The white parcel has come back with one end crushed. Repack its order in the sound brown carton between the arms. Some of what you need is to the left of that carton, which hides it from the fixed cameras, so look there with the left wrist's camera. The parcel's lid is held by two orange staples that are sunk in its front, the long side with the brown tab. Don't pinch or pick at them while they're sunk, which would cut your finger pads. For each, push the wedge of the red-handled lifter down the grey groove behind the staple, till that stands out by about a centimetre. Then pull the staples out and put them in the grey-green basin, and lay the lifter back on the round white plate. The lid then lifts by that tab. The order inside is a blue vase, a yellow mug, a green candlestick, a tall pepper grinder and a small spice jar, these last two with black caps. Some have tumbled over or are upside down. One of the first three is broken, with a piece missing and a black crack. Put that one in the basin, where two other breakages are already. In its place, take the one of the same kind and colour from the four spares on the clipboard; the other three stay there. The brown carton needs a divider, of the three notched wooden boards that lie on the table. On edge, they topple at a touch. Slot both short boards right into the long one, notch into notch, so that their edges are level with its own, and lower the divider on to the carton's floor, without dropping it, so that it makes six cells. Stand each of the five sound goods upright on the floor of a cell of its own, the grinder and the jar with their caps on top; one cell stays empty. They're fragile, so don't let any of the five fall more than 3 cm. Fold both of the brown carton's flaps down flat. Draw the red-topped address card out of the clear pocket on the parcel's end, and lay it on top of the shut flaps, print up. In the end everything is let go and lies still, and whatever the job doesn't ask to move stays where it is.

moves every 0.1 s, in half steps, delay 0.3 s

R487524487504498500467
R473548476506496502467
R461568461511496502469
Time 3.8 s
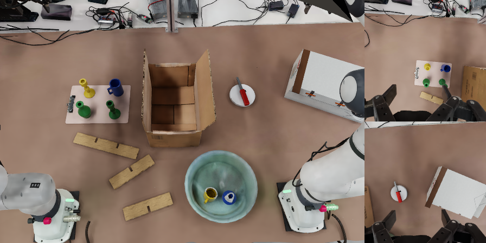C565 R633697455499600495600501503089e635650342 L376679434501599512599498511088e369643311

R454576445512494503480
R453576432512496503490
R453574425514496504500
R454574423514496504500
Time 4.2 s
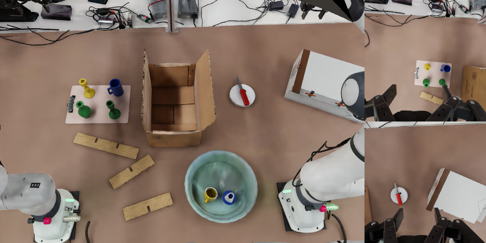C565 R629706455499600499600501506055e634648337 L376679434501599512599498511088e369643311

R455576425514498504500
R454576426514498504500
R455576429516498505500
R456576432516498505500
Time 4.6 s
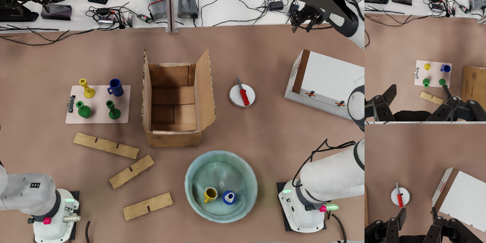C565 R623716449498600503600501509055e633644327 L376679434501599512599498511088e369643311

R456574432516498505500
R457574433515498502500
R456572434515500502500
R455572436517500503500
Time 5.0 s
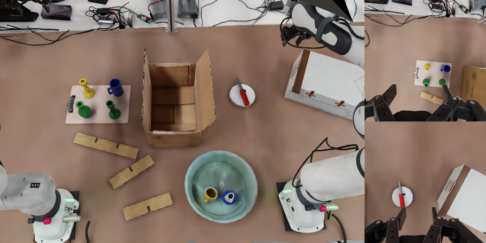C565 R615729441497599510599502513055e632642317 L376679434501599512599498511088e369643311

R457570437517498503500
R459570438516498505500
R460568439514498504500
R459568441515500502500
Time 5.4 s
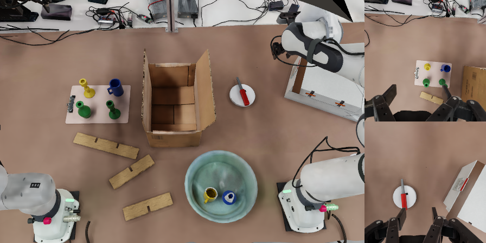C565 R609740435496599515599502515055e631641312 L376679434501599512599498511088e369643311

R458568443515500502500
R458568443517498503500
R460568444517498503500
R461568445515498502500
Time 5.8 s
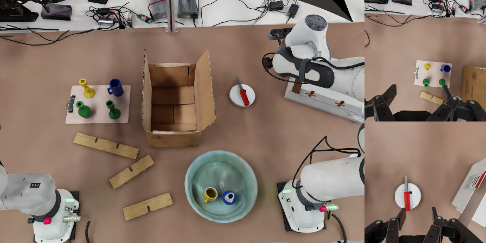C565 R602752428495598521598502518055e631640308 L376679434501599512599498511088e369643311

R461566445515498502500
R461568449515498502500
R461572454514498500500
R465570459514498500500
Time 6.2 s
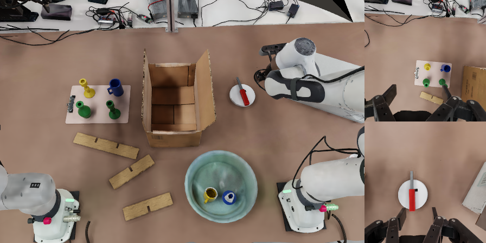C565 R594765420493596528598502520055e629640308 L376679434501599512599498511088e369643311

R472572477510498499500
R484568495506500502500
R493560507
R497542512
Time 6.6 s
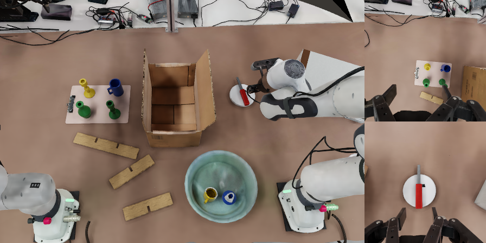C565 R588774414492594534597500523055e628641310 L376679434501599512599498511088e369643311

R495534518
R492526523
R491524525
R494524525
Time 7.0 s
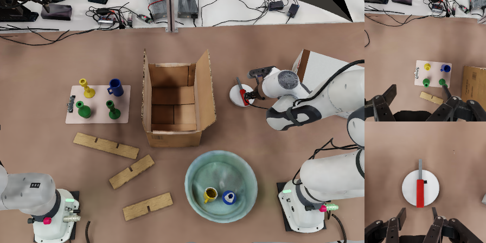C565 R587782412493593535597499523055e627642319 L376679434501599512599498511088e369643311

R497522524
R498522522
R497520519
R495518518
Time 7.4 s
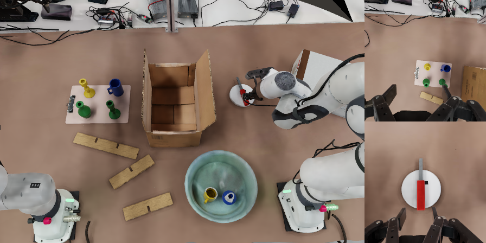C565 R586786414493593536597499523055e629644325 L376679434501599512599498511088e369643311

R493512515
R493506512
R494502510
R495498508
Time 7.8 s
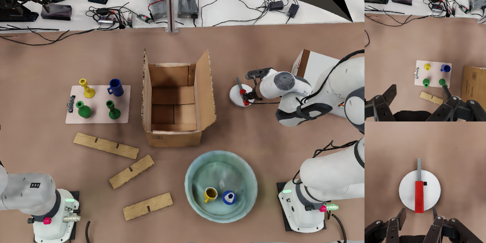C565 R587789415492593535597499522055e630645330 L376679434501599512599498511088e369643311

R497498508
R498498506
R500500504
hold
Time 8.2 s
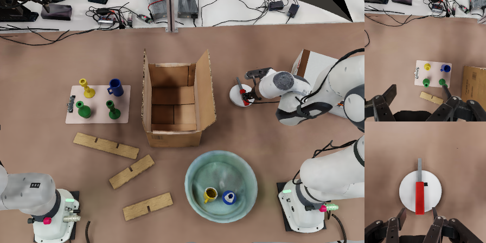C565 R586789416492593535597500522055e631646332 L376679434501599512599498511088e369643311

hold
hold
hold
hold
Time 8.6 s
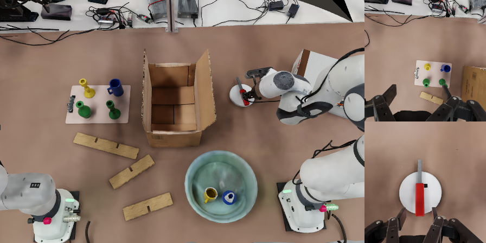C565 R586789417492593536598500522055e631646332 L376679434501599512599498511088e369643311

R497516505
R495532511503498499500
R495546516
R493552519
R490542520
R490538520
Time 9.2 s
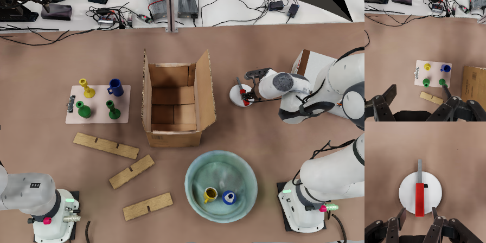C565 R586792417492592537597499523055e630647335 L376679434501599512599498511088e369643311

R488530519
R492526516
R493518515
R494516513
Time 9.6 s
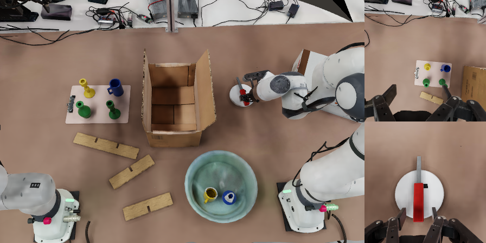C565 R586797419492593537597500523055e630651342 L376679434501599512599498511088e369643311

R495514511
R495516511
R495516511
R495514511
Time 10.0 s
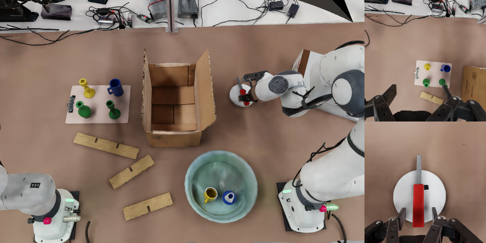C565 R585801420491593536597500523055e630653346 L376679434501599512599498511088e369643311

R496510510
R497504508
R500500507
R500498507
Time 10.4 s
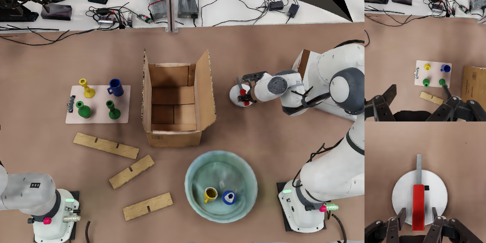C565 R585803421491593536597501523055e630655348 L376679434501599512599498511088e369643311

R501498506501500498460
R500498504501500498460
R501498503501500498460
R502500501499500497460
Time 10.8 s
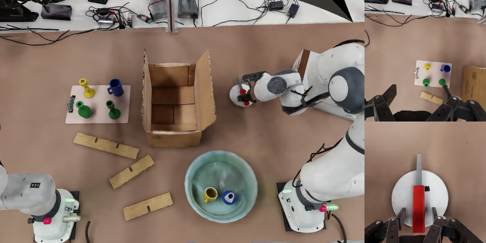C565 R584803421491593536597501523054e630655349 L376679434501599512599498511088e369643311

R502500501498500499469
R503500499498500499476
R503500499498498499476
R502500497500498500476
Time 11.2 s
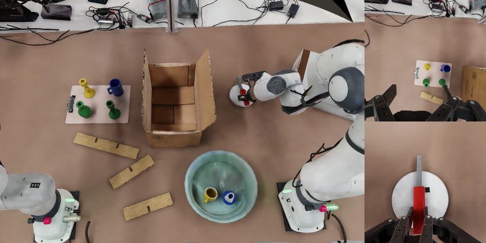C565 R584803422491593537597500523025e630655349 L376679434501599512599498511088e369643311

R502500497
R502500497
R502500497
R502500497
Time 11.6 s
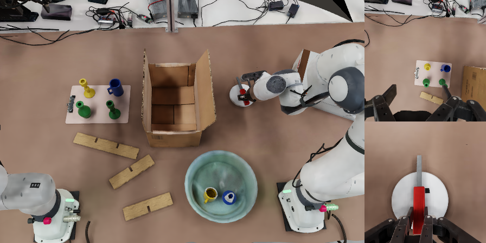C565 R584803422491593536597500523025e630655349 L376679434501599512599498511088e369643311

R502500497
R502500497
R502500497
R502500497
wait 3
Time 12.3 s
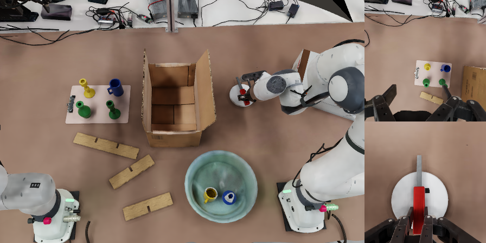C565 R584803422491593537597500524025e630655349 L376679434501599512599498511088e369643311

R499480497497502501490
R499460497494502501490
R498434499493502503490
R501428498
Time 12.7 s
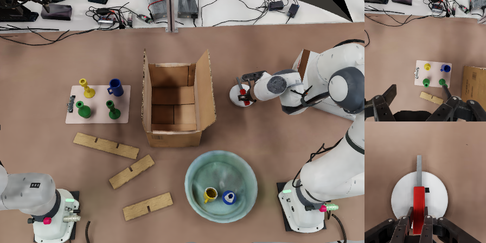C565 R584803422491593536597500524025e630655349 L376679434501599512599498511088e369643311

R504410498499498502490
R510420495498498499490
R511412498497500498490
R517414492496498495490
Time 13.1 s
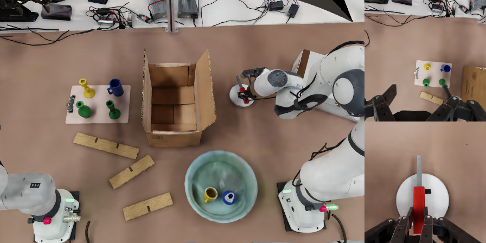C565 R583797422489594532598505521025e631652344 L376679434501599512599498511088e369643311

R519408496496498495490
R520414491496498495490
R519432488497496493490
R519422488489498495490
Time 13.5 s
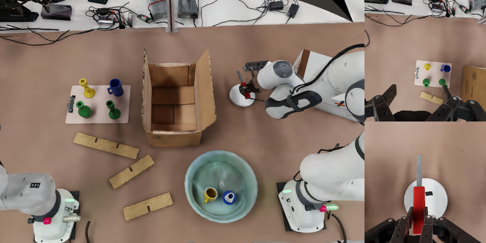C565 R582787423487594530598508519025e633647335 L376679434501599512599498511088e369643311

R512426489489498498490
R505390496481502504490
R500358500473504509490
R496332500464506513490
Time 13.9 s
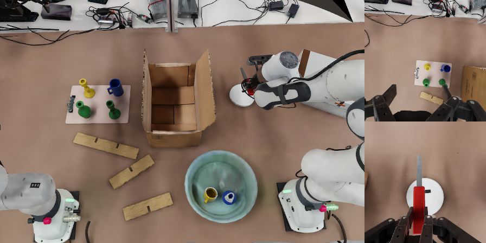C565 R585777421487596524598509517025e627643321 L376679434501599512599498511088e369643311

R511322498460508518490
R526326493459508519490
R541362488461506520490
R548396488464506520490
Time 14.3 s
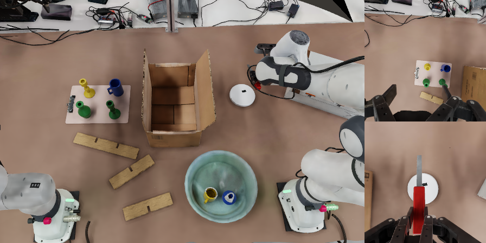C565 R590759420486599508599513508025e622642311 L376679434501599512599498511088e369643311

R552422488467504519490
R533446493476500516490
R538462496476498516490
R548470495475498513490
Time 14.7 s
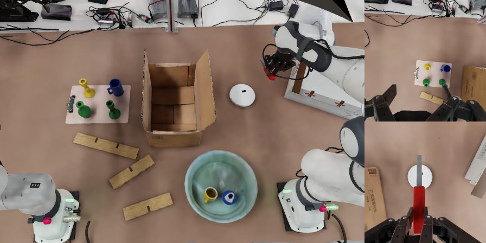C565 R601743417481598491598518497025e623641309 L376679434501599512599498511088e369643311

R561472494473498513490
R548476499478498512490
R551478502477498514490
R555480499475498513490
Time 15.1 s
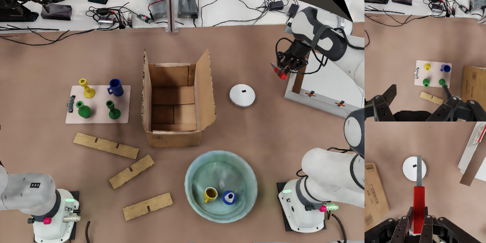C565 R609740415478596481598520492025e626641312 L376679434501599512599498511088e369643311

R566480497471500512490
R548480502478500512490
R552480504475500513490
R556480502474500512490
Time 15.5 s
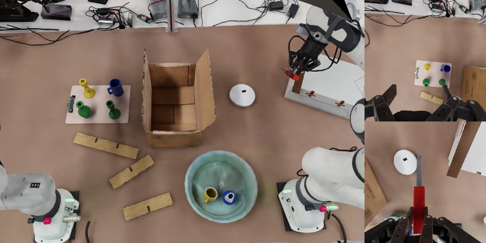C565 R621739413476593471597521486025e631642318 L376679434501599512599498511088e369643311

R567480499470502510490
R549480505477502509490
R553482505475504510490
R557480503473504509490
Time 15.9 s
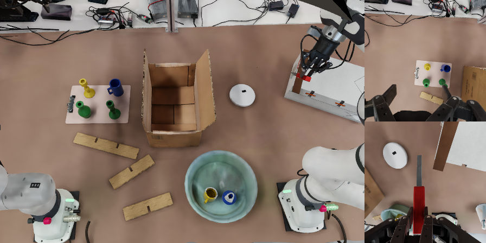C565 R634739410474587458596520480025e639644326 L376679434501599512599498511088e369643311

R568478501470504510490
R551480506477502509490
R555482506477502509490
R559482504474502507490
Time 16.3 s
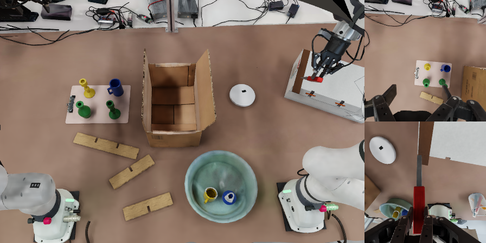C565 R645739408472581448595517475025e646647332 L376679434501599512599498511088e369643311

R570480502471502508490
R552482507476502508490
R556484509476504508490
R561484508474502507490
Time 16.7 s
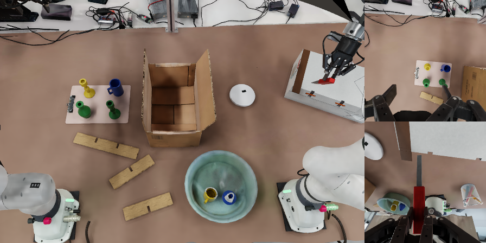C565 R657738405471574439595513471025e653652339 L376679434501599512599498511088e369643311

R573482504471502508490
R554482508479502508490
R557484510477502507490
R561484508474502507490
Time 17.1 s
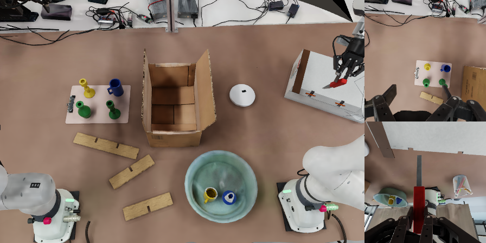C565 R669738403470566431594508467025e660658346 L376679434501599512599498511088e369643311

R567482507472502506490
R549486512479502508490
R541494514481500507490
R533496516484498506490
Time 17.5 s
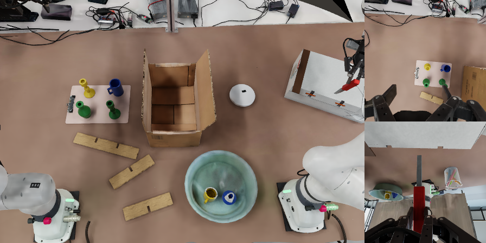C565 R679737401469558424593503464025e666665351 L376679434501599512599498511088e369643311

R528496515487498506490
R521494516489498507490
R509500515492498509490
R499504513496498510490
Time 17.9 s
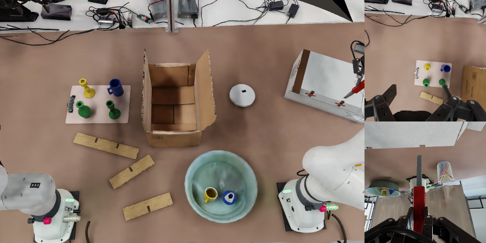C565 R688738400468550419593498462025e670673357 L376679434501599512599498511088e369643311

R491506514498496511490
R490506512501496510490
R488506511501496510490
R489506510501496510490
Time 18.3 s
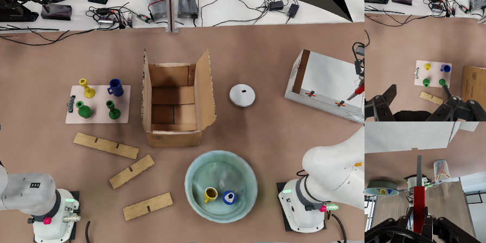C565 R691741400468546418592496462025e672679361 L376679434501599512599498511088e369643311

R491504511502496508490
R490502512502496508490
R490498512504496509490
R487496513504496509490
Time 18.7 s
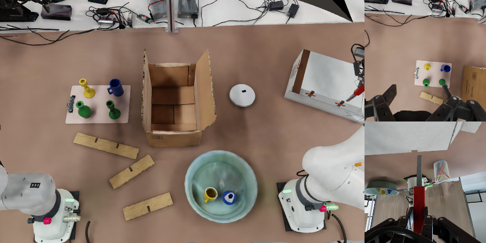C565 R691742400468545417592496462025e672680361 L376679434501599512599498511088e369643311

R489496514504496509490
R489496514505496508490
R488496511504496509490
R491496506502498508490
R493496503
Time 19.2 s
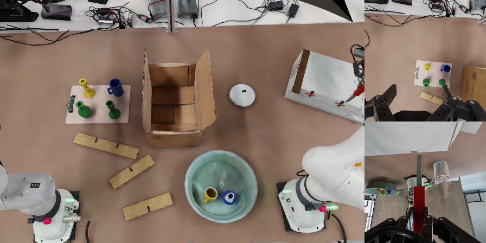C565 R691743401468545417593496462025e672681362 L376679434501599512599498511088e369643311

R496496500
R497496498
R497496498
R497498498
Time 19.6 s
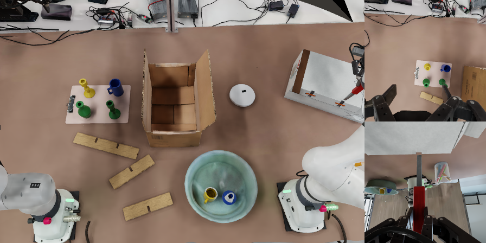C565 R691742402469546417593499464025e672682362 L376679434501599512599498511088e369643311

hold
hold
hold
hold
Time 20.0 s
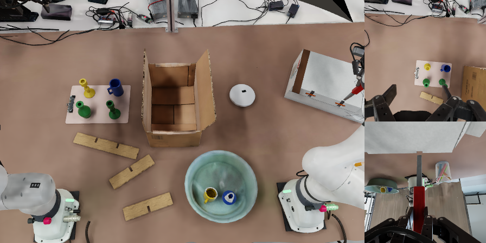C565 R690742402467545417593500464025e672682363 L376679434501599512599498511088e369643311

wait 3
R499504497
R499508497
R498512496
R499516494
R498516496
R499514497
R500512500
R500512500
R500512500
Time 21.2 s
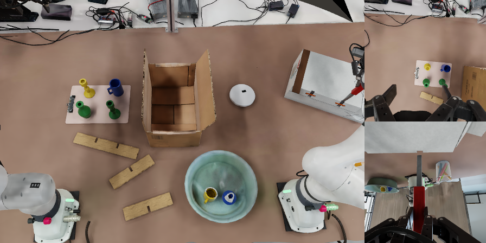C565 R690743401467544416593501464025e672682363 L376679434501599512599498511088e369643311

R500510500
R500504500
R498500499
hold
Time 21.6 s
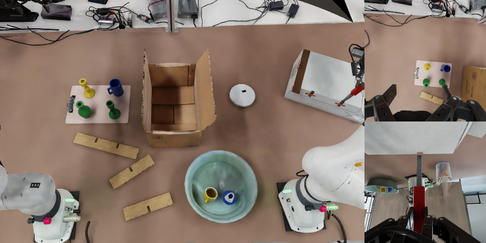C565 R690744401467544417593501464025e672682363 L376679434501599512599498511088e369643311

hold
R498496499
R498496499
R498496499
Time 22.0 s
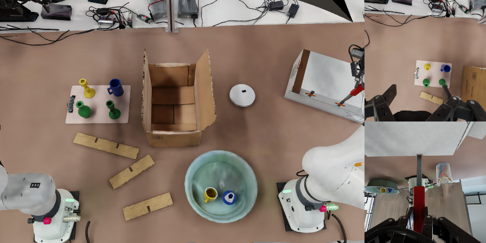C565 R690745401467545417593501463025e672682362 L376679434501599512599498511088e369643311

hold
hold
hold
R500506500
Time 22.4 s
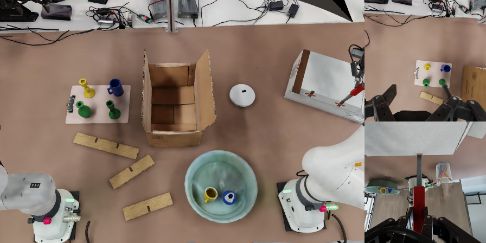C565 R690744401467545417593500463025e672681362 L376679434501599512599498511088e369643311

R502514501
R502518501
R502520501
R502518501
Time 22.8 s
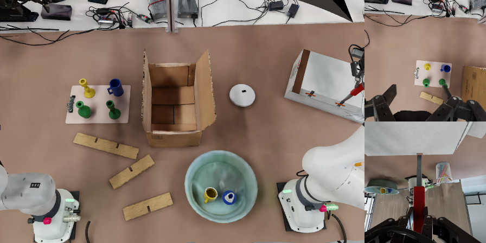C565 R690744401467545417593500463025e672681362 L376679434501599512599498511088e369643311

R501512503
R502508504
R502506504
R502506504
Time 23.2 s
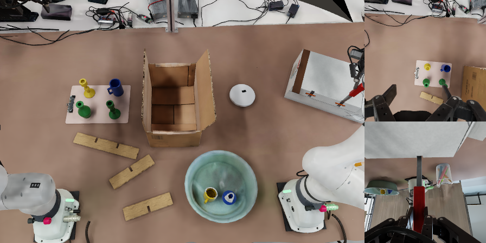C565 R690746401467545417593500463025e672681362 L376679434501599512599498511088e369643311

R502506504
R502506504
R502506504
R502506504
R502504504
R502502504
R502500504
R502498504
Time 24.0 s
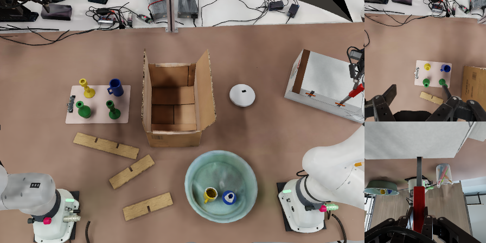C565 R690747401467545417593500463025e672681362 L376679434501599512599498511088e369643311

R502498504
hold
hold
hold
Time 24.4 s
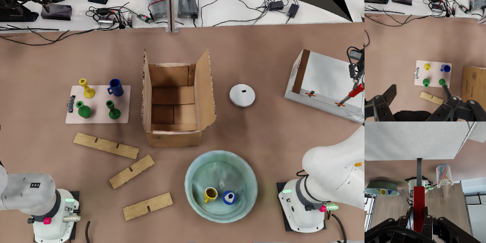C565 R690748402467545417593500463025e673682362 L376679434501599512599498511088e369643311

R498496496
R498496496
R498496496
R500498500
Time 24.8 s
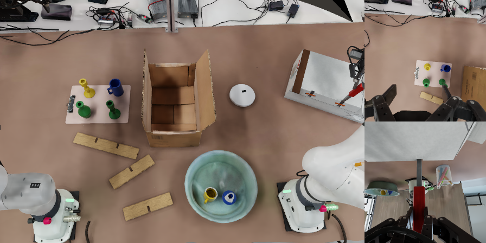C565 R690748402467545417593500463025e673682362 L376679434501599512599498511088e369643311

R501502503
R501506506
R501512506
R502516504
R501518503
R502520501
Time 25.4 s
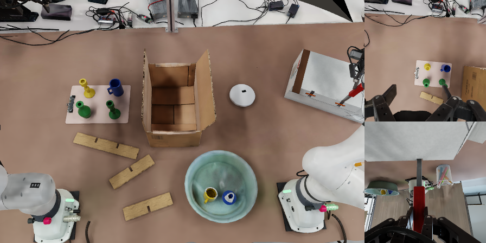C565 R690748402467545417593500463025e673683363 L376679434501599512599498511088e369643311

R502520501
R502522501
R502524501
R502528501
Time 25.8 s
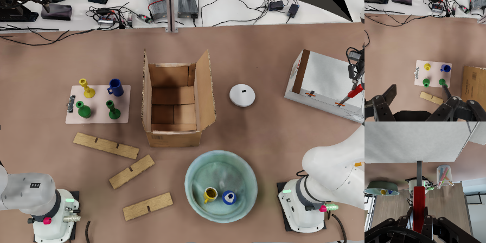C565 R690750402466544417593501463025e673684363 L376679434501599512599498511088e369643311

R500534500
R501538498
R501544498
R499550497
R499556497
R499562494
R499570494
R500576496
R499584497505498496490
R503584499508498495490
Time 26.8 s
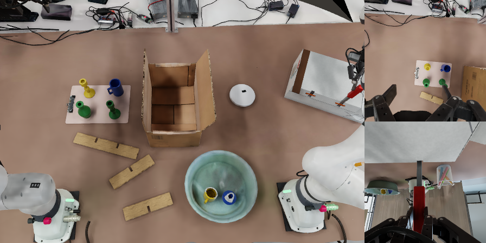C565 R690750401466543416593501463025e673684363 L376679434501599512599498511088e369643311

R503584502508500495490
R506564506510500495490
R507544507510500495490
R506524509510500495490
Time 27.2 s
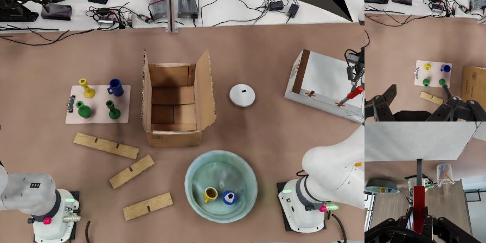C565 R689750400466541415593500463025e673684363 L376679434501599512599498511088e369643311

R506504509510500495490
R506472509510500495490
R506438509510500495490
R479424515508500495490
R449420525507498497490
R422442534
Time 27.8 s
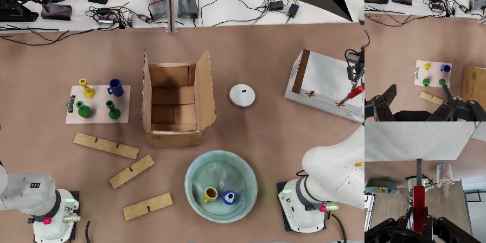C565 R689749400466542416593500463025e673683363 L376679434501599512599498511088e369643311

R408462537
R405480534
R434490522
R438490520
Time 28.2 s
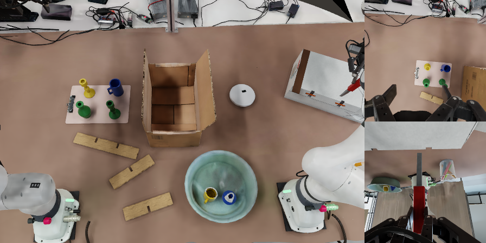C565 R683739404467545417593501463025e670680363 L376679434501599512599498511088e369643311

R435490520
R430488524
R445490520
R451496518
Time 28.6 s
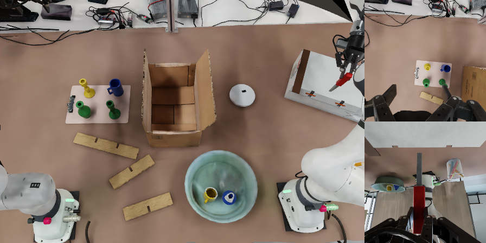C565 R670738409468545416594500465025e664680365 L376679434501599512599498511088e369643311

R456502517
R460506518
R467508515
R478516512
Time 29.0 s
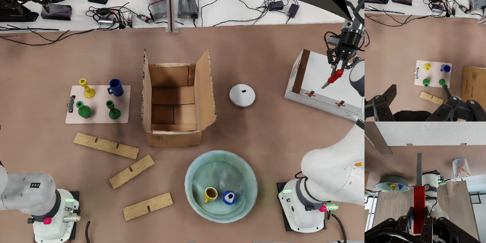C565 R662737412469545416594500465025e662680366 L376679434501599512599498511088e369643311

R486522510
R492526509
R494528510
R493528507
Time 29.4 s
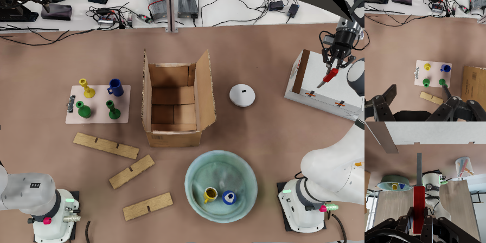C565 R658737413469544416594500465025e661680367 L376679434501599512599498511088e369643311

R493528507
R494522506
R493516503
R493512503
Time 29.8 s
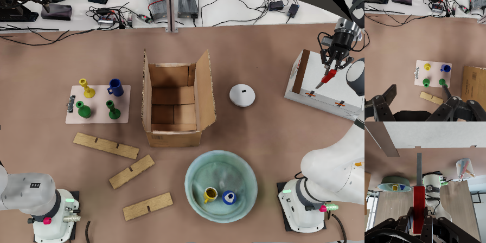C565 R658740414468544416594500465025e661681368 L376679434501599512599498511088e369643311

R493510503
R493510503
R493510503
R494508501
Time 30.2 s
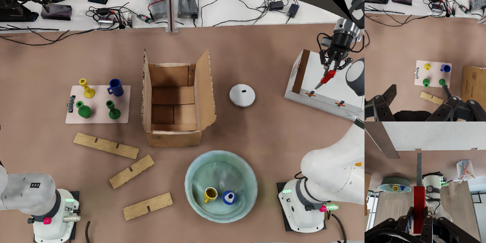C565 R658741414468544416594500465025e661682368 L376679434501599512599498511088e369643311

R497504498
hold
R499498497
R500496496
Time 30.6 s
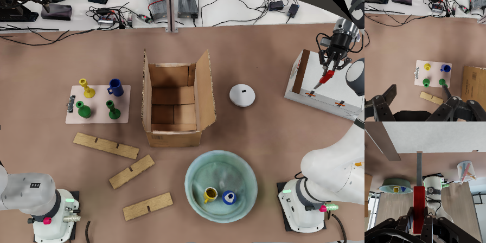C565 R658743415468545417593500464025e661682368 L376679434501599512599498511088e369643311

R502494497
R502494497
R501496498
hold
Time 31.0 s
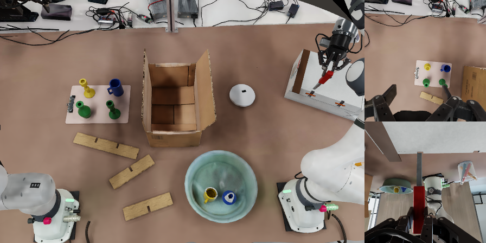C565 R657743414468545417593500464025e661682368 L376679434501599512599498511088e369643311

hold
hold
hold
hold
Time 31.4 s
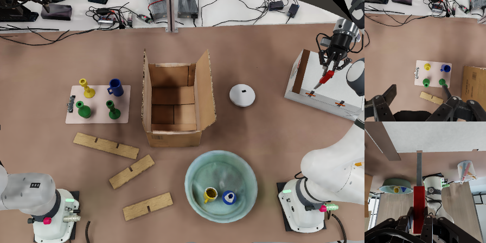C565 R657742414468545417593500463025e661681368 L376679434501599512599498511088e369643311

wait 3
R502506501495500504490
R502510501489500507490
R502514504486500508490
R502512504486500508490
R503510507490500505490
R502504508493500503490
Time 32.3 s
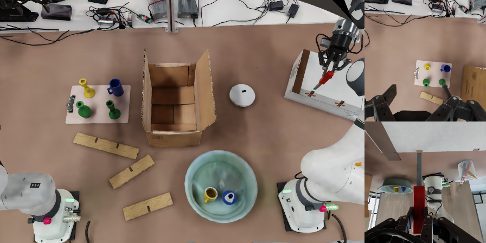C565 R657743413467543416593500463025e661682368 L376679434501599512599498511088e369643311

R502498508
R503494507
R503494507
R503498507
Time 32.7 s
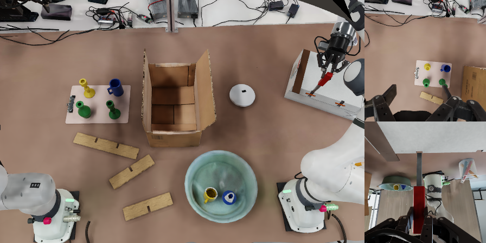C565 R657745414467540415593500464025e661685370 L376679434501599512599498511088e369643311

R503502507
R503502507
R502500504
hold
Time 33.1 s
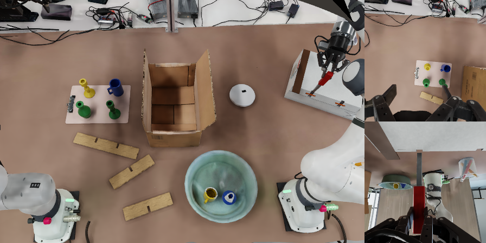C565 R657744414467539414593500464025e661687371 L376679434501599512599498511088e369643311

hold
hold
hold
hold
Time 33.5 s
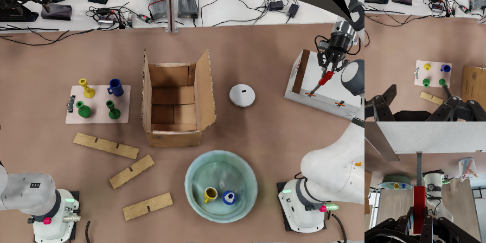C565 R658745415466539414593500463025e662688371 L376679434501599512599498511088e369643311

hold
hold
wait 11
R501506498
R502512501
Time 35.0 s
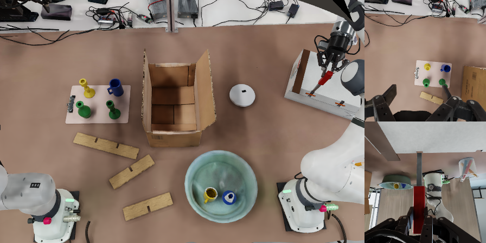C565 R657744414466538414593500464025e661688371 L376679434501599512599498511088e369643311

R502520501
R502526504
R504524505
R504520505
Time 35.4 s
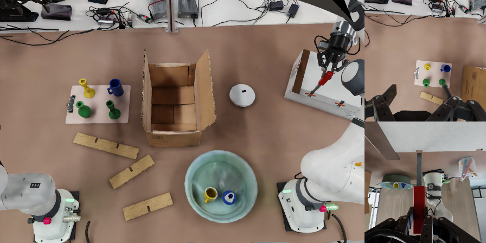C565 R657744414466538414593500464025e661688371 L376679434501599512599498511088e369643311

R503516507
R505514508
R505514508
R505514508
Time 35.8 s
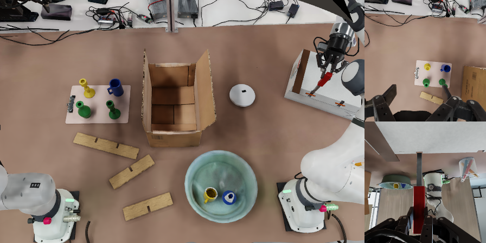C565 R657746414466538414593500464025e662688371 L376679434501599512599498511088e369643311

R504512505
R504510505
R503508502
R503506502
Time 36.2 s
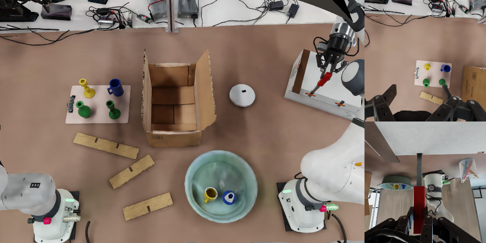C565 R657746414466538414593500463025e662688371 L376679434501599512599498511088e369643311

R503504502
hold
hold
hold
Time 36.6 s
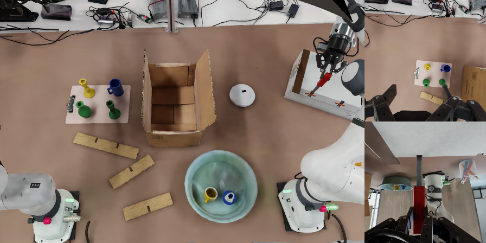C565 R657747414466539414593500463025e662688371 L376679434501599512599498511088e369643311

hold
hold
hold
hold
hold
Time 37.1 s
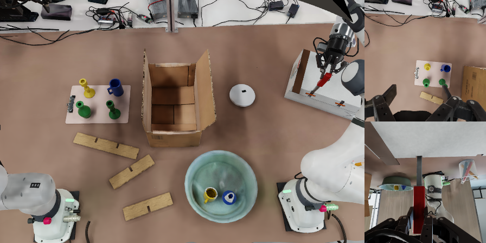C565 R657748414466539414593499463025e662689371 L376679434501599512599498511088e369643311

hold
hold
hold
hold
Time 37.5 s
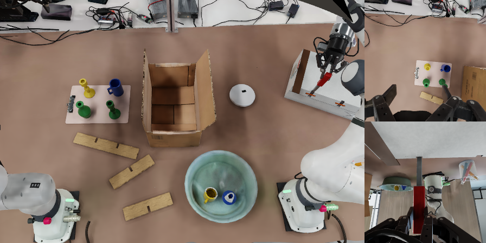C565 R658748415466539414593500463025e662689372 L376679434501599512599498511088e369643311

R500500500
R501502503
R502506504
R501510506
R500514504
R501518503
R499520502
R499520502
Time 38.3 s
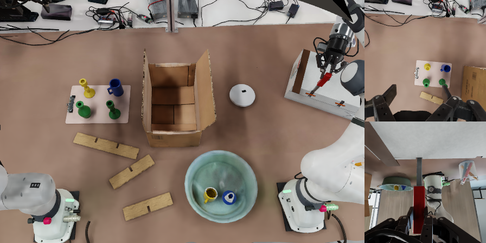C565 R658748415466539414593500463025e662690372 L376679434501599512599498511088e369643311

R499522502
R499522502
R497524501
R497526498
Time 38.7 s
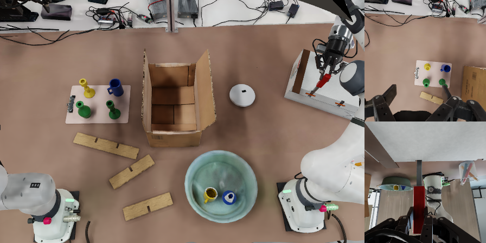C565 R658750415466538414593500464025e662691373 L376679434501599512599498511088e369643311

R497526498
R497532498
R495538497
R496542495
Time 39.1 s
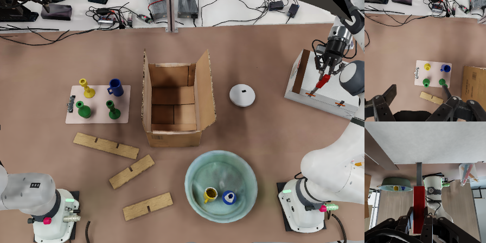C565 R658751415466538414593500464025e662692373 L376679434501599512599498511088e369643311

R496548495
R496548495
R496546495
R497540493
R497526493
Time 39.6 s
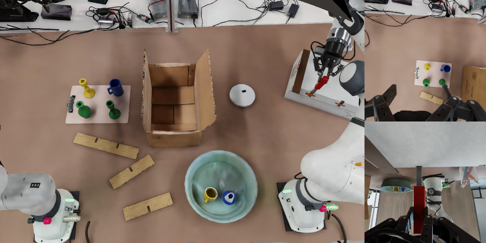C565 R658755415466538414593500464025e662692373 L376679434501599512599498511088e369643311

R497516493
R497490493
R498468496
R498444496
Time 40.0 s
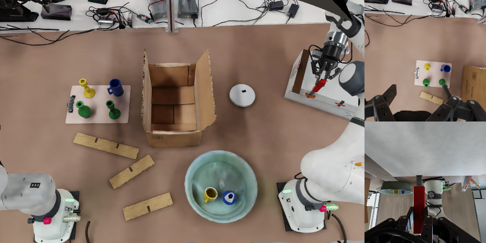C565 R657760414466538414593500464025e662693373 L376679434501599512599498511088e369643311

R498424496
R496400495
R493384496
R493408496
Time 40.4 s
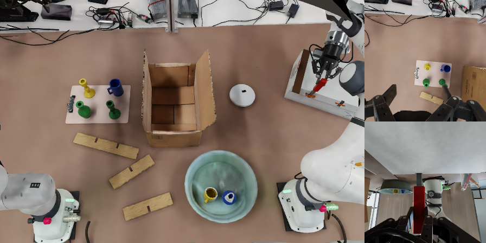C565 R658756414467538414593500464025e662691373 L376679434501599512599498511088e369643311

R492440497
R489470498
R488488497
R486494496
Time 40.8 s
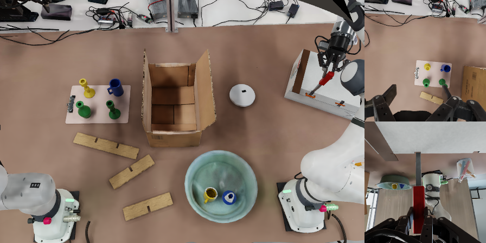C565 R659742414468540414594500465025e661688371 L376679434501599512599498511088e369643311

R486494496
R488494497
R490496496
R495496497
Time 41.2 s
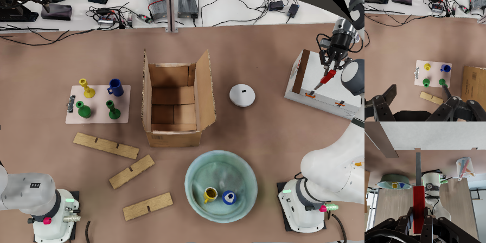C565 R659742414468540414594500465025e661687371 L376679434501599512599498511088e369643311

R498496496
R499496497
R499496497
hold
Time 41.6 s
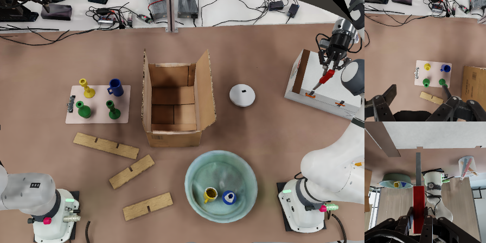C565 R657741414466538414593500464025e661687371 L376679434501599512599498511088e369643311

hold
hold
hold
R502504501
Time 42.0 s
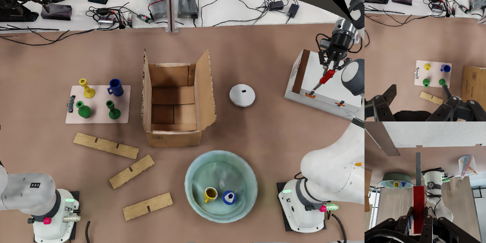C565 R657741414466538414593500464025e661687371 L376679434501599512599498511088e369643311

R501504503
R501504503
R501504503
R472498506510500492490
R444490510515502484490
R435482509516502479490
R420480504519500474490
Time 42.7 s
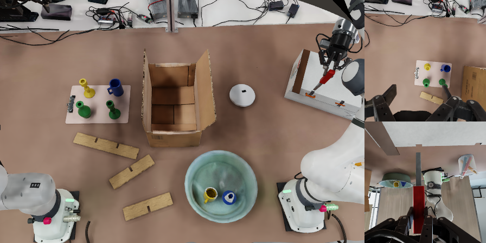C565 R657741414466539414593500463025e660684370 L376679434501599512599498511088e369643311

R412484501521500471490
R413492499521502471490
R409496497521504471490
R409500497524506470490
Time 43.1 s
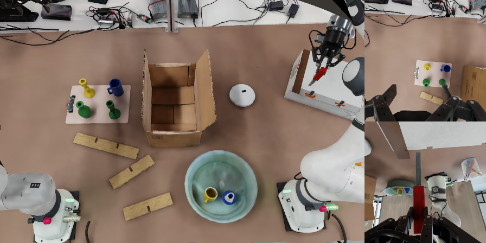C565 R648740417469549419592494462025e656678367 L376679434501599512599498511088e369643311

R415502496523506472490
R414500498523506472490
R410500500525506471490
R413500502524506473490
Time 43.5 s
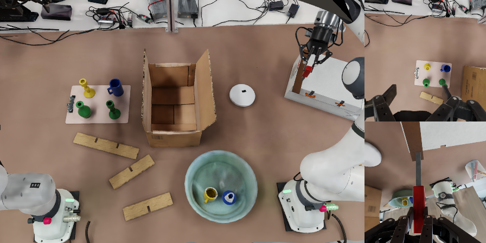C565 R634740419476562426590485458025e648667361 L376679434501599512599498511088e369643311

R411500503526506474490
R410498504527508472490
R414498505526508474490
R413500507528508475490
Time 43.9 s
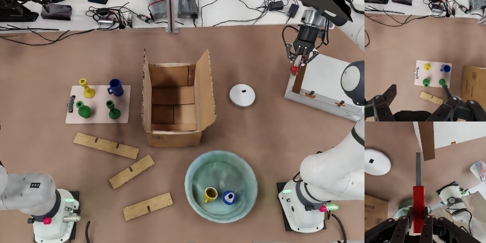C565 R621740420482573434585478453025e641659353 L376679434501599512599498511088e369643311

R412502508529508473490
R418502510528508475490
R418510510529506473490
R420516514532506473490
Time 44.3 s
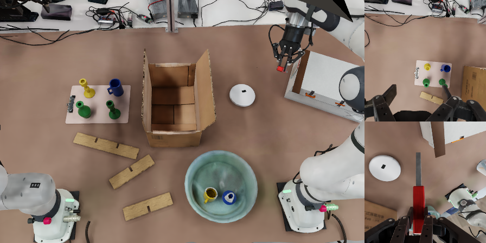C565 R607740421489583445580474445025e635653347 L376679434501599512599498511088e369643311

R428520516532506473490
R431534516532506473490
R435544516533506474490
R444548517532506475490
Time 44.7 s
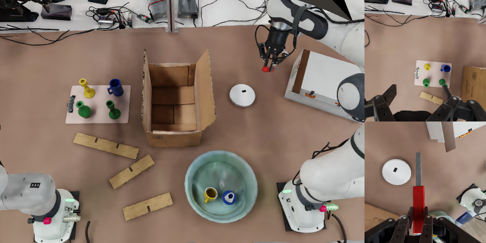C565 R593742422495590457573474437025e630650341 L376679434501599512599498511088e369643311

R453560515532506475490
R461570513534506476490
R468568513533506478490
R476574511534506479490
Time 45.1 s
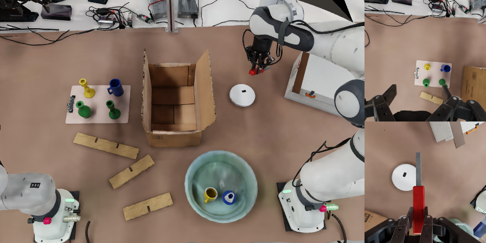C565 R583749424503595470565476428025e626649338 L376679434501599512599498511088e369643311

R484578511536506477490
R488574511534504479490
R489576510536504480490
R490580512537506483490
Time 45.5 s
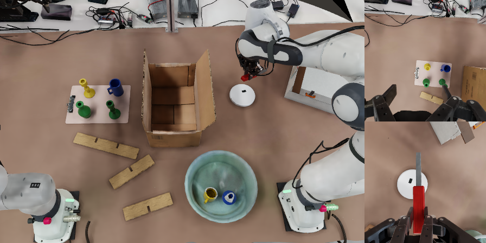C565 R578761425511598484558481421025e624649337 L376679434501599512599498511088e369643311

R491578514536504485490
R490584515533504485490
R488588516529502488490
R484574518523500491490
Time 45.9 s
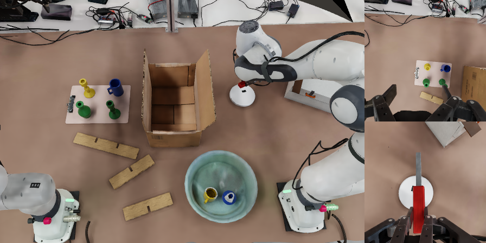C565 R579774425520598499551489415025e622649337 L376679434501599512599498511088e369643311

R478572519515496495490
R477566521509494496490
R478562524507492497490
R478556524506492499490
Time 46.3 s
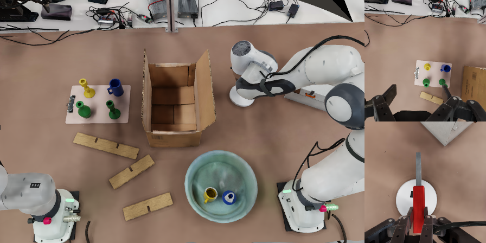C565 R580786424526596510546497411025e620651340 L376679434501599512599498511088e369643311

R476548523504490498490
R475540524504490498490
R475530524504490498490
R473524528506490499490
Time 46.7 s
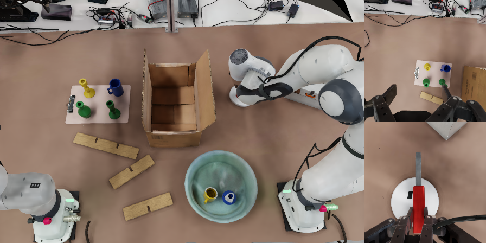C565 R580795423527596512545499411025e619653344 L376679434501599512599498511088e369643311

R473522528506490499490
R473522528506490499490
R473524528504490498490
R473524528504490498490
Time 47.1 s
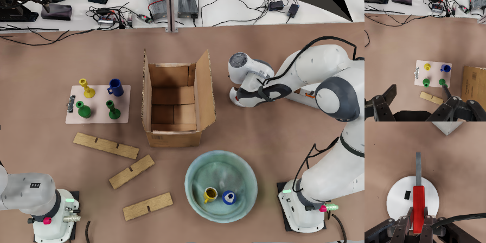C565 R581799423527596512545499411025e618655347 L376679434501599512599498511088e369643311

R473518528504490498490
R473514528506490499490
R473510528506490499490
R473506528506490499490
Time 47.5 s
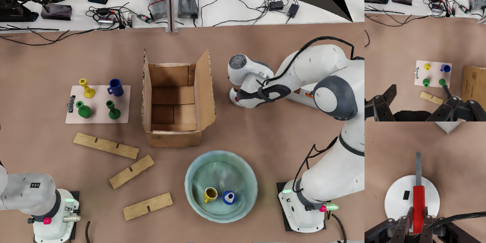C565 R581802423527596511545498411025e617656348 L376679434501599512599498511088e369643311

R474506526504490498490
R474506526504490498490
R476506523503492499490
R483506515
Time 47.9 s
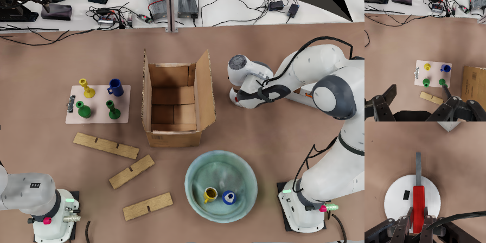C565 R580802424527596513545499411025e617657349 L376679434501599512599498511088e369643311

R492504509
hold
hold
R502496497
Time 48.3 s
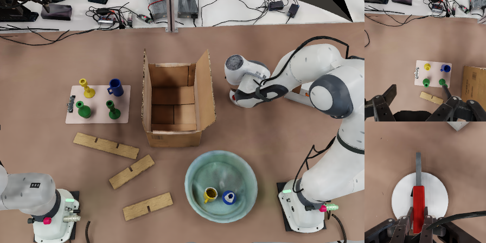C565 R577803426526595515548500412025e616658350 L376679434501599512599498511088e369643311

R503496495
R503496495
R503496495
R503496495
R503496495
R503496495
R505496496
R505496496
R505496496
R505496496
R504496498
R504496498
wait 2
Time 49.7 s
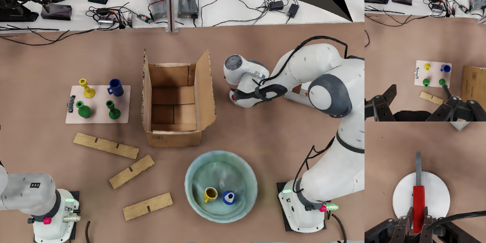C565 R577803427527595515549500413025e616659351 L376679434501599512599498511088e369643311

hold
hold
hold
R497502501500500500526
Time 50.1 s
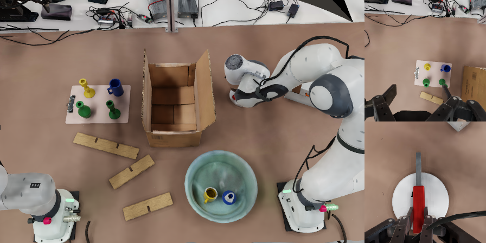C565 R577803426527595515548500412025e616658350 L376679434501599512599498511088e369643311

R497502501500500500526
R497502501500500500526
R498502499500500500517
R500504500500500500508
R500504500
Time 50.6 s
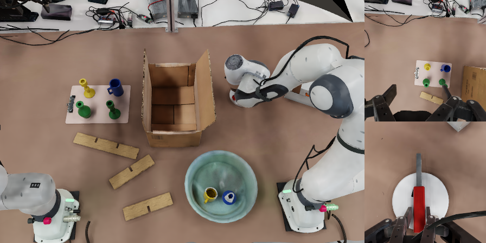C565 R577802426527595515548500413038e616658350 L376679434501599512599498511088e369643311

R500504500
R500504500
R500504500
R500504500
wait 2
R494474498500498500500
R489446495498496499500
R485412493497494501500
R486386491497494501500
R498360492496492502500
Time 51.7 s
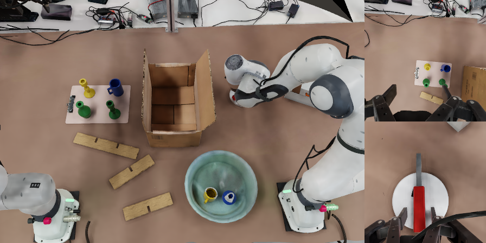C565 R577802426527595515549500413051e616658349 L376679434501599512599498511088e369643311

R513346491496490502500
R556360483493484503514
R593378476492478505514
R614420470492476505511
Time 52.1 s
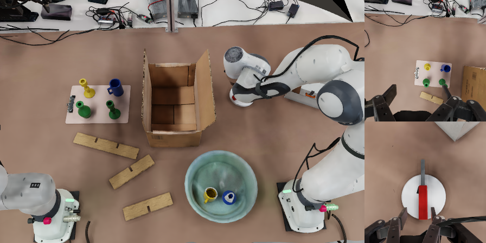C565 R575787427526595515550500414051e618652342 L376679434501599512599498511088e369643311

R617450468492476505500
R607472469493474507500
R572486477495480508500
R569490480496480510500
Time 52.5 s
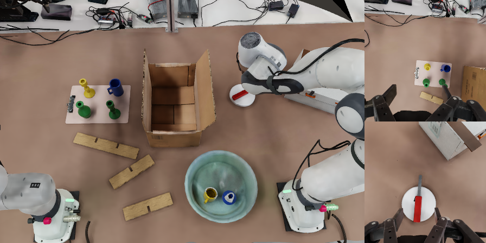C565 R589770425525596514559497419064e624645327 L376679434501599512599498511088e369643311

R570492483497478508500
R582492483496474510500
R567490488497480508500
R571490488499480509500
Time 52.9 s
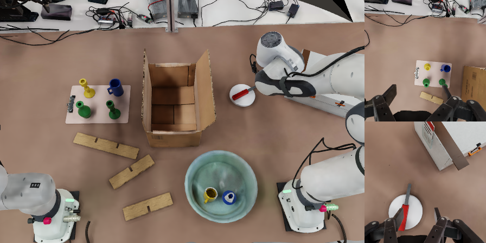C565 R600769422522597513565495424064e627642320 L376679434501599512599498511088e369643311

R573490489499478509500
R584490487499476509500
R567490491500480507500
R570490490502480508500
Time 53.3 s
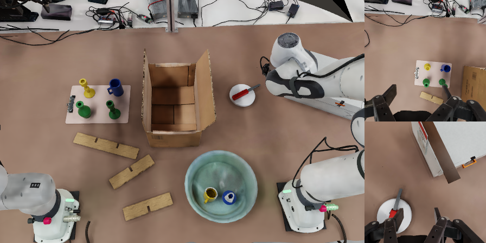C565 R611769420519597512572494431064e629641316 L376679434501599512599498511088e369643311

R570490490502478508500
R583490489501476510500
R566490492502480508500
R571490493502480508500
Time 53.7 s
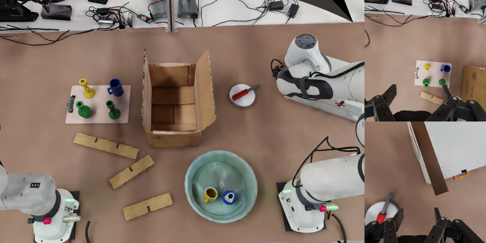C565 R624769418516598512579495439064e632641312 L376679434501599512599498511088e369643311

R573490494503478507500
R584490491502476508500
R567490495503480507500
R569490496503480507500
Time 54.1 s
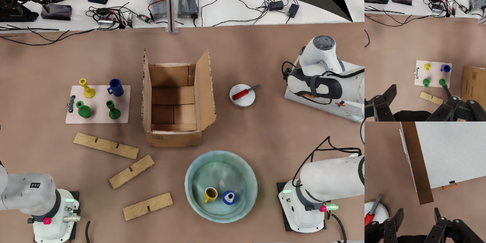C565 R635769417513599511584495445064e634640309 L376679434501599512599498511088e369643311

R563490497503480507500
R563492497503480507500
R559492497504484505500
R543492499504488505500
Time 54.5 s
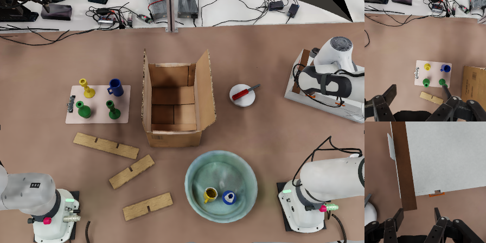C565 R646769415510599511588496453064e636640307 L376679434501599512599498511088e369643311

R527502503506490506500
R516508505507492504500
R513514506505494503500
R512516507505494503500
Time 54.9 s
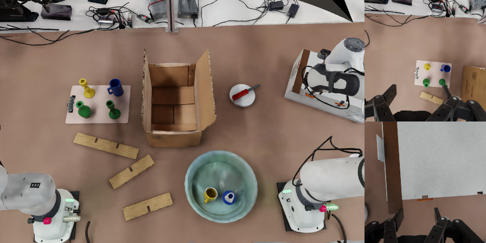C565 R655769413507599510591497460064e637640307 L376679434501599512599498511088e369643311

R514518509505496503500
R514520511505496503500
R514520511503496502500
R513518513
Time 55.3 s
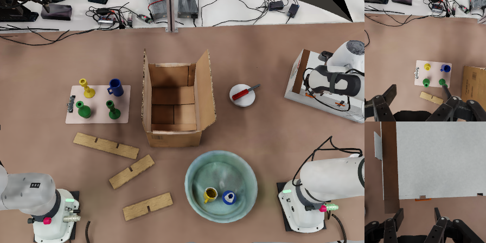C565 R655771412506599511592498462064e638640307 L376679434501599512599498511088e369643311

R513512513
R510508514
R510504514
R509502515
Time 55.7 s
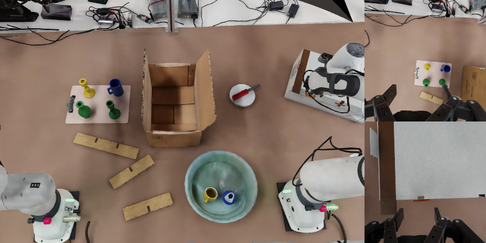C565 R656773412506599511593498462064e638640309 L376679434501599512599498511088e369643311

R509500515
R509500515
R509500513
R506502509
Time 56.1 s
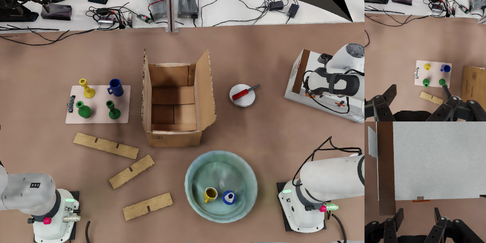C565 R656774412506599511593499463064e638640310 L376679434501599512599498511088e369643311

R503500507
R501500506
R500498504
hold
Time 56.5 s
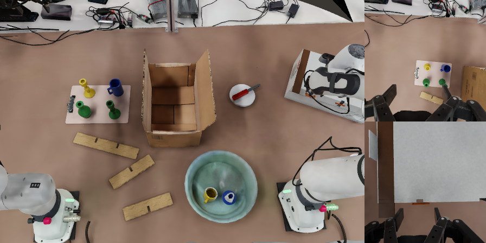C565 R657774413505599513593500463064e638641310 L376679434501599512599498511088e369643311

hold
hold
hold
hold
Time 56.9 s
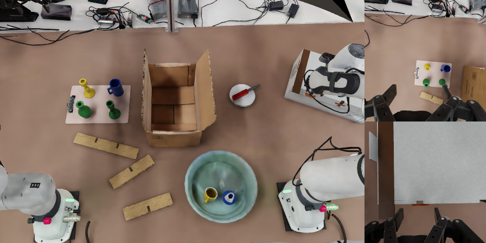C565 R658774414505599513593500463064e638641311 L376679434501599512599498511088e369643311

R499516497
R499530497
R498542499
R498546499
R498540499
R498534496
R497528498
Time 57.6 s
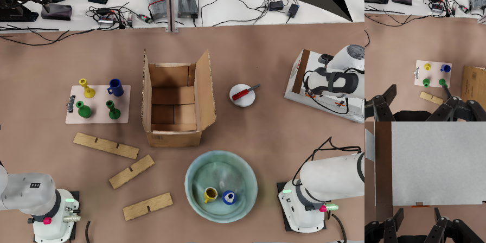C565 R658777414505599512593500463064e638641314 L376679434501599512599498511088e369643311

R497522498
R498522499
R497520501
R499520502
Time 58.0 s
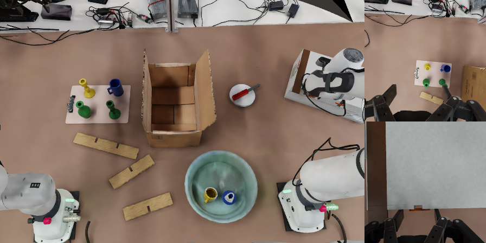C565 R658782414505599512593499463064e638642318 L376679434501599512599498511088e369643311

R499516502
R499510502
R498504503
hold
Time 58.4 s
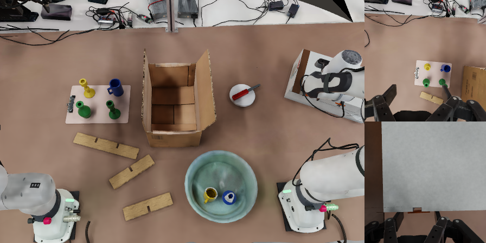C565 R658785414505599511593499463064e639642321 L376679434501599512599498511088e369643311

hold
R496498502504498500460
R496498502503498499460
R499498502503500499460
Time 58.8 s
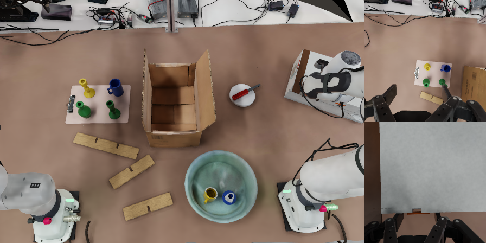C565 R658786414505599511593499463064e639643322 L376679434501599512599498511088e369643311

R499496502502500501460
R499496502502500501460
R499496502500500500460
R499496502500500500460
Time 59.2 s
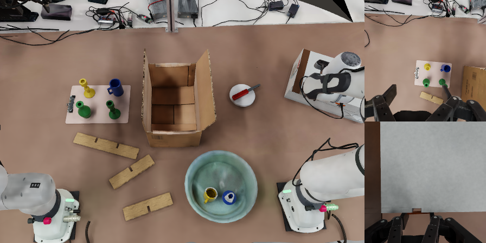C565 R658786414505599512593500463044e639643322 L376679434501599512599498511088e369643311

R499496502
R499496502
R499496502
R499496502
R499496502
R499496502
R499496502
R499496502
R499496502
R499496502
R499496502
R499496502
R499496502
R499496502
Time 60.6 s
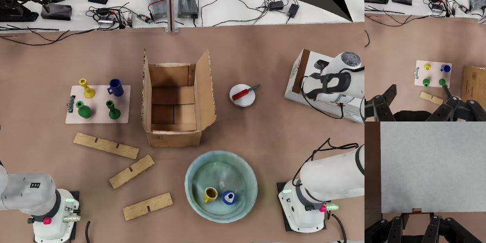C565 R658786414505599512593500463044e639643322 L376679434501599512599498511088e369643311

R499496502
R499496502
R499496502
R495496492
R491496480
R488498471
R482498460
R481498452
R478500448
R480500449
R483502456
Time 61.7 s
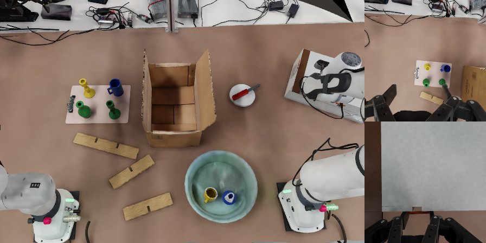C565 R657786413505599512593500463044e639642321 L376679434501599512599498511088e369643311

R485502457
R485502457
R483502456
R483502456
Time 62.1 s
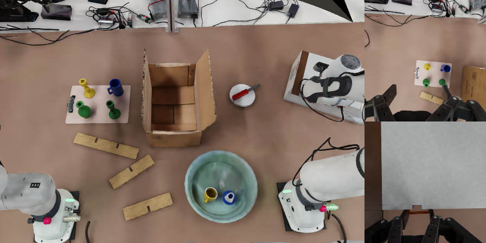C565 R656786410505599512593500464044e638642318 L376679434501599512599498511088e369643311

R485502460
R486502465
R489502469
R489502472
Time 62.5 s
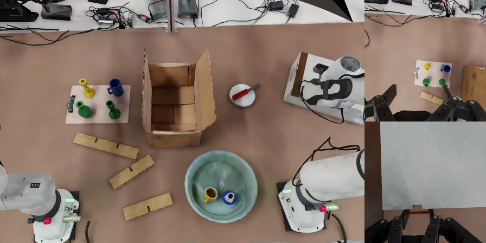C565 R655786408505599512593500464044e638641316 L376679434501599512599498511088e369643311

R492502476
R494502480
R499502487
R503502495
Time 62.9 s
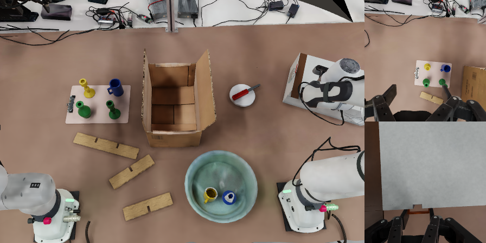C565 R654786406505599513593500463044e638641314 L376679434501599512599498511088e369643311

R504502500
R507502504
R507500504
R507500504
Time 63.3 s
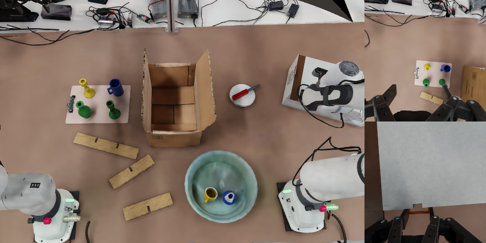C565 R653786404505599513593500463044e638641312 L376679434501599512599498511088e369643311

R507500504
R507500504
R507500504
R507500504
R507500504
R510500514
R514500523
R517500532
R521500542
R522502547
R523502550
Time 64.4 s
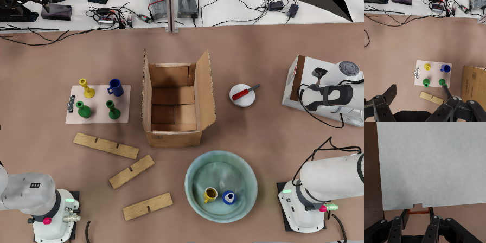C565 R653786404505599512593500463044e638641312 L376679434501599512599498511088e369643311

R523502550
R522502547
R521502546
R519502545
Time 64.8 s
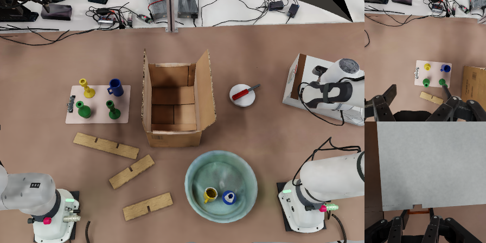C565 R654786406505599512593499463044e638641314 L376679434501599512599498511088e369643311

R518502540
R515502536
R514502530
R512502526
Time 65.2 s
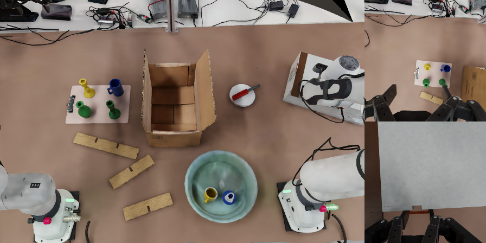C565 R655786409506599512593499463044e638642317 L376679434501599512599498511088e369643311

R511502524
R511502524
R510502521
R508502517
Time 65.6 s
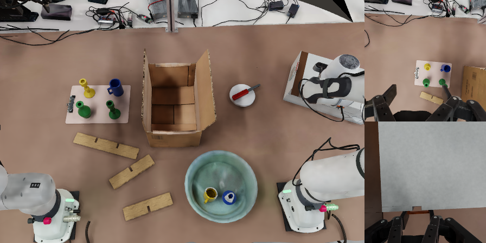C565 R656786410506599512593499463044e638642318 L376679434501599512599498511088e369643311

R505502510
R502502504
hold
hold
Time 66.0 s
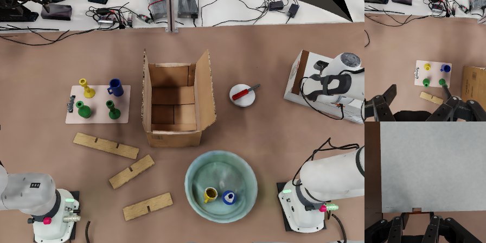C565 R657786413505599512593500463044e638642320 L376679434501599512599498511088e369643311

hold
hold
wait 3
R498502496
R498504496
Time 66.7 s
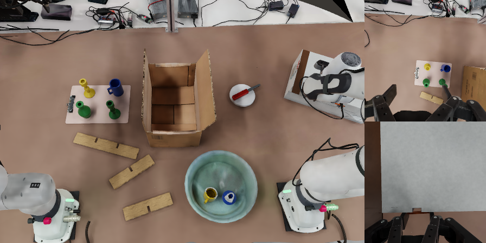C565 R657786413505599512593500463044e638642321 L376679434501599512599498511088e369643311

R496504491
R494504487
R492504483
R491504477
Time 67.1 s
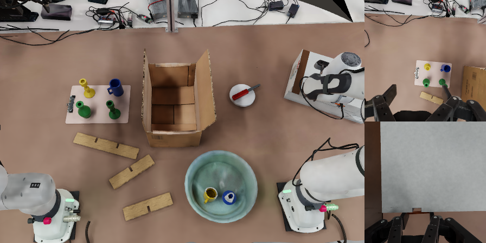C565 R657786413505599512593500463044e639642321 L376679434501599512599498511088e369643311

R488504474
R487504468
R487504468
R487504468
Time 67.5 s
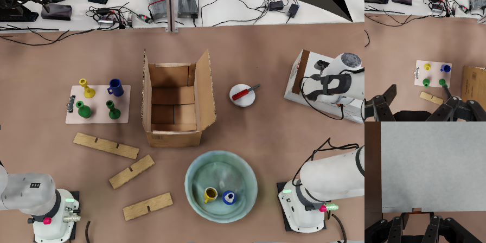C565 R657786413505599513593500463044e639642321 L376679434501599512599498511088e369643311

R487504468
R487504468
R488502471
R490502475
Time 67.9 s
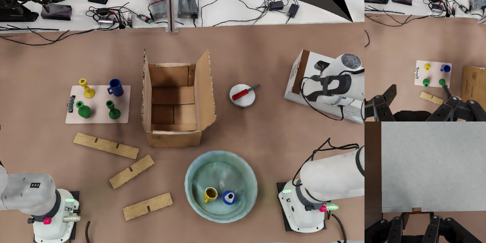C565 R657786413505599514593500463044e639642320 L376679434501599512599498511088e369643311

R492502483
R495504490
R496504495
hold
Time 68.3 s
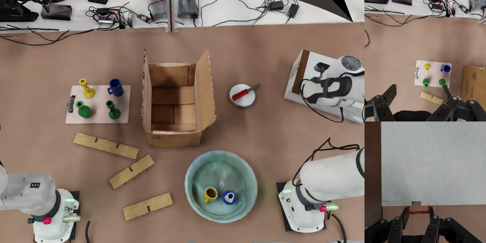C565 R656786410505599514593501463044e638642318 L376679434501599512599498511088e369643311

hold
hold
R501504503
R501504503
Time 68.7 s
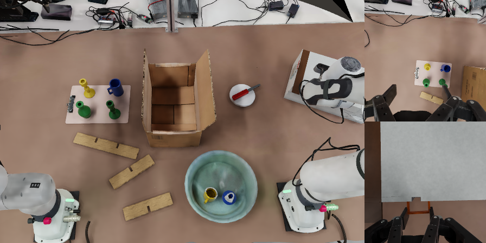C565 R656786409505599513593500463044e638642317 L376679434501599512599498511088e369643311

R501504503
R501504503
R501504503
R501504503
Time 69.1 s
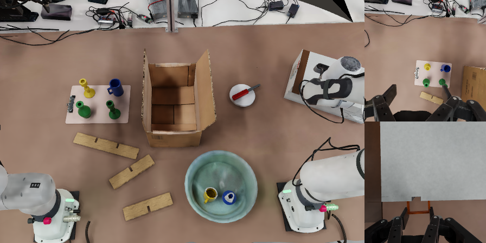C565 R656786409505599513593500463044e638642317 L376679434501599512599498511088e369643311

R499504497
R496504491
R494504484
R492504479
R490504470
R487504464
R486502463
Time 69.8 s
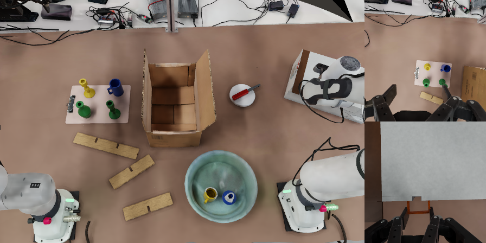C565 R656786409505599512593500463044e638642317 L376679434501599512599498511088e369643311

R487500464
R490496468
R492492471
R494486475507500500490
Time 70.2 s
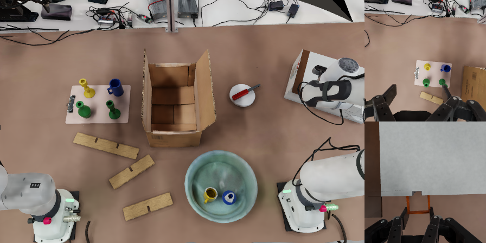C565 R654787406505599511593499463044e638641316 L376679434501599512599498511088e369643311

R496482481507500500490
R499482487510500499490
R502482494510500499490
R503482499510500499490
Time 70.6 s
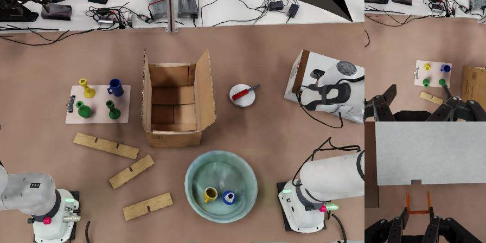C565 R653789402505599509593499463044e638641315 L376679434501599512599498511088e369643311

R504484500509500501490
R503484502507500500490
R504486500507500500490
R503490499
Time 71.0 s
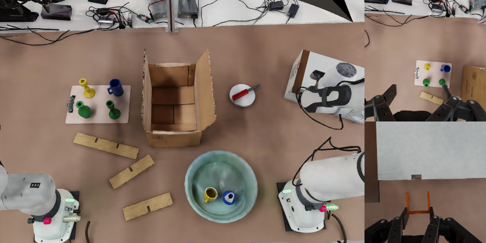C565 R652788401505599510593499463044e638641313 L376679434501599512599498511088e369643311

R501494498
hold
hold
hold
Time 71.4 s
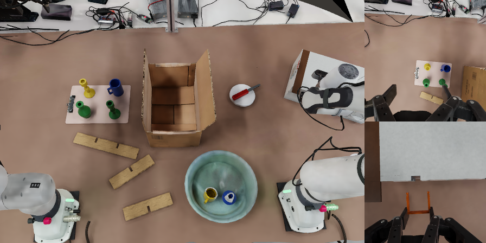C565 R653786401505599513593500463044e638641311 L376679434501599512599498511088e369643311

hold
R501502503
R501502503
R501502503
R501502503
R501502503
R501502503
R479470499
R457438494498498499490
R429440488
R410448486497502501490
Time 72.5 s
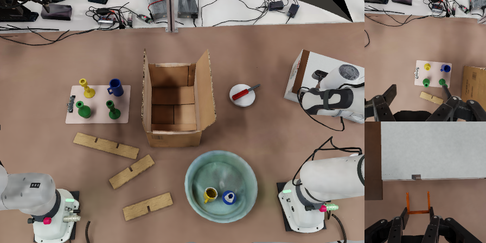C565 R652786401505599513593500463044e638640309 L376679434501599512599498511088e369643311

R397468480
R415484477494506501490
R413494476494506501490
R411496477494506501490
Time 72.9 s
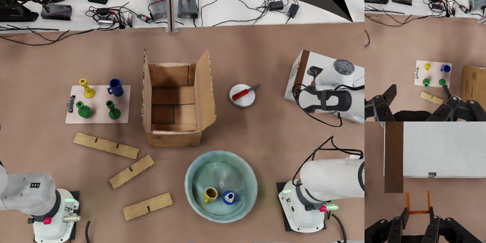C565 R644780401506599513594499466044e636640303 L376679434501599512599498511088e369643311

R399496476496506502490
R414494479495506504490
R412494478495508504490
R410492478495508504490
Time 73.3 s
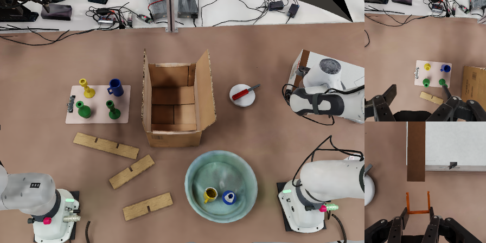C565 R632779400507599512594498467044e634640301 L376679434501599512599498511088e369643311

R398492478493508503490
R412492482495508504490
R410492478493508503490
R409494476493508503490
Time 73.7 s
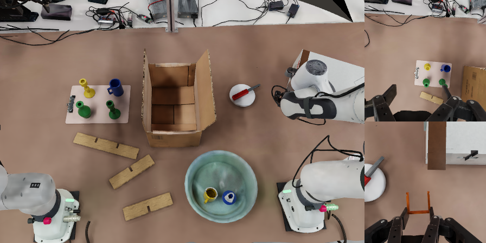C565 R620779398507599511594497467044e632640301 L376679434501599512599498511088e369643311

R398496471492508505490
R413498473492508505490
R413498466492508505490
R412500459491508504490
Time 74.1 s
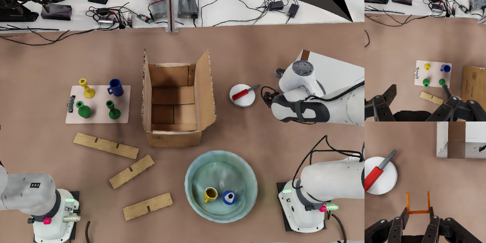C565 R607778396507599510594497467044e630640300 L376679434501599512599498511088e369643311

R404500449491508504490
R419500456492508502490
R421500445492508502490
R424500437492508502490
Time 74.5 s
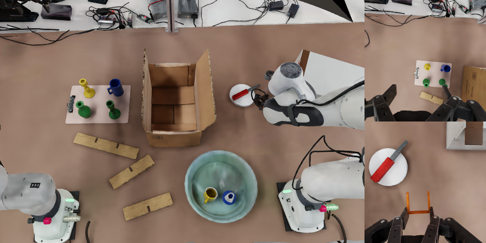C565 R598778392507599509594497467044e629640299 L376679434501599512599498511088e369643311

R418500427491508504490
R432498436493508503490
R439496428493508503490
R444494420493508503490
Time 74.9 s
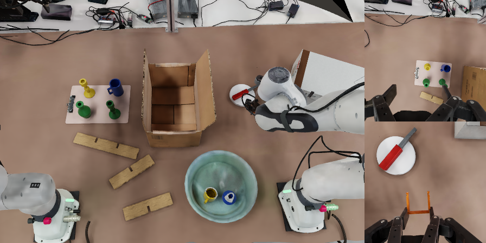C565 R588779386507599508594496467044e628640298 L376679434501599512599498511088e369643311

R443492407493508503490
R456490420494508501490
R460490413496508500490
R463490408496508500490
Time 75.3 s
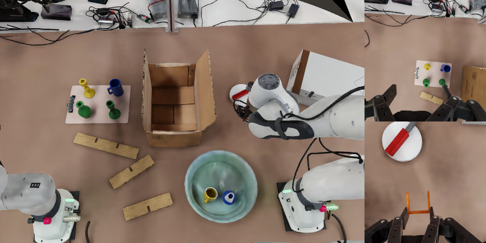C565 R579780377506600505594496467044e628640297 L376679434501599512599498511088e369643311

R458492398494508501490
R467492413496508502490
R468490411496508502490
R468490409496508502490
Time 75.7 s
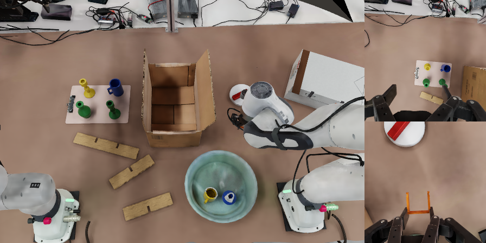C565 R572779367507600504594495467044e629641293 L376679434501599512599498511088e369643311

R463492398494508501490
R470492413496506500490
R468492411496506500490
R468494409494508501490
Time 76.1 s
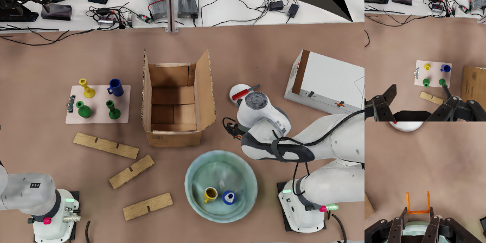C565 R567779356507600503594495466044e630641288 L376679434501599512599498511088e369643311

R463496398494508501490
R470496413494508501490
R468500411494508501490
R468506409494508501490
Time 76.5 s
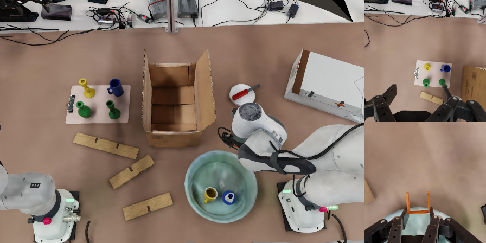C565 R561779344507600501594494467044e632642285 L376679434501599512599498511088e369643311

R462512400494508501490
R470508420494506501490
R476534437494506501490
R478560456493508503490
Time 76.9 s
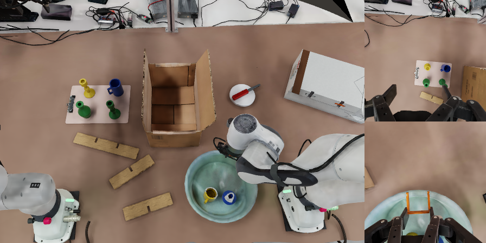C565 R556780333507600501594493467044e633642283 L376679434501599512599498511088e369643311

R482568465492508502490
R489582472491508499490
R492582483493508500490
R491574487493508500490
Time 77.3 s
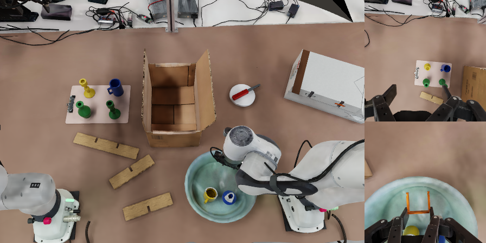C565 R554784328507600502594494467044e631642284 L376679434501599512599498511088e369643311

R494568487493508500490
R495558485493506500490
R495550485496506500490
R495542485496506500490
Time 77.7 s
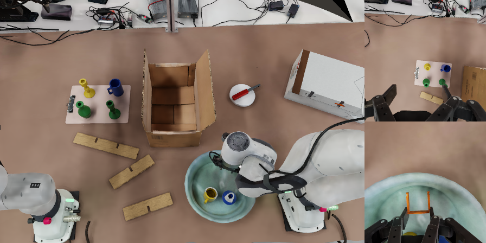C565 R553794327507600501594494467044e622641295 L376679434501599512599498511088e369643311

R494530487496508500490
R494524487496508500490
R492522490497508501490
R491522492497506501490
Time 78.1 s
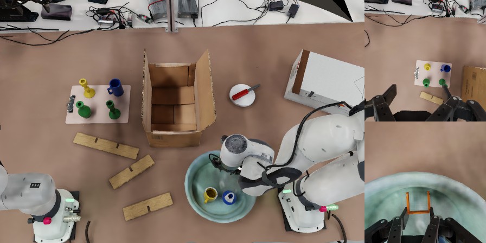C565 R554801326507600500594493467044e616642305 L376679434501599512599498511088e369643311

R493524493497506501490
R493524493496508500490
R494518494494508501490
R493514493494508501490
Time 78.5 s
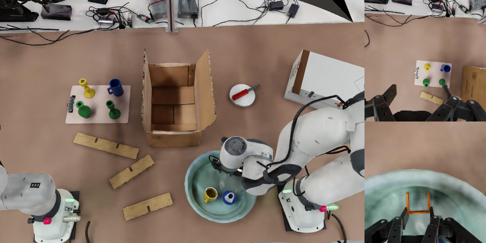C565 R554803326507600500594493467044e614643310 L376679434501599512599498511087e369643311

R494508494497508501490
R495506497498506499490
R495504497498506499490
R495504497498506499490
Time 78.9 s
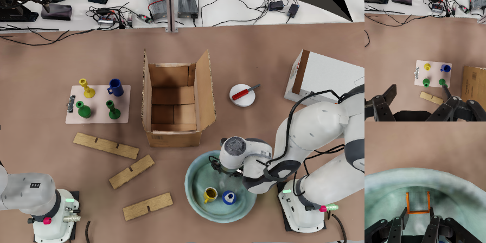C565 R554806325507600499594493466044e613644314 L376679434501599512599498511087e369643311

R497504498
R498504496
R498502496
R499500494
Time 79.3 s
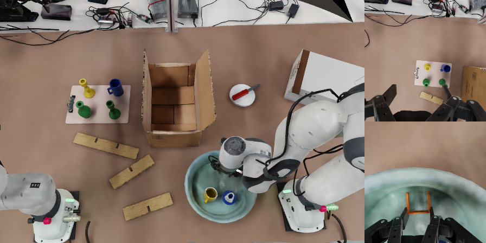C565 R553806325507600498593493465044e612644315 L376679434501599512599498511087e369643311

hold
hold
hold
R503498502
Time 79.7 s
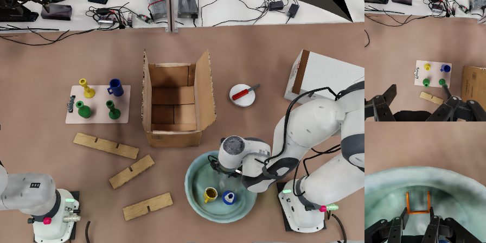C565 R553806325507600497593493464044e612645316 L376679434501599512599498511087e369643311

R504498505
R502498504
R502498504
R503498502
hold
R501498503502500501516
R501498503502500501516
R501498503502500501516
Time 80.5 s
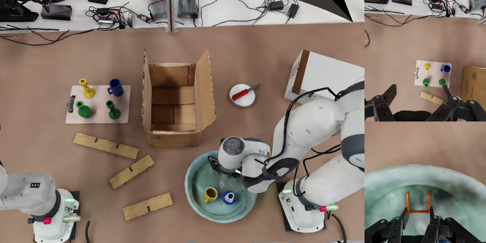C565 R553806325507600497593492464044e611645316 L376679434501599512599498511087e369643311

R501498503502500501510
hold
hold
hold
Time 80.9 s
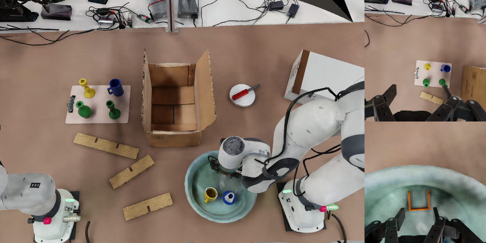C565 R553806325507600498593493464060e612644316 L376679434501599512599498511087e369643311

hold
hold
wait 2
R501452498502504501500
R500406500503506502500
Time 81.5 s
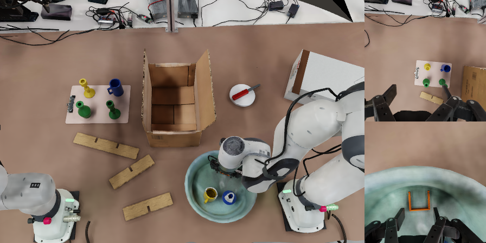C565 R553806325507600498593493464060e612644315 L376679434501599512599498511087e369643311

R508366514506508502500e615482277
R516336534511508502500e645494256
R512362529514502504500
R521396546513500506500
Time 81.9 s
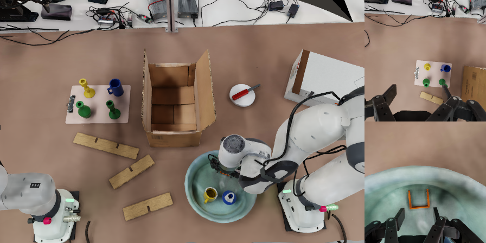C565 R553803325507600496591492460060e615643309 L376679434501599512599498511087e369643311

R533438556507502504500
R545464571501504503500
R535482553
R534486559496502500500
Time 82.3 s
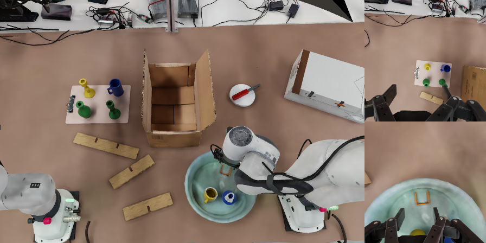C565 R555783332506600505590497456060e630642283 L376679434501599512599498511087e369643311

R535486565496502500500
R540482579497502498500
R535486565
R535486567498502496500
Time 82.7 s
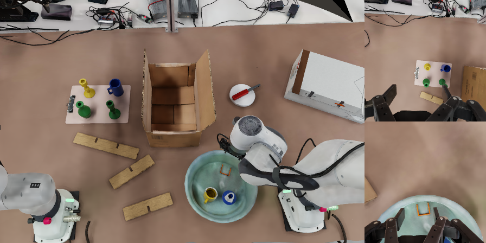C565 R559779341504600506588499452060e634643279 L376679434501599512599498511087e369643311

R535484572499502497500
R538480583
R528482568497500498500
R525484573497502498500
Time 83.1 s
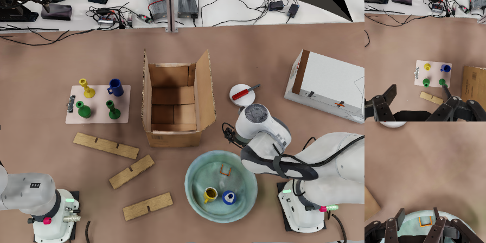C565 R565777352504600507586500449060e633643279 L376679434501599512599498511087e369643311

R525486577498504496500
R526486590498506496500
R519494571495504497500
R509502576494508494495
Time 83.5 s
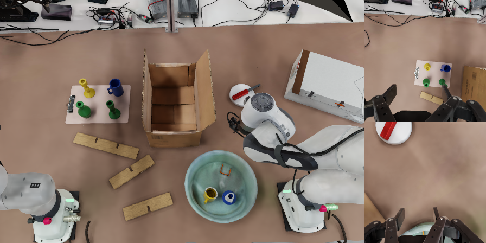C565 R569775361504599509584501446060e632643280 L376679434501599512599498511087e369643311

R500512583496512491495
R492516595498518489495
R485520576495516492500
R479524579495520492500
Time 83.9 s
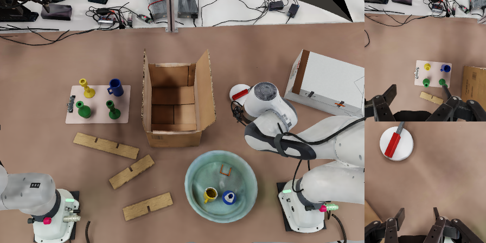C565 R573772372507599512582502442058e629643283 L376679434501599512599498511087e369643311

R477524585498522492500
R478524595499526490500
R476524575496520495500
R477524578496522495500
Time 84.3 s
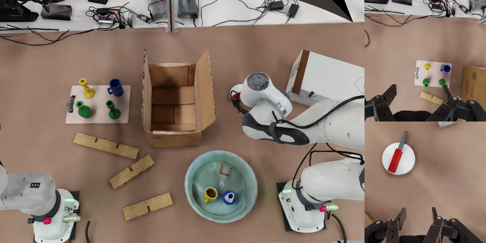C565 R574772384513598515576500435055e624641294 L376679434501599512599498511087e369643311

R477524585499524494500
R478524595500526493500
R475524577498522496500
R476528579498522496500
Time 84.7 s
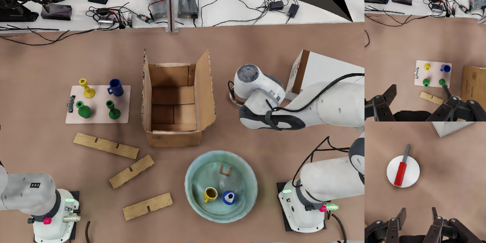C565 R573773395519597517568499427055e621641307 L376679434501599512599498511087e369643311

R477528585500524496500
R480526596502526494500
R481526575499520497500
R487544562497516498500
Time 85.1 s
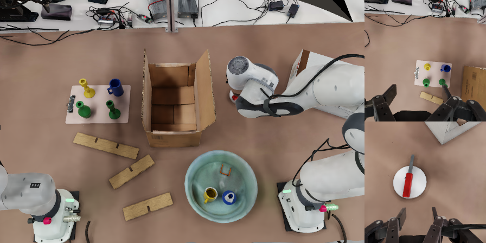C565 R572774407526595519560500420055e622643321 L376679434501599512599498511087e369643311

R492556550497512498500
R496560540497510498500
R498562529494508498500
R499556521493504500500
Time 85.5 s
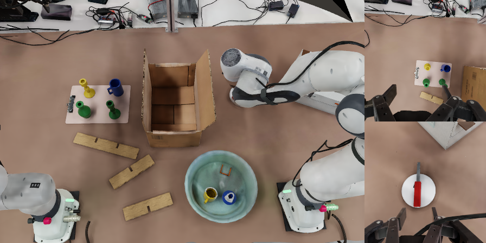C565 R572776419530593521551502414055e622647334 L376679434501599512599498511087e369643311

R498550515493502500500
R498544511493502500500
R496540510
R495538508
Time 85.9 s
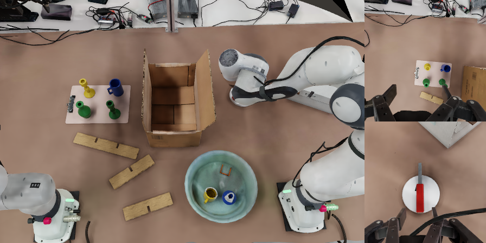C565 R573782422532593520549502413055e622650340 L376679434501599512599498511087e369643311

R495536508
R495538508
R493532507
R491528506
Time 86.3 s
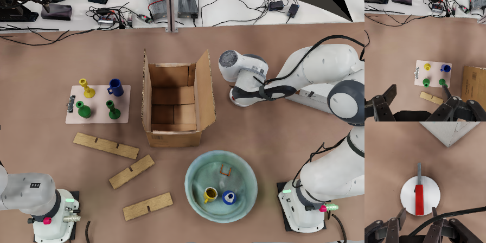C565 R574785422532593519548501412055e622652343 L376679434501599512599498511087e369643311

R490524505
R490522505
R490520505
R490520505
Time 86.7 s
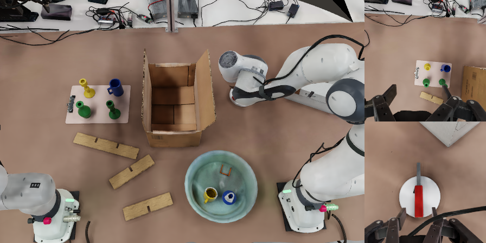C565 R575787423533593519548500412055e622653344 L376679434501599512599498511087e369643311

R492516505
R495508504
hold
hold
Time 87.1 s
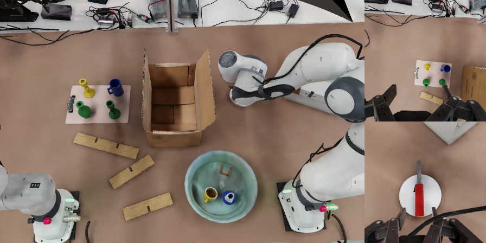C565 R573789423532593517548500412055e622654346 L376679434501599512599498511087e369643311

R501494498
R502496497
R502496497
R504496498
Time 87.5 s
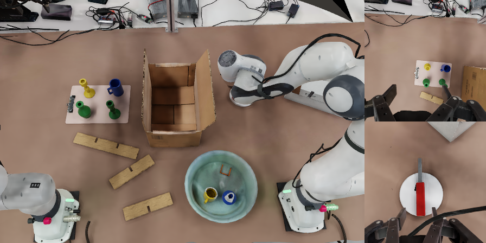C565 R573790424531594517548500412055e622655347 L376679434501599512599498511087e369643311

R504496498
R504496498
R504496498
R504496498
R509512501
R514528504503498499500
R517544506
R515554507
R507548504
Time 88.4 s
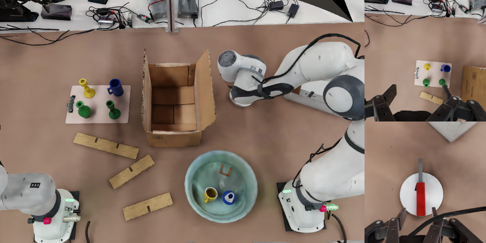C565 R573790424531593517549500413055e622655347 L376679434501599512599498511087e369643311

R502546504
R500542504
R500540504
R495532504
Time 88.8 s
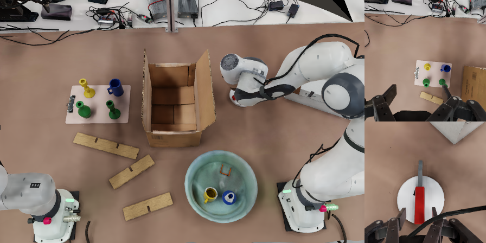C565 R577795425532593518551499414055e622656350 L376679434501599512599498511087e369643311

R495530504
R495530504
R496532507
R496534507
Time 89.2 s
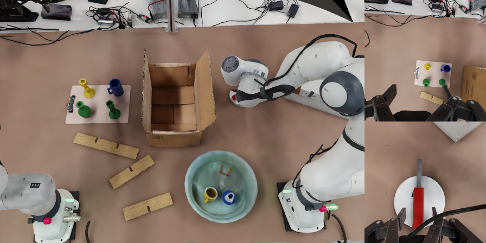C565 R578798425532593518551499414055e622658351 L376679434501599512599498511087e369643311

R496532507
R494526506
R491520506
R489516507
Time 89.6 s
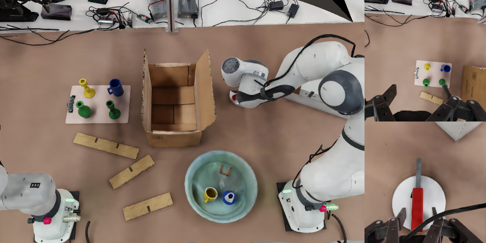C565 R579800425532593518551499414055e622659352 L376679434501599512599498511087e369643311

R489514507
R490514505501504503460
R492514505499504502460
R495512504499502502460
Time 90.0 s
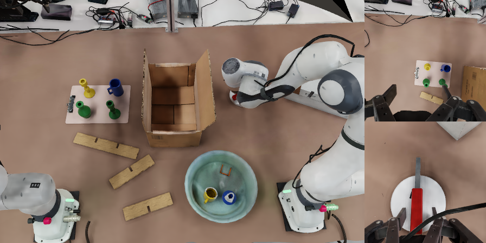C565 R579801426532593518551499414055e622659353 L376679434501599512599498511087e369643311

R498508503499502502460
R499502502500500500469
R500500500500500500476
R501500498500500500476
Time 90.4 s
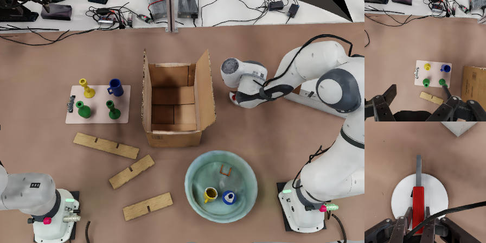C565 R578803426531593518550500413028e622660355 L376679434501599512599498511087e369643311

R501500498500500500476
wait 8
R501480498497500501490
R501460498
R501426498493498503490
R501394498491496504490
R504352498486494503490
R510326495485492502490
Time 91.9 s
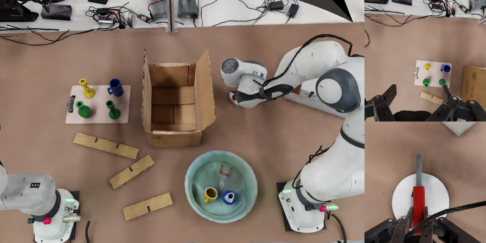C565 R577802426530594517549500413025e622659353 L376679434501599512599498511087e369643311

R514360490488492500490
R514360485480490502490
R514358478471486505490
R517344477461484513490
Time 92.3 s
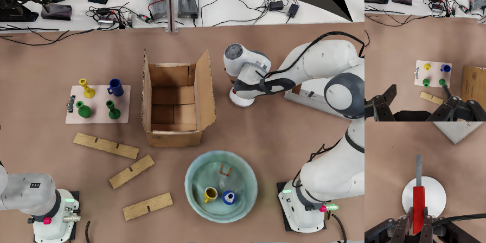C565 R576787428527595513550498413025e624655347 L376679434501599512599498511087e369643311

R518328483456482517490
R536328480457480520490
R548334473455478523490
R575358464455478526490
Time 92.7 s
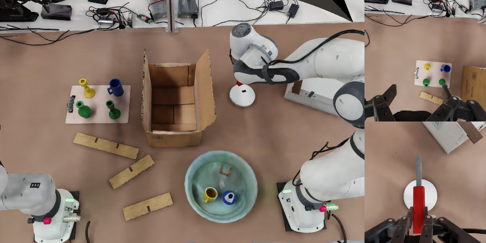C565 R577768427524597502554489416025e625649339 L376679434501599512599498511087e369643311

R595378458454478528490
R600414457459480528490
R595440458464482527490
R583458458468482527490
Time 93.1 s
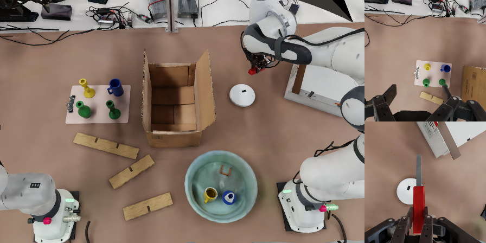C565 R587747426516597484561478424025e628647333 L376679434501599512599498511087e369643311

R552468462477486521490
R550470463477486521490
R554472463476486523490
R567472462474486526490
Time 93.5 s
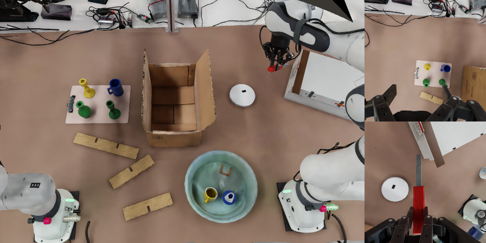C565 R604741423508595469568472432025e632646332 L376679434501599512599498511087e369643311

R551474471481490523490
R555476473480490525490
R556478471477490528490
R564478470475488529490
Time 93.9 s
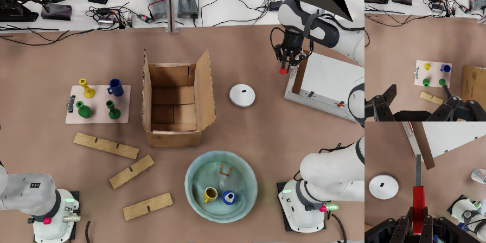C565 R615740419504592460573470438025e634646333 L376679434501599512599498511087e369643311

R545478477480490528490
R549478479480490528490
R552476478479490529490
R563476476475490532490
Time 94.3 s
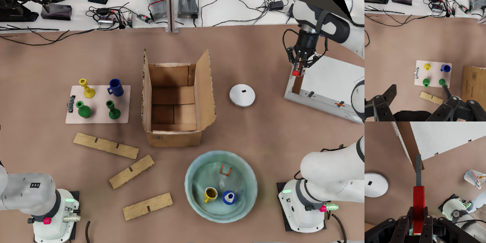C565 R628739415499587451577470444025e638647335 L376679434501599512599498511087e369643311

R548476481480492528490
R553478484482492529490
R558476482481490530490
R570474478478490531490
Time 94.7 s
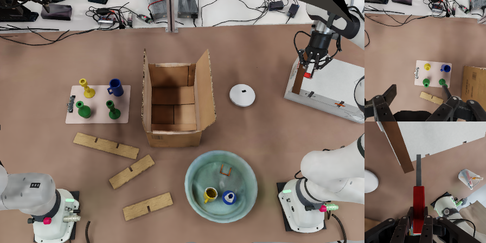C565 R637739413494583444581471448025e642649338 L376679434501599512599498511087e369643311

R557474484483490527490
R563478486483490527490
R569476484482490529490
R578474481481490530490
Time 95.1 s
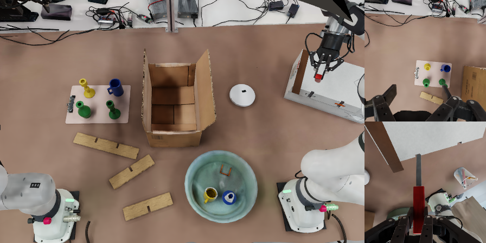C565 R649739410486576436584476452025e648652343 L376679434501599512599498511087e369643311

R561476486484492525490
R565476487485492528490
R568476486484490530490
R579474484482490531490
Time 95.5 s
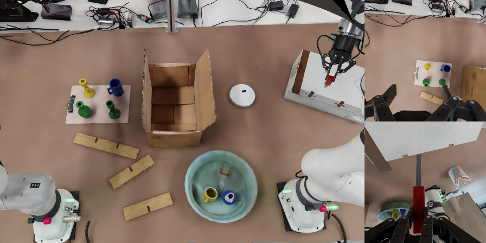C565 R660739407481568430587480456025e654657347 L376679434501599512599498511087e369643311

R563474490486492526490
R566476490486494529490
R571474488485494531490
R575472486484494533490
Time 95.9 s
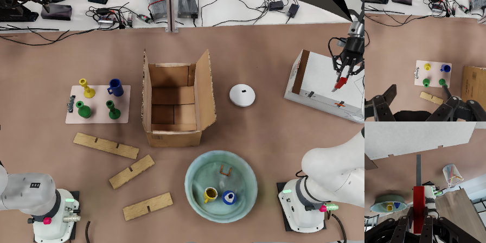C565 R670739404477562425590484459025e659662352 L376679434501599512599498511087e369643311

R560474491487496527490
R553482495490498527490
R543484496491496525490
R539482494492496523490
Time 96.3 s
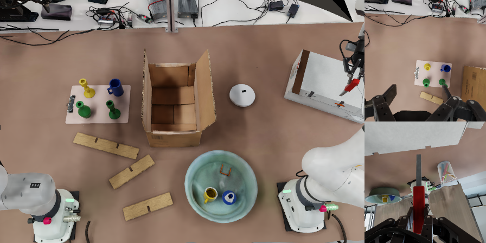C565 R681739402473553420592489462025e665669356 L376679434501599512599498511087e369643311

R534482495493496522490
R521486497497498519490
R510490499499498516490
R504492498500498514490
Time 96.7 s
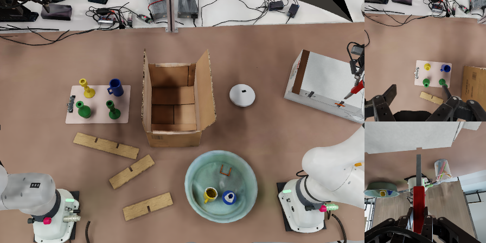C565 R688740401470547417593493463025e669676360 L376679434501599512599498511087e369643311

R502490497501498513490
R500492496501498513490
R502494497502498511490
R502492497502498511490
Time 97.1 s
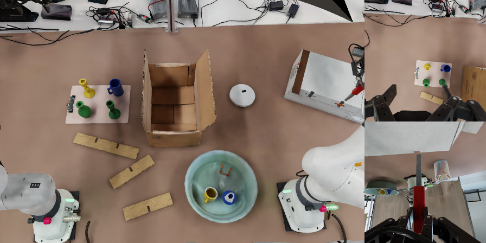C565 R690743401469545416593495463025e671680362 L376679434501599512599498511087e369643311

R502488497502498511490
R502486497502498511490
R501482498504498509490
R501482498504498509490
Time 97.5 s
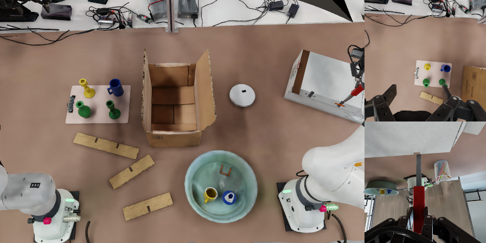C565 R690744401468544416593495463025e671681362 L376679434501599512599498511087e369643311

R501480498504498509490
R501482498504498509490
R499484497502498508490
R496486495
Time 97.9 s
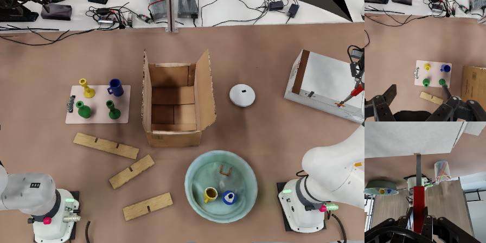C565 R690744401468544416593496463025e672681363 L376679434501599512599498511087e369643311

R495492497
R495496497
R497498498
hold
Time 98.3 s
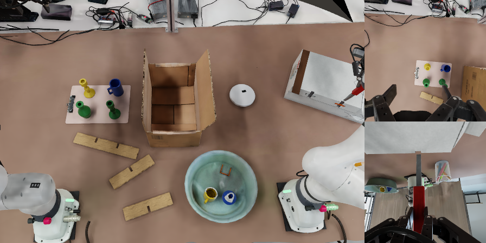C565 R691742401467544416593500464025e672681362 L376679434501599512599498511087e369643311

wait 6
R498504499499500497490
R496508500
R496512500498500496490
R497516501
R498514503
R498512503
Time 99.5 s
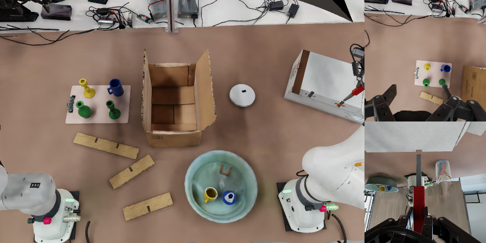C565 R690742400467543416593501464025e672681362 L376679434501599512599498511087e369643311

R500512504
R500512504
R501512506
R500512507
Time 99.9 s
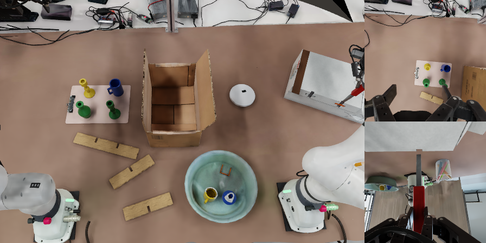C565 R690743400467542416593501464025e672681362 L376679434501599512599498511087e369643311

R501510506
R500508504
R501504503
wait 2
R501506503
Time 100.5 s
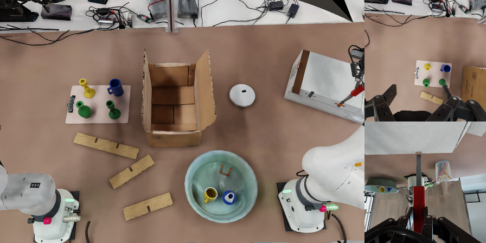C565 R690744400468543416593499464025e672681362 L376679434501599512599498511087e369643311

R501512503
R502518501
R502522501
R503518499
R503514499
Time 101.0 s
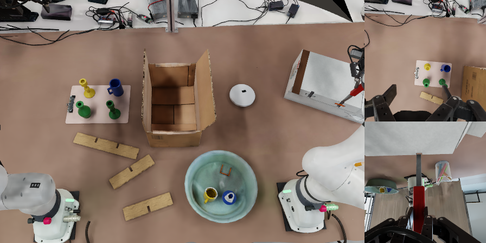C565 R689745401468544416593499464025e672681362 L376679434501599512599498511087e369643311

R503508499
R504504500
R504502500
R504502500
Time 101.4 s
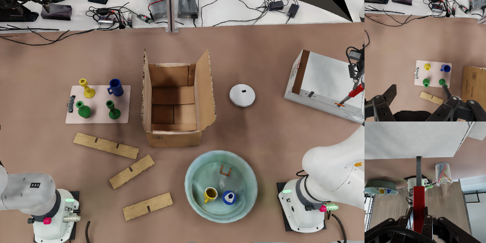C565 R689747401468544416593499464025e672682363 L376679434501599512599498511087e369643311

hold
hold
hold
hold
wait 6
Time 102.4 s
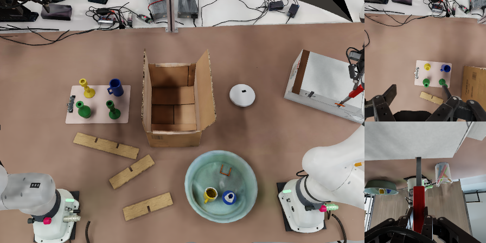C565 R690747401468544416593498464025e672682363 L376679434501599512599498511087e369643311

hold
hold
R499502497503500499490
R499506497509500496490
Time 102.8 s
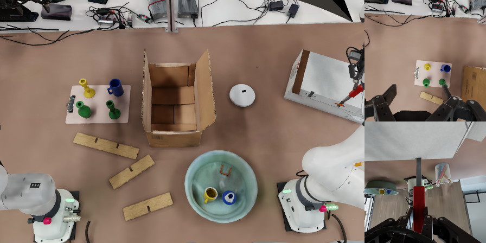C565 R690747401468544416593498464025e672683363 L376679434501599512599498511087e369643311

R499510497509500496490
R498514496509500496490
R497516493507500497490
R498516492506500499490
R498516492
R498518492
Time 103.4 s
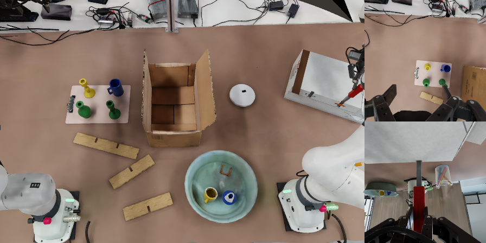C565 R690749402469545417593498464025e672682363 L376679434501599512599498511087e369643311

R498518492503502499490
R498520492500502500490
R498518492
R498518492
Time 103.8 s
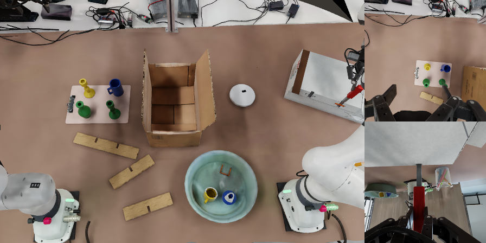C565 R690751402469546417593498464025e672682363 L376679434501599512599498511087e369643311

R497516493
R497516493
R497516493
R499516494
R498514496
R498508499
hold
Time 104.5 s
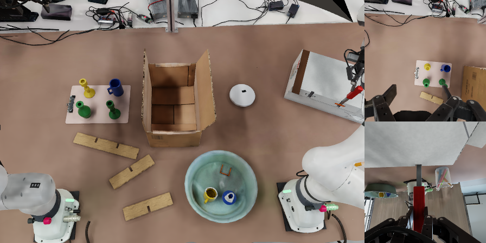C565 R690752401469545417593498464025e672682363 L376679434501599512599498511087e369643311

R497490501
R497488501
R497488501
R497488501
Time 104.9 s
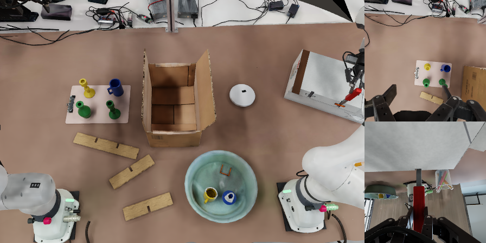C565 R690755401469546417593498464025e673682363 L376679434501599512599498511087e369643311

R497488501
R497490501
R497490501
R497492501
R497496501
hold
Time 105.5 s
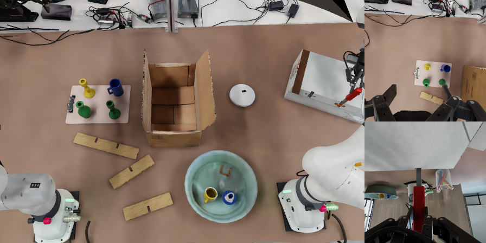C565 R690754401468546417593498463025e673682362 L376679434501599512599498511087e369643311

hold
hold
hold
R498506499
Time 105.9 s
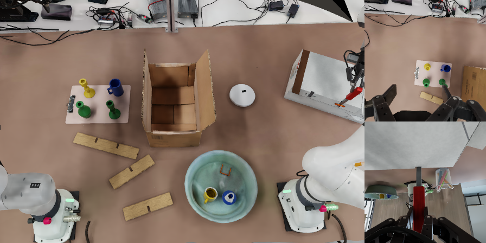C565 R690753401468546417593498463025e673682362 L376679434501599512599498511087e369643311

R498512499
R498518499498500503490
R498522499
R498526499496500502490
R498530499
R498532499
R500534500496500502490
R500530500
R502530501
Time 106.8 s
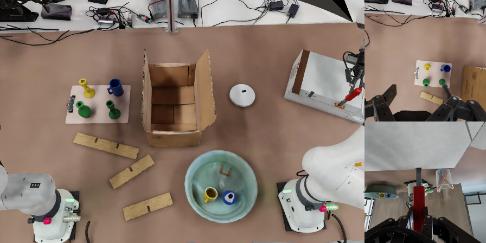C565 R690755400468545417593499463025e673683363 L376679434501599512599498511087e369643311

R502530504
R502528504
R504524505
R504520505
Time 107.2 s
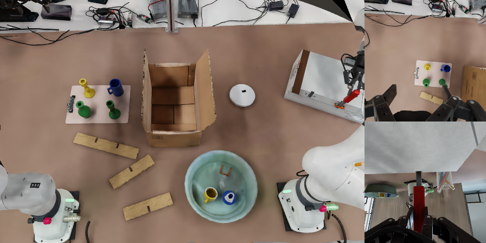C565 R689757400467543416593499463025e673684363 L376679434501599512599498511087e369643311

R504518505
R504518505
R504518505
R505516503
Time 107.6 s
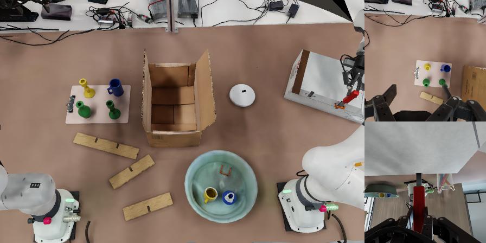C565 R689758400467543416593499463025e674685363 L376679434501599512599498511087e369643311

R503512502
R503506502
hold
hold
hold
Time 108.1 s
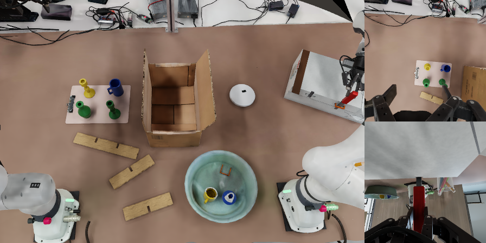C565 R689761400467543416593499463025e674685364 L376679434501599512599498511087e369643311

hold
hold
hold
hold
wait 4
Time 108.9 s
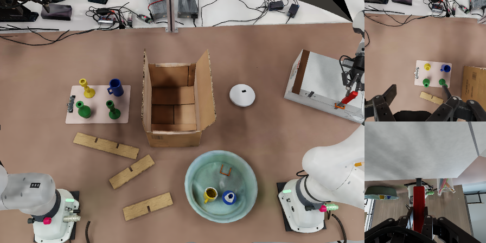C565 R689761400467543416593499463025e674686364 L376679434501599512599498511087e369643311

R502480497
R501460498
R500440496
R500426496
R498408496
R498394496
R470406502503498495490
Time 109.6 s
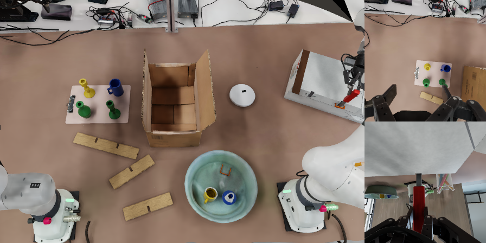C565 R690757401467544416593498463025e673684363 L376679434501599512599498511087e369643311

R445424508509500489490
R441450508509500489490
R420472506511502486490
R410494507513504482490
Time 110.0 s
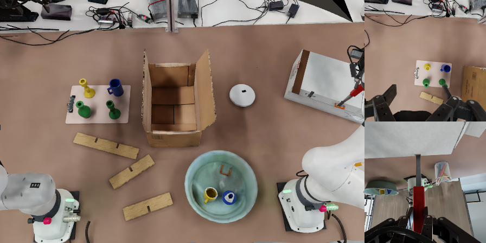C565 R688742402469546417593496463025e670679362 L376679434501599512599498511087e369643311

R400504505516506479490
R419504496512504484490
R416502494513504482490
R412504497515506481490
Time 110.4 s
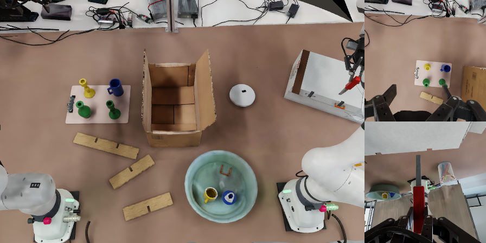C565 R679738405473553420593492463025e665672359 L376679434501599512599498511087e369643311

R402504502518508478490
R419504496513508482490
R418502495515508484490
R414504498516508482490
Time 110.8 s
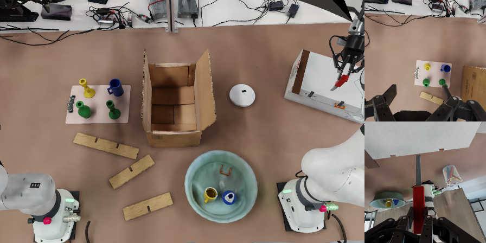C565 R668739408477561424591486462025e659664355 L376679434501599512599498511087e369643311

R404506503520510480490
R423504499515508484490
R418502498516508482490
R415502500518510483490
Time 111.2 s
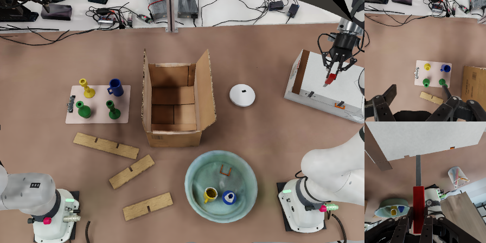C565 R657739410482568429589481458025e653658350 L376679434501599512599498511087e369643311

R404506506522510481490
R425504500517508485490
R422504500517508485490
R418504503518510483490
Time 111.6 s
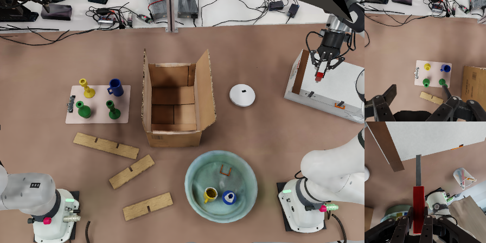C565 R645739412487576436586476454025e647654345 L376679434501599512599498511087e369643311

R408506508521512482490
R425504502516510486490
R421504502519510486490
R419504505521512485490
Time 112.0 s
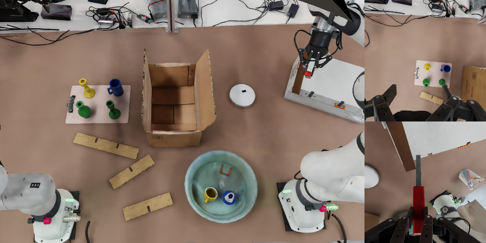C565 R634739415492582443582473450025e642650341 L376679434501599512599498511087e369643311

R408504508522512483490
R425504502517510487490
R422504503517510487490
R422504507520512487490
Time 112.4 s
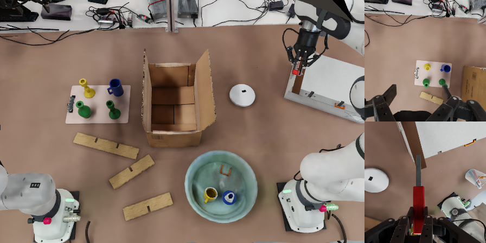C565 R623739417497587451578471445025e638648337 L376679434501599512599498511087e369643311

R413506511524512484490
R433504505517510487490
R430508506519508486490
R433514509522510483490
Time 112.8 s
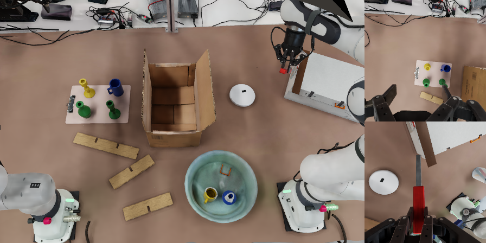C565 R609739420502592460573472438025e633647334 L376679434501599512599498511087e369643311

R424518516526510481490
R441516510520508484490
R441526508520508484490
R440538512522510483490
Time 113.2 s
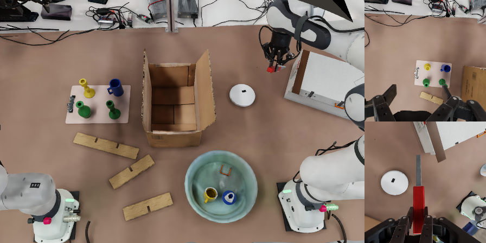C565 R599740421505595468570474433025e631646333 L376679434501599512599498511087e369643311

R433550517527510484490
R448542512520508487490
R454558509520508487490
R461570513522508488490
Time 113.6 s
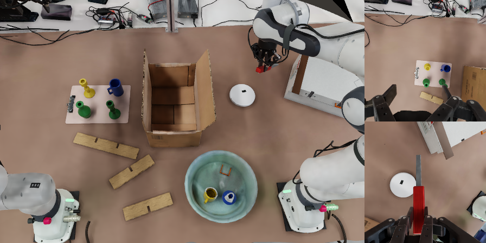C565 R587743424512597479564476427025e628646332 L376679434501599512599498511087e369643311

R460588515526510486490
R466572509518508490490
R472578503520508491490
R480582506523508491490
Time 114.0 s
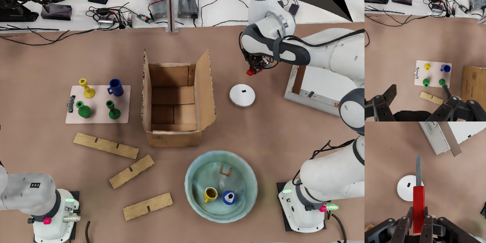C565 R582750425517598488560480423025e626646333 L376679434501599512599498511087e369643311

R486594508526508488490
R487576501520506491490
R491582499521506492490
R494584501524508492490
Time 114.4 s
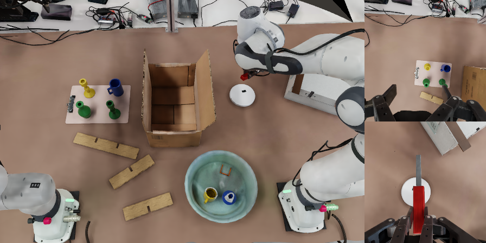C565 R578762427522597498555486418025e624648335 L376679434501599512599498511087e369643311

R498596503527510491490
R494576498520506494490
R492580497517506496490
R493584500515504498490
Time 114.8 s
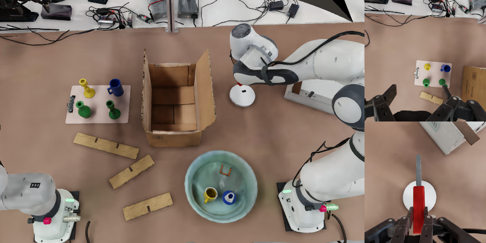C565 R578772427527596507552492415025e623649338 L376679434501599512599498511087e369643311

R492568502513504499490
R491574499507502500490
R489570498
R490566501
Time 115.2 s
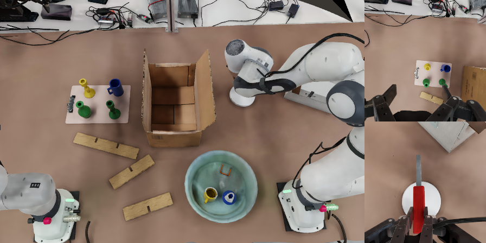C565 R578785427531594515548498412025e621652343 L376679434501599512599498511087e369643311

R488562500
R488554500
R487544501
R486534503
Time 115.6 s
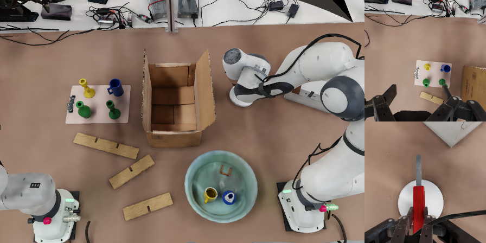C565 R579793426532594515547498412025e620655347 L376679434501599512599498511087e369643311

R485528505
R485526505
R485526505
R485528505
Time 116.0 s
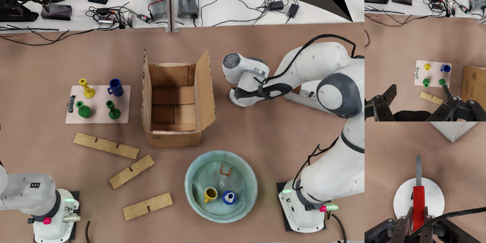C565 R579798426532594515547498412025e620657350 L376679434501599512599498511087e369643311

R485528505
R485522505
R483518504
R485512502
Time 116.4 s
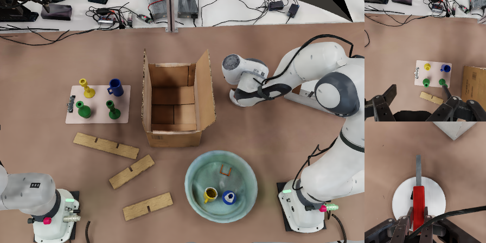C565 R579800426532594515547498412025e619658351 L376679434501599512599498511087e369643311

R485510502
R486508503
R486508503
R489508502
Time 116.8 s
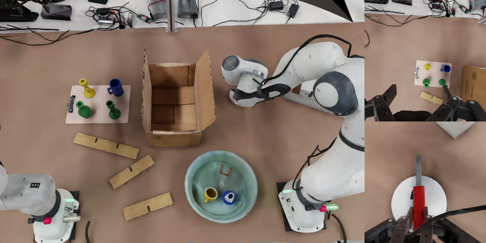C565 R579801426532594515547498412025e619659352 L376679434501599512599498511087e369643311

R492508502
R496506500
hold
hold
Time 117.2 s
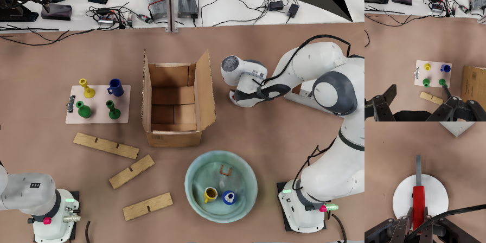C565 R577802427531594516548499412025e619660353 L376679434501599512599498511087e369643311

hold
hold
R500498500500500500526
R500498500500500500526
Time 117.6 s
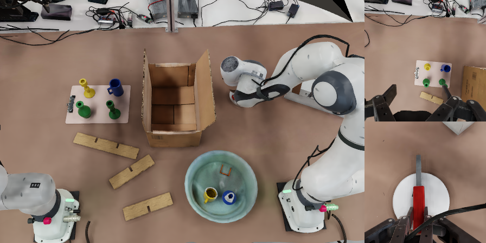C565 R577803427531594516548500412025e618660353 L376679434501599512599498511087e369643311

R500498500500500500526
R501498498500500500517
R500500496500500500508
R502500494
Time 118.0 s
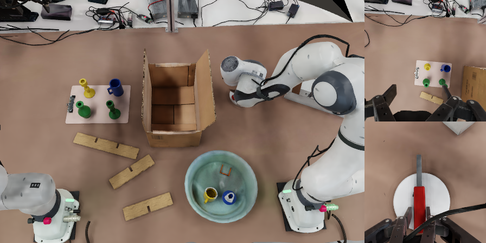C565 R577803427531594517548500412043e618660353 L376679434501599512599498511087e369643311

R503500495
R503500495
R503500495
R503500495
R502500497
hold
R496470495
R488440493500496500500
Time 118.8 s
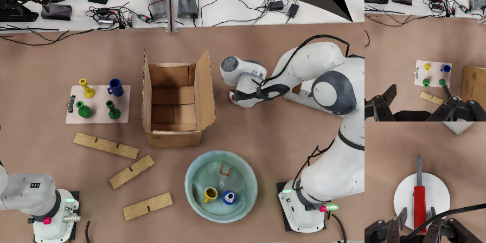C565 R577803427531594517548500412051e618660353 L376679434501599512599498511087e369643311

R488410490
R492388486496496500500
R511364483493494500500
R525350483493492500500
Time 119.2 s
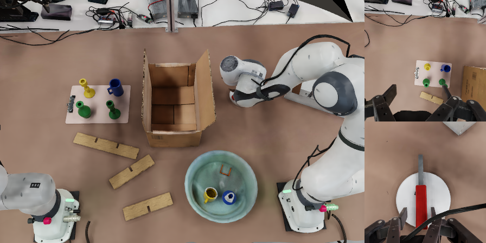C565 R574798427530594519549502413051e619658350 L376679434501599512599498511087e369643311

R565362475491488499514
R600380466490486501514
R616420459489484502511
R619450457489482502500
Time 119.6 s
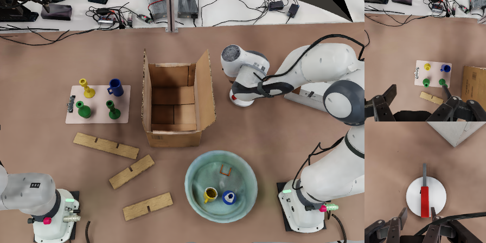C565 R575779427529594519551502414053e621650339 L376679434501599512599498511087e369643311

R608472460491480504500
R577484468492484505500
R572490472493484507500
R575490474493484507500
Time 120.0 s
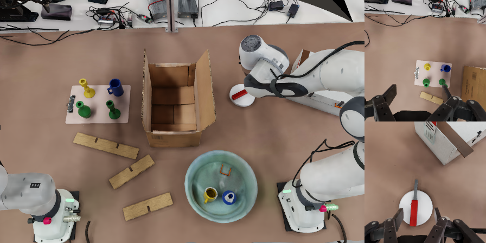C565 R591769423528594517557498418064e625644325 L376679434501599512599498511087e369643311

R586492476493482507500
R569490480496484507500
R571490481496484507500
R573490478496484507500
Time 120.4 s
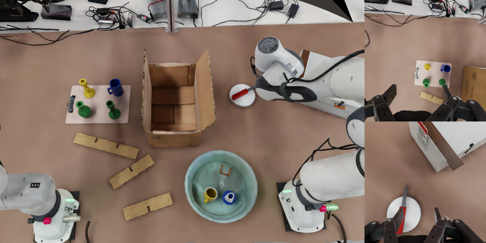C565 R603769420526595516562496422064e627642317 L376679434501599512599498511087e369643311

R585492478495482508500
R567492483497484508500
R570490483497484508500
R573490482497482508500
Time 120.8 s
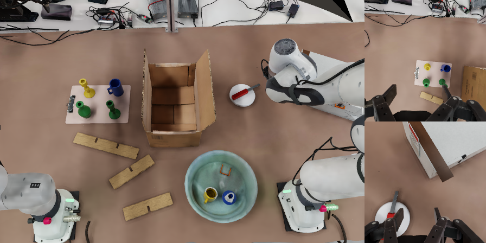C565 R614769417524596515567495426064e628641311 L376679434501599512599498511087e369643311

R584490480496482507500
R568490486497486508500
R571492486497484508500
R573492485497482508500
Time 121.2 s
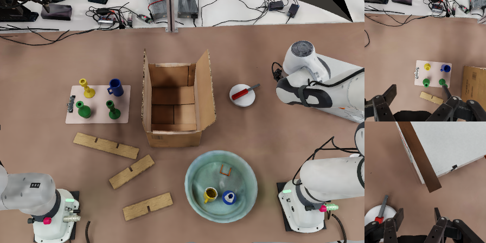C565 R624769414521597515571495430064e629640307 L376679434501599512599498511087e369643311

R584492482497480508500
R568492486498486506500
R570492487500484507500
R572492487500484507500
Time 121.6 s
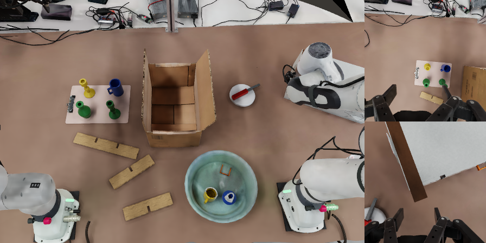C565 R637769411518597514577495436064e631640303 L376679434501599512599498511087e369643311

R583492484497482508500
R570492487498484506500
R571492488500484507500
R574492488500482507500
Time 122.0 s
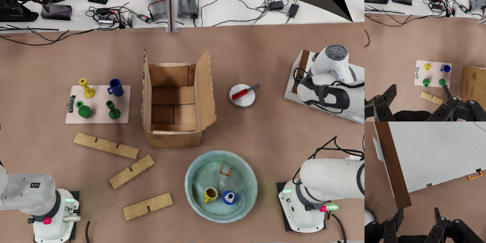C565 R648769409516598514581495441064e633640300 L376679434501599512599498511087e369643311

R585492485499482509500
R570492490500486507500
R573492489500484507500
R576492489500482507500
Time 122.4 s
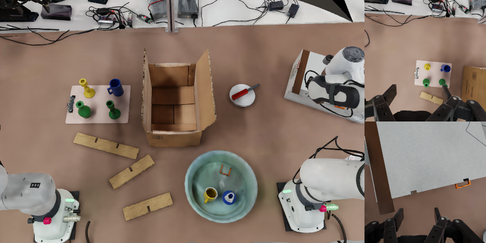C565 R658769406514598513584495446064e635640299 L376679434501599512599498511087e369643311

R587492489500480507500
R573490494501486506500
R576490496501486506500
R572490498500484504500
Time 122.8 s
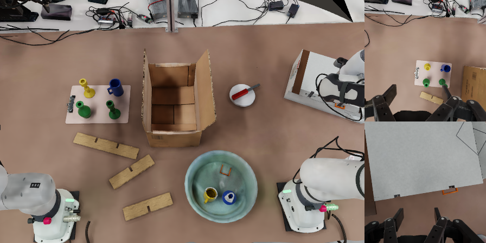C565 R669769403511599513588497452064e637640298 L376679434501599512599498511087e369643311

R574492499500484504500
R571494500498486506500
R556496502498490506500
R542508505497492505500
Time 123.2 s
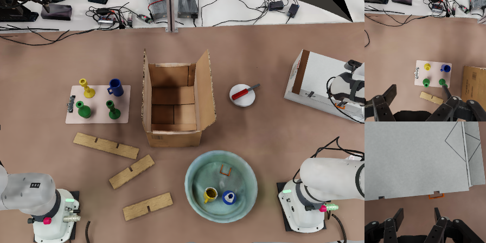C565 R680768400508599514591498458064e639640298 L376679434501599512599498511087e369643311

R529518507496494502500
R523522508496494502500
R522522509498494503500
R525520513
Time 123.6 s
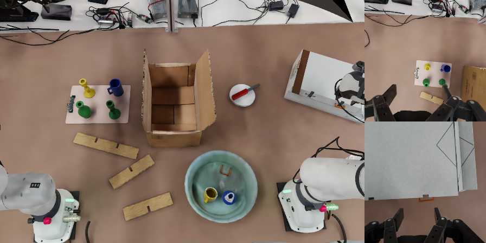C565 R685768399507599514592499461064e641640298 L376679434501599512599498511087e369643311

R526520514
R526518514
R524516515
R521510516
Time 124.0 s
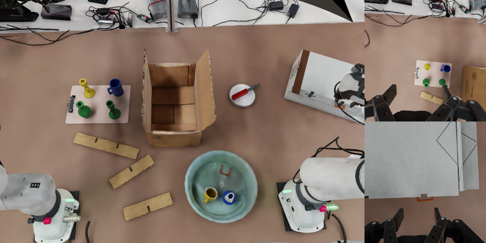C565 R686772398506599513593499462064e641640301 L376679434501599512599498511087e369643311

R518506516
R517502518
R517500518
R517498518
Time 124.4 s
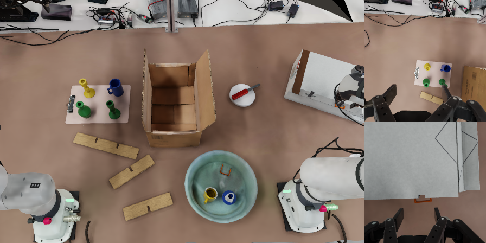C565 R687774398506599512593499462064e642640303 L376679434501599512599498511087e369643311

R515500517
R515500514
R511502509
R504502505
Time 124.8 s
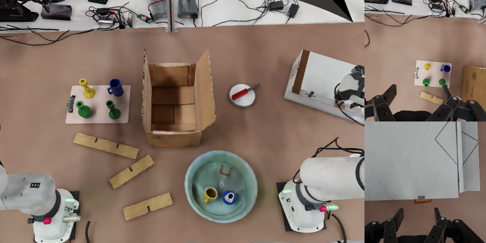C565 R688774399505599513593500462064e642640304 L376679434501599512599498511087e369643311

hold
hold
R496498500
R496498500
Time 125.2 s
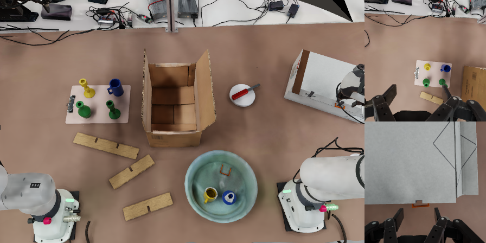C565 R690774400505599513593500463064e643641306 L376679434501599512599498511087e369643311

R496498500
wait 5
R498512496
R498526496
R499540494
R500548496
R502542497
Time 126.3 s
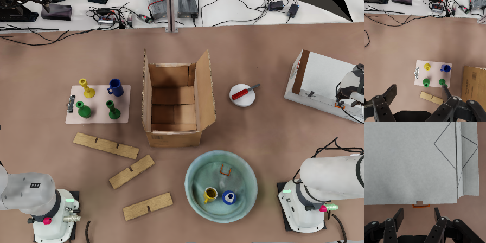C565 R690774400505599513593500463064e643641307 L376679434501599512599498511087e369643311

R504538498
R503534499
R503526499
R503524499
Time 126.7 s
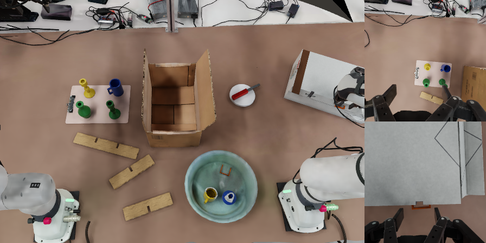C565 R689779400505599514593501463064e643641310 L376679434501599512599498511087e369643311

R503524499
R503522499
R503524499
R503526499
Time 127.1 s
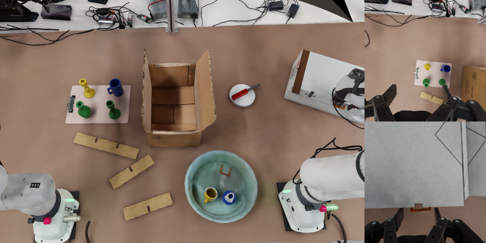C565 R689782400505599514593501463064e644641313 L376679434501599512599498511087e369643311

R503524499
R503520499
R503516499
R503512499
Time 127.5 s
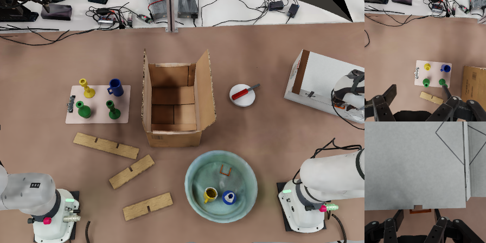C565 R690784400505599514593501463064e644642315 L376679434501599512599498511087e369643311

R503508499
R503508499498498499460
R502504501498500499460
R502502501500500500460
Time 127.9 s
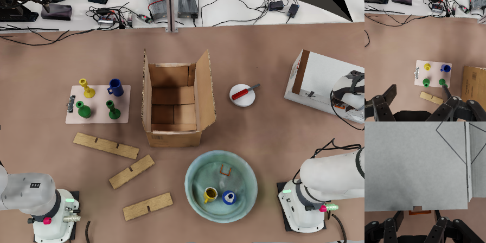C565 R690785400505599513593501463064e644642317 L376679434501599512599498511087e369643311

R501500503500500500460
R501500503500500500460
R501500503500500500460
R501500503500500500460
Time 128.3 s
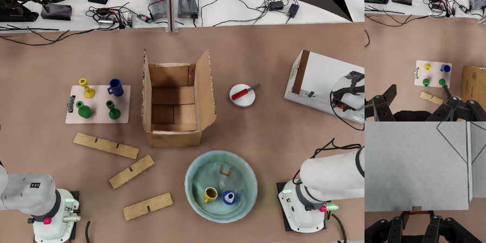C565 R690786400505599513593500463044e644642317 L376679434501599512599498511087e369643311

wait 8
R498500496
R498500492
R496500488
R494500484
R493500481
R492500476
R491500473
R489500469
R489500469
R489500469
R489500469
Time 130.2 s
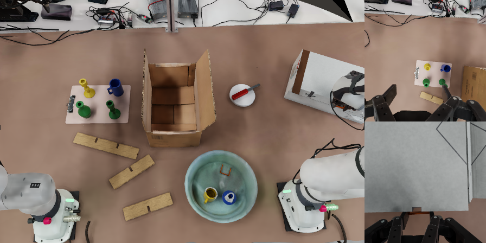C565 R690786400505599513593500463044e644642318 L376679434501599512599498511087e369643311

R489500469
R489500469
R491500473
R494498484
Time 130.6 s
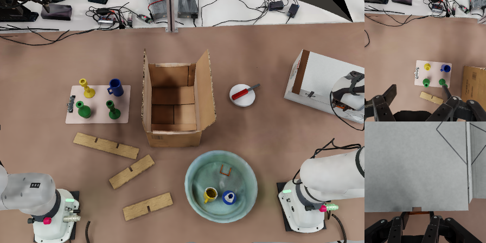C565 R690786400505599514593500464044e644642317 L376679434501599512599498511087e369643311

R499496497
R504494509
R508492514
R508494514
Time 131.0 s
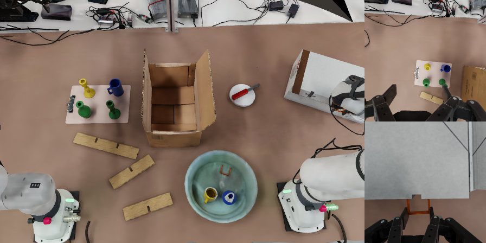C565 R688787395505599513593500464044e644641314 L376679434501599512599498511087e369643311

R508494514
R507496511
R505496510
R505498510
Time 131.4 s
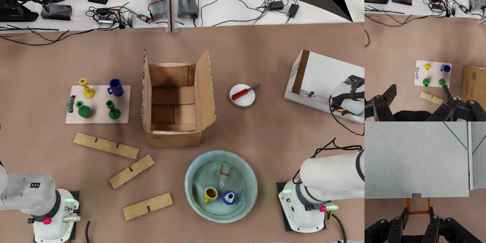C565 R688786395505599513593501463044e644641313 L376679434501599512599498511087e369643311

R505498510
R505500508
R504500505
R504500505
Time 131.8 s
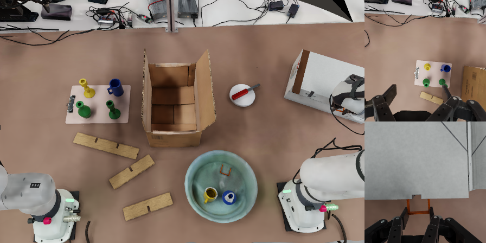C565 R688786396505599513593501463044e644641313 L376679434501599512599498511087e369643311

R504500505
R504498505
R504498505
R504498505
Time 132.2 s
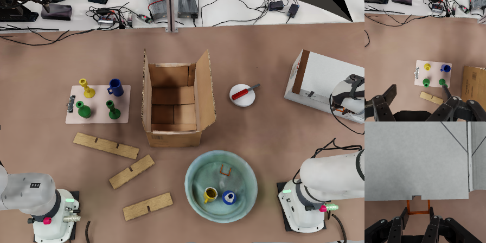C565 R688786396505599513593500463044e644641314 L376679434501599512599498511087e369643311

R504498505
R504498505
R504498505
R502498504
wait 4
R496500495
R495500490
R493500481
R490500475
R484496462
R479494451
R469464440
R461436430
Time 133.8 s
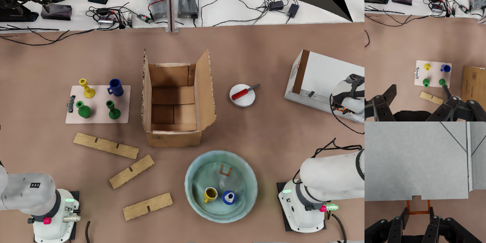C565 R689786396505599513593500464044e644641313 L376679434501599512599498511087e369643311

R432408438498502503490
R407388448497502505490
R384408462497500505490
R376440464495500504490
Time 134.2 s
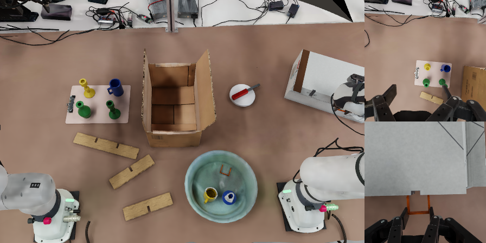C565 R688781394507599513593498464044e642641307 L376679434501599512599498511087e369643311

R376476464492500505490
R401502461491500504490
R401514466490500505490
R397520468490500505490
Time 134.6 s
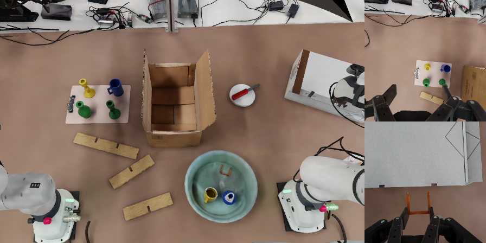C565 R676765395507599515593499463044e636641289 L376679434501599512599498511087e369643311

R385520472489502507490
R403520470489502507490
R401520470489502507490
R401520470489502507490
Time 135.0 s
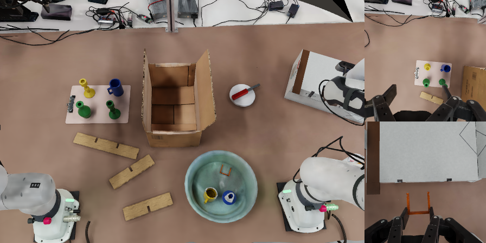C565 R664763396508599514593497464044e634642285 L376679434501599512599498511087e369643311

R389520473489502507490
R407520472490502505490
R407518472490502505490
R406518473489502507490
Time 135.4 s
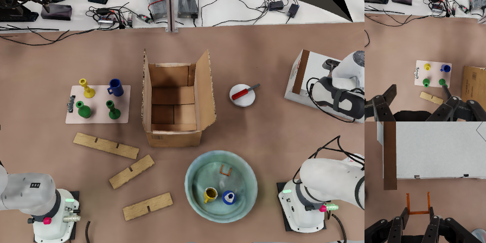C565 R650763398508599513593497464044e633642285 L376679434501599512599498511087e369643311

R397520475487502506490
R414520474487502506490
R414522472485502505490
R410524469485504505490
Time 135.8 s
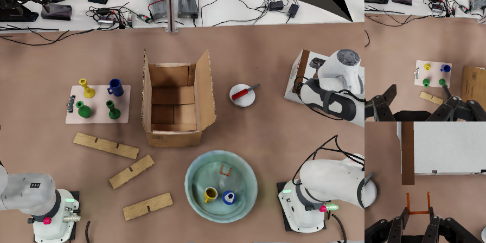C565 R638763400508599514593498464044e632642286 L376679434501599512599498511087e369643311

R400524467485504505490
R419526468485502505490
R418526458486502503490
R419524449485504502490
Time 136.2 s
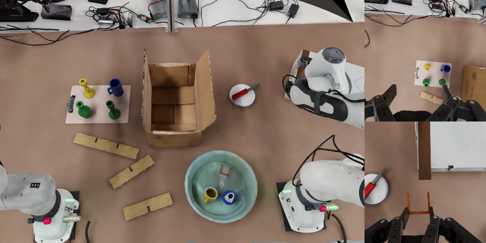C565 R627763400507599513593498464044e632642287 L376679434501599512599498511087e369643311

R407524441485504502490
R425522446485502502490
R429522436486502503490
R431522426485504502490
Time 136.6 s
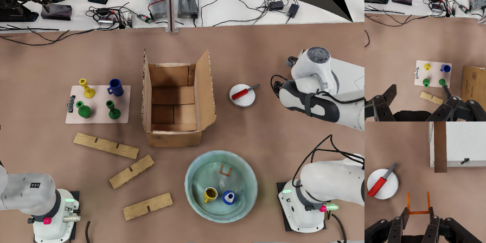C565 R615763400507599512593498464044e631641288 L376679434501599512599498511087e369643311

R426522415485504502490
R441520420486504500490
R447516412487504501490
R452514404487504501490
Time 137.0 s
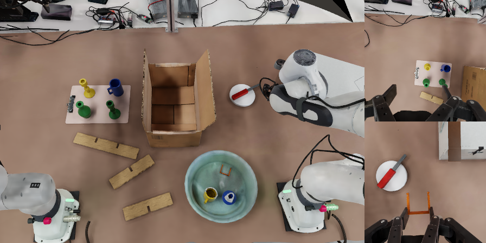C565 R601764395506599511593498465044e630641287 L376679434501599512599498511087e369643311

R450512392488504500490
R465514402489502498490
R471514396489502498490
R474516391489504498490
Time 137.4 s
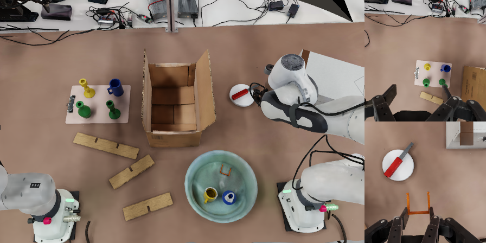C565 R591764388505600508593498465044e631642285 L376679434501599512599498511087e369643311

R469516381488504500490
R481516396491504499490
R482516394491504499490
R480516393489504498490
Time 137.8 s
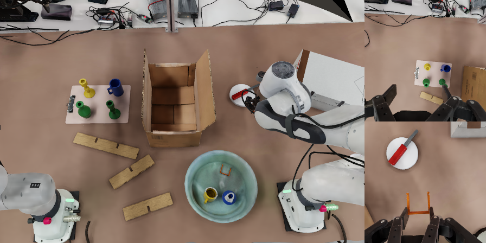C565 R583764378505600507594497465044e632643280 L376679434501599512599498511087e369643311

R476516385489504498490
R485516400490504496490
R485516400490504496490
R484516398490504496490
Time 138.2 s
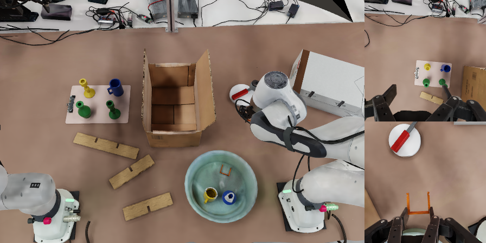C565 R577764369505600506594497465044e634644276 L376679434501599512599498511087e369643311

R478516389489504498490
R489516405490504496490
R489518405492504497490
R487518404490504496490
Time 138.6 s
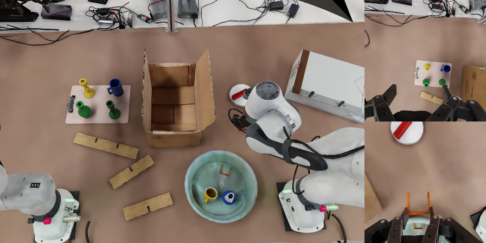C565 R569764359505600505594497465044e637646272 L376679434501599512599498511087e369643311

R481522396490504496490
R490520411490504496490
R488526410490504496490
R484530409490506496490e504504490
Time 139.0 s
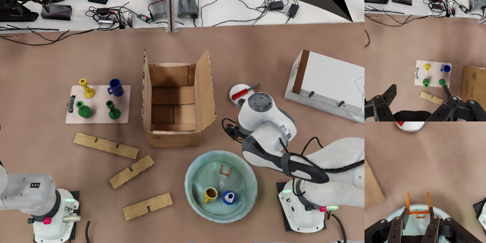C565 R563764348505600504594497465044e639647270 L376679434501599512599498511087e369643311

R478538403489506495490e497500498
R486534420489504495490
R489554431489504495490
R491574440488504497490
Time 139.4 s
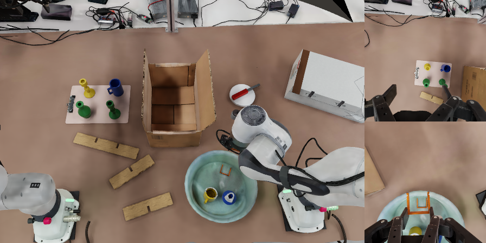C565 R557766338505600504594497465044e640647269 L376679434501599512599498511087e369643311

R491590440488504497490
R500608451488504497490
R511618464489506495490
R520604475489506495490
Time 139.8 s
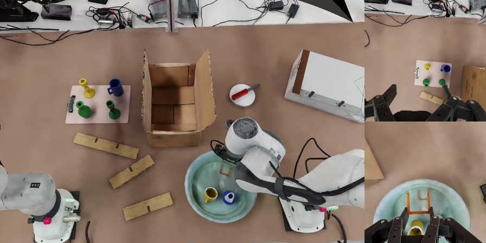C565 R552771330505600504594497466044e637647271 L376679434501599512599498511087e369643311

R527602484490506494490
R528596489491504492490
R531588491493504493490
R534580488493504493490
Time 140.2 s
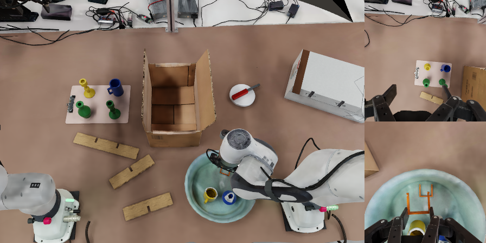C565 R549784326503600502594498466044e628643280 L376679434501599512599498511087e369643311

R535572486493504493490
R535564486494504491490
R537556486494502491490
R537544486493502493490
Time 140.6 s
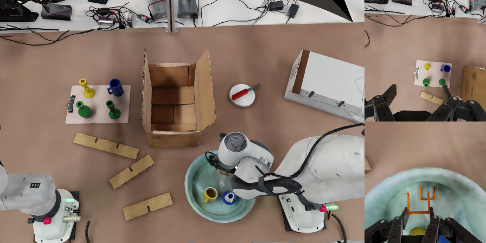C565 R548793326503600501594497465044e620642292 L376679434501599512599498511087e369643311

R536540485493502493490
R537538486495502492490
R537538486495502492490
R537538486495504492490
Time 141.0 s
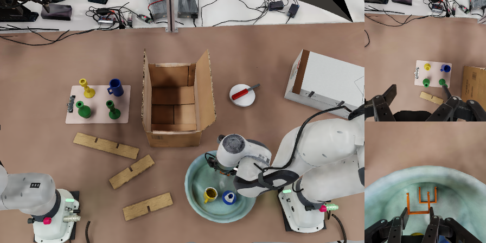C565 R548798326503600500594497465044e616642302 L376679434501599512599498511087e369643311

R537538486494504494490
R537532486495504492490
R536526487494502491490
R536522487494502491490
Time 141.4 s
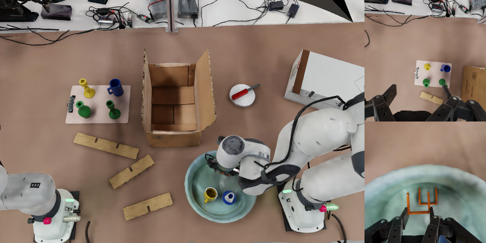C565 R548801326503600501594497465044e614643310 L376679434501599512599498511087e369643311

R535518489495502492490
R539518491498500492490
R540518492498500492490
R539516491498500492490
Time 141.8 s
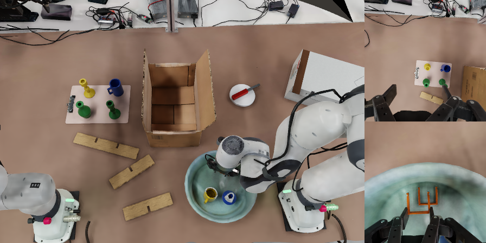C565 R548802325503600499593497464044e614644314 L376679434501599512599498511087e369643311

R529512492497500493490
R518506495
R508502498
hold
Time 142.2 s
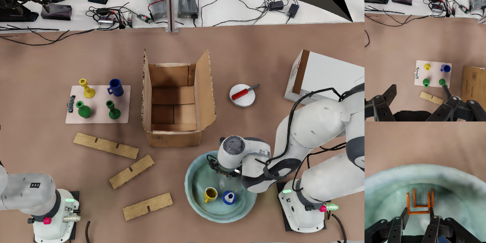C565 R551804325505600498593495464044e614644315 L376679434501599512599498511087e369643311

hold
hold
hold
R499498502
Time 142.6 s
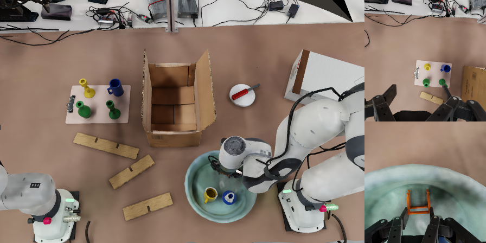C565 R553805324507600498593493464044e613644315 L376679434501599512599498511087e369643311

R498498503
R498498503502500501516
R498498503502500501516
R498498503502500501516
R498498503502500501510
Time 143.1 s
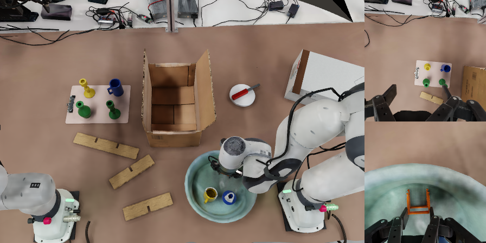C565 R553805324507600498593493464044e613644315 L376679434501599512599498511087e369643311

R498498503
hold
hold
hold
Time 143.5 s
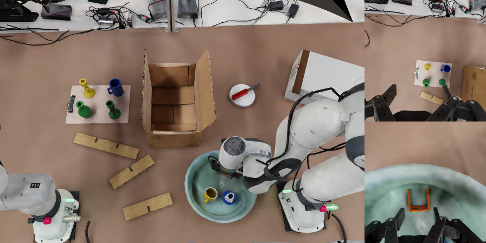C565 R553805324507600498593493464060e613644315 L376679434501599512599498511087e369643311

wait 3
R501452498499502497500
R501404498499502494500
R503358499498500492500e594498235
R501318498500496493500e621510215
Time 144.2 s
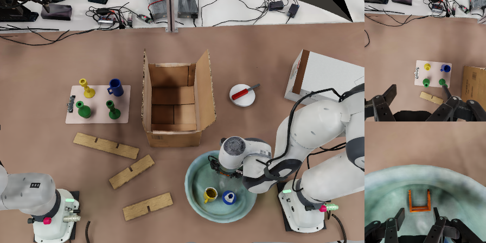C565 R552805325506600498593493464060e614643313 L376679434501599512599498511087e369643311

R494338494504494498500e612516259
R498334503506494499500
R516346515503496495500
R547364542495500485500
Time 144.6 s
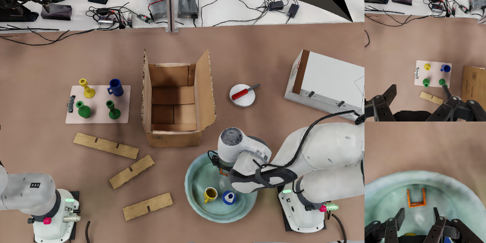C565 R553792325512599493591486461060e620642294 L376679434501599512599498511087e369643311

R559376563487502480500
R568412576486502477500
R568444583486502477500
R566468582486502477500
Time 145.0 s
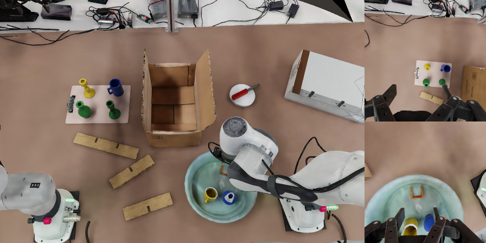C565 R555769328515599497591485462060e633646272 L376679434501599512599498511087e369643311

R548484559487502483500
R546494558485500483500
R547500560486500481500
R557502571484500480500
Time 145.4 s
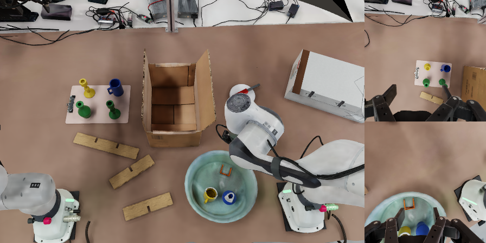C565 R566758341525597494588475460060e632646271 L376679434501599512599498511087e369643311

R544504558485500483500
R545506559484502485500
R548506563485502483500
R554504572484502480500
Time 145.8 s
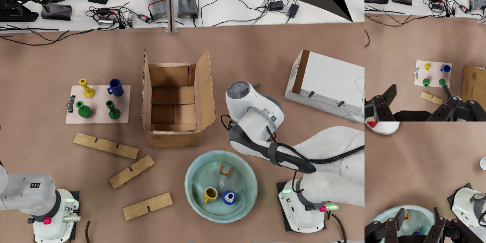C565 R573757350532594492586467460060e629645276 L376679434501599512599498511087e369643311

R544506558485500486500
R543506560484500485500
R547506565484500485500
R553506574483500482500
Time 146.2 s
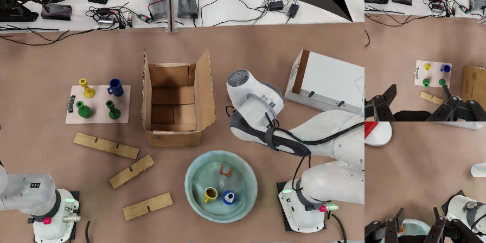C565 R581757360539591490582460459060e625643284 L376679434501599512599498511087e369643311

R541508559484502488500
R541510562482502487500
R547508565484502485500
R553506574485502483500
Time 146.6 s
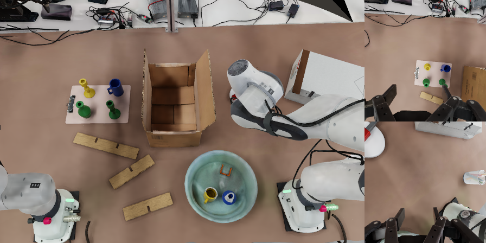C565 R587757368545588488579454460060e623642292 L376679434501599512599498511087e369643311

R541508559485502486500
R541512562485504486500
R544512566485504486500
R552510575486506484500
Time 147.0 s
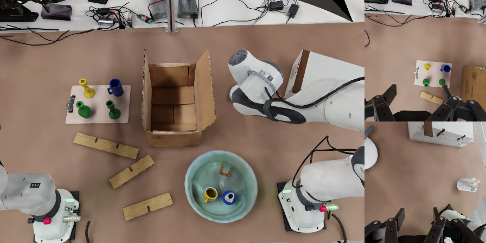C565 R594756377552584485575447461060e622641302 L376679434501599512599498511087e369643311

R540512561489506488500
R540514563489506488500
R544514566488506485500
R551512573487506483500
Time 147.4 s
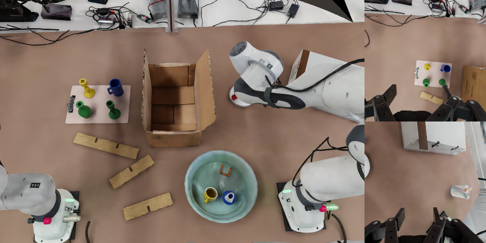C565 R603756388558579482571440463060e622642314 L376679434501599512599498511087e369643311

R540514561490506486500
R540520563490506486500
R545522567490506486500
R552522575489506484500
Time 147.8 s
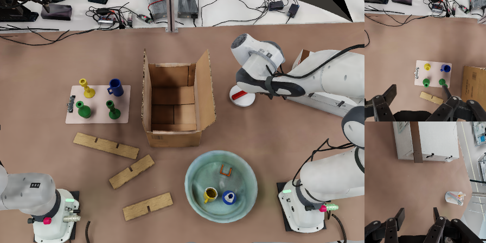C565 R609755396563575480566434464060e623644323 L376679434501599512599498511087e369643311

R540522561489506488500
R541532562489508488500
R542540564488506485500
R549546571489506484500
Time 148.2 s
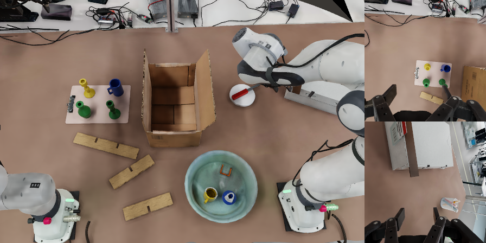C565 R616756406568570478561429464060e624647333 L376679434501599512599498511087e369643311

R536544556490506486500
R533558542490506489500
R528562530490506489500
R528564523493504489500
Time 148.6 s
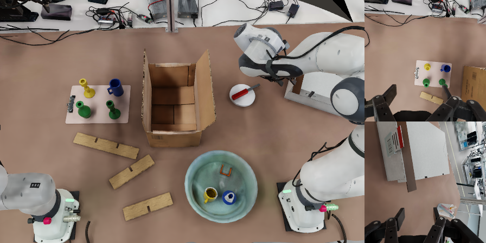C565 R624758415573564475555424465060e625652344 L376679434501599512599498511087e369643311

R521554516494504491500
R520546506494502494500
R518538497495502497500
R520532494
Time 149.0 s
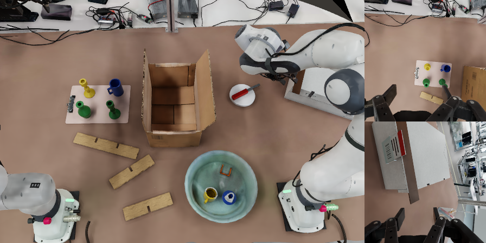C565 R629766420576560473550421466060e626658352 L376679434501599512599498511087e369643311

R520530491
R520532491
R519534488
R519536488
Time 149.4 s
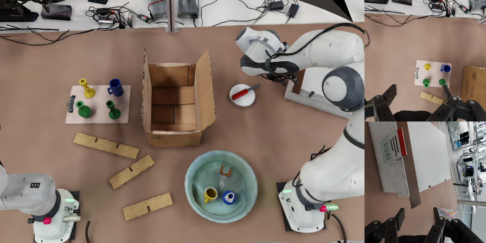C565 R631768420576558471549419467060e626659354 L376679434501599512599498511087e369643311

R522538488
R518534490
R513530491
R510526492
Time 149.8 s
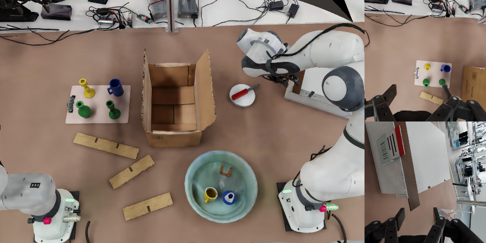C565 R633769420577557471548419467060e626659354 L376679434501599512599498511087e369643311

R507524493
R509524494
R509524494
R506522494
R503516495
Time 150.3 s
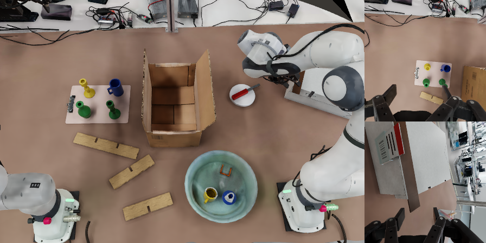C565 R634770419577557471548419467060e627660354 L376679434501599512599498511087e369643311

R498510499
R497504501
R496500502
hold
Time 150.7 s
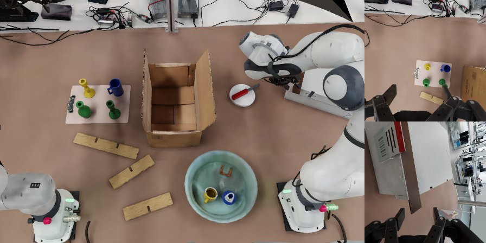C565 R636773418576558471549419467060e628660355 L376679434501599512599498511087e369643311

hold
hold
hold
hold
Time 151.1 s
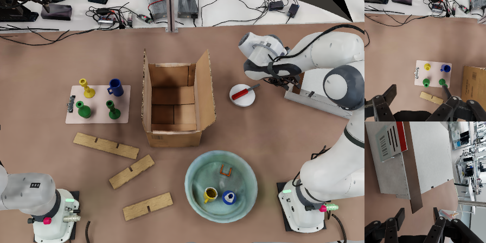C565 R635773418576558471549419468060e628660355 L376679434501599512599498511087e369643311

R518512495
R535528489
R547530485496498500500
R553528479493496500500
R539496487485488505500
R525466494477482509500
R512436503471476512500
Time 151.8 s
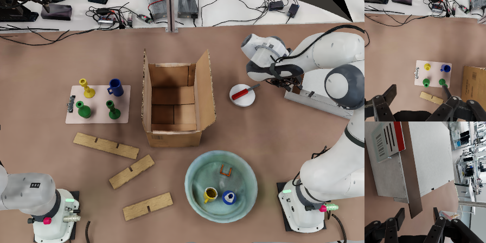C565 R639776418576558470549419468060e629660355 L376679434501599512599498511087e369643311

R508416505468472513500
R508400510463468514495
R510388511460466515495
R514384516459464517492
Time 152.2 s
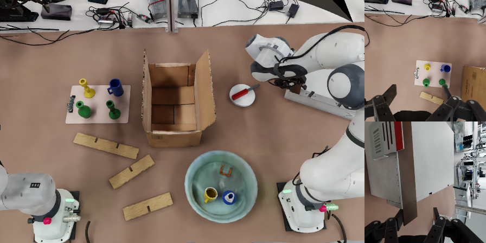C565 R643773418576558471555419482060e631658354 L376679434501599512599498511087e369643311

R517384518460464518500
R520390520461464520494
R522396521462464523500
R523402524463462524500
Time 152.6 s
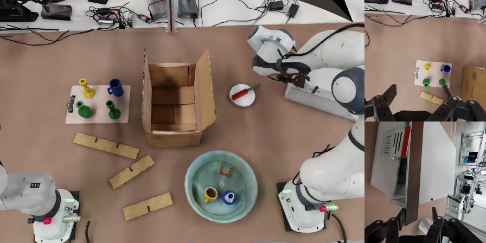C565 R643761423577559475562422507052e631655348 L376679434501599512599498511087e369643311

R524408525465460525500
R526412526465460525500
R527414529467458526500
R528414534468458525493
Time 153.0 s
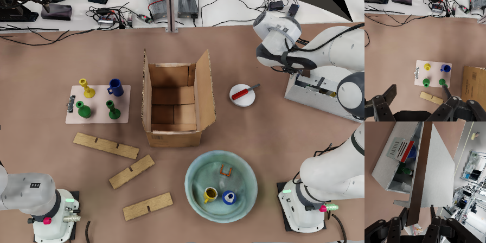C565 R644749429574564480567432531049e631651343 L376679434501599512599498511087e369643311

R528414539470456526493
R531414545472454525492
R533416552472454525500
R536418558476454523500
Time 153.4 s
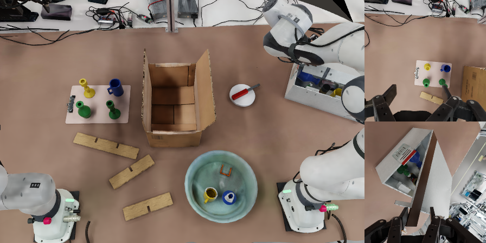C565 R646740435570570486565444551044e632649339 L376679434501599512599498511087e369643311

R536422563478454524500
R534428569482456524500
R530436576487458525500
R520454558491470518500
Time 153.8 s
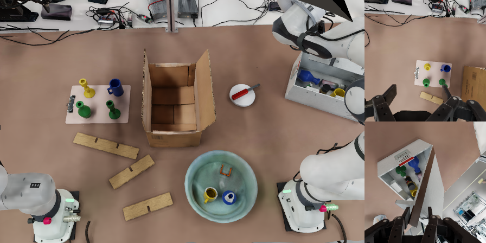C565 R650728446564576494555459573039e634648337 L376679434501599512599498511087e369643311

R517462563493472519493
R513468572494470520493
R509478565495474518495
R514480575497474519500
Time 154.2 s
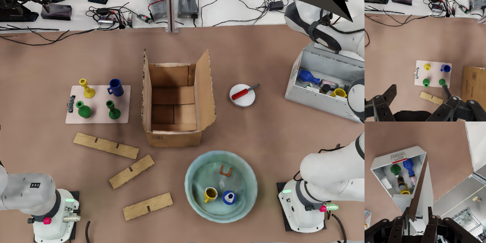C565 R655719454559581501545467583038e636648338 L376679434501599512599498511087e369643311

R516480583499474521500
R510486570498478518500
R515488578500478519495
R515490585502478520495
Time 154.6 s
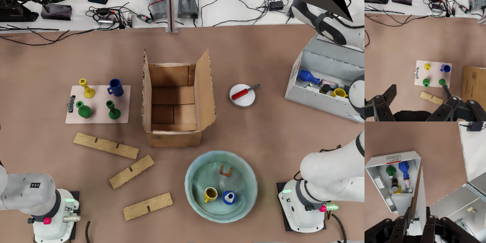C565 R658716462555584506537470588032e638650340 L376679434501599512599498511087e369643311

R511494573503480518500
R513498581505480518500
R515502588505480518500
R508502574504482517500
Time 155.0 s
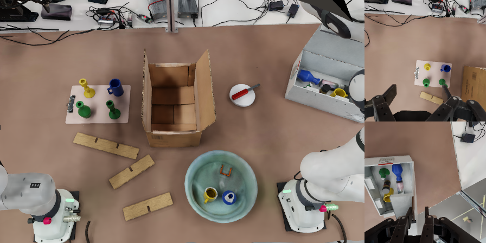C565 R662713473548587512530471591028e641653346 L376679434501599512599498511087e369643311

R511506580504482517500
R513510588505482518500
R507510575505484515500
R509514579501484513500
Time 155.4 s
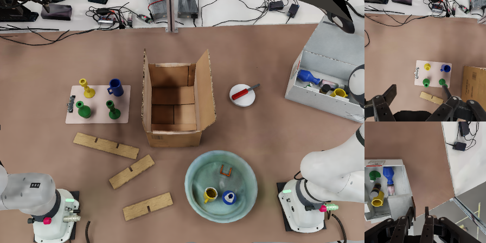C565 R666713482544588517526470592028e644657351 L376679434501599512599498511087e369643311

R509518584499484509500
R499514568499486509500
R495514561497486505500
R493512552494488501500
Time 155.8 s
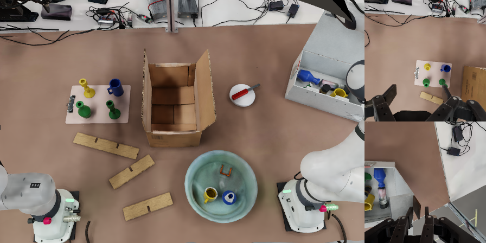C565 R670715492538590522522468592028e647664358 L376679434501599512599498511087e369643311

R485496543493488500500
R478482536494488498500
R472464503497498501500
R469450471500506504500
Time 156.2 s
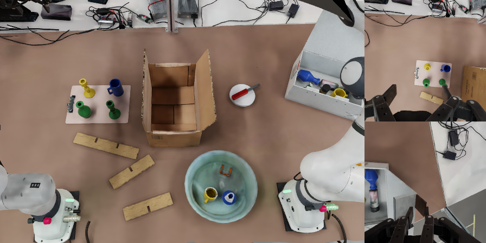C565 R673717500535591523519469593028e648671365 L376679434501599512599498511087e369643311

R474458467500506504500
R477470469500506504500
R477486473
R478500479
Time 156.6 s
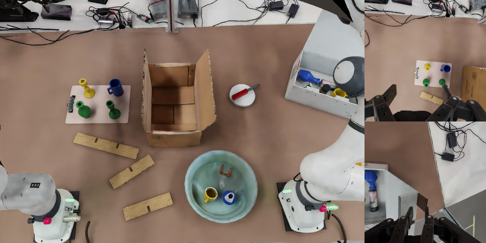C565 R672713501535591523519469593028e646675368 L376679434501599512599498511087e369643311

R477504481
R477504481
R482500484
R490496486
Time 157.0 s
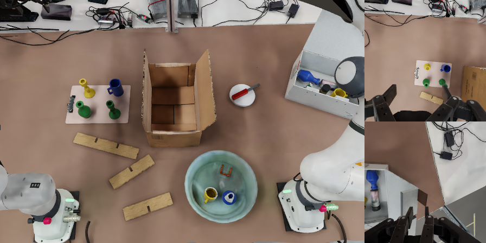C565 R671710499534591523522468592028e646673366 L376679434501599512599498511087e369643311

R498496492
R503498495
hold
hold
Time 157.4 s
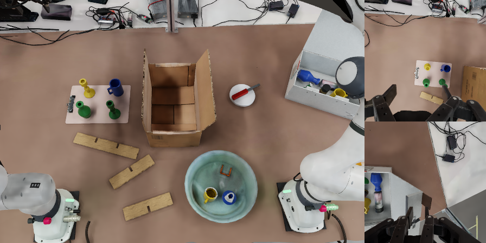C565 R668710497533592522522470593028e646671365 L376679434501599512599498511087e369643311

R500502504
R498500506
R498500506
R498498506
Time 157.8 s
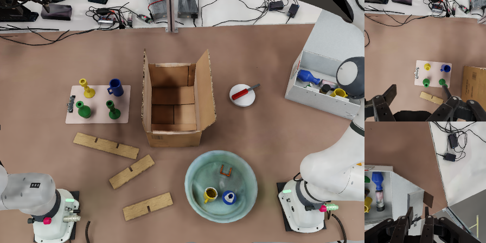C565 R669710496533592521522470593028e646670365 L376679434501599512599498511087e369643311

R498498506
R498498506
R498498506
R501500477504510505540
R505500447505522510540
R508498432507526511540
R514496407506530513530
R511498393506534513520
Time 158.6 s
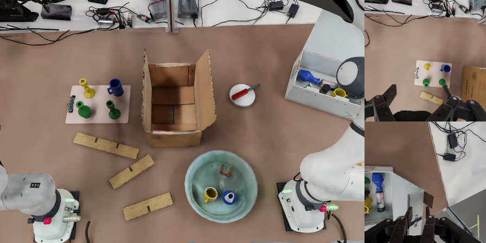C565 R669710496533592521525470592035e646669364 L376679434501599512599498511087e369643311

R507502396502532511511
R506504390504534509500
R502506388505536510500
R503508398504532509500
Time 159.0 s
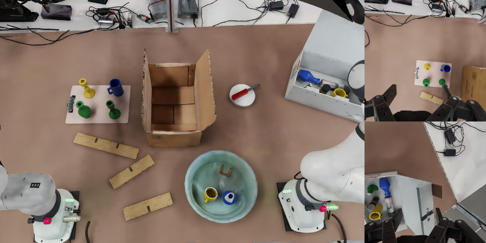C565 R671709487528594520541470586070e648661355 L376679434501599512599498511087e369643311

R506506393504532509500
R507506391505534510500
R506506400505532508500
R509504397505534508500
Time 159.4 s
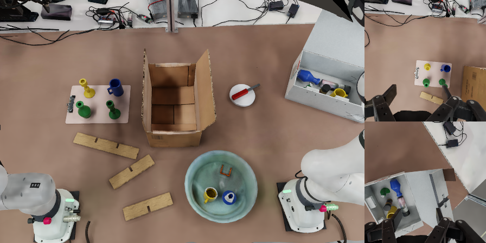C565 R672709474524596517558472577070e647652343 L376679434501599512599498511087e369643311

R508504394504536509500
R508504405505532508500
R510506402505534508500
R509510399505536508500
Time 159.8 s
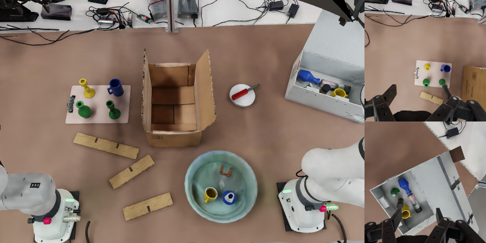C565 R673710459520597513574476563070e643646331 L376679434501599512599498511087e369643311

R507512407503532507500
R507520407503534507500
R507528407503536507500
R505530418503532507500
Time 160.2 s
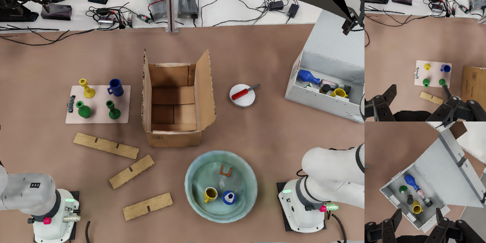C565 R674710446516598511585480548070e638643322 L376679434501599512599498511087e369643311

R507544422503534507500
R505556425503536507500
R503554438503532507500
R503566447501534506500
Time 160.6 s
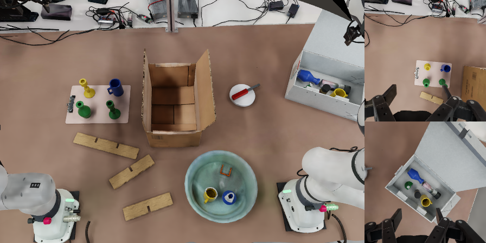C565 R675714436513599509593485534070e634641315 L376679434501599512599498511087e369643311

R502574456501536506500
R501570465501532506500
R500578474500534507500
R502582482500536507500
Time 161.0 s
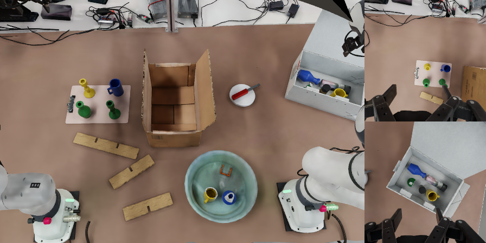C565 R676723427510599506598489516070e631640310 L376679434501599512599498511087e369643311

R500574488500532504500
R500582496498532506500
R499584502498532506500
R500582507497530508500
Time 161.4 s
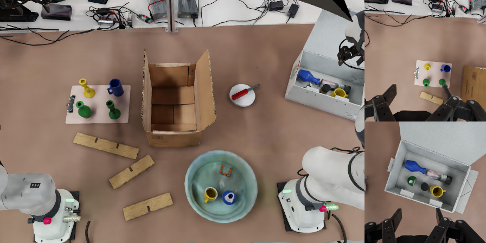C565 R676734423506600504600494497070e631640310 L376679434501599512599498511087e369643311

R499560509497522505500
R500550512498518503500
R498542511499516502500
R498540511499514502500
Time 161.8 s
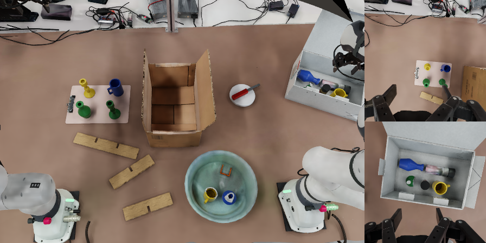C565 R676746421503600502598497480070e634641313 L376679434501599512599498511087e369643311

R497536508499510502500
R499532509499508502500
R499528509499506502500
R499526509499506502500
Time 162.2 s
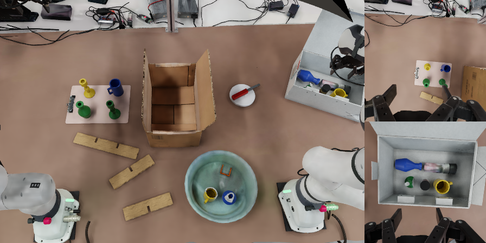C565 R676752421501600501595499470070e636641316 L376679434501599512599498511087e369643311

R496526510499506502500
R496526510499506502500
R496520510
R496514510
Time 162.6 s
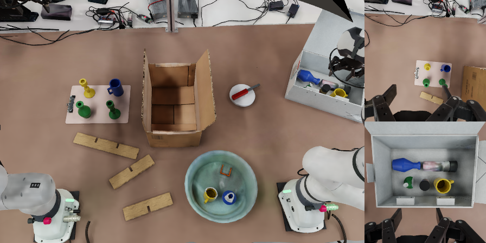C565 R677755421500600500594500466070e638642317 L376679434501599512599498511087e369643311

R496510510
R497506508
R497504508
R498504506
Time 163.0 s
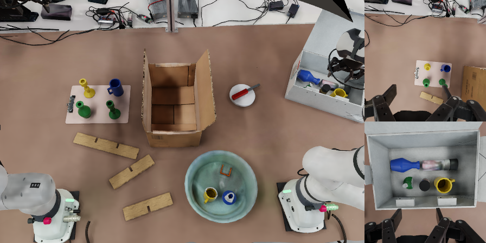C565 R677757422499600500593501463070e639642319 L376679434501599512599498511087e369643311

hold
hold
hold
R504498500
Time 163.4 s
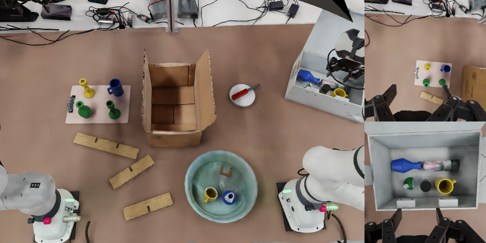C565 R676758422499600500593501464070e639642319 L376679434501599512599498511087e369643311

R504496500
R502498501
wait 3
R491512514491486499478
R480524528487474499478
R469536542478464501481
R462544549476458504491
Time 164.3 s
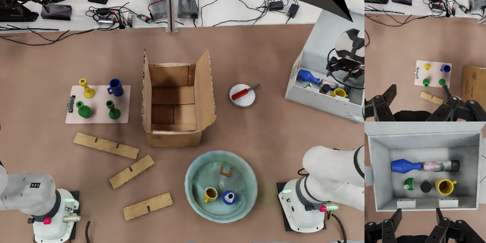C565 R676758423500600500593500464069e640642320 L376679434501599512599498511087e369643311

R460546555473456505500
R464546557474456507500
R467548552474460507500
R473546547477464507500
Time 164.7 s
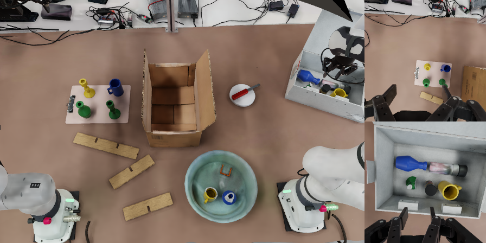C565 R672762428502600492598497479048e644645327 L376679434501599512599498511087e369643311

R477542540480470506500
R484536525485478505500
R490530512491486504500
R495524504493490503500
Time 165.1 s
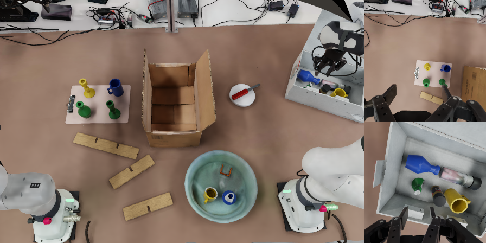C565 R667770435502598481600498499048e651651340 L376679434501599512599498511087e369643311

R497520498494492501500
R496516495496492500500
R496516495496494500500
R495518497497494498500
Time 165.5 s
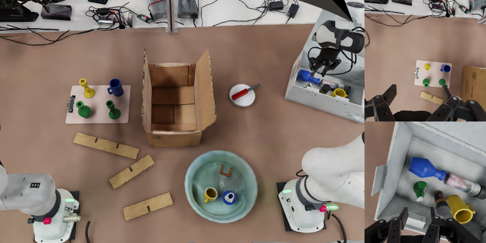C565 R666775437501598478600500503048e654655345 L376679434501599512599498511087e369643311

R495516497498494499500
R496510500
R497506501
hold
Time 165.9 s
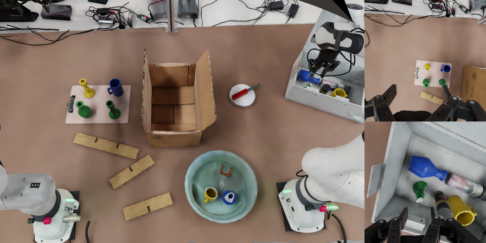C565 R666777436501597476600500505048e654656346 L376679434501599512599498511087e369643311

hold
hold
hold
hold
hold
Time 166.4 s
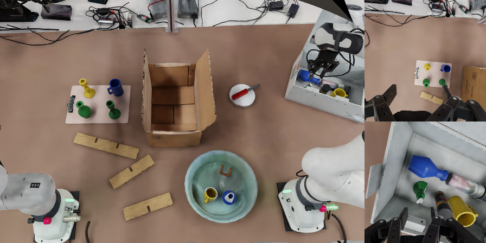C565 R666778437501597476600500505048e655656347 L376679434501599512599498511087e369643311

hold
hold
hold
hold
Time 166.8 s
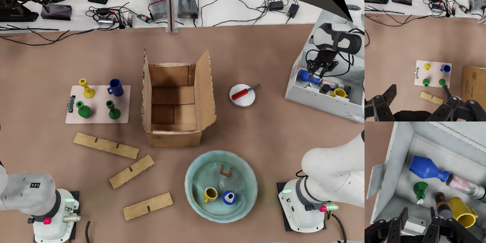C565 R666778437502597476600500507048e654656347 L376679434501599512599498511087e369643311

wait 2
R498510496
R498520496
R497532493
R497540493
R499544494
R499544494
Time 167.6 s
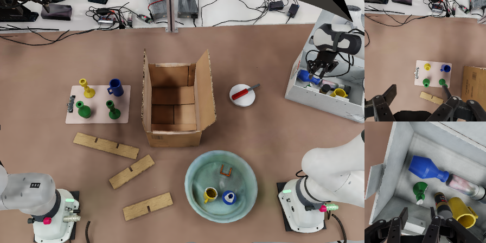C565 R666780437502597477600500507048e654657347 L376679434501599512599498511087e369643311

R499544494
R498544496
R498542496
R498542496
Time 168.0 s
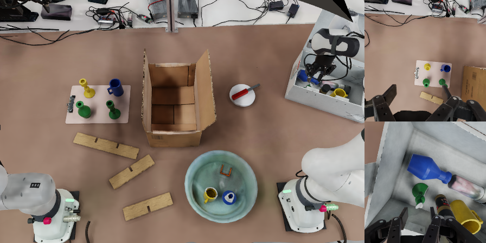C565 R666785436502597476600500508048e655658349 L376679434501599512599498511087e369643311

R498540496
R498536496
R498532496
R498522499499506497500
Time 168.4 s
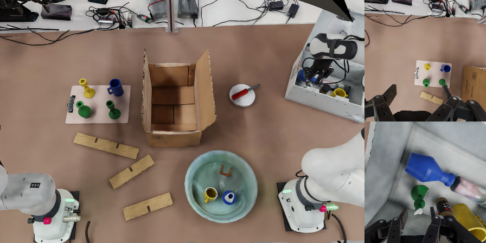C565 R666790435501597476600501509048e656659350 L376679434501599512599498511087e369643311

R498520499499506497500
R498520499499506497500
R498524499499506497500
R498524496498506499500
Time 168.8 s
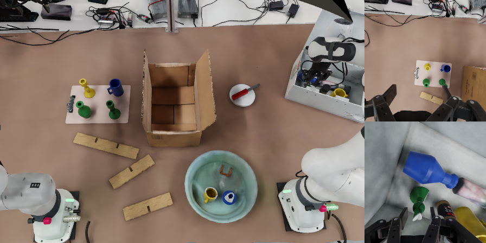C565 R666794435501597476600501509048e657661352 L376679434501599512599498511087e369643311

R497520498498506499500
R498514499499506497500
R497508501501506498500
R497506501501506498500
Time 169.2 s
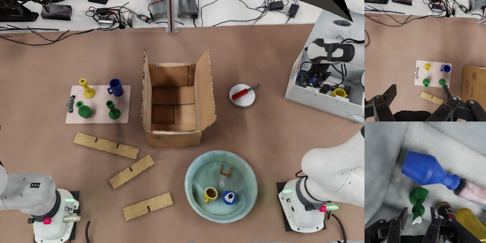C565 R666796434501597476600501509048e657662352 L376679434501599512599498511087e369643311

R498506499499506497460
R498506499499506497460
R498506499498504499460
R498504499500504500466
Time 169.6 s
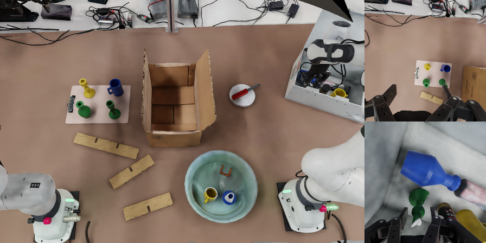C565 R666797434501597476600501509047e657662353 L376679434501599512599498511087e369643311

R500502500500502500474
R500502500500502500474
R500502500500500500474
hold
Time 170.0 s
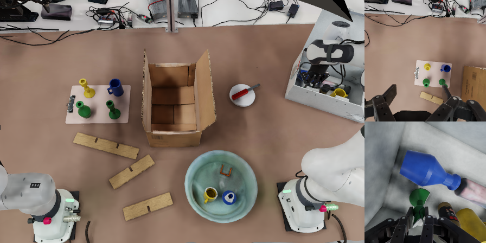C565 R666797434502597476600500507027e657662353 L376679434501599512599498511087e369643311

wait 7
R499484502
R500464504
R499434509500502500490
R498406511
R496380510
R491366506
R486364503498504503490
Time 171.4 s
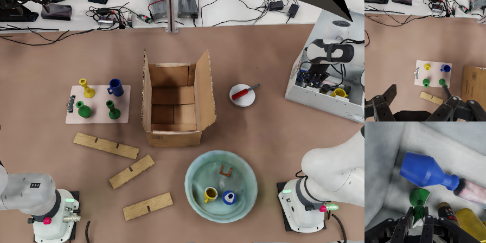C565 R666795436503597477600499506027e657661352 L376679434501599512599498511087e369643311

R487390499498504506490
R476396489498504506490
R466398483497502508490
R457390478497502508490
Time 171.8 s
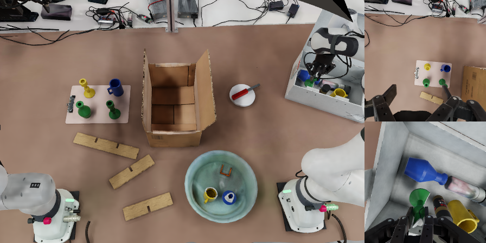C565 R667780438504597477600497505027e654657348 L376679434501599512599498511087e369643311

R461406480497502508490
R447420469498504506490 L506512475496500500500
R428434457498506506490 L512522451493502500500
R411442446498510506490 L518532426488502500500
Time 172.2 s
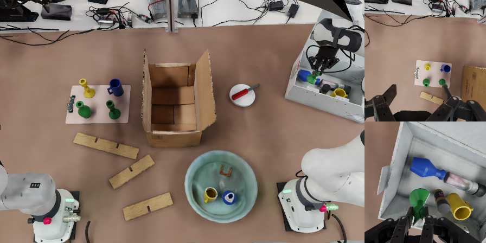C565 R664770438504597477600497503027e651654345 L376679434501599512599498511087e370643310

R423452449498508506490 L519526429491502499500
R420458443498510503490 L521528418491502499500
R416464438498512503490 L522530412489500498500
R407470434500512504490 L526536403488500497500
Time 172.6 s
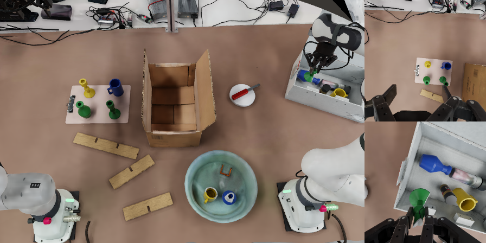C565 R655764435502597477600498500027e647650340 L377682429500600509599499510087e370642307

R422472444501510503490 L524530418489500498500
R422474444501510503490 L522532417489500498500
R419478441503512502490 L524532413489500498500
R411480439503512502490 L527536406488500497500
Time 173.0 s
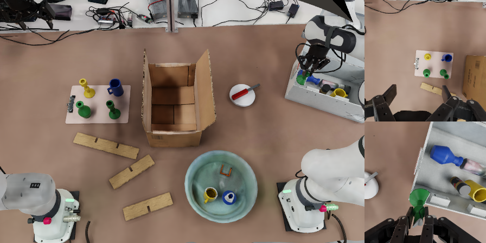C565 R645762429500597476600499497027e643648335 L379686421500600505600500509087e370641301

R426482449503510502490 L522530420490500496500
R427482444503510502490 L524530418492500497500
R423484442503512502490 L523532415489500498500
R416486438503514502490 L527534406489500498500
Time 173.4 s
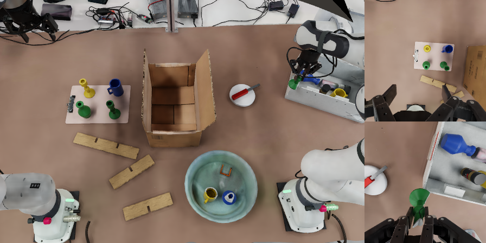C565 R633762422500597476600498492027e638645330 L382691409500600499600500508087e371640293

R430486446503510502490 L523528422491498499500
R429486443503510502490 L522528420491498499500
R427488440503512502490 L523530415489498498500
R420490435505514503490 L525534407488498497500
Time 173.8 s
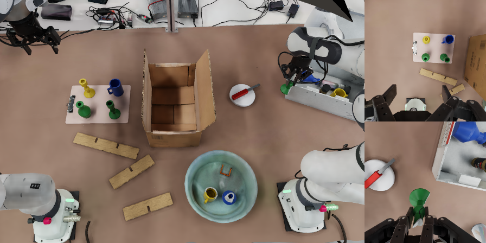C565 R623763415498597476599498487027e634643325 L384695399500600494600500507087e372640286

R434490444503510502490 L523526422492498497500
R433490441503510502490 L523528422492498497500
R432492438503512502490 L525528416492498497500
R423496435503514502490 L527532408489500498500
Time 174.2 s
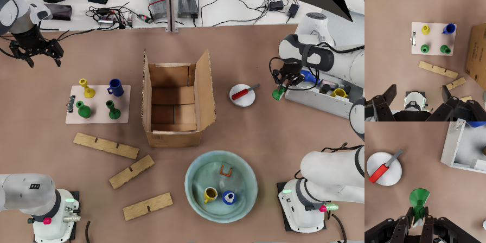C565 R615764409497597476599499483027e630642320 L386699391500599489600501507087e372641280

R438494444503510502490 L523526422491500499500
R436494443504510500490 L517516447
R434494439505512503490 L513506468
R424496433505514503490 L510500480
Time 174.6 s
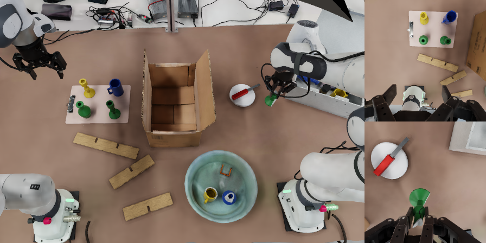C565 R605765402496597476598499479027e627641314 L388704381500599484600501506087e372642274

R438494444503510502490 L510498485
R440494441504510500490 L510498488
R437494439504512500490 L509498489
R430496432503514502490 L505498492
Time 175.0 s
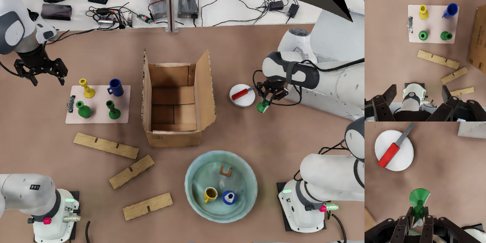C565 R596767394495597476597499474027e624641309 L389705377500599483600501505087e372642271

R441494444503510502490 L503498495
R443492440503510502490
R441492437503512502490
R434494428503514502490
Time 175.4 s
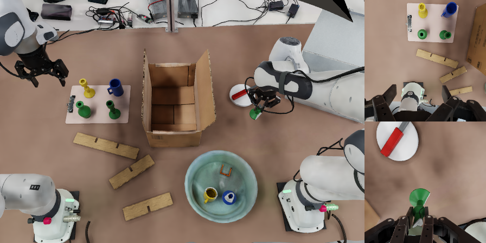C565 R587769386494597477595499470027e621641303 L390705375501598483600500506087e372642270

R446494440503510502490
R448492436506510502490
R447492431505512503490
R440492422503514502490
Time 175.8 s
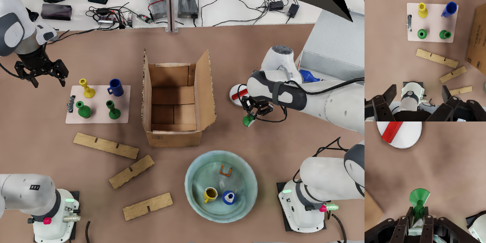C565 R577770376493597477594498465027e620642296 L390705375501598483600500506087e372643269

R452490437503510502490
R453490435504510500490
R451490431505512503490
R444490420502514504490
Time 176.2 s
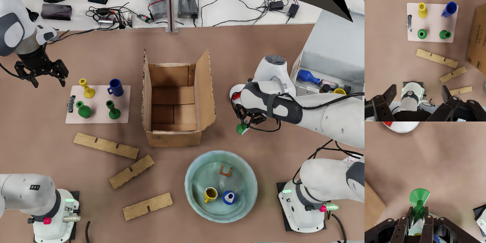C565 R571770368492597477592498461027e619642290 L390705375501598483600500506087e372643269

R455490433503510502490
R456490432503510502490
R452490430503512502490
R445492418502512504490
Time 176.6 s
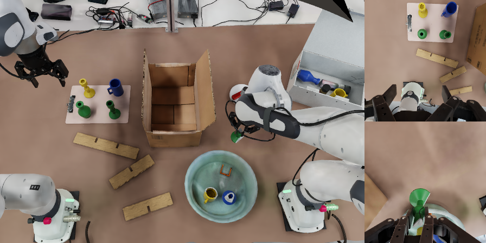C565 R563771357491597477590498457027e620644282 L390705375501598483600500506087e372643269

R455492433502510504490
R454492431502510504490
R452492430502512504490
R444494420502512504490
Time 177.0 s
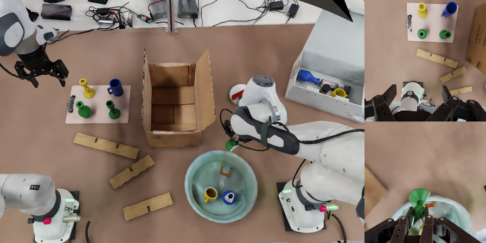C565 R557771347491597478588498453027e621646275 L390705375501598483600500506087e372643269

R455496433502510504490
R453504432502510504490
R451512431502512504490
R444518424501512506490
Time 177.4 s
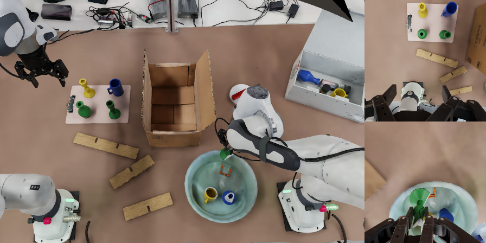C565 R550771337490597479586498449027e623647270 L390705375501598483600500506087e372643269

R456514439500510504490
R459530446500508504490
R461546454498510503490
R467562463497508505490
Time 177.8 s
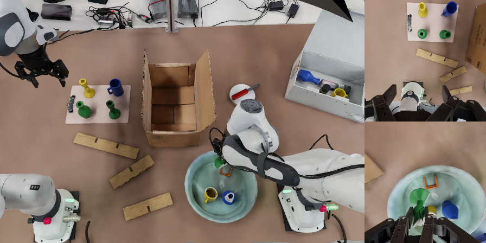C565 R545773330489597481584499445027e624648267 L390705375501598482600500506087e372643270

R474570470495506504490
R481568481492504505490
R481562488490504505490
R480544490490504505490
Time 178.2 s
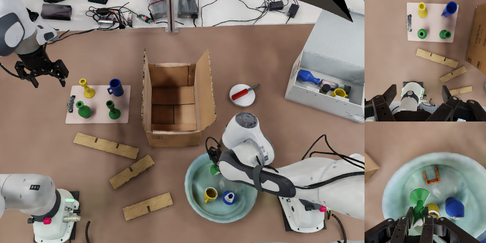C565 R541780324488598484582501443027e623648269 L390705375501598482600500506087e372643270

R480536487489502507490
R481528488490500505490
R481526488491500506490
R482520491492498505490
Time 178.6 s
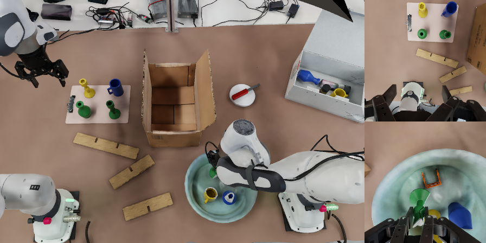C565 R541789324488598485581501441027e618646278 L390705375501598482600500506087e372643270

R484518492492498505490e479496548
R487516494493496503490e482496548
R486516496493496503490
R486516496495496504490
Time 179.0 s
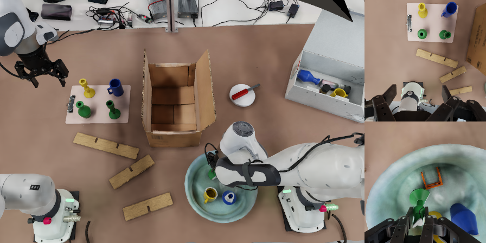C565 R541793323487598483580500440027e614644287 L390705375501598483600500506087e372643270

R487510494493498503490
R488504493493498503490
R490500494493498503490
R490498496
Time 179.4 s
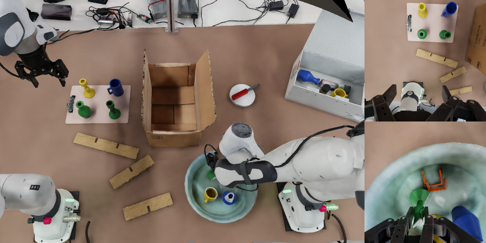C565 R540796323487598483580501440027e613644292 L390705375501598482600500506087e372642270

R490498496
R492498497
R492498497
R492498497
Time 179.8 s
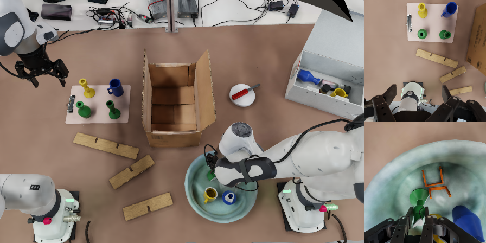C565 R540796323486597482580500440027e612643295 L390705375501598482600500506087e372642270

R494498498
hold
hold
hold
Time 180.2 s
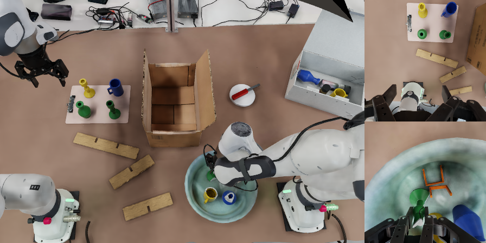C565 R539796322486597481580500441027e612643296 L390705375501598482600500506087e372642270

hold
hold
hold
R503500499501500498520 L499522497500514496490
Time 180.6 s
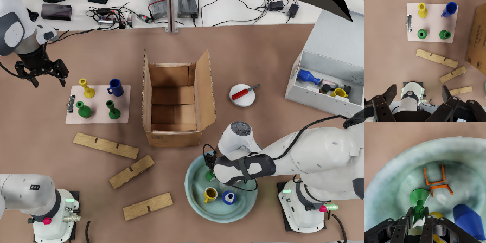C565 R539796322485597480581500441027e612643296 L390705375501598482600500506087e372642270

R503500499501500498520 L500544496504530490490
R503472499502490501520 L502566494504542486492
R503444499505480503512 L502582494505550484500
R501416503508470505500e557518342 L502584489508550484500
R494392506515464510500 L501580487509548482500
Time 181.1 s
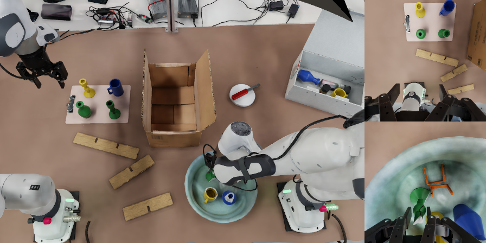C565 R539796322486597480581500442044e613643294 L390708375501598482600498496077e372642270

R490400505517470511500 L501564487510538485500
R474408493518466513532 L502562485510540485500
R461418480516460515532 L503566483512544484500
R444444469514454516529 L503574483513550482500
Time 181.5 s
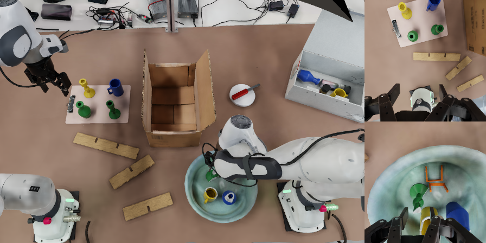C565 R539786322488597478590501456047e618644283 L390719375503598482596492473077e370643269

R433468464514450516519 L503580481512552481500
R439488466512448515510 L504582479512554481500
R444500469510446514500 L504582479513554482500
R448504474510446514500 L506580480513554482500
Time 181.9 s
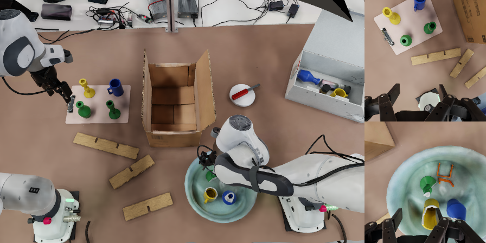C565 R534778320486597482596509473073e622647272 L390727375505598484589488455077e368643269

R448506477510446514500 L506580480515554481500
R447506479510446514500 L506578480515554481500
R447506479509446513500 L506578480515554481500
R446506480509446513500 L506578480515554484500
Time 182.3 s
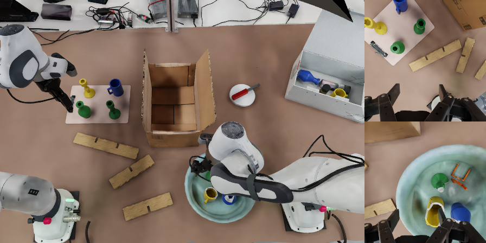C565 R527777315485598485599515501078e622646275 L390738374508599485573484433077e366643268

R446504480509446513500 L507580481515554484500
R447504479508446514500 L507580481515554484500
R446504477508446514500 L506582483515554484500
R447504476508446514500 L508582484514554485500
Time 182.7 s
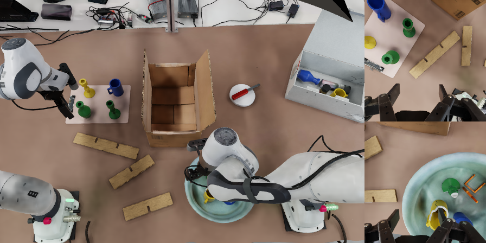C565 R521778312485598487594518530078e619644281 L390749373511599487551483416077e363643269

R445504475508446514500 L508584484514554485500
R449502475506450513500 L510584485514554485500
R456498477502462511500 L509562486510538488500
R453496473500464512500e490506647 L509562486510538488500
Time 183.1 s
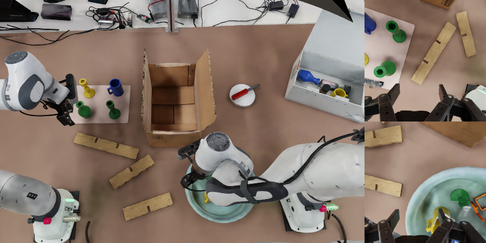C565 R516779310485598489581519556078e616643290 L390760371514598490526486404077e361643271

R450498466497462512500 L507564488512542489500
R450504456498456511500 L509574486515548488500
R451510450501454510500 L508586484515548488500
R451510450504452509500 L507592481515548488500
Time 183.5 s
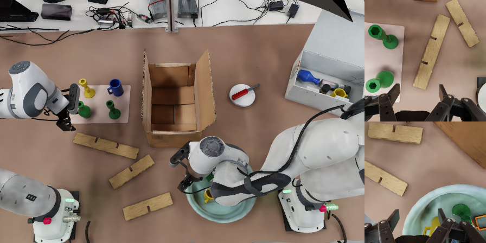C565 R510779310484598493564516575078e613643305 L390769371517598491505490401077e360642275

R449508454505450510500 L505600482510536492500
R450508456508448510500 L502602482506522494500
R449508461508446510500 L501578487504512498500
R451508462508446510500 L499550490503508499500
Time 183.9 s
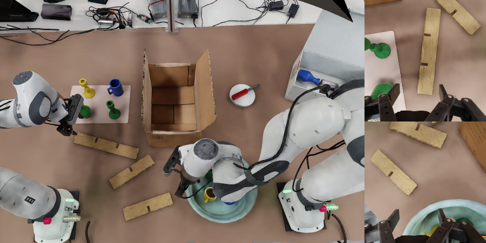C565 R505780306482598492543515589078e610645318 L391780370521598493482497402077e360641283

R452510463507444507500 L500526493
R452510463508444505500 L500510496
R452512463510444506500 L502502497
R452512463511444505500 L502502497
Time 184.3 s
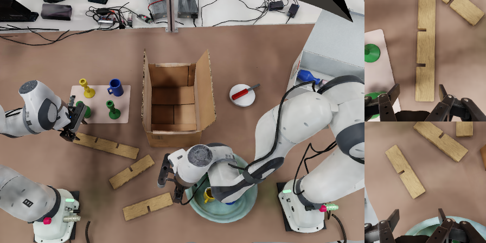C565 R498780302480598492517511598078e606648323 L391790368521597493476498403077e362640293

R454518461511444505500 L503502495
R455524462511444505500 L504502493
R465522469508460503500 L503502492
R477530473504474500500 L502500494
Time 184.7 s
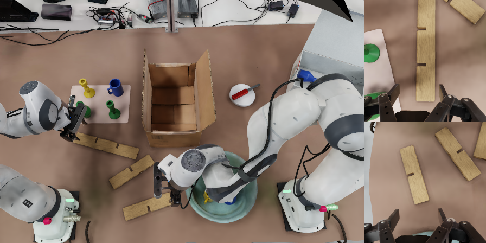C565 R492781299478597493486504599078e600652328 L391791368522597494474499403077e363641294

R485532479500486500500 L500498496
R491534480500490500500
R493532481500494500500 L500496500
R491528480 L502496501
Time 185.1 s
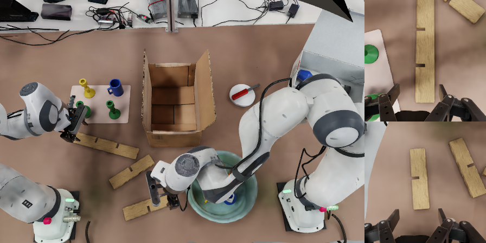C565 R488783297478597493471500596078e596655331 L391791368522597494474500403077e362641294

R491526477 L502496501
R491524477
R489524476498498503500
R489518476
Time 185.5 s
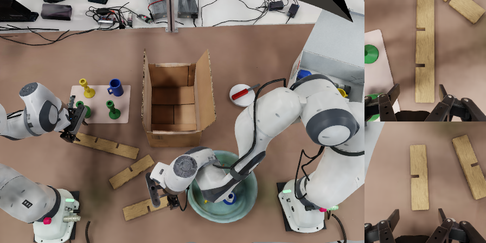C565 R488788298480598494468500595078e593658332 L391791368522597494474500403077e362641294

R491512477
R491506477
R491504477
R491502477
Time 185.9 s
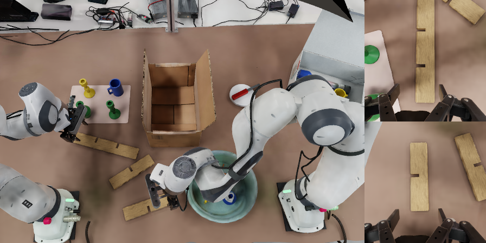C565 R488790298480598494467499594078e592659333 L391791368522597494474500403077e362641293

R493504477
R494504480
R497502486
R499500494
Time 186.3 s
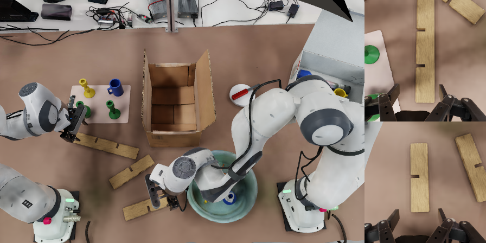C565 R487791297479598493467500594078e591659332 L391791368522597494474500403077e362641293

hold
R500500504
hold
hold
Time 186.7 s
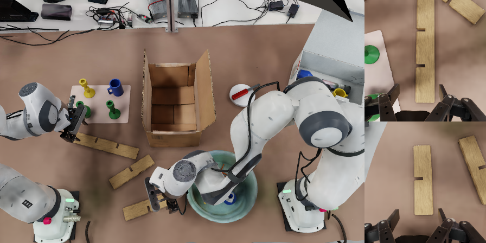C565 R487791294479597493467500595078e590660332 L391791368522597494474500403077e362641293

hold
hold
R497522501 L497524493
R496546502 L495546490
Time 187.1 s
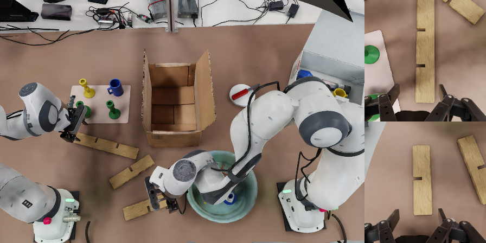C565 R487791295478597493468500595078e590660332 L391791368522597494474500403077e362641294

R494566501500498500500 L493566489
R492572497 L489576491
R492556495 L486564496500504507500
R489544495 L485556502501504510500
R488536497 L485548509502504508500
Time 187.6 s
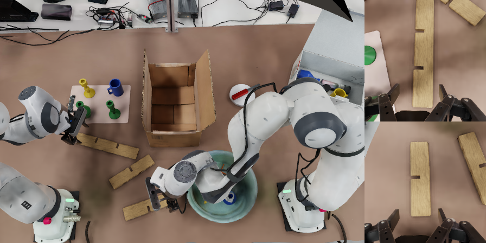C565 R487796296478597494467499594078e588662332 L392795366526597494476501403077e364641297

R489524498 L488536516503502507500
R492522497 L488534516502504508500
R495522497 L489532517502504508500
R497522498 L492532516503504507500
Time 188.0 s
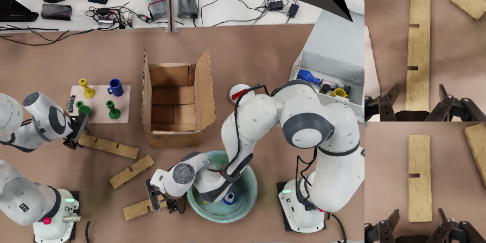C565 R486804296479597493467500594078e583666333 L391802363525597494476500403077e370642305

R497522498 L492532516503502507500
R497522498 L491534514502504508500
R497522498 L491534514502504508500
R497518498 L494530513502504508500
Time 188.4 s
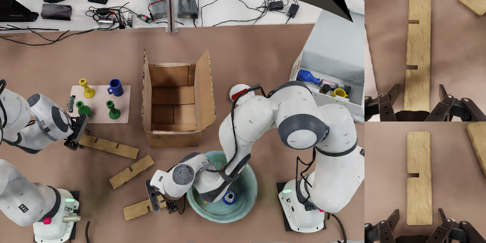C565 R486807296479597493467500594078e581668333 L391805364525597494476500403077e374643309

R497512498 L494524513502504508500
R497508498 L494518513502504508500
R496504500 L493514512503504507500
R496502500 L493512512503504507500
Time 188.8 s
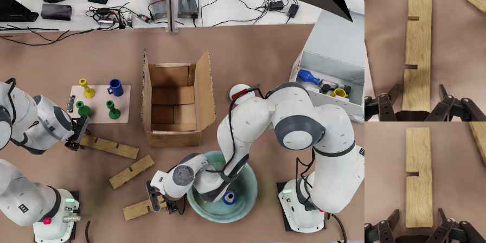C565 R486809296479597493467500594078e580670333 L391807364525597494476500403077e377644312

R497502498 L494512510503504507500
L495510508501502506500
R498502499500500500460 L496508507500502504460
R498502499500500500460 L498506503501500503460
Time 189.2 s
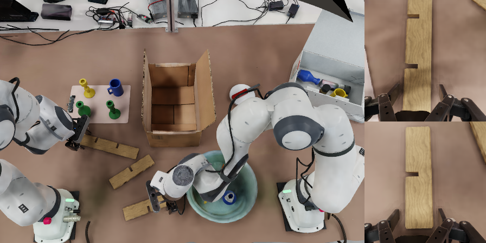C565 R486810296478597493467500594078e579670333 L390808364523597494475500403077e378645314

R500500500500500500460 L499502502499500502460
R500500500500500500460 L500500500500500500460
R500500500500500500460 L499498497500500500460
R500500500500500500460 L500498496498500499460
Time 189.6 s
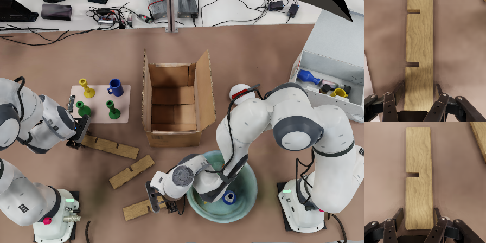C565 R486810295478597493467500594055e579670333 L390810366521598494474500403056e380645316

R500500500500500500460 L500498496498500499460
L500498496498500499460
L500498496
L500498496
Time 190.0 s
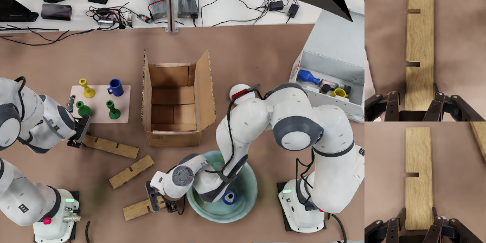C565 R486810295478597493467500594055e579670333 L390810366521598494474500403055e380645316

L500498496
L500498496
L500498496
L500498496
L500498496
L500498496
L500498496
L500498496
L500498496
L500498496
L500498496
L500498496
L500498496
L500498496
L500498496
R500480500 L501480498497496498490
R500460500504500500490 L502460501497492498490
R502428501507502500490 L505428510493484496490
R505400503510502499490 L511400516492476490490
R512386510514504497490 L518364513490468486490
R521382516517504496490 L519338512487464483490
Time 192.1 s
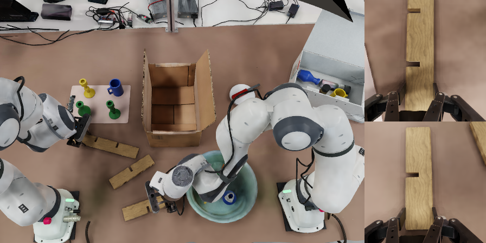C565 R485809295478597493467499594055e580669333 L389809367519598494475499403055e378645314

R530400519515502495490 L512336500486458481490
R537418521513500494490 L506346494485456483490
R539444520509500494490 L501382484486464489490
R539450520509500494490 L498404480484462492490
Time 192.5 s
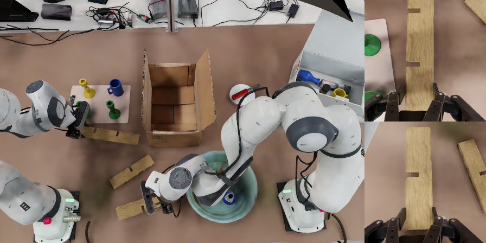C565 R481795294476597497469495595055e584663330 L391794372522597491488494401055e367642303

R538450522509498494490 L497416479478458493490
R538442522513500494490 L494416480475454494490
R537436524518500495490 L492412483474452493490
R538436522520502494490 L491410485471450493490
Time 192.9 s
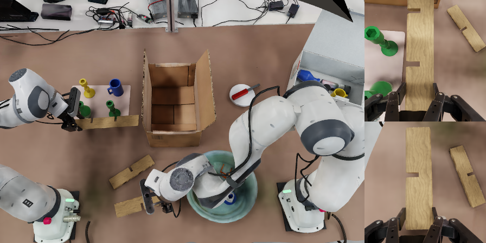C565 R482786295475597501471491595055e590658326 L393778373531595491507488401055e358641287

R538436522523502493490 L492408486471450493490
R538438522523504493490 L492408486469450492490
R538438522523506493490 L495408485469450492490
R538440519524508496490 L498408485467450493490
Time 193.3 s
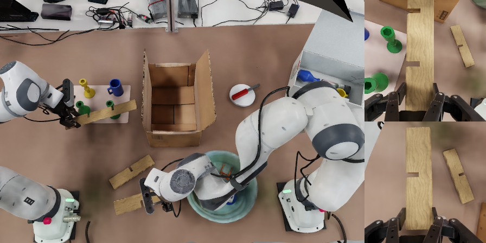C565 R483778297475597508471485595055e594653322 L393767372537592487531475408055e356642280

R534440517524508496490 L498408485467450493490
R534440517524508496490 L498408485465450495490
R533438516524508496490 L497408486464450494490
R530438516524508496490 L495408485464450494490
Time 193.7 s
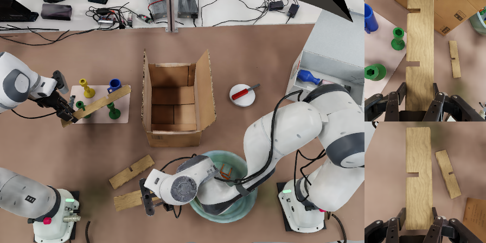C565 R484771299476596517473477593055e598650317 L392758372543589484548463420055e356642276

R528436515524508496490 L495410485463452495490
R528436515524508496490 L494410484462452497490
R525438516524508496490 L495410485460452496490
R525438516524508496490 L495408485460454496490
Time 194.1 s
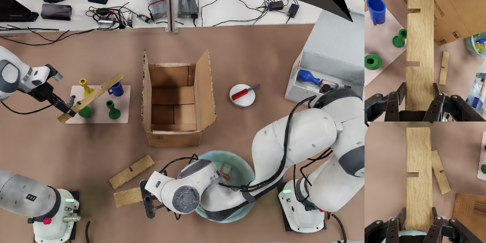C565 R485764300476593527475467591055e602647312 L393747372550585481563450441055e356643274

R525438516523508498490 L494408484459454498490
R524438518524508499490 L494408484459456498490
R523438519525508497490 L495410485458456499490
R523440519525508497490 L497410486456456498490
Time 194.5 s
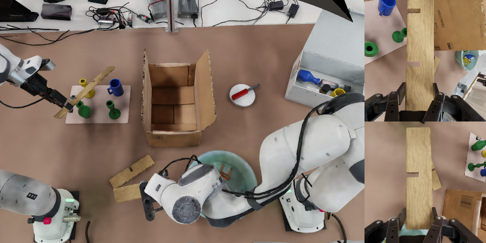C565 R486755302477590537479458588055e606645307 L393735372557579478573439469055e357643273

R523440517525506497490 L499412487455458500490
R521440516524506499490 L503414488455458500490
R523440517525506497490 L506416490454460502490
R523440517525508497490 L514420490452460501490
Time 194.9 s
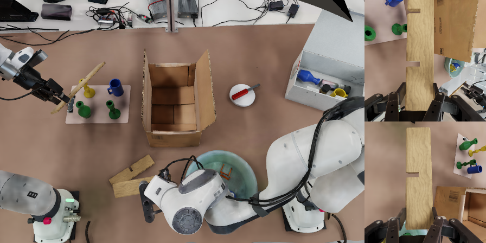C565 R487747304478586547482449584055e608644304 L394724372562574476576435497055e358643272

R524440515525508497490 L517424492451462502490
R522440514524508499490 L524430492450462501490
R522440514523506498490 L528434494450464501490
R522440514523506498490 L535440494448464503490
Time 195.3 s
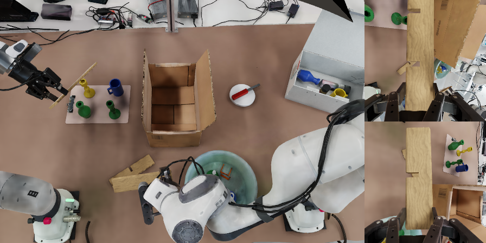C565 R488739305479580556484441579055e610644302 L398713371568569474574437525055e359642273

R524440515524506496490 L538444493448466503490
R524440515524508496490 L543450492447466505490
R522440514524508496490 L546456494447468505490
R521442511523508498490 L549462493447468505490
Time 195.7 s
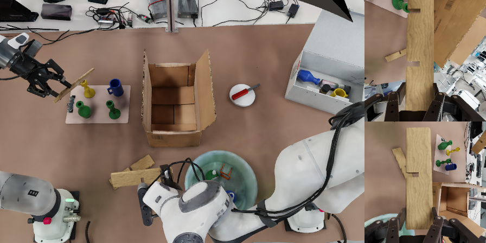C565 R488733307479575563487434574055e610644300 L404707372572563472568444548055e360642274

R521444511523506498490 L551468494446470504490
R521446511521506497490 L551474494446470504490
R521446511522506495490 L551478494446472504490
R520448510521508497490 L548482492447474505490
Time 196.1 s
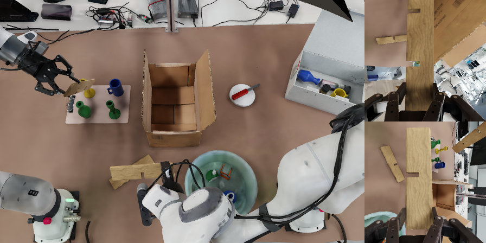C565 R489724309481567571489426567055e611644299 L413702372576557469559459570055e361642276

R519454507519506496490 L540484492454478506490
R516464505515506495490 L533488493459480505490
R515480502509504494490 L517488492472486503490
R514486504509504494490 L511490493476488504490
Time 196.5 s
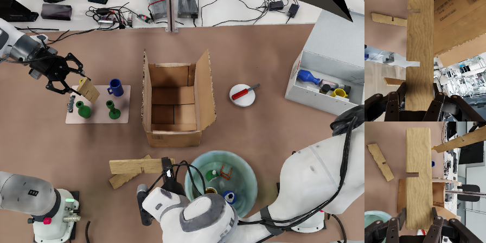C565 R490716310482559578492420559055e611644299 L423700372580550466549479585055e363641279

R514488504507504493490 L509490494479488503490
R515488502507504493490 L509490494479488503490
R514488500506504494490 L510492495480488502490
R514488500506504494490 L510492495482490503490
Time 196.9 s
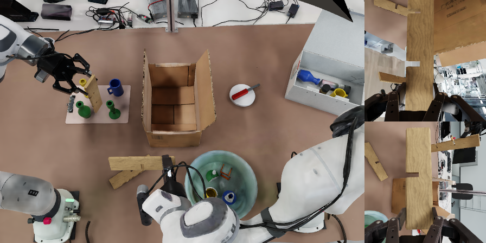C565 R491712311482555582493417555055e611644298 L428700372581546465544492590055e364641281

R513488501506504494490 L510494495482490503490
R513490501506504494490 L508494495483490504490
R513494499504504493490 L502494494489492502490
R513498499504504493490 L496496495492494502490
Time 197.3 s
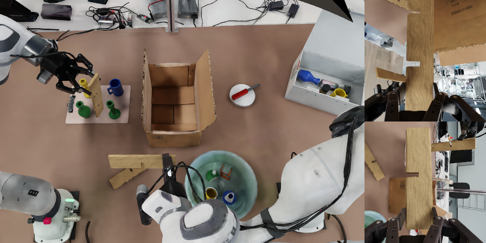C565 R491709312483553583494415552055e610644298 L431699372582544464540500592055e365641282

R513502499503504492490 L493496496494494501490
R513502499502502494490 L492494495496494502490
R513504499502502494490 L492494495496494502490
R513502499502502494490 L492494495
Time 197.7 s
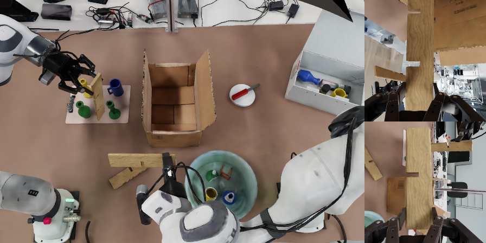C565 R491708312483551584494414551055e610644298 L433699372583543463539503592055e365640283

R510502499502502494490 L493494496
R507502500 L495494492
L498496492
L500498493
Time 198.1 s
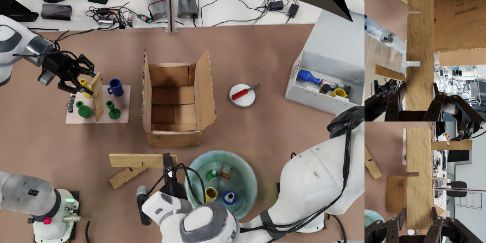C565 R492709311484551585494414551055e610644298 L432699372583542464537505593055e365641282

R500500504
hold
hold
L500502504
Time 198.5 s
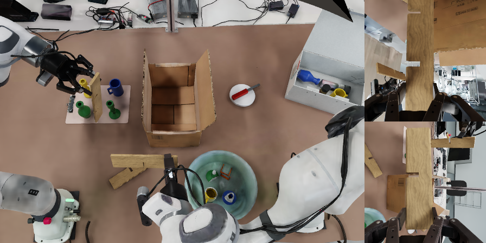C565 R493709311486551585493414551055e609644299 L431698371583543465537505593055e365641281

L500502504
L500502504
L500502504
L500502504
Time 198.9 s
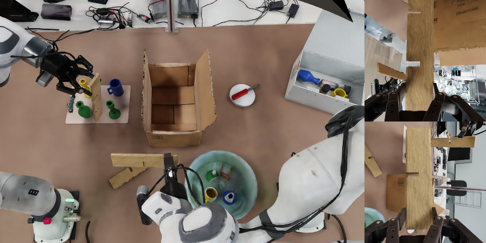C565 R493709312486551585493414551055e609644299 L431699371583543465537505593055e365641280

L500502504
hold
R501484503504502500490 L521500504485496502490
R503468507511502502490 L543500503470488502490
R505454508516504501490 L562500503457484504490
R505448508519504503490 L571502504452482505490
R504446505521504501490 L573502504447484505490
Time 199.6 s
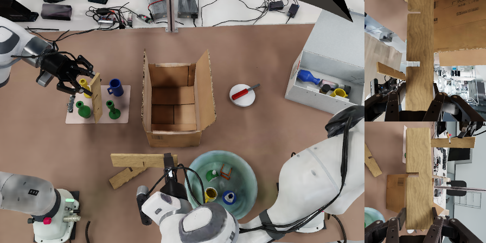C565 R493708312486550585493414550055e609644299 L432698371584542465535508593055e365641281

R503450502521504501490 L574502502446484506490
R502452501519504500490 L574502502446484506490
R502452501519504500490 L574500502446484506490
R501452503519504500490 L574500502446486506490
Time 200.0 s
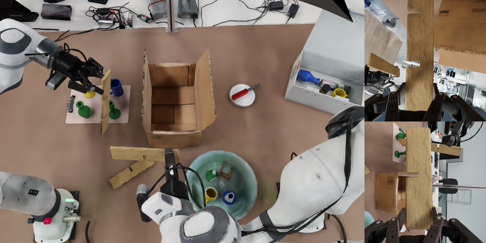C565 R494699314488541590495409541055e609644299 L443698372586534463525534591055e367640284

R501452503519506503490 L574500499444486507490
R500452500519506503490 L574500499444488507490
R500454500518504502490 L575500500444490507490
R499454502519504500490 L574500502444490507490
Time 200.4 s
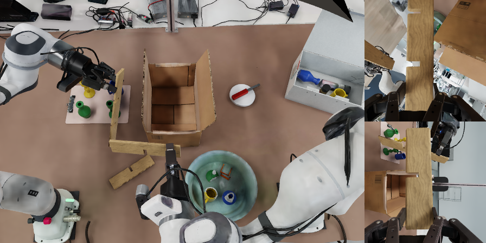C565 R495691316490532594496405531055e607645299 L454698372589527462517558580055e368640289

R499452502519504500490 L574498502444492507490
R499452502521504501490 L575498505444492507490
R499452502521504501490 L575496505443494509490
R501452503521504501490 L577496506443496509490
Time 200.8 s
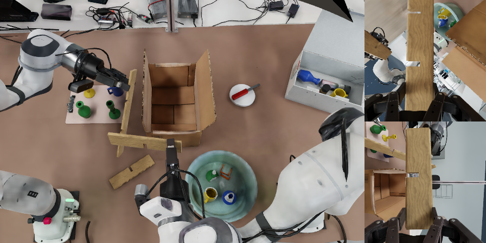C565 R496684317492522597498403522055e606645299 L464698372590519461510578562055e370640293

R501452503521504501490 L578494507443498509490
R501452503521504501490 L579494510444498510490
R501452503521504501490 L579494510444500510490
R501464513519504500490 L579494510443500509490
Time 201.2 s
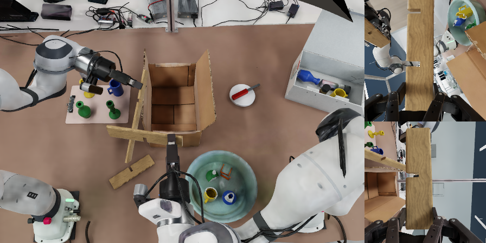C565 R496677318493514599499401514055e605646299 L473698372591512461506591541055e372641297

R503476525518504502490 L580496508444500507490
R507504542513504501490 L560496510459502505490
R508526550510502499490 L540498508476502504490
R511534550509500501490 L521496508486502503490
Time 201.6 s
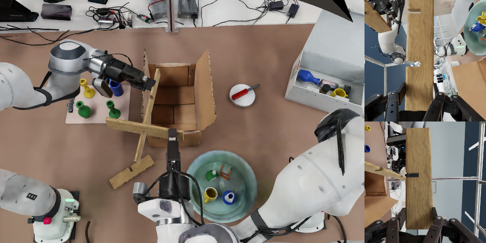C565 R497670320495505600500400505055e604646299 L483698372592504460502599514055e375641303

R512536545508498503490 L512494507493502503490
R513530539507496504490 L510492504
R513524532506496506490 L510494504
R514518526503496507490 L509496501
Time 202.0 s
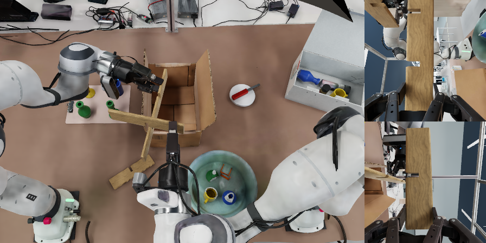C565 R497674328498502600498400502055e604646300 L488698373592500460500600501055e377642306

R514512519503496507490 L506500502
R515514514503496507490 L504502500
R514518511501498506490
R514522511501498506490
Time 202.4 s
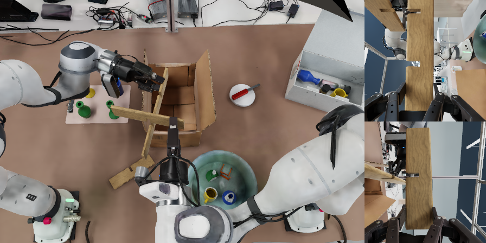C565 R497677332498501600498400501055e606645301 L489697373591500459500600500055e377642307

R513524513
R511522512498498506490
R511518509498498506490
R511512505498498506490
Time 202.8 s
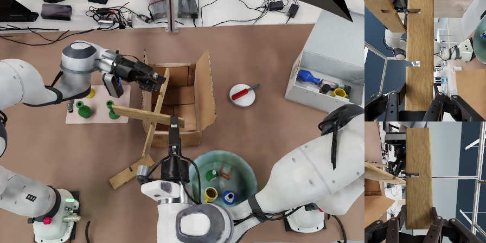C565 R498678333497500600498400500055e606645300 L490698373591500459500600500055e378643308

R512510503498498506490
R512508503
R512508503
R512504503
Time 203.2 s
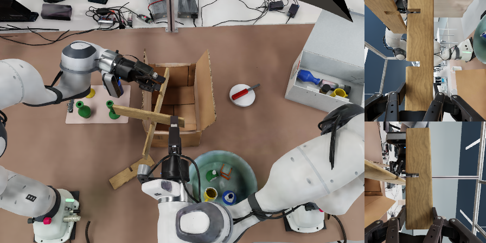C565 R498680333497500600498400500055e606645301 L489698374591500459500600500055e377643308

R509502501
R504500500
hold
hold
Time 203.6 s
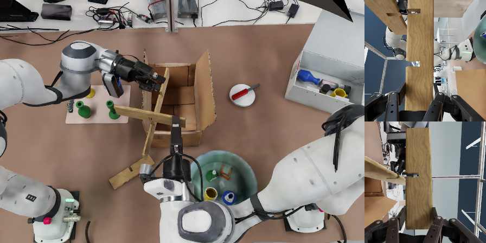C565 R499681334497500600500400500055e608644300 L490698373591500459500600500055e377643308

hold
R497502498
R497502498
R497502498
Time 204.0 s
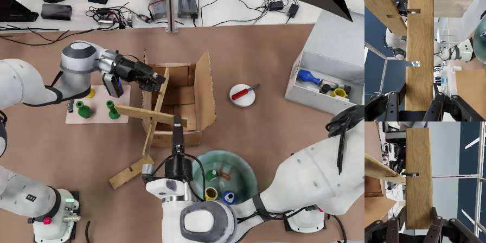C565 R500681334496500600500400500055e609644299 L489698373591500459499600500055e377643308

R497502498
R497502498
R497502498
R497502498
R497502498
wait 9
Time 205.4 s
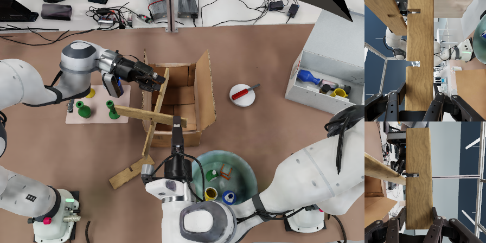C565 R499681334496501600500400501055e609644299 L489698373591501459499600500055e377643307

hold
R503504499
R502508497502498501490
R503514495
R503518495
R505514496
R506512499
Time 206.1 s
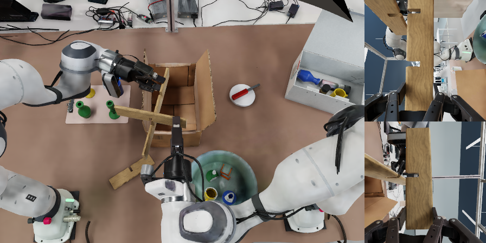C565 R499681333496501600500400501055e608644299 L489698373591501459499600500055e377643307

R506516499
R507524500
R507528500
R507530500
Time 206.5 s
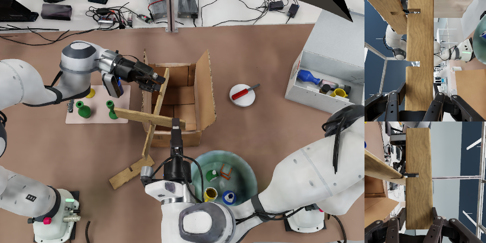C565 R499683333495501600500400501055e608645300 L489698373591501459499600500055e377643307

R506526499
R506522499
R504520500
R504520500
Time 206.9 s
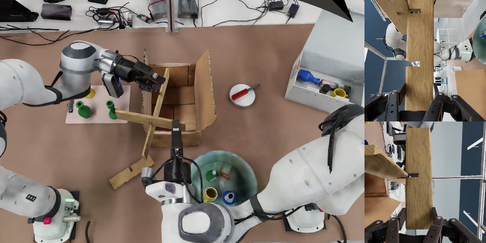C565 R499687333496502600500400502055e606645300 L489698373591501459499600500055e377643307

R504514500
R504508500
R504502500505496503490
R504498500505496503490
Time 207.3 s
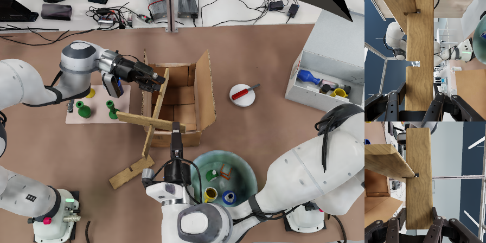C565 R499690333496502600500400502055e605645301 L489698373591501459499600500055e377643307

R503496499503496502490
R503494499
R503494499
R503494499
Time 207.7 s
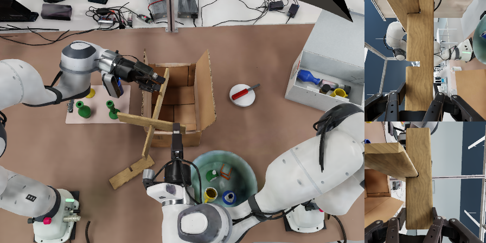C565 R499691333496502600501400502055e605646301 L489698373591501459499600500055e377643307

R502494501
R500494500
R501498503
R500500504
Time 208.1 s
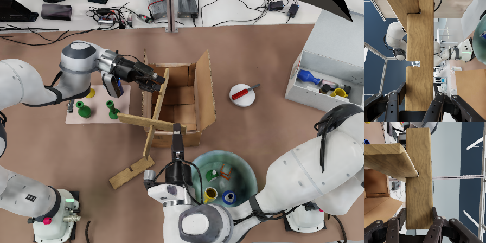C565 R499691333495501600501400501055e605645301 L489698373591501459499600500055e377642307

R498504506
R500504504
R499504502
hold
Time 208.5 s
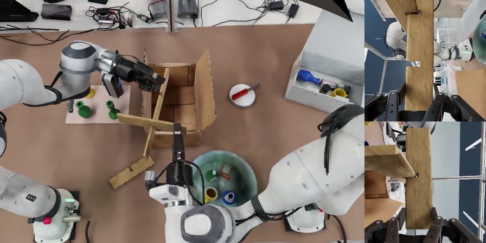C565 R499690333494500600502400500055e606645300 L489698373591501459499600500055e377642307

R498502499
R498502499
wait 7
R500502500
R501502503500500500490
hold
hold
hold
hold
R502508501
R502514501
R502520501
R502524501
R500518500
R500514500
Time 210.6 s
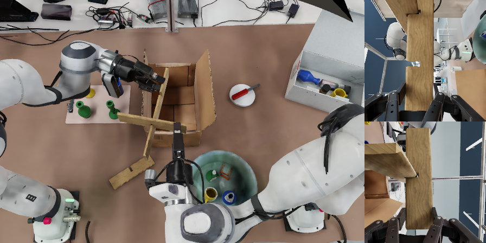C565 R499691333494500600501400501055e606645301 L489698373591501459499600500055e377642307

R501508498
R501504498
hold
hold
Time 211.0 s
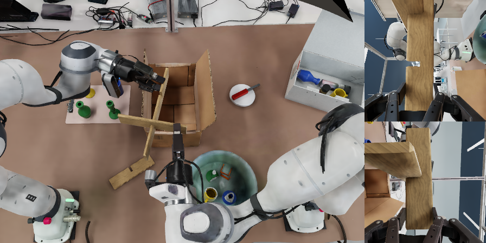C565 R499693334494501600499400501055e606645301 L489698373591501459499600500055e377642307

hold
hold
hold
R501508498
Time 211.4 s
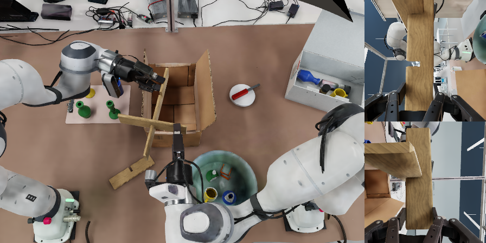C565 R499693334494501600501400501055e605645301 L489698373591501459499600500055e377642307

R501514498
R501518498
R500518500
R498514499
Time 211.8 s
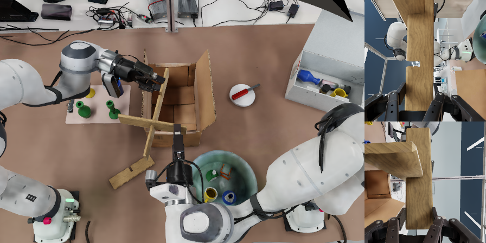C565 R499694334494501600502400501055e605645301 L489698373591501459499600500055e377642307

R498512499
R498512499
R498510499
R498506499
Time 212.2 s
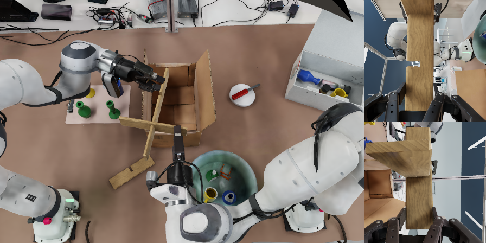C565 R500698334494502600502400502055e604646302 L489698373591501459499600500055e377642307

hold
hold
hold
hold
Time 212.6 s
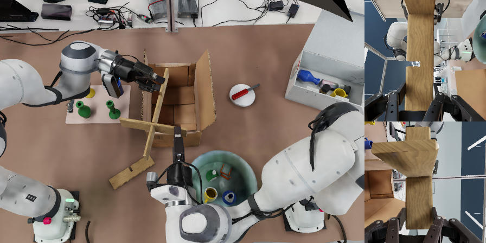C565 R500699334494501600502400501055e603646303 L489698373591501459499600500055e377642307

hold
hold
hold
hold
hold
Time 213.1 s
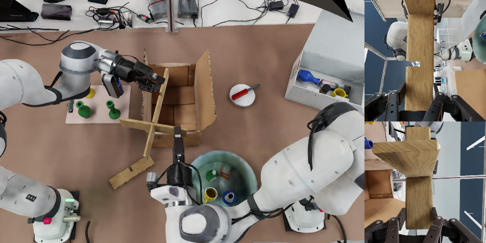C565 R500699334494500600502400500055e602647303 L489698373591501459499600500055e377642307

hold
R498502499500498500522
R498502499500498500522
R498502499500498500522
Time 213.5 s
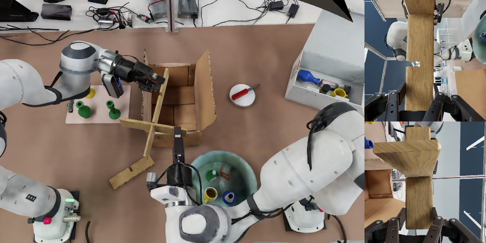C565 R500699334494500600502400500055e602647303 L489698373591501459499600500055e377642307

R497498501500500500515
R499494502500500500505
R499492502
R499492502
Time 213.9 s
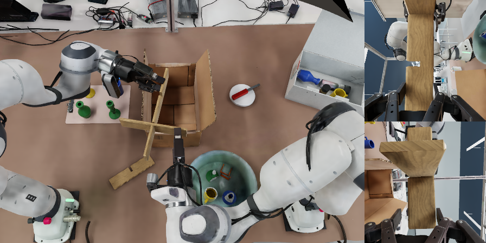C565 R500700333494500600501400500074e602647303 L489698373591501459499600500055e377642307

R497492501
R497492501
R499492502
R499494502
R500496500
R504496472500502500500
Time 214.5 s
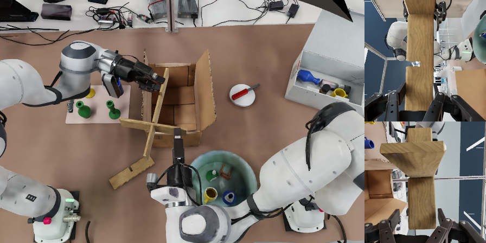C565 R499700333494500600501400500077e602647303 L489698373591501459500600501055e377642307

R507496440500504500500
R507496436500506500500
R535504437498510499500
R561512449497516498500
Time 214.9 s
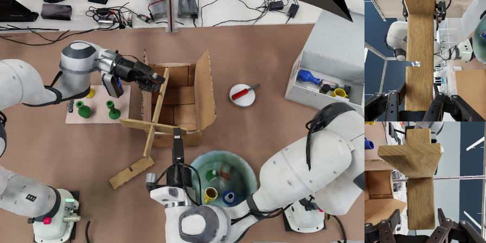C565 R499699332494499600502400499077e601647303 L489698373591501459499600500055e377642307

R558516468495516497500
R570514490496518500500
R583512510496520500500
R601510524497524501500
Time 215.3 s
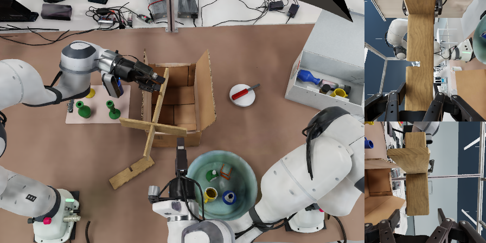C565 R504697323497498600501400498077e600647301 L489698373591501459499600500055e377642307

R588504522500518500500
R595500525502520501500 L510502525498488499490
R602500526502522501500 L523506550499478497490
R614502529502524501500 L533512571500470500490
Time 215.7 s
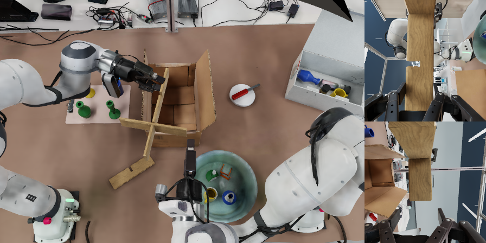C565 R511699324504501600500400501077e602647300 L489698373591501459499600500055e377643307

R594502524502518501500 L527516558502476501490
R597500523503520502500 L531518560503474502490
R600502525502520501500 L534520569504470500490
R609506529501522503500 L540520579504466500490
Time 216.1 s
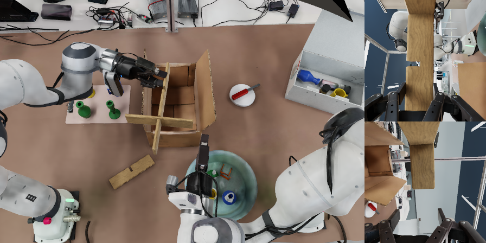C565 R524699329515500599500400501077e609644297 L492697380595498469501600498055e378643308

R588504525501518503500 L533520561506474502490
R591504529501518503500 L534520562506474502490
R596506532501520503500 L534520569508470503490
R606508538499524502500 L539522581508464503490
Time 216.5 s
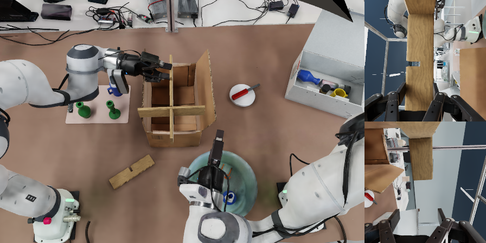C565 R534698332522500597500400500077e615643294 L496698388598497480502600497055e379643309

R585506530499518502500 L531520562508472503490
R578508545499520502500 L534522566505472503490
R573510556500522500500 L534522574505470503490
R573512568498526499500 L536524585507466504490
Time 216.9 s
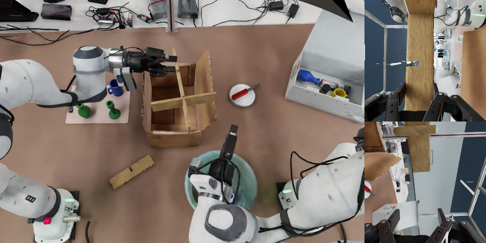C565 R547698337532500595500400500077e623642290 L501699399600497496503600497055e381644311

R538518574498528499500 L542524588507464504490
R501520574497528501500 L543526589507462504490
R467522571497528501500 L545526590507462504490
R435522561498528499500 L532524565506472506490
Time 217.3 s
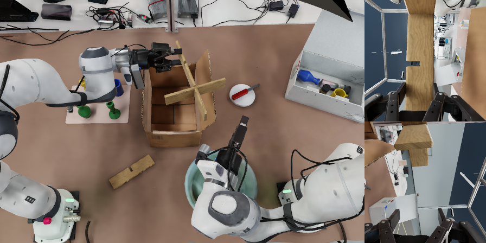C565 R554698344540499592501400498077e626642289 L505700407600496509504600497055e383645313

R416528551498530499500 L521520542506484506490
R404534543496530500500 L508518524507492507490
R422536529496526500500 L501514517507494507490
R423534525496526500500 L499514513507494507490
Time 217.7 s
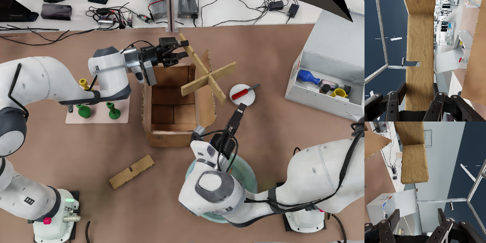C565 R551698354550498587500400498077e617643297 L510701417597495524505600498055e386647317

R420528518497526501500e373578574 L497514512507494507490
R413522514498526499500e377584557 L497512508506496506490
R430520506498522499500 L501508503
R441520510498522499500 L502504501
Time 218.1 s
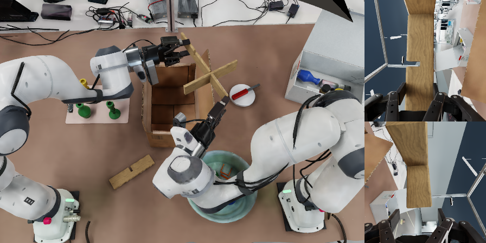C565 R540700361559499581500400499077e599649312 L511702419597496526504600499055e387648319

R453516515498520496500
R458510518498518496500
R469510511496516495500
R487508509496512495500
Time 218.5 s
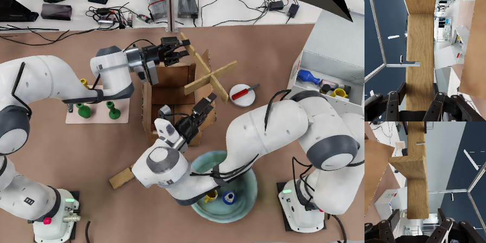C565 R529702365566500575502400499077e586658318 L511703420596498527502600501055e387648319

R501508506497508493500
R510504504499506494500
R514502504499504494500
R517502506499504494500
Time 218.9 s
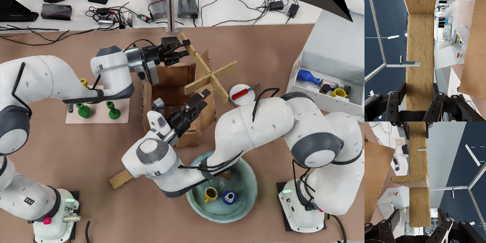C565 R526703368570501572503400499077e582662320 L511703420596498527502600501055e388648319

R521502511499504494500
R525502513499502494500
R522502509499502494500
R520502506499500494500
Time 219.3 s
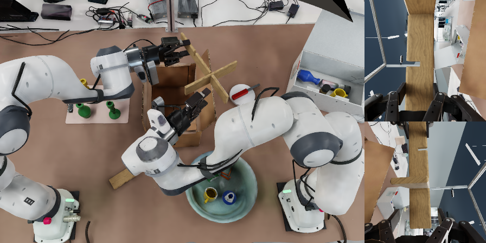C565 R527703369570501571502400499077e582662321 L511703420596498527502600501055e388648319

R516500501
R514500500
R513500499
R513500499
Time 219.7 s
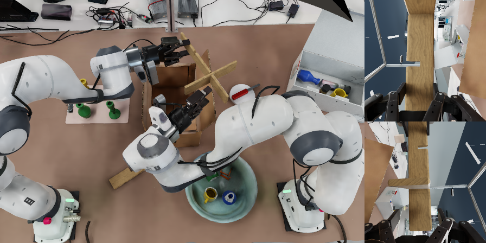C565 R528704371571501570502400499077e582662321 L511703420596498527502600501055e388648319

R512500500
R507502500
R506502499
hold
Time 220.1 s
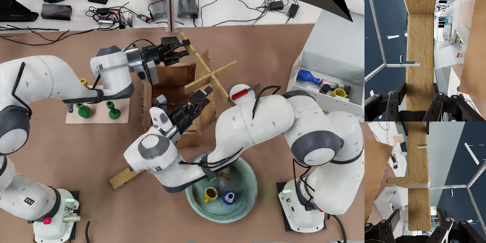C565 R529703371571499570501400499077e583662321 L511703420596498527502600501055e388648319

hold
hold
hold
hold
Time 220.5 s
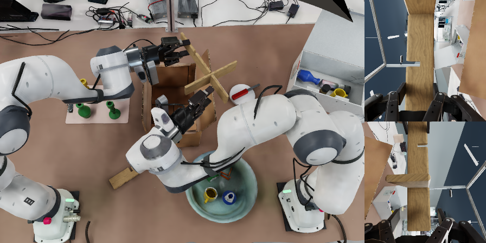C565 R530703371570499571499400499077e583661321 L511703420596498527502600501055e388648319

hold
hold
hold
R510502511499502502500
R521502523497502501500
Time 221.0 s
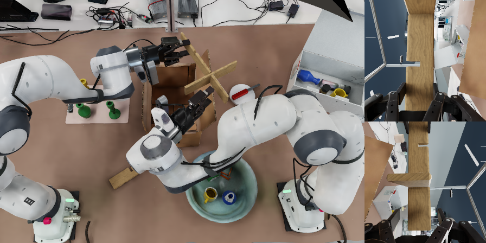C565 R530704371571500571499400500077e584660322 L511703420596498527502600501055e388648319

R521502523
R526500526
R527498522
R524498518
R519498512
R517498511
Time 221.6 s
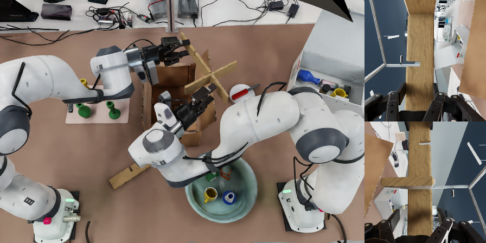C565 R533704375572501570500400501077e586659323 L511703420596498527502600501055e388648319

R515498510
R517498511
R516498512
R518498513
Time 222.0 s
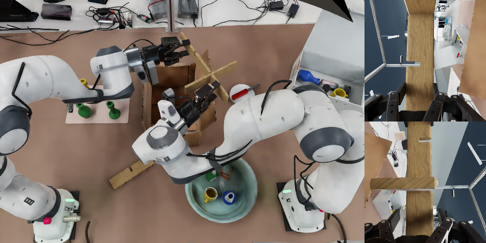C565 R535704376572501570500400501077e588658323 L511703420596498527502600501055e388648319

R512498510
R508498505
R504498500
hold
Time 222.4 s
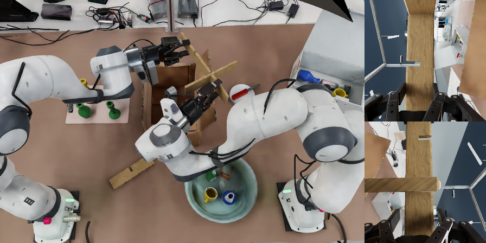C565 R537704378572501570500400501077e590657323 L511703420596498527502600501055e388648319

hold
R501498498501500498460
R502498501501500498460
R502500501500500500460
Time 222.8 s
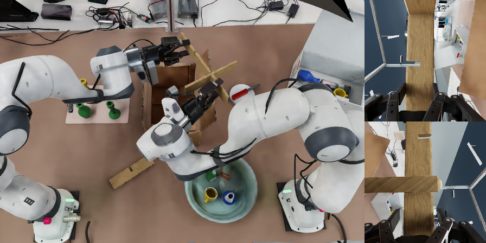C565 R538704379571501570500400501077e590656323 L511703420596498527502600501055e388648319

R499498502500502500460
R499498502500502500460
R499498502500502500460
R499498502500502500460
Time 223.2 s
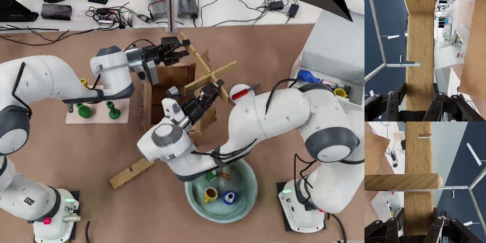C565 R538704379571500570499400501056e591656322 L511703420596498527502600501055e388648319

hold
hold
hold
hold
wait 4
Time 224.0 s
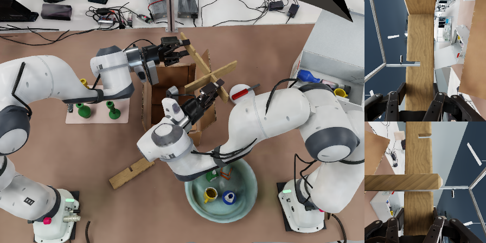C565 R538704379571501570499400501056e591656323 L511703420596498527502600501055e388648319

hold
hold
hold
hold
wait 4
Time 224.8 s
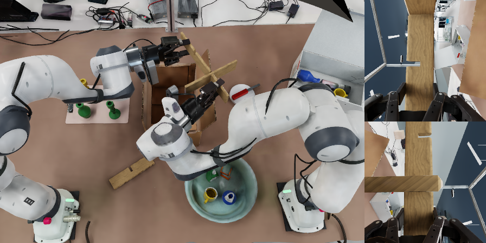C565 R538704379572501569499400501056e590656323 L511703420596497527503600501055e388648319

L501502498500500500524
L501502498500500500524
L501502498500500500524
L498504499499498502518
L496506502501498503509
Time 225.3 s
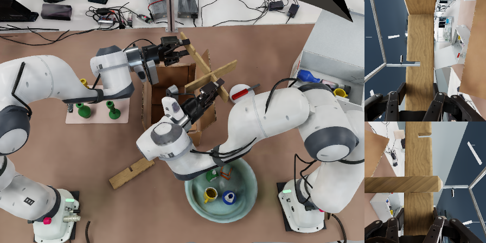C565 R538704379572501569499400502056e590656323 L511703420596497527503600501060e388648319

R499496497 L496506502
R499496497 L496506502
R499496497 L496506502
R499496497 L496504502
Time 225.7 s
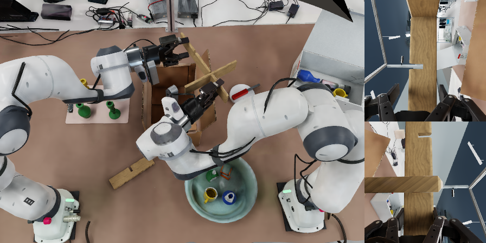C565 R538704379572501569499400502056e590656323 L511702420596497526503600501079e388648319

R499496497 L495504504
R501496498 L496502502
R501496498
R503496499 L469500492508500503500
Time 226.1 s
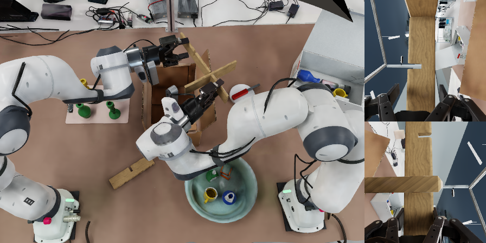C565 R538704379572501569500400501056e590656323 L511703420596497527502600501079e388648319

R503496499 L441500484516500508500
R503496499 L424498478521500508500
R503496499 L411494461526502512500
L409490442529506511500
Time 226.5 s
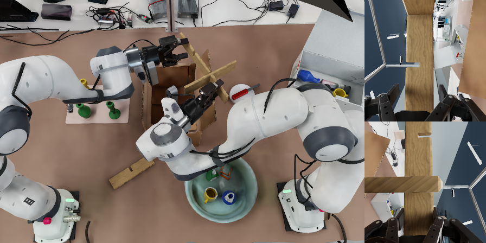C565 R538704379572501569500400501056e590656323 L509704420596499528500600504079e387647317

L414490434529506511500
L430490423535508515500
L445490415543510518500
L462490417548510521500
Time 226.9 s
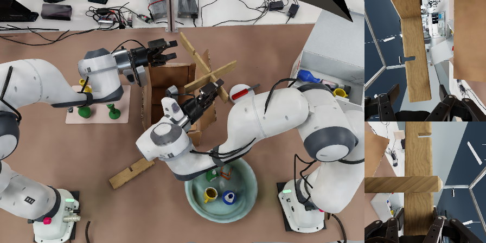C565 R538704379572501569500400501056e590656323 L499705418595501530494599514079e383645312

L470490424550510522500
L477492431551510525500
L482494434552512526500
L485496438551510528500
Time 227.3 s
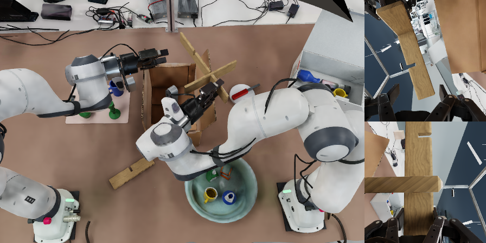C565 R538704379572500569500400501056e590656323 L490704409595504530484592537079e378642301

L486496439550510529500
L488496440552510530500
L490496441552512530500
R499498497500492500490 L490496441552514530500
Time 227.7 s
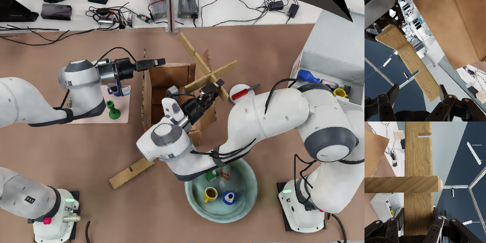C565 R538704379572500570499400501056e590656323 L488704403596508528477579556079e375641295

R497496493500486500490 L490498444551514532500
R497496493500486500490 L492498457536510522500
R497492493500484500490 L495498459534510521500
R498492496500484500490 L496500462532510520500
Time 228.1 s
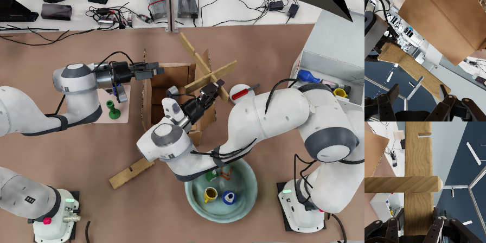C565 R538704378571500571499400501056e591655322 L486703396595515527469556577079e373640287

R498492499500484500490 L497500463531512522500
R501494503498486499490 L498500470523510517500
R500494504498488499490 L497498472521508516500
R500494504498488499490 L498500473521508516500
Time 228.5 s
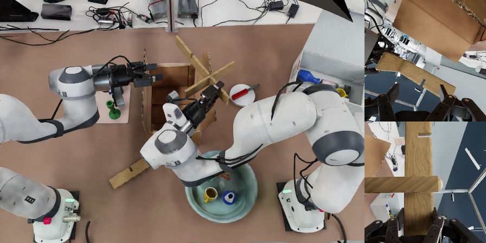C565 R538703376566500575500400500056e594653319 L485703392594519527468540585079e372640282

R498494503498486499490 L499502468524510518500
R496492502498486499490 L500500467526510519500
R496492502498488499490 L500500474519510515500
R497492505499492497490 L501500479512508510500
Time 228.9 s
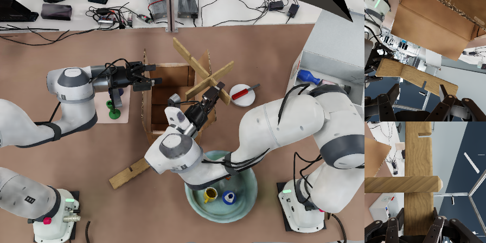C565 R538703375562500579500400500056e597651317 L485703389594522526468530590079e371641279

R496494507498494499490 L501500484507506507500
R495496508 L503502488504504505500
R494498510 L502502489504504505500
R495498508 L502500489504504505500
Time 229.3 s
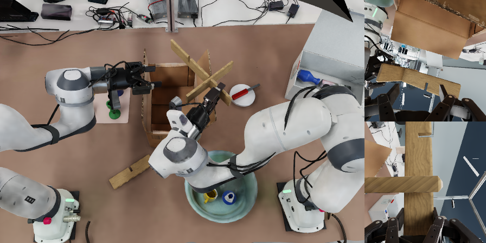C565 R538702374559500581500400499056e599649315 L484703387593524526468523592079e370641277

R497498505 L503500492
L502498494
hold
hold
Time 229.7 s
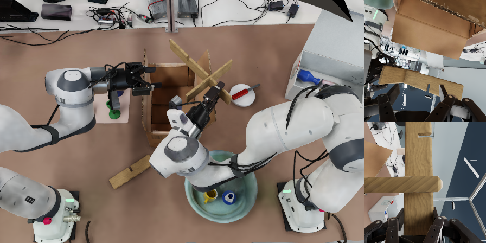C565 R538702376558500582500400500056e600649315 L485703386593525525470520593079e370641276

hold
hold
hold
R499498497500494500490 L498502489512504507500
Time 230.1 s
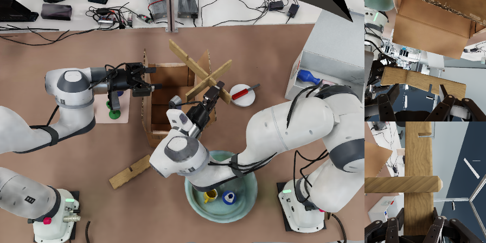C565 R537702376557500582500400501056e600649315 L485703385593526525470519593079e370641276

R498494492500488500490 L496502476525510516500
R499490487501482498490 L495502466537514524500
R501486484501478498490 L494500461543516525500
R501484484501476498490 L491502459545518526500
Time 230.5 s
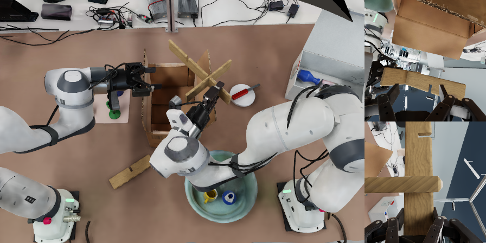C565 R537702375556501583500400501056e601648314 L485704385593528524471515594079e370641274

R502482485503476499490 L491504459547518527500
R504480486503476499490 L490506460547520527500
R506482487503476499490 L491506459547522527500
R506482487503476499490 L491508459546524529500
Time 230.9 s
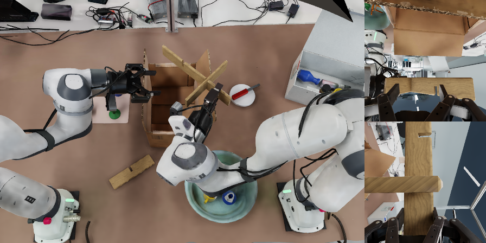C565 R536701373547501588500400502056e606646310 L484704380591535523477495597079e369642270

R506480487502476501490 L491510459546524529500
R506482490502484501490 L491512459544526528500
R507484493502492501490 L491514459544528528500
R507490497 L489516458541528528500
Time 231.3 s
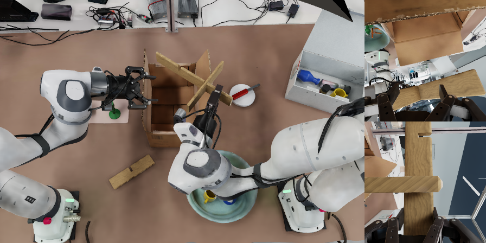C565 R535700371535501594499400501056e614643302 L483705373587544522492468594079e368644263

L488516459541530528500
L489516458541532528500
L489518458538532529500
L490520456537534528500
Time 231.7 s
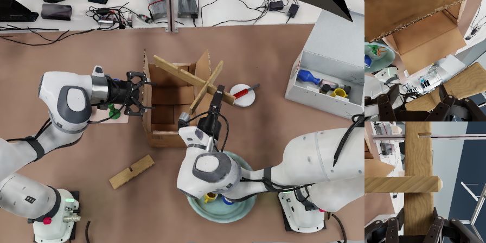C565 R536698370531499595498400500056e619642297 L481708368582553521511450586079e366646258

L489522453534536529500
L489526450534538529500
L488528448531540529500
L486530447530542528500
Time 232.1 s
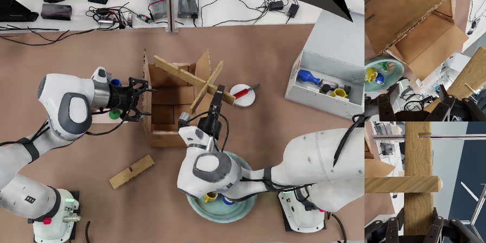C565 R536698370531499595498400500056e619642297 L480710363577561521529439573079e366648254

L485532445527544529500
L483534444525546528500
R503504499 L483536444524546529500
R503504499 L482540442522546528500
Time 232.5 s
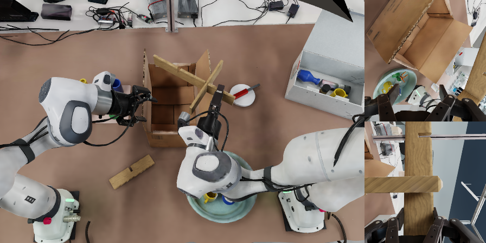C565 R536697370531500595499400500056e619642297 L478715358569569519550434556079e365650250

R503504499 L481542441521548530500
R500504500 L480544438520548529500
L479546439517550530500
L477548438515550528500
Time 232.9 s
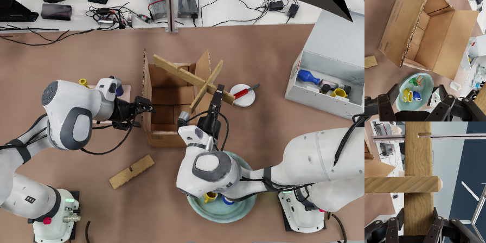C565 R536697370531500595499400500056e619642297 L474721353561578517570438535079e364652248

L476552437513552527500
L473556438511552528500
L470558436511552528500
L467562436508552529500
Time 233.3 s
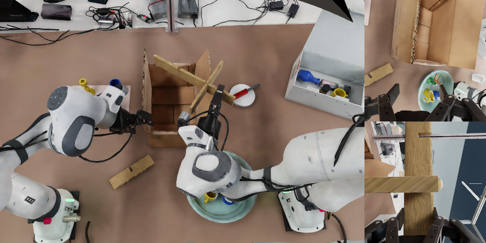C565 R536698370531500595499400501056e619642297 L470729346549586513586450509079e363653246

L465564435508554529500
L463568434505554529500
L462570433502554530500
L461572435499554528500
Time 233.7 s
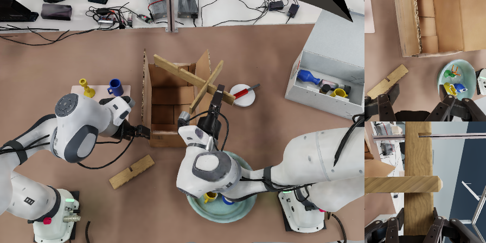C565 R536698370531500595499400501056e619642297 L465737340539592510592462489079e362653245

L461574435497554527500
L474558448494542520500
L474560448493540519500
L471564444490542520500
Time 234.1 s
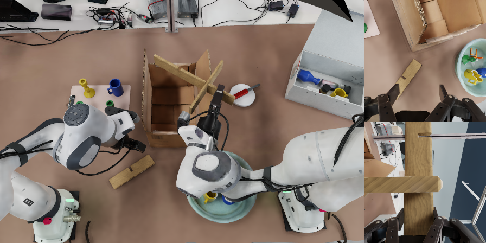C565 R536698370531500595499400501056e619642297 L457749333524597507591480463079e361653246

L477558447488538519500
L473564445487540520500
L470568443487542520500e516480534
L473564445488538519500e516482531
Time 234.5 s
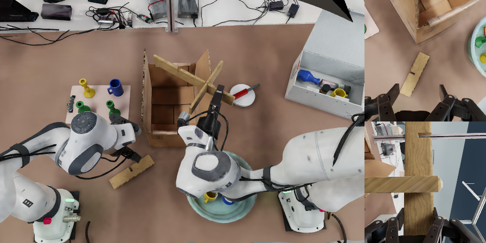C565 R536698370531501595499400501056e618642297 L452757329516599505586488450079e361652247

L469568445485538519500
L467570448485540519500
L468570449484538518500
L470574450485536516500
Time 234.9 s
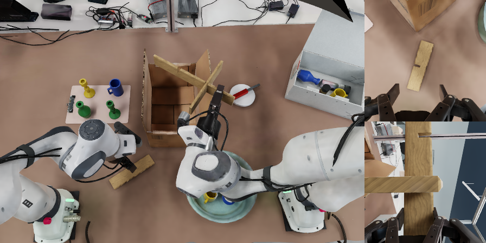C565 R536698370531501595499400501056e618642297 L446766325506600501578496438079e362651250

L477572455487532513500
L481566459486530510500
L489552465489524507500
L497546472489518502500
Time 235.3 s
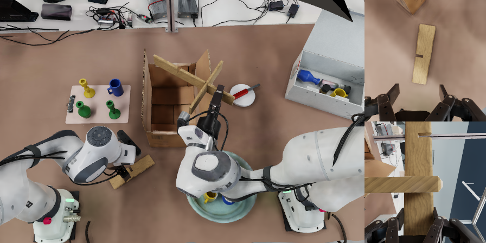C565 R536698370531501595499400501056e618642297 L439776320495600497568502427079e365648253

L502540478490512501500
L503536481491510499500
L505532482491508499500
L505530484491508499500
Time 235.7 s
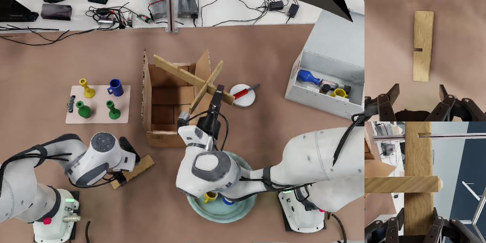C565 R536698370531501595499400501056e618642297 L436784318490599496562503422079e369646258

L506528487491508499500e527490529
L505526489494508498500e528492527
L506526487492506497500
L510520485492504497500
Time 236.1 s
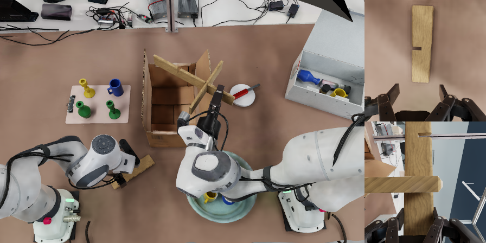C565 R536698370531501595499400501056e618642297 L434788317490599496561503421079e371645262

L511514483490504496500
L512510484490504496500
L512506484492504497500
L512506484492504497500
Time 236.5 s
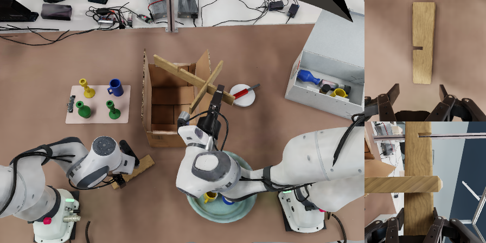C565 R536698370531501595499400501056e618642297 L434790318489599496560504420079e373644264

L512504484492504497500
L514504485492504497500
L513502487493502496500
L513500491495502497500
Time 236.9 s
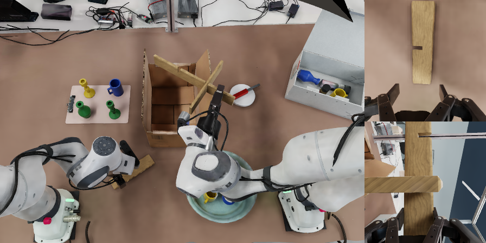C565 R536698370531500595499400501056e618642297 L433791317489599496559503420079e374644265

L509498494
L506498499
hold
hold
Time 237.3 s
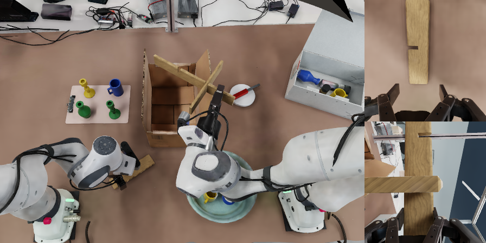C565 R536698370531500595499400501056e618642297 L435791316490599493558500419079e375644266

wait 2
L492520505
L489542507
L483560508
L479570508
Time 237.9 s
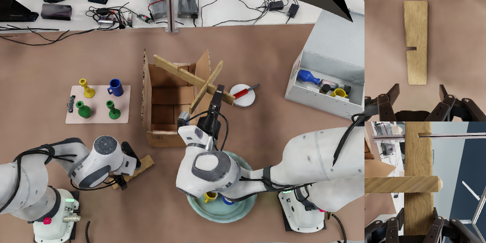C565 R536698370531500595499400501056e618642297 L436791316490599493558500419079e376643268

L482558503
L487552499
L493546496
L494534494
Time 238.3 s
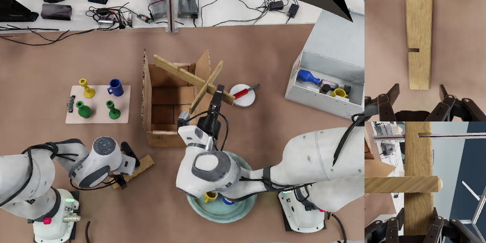C565 R536698370531500595499400501056e618642297 L434799318491599493558499419079e381642276

L495530492
L497528493
L497526493
L497522493
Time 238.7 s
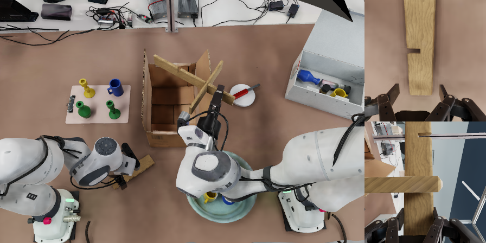C565 R536698370531500595499400501056e618642297 L433804318491599492558498418079e385642287

L496520491
L498520492
L498522492
L499522490
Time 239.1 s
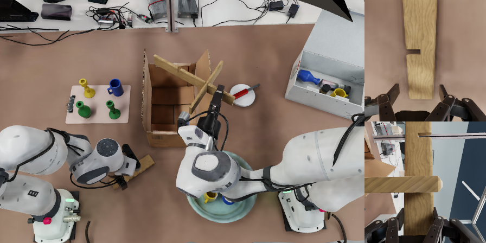C565 R536698370531500595499400501056e618642297 L433806319490599492558499418079e387642294

L499518490
L502512489
L504506493
L505502496
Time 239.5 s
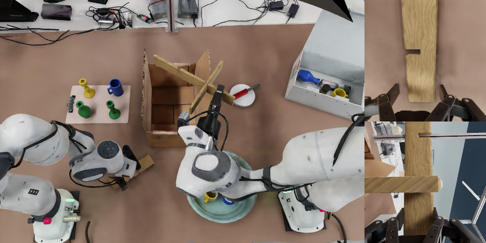C565 R536698370531500595499400501056e618642297 L432809318490599493557500418079e387643301

L504500498
hold
L502500497503500499460
L500500496502500501460
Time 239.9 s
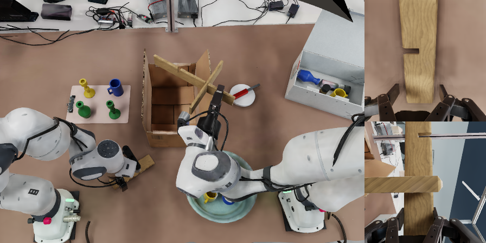C565 R536698370531500595499400501056e618642297 L432810318490599492558499419079e387644305

L499500497500500500460
L499500497500500500460
L498500499500500500460
L498500499500500500460
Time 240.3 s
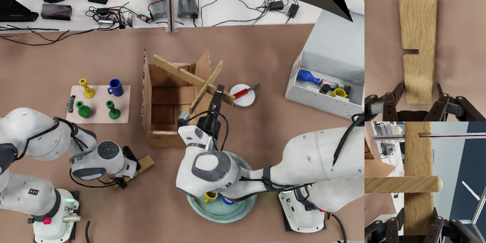C565 R536698370531500595499400501056e618642297 L433810318490599493558500419057e387644305

L498500499500500500460
L498500499500500500460
hold
hold
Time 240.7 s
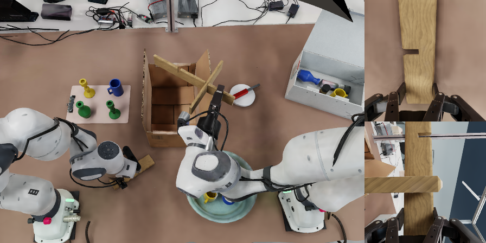C565 R536698370531500595499400501056e618642297 L433810317490599493558500419055e387644305

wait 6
L500482500
L503462499
L506432502e480488300
L506406509507506504490e456494259
L530380509510508504490e437504252
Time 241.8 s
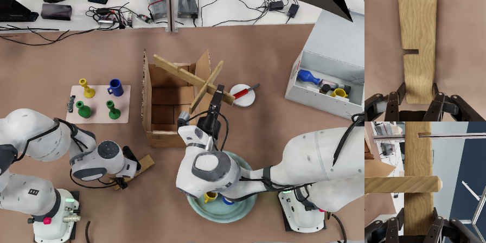C565 R536698370531500595499400501056e618642297 L434809316491599490560498420055e387643303

L561362505511510502490
L585356500507506497490
L592362492500502493490
L575356490490498489490
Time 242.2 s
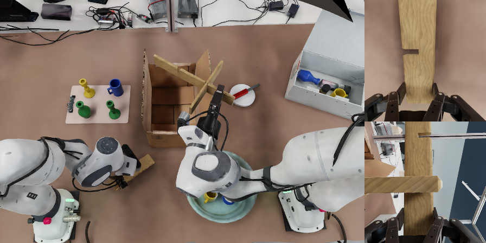C565 R536698370531500595499400501056e618642297 L437798315491599490561497421055e383642280

L553350491485496486490
L529340495482496484490
L514334500481496481490
L502330504481498481490
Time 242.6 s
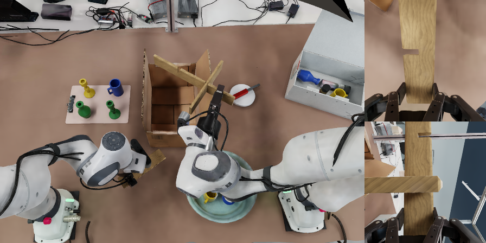C565 R536698370531500595499400501056e618642297 L450779314497599488561492421055e373645262

L497330505481498478490
L492332509481498478490
L490334512479496477490
L489338517476496478490
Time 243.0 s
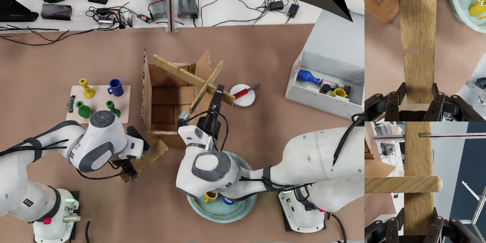C565 R536698370531500595499400501056e618642297 L453759315507598480562480424055e365648254

L489340521474496477490
L492342531473496476490
L493344541471496475490
L496346552469494474490
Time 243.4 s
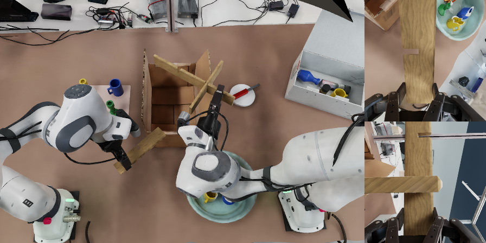C565 R536698370531500595499400501056e618642297 L453736317521594471561465429055e358651250

L500348559466494471490
L507354571463496472490
L513360581462496471490
L521370591460498470490
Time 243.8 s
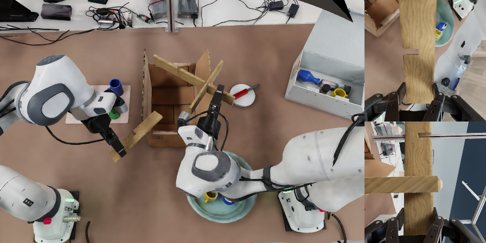C565 R536698370531500595499400501056e618642297 L453713322537585462556447437055e356650253

L525378599459498467490
L531390607459498467490
L535400612459498467490
L536420608463500469490
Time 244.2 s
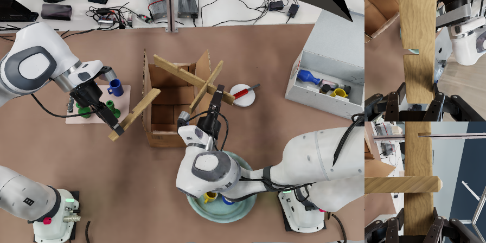C565 R536698370531500595499400501056e618642297 L457690333556566449545425452055e359645265

L536436603465502473490
L530450590472502477490
L533458590473504478490
L534462588474502477490
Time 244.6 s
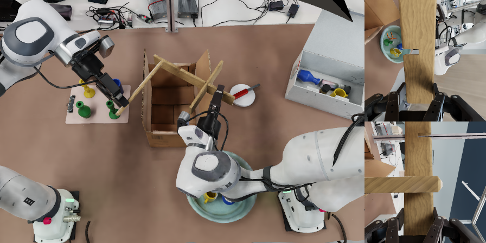C565 R536698370531500595499400501056e618642297 L463678345567547443533412467055e363641278

L533466587476502478490
L535474591474504477490
L537480592474504477490
L539484596474504477490
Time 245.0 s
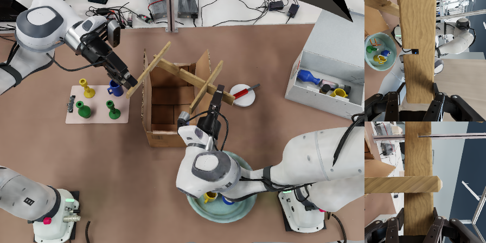C565 R536698370531500595499400501056e618642297 L470672356574529439521404479055e368640291

L547496591477504476490
L553506585479504477490
L537508561485506483490
L535522527492508490490
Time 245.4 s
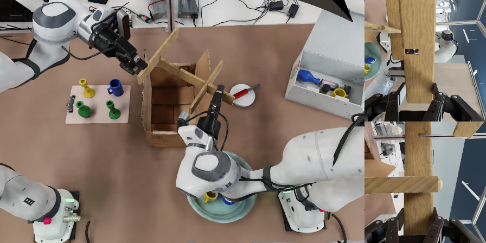C565 R536698370531500595499400501056e618642297 L478668368578512439509401492055e374642304

L531530500498508496490
L526528488499508497490
L525528487
L521528492
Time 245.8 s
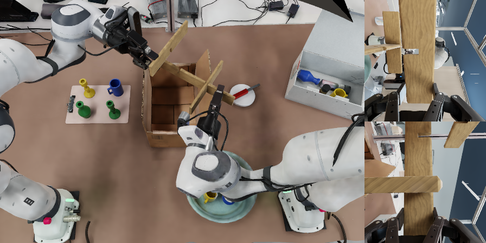C565 R536698370531500595499400501056e618642297 L486671375579500438501400500055e379644314

L518530497
L514528500
L508522503
L505522503
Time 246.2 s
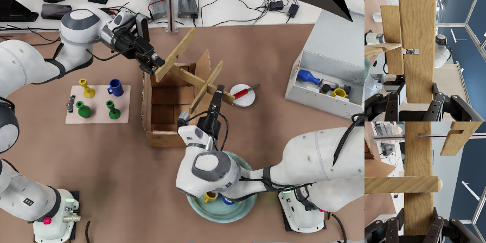C565 R536698370531500595499400501056e618642297 L490675372577499436500400500055e381645315

L502522504
L502524504
L502524504
L502522504
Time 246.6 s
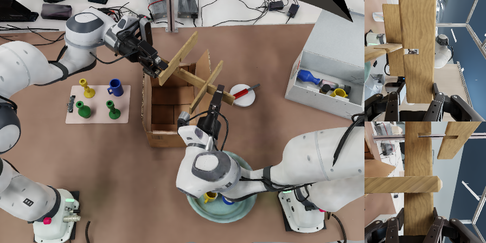C565 R536698370531500595499400501056e618642297 L492677371577499436500400500055e382646316

L501518506
L498512506
L497510508
L497508508
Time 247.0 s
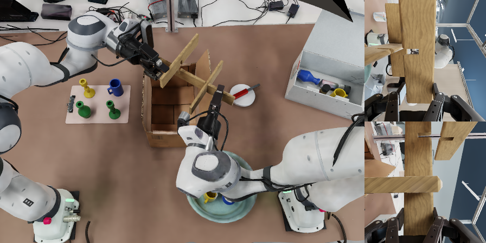C565 R536698370531500595499400501056e618642297 L493679371577499436500400501055e382646316

L497508508
L496506507
L496504507
L495502504
L496500502
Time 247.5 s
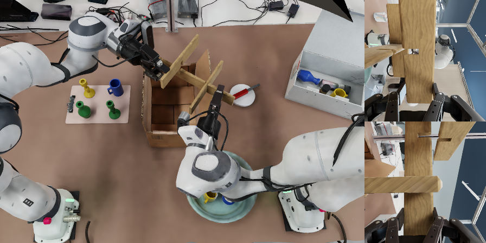C565 R536698370531500595499400501056e618642297 L493680371577499436500400500055e382646316

hold
hold
hold
hold
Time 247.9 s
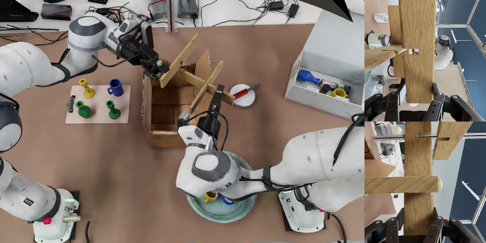C565 R536698370531500595499400501056e618642297 L493681371577499437499400501055e382646317

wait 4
L497502498502500501490
L496506495503498499490
L497508493504498498490
L495510492505496496490
L495510492
L495508492
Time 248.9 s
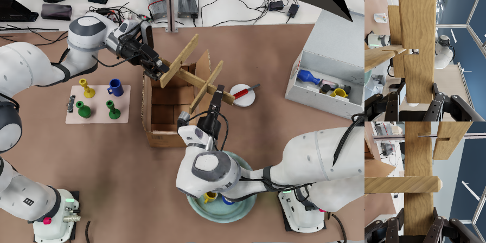C565 R536698370531500595499400501056e618642297 L493681371577499436499400500055e382646317

L497514493
L497520493
L499526494
L498528496
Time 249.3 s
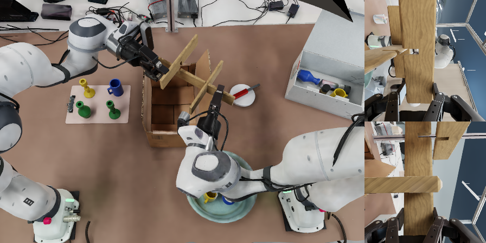C565 R536698370531500595499400501056e618642297 L493682371577499436497400498055e382646317

L499528497
L501528498
L501528498
L500528500
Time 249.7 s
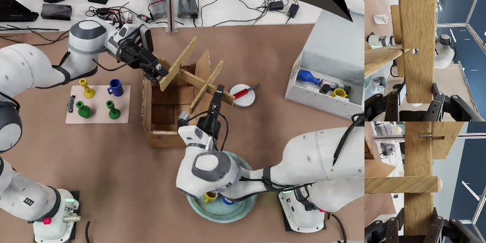C565 R536698370531500595499400501056e618642297 L492685371578499437497400498055e382646317

L502526501
L502520501
L502516501
L501512498
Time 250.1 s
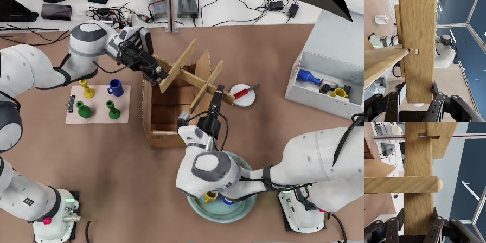C565 R536698370531500595499400501056e618642297 L492687370578498437497400498055e382646317

L501510498
L501508498
L499506497
hold
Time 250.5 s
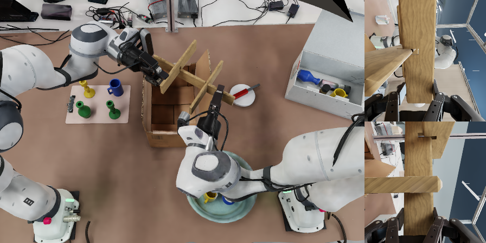C565 R536698370531500595499400501056e618642297 L492689371578498438497400498055e383646318

hold
hold
hold
hold
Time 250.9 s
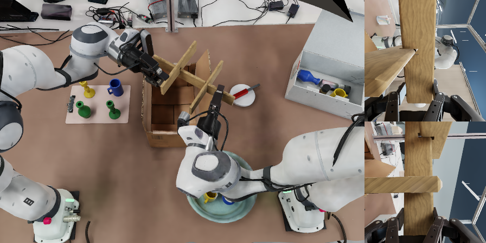C565 R536698370531500595499400501056e618642297 L492690371578499438497400498055e383646318

hold
hold
hold
L497500501
L494502501
L494502501
L496500500
L496500500
L496500500
L496500500
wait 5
L499506502
L499512502
L499518502
L501522503
L501518503
L504512505
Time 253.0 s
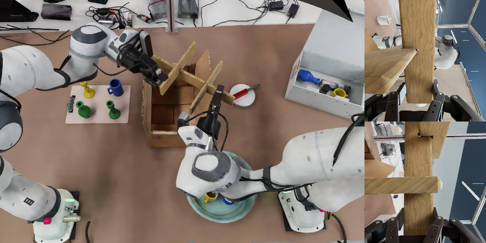C565 R536698370531500595499400501056e618642297 L492690370578499438497400498055e382646317

L504510505
R503498499 L504510505
R503498499 L504510505
R503498499 L504510505
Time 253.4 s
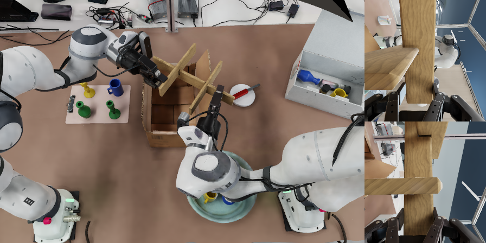C565 R536698370531500595499400501056e618642297 L491692370578499438497400498055e382646318

R503498499 L504510505
R503496499 L504508505
R503496499 L504508505
R503496499 L504508505
R501496498 L504506505
R501494498 L504504505
R500494500 L504502505
R498494499 L502500504
R499494497
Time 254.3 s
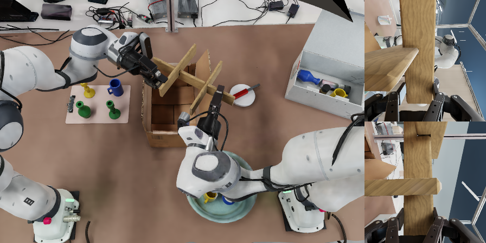C565 R536699370531500595498400501056e618642297 L491693370578499438497400498055e382646318

R499494497
R498494496 L502488501
R498494496 L500474500
R498494496 L500474500
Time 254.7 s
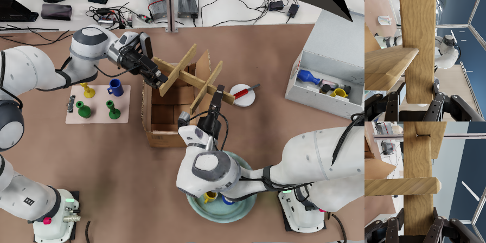C565 R536699371531500595498400501056e618642297 L492693371578499438497400498055e383647318

L499478497
R499504497 L498482496
R498508499 L499486494
R498508499 L499486494
R498508499 L499486494
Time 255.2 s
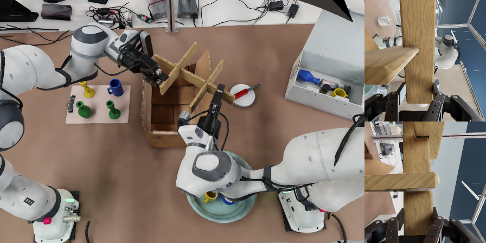C565 R536697370531500595500400500056e619642297 L492691371578499438497400497055e383647318

R498508499 L499486494
R498506499 L497488493
R498506499 L497488493
R500506500 L496488495
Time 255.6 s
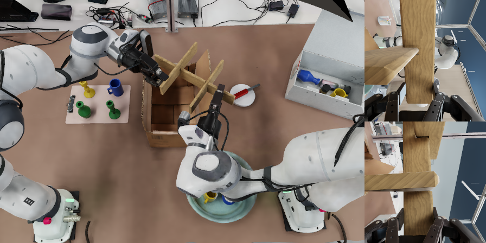C565 R536697370531500595500400500056e619642297 L492691371578499438498400498055e383647318

R500506500 L498490496
R501506503 L498492496
R501506503 L498494496
R501506503 L499496494
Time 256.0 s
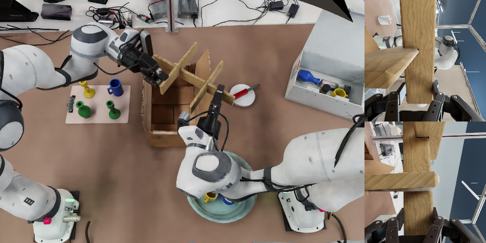C565 R536697370531500595500400500056e619642297 L492691371578499438498400499055e383647318

R501506503 L499498494
R501506503 L500500496
R501506503 L500500496
R501506503 L500500496
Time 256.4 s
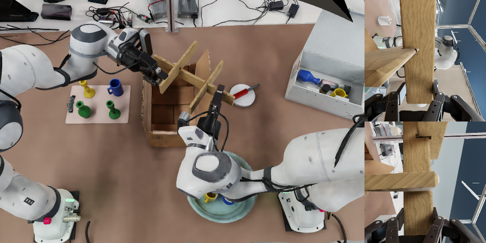C565 R536697370531500595500400500056e619642297 L492690371578500438498400498055e382646318

R501506503 L500500496
R501506503
R501504503
R501500503
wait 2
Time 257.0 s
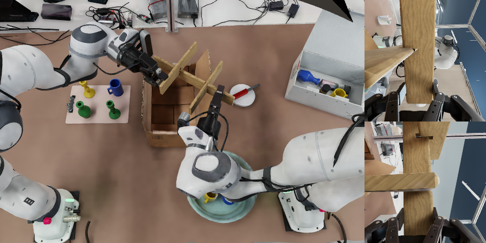C565 R536698370531500595500400501056e619642297 L492690371578499438498400498055e382646318

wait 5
L501504503
L501506506
L502508508
L502512511
L502512511
L502512511
L502510511
L501510513
L502508511
L502506511
L504502509
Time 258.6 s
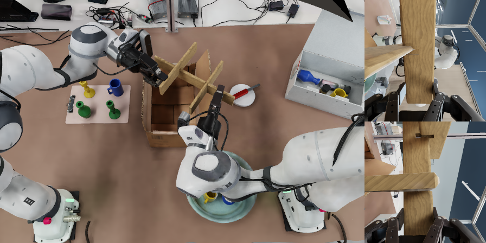C565 R536698370531500595499400501056e618642297 L492690371578499438498400498055e382646318

L502498508
L503496507
L501496506
L501496503
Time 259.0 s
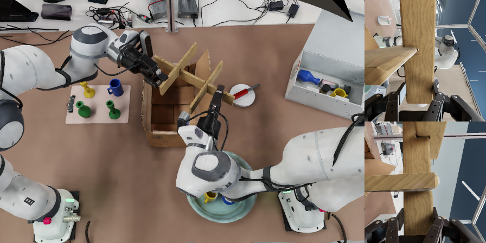C565 R536698370531500595499400501056e618642297 L492692371578499438497400498055e383647319

hold
hold
L501506498
L501512498
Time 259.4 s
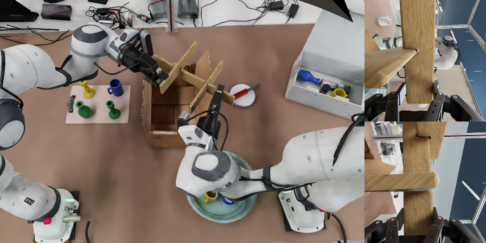C565 R536698370531501595499400501056e618642297 L492691372578499438497400498055e383647319

L501518498
L501522498
L501518498
L500514496
L500510496
L499508497
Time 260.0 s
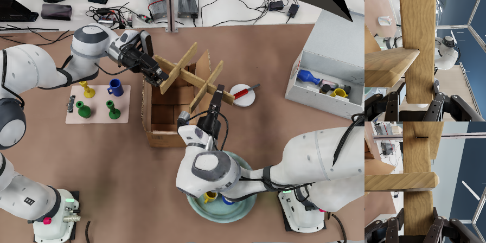C565 R536698370531501595499400501056e618642297 L492693372578499438497400499055e383647320

L499508497
L499508497
L499508497
L499508497
L499508497
L499506497
L499504497
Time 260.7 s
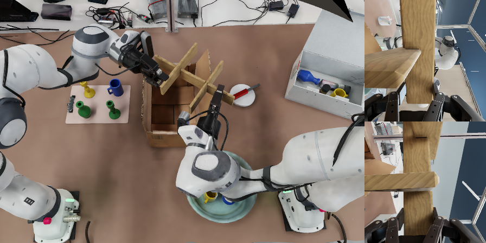C565 R536698370531501595499400501056e618642297 L492693372578498438497400499055e383648320

L498504496
L498502496
hold
hold
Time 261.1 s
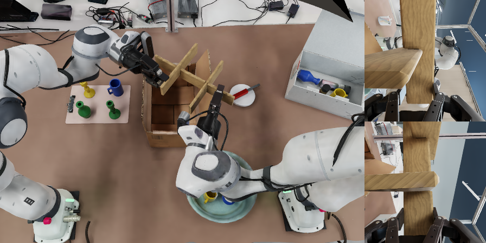C565 R536698370531501595499400501056e618642297 L492694372578498438497400499055e383648321

hold
L499508497
L501514498
L501520498
L503522499
L502522501
L503522502
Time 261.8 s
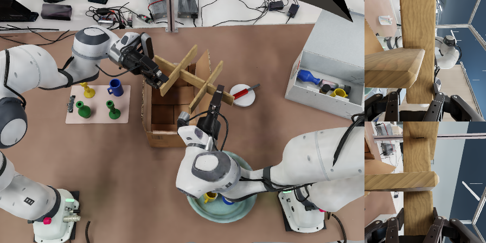C565 R536698370531501595499400501056e618642297 L492695372578499437497400498055e383648321

L503524502
L503524502
L505518503
L505512503
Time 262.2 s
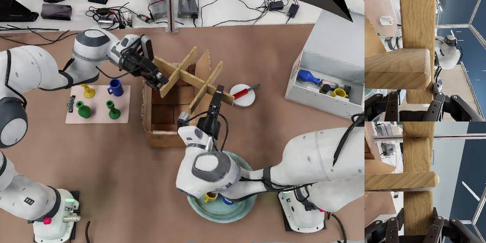C565 R536698370531501595499400501056e618642297 L492697372578499438497400498055e384648321

L505508503
L504506505
L504506505
L502504504
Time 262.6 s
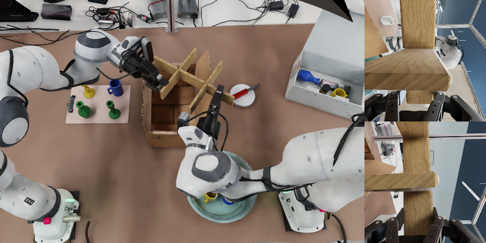C565 R536698370531500595499400501056e618642297 L492699371578499438497400498055e384648322

L502504504
L502504504
L502504504
L501502503
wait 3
L502502501499500502521
L500502500499500502521
L500502500499500502521
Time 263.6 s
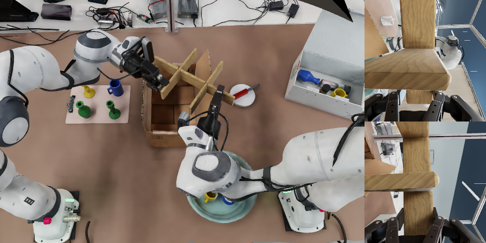C565 R536698370531500595499400501056e619642297 L492700372578499438497400498055e384648322

L500498500499500502515
L501494498500500500506
R498506499 L501492498
R498506499 L501492498
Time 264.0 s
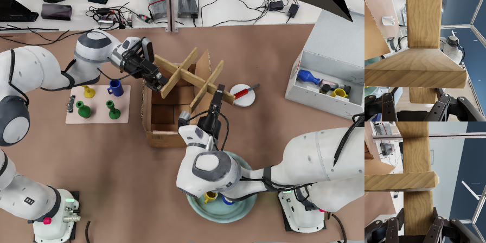C565 R536697370531500595500400500056e619642297 L492701372578499438498400498072e384649322

R498506499 L501492498
R498506499 L499494497
R498506499 L499496497
R498506499 L499496497
R498506499 L499496497
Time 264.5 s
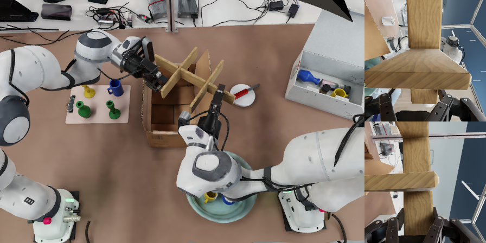C565 R536697370531500595500400500056e619642297 L492700372578499438498400498076e384649322

R498506499 L482498510513502506500
R498506499 L467498522529504511500
R498504499 L454498535541506514500
L447494542550506515500
L447492535554508513500
L450492527554508513500
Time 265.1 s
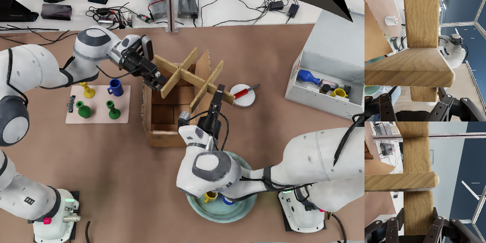C565 R536698370531500595500400500056e619642297 L490701373577506437501400492076e384648322

L459484509555508511460
L463478495555510511460
L469472482554512513462
L475472472553514514473
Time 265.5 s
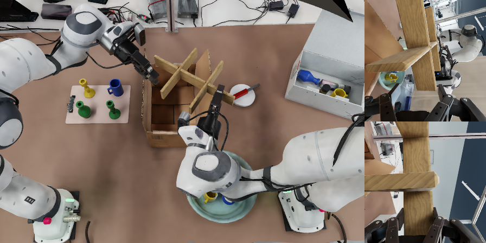C565 R536698370531500595499400500056e619642297 L483699378573528438509406467074e381646318

L482476472550518515482
L487482475550520515492
L490488479547524516500
L491492485547526516500
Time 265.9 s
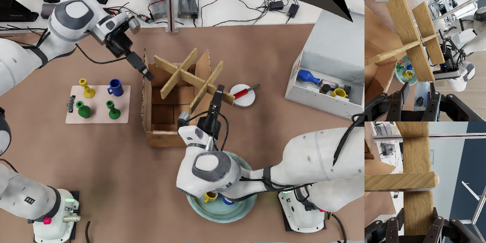C565 R536698370531500595499400500056e619642297 L478693377566552446514420441035e378643309

L490494486546526517500
L491494487546526517500
L490492486543526518500
L490492486543528518500
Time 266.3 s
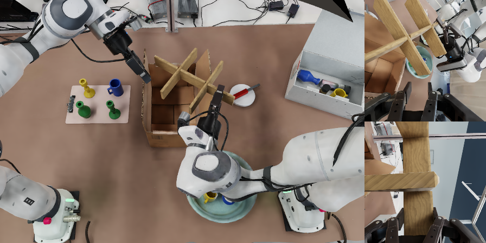C565 R536698370531500595499400500056e619642297 L476690374555570454514438423035e377642302

L489492488542530520500
L489492488538532522500
L489492488537534524500
L489492488533536526500
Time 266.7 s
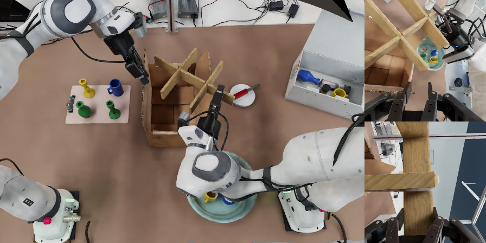C565 R536698370531500595499400501056e619642297 L474687372542584466511458410035e376641298

R470504495501492503490 L487492487529534525500
R440506493501484503490 L485494486523532524500
R421508490501480503490 L482496487518530523500
R404512491501478503490 L481498485516530524500
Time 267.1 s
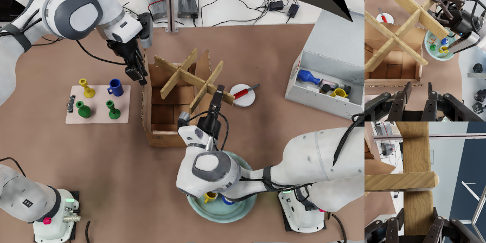C565 R536698370531500595499400501056e618642297 L473685371529593478504476403035e377641296

R397518491501476503490 L481498485516530524500
R397520491501478503490 L482498487514528523500
R394522492502478504490 L482506487514528523500
R395522490502478504490 L482514487513526525500
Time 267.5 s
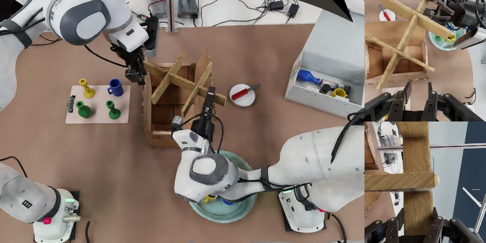C565 R525698368521501598500400501056e616642299 L472682370516598490494491401035e378641295

R399522491501478506490 L482520487511526524500
R423520494501484506490 L484520488507522519500
R433516493501486506490 L483528489500516514500
R440514493501488506490 L484534492496512510500
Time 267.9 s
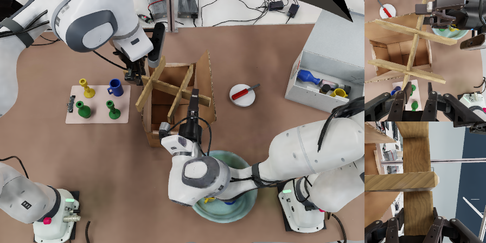C565 R511700367510501600500400501056e610644304 L471682369506600500485501401035e379641294

R443512493501488506490 L483540494495510508500
R450512492501488506490 L484540492495510508500
R457512494501490506490 L485538493496508507500
R461512494501492506490 L489536495497508505500
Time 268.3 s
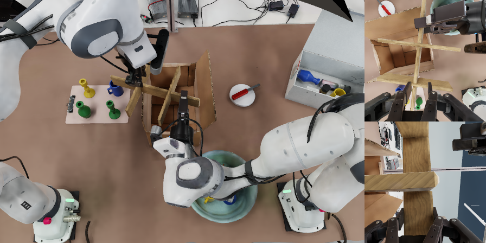C565 R504701367504501600501400501056e606645307 L471683368503600502482503402035e379641293

R464510494501492506490 L490534496498508503500
R464510494501492506490 L490532496498508503500
R465510495501492506490 L489532495498508503500
R470510495501494506490 L489530495498508503500
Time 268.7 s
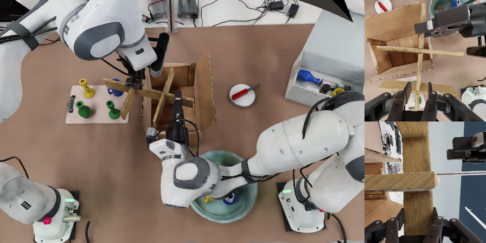C565 R500702366501501600501400501056e605646309 L471686368501600501482501402035e379641293

R474510496501494506490 L489526495498508503500
R481510497501496506490 L489522495498508503500
R483508497 L489520495498508503500
R486508496 L489518495498508503500
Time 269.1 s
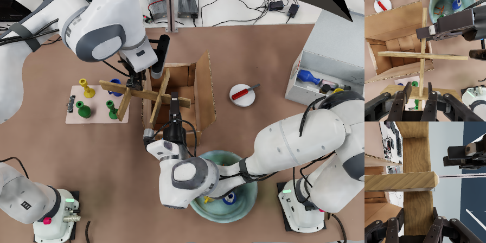C565 R497702366498501600502400501056e603647310 L471687368501600501482501402035e379641293

R486506496 L489518495498508503500
R486508496 L490516496498508503500
R489508498 L492512497
R494506498 L496506500
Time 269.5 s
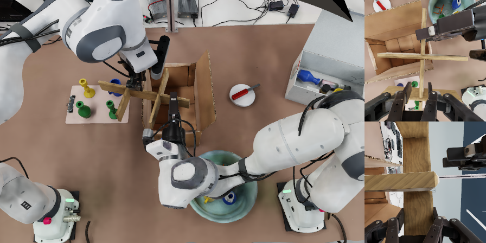C565 R496702366498502600502400502056e603647310 L470688368501600501481501402035e379641293

hold
hold
R503496502
R504494500
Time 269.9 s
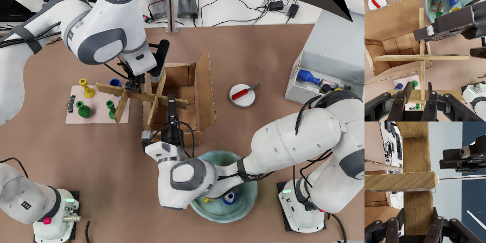C565 R494704365496501600504400502056e602647311 L469690367499600500478500403035e378641293

R504496500
R503498499
hold
hold
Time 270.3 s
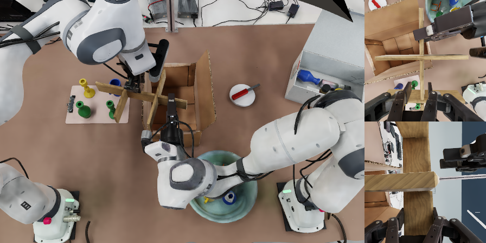C565 R494704366496501600504400501056e601647311 L469690367499600500478500403035e378641293

hold
L501516498
L499532494500498500500
L499532494
L498536492
L498532492
L496530491
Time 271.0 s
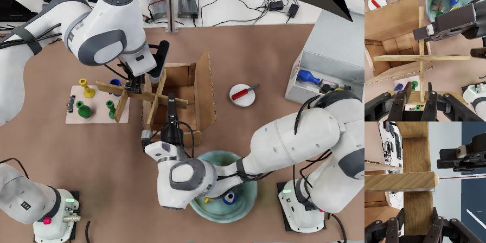C565 R494703365497501600504400501056e601647311 L469692367499600500478500403035e378641292

L496522491
L498518492
L498516492
L500518493
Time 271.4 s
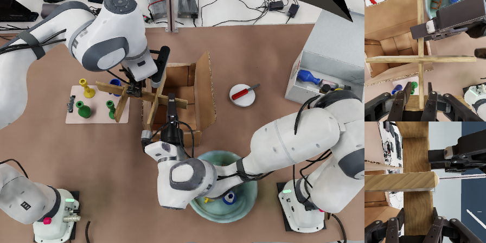C565 R494703365497501600504400501056e601647311 L469698367499600500478500403035e378641292

L500520493
L500520493
L500514493
L500508493
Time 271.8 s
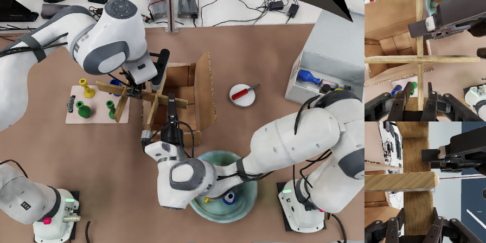C565 R494703365497501600504400501056e601647311 L469700367499600500478500403035e377640291

L500502493
L500500493
L502498494
L502500494498498499464
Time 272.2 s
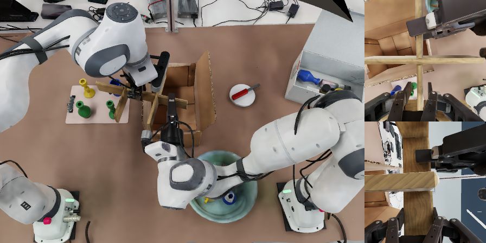C565 R494703365497501600504400501056e601647311 L469702367499600500478500403035e377640291

L503500495498498499464
L505502496498498499467
L505502496498498499476
L504500498498498499486
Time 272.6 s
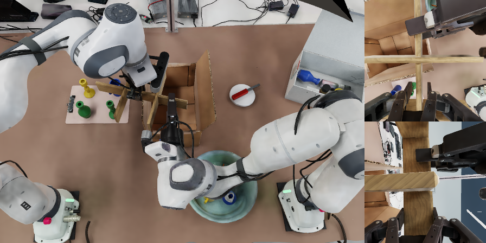C565 R494703365497501600504400501056e601647311 L468702367499600501478501403023e377640290

L504500498498498499489
L504500498498498499489
L504500498498498499489
hold
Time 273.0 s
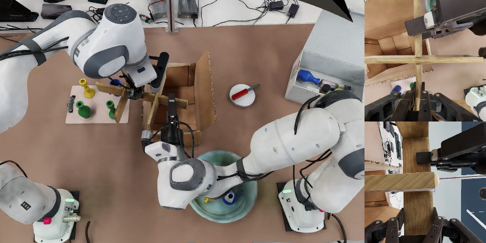C565 R494704365497501600504400501056e601647311 L468702367499600500478500402010e376640290

hold
hold
hold
hold
hold
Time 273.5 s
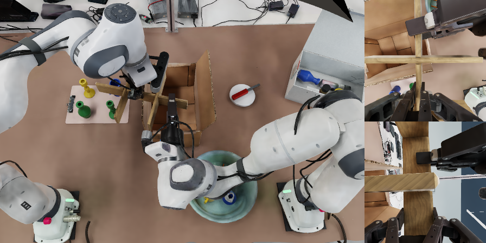C565 R494704365497501600504400501056e601647311 L469702367499600500479500402010e377640290

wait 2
R500498500500500500524
R500498500500500500524
R500498500500500500524
R500500500498500499517 L497498505
R500504500499500497507 L493498512
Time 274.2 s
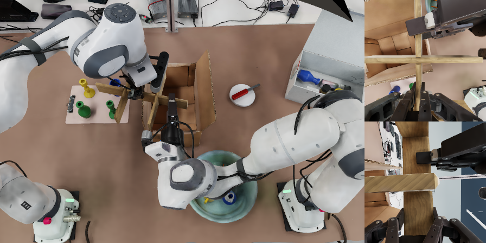C565 R495703365497500600504400501059e601647311 L469702366500600500479500402010e377640290

R500506500 L491498514
R500506500 L493498512
R500506500 L494498510
R500506500 L495498508
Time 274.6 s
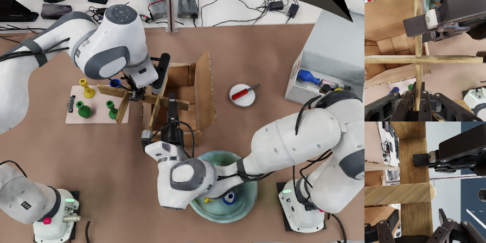C565 R495703365497500600504400500080e602647311 L470702365500600499479499402010e377640290

R500506500 L496498507
R500506500 L497498505
R500506500 L498498503
R500506469496500502500
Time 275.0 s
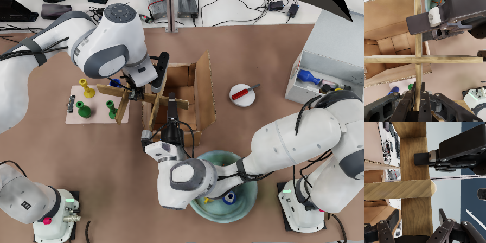C565 R495703365497500600503400500080e602647311 L469702366500600499480499402010e377640290

R502506440494500506500
R504506419492500509500
R515504405493502512500
R526502403492504516500
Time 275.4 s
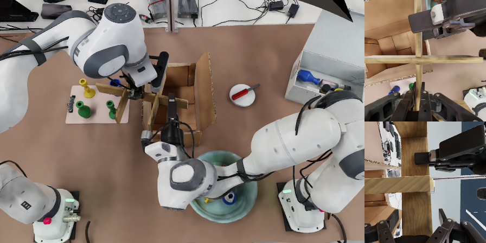C565 R494703364496501600503400501080e602647310 L469702366500600500479500402010e377640290

R530502415492504516500
R554502444491504518500
R579504472491504518500
R601502490494504517500
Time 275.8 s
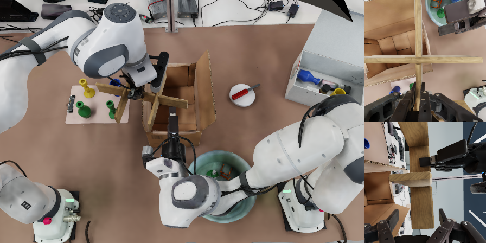C565 R495704351495504600506400504080e602647307 L469702366500600500479500402010e377640290

R585498500496502514500
R590498512497502517481
R595504522494502520481
R602510529491502522484
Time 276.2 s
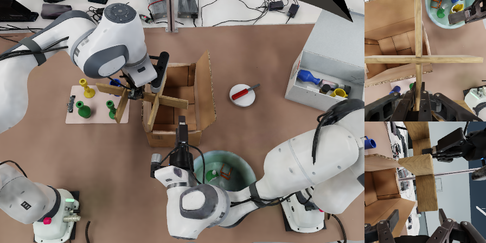C565 R503706345497509600511401509080e608645302 L469702366500600500479500402010e377640290

R583504526494502520494
R580500527490504527500
R572500524487504532500
R567504526483506534500
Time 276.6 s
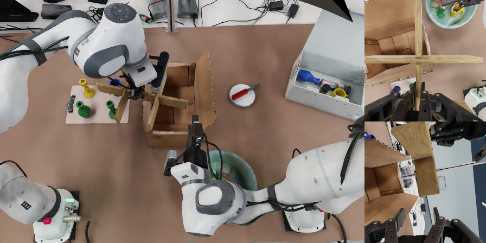C565 R514709348497513599516402513061e620642294 L469702366500600500479500402010e377640290

R551500516488504526500
R546500510489504524500
R539504506491502522500
R536506506491502522500
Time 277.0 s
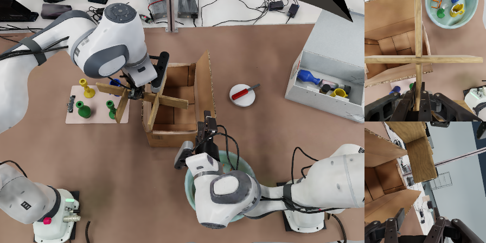C565 R524709352498520598529406519061e632642285 L469702366500600500479500402010e377640290

R533504507492504521500
R530504505491504518500
R527504503492504516500
R525506502492502516500
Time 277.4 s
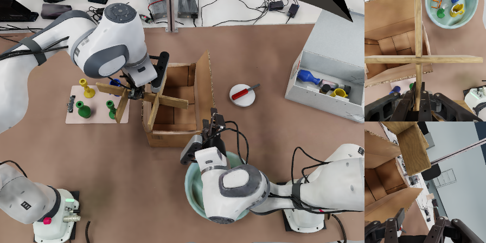C565 R527710354497523597535409522061e638643282 L469702366500600500479500402010e377640290

R525506502492502516500
R522506499494502513500
R517502496495502511500
R510502495496500510500
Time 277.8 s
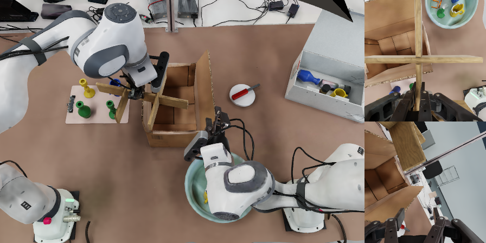C565 R531710356498526597540412525061e641643280 L469702366500600500479500402010e377640290

R506504494497500508500
R506504494497500508500
R506504494497500508500
R506502494497500505500
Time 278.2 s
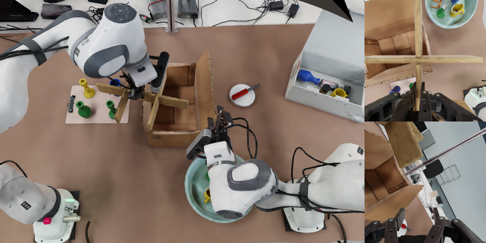C565 R532710356497527596542413525061e643644279 L469702366500600500479500402010e377640290

R505500496
hold
hold
hold
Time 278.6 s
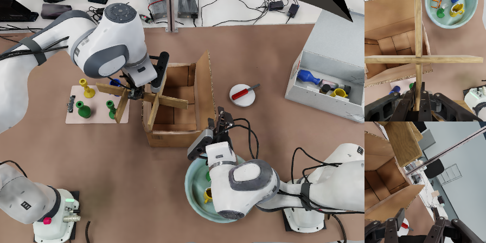C565 R532711355497528596544414526061e644644279 L469702366499600500479500402010e377640290

hold
R524508515491506514500 L512506515500514500490
R550514529481510526500 L524512529500530500490
R547510527485508524500 L525512528500528500490
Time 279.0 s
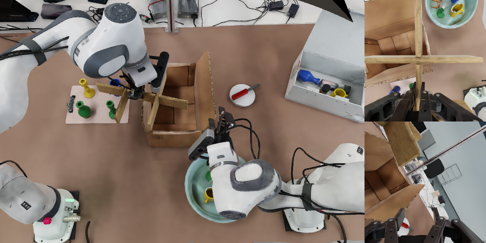C565 R533711355497528596545415526061e646644278 L469702366500600500479500402010e377640290

R560506533483510527500 L532516535500534500490
R570508532482512531500 L538516541501540498490
R558508525487510525500 L534512536501534498490
R565510532485512528500 L538512541502536497490
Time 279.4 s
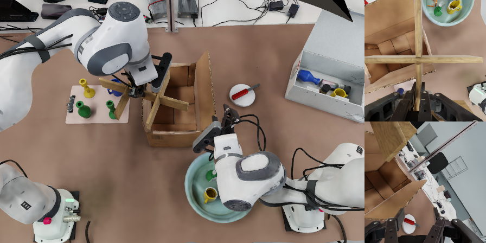C565 R537713359498535594554422531061e650645278 L470703369499600500469499405010e378641293

R570512535481514530500 L542514543502540497490
R557512529485512524500 L538510538502534497490
R564512533484514525500 L541512540500538496490
R567514536482516529500 L545514545500542496490
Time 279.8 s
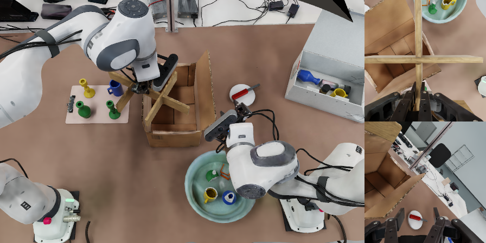C565 R546715364498544590566433534061e659649276 L474705373498600499453498412010e382642298

R559512530485514524500 L539510539503536495490
R565512536484516525500 L543512541503536495490
R570514539483518527500 L544512542503540495490
R560514536485516524500 L540510537503534495490
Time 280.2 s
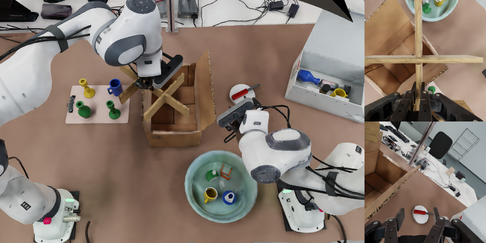C565 R555717369498552585578447534061e666652274 L478707378498600499438498422010e386643303

R567514540485518524500 L544512539503538495490
R573516546482522524500 L546512543500540496490
R565514543484520521500 L543510537500536496490
R571514549484522521500 L544512539500538496490
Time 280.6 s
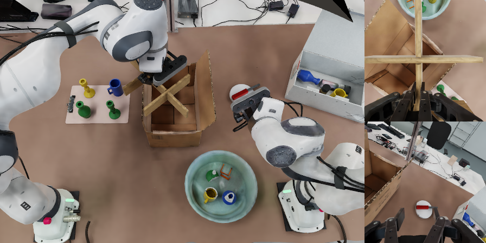C565 R565719375497561580587463532061e674656273 L482709383498600499424498435010e390645309

R576514553483524523500 L544512539502540497490
R567514547487522518500 L539510536502536497490
R572514550485524519500 L540508537500538496490
R577516551483526520500 L542510538500540496490
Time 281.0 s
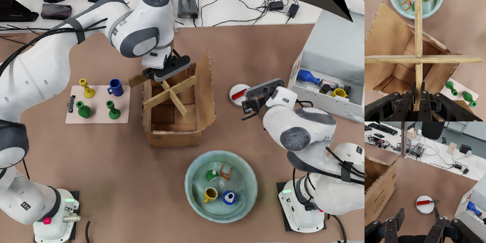C565 R572721380496567574594476526061e677659272 L486711388498600499415498448010e393648314

R572514548485524516500 L535506534499536497490
R576516553485524516500 L537508535499538497490
R579518555483526515500 L537508535499540497490
R573518549484524514500 L534506533499536497490
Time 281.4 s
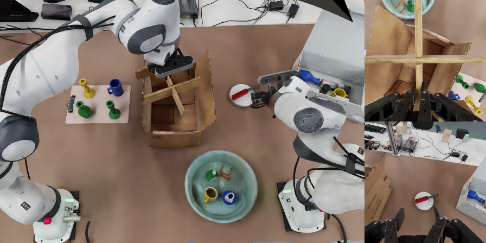C565 R582724387496573568598490516061e679661270 L490713393499600500407499464010e397651319

R577518554483526513500 L532516532498536499490
R581516559483528513500 L532526532498536499490
R573514556484524511500 L531528526498532499490
R579516562484526511500 L524542518499522497490
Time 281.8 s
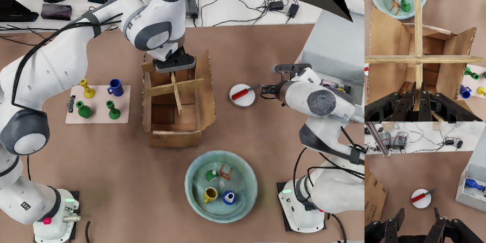C565 R591727392496578562600502504061e679662269 L494715398499600500402499481010e400655324

R583520564482528510500 L515552510499514497490
R577520561482526505500 L511548505500508496490
R583522564482528505500 L507554504502506497490
R586524566480530506500 L503558502503504495490
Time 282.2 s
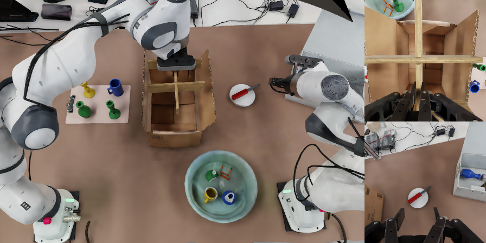C565 R601729399494583555598514488061e679661270 L497722401498600499400498494010e404659328

R580522560482528505500 L499552502503504495490
R586524562481530504500 L494554501503504495490
R590528564481532504500 L490556501503502495490
R584526558482528503500 L490550501503502495490
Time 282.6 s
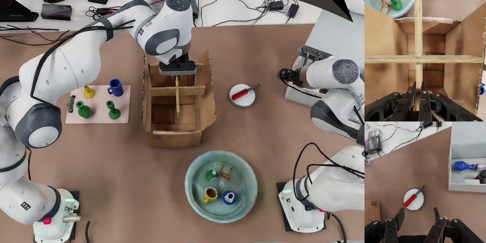C565 R611733405495588548594520473061e676658273 L498730401498600498400498496010e404660330

R589528558482532503500 L488552500503502495490
R593530559482534503500 L488554500503502495490
R585528553483530501500 L489548498503504495490
R591530555483534501500 L492532497503504495490
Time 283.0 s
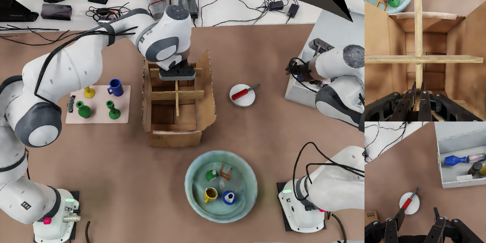C565 R619736410494591541588524460061e674655277 L498737402498600498400498496010e404660330

R593532554481536500500 L494516498503504495490
R585530549482532498500 L497504498503502495490
R589532549482536498500 L497498501503502495490
R592536549479538499500 L497498501503502495490
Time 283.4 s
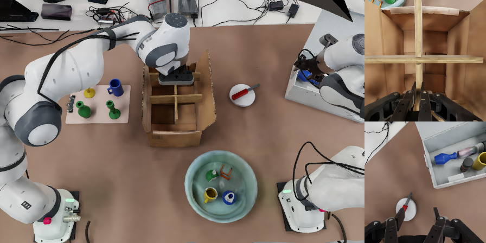C565 R631740416494594534579525443061e670651283 L496744401498600498400498496010e403660331

R582532542482534498500 L497498501503502495490
R585534542481534497500 L497498498503502495490
R586538543481536497500 L493496496
R576532536482532495500 L492494495
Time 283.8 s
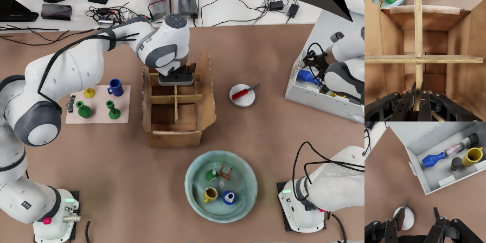C565 R642745421495596527566524429061e666648290 L497745402499600499400499496010e403660331

R584536536480534494500 L494494494
R587538534480538494500 L496494495
R579534529481534493500
R586538526479536492500
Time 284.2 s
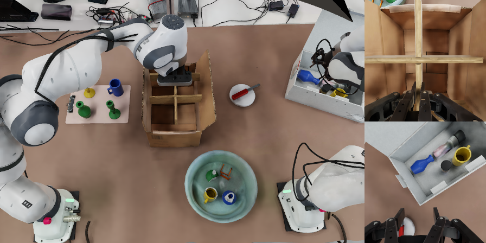C565 R651749424494597522555521419061e663645297 L496745402500600499400500497010e402659330

R588540522479536492500 L503502502
R580536520479532492500 L503504502
R586538517479532489500e386496610 L503502502
R591540513479532489500 L503502502
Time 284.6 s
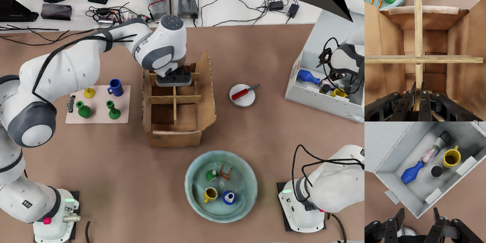C565 R661755427494599516539517409061e656643306 L496744401500600500400500497010e401658329

R585538508479526489500 L503502502
R582550502477524488500 L503502502
R573554501479520489500 L503502502
R565552498480516490500 L503502502
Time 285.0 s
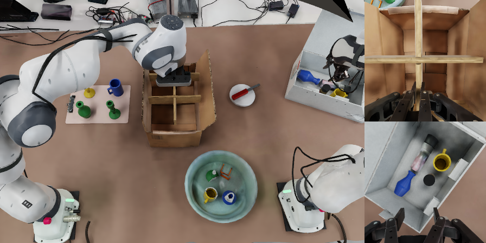C565 R672761429494599510518511402061e645643319 L496744401500600500400500497010e401658329

R548542499483508489500 L504502500
R532540501486502491500 L504502500
R518536502487498494500 L504502500
R511534502490496496500 L504502500
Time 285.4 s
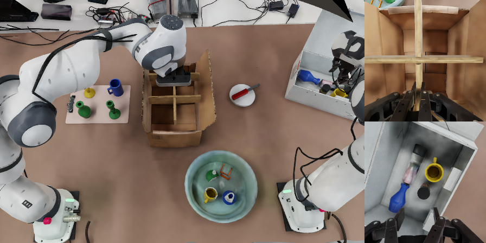C565 R679767429497600506507506400061e635645329 L496744401500600500400500497010e401658329

R510530504492494497500 L504500500
R510528504492494497500 L504500500
R510526506495494497500 L503498502
R510526506495494497500 L503498502
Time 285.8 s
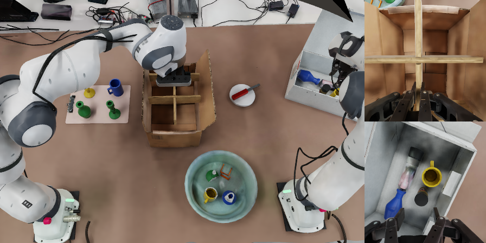C565 R681772428499600503504503400061e631647335 L496744401500600500400500497010e401658329

R510528506495494497500 L504498500
R510524506495494497500
R510518506495494497500
R509512508495494497500
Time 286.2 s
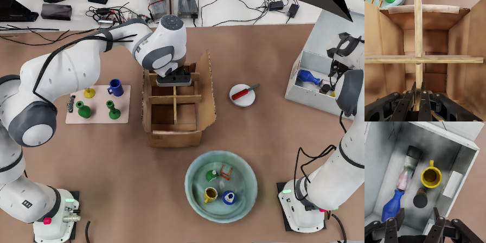C565 R681775428499600502504502400061e629648337 L496744402500600500400500497010e401658329

R509510508497494498500
R507508507497494498500
R507508507497494498500
R506508506497496498500
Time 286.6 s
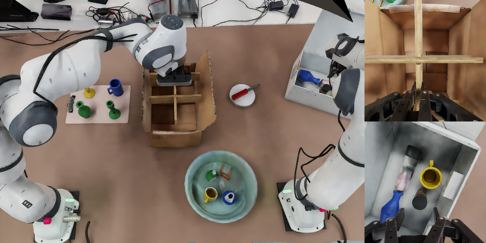C565 R681776428499600501504501400061e629649339 L496744402501600500400500497010e401658330

R505506503
R502504501
hold
hold
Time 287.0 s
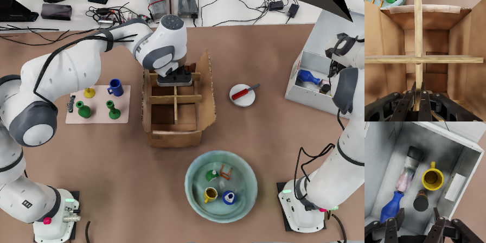C565 R682777429500600501506501400061e628650340 L497744401501600500400501497010e401658330

R497496498
R497496498
R497496498
R497498498
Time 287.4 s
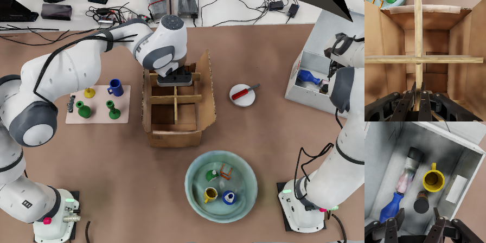C565 R683777429501600500507500400061e628650341 L497744401501600500400501497010e401658330

R497498498
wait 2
L493506500
L488514500
L488514500
L486518500
L484520499
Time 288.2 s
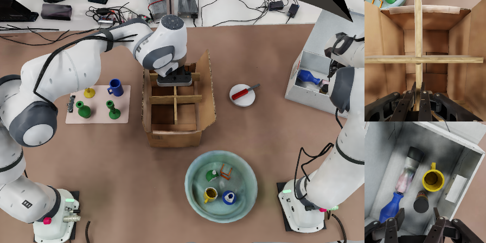C565 R683777429500600499507499400061e628650341 L496744401500600500400500497010e401658330

L484520499
L482522498
L483522501
L483520501
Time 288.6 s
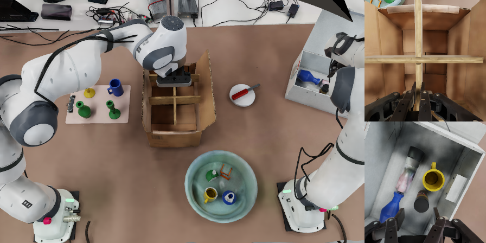C565 R682777429500600500507500400061e628650341 L495746401499600499400499497010e401659330

L486516503
L489510502
L492506502
L494504501505502496490
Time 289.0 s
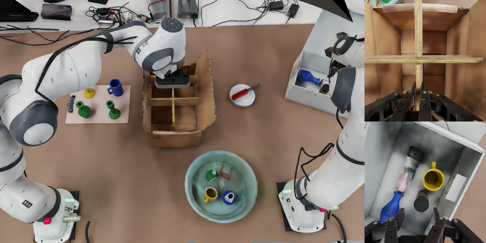C565 R682777429500600500506500400061e628650341 L494748401498600498400498496010e401659330

L494502501505502496490
L491502499
L489498498
L490496496
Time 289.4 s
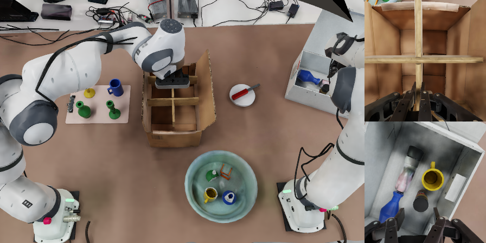C565 R682777429500600500506500400061e628650341 L494750401500600499400499496010e401658330

L495496497
hold
hold
hold
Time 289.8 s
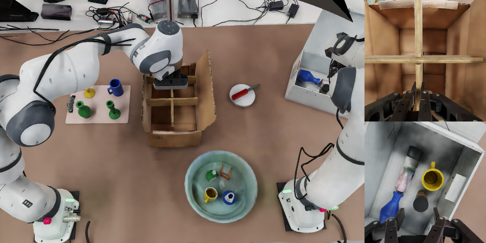C565 R682777429500600500506500400061e628650341 L492749401500600500400500497010e400657329

L504502500
L503502502
L503502502
L503502502
L503502502
L503502502
L503502502
L503508502
L503516502
L503522502
L503526502
L502530501
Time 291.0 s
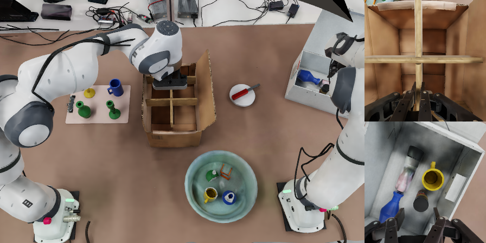C565 R682777429500600500506500400061e628650341 L492749401500600500400500497010e399657329

L502532501
L501534503
L500538504
L498540503
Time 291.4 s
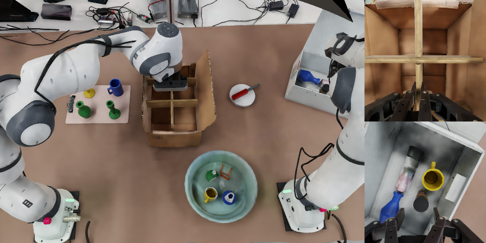C565 R682777429500600500506500400061e628650341 L493752401500600499400500497010e400657329

L497544505
L497548505
L496552507
L495556508
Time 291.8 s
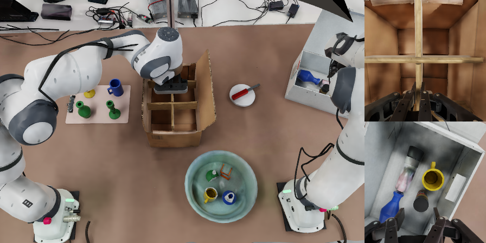C565 R682777429500600500506500400061e628650341 L493757400501600499400501497010e400659331

L495558508
L495558508504498505490
L495558508504498505490
L495558508507498504490
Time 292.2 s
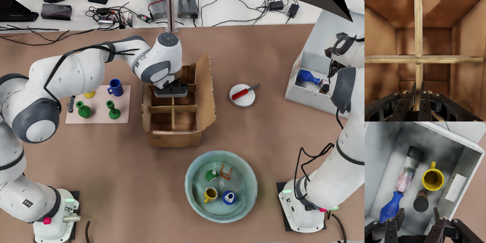C565 R682777429500600500506500400061e628650341 L493764400502600498400502497010e401660332

L495558508507498504490
L495558508507498504490
L495558508507496504490
L495558508507496504490
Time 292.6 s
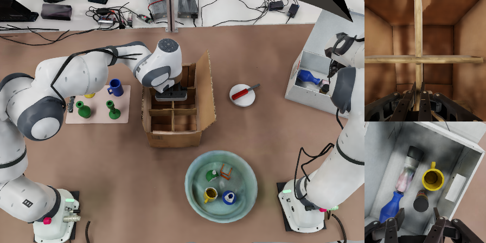C565 R682777429500600500506500400061e628650341 L493772400502600497400502498010e402662335

L496558507507496504490
L496558507507496504490
L497558508507498504490
L497556508507498504490
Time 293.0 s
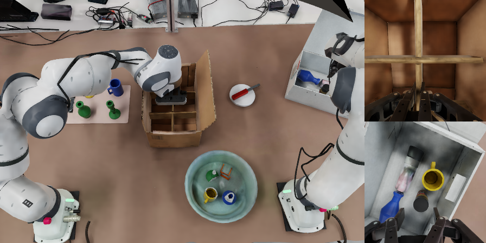C565 R682777429500600500507500400061e628650341 L493780400502600497400502498010e403665337

L498556506506498506490
L498542506506496506490
L498536506507496504490
L501536506507496504490
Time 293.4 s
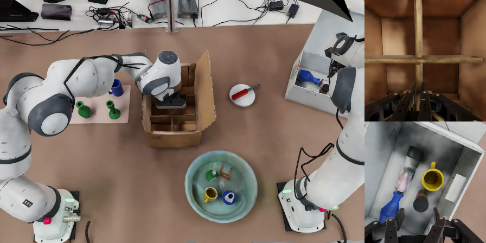C565 R682777429500600500506500400061e628650341 L493788400502600497400502498010e404668339

L501536506507498504490
L500542504505498503490
L501548503505496503490
L501552503502496504490
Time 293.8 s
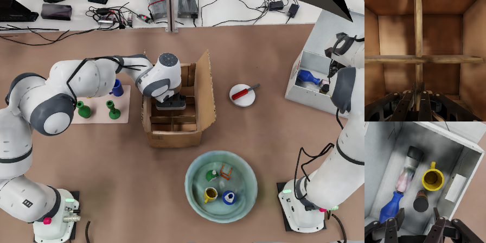C565 R682777429500600500506500400061e628650341 L493790401501600498400501498010e405669340

L499558502
L499564502
L499570502
L500570500
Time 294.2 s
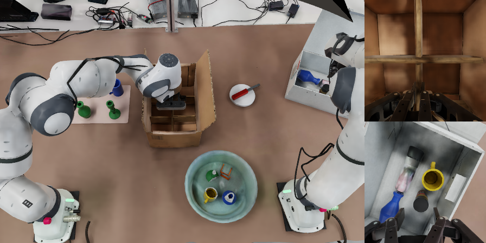C565 R682777429500600500506500400061e628650341 L493790401501600499400501498010e405669340

L500570500
L500568500
L500568500
L500568500
L503566499
L503566495
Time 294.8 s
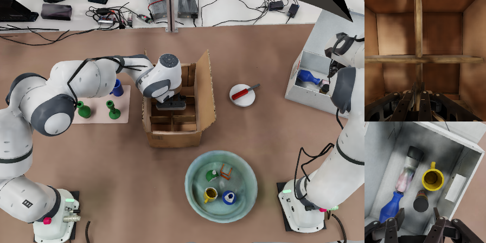C565 R682777429500600500506500400061e628650341 L492791401501600499400501498010e405669340

L503564495
L504564493
L504564493
L504564493
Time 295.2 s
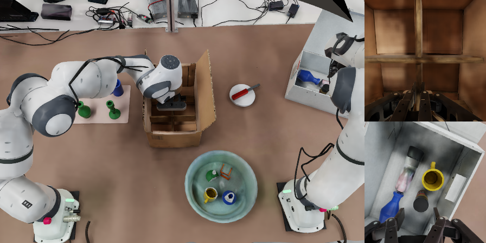C565 R682777429500600500506500400061e628650340 L492791402499600501400499497010e406669340

L504564493
L504564493
L504564493
L504564493
L504564493
L500500500500500500490
hold
L500490500
L498492499
L498492499
L498492499
L498492499
L498492499
L498492499
L498492499
R500470500502496501500 L498486499
R498440499502492501500 L499480497
R496412500504488505500 L498476496
R489420498505492508500 L498474496
R459440490505488510460 L499468494497500501490
R430464480504486512460 L499462494
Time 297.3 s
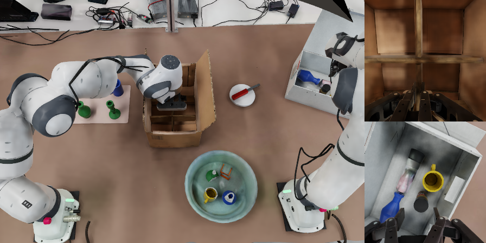C565 R683774429502600500509500400061e629649338 L493791402500600502400500498010e406669339

R410480474502484511460 L500458493
R396494470506478513460 L500454493
R393500470509474515463 L499450490496500502490
R393504470514470516473 L496446488
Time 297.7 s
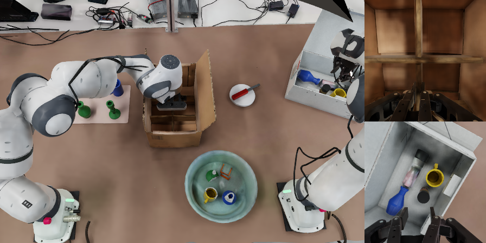C565 R679765429501600503515502401042e635645329 L493791402500600502400500497010e406669340

R421502476510478514483 L494450487
R420498478512476515494 L492454486
R417496478513474513500 L491458487
R408496477514470511500 L490462486
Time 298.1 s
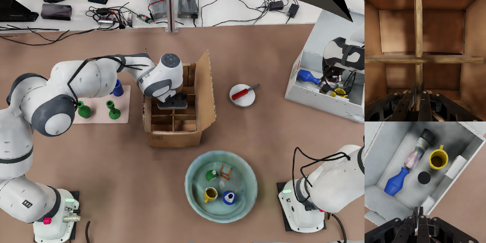C565 R665766425497600505528505404003e643642320 L494789403501600502400501497010e406669340

R401492473516466512500 L492466490
R399488472516466512500 L493476493
R405486471517466511500e539504442 L495488497
R405482471517464511500e535506444 L497500498
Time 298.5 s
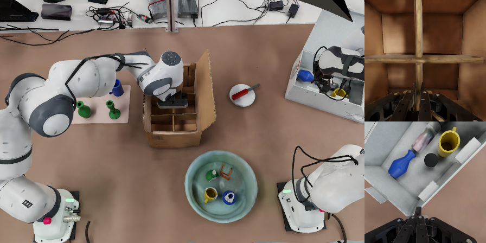C565 R651766422491599510542513410000e650642312 L493785401500600501400500497010e405667339

R410480469516464508500 L497508498
R420478469517464506500 L498510499
R423476468517464506500 L498508499
R424472466517464506500 L503506499
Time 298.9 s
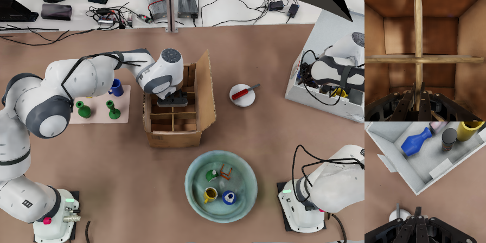C565 R634764419484598515555521419000e656643305 L493782401499600500400499497010e405666337

R424470466517464506500 L504504500
R423468468518464505500 L503502502
R422466467518464505500 L505502503
R420466469518464502500 L505502503
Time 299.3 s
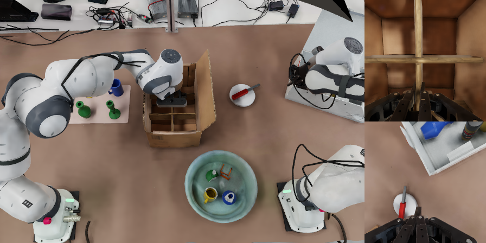C565 R622761416480596519566528430000e659644300 L492783401498600500400498497010e404666338

R445476475512474503500 L505502503
R444474476513474501500 L505502503
R441472477513472501500 L505502503
R429466474516468501500 L505502503
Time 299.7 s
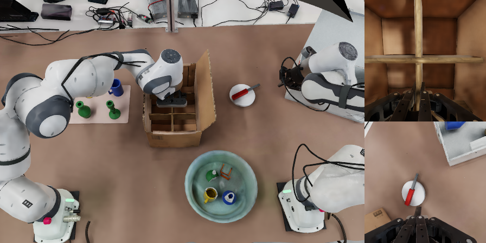C565 R608755411474593524576535446000e664646294 L492783401498600500400498497010e404666338

R446476477512476500500e507506481 L503502502
R446474477513476499500e507506481 L503502502
R444472476514474500500
R433466474517470499500
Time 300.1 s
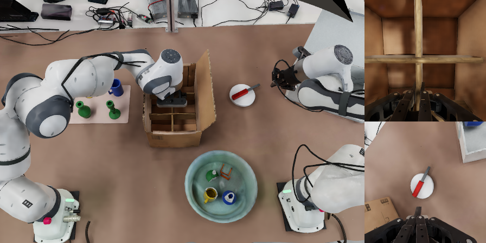C565 R598750408470591528582539458000e666647292 L493783401499600500400499497010e404666338

R449474480513476499500
R446472477513474499500
R444470476514474497500
R433466474517470496500
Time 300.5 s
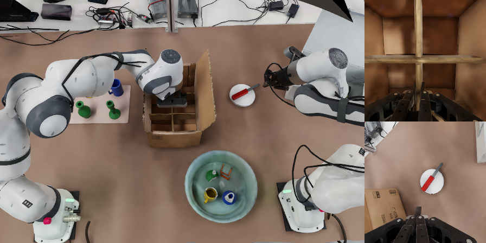C565 R588745405467589531586542471000e668648290 L493783401499600500400499497010e405666338

R447474479514476497500
R446474477514476497500
R443472478515476495500
R433468474518472495500
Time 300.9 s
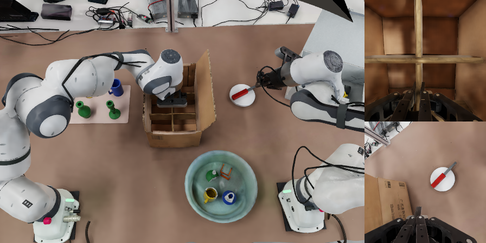C565 R579740402464587533589543483000e669649289 L493783401499600500400499497010e405666338

R448476481513478494500
R446476480513478494500
R442472483516476494500
R435468480516474494500
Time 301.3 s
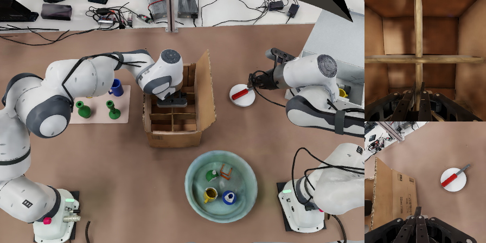C565 R569735398461585536590543496000e670649289 L493783401499600500400499497010e405666338

R446474487513478494500
R451478491511482493500e477488507
R460484496511484493500e472486506
R462486497511484493500
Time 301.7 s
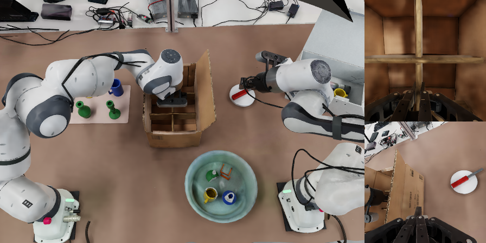C565 R560730393458583538590542509000e670649290 L493783401499600500400499497010e405666338

R467492500510486492500
R471496505507488493500
R476500508505490492500
R476502511504492493500
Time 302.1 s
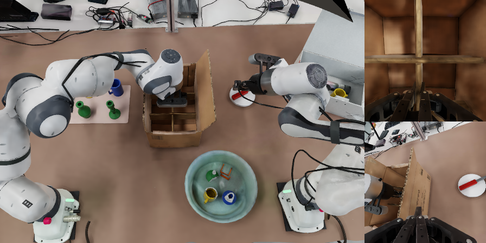C565 R553726389456581539590540518000e669649290 L493783401499600500400499497010e405666338

R478502512504492493500
R479502510504492493500
R479502510504492493500
R483504513504494493500
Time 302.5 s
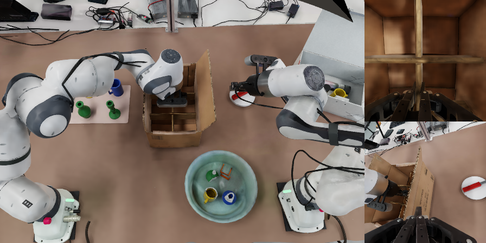C565 R550724388455580540589539523000e668649290 L493783401499600500400499497010e405666338

R489506514503496492500
R494508517502496494500
R495508518502498494500
R498508518502498494500
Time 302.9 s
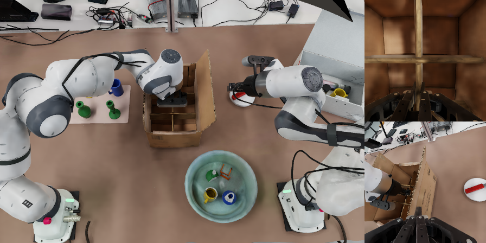C565 R547724387454579540589538526000e668648290 L493783401499600500400499497010e405666338

R498508518500498493500
R498508518500498493500
R499508513
R502506508
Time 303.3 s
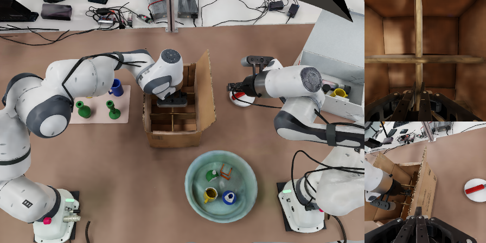C565 R547724387454579540589538526000e667648291 L493783401499600500400499497010e405666338

R505504503
R506500499
R507498497
R507498497
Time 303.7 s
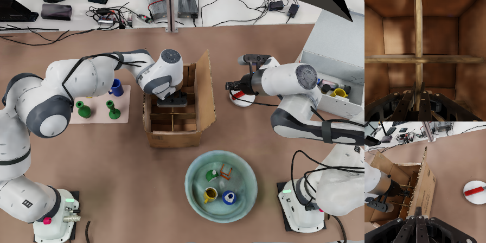C565 R546725389456580540589535528000e664646292 L493783401499600500400499497010e405666338

R505498496
R505498496
R503496495
R503496495
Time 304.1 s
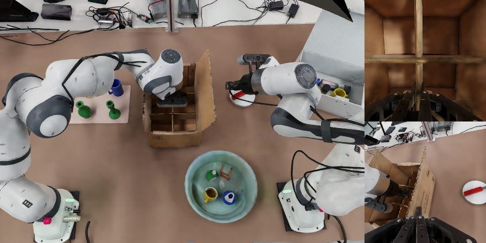C565 R546725390457581540590535527000e664646292 L493783401499600500400499497010e405666338

R502498497
R500500496
R500502496
R500504496
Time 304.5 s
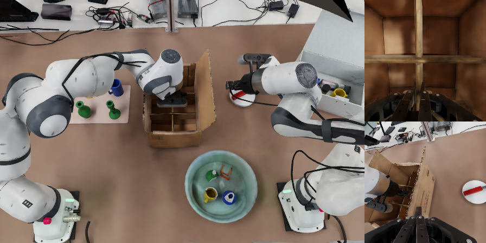C565 R547724390457581540590535527000e664646292 L493783401499600500400499497010e405666338

R500504496
R499504497
hold
hold
hold
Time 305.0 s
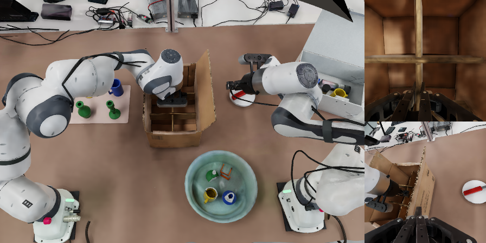C565 R547725389457581540590535527000e664647292 L493783401499600500400499497010e405666338

R471490489507492500500
R446482477513486499500
R423474468517480496500
R431480478514484497500
R423482480515482495500
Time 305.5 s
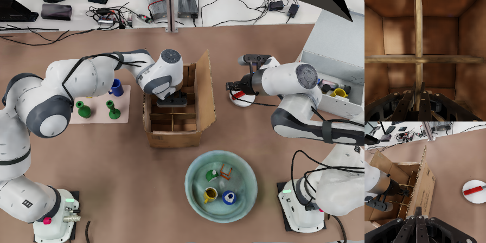C565 R545724387456580540589534530000e664646292 L493783401499600500400499497010e405666338

R412484482518480495500
R399484476520478494500
R413490485516482494500
R409496483516484494500
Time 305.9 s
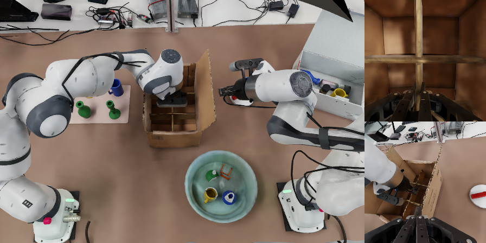C565 R536721382454578542587530540000e661645291 L493783401499600500400499497010e405666338

R404498480515484495500
R394498473518482495500
R410500481514486497500
R407504482514486497500
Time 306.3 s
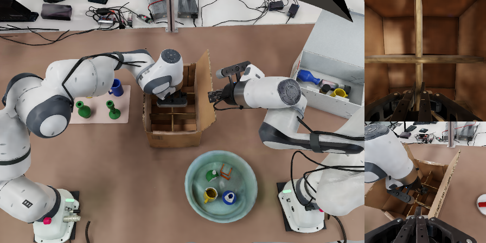C565 R526720377452577543583523551000e655643293 L493783401499600500400499497010e405666338

R406508481514486497500
R396512477517486496500
R414512483514490497500
R409518483511490498500
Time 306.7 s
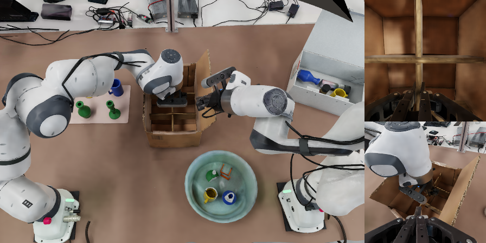C565 R517720372451575544579518558000e649642294 L493783401499600500400499497010e405666338

R407522482511488498500
R397524475514486497500
R412522482510488499500
R409528480510490499500
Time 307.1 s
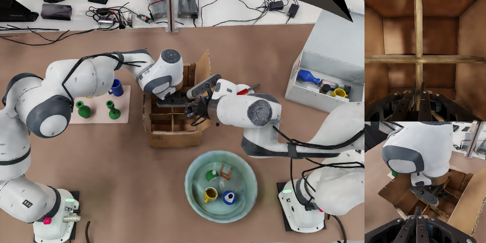C565 R505722366450574546575510565000e640641296 L493783401499600500400499497010e405666338

R407532479510488499500
R398538474510488499500
R414532479507490500500
R416542501503494502500
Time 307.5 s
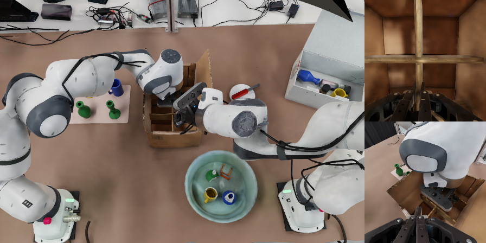C565 R497725362450572547571504570000e633640298 L493783401499600500400499497010e405666338

R420552525
R425556536
R414552531
R409540521
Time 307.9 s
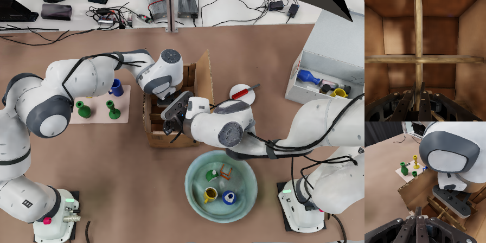C565 R487731359448571548567499574000e623641304 L493783401499600500400499497010e405666338

R420526511
R425516507
R432510502
R438508501
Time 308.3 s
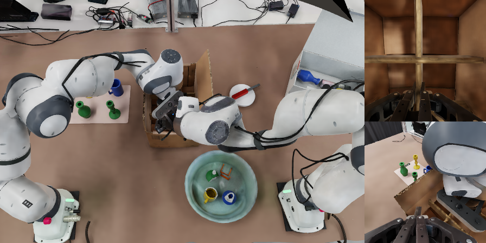C565 R480736363448571547567499574000e615643310 L493783401499600500400499497010e405666338

R442508499
R447510497
R453510496
R456510496
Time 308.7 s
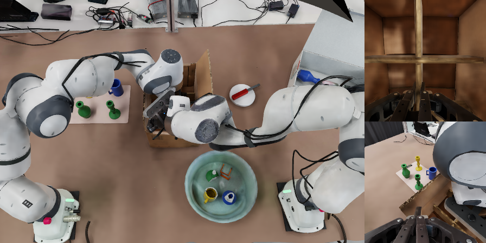C565 R473737364448571547567500574000e610645314 L493783401499600500400499497010e405666338

R457510497
R457510497
R462510497
R467510496
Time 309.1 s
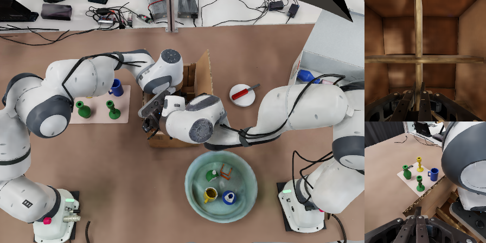C565 R469737364448571547567500574000e607646316 L493783401499600500400499497010e405666338

R473508497
R476508497
R479508496
R482508495
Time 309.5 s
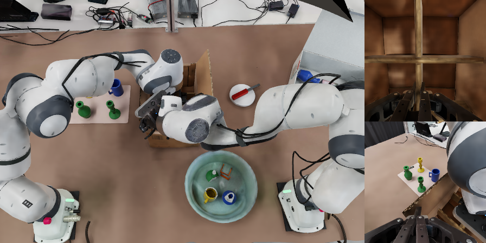C565 R467737364448571547567501574000e605647317 L493783401499600500400499497010e405666338

R487508499
R493504500
hold
R502498504
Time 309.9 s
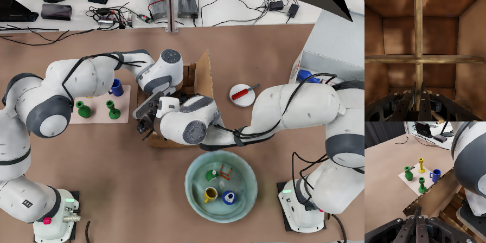C565 R464738363447571547567500574000e604648318 L493783401499600500400499497010e405666338

R503498502
R504498500
R503498499
R504498498
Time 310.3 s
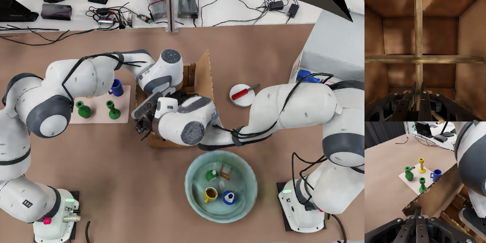C565 R463738363447571547567501574000e603648318 L493783401499600500400499497010e405666338

R504498498
R503498499
R503498499
R504498500
R491500499
R478502498
R466506497
R455512500
R448520500
R444524502
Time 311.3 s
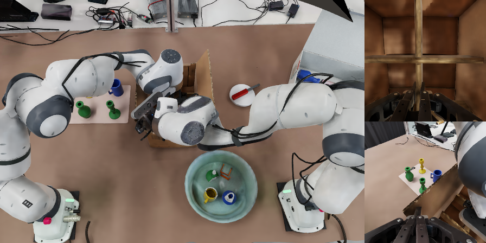C565 R463738363447570548567501574000e602648318 L493783401499600500400499497010e405666338

R456522503 L500514500
R467516503 L500526500
R478512505 L500538500
R485506505 L503546499
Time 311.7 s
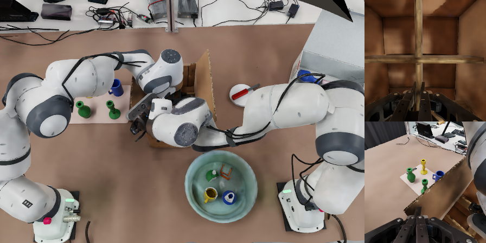C565 R457740362447570548567500574000e599650320 L493783401499600500400499497010e405667338

R488506504 L504550500
R491504504 L507550504
R492506502 L506540506
R493506503 L507536507
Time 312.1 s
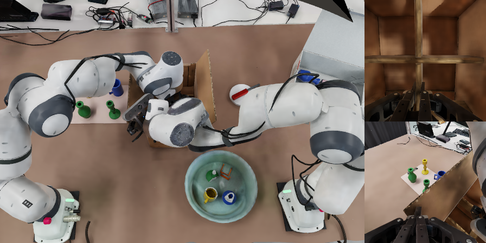C565 R456740363447570547567501574000e597652321 L492787400498600499400498497010e405668339

R496504502 L507534507
L507526507
L507526507
L507526507
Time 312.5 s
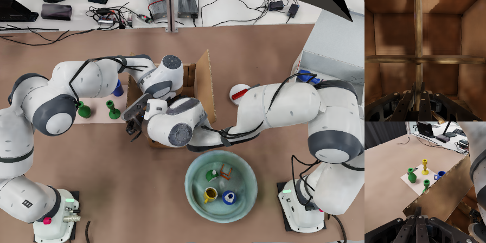C565 R455741363447571547567501574000e596652321 L492792400497600499400497497010e406670340

L507526507
L507528507
L507528507
L507528507
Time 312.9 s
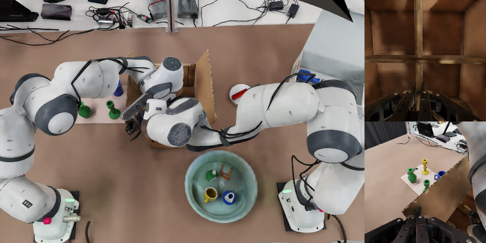C565 R454741363447571547567501574000e595653321 L492795400497600499400497497010e407671341

L507522507
L507516507
L507512507
L509508508
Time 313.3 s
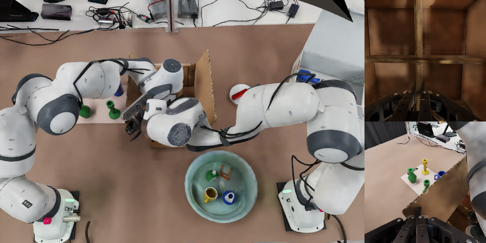C565 R454741363447571547567501574000e595653321 L492797400497600499400497497010e407672342

L508508505
L505506503
L502504501
hold
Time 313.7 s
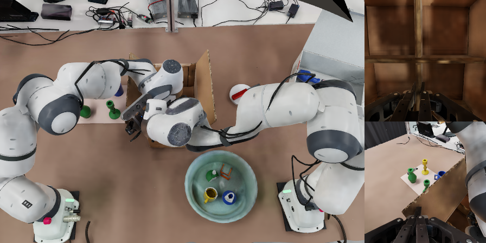C565 R454741363447571547567501574000e595653321 L493798401499600500400499497010e408673342

hold
hold
hold
hold
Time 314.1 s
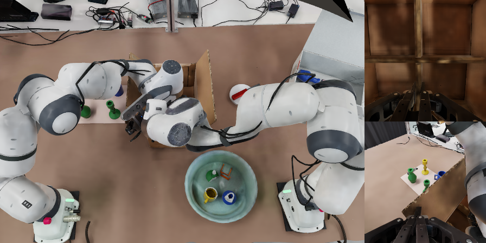C565 R454741363447571547567501574000e595652321 L493799401499600500400499497010e408673342

hold
R528482494499502502500
R551466490496506502500
R560464488495508504500
R578460481492510505540
R586462476490510505540
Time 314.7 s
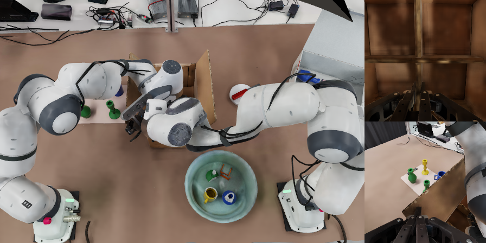C565 R455740363447570548568501574000e597652321 L493799401499600500400499497010e408673342

R585466474487510506540
R569476477488508504540
R561482479487510506538 L498502499498500499519
R551490480486510508529 L498502499498500499519
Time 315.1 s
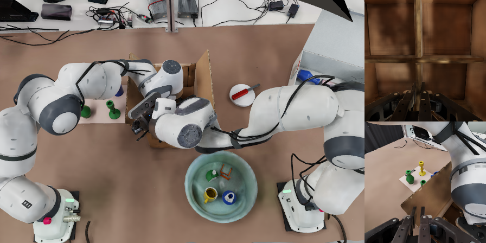C565 R463734361448570549571503571018e604647316 L493799401499600500400499497010e408673342

R545494481485510509519 L498502499498500499519
R540494482487508509509 L498500499498500499511
R535494486487508509500
R529494488489508507500
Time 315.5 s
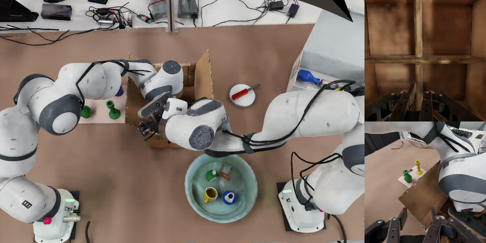C565 R470730359449570550574507567056e611644311 L493799401499600500400499497023e408673342

R526494488489506507500
R524494489489506507500
R522496488489506507500 L502498497
R518498490490504505500 L502498497
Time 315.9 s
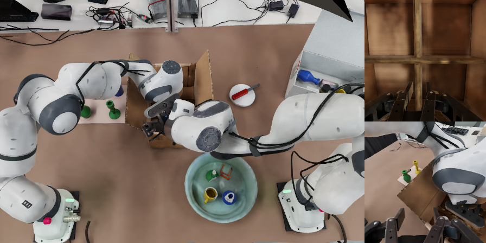C565 R475729357449570550577511563061e615643308 L493799401499600500400499497029e408673342

R513500491492502505500 L502498497
R509500494493500503500 L502498497
R503502495493500503500 L502498497
R502502497493500503500
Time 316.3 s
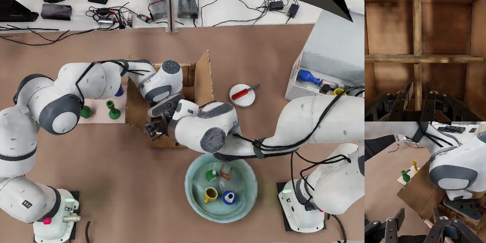C565 R478728356449570549578514561061e618642306 L493799401499600500400499497029e408673342

R500502496493500503500
R500502496493500503500
hold
hold
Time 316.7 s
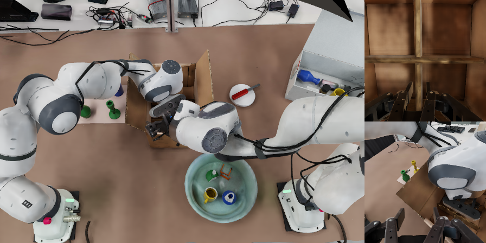C565 R478728356449570549578515560061e618642306 L493799401500600500400500497029e408673342

hold
hold
R524490492492508505500 L500470500
R547482485485518512500 L500440500
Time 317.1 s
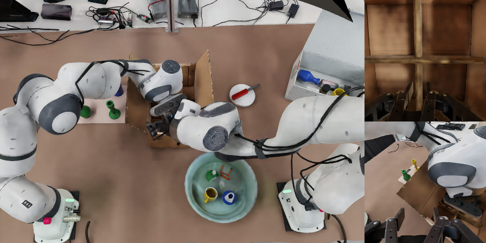C565 R478728356448571548579518559061e619642306 L493799401500600500400500497029e408673342

R553478484485520512500 L497432501
R565474487483524515500 L493412500501498503500
R571474488482528517500 L489400498
R567478491482528517500 L488406497498498506500
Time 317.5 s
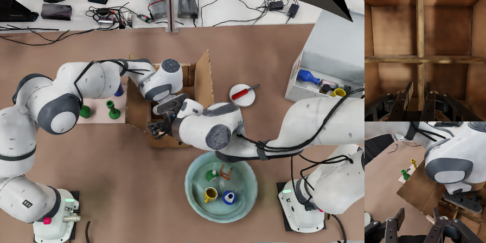C565 R481727355448572546580522555061e621641304 L494796401501600499400501497029e407672342

R565480494482528517500 L486402496498498506500
R564482496480528516500 L488400497
R563482495479528518500 L489394498
R546486494483522513500 L489416498
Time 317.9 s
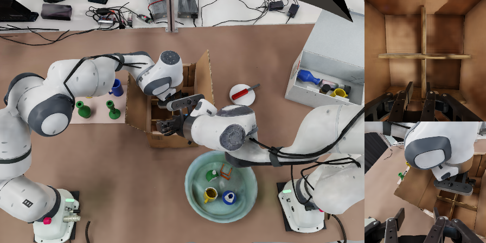C565 R490723353449572547585533542061e631640297 L494782401502600500400502496029e404666338

R546488494483522513500 L491414499
R546490494481524514500 L489412498
R553490498479526515500 L491402499
R543492496484520511500 L491418499
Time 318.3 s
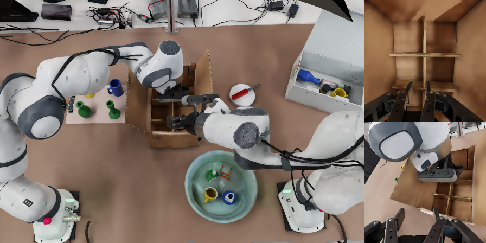C565 R498721354449572547586542529061e638641293 L494770401501600500400501496029e402662335

R544490497483522513500 L490414501
R548492499481524512500 L491410499
R553492503478526512500 L491400499500498504500
R544494502482522510500 L492418502
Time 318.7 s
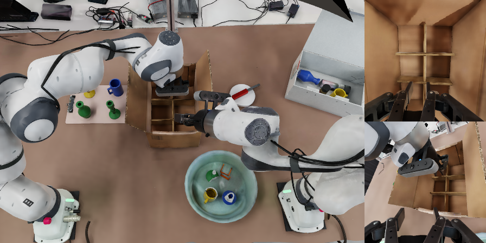C565 R504719355449573546586548517061e644641290 L494759401501600500400501496029e400659332

R546496506482522510500 L486414500500496504526
R550498508480524509500 L481412500498496503526
R556498512477528509500 L476402501498494503523
R543498506481522507500 L478418501498496503514
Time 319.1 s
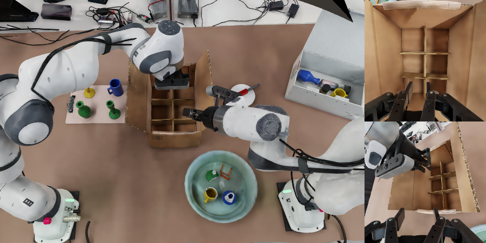C565 R511718357449573546584555505061e650643288 L494747401501600500400501496031e399657330

R546498510481522507500 L464422501498494503505
R548502514479524508500 L449426498498494503500
R554504520477528509500 L434422499498492503500
R542502512481522507500 L443436500501494503500
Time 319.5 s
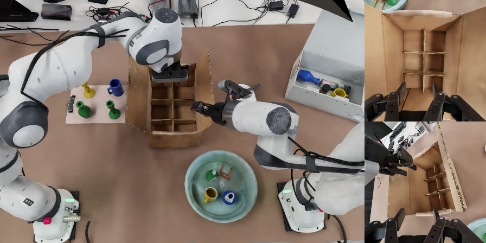C565 R519717361451574545580559490061e655645286 L492735401501600500400501494055e397655327

R544504516481522507500 L428448497501494503500
R550506522479524508500 L414464493500494504500
R557508529476528508500 L398472490500492504500
R546506524480522506500 L411478491500492504500
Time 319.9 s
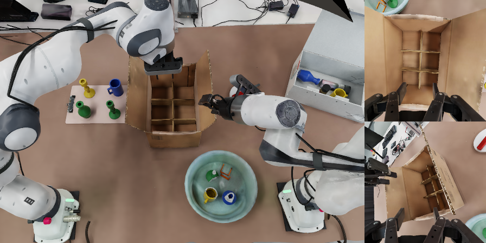C565 R526717365452576544575562477061e660646285 L485725402502600500400502491055e393651323

R548506528480522506500 L405484490500492504500
R552510533478524505500 L400488489500492504500
R560512543475528506500e514508492 L390494490502492504500
R550510534481524504500e509506494 L408494492502494504500
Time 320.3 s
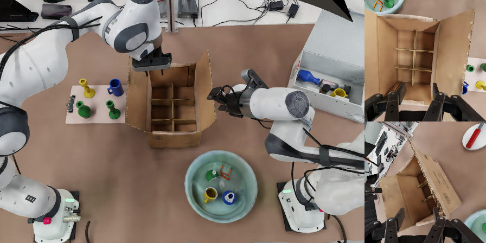C565 R533718370453577543570562465061e663648284 L476723402501600499401501489055e389648319

R554512541482524503500 L407494493503494502500
R561516546480524502500 L406492495504492500500
R569520555477526502500 L398494497504492500500
R555516544480522502500 L416494499504492500500
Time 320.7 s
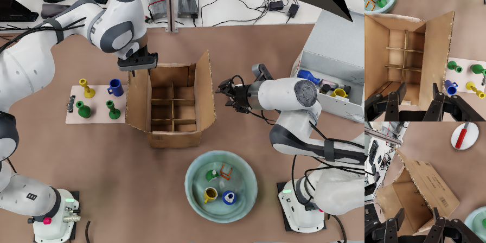C565 R541719376455579541562561450061e666649283 L462722401500600498401499486055e384645312

R557516545481520500500 L414494498506494499500
R560520547481520500500 L411494498506494499500
R568522557479522499500 L402494497506492499500
R556516547484518499500 L418494498504492500500
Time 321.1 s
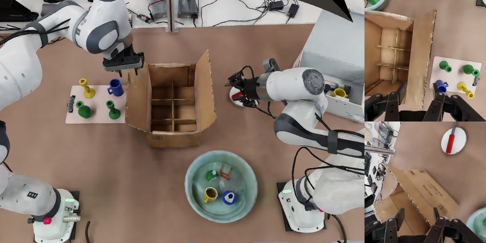C565 R549722383457581539554558439061e666649282 L451722401499600497401499483055e381643306

R556518550482518498500 L418500498506492499500
R557522552482518495500 L416506499506494499500
R566526561479520496500 L408512499506494499500
R553520555484514495500 L423508499504494500500
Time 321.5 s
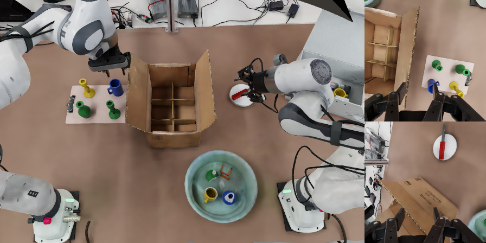C565 R558724390459583537546554430061e667649282 L439722401499600497402499480055e378641301

R554522558484514495500 L432524499504494500500
R558526558483514494500 L440540498506492499500
R568530564481518493500e458476533 L440556498506492499500
R556526557484514492500e459476531 L451548500506494499500
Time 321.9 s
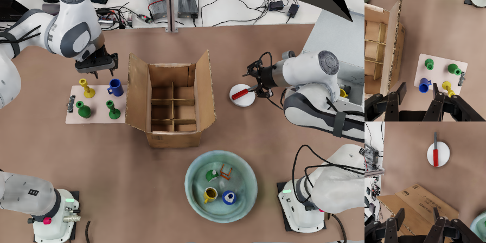C565 R567727396461585535539550422061e666649283 L427725401499600497402499478055e376641296

R558528558484514492500 L465556499504494500500
R562530558482514491500 L480564502504494500500
R572534562480514490500 L490576501504492500500
R558528554484512492500 L493562503504494500500
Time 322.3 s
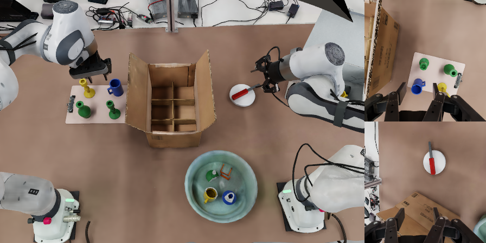C565 R576730403464587533532545417061e664648284 L419734401499600498403499475055e375640294

R563530554485510490500 L500568507503492499500
R567532552483512489500 L507572511503490499500
R576536555481512488500 L511584512503488499500
R564528548485510490500 L512570510502490501500
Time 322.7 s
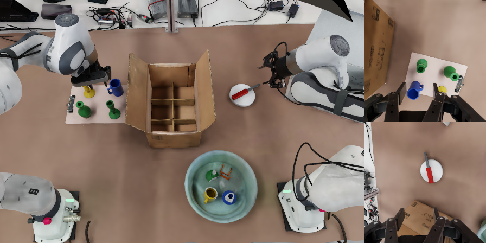C565 R587734410467590530526539412061e661646288 L418745400500600498403499474055e375641296

R567530547485510490500 L512564510503490502500
R573532546483510489500 L514560511503492502500
R582536550481510488500 L511560512505492503500
R569530544486508489500 L509548513504494505500
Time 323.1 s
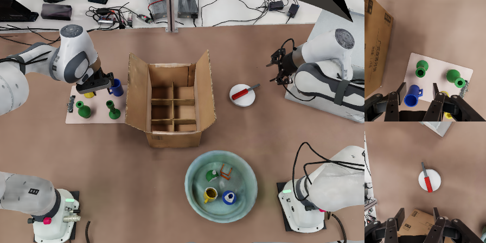C565 R595738415470591527522535409061e659645291 L418756400501600498404500471055e376641300

R572532543486508489500 L504548512504496505500
R576534541484508488500e452484553 L502550515504496505500
R588536541482508487500e449486558 L500554514504496505500
R574530537484506488500 L500544514504496505500
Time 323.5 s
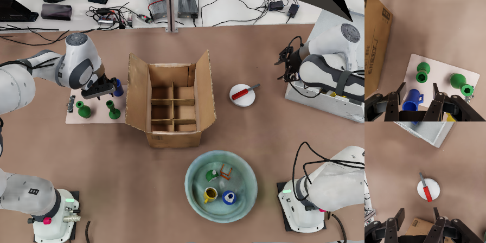C565 R607742420474593524518529406061e656643295 L420765400502600498405501469055e376642305

R577532535485506486500 L501528513504496505500
R580534534485506486500 L500512514504498505500
R590536533485508486500 L500502514504498505500
R576530529486506489500 L500498514504498505500
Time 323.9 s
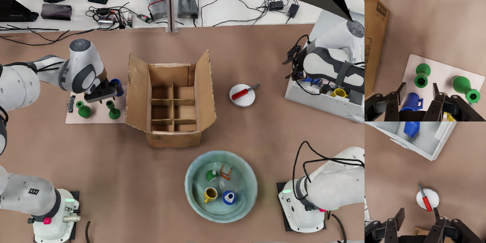C565 R616746423477595521515525404061e653642299 L420771400501600498405501469055e377643308

R580530527486504489500 L500498514505498503500
R584530525484504488500 L500498514505498503500
R593534525484504485500 L501498513
R578528523485504486500 L502498508
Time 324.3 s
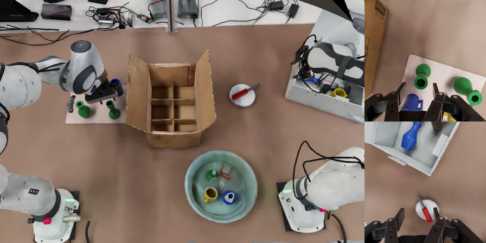C565 R627750426481596518512521403061e650642303 L420773400501600498405500469055e377643309

R580528522485504486500 L501500506
R584528520485504486500 L502500504
R597532519485504486500 L502500504
R582526516487502487500
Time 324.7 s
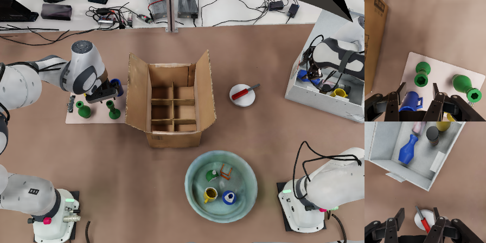C565 R638754428484598515510517402061e648641308 L420772401500600500405500468055e377643309

R586526514487502487500
R587526512485502486500
R597528512485502486500
R581522511486500489500
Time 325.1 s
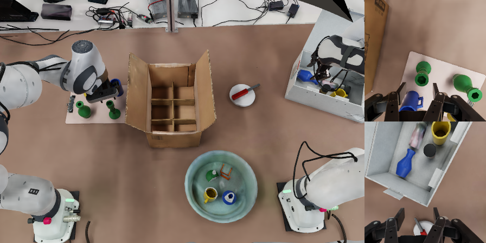C565 R651758429488599512508513401061e645642314 L420772402500600500405500468055e377643310

R585524508485500486500
R588524506485500486500
R598526505485500486500
R583520507487500487500
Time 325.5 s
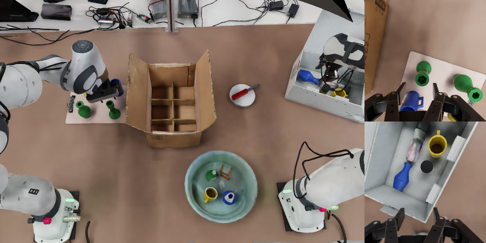C565 R662762429492599509507509401061e642642319 L420772402500600500405500468055e377643310

R578526507487500487500
R570530506486498489500
R563532505486498489500
R553526505488498490500
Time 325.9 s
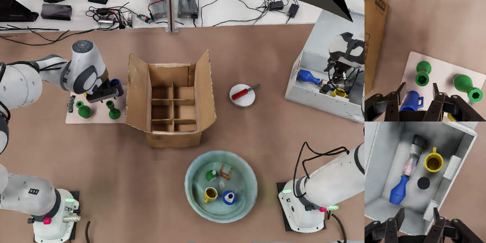C565 R674765428495600506506506400061e640643325 L420772402500600500405500468055e377643310

R537528509489498491500
R523526512493498493500
R515526514493498493500e485516543
R514524516495498492500
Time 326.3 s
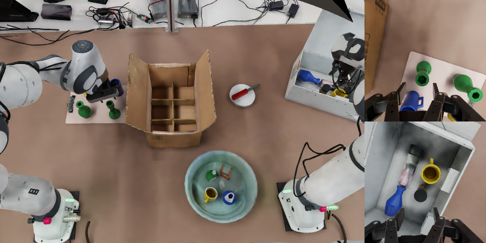C565 R680770427497600503506503400061e637645330 L420772402500600500405500468055e377643310

R513524517495498492500
R511522516497498493500
R511522516496498495500
R509524515496498495500
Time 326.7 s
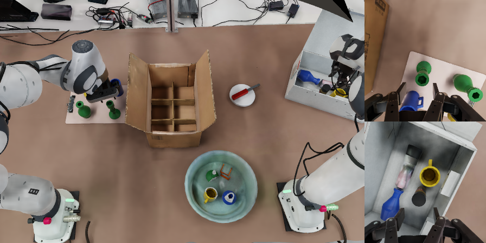C565 R681773427498600501506502400061e636646333 L420772402500600500405500468055e377643310

R510518514496496495500
R509512515497496493500
R509506515497496493500
R506504516497498493500
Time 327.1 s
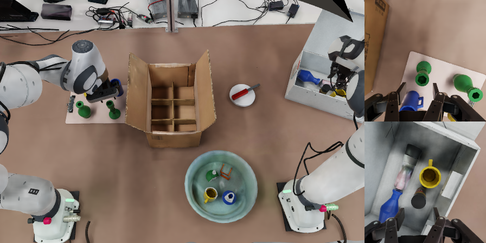C565 R681776427498600501505501400061e636647335 L420772402500600500405500468055e377643310

R508502514498498496500
R508502514496498495500
R508502514
R505504510
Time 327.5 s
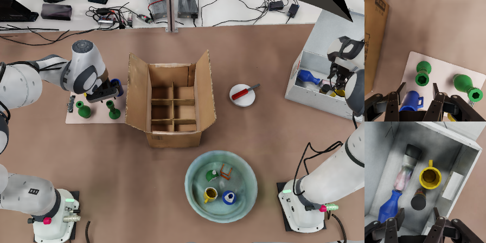C565 R681777427498600501506501400061e635648336 L420772402500600500405500468055e377643310

R504502505
hold
R500498496
R499496494
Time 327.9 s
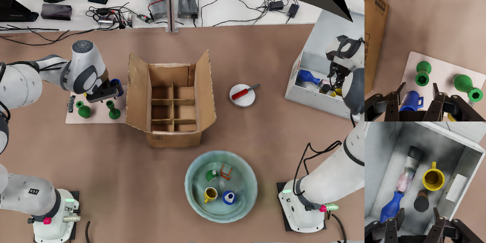C565 R682777429500600501507501400061e635648338 L420772402500600500405500468055e377643310

R499496494
R498496496
R498496496
R497496498
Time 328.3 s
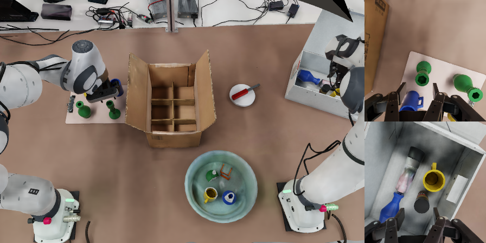C565 R683778429501600499507499400061e634649339 L420772402500600500405500468055e377643310

R497496498
R497496498
R495506497
R493518493503500502500
R493528493
R493538493
R497544498
R501548503
R505550503
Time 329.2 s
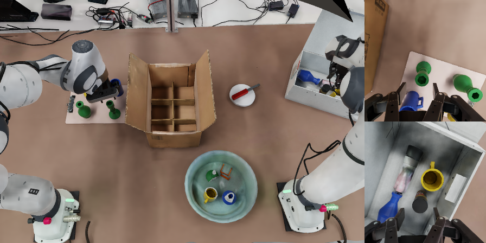C565 R682779428499600499506499400061e634649340 L420773402500600500405500468055e377643310

R507548504
R507544504
R508534505
R508530505
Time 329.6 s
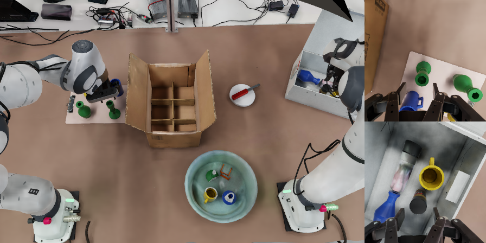C565 R681784427498600499506499400061e634650341 L420773402500600500405500468055e377643310

R508530505
R507532507
R507532504
R507528504
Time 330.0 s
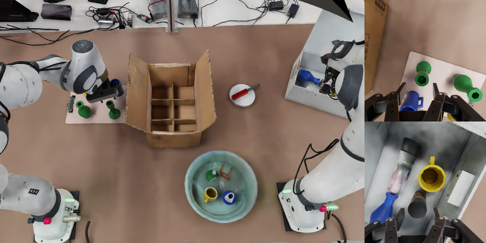C565 R681786427498600499506499400061e633651343 L420772402500600500405500468055e377643310

R508524505
R508518505
R508516505
R508514505504498498460
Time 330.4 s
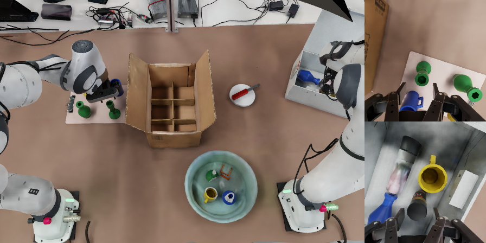C565 R681788427498600499506499400061e633652345 L420772402500600500405500468055e377643310

R508514505504498498460
R505514503502498497460
R504512500501500498460
R501508498501500498462
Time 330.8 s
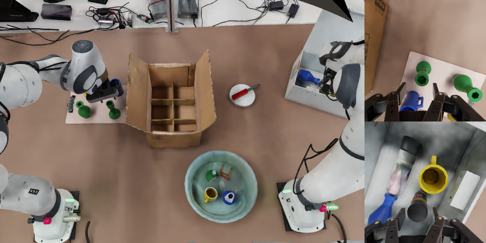C565 R681789428499600500506500400047e633652345 L420772402500600500405500468055e377643310

R501508498501500498462
R501508498499500497462
R499508497
R499508497
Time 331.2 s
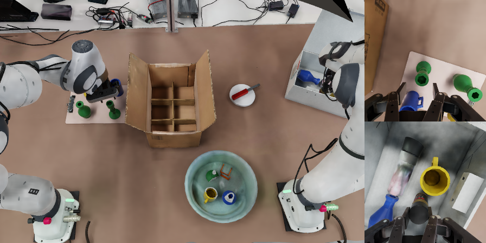C565 R682790428499600501507501400039e633653346 L420772402500600500405500468055e377643310

R499508497
R499508497
R499508497
R499508497
R499508497
R499508497
R499508497
R499508497
R499508497
R499508497
R500508496
R500508496
R500508496
R500508496
R500508496
R500484496
R499458497498498499490
R500430496
R498402496498494499490
R493362496
R488332493498494503490
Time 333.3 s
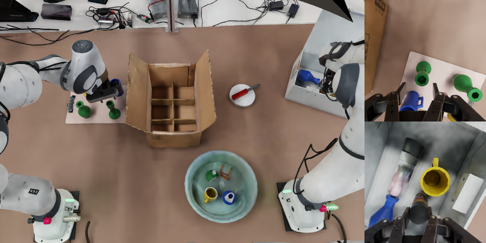C565 R682789429500600501507501400039e633652345 L420772402500600500405500468055e377643310

R480316490500494504490
R481358485
R477360481498498503490
R453400477496494502490
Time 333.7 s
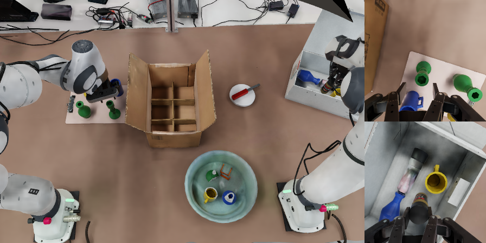C565 R683774430502600501513501401039e635648337 L420772402500600500405500468055e377643310

R429424481496490500490
R409446483496486500490
R426464482496490500490
R426468475496484500490
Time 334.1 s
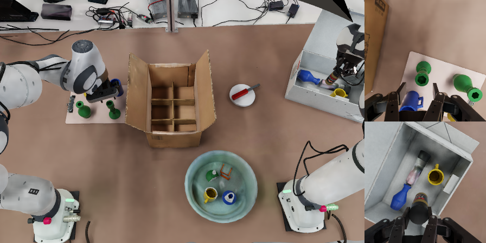C565 R679757430500600503518503402039e640644325 L420772402500600500405500468055e377643310

R427466470496480500490
R417460467496476500490
R432462469496480500490
R431458466496480500490
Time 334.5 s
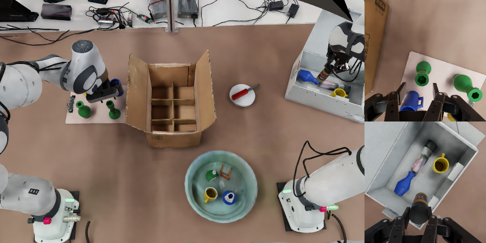C565 R667753431500600502527502404039e641642320 L420772402500600500405500468055e377643310

R431456463497478498490
R423452461497474498490
R438458463498480499490
R439456462498478499490
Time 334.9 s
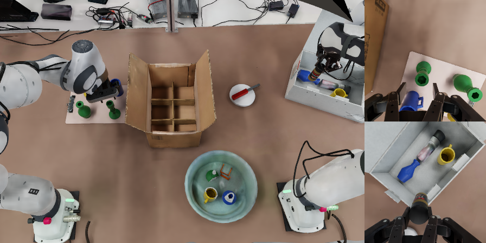C565 R654750430499600501540502408039e642642316 L420772402500600500405500468055e377643310

R439454459498478499490
R431450456497474498490
R446456461497478498490e518498457
R447454460498478496490
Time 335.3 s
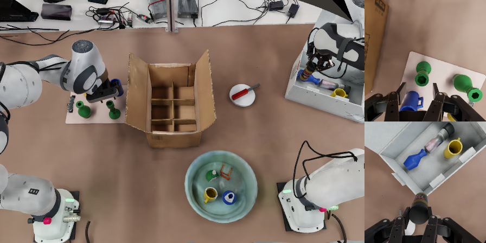C565 R643746428499600502549502413039e643641312 L420772402500600500405500468055e377643310

R447452460498476496490
R442448456498474496490
R459454460498480496490
R456452461498480496490
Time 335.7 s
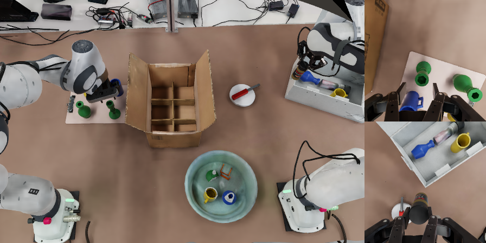C565 R630740425498600501561502421039e644641308 L420772402500600500405500468055e377643310

R453450458498478496490
R444446458499474494490
R459452464499480494490
R456448465499480494490
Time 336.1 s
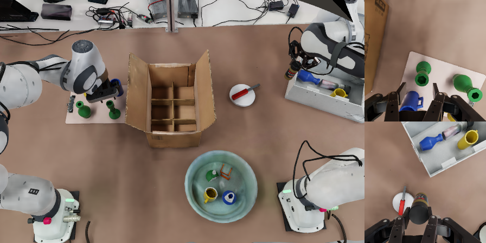C565 R621736422497600501568503427039e644641306 L420772402500600500405500468055e377643310

R456446465499478494490
R447440464499476494490
R461448468499480494490
R456448468499480494490
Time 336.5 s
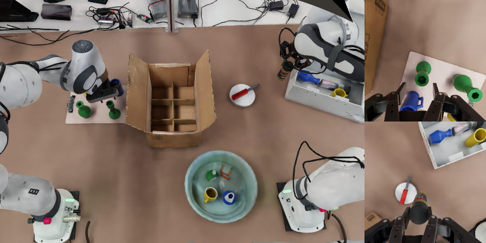C565 R611732418497600501576503436039e645641303 L420772402500600500405500468055e377643310

R455446467499478494490
R445442463498476496490
R458448469498482496490e498500492
R456448468498482496490e497500493
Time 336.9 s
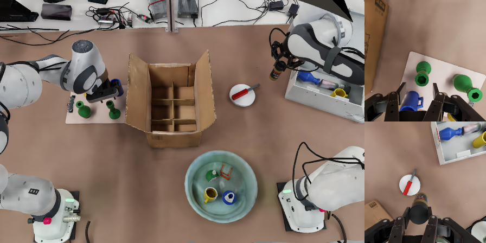C565 R600726414498600501584503446039e645641302 L420772402500600500405500468055e377643310

R450448466497480498490
R443444464497476498490
R457452471497482498490
R452452467495482497490
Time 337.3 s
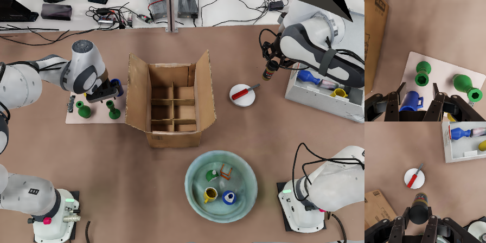C565 R591721411499600502589502455039e645641301 L420772402500600500405500468055e377643310

R448452467495480497490
R437450465495476497490
R451456473495482497490
R448458474495480497490
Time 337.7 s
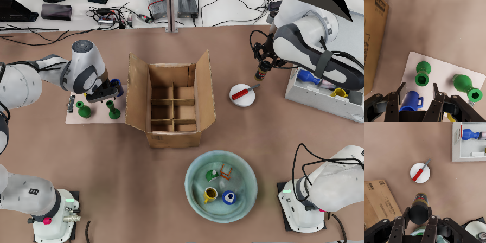C565 R580716406498600502595502467039e643641301 L420772402500600500405500468055e377643310

R443458474496478495490
R434456470498474496490
R448460474498480496490
R446462473496480495490
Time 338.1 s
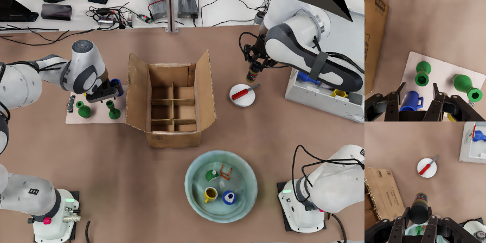C565 R570711402498600501598502479039e641640302 L420772402500600499405500468055e377643310

R444462472496478495490
R434460470496474495490
R448464477496480495490
R444468476496478495490
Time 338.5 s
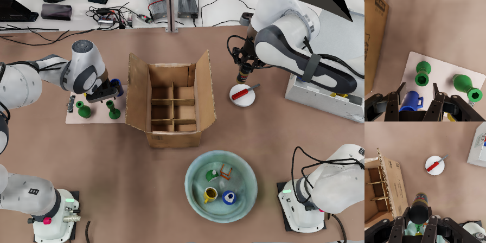C565 R560708398498600502600502491038e639640304 L420772402500600499405500468055e377643310

R441470474496476495490
R431470471498472496490
R447472476498478496490
R444476476498476496490
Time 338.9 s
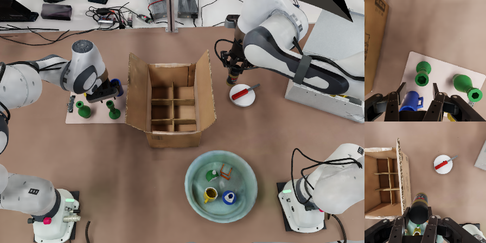C565 R550706393498600501600502504038e635640306 L420772402500600499405500468055e377643310

R441480474496474495490
R433482472496470495490
R424490471499468494490
R421496471499466494490
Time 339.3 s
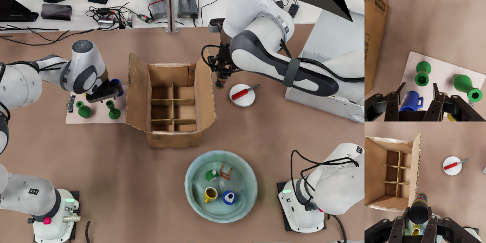C565 R539704389497600501598502518038e630640309 L420772402500600499405500468055e377643310

R424500474499468494490
R427510477499466494490
R426518482500466496490
R430522484499466497490
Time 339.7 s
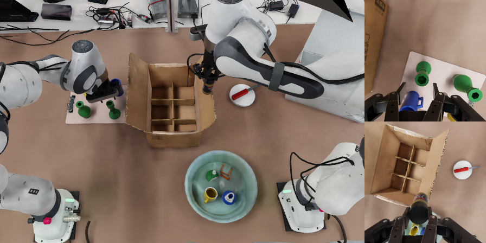C565 R525706383498600500592502538038e623641312 L420772401500600499405500468055e377643310

R429530488501468498490
R433538491501468498490
R434544492503466499490
R453526496503476499490
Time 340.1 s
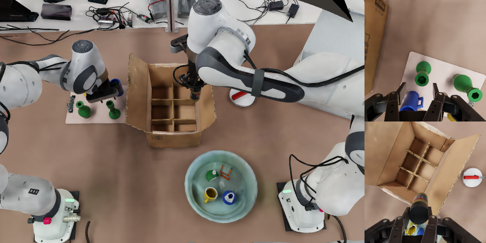C565 R515711379499600499585501553038e616643314 L420772401500600499405500468055e377643310

R461532499503480499490
R467534500503482499490
R468538501503482499490
R477530499501486498490
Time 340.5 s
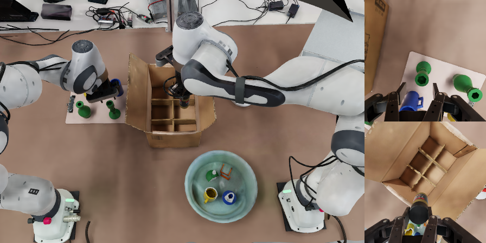C565 R505720377499600499575501566038e610645317 L420772401500600499405500468055e377643310

R487528501501492498490
R496522502
R501516503
R506512502
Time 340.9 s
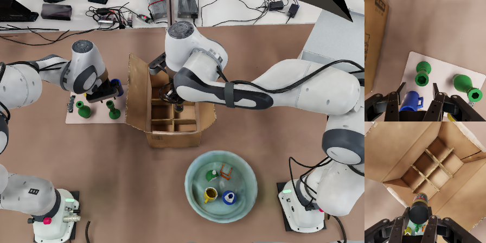C565 R501728376500600499569501573038e606647319 L420772401500600499405500468055e377643310

R507508500
R507506500
R507504500
R507506500
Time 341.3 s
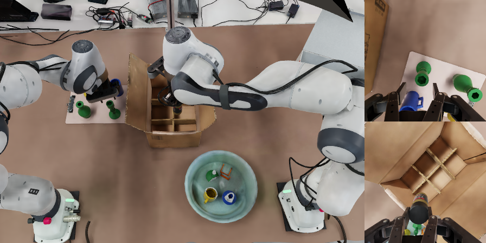C565 R499733377500600498568501574038e604648320 L420772401500600499405500468055e377643310

R507504500
R507498500
R507492500
R507488500
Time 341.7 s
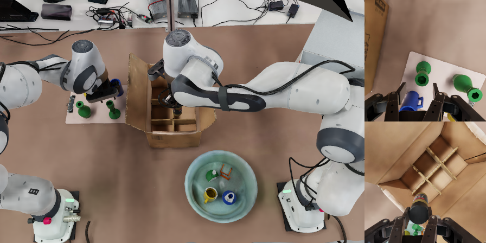C565 R499736377500600498568501574038e603648320 L420772401500600499405500468055e377643310

R507486500
R507486500
R507486500
R509488501
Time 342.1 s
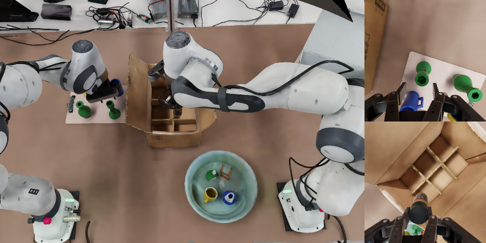C565 R499738377500600498568501574038e603648320 L420772402500600499405500468055e377643310

R509490501
R508496498
R508502498
R507504497
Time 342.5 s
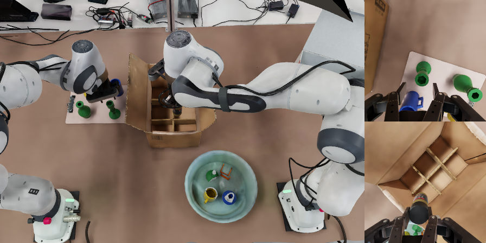C565 R499736377499600499568501574038e604648319 L420772402500600499405500468055e377643310

R507504497
R506502499
R503500499
hold
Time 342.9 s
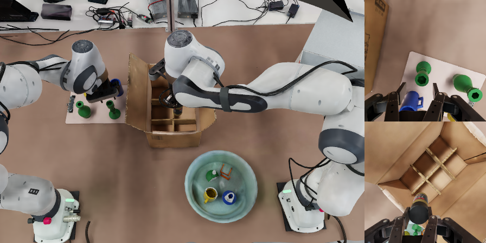C565 R500736377499600499568501574038e604648319 L420772402500600500405500468055e377643310

hold
hold
hold
R505528503
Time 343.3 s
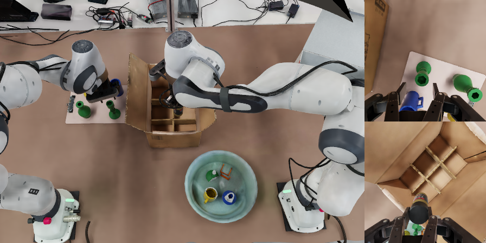C565 R500736376500600499568501573038e604648319 L420772402500600500405500468055e377643310

R511558502503502499490
R513586501
R508574503
R504578505502502501490
R500582507
R496578510503502502490
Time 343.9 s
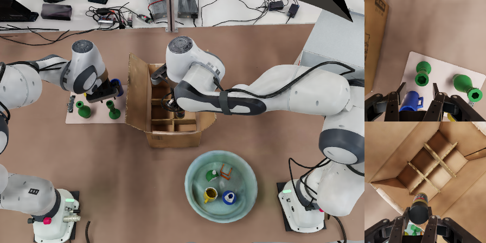C565 R503743376501600499569500573038e604648319 L420772402500600500405500468055e377643310

R493590512
R488598511
R487580513
R485580512
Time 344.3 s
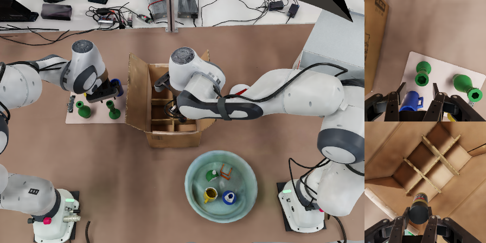C565 R505755375502600499569499572038e603648320 L420772402500600500405500468055e377643310

R484578514
R485580512
R486582510
R486562510
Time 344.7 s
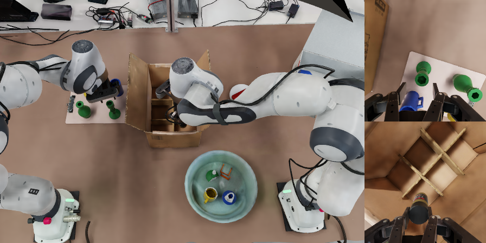C565 R505765375502600499569499572038e600650321 L420772402500600500405500468055e377643310

R486558510
R486552510
R486546510
R487544509
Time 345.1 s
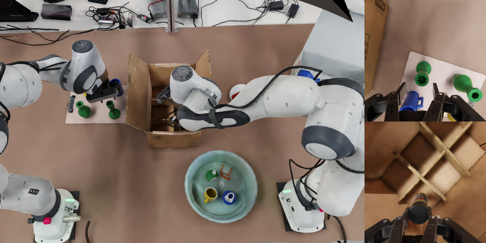C565 R505775375502600500569499572038e596653323 L420772402500600500405500468055e377643310

R487540509
R487538509
R487530509
R487528509
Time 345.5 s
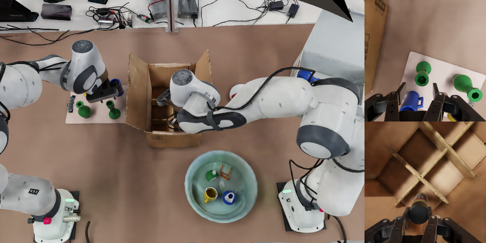C565 R505780375502600500569499572038e594654324 L420772402500600500405500468055e377643310

R487526509
R487528509
R489530507
R489526507
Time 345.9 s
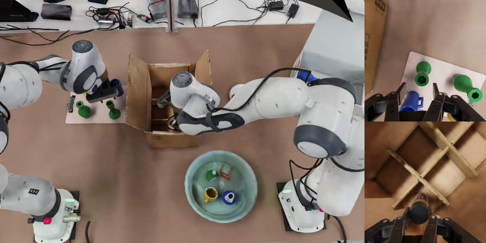C565 R505783375502600500569499572038e593655325 L420772402500600500405500468055e377643310

R489522507
R487516509
R487514509
R487512509
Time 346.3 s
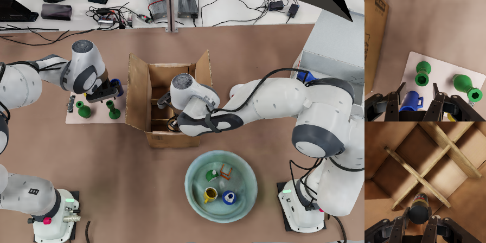C565 R505785375502600500569498572038e592655325 L420772402500600500405500468055e377643310

R487512509
R489512507
R492508505
R493504503
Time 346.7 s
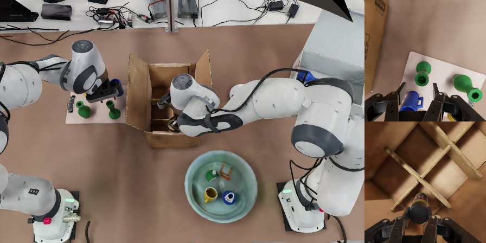C565 R505786376502600500569499572038e592656325 L420772402500600500405500468055e377643310

R495500504
R496498502
R496496502
hold
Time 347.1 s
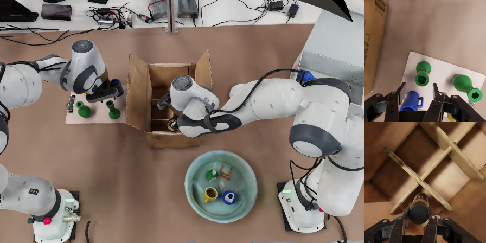C565 R504787376501600501569499572038e591656326 L420772402500600500405500468055e377643310

hold
hold
hold
hold
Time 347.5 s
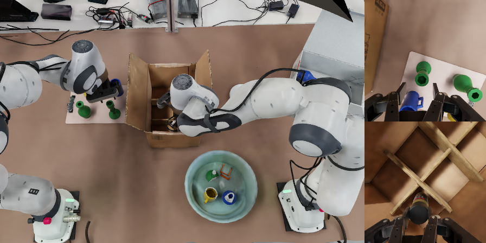C565 R504787377500600501570499572038e591657326 L420772402500600500405500468055e377643310

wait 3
L497510498
L495522497
L495532497
L494538498
L496544502
L497546505
L497548508
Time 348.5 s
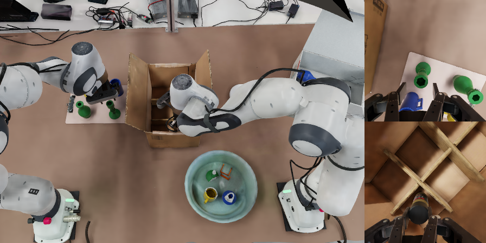C565 R504787376501600500570499572038e591657326 L420775400500600500405500468055e377643310

L498544511
L498540511
L498530511
L496528510
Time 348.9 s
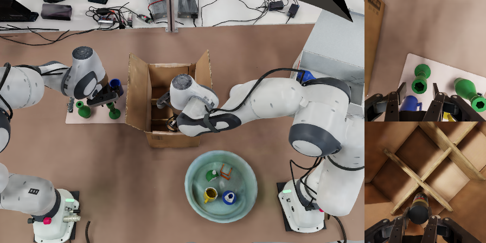C565 R504787376501600500570499572038e591657326 L420779400501600500405501468055e377644313

L495528511
L495530511
L496532510
L496528510
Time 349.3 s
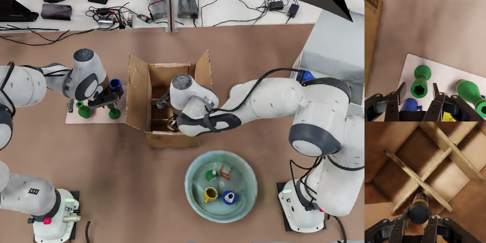C565 R504787376501600500570499572038e591657326 L420782400502600500405501468055e378645315

L496522510
L496516510
L494514510
R500500500500500500514 L496512510500498504460
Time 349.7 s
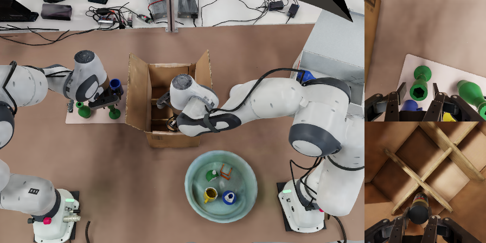C565 R504787376501600500570499572038e591657326 L420784400502600499405501469055e378645317

R500500500500500500515 L499508509501498503460
R500500500500500500515 L502504508499498502460
R500500500500500500508 L506500506500500500460
L503498502500500500465
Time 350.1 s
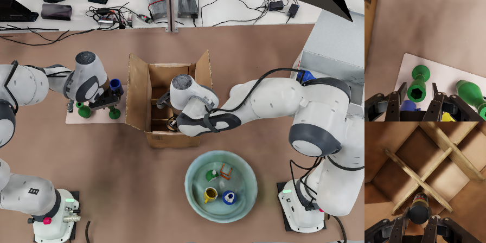C565 R504787376501600500570499572042e591657326 L419786400500600500405500468047e378646318

L503498499500500500465
L501498498500500500465
hold
hold
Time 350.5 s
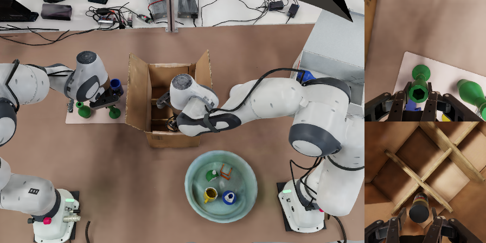C565 R504787376501600500570499572053e591657326 L419786401500600500405500467035e378646319

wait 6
R500474500500502500500 L498480499
R500446500500504500500 L498460499500498500490
R500418500 L499432497499496502490
R503398499502508501500 L497408493497494501490
R506372499502510501500 L499374490497492501490
R507356497502512501500 L501348484498492499490
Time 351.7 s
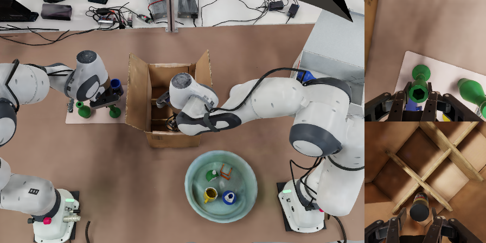C565 R503784376501600500570499572053e592656326 L419785402500600501405500468035e378646318

R497346501502514501500 L505332477498492499490
R486342503503516499500 L508328469498492499490
R501350524503522499523 L513330461497488498490
R518358542501528498523 L520334458497484498490
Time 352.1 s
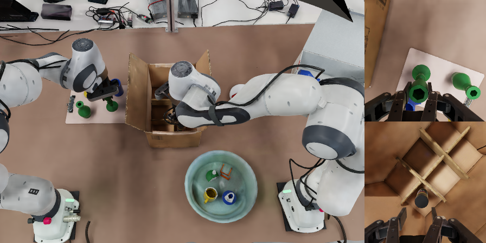C565 R503764377500600499571500570053e599651322 L419766404499600501407499463035e377643307

R542376557501540498521 L528340459497478498490
R556390564501550498511 L536344461498472496490
R554420553500548500500 L539374468498474496490
R545446538500540500500 L537408476497480498490
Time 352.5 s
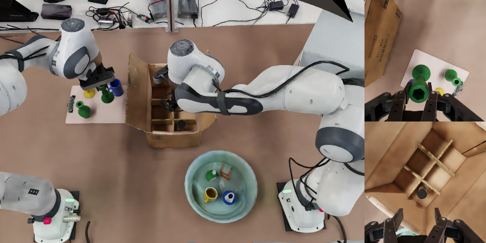C565 R504742381500600499578500563075e604648320 L421741400498600501410499456035e375641295

R532466520500530500500 L531440482495486497490
R523480512500524500500 L527462484494490498490
R518484509501520498500 L523472486494492498490
R516486508503518499500 L522478488495492497490
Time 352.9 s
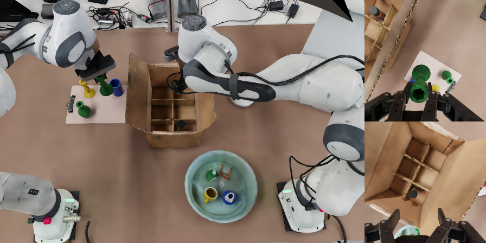C565 R512731389500600499588500547077e608646320 L425724398499600502416500446035e375640288

R516486508503518499500 L521480490495494497490
R516484508502516501500 L519480488495494497490
R516486508503516499500 L519480488492496497490
R518486509501514498500 L519480488492496497490
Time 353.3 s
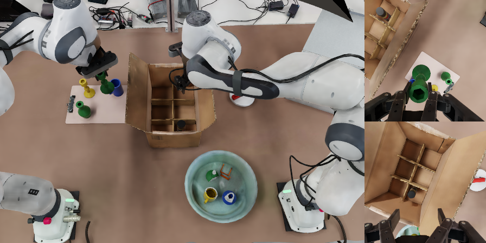C565 R513730390500600499590500543077e610646320 L427720397498600502418500443035e375640288

R515488507501514498500 L519486488495498497490
R511492505503510499500 L518492490495498497490
R506492502502510501500 L515498491495500497490
R504494500502508501500 L514500490493500496490
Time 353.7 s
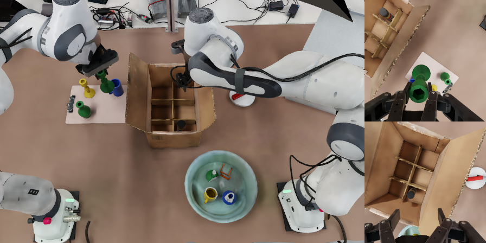C565 R515728391500600499592500539077e611645319 L427717397498600502420500440035e375640288

R504496500503508499500 L514500490493500496490
R504496500503508499500 L513500491494500498490
R504496500503506499500 L509500494
R504498500 L506502499
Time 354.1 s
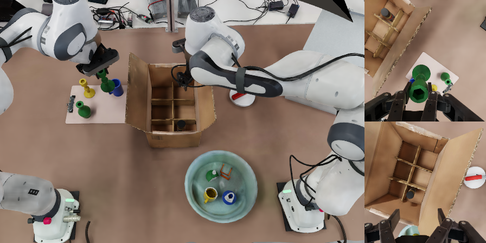C565 R516728391500600499593500538077e611645319 L428717397499600502420500440035e375640288

R504500500
R504502500 L498502503
R504504500
R503502502
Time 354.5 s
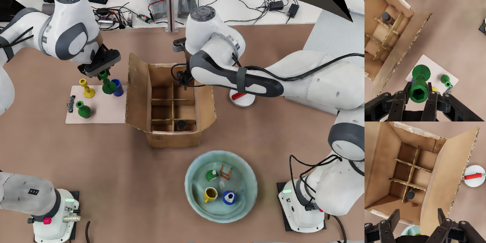C565 R516727391500600499594501535077e611645319 L430717396499600500420499440035e376640289

hold
hold
hold
hold
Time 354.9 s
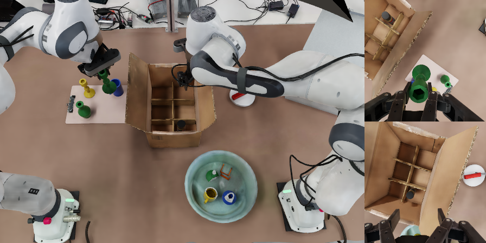C565 R516727391500600499594500535077e611645319 L429717396499600499420499440035e376640289

R520492510499510502500 L517476499501494498490
R539486520499520502500 L536452499501486498490
R561478531499530502500 L555432499500480500490
R554480527499524502500 L547444501500482500490
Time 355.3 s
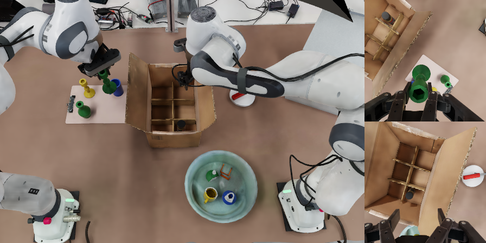C565 R517727391500600500594500534077e612645319 L430716396499600499420499440035e376640290

R566484527497526501500 L560452507500480500490
R574488525497528501500 L567460514500478500490
R584492527496532500500 L579460517497476501490
R570494520496526500500 L563472516499482502490
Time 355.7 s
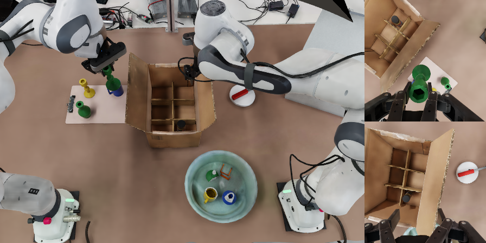C565 R523725395499600500597501523077e615644318 L436708395500600500425500434035e377640291

R574500518496524500500 L568484519498482503490
R579504517496526500500 L575494524500480504490
R590508519497528498500 L588500525501478506490
R575506516498522499500 L573502523501484506490
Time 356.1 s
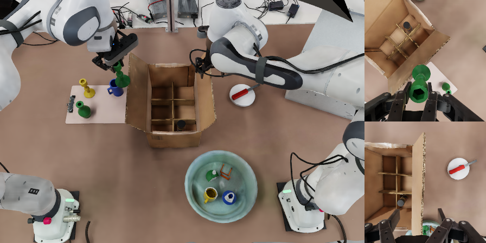C565 R533723400499600499600501509077e620643317 L446702395502600499432501426035e379641296

R575510516499522502500 L574516521501486506490
R576514518499522502500 L575526524502484504490
R586520521499524502500 L584536525502484504490
R569516518499520502500 L570532520502488504490
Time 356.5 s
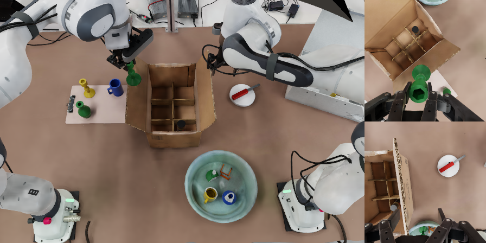C565 R545725403500600498600500497077e625642315 L457702396502600499439500421035e381642304

R569518518501520503500 L572542522503490502490
R572520517501520503500 L573552523503490502490
R582524521501522503500 L579560524506488502490
R568518517501516503500 L569552522506490502490
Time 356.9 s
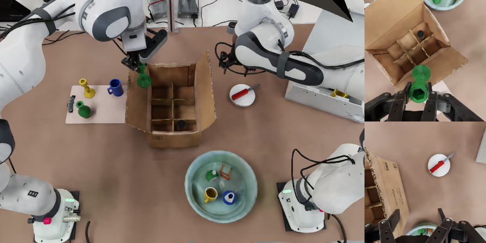C565 R556727405500600497599500486077e630641313 L467706397501600497445498417035e384645312

R570520516501516503500 L564558519507492500490
R572522517501516503500 L557562519507494500490
R583526519501518503500 L553570517509494501490
R568520517501516503500 L543558515509496501490
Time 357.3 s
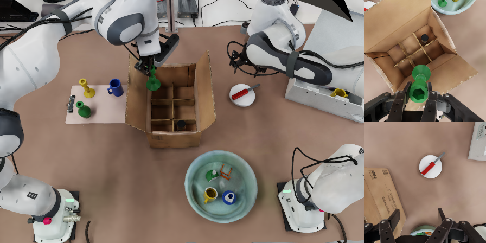C565 R567731408499600496597500477077e634641311 L476713398500600496449497414035e388648319

R570522516501516503500 L533564511509498501490
R573524515502516501500 L521570511509500501490
R583528519502516501500 L512578510509500501490
R568522517502514501500 L507566507508500503490
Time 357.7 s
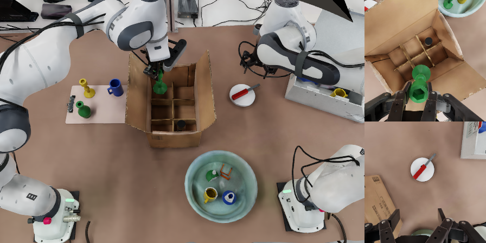C565 R578735409499600496595500469077e637640310 L481721399500600496452496412035e390650323

R570522516501512503500 L504546505508500503490
R573524515501512503500 L503528507509500501490
R584528517501514503500 L502516508511500502490
R568522517502510501500 L502512508511500502490
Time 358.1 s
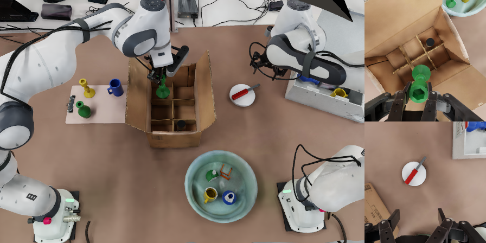C565 R589739411499600495592499462077e639640308 L483729399501600495452496412035e391651325

R572522517502508501500 L502512508511500502490
R575524516502508501500 L502512508511502502490
R587528520501508503500 L501510503509502501490
R572522517502506504500 L500506500
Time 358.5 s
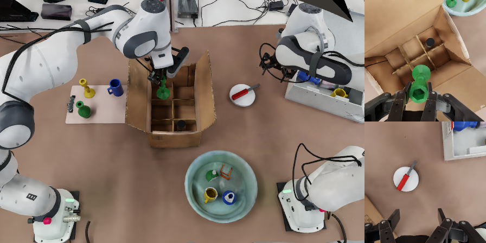C565 R599744412498600495589499455077e641641308 L483731399501600495452496412035e391652325

R576522518502506504500e497500498 L497500498
R578524519502506501500e493500500 L493496500
R587528520502506501500 L493494500
R568522517 L494496501
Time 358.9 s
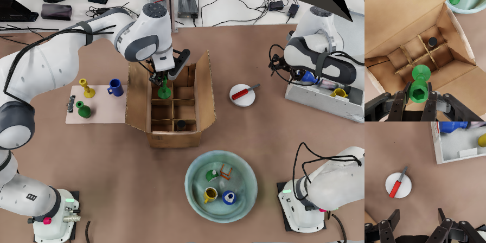C565 R611748414498600494586499449077e643641307 L485733400500600499451499413035e391651325

R571526519501504503500
R576528522499506502500
R591534524499506502500
R575528524
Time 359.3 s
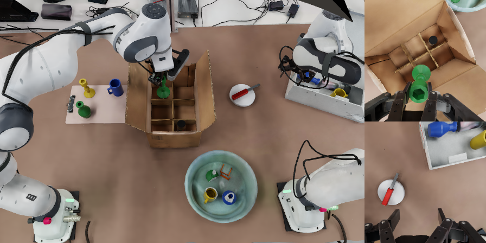C565 R621751414497600495584500446077e643641307 L483732400500600500452500412035e391651324

R578530526500504500500
R581530525500506500500
R590532526499506502500
R576526522
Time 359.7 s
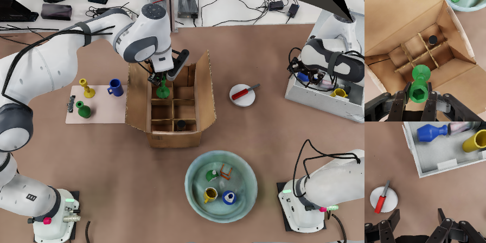C565 R633756415497600494582499443077e643641309 L483732400500600500452500412035e391651323

R579526524501504503500
R582524528501506503500
R592526530501506503500
R576520529
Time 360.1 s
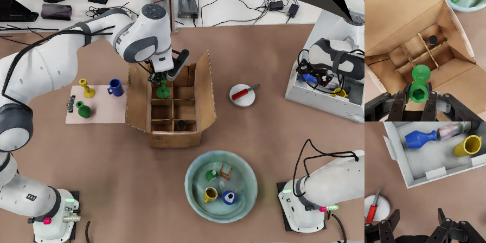C565 R643760415497600494580499440077e643641311 L483732400500600500452500412035e391651323

R582520531501504503500
R586518533501504503500
R597520533499504502500
R584516532
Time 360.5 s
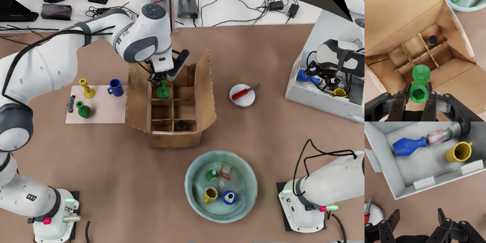C565 R654763416496600494578499437077e643641314 L483732400500600500452500412035e391651323

R587514534499504502500
R590514533
R602514534499504502500
R587510531
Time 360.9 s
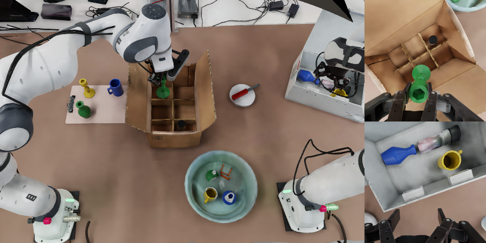C565 R665766416495600493576499435077e642642318 L483732400500600500452500412035e391651323

R591508532
R594504531
R604502530499500502500
R586502526
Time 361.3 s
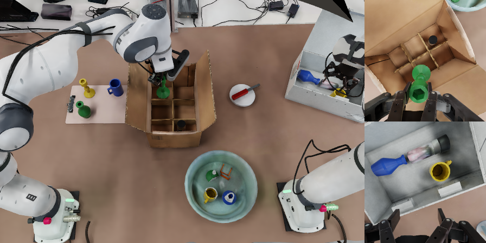C565 R676768418495600493574499433077e641643324 L483732400500600500452500413035e391651324

R582508524
R572512524
R570514523496498502500
R557510522
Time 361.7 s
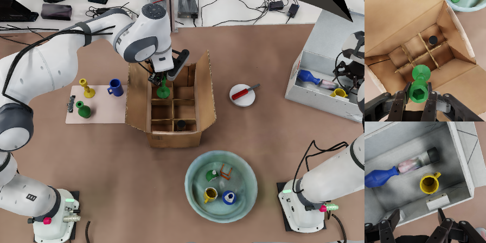C565 R689769419495600493573499432077e640646331 L484732400500600500451500413035e391651324

R541518521
R524524522
R513526520e504520538
R512526519e506518535
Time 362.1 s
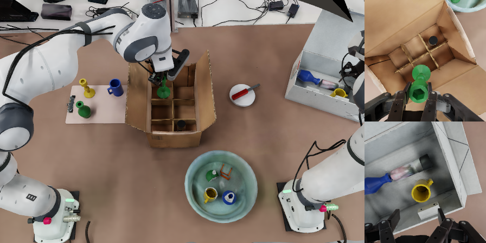C565 R696771419495600492573498432077e640648336 L484732400500600500451500413035e391651324

R512522522
R517520522
R516522524
R514522523
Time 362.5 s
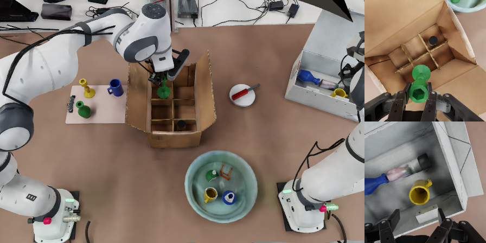C565 R696775419495599490573497432077e640649339 L484732400500600500451500413035e391651324

R514518523
R512514522
R512508522
R512506522505498503500
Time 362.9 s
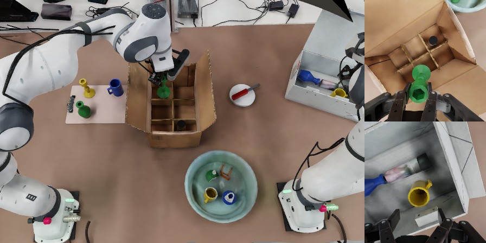C565 R697777419495599490573497432077e641650340 L484732400500600500451500413035e391651324

R512504522505498503500
R512504522505498503500
R513504520
R510502514
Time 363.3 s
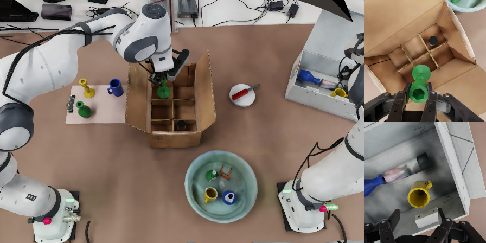C565 R696778419494599490573498432077e641650341 L484732400500600500451500413035e391651324

R505502510
R501502506
hold
hold
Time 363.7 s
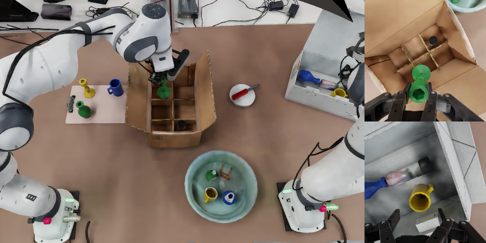C565 R698778422494599492574499433077e641651343 L484732400500600500451500413035e391651324

R498496496
R498496496
R498496496
R498496496
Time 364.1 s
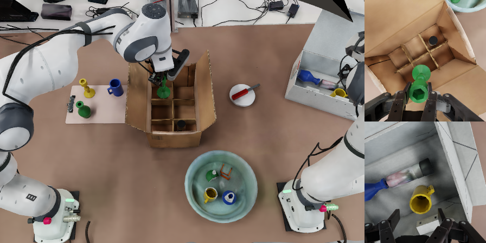C565 R698779422494599492574499433077e641652344 L484732400500600500451500413035e391651324

R498496496
R498496496
R498496496
R498496496 L496528500
R498496496 L491558499
R498496496 L487588499
R498496496 L489578502
R498498496 L486586508
L484588511506498499490
L485582512506498499490
L487590513507498500490
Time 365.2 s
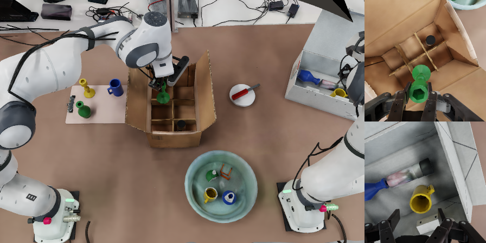C565 R698778422494599492574499433077e641652344 L483741398499600497451497413035e391652325

L489596517507498500490
L490578515510498499490
L493578515510496499490
L494578513510496499490
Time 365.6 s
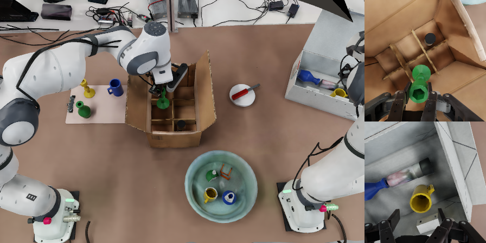C565 R698778422493599492574500433077e641652343 L482753398500600495451496413035e392653328

L493580512509496501490
L494584510509496501490
L495562511509496501490
L496558510510498499490
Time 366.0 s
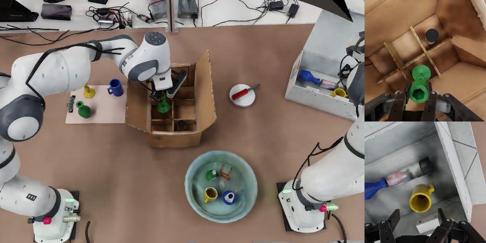C565 R698778422493599492574499433077e641652343 L482763398500600496451496413035e393656331

L496550510510498499490
L496544510510498499490
L496542507509498501490
L496538507509496501490
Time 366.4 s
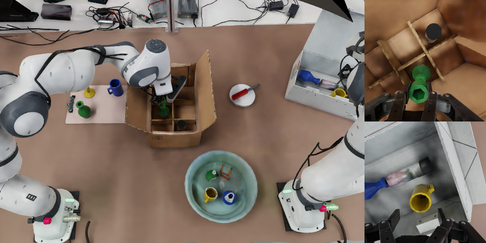C565 R698778422493599492574500433077e641652343 L482773399500600495451496413035e394658335

L496534507509496501490
L497526508510498499490
L497524508510498499490
L496524507510498499490
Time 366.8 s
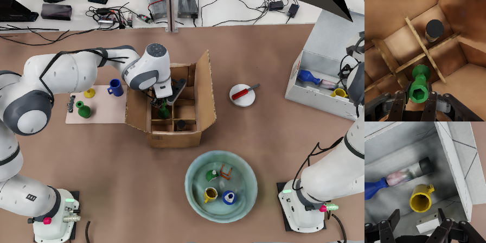C565 R698778422493599492574500433077e641652343 L481778399500600495451496413035e394660336

L494526506509498501490
L494528506509498501490
L496524507509498501490
L496518507510496499490
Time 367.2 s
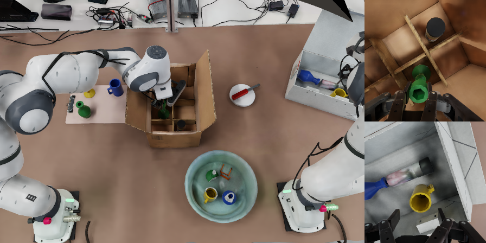C565 R698778422493599492574500433077e641652343 L481780399500600496451496413035e395661337

L497512508510496499490
L496510507510498499490
L496508507510498499490
L496508507510498499490
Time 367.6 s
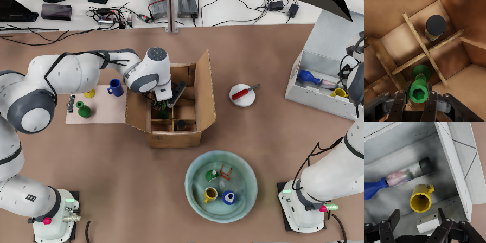C565 R698778422493599492574500433077e641652343 L481782399500600496451496413035e395661338

L495506504507498500490
L494502501
L496496500
L496496500
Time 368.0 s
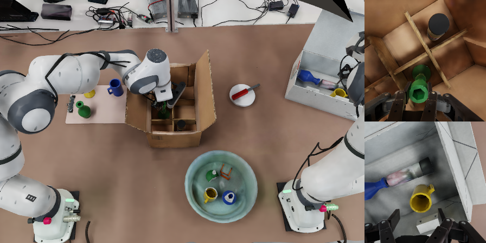C565 R698778422493599492574499433077e641652343 L481783400500600498452498413035e395661338

L494496501
L496496500
L496496500
hold
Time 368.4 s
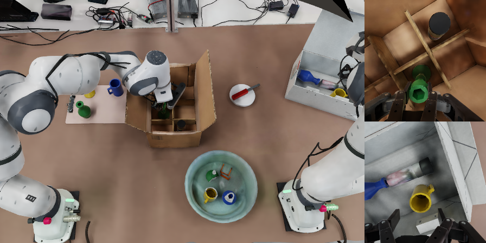C565 R698778422493599492574499433077e641652343 L481784400500600499452500412035e395661337

hold
hold
hold
hold
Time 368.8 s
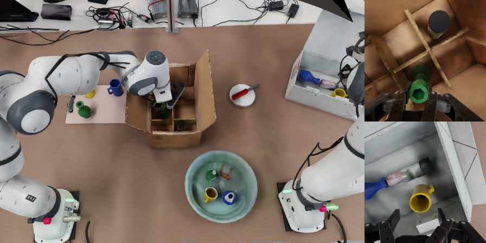C565 R698778422493599492574499433077e641652343 L481783400500600500452500412035e395661337

hold
R500510500
R500520500
R500528500
R499536502
R500540504
R498546506
R499548509
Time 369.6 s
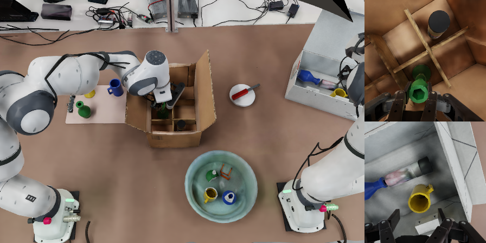C565 R698779421494599492574499433077e641652343 L481783400500600500452500412035e395661337

R498548511
R500546512
R500544512
R502540511
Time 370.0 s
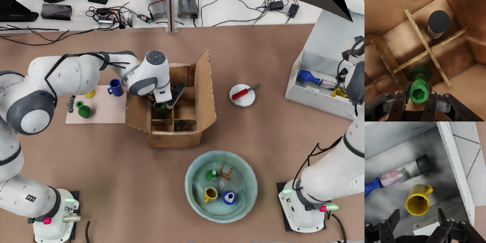C565 R698784420495599491574498432077e640653345 L481783400500600500452500412035e395661337

R502538511
R504536509504498505500
R504536509504498505500
R504532509504498505500
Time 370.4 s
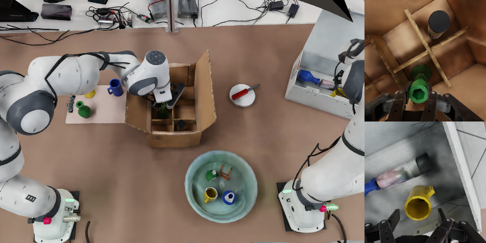C565 R697788420496599491573497432077e640654348 L481783400500600500452500412035e395661337

R504526509502498504500
R504520509502498504500
R502518511503498507500
R502516511503498507500
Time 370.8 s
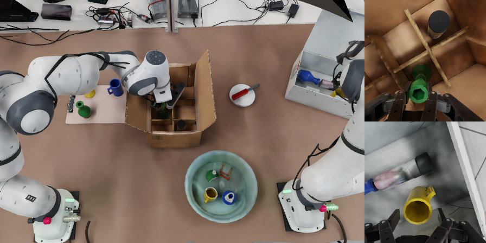C565 R697790420496599491573497432077e640655349 L481783400500600500452500412035e395661337

R502516511503498507460 L500500500498500499514
R506514509502498504460 L500500500498500499513
R506510509502498501460 L500500500498500499513
R505504508500498500460 L500500500498500499508
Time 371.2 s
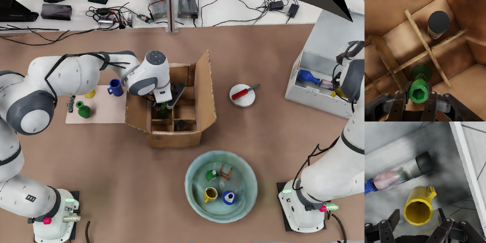C565 R697791420495599491573498432075e640655350 L481783400500600500452500412035e395661337

R501502506500498500460
R501502503500500500460
R499502502500500500460
hold
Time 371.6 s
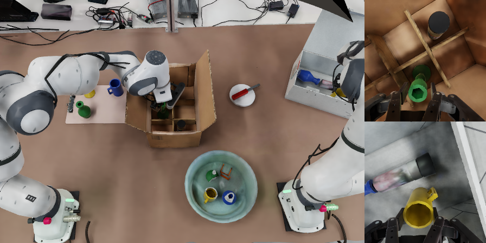C565 R698793421494600492574500433057e641656351 L481783399500600500452500412048e395661337

hold
hold
hold
hold
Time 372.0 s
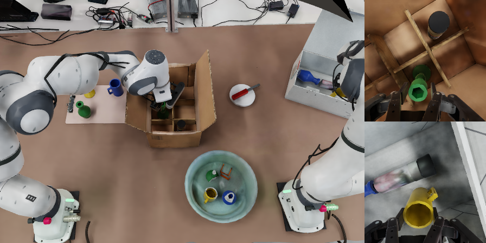C565 R698793421494600493574500433057e641656351 L481783399500600499452499412048e395660336

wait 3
R498482499 L500476500
R500464500499498502490 L500448500
R500436500499496502490 L502422501
R502410501499494502490 L498402503
R504370498500490500490 L496378502
R503340492500490500490 L494362501
R494320487500488500490 L501350503
R490358482500494500490 L501388503
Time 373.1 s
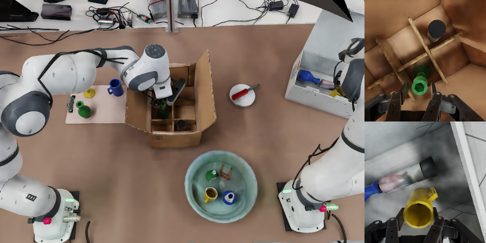C565 R698788423493599492575500434057e641655349 L482774399501600498452499412048e394658334

R482360479500496500490 L510390504
R458398473498492499490 L508402503502500501515
R434422470497488498490 L506398506502500501515
R413442469497484498490 L503394507502500501512
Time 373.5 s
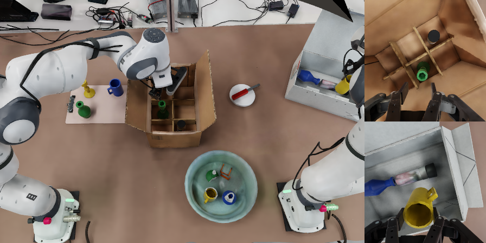C565 R698769425493600494580502440057e642650340 L482755399501600499452499412048e391653328

R429462467498490499490 L500422507
R426468463498486499490 L491424504
R426468460500480500490 L483422501
R416464461500474500490 L475410498
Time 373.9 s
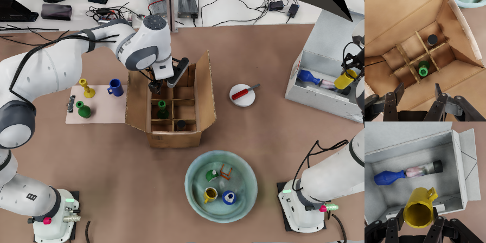C565 R688759425493600493585502447057e641646332 L483739399500600499451499413062e391651325

R434466466502480501490 L477428502
R431462463502476501490 L463430498
R427460461502474501490 L449436494
R417456459502468501490 L434432492
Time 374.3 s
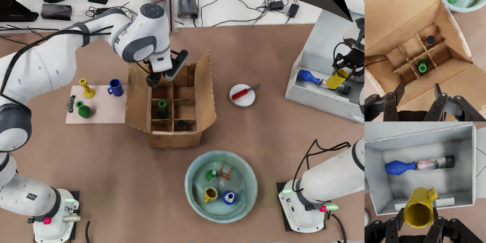C565 R679757424494599492589502455057e641644327 L482730399500600498451499413062e390650323

R435462461502476501490 L445448494
R433460460503474499490 L431458489
R433460460503472499490 L421468483
R421456460503468499490 L405472478
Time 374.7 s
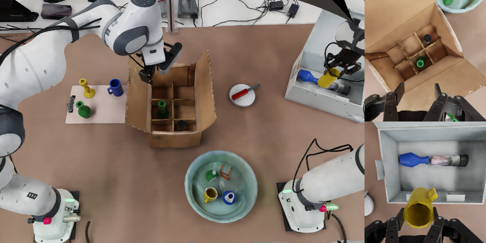C565 R668754424493599492594504467057e641643321 L476721398500600498451498413062e387648318

R439462462503476499490 L420478485503496502500
R437460460501476498490 L411480484505496503500
R437458460501474498490 L406484481506496502500
R427454461501470498490 L396484477506496502500
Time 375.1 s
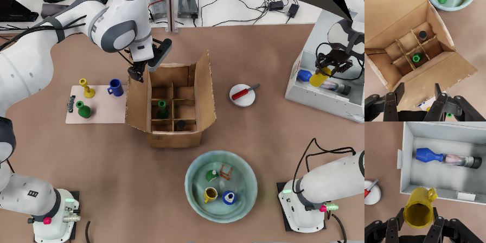C565 R655749422493600493598505482057e641641315 L467715395501600497450498413062e384644310

R446462466501476498490 L412488482506496502500
R444460465501476498490 L409486480506496502500
R443458464503474499490 L406488476506496502500
R434454463504472498490 L397488473
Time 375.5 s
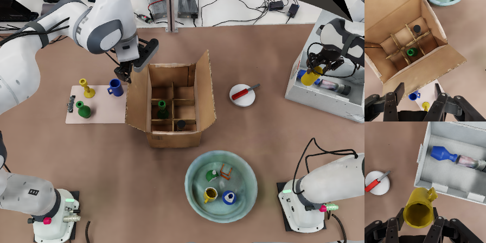C565 R645746421493600493600506492057e641641312 L457713393500600497451498413062e381642302

R451460465502478497490 L415490477504496500500
R450460463502478497490 L412492475504496500500
R447458464502476497490 L409494471
R437454465502472497490 L400494467
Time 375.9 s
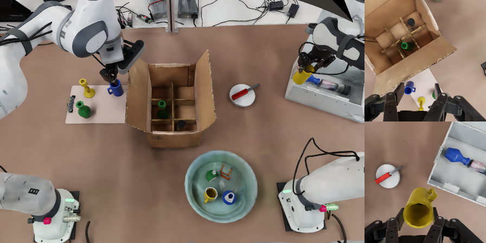C565 R634741419493600493600507505057e641641309 L446711390500600497451498413062e379641293

R455460469502478497490 L419494475506498499500
R453456470502478497490 L442494483506498499500
R451452473503476495490 L466496490506498499500
R441446474503474495490e501500472 L482500495504496500500
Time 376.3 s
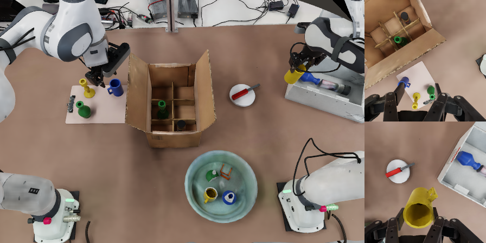C565 R622737417494600493598508518057e641640306 L434710386500600497451497413062e377641284

R457454478503480495490e502500475 L487500501
R455452478502480497490 L488500504
R453452477501478498490 L490498505
R443448478501476498490 L490498505
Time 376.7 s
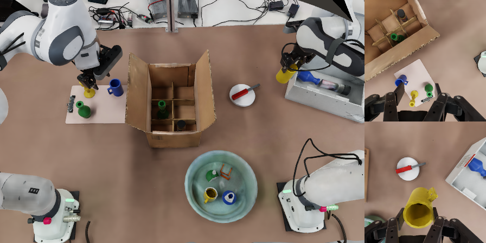C565 R611732415495600494595506530057e641640305 L431710384500600497451498413062e376641279

R456454479503482499490 L491498506
R449454480502482501490 L494498506
R445452479500480500490 L498500506
R433448479500476500490 L501502506
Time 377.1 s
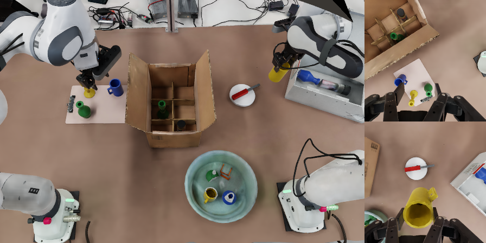C565 R602728414497600494591505540057e639640304 L430710384500600498451498413062e376641279

R450456482501482498490 L502502504
R446458485501482498490 L502502504
R443458485499480497490
R433454486499476497490
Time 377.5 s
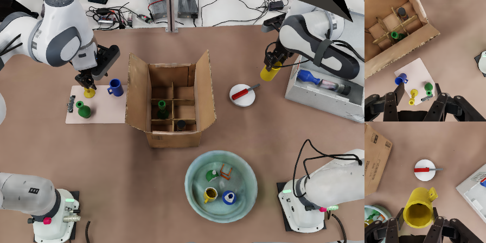C565 R593723412497600495587505549057e638640304 L429710384500600499452499412062e375641278

R450460490499482497490
R446460492499482497490
R442460491499480497490
R431456489501476498490
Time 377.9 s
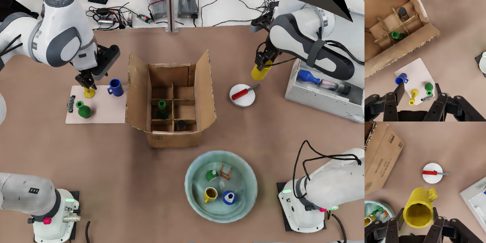C565 R582719410497600495581505559057e637640305 L429710385500600499452499412062e375641278

R449462491501482498490
R446462492499482497490
R444462491500480496490
R433458491500476496490
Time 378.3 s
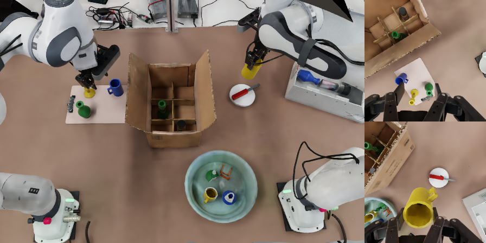C565 R571715408498600496574504567057e633640308 L429710385500600499452499412062e375641278

R448464493500482496490
R443464493500480496490
R439466495500478496490
R429464493500476496490
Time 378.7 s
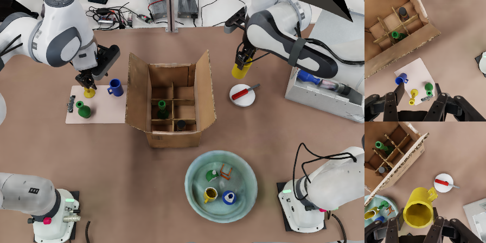C565 R561712407499600496565504576057e630641311 L429710385500600499452499412062e375641278

R447468495502482497490
R444470495502480497490
R439472495500478496490
R429472493502474494490
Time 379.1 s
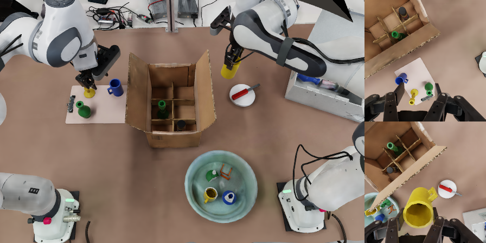C565 R549709405500600496556503583057e625642315 L429710385500600499452499412062e375641278

R446474496502480494490
R442482499503480495490
R441488500504476493490
R432490499504472493490
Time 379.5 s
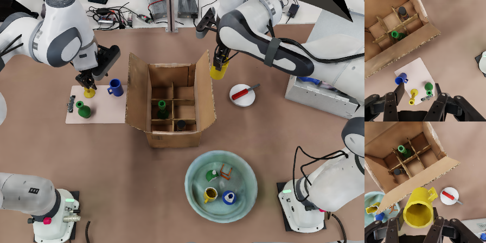C565 R536708403501600496543503590057e619643319 L429710385500600499452499412062e375641278

R451488500505480492490
R450500504505478492490
R449508506506476490490
R444516507507472488490
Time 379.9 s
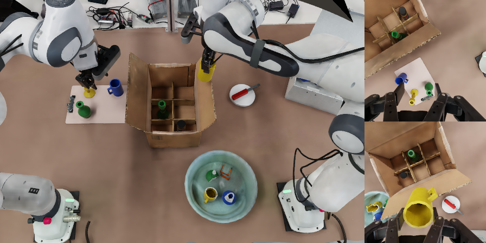C565 R525710401501600495531504595057e612646323 L429710385500600499452499412062e375641278

R461508509509478489490
R463520510509478489490
R466530512509478489490
R462540511509474489490
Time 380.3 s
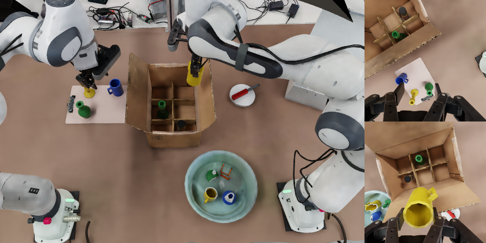C565 R516714399503600495520504598057e606649327 L430710385500600499452499412062e375641278

R472526515511482490490
R473536516513484491490
R481538519513486494490
R484538518513486494490
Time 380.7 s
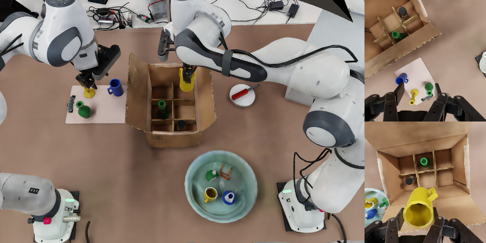C565 R509722398506600494508505600057e600653330 L430710385500600499452499412062e375641278

R494526517513490494490
R502522515512494496490
R509516515512498496490
R512512515512498496490
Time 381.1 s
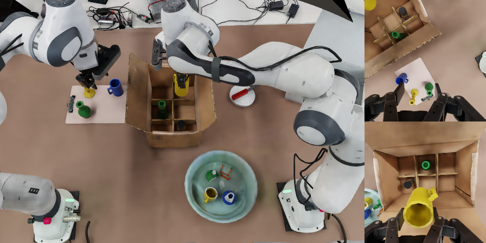C565 R504731398508600495500505600057e596656332 L430710385500600499452499412062e375641278

R516508512512500496490
R518504513512500496490
R518502513512500496490
R518502513512500496490
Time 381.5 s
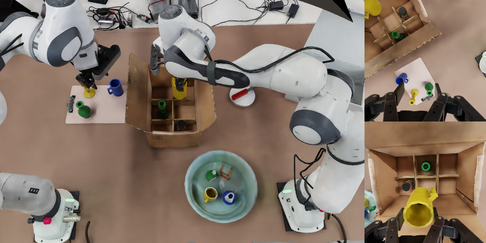C565 R503736398509600495499505600057e594658333 L430710385500600499452499412062e375641278

R518502513512500496490
R518500513514500497490
R516494515514500497490
R518488513512500496490e516486494
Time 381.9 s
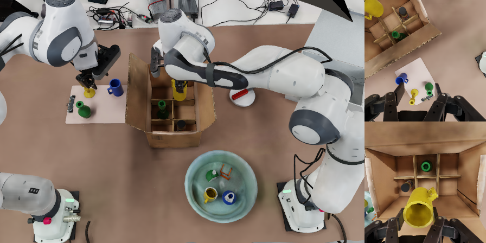C565 R503740398509599495498505600057e594658334 L430710385500600499452499412062e375641278

R518482513512500496490
R518480513512500496490
R519480515511502498490
R519480515511504498490
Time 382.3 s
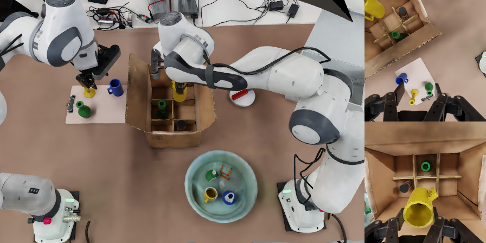C565 R502742398509599496497505600057e594658334 L430710385500600499452499412062e375641278

R515482510511504498490
R514482504508504498490
R511488498
R508494495
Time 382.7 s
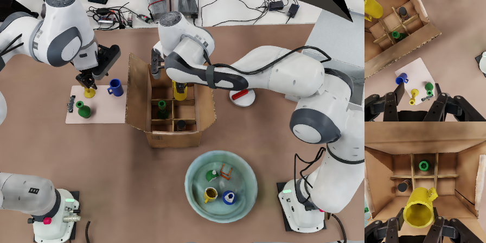C565 R503741400510599499497501600057e595658334 L430710385500600499452499412062e375641278

R504500498
hold
R499504502
hold
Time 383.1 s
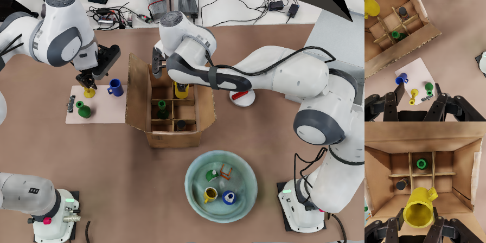C565 R505739400510599501498499600057e596656333 L430710385500600499452499412062e375641278

hold
hold
hold
hold
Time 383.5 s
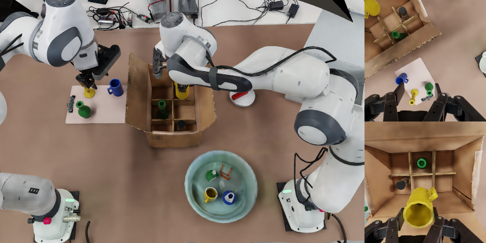C565 R505739400511599501498499600057e596656332 L430710385500600499452499412062e375641278

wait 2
R502530504
R507558504499498502490
R512586503
R513576501
R514580500
R513582501
R512576500
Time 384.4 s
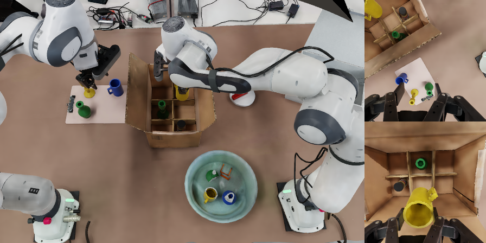C565 R506748400510600501499499600057e596656333 L430710385500600499452499412062e375641278

R509584501
R506590502
R503572502
R502572504
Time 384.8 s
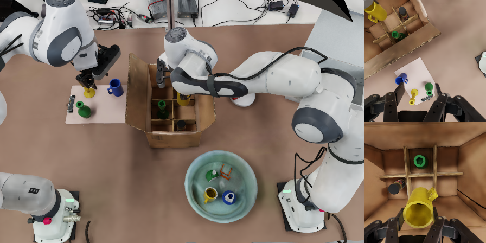C565 R507758400510600501499499600057e596657334 L430710385500600499452499412062e375641278

R502572504
R502574504
R503578502
R503558502
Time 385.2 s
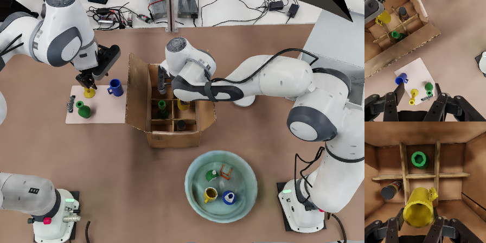C565 R507770400509600501498500600057e593660337 L430710385500600499452499412062e375641278

R502552501
R502546501
R502540501
R503538502
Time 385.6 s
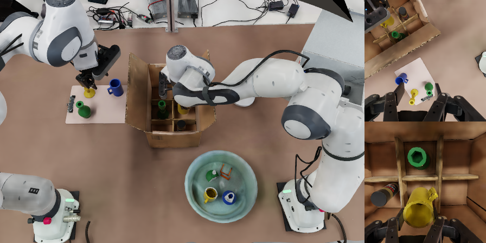C565 R507779400509600500497500600057e591662338 L430710385500600499452499412062e375641278

R503536502
R503532502
R504524500
R504522500
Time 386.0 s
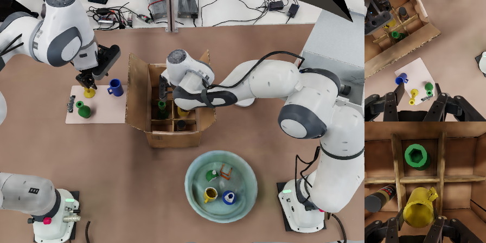C565 R507784400509600500497500600057e590664340 L430710385500600499452499412062e375641278

R504520500
R504522500
R504524500
R503520502
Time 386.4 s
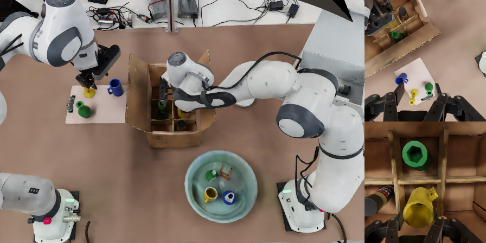C565 R507787400509600500497500600057e589665340 L430710385500600499452499412062e375641278

R503516502
R503510502
R503508502
R503506502
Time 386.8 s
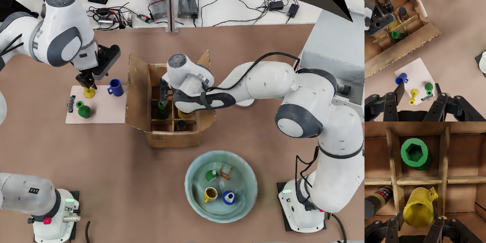C565 R508789400509600500497500600057e589666341 L430710385500600499452499412062e375641278

R503506502
R503506502
R502504501
hold
hold
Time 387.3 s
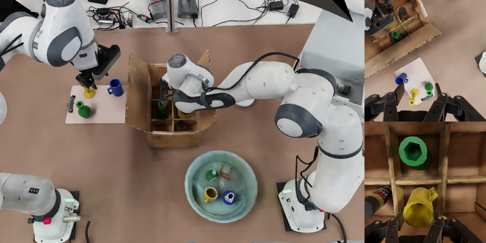C565 R508790400510600500498500600057e589666341 L430710385500600499452499412062e375641278

hold
hold
R498500499498500499514
R498500499498500499513
R500500500498500499514
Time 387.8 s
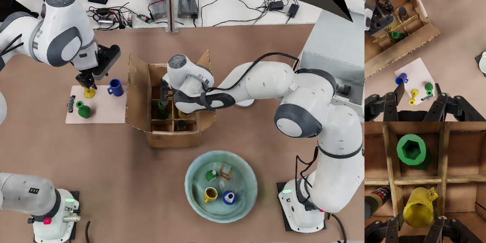C565 R508790400510600501498500600057e589666341 L430710385500600499452499412062e375641278

R500500500498500499508
hold
hold
hold
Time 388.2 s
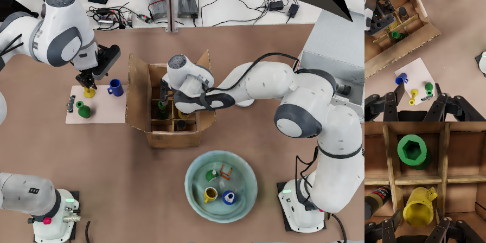C565 R508790400510600501498500600070e589666341 L430710385500600499452499412062e375641278

hold
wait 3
R499474497
R499446497
R499418497
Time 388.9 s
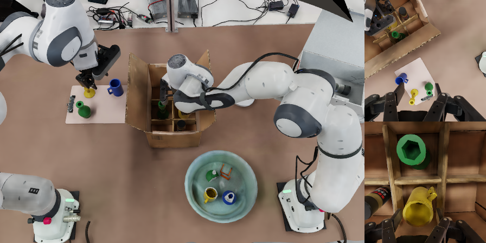C565 R508790401510599500498500600070e588666341 L430710385500600499452499412062e375641278

R500400496
R504374490
R505356489
R498344485
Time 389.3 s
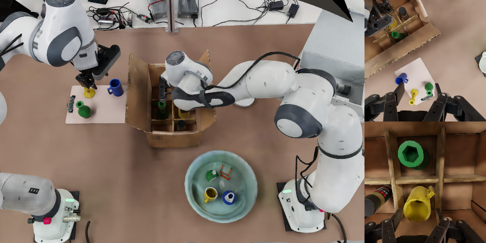C565 R507783402511599501498499600070e590665340 L430710385500600499452499412062e375641278

R492338483
R499344497497498505512
R512352515497498505512
R537366535497498505509
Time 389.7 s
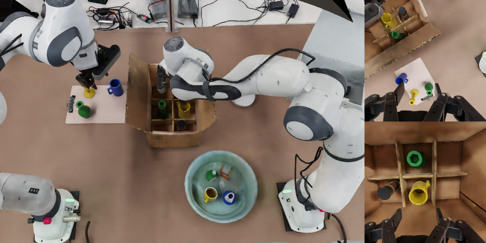C565 R507762402512599501499499600070e593660336 L430710385500600499452499412062e375641278

R560376552
R585390561497502505500
R600400563498502506500
R603426551498502506500
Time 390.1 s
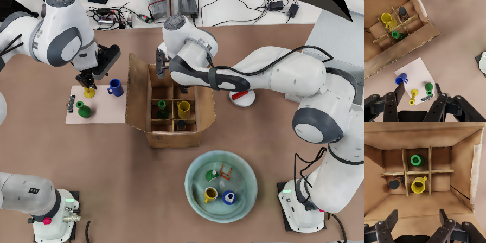C565 R509743405511599502499498600082e597656334 L430710385500600499452499412062e375641278

R600446537498502506500
R595464525498502506500
R570482509498500506500
R576492503498500506500
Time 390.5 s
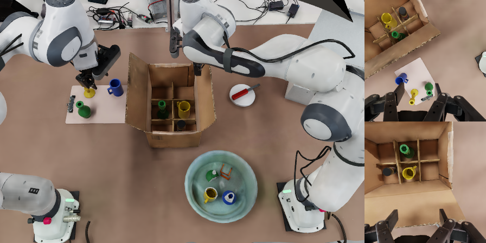C565 R523727417510599503503497600082e603653333 L430710385500600499452499412062e375641278

R581498504500500507500
R593502509502500508500
R575502505501500510500
R578508504502500511500
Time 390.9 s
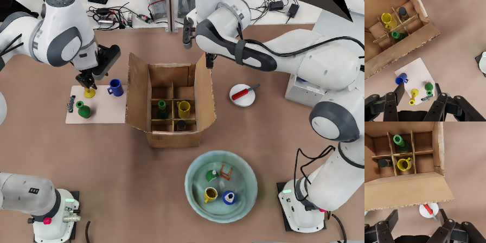C565 R533725421510599503505497600082e608651332 L430710385500600499452499412062e375641278

R581514504502500511500
R591520506505502510500
R574516499504500509500
R577520499504500509500
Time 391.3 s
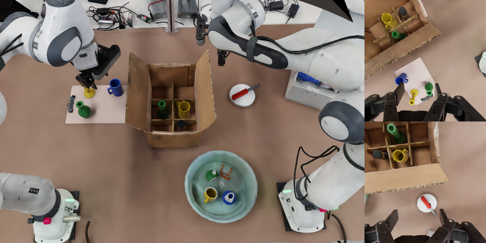C565 R545725424509600503507496600082e613647329 L430710385500600499452499412062e375641278

R578522497505500510500
R588528499504502512500
R571522495505500510500
R574524495505500510500
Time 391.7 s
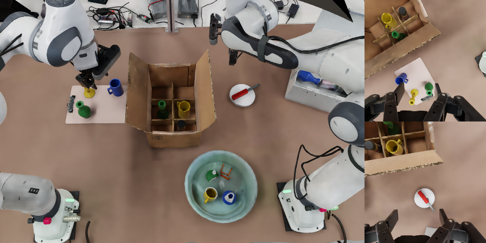C565 R555727427509600504509495599082e618646326 L430710385500600499452499412062e375641278

R576526496505500510500
R585532497507500511500
R569526496505500510500
R571528495505500510500
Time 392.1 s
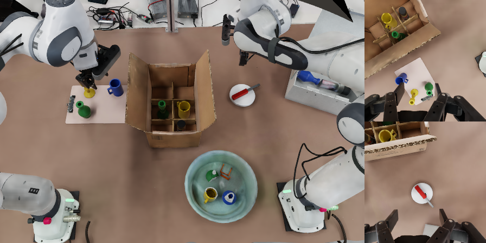C565 R567731429507600505511494599082e622644323 L430710385500600499452499412062e375641278

R571528495507500511500
R582534497507502511500
R567526495505500510500
R570528494505500510500
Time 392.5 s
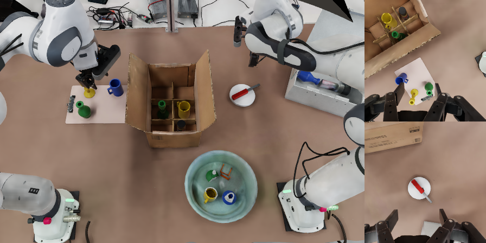C565 R578735431506600507514493599082e626643321 L430710385500600499452499412062e375641278

R570530497507500511500
R579534498509502513500
R564528496507502511500
R567528495507502511500
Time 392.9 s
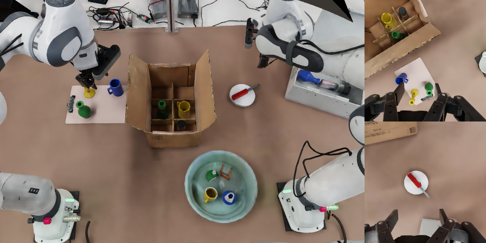C565 R590740433504600508516492598082e629642319 L430710385500600499452499412062e375641278

R569528496508500510500
R578532500508502510500
R563526497508500510500
R565526498508500510500
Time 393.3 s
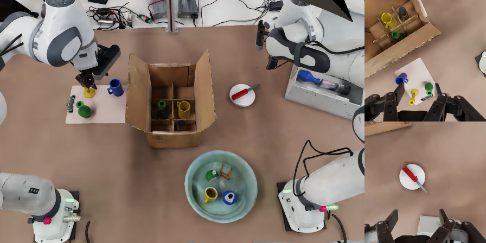C565 R599744434502600509519491598082e631642319 L430710385500600499452499412062e375641278

R568528501508500510500
R577530501510502511500
R562524499508502510500
R566526501508502510500
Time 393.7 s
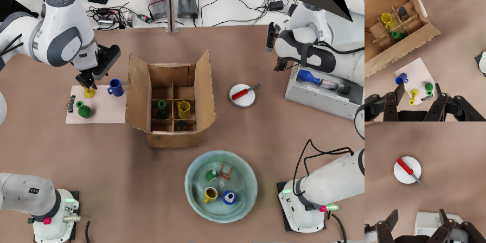C565 R610749436500599511521490597082e632642319 L430710385500600499452499412062e375641278

R568528505508502510500
R577534509510502511500
R564530507509502508500
R569532511507502507500
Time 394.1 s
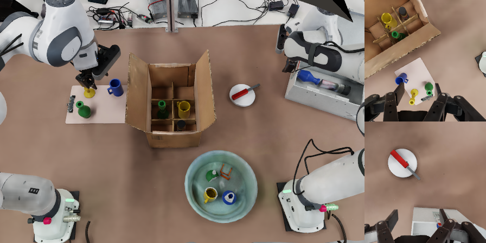C565 R620753437498599512524489596082e634642319 L430710385500600499452499412062e375641278

R570534513507502507500
R581536518509502508500
R566532516507502507500
R570532516508502505500
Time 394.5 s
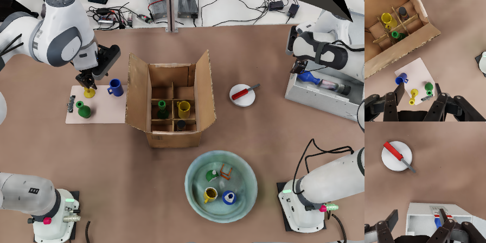C565 R632757439494599515527487596082e635642321 L430710385500600499452499412062e375641278

R573530520508502505500
R584530525510504506500
R570524520508502505500
R575524524508502505500
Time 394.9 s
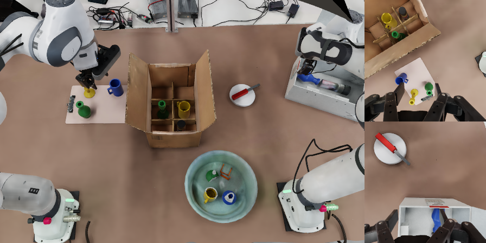C565 R642761441492598516529487595082e636643324 L430710385500600499452499412062e375641278

R577524528508502505500
R588526532508504505500
R574522528507504504500
R570530528507504504500
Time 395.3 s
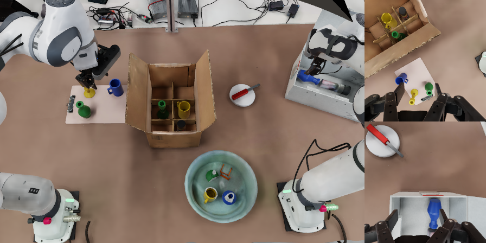C565 R651764443489598518532486594082e636644328 L430710385500600499452499412062e375641278

R558534527505502503500
R555536525505502503500
R544530521e516516534
R531532518e515514528
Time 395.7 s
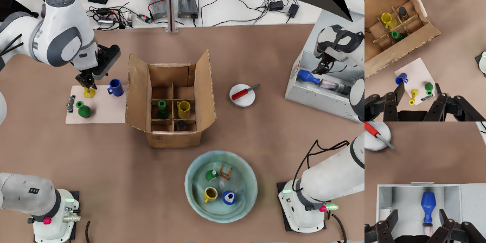C565 R662767446487597521535485593082e637647334 L430710385500600499452499412062e375641278

R516530515
R510530514507498500500
R506528513507498500500
R505526510507500500500
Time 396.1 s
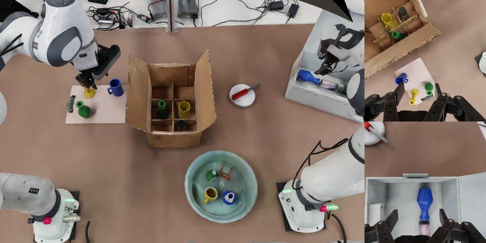C565 R667771448487597520536486592082e638649338 L430710385500600499452499412062e375641278

R508524510
R509522508
R509522508
R509516508
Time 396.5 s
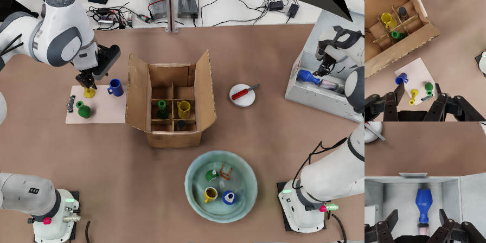C565 R666776449487597521536485592082e638650341 L430710385500600499452499412062e375641278

R510510506
R510506506
R508502505
R510502504
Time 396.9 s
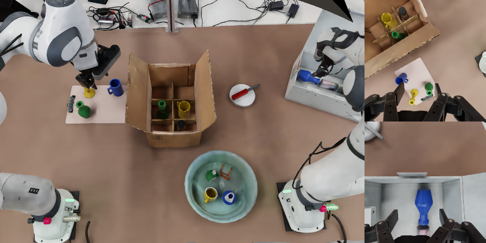C565 R666778450487597521536485592082e638651343 L430710385500600499452499412062e375641278

R510502504
R509502501
R506502499
hold
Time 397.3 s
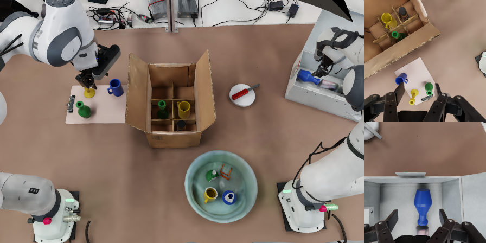C565 R667778450487597522536484592082e638651343 L430710385500600499452499412062e375641278

R498502496
R496502495
R496500495
R498500496
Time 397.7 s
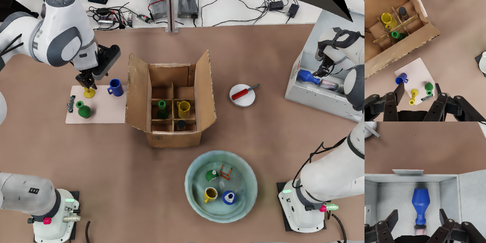C565 R668778451487596524536482592082e639651343 L430710385500600499452499412062e375641278

hold
hold
R498496499
R498496499
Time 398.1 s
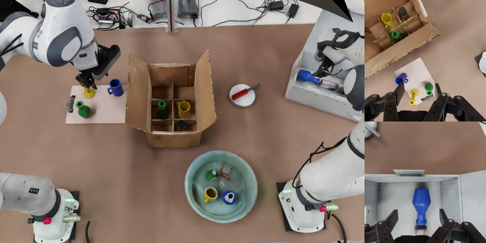C565 R668779450487596524536483592082e639651343 L430710385500600499452499412062e375641278

R498496499
R500504500 L525486497506506494500
R499512502 L553470495511512490500
R500520504 L577456494517516485500
R500520504 L569462499514514485500
R501524506 L574460502517516485500
R504528509 L579460505518518483500
R504532509498502499500 L593454507521520482500
R505528510 L574464507517514485500
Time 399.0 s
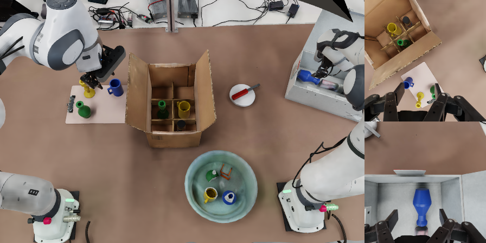C565 R667780450486596524536482592082e639652344 L438705382505600505447507416062e374641275

R505530510 L577462506517514485500
R506530513 L581458506518516483500
R506532516 L593452507521518482500
R506526516 L575462505516516486500
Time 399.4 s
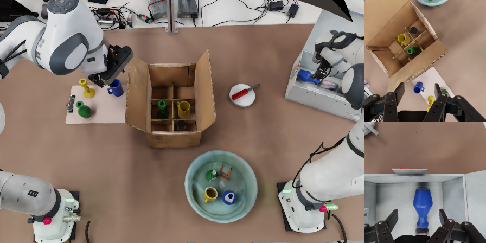C565 R667783450487596523536483592082e638653346 L448699382512599512441517421062e374642273

R508528517 L578462504517516487500
R507528519500502500500 L584458506519516486500
R508530521 L594452505521518482500
R506526520 L578462504516514486500
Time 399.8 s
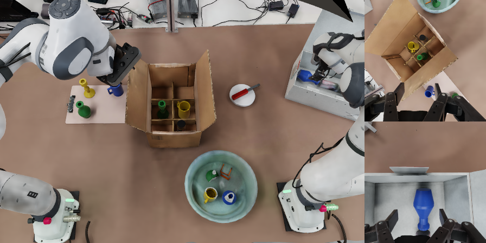C565 R667786450487596523537483591082e638654347 L457694381518597518437526426062e374642272

R508528521 L578462504517516487500
R508530521 L584458506519516486500
R508532521 L593454507521518485500
R508538521500502500500 L595468510519516486500
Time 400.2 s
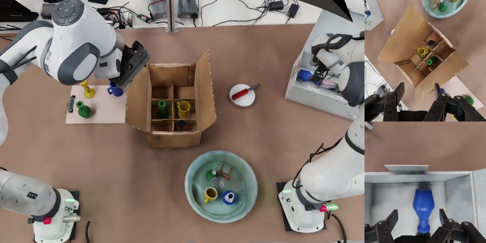C565 R667789451487596524538483591082e638655349 L467688380525594525434535433062e374642272

R507544523 L595486518517516487500
R507546523 L580514527513512491500
R507544523 L563532535506508494500
R507540523 L548542537504506498500
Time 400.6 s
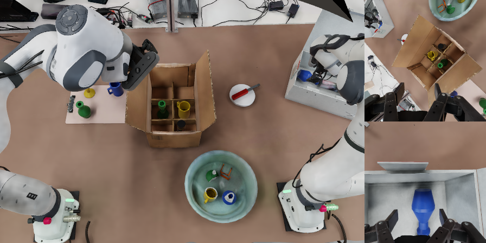C565 R667792451487596524538483591082e638657352 L478683379531589532432545442062e374642272

R507528523 L532532535
R505528522 L522520528
R505528522 L517508522
R505530522 L513502517506500499500
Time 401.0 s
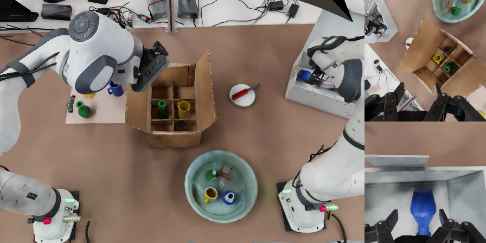C565 R667798452487596523539483591082e639660355 L485687381535588532431548446062e376642275

R504526519 L514500516506500499500
R504526519 L514500516506500499500
R504526519 L510502514
R504528519 L507504511
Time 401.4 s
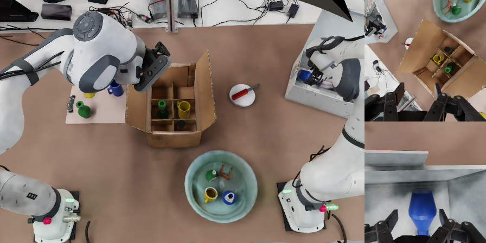C565 R667800453487596524539483591082e639661357 L486688382535588532431548446062e377641277

R504530519 L504502509
R505526518 L501500506
R505520518
R505514518 L500496500
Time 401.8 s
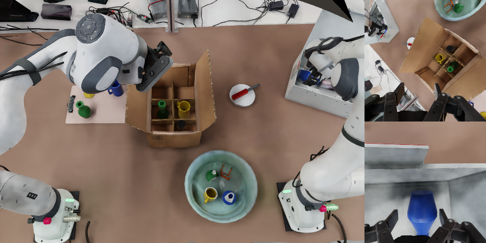C565 R667803454487596524539483591082e639663358 L487688384536587534431549447062e377641278

R505510518 L501496498
R504508517 L501496498
R505510515500500500460
R504510512500500500460
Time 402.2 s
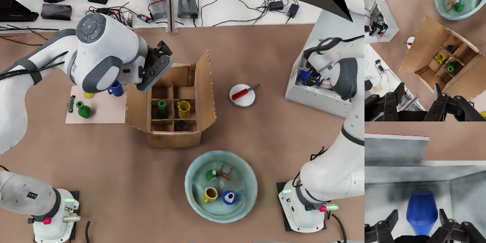C565 R667804454488596523539483591082e639664359 L487688384536587534431549447062e378641278

R502508508499500502460
R500506504499500502460
R499502502499500502460
R497502498499500502460
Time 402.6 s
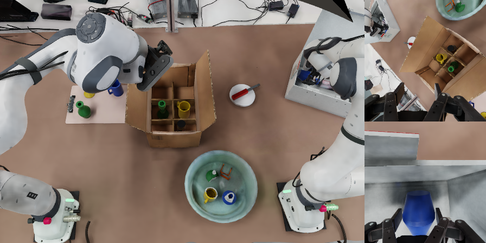C565 R668805456488596524539483591061e640665360 L488688384536587535431549447062e378641278

R498502496499500502460
R498502496
R498502496
R498502496
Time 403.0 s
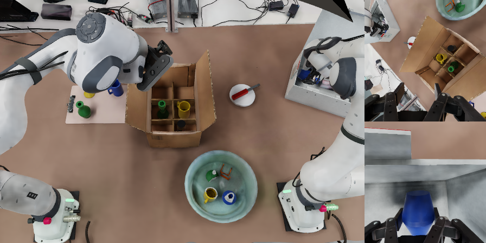C565 R668805456488596524539482590061e640665361 L488688384536587535431549447062e378641278

R498502496
R498502496
R498502496
R498502496
R498502496
R498502496
R498502496
R498502496
R498502496
R498502496
R498502496
R498502496
R498502496
R498502496
R498482492
R499464490497502501490
R501438484
R505412482497504501490
R511370479498508499490
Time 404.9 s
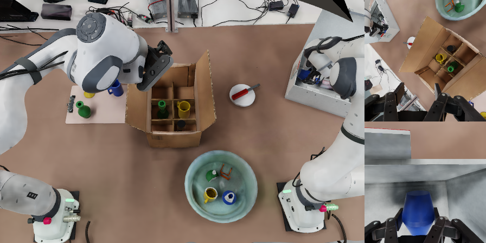C565 R667805456487596524539483591061e640665361 L488688384535587534431549447062e378641278

R512334474498510499490
R507356478499508497490
R505348477501510498490
R503344476498510499490
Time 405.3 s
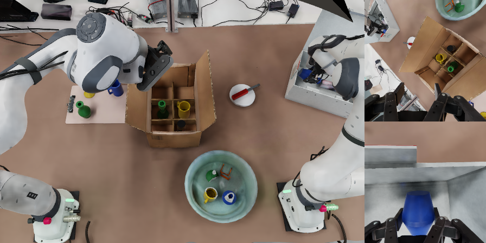C565 R668798454484597521540487591061e640662357 L488688384535587534431549447062e378641278

R505332482494518501490
R506318487490524505490
R506356494493522503490
R509354501491526504490
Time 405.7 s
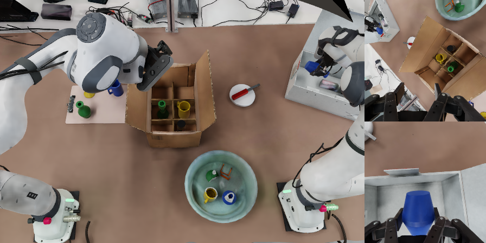C565 R668778451482597518543491590061e639653346 L488688384535587534431549447062e378641278

R511354502486530503490
R511338505481534504490
R511322509479536503490
R503316507479538503490
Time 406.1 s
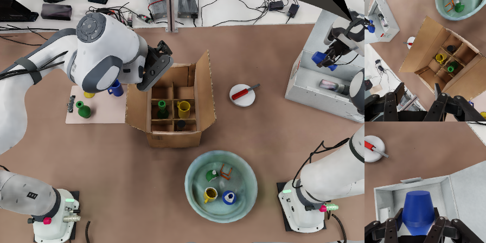C565 R667761449478597514551499586061e640649338 L488688384535587534431549447062e378641278

R496318502478540501490
R472334492477540499490
R452348486475540498490
R437384479476536497490
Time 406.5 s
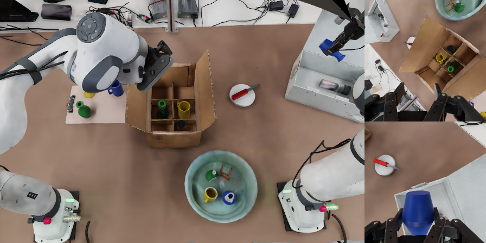C565 R664736448472596505564515575061e640647335 L488688384535587534431549447062e378641278

R433412479480534494490
R432434476481532493490
R457454482488524493490
R455462481488524493490
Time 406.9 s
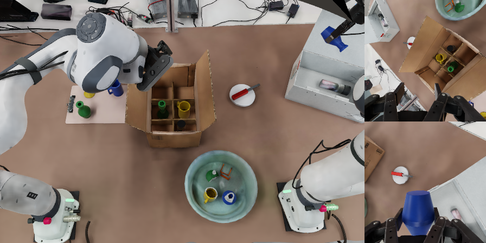C565 R653719445468595497574527562061e640647334 L488688384535587534431549447062e378641278

R450468478488526493490
R435468471485528493490
R450470478491522492490
R445474475491522492490
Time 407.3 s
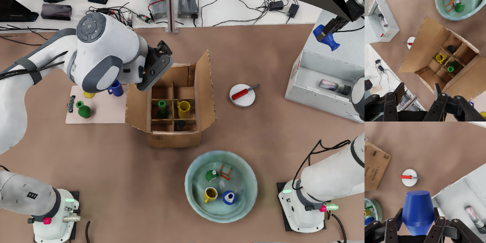C565 R643716442466594491579533552061e638646333 L488688384535587534431549447062e378641278

R441478470490524494490
R431480463487528494490
R448480470492524495490
R443480471492524495490
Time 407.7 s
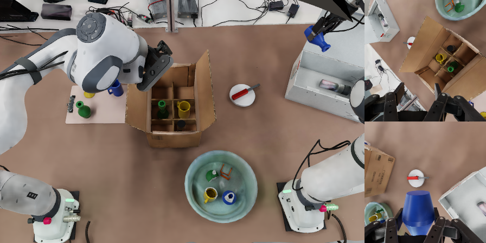C565 R632715439466593486582537544061e636646331 L488688384535587534431549447062e378641278

R437480469490526496490
R424480466488528497490
R441478474490524496490
R437478472489524498490
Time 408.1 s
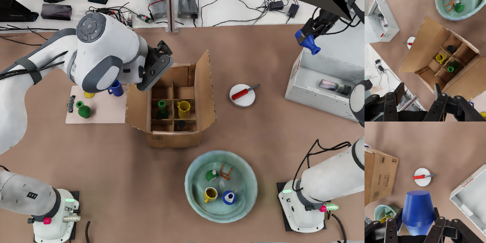C565 R623715436465592483585539535061e635645330 L488688384535587534431549447062e378641278

R433478472489526498490
R420478469487528499490
R439480476491524499490
R436480474489524498490
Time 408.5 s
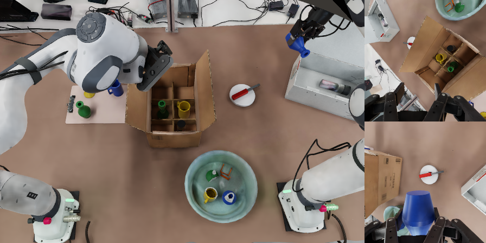C565 R611715431464591478588541524061e634644328 L487688384535587534431549447062e378641278

R433480472488526497490
R423478468486528496490
R439478476490524496490
R436480474489524495490
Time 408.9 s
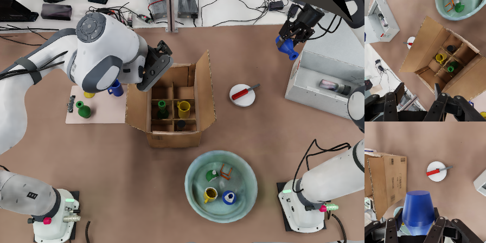C565 R600715427462589474589543514061e632644327 L487688384535587534431549447062e378641278

R432480473488526497490
R422480470486528496490
R441480477489524495490
R438480475489524495490
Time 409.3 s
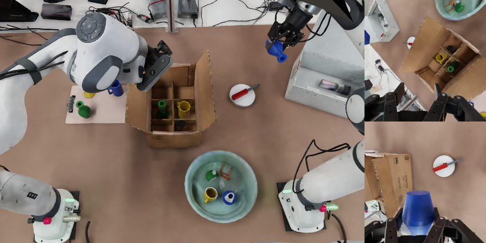C565 R591714424461587470590542505061e631644327 L487688384535587534431549447062e378641278

R432480476487526494490
R423482472484528495490
R439484480489522495490
R436484481487522494490
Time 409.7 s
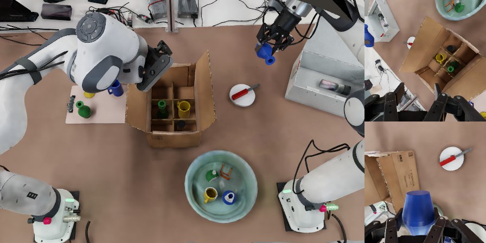C565 R578714419459584466591542494061e629644327 L487688384535587534431549447062e378641278

R431486482485524493490
R420486480483528494490
R436488488487522494490
R434490489488522493490
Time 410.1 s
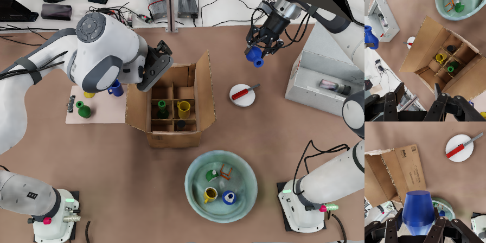C565 R569713415458582462591540485061e628644327 L487688384535587534431549447062e378641278

R428490490486524491490
R415488489484528492490
R433488498488524493490
R429488500489524491490
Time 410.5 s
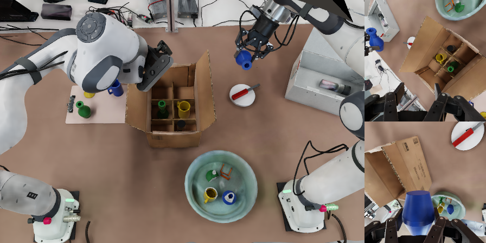C565 R559713410456579458590537476061e626644327 L487688384535587534431549447062e378641278

R425488500486524491490
R412486497485526490490
R430486503489522491490
R425488502489522491490
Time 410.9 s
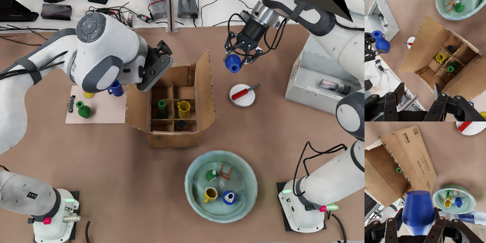C565 R548713406455576454589532467061e624645328 L487688384535587534431549447062e378641278

R419486501486524491490
R407486498483526489490
R427486503488522490490
R422488503488520490490
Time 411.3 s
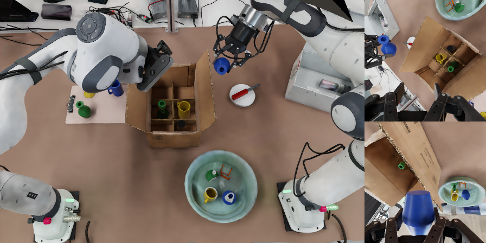C565 R537713402454573450587527459061e621646330 L487688384535587534431549447062e378641278

R419488501486522489490
R407486498483524489490
R425488502488522490490
R419488501488520490490
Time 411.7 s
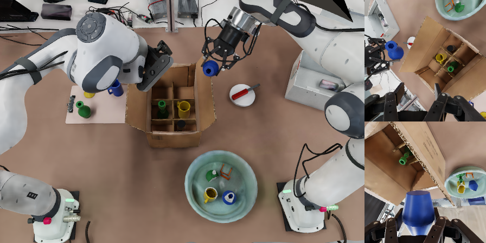C565 R527713398453570446585520451061e618648332 L487688384535587534431549447062e378641278

R416488499486522489490
R409486497484522488490
R423486501488520490490
R430488503490518489490e480516520
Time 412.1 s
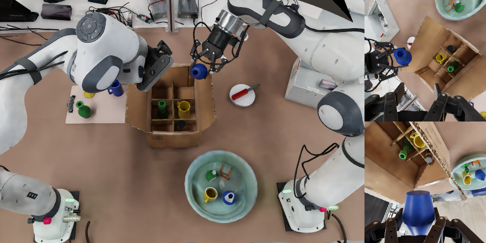C565 R516713395452567443583513445061e614650335 L487688384535587534431549447062e378641278

R436488507490518489490
R443486509492518490490
R452486512492518490490
R460486515493516493490
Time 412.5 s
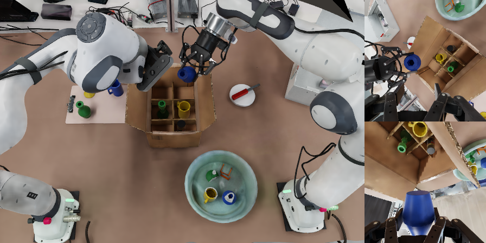C565 R505713391451563440580505440061e610652338 L487688384535587534431549447062e378641278

R464484515494516494490
R466484516496514495490
R467486515497514493490
R468486513497514493490
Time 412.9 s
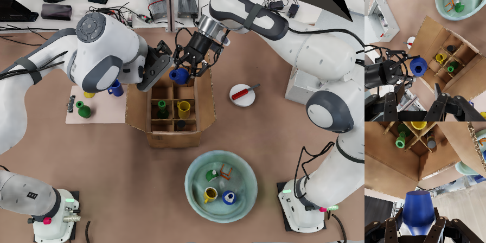C565 R500713390451562439578500438061e608654339 L487688384535587534431549447062e378641278

R466486512497514493490
R473486513499512494490
R476486516500512496490
R480488516500512496490
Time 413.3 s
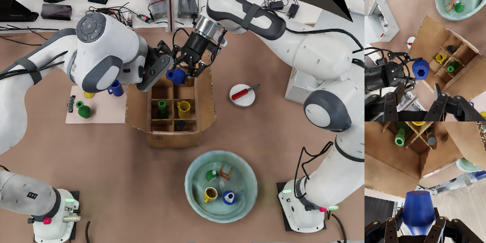C565 R497713389451561438577498437061e607655340 L487688384535587534431549447062e378641278

R482488517500512496490
R483488515500510496490
R485488516503510495490
R487488513502508497490
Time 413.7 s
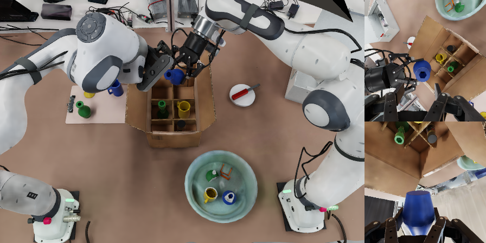C565 R496713389450560437577497436061e607655341 L487688384535587534431549447062e378641278

R490492508502506497490
R497498505
R501502503
R503504502
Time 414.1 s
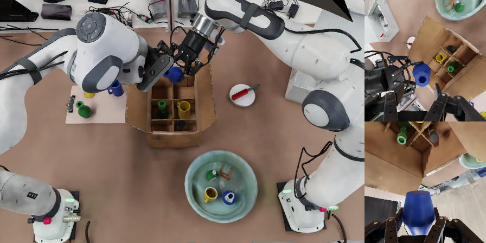C565 R494711390449561439575497434061e607655341 L487688384535587534431549447062e378641278

R504504500
R504504500
R503504499
R503502499
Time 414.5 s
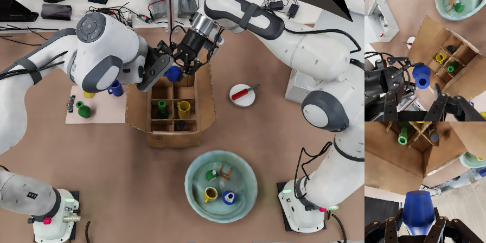C565 R494711391448561440574496432061e606655341 L487688384535587534431549447062e377641278

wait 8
L498512503508500495500
L498524506514500490500
L501534510517500487500
L500542512517498487500
L499538509513498491500
L499528509509498494500
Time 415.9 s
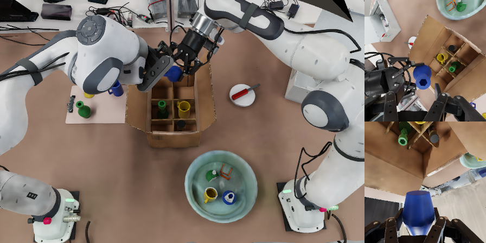C565 R494711391449562440574496432061e606655341 L489690385538585537432552448062e377641278

L500520507508498495500
L501510506508500495500
L506512506507500497500
L507514507507500497500
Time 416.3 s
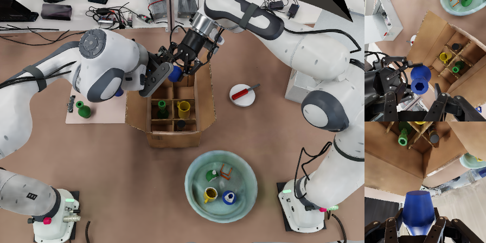C565 R494712391449562440574496433061e606655341 L489695387539583539433555450062e377641278

L511516509505500496500
L511518512505500496500
L509516513505500496500
L507510511507498497500
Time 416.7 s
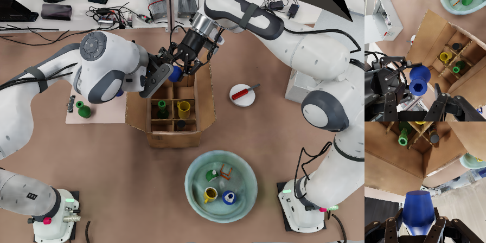C565 R494712391449562440574496433061e606655341 L489696387540583540434556450062e377641278

L504506509507498497500
L503502507507498497500
L500502507506498499500
L500502507506498499460
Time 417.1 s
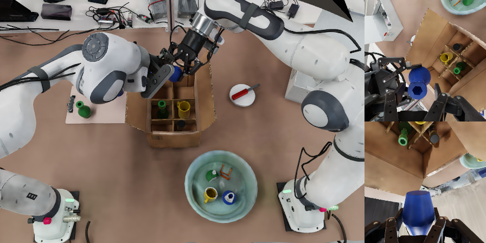C565 R494712391449562440574496433061e606655341 L490698388540583539434556450062e378641279

L498502506506498499460
L497502505503498499460
L495500504503498499460
L494498501502498501460
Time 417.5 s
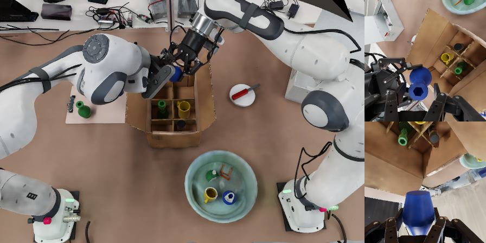C565 R494711391449562440574496433061e606655341 L491698388541582540434557451055e378641279

L494498501500498500462
L494498501500498500462
L496498500500498500462
L494498501
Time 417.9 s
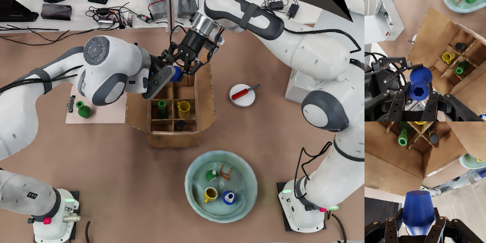C565 R494712391449562440574496433061e606655341 L491699388541581541434558451037e378641279

L494498501
L494498501
L494498501
L494498501
L494498501
L496498502
L496500502
L496500502
L496500502
L496500502
L496500502
L496500502
L496500502
L496500502
L496500502
hold
R503500499500500500524
R503500499500500500524
R503500499500500500524
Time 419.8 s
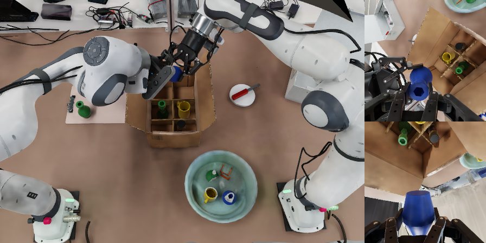C565 R494711391449562440574496433061e606655341 L491699388541581542435558451037e378641279

R501502498500500500517 L502500497
R499502497500500500508 L509500489
R498502496 L517498485500506500490
R498504496 L517498485500506500490
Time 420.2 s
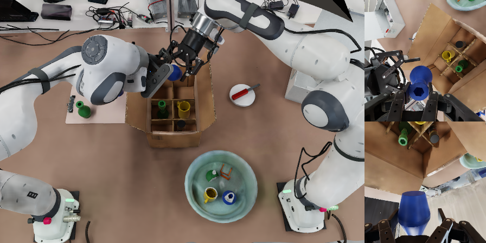C565 R494711391449562440574496433085e606655341 L488699390540581543436558449037e378641278

R498504496 L516498486500506500490
R497502498 L514498490
R496502500 L510498495
R496500500 L506498499
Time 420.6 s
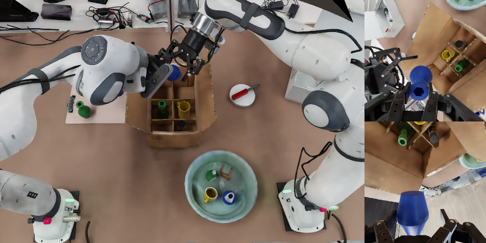C565 R495711391449562440574496433085e607655341 L489699389540581542436558450037e378641278

R496500500 L503498502
R512482519503498502500 L503498502
R527464536505496503500 L503498502
R537452547507494504500 L503498502
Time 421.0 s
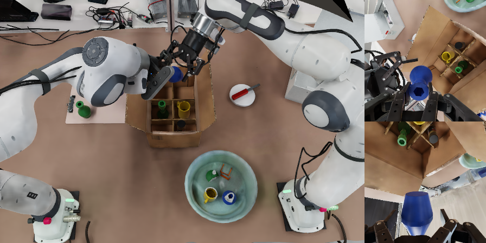C565 R495711391449562440574496433085e607655341 L490699388540581542435558451037e378641278

R555450559510492504500 L503498502
R566458563510492504500 L503498502
R566470561511490502500 L503498502
R574498547513490501483 L501506498493494500490
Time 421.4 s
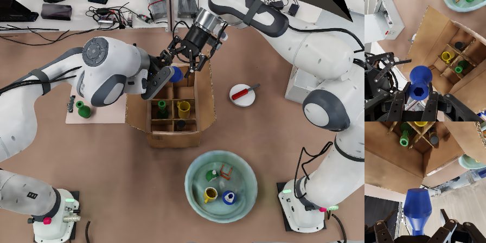C565 R498707394448562441574498433085e608655341 L490699388540581542435558451037e378641278

R579524536515488502483 L499514494486486500490
R584544525515486502486 L498520492478478501490
R570542513513488501500 L499516494481480500490
R576544508515486502500 L500516496481478500490
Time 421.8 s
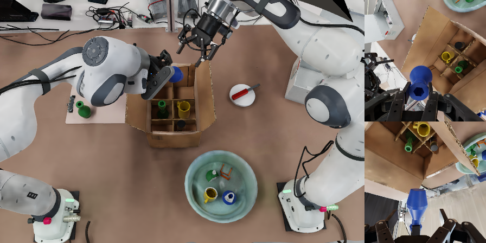C565 R508703402449564442577504436072e611655342 L490699388540582541435556450037e378641278

R581544506518484505500 L500518496480474502490
R590548507523482505500 L499522494478470501490
R576538508518486505500 L501518498483476501490
R576538510521486504500 L501518498483474501490
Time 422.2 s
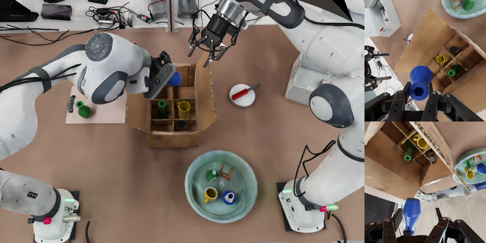C565 R518709404451566443581510442068e614653341 L489701386536586536440551439037e379641279

R579542514523486505500 L501518498483472501490
R586548517526484504500 L499520497480470502490
R571540514519488503500 L501516498486474500490
R573540515519486503500 L500516500486474500490
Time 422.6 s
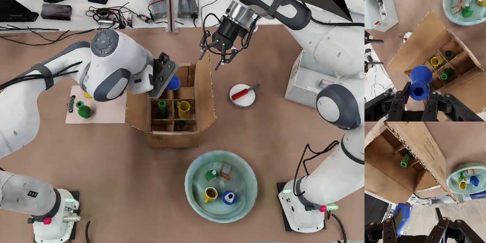C565 R529714405453569445585517449068e617651339 L488704384532589531447544428037e380641281

R576542518521486504500 L499518497485470502490
R586546521526482504500 L498520496485468502490
R571538519521486504500 L501516498487474501490
R574536521521486504500 L501516498487472501490
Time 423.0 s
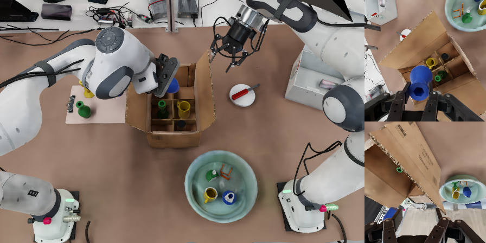C565 R539719406455572447587522456068e620649336 L488706383529592528454539420037e381641283

R579538521522484502500 L499516497487470501490
R588542525525482502500 L499518497485466502490
R572534522521486501500 L501514498487472501490
R574534521521486501500 L501514498487472501490
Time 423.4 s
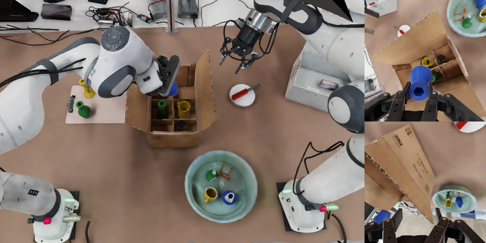C565 R549724408456575450589528465068e622648334 L488708382525593525464533413037e381641284

R578536523521484501500 L501516498487470501490
R588540525523482501500 L499518497486466503490
R573532523521484501500 L501514498489472502490
R575532524521484501500 L501512498489472502490
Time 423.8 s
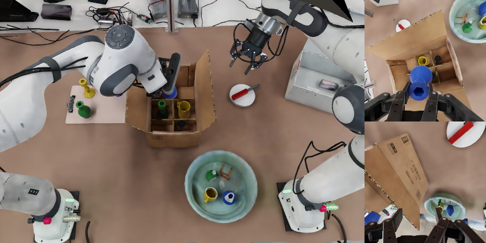C565 R560729411458578453591532474068e624647333 L487710380522595521476527407037e382641286

R578532526522482499500 L501512498489470502490
R589536528523480501500 L499514497489466502490
R572530524519484500500 L501512498492472502490
R577530525519484500500 L501512498491470504490
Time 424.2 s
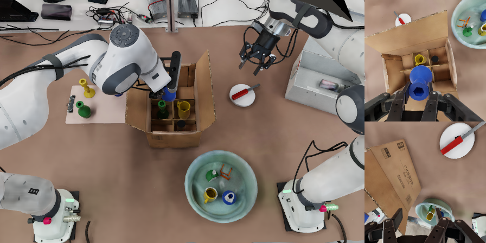C565 R571734413461581456592536483068e626646332 L487712379519596518487521403037e383641288

R580530527522482499500 L499512497491468504490
R590534531523480498500 L499512497489464502490
R574526525520484498500 L501510498492472502490
R577526528520482498500 L500510500491470504490
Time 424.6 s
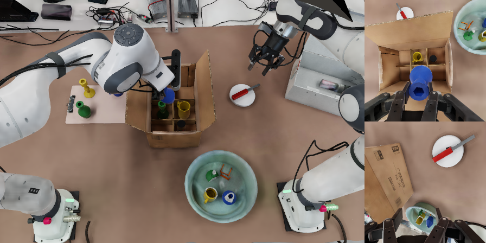C565 R581739415463583459592538493068e628646331 L486714378516597516500516401037e383641290

R582528528521480497500 L501512498491468504490
R591532532523478498500 L501512498489464502490
R576526526518482497500 L503510499492472502490
R580526527518482497500 L501510498492470502490
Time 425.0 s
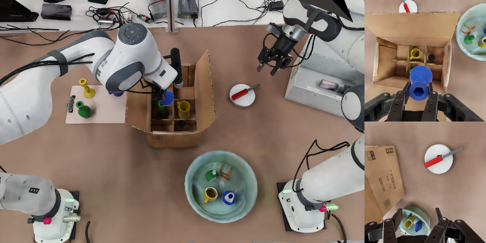C565 R593744418465587464592539505068e630645331 L486715377513598512515510402037e384641292

R583526529519480496500 L501510498492468505490
R593530533522476495500 L499510497492466505490
R576522529519480496500 L501508498492472505490
R579524529519480496500 L501508498493470503490
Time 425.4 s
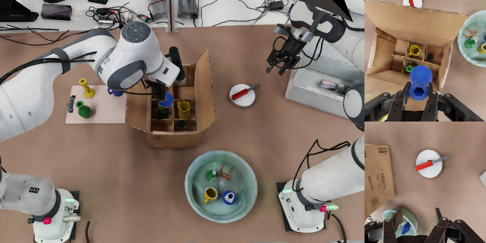C565 R603747420467589467591539514068e631645331 L485717377511599510526507404037e384642294

R584526532520478494500 L501508498492468505490
R595528534520476494500 L499508497492464505490
R579522529518480495500 L501506498495472504490
R582524531518480495500 L503506499495470504490
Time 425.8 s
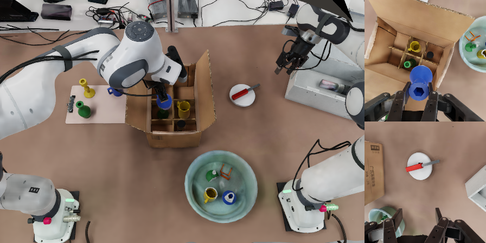C565 R614751423471591471589537525068e633645331 L485718376508599507539503408037e384642296

R587526534519478493500 L501506498494468506490
R597530538520476491500 L500508496494464506490
R581524532517480492500 L504506498495472504490
R583526533517478492500 L504514498495472504490
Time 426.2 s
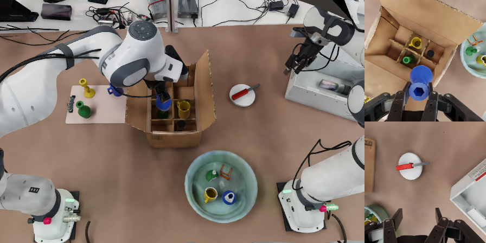C565 R625754425473593476587534536068e635645331 L484719375505600505551501414037e385642298

R589528535518476490500 L502520497493470503490
R599530539518472490500 L502526497492466505490
R583526533515478491500 L502522497495472504490
R587526534515476491500 L504538498498480503490
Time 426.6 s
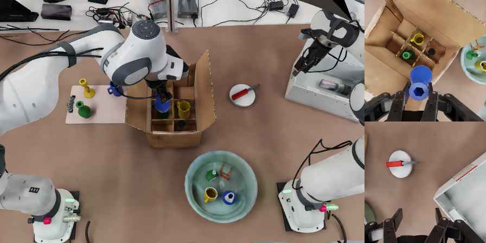C565 R636757427477595481584529546068e636645331 L484720374503600502562500422037e385642301

R591526536516474489500 L506552499499488502490
R601528538520472487500 L506568499501492503490
R586524533516476489500 L507562500502494501490
R588522529516476489500 L511546502503494499490
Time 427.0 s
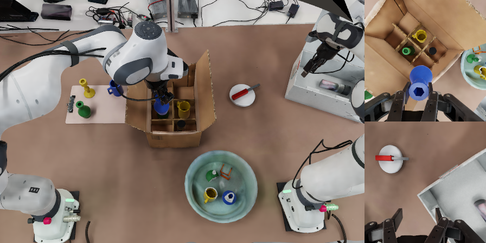C565 R647760429481597486579524557068e638646332 L483723374501600499570499429037e385643303

R594522531517472487500 L511526502504496498490
R605522533520470484500 L512514503507496497490
R586518528516474486500 L511510502507496497490
R587518527514474485500 L511510502507496497490
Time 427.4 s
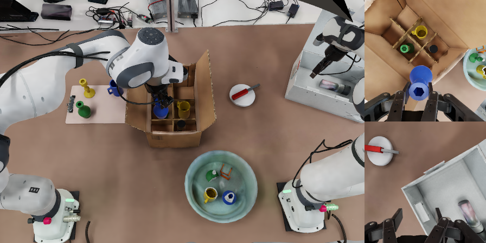C565 R659763432485598492573517566068e639646333 L482730373500600497571498430037e385643306

R593516528516470482500 L506510499506496499490
R601516528519468481500 L503506499
R610516525520466480500
R613514519521464478500
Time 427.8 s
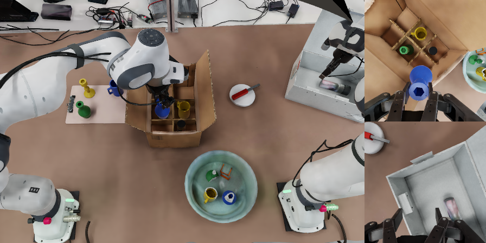C565 R670766433490599498565508575068e641647333 L484731374501600498572498431037e385643306

R601512519518466478500 L496498502
R594516517516468479500 L496498502
R582520516516470479500 L494498501
R575522516513472480500 L496498500
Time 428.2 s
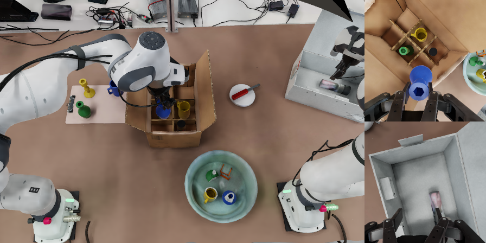C565 R684768435497600507554496584068e643647334 L484732374501600499573499431037e386643306

R556518516510478485500 L496498500
R539522517505486489500 L497498501
R527524522504490490500
R520526524503494492500
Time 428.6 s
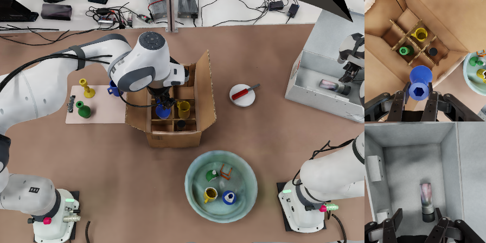C565 R694770435503599514543486589068e644647334 L484732374501600500573499431037e386643306

R519528526503494495500
R516526527503494495500
R515524528503496495500
R513522527505496496500
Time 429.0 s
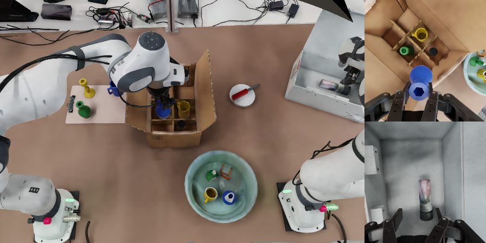C565 R697774434505599514539485591068e645648336 L484732373501600500573499431037e386643305

R512522529504496498500
R512516529504496498500
R512510526
R513504527506496499500
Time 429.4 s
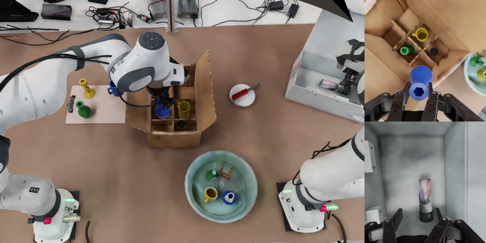C565 R697777435506599514539485591068e645649338 L484732374501600500573499432037e385643305

R513502527506496499500
R513502527506498499500
R513502527504498498500
R510502525
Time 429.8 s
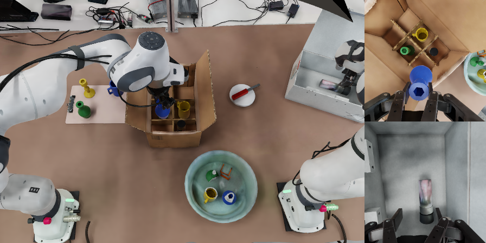C565 R697778435505599514539485591068e645650339 L484732374501600500573499432037e385643305

R509502520
R506502513
R503500507
hold
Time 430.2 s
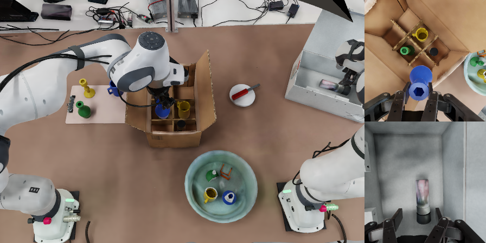C565 R698778437506599515538484591068e645650340 L484732374501600500573499432037e385643305

hold
R498498496
R498498496
R498498496
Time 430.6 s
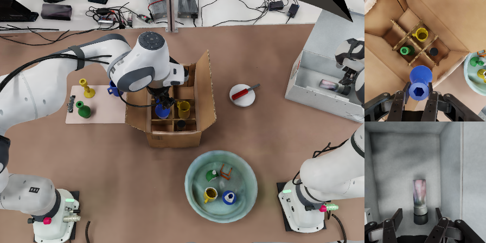C565 R699779439506599516537483591068e646651341 L484732374501600500573499432037e385643305

R498498496
R498498496
R498498496
R498498496
R498498496 L498530499
R498498496 L494560498
R498498496 L493588500
R498498496 L494576501
R498498496 L495582504
R498498496 L497584508
R498498496 L499580509
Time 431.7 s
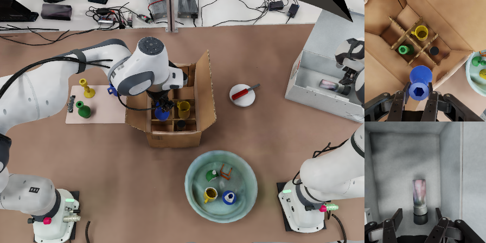C565 R699779439506599516537483591068e646651341 L483740373501600499573498432037e385644307

R498498496 L502590508
R498498496 L506596506
R498498496 L508580505
L511580502
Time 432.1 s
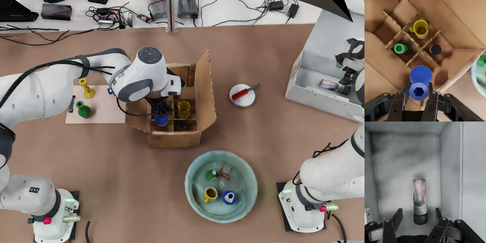C565 R699778439506599516537483591068e646651341 L481749373502600498572498431037e386644310

L513580501
L513582501
L512584500
L512562500
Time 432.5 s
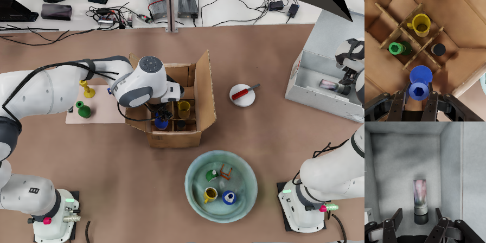C565 R699778438506599516537483591068e646651341 L481762374501600498572498431037e387647317

L512556500
L512550500
L512546500
L511544498
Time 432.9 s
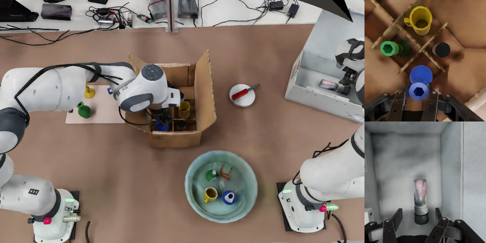C565 R699778438506599516538483591068e646651341 L481772374501600498572497431037e388649322

L509540496
L509536496
L509526496
L511524498
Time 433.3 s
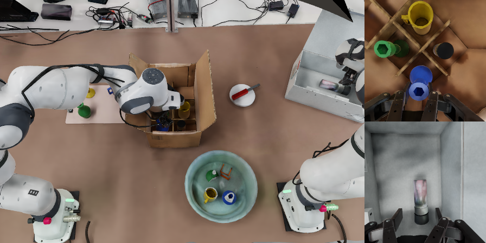C565 R699778438506599516538483591068e646651341 L481777374501600498572498431037e389651325

L510524499
L508528498
L508528498
L509524496
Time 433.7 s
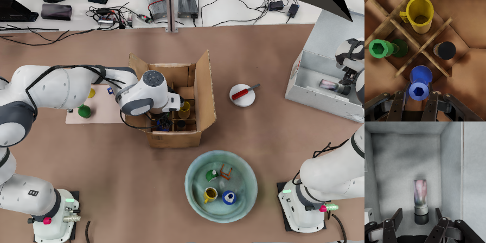C565 R699778438506599516538483591068e646651341 L481780374501600498573498431037e389652327

L509518496
L509514496
L509510496
L509510496
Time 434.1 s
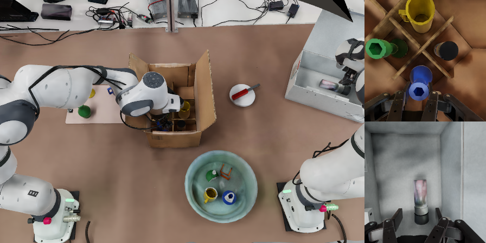C565 R699778438506599516538483591068e646651341 L481782374501600498573498431037e390653328

L509510496
L509510496
L507506497
L503504499
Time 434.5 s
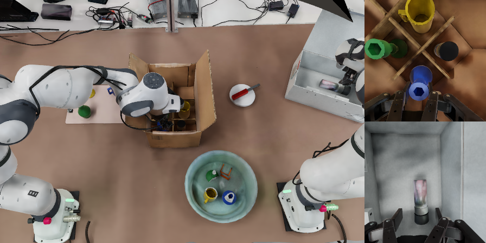C565 R699778438506599516538483591068e646651341 L481782374501600499573498431037e390653328

hold
hold
hold
R502514501 L499500502500500500514
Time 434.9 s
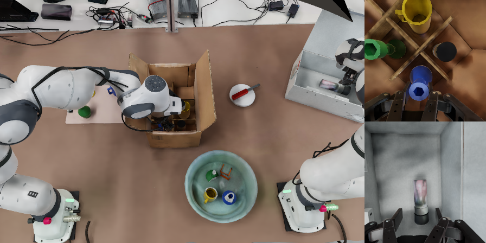C565 R699778438506599516538483591068e646651341 L482783373501600500573499431037e391653328

R502526504 L499500502500500500511
R504538505 L499472502500498500511
R505548508 L499446502498496499507
R505552510 L498416499499494497500
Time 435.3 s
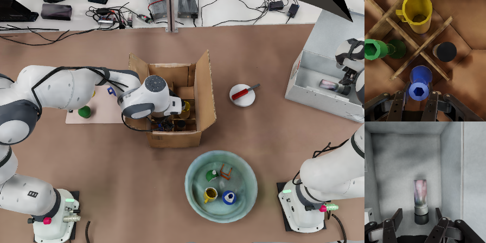C565 R699778438506599516538483591068e646651341 L482783373501600500573499431040e390653328

R506554516 L494394494498494499500
R505550518 L488382490497496501500
R506546520 L482378487497496501500
R507540519507498500500 L482380484
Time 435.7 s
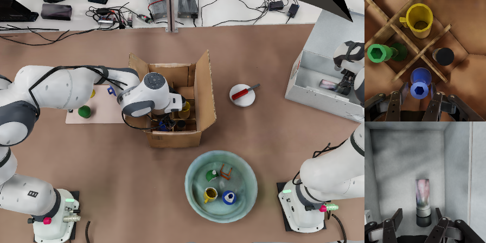C565 R699783437506599513538485591068e646652343 L484778375504600501575498434048e390652326

R509530520507498500500 L480412483
R510528518506498502500 L486416481494500501500
R510530518 L495414482493498500500
R510532518 L501404484491498499500
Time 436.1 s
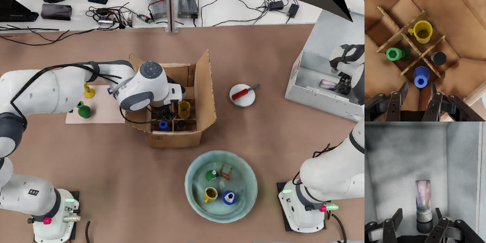C565 R699788437507599513538485591068e646654347 L484763376506600503577497436049e387647317

R510530518 L501420484493500500500
R510532518 L505416489494498498529
R512532519 L510414492492494497529
R512534519504498500500 L514406497490490494527
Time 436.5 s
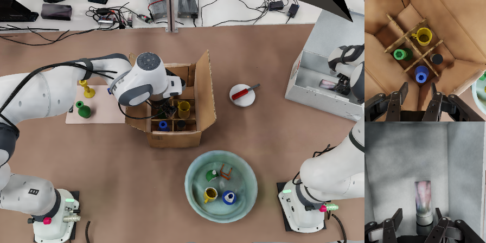C565 R699791438507599514539485591068e647656348 L485752377507600503579496439049e386645311

R512530519504498500500 L510424495490492496517
R510532521504498500500 L511420498488486493508
R510534521506498502500 L514418497489480488500
R510536521506498502500 L517410499488474485500
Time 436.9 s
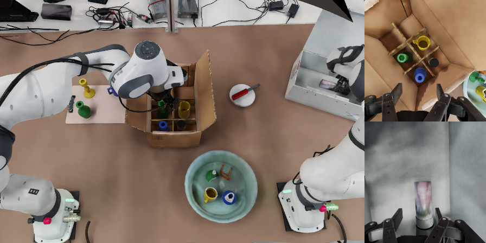C565 R699794438507599513538485591068e647657350 L488740379510599504581494442074e386644308

R510540521506498502500 L516402501487472483500
R512540519506498502500 L517398499486470484500
R510540521506498502500 L517398499486470484500
R512540522504498500500 L517398499485470483500
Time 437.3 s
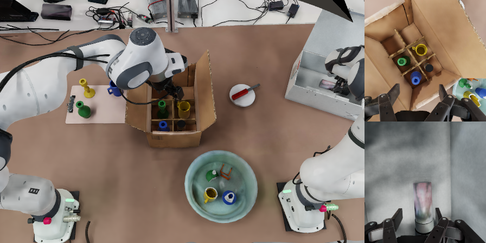C565 R699797438507599513539485591068e648659352 L492729382517598504586487450078e385644307

R512540522504498500500 L519400500483470482500
R512540522507498500500 L518402502483472482500
R512532519507498500500 L518402502483472482500
R511526516506498502500 L521402501481472481500
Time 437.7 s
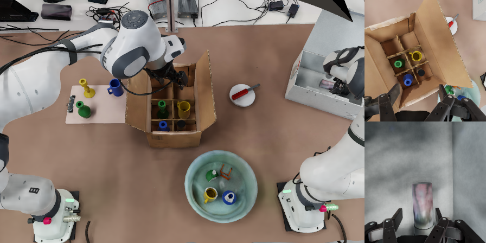C565 R699801439507599513539485591068e649661355 L496715386526596506591477465078e385643306

R509518515506498502500 L522402499480474480500
R509512515506498502500 L520406498480476480500
R508510514506498502500 L520414498480480483500
R508510514506498502500 L517428496481482485500
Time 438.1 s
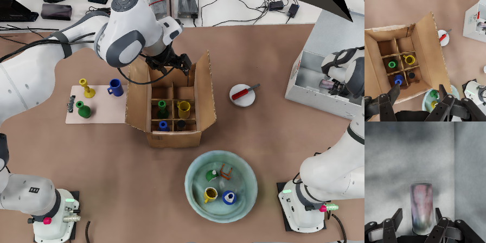C565 R700805440507599513539485591068e649663357 L500699390536593507592465482078e384643306

R507510511 L516440494480486487500
R505510508 L514452492481490488500
R502506504 L511468490484496492500
R499502502500498500460 L514476490484498492500
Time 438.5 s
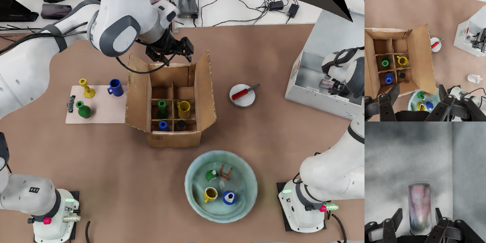C565 R700805441507599515538483591068e650663357 L502689392542590509590458493078e384643306

R497498501500498500460 L515482488484498492500
R498496499500500500460 L517482487484498492500
R498498499500500500460 L519482486484498492500
R499498497500500500460 L521480485485498493500
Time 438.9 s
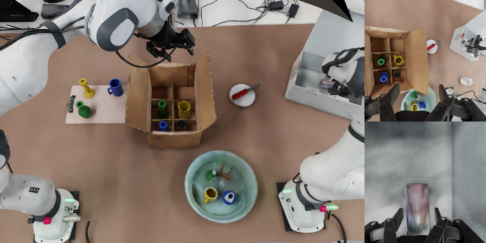C565 R701806442506598516537483591055e651665358 L504684394546588509589454500078e384644308

R499498497500500500461 L524480484485498493500
R499498497500500500461 L522484483485498493500
R499498497500500500461 L518488483487502494500
L515492484489504495500
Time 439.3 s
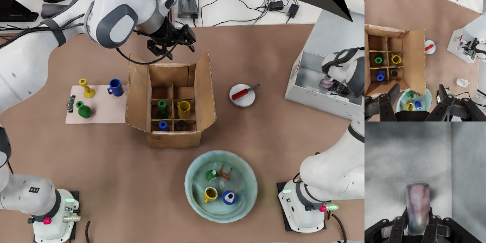C565 R701806442506598516537483591040e651665358 L505682394548587508588452504078e384644309

L513494482490504496500
L512494481490504496500
L512492481490504496500
L509494482492504497500
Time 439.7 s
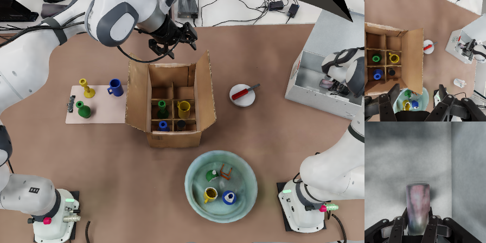C565 R701806442506598516537483591040e651665358 L506681395549587508587451506078e385644310

L504496486494504498500
L500498493
hold
hold
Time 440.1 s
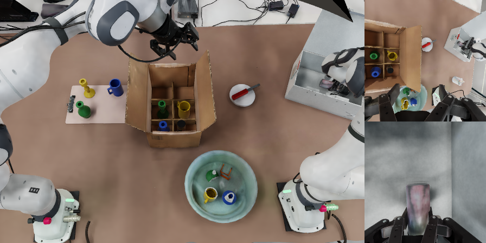C565 R701806442506598516537483591040e651665358 L508681393550586505586449507078e385645311

L496500502
L496502502
L497500501
hold
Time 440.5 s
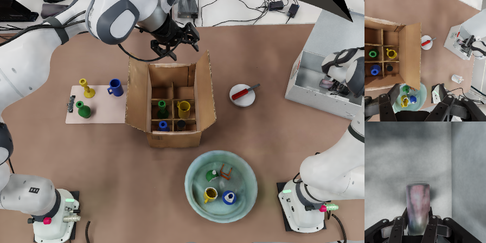C565 R701806442506598516537483591040e651665358 L508680392551586503586449507078e385645311

R499478494499502502490 L509522501
R496460491 L522544502
R496434488496504502490 L522544502
R492414486495506504490 L517536506
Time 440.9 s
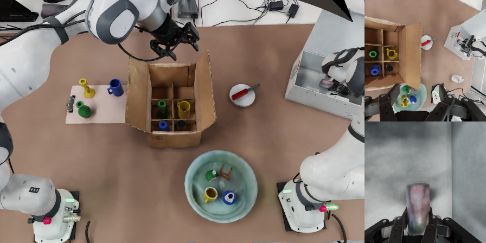C565 R701806442506598516537482591040e651664358 L508680392551586503586449507078e385645312

R490398482495508504490 L514522509506498502500
R487390480493508503490 L510512511509498501500
R484388476493510503490 L508508510509498501500
R485418479493508500490 L508506510509498501500
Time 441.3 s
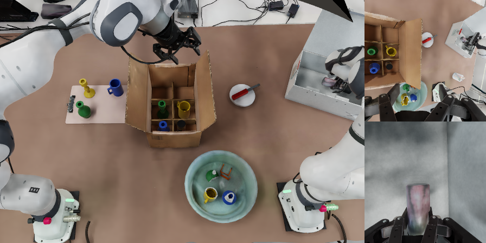C565 R701797441505598517539483591040e650660353 L509685391550586499586450508078e385645313

R486420477493508500490 L506508509507498500500
R484420476493508500490 L503508507
R484408476493510500490 L500506504
R488424481493508500490 L495504504
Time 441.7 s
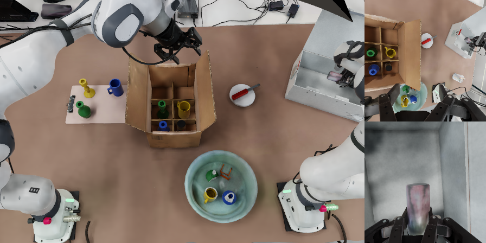C565 R700785439503599516541484590040e648654345 L510685392551586501586449507078e385645314

R467430477493510500490 L496500502
R448440474492512502490 L494498501
R431444471492514502490 L496498500
R418448469488522504490 L497496498
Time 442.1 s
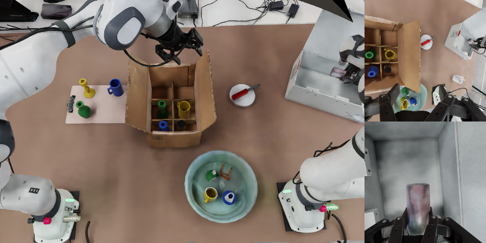C565 R698774437502599514543486589040e646649338 L511686393551586503586449506078e386645314

R412452468486528508490 L498496496
R419458470485530509490 L498496496
R419460470482534510490 L498498496
R420462473480536509490
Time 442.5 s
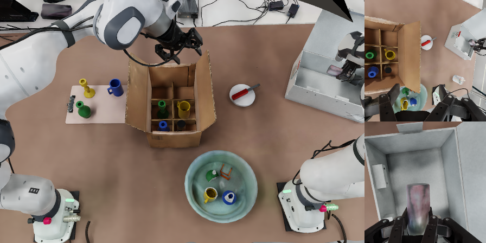C565 R686767434499599510551492586040e643646331 L511686393551586503586449506078e386645313

R425464476481534507490
R422464477480534506490
R420462478480536506490
R426462482480534506490
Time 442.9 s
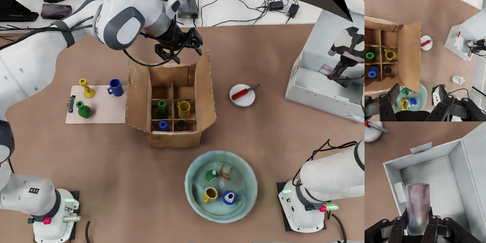C565 R673762429492600503563502578040e641644326 L511686393551586504586449506078e386645313

R424460482480536506490
R420458485480538506490
R422460489480536506490
R418458488480536506490
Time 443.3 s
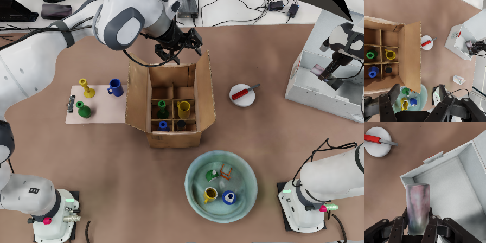C565 R661759425488599496573512567040e640643323 L510686393550586504586449507078e386645313

R416458487477538507490
R422460489478536505490
R419458489476536504490
R415458489475536503490
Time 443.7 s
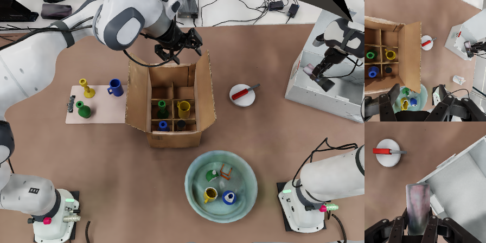C565 R650755422483598490581520556040e639642321 L510686393550586504586449507078e386645313

R419458489476534504490
R418458488475536503490
R416458487473536502490
R422460489474534500490
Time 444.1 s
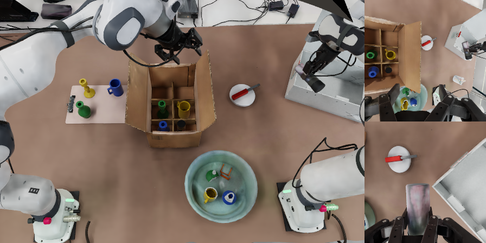C565 R636751419477596482588529539040e637642320 L510686393550586504586449507078e386645313

R418458488472534499490
R416458487472536499490
R420460488472534499490
R419460486471534498490
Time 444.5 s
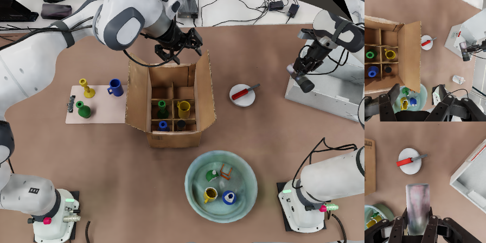C565 R624747416471593475591534523040e636642320 L511686393551586503586449507078e386645313

R416460487469534497490
R422462489469532497490
R417462490469532497490
R415462489467532496490
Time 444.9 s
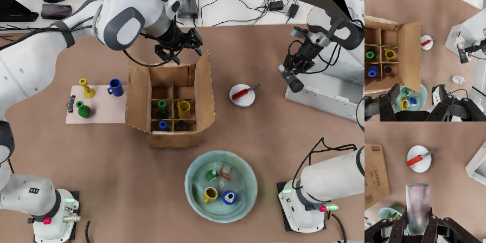C565 R613743413466589470593537507040e635642321 L511686393551586503586449507078e386645313

R420466492468530494490
R417466493467530493490
R414466493464530494490
R419468494464528494490
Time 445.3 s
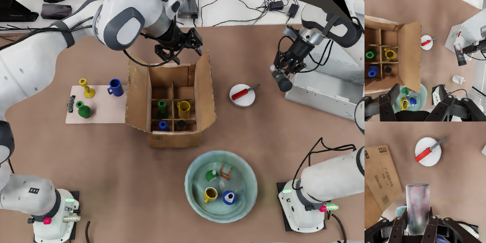C565 R599737409460584464592538488040e634642321 L511686393551586503586449507078e386645313

R417468493463528491490
R414468493461528490490
R419470494463526491490
R415468492463526491490
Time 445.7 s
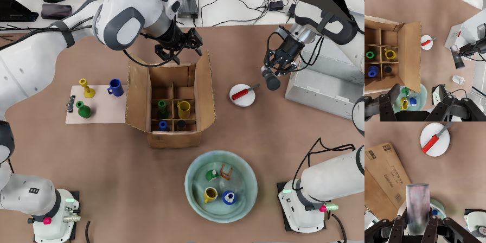C565 R587733406456579458589535471040e632643322 L511686393551586503586449507078e386645313

R413466492461526490490
R418468491461524490490
R415466492460524489490
R414466490458524488490
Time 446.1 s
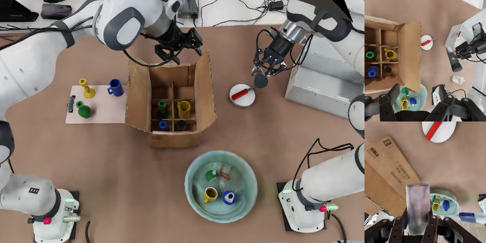C565 R577730404452574453586529458040e631643324 L511686393551586503586449507078e386645313

R417468493461522487490
R415468492461520487490
R412466489458520488490
R417468490461518487490
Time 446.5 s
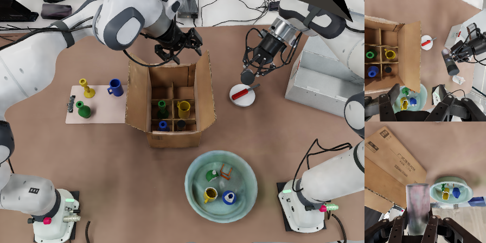C565 R564725400448568448581520445040e629644326 L511686393551586503586449507078e386645313

R414468490459518486490
R412468489457518485490
R417468490457518485490
R414468490457516485490
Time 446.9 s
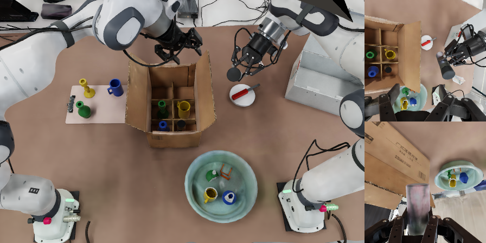C565 R552721398445561443576509436040e627645329 L510686393551586503586449507078e386645313

R415468489457514485490
R418470491457514485490
R441478496466510486490
R449480498470506488490
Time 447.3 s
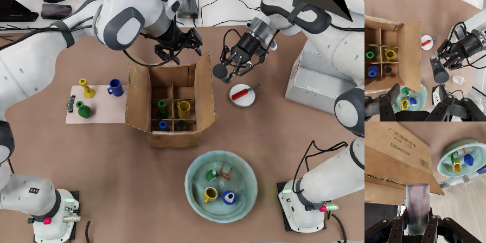C565 R538717394441552438569493428040e624646332 L510686393551586503586449507078e386645313

R456482498473506487490
R458480499474506488490
R461482499476504489490
R465484499478502491490
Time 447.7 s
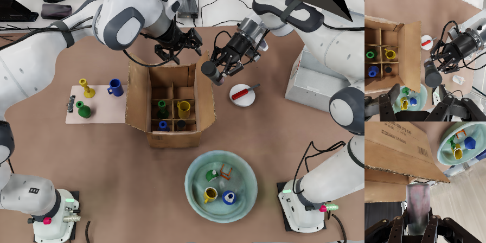C565 R531715393440547436566484426040e622647334 L510686393551586503586449507078e386645313

R468486499479502492490
R471488501480502490490
R471488501480502490490
R471488501480502490490
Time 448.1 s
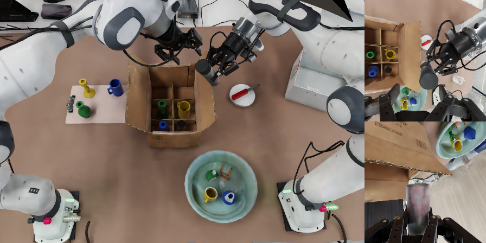C565 R527713392439544434564478426040e621648335 L510686393551586503586449507078e386645313

R476490501482502491490
R482492503485500493490
R486494503487500494490
R488494504488498493490
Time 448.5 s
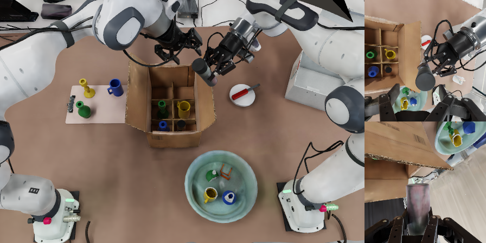C565 R524712391438542434562474426040e620649336 L510686393551586503586449507078e386645313

R490494505488498493490
R491494504488498493490
R491496504490498494490
R494498506493500496490
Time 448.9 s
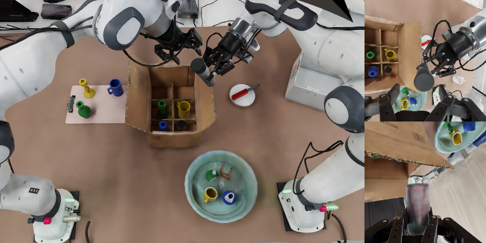C565 R523711391438541433562473426040e619649336 L510686393551586503586449507078e386645313

R497500505
hold
hold
R504498498
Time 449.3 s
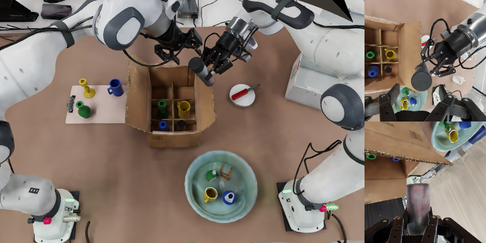C565 R521711391440540431561468428040e618650338 L510686393551586503586449507078e386645313

R502498497
R502498497
R500498496
R502498497
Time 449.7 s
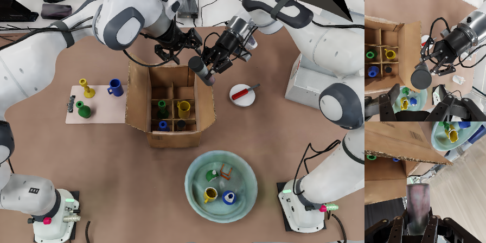C565 R521711392440540431561467428040e618651339 L510686393551586503586449507078e386645313

R502498497
R502498497
R502500497
R502500497
R502500497
R502502497
R502502497
R501504498
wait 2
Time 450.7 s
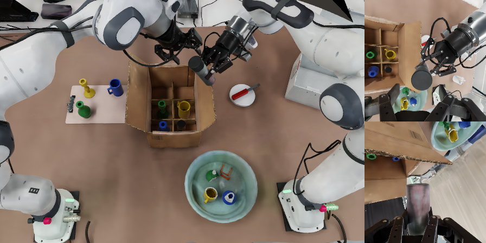C565 R522710392440540431561467428040e618651339 L510686393551586503586449507078e386645313

hold
hold
hold
L508510503499500502500
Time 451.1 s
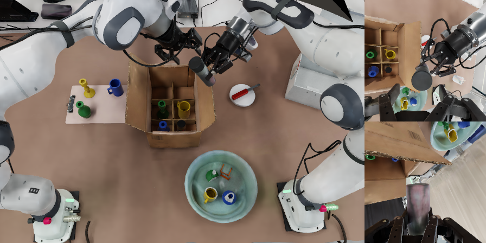C565 R522711391440540431561467428040e618650338 L510686393551586503586449507078e386645313

L516520505496502502500
L522530507
L530540509496502502500
L529534511
L530532512
L532528513
L532524513
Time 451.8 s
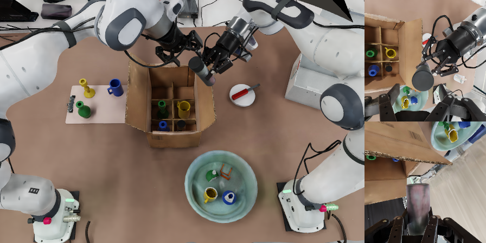C565 R522711392440540431561467428040e618650338 L511689392550587501587450507078e386646314

L531518515
L531516515
L533518516
L533520516503496499500
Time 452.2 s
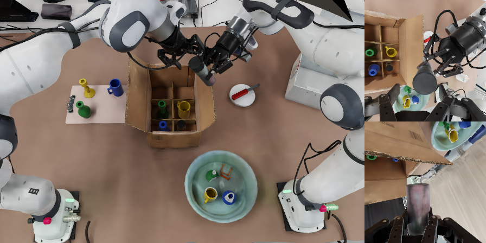C565 R522711392440540431561467428040e618650338 L512693392549587499587452506078e386647316

L533524516503494499500
L533520516504494498500
L530514516504494498500
L525510516504494498500
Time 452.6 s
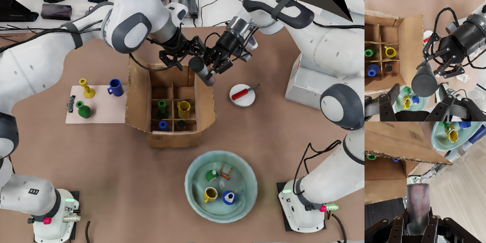C565 R522711392440540431561467428040e618650338 L513695392548588498587452505078e387647317

L524510515503494499500
L521508516504494498500
L522508514504494498460
L519508512503496499460
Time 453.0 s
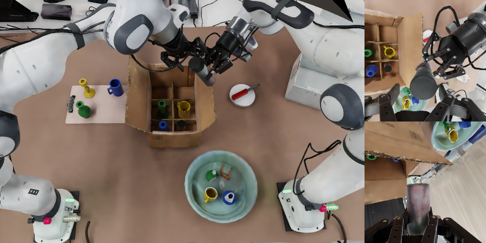C565 R522711392440540431561467428040e618650338 L514696392549587498587452506078e387648319

L514506509502498501460
L507502507500498500460
L503496507500500500460
L498496506500500500460
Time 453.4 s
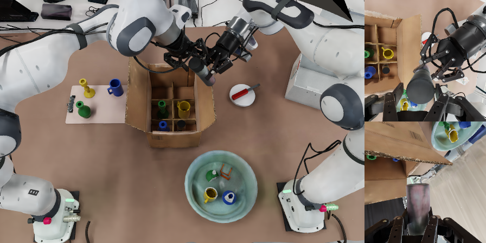C565 R522711392440540431561467428040e618650338 L516697393549587501587451507060e388648319

L498496503500500500460
R501498498 L498496503500500500460
R499496497 L498496503
R499498497 L498496503
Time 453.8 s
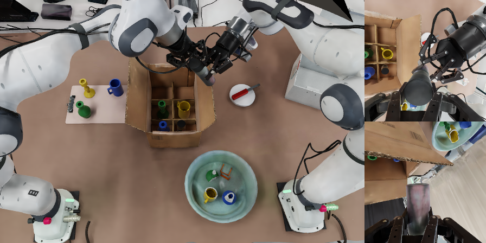C565 R522711392439540431561468427040e618650338 L517697393549587501587451507049e389649320

R499498497 L498496503
R500498496 L498496503
L499498502
hold
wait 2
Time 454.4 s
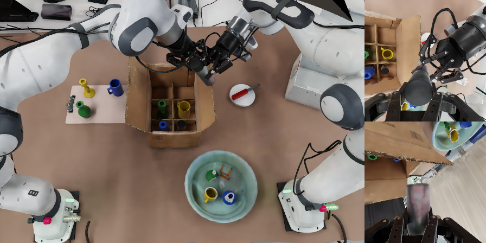C565 R522711392439540431561468427040e618650338 L517697393549587501587451507049e389649320

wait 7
R502500497500498500528
R501500498500498500528
R501500498500498500528
R501502506501500498520
R504504512501502498511 L502500494
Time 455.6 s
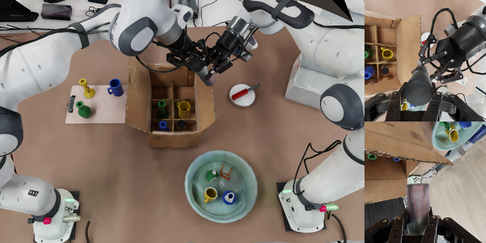C565 R522711391440540431561468428044e618650338 L517697393549587501587451507049e389649320

R506506516 L504500490
R505506518 L505498489
R505506515 L505498489
R503506514 L505498489
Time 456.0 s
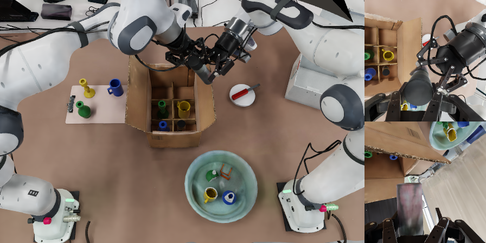C565 R521710389441539429563467429068e618650338 L516697395549587502587451507049e389649321

R501504510 L503498492
R498504506 L502498494
R497506505
R496506502
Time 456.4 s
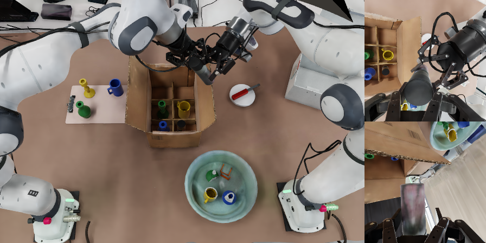C565 R522710391440539430562467428068e618650338 L517697394549587501587451507049e389649320

R514494523498502492500
R533480542496502483500
R542472553496502481500
R557470560492500479500
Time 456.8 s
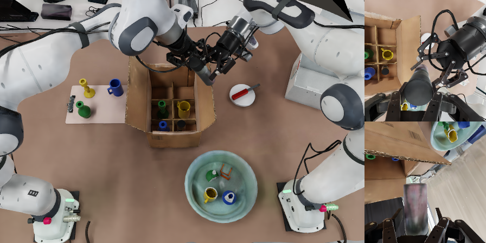C565 R522710391440540431561467428068e618650339 L517697394549587501587451507049e389649320

R568474562490498475500
R566482556489498476500
R568506546488498471510 L482508510495490504490
R571526533487498468510 L466516521491482511490
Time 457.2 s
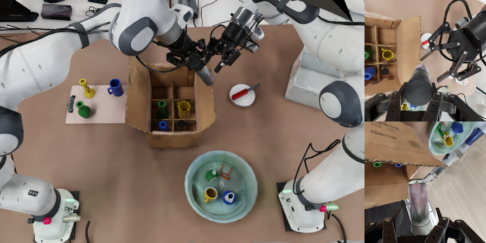C565 R529707399442545432556461427068e619652341 L517697394549587501587451507049e389649320

R567536521487498468509 L457522527489478514490
R565538517487500464500 L443532535486472522490
R564536515487502456500 L434536544486468526490
R566536516489502450500 L430540551485464531490
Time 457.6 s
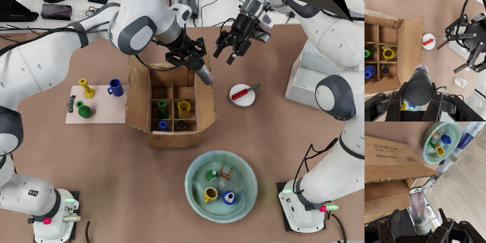C565 R541709406450552430548449428078e619655347 L515698395547588501587453514049e388649321

R566536518491504447500 L434540553485462531490
R567538521494504446500 L438544553487460532490
R569540522494504446500 L442546554487460532490
R569542525496504446500 L442546554489460533490
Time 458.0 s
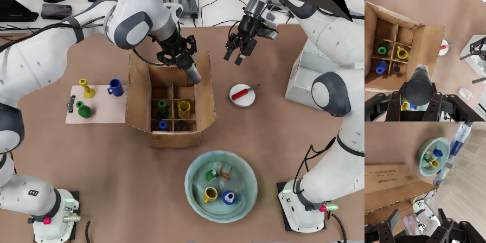C565 R552716409461559429532437429079e619658350 L504703401536593501588465533049e388650323

R571544526498504447500 L441544555490460534490
R572546529501506446500 L437540559493460533490
R571544530503506447500 L434534560495462535490
R550532522501504461500 L450524546497472527490
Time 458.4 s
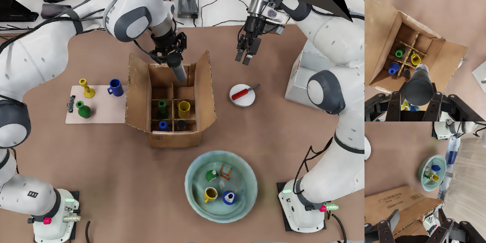C565 R562722413474567430514431429079e618660353 L496708406525597500584479551049e390652326

R550530522502502463500 L451528544498474525490
R556532524503502462500 L449536543500476526490
R548528521503502466500 L455534538501480524490
R552530523505502465500 L471554527502488520490
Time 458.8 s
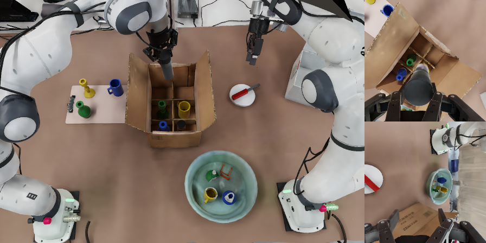C565 R573729418489573433494432427079e616663356 L487713413512599500575491565049e392655331

R557534526506502464500 L487570518500494514490
R551530525506502468500 L494570510502498511490
R553536531509502468500 L496556510504498509490
R556540538511500467500 L495534511506500509490
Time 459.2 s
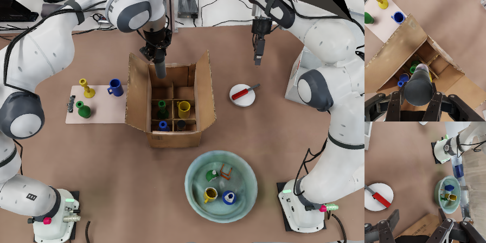C565 R582734422501576436480437425079e614665358 L481718417505600499569497572049e393657333

R553538536513500468500 L495518511507500507490
R554540539513498468500 L494510513507500507490
R557542541516498467500 L495510511507500507490
R557540541515498469500 L495510511507500507490
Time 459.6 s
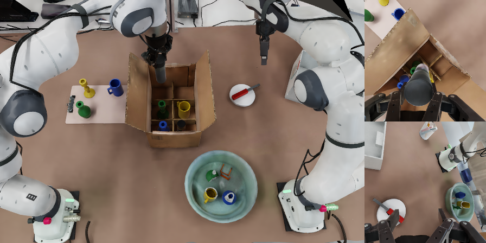C565 R592739427514578439469445422079e612667359 L481724417503600497568500573049e394658335

R561542541515498469500 L496508510506500506490
R564544541515496469500 L498506506
R567544540516494470500 L498504503
R567546540515492472500
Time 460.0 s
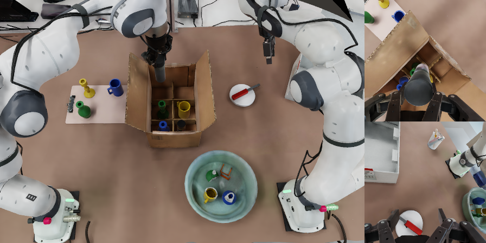C565 R602744435528580446460459418079e610669360 L480725418502600499568500573049e394658334

R567544540515492472500
R569544541515492472500
R548534525510494480500
R548532528510490480500
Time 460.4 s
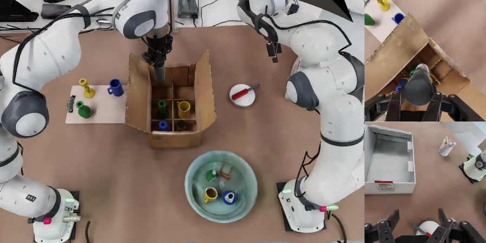C565 R613750443541579455457473414079e609672361 L480725418500600500568500573049e395658334

R552532533511488479500
R563536540515486476500
R547530527509490482500
R548534521508490484500
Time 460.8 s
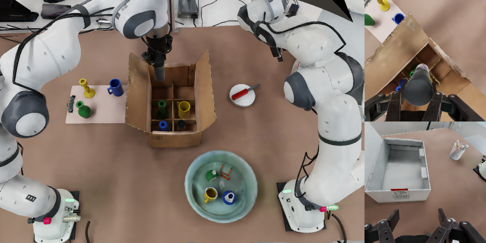C565 R623755451553576464458487410079e608674363 L480725418500600500568500573049e395658334

R547534516507490485500
R546534513506490487500
R535530505504492490500
R528528494502494494500
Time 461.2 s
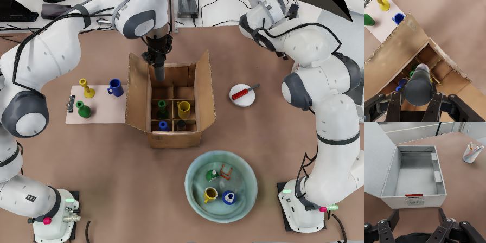C565 R631759456561573470461496408079e607675363 L480726418500600500568500573049e395658334

R522526488
R518526483
R516522479
R513520480
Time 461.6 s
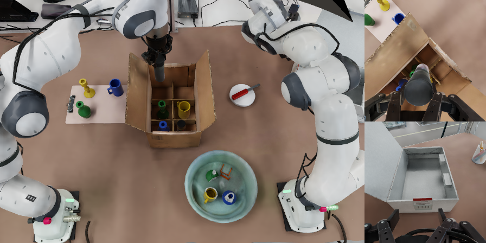C565 R637763459566571475464500407079e607675364 L480726418500600500568500573049e395659334

R513518480
R513516480
R513516480
R508512479
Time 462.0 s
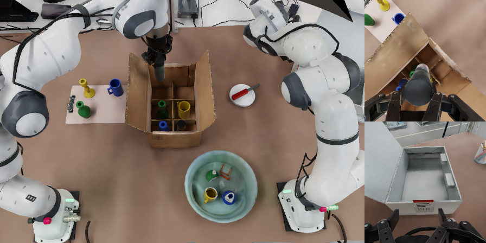C565 R639766458566570475464501407079e607675364 L480726418500600500568500573049e395659334

R505508482
R502504482
R499502483
R499502483
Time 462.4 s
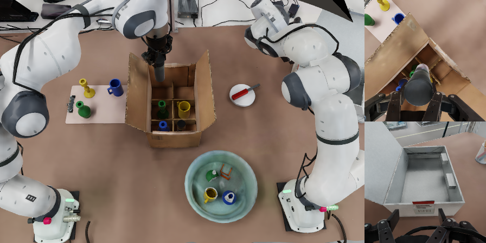C565 R641768458567570475464501407079e607675364 L480726418500600500568500573049e395659334

R499502483
R499500483
R499496487
R498496492
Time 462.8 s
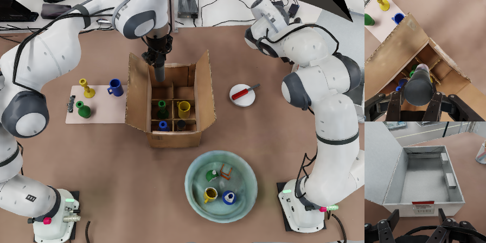C565 R641768457567570475464501407079e607675363 L480726418500600500568500573049e395658334

R499496497
hold
hold
hold
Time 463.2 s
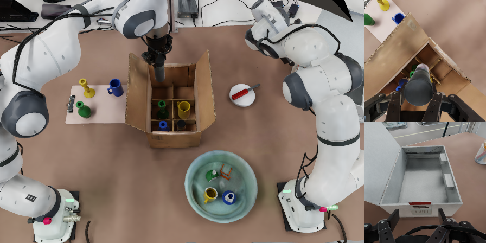C565 R641768456566571475465500406079e607673362 L480726418500600500568500573049e395659334

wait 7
L504528509
L507556519501502498490
L511582528
L505574522
L501578524
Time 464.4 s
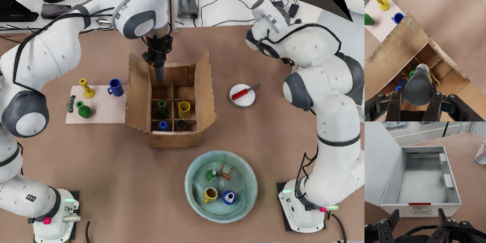C565 R641768455566571475465500406079e607673362 L481727419501600500568499573049e395659335

L498580525
L496572526502504504490
L496582521504504505490
L495588518504504505490
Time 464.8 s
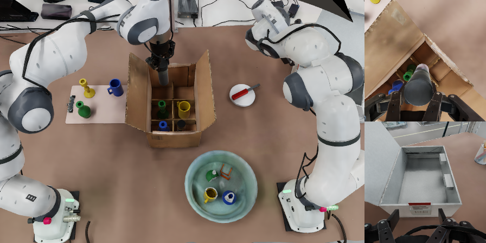C565 R641768455566571475465500406079e607673362 L483738422503600498568499573049e396662339

L494572513504504505490
L493572507504504505490
L491570506504504505490
L490574505506504506490
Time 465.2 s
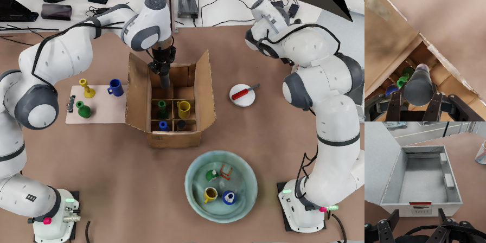C565 R641768456566570475465500406079e607673362 L484752424503600498569500573049e397666342

L491576504506502506490
L491556504506502506490
L490550501506502506490
L489542502506502506490
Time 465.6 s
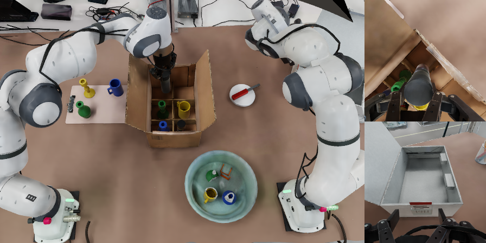C565 R641768456567570475465500406079e607674362 L484762425503600497569500572049e397668345

L489538502506502506490
L489536502506502506490
L489534502506502506490
L489530502506500506490
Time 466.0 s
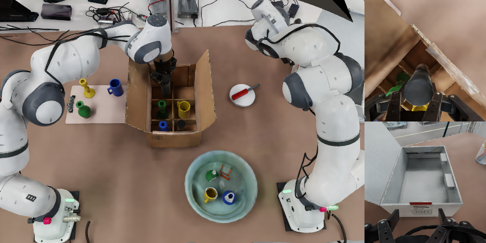C565 R641768456567570475465500406079e607674362 L484768424504600497569500572049e397670346

L491522504506500506490
L491518504507500507490
L490518501507500507490
L490520501506500506490
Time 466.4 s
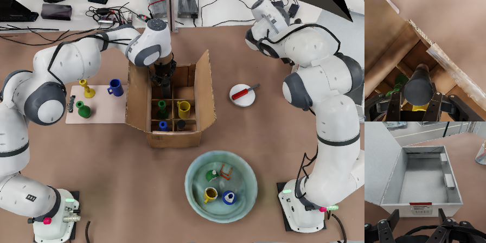C565 R641768456566570475465500406079e607674362 L484773424504600497569499572049e398671347

L490522501506500506490
L489518502506500506490
L489514502506500506490
L489508502506500506490
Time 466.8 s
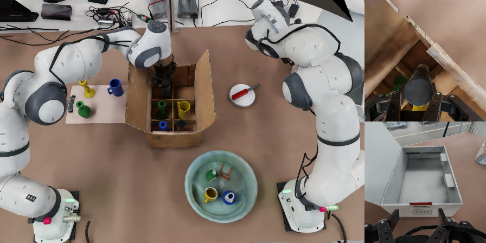C565 R641768456566570475465500406079e607674362 L484775424504600497570499572049e398672347

L489506502506500506490
L491504504506500506490
L489504502506500506490
L492504502506500506490
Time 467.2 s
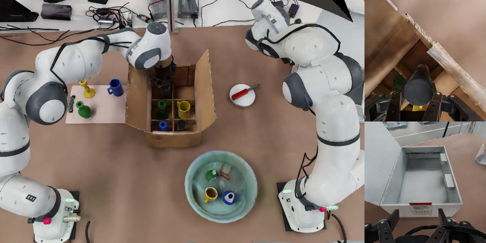C565 R641768456567570475465500406079e607674362 L484776424504600497570499572049e398672347

L494500498504500505490
L495496497
L495494497
L494494498
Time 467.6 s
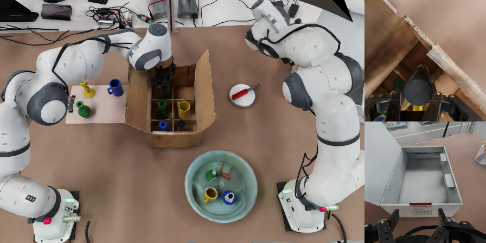C565 R641768456567570475465500406079e607674362 L483778425502600499570499571049e399672347

L494494498
L496496500
hold
hold
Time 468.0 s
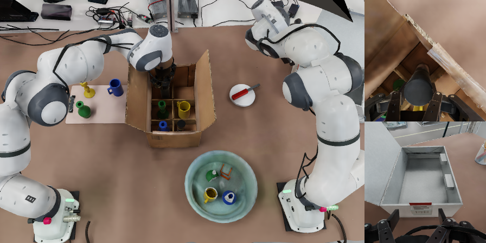C565 R641768456567570475465500406079e607674362 L483777425501600500570499572049e399672346

hold
hold
hold
hold
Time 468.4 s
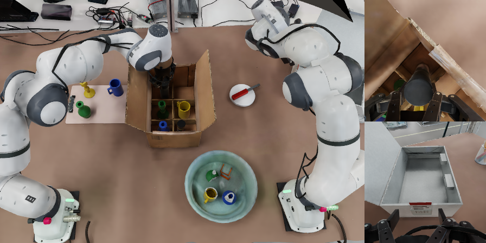C565 R641768456567570475465500406079e607674362 L482777425501600500570499572049e399671346

R508510495 L501500498498500499515
R516520494 L501500498498500499515
R524530492 L501500498498500499515
R530538490 L501500498498500499510
R530540490 L501474498499500497500
R529540492 L501448498499500494500
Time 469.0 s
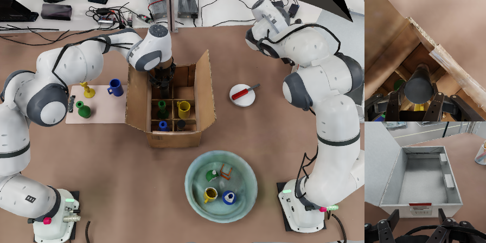C565 R642769455566570474464499407079e608674363 L482777425501600500570499572062e399671346

R529538492 L501422498498500492500
R529536492 L500404493496500491500
R522528495 L498398489495502490500
R517518499 L496398483494504491500
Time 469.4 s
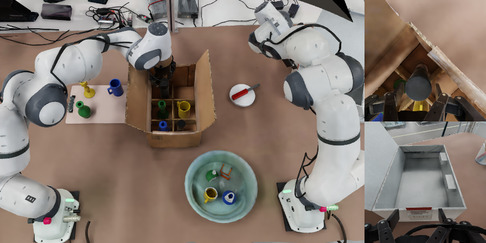C565 R646773454566570473464498407079e609674363 L483773426502600502569497572064e398670345

R512510500 L496400483494504491500
R508506503 L496432483493504493500
R508506503 L493436470493506493500
R508506503 L489438458492506490500
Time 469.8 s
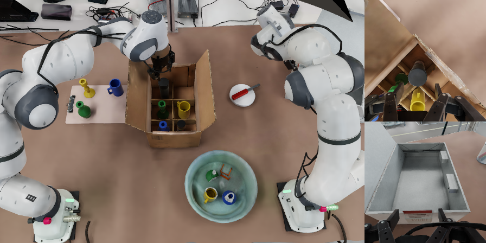C565 R648776453565571473464498407079e609674363 L483758426507600504568493573064e395664341

R509504501 L484434447492506490500
R506500499 L482450453493506493500
R504498498502502497460 L471458453494506494500
R499496497501502498460 L468470454494506494500
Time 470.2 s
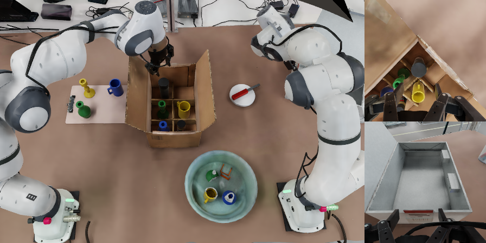C565 R648777453566571474465498406079e609674363 L483747424511599503567490573064e393660337

R497494498501500498460 L465478454494506494500
R497496498500500500460 L468480461496504495500
R497496498500500500460 L475484465496504495500
R499498497500500500460 L483486470497506493500
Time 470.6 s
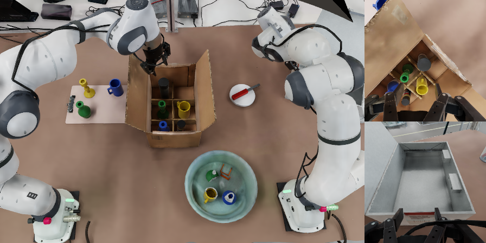C565 R649777453566570475464500407061e609674363 L480740420514599502567489573064e389655331

R499498497499500502460 L487488475497506493500
L490490479500506493500
L493490481500506493500
L493490481500506493500
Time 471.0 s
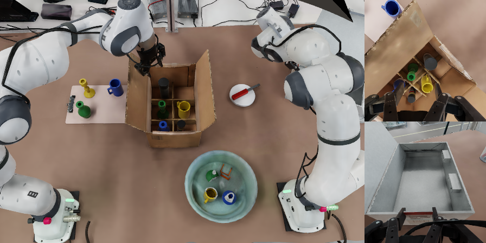C565 R649777453567570475465500406056e609674363 L475737415514599501567489573064e386651326

L498490485499506494500
L500494488499504494500
L505496492499504494500
L507498493499504494500
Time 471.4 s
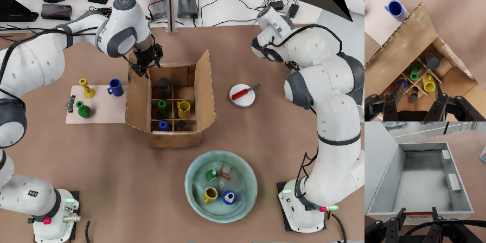C565 R649777453566570475464500407056e609673363 L473736414515599501567489573064e385649323

L509500494499506494500
L509498496497506493500
L507498497499504494500
L504498500
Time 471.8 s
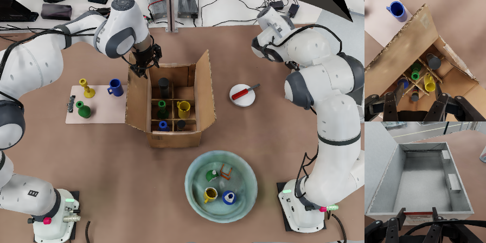C565 R649777453566570475464500407056e609673363 L472735413515599502567489573064e385649322

hold
hold
hold
hold
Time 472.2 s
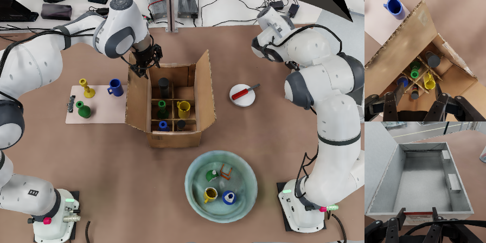C565 R649777453566570475465500407056e609673363 L473735413517598501568487572064e384649322

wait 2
R500490500 L477490483499500497500
R500480500 L456480465499500494500
R500470500 L434470451500500493500
R500470500 L438472456
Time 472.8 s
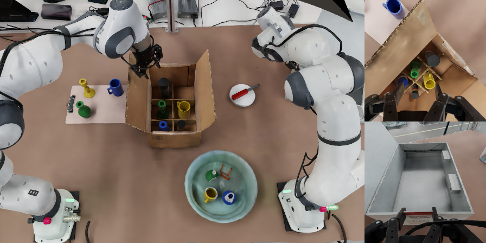C565 R649777453566570475465500406056e609673363 L473735413518598500568487572064e384648321

R500466500 L432480450505500496460
R500464500 L429488443506500494460
R500462500 L422496436504500493460
R502468501 L432498450503498495460
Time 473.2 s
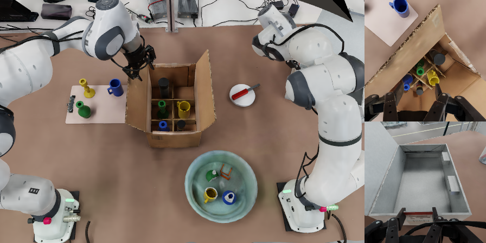C565 R649774453566571475465499406056e610672362 L467732408522598499568485572062e381645313

R502466501 L427496451505498496460
R502464501 L425496450503500495467
R502460501 L419498444504500493477
R502464501 L435498457503500495486
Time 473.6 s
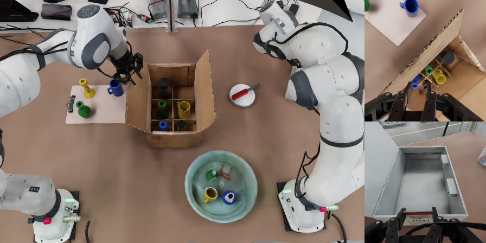C565 R649770453565572475465499406056e610670361 L456731399526597500567482572023e379641298

R502456501 L431510466
R502448501 L431522475
R502444501 L431530482
R501426503500500493490 L457548489
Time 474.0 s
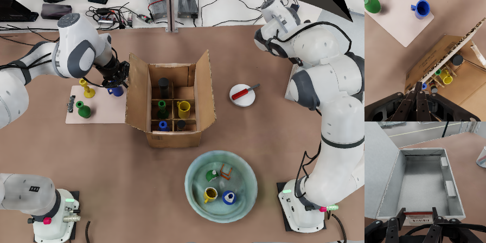C565 R649766453565572475464499407056e611668360 L447732394528596500566481572000e378641288

R502410504500500493490 L485560493
R502408504500500493490 L509560496
R504432505500498493490 L543536499500502504500
R505458503500498493490 L574514502500504512500
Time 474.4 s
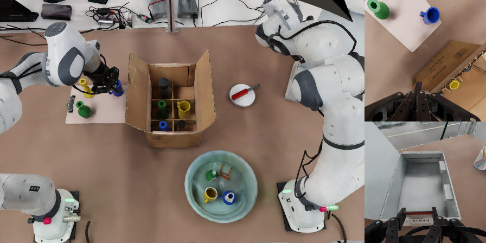C565 R649758452564572474464499407056e612666358 L436739391528596501566480573000e377641283

R505480503500498493490 L588488506497502527500
R507490504499498490490 L590470512498502541500
R507490504499500490490 L592458516497500543500
R505492503499500490490 L593454518493498541500
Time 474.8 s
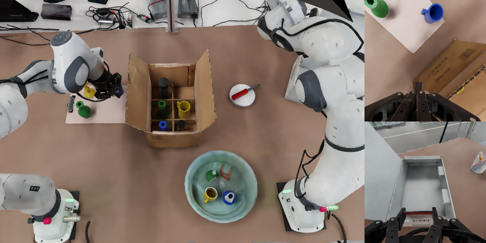C565 R648751453563573475464499407056e613664356 L440744389525597502567481572000e378641284

R505494503500500493490 L598464521492496528500
R504498505 L604476523492496516500
R503500507 L608494523493496507500
R501500506 L609508522492496505500
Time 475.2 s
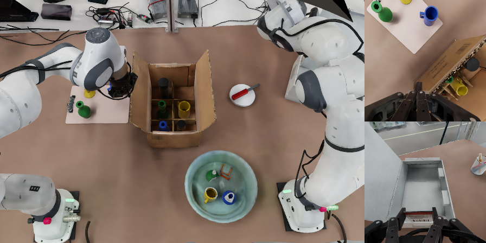C565 R649749452565572474464499407056e612664356 L451739389505600503571494571000e381641291

R501500506 L607524518493496503500
L605534517493496503500
L596550516495496504500
L591562517495496504500
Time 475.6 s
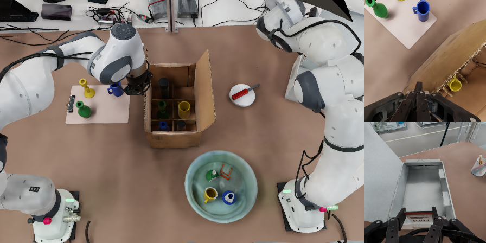C565 R649749453566571475464500407056e612665356 L466739390502600503571497571000e383643305

L577570520
L567574521
L552564523
L539554525
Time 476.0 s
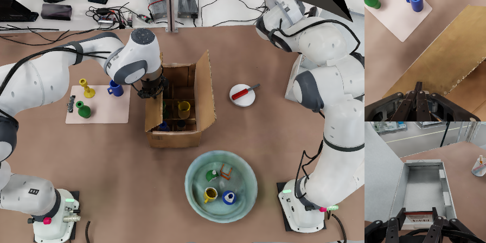C565 R649749453566570475464500407056e611665356 L477747389500600501571499571000e386647316

L530546524
L524540525
L521528523
L518518521
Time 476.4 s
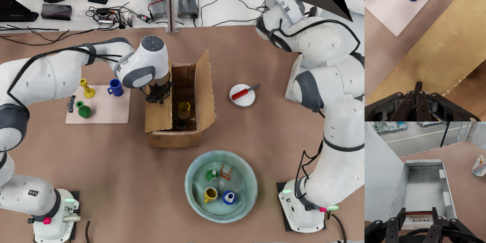C565 R649749453566570475464500407056e611665356 L481755389501600499571500571000e388650323

L515510521503496502500
L515506521505496503500
L518476521507496500500
L519448519507496497500
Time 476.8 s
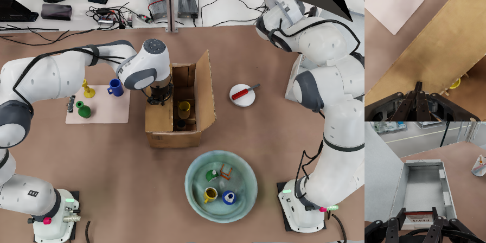C565 R649749453566570475464500407056e611665356 L482759389501600498571501571000e389651326

L533428511507498493500
L540414500507498493500
L543416485504498493500
L549414474504498493500
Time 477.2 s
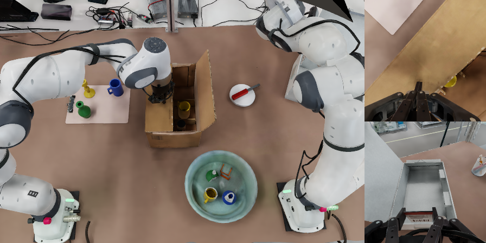C565 R649749453566570475464500407056e611665356 L485755392503600501570497571000e389651325

L550416470502498494500
L549420472500496496500
L534436476
L533448478498496499500
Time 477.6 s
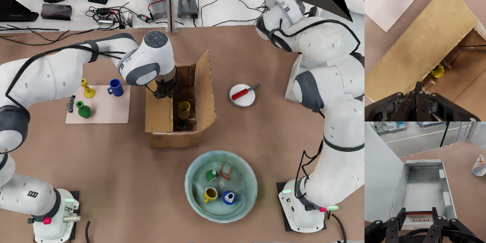C565 R649749453566570475464500407056e612665356 L492745391509599505570490570000e389650322

L530460479497496498500
L529466480
L526470481496496500500
L522474483
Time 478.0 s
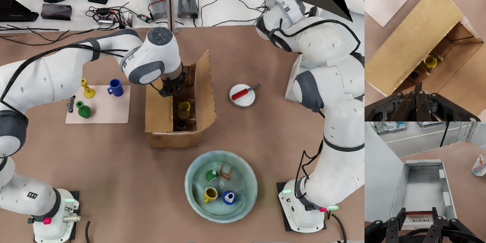C565 R649749453566570475464500407056e612665356 L498736388512599507570486570000e390649320

L519478486496496500500
L517482487
L516484489
L516484489
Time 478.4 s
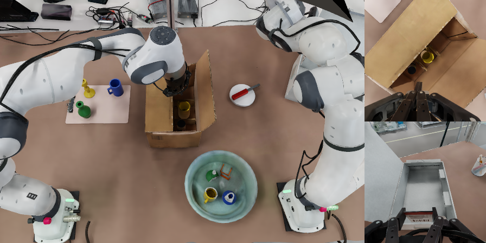C565 R649749453566570475464500407056e612665356 L502732387514599508570484570000e391649319

L516484489494496501500
L513490491
L509494494496496502500
L506498494496496502500
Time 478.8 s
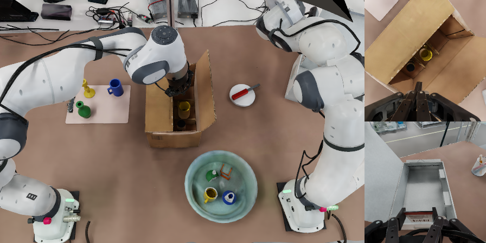C565 R649749453566570475464500407056e612665356 L504730386515598509569483570000e391649319

L503500495495496504500
L502500497495498504500
L502500497495498504500
hold
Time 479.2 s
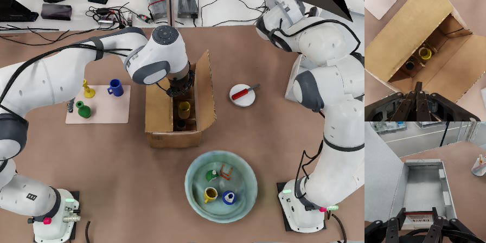C565 R649749453566571474464500407056e612665356 L505729385516598509569483570000e392649319

L504500500
hold
hold
hold
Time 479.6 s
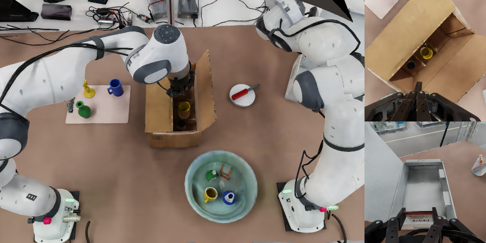C565 R649749453566571474464500407056e612665356 L505729384514599508569485571000e392649319

hold
hold
hold
L525492490502500497500
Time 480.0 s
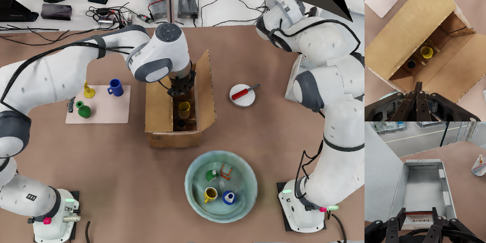C565 R649749453566571474464500407056e612665356 L506729385514599506569486571000e393650320

L553488479504500493500
L579484472505500492500
L566488478504500493500
L575496479504500490500
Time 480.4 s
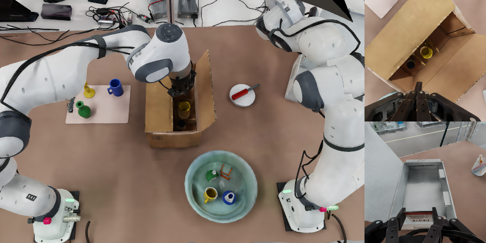C565 R649749453566571474464500407056e612665356 L508728384514599508569485571000e394650321

L580500482504498490500
L592502482505498489500
L576504489504500490500
L580506489504500490500
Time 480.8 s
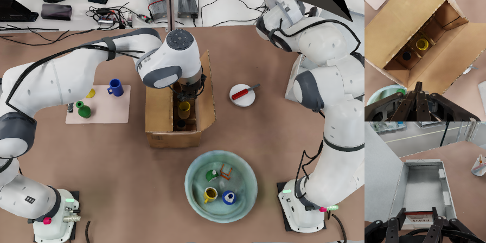C565 R649749453566571474464500407056e612665356 L516726379516598510568481571000e397652321

L587506493503500492500
L600504492504500490500
L579504495502500494500
L578518500498500499500
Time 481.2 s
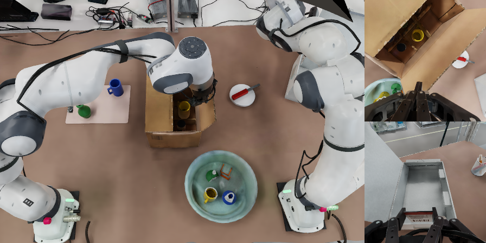C565 R649749453566571474464500407056e612665356 L527726375519598512568479571000e402655324

L576530508496500507500
L572530513495500508500
L556554509491500514500
L533576507489500517500
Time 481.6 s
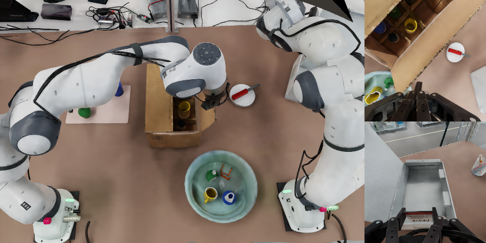C565 R649749453566571474464500407056e612665356 L539728373520597513567477570000e412663326

L518566509490500515500
L486542510492500509500
L457514508493502503500
L427488506494502501500
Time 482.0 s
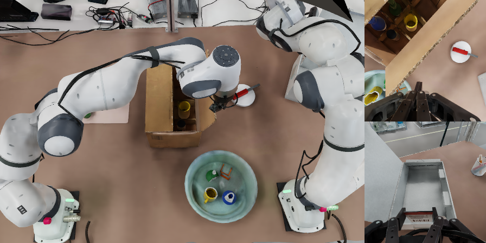C565 R649749453566571474464500407056e612665356 L543736373512599509568485572000e421672328

L406474500493504503500
L392476491493506503500
L386482485495506504500
L383500483496506507500
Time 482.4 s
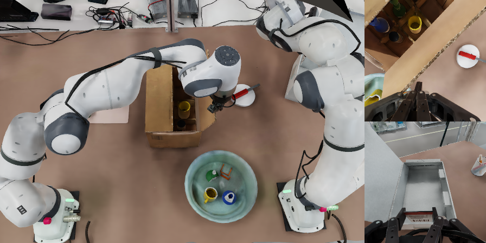C565 R649749453566571474464500407056e612665356 L540740375508599506567490573000e421674330

L384514481496506507500
L389532482496506507500
L393544482495506504500
L404560484496506502500
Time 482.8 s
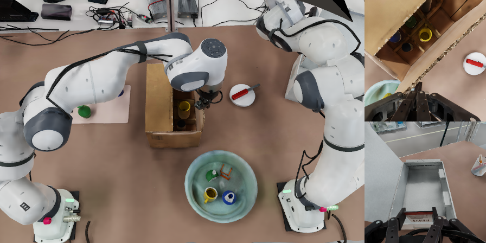C565 R649749453566571474464500407056e612665356 L526738375504600503567495574000e412665330

L411568484497506501500
L427570485
L441568484498504496500
L456556487499504494500
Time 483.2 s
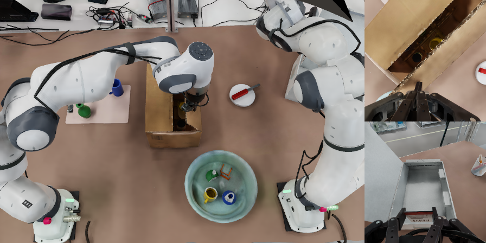C565 R649749453566571474464500407056e612665356 L514744375499600501568500573000e405659328

L467546489499504494500
L473536490500504493500
L475532494502504494500
L479520496502504494500
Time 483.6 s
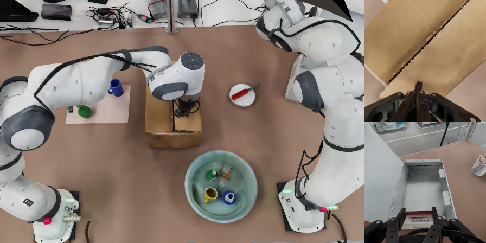C565 R649749453566571475464500407056e612665356 L507755374497600500568502573000e402657328

L479510499502504494500
L483502501502502494500
L485498502502502494500
L485466502502502494500
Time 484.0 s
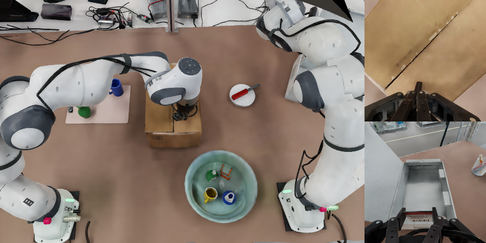C565 R649749453566571475464500407056e612665356 L506759373498600499569502573000e402657328

L485436502502502494500
L484440499
L482456495
L482480491
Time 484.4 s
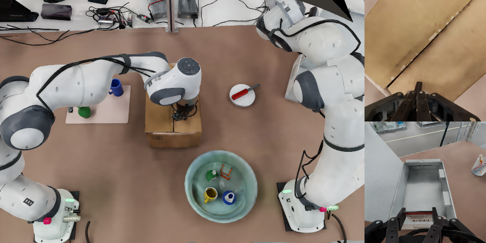C565 R649749453566571475464500407056e612665356 L506758373499600500569501573000e401657327

L481496488
L481504488496504502500
L483504489496504502500
L484502492
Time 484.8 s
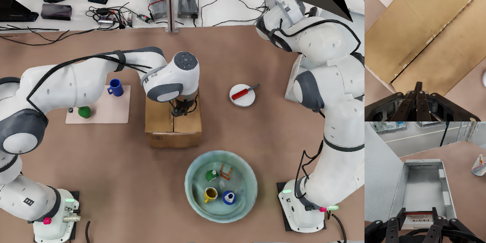C565 R649749453566571475464500407056e612665356 L506751374501600502569497573000e399654324

L487498494
L492496497
L496496500
hold
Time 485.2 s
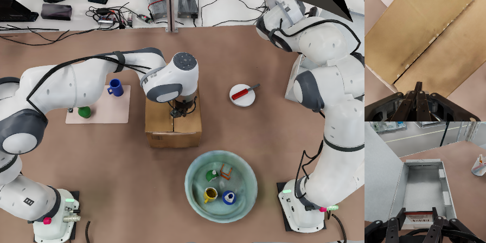C565 R649749453566571475464500407056e612665356 L505752373500600500570499572000e399654324

hold
hold
hold
hold
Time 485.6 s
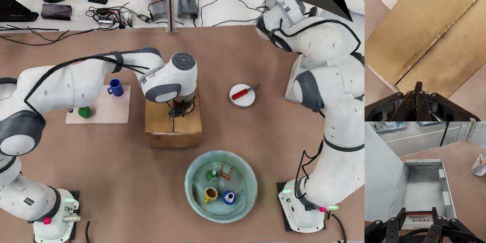C565 R649749453566571475464500407056e612665356 L504752373500600501570499572000e398653323

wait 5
R470500491493496507490 L479492492498500499540
R442500480488494516490 L456482484498500499540
R417498471482490522490 L431472478500500500540
R430490472483492520490 L435470480502500501540
R428484471480490520490 L428466476504500500540
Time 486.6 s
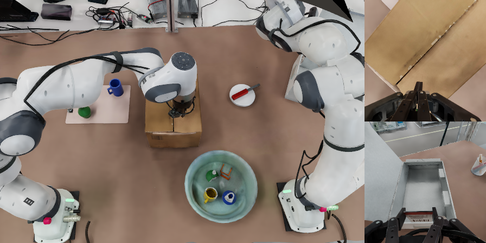C565 R648750453565571474464499407056e612665356 L503752372500600500570500572006e398653322

R424484471479488522490 L424464471504500500540
R413486469477488526490 L415464465504500500540
R431488475483490520490 L429472474506500499533
R429488474482490522490 L426472475506500499524
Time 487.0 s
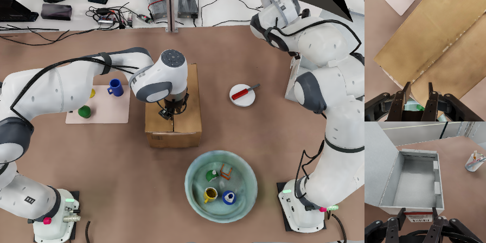C565 R636751449559576472469490406056e611664355 L495748370500600498570501572042e393648316

R424488471481488523490 L424472474506500499515
R414488467478486527490 L418468472506500499506
R433486474483488520490 L433474479507500500500
R431486475482488522490 L426472479506500502500
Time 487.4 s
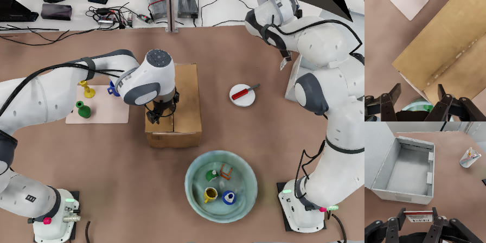C565 R625750446551580470475480405056e611663353 L485744366500600498569502572077e387644305

R426488472482486524490 L421470476
R413488469480484528490 L413468473
R433488474484488521490 L427472480
R432488473484488521490 L426470479
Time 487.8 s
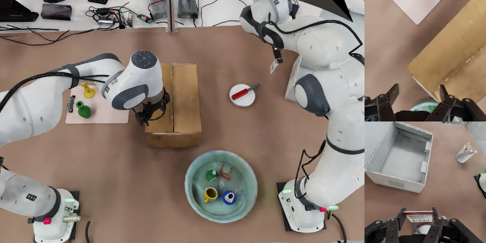C565 R612750442542584466483471406056e610662352 L475739362500600498570501572080e382641293

R427490473484486525490 L422470474
R416490468482484529490 L414468472
R435490475486486522490 L430474477
R433488474486486522490 L429472474
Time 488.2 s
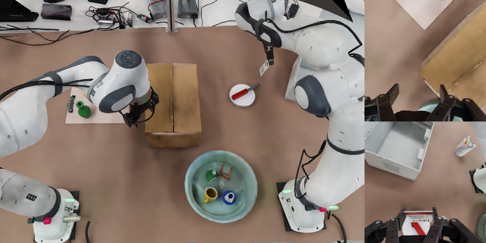C565 R602750438535586464491465407056e610662352 L467736360500600498569501572080e379641283

R428490471487486525490 L428470471
R416490468486484529490 L420468469
R436490474488486523490 L436474474
R435490475488486523490 L434474473
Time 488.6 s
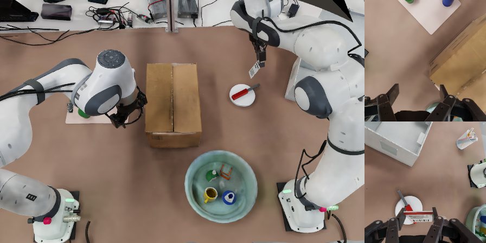C565 R589749434526589462503460408056e609661351 L455731357500600499569501572080e374642271

R431492475488484526490 L430474468
R418492472488482530490 L423472465
R436492478489486524490 L439476473
R435492480491486525490 L461484480
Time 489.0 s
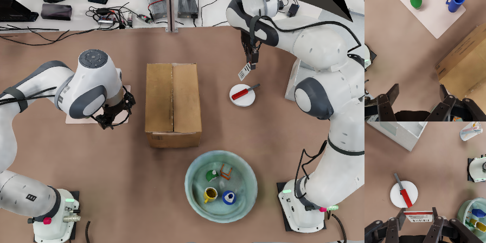C565 R579749431519590460512458410056e609661350 L447728354500600499569501572080e370645263

R430494480492484528490 L482494487
R418496476494484532490 L494500491
R435496483496486526490 L497504493
R434498482496486526490 L499502497
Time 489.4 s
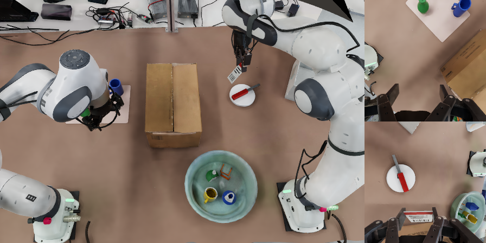C565 R566748426509590457524456413056e608661350 L438724351500600500569500572080e366648255

R431498478496484528490 L499502497
R419498475496484533490
R438500478496486526490
R437500477496486526490
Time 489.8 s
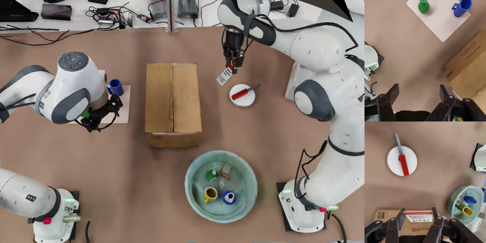C565 R556747423501590456533458415056e607661349 L438724350500600500569500572080e366648254

R433502474497486527490
R421502471499484532490
R439502476498486525490
R438502475500486526490
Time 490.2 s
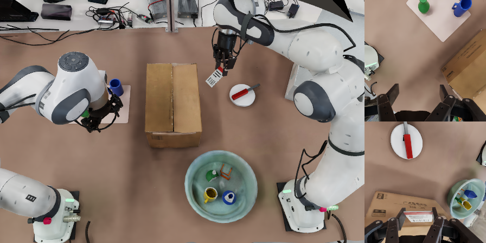C565 R544746420493589455543462418056e606661349 L438724350500600500570500572080e366648254

R433500474501486529490
R422500470501484532490
R441502474500488526490
R439502473501488524490
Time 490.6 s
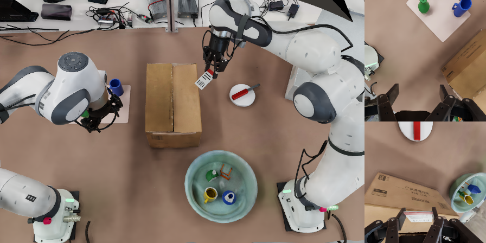C565 R532746417484588455553469421056e606661348 L438724350500600500570500572080e366648254

R432502473502486527490
R419502470504484531490
R438502475503488525490
R436504474503488525490
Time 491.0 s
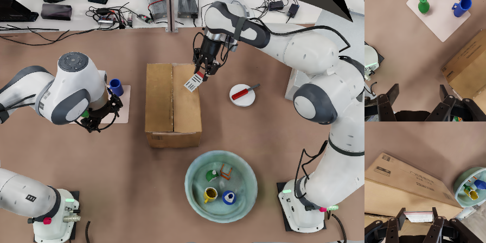C565 R521746413475585454560477424056e605660348 L438724350500600500570500572080e366648254

R432504473505486527490
R423504472505486529490
R442506480505488522490
R457528485504490517490
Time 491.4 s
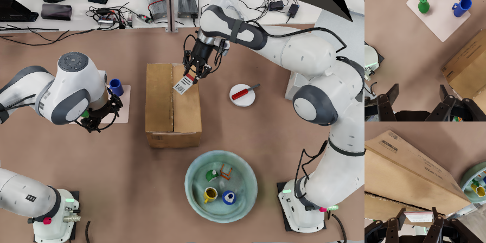C565 R510745409466582454567487427056e604660347 L438724350500600500570500572080e366648254

R469544492503492514490
R474554496501494513490
R482556498501496510490
R488552500498496506490
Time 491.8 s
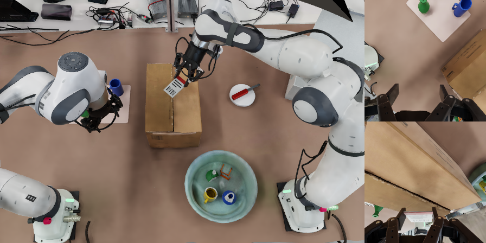C565 R501745406460580455571496430056e603661346 L438724350500600500570500572080e366648254

R493546500
R493536503
R493532503
R493532503
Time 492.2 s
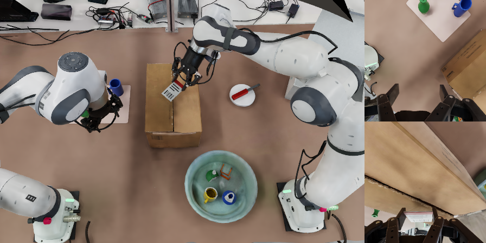C565 R499752405457578455572499430056e602662347 L438724350500600500570500572080e366648254

R493532503
R493534503
R493528503
R494522501
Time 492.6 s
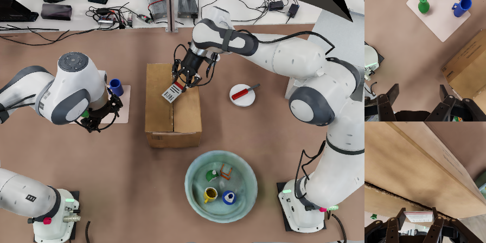C565 R499754405457578455572499430056e601663348 L438724350500600500570500572080e366648254

R494516501
R494514501
R494514501
R494514501
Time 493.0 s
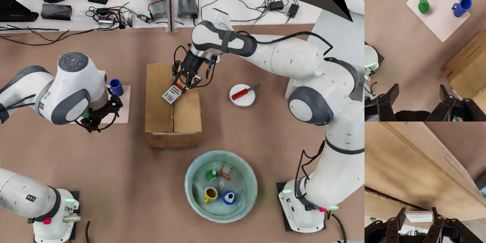C565 R499756405457578455572499430056e601663348 L438724350500600500570500572080e366648254

R494514501
R496510502
R498506503
R498500506
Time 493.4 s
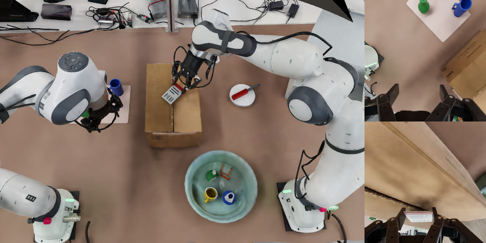C565 R499757405457578454572499431056e601664349 L438724350500600500570500572080e366648254

R498496506
R498496506
R498496503
hold
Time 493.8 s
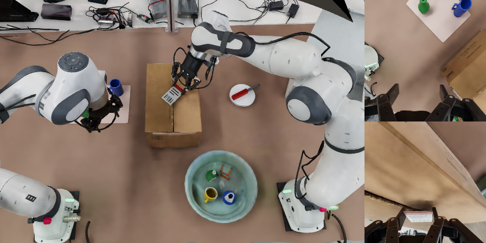C565 R498758405457577454573500431056e600664349 L438724350500600500570500572080e366648254

hold
hold
hold
R502500497500500500521
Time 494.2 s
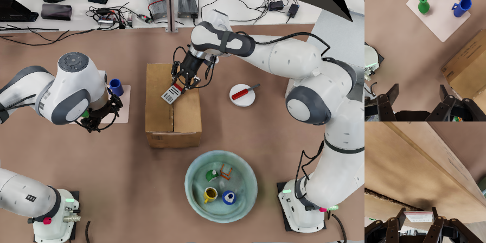C565 R498758406457578454573500431056e600664349 L438724350500600500570500572080e366648254

R502498497500500500521
R502498497500500500521
R502498497500500500514
hold
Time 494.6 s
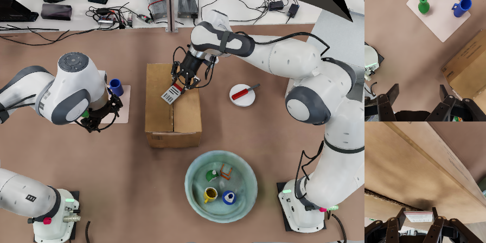C565 R498758406457578454573500431059e600664349 L438724350500600500570500572080e366648254

hold
hold
hold
hold
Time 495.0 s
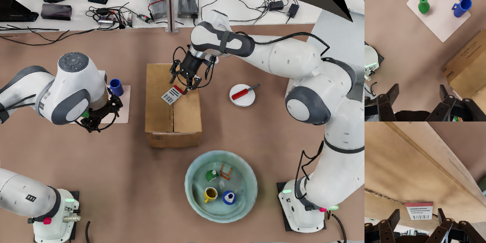C565 R498758406457578454573500431077e600664349 L438724350500600500570500572080e366648254

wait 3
R514472509
R522448518
R529422525
R532404532
R531384534
R529370533
R527358532
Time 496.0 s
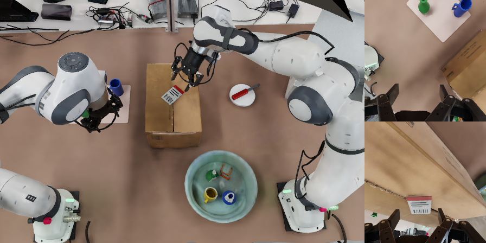C565 R501750408456577454573501432077e602662348 L438724350500600500570500572080e366648254

R527354532500502493500
R523400527500502493500
R517448522501502491500
R512492519501502491500
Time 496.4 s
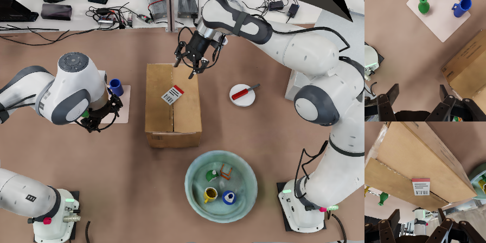C565 R504728410455576453573502432077e605660346 L438724350500600500570500572080e366648254

R508514517501502491500
R506516516500502493500
R506516516500502493500
R505512515
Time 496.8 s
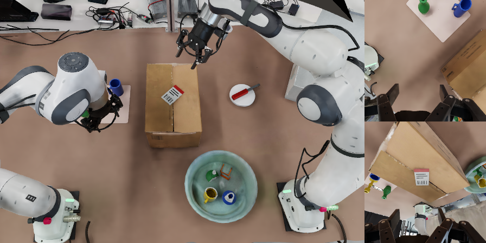C565 R505720411455576454573502432077e606659346 L438724350500600500569500572080e366648254

R501506513
R498500506
R496496502
R498496499
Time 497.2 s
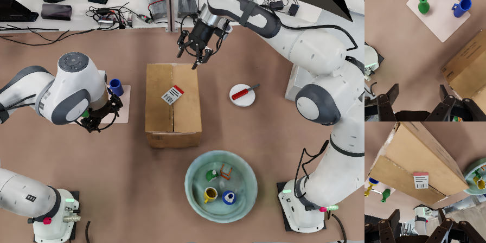C565 R506722413457578454573500431077e606660347 L438724350500600500569500572080e366648254

hold
hold
hold
hold
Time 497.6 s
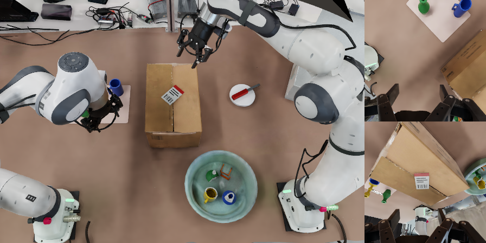C565 R506722414457578454573500431077e605661348 L438724350500600500569500572080e366648254

hold
hold
hold
hold
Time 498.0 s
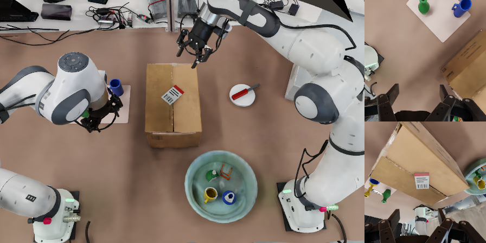C565 R506722414457578454573500431077e605661348 L438724350500600500569500572080e366648254

hold
hold
hold
hold
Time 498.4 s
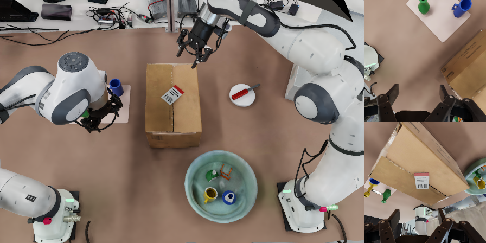C565 R506722414457578454573500431077e605661348 L438724350500600500569500572080e366648254

hold
hold
hold
hold
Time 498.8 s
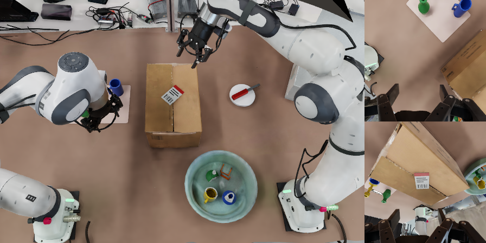C565 R506722414457578454573500431077e605661348 L438724350500600500569500572080e366648254

done
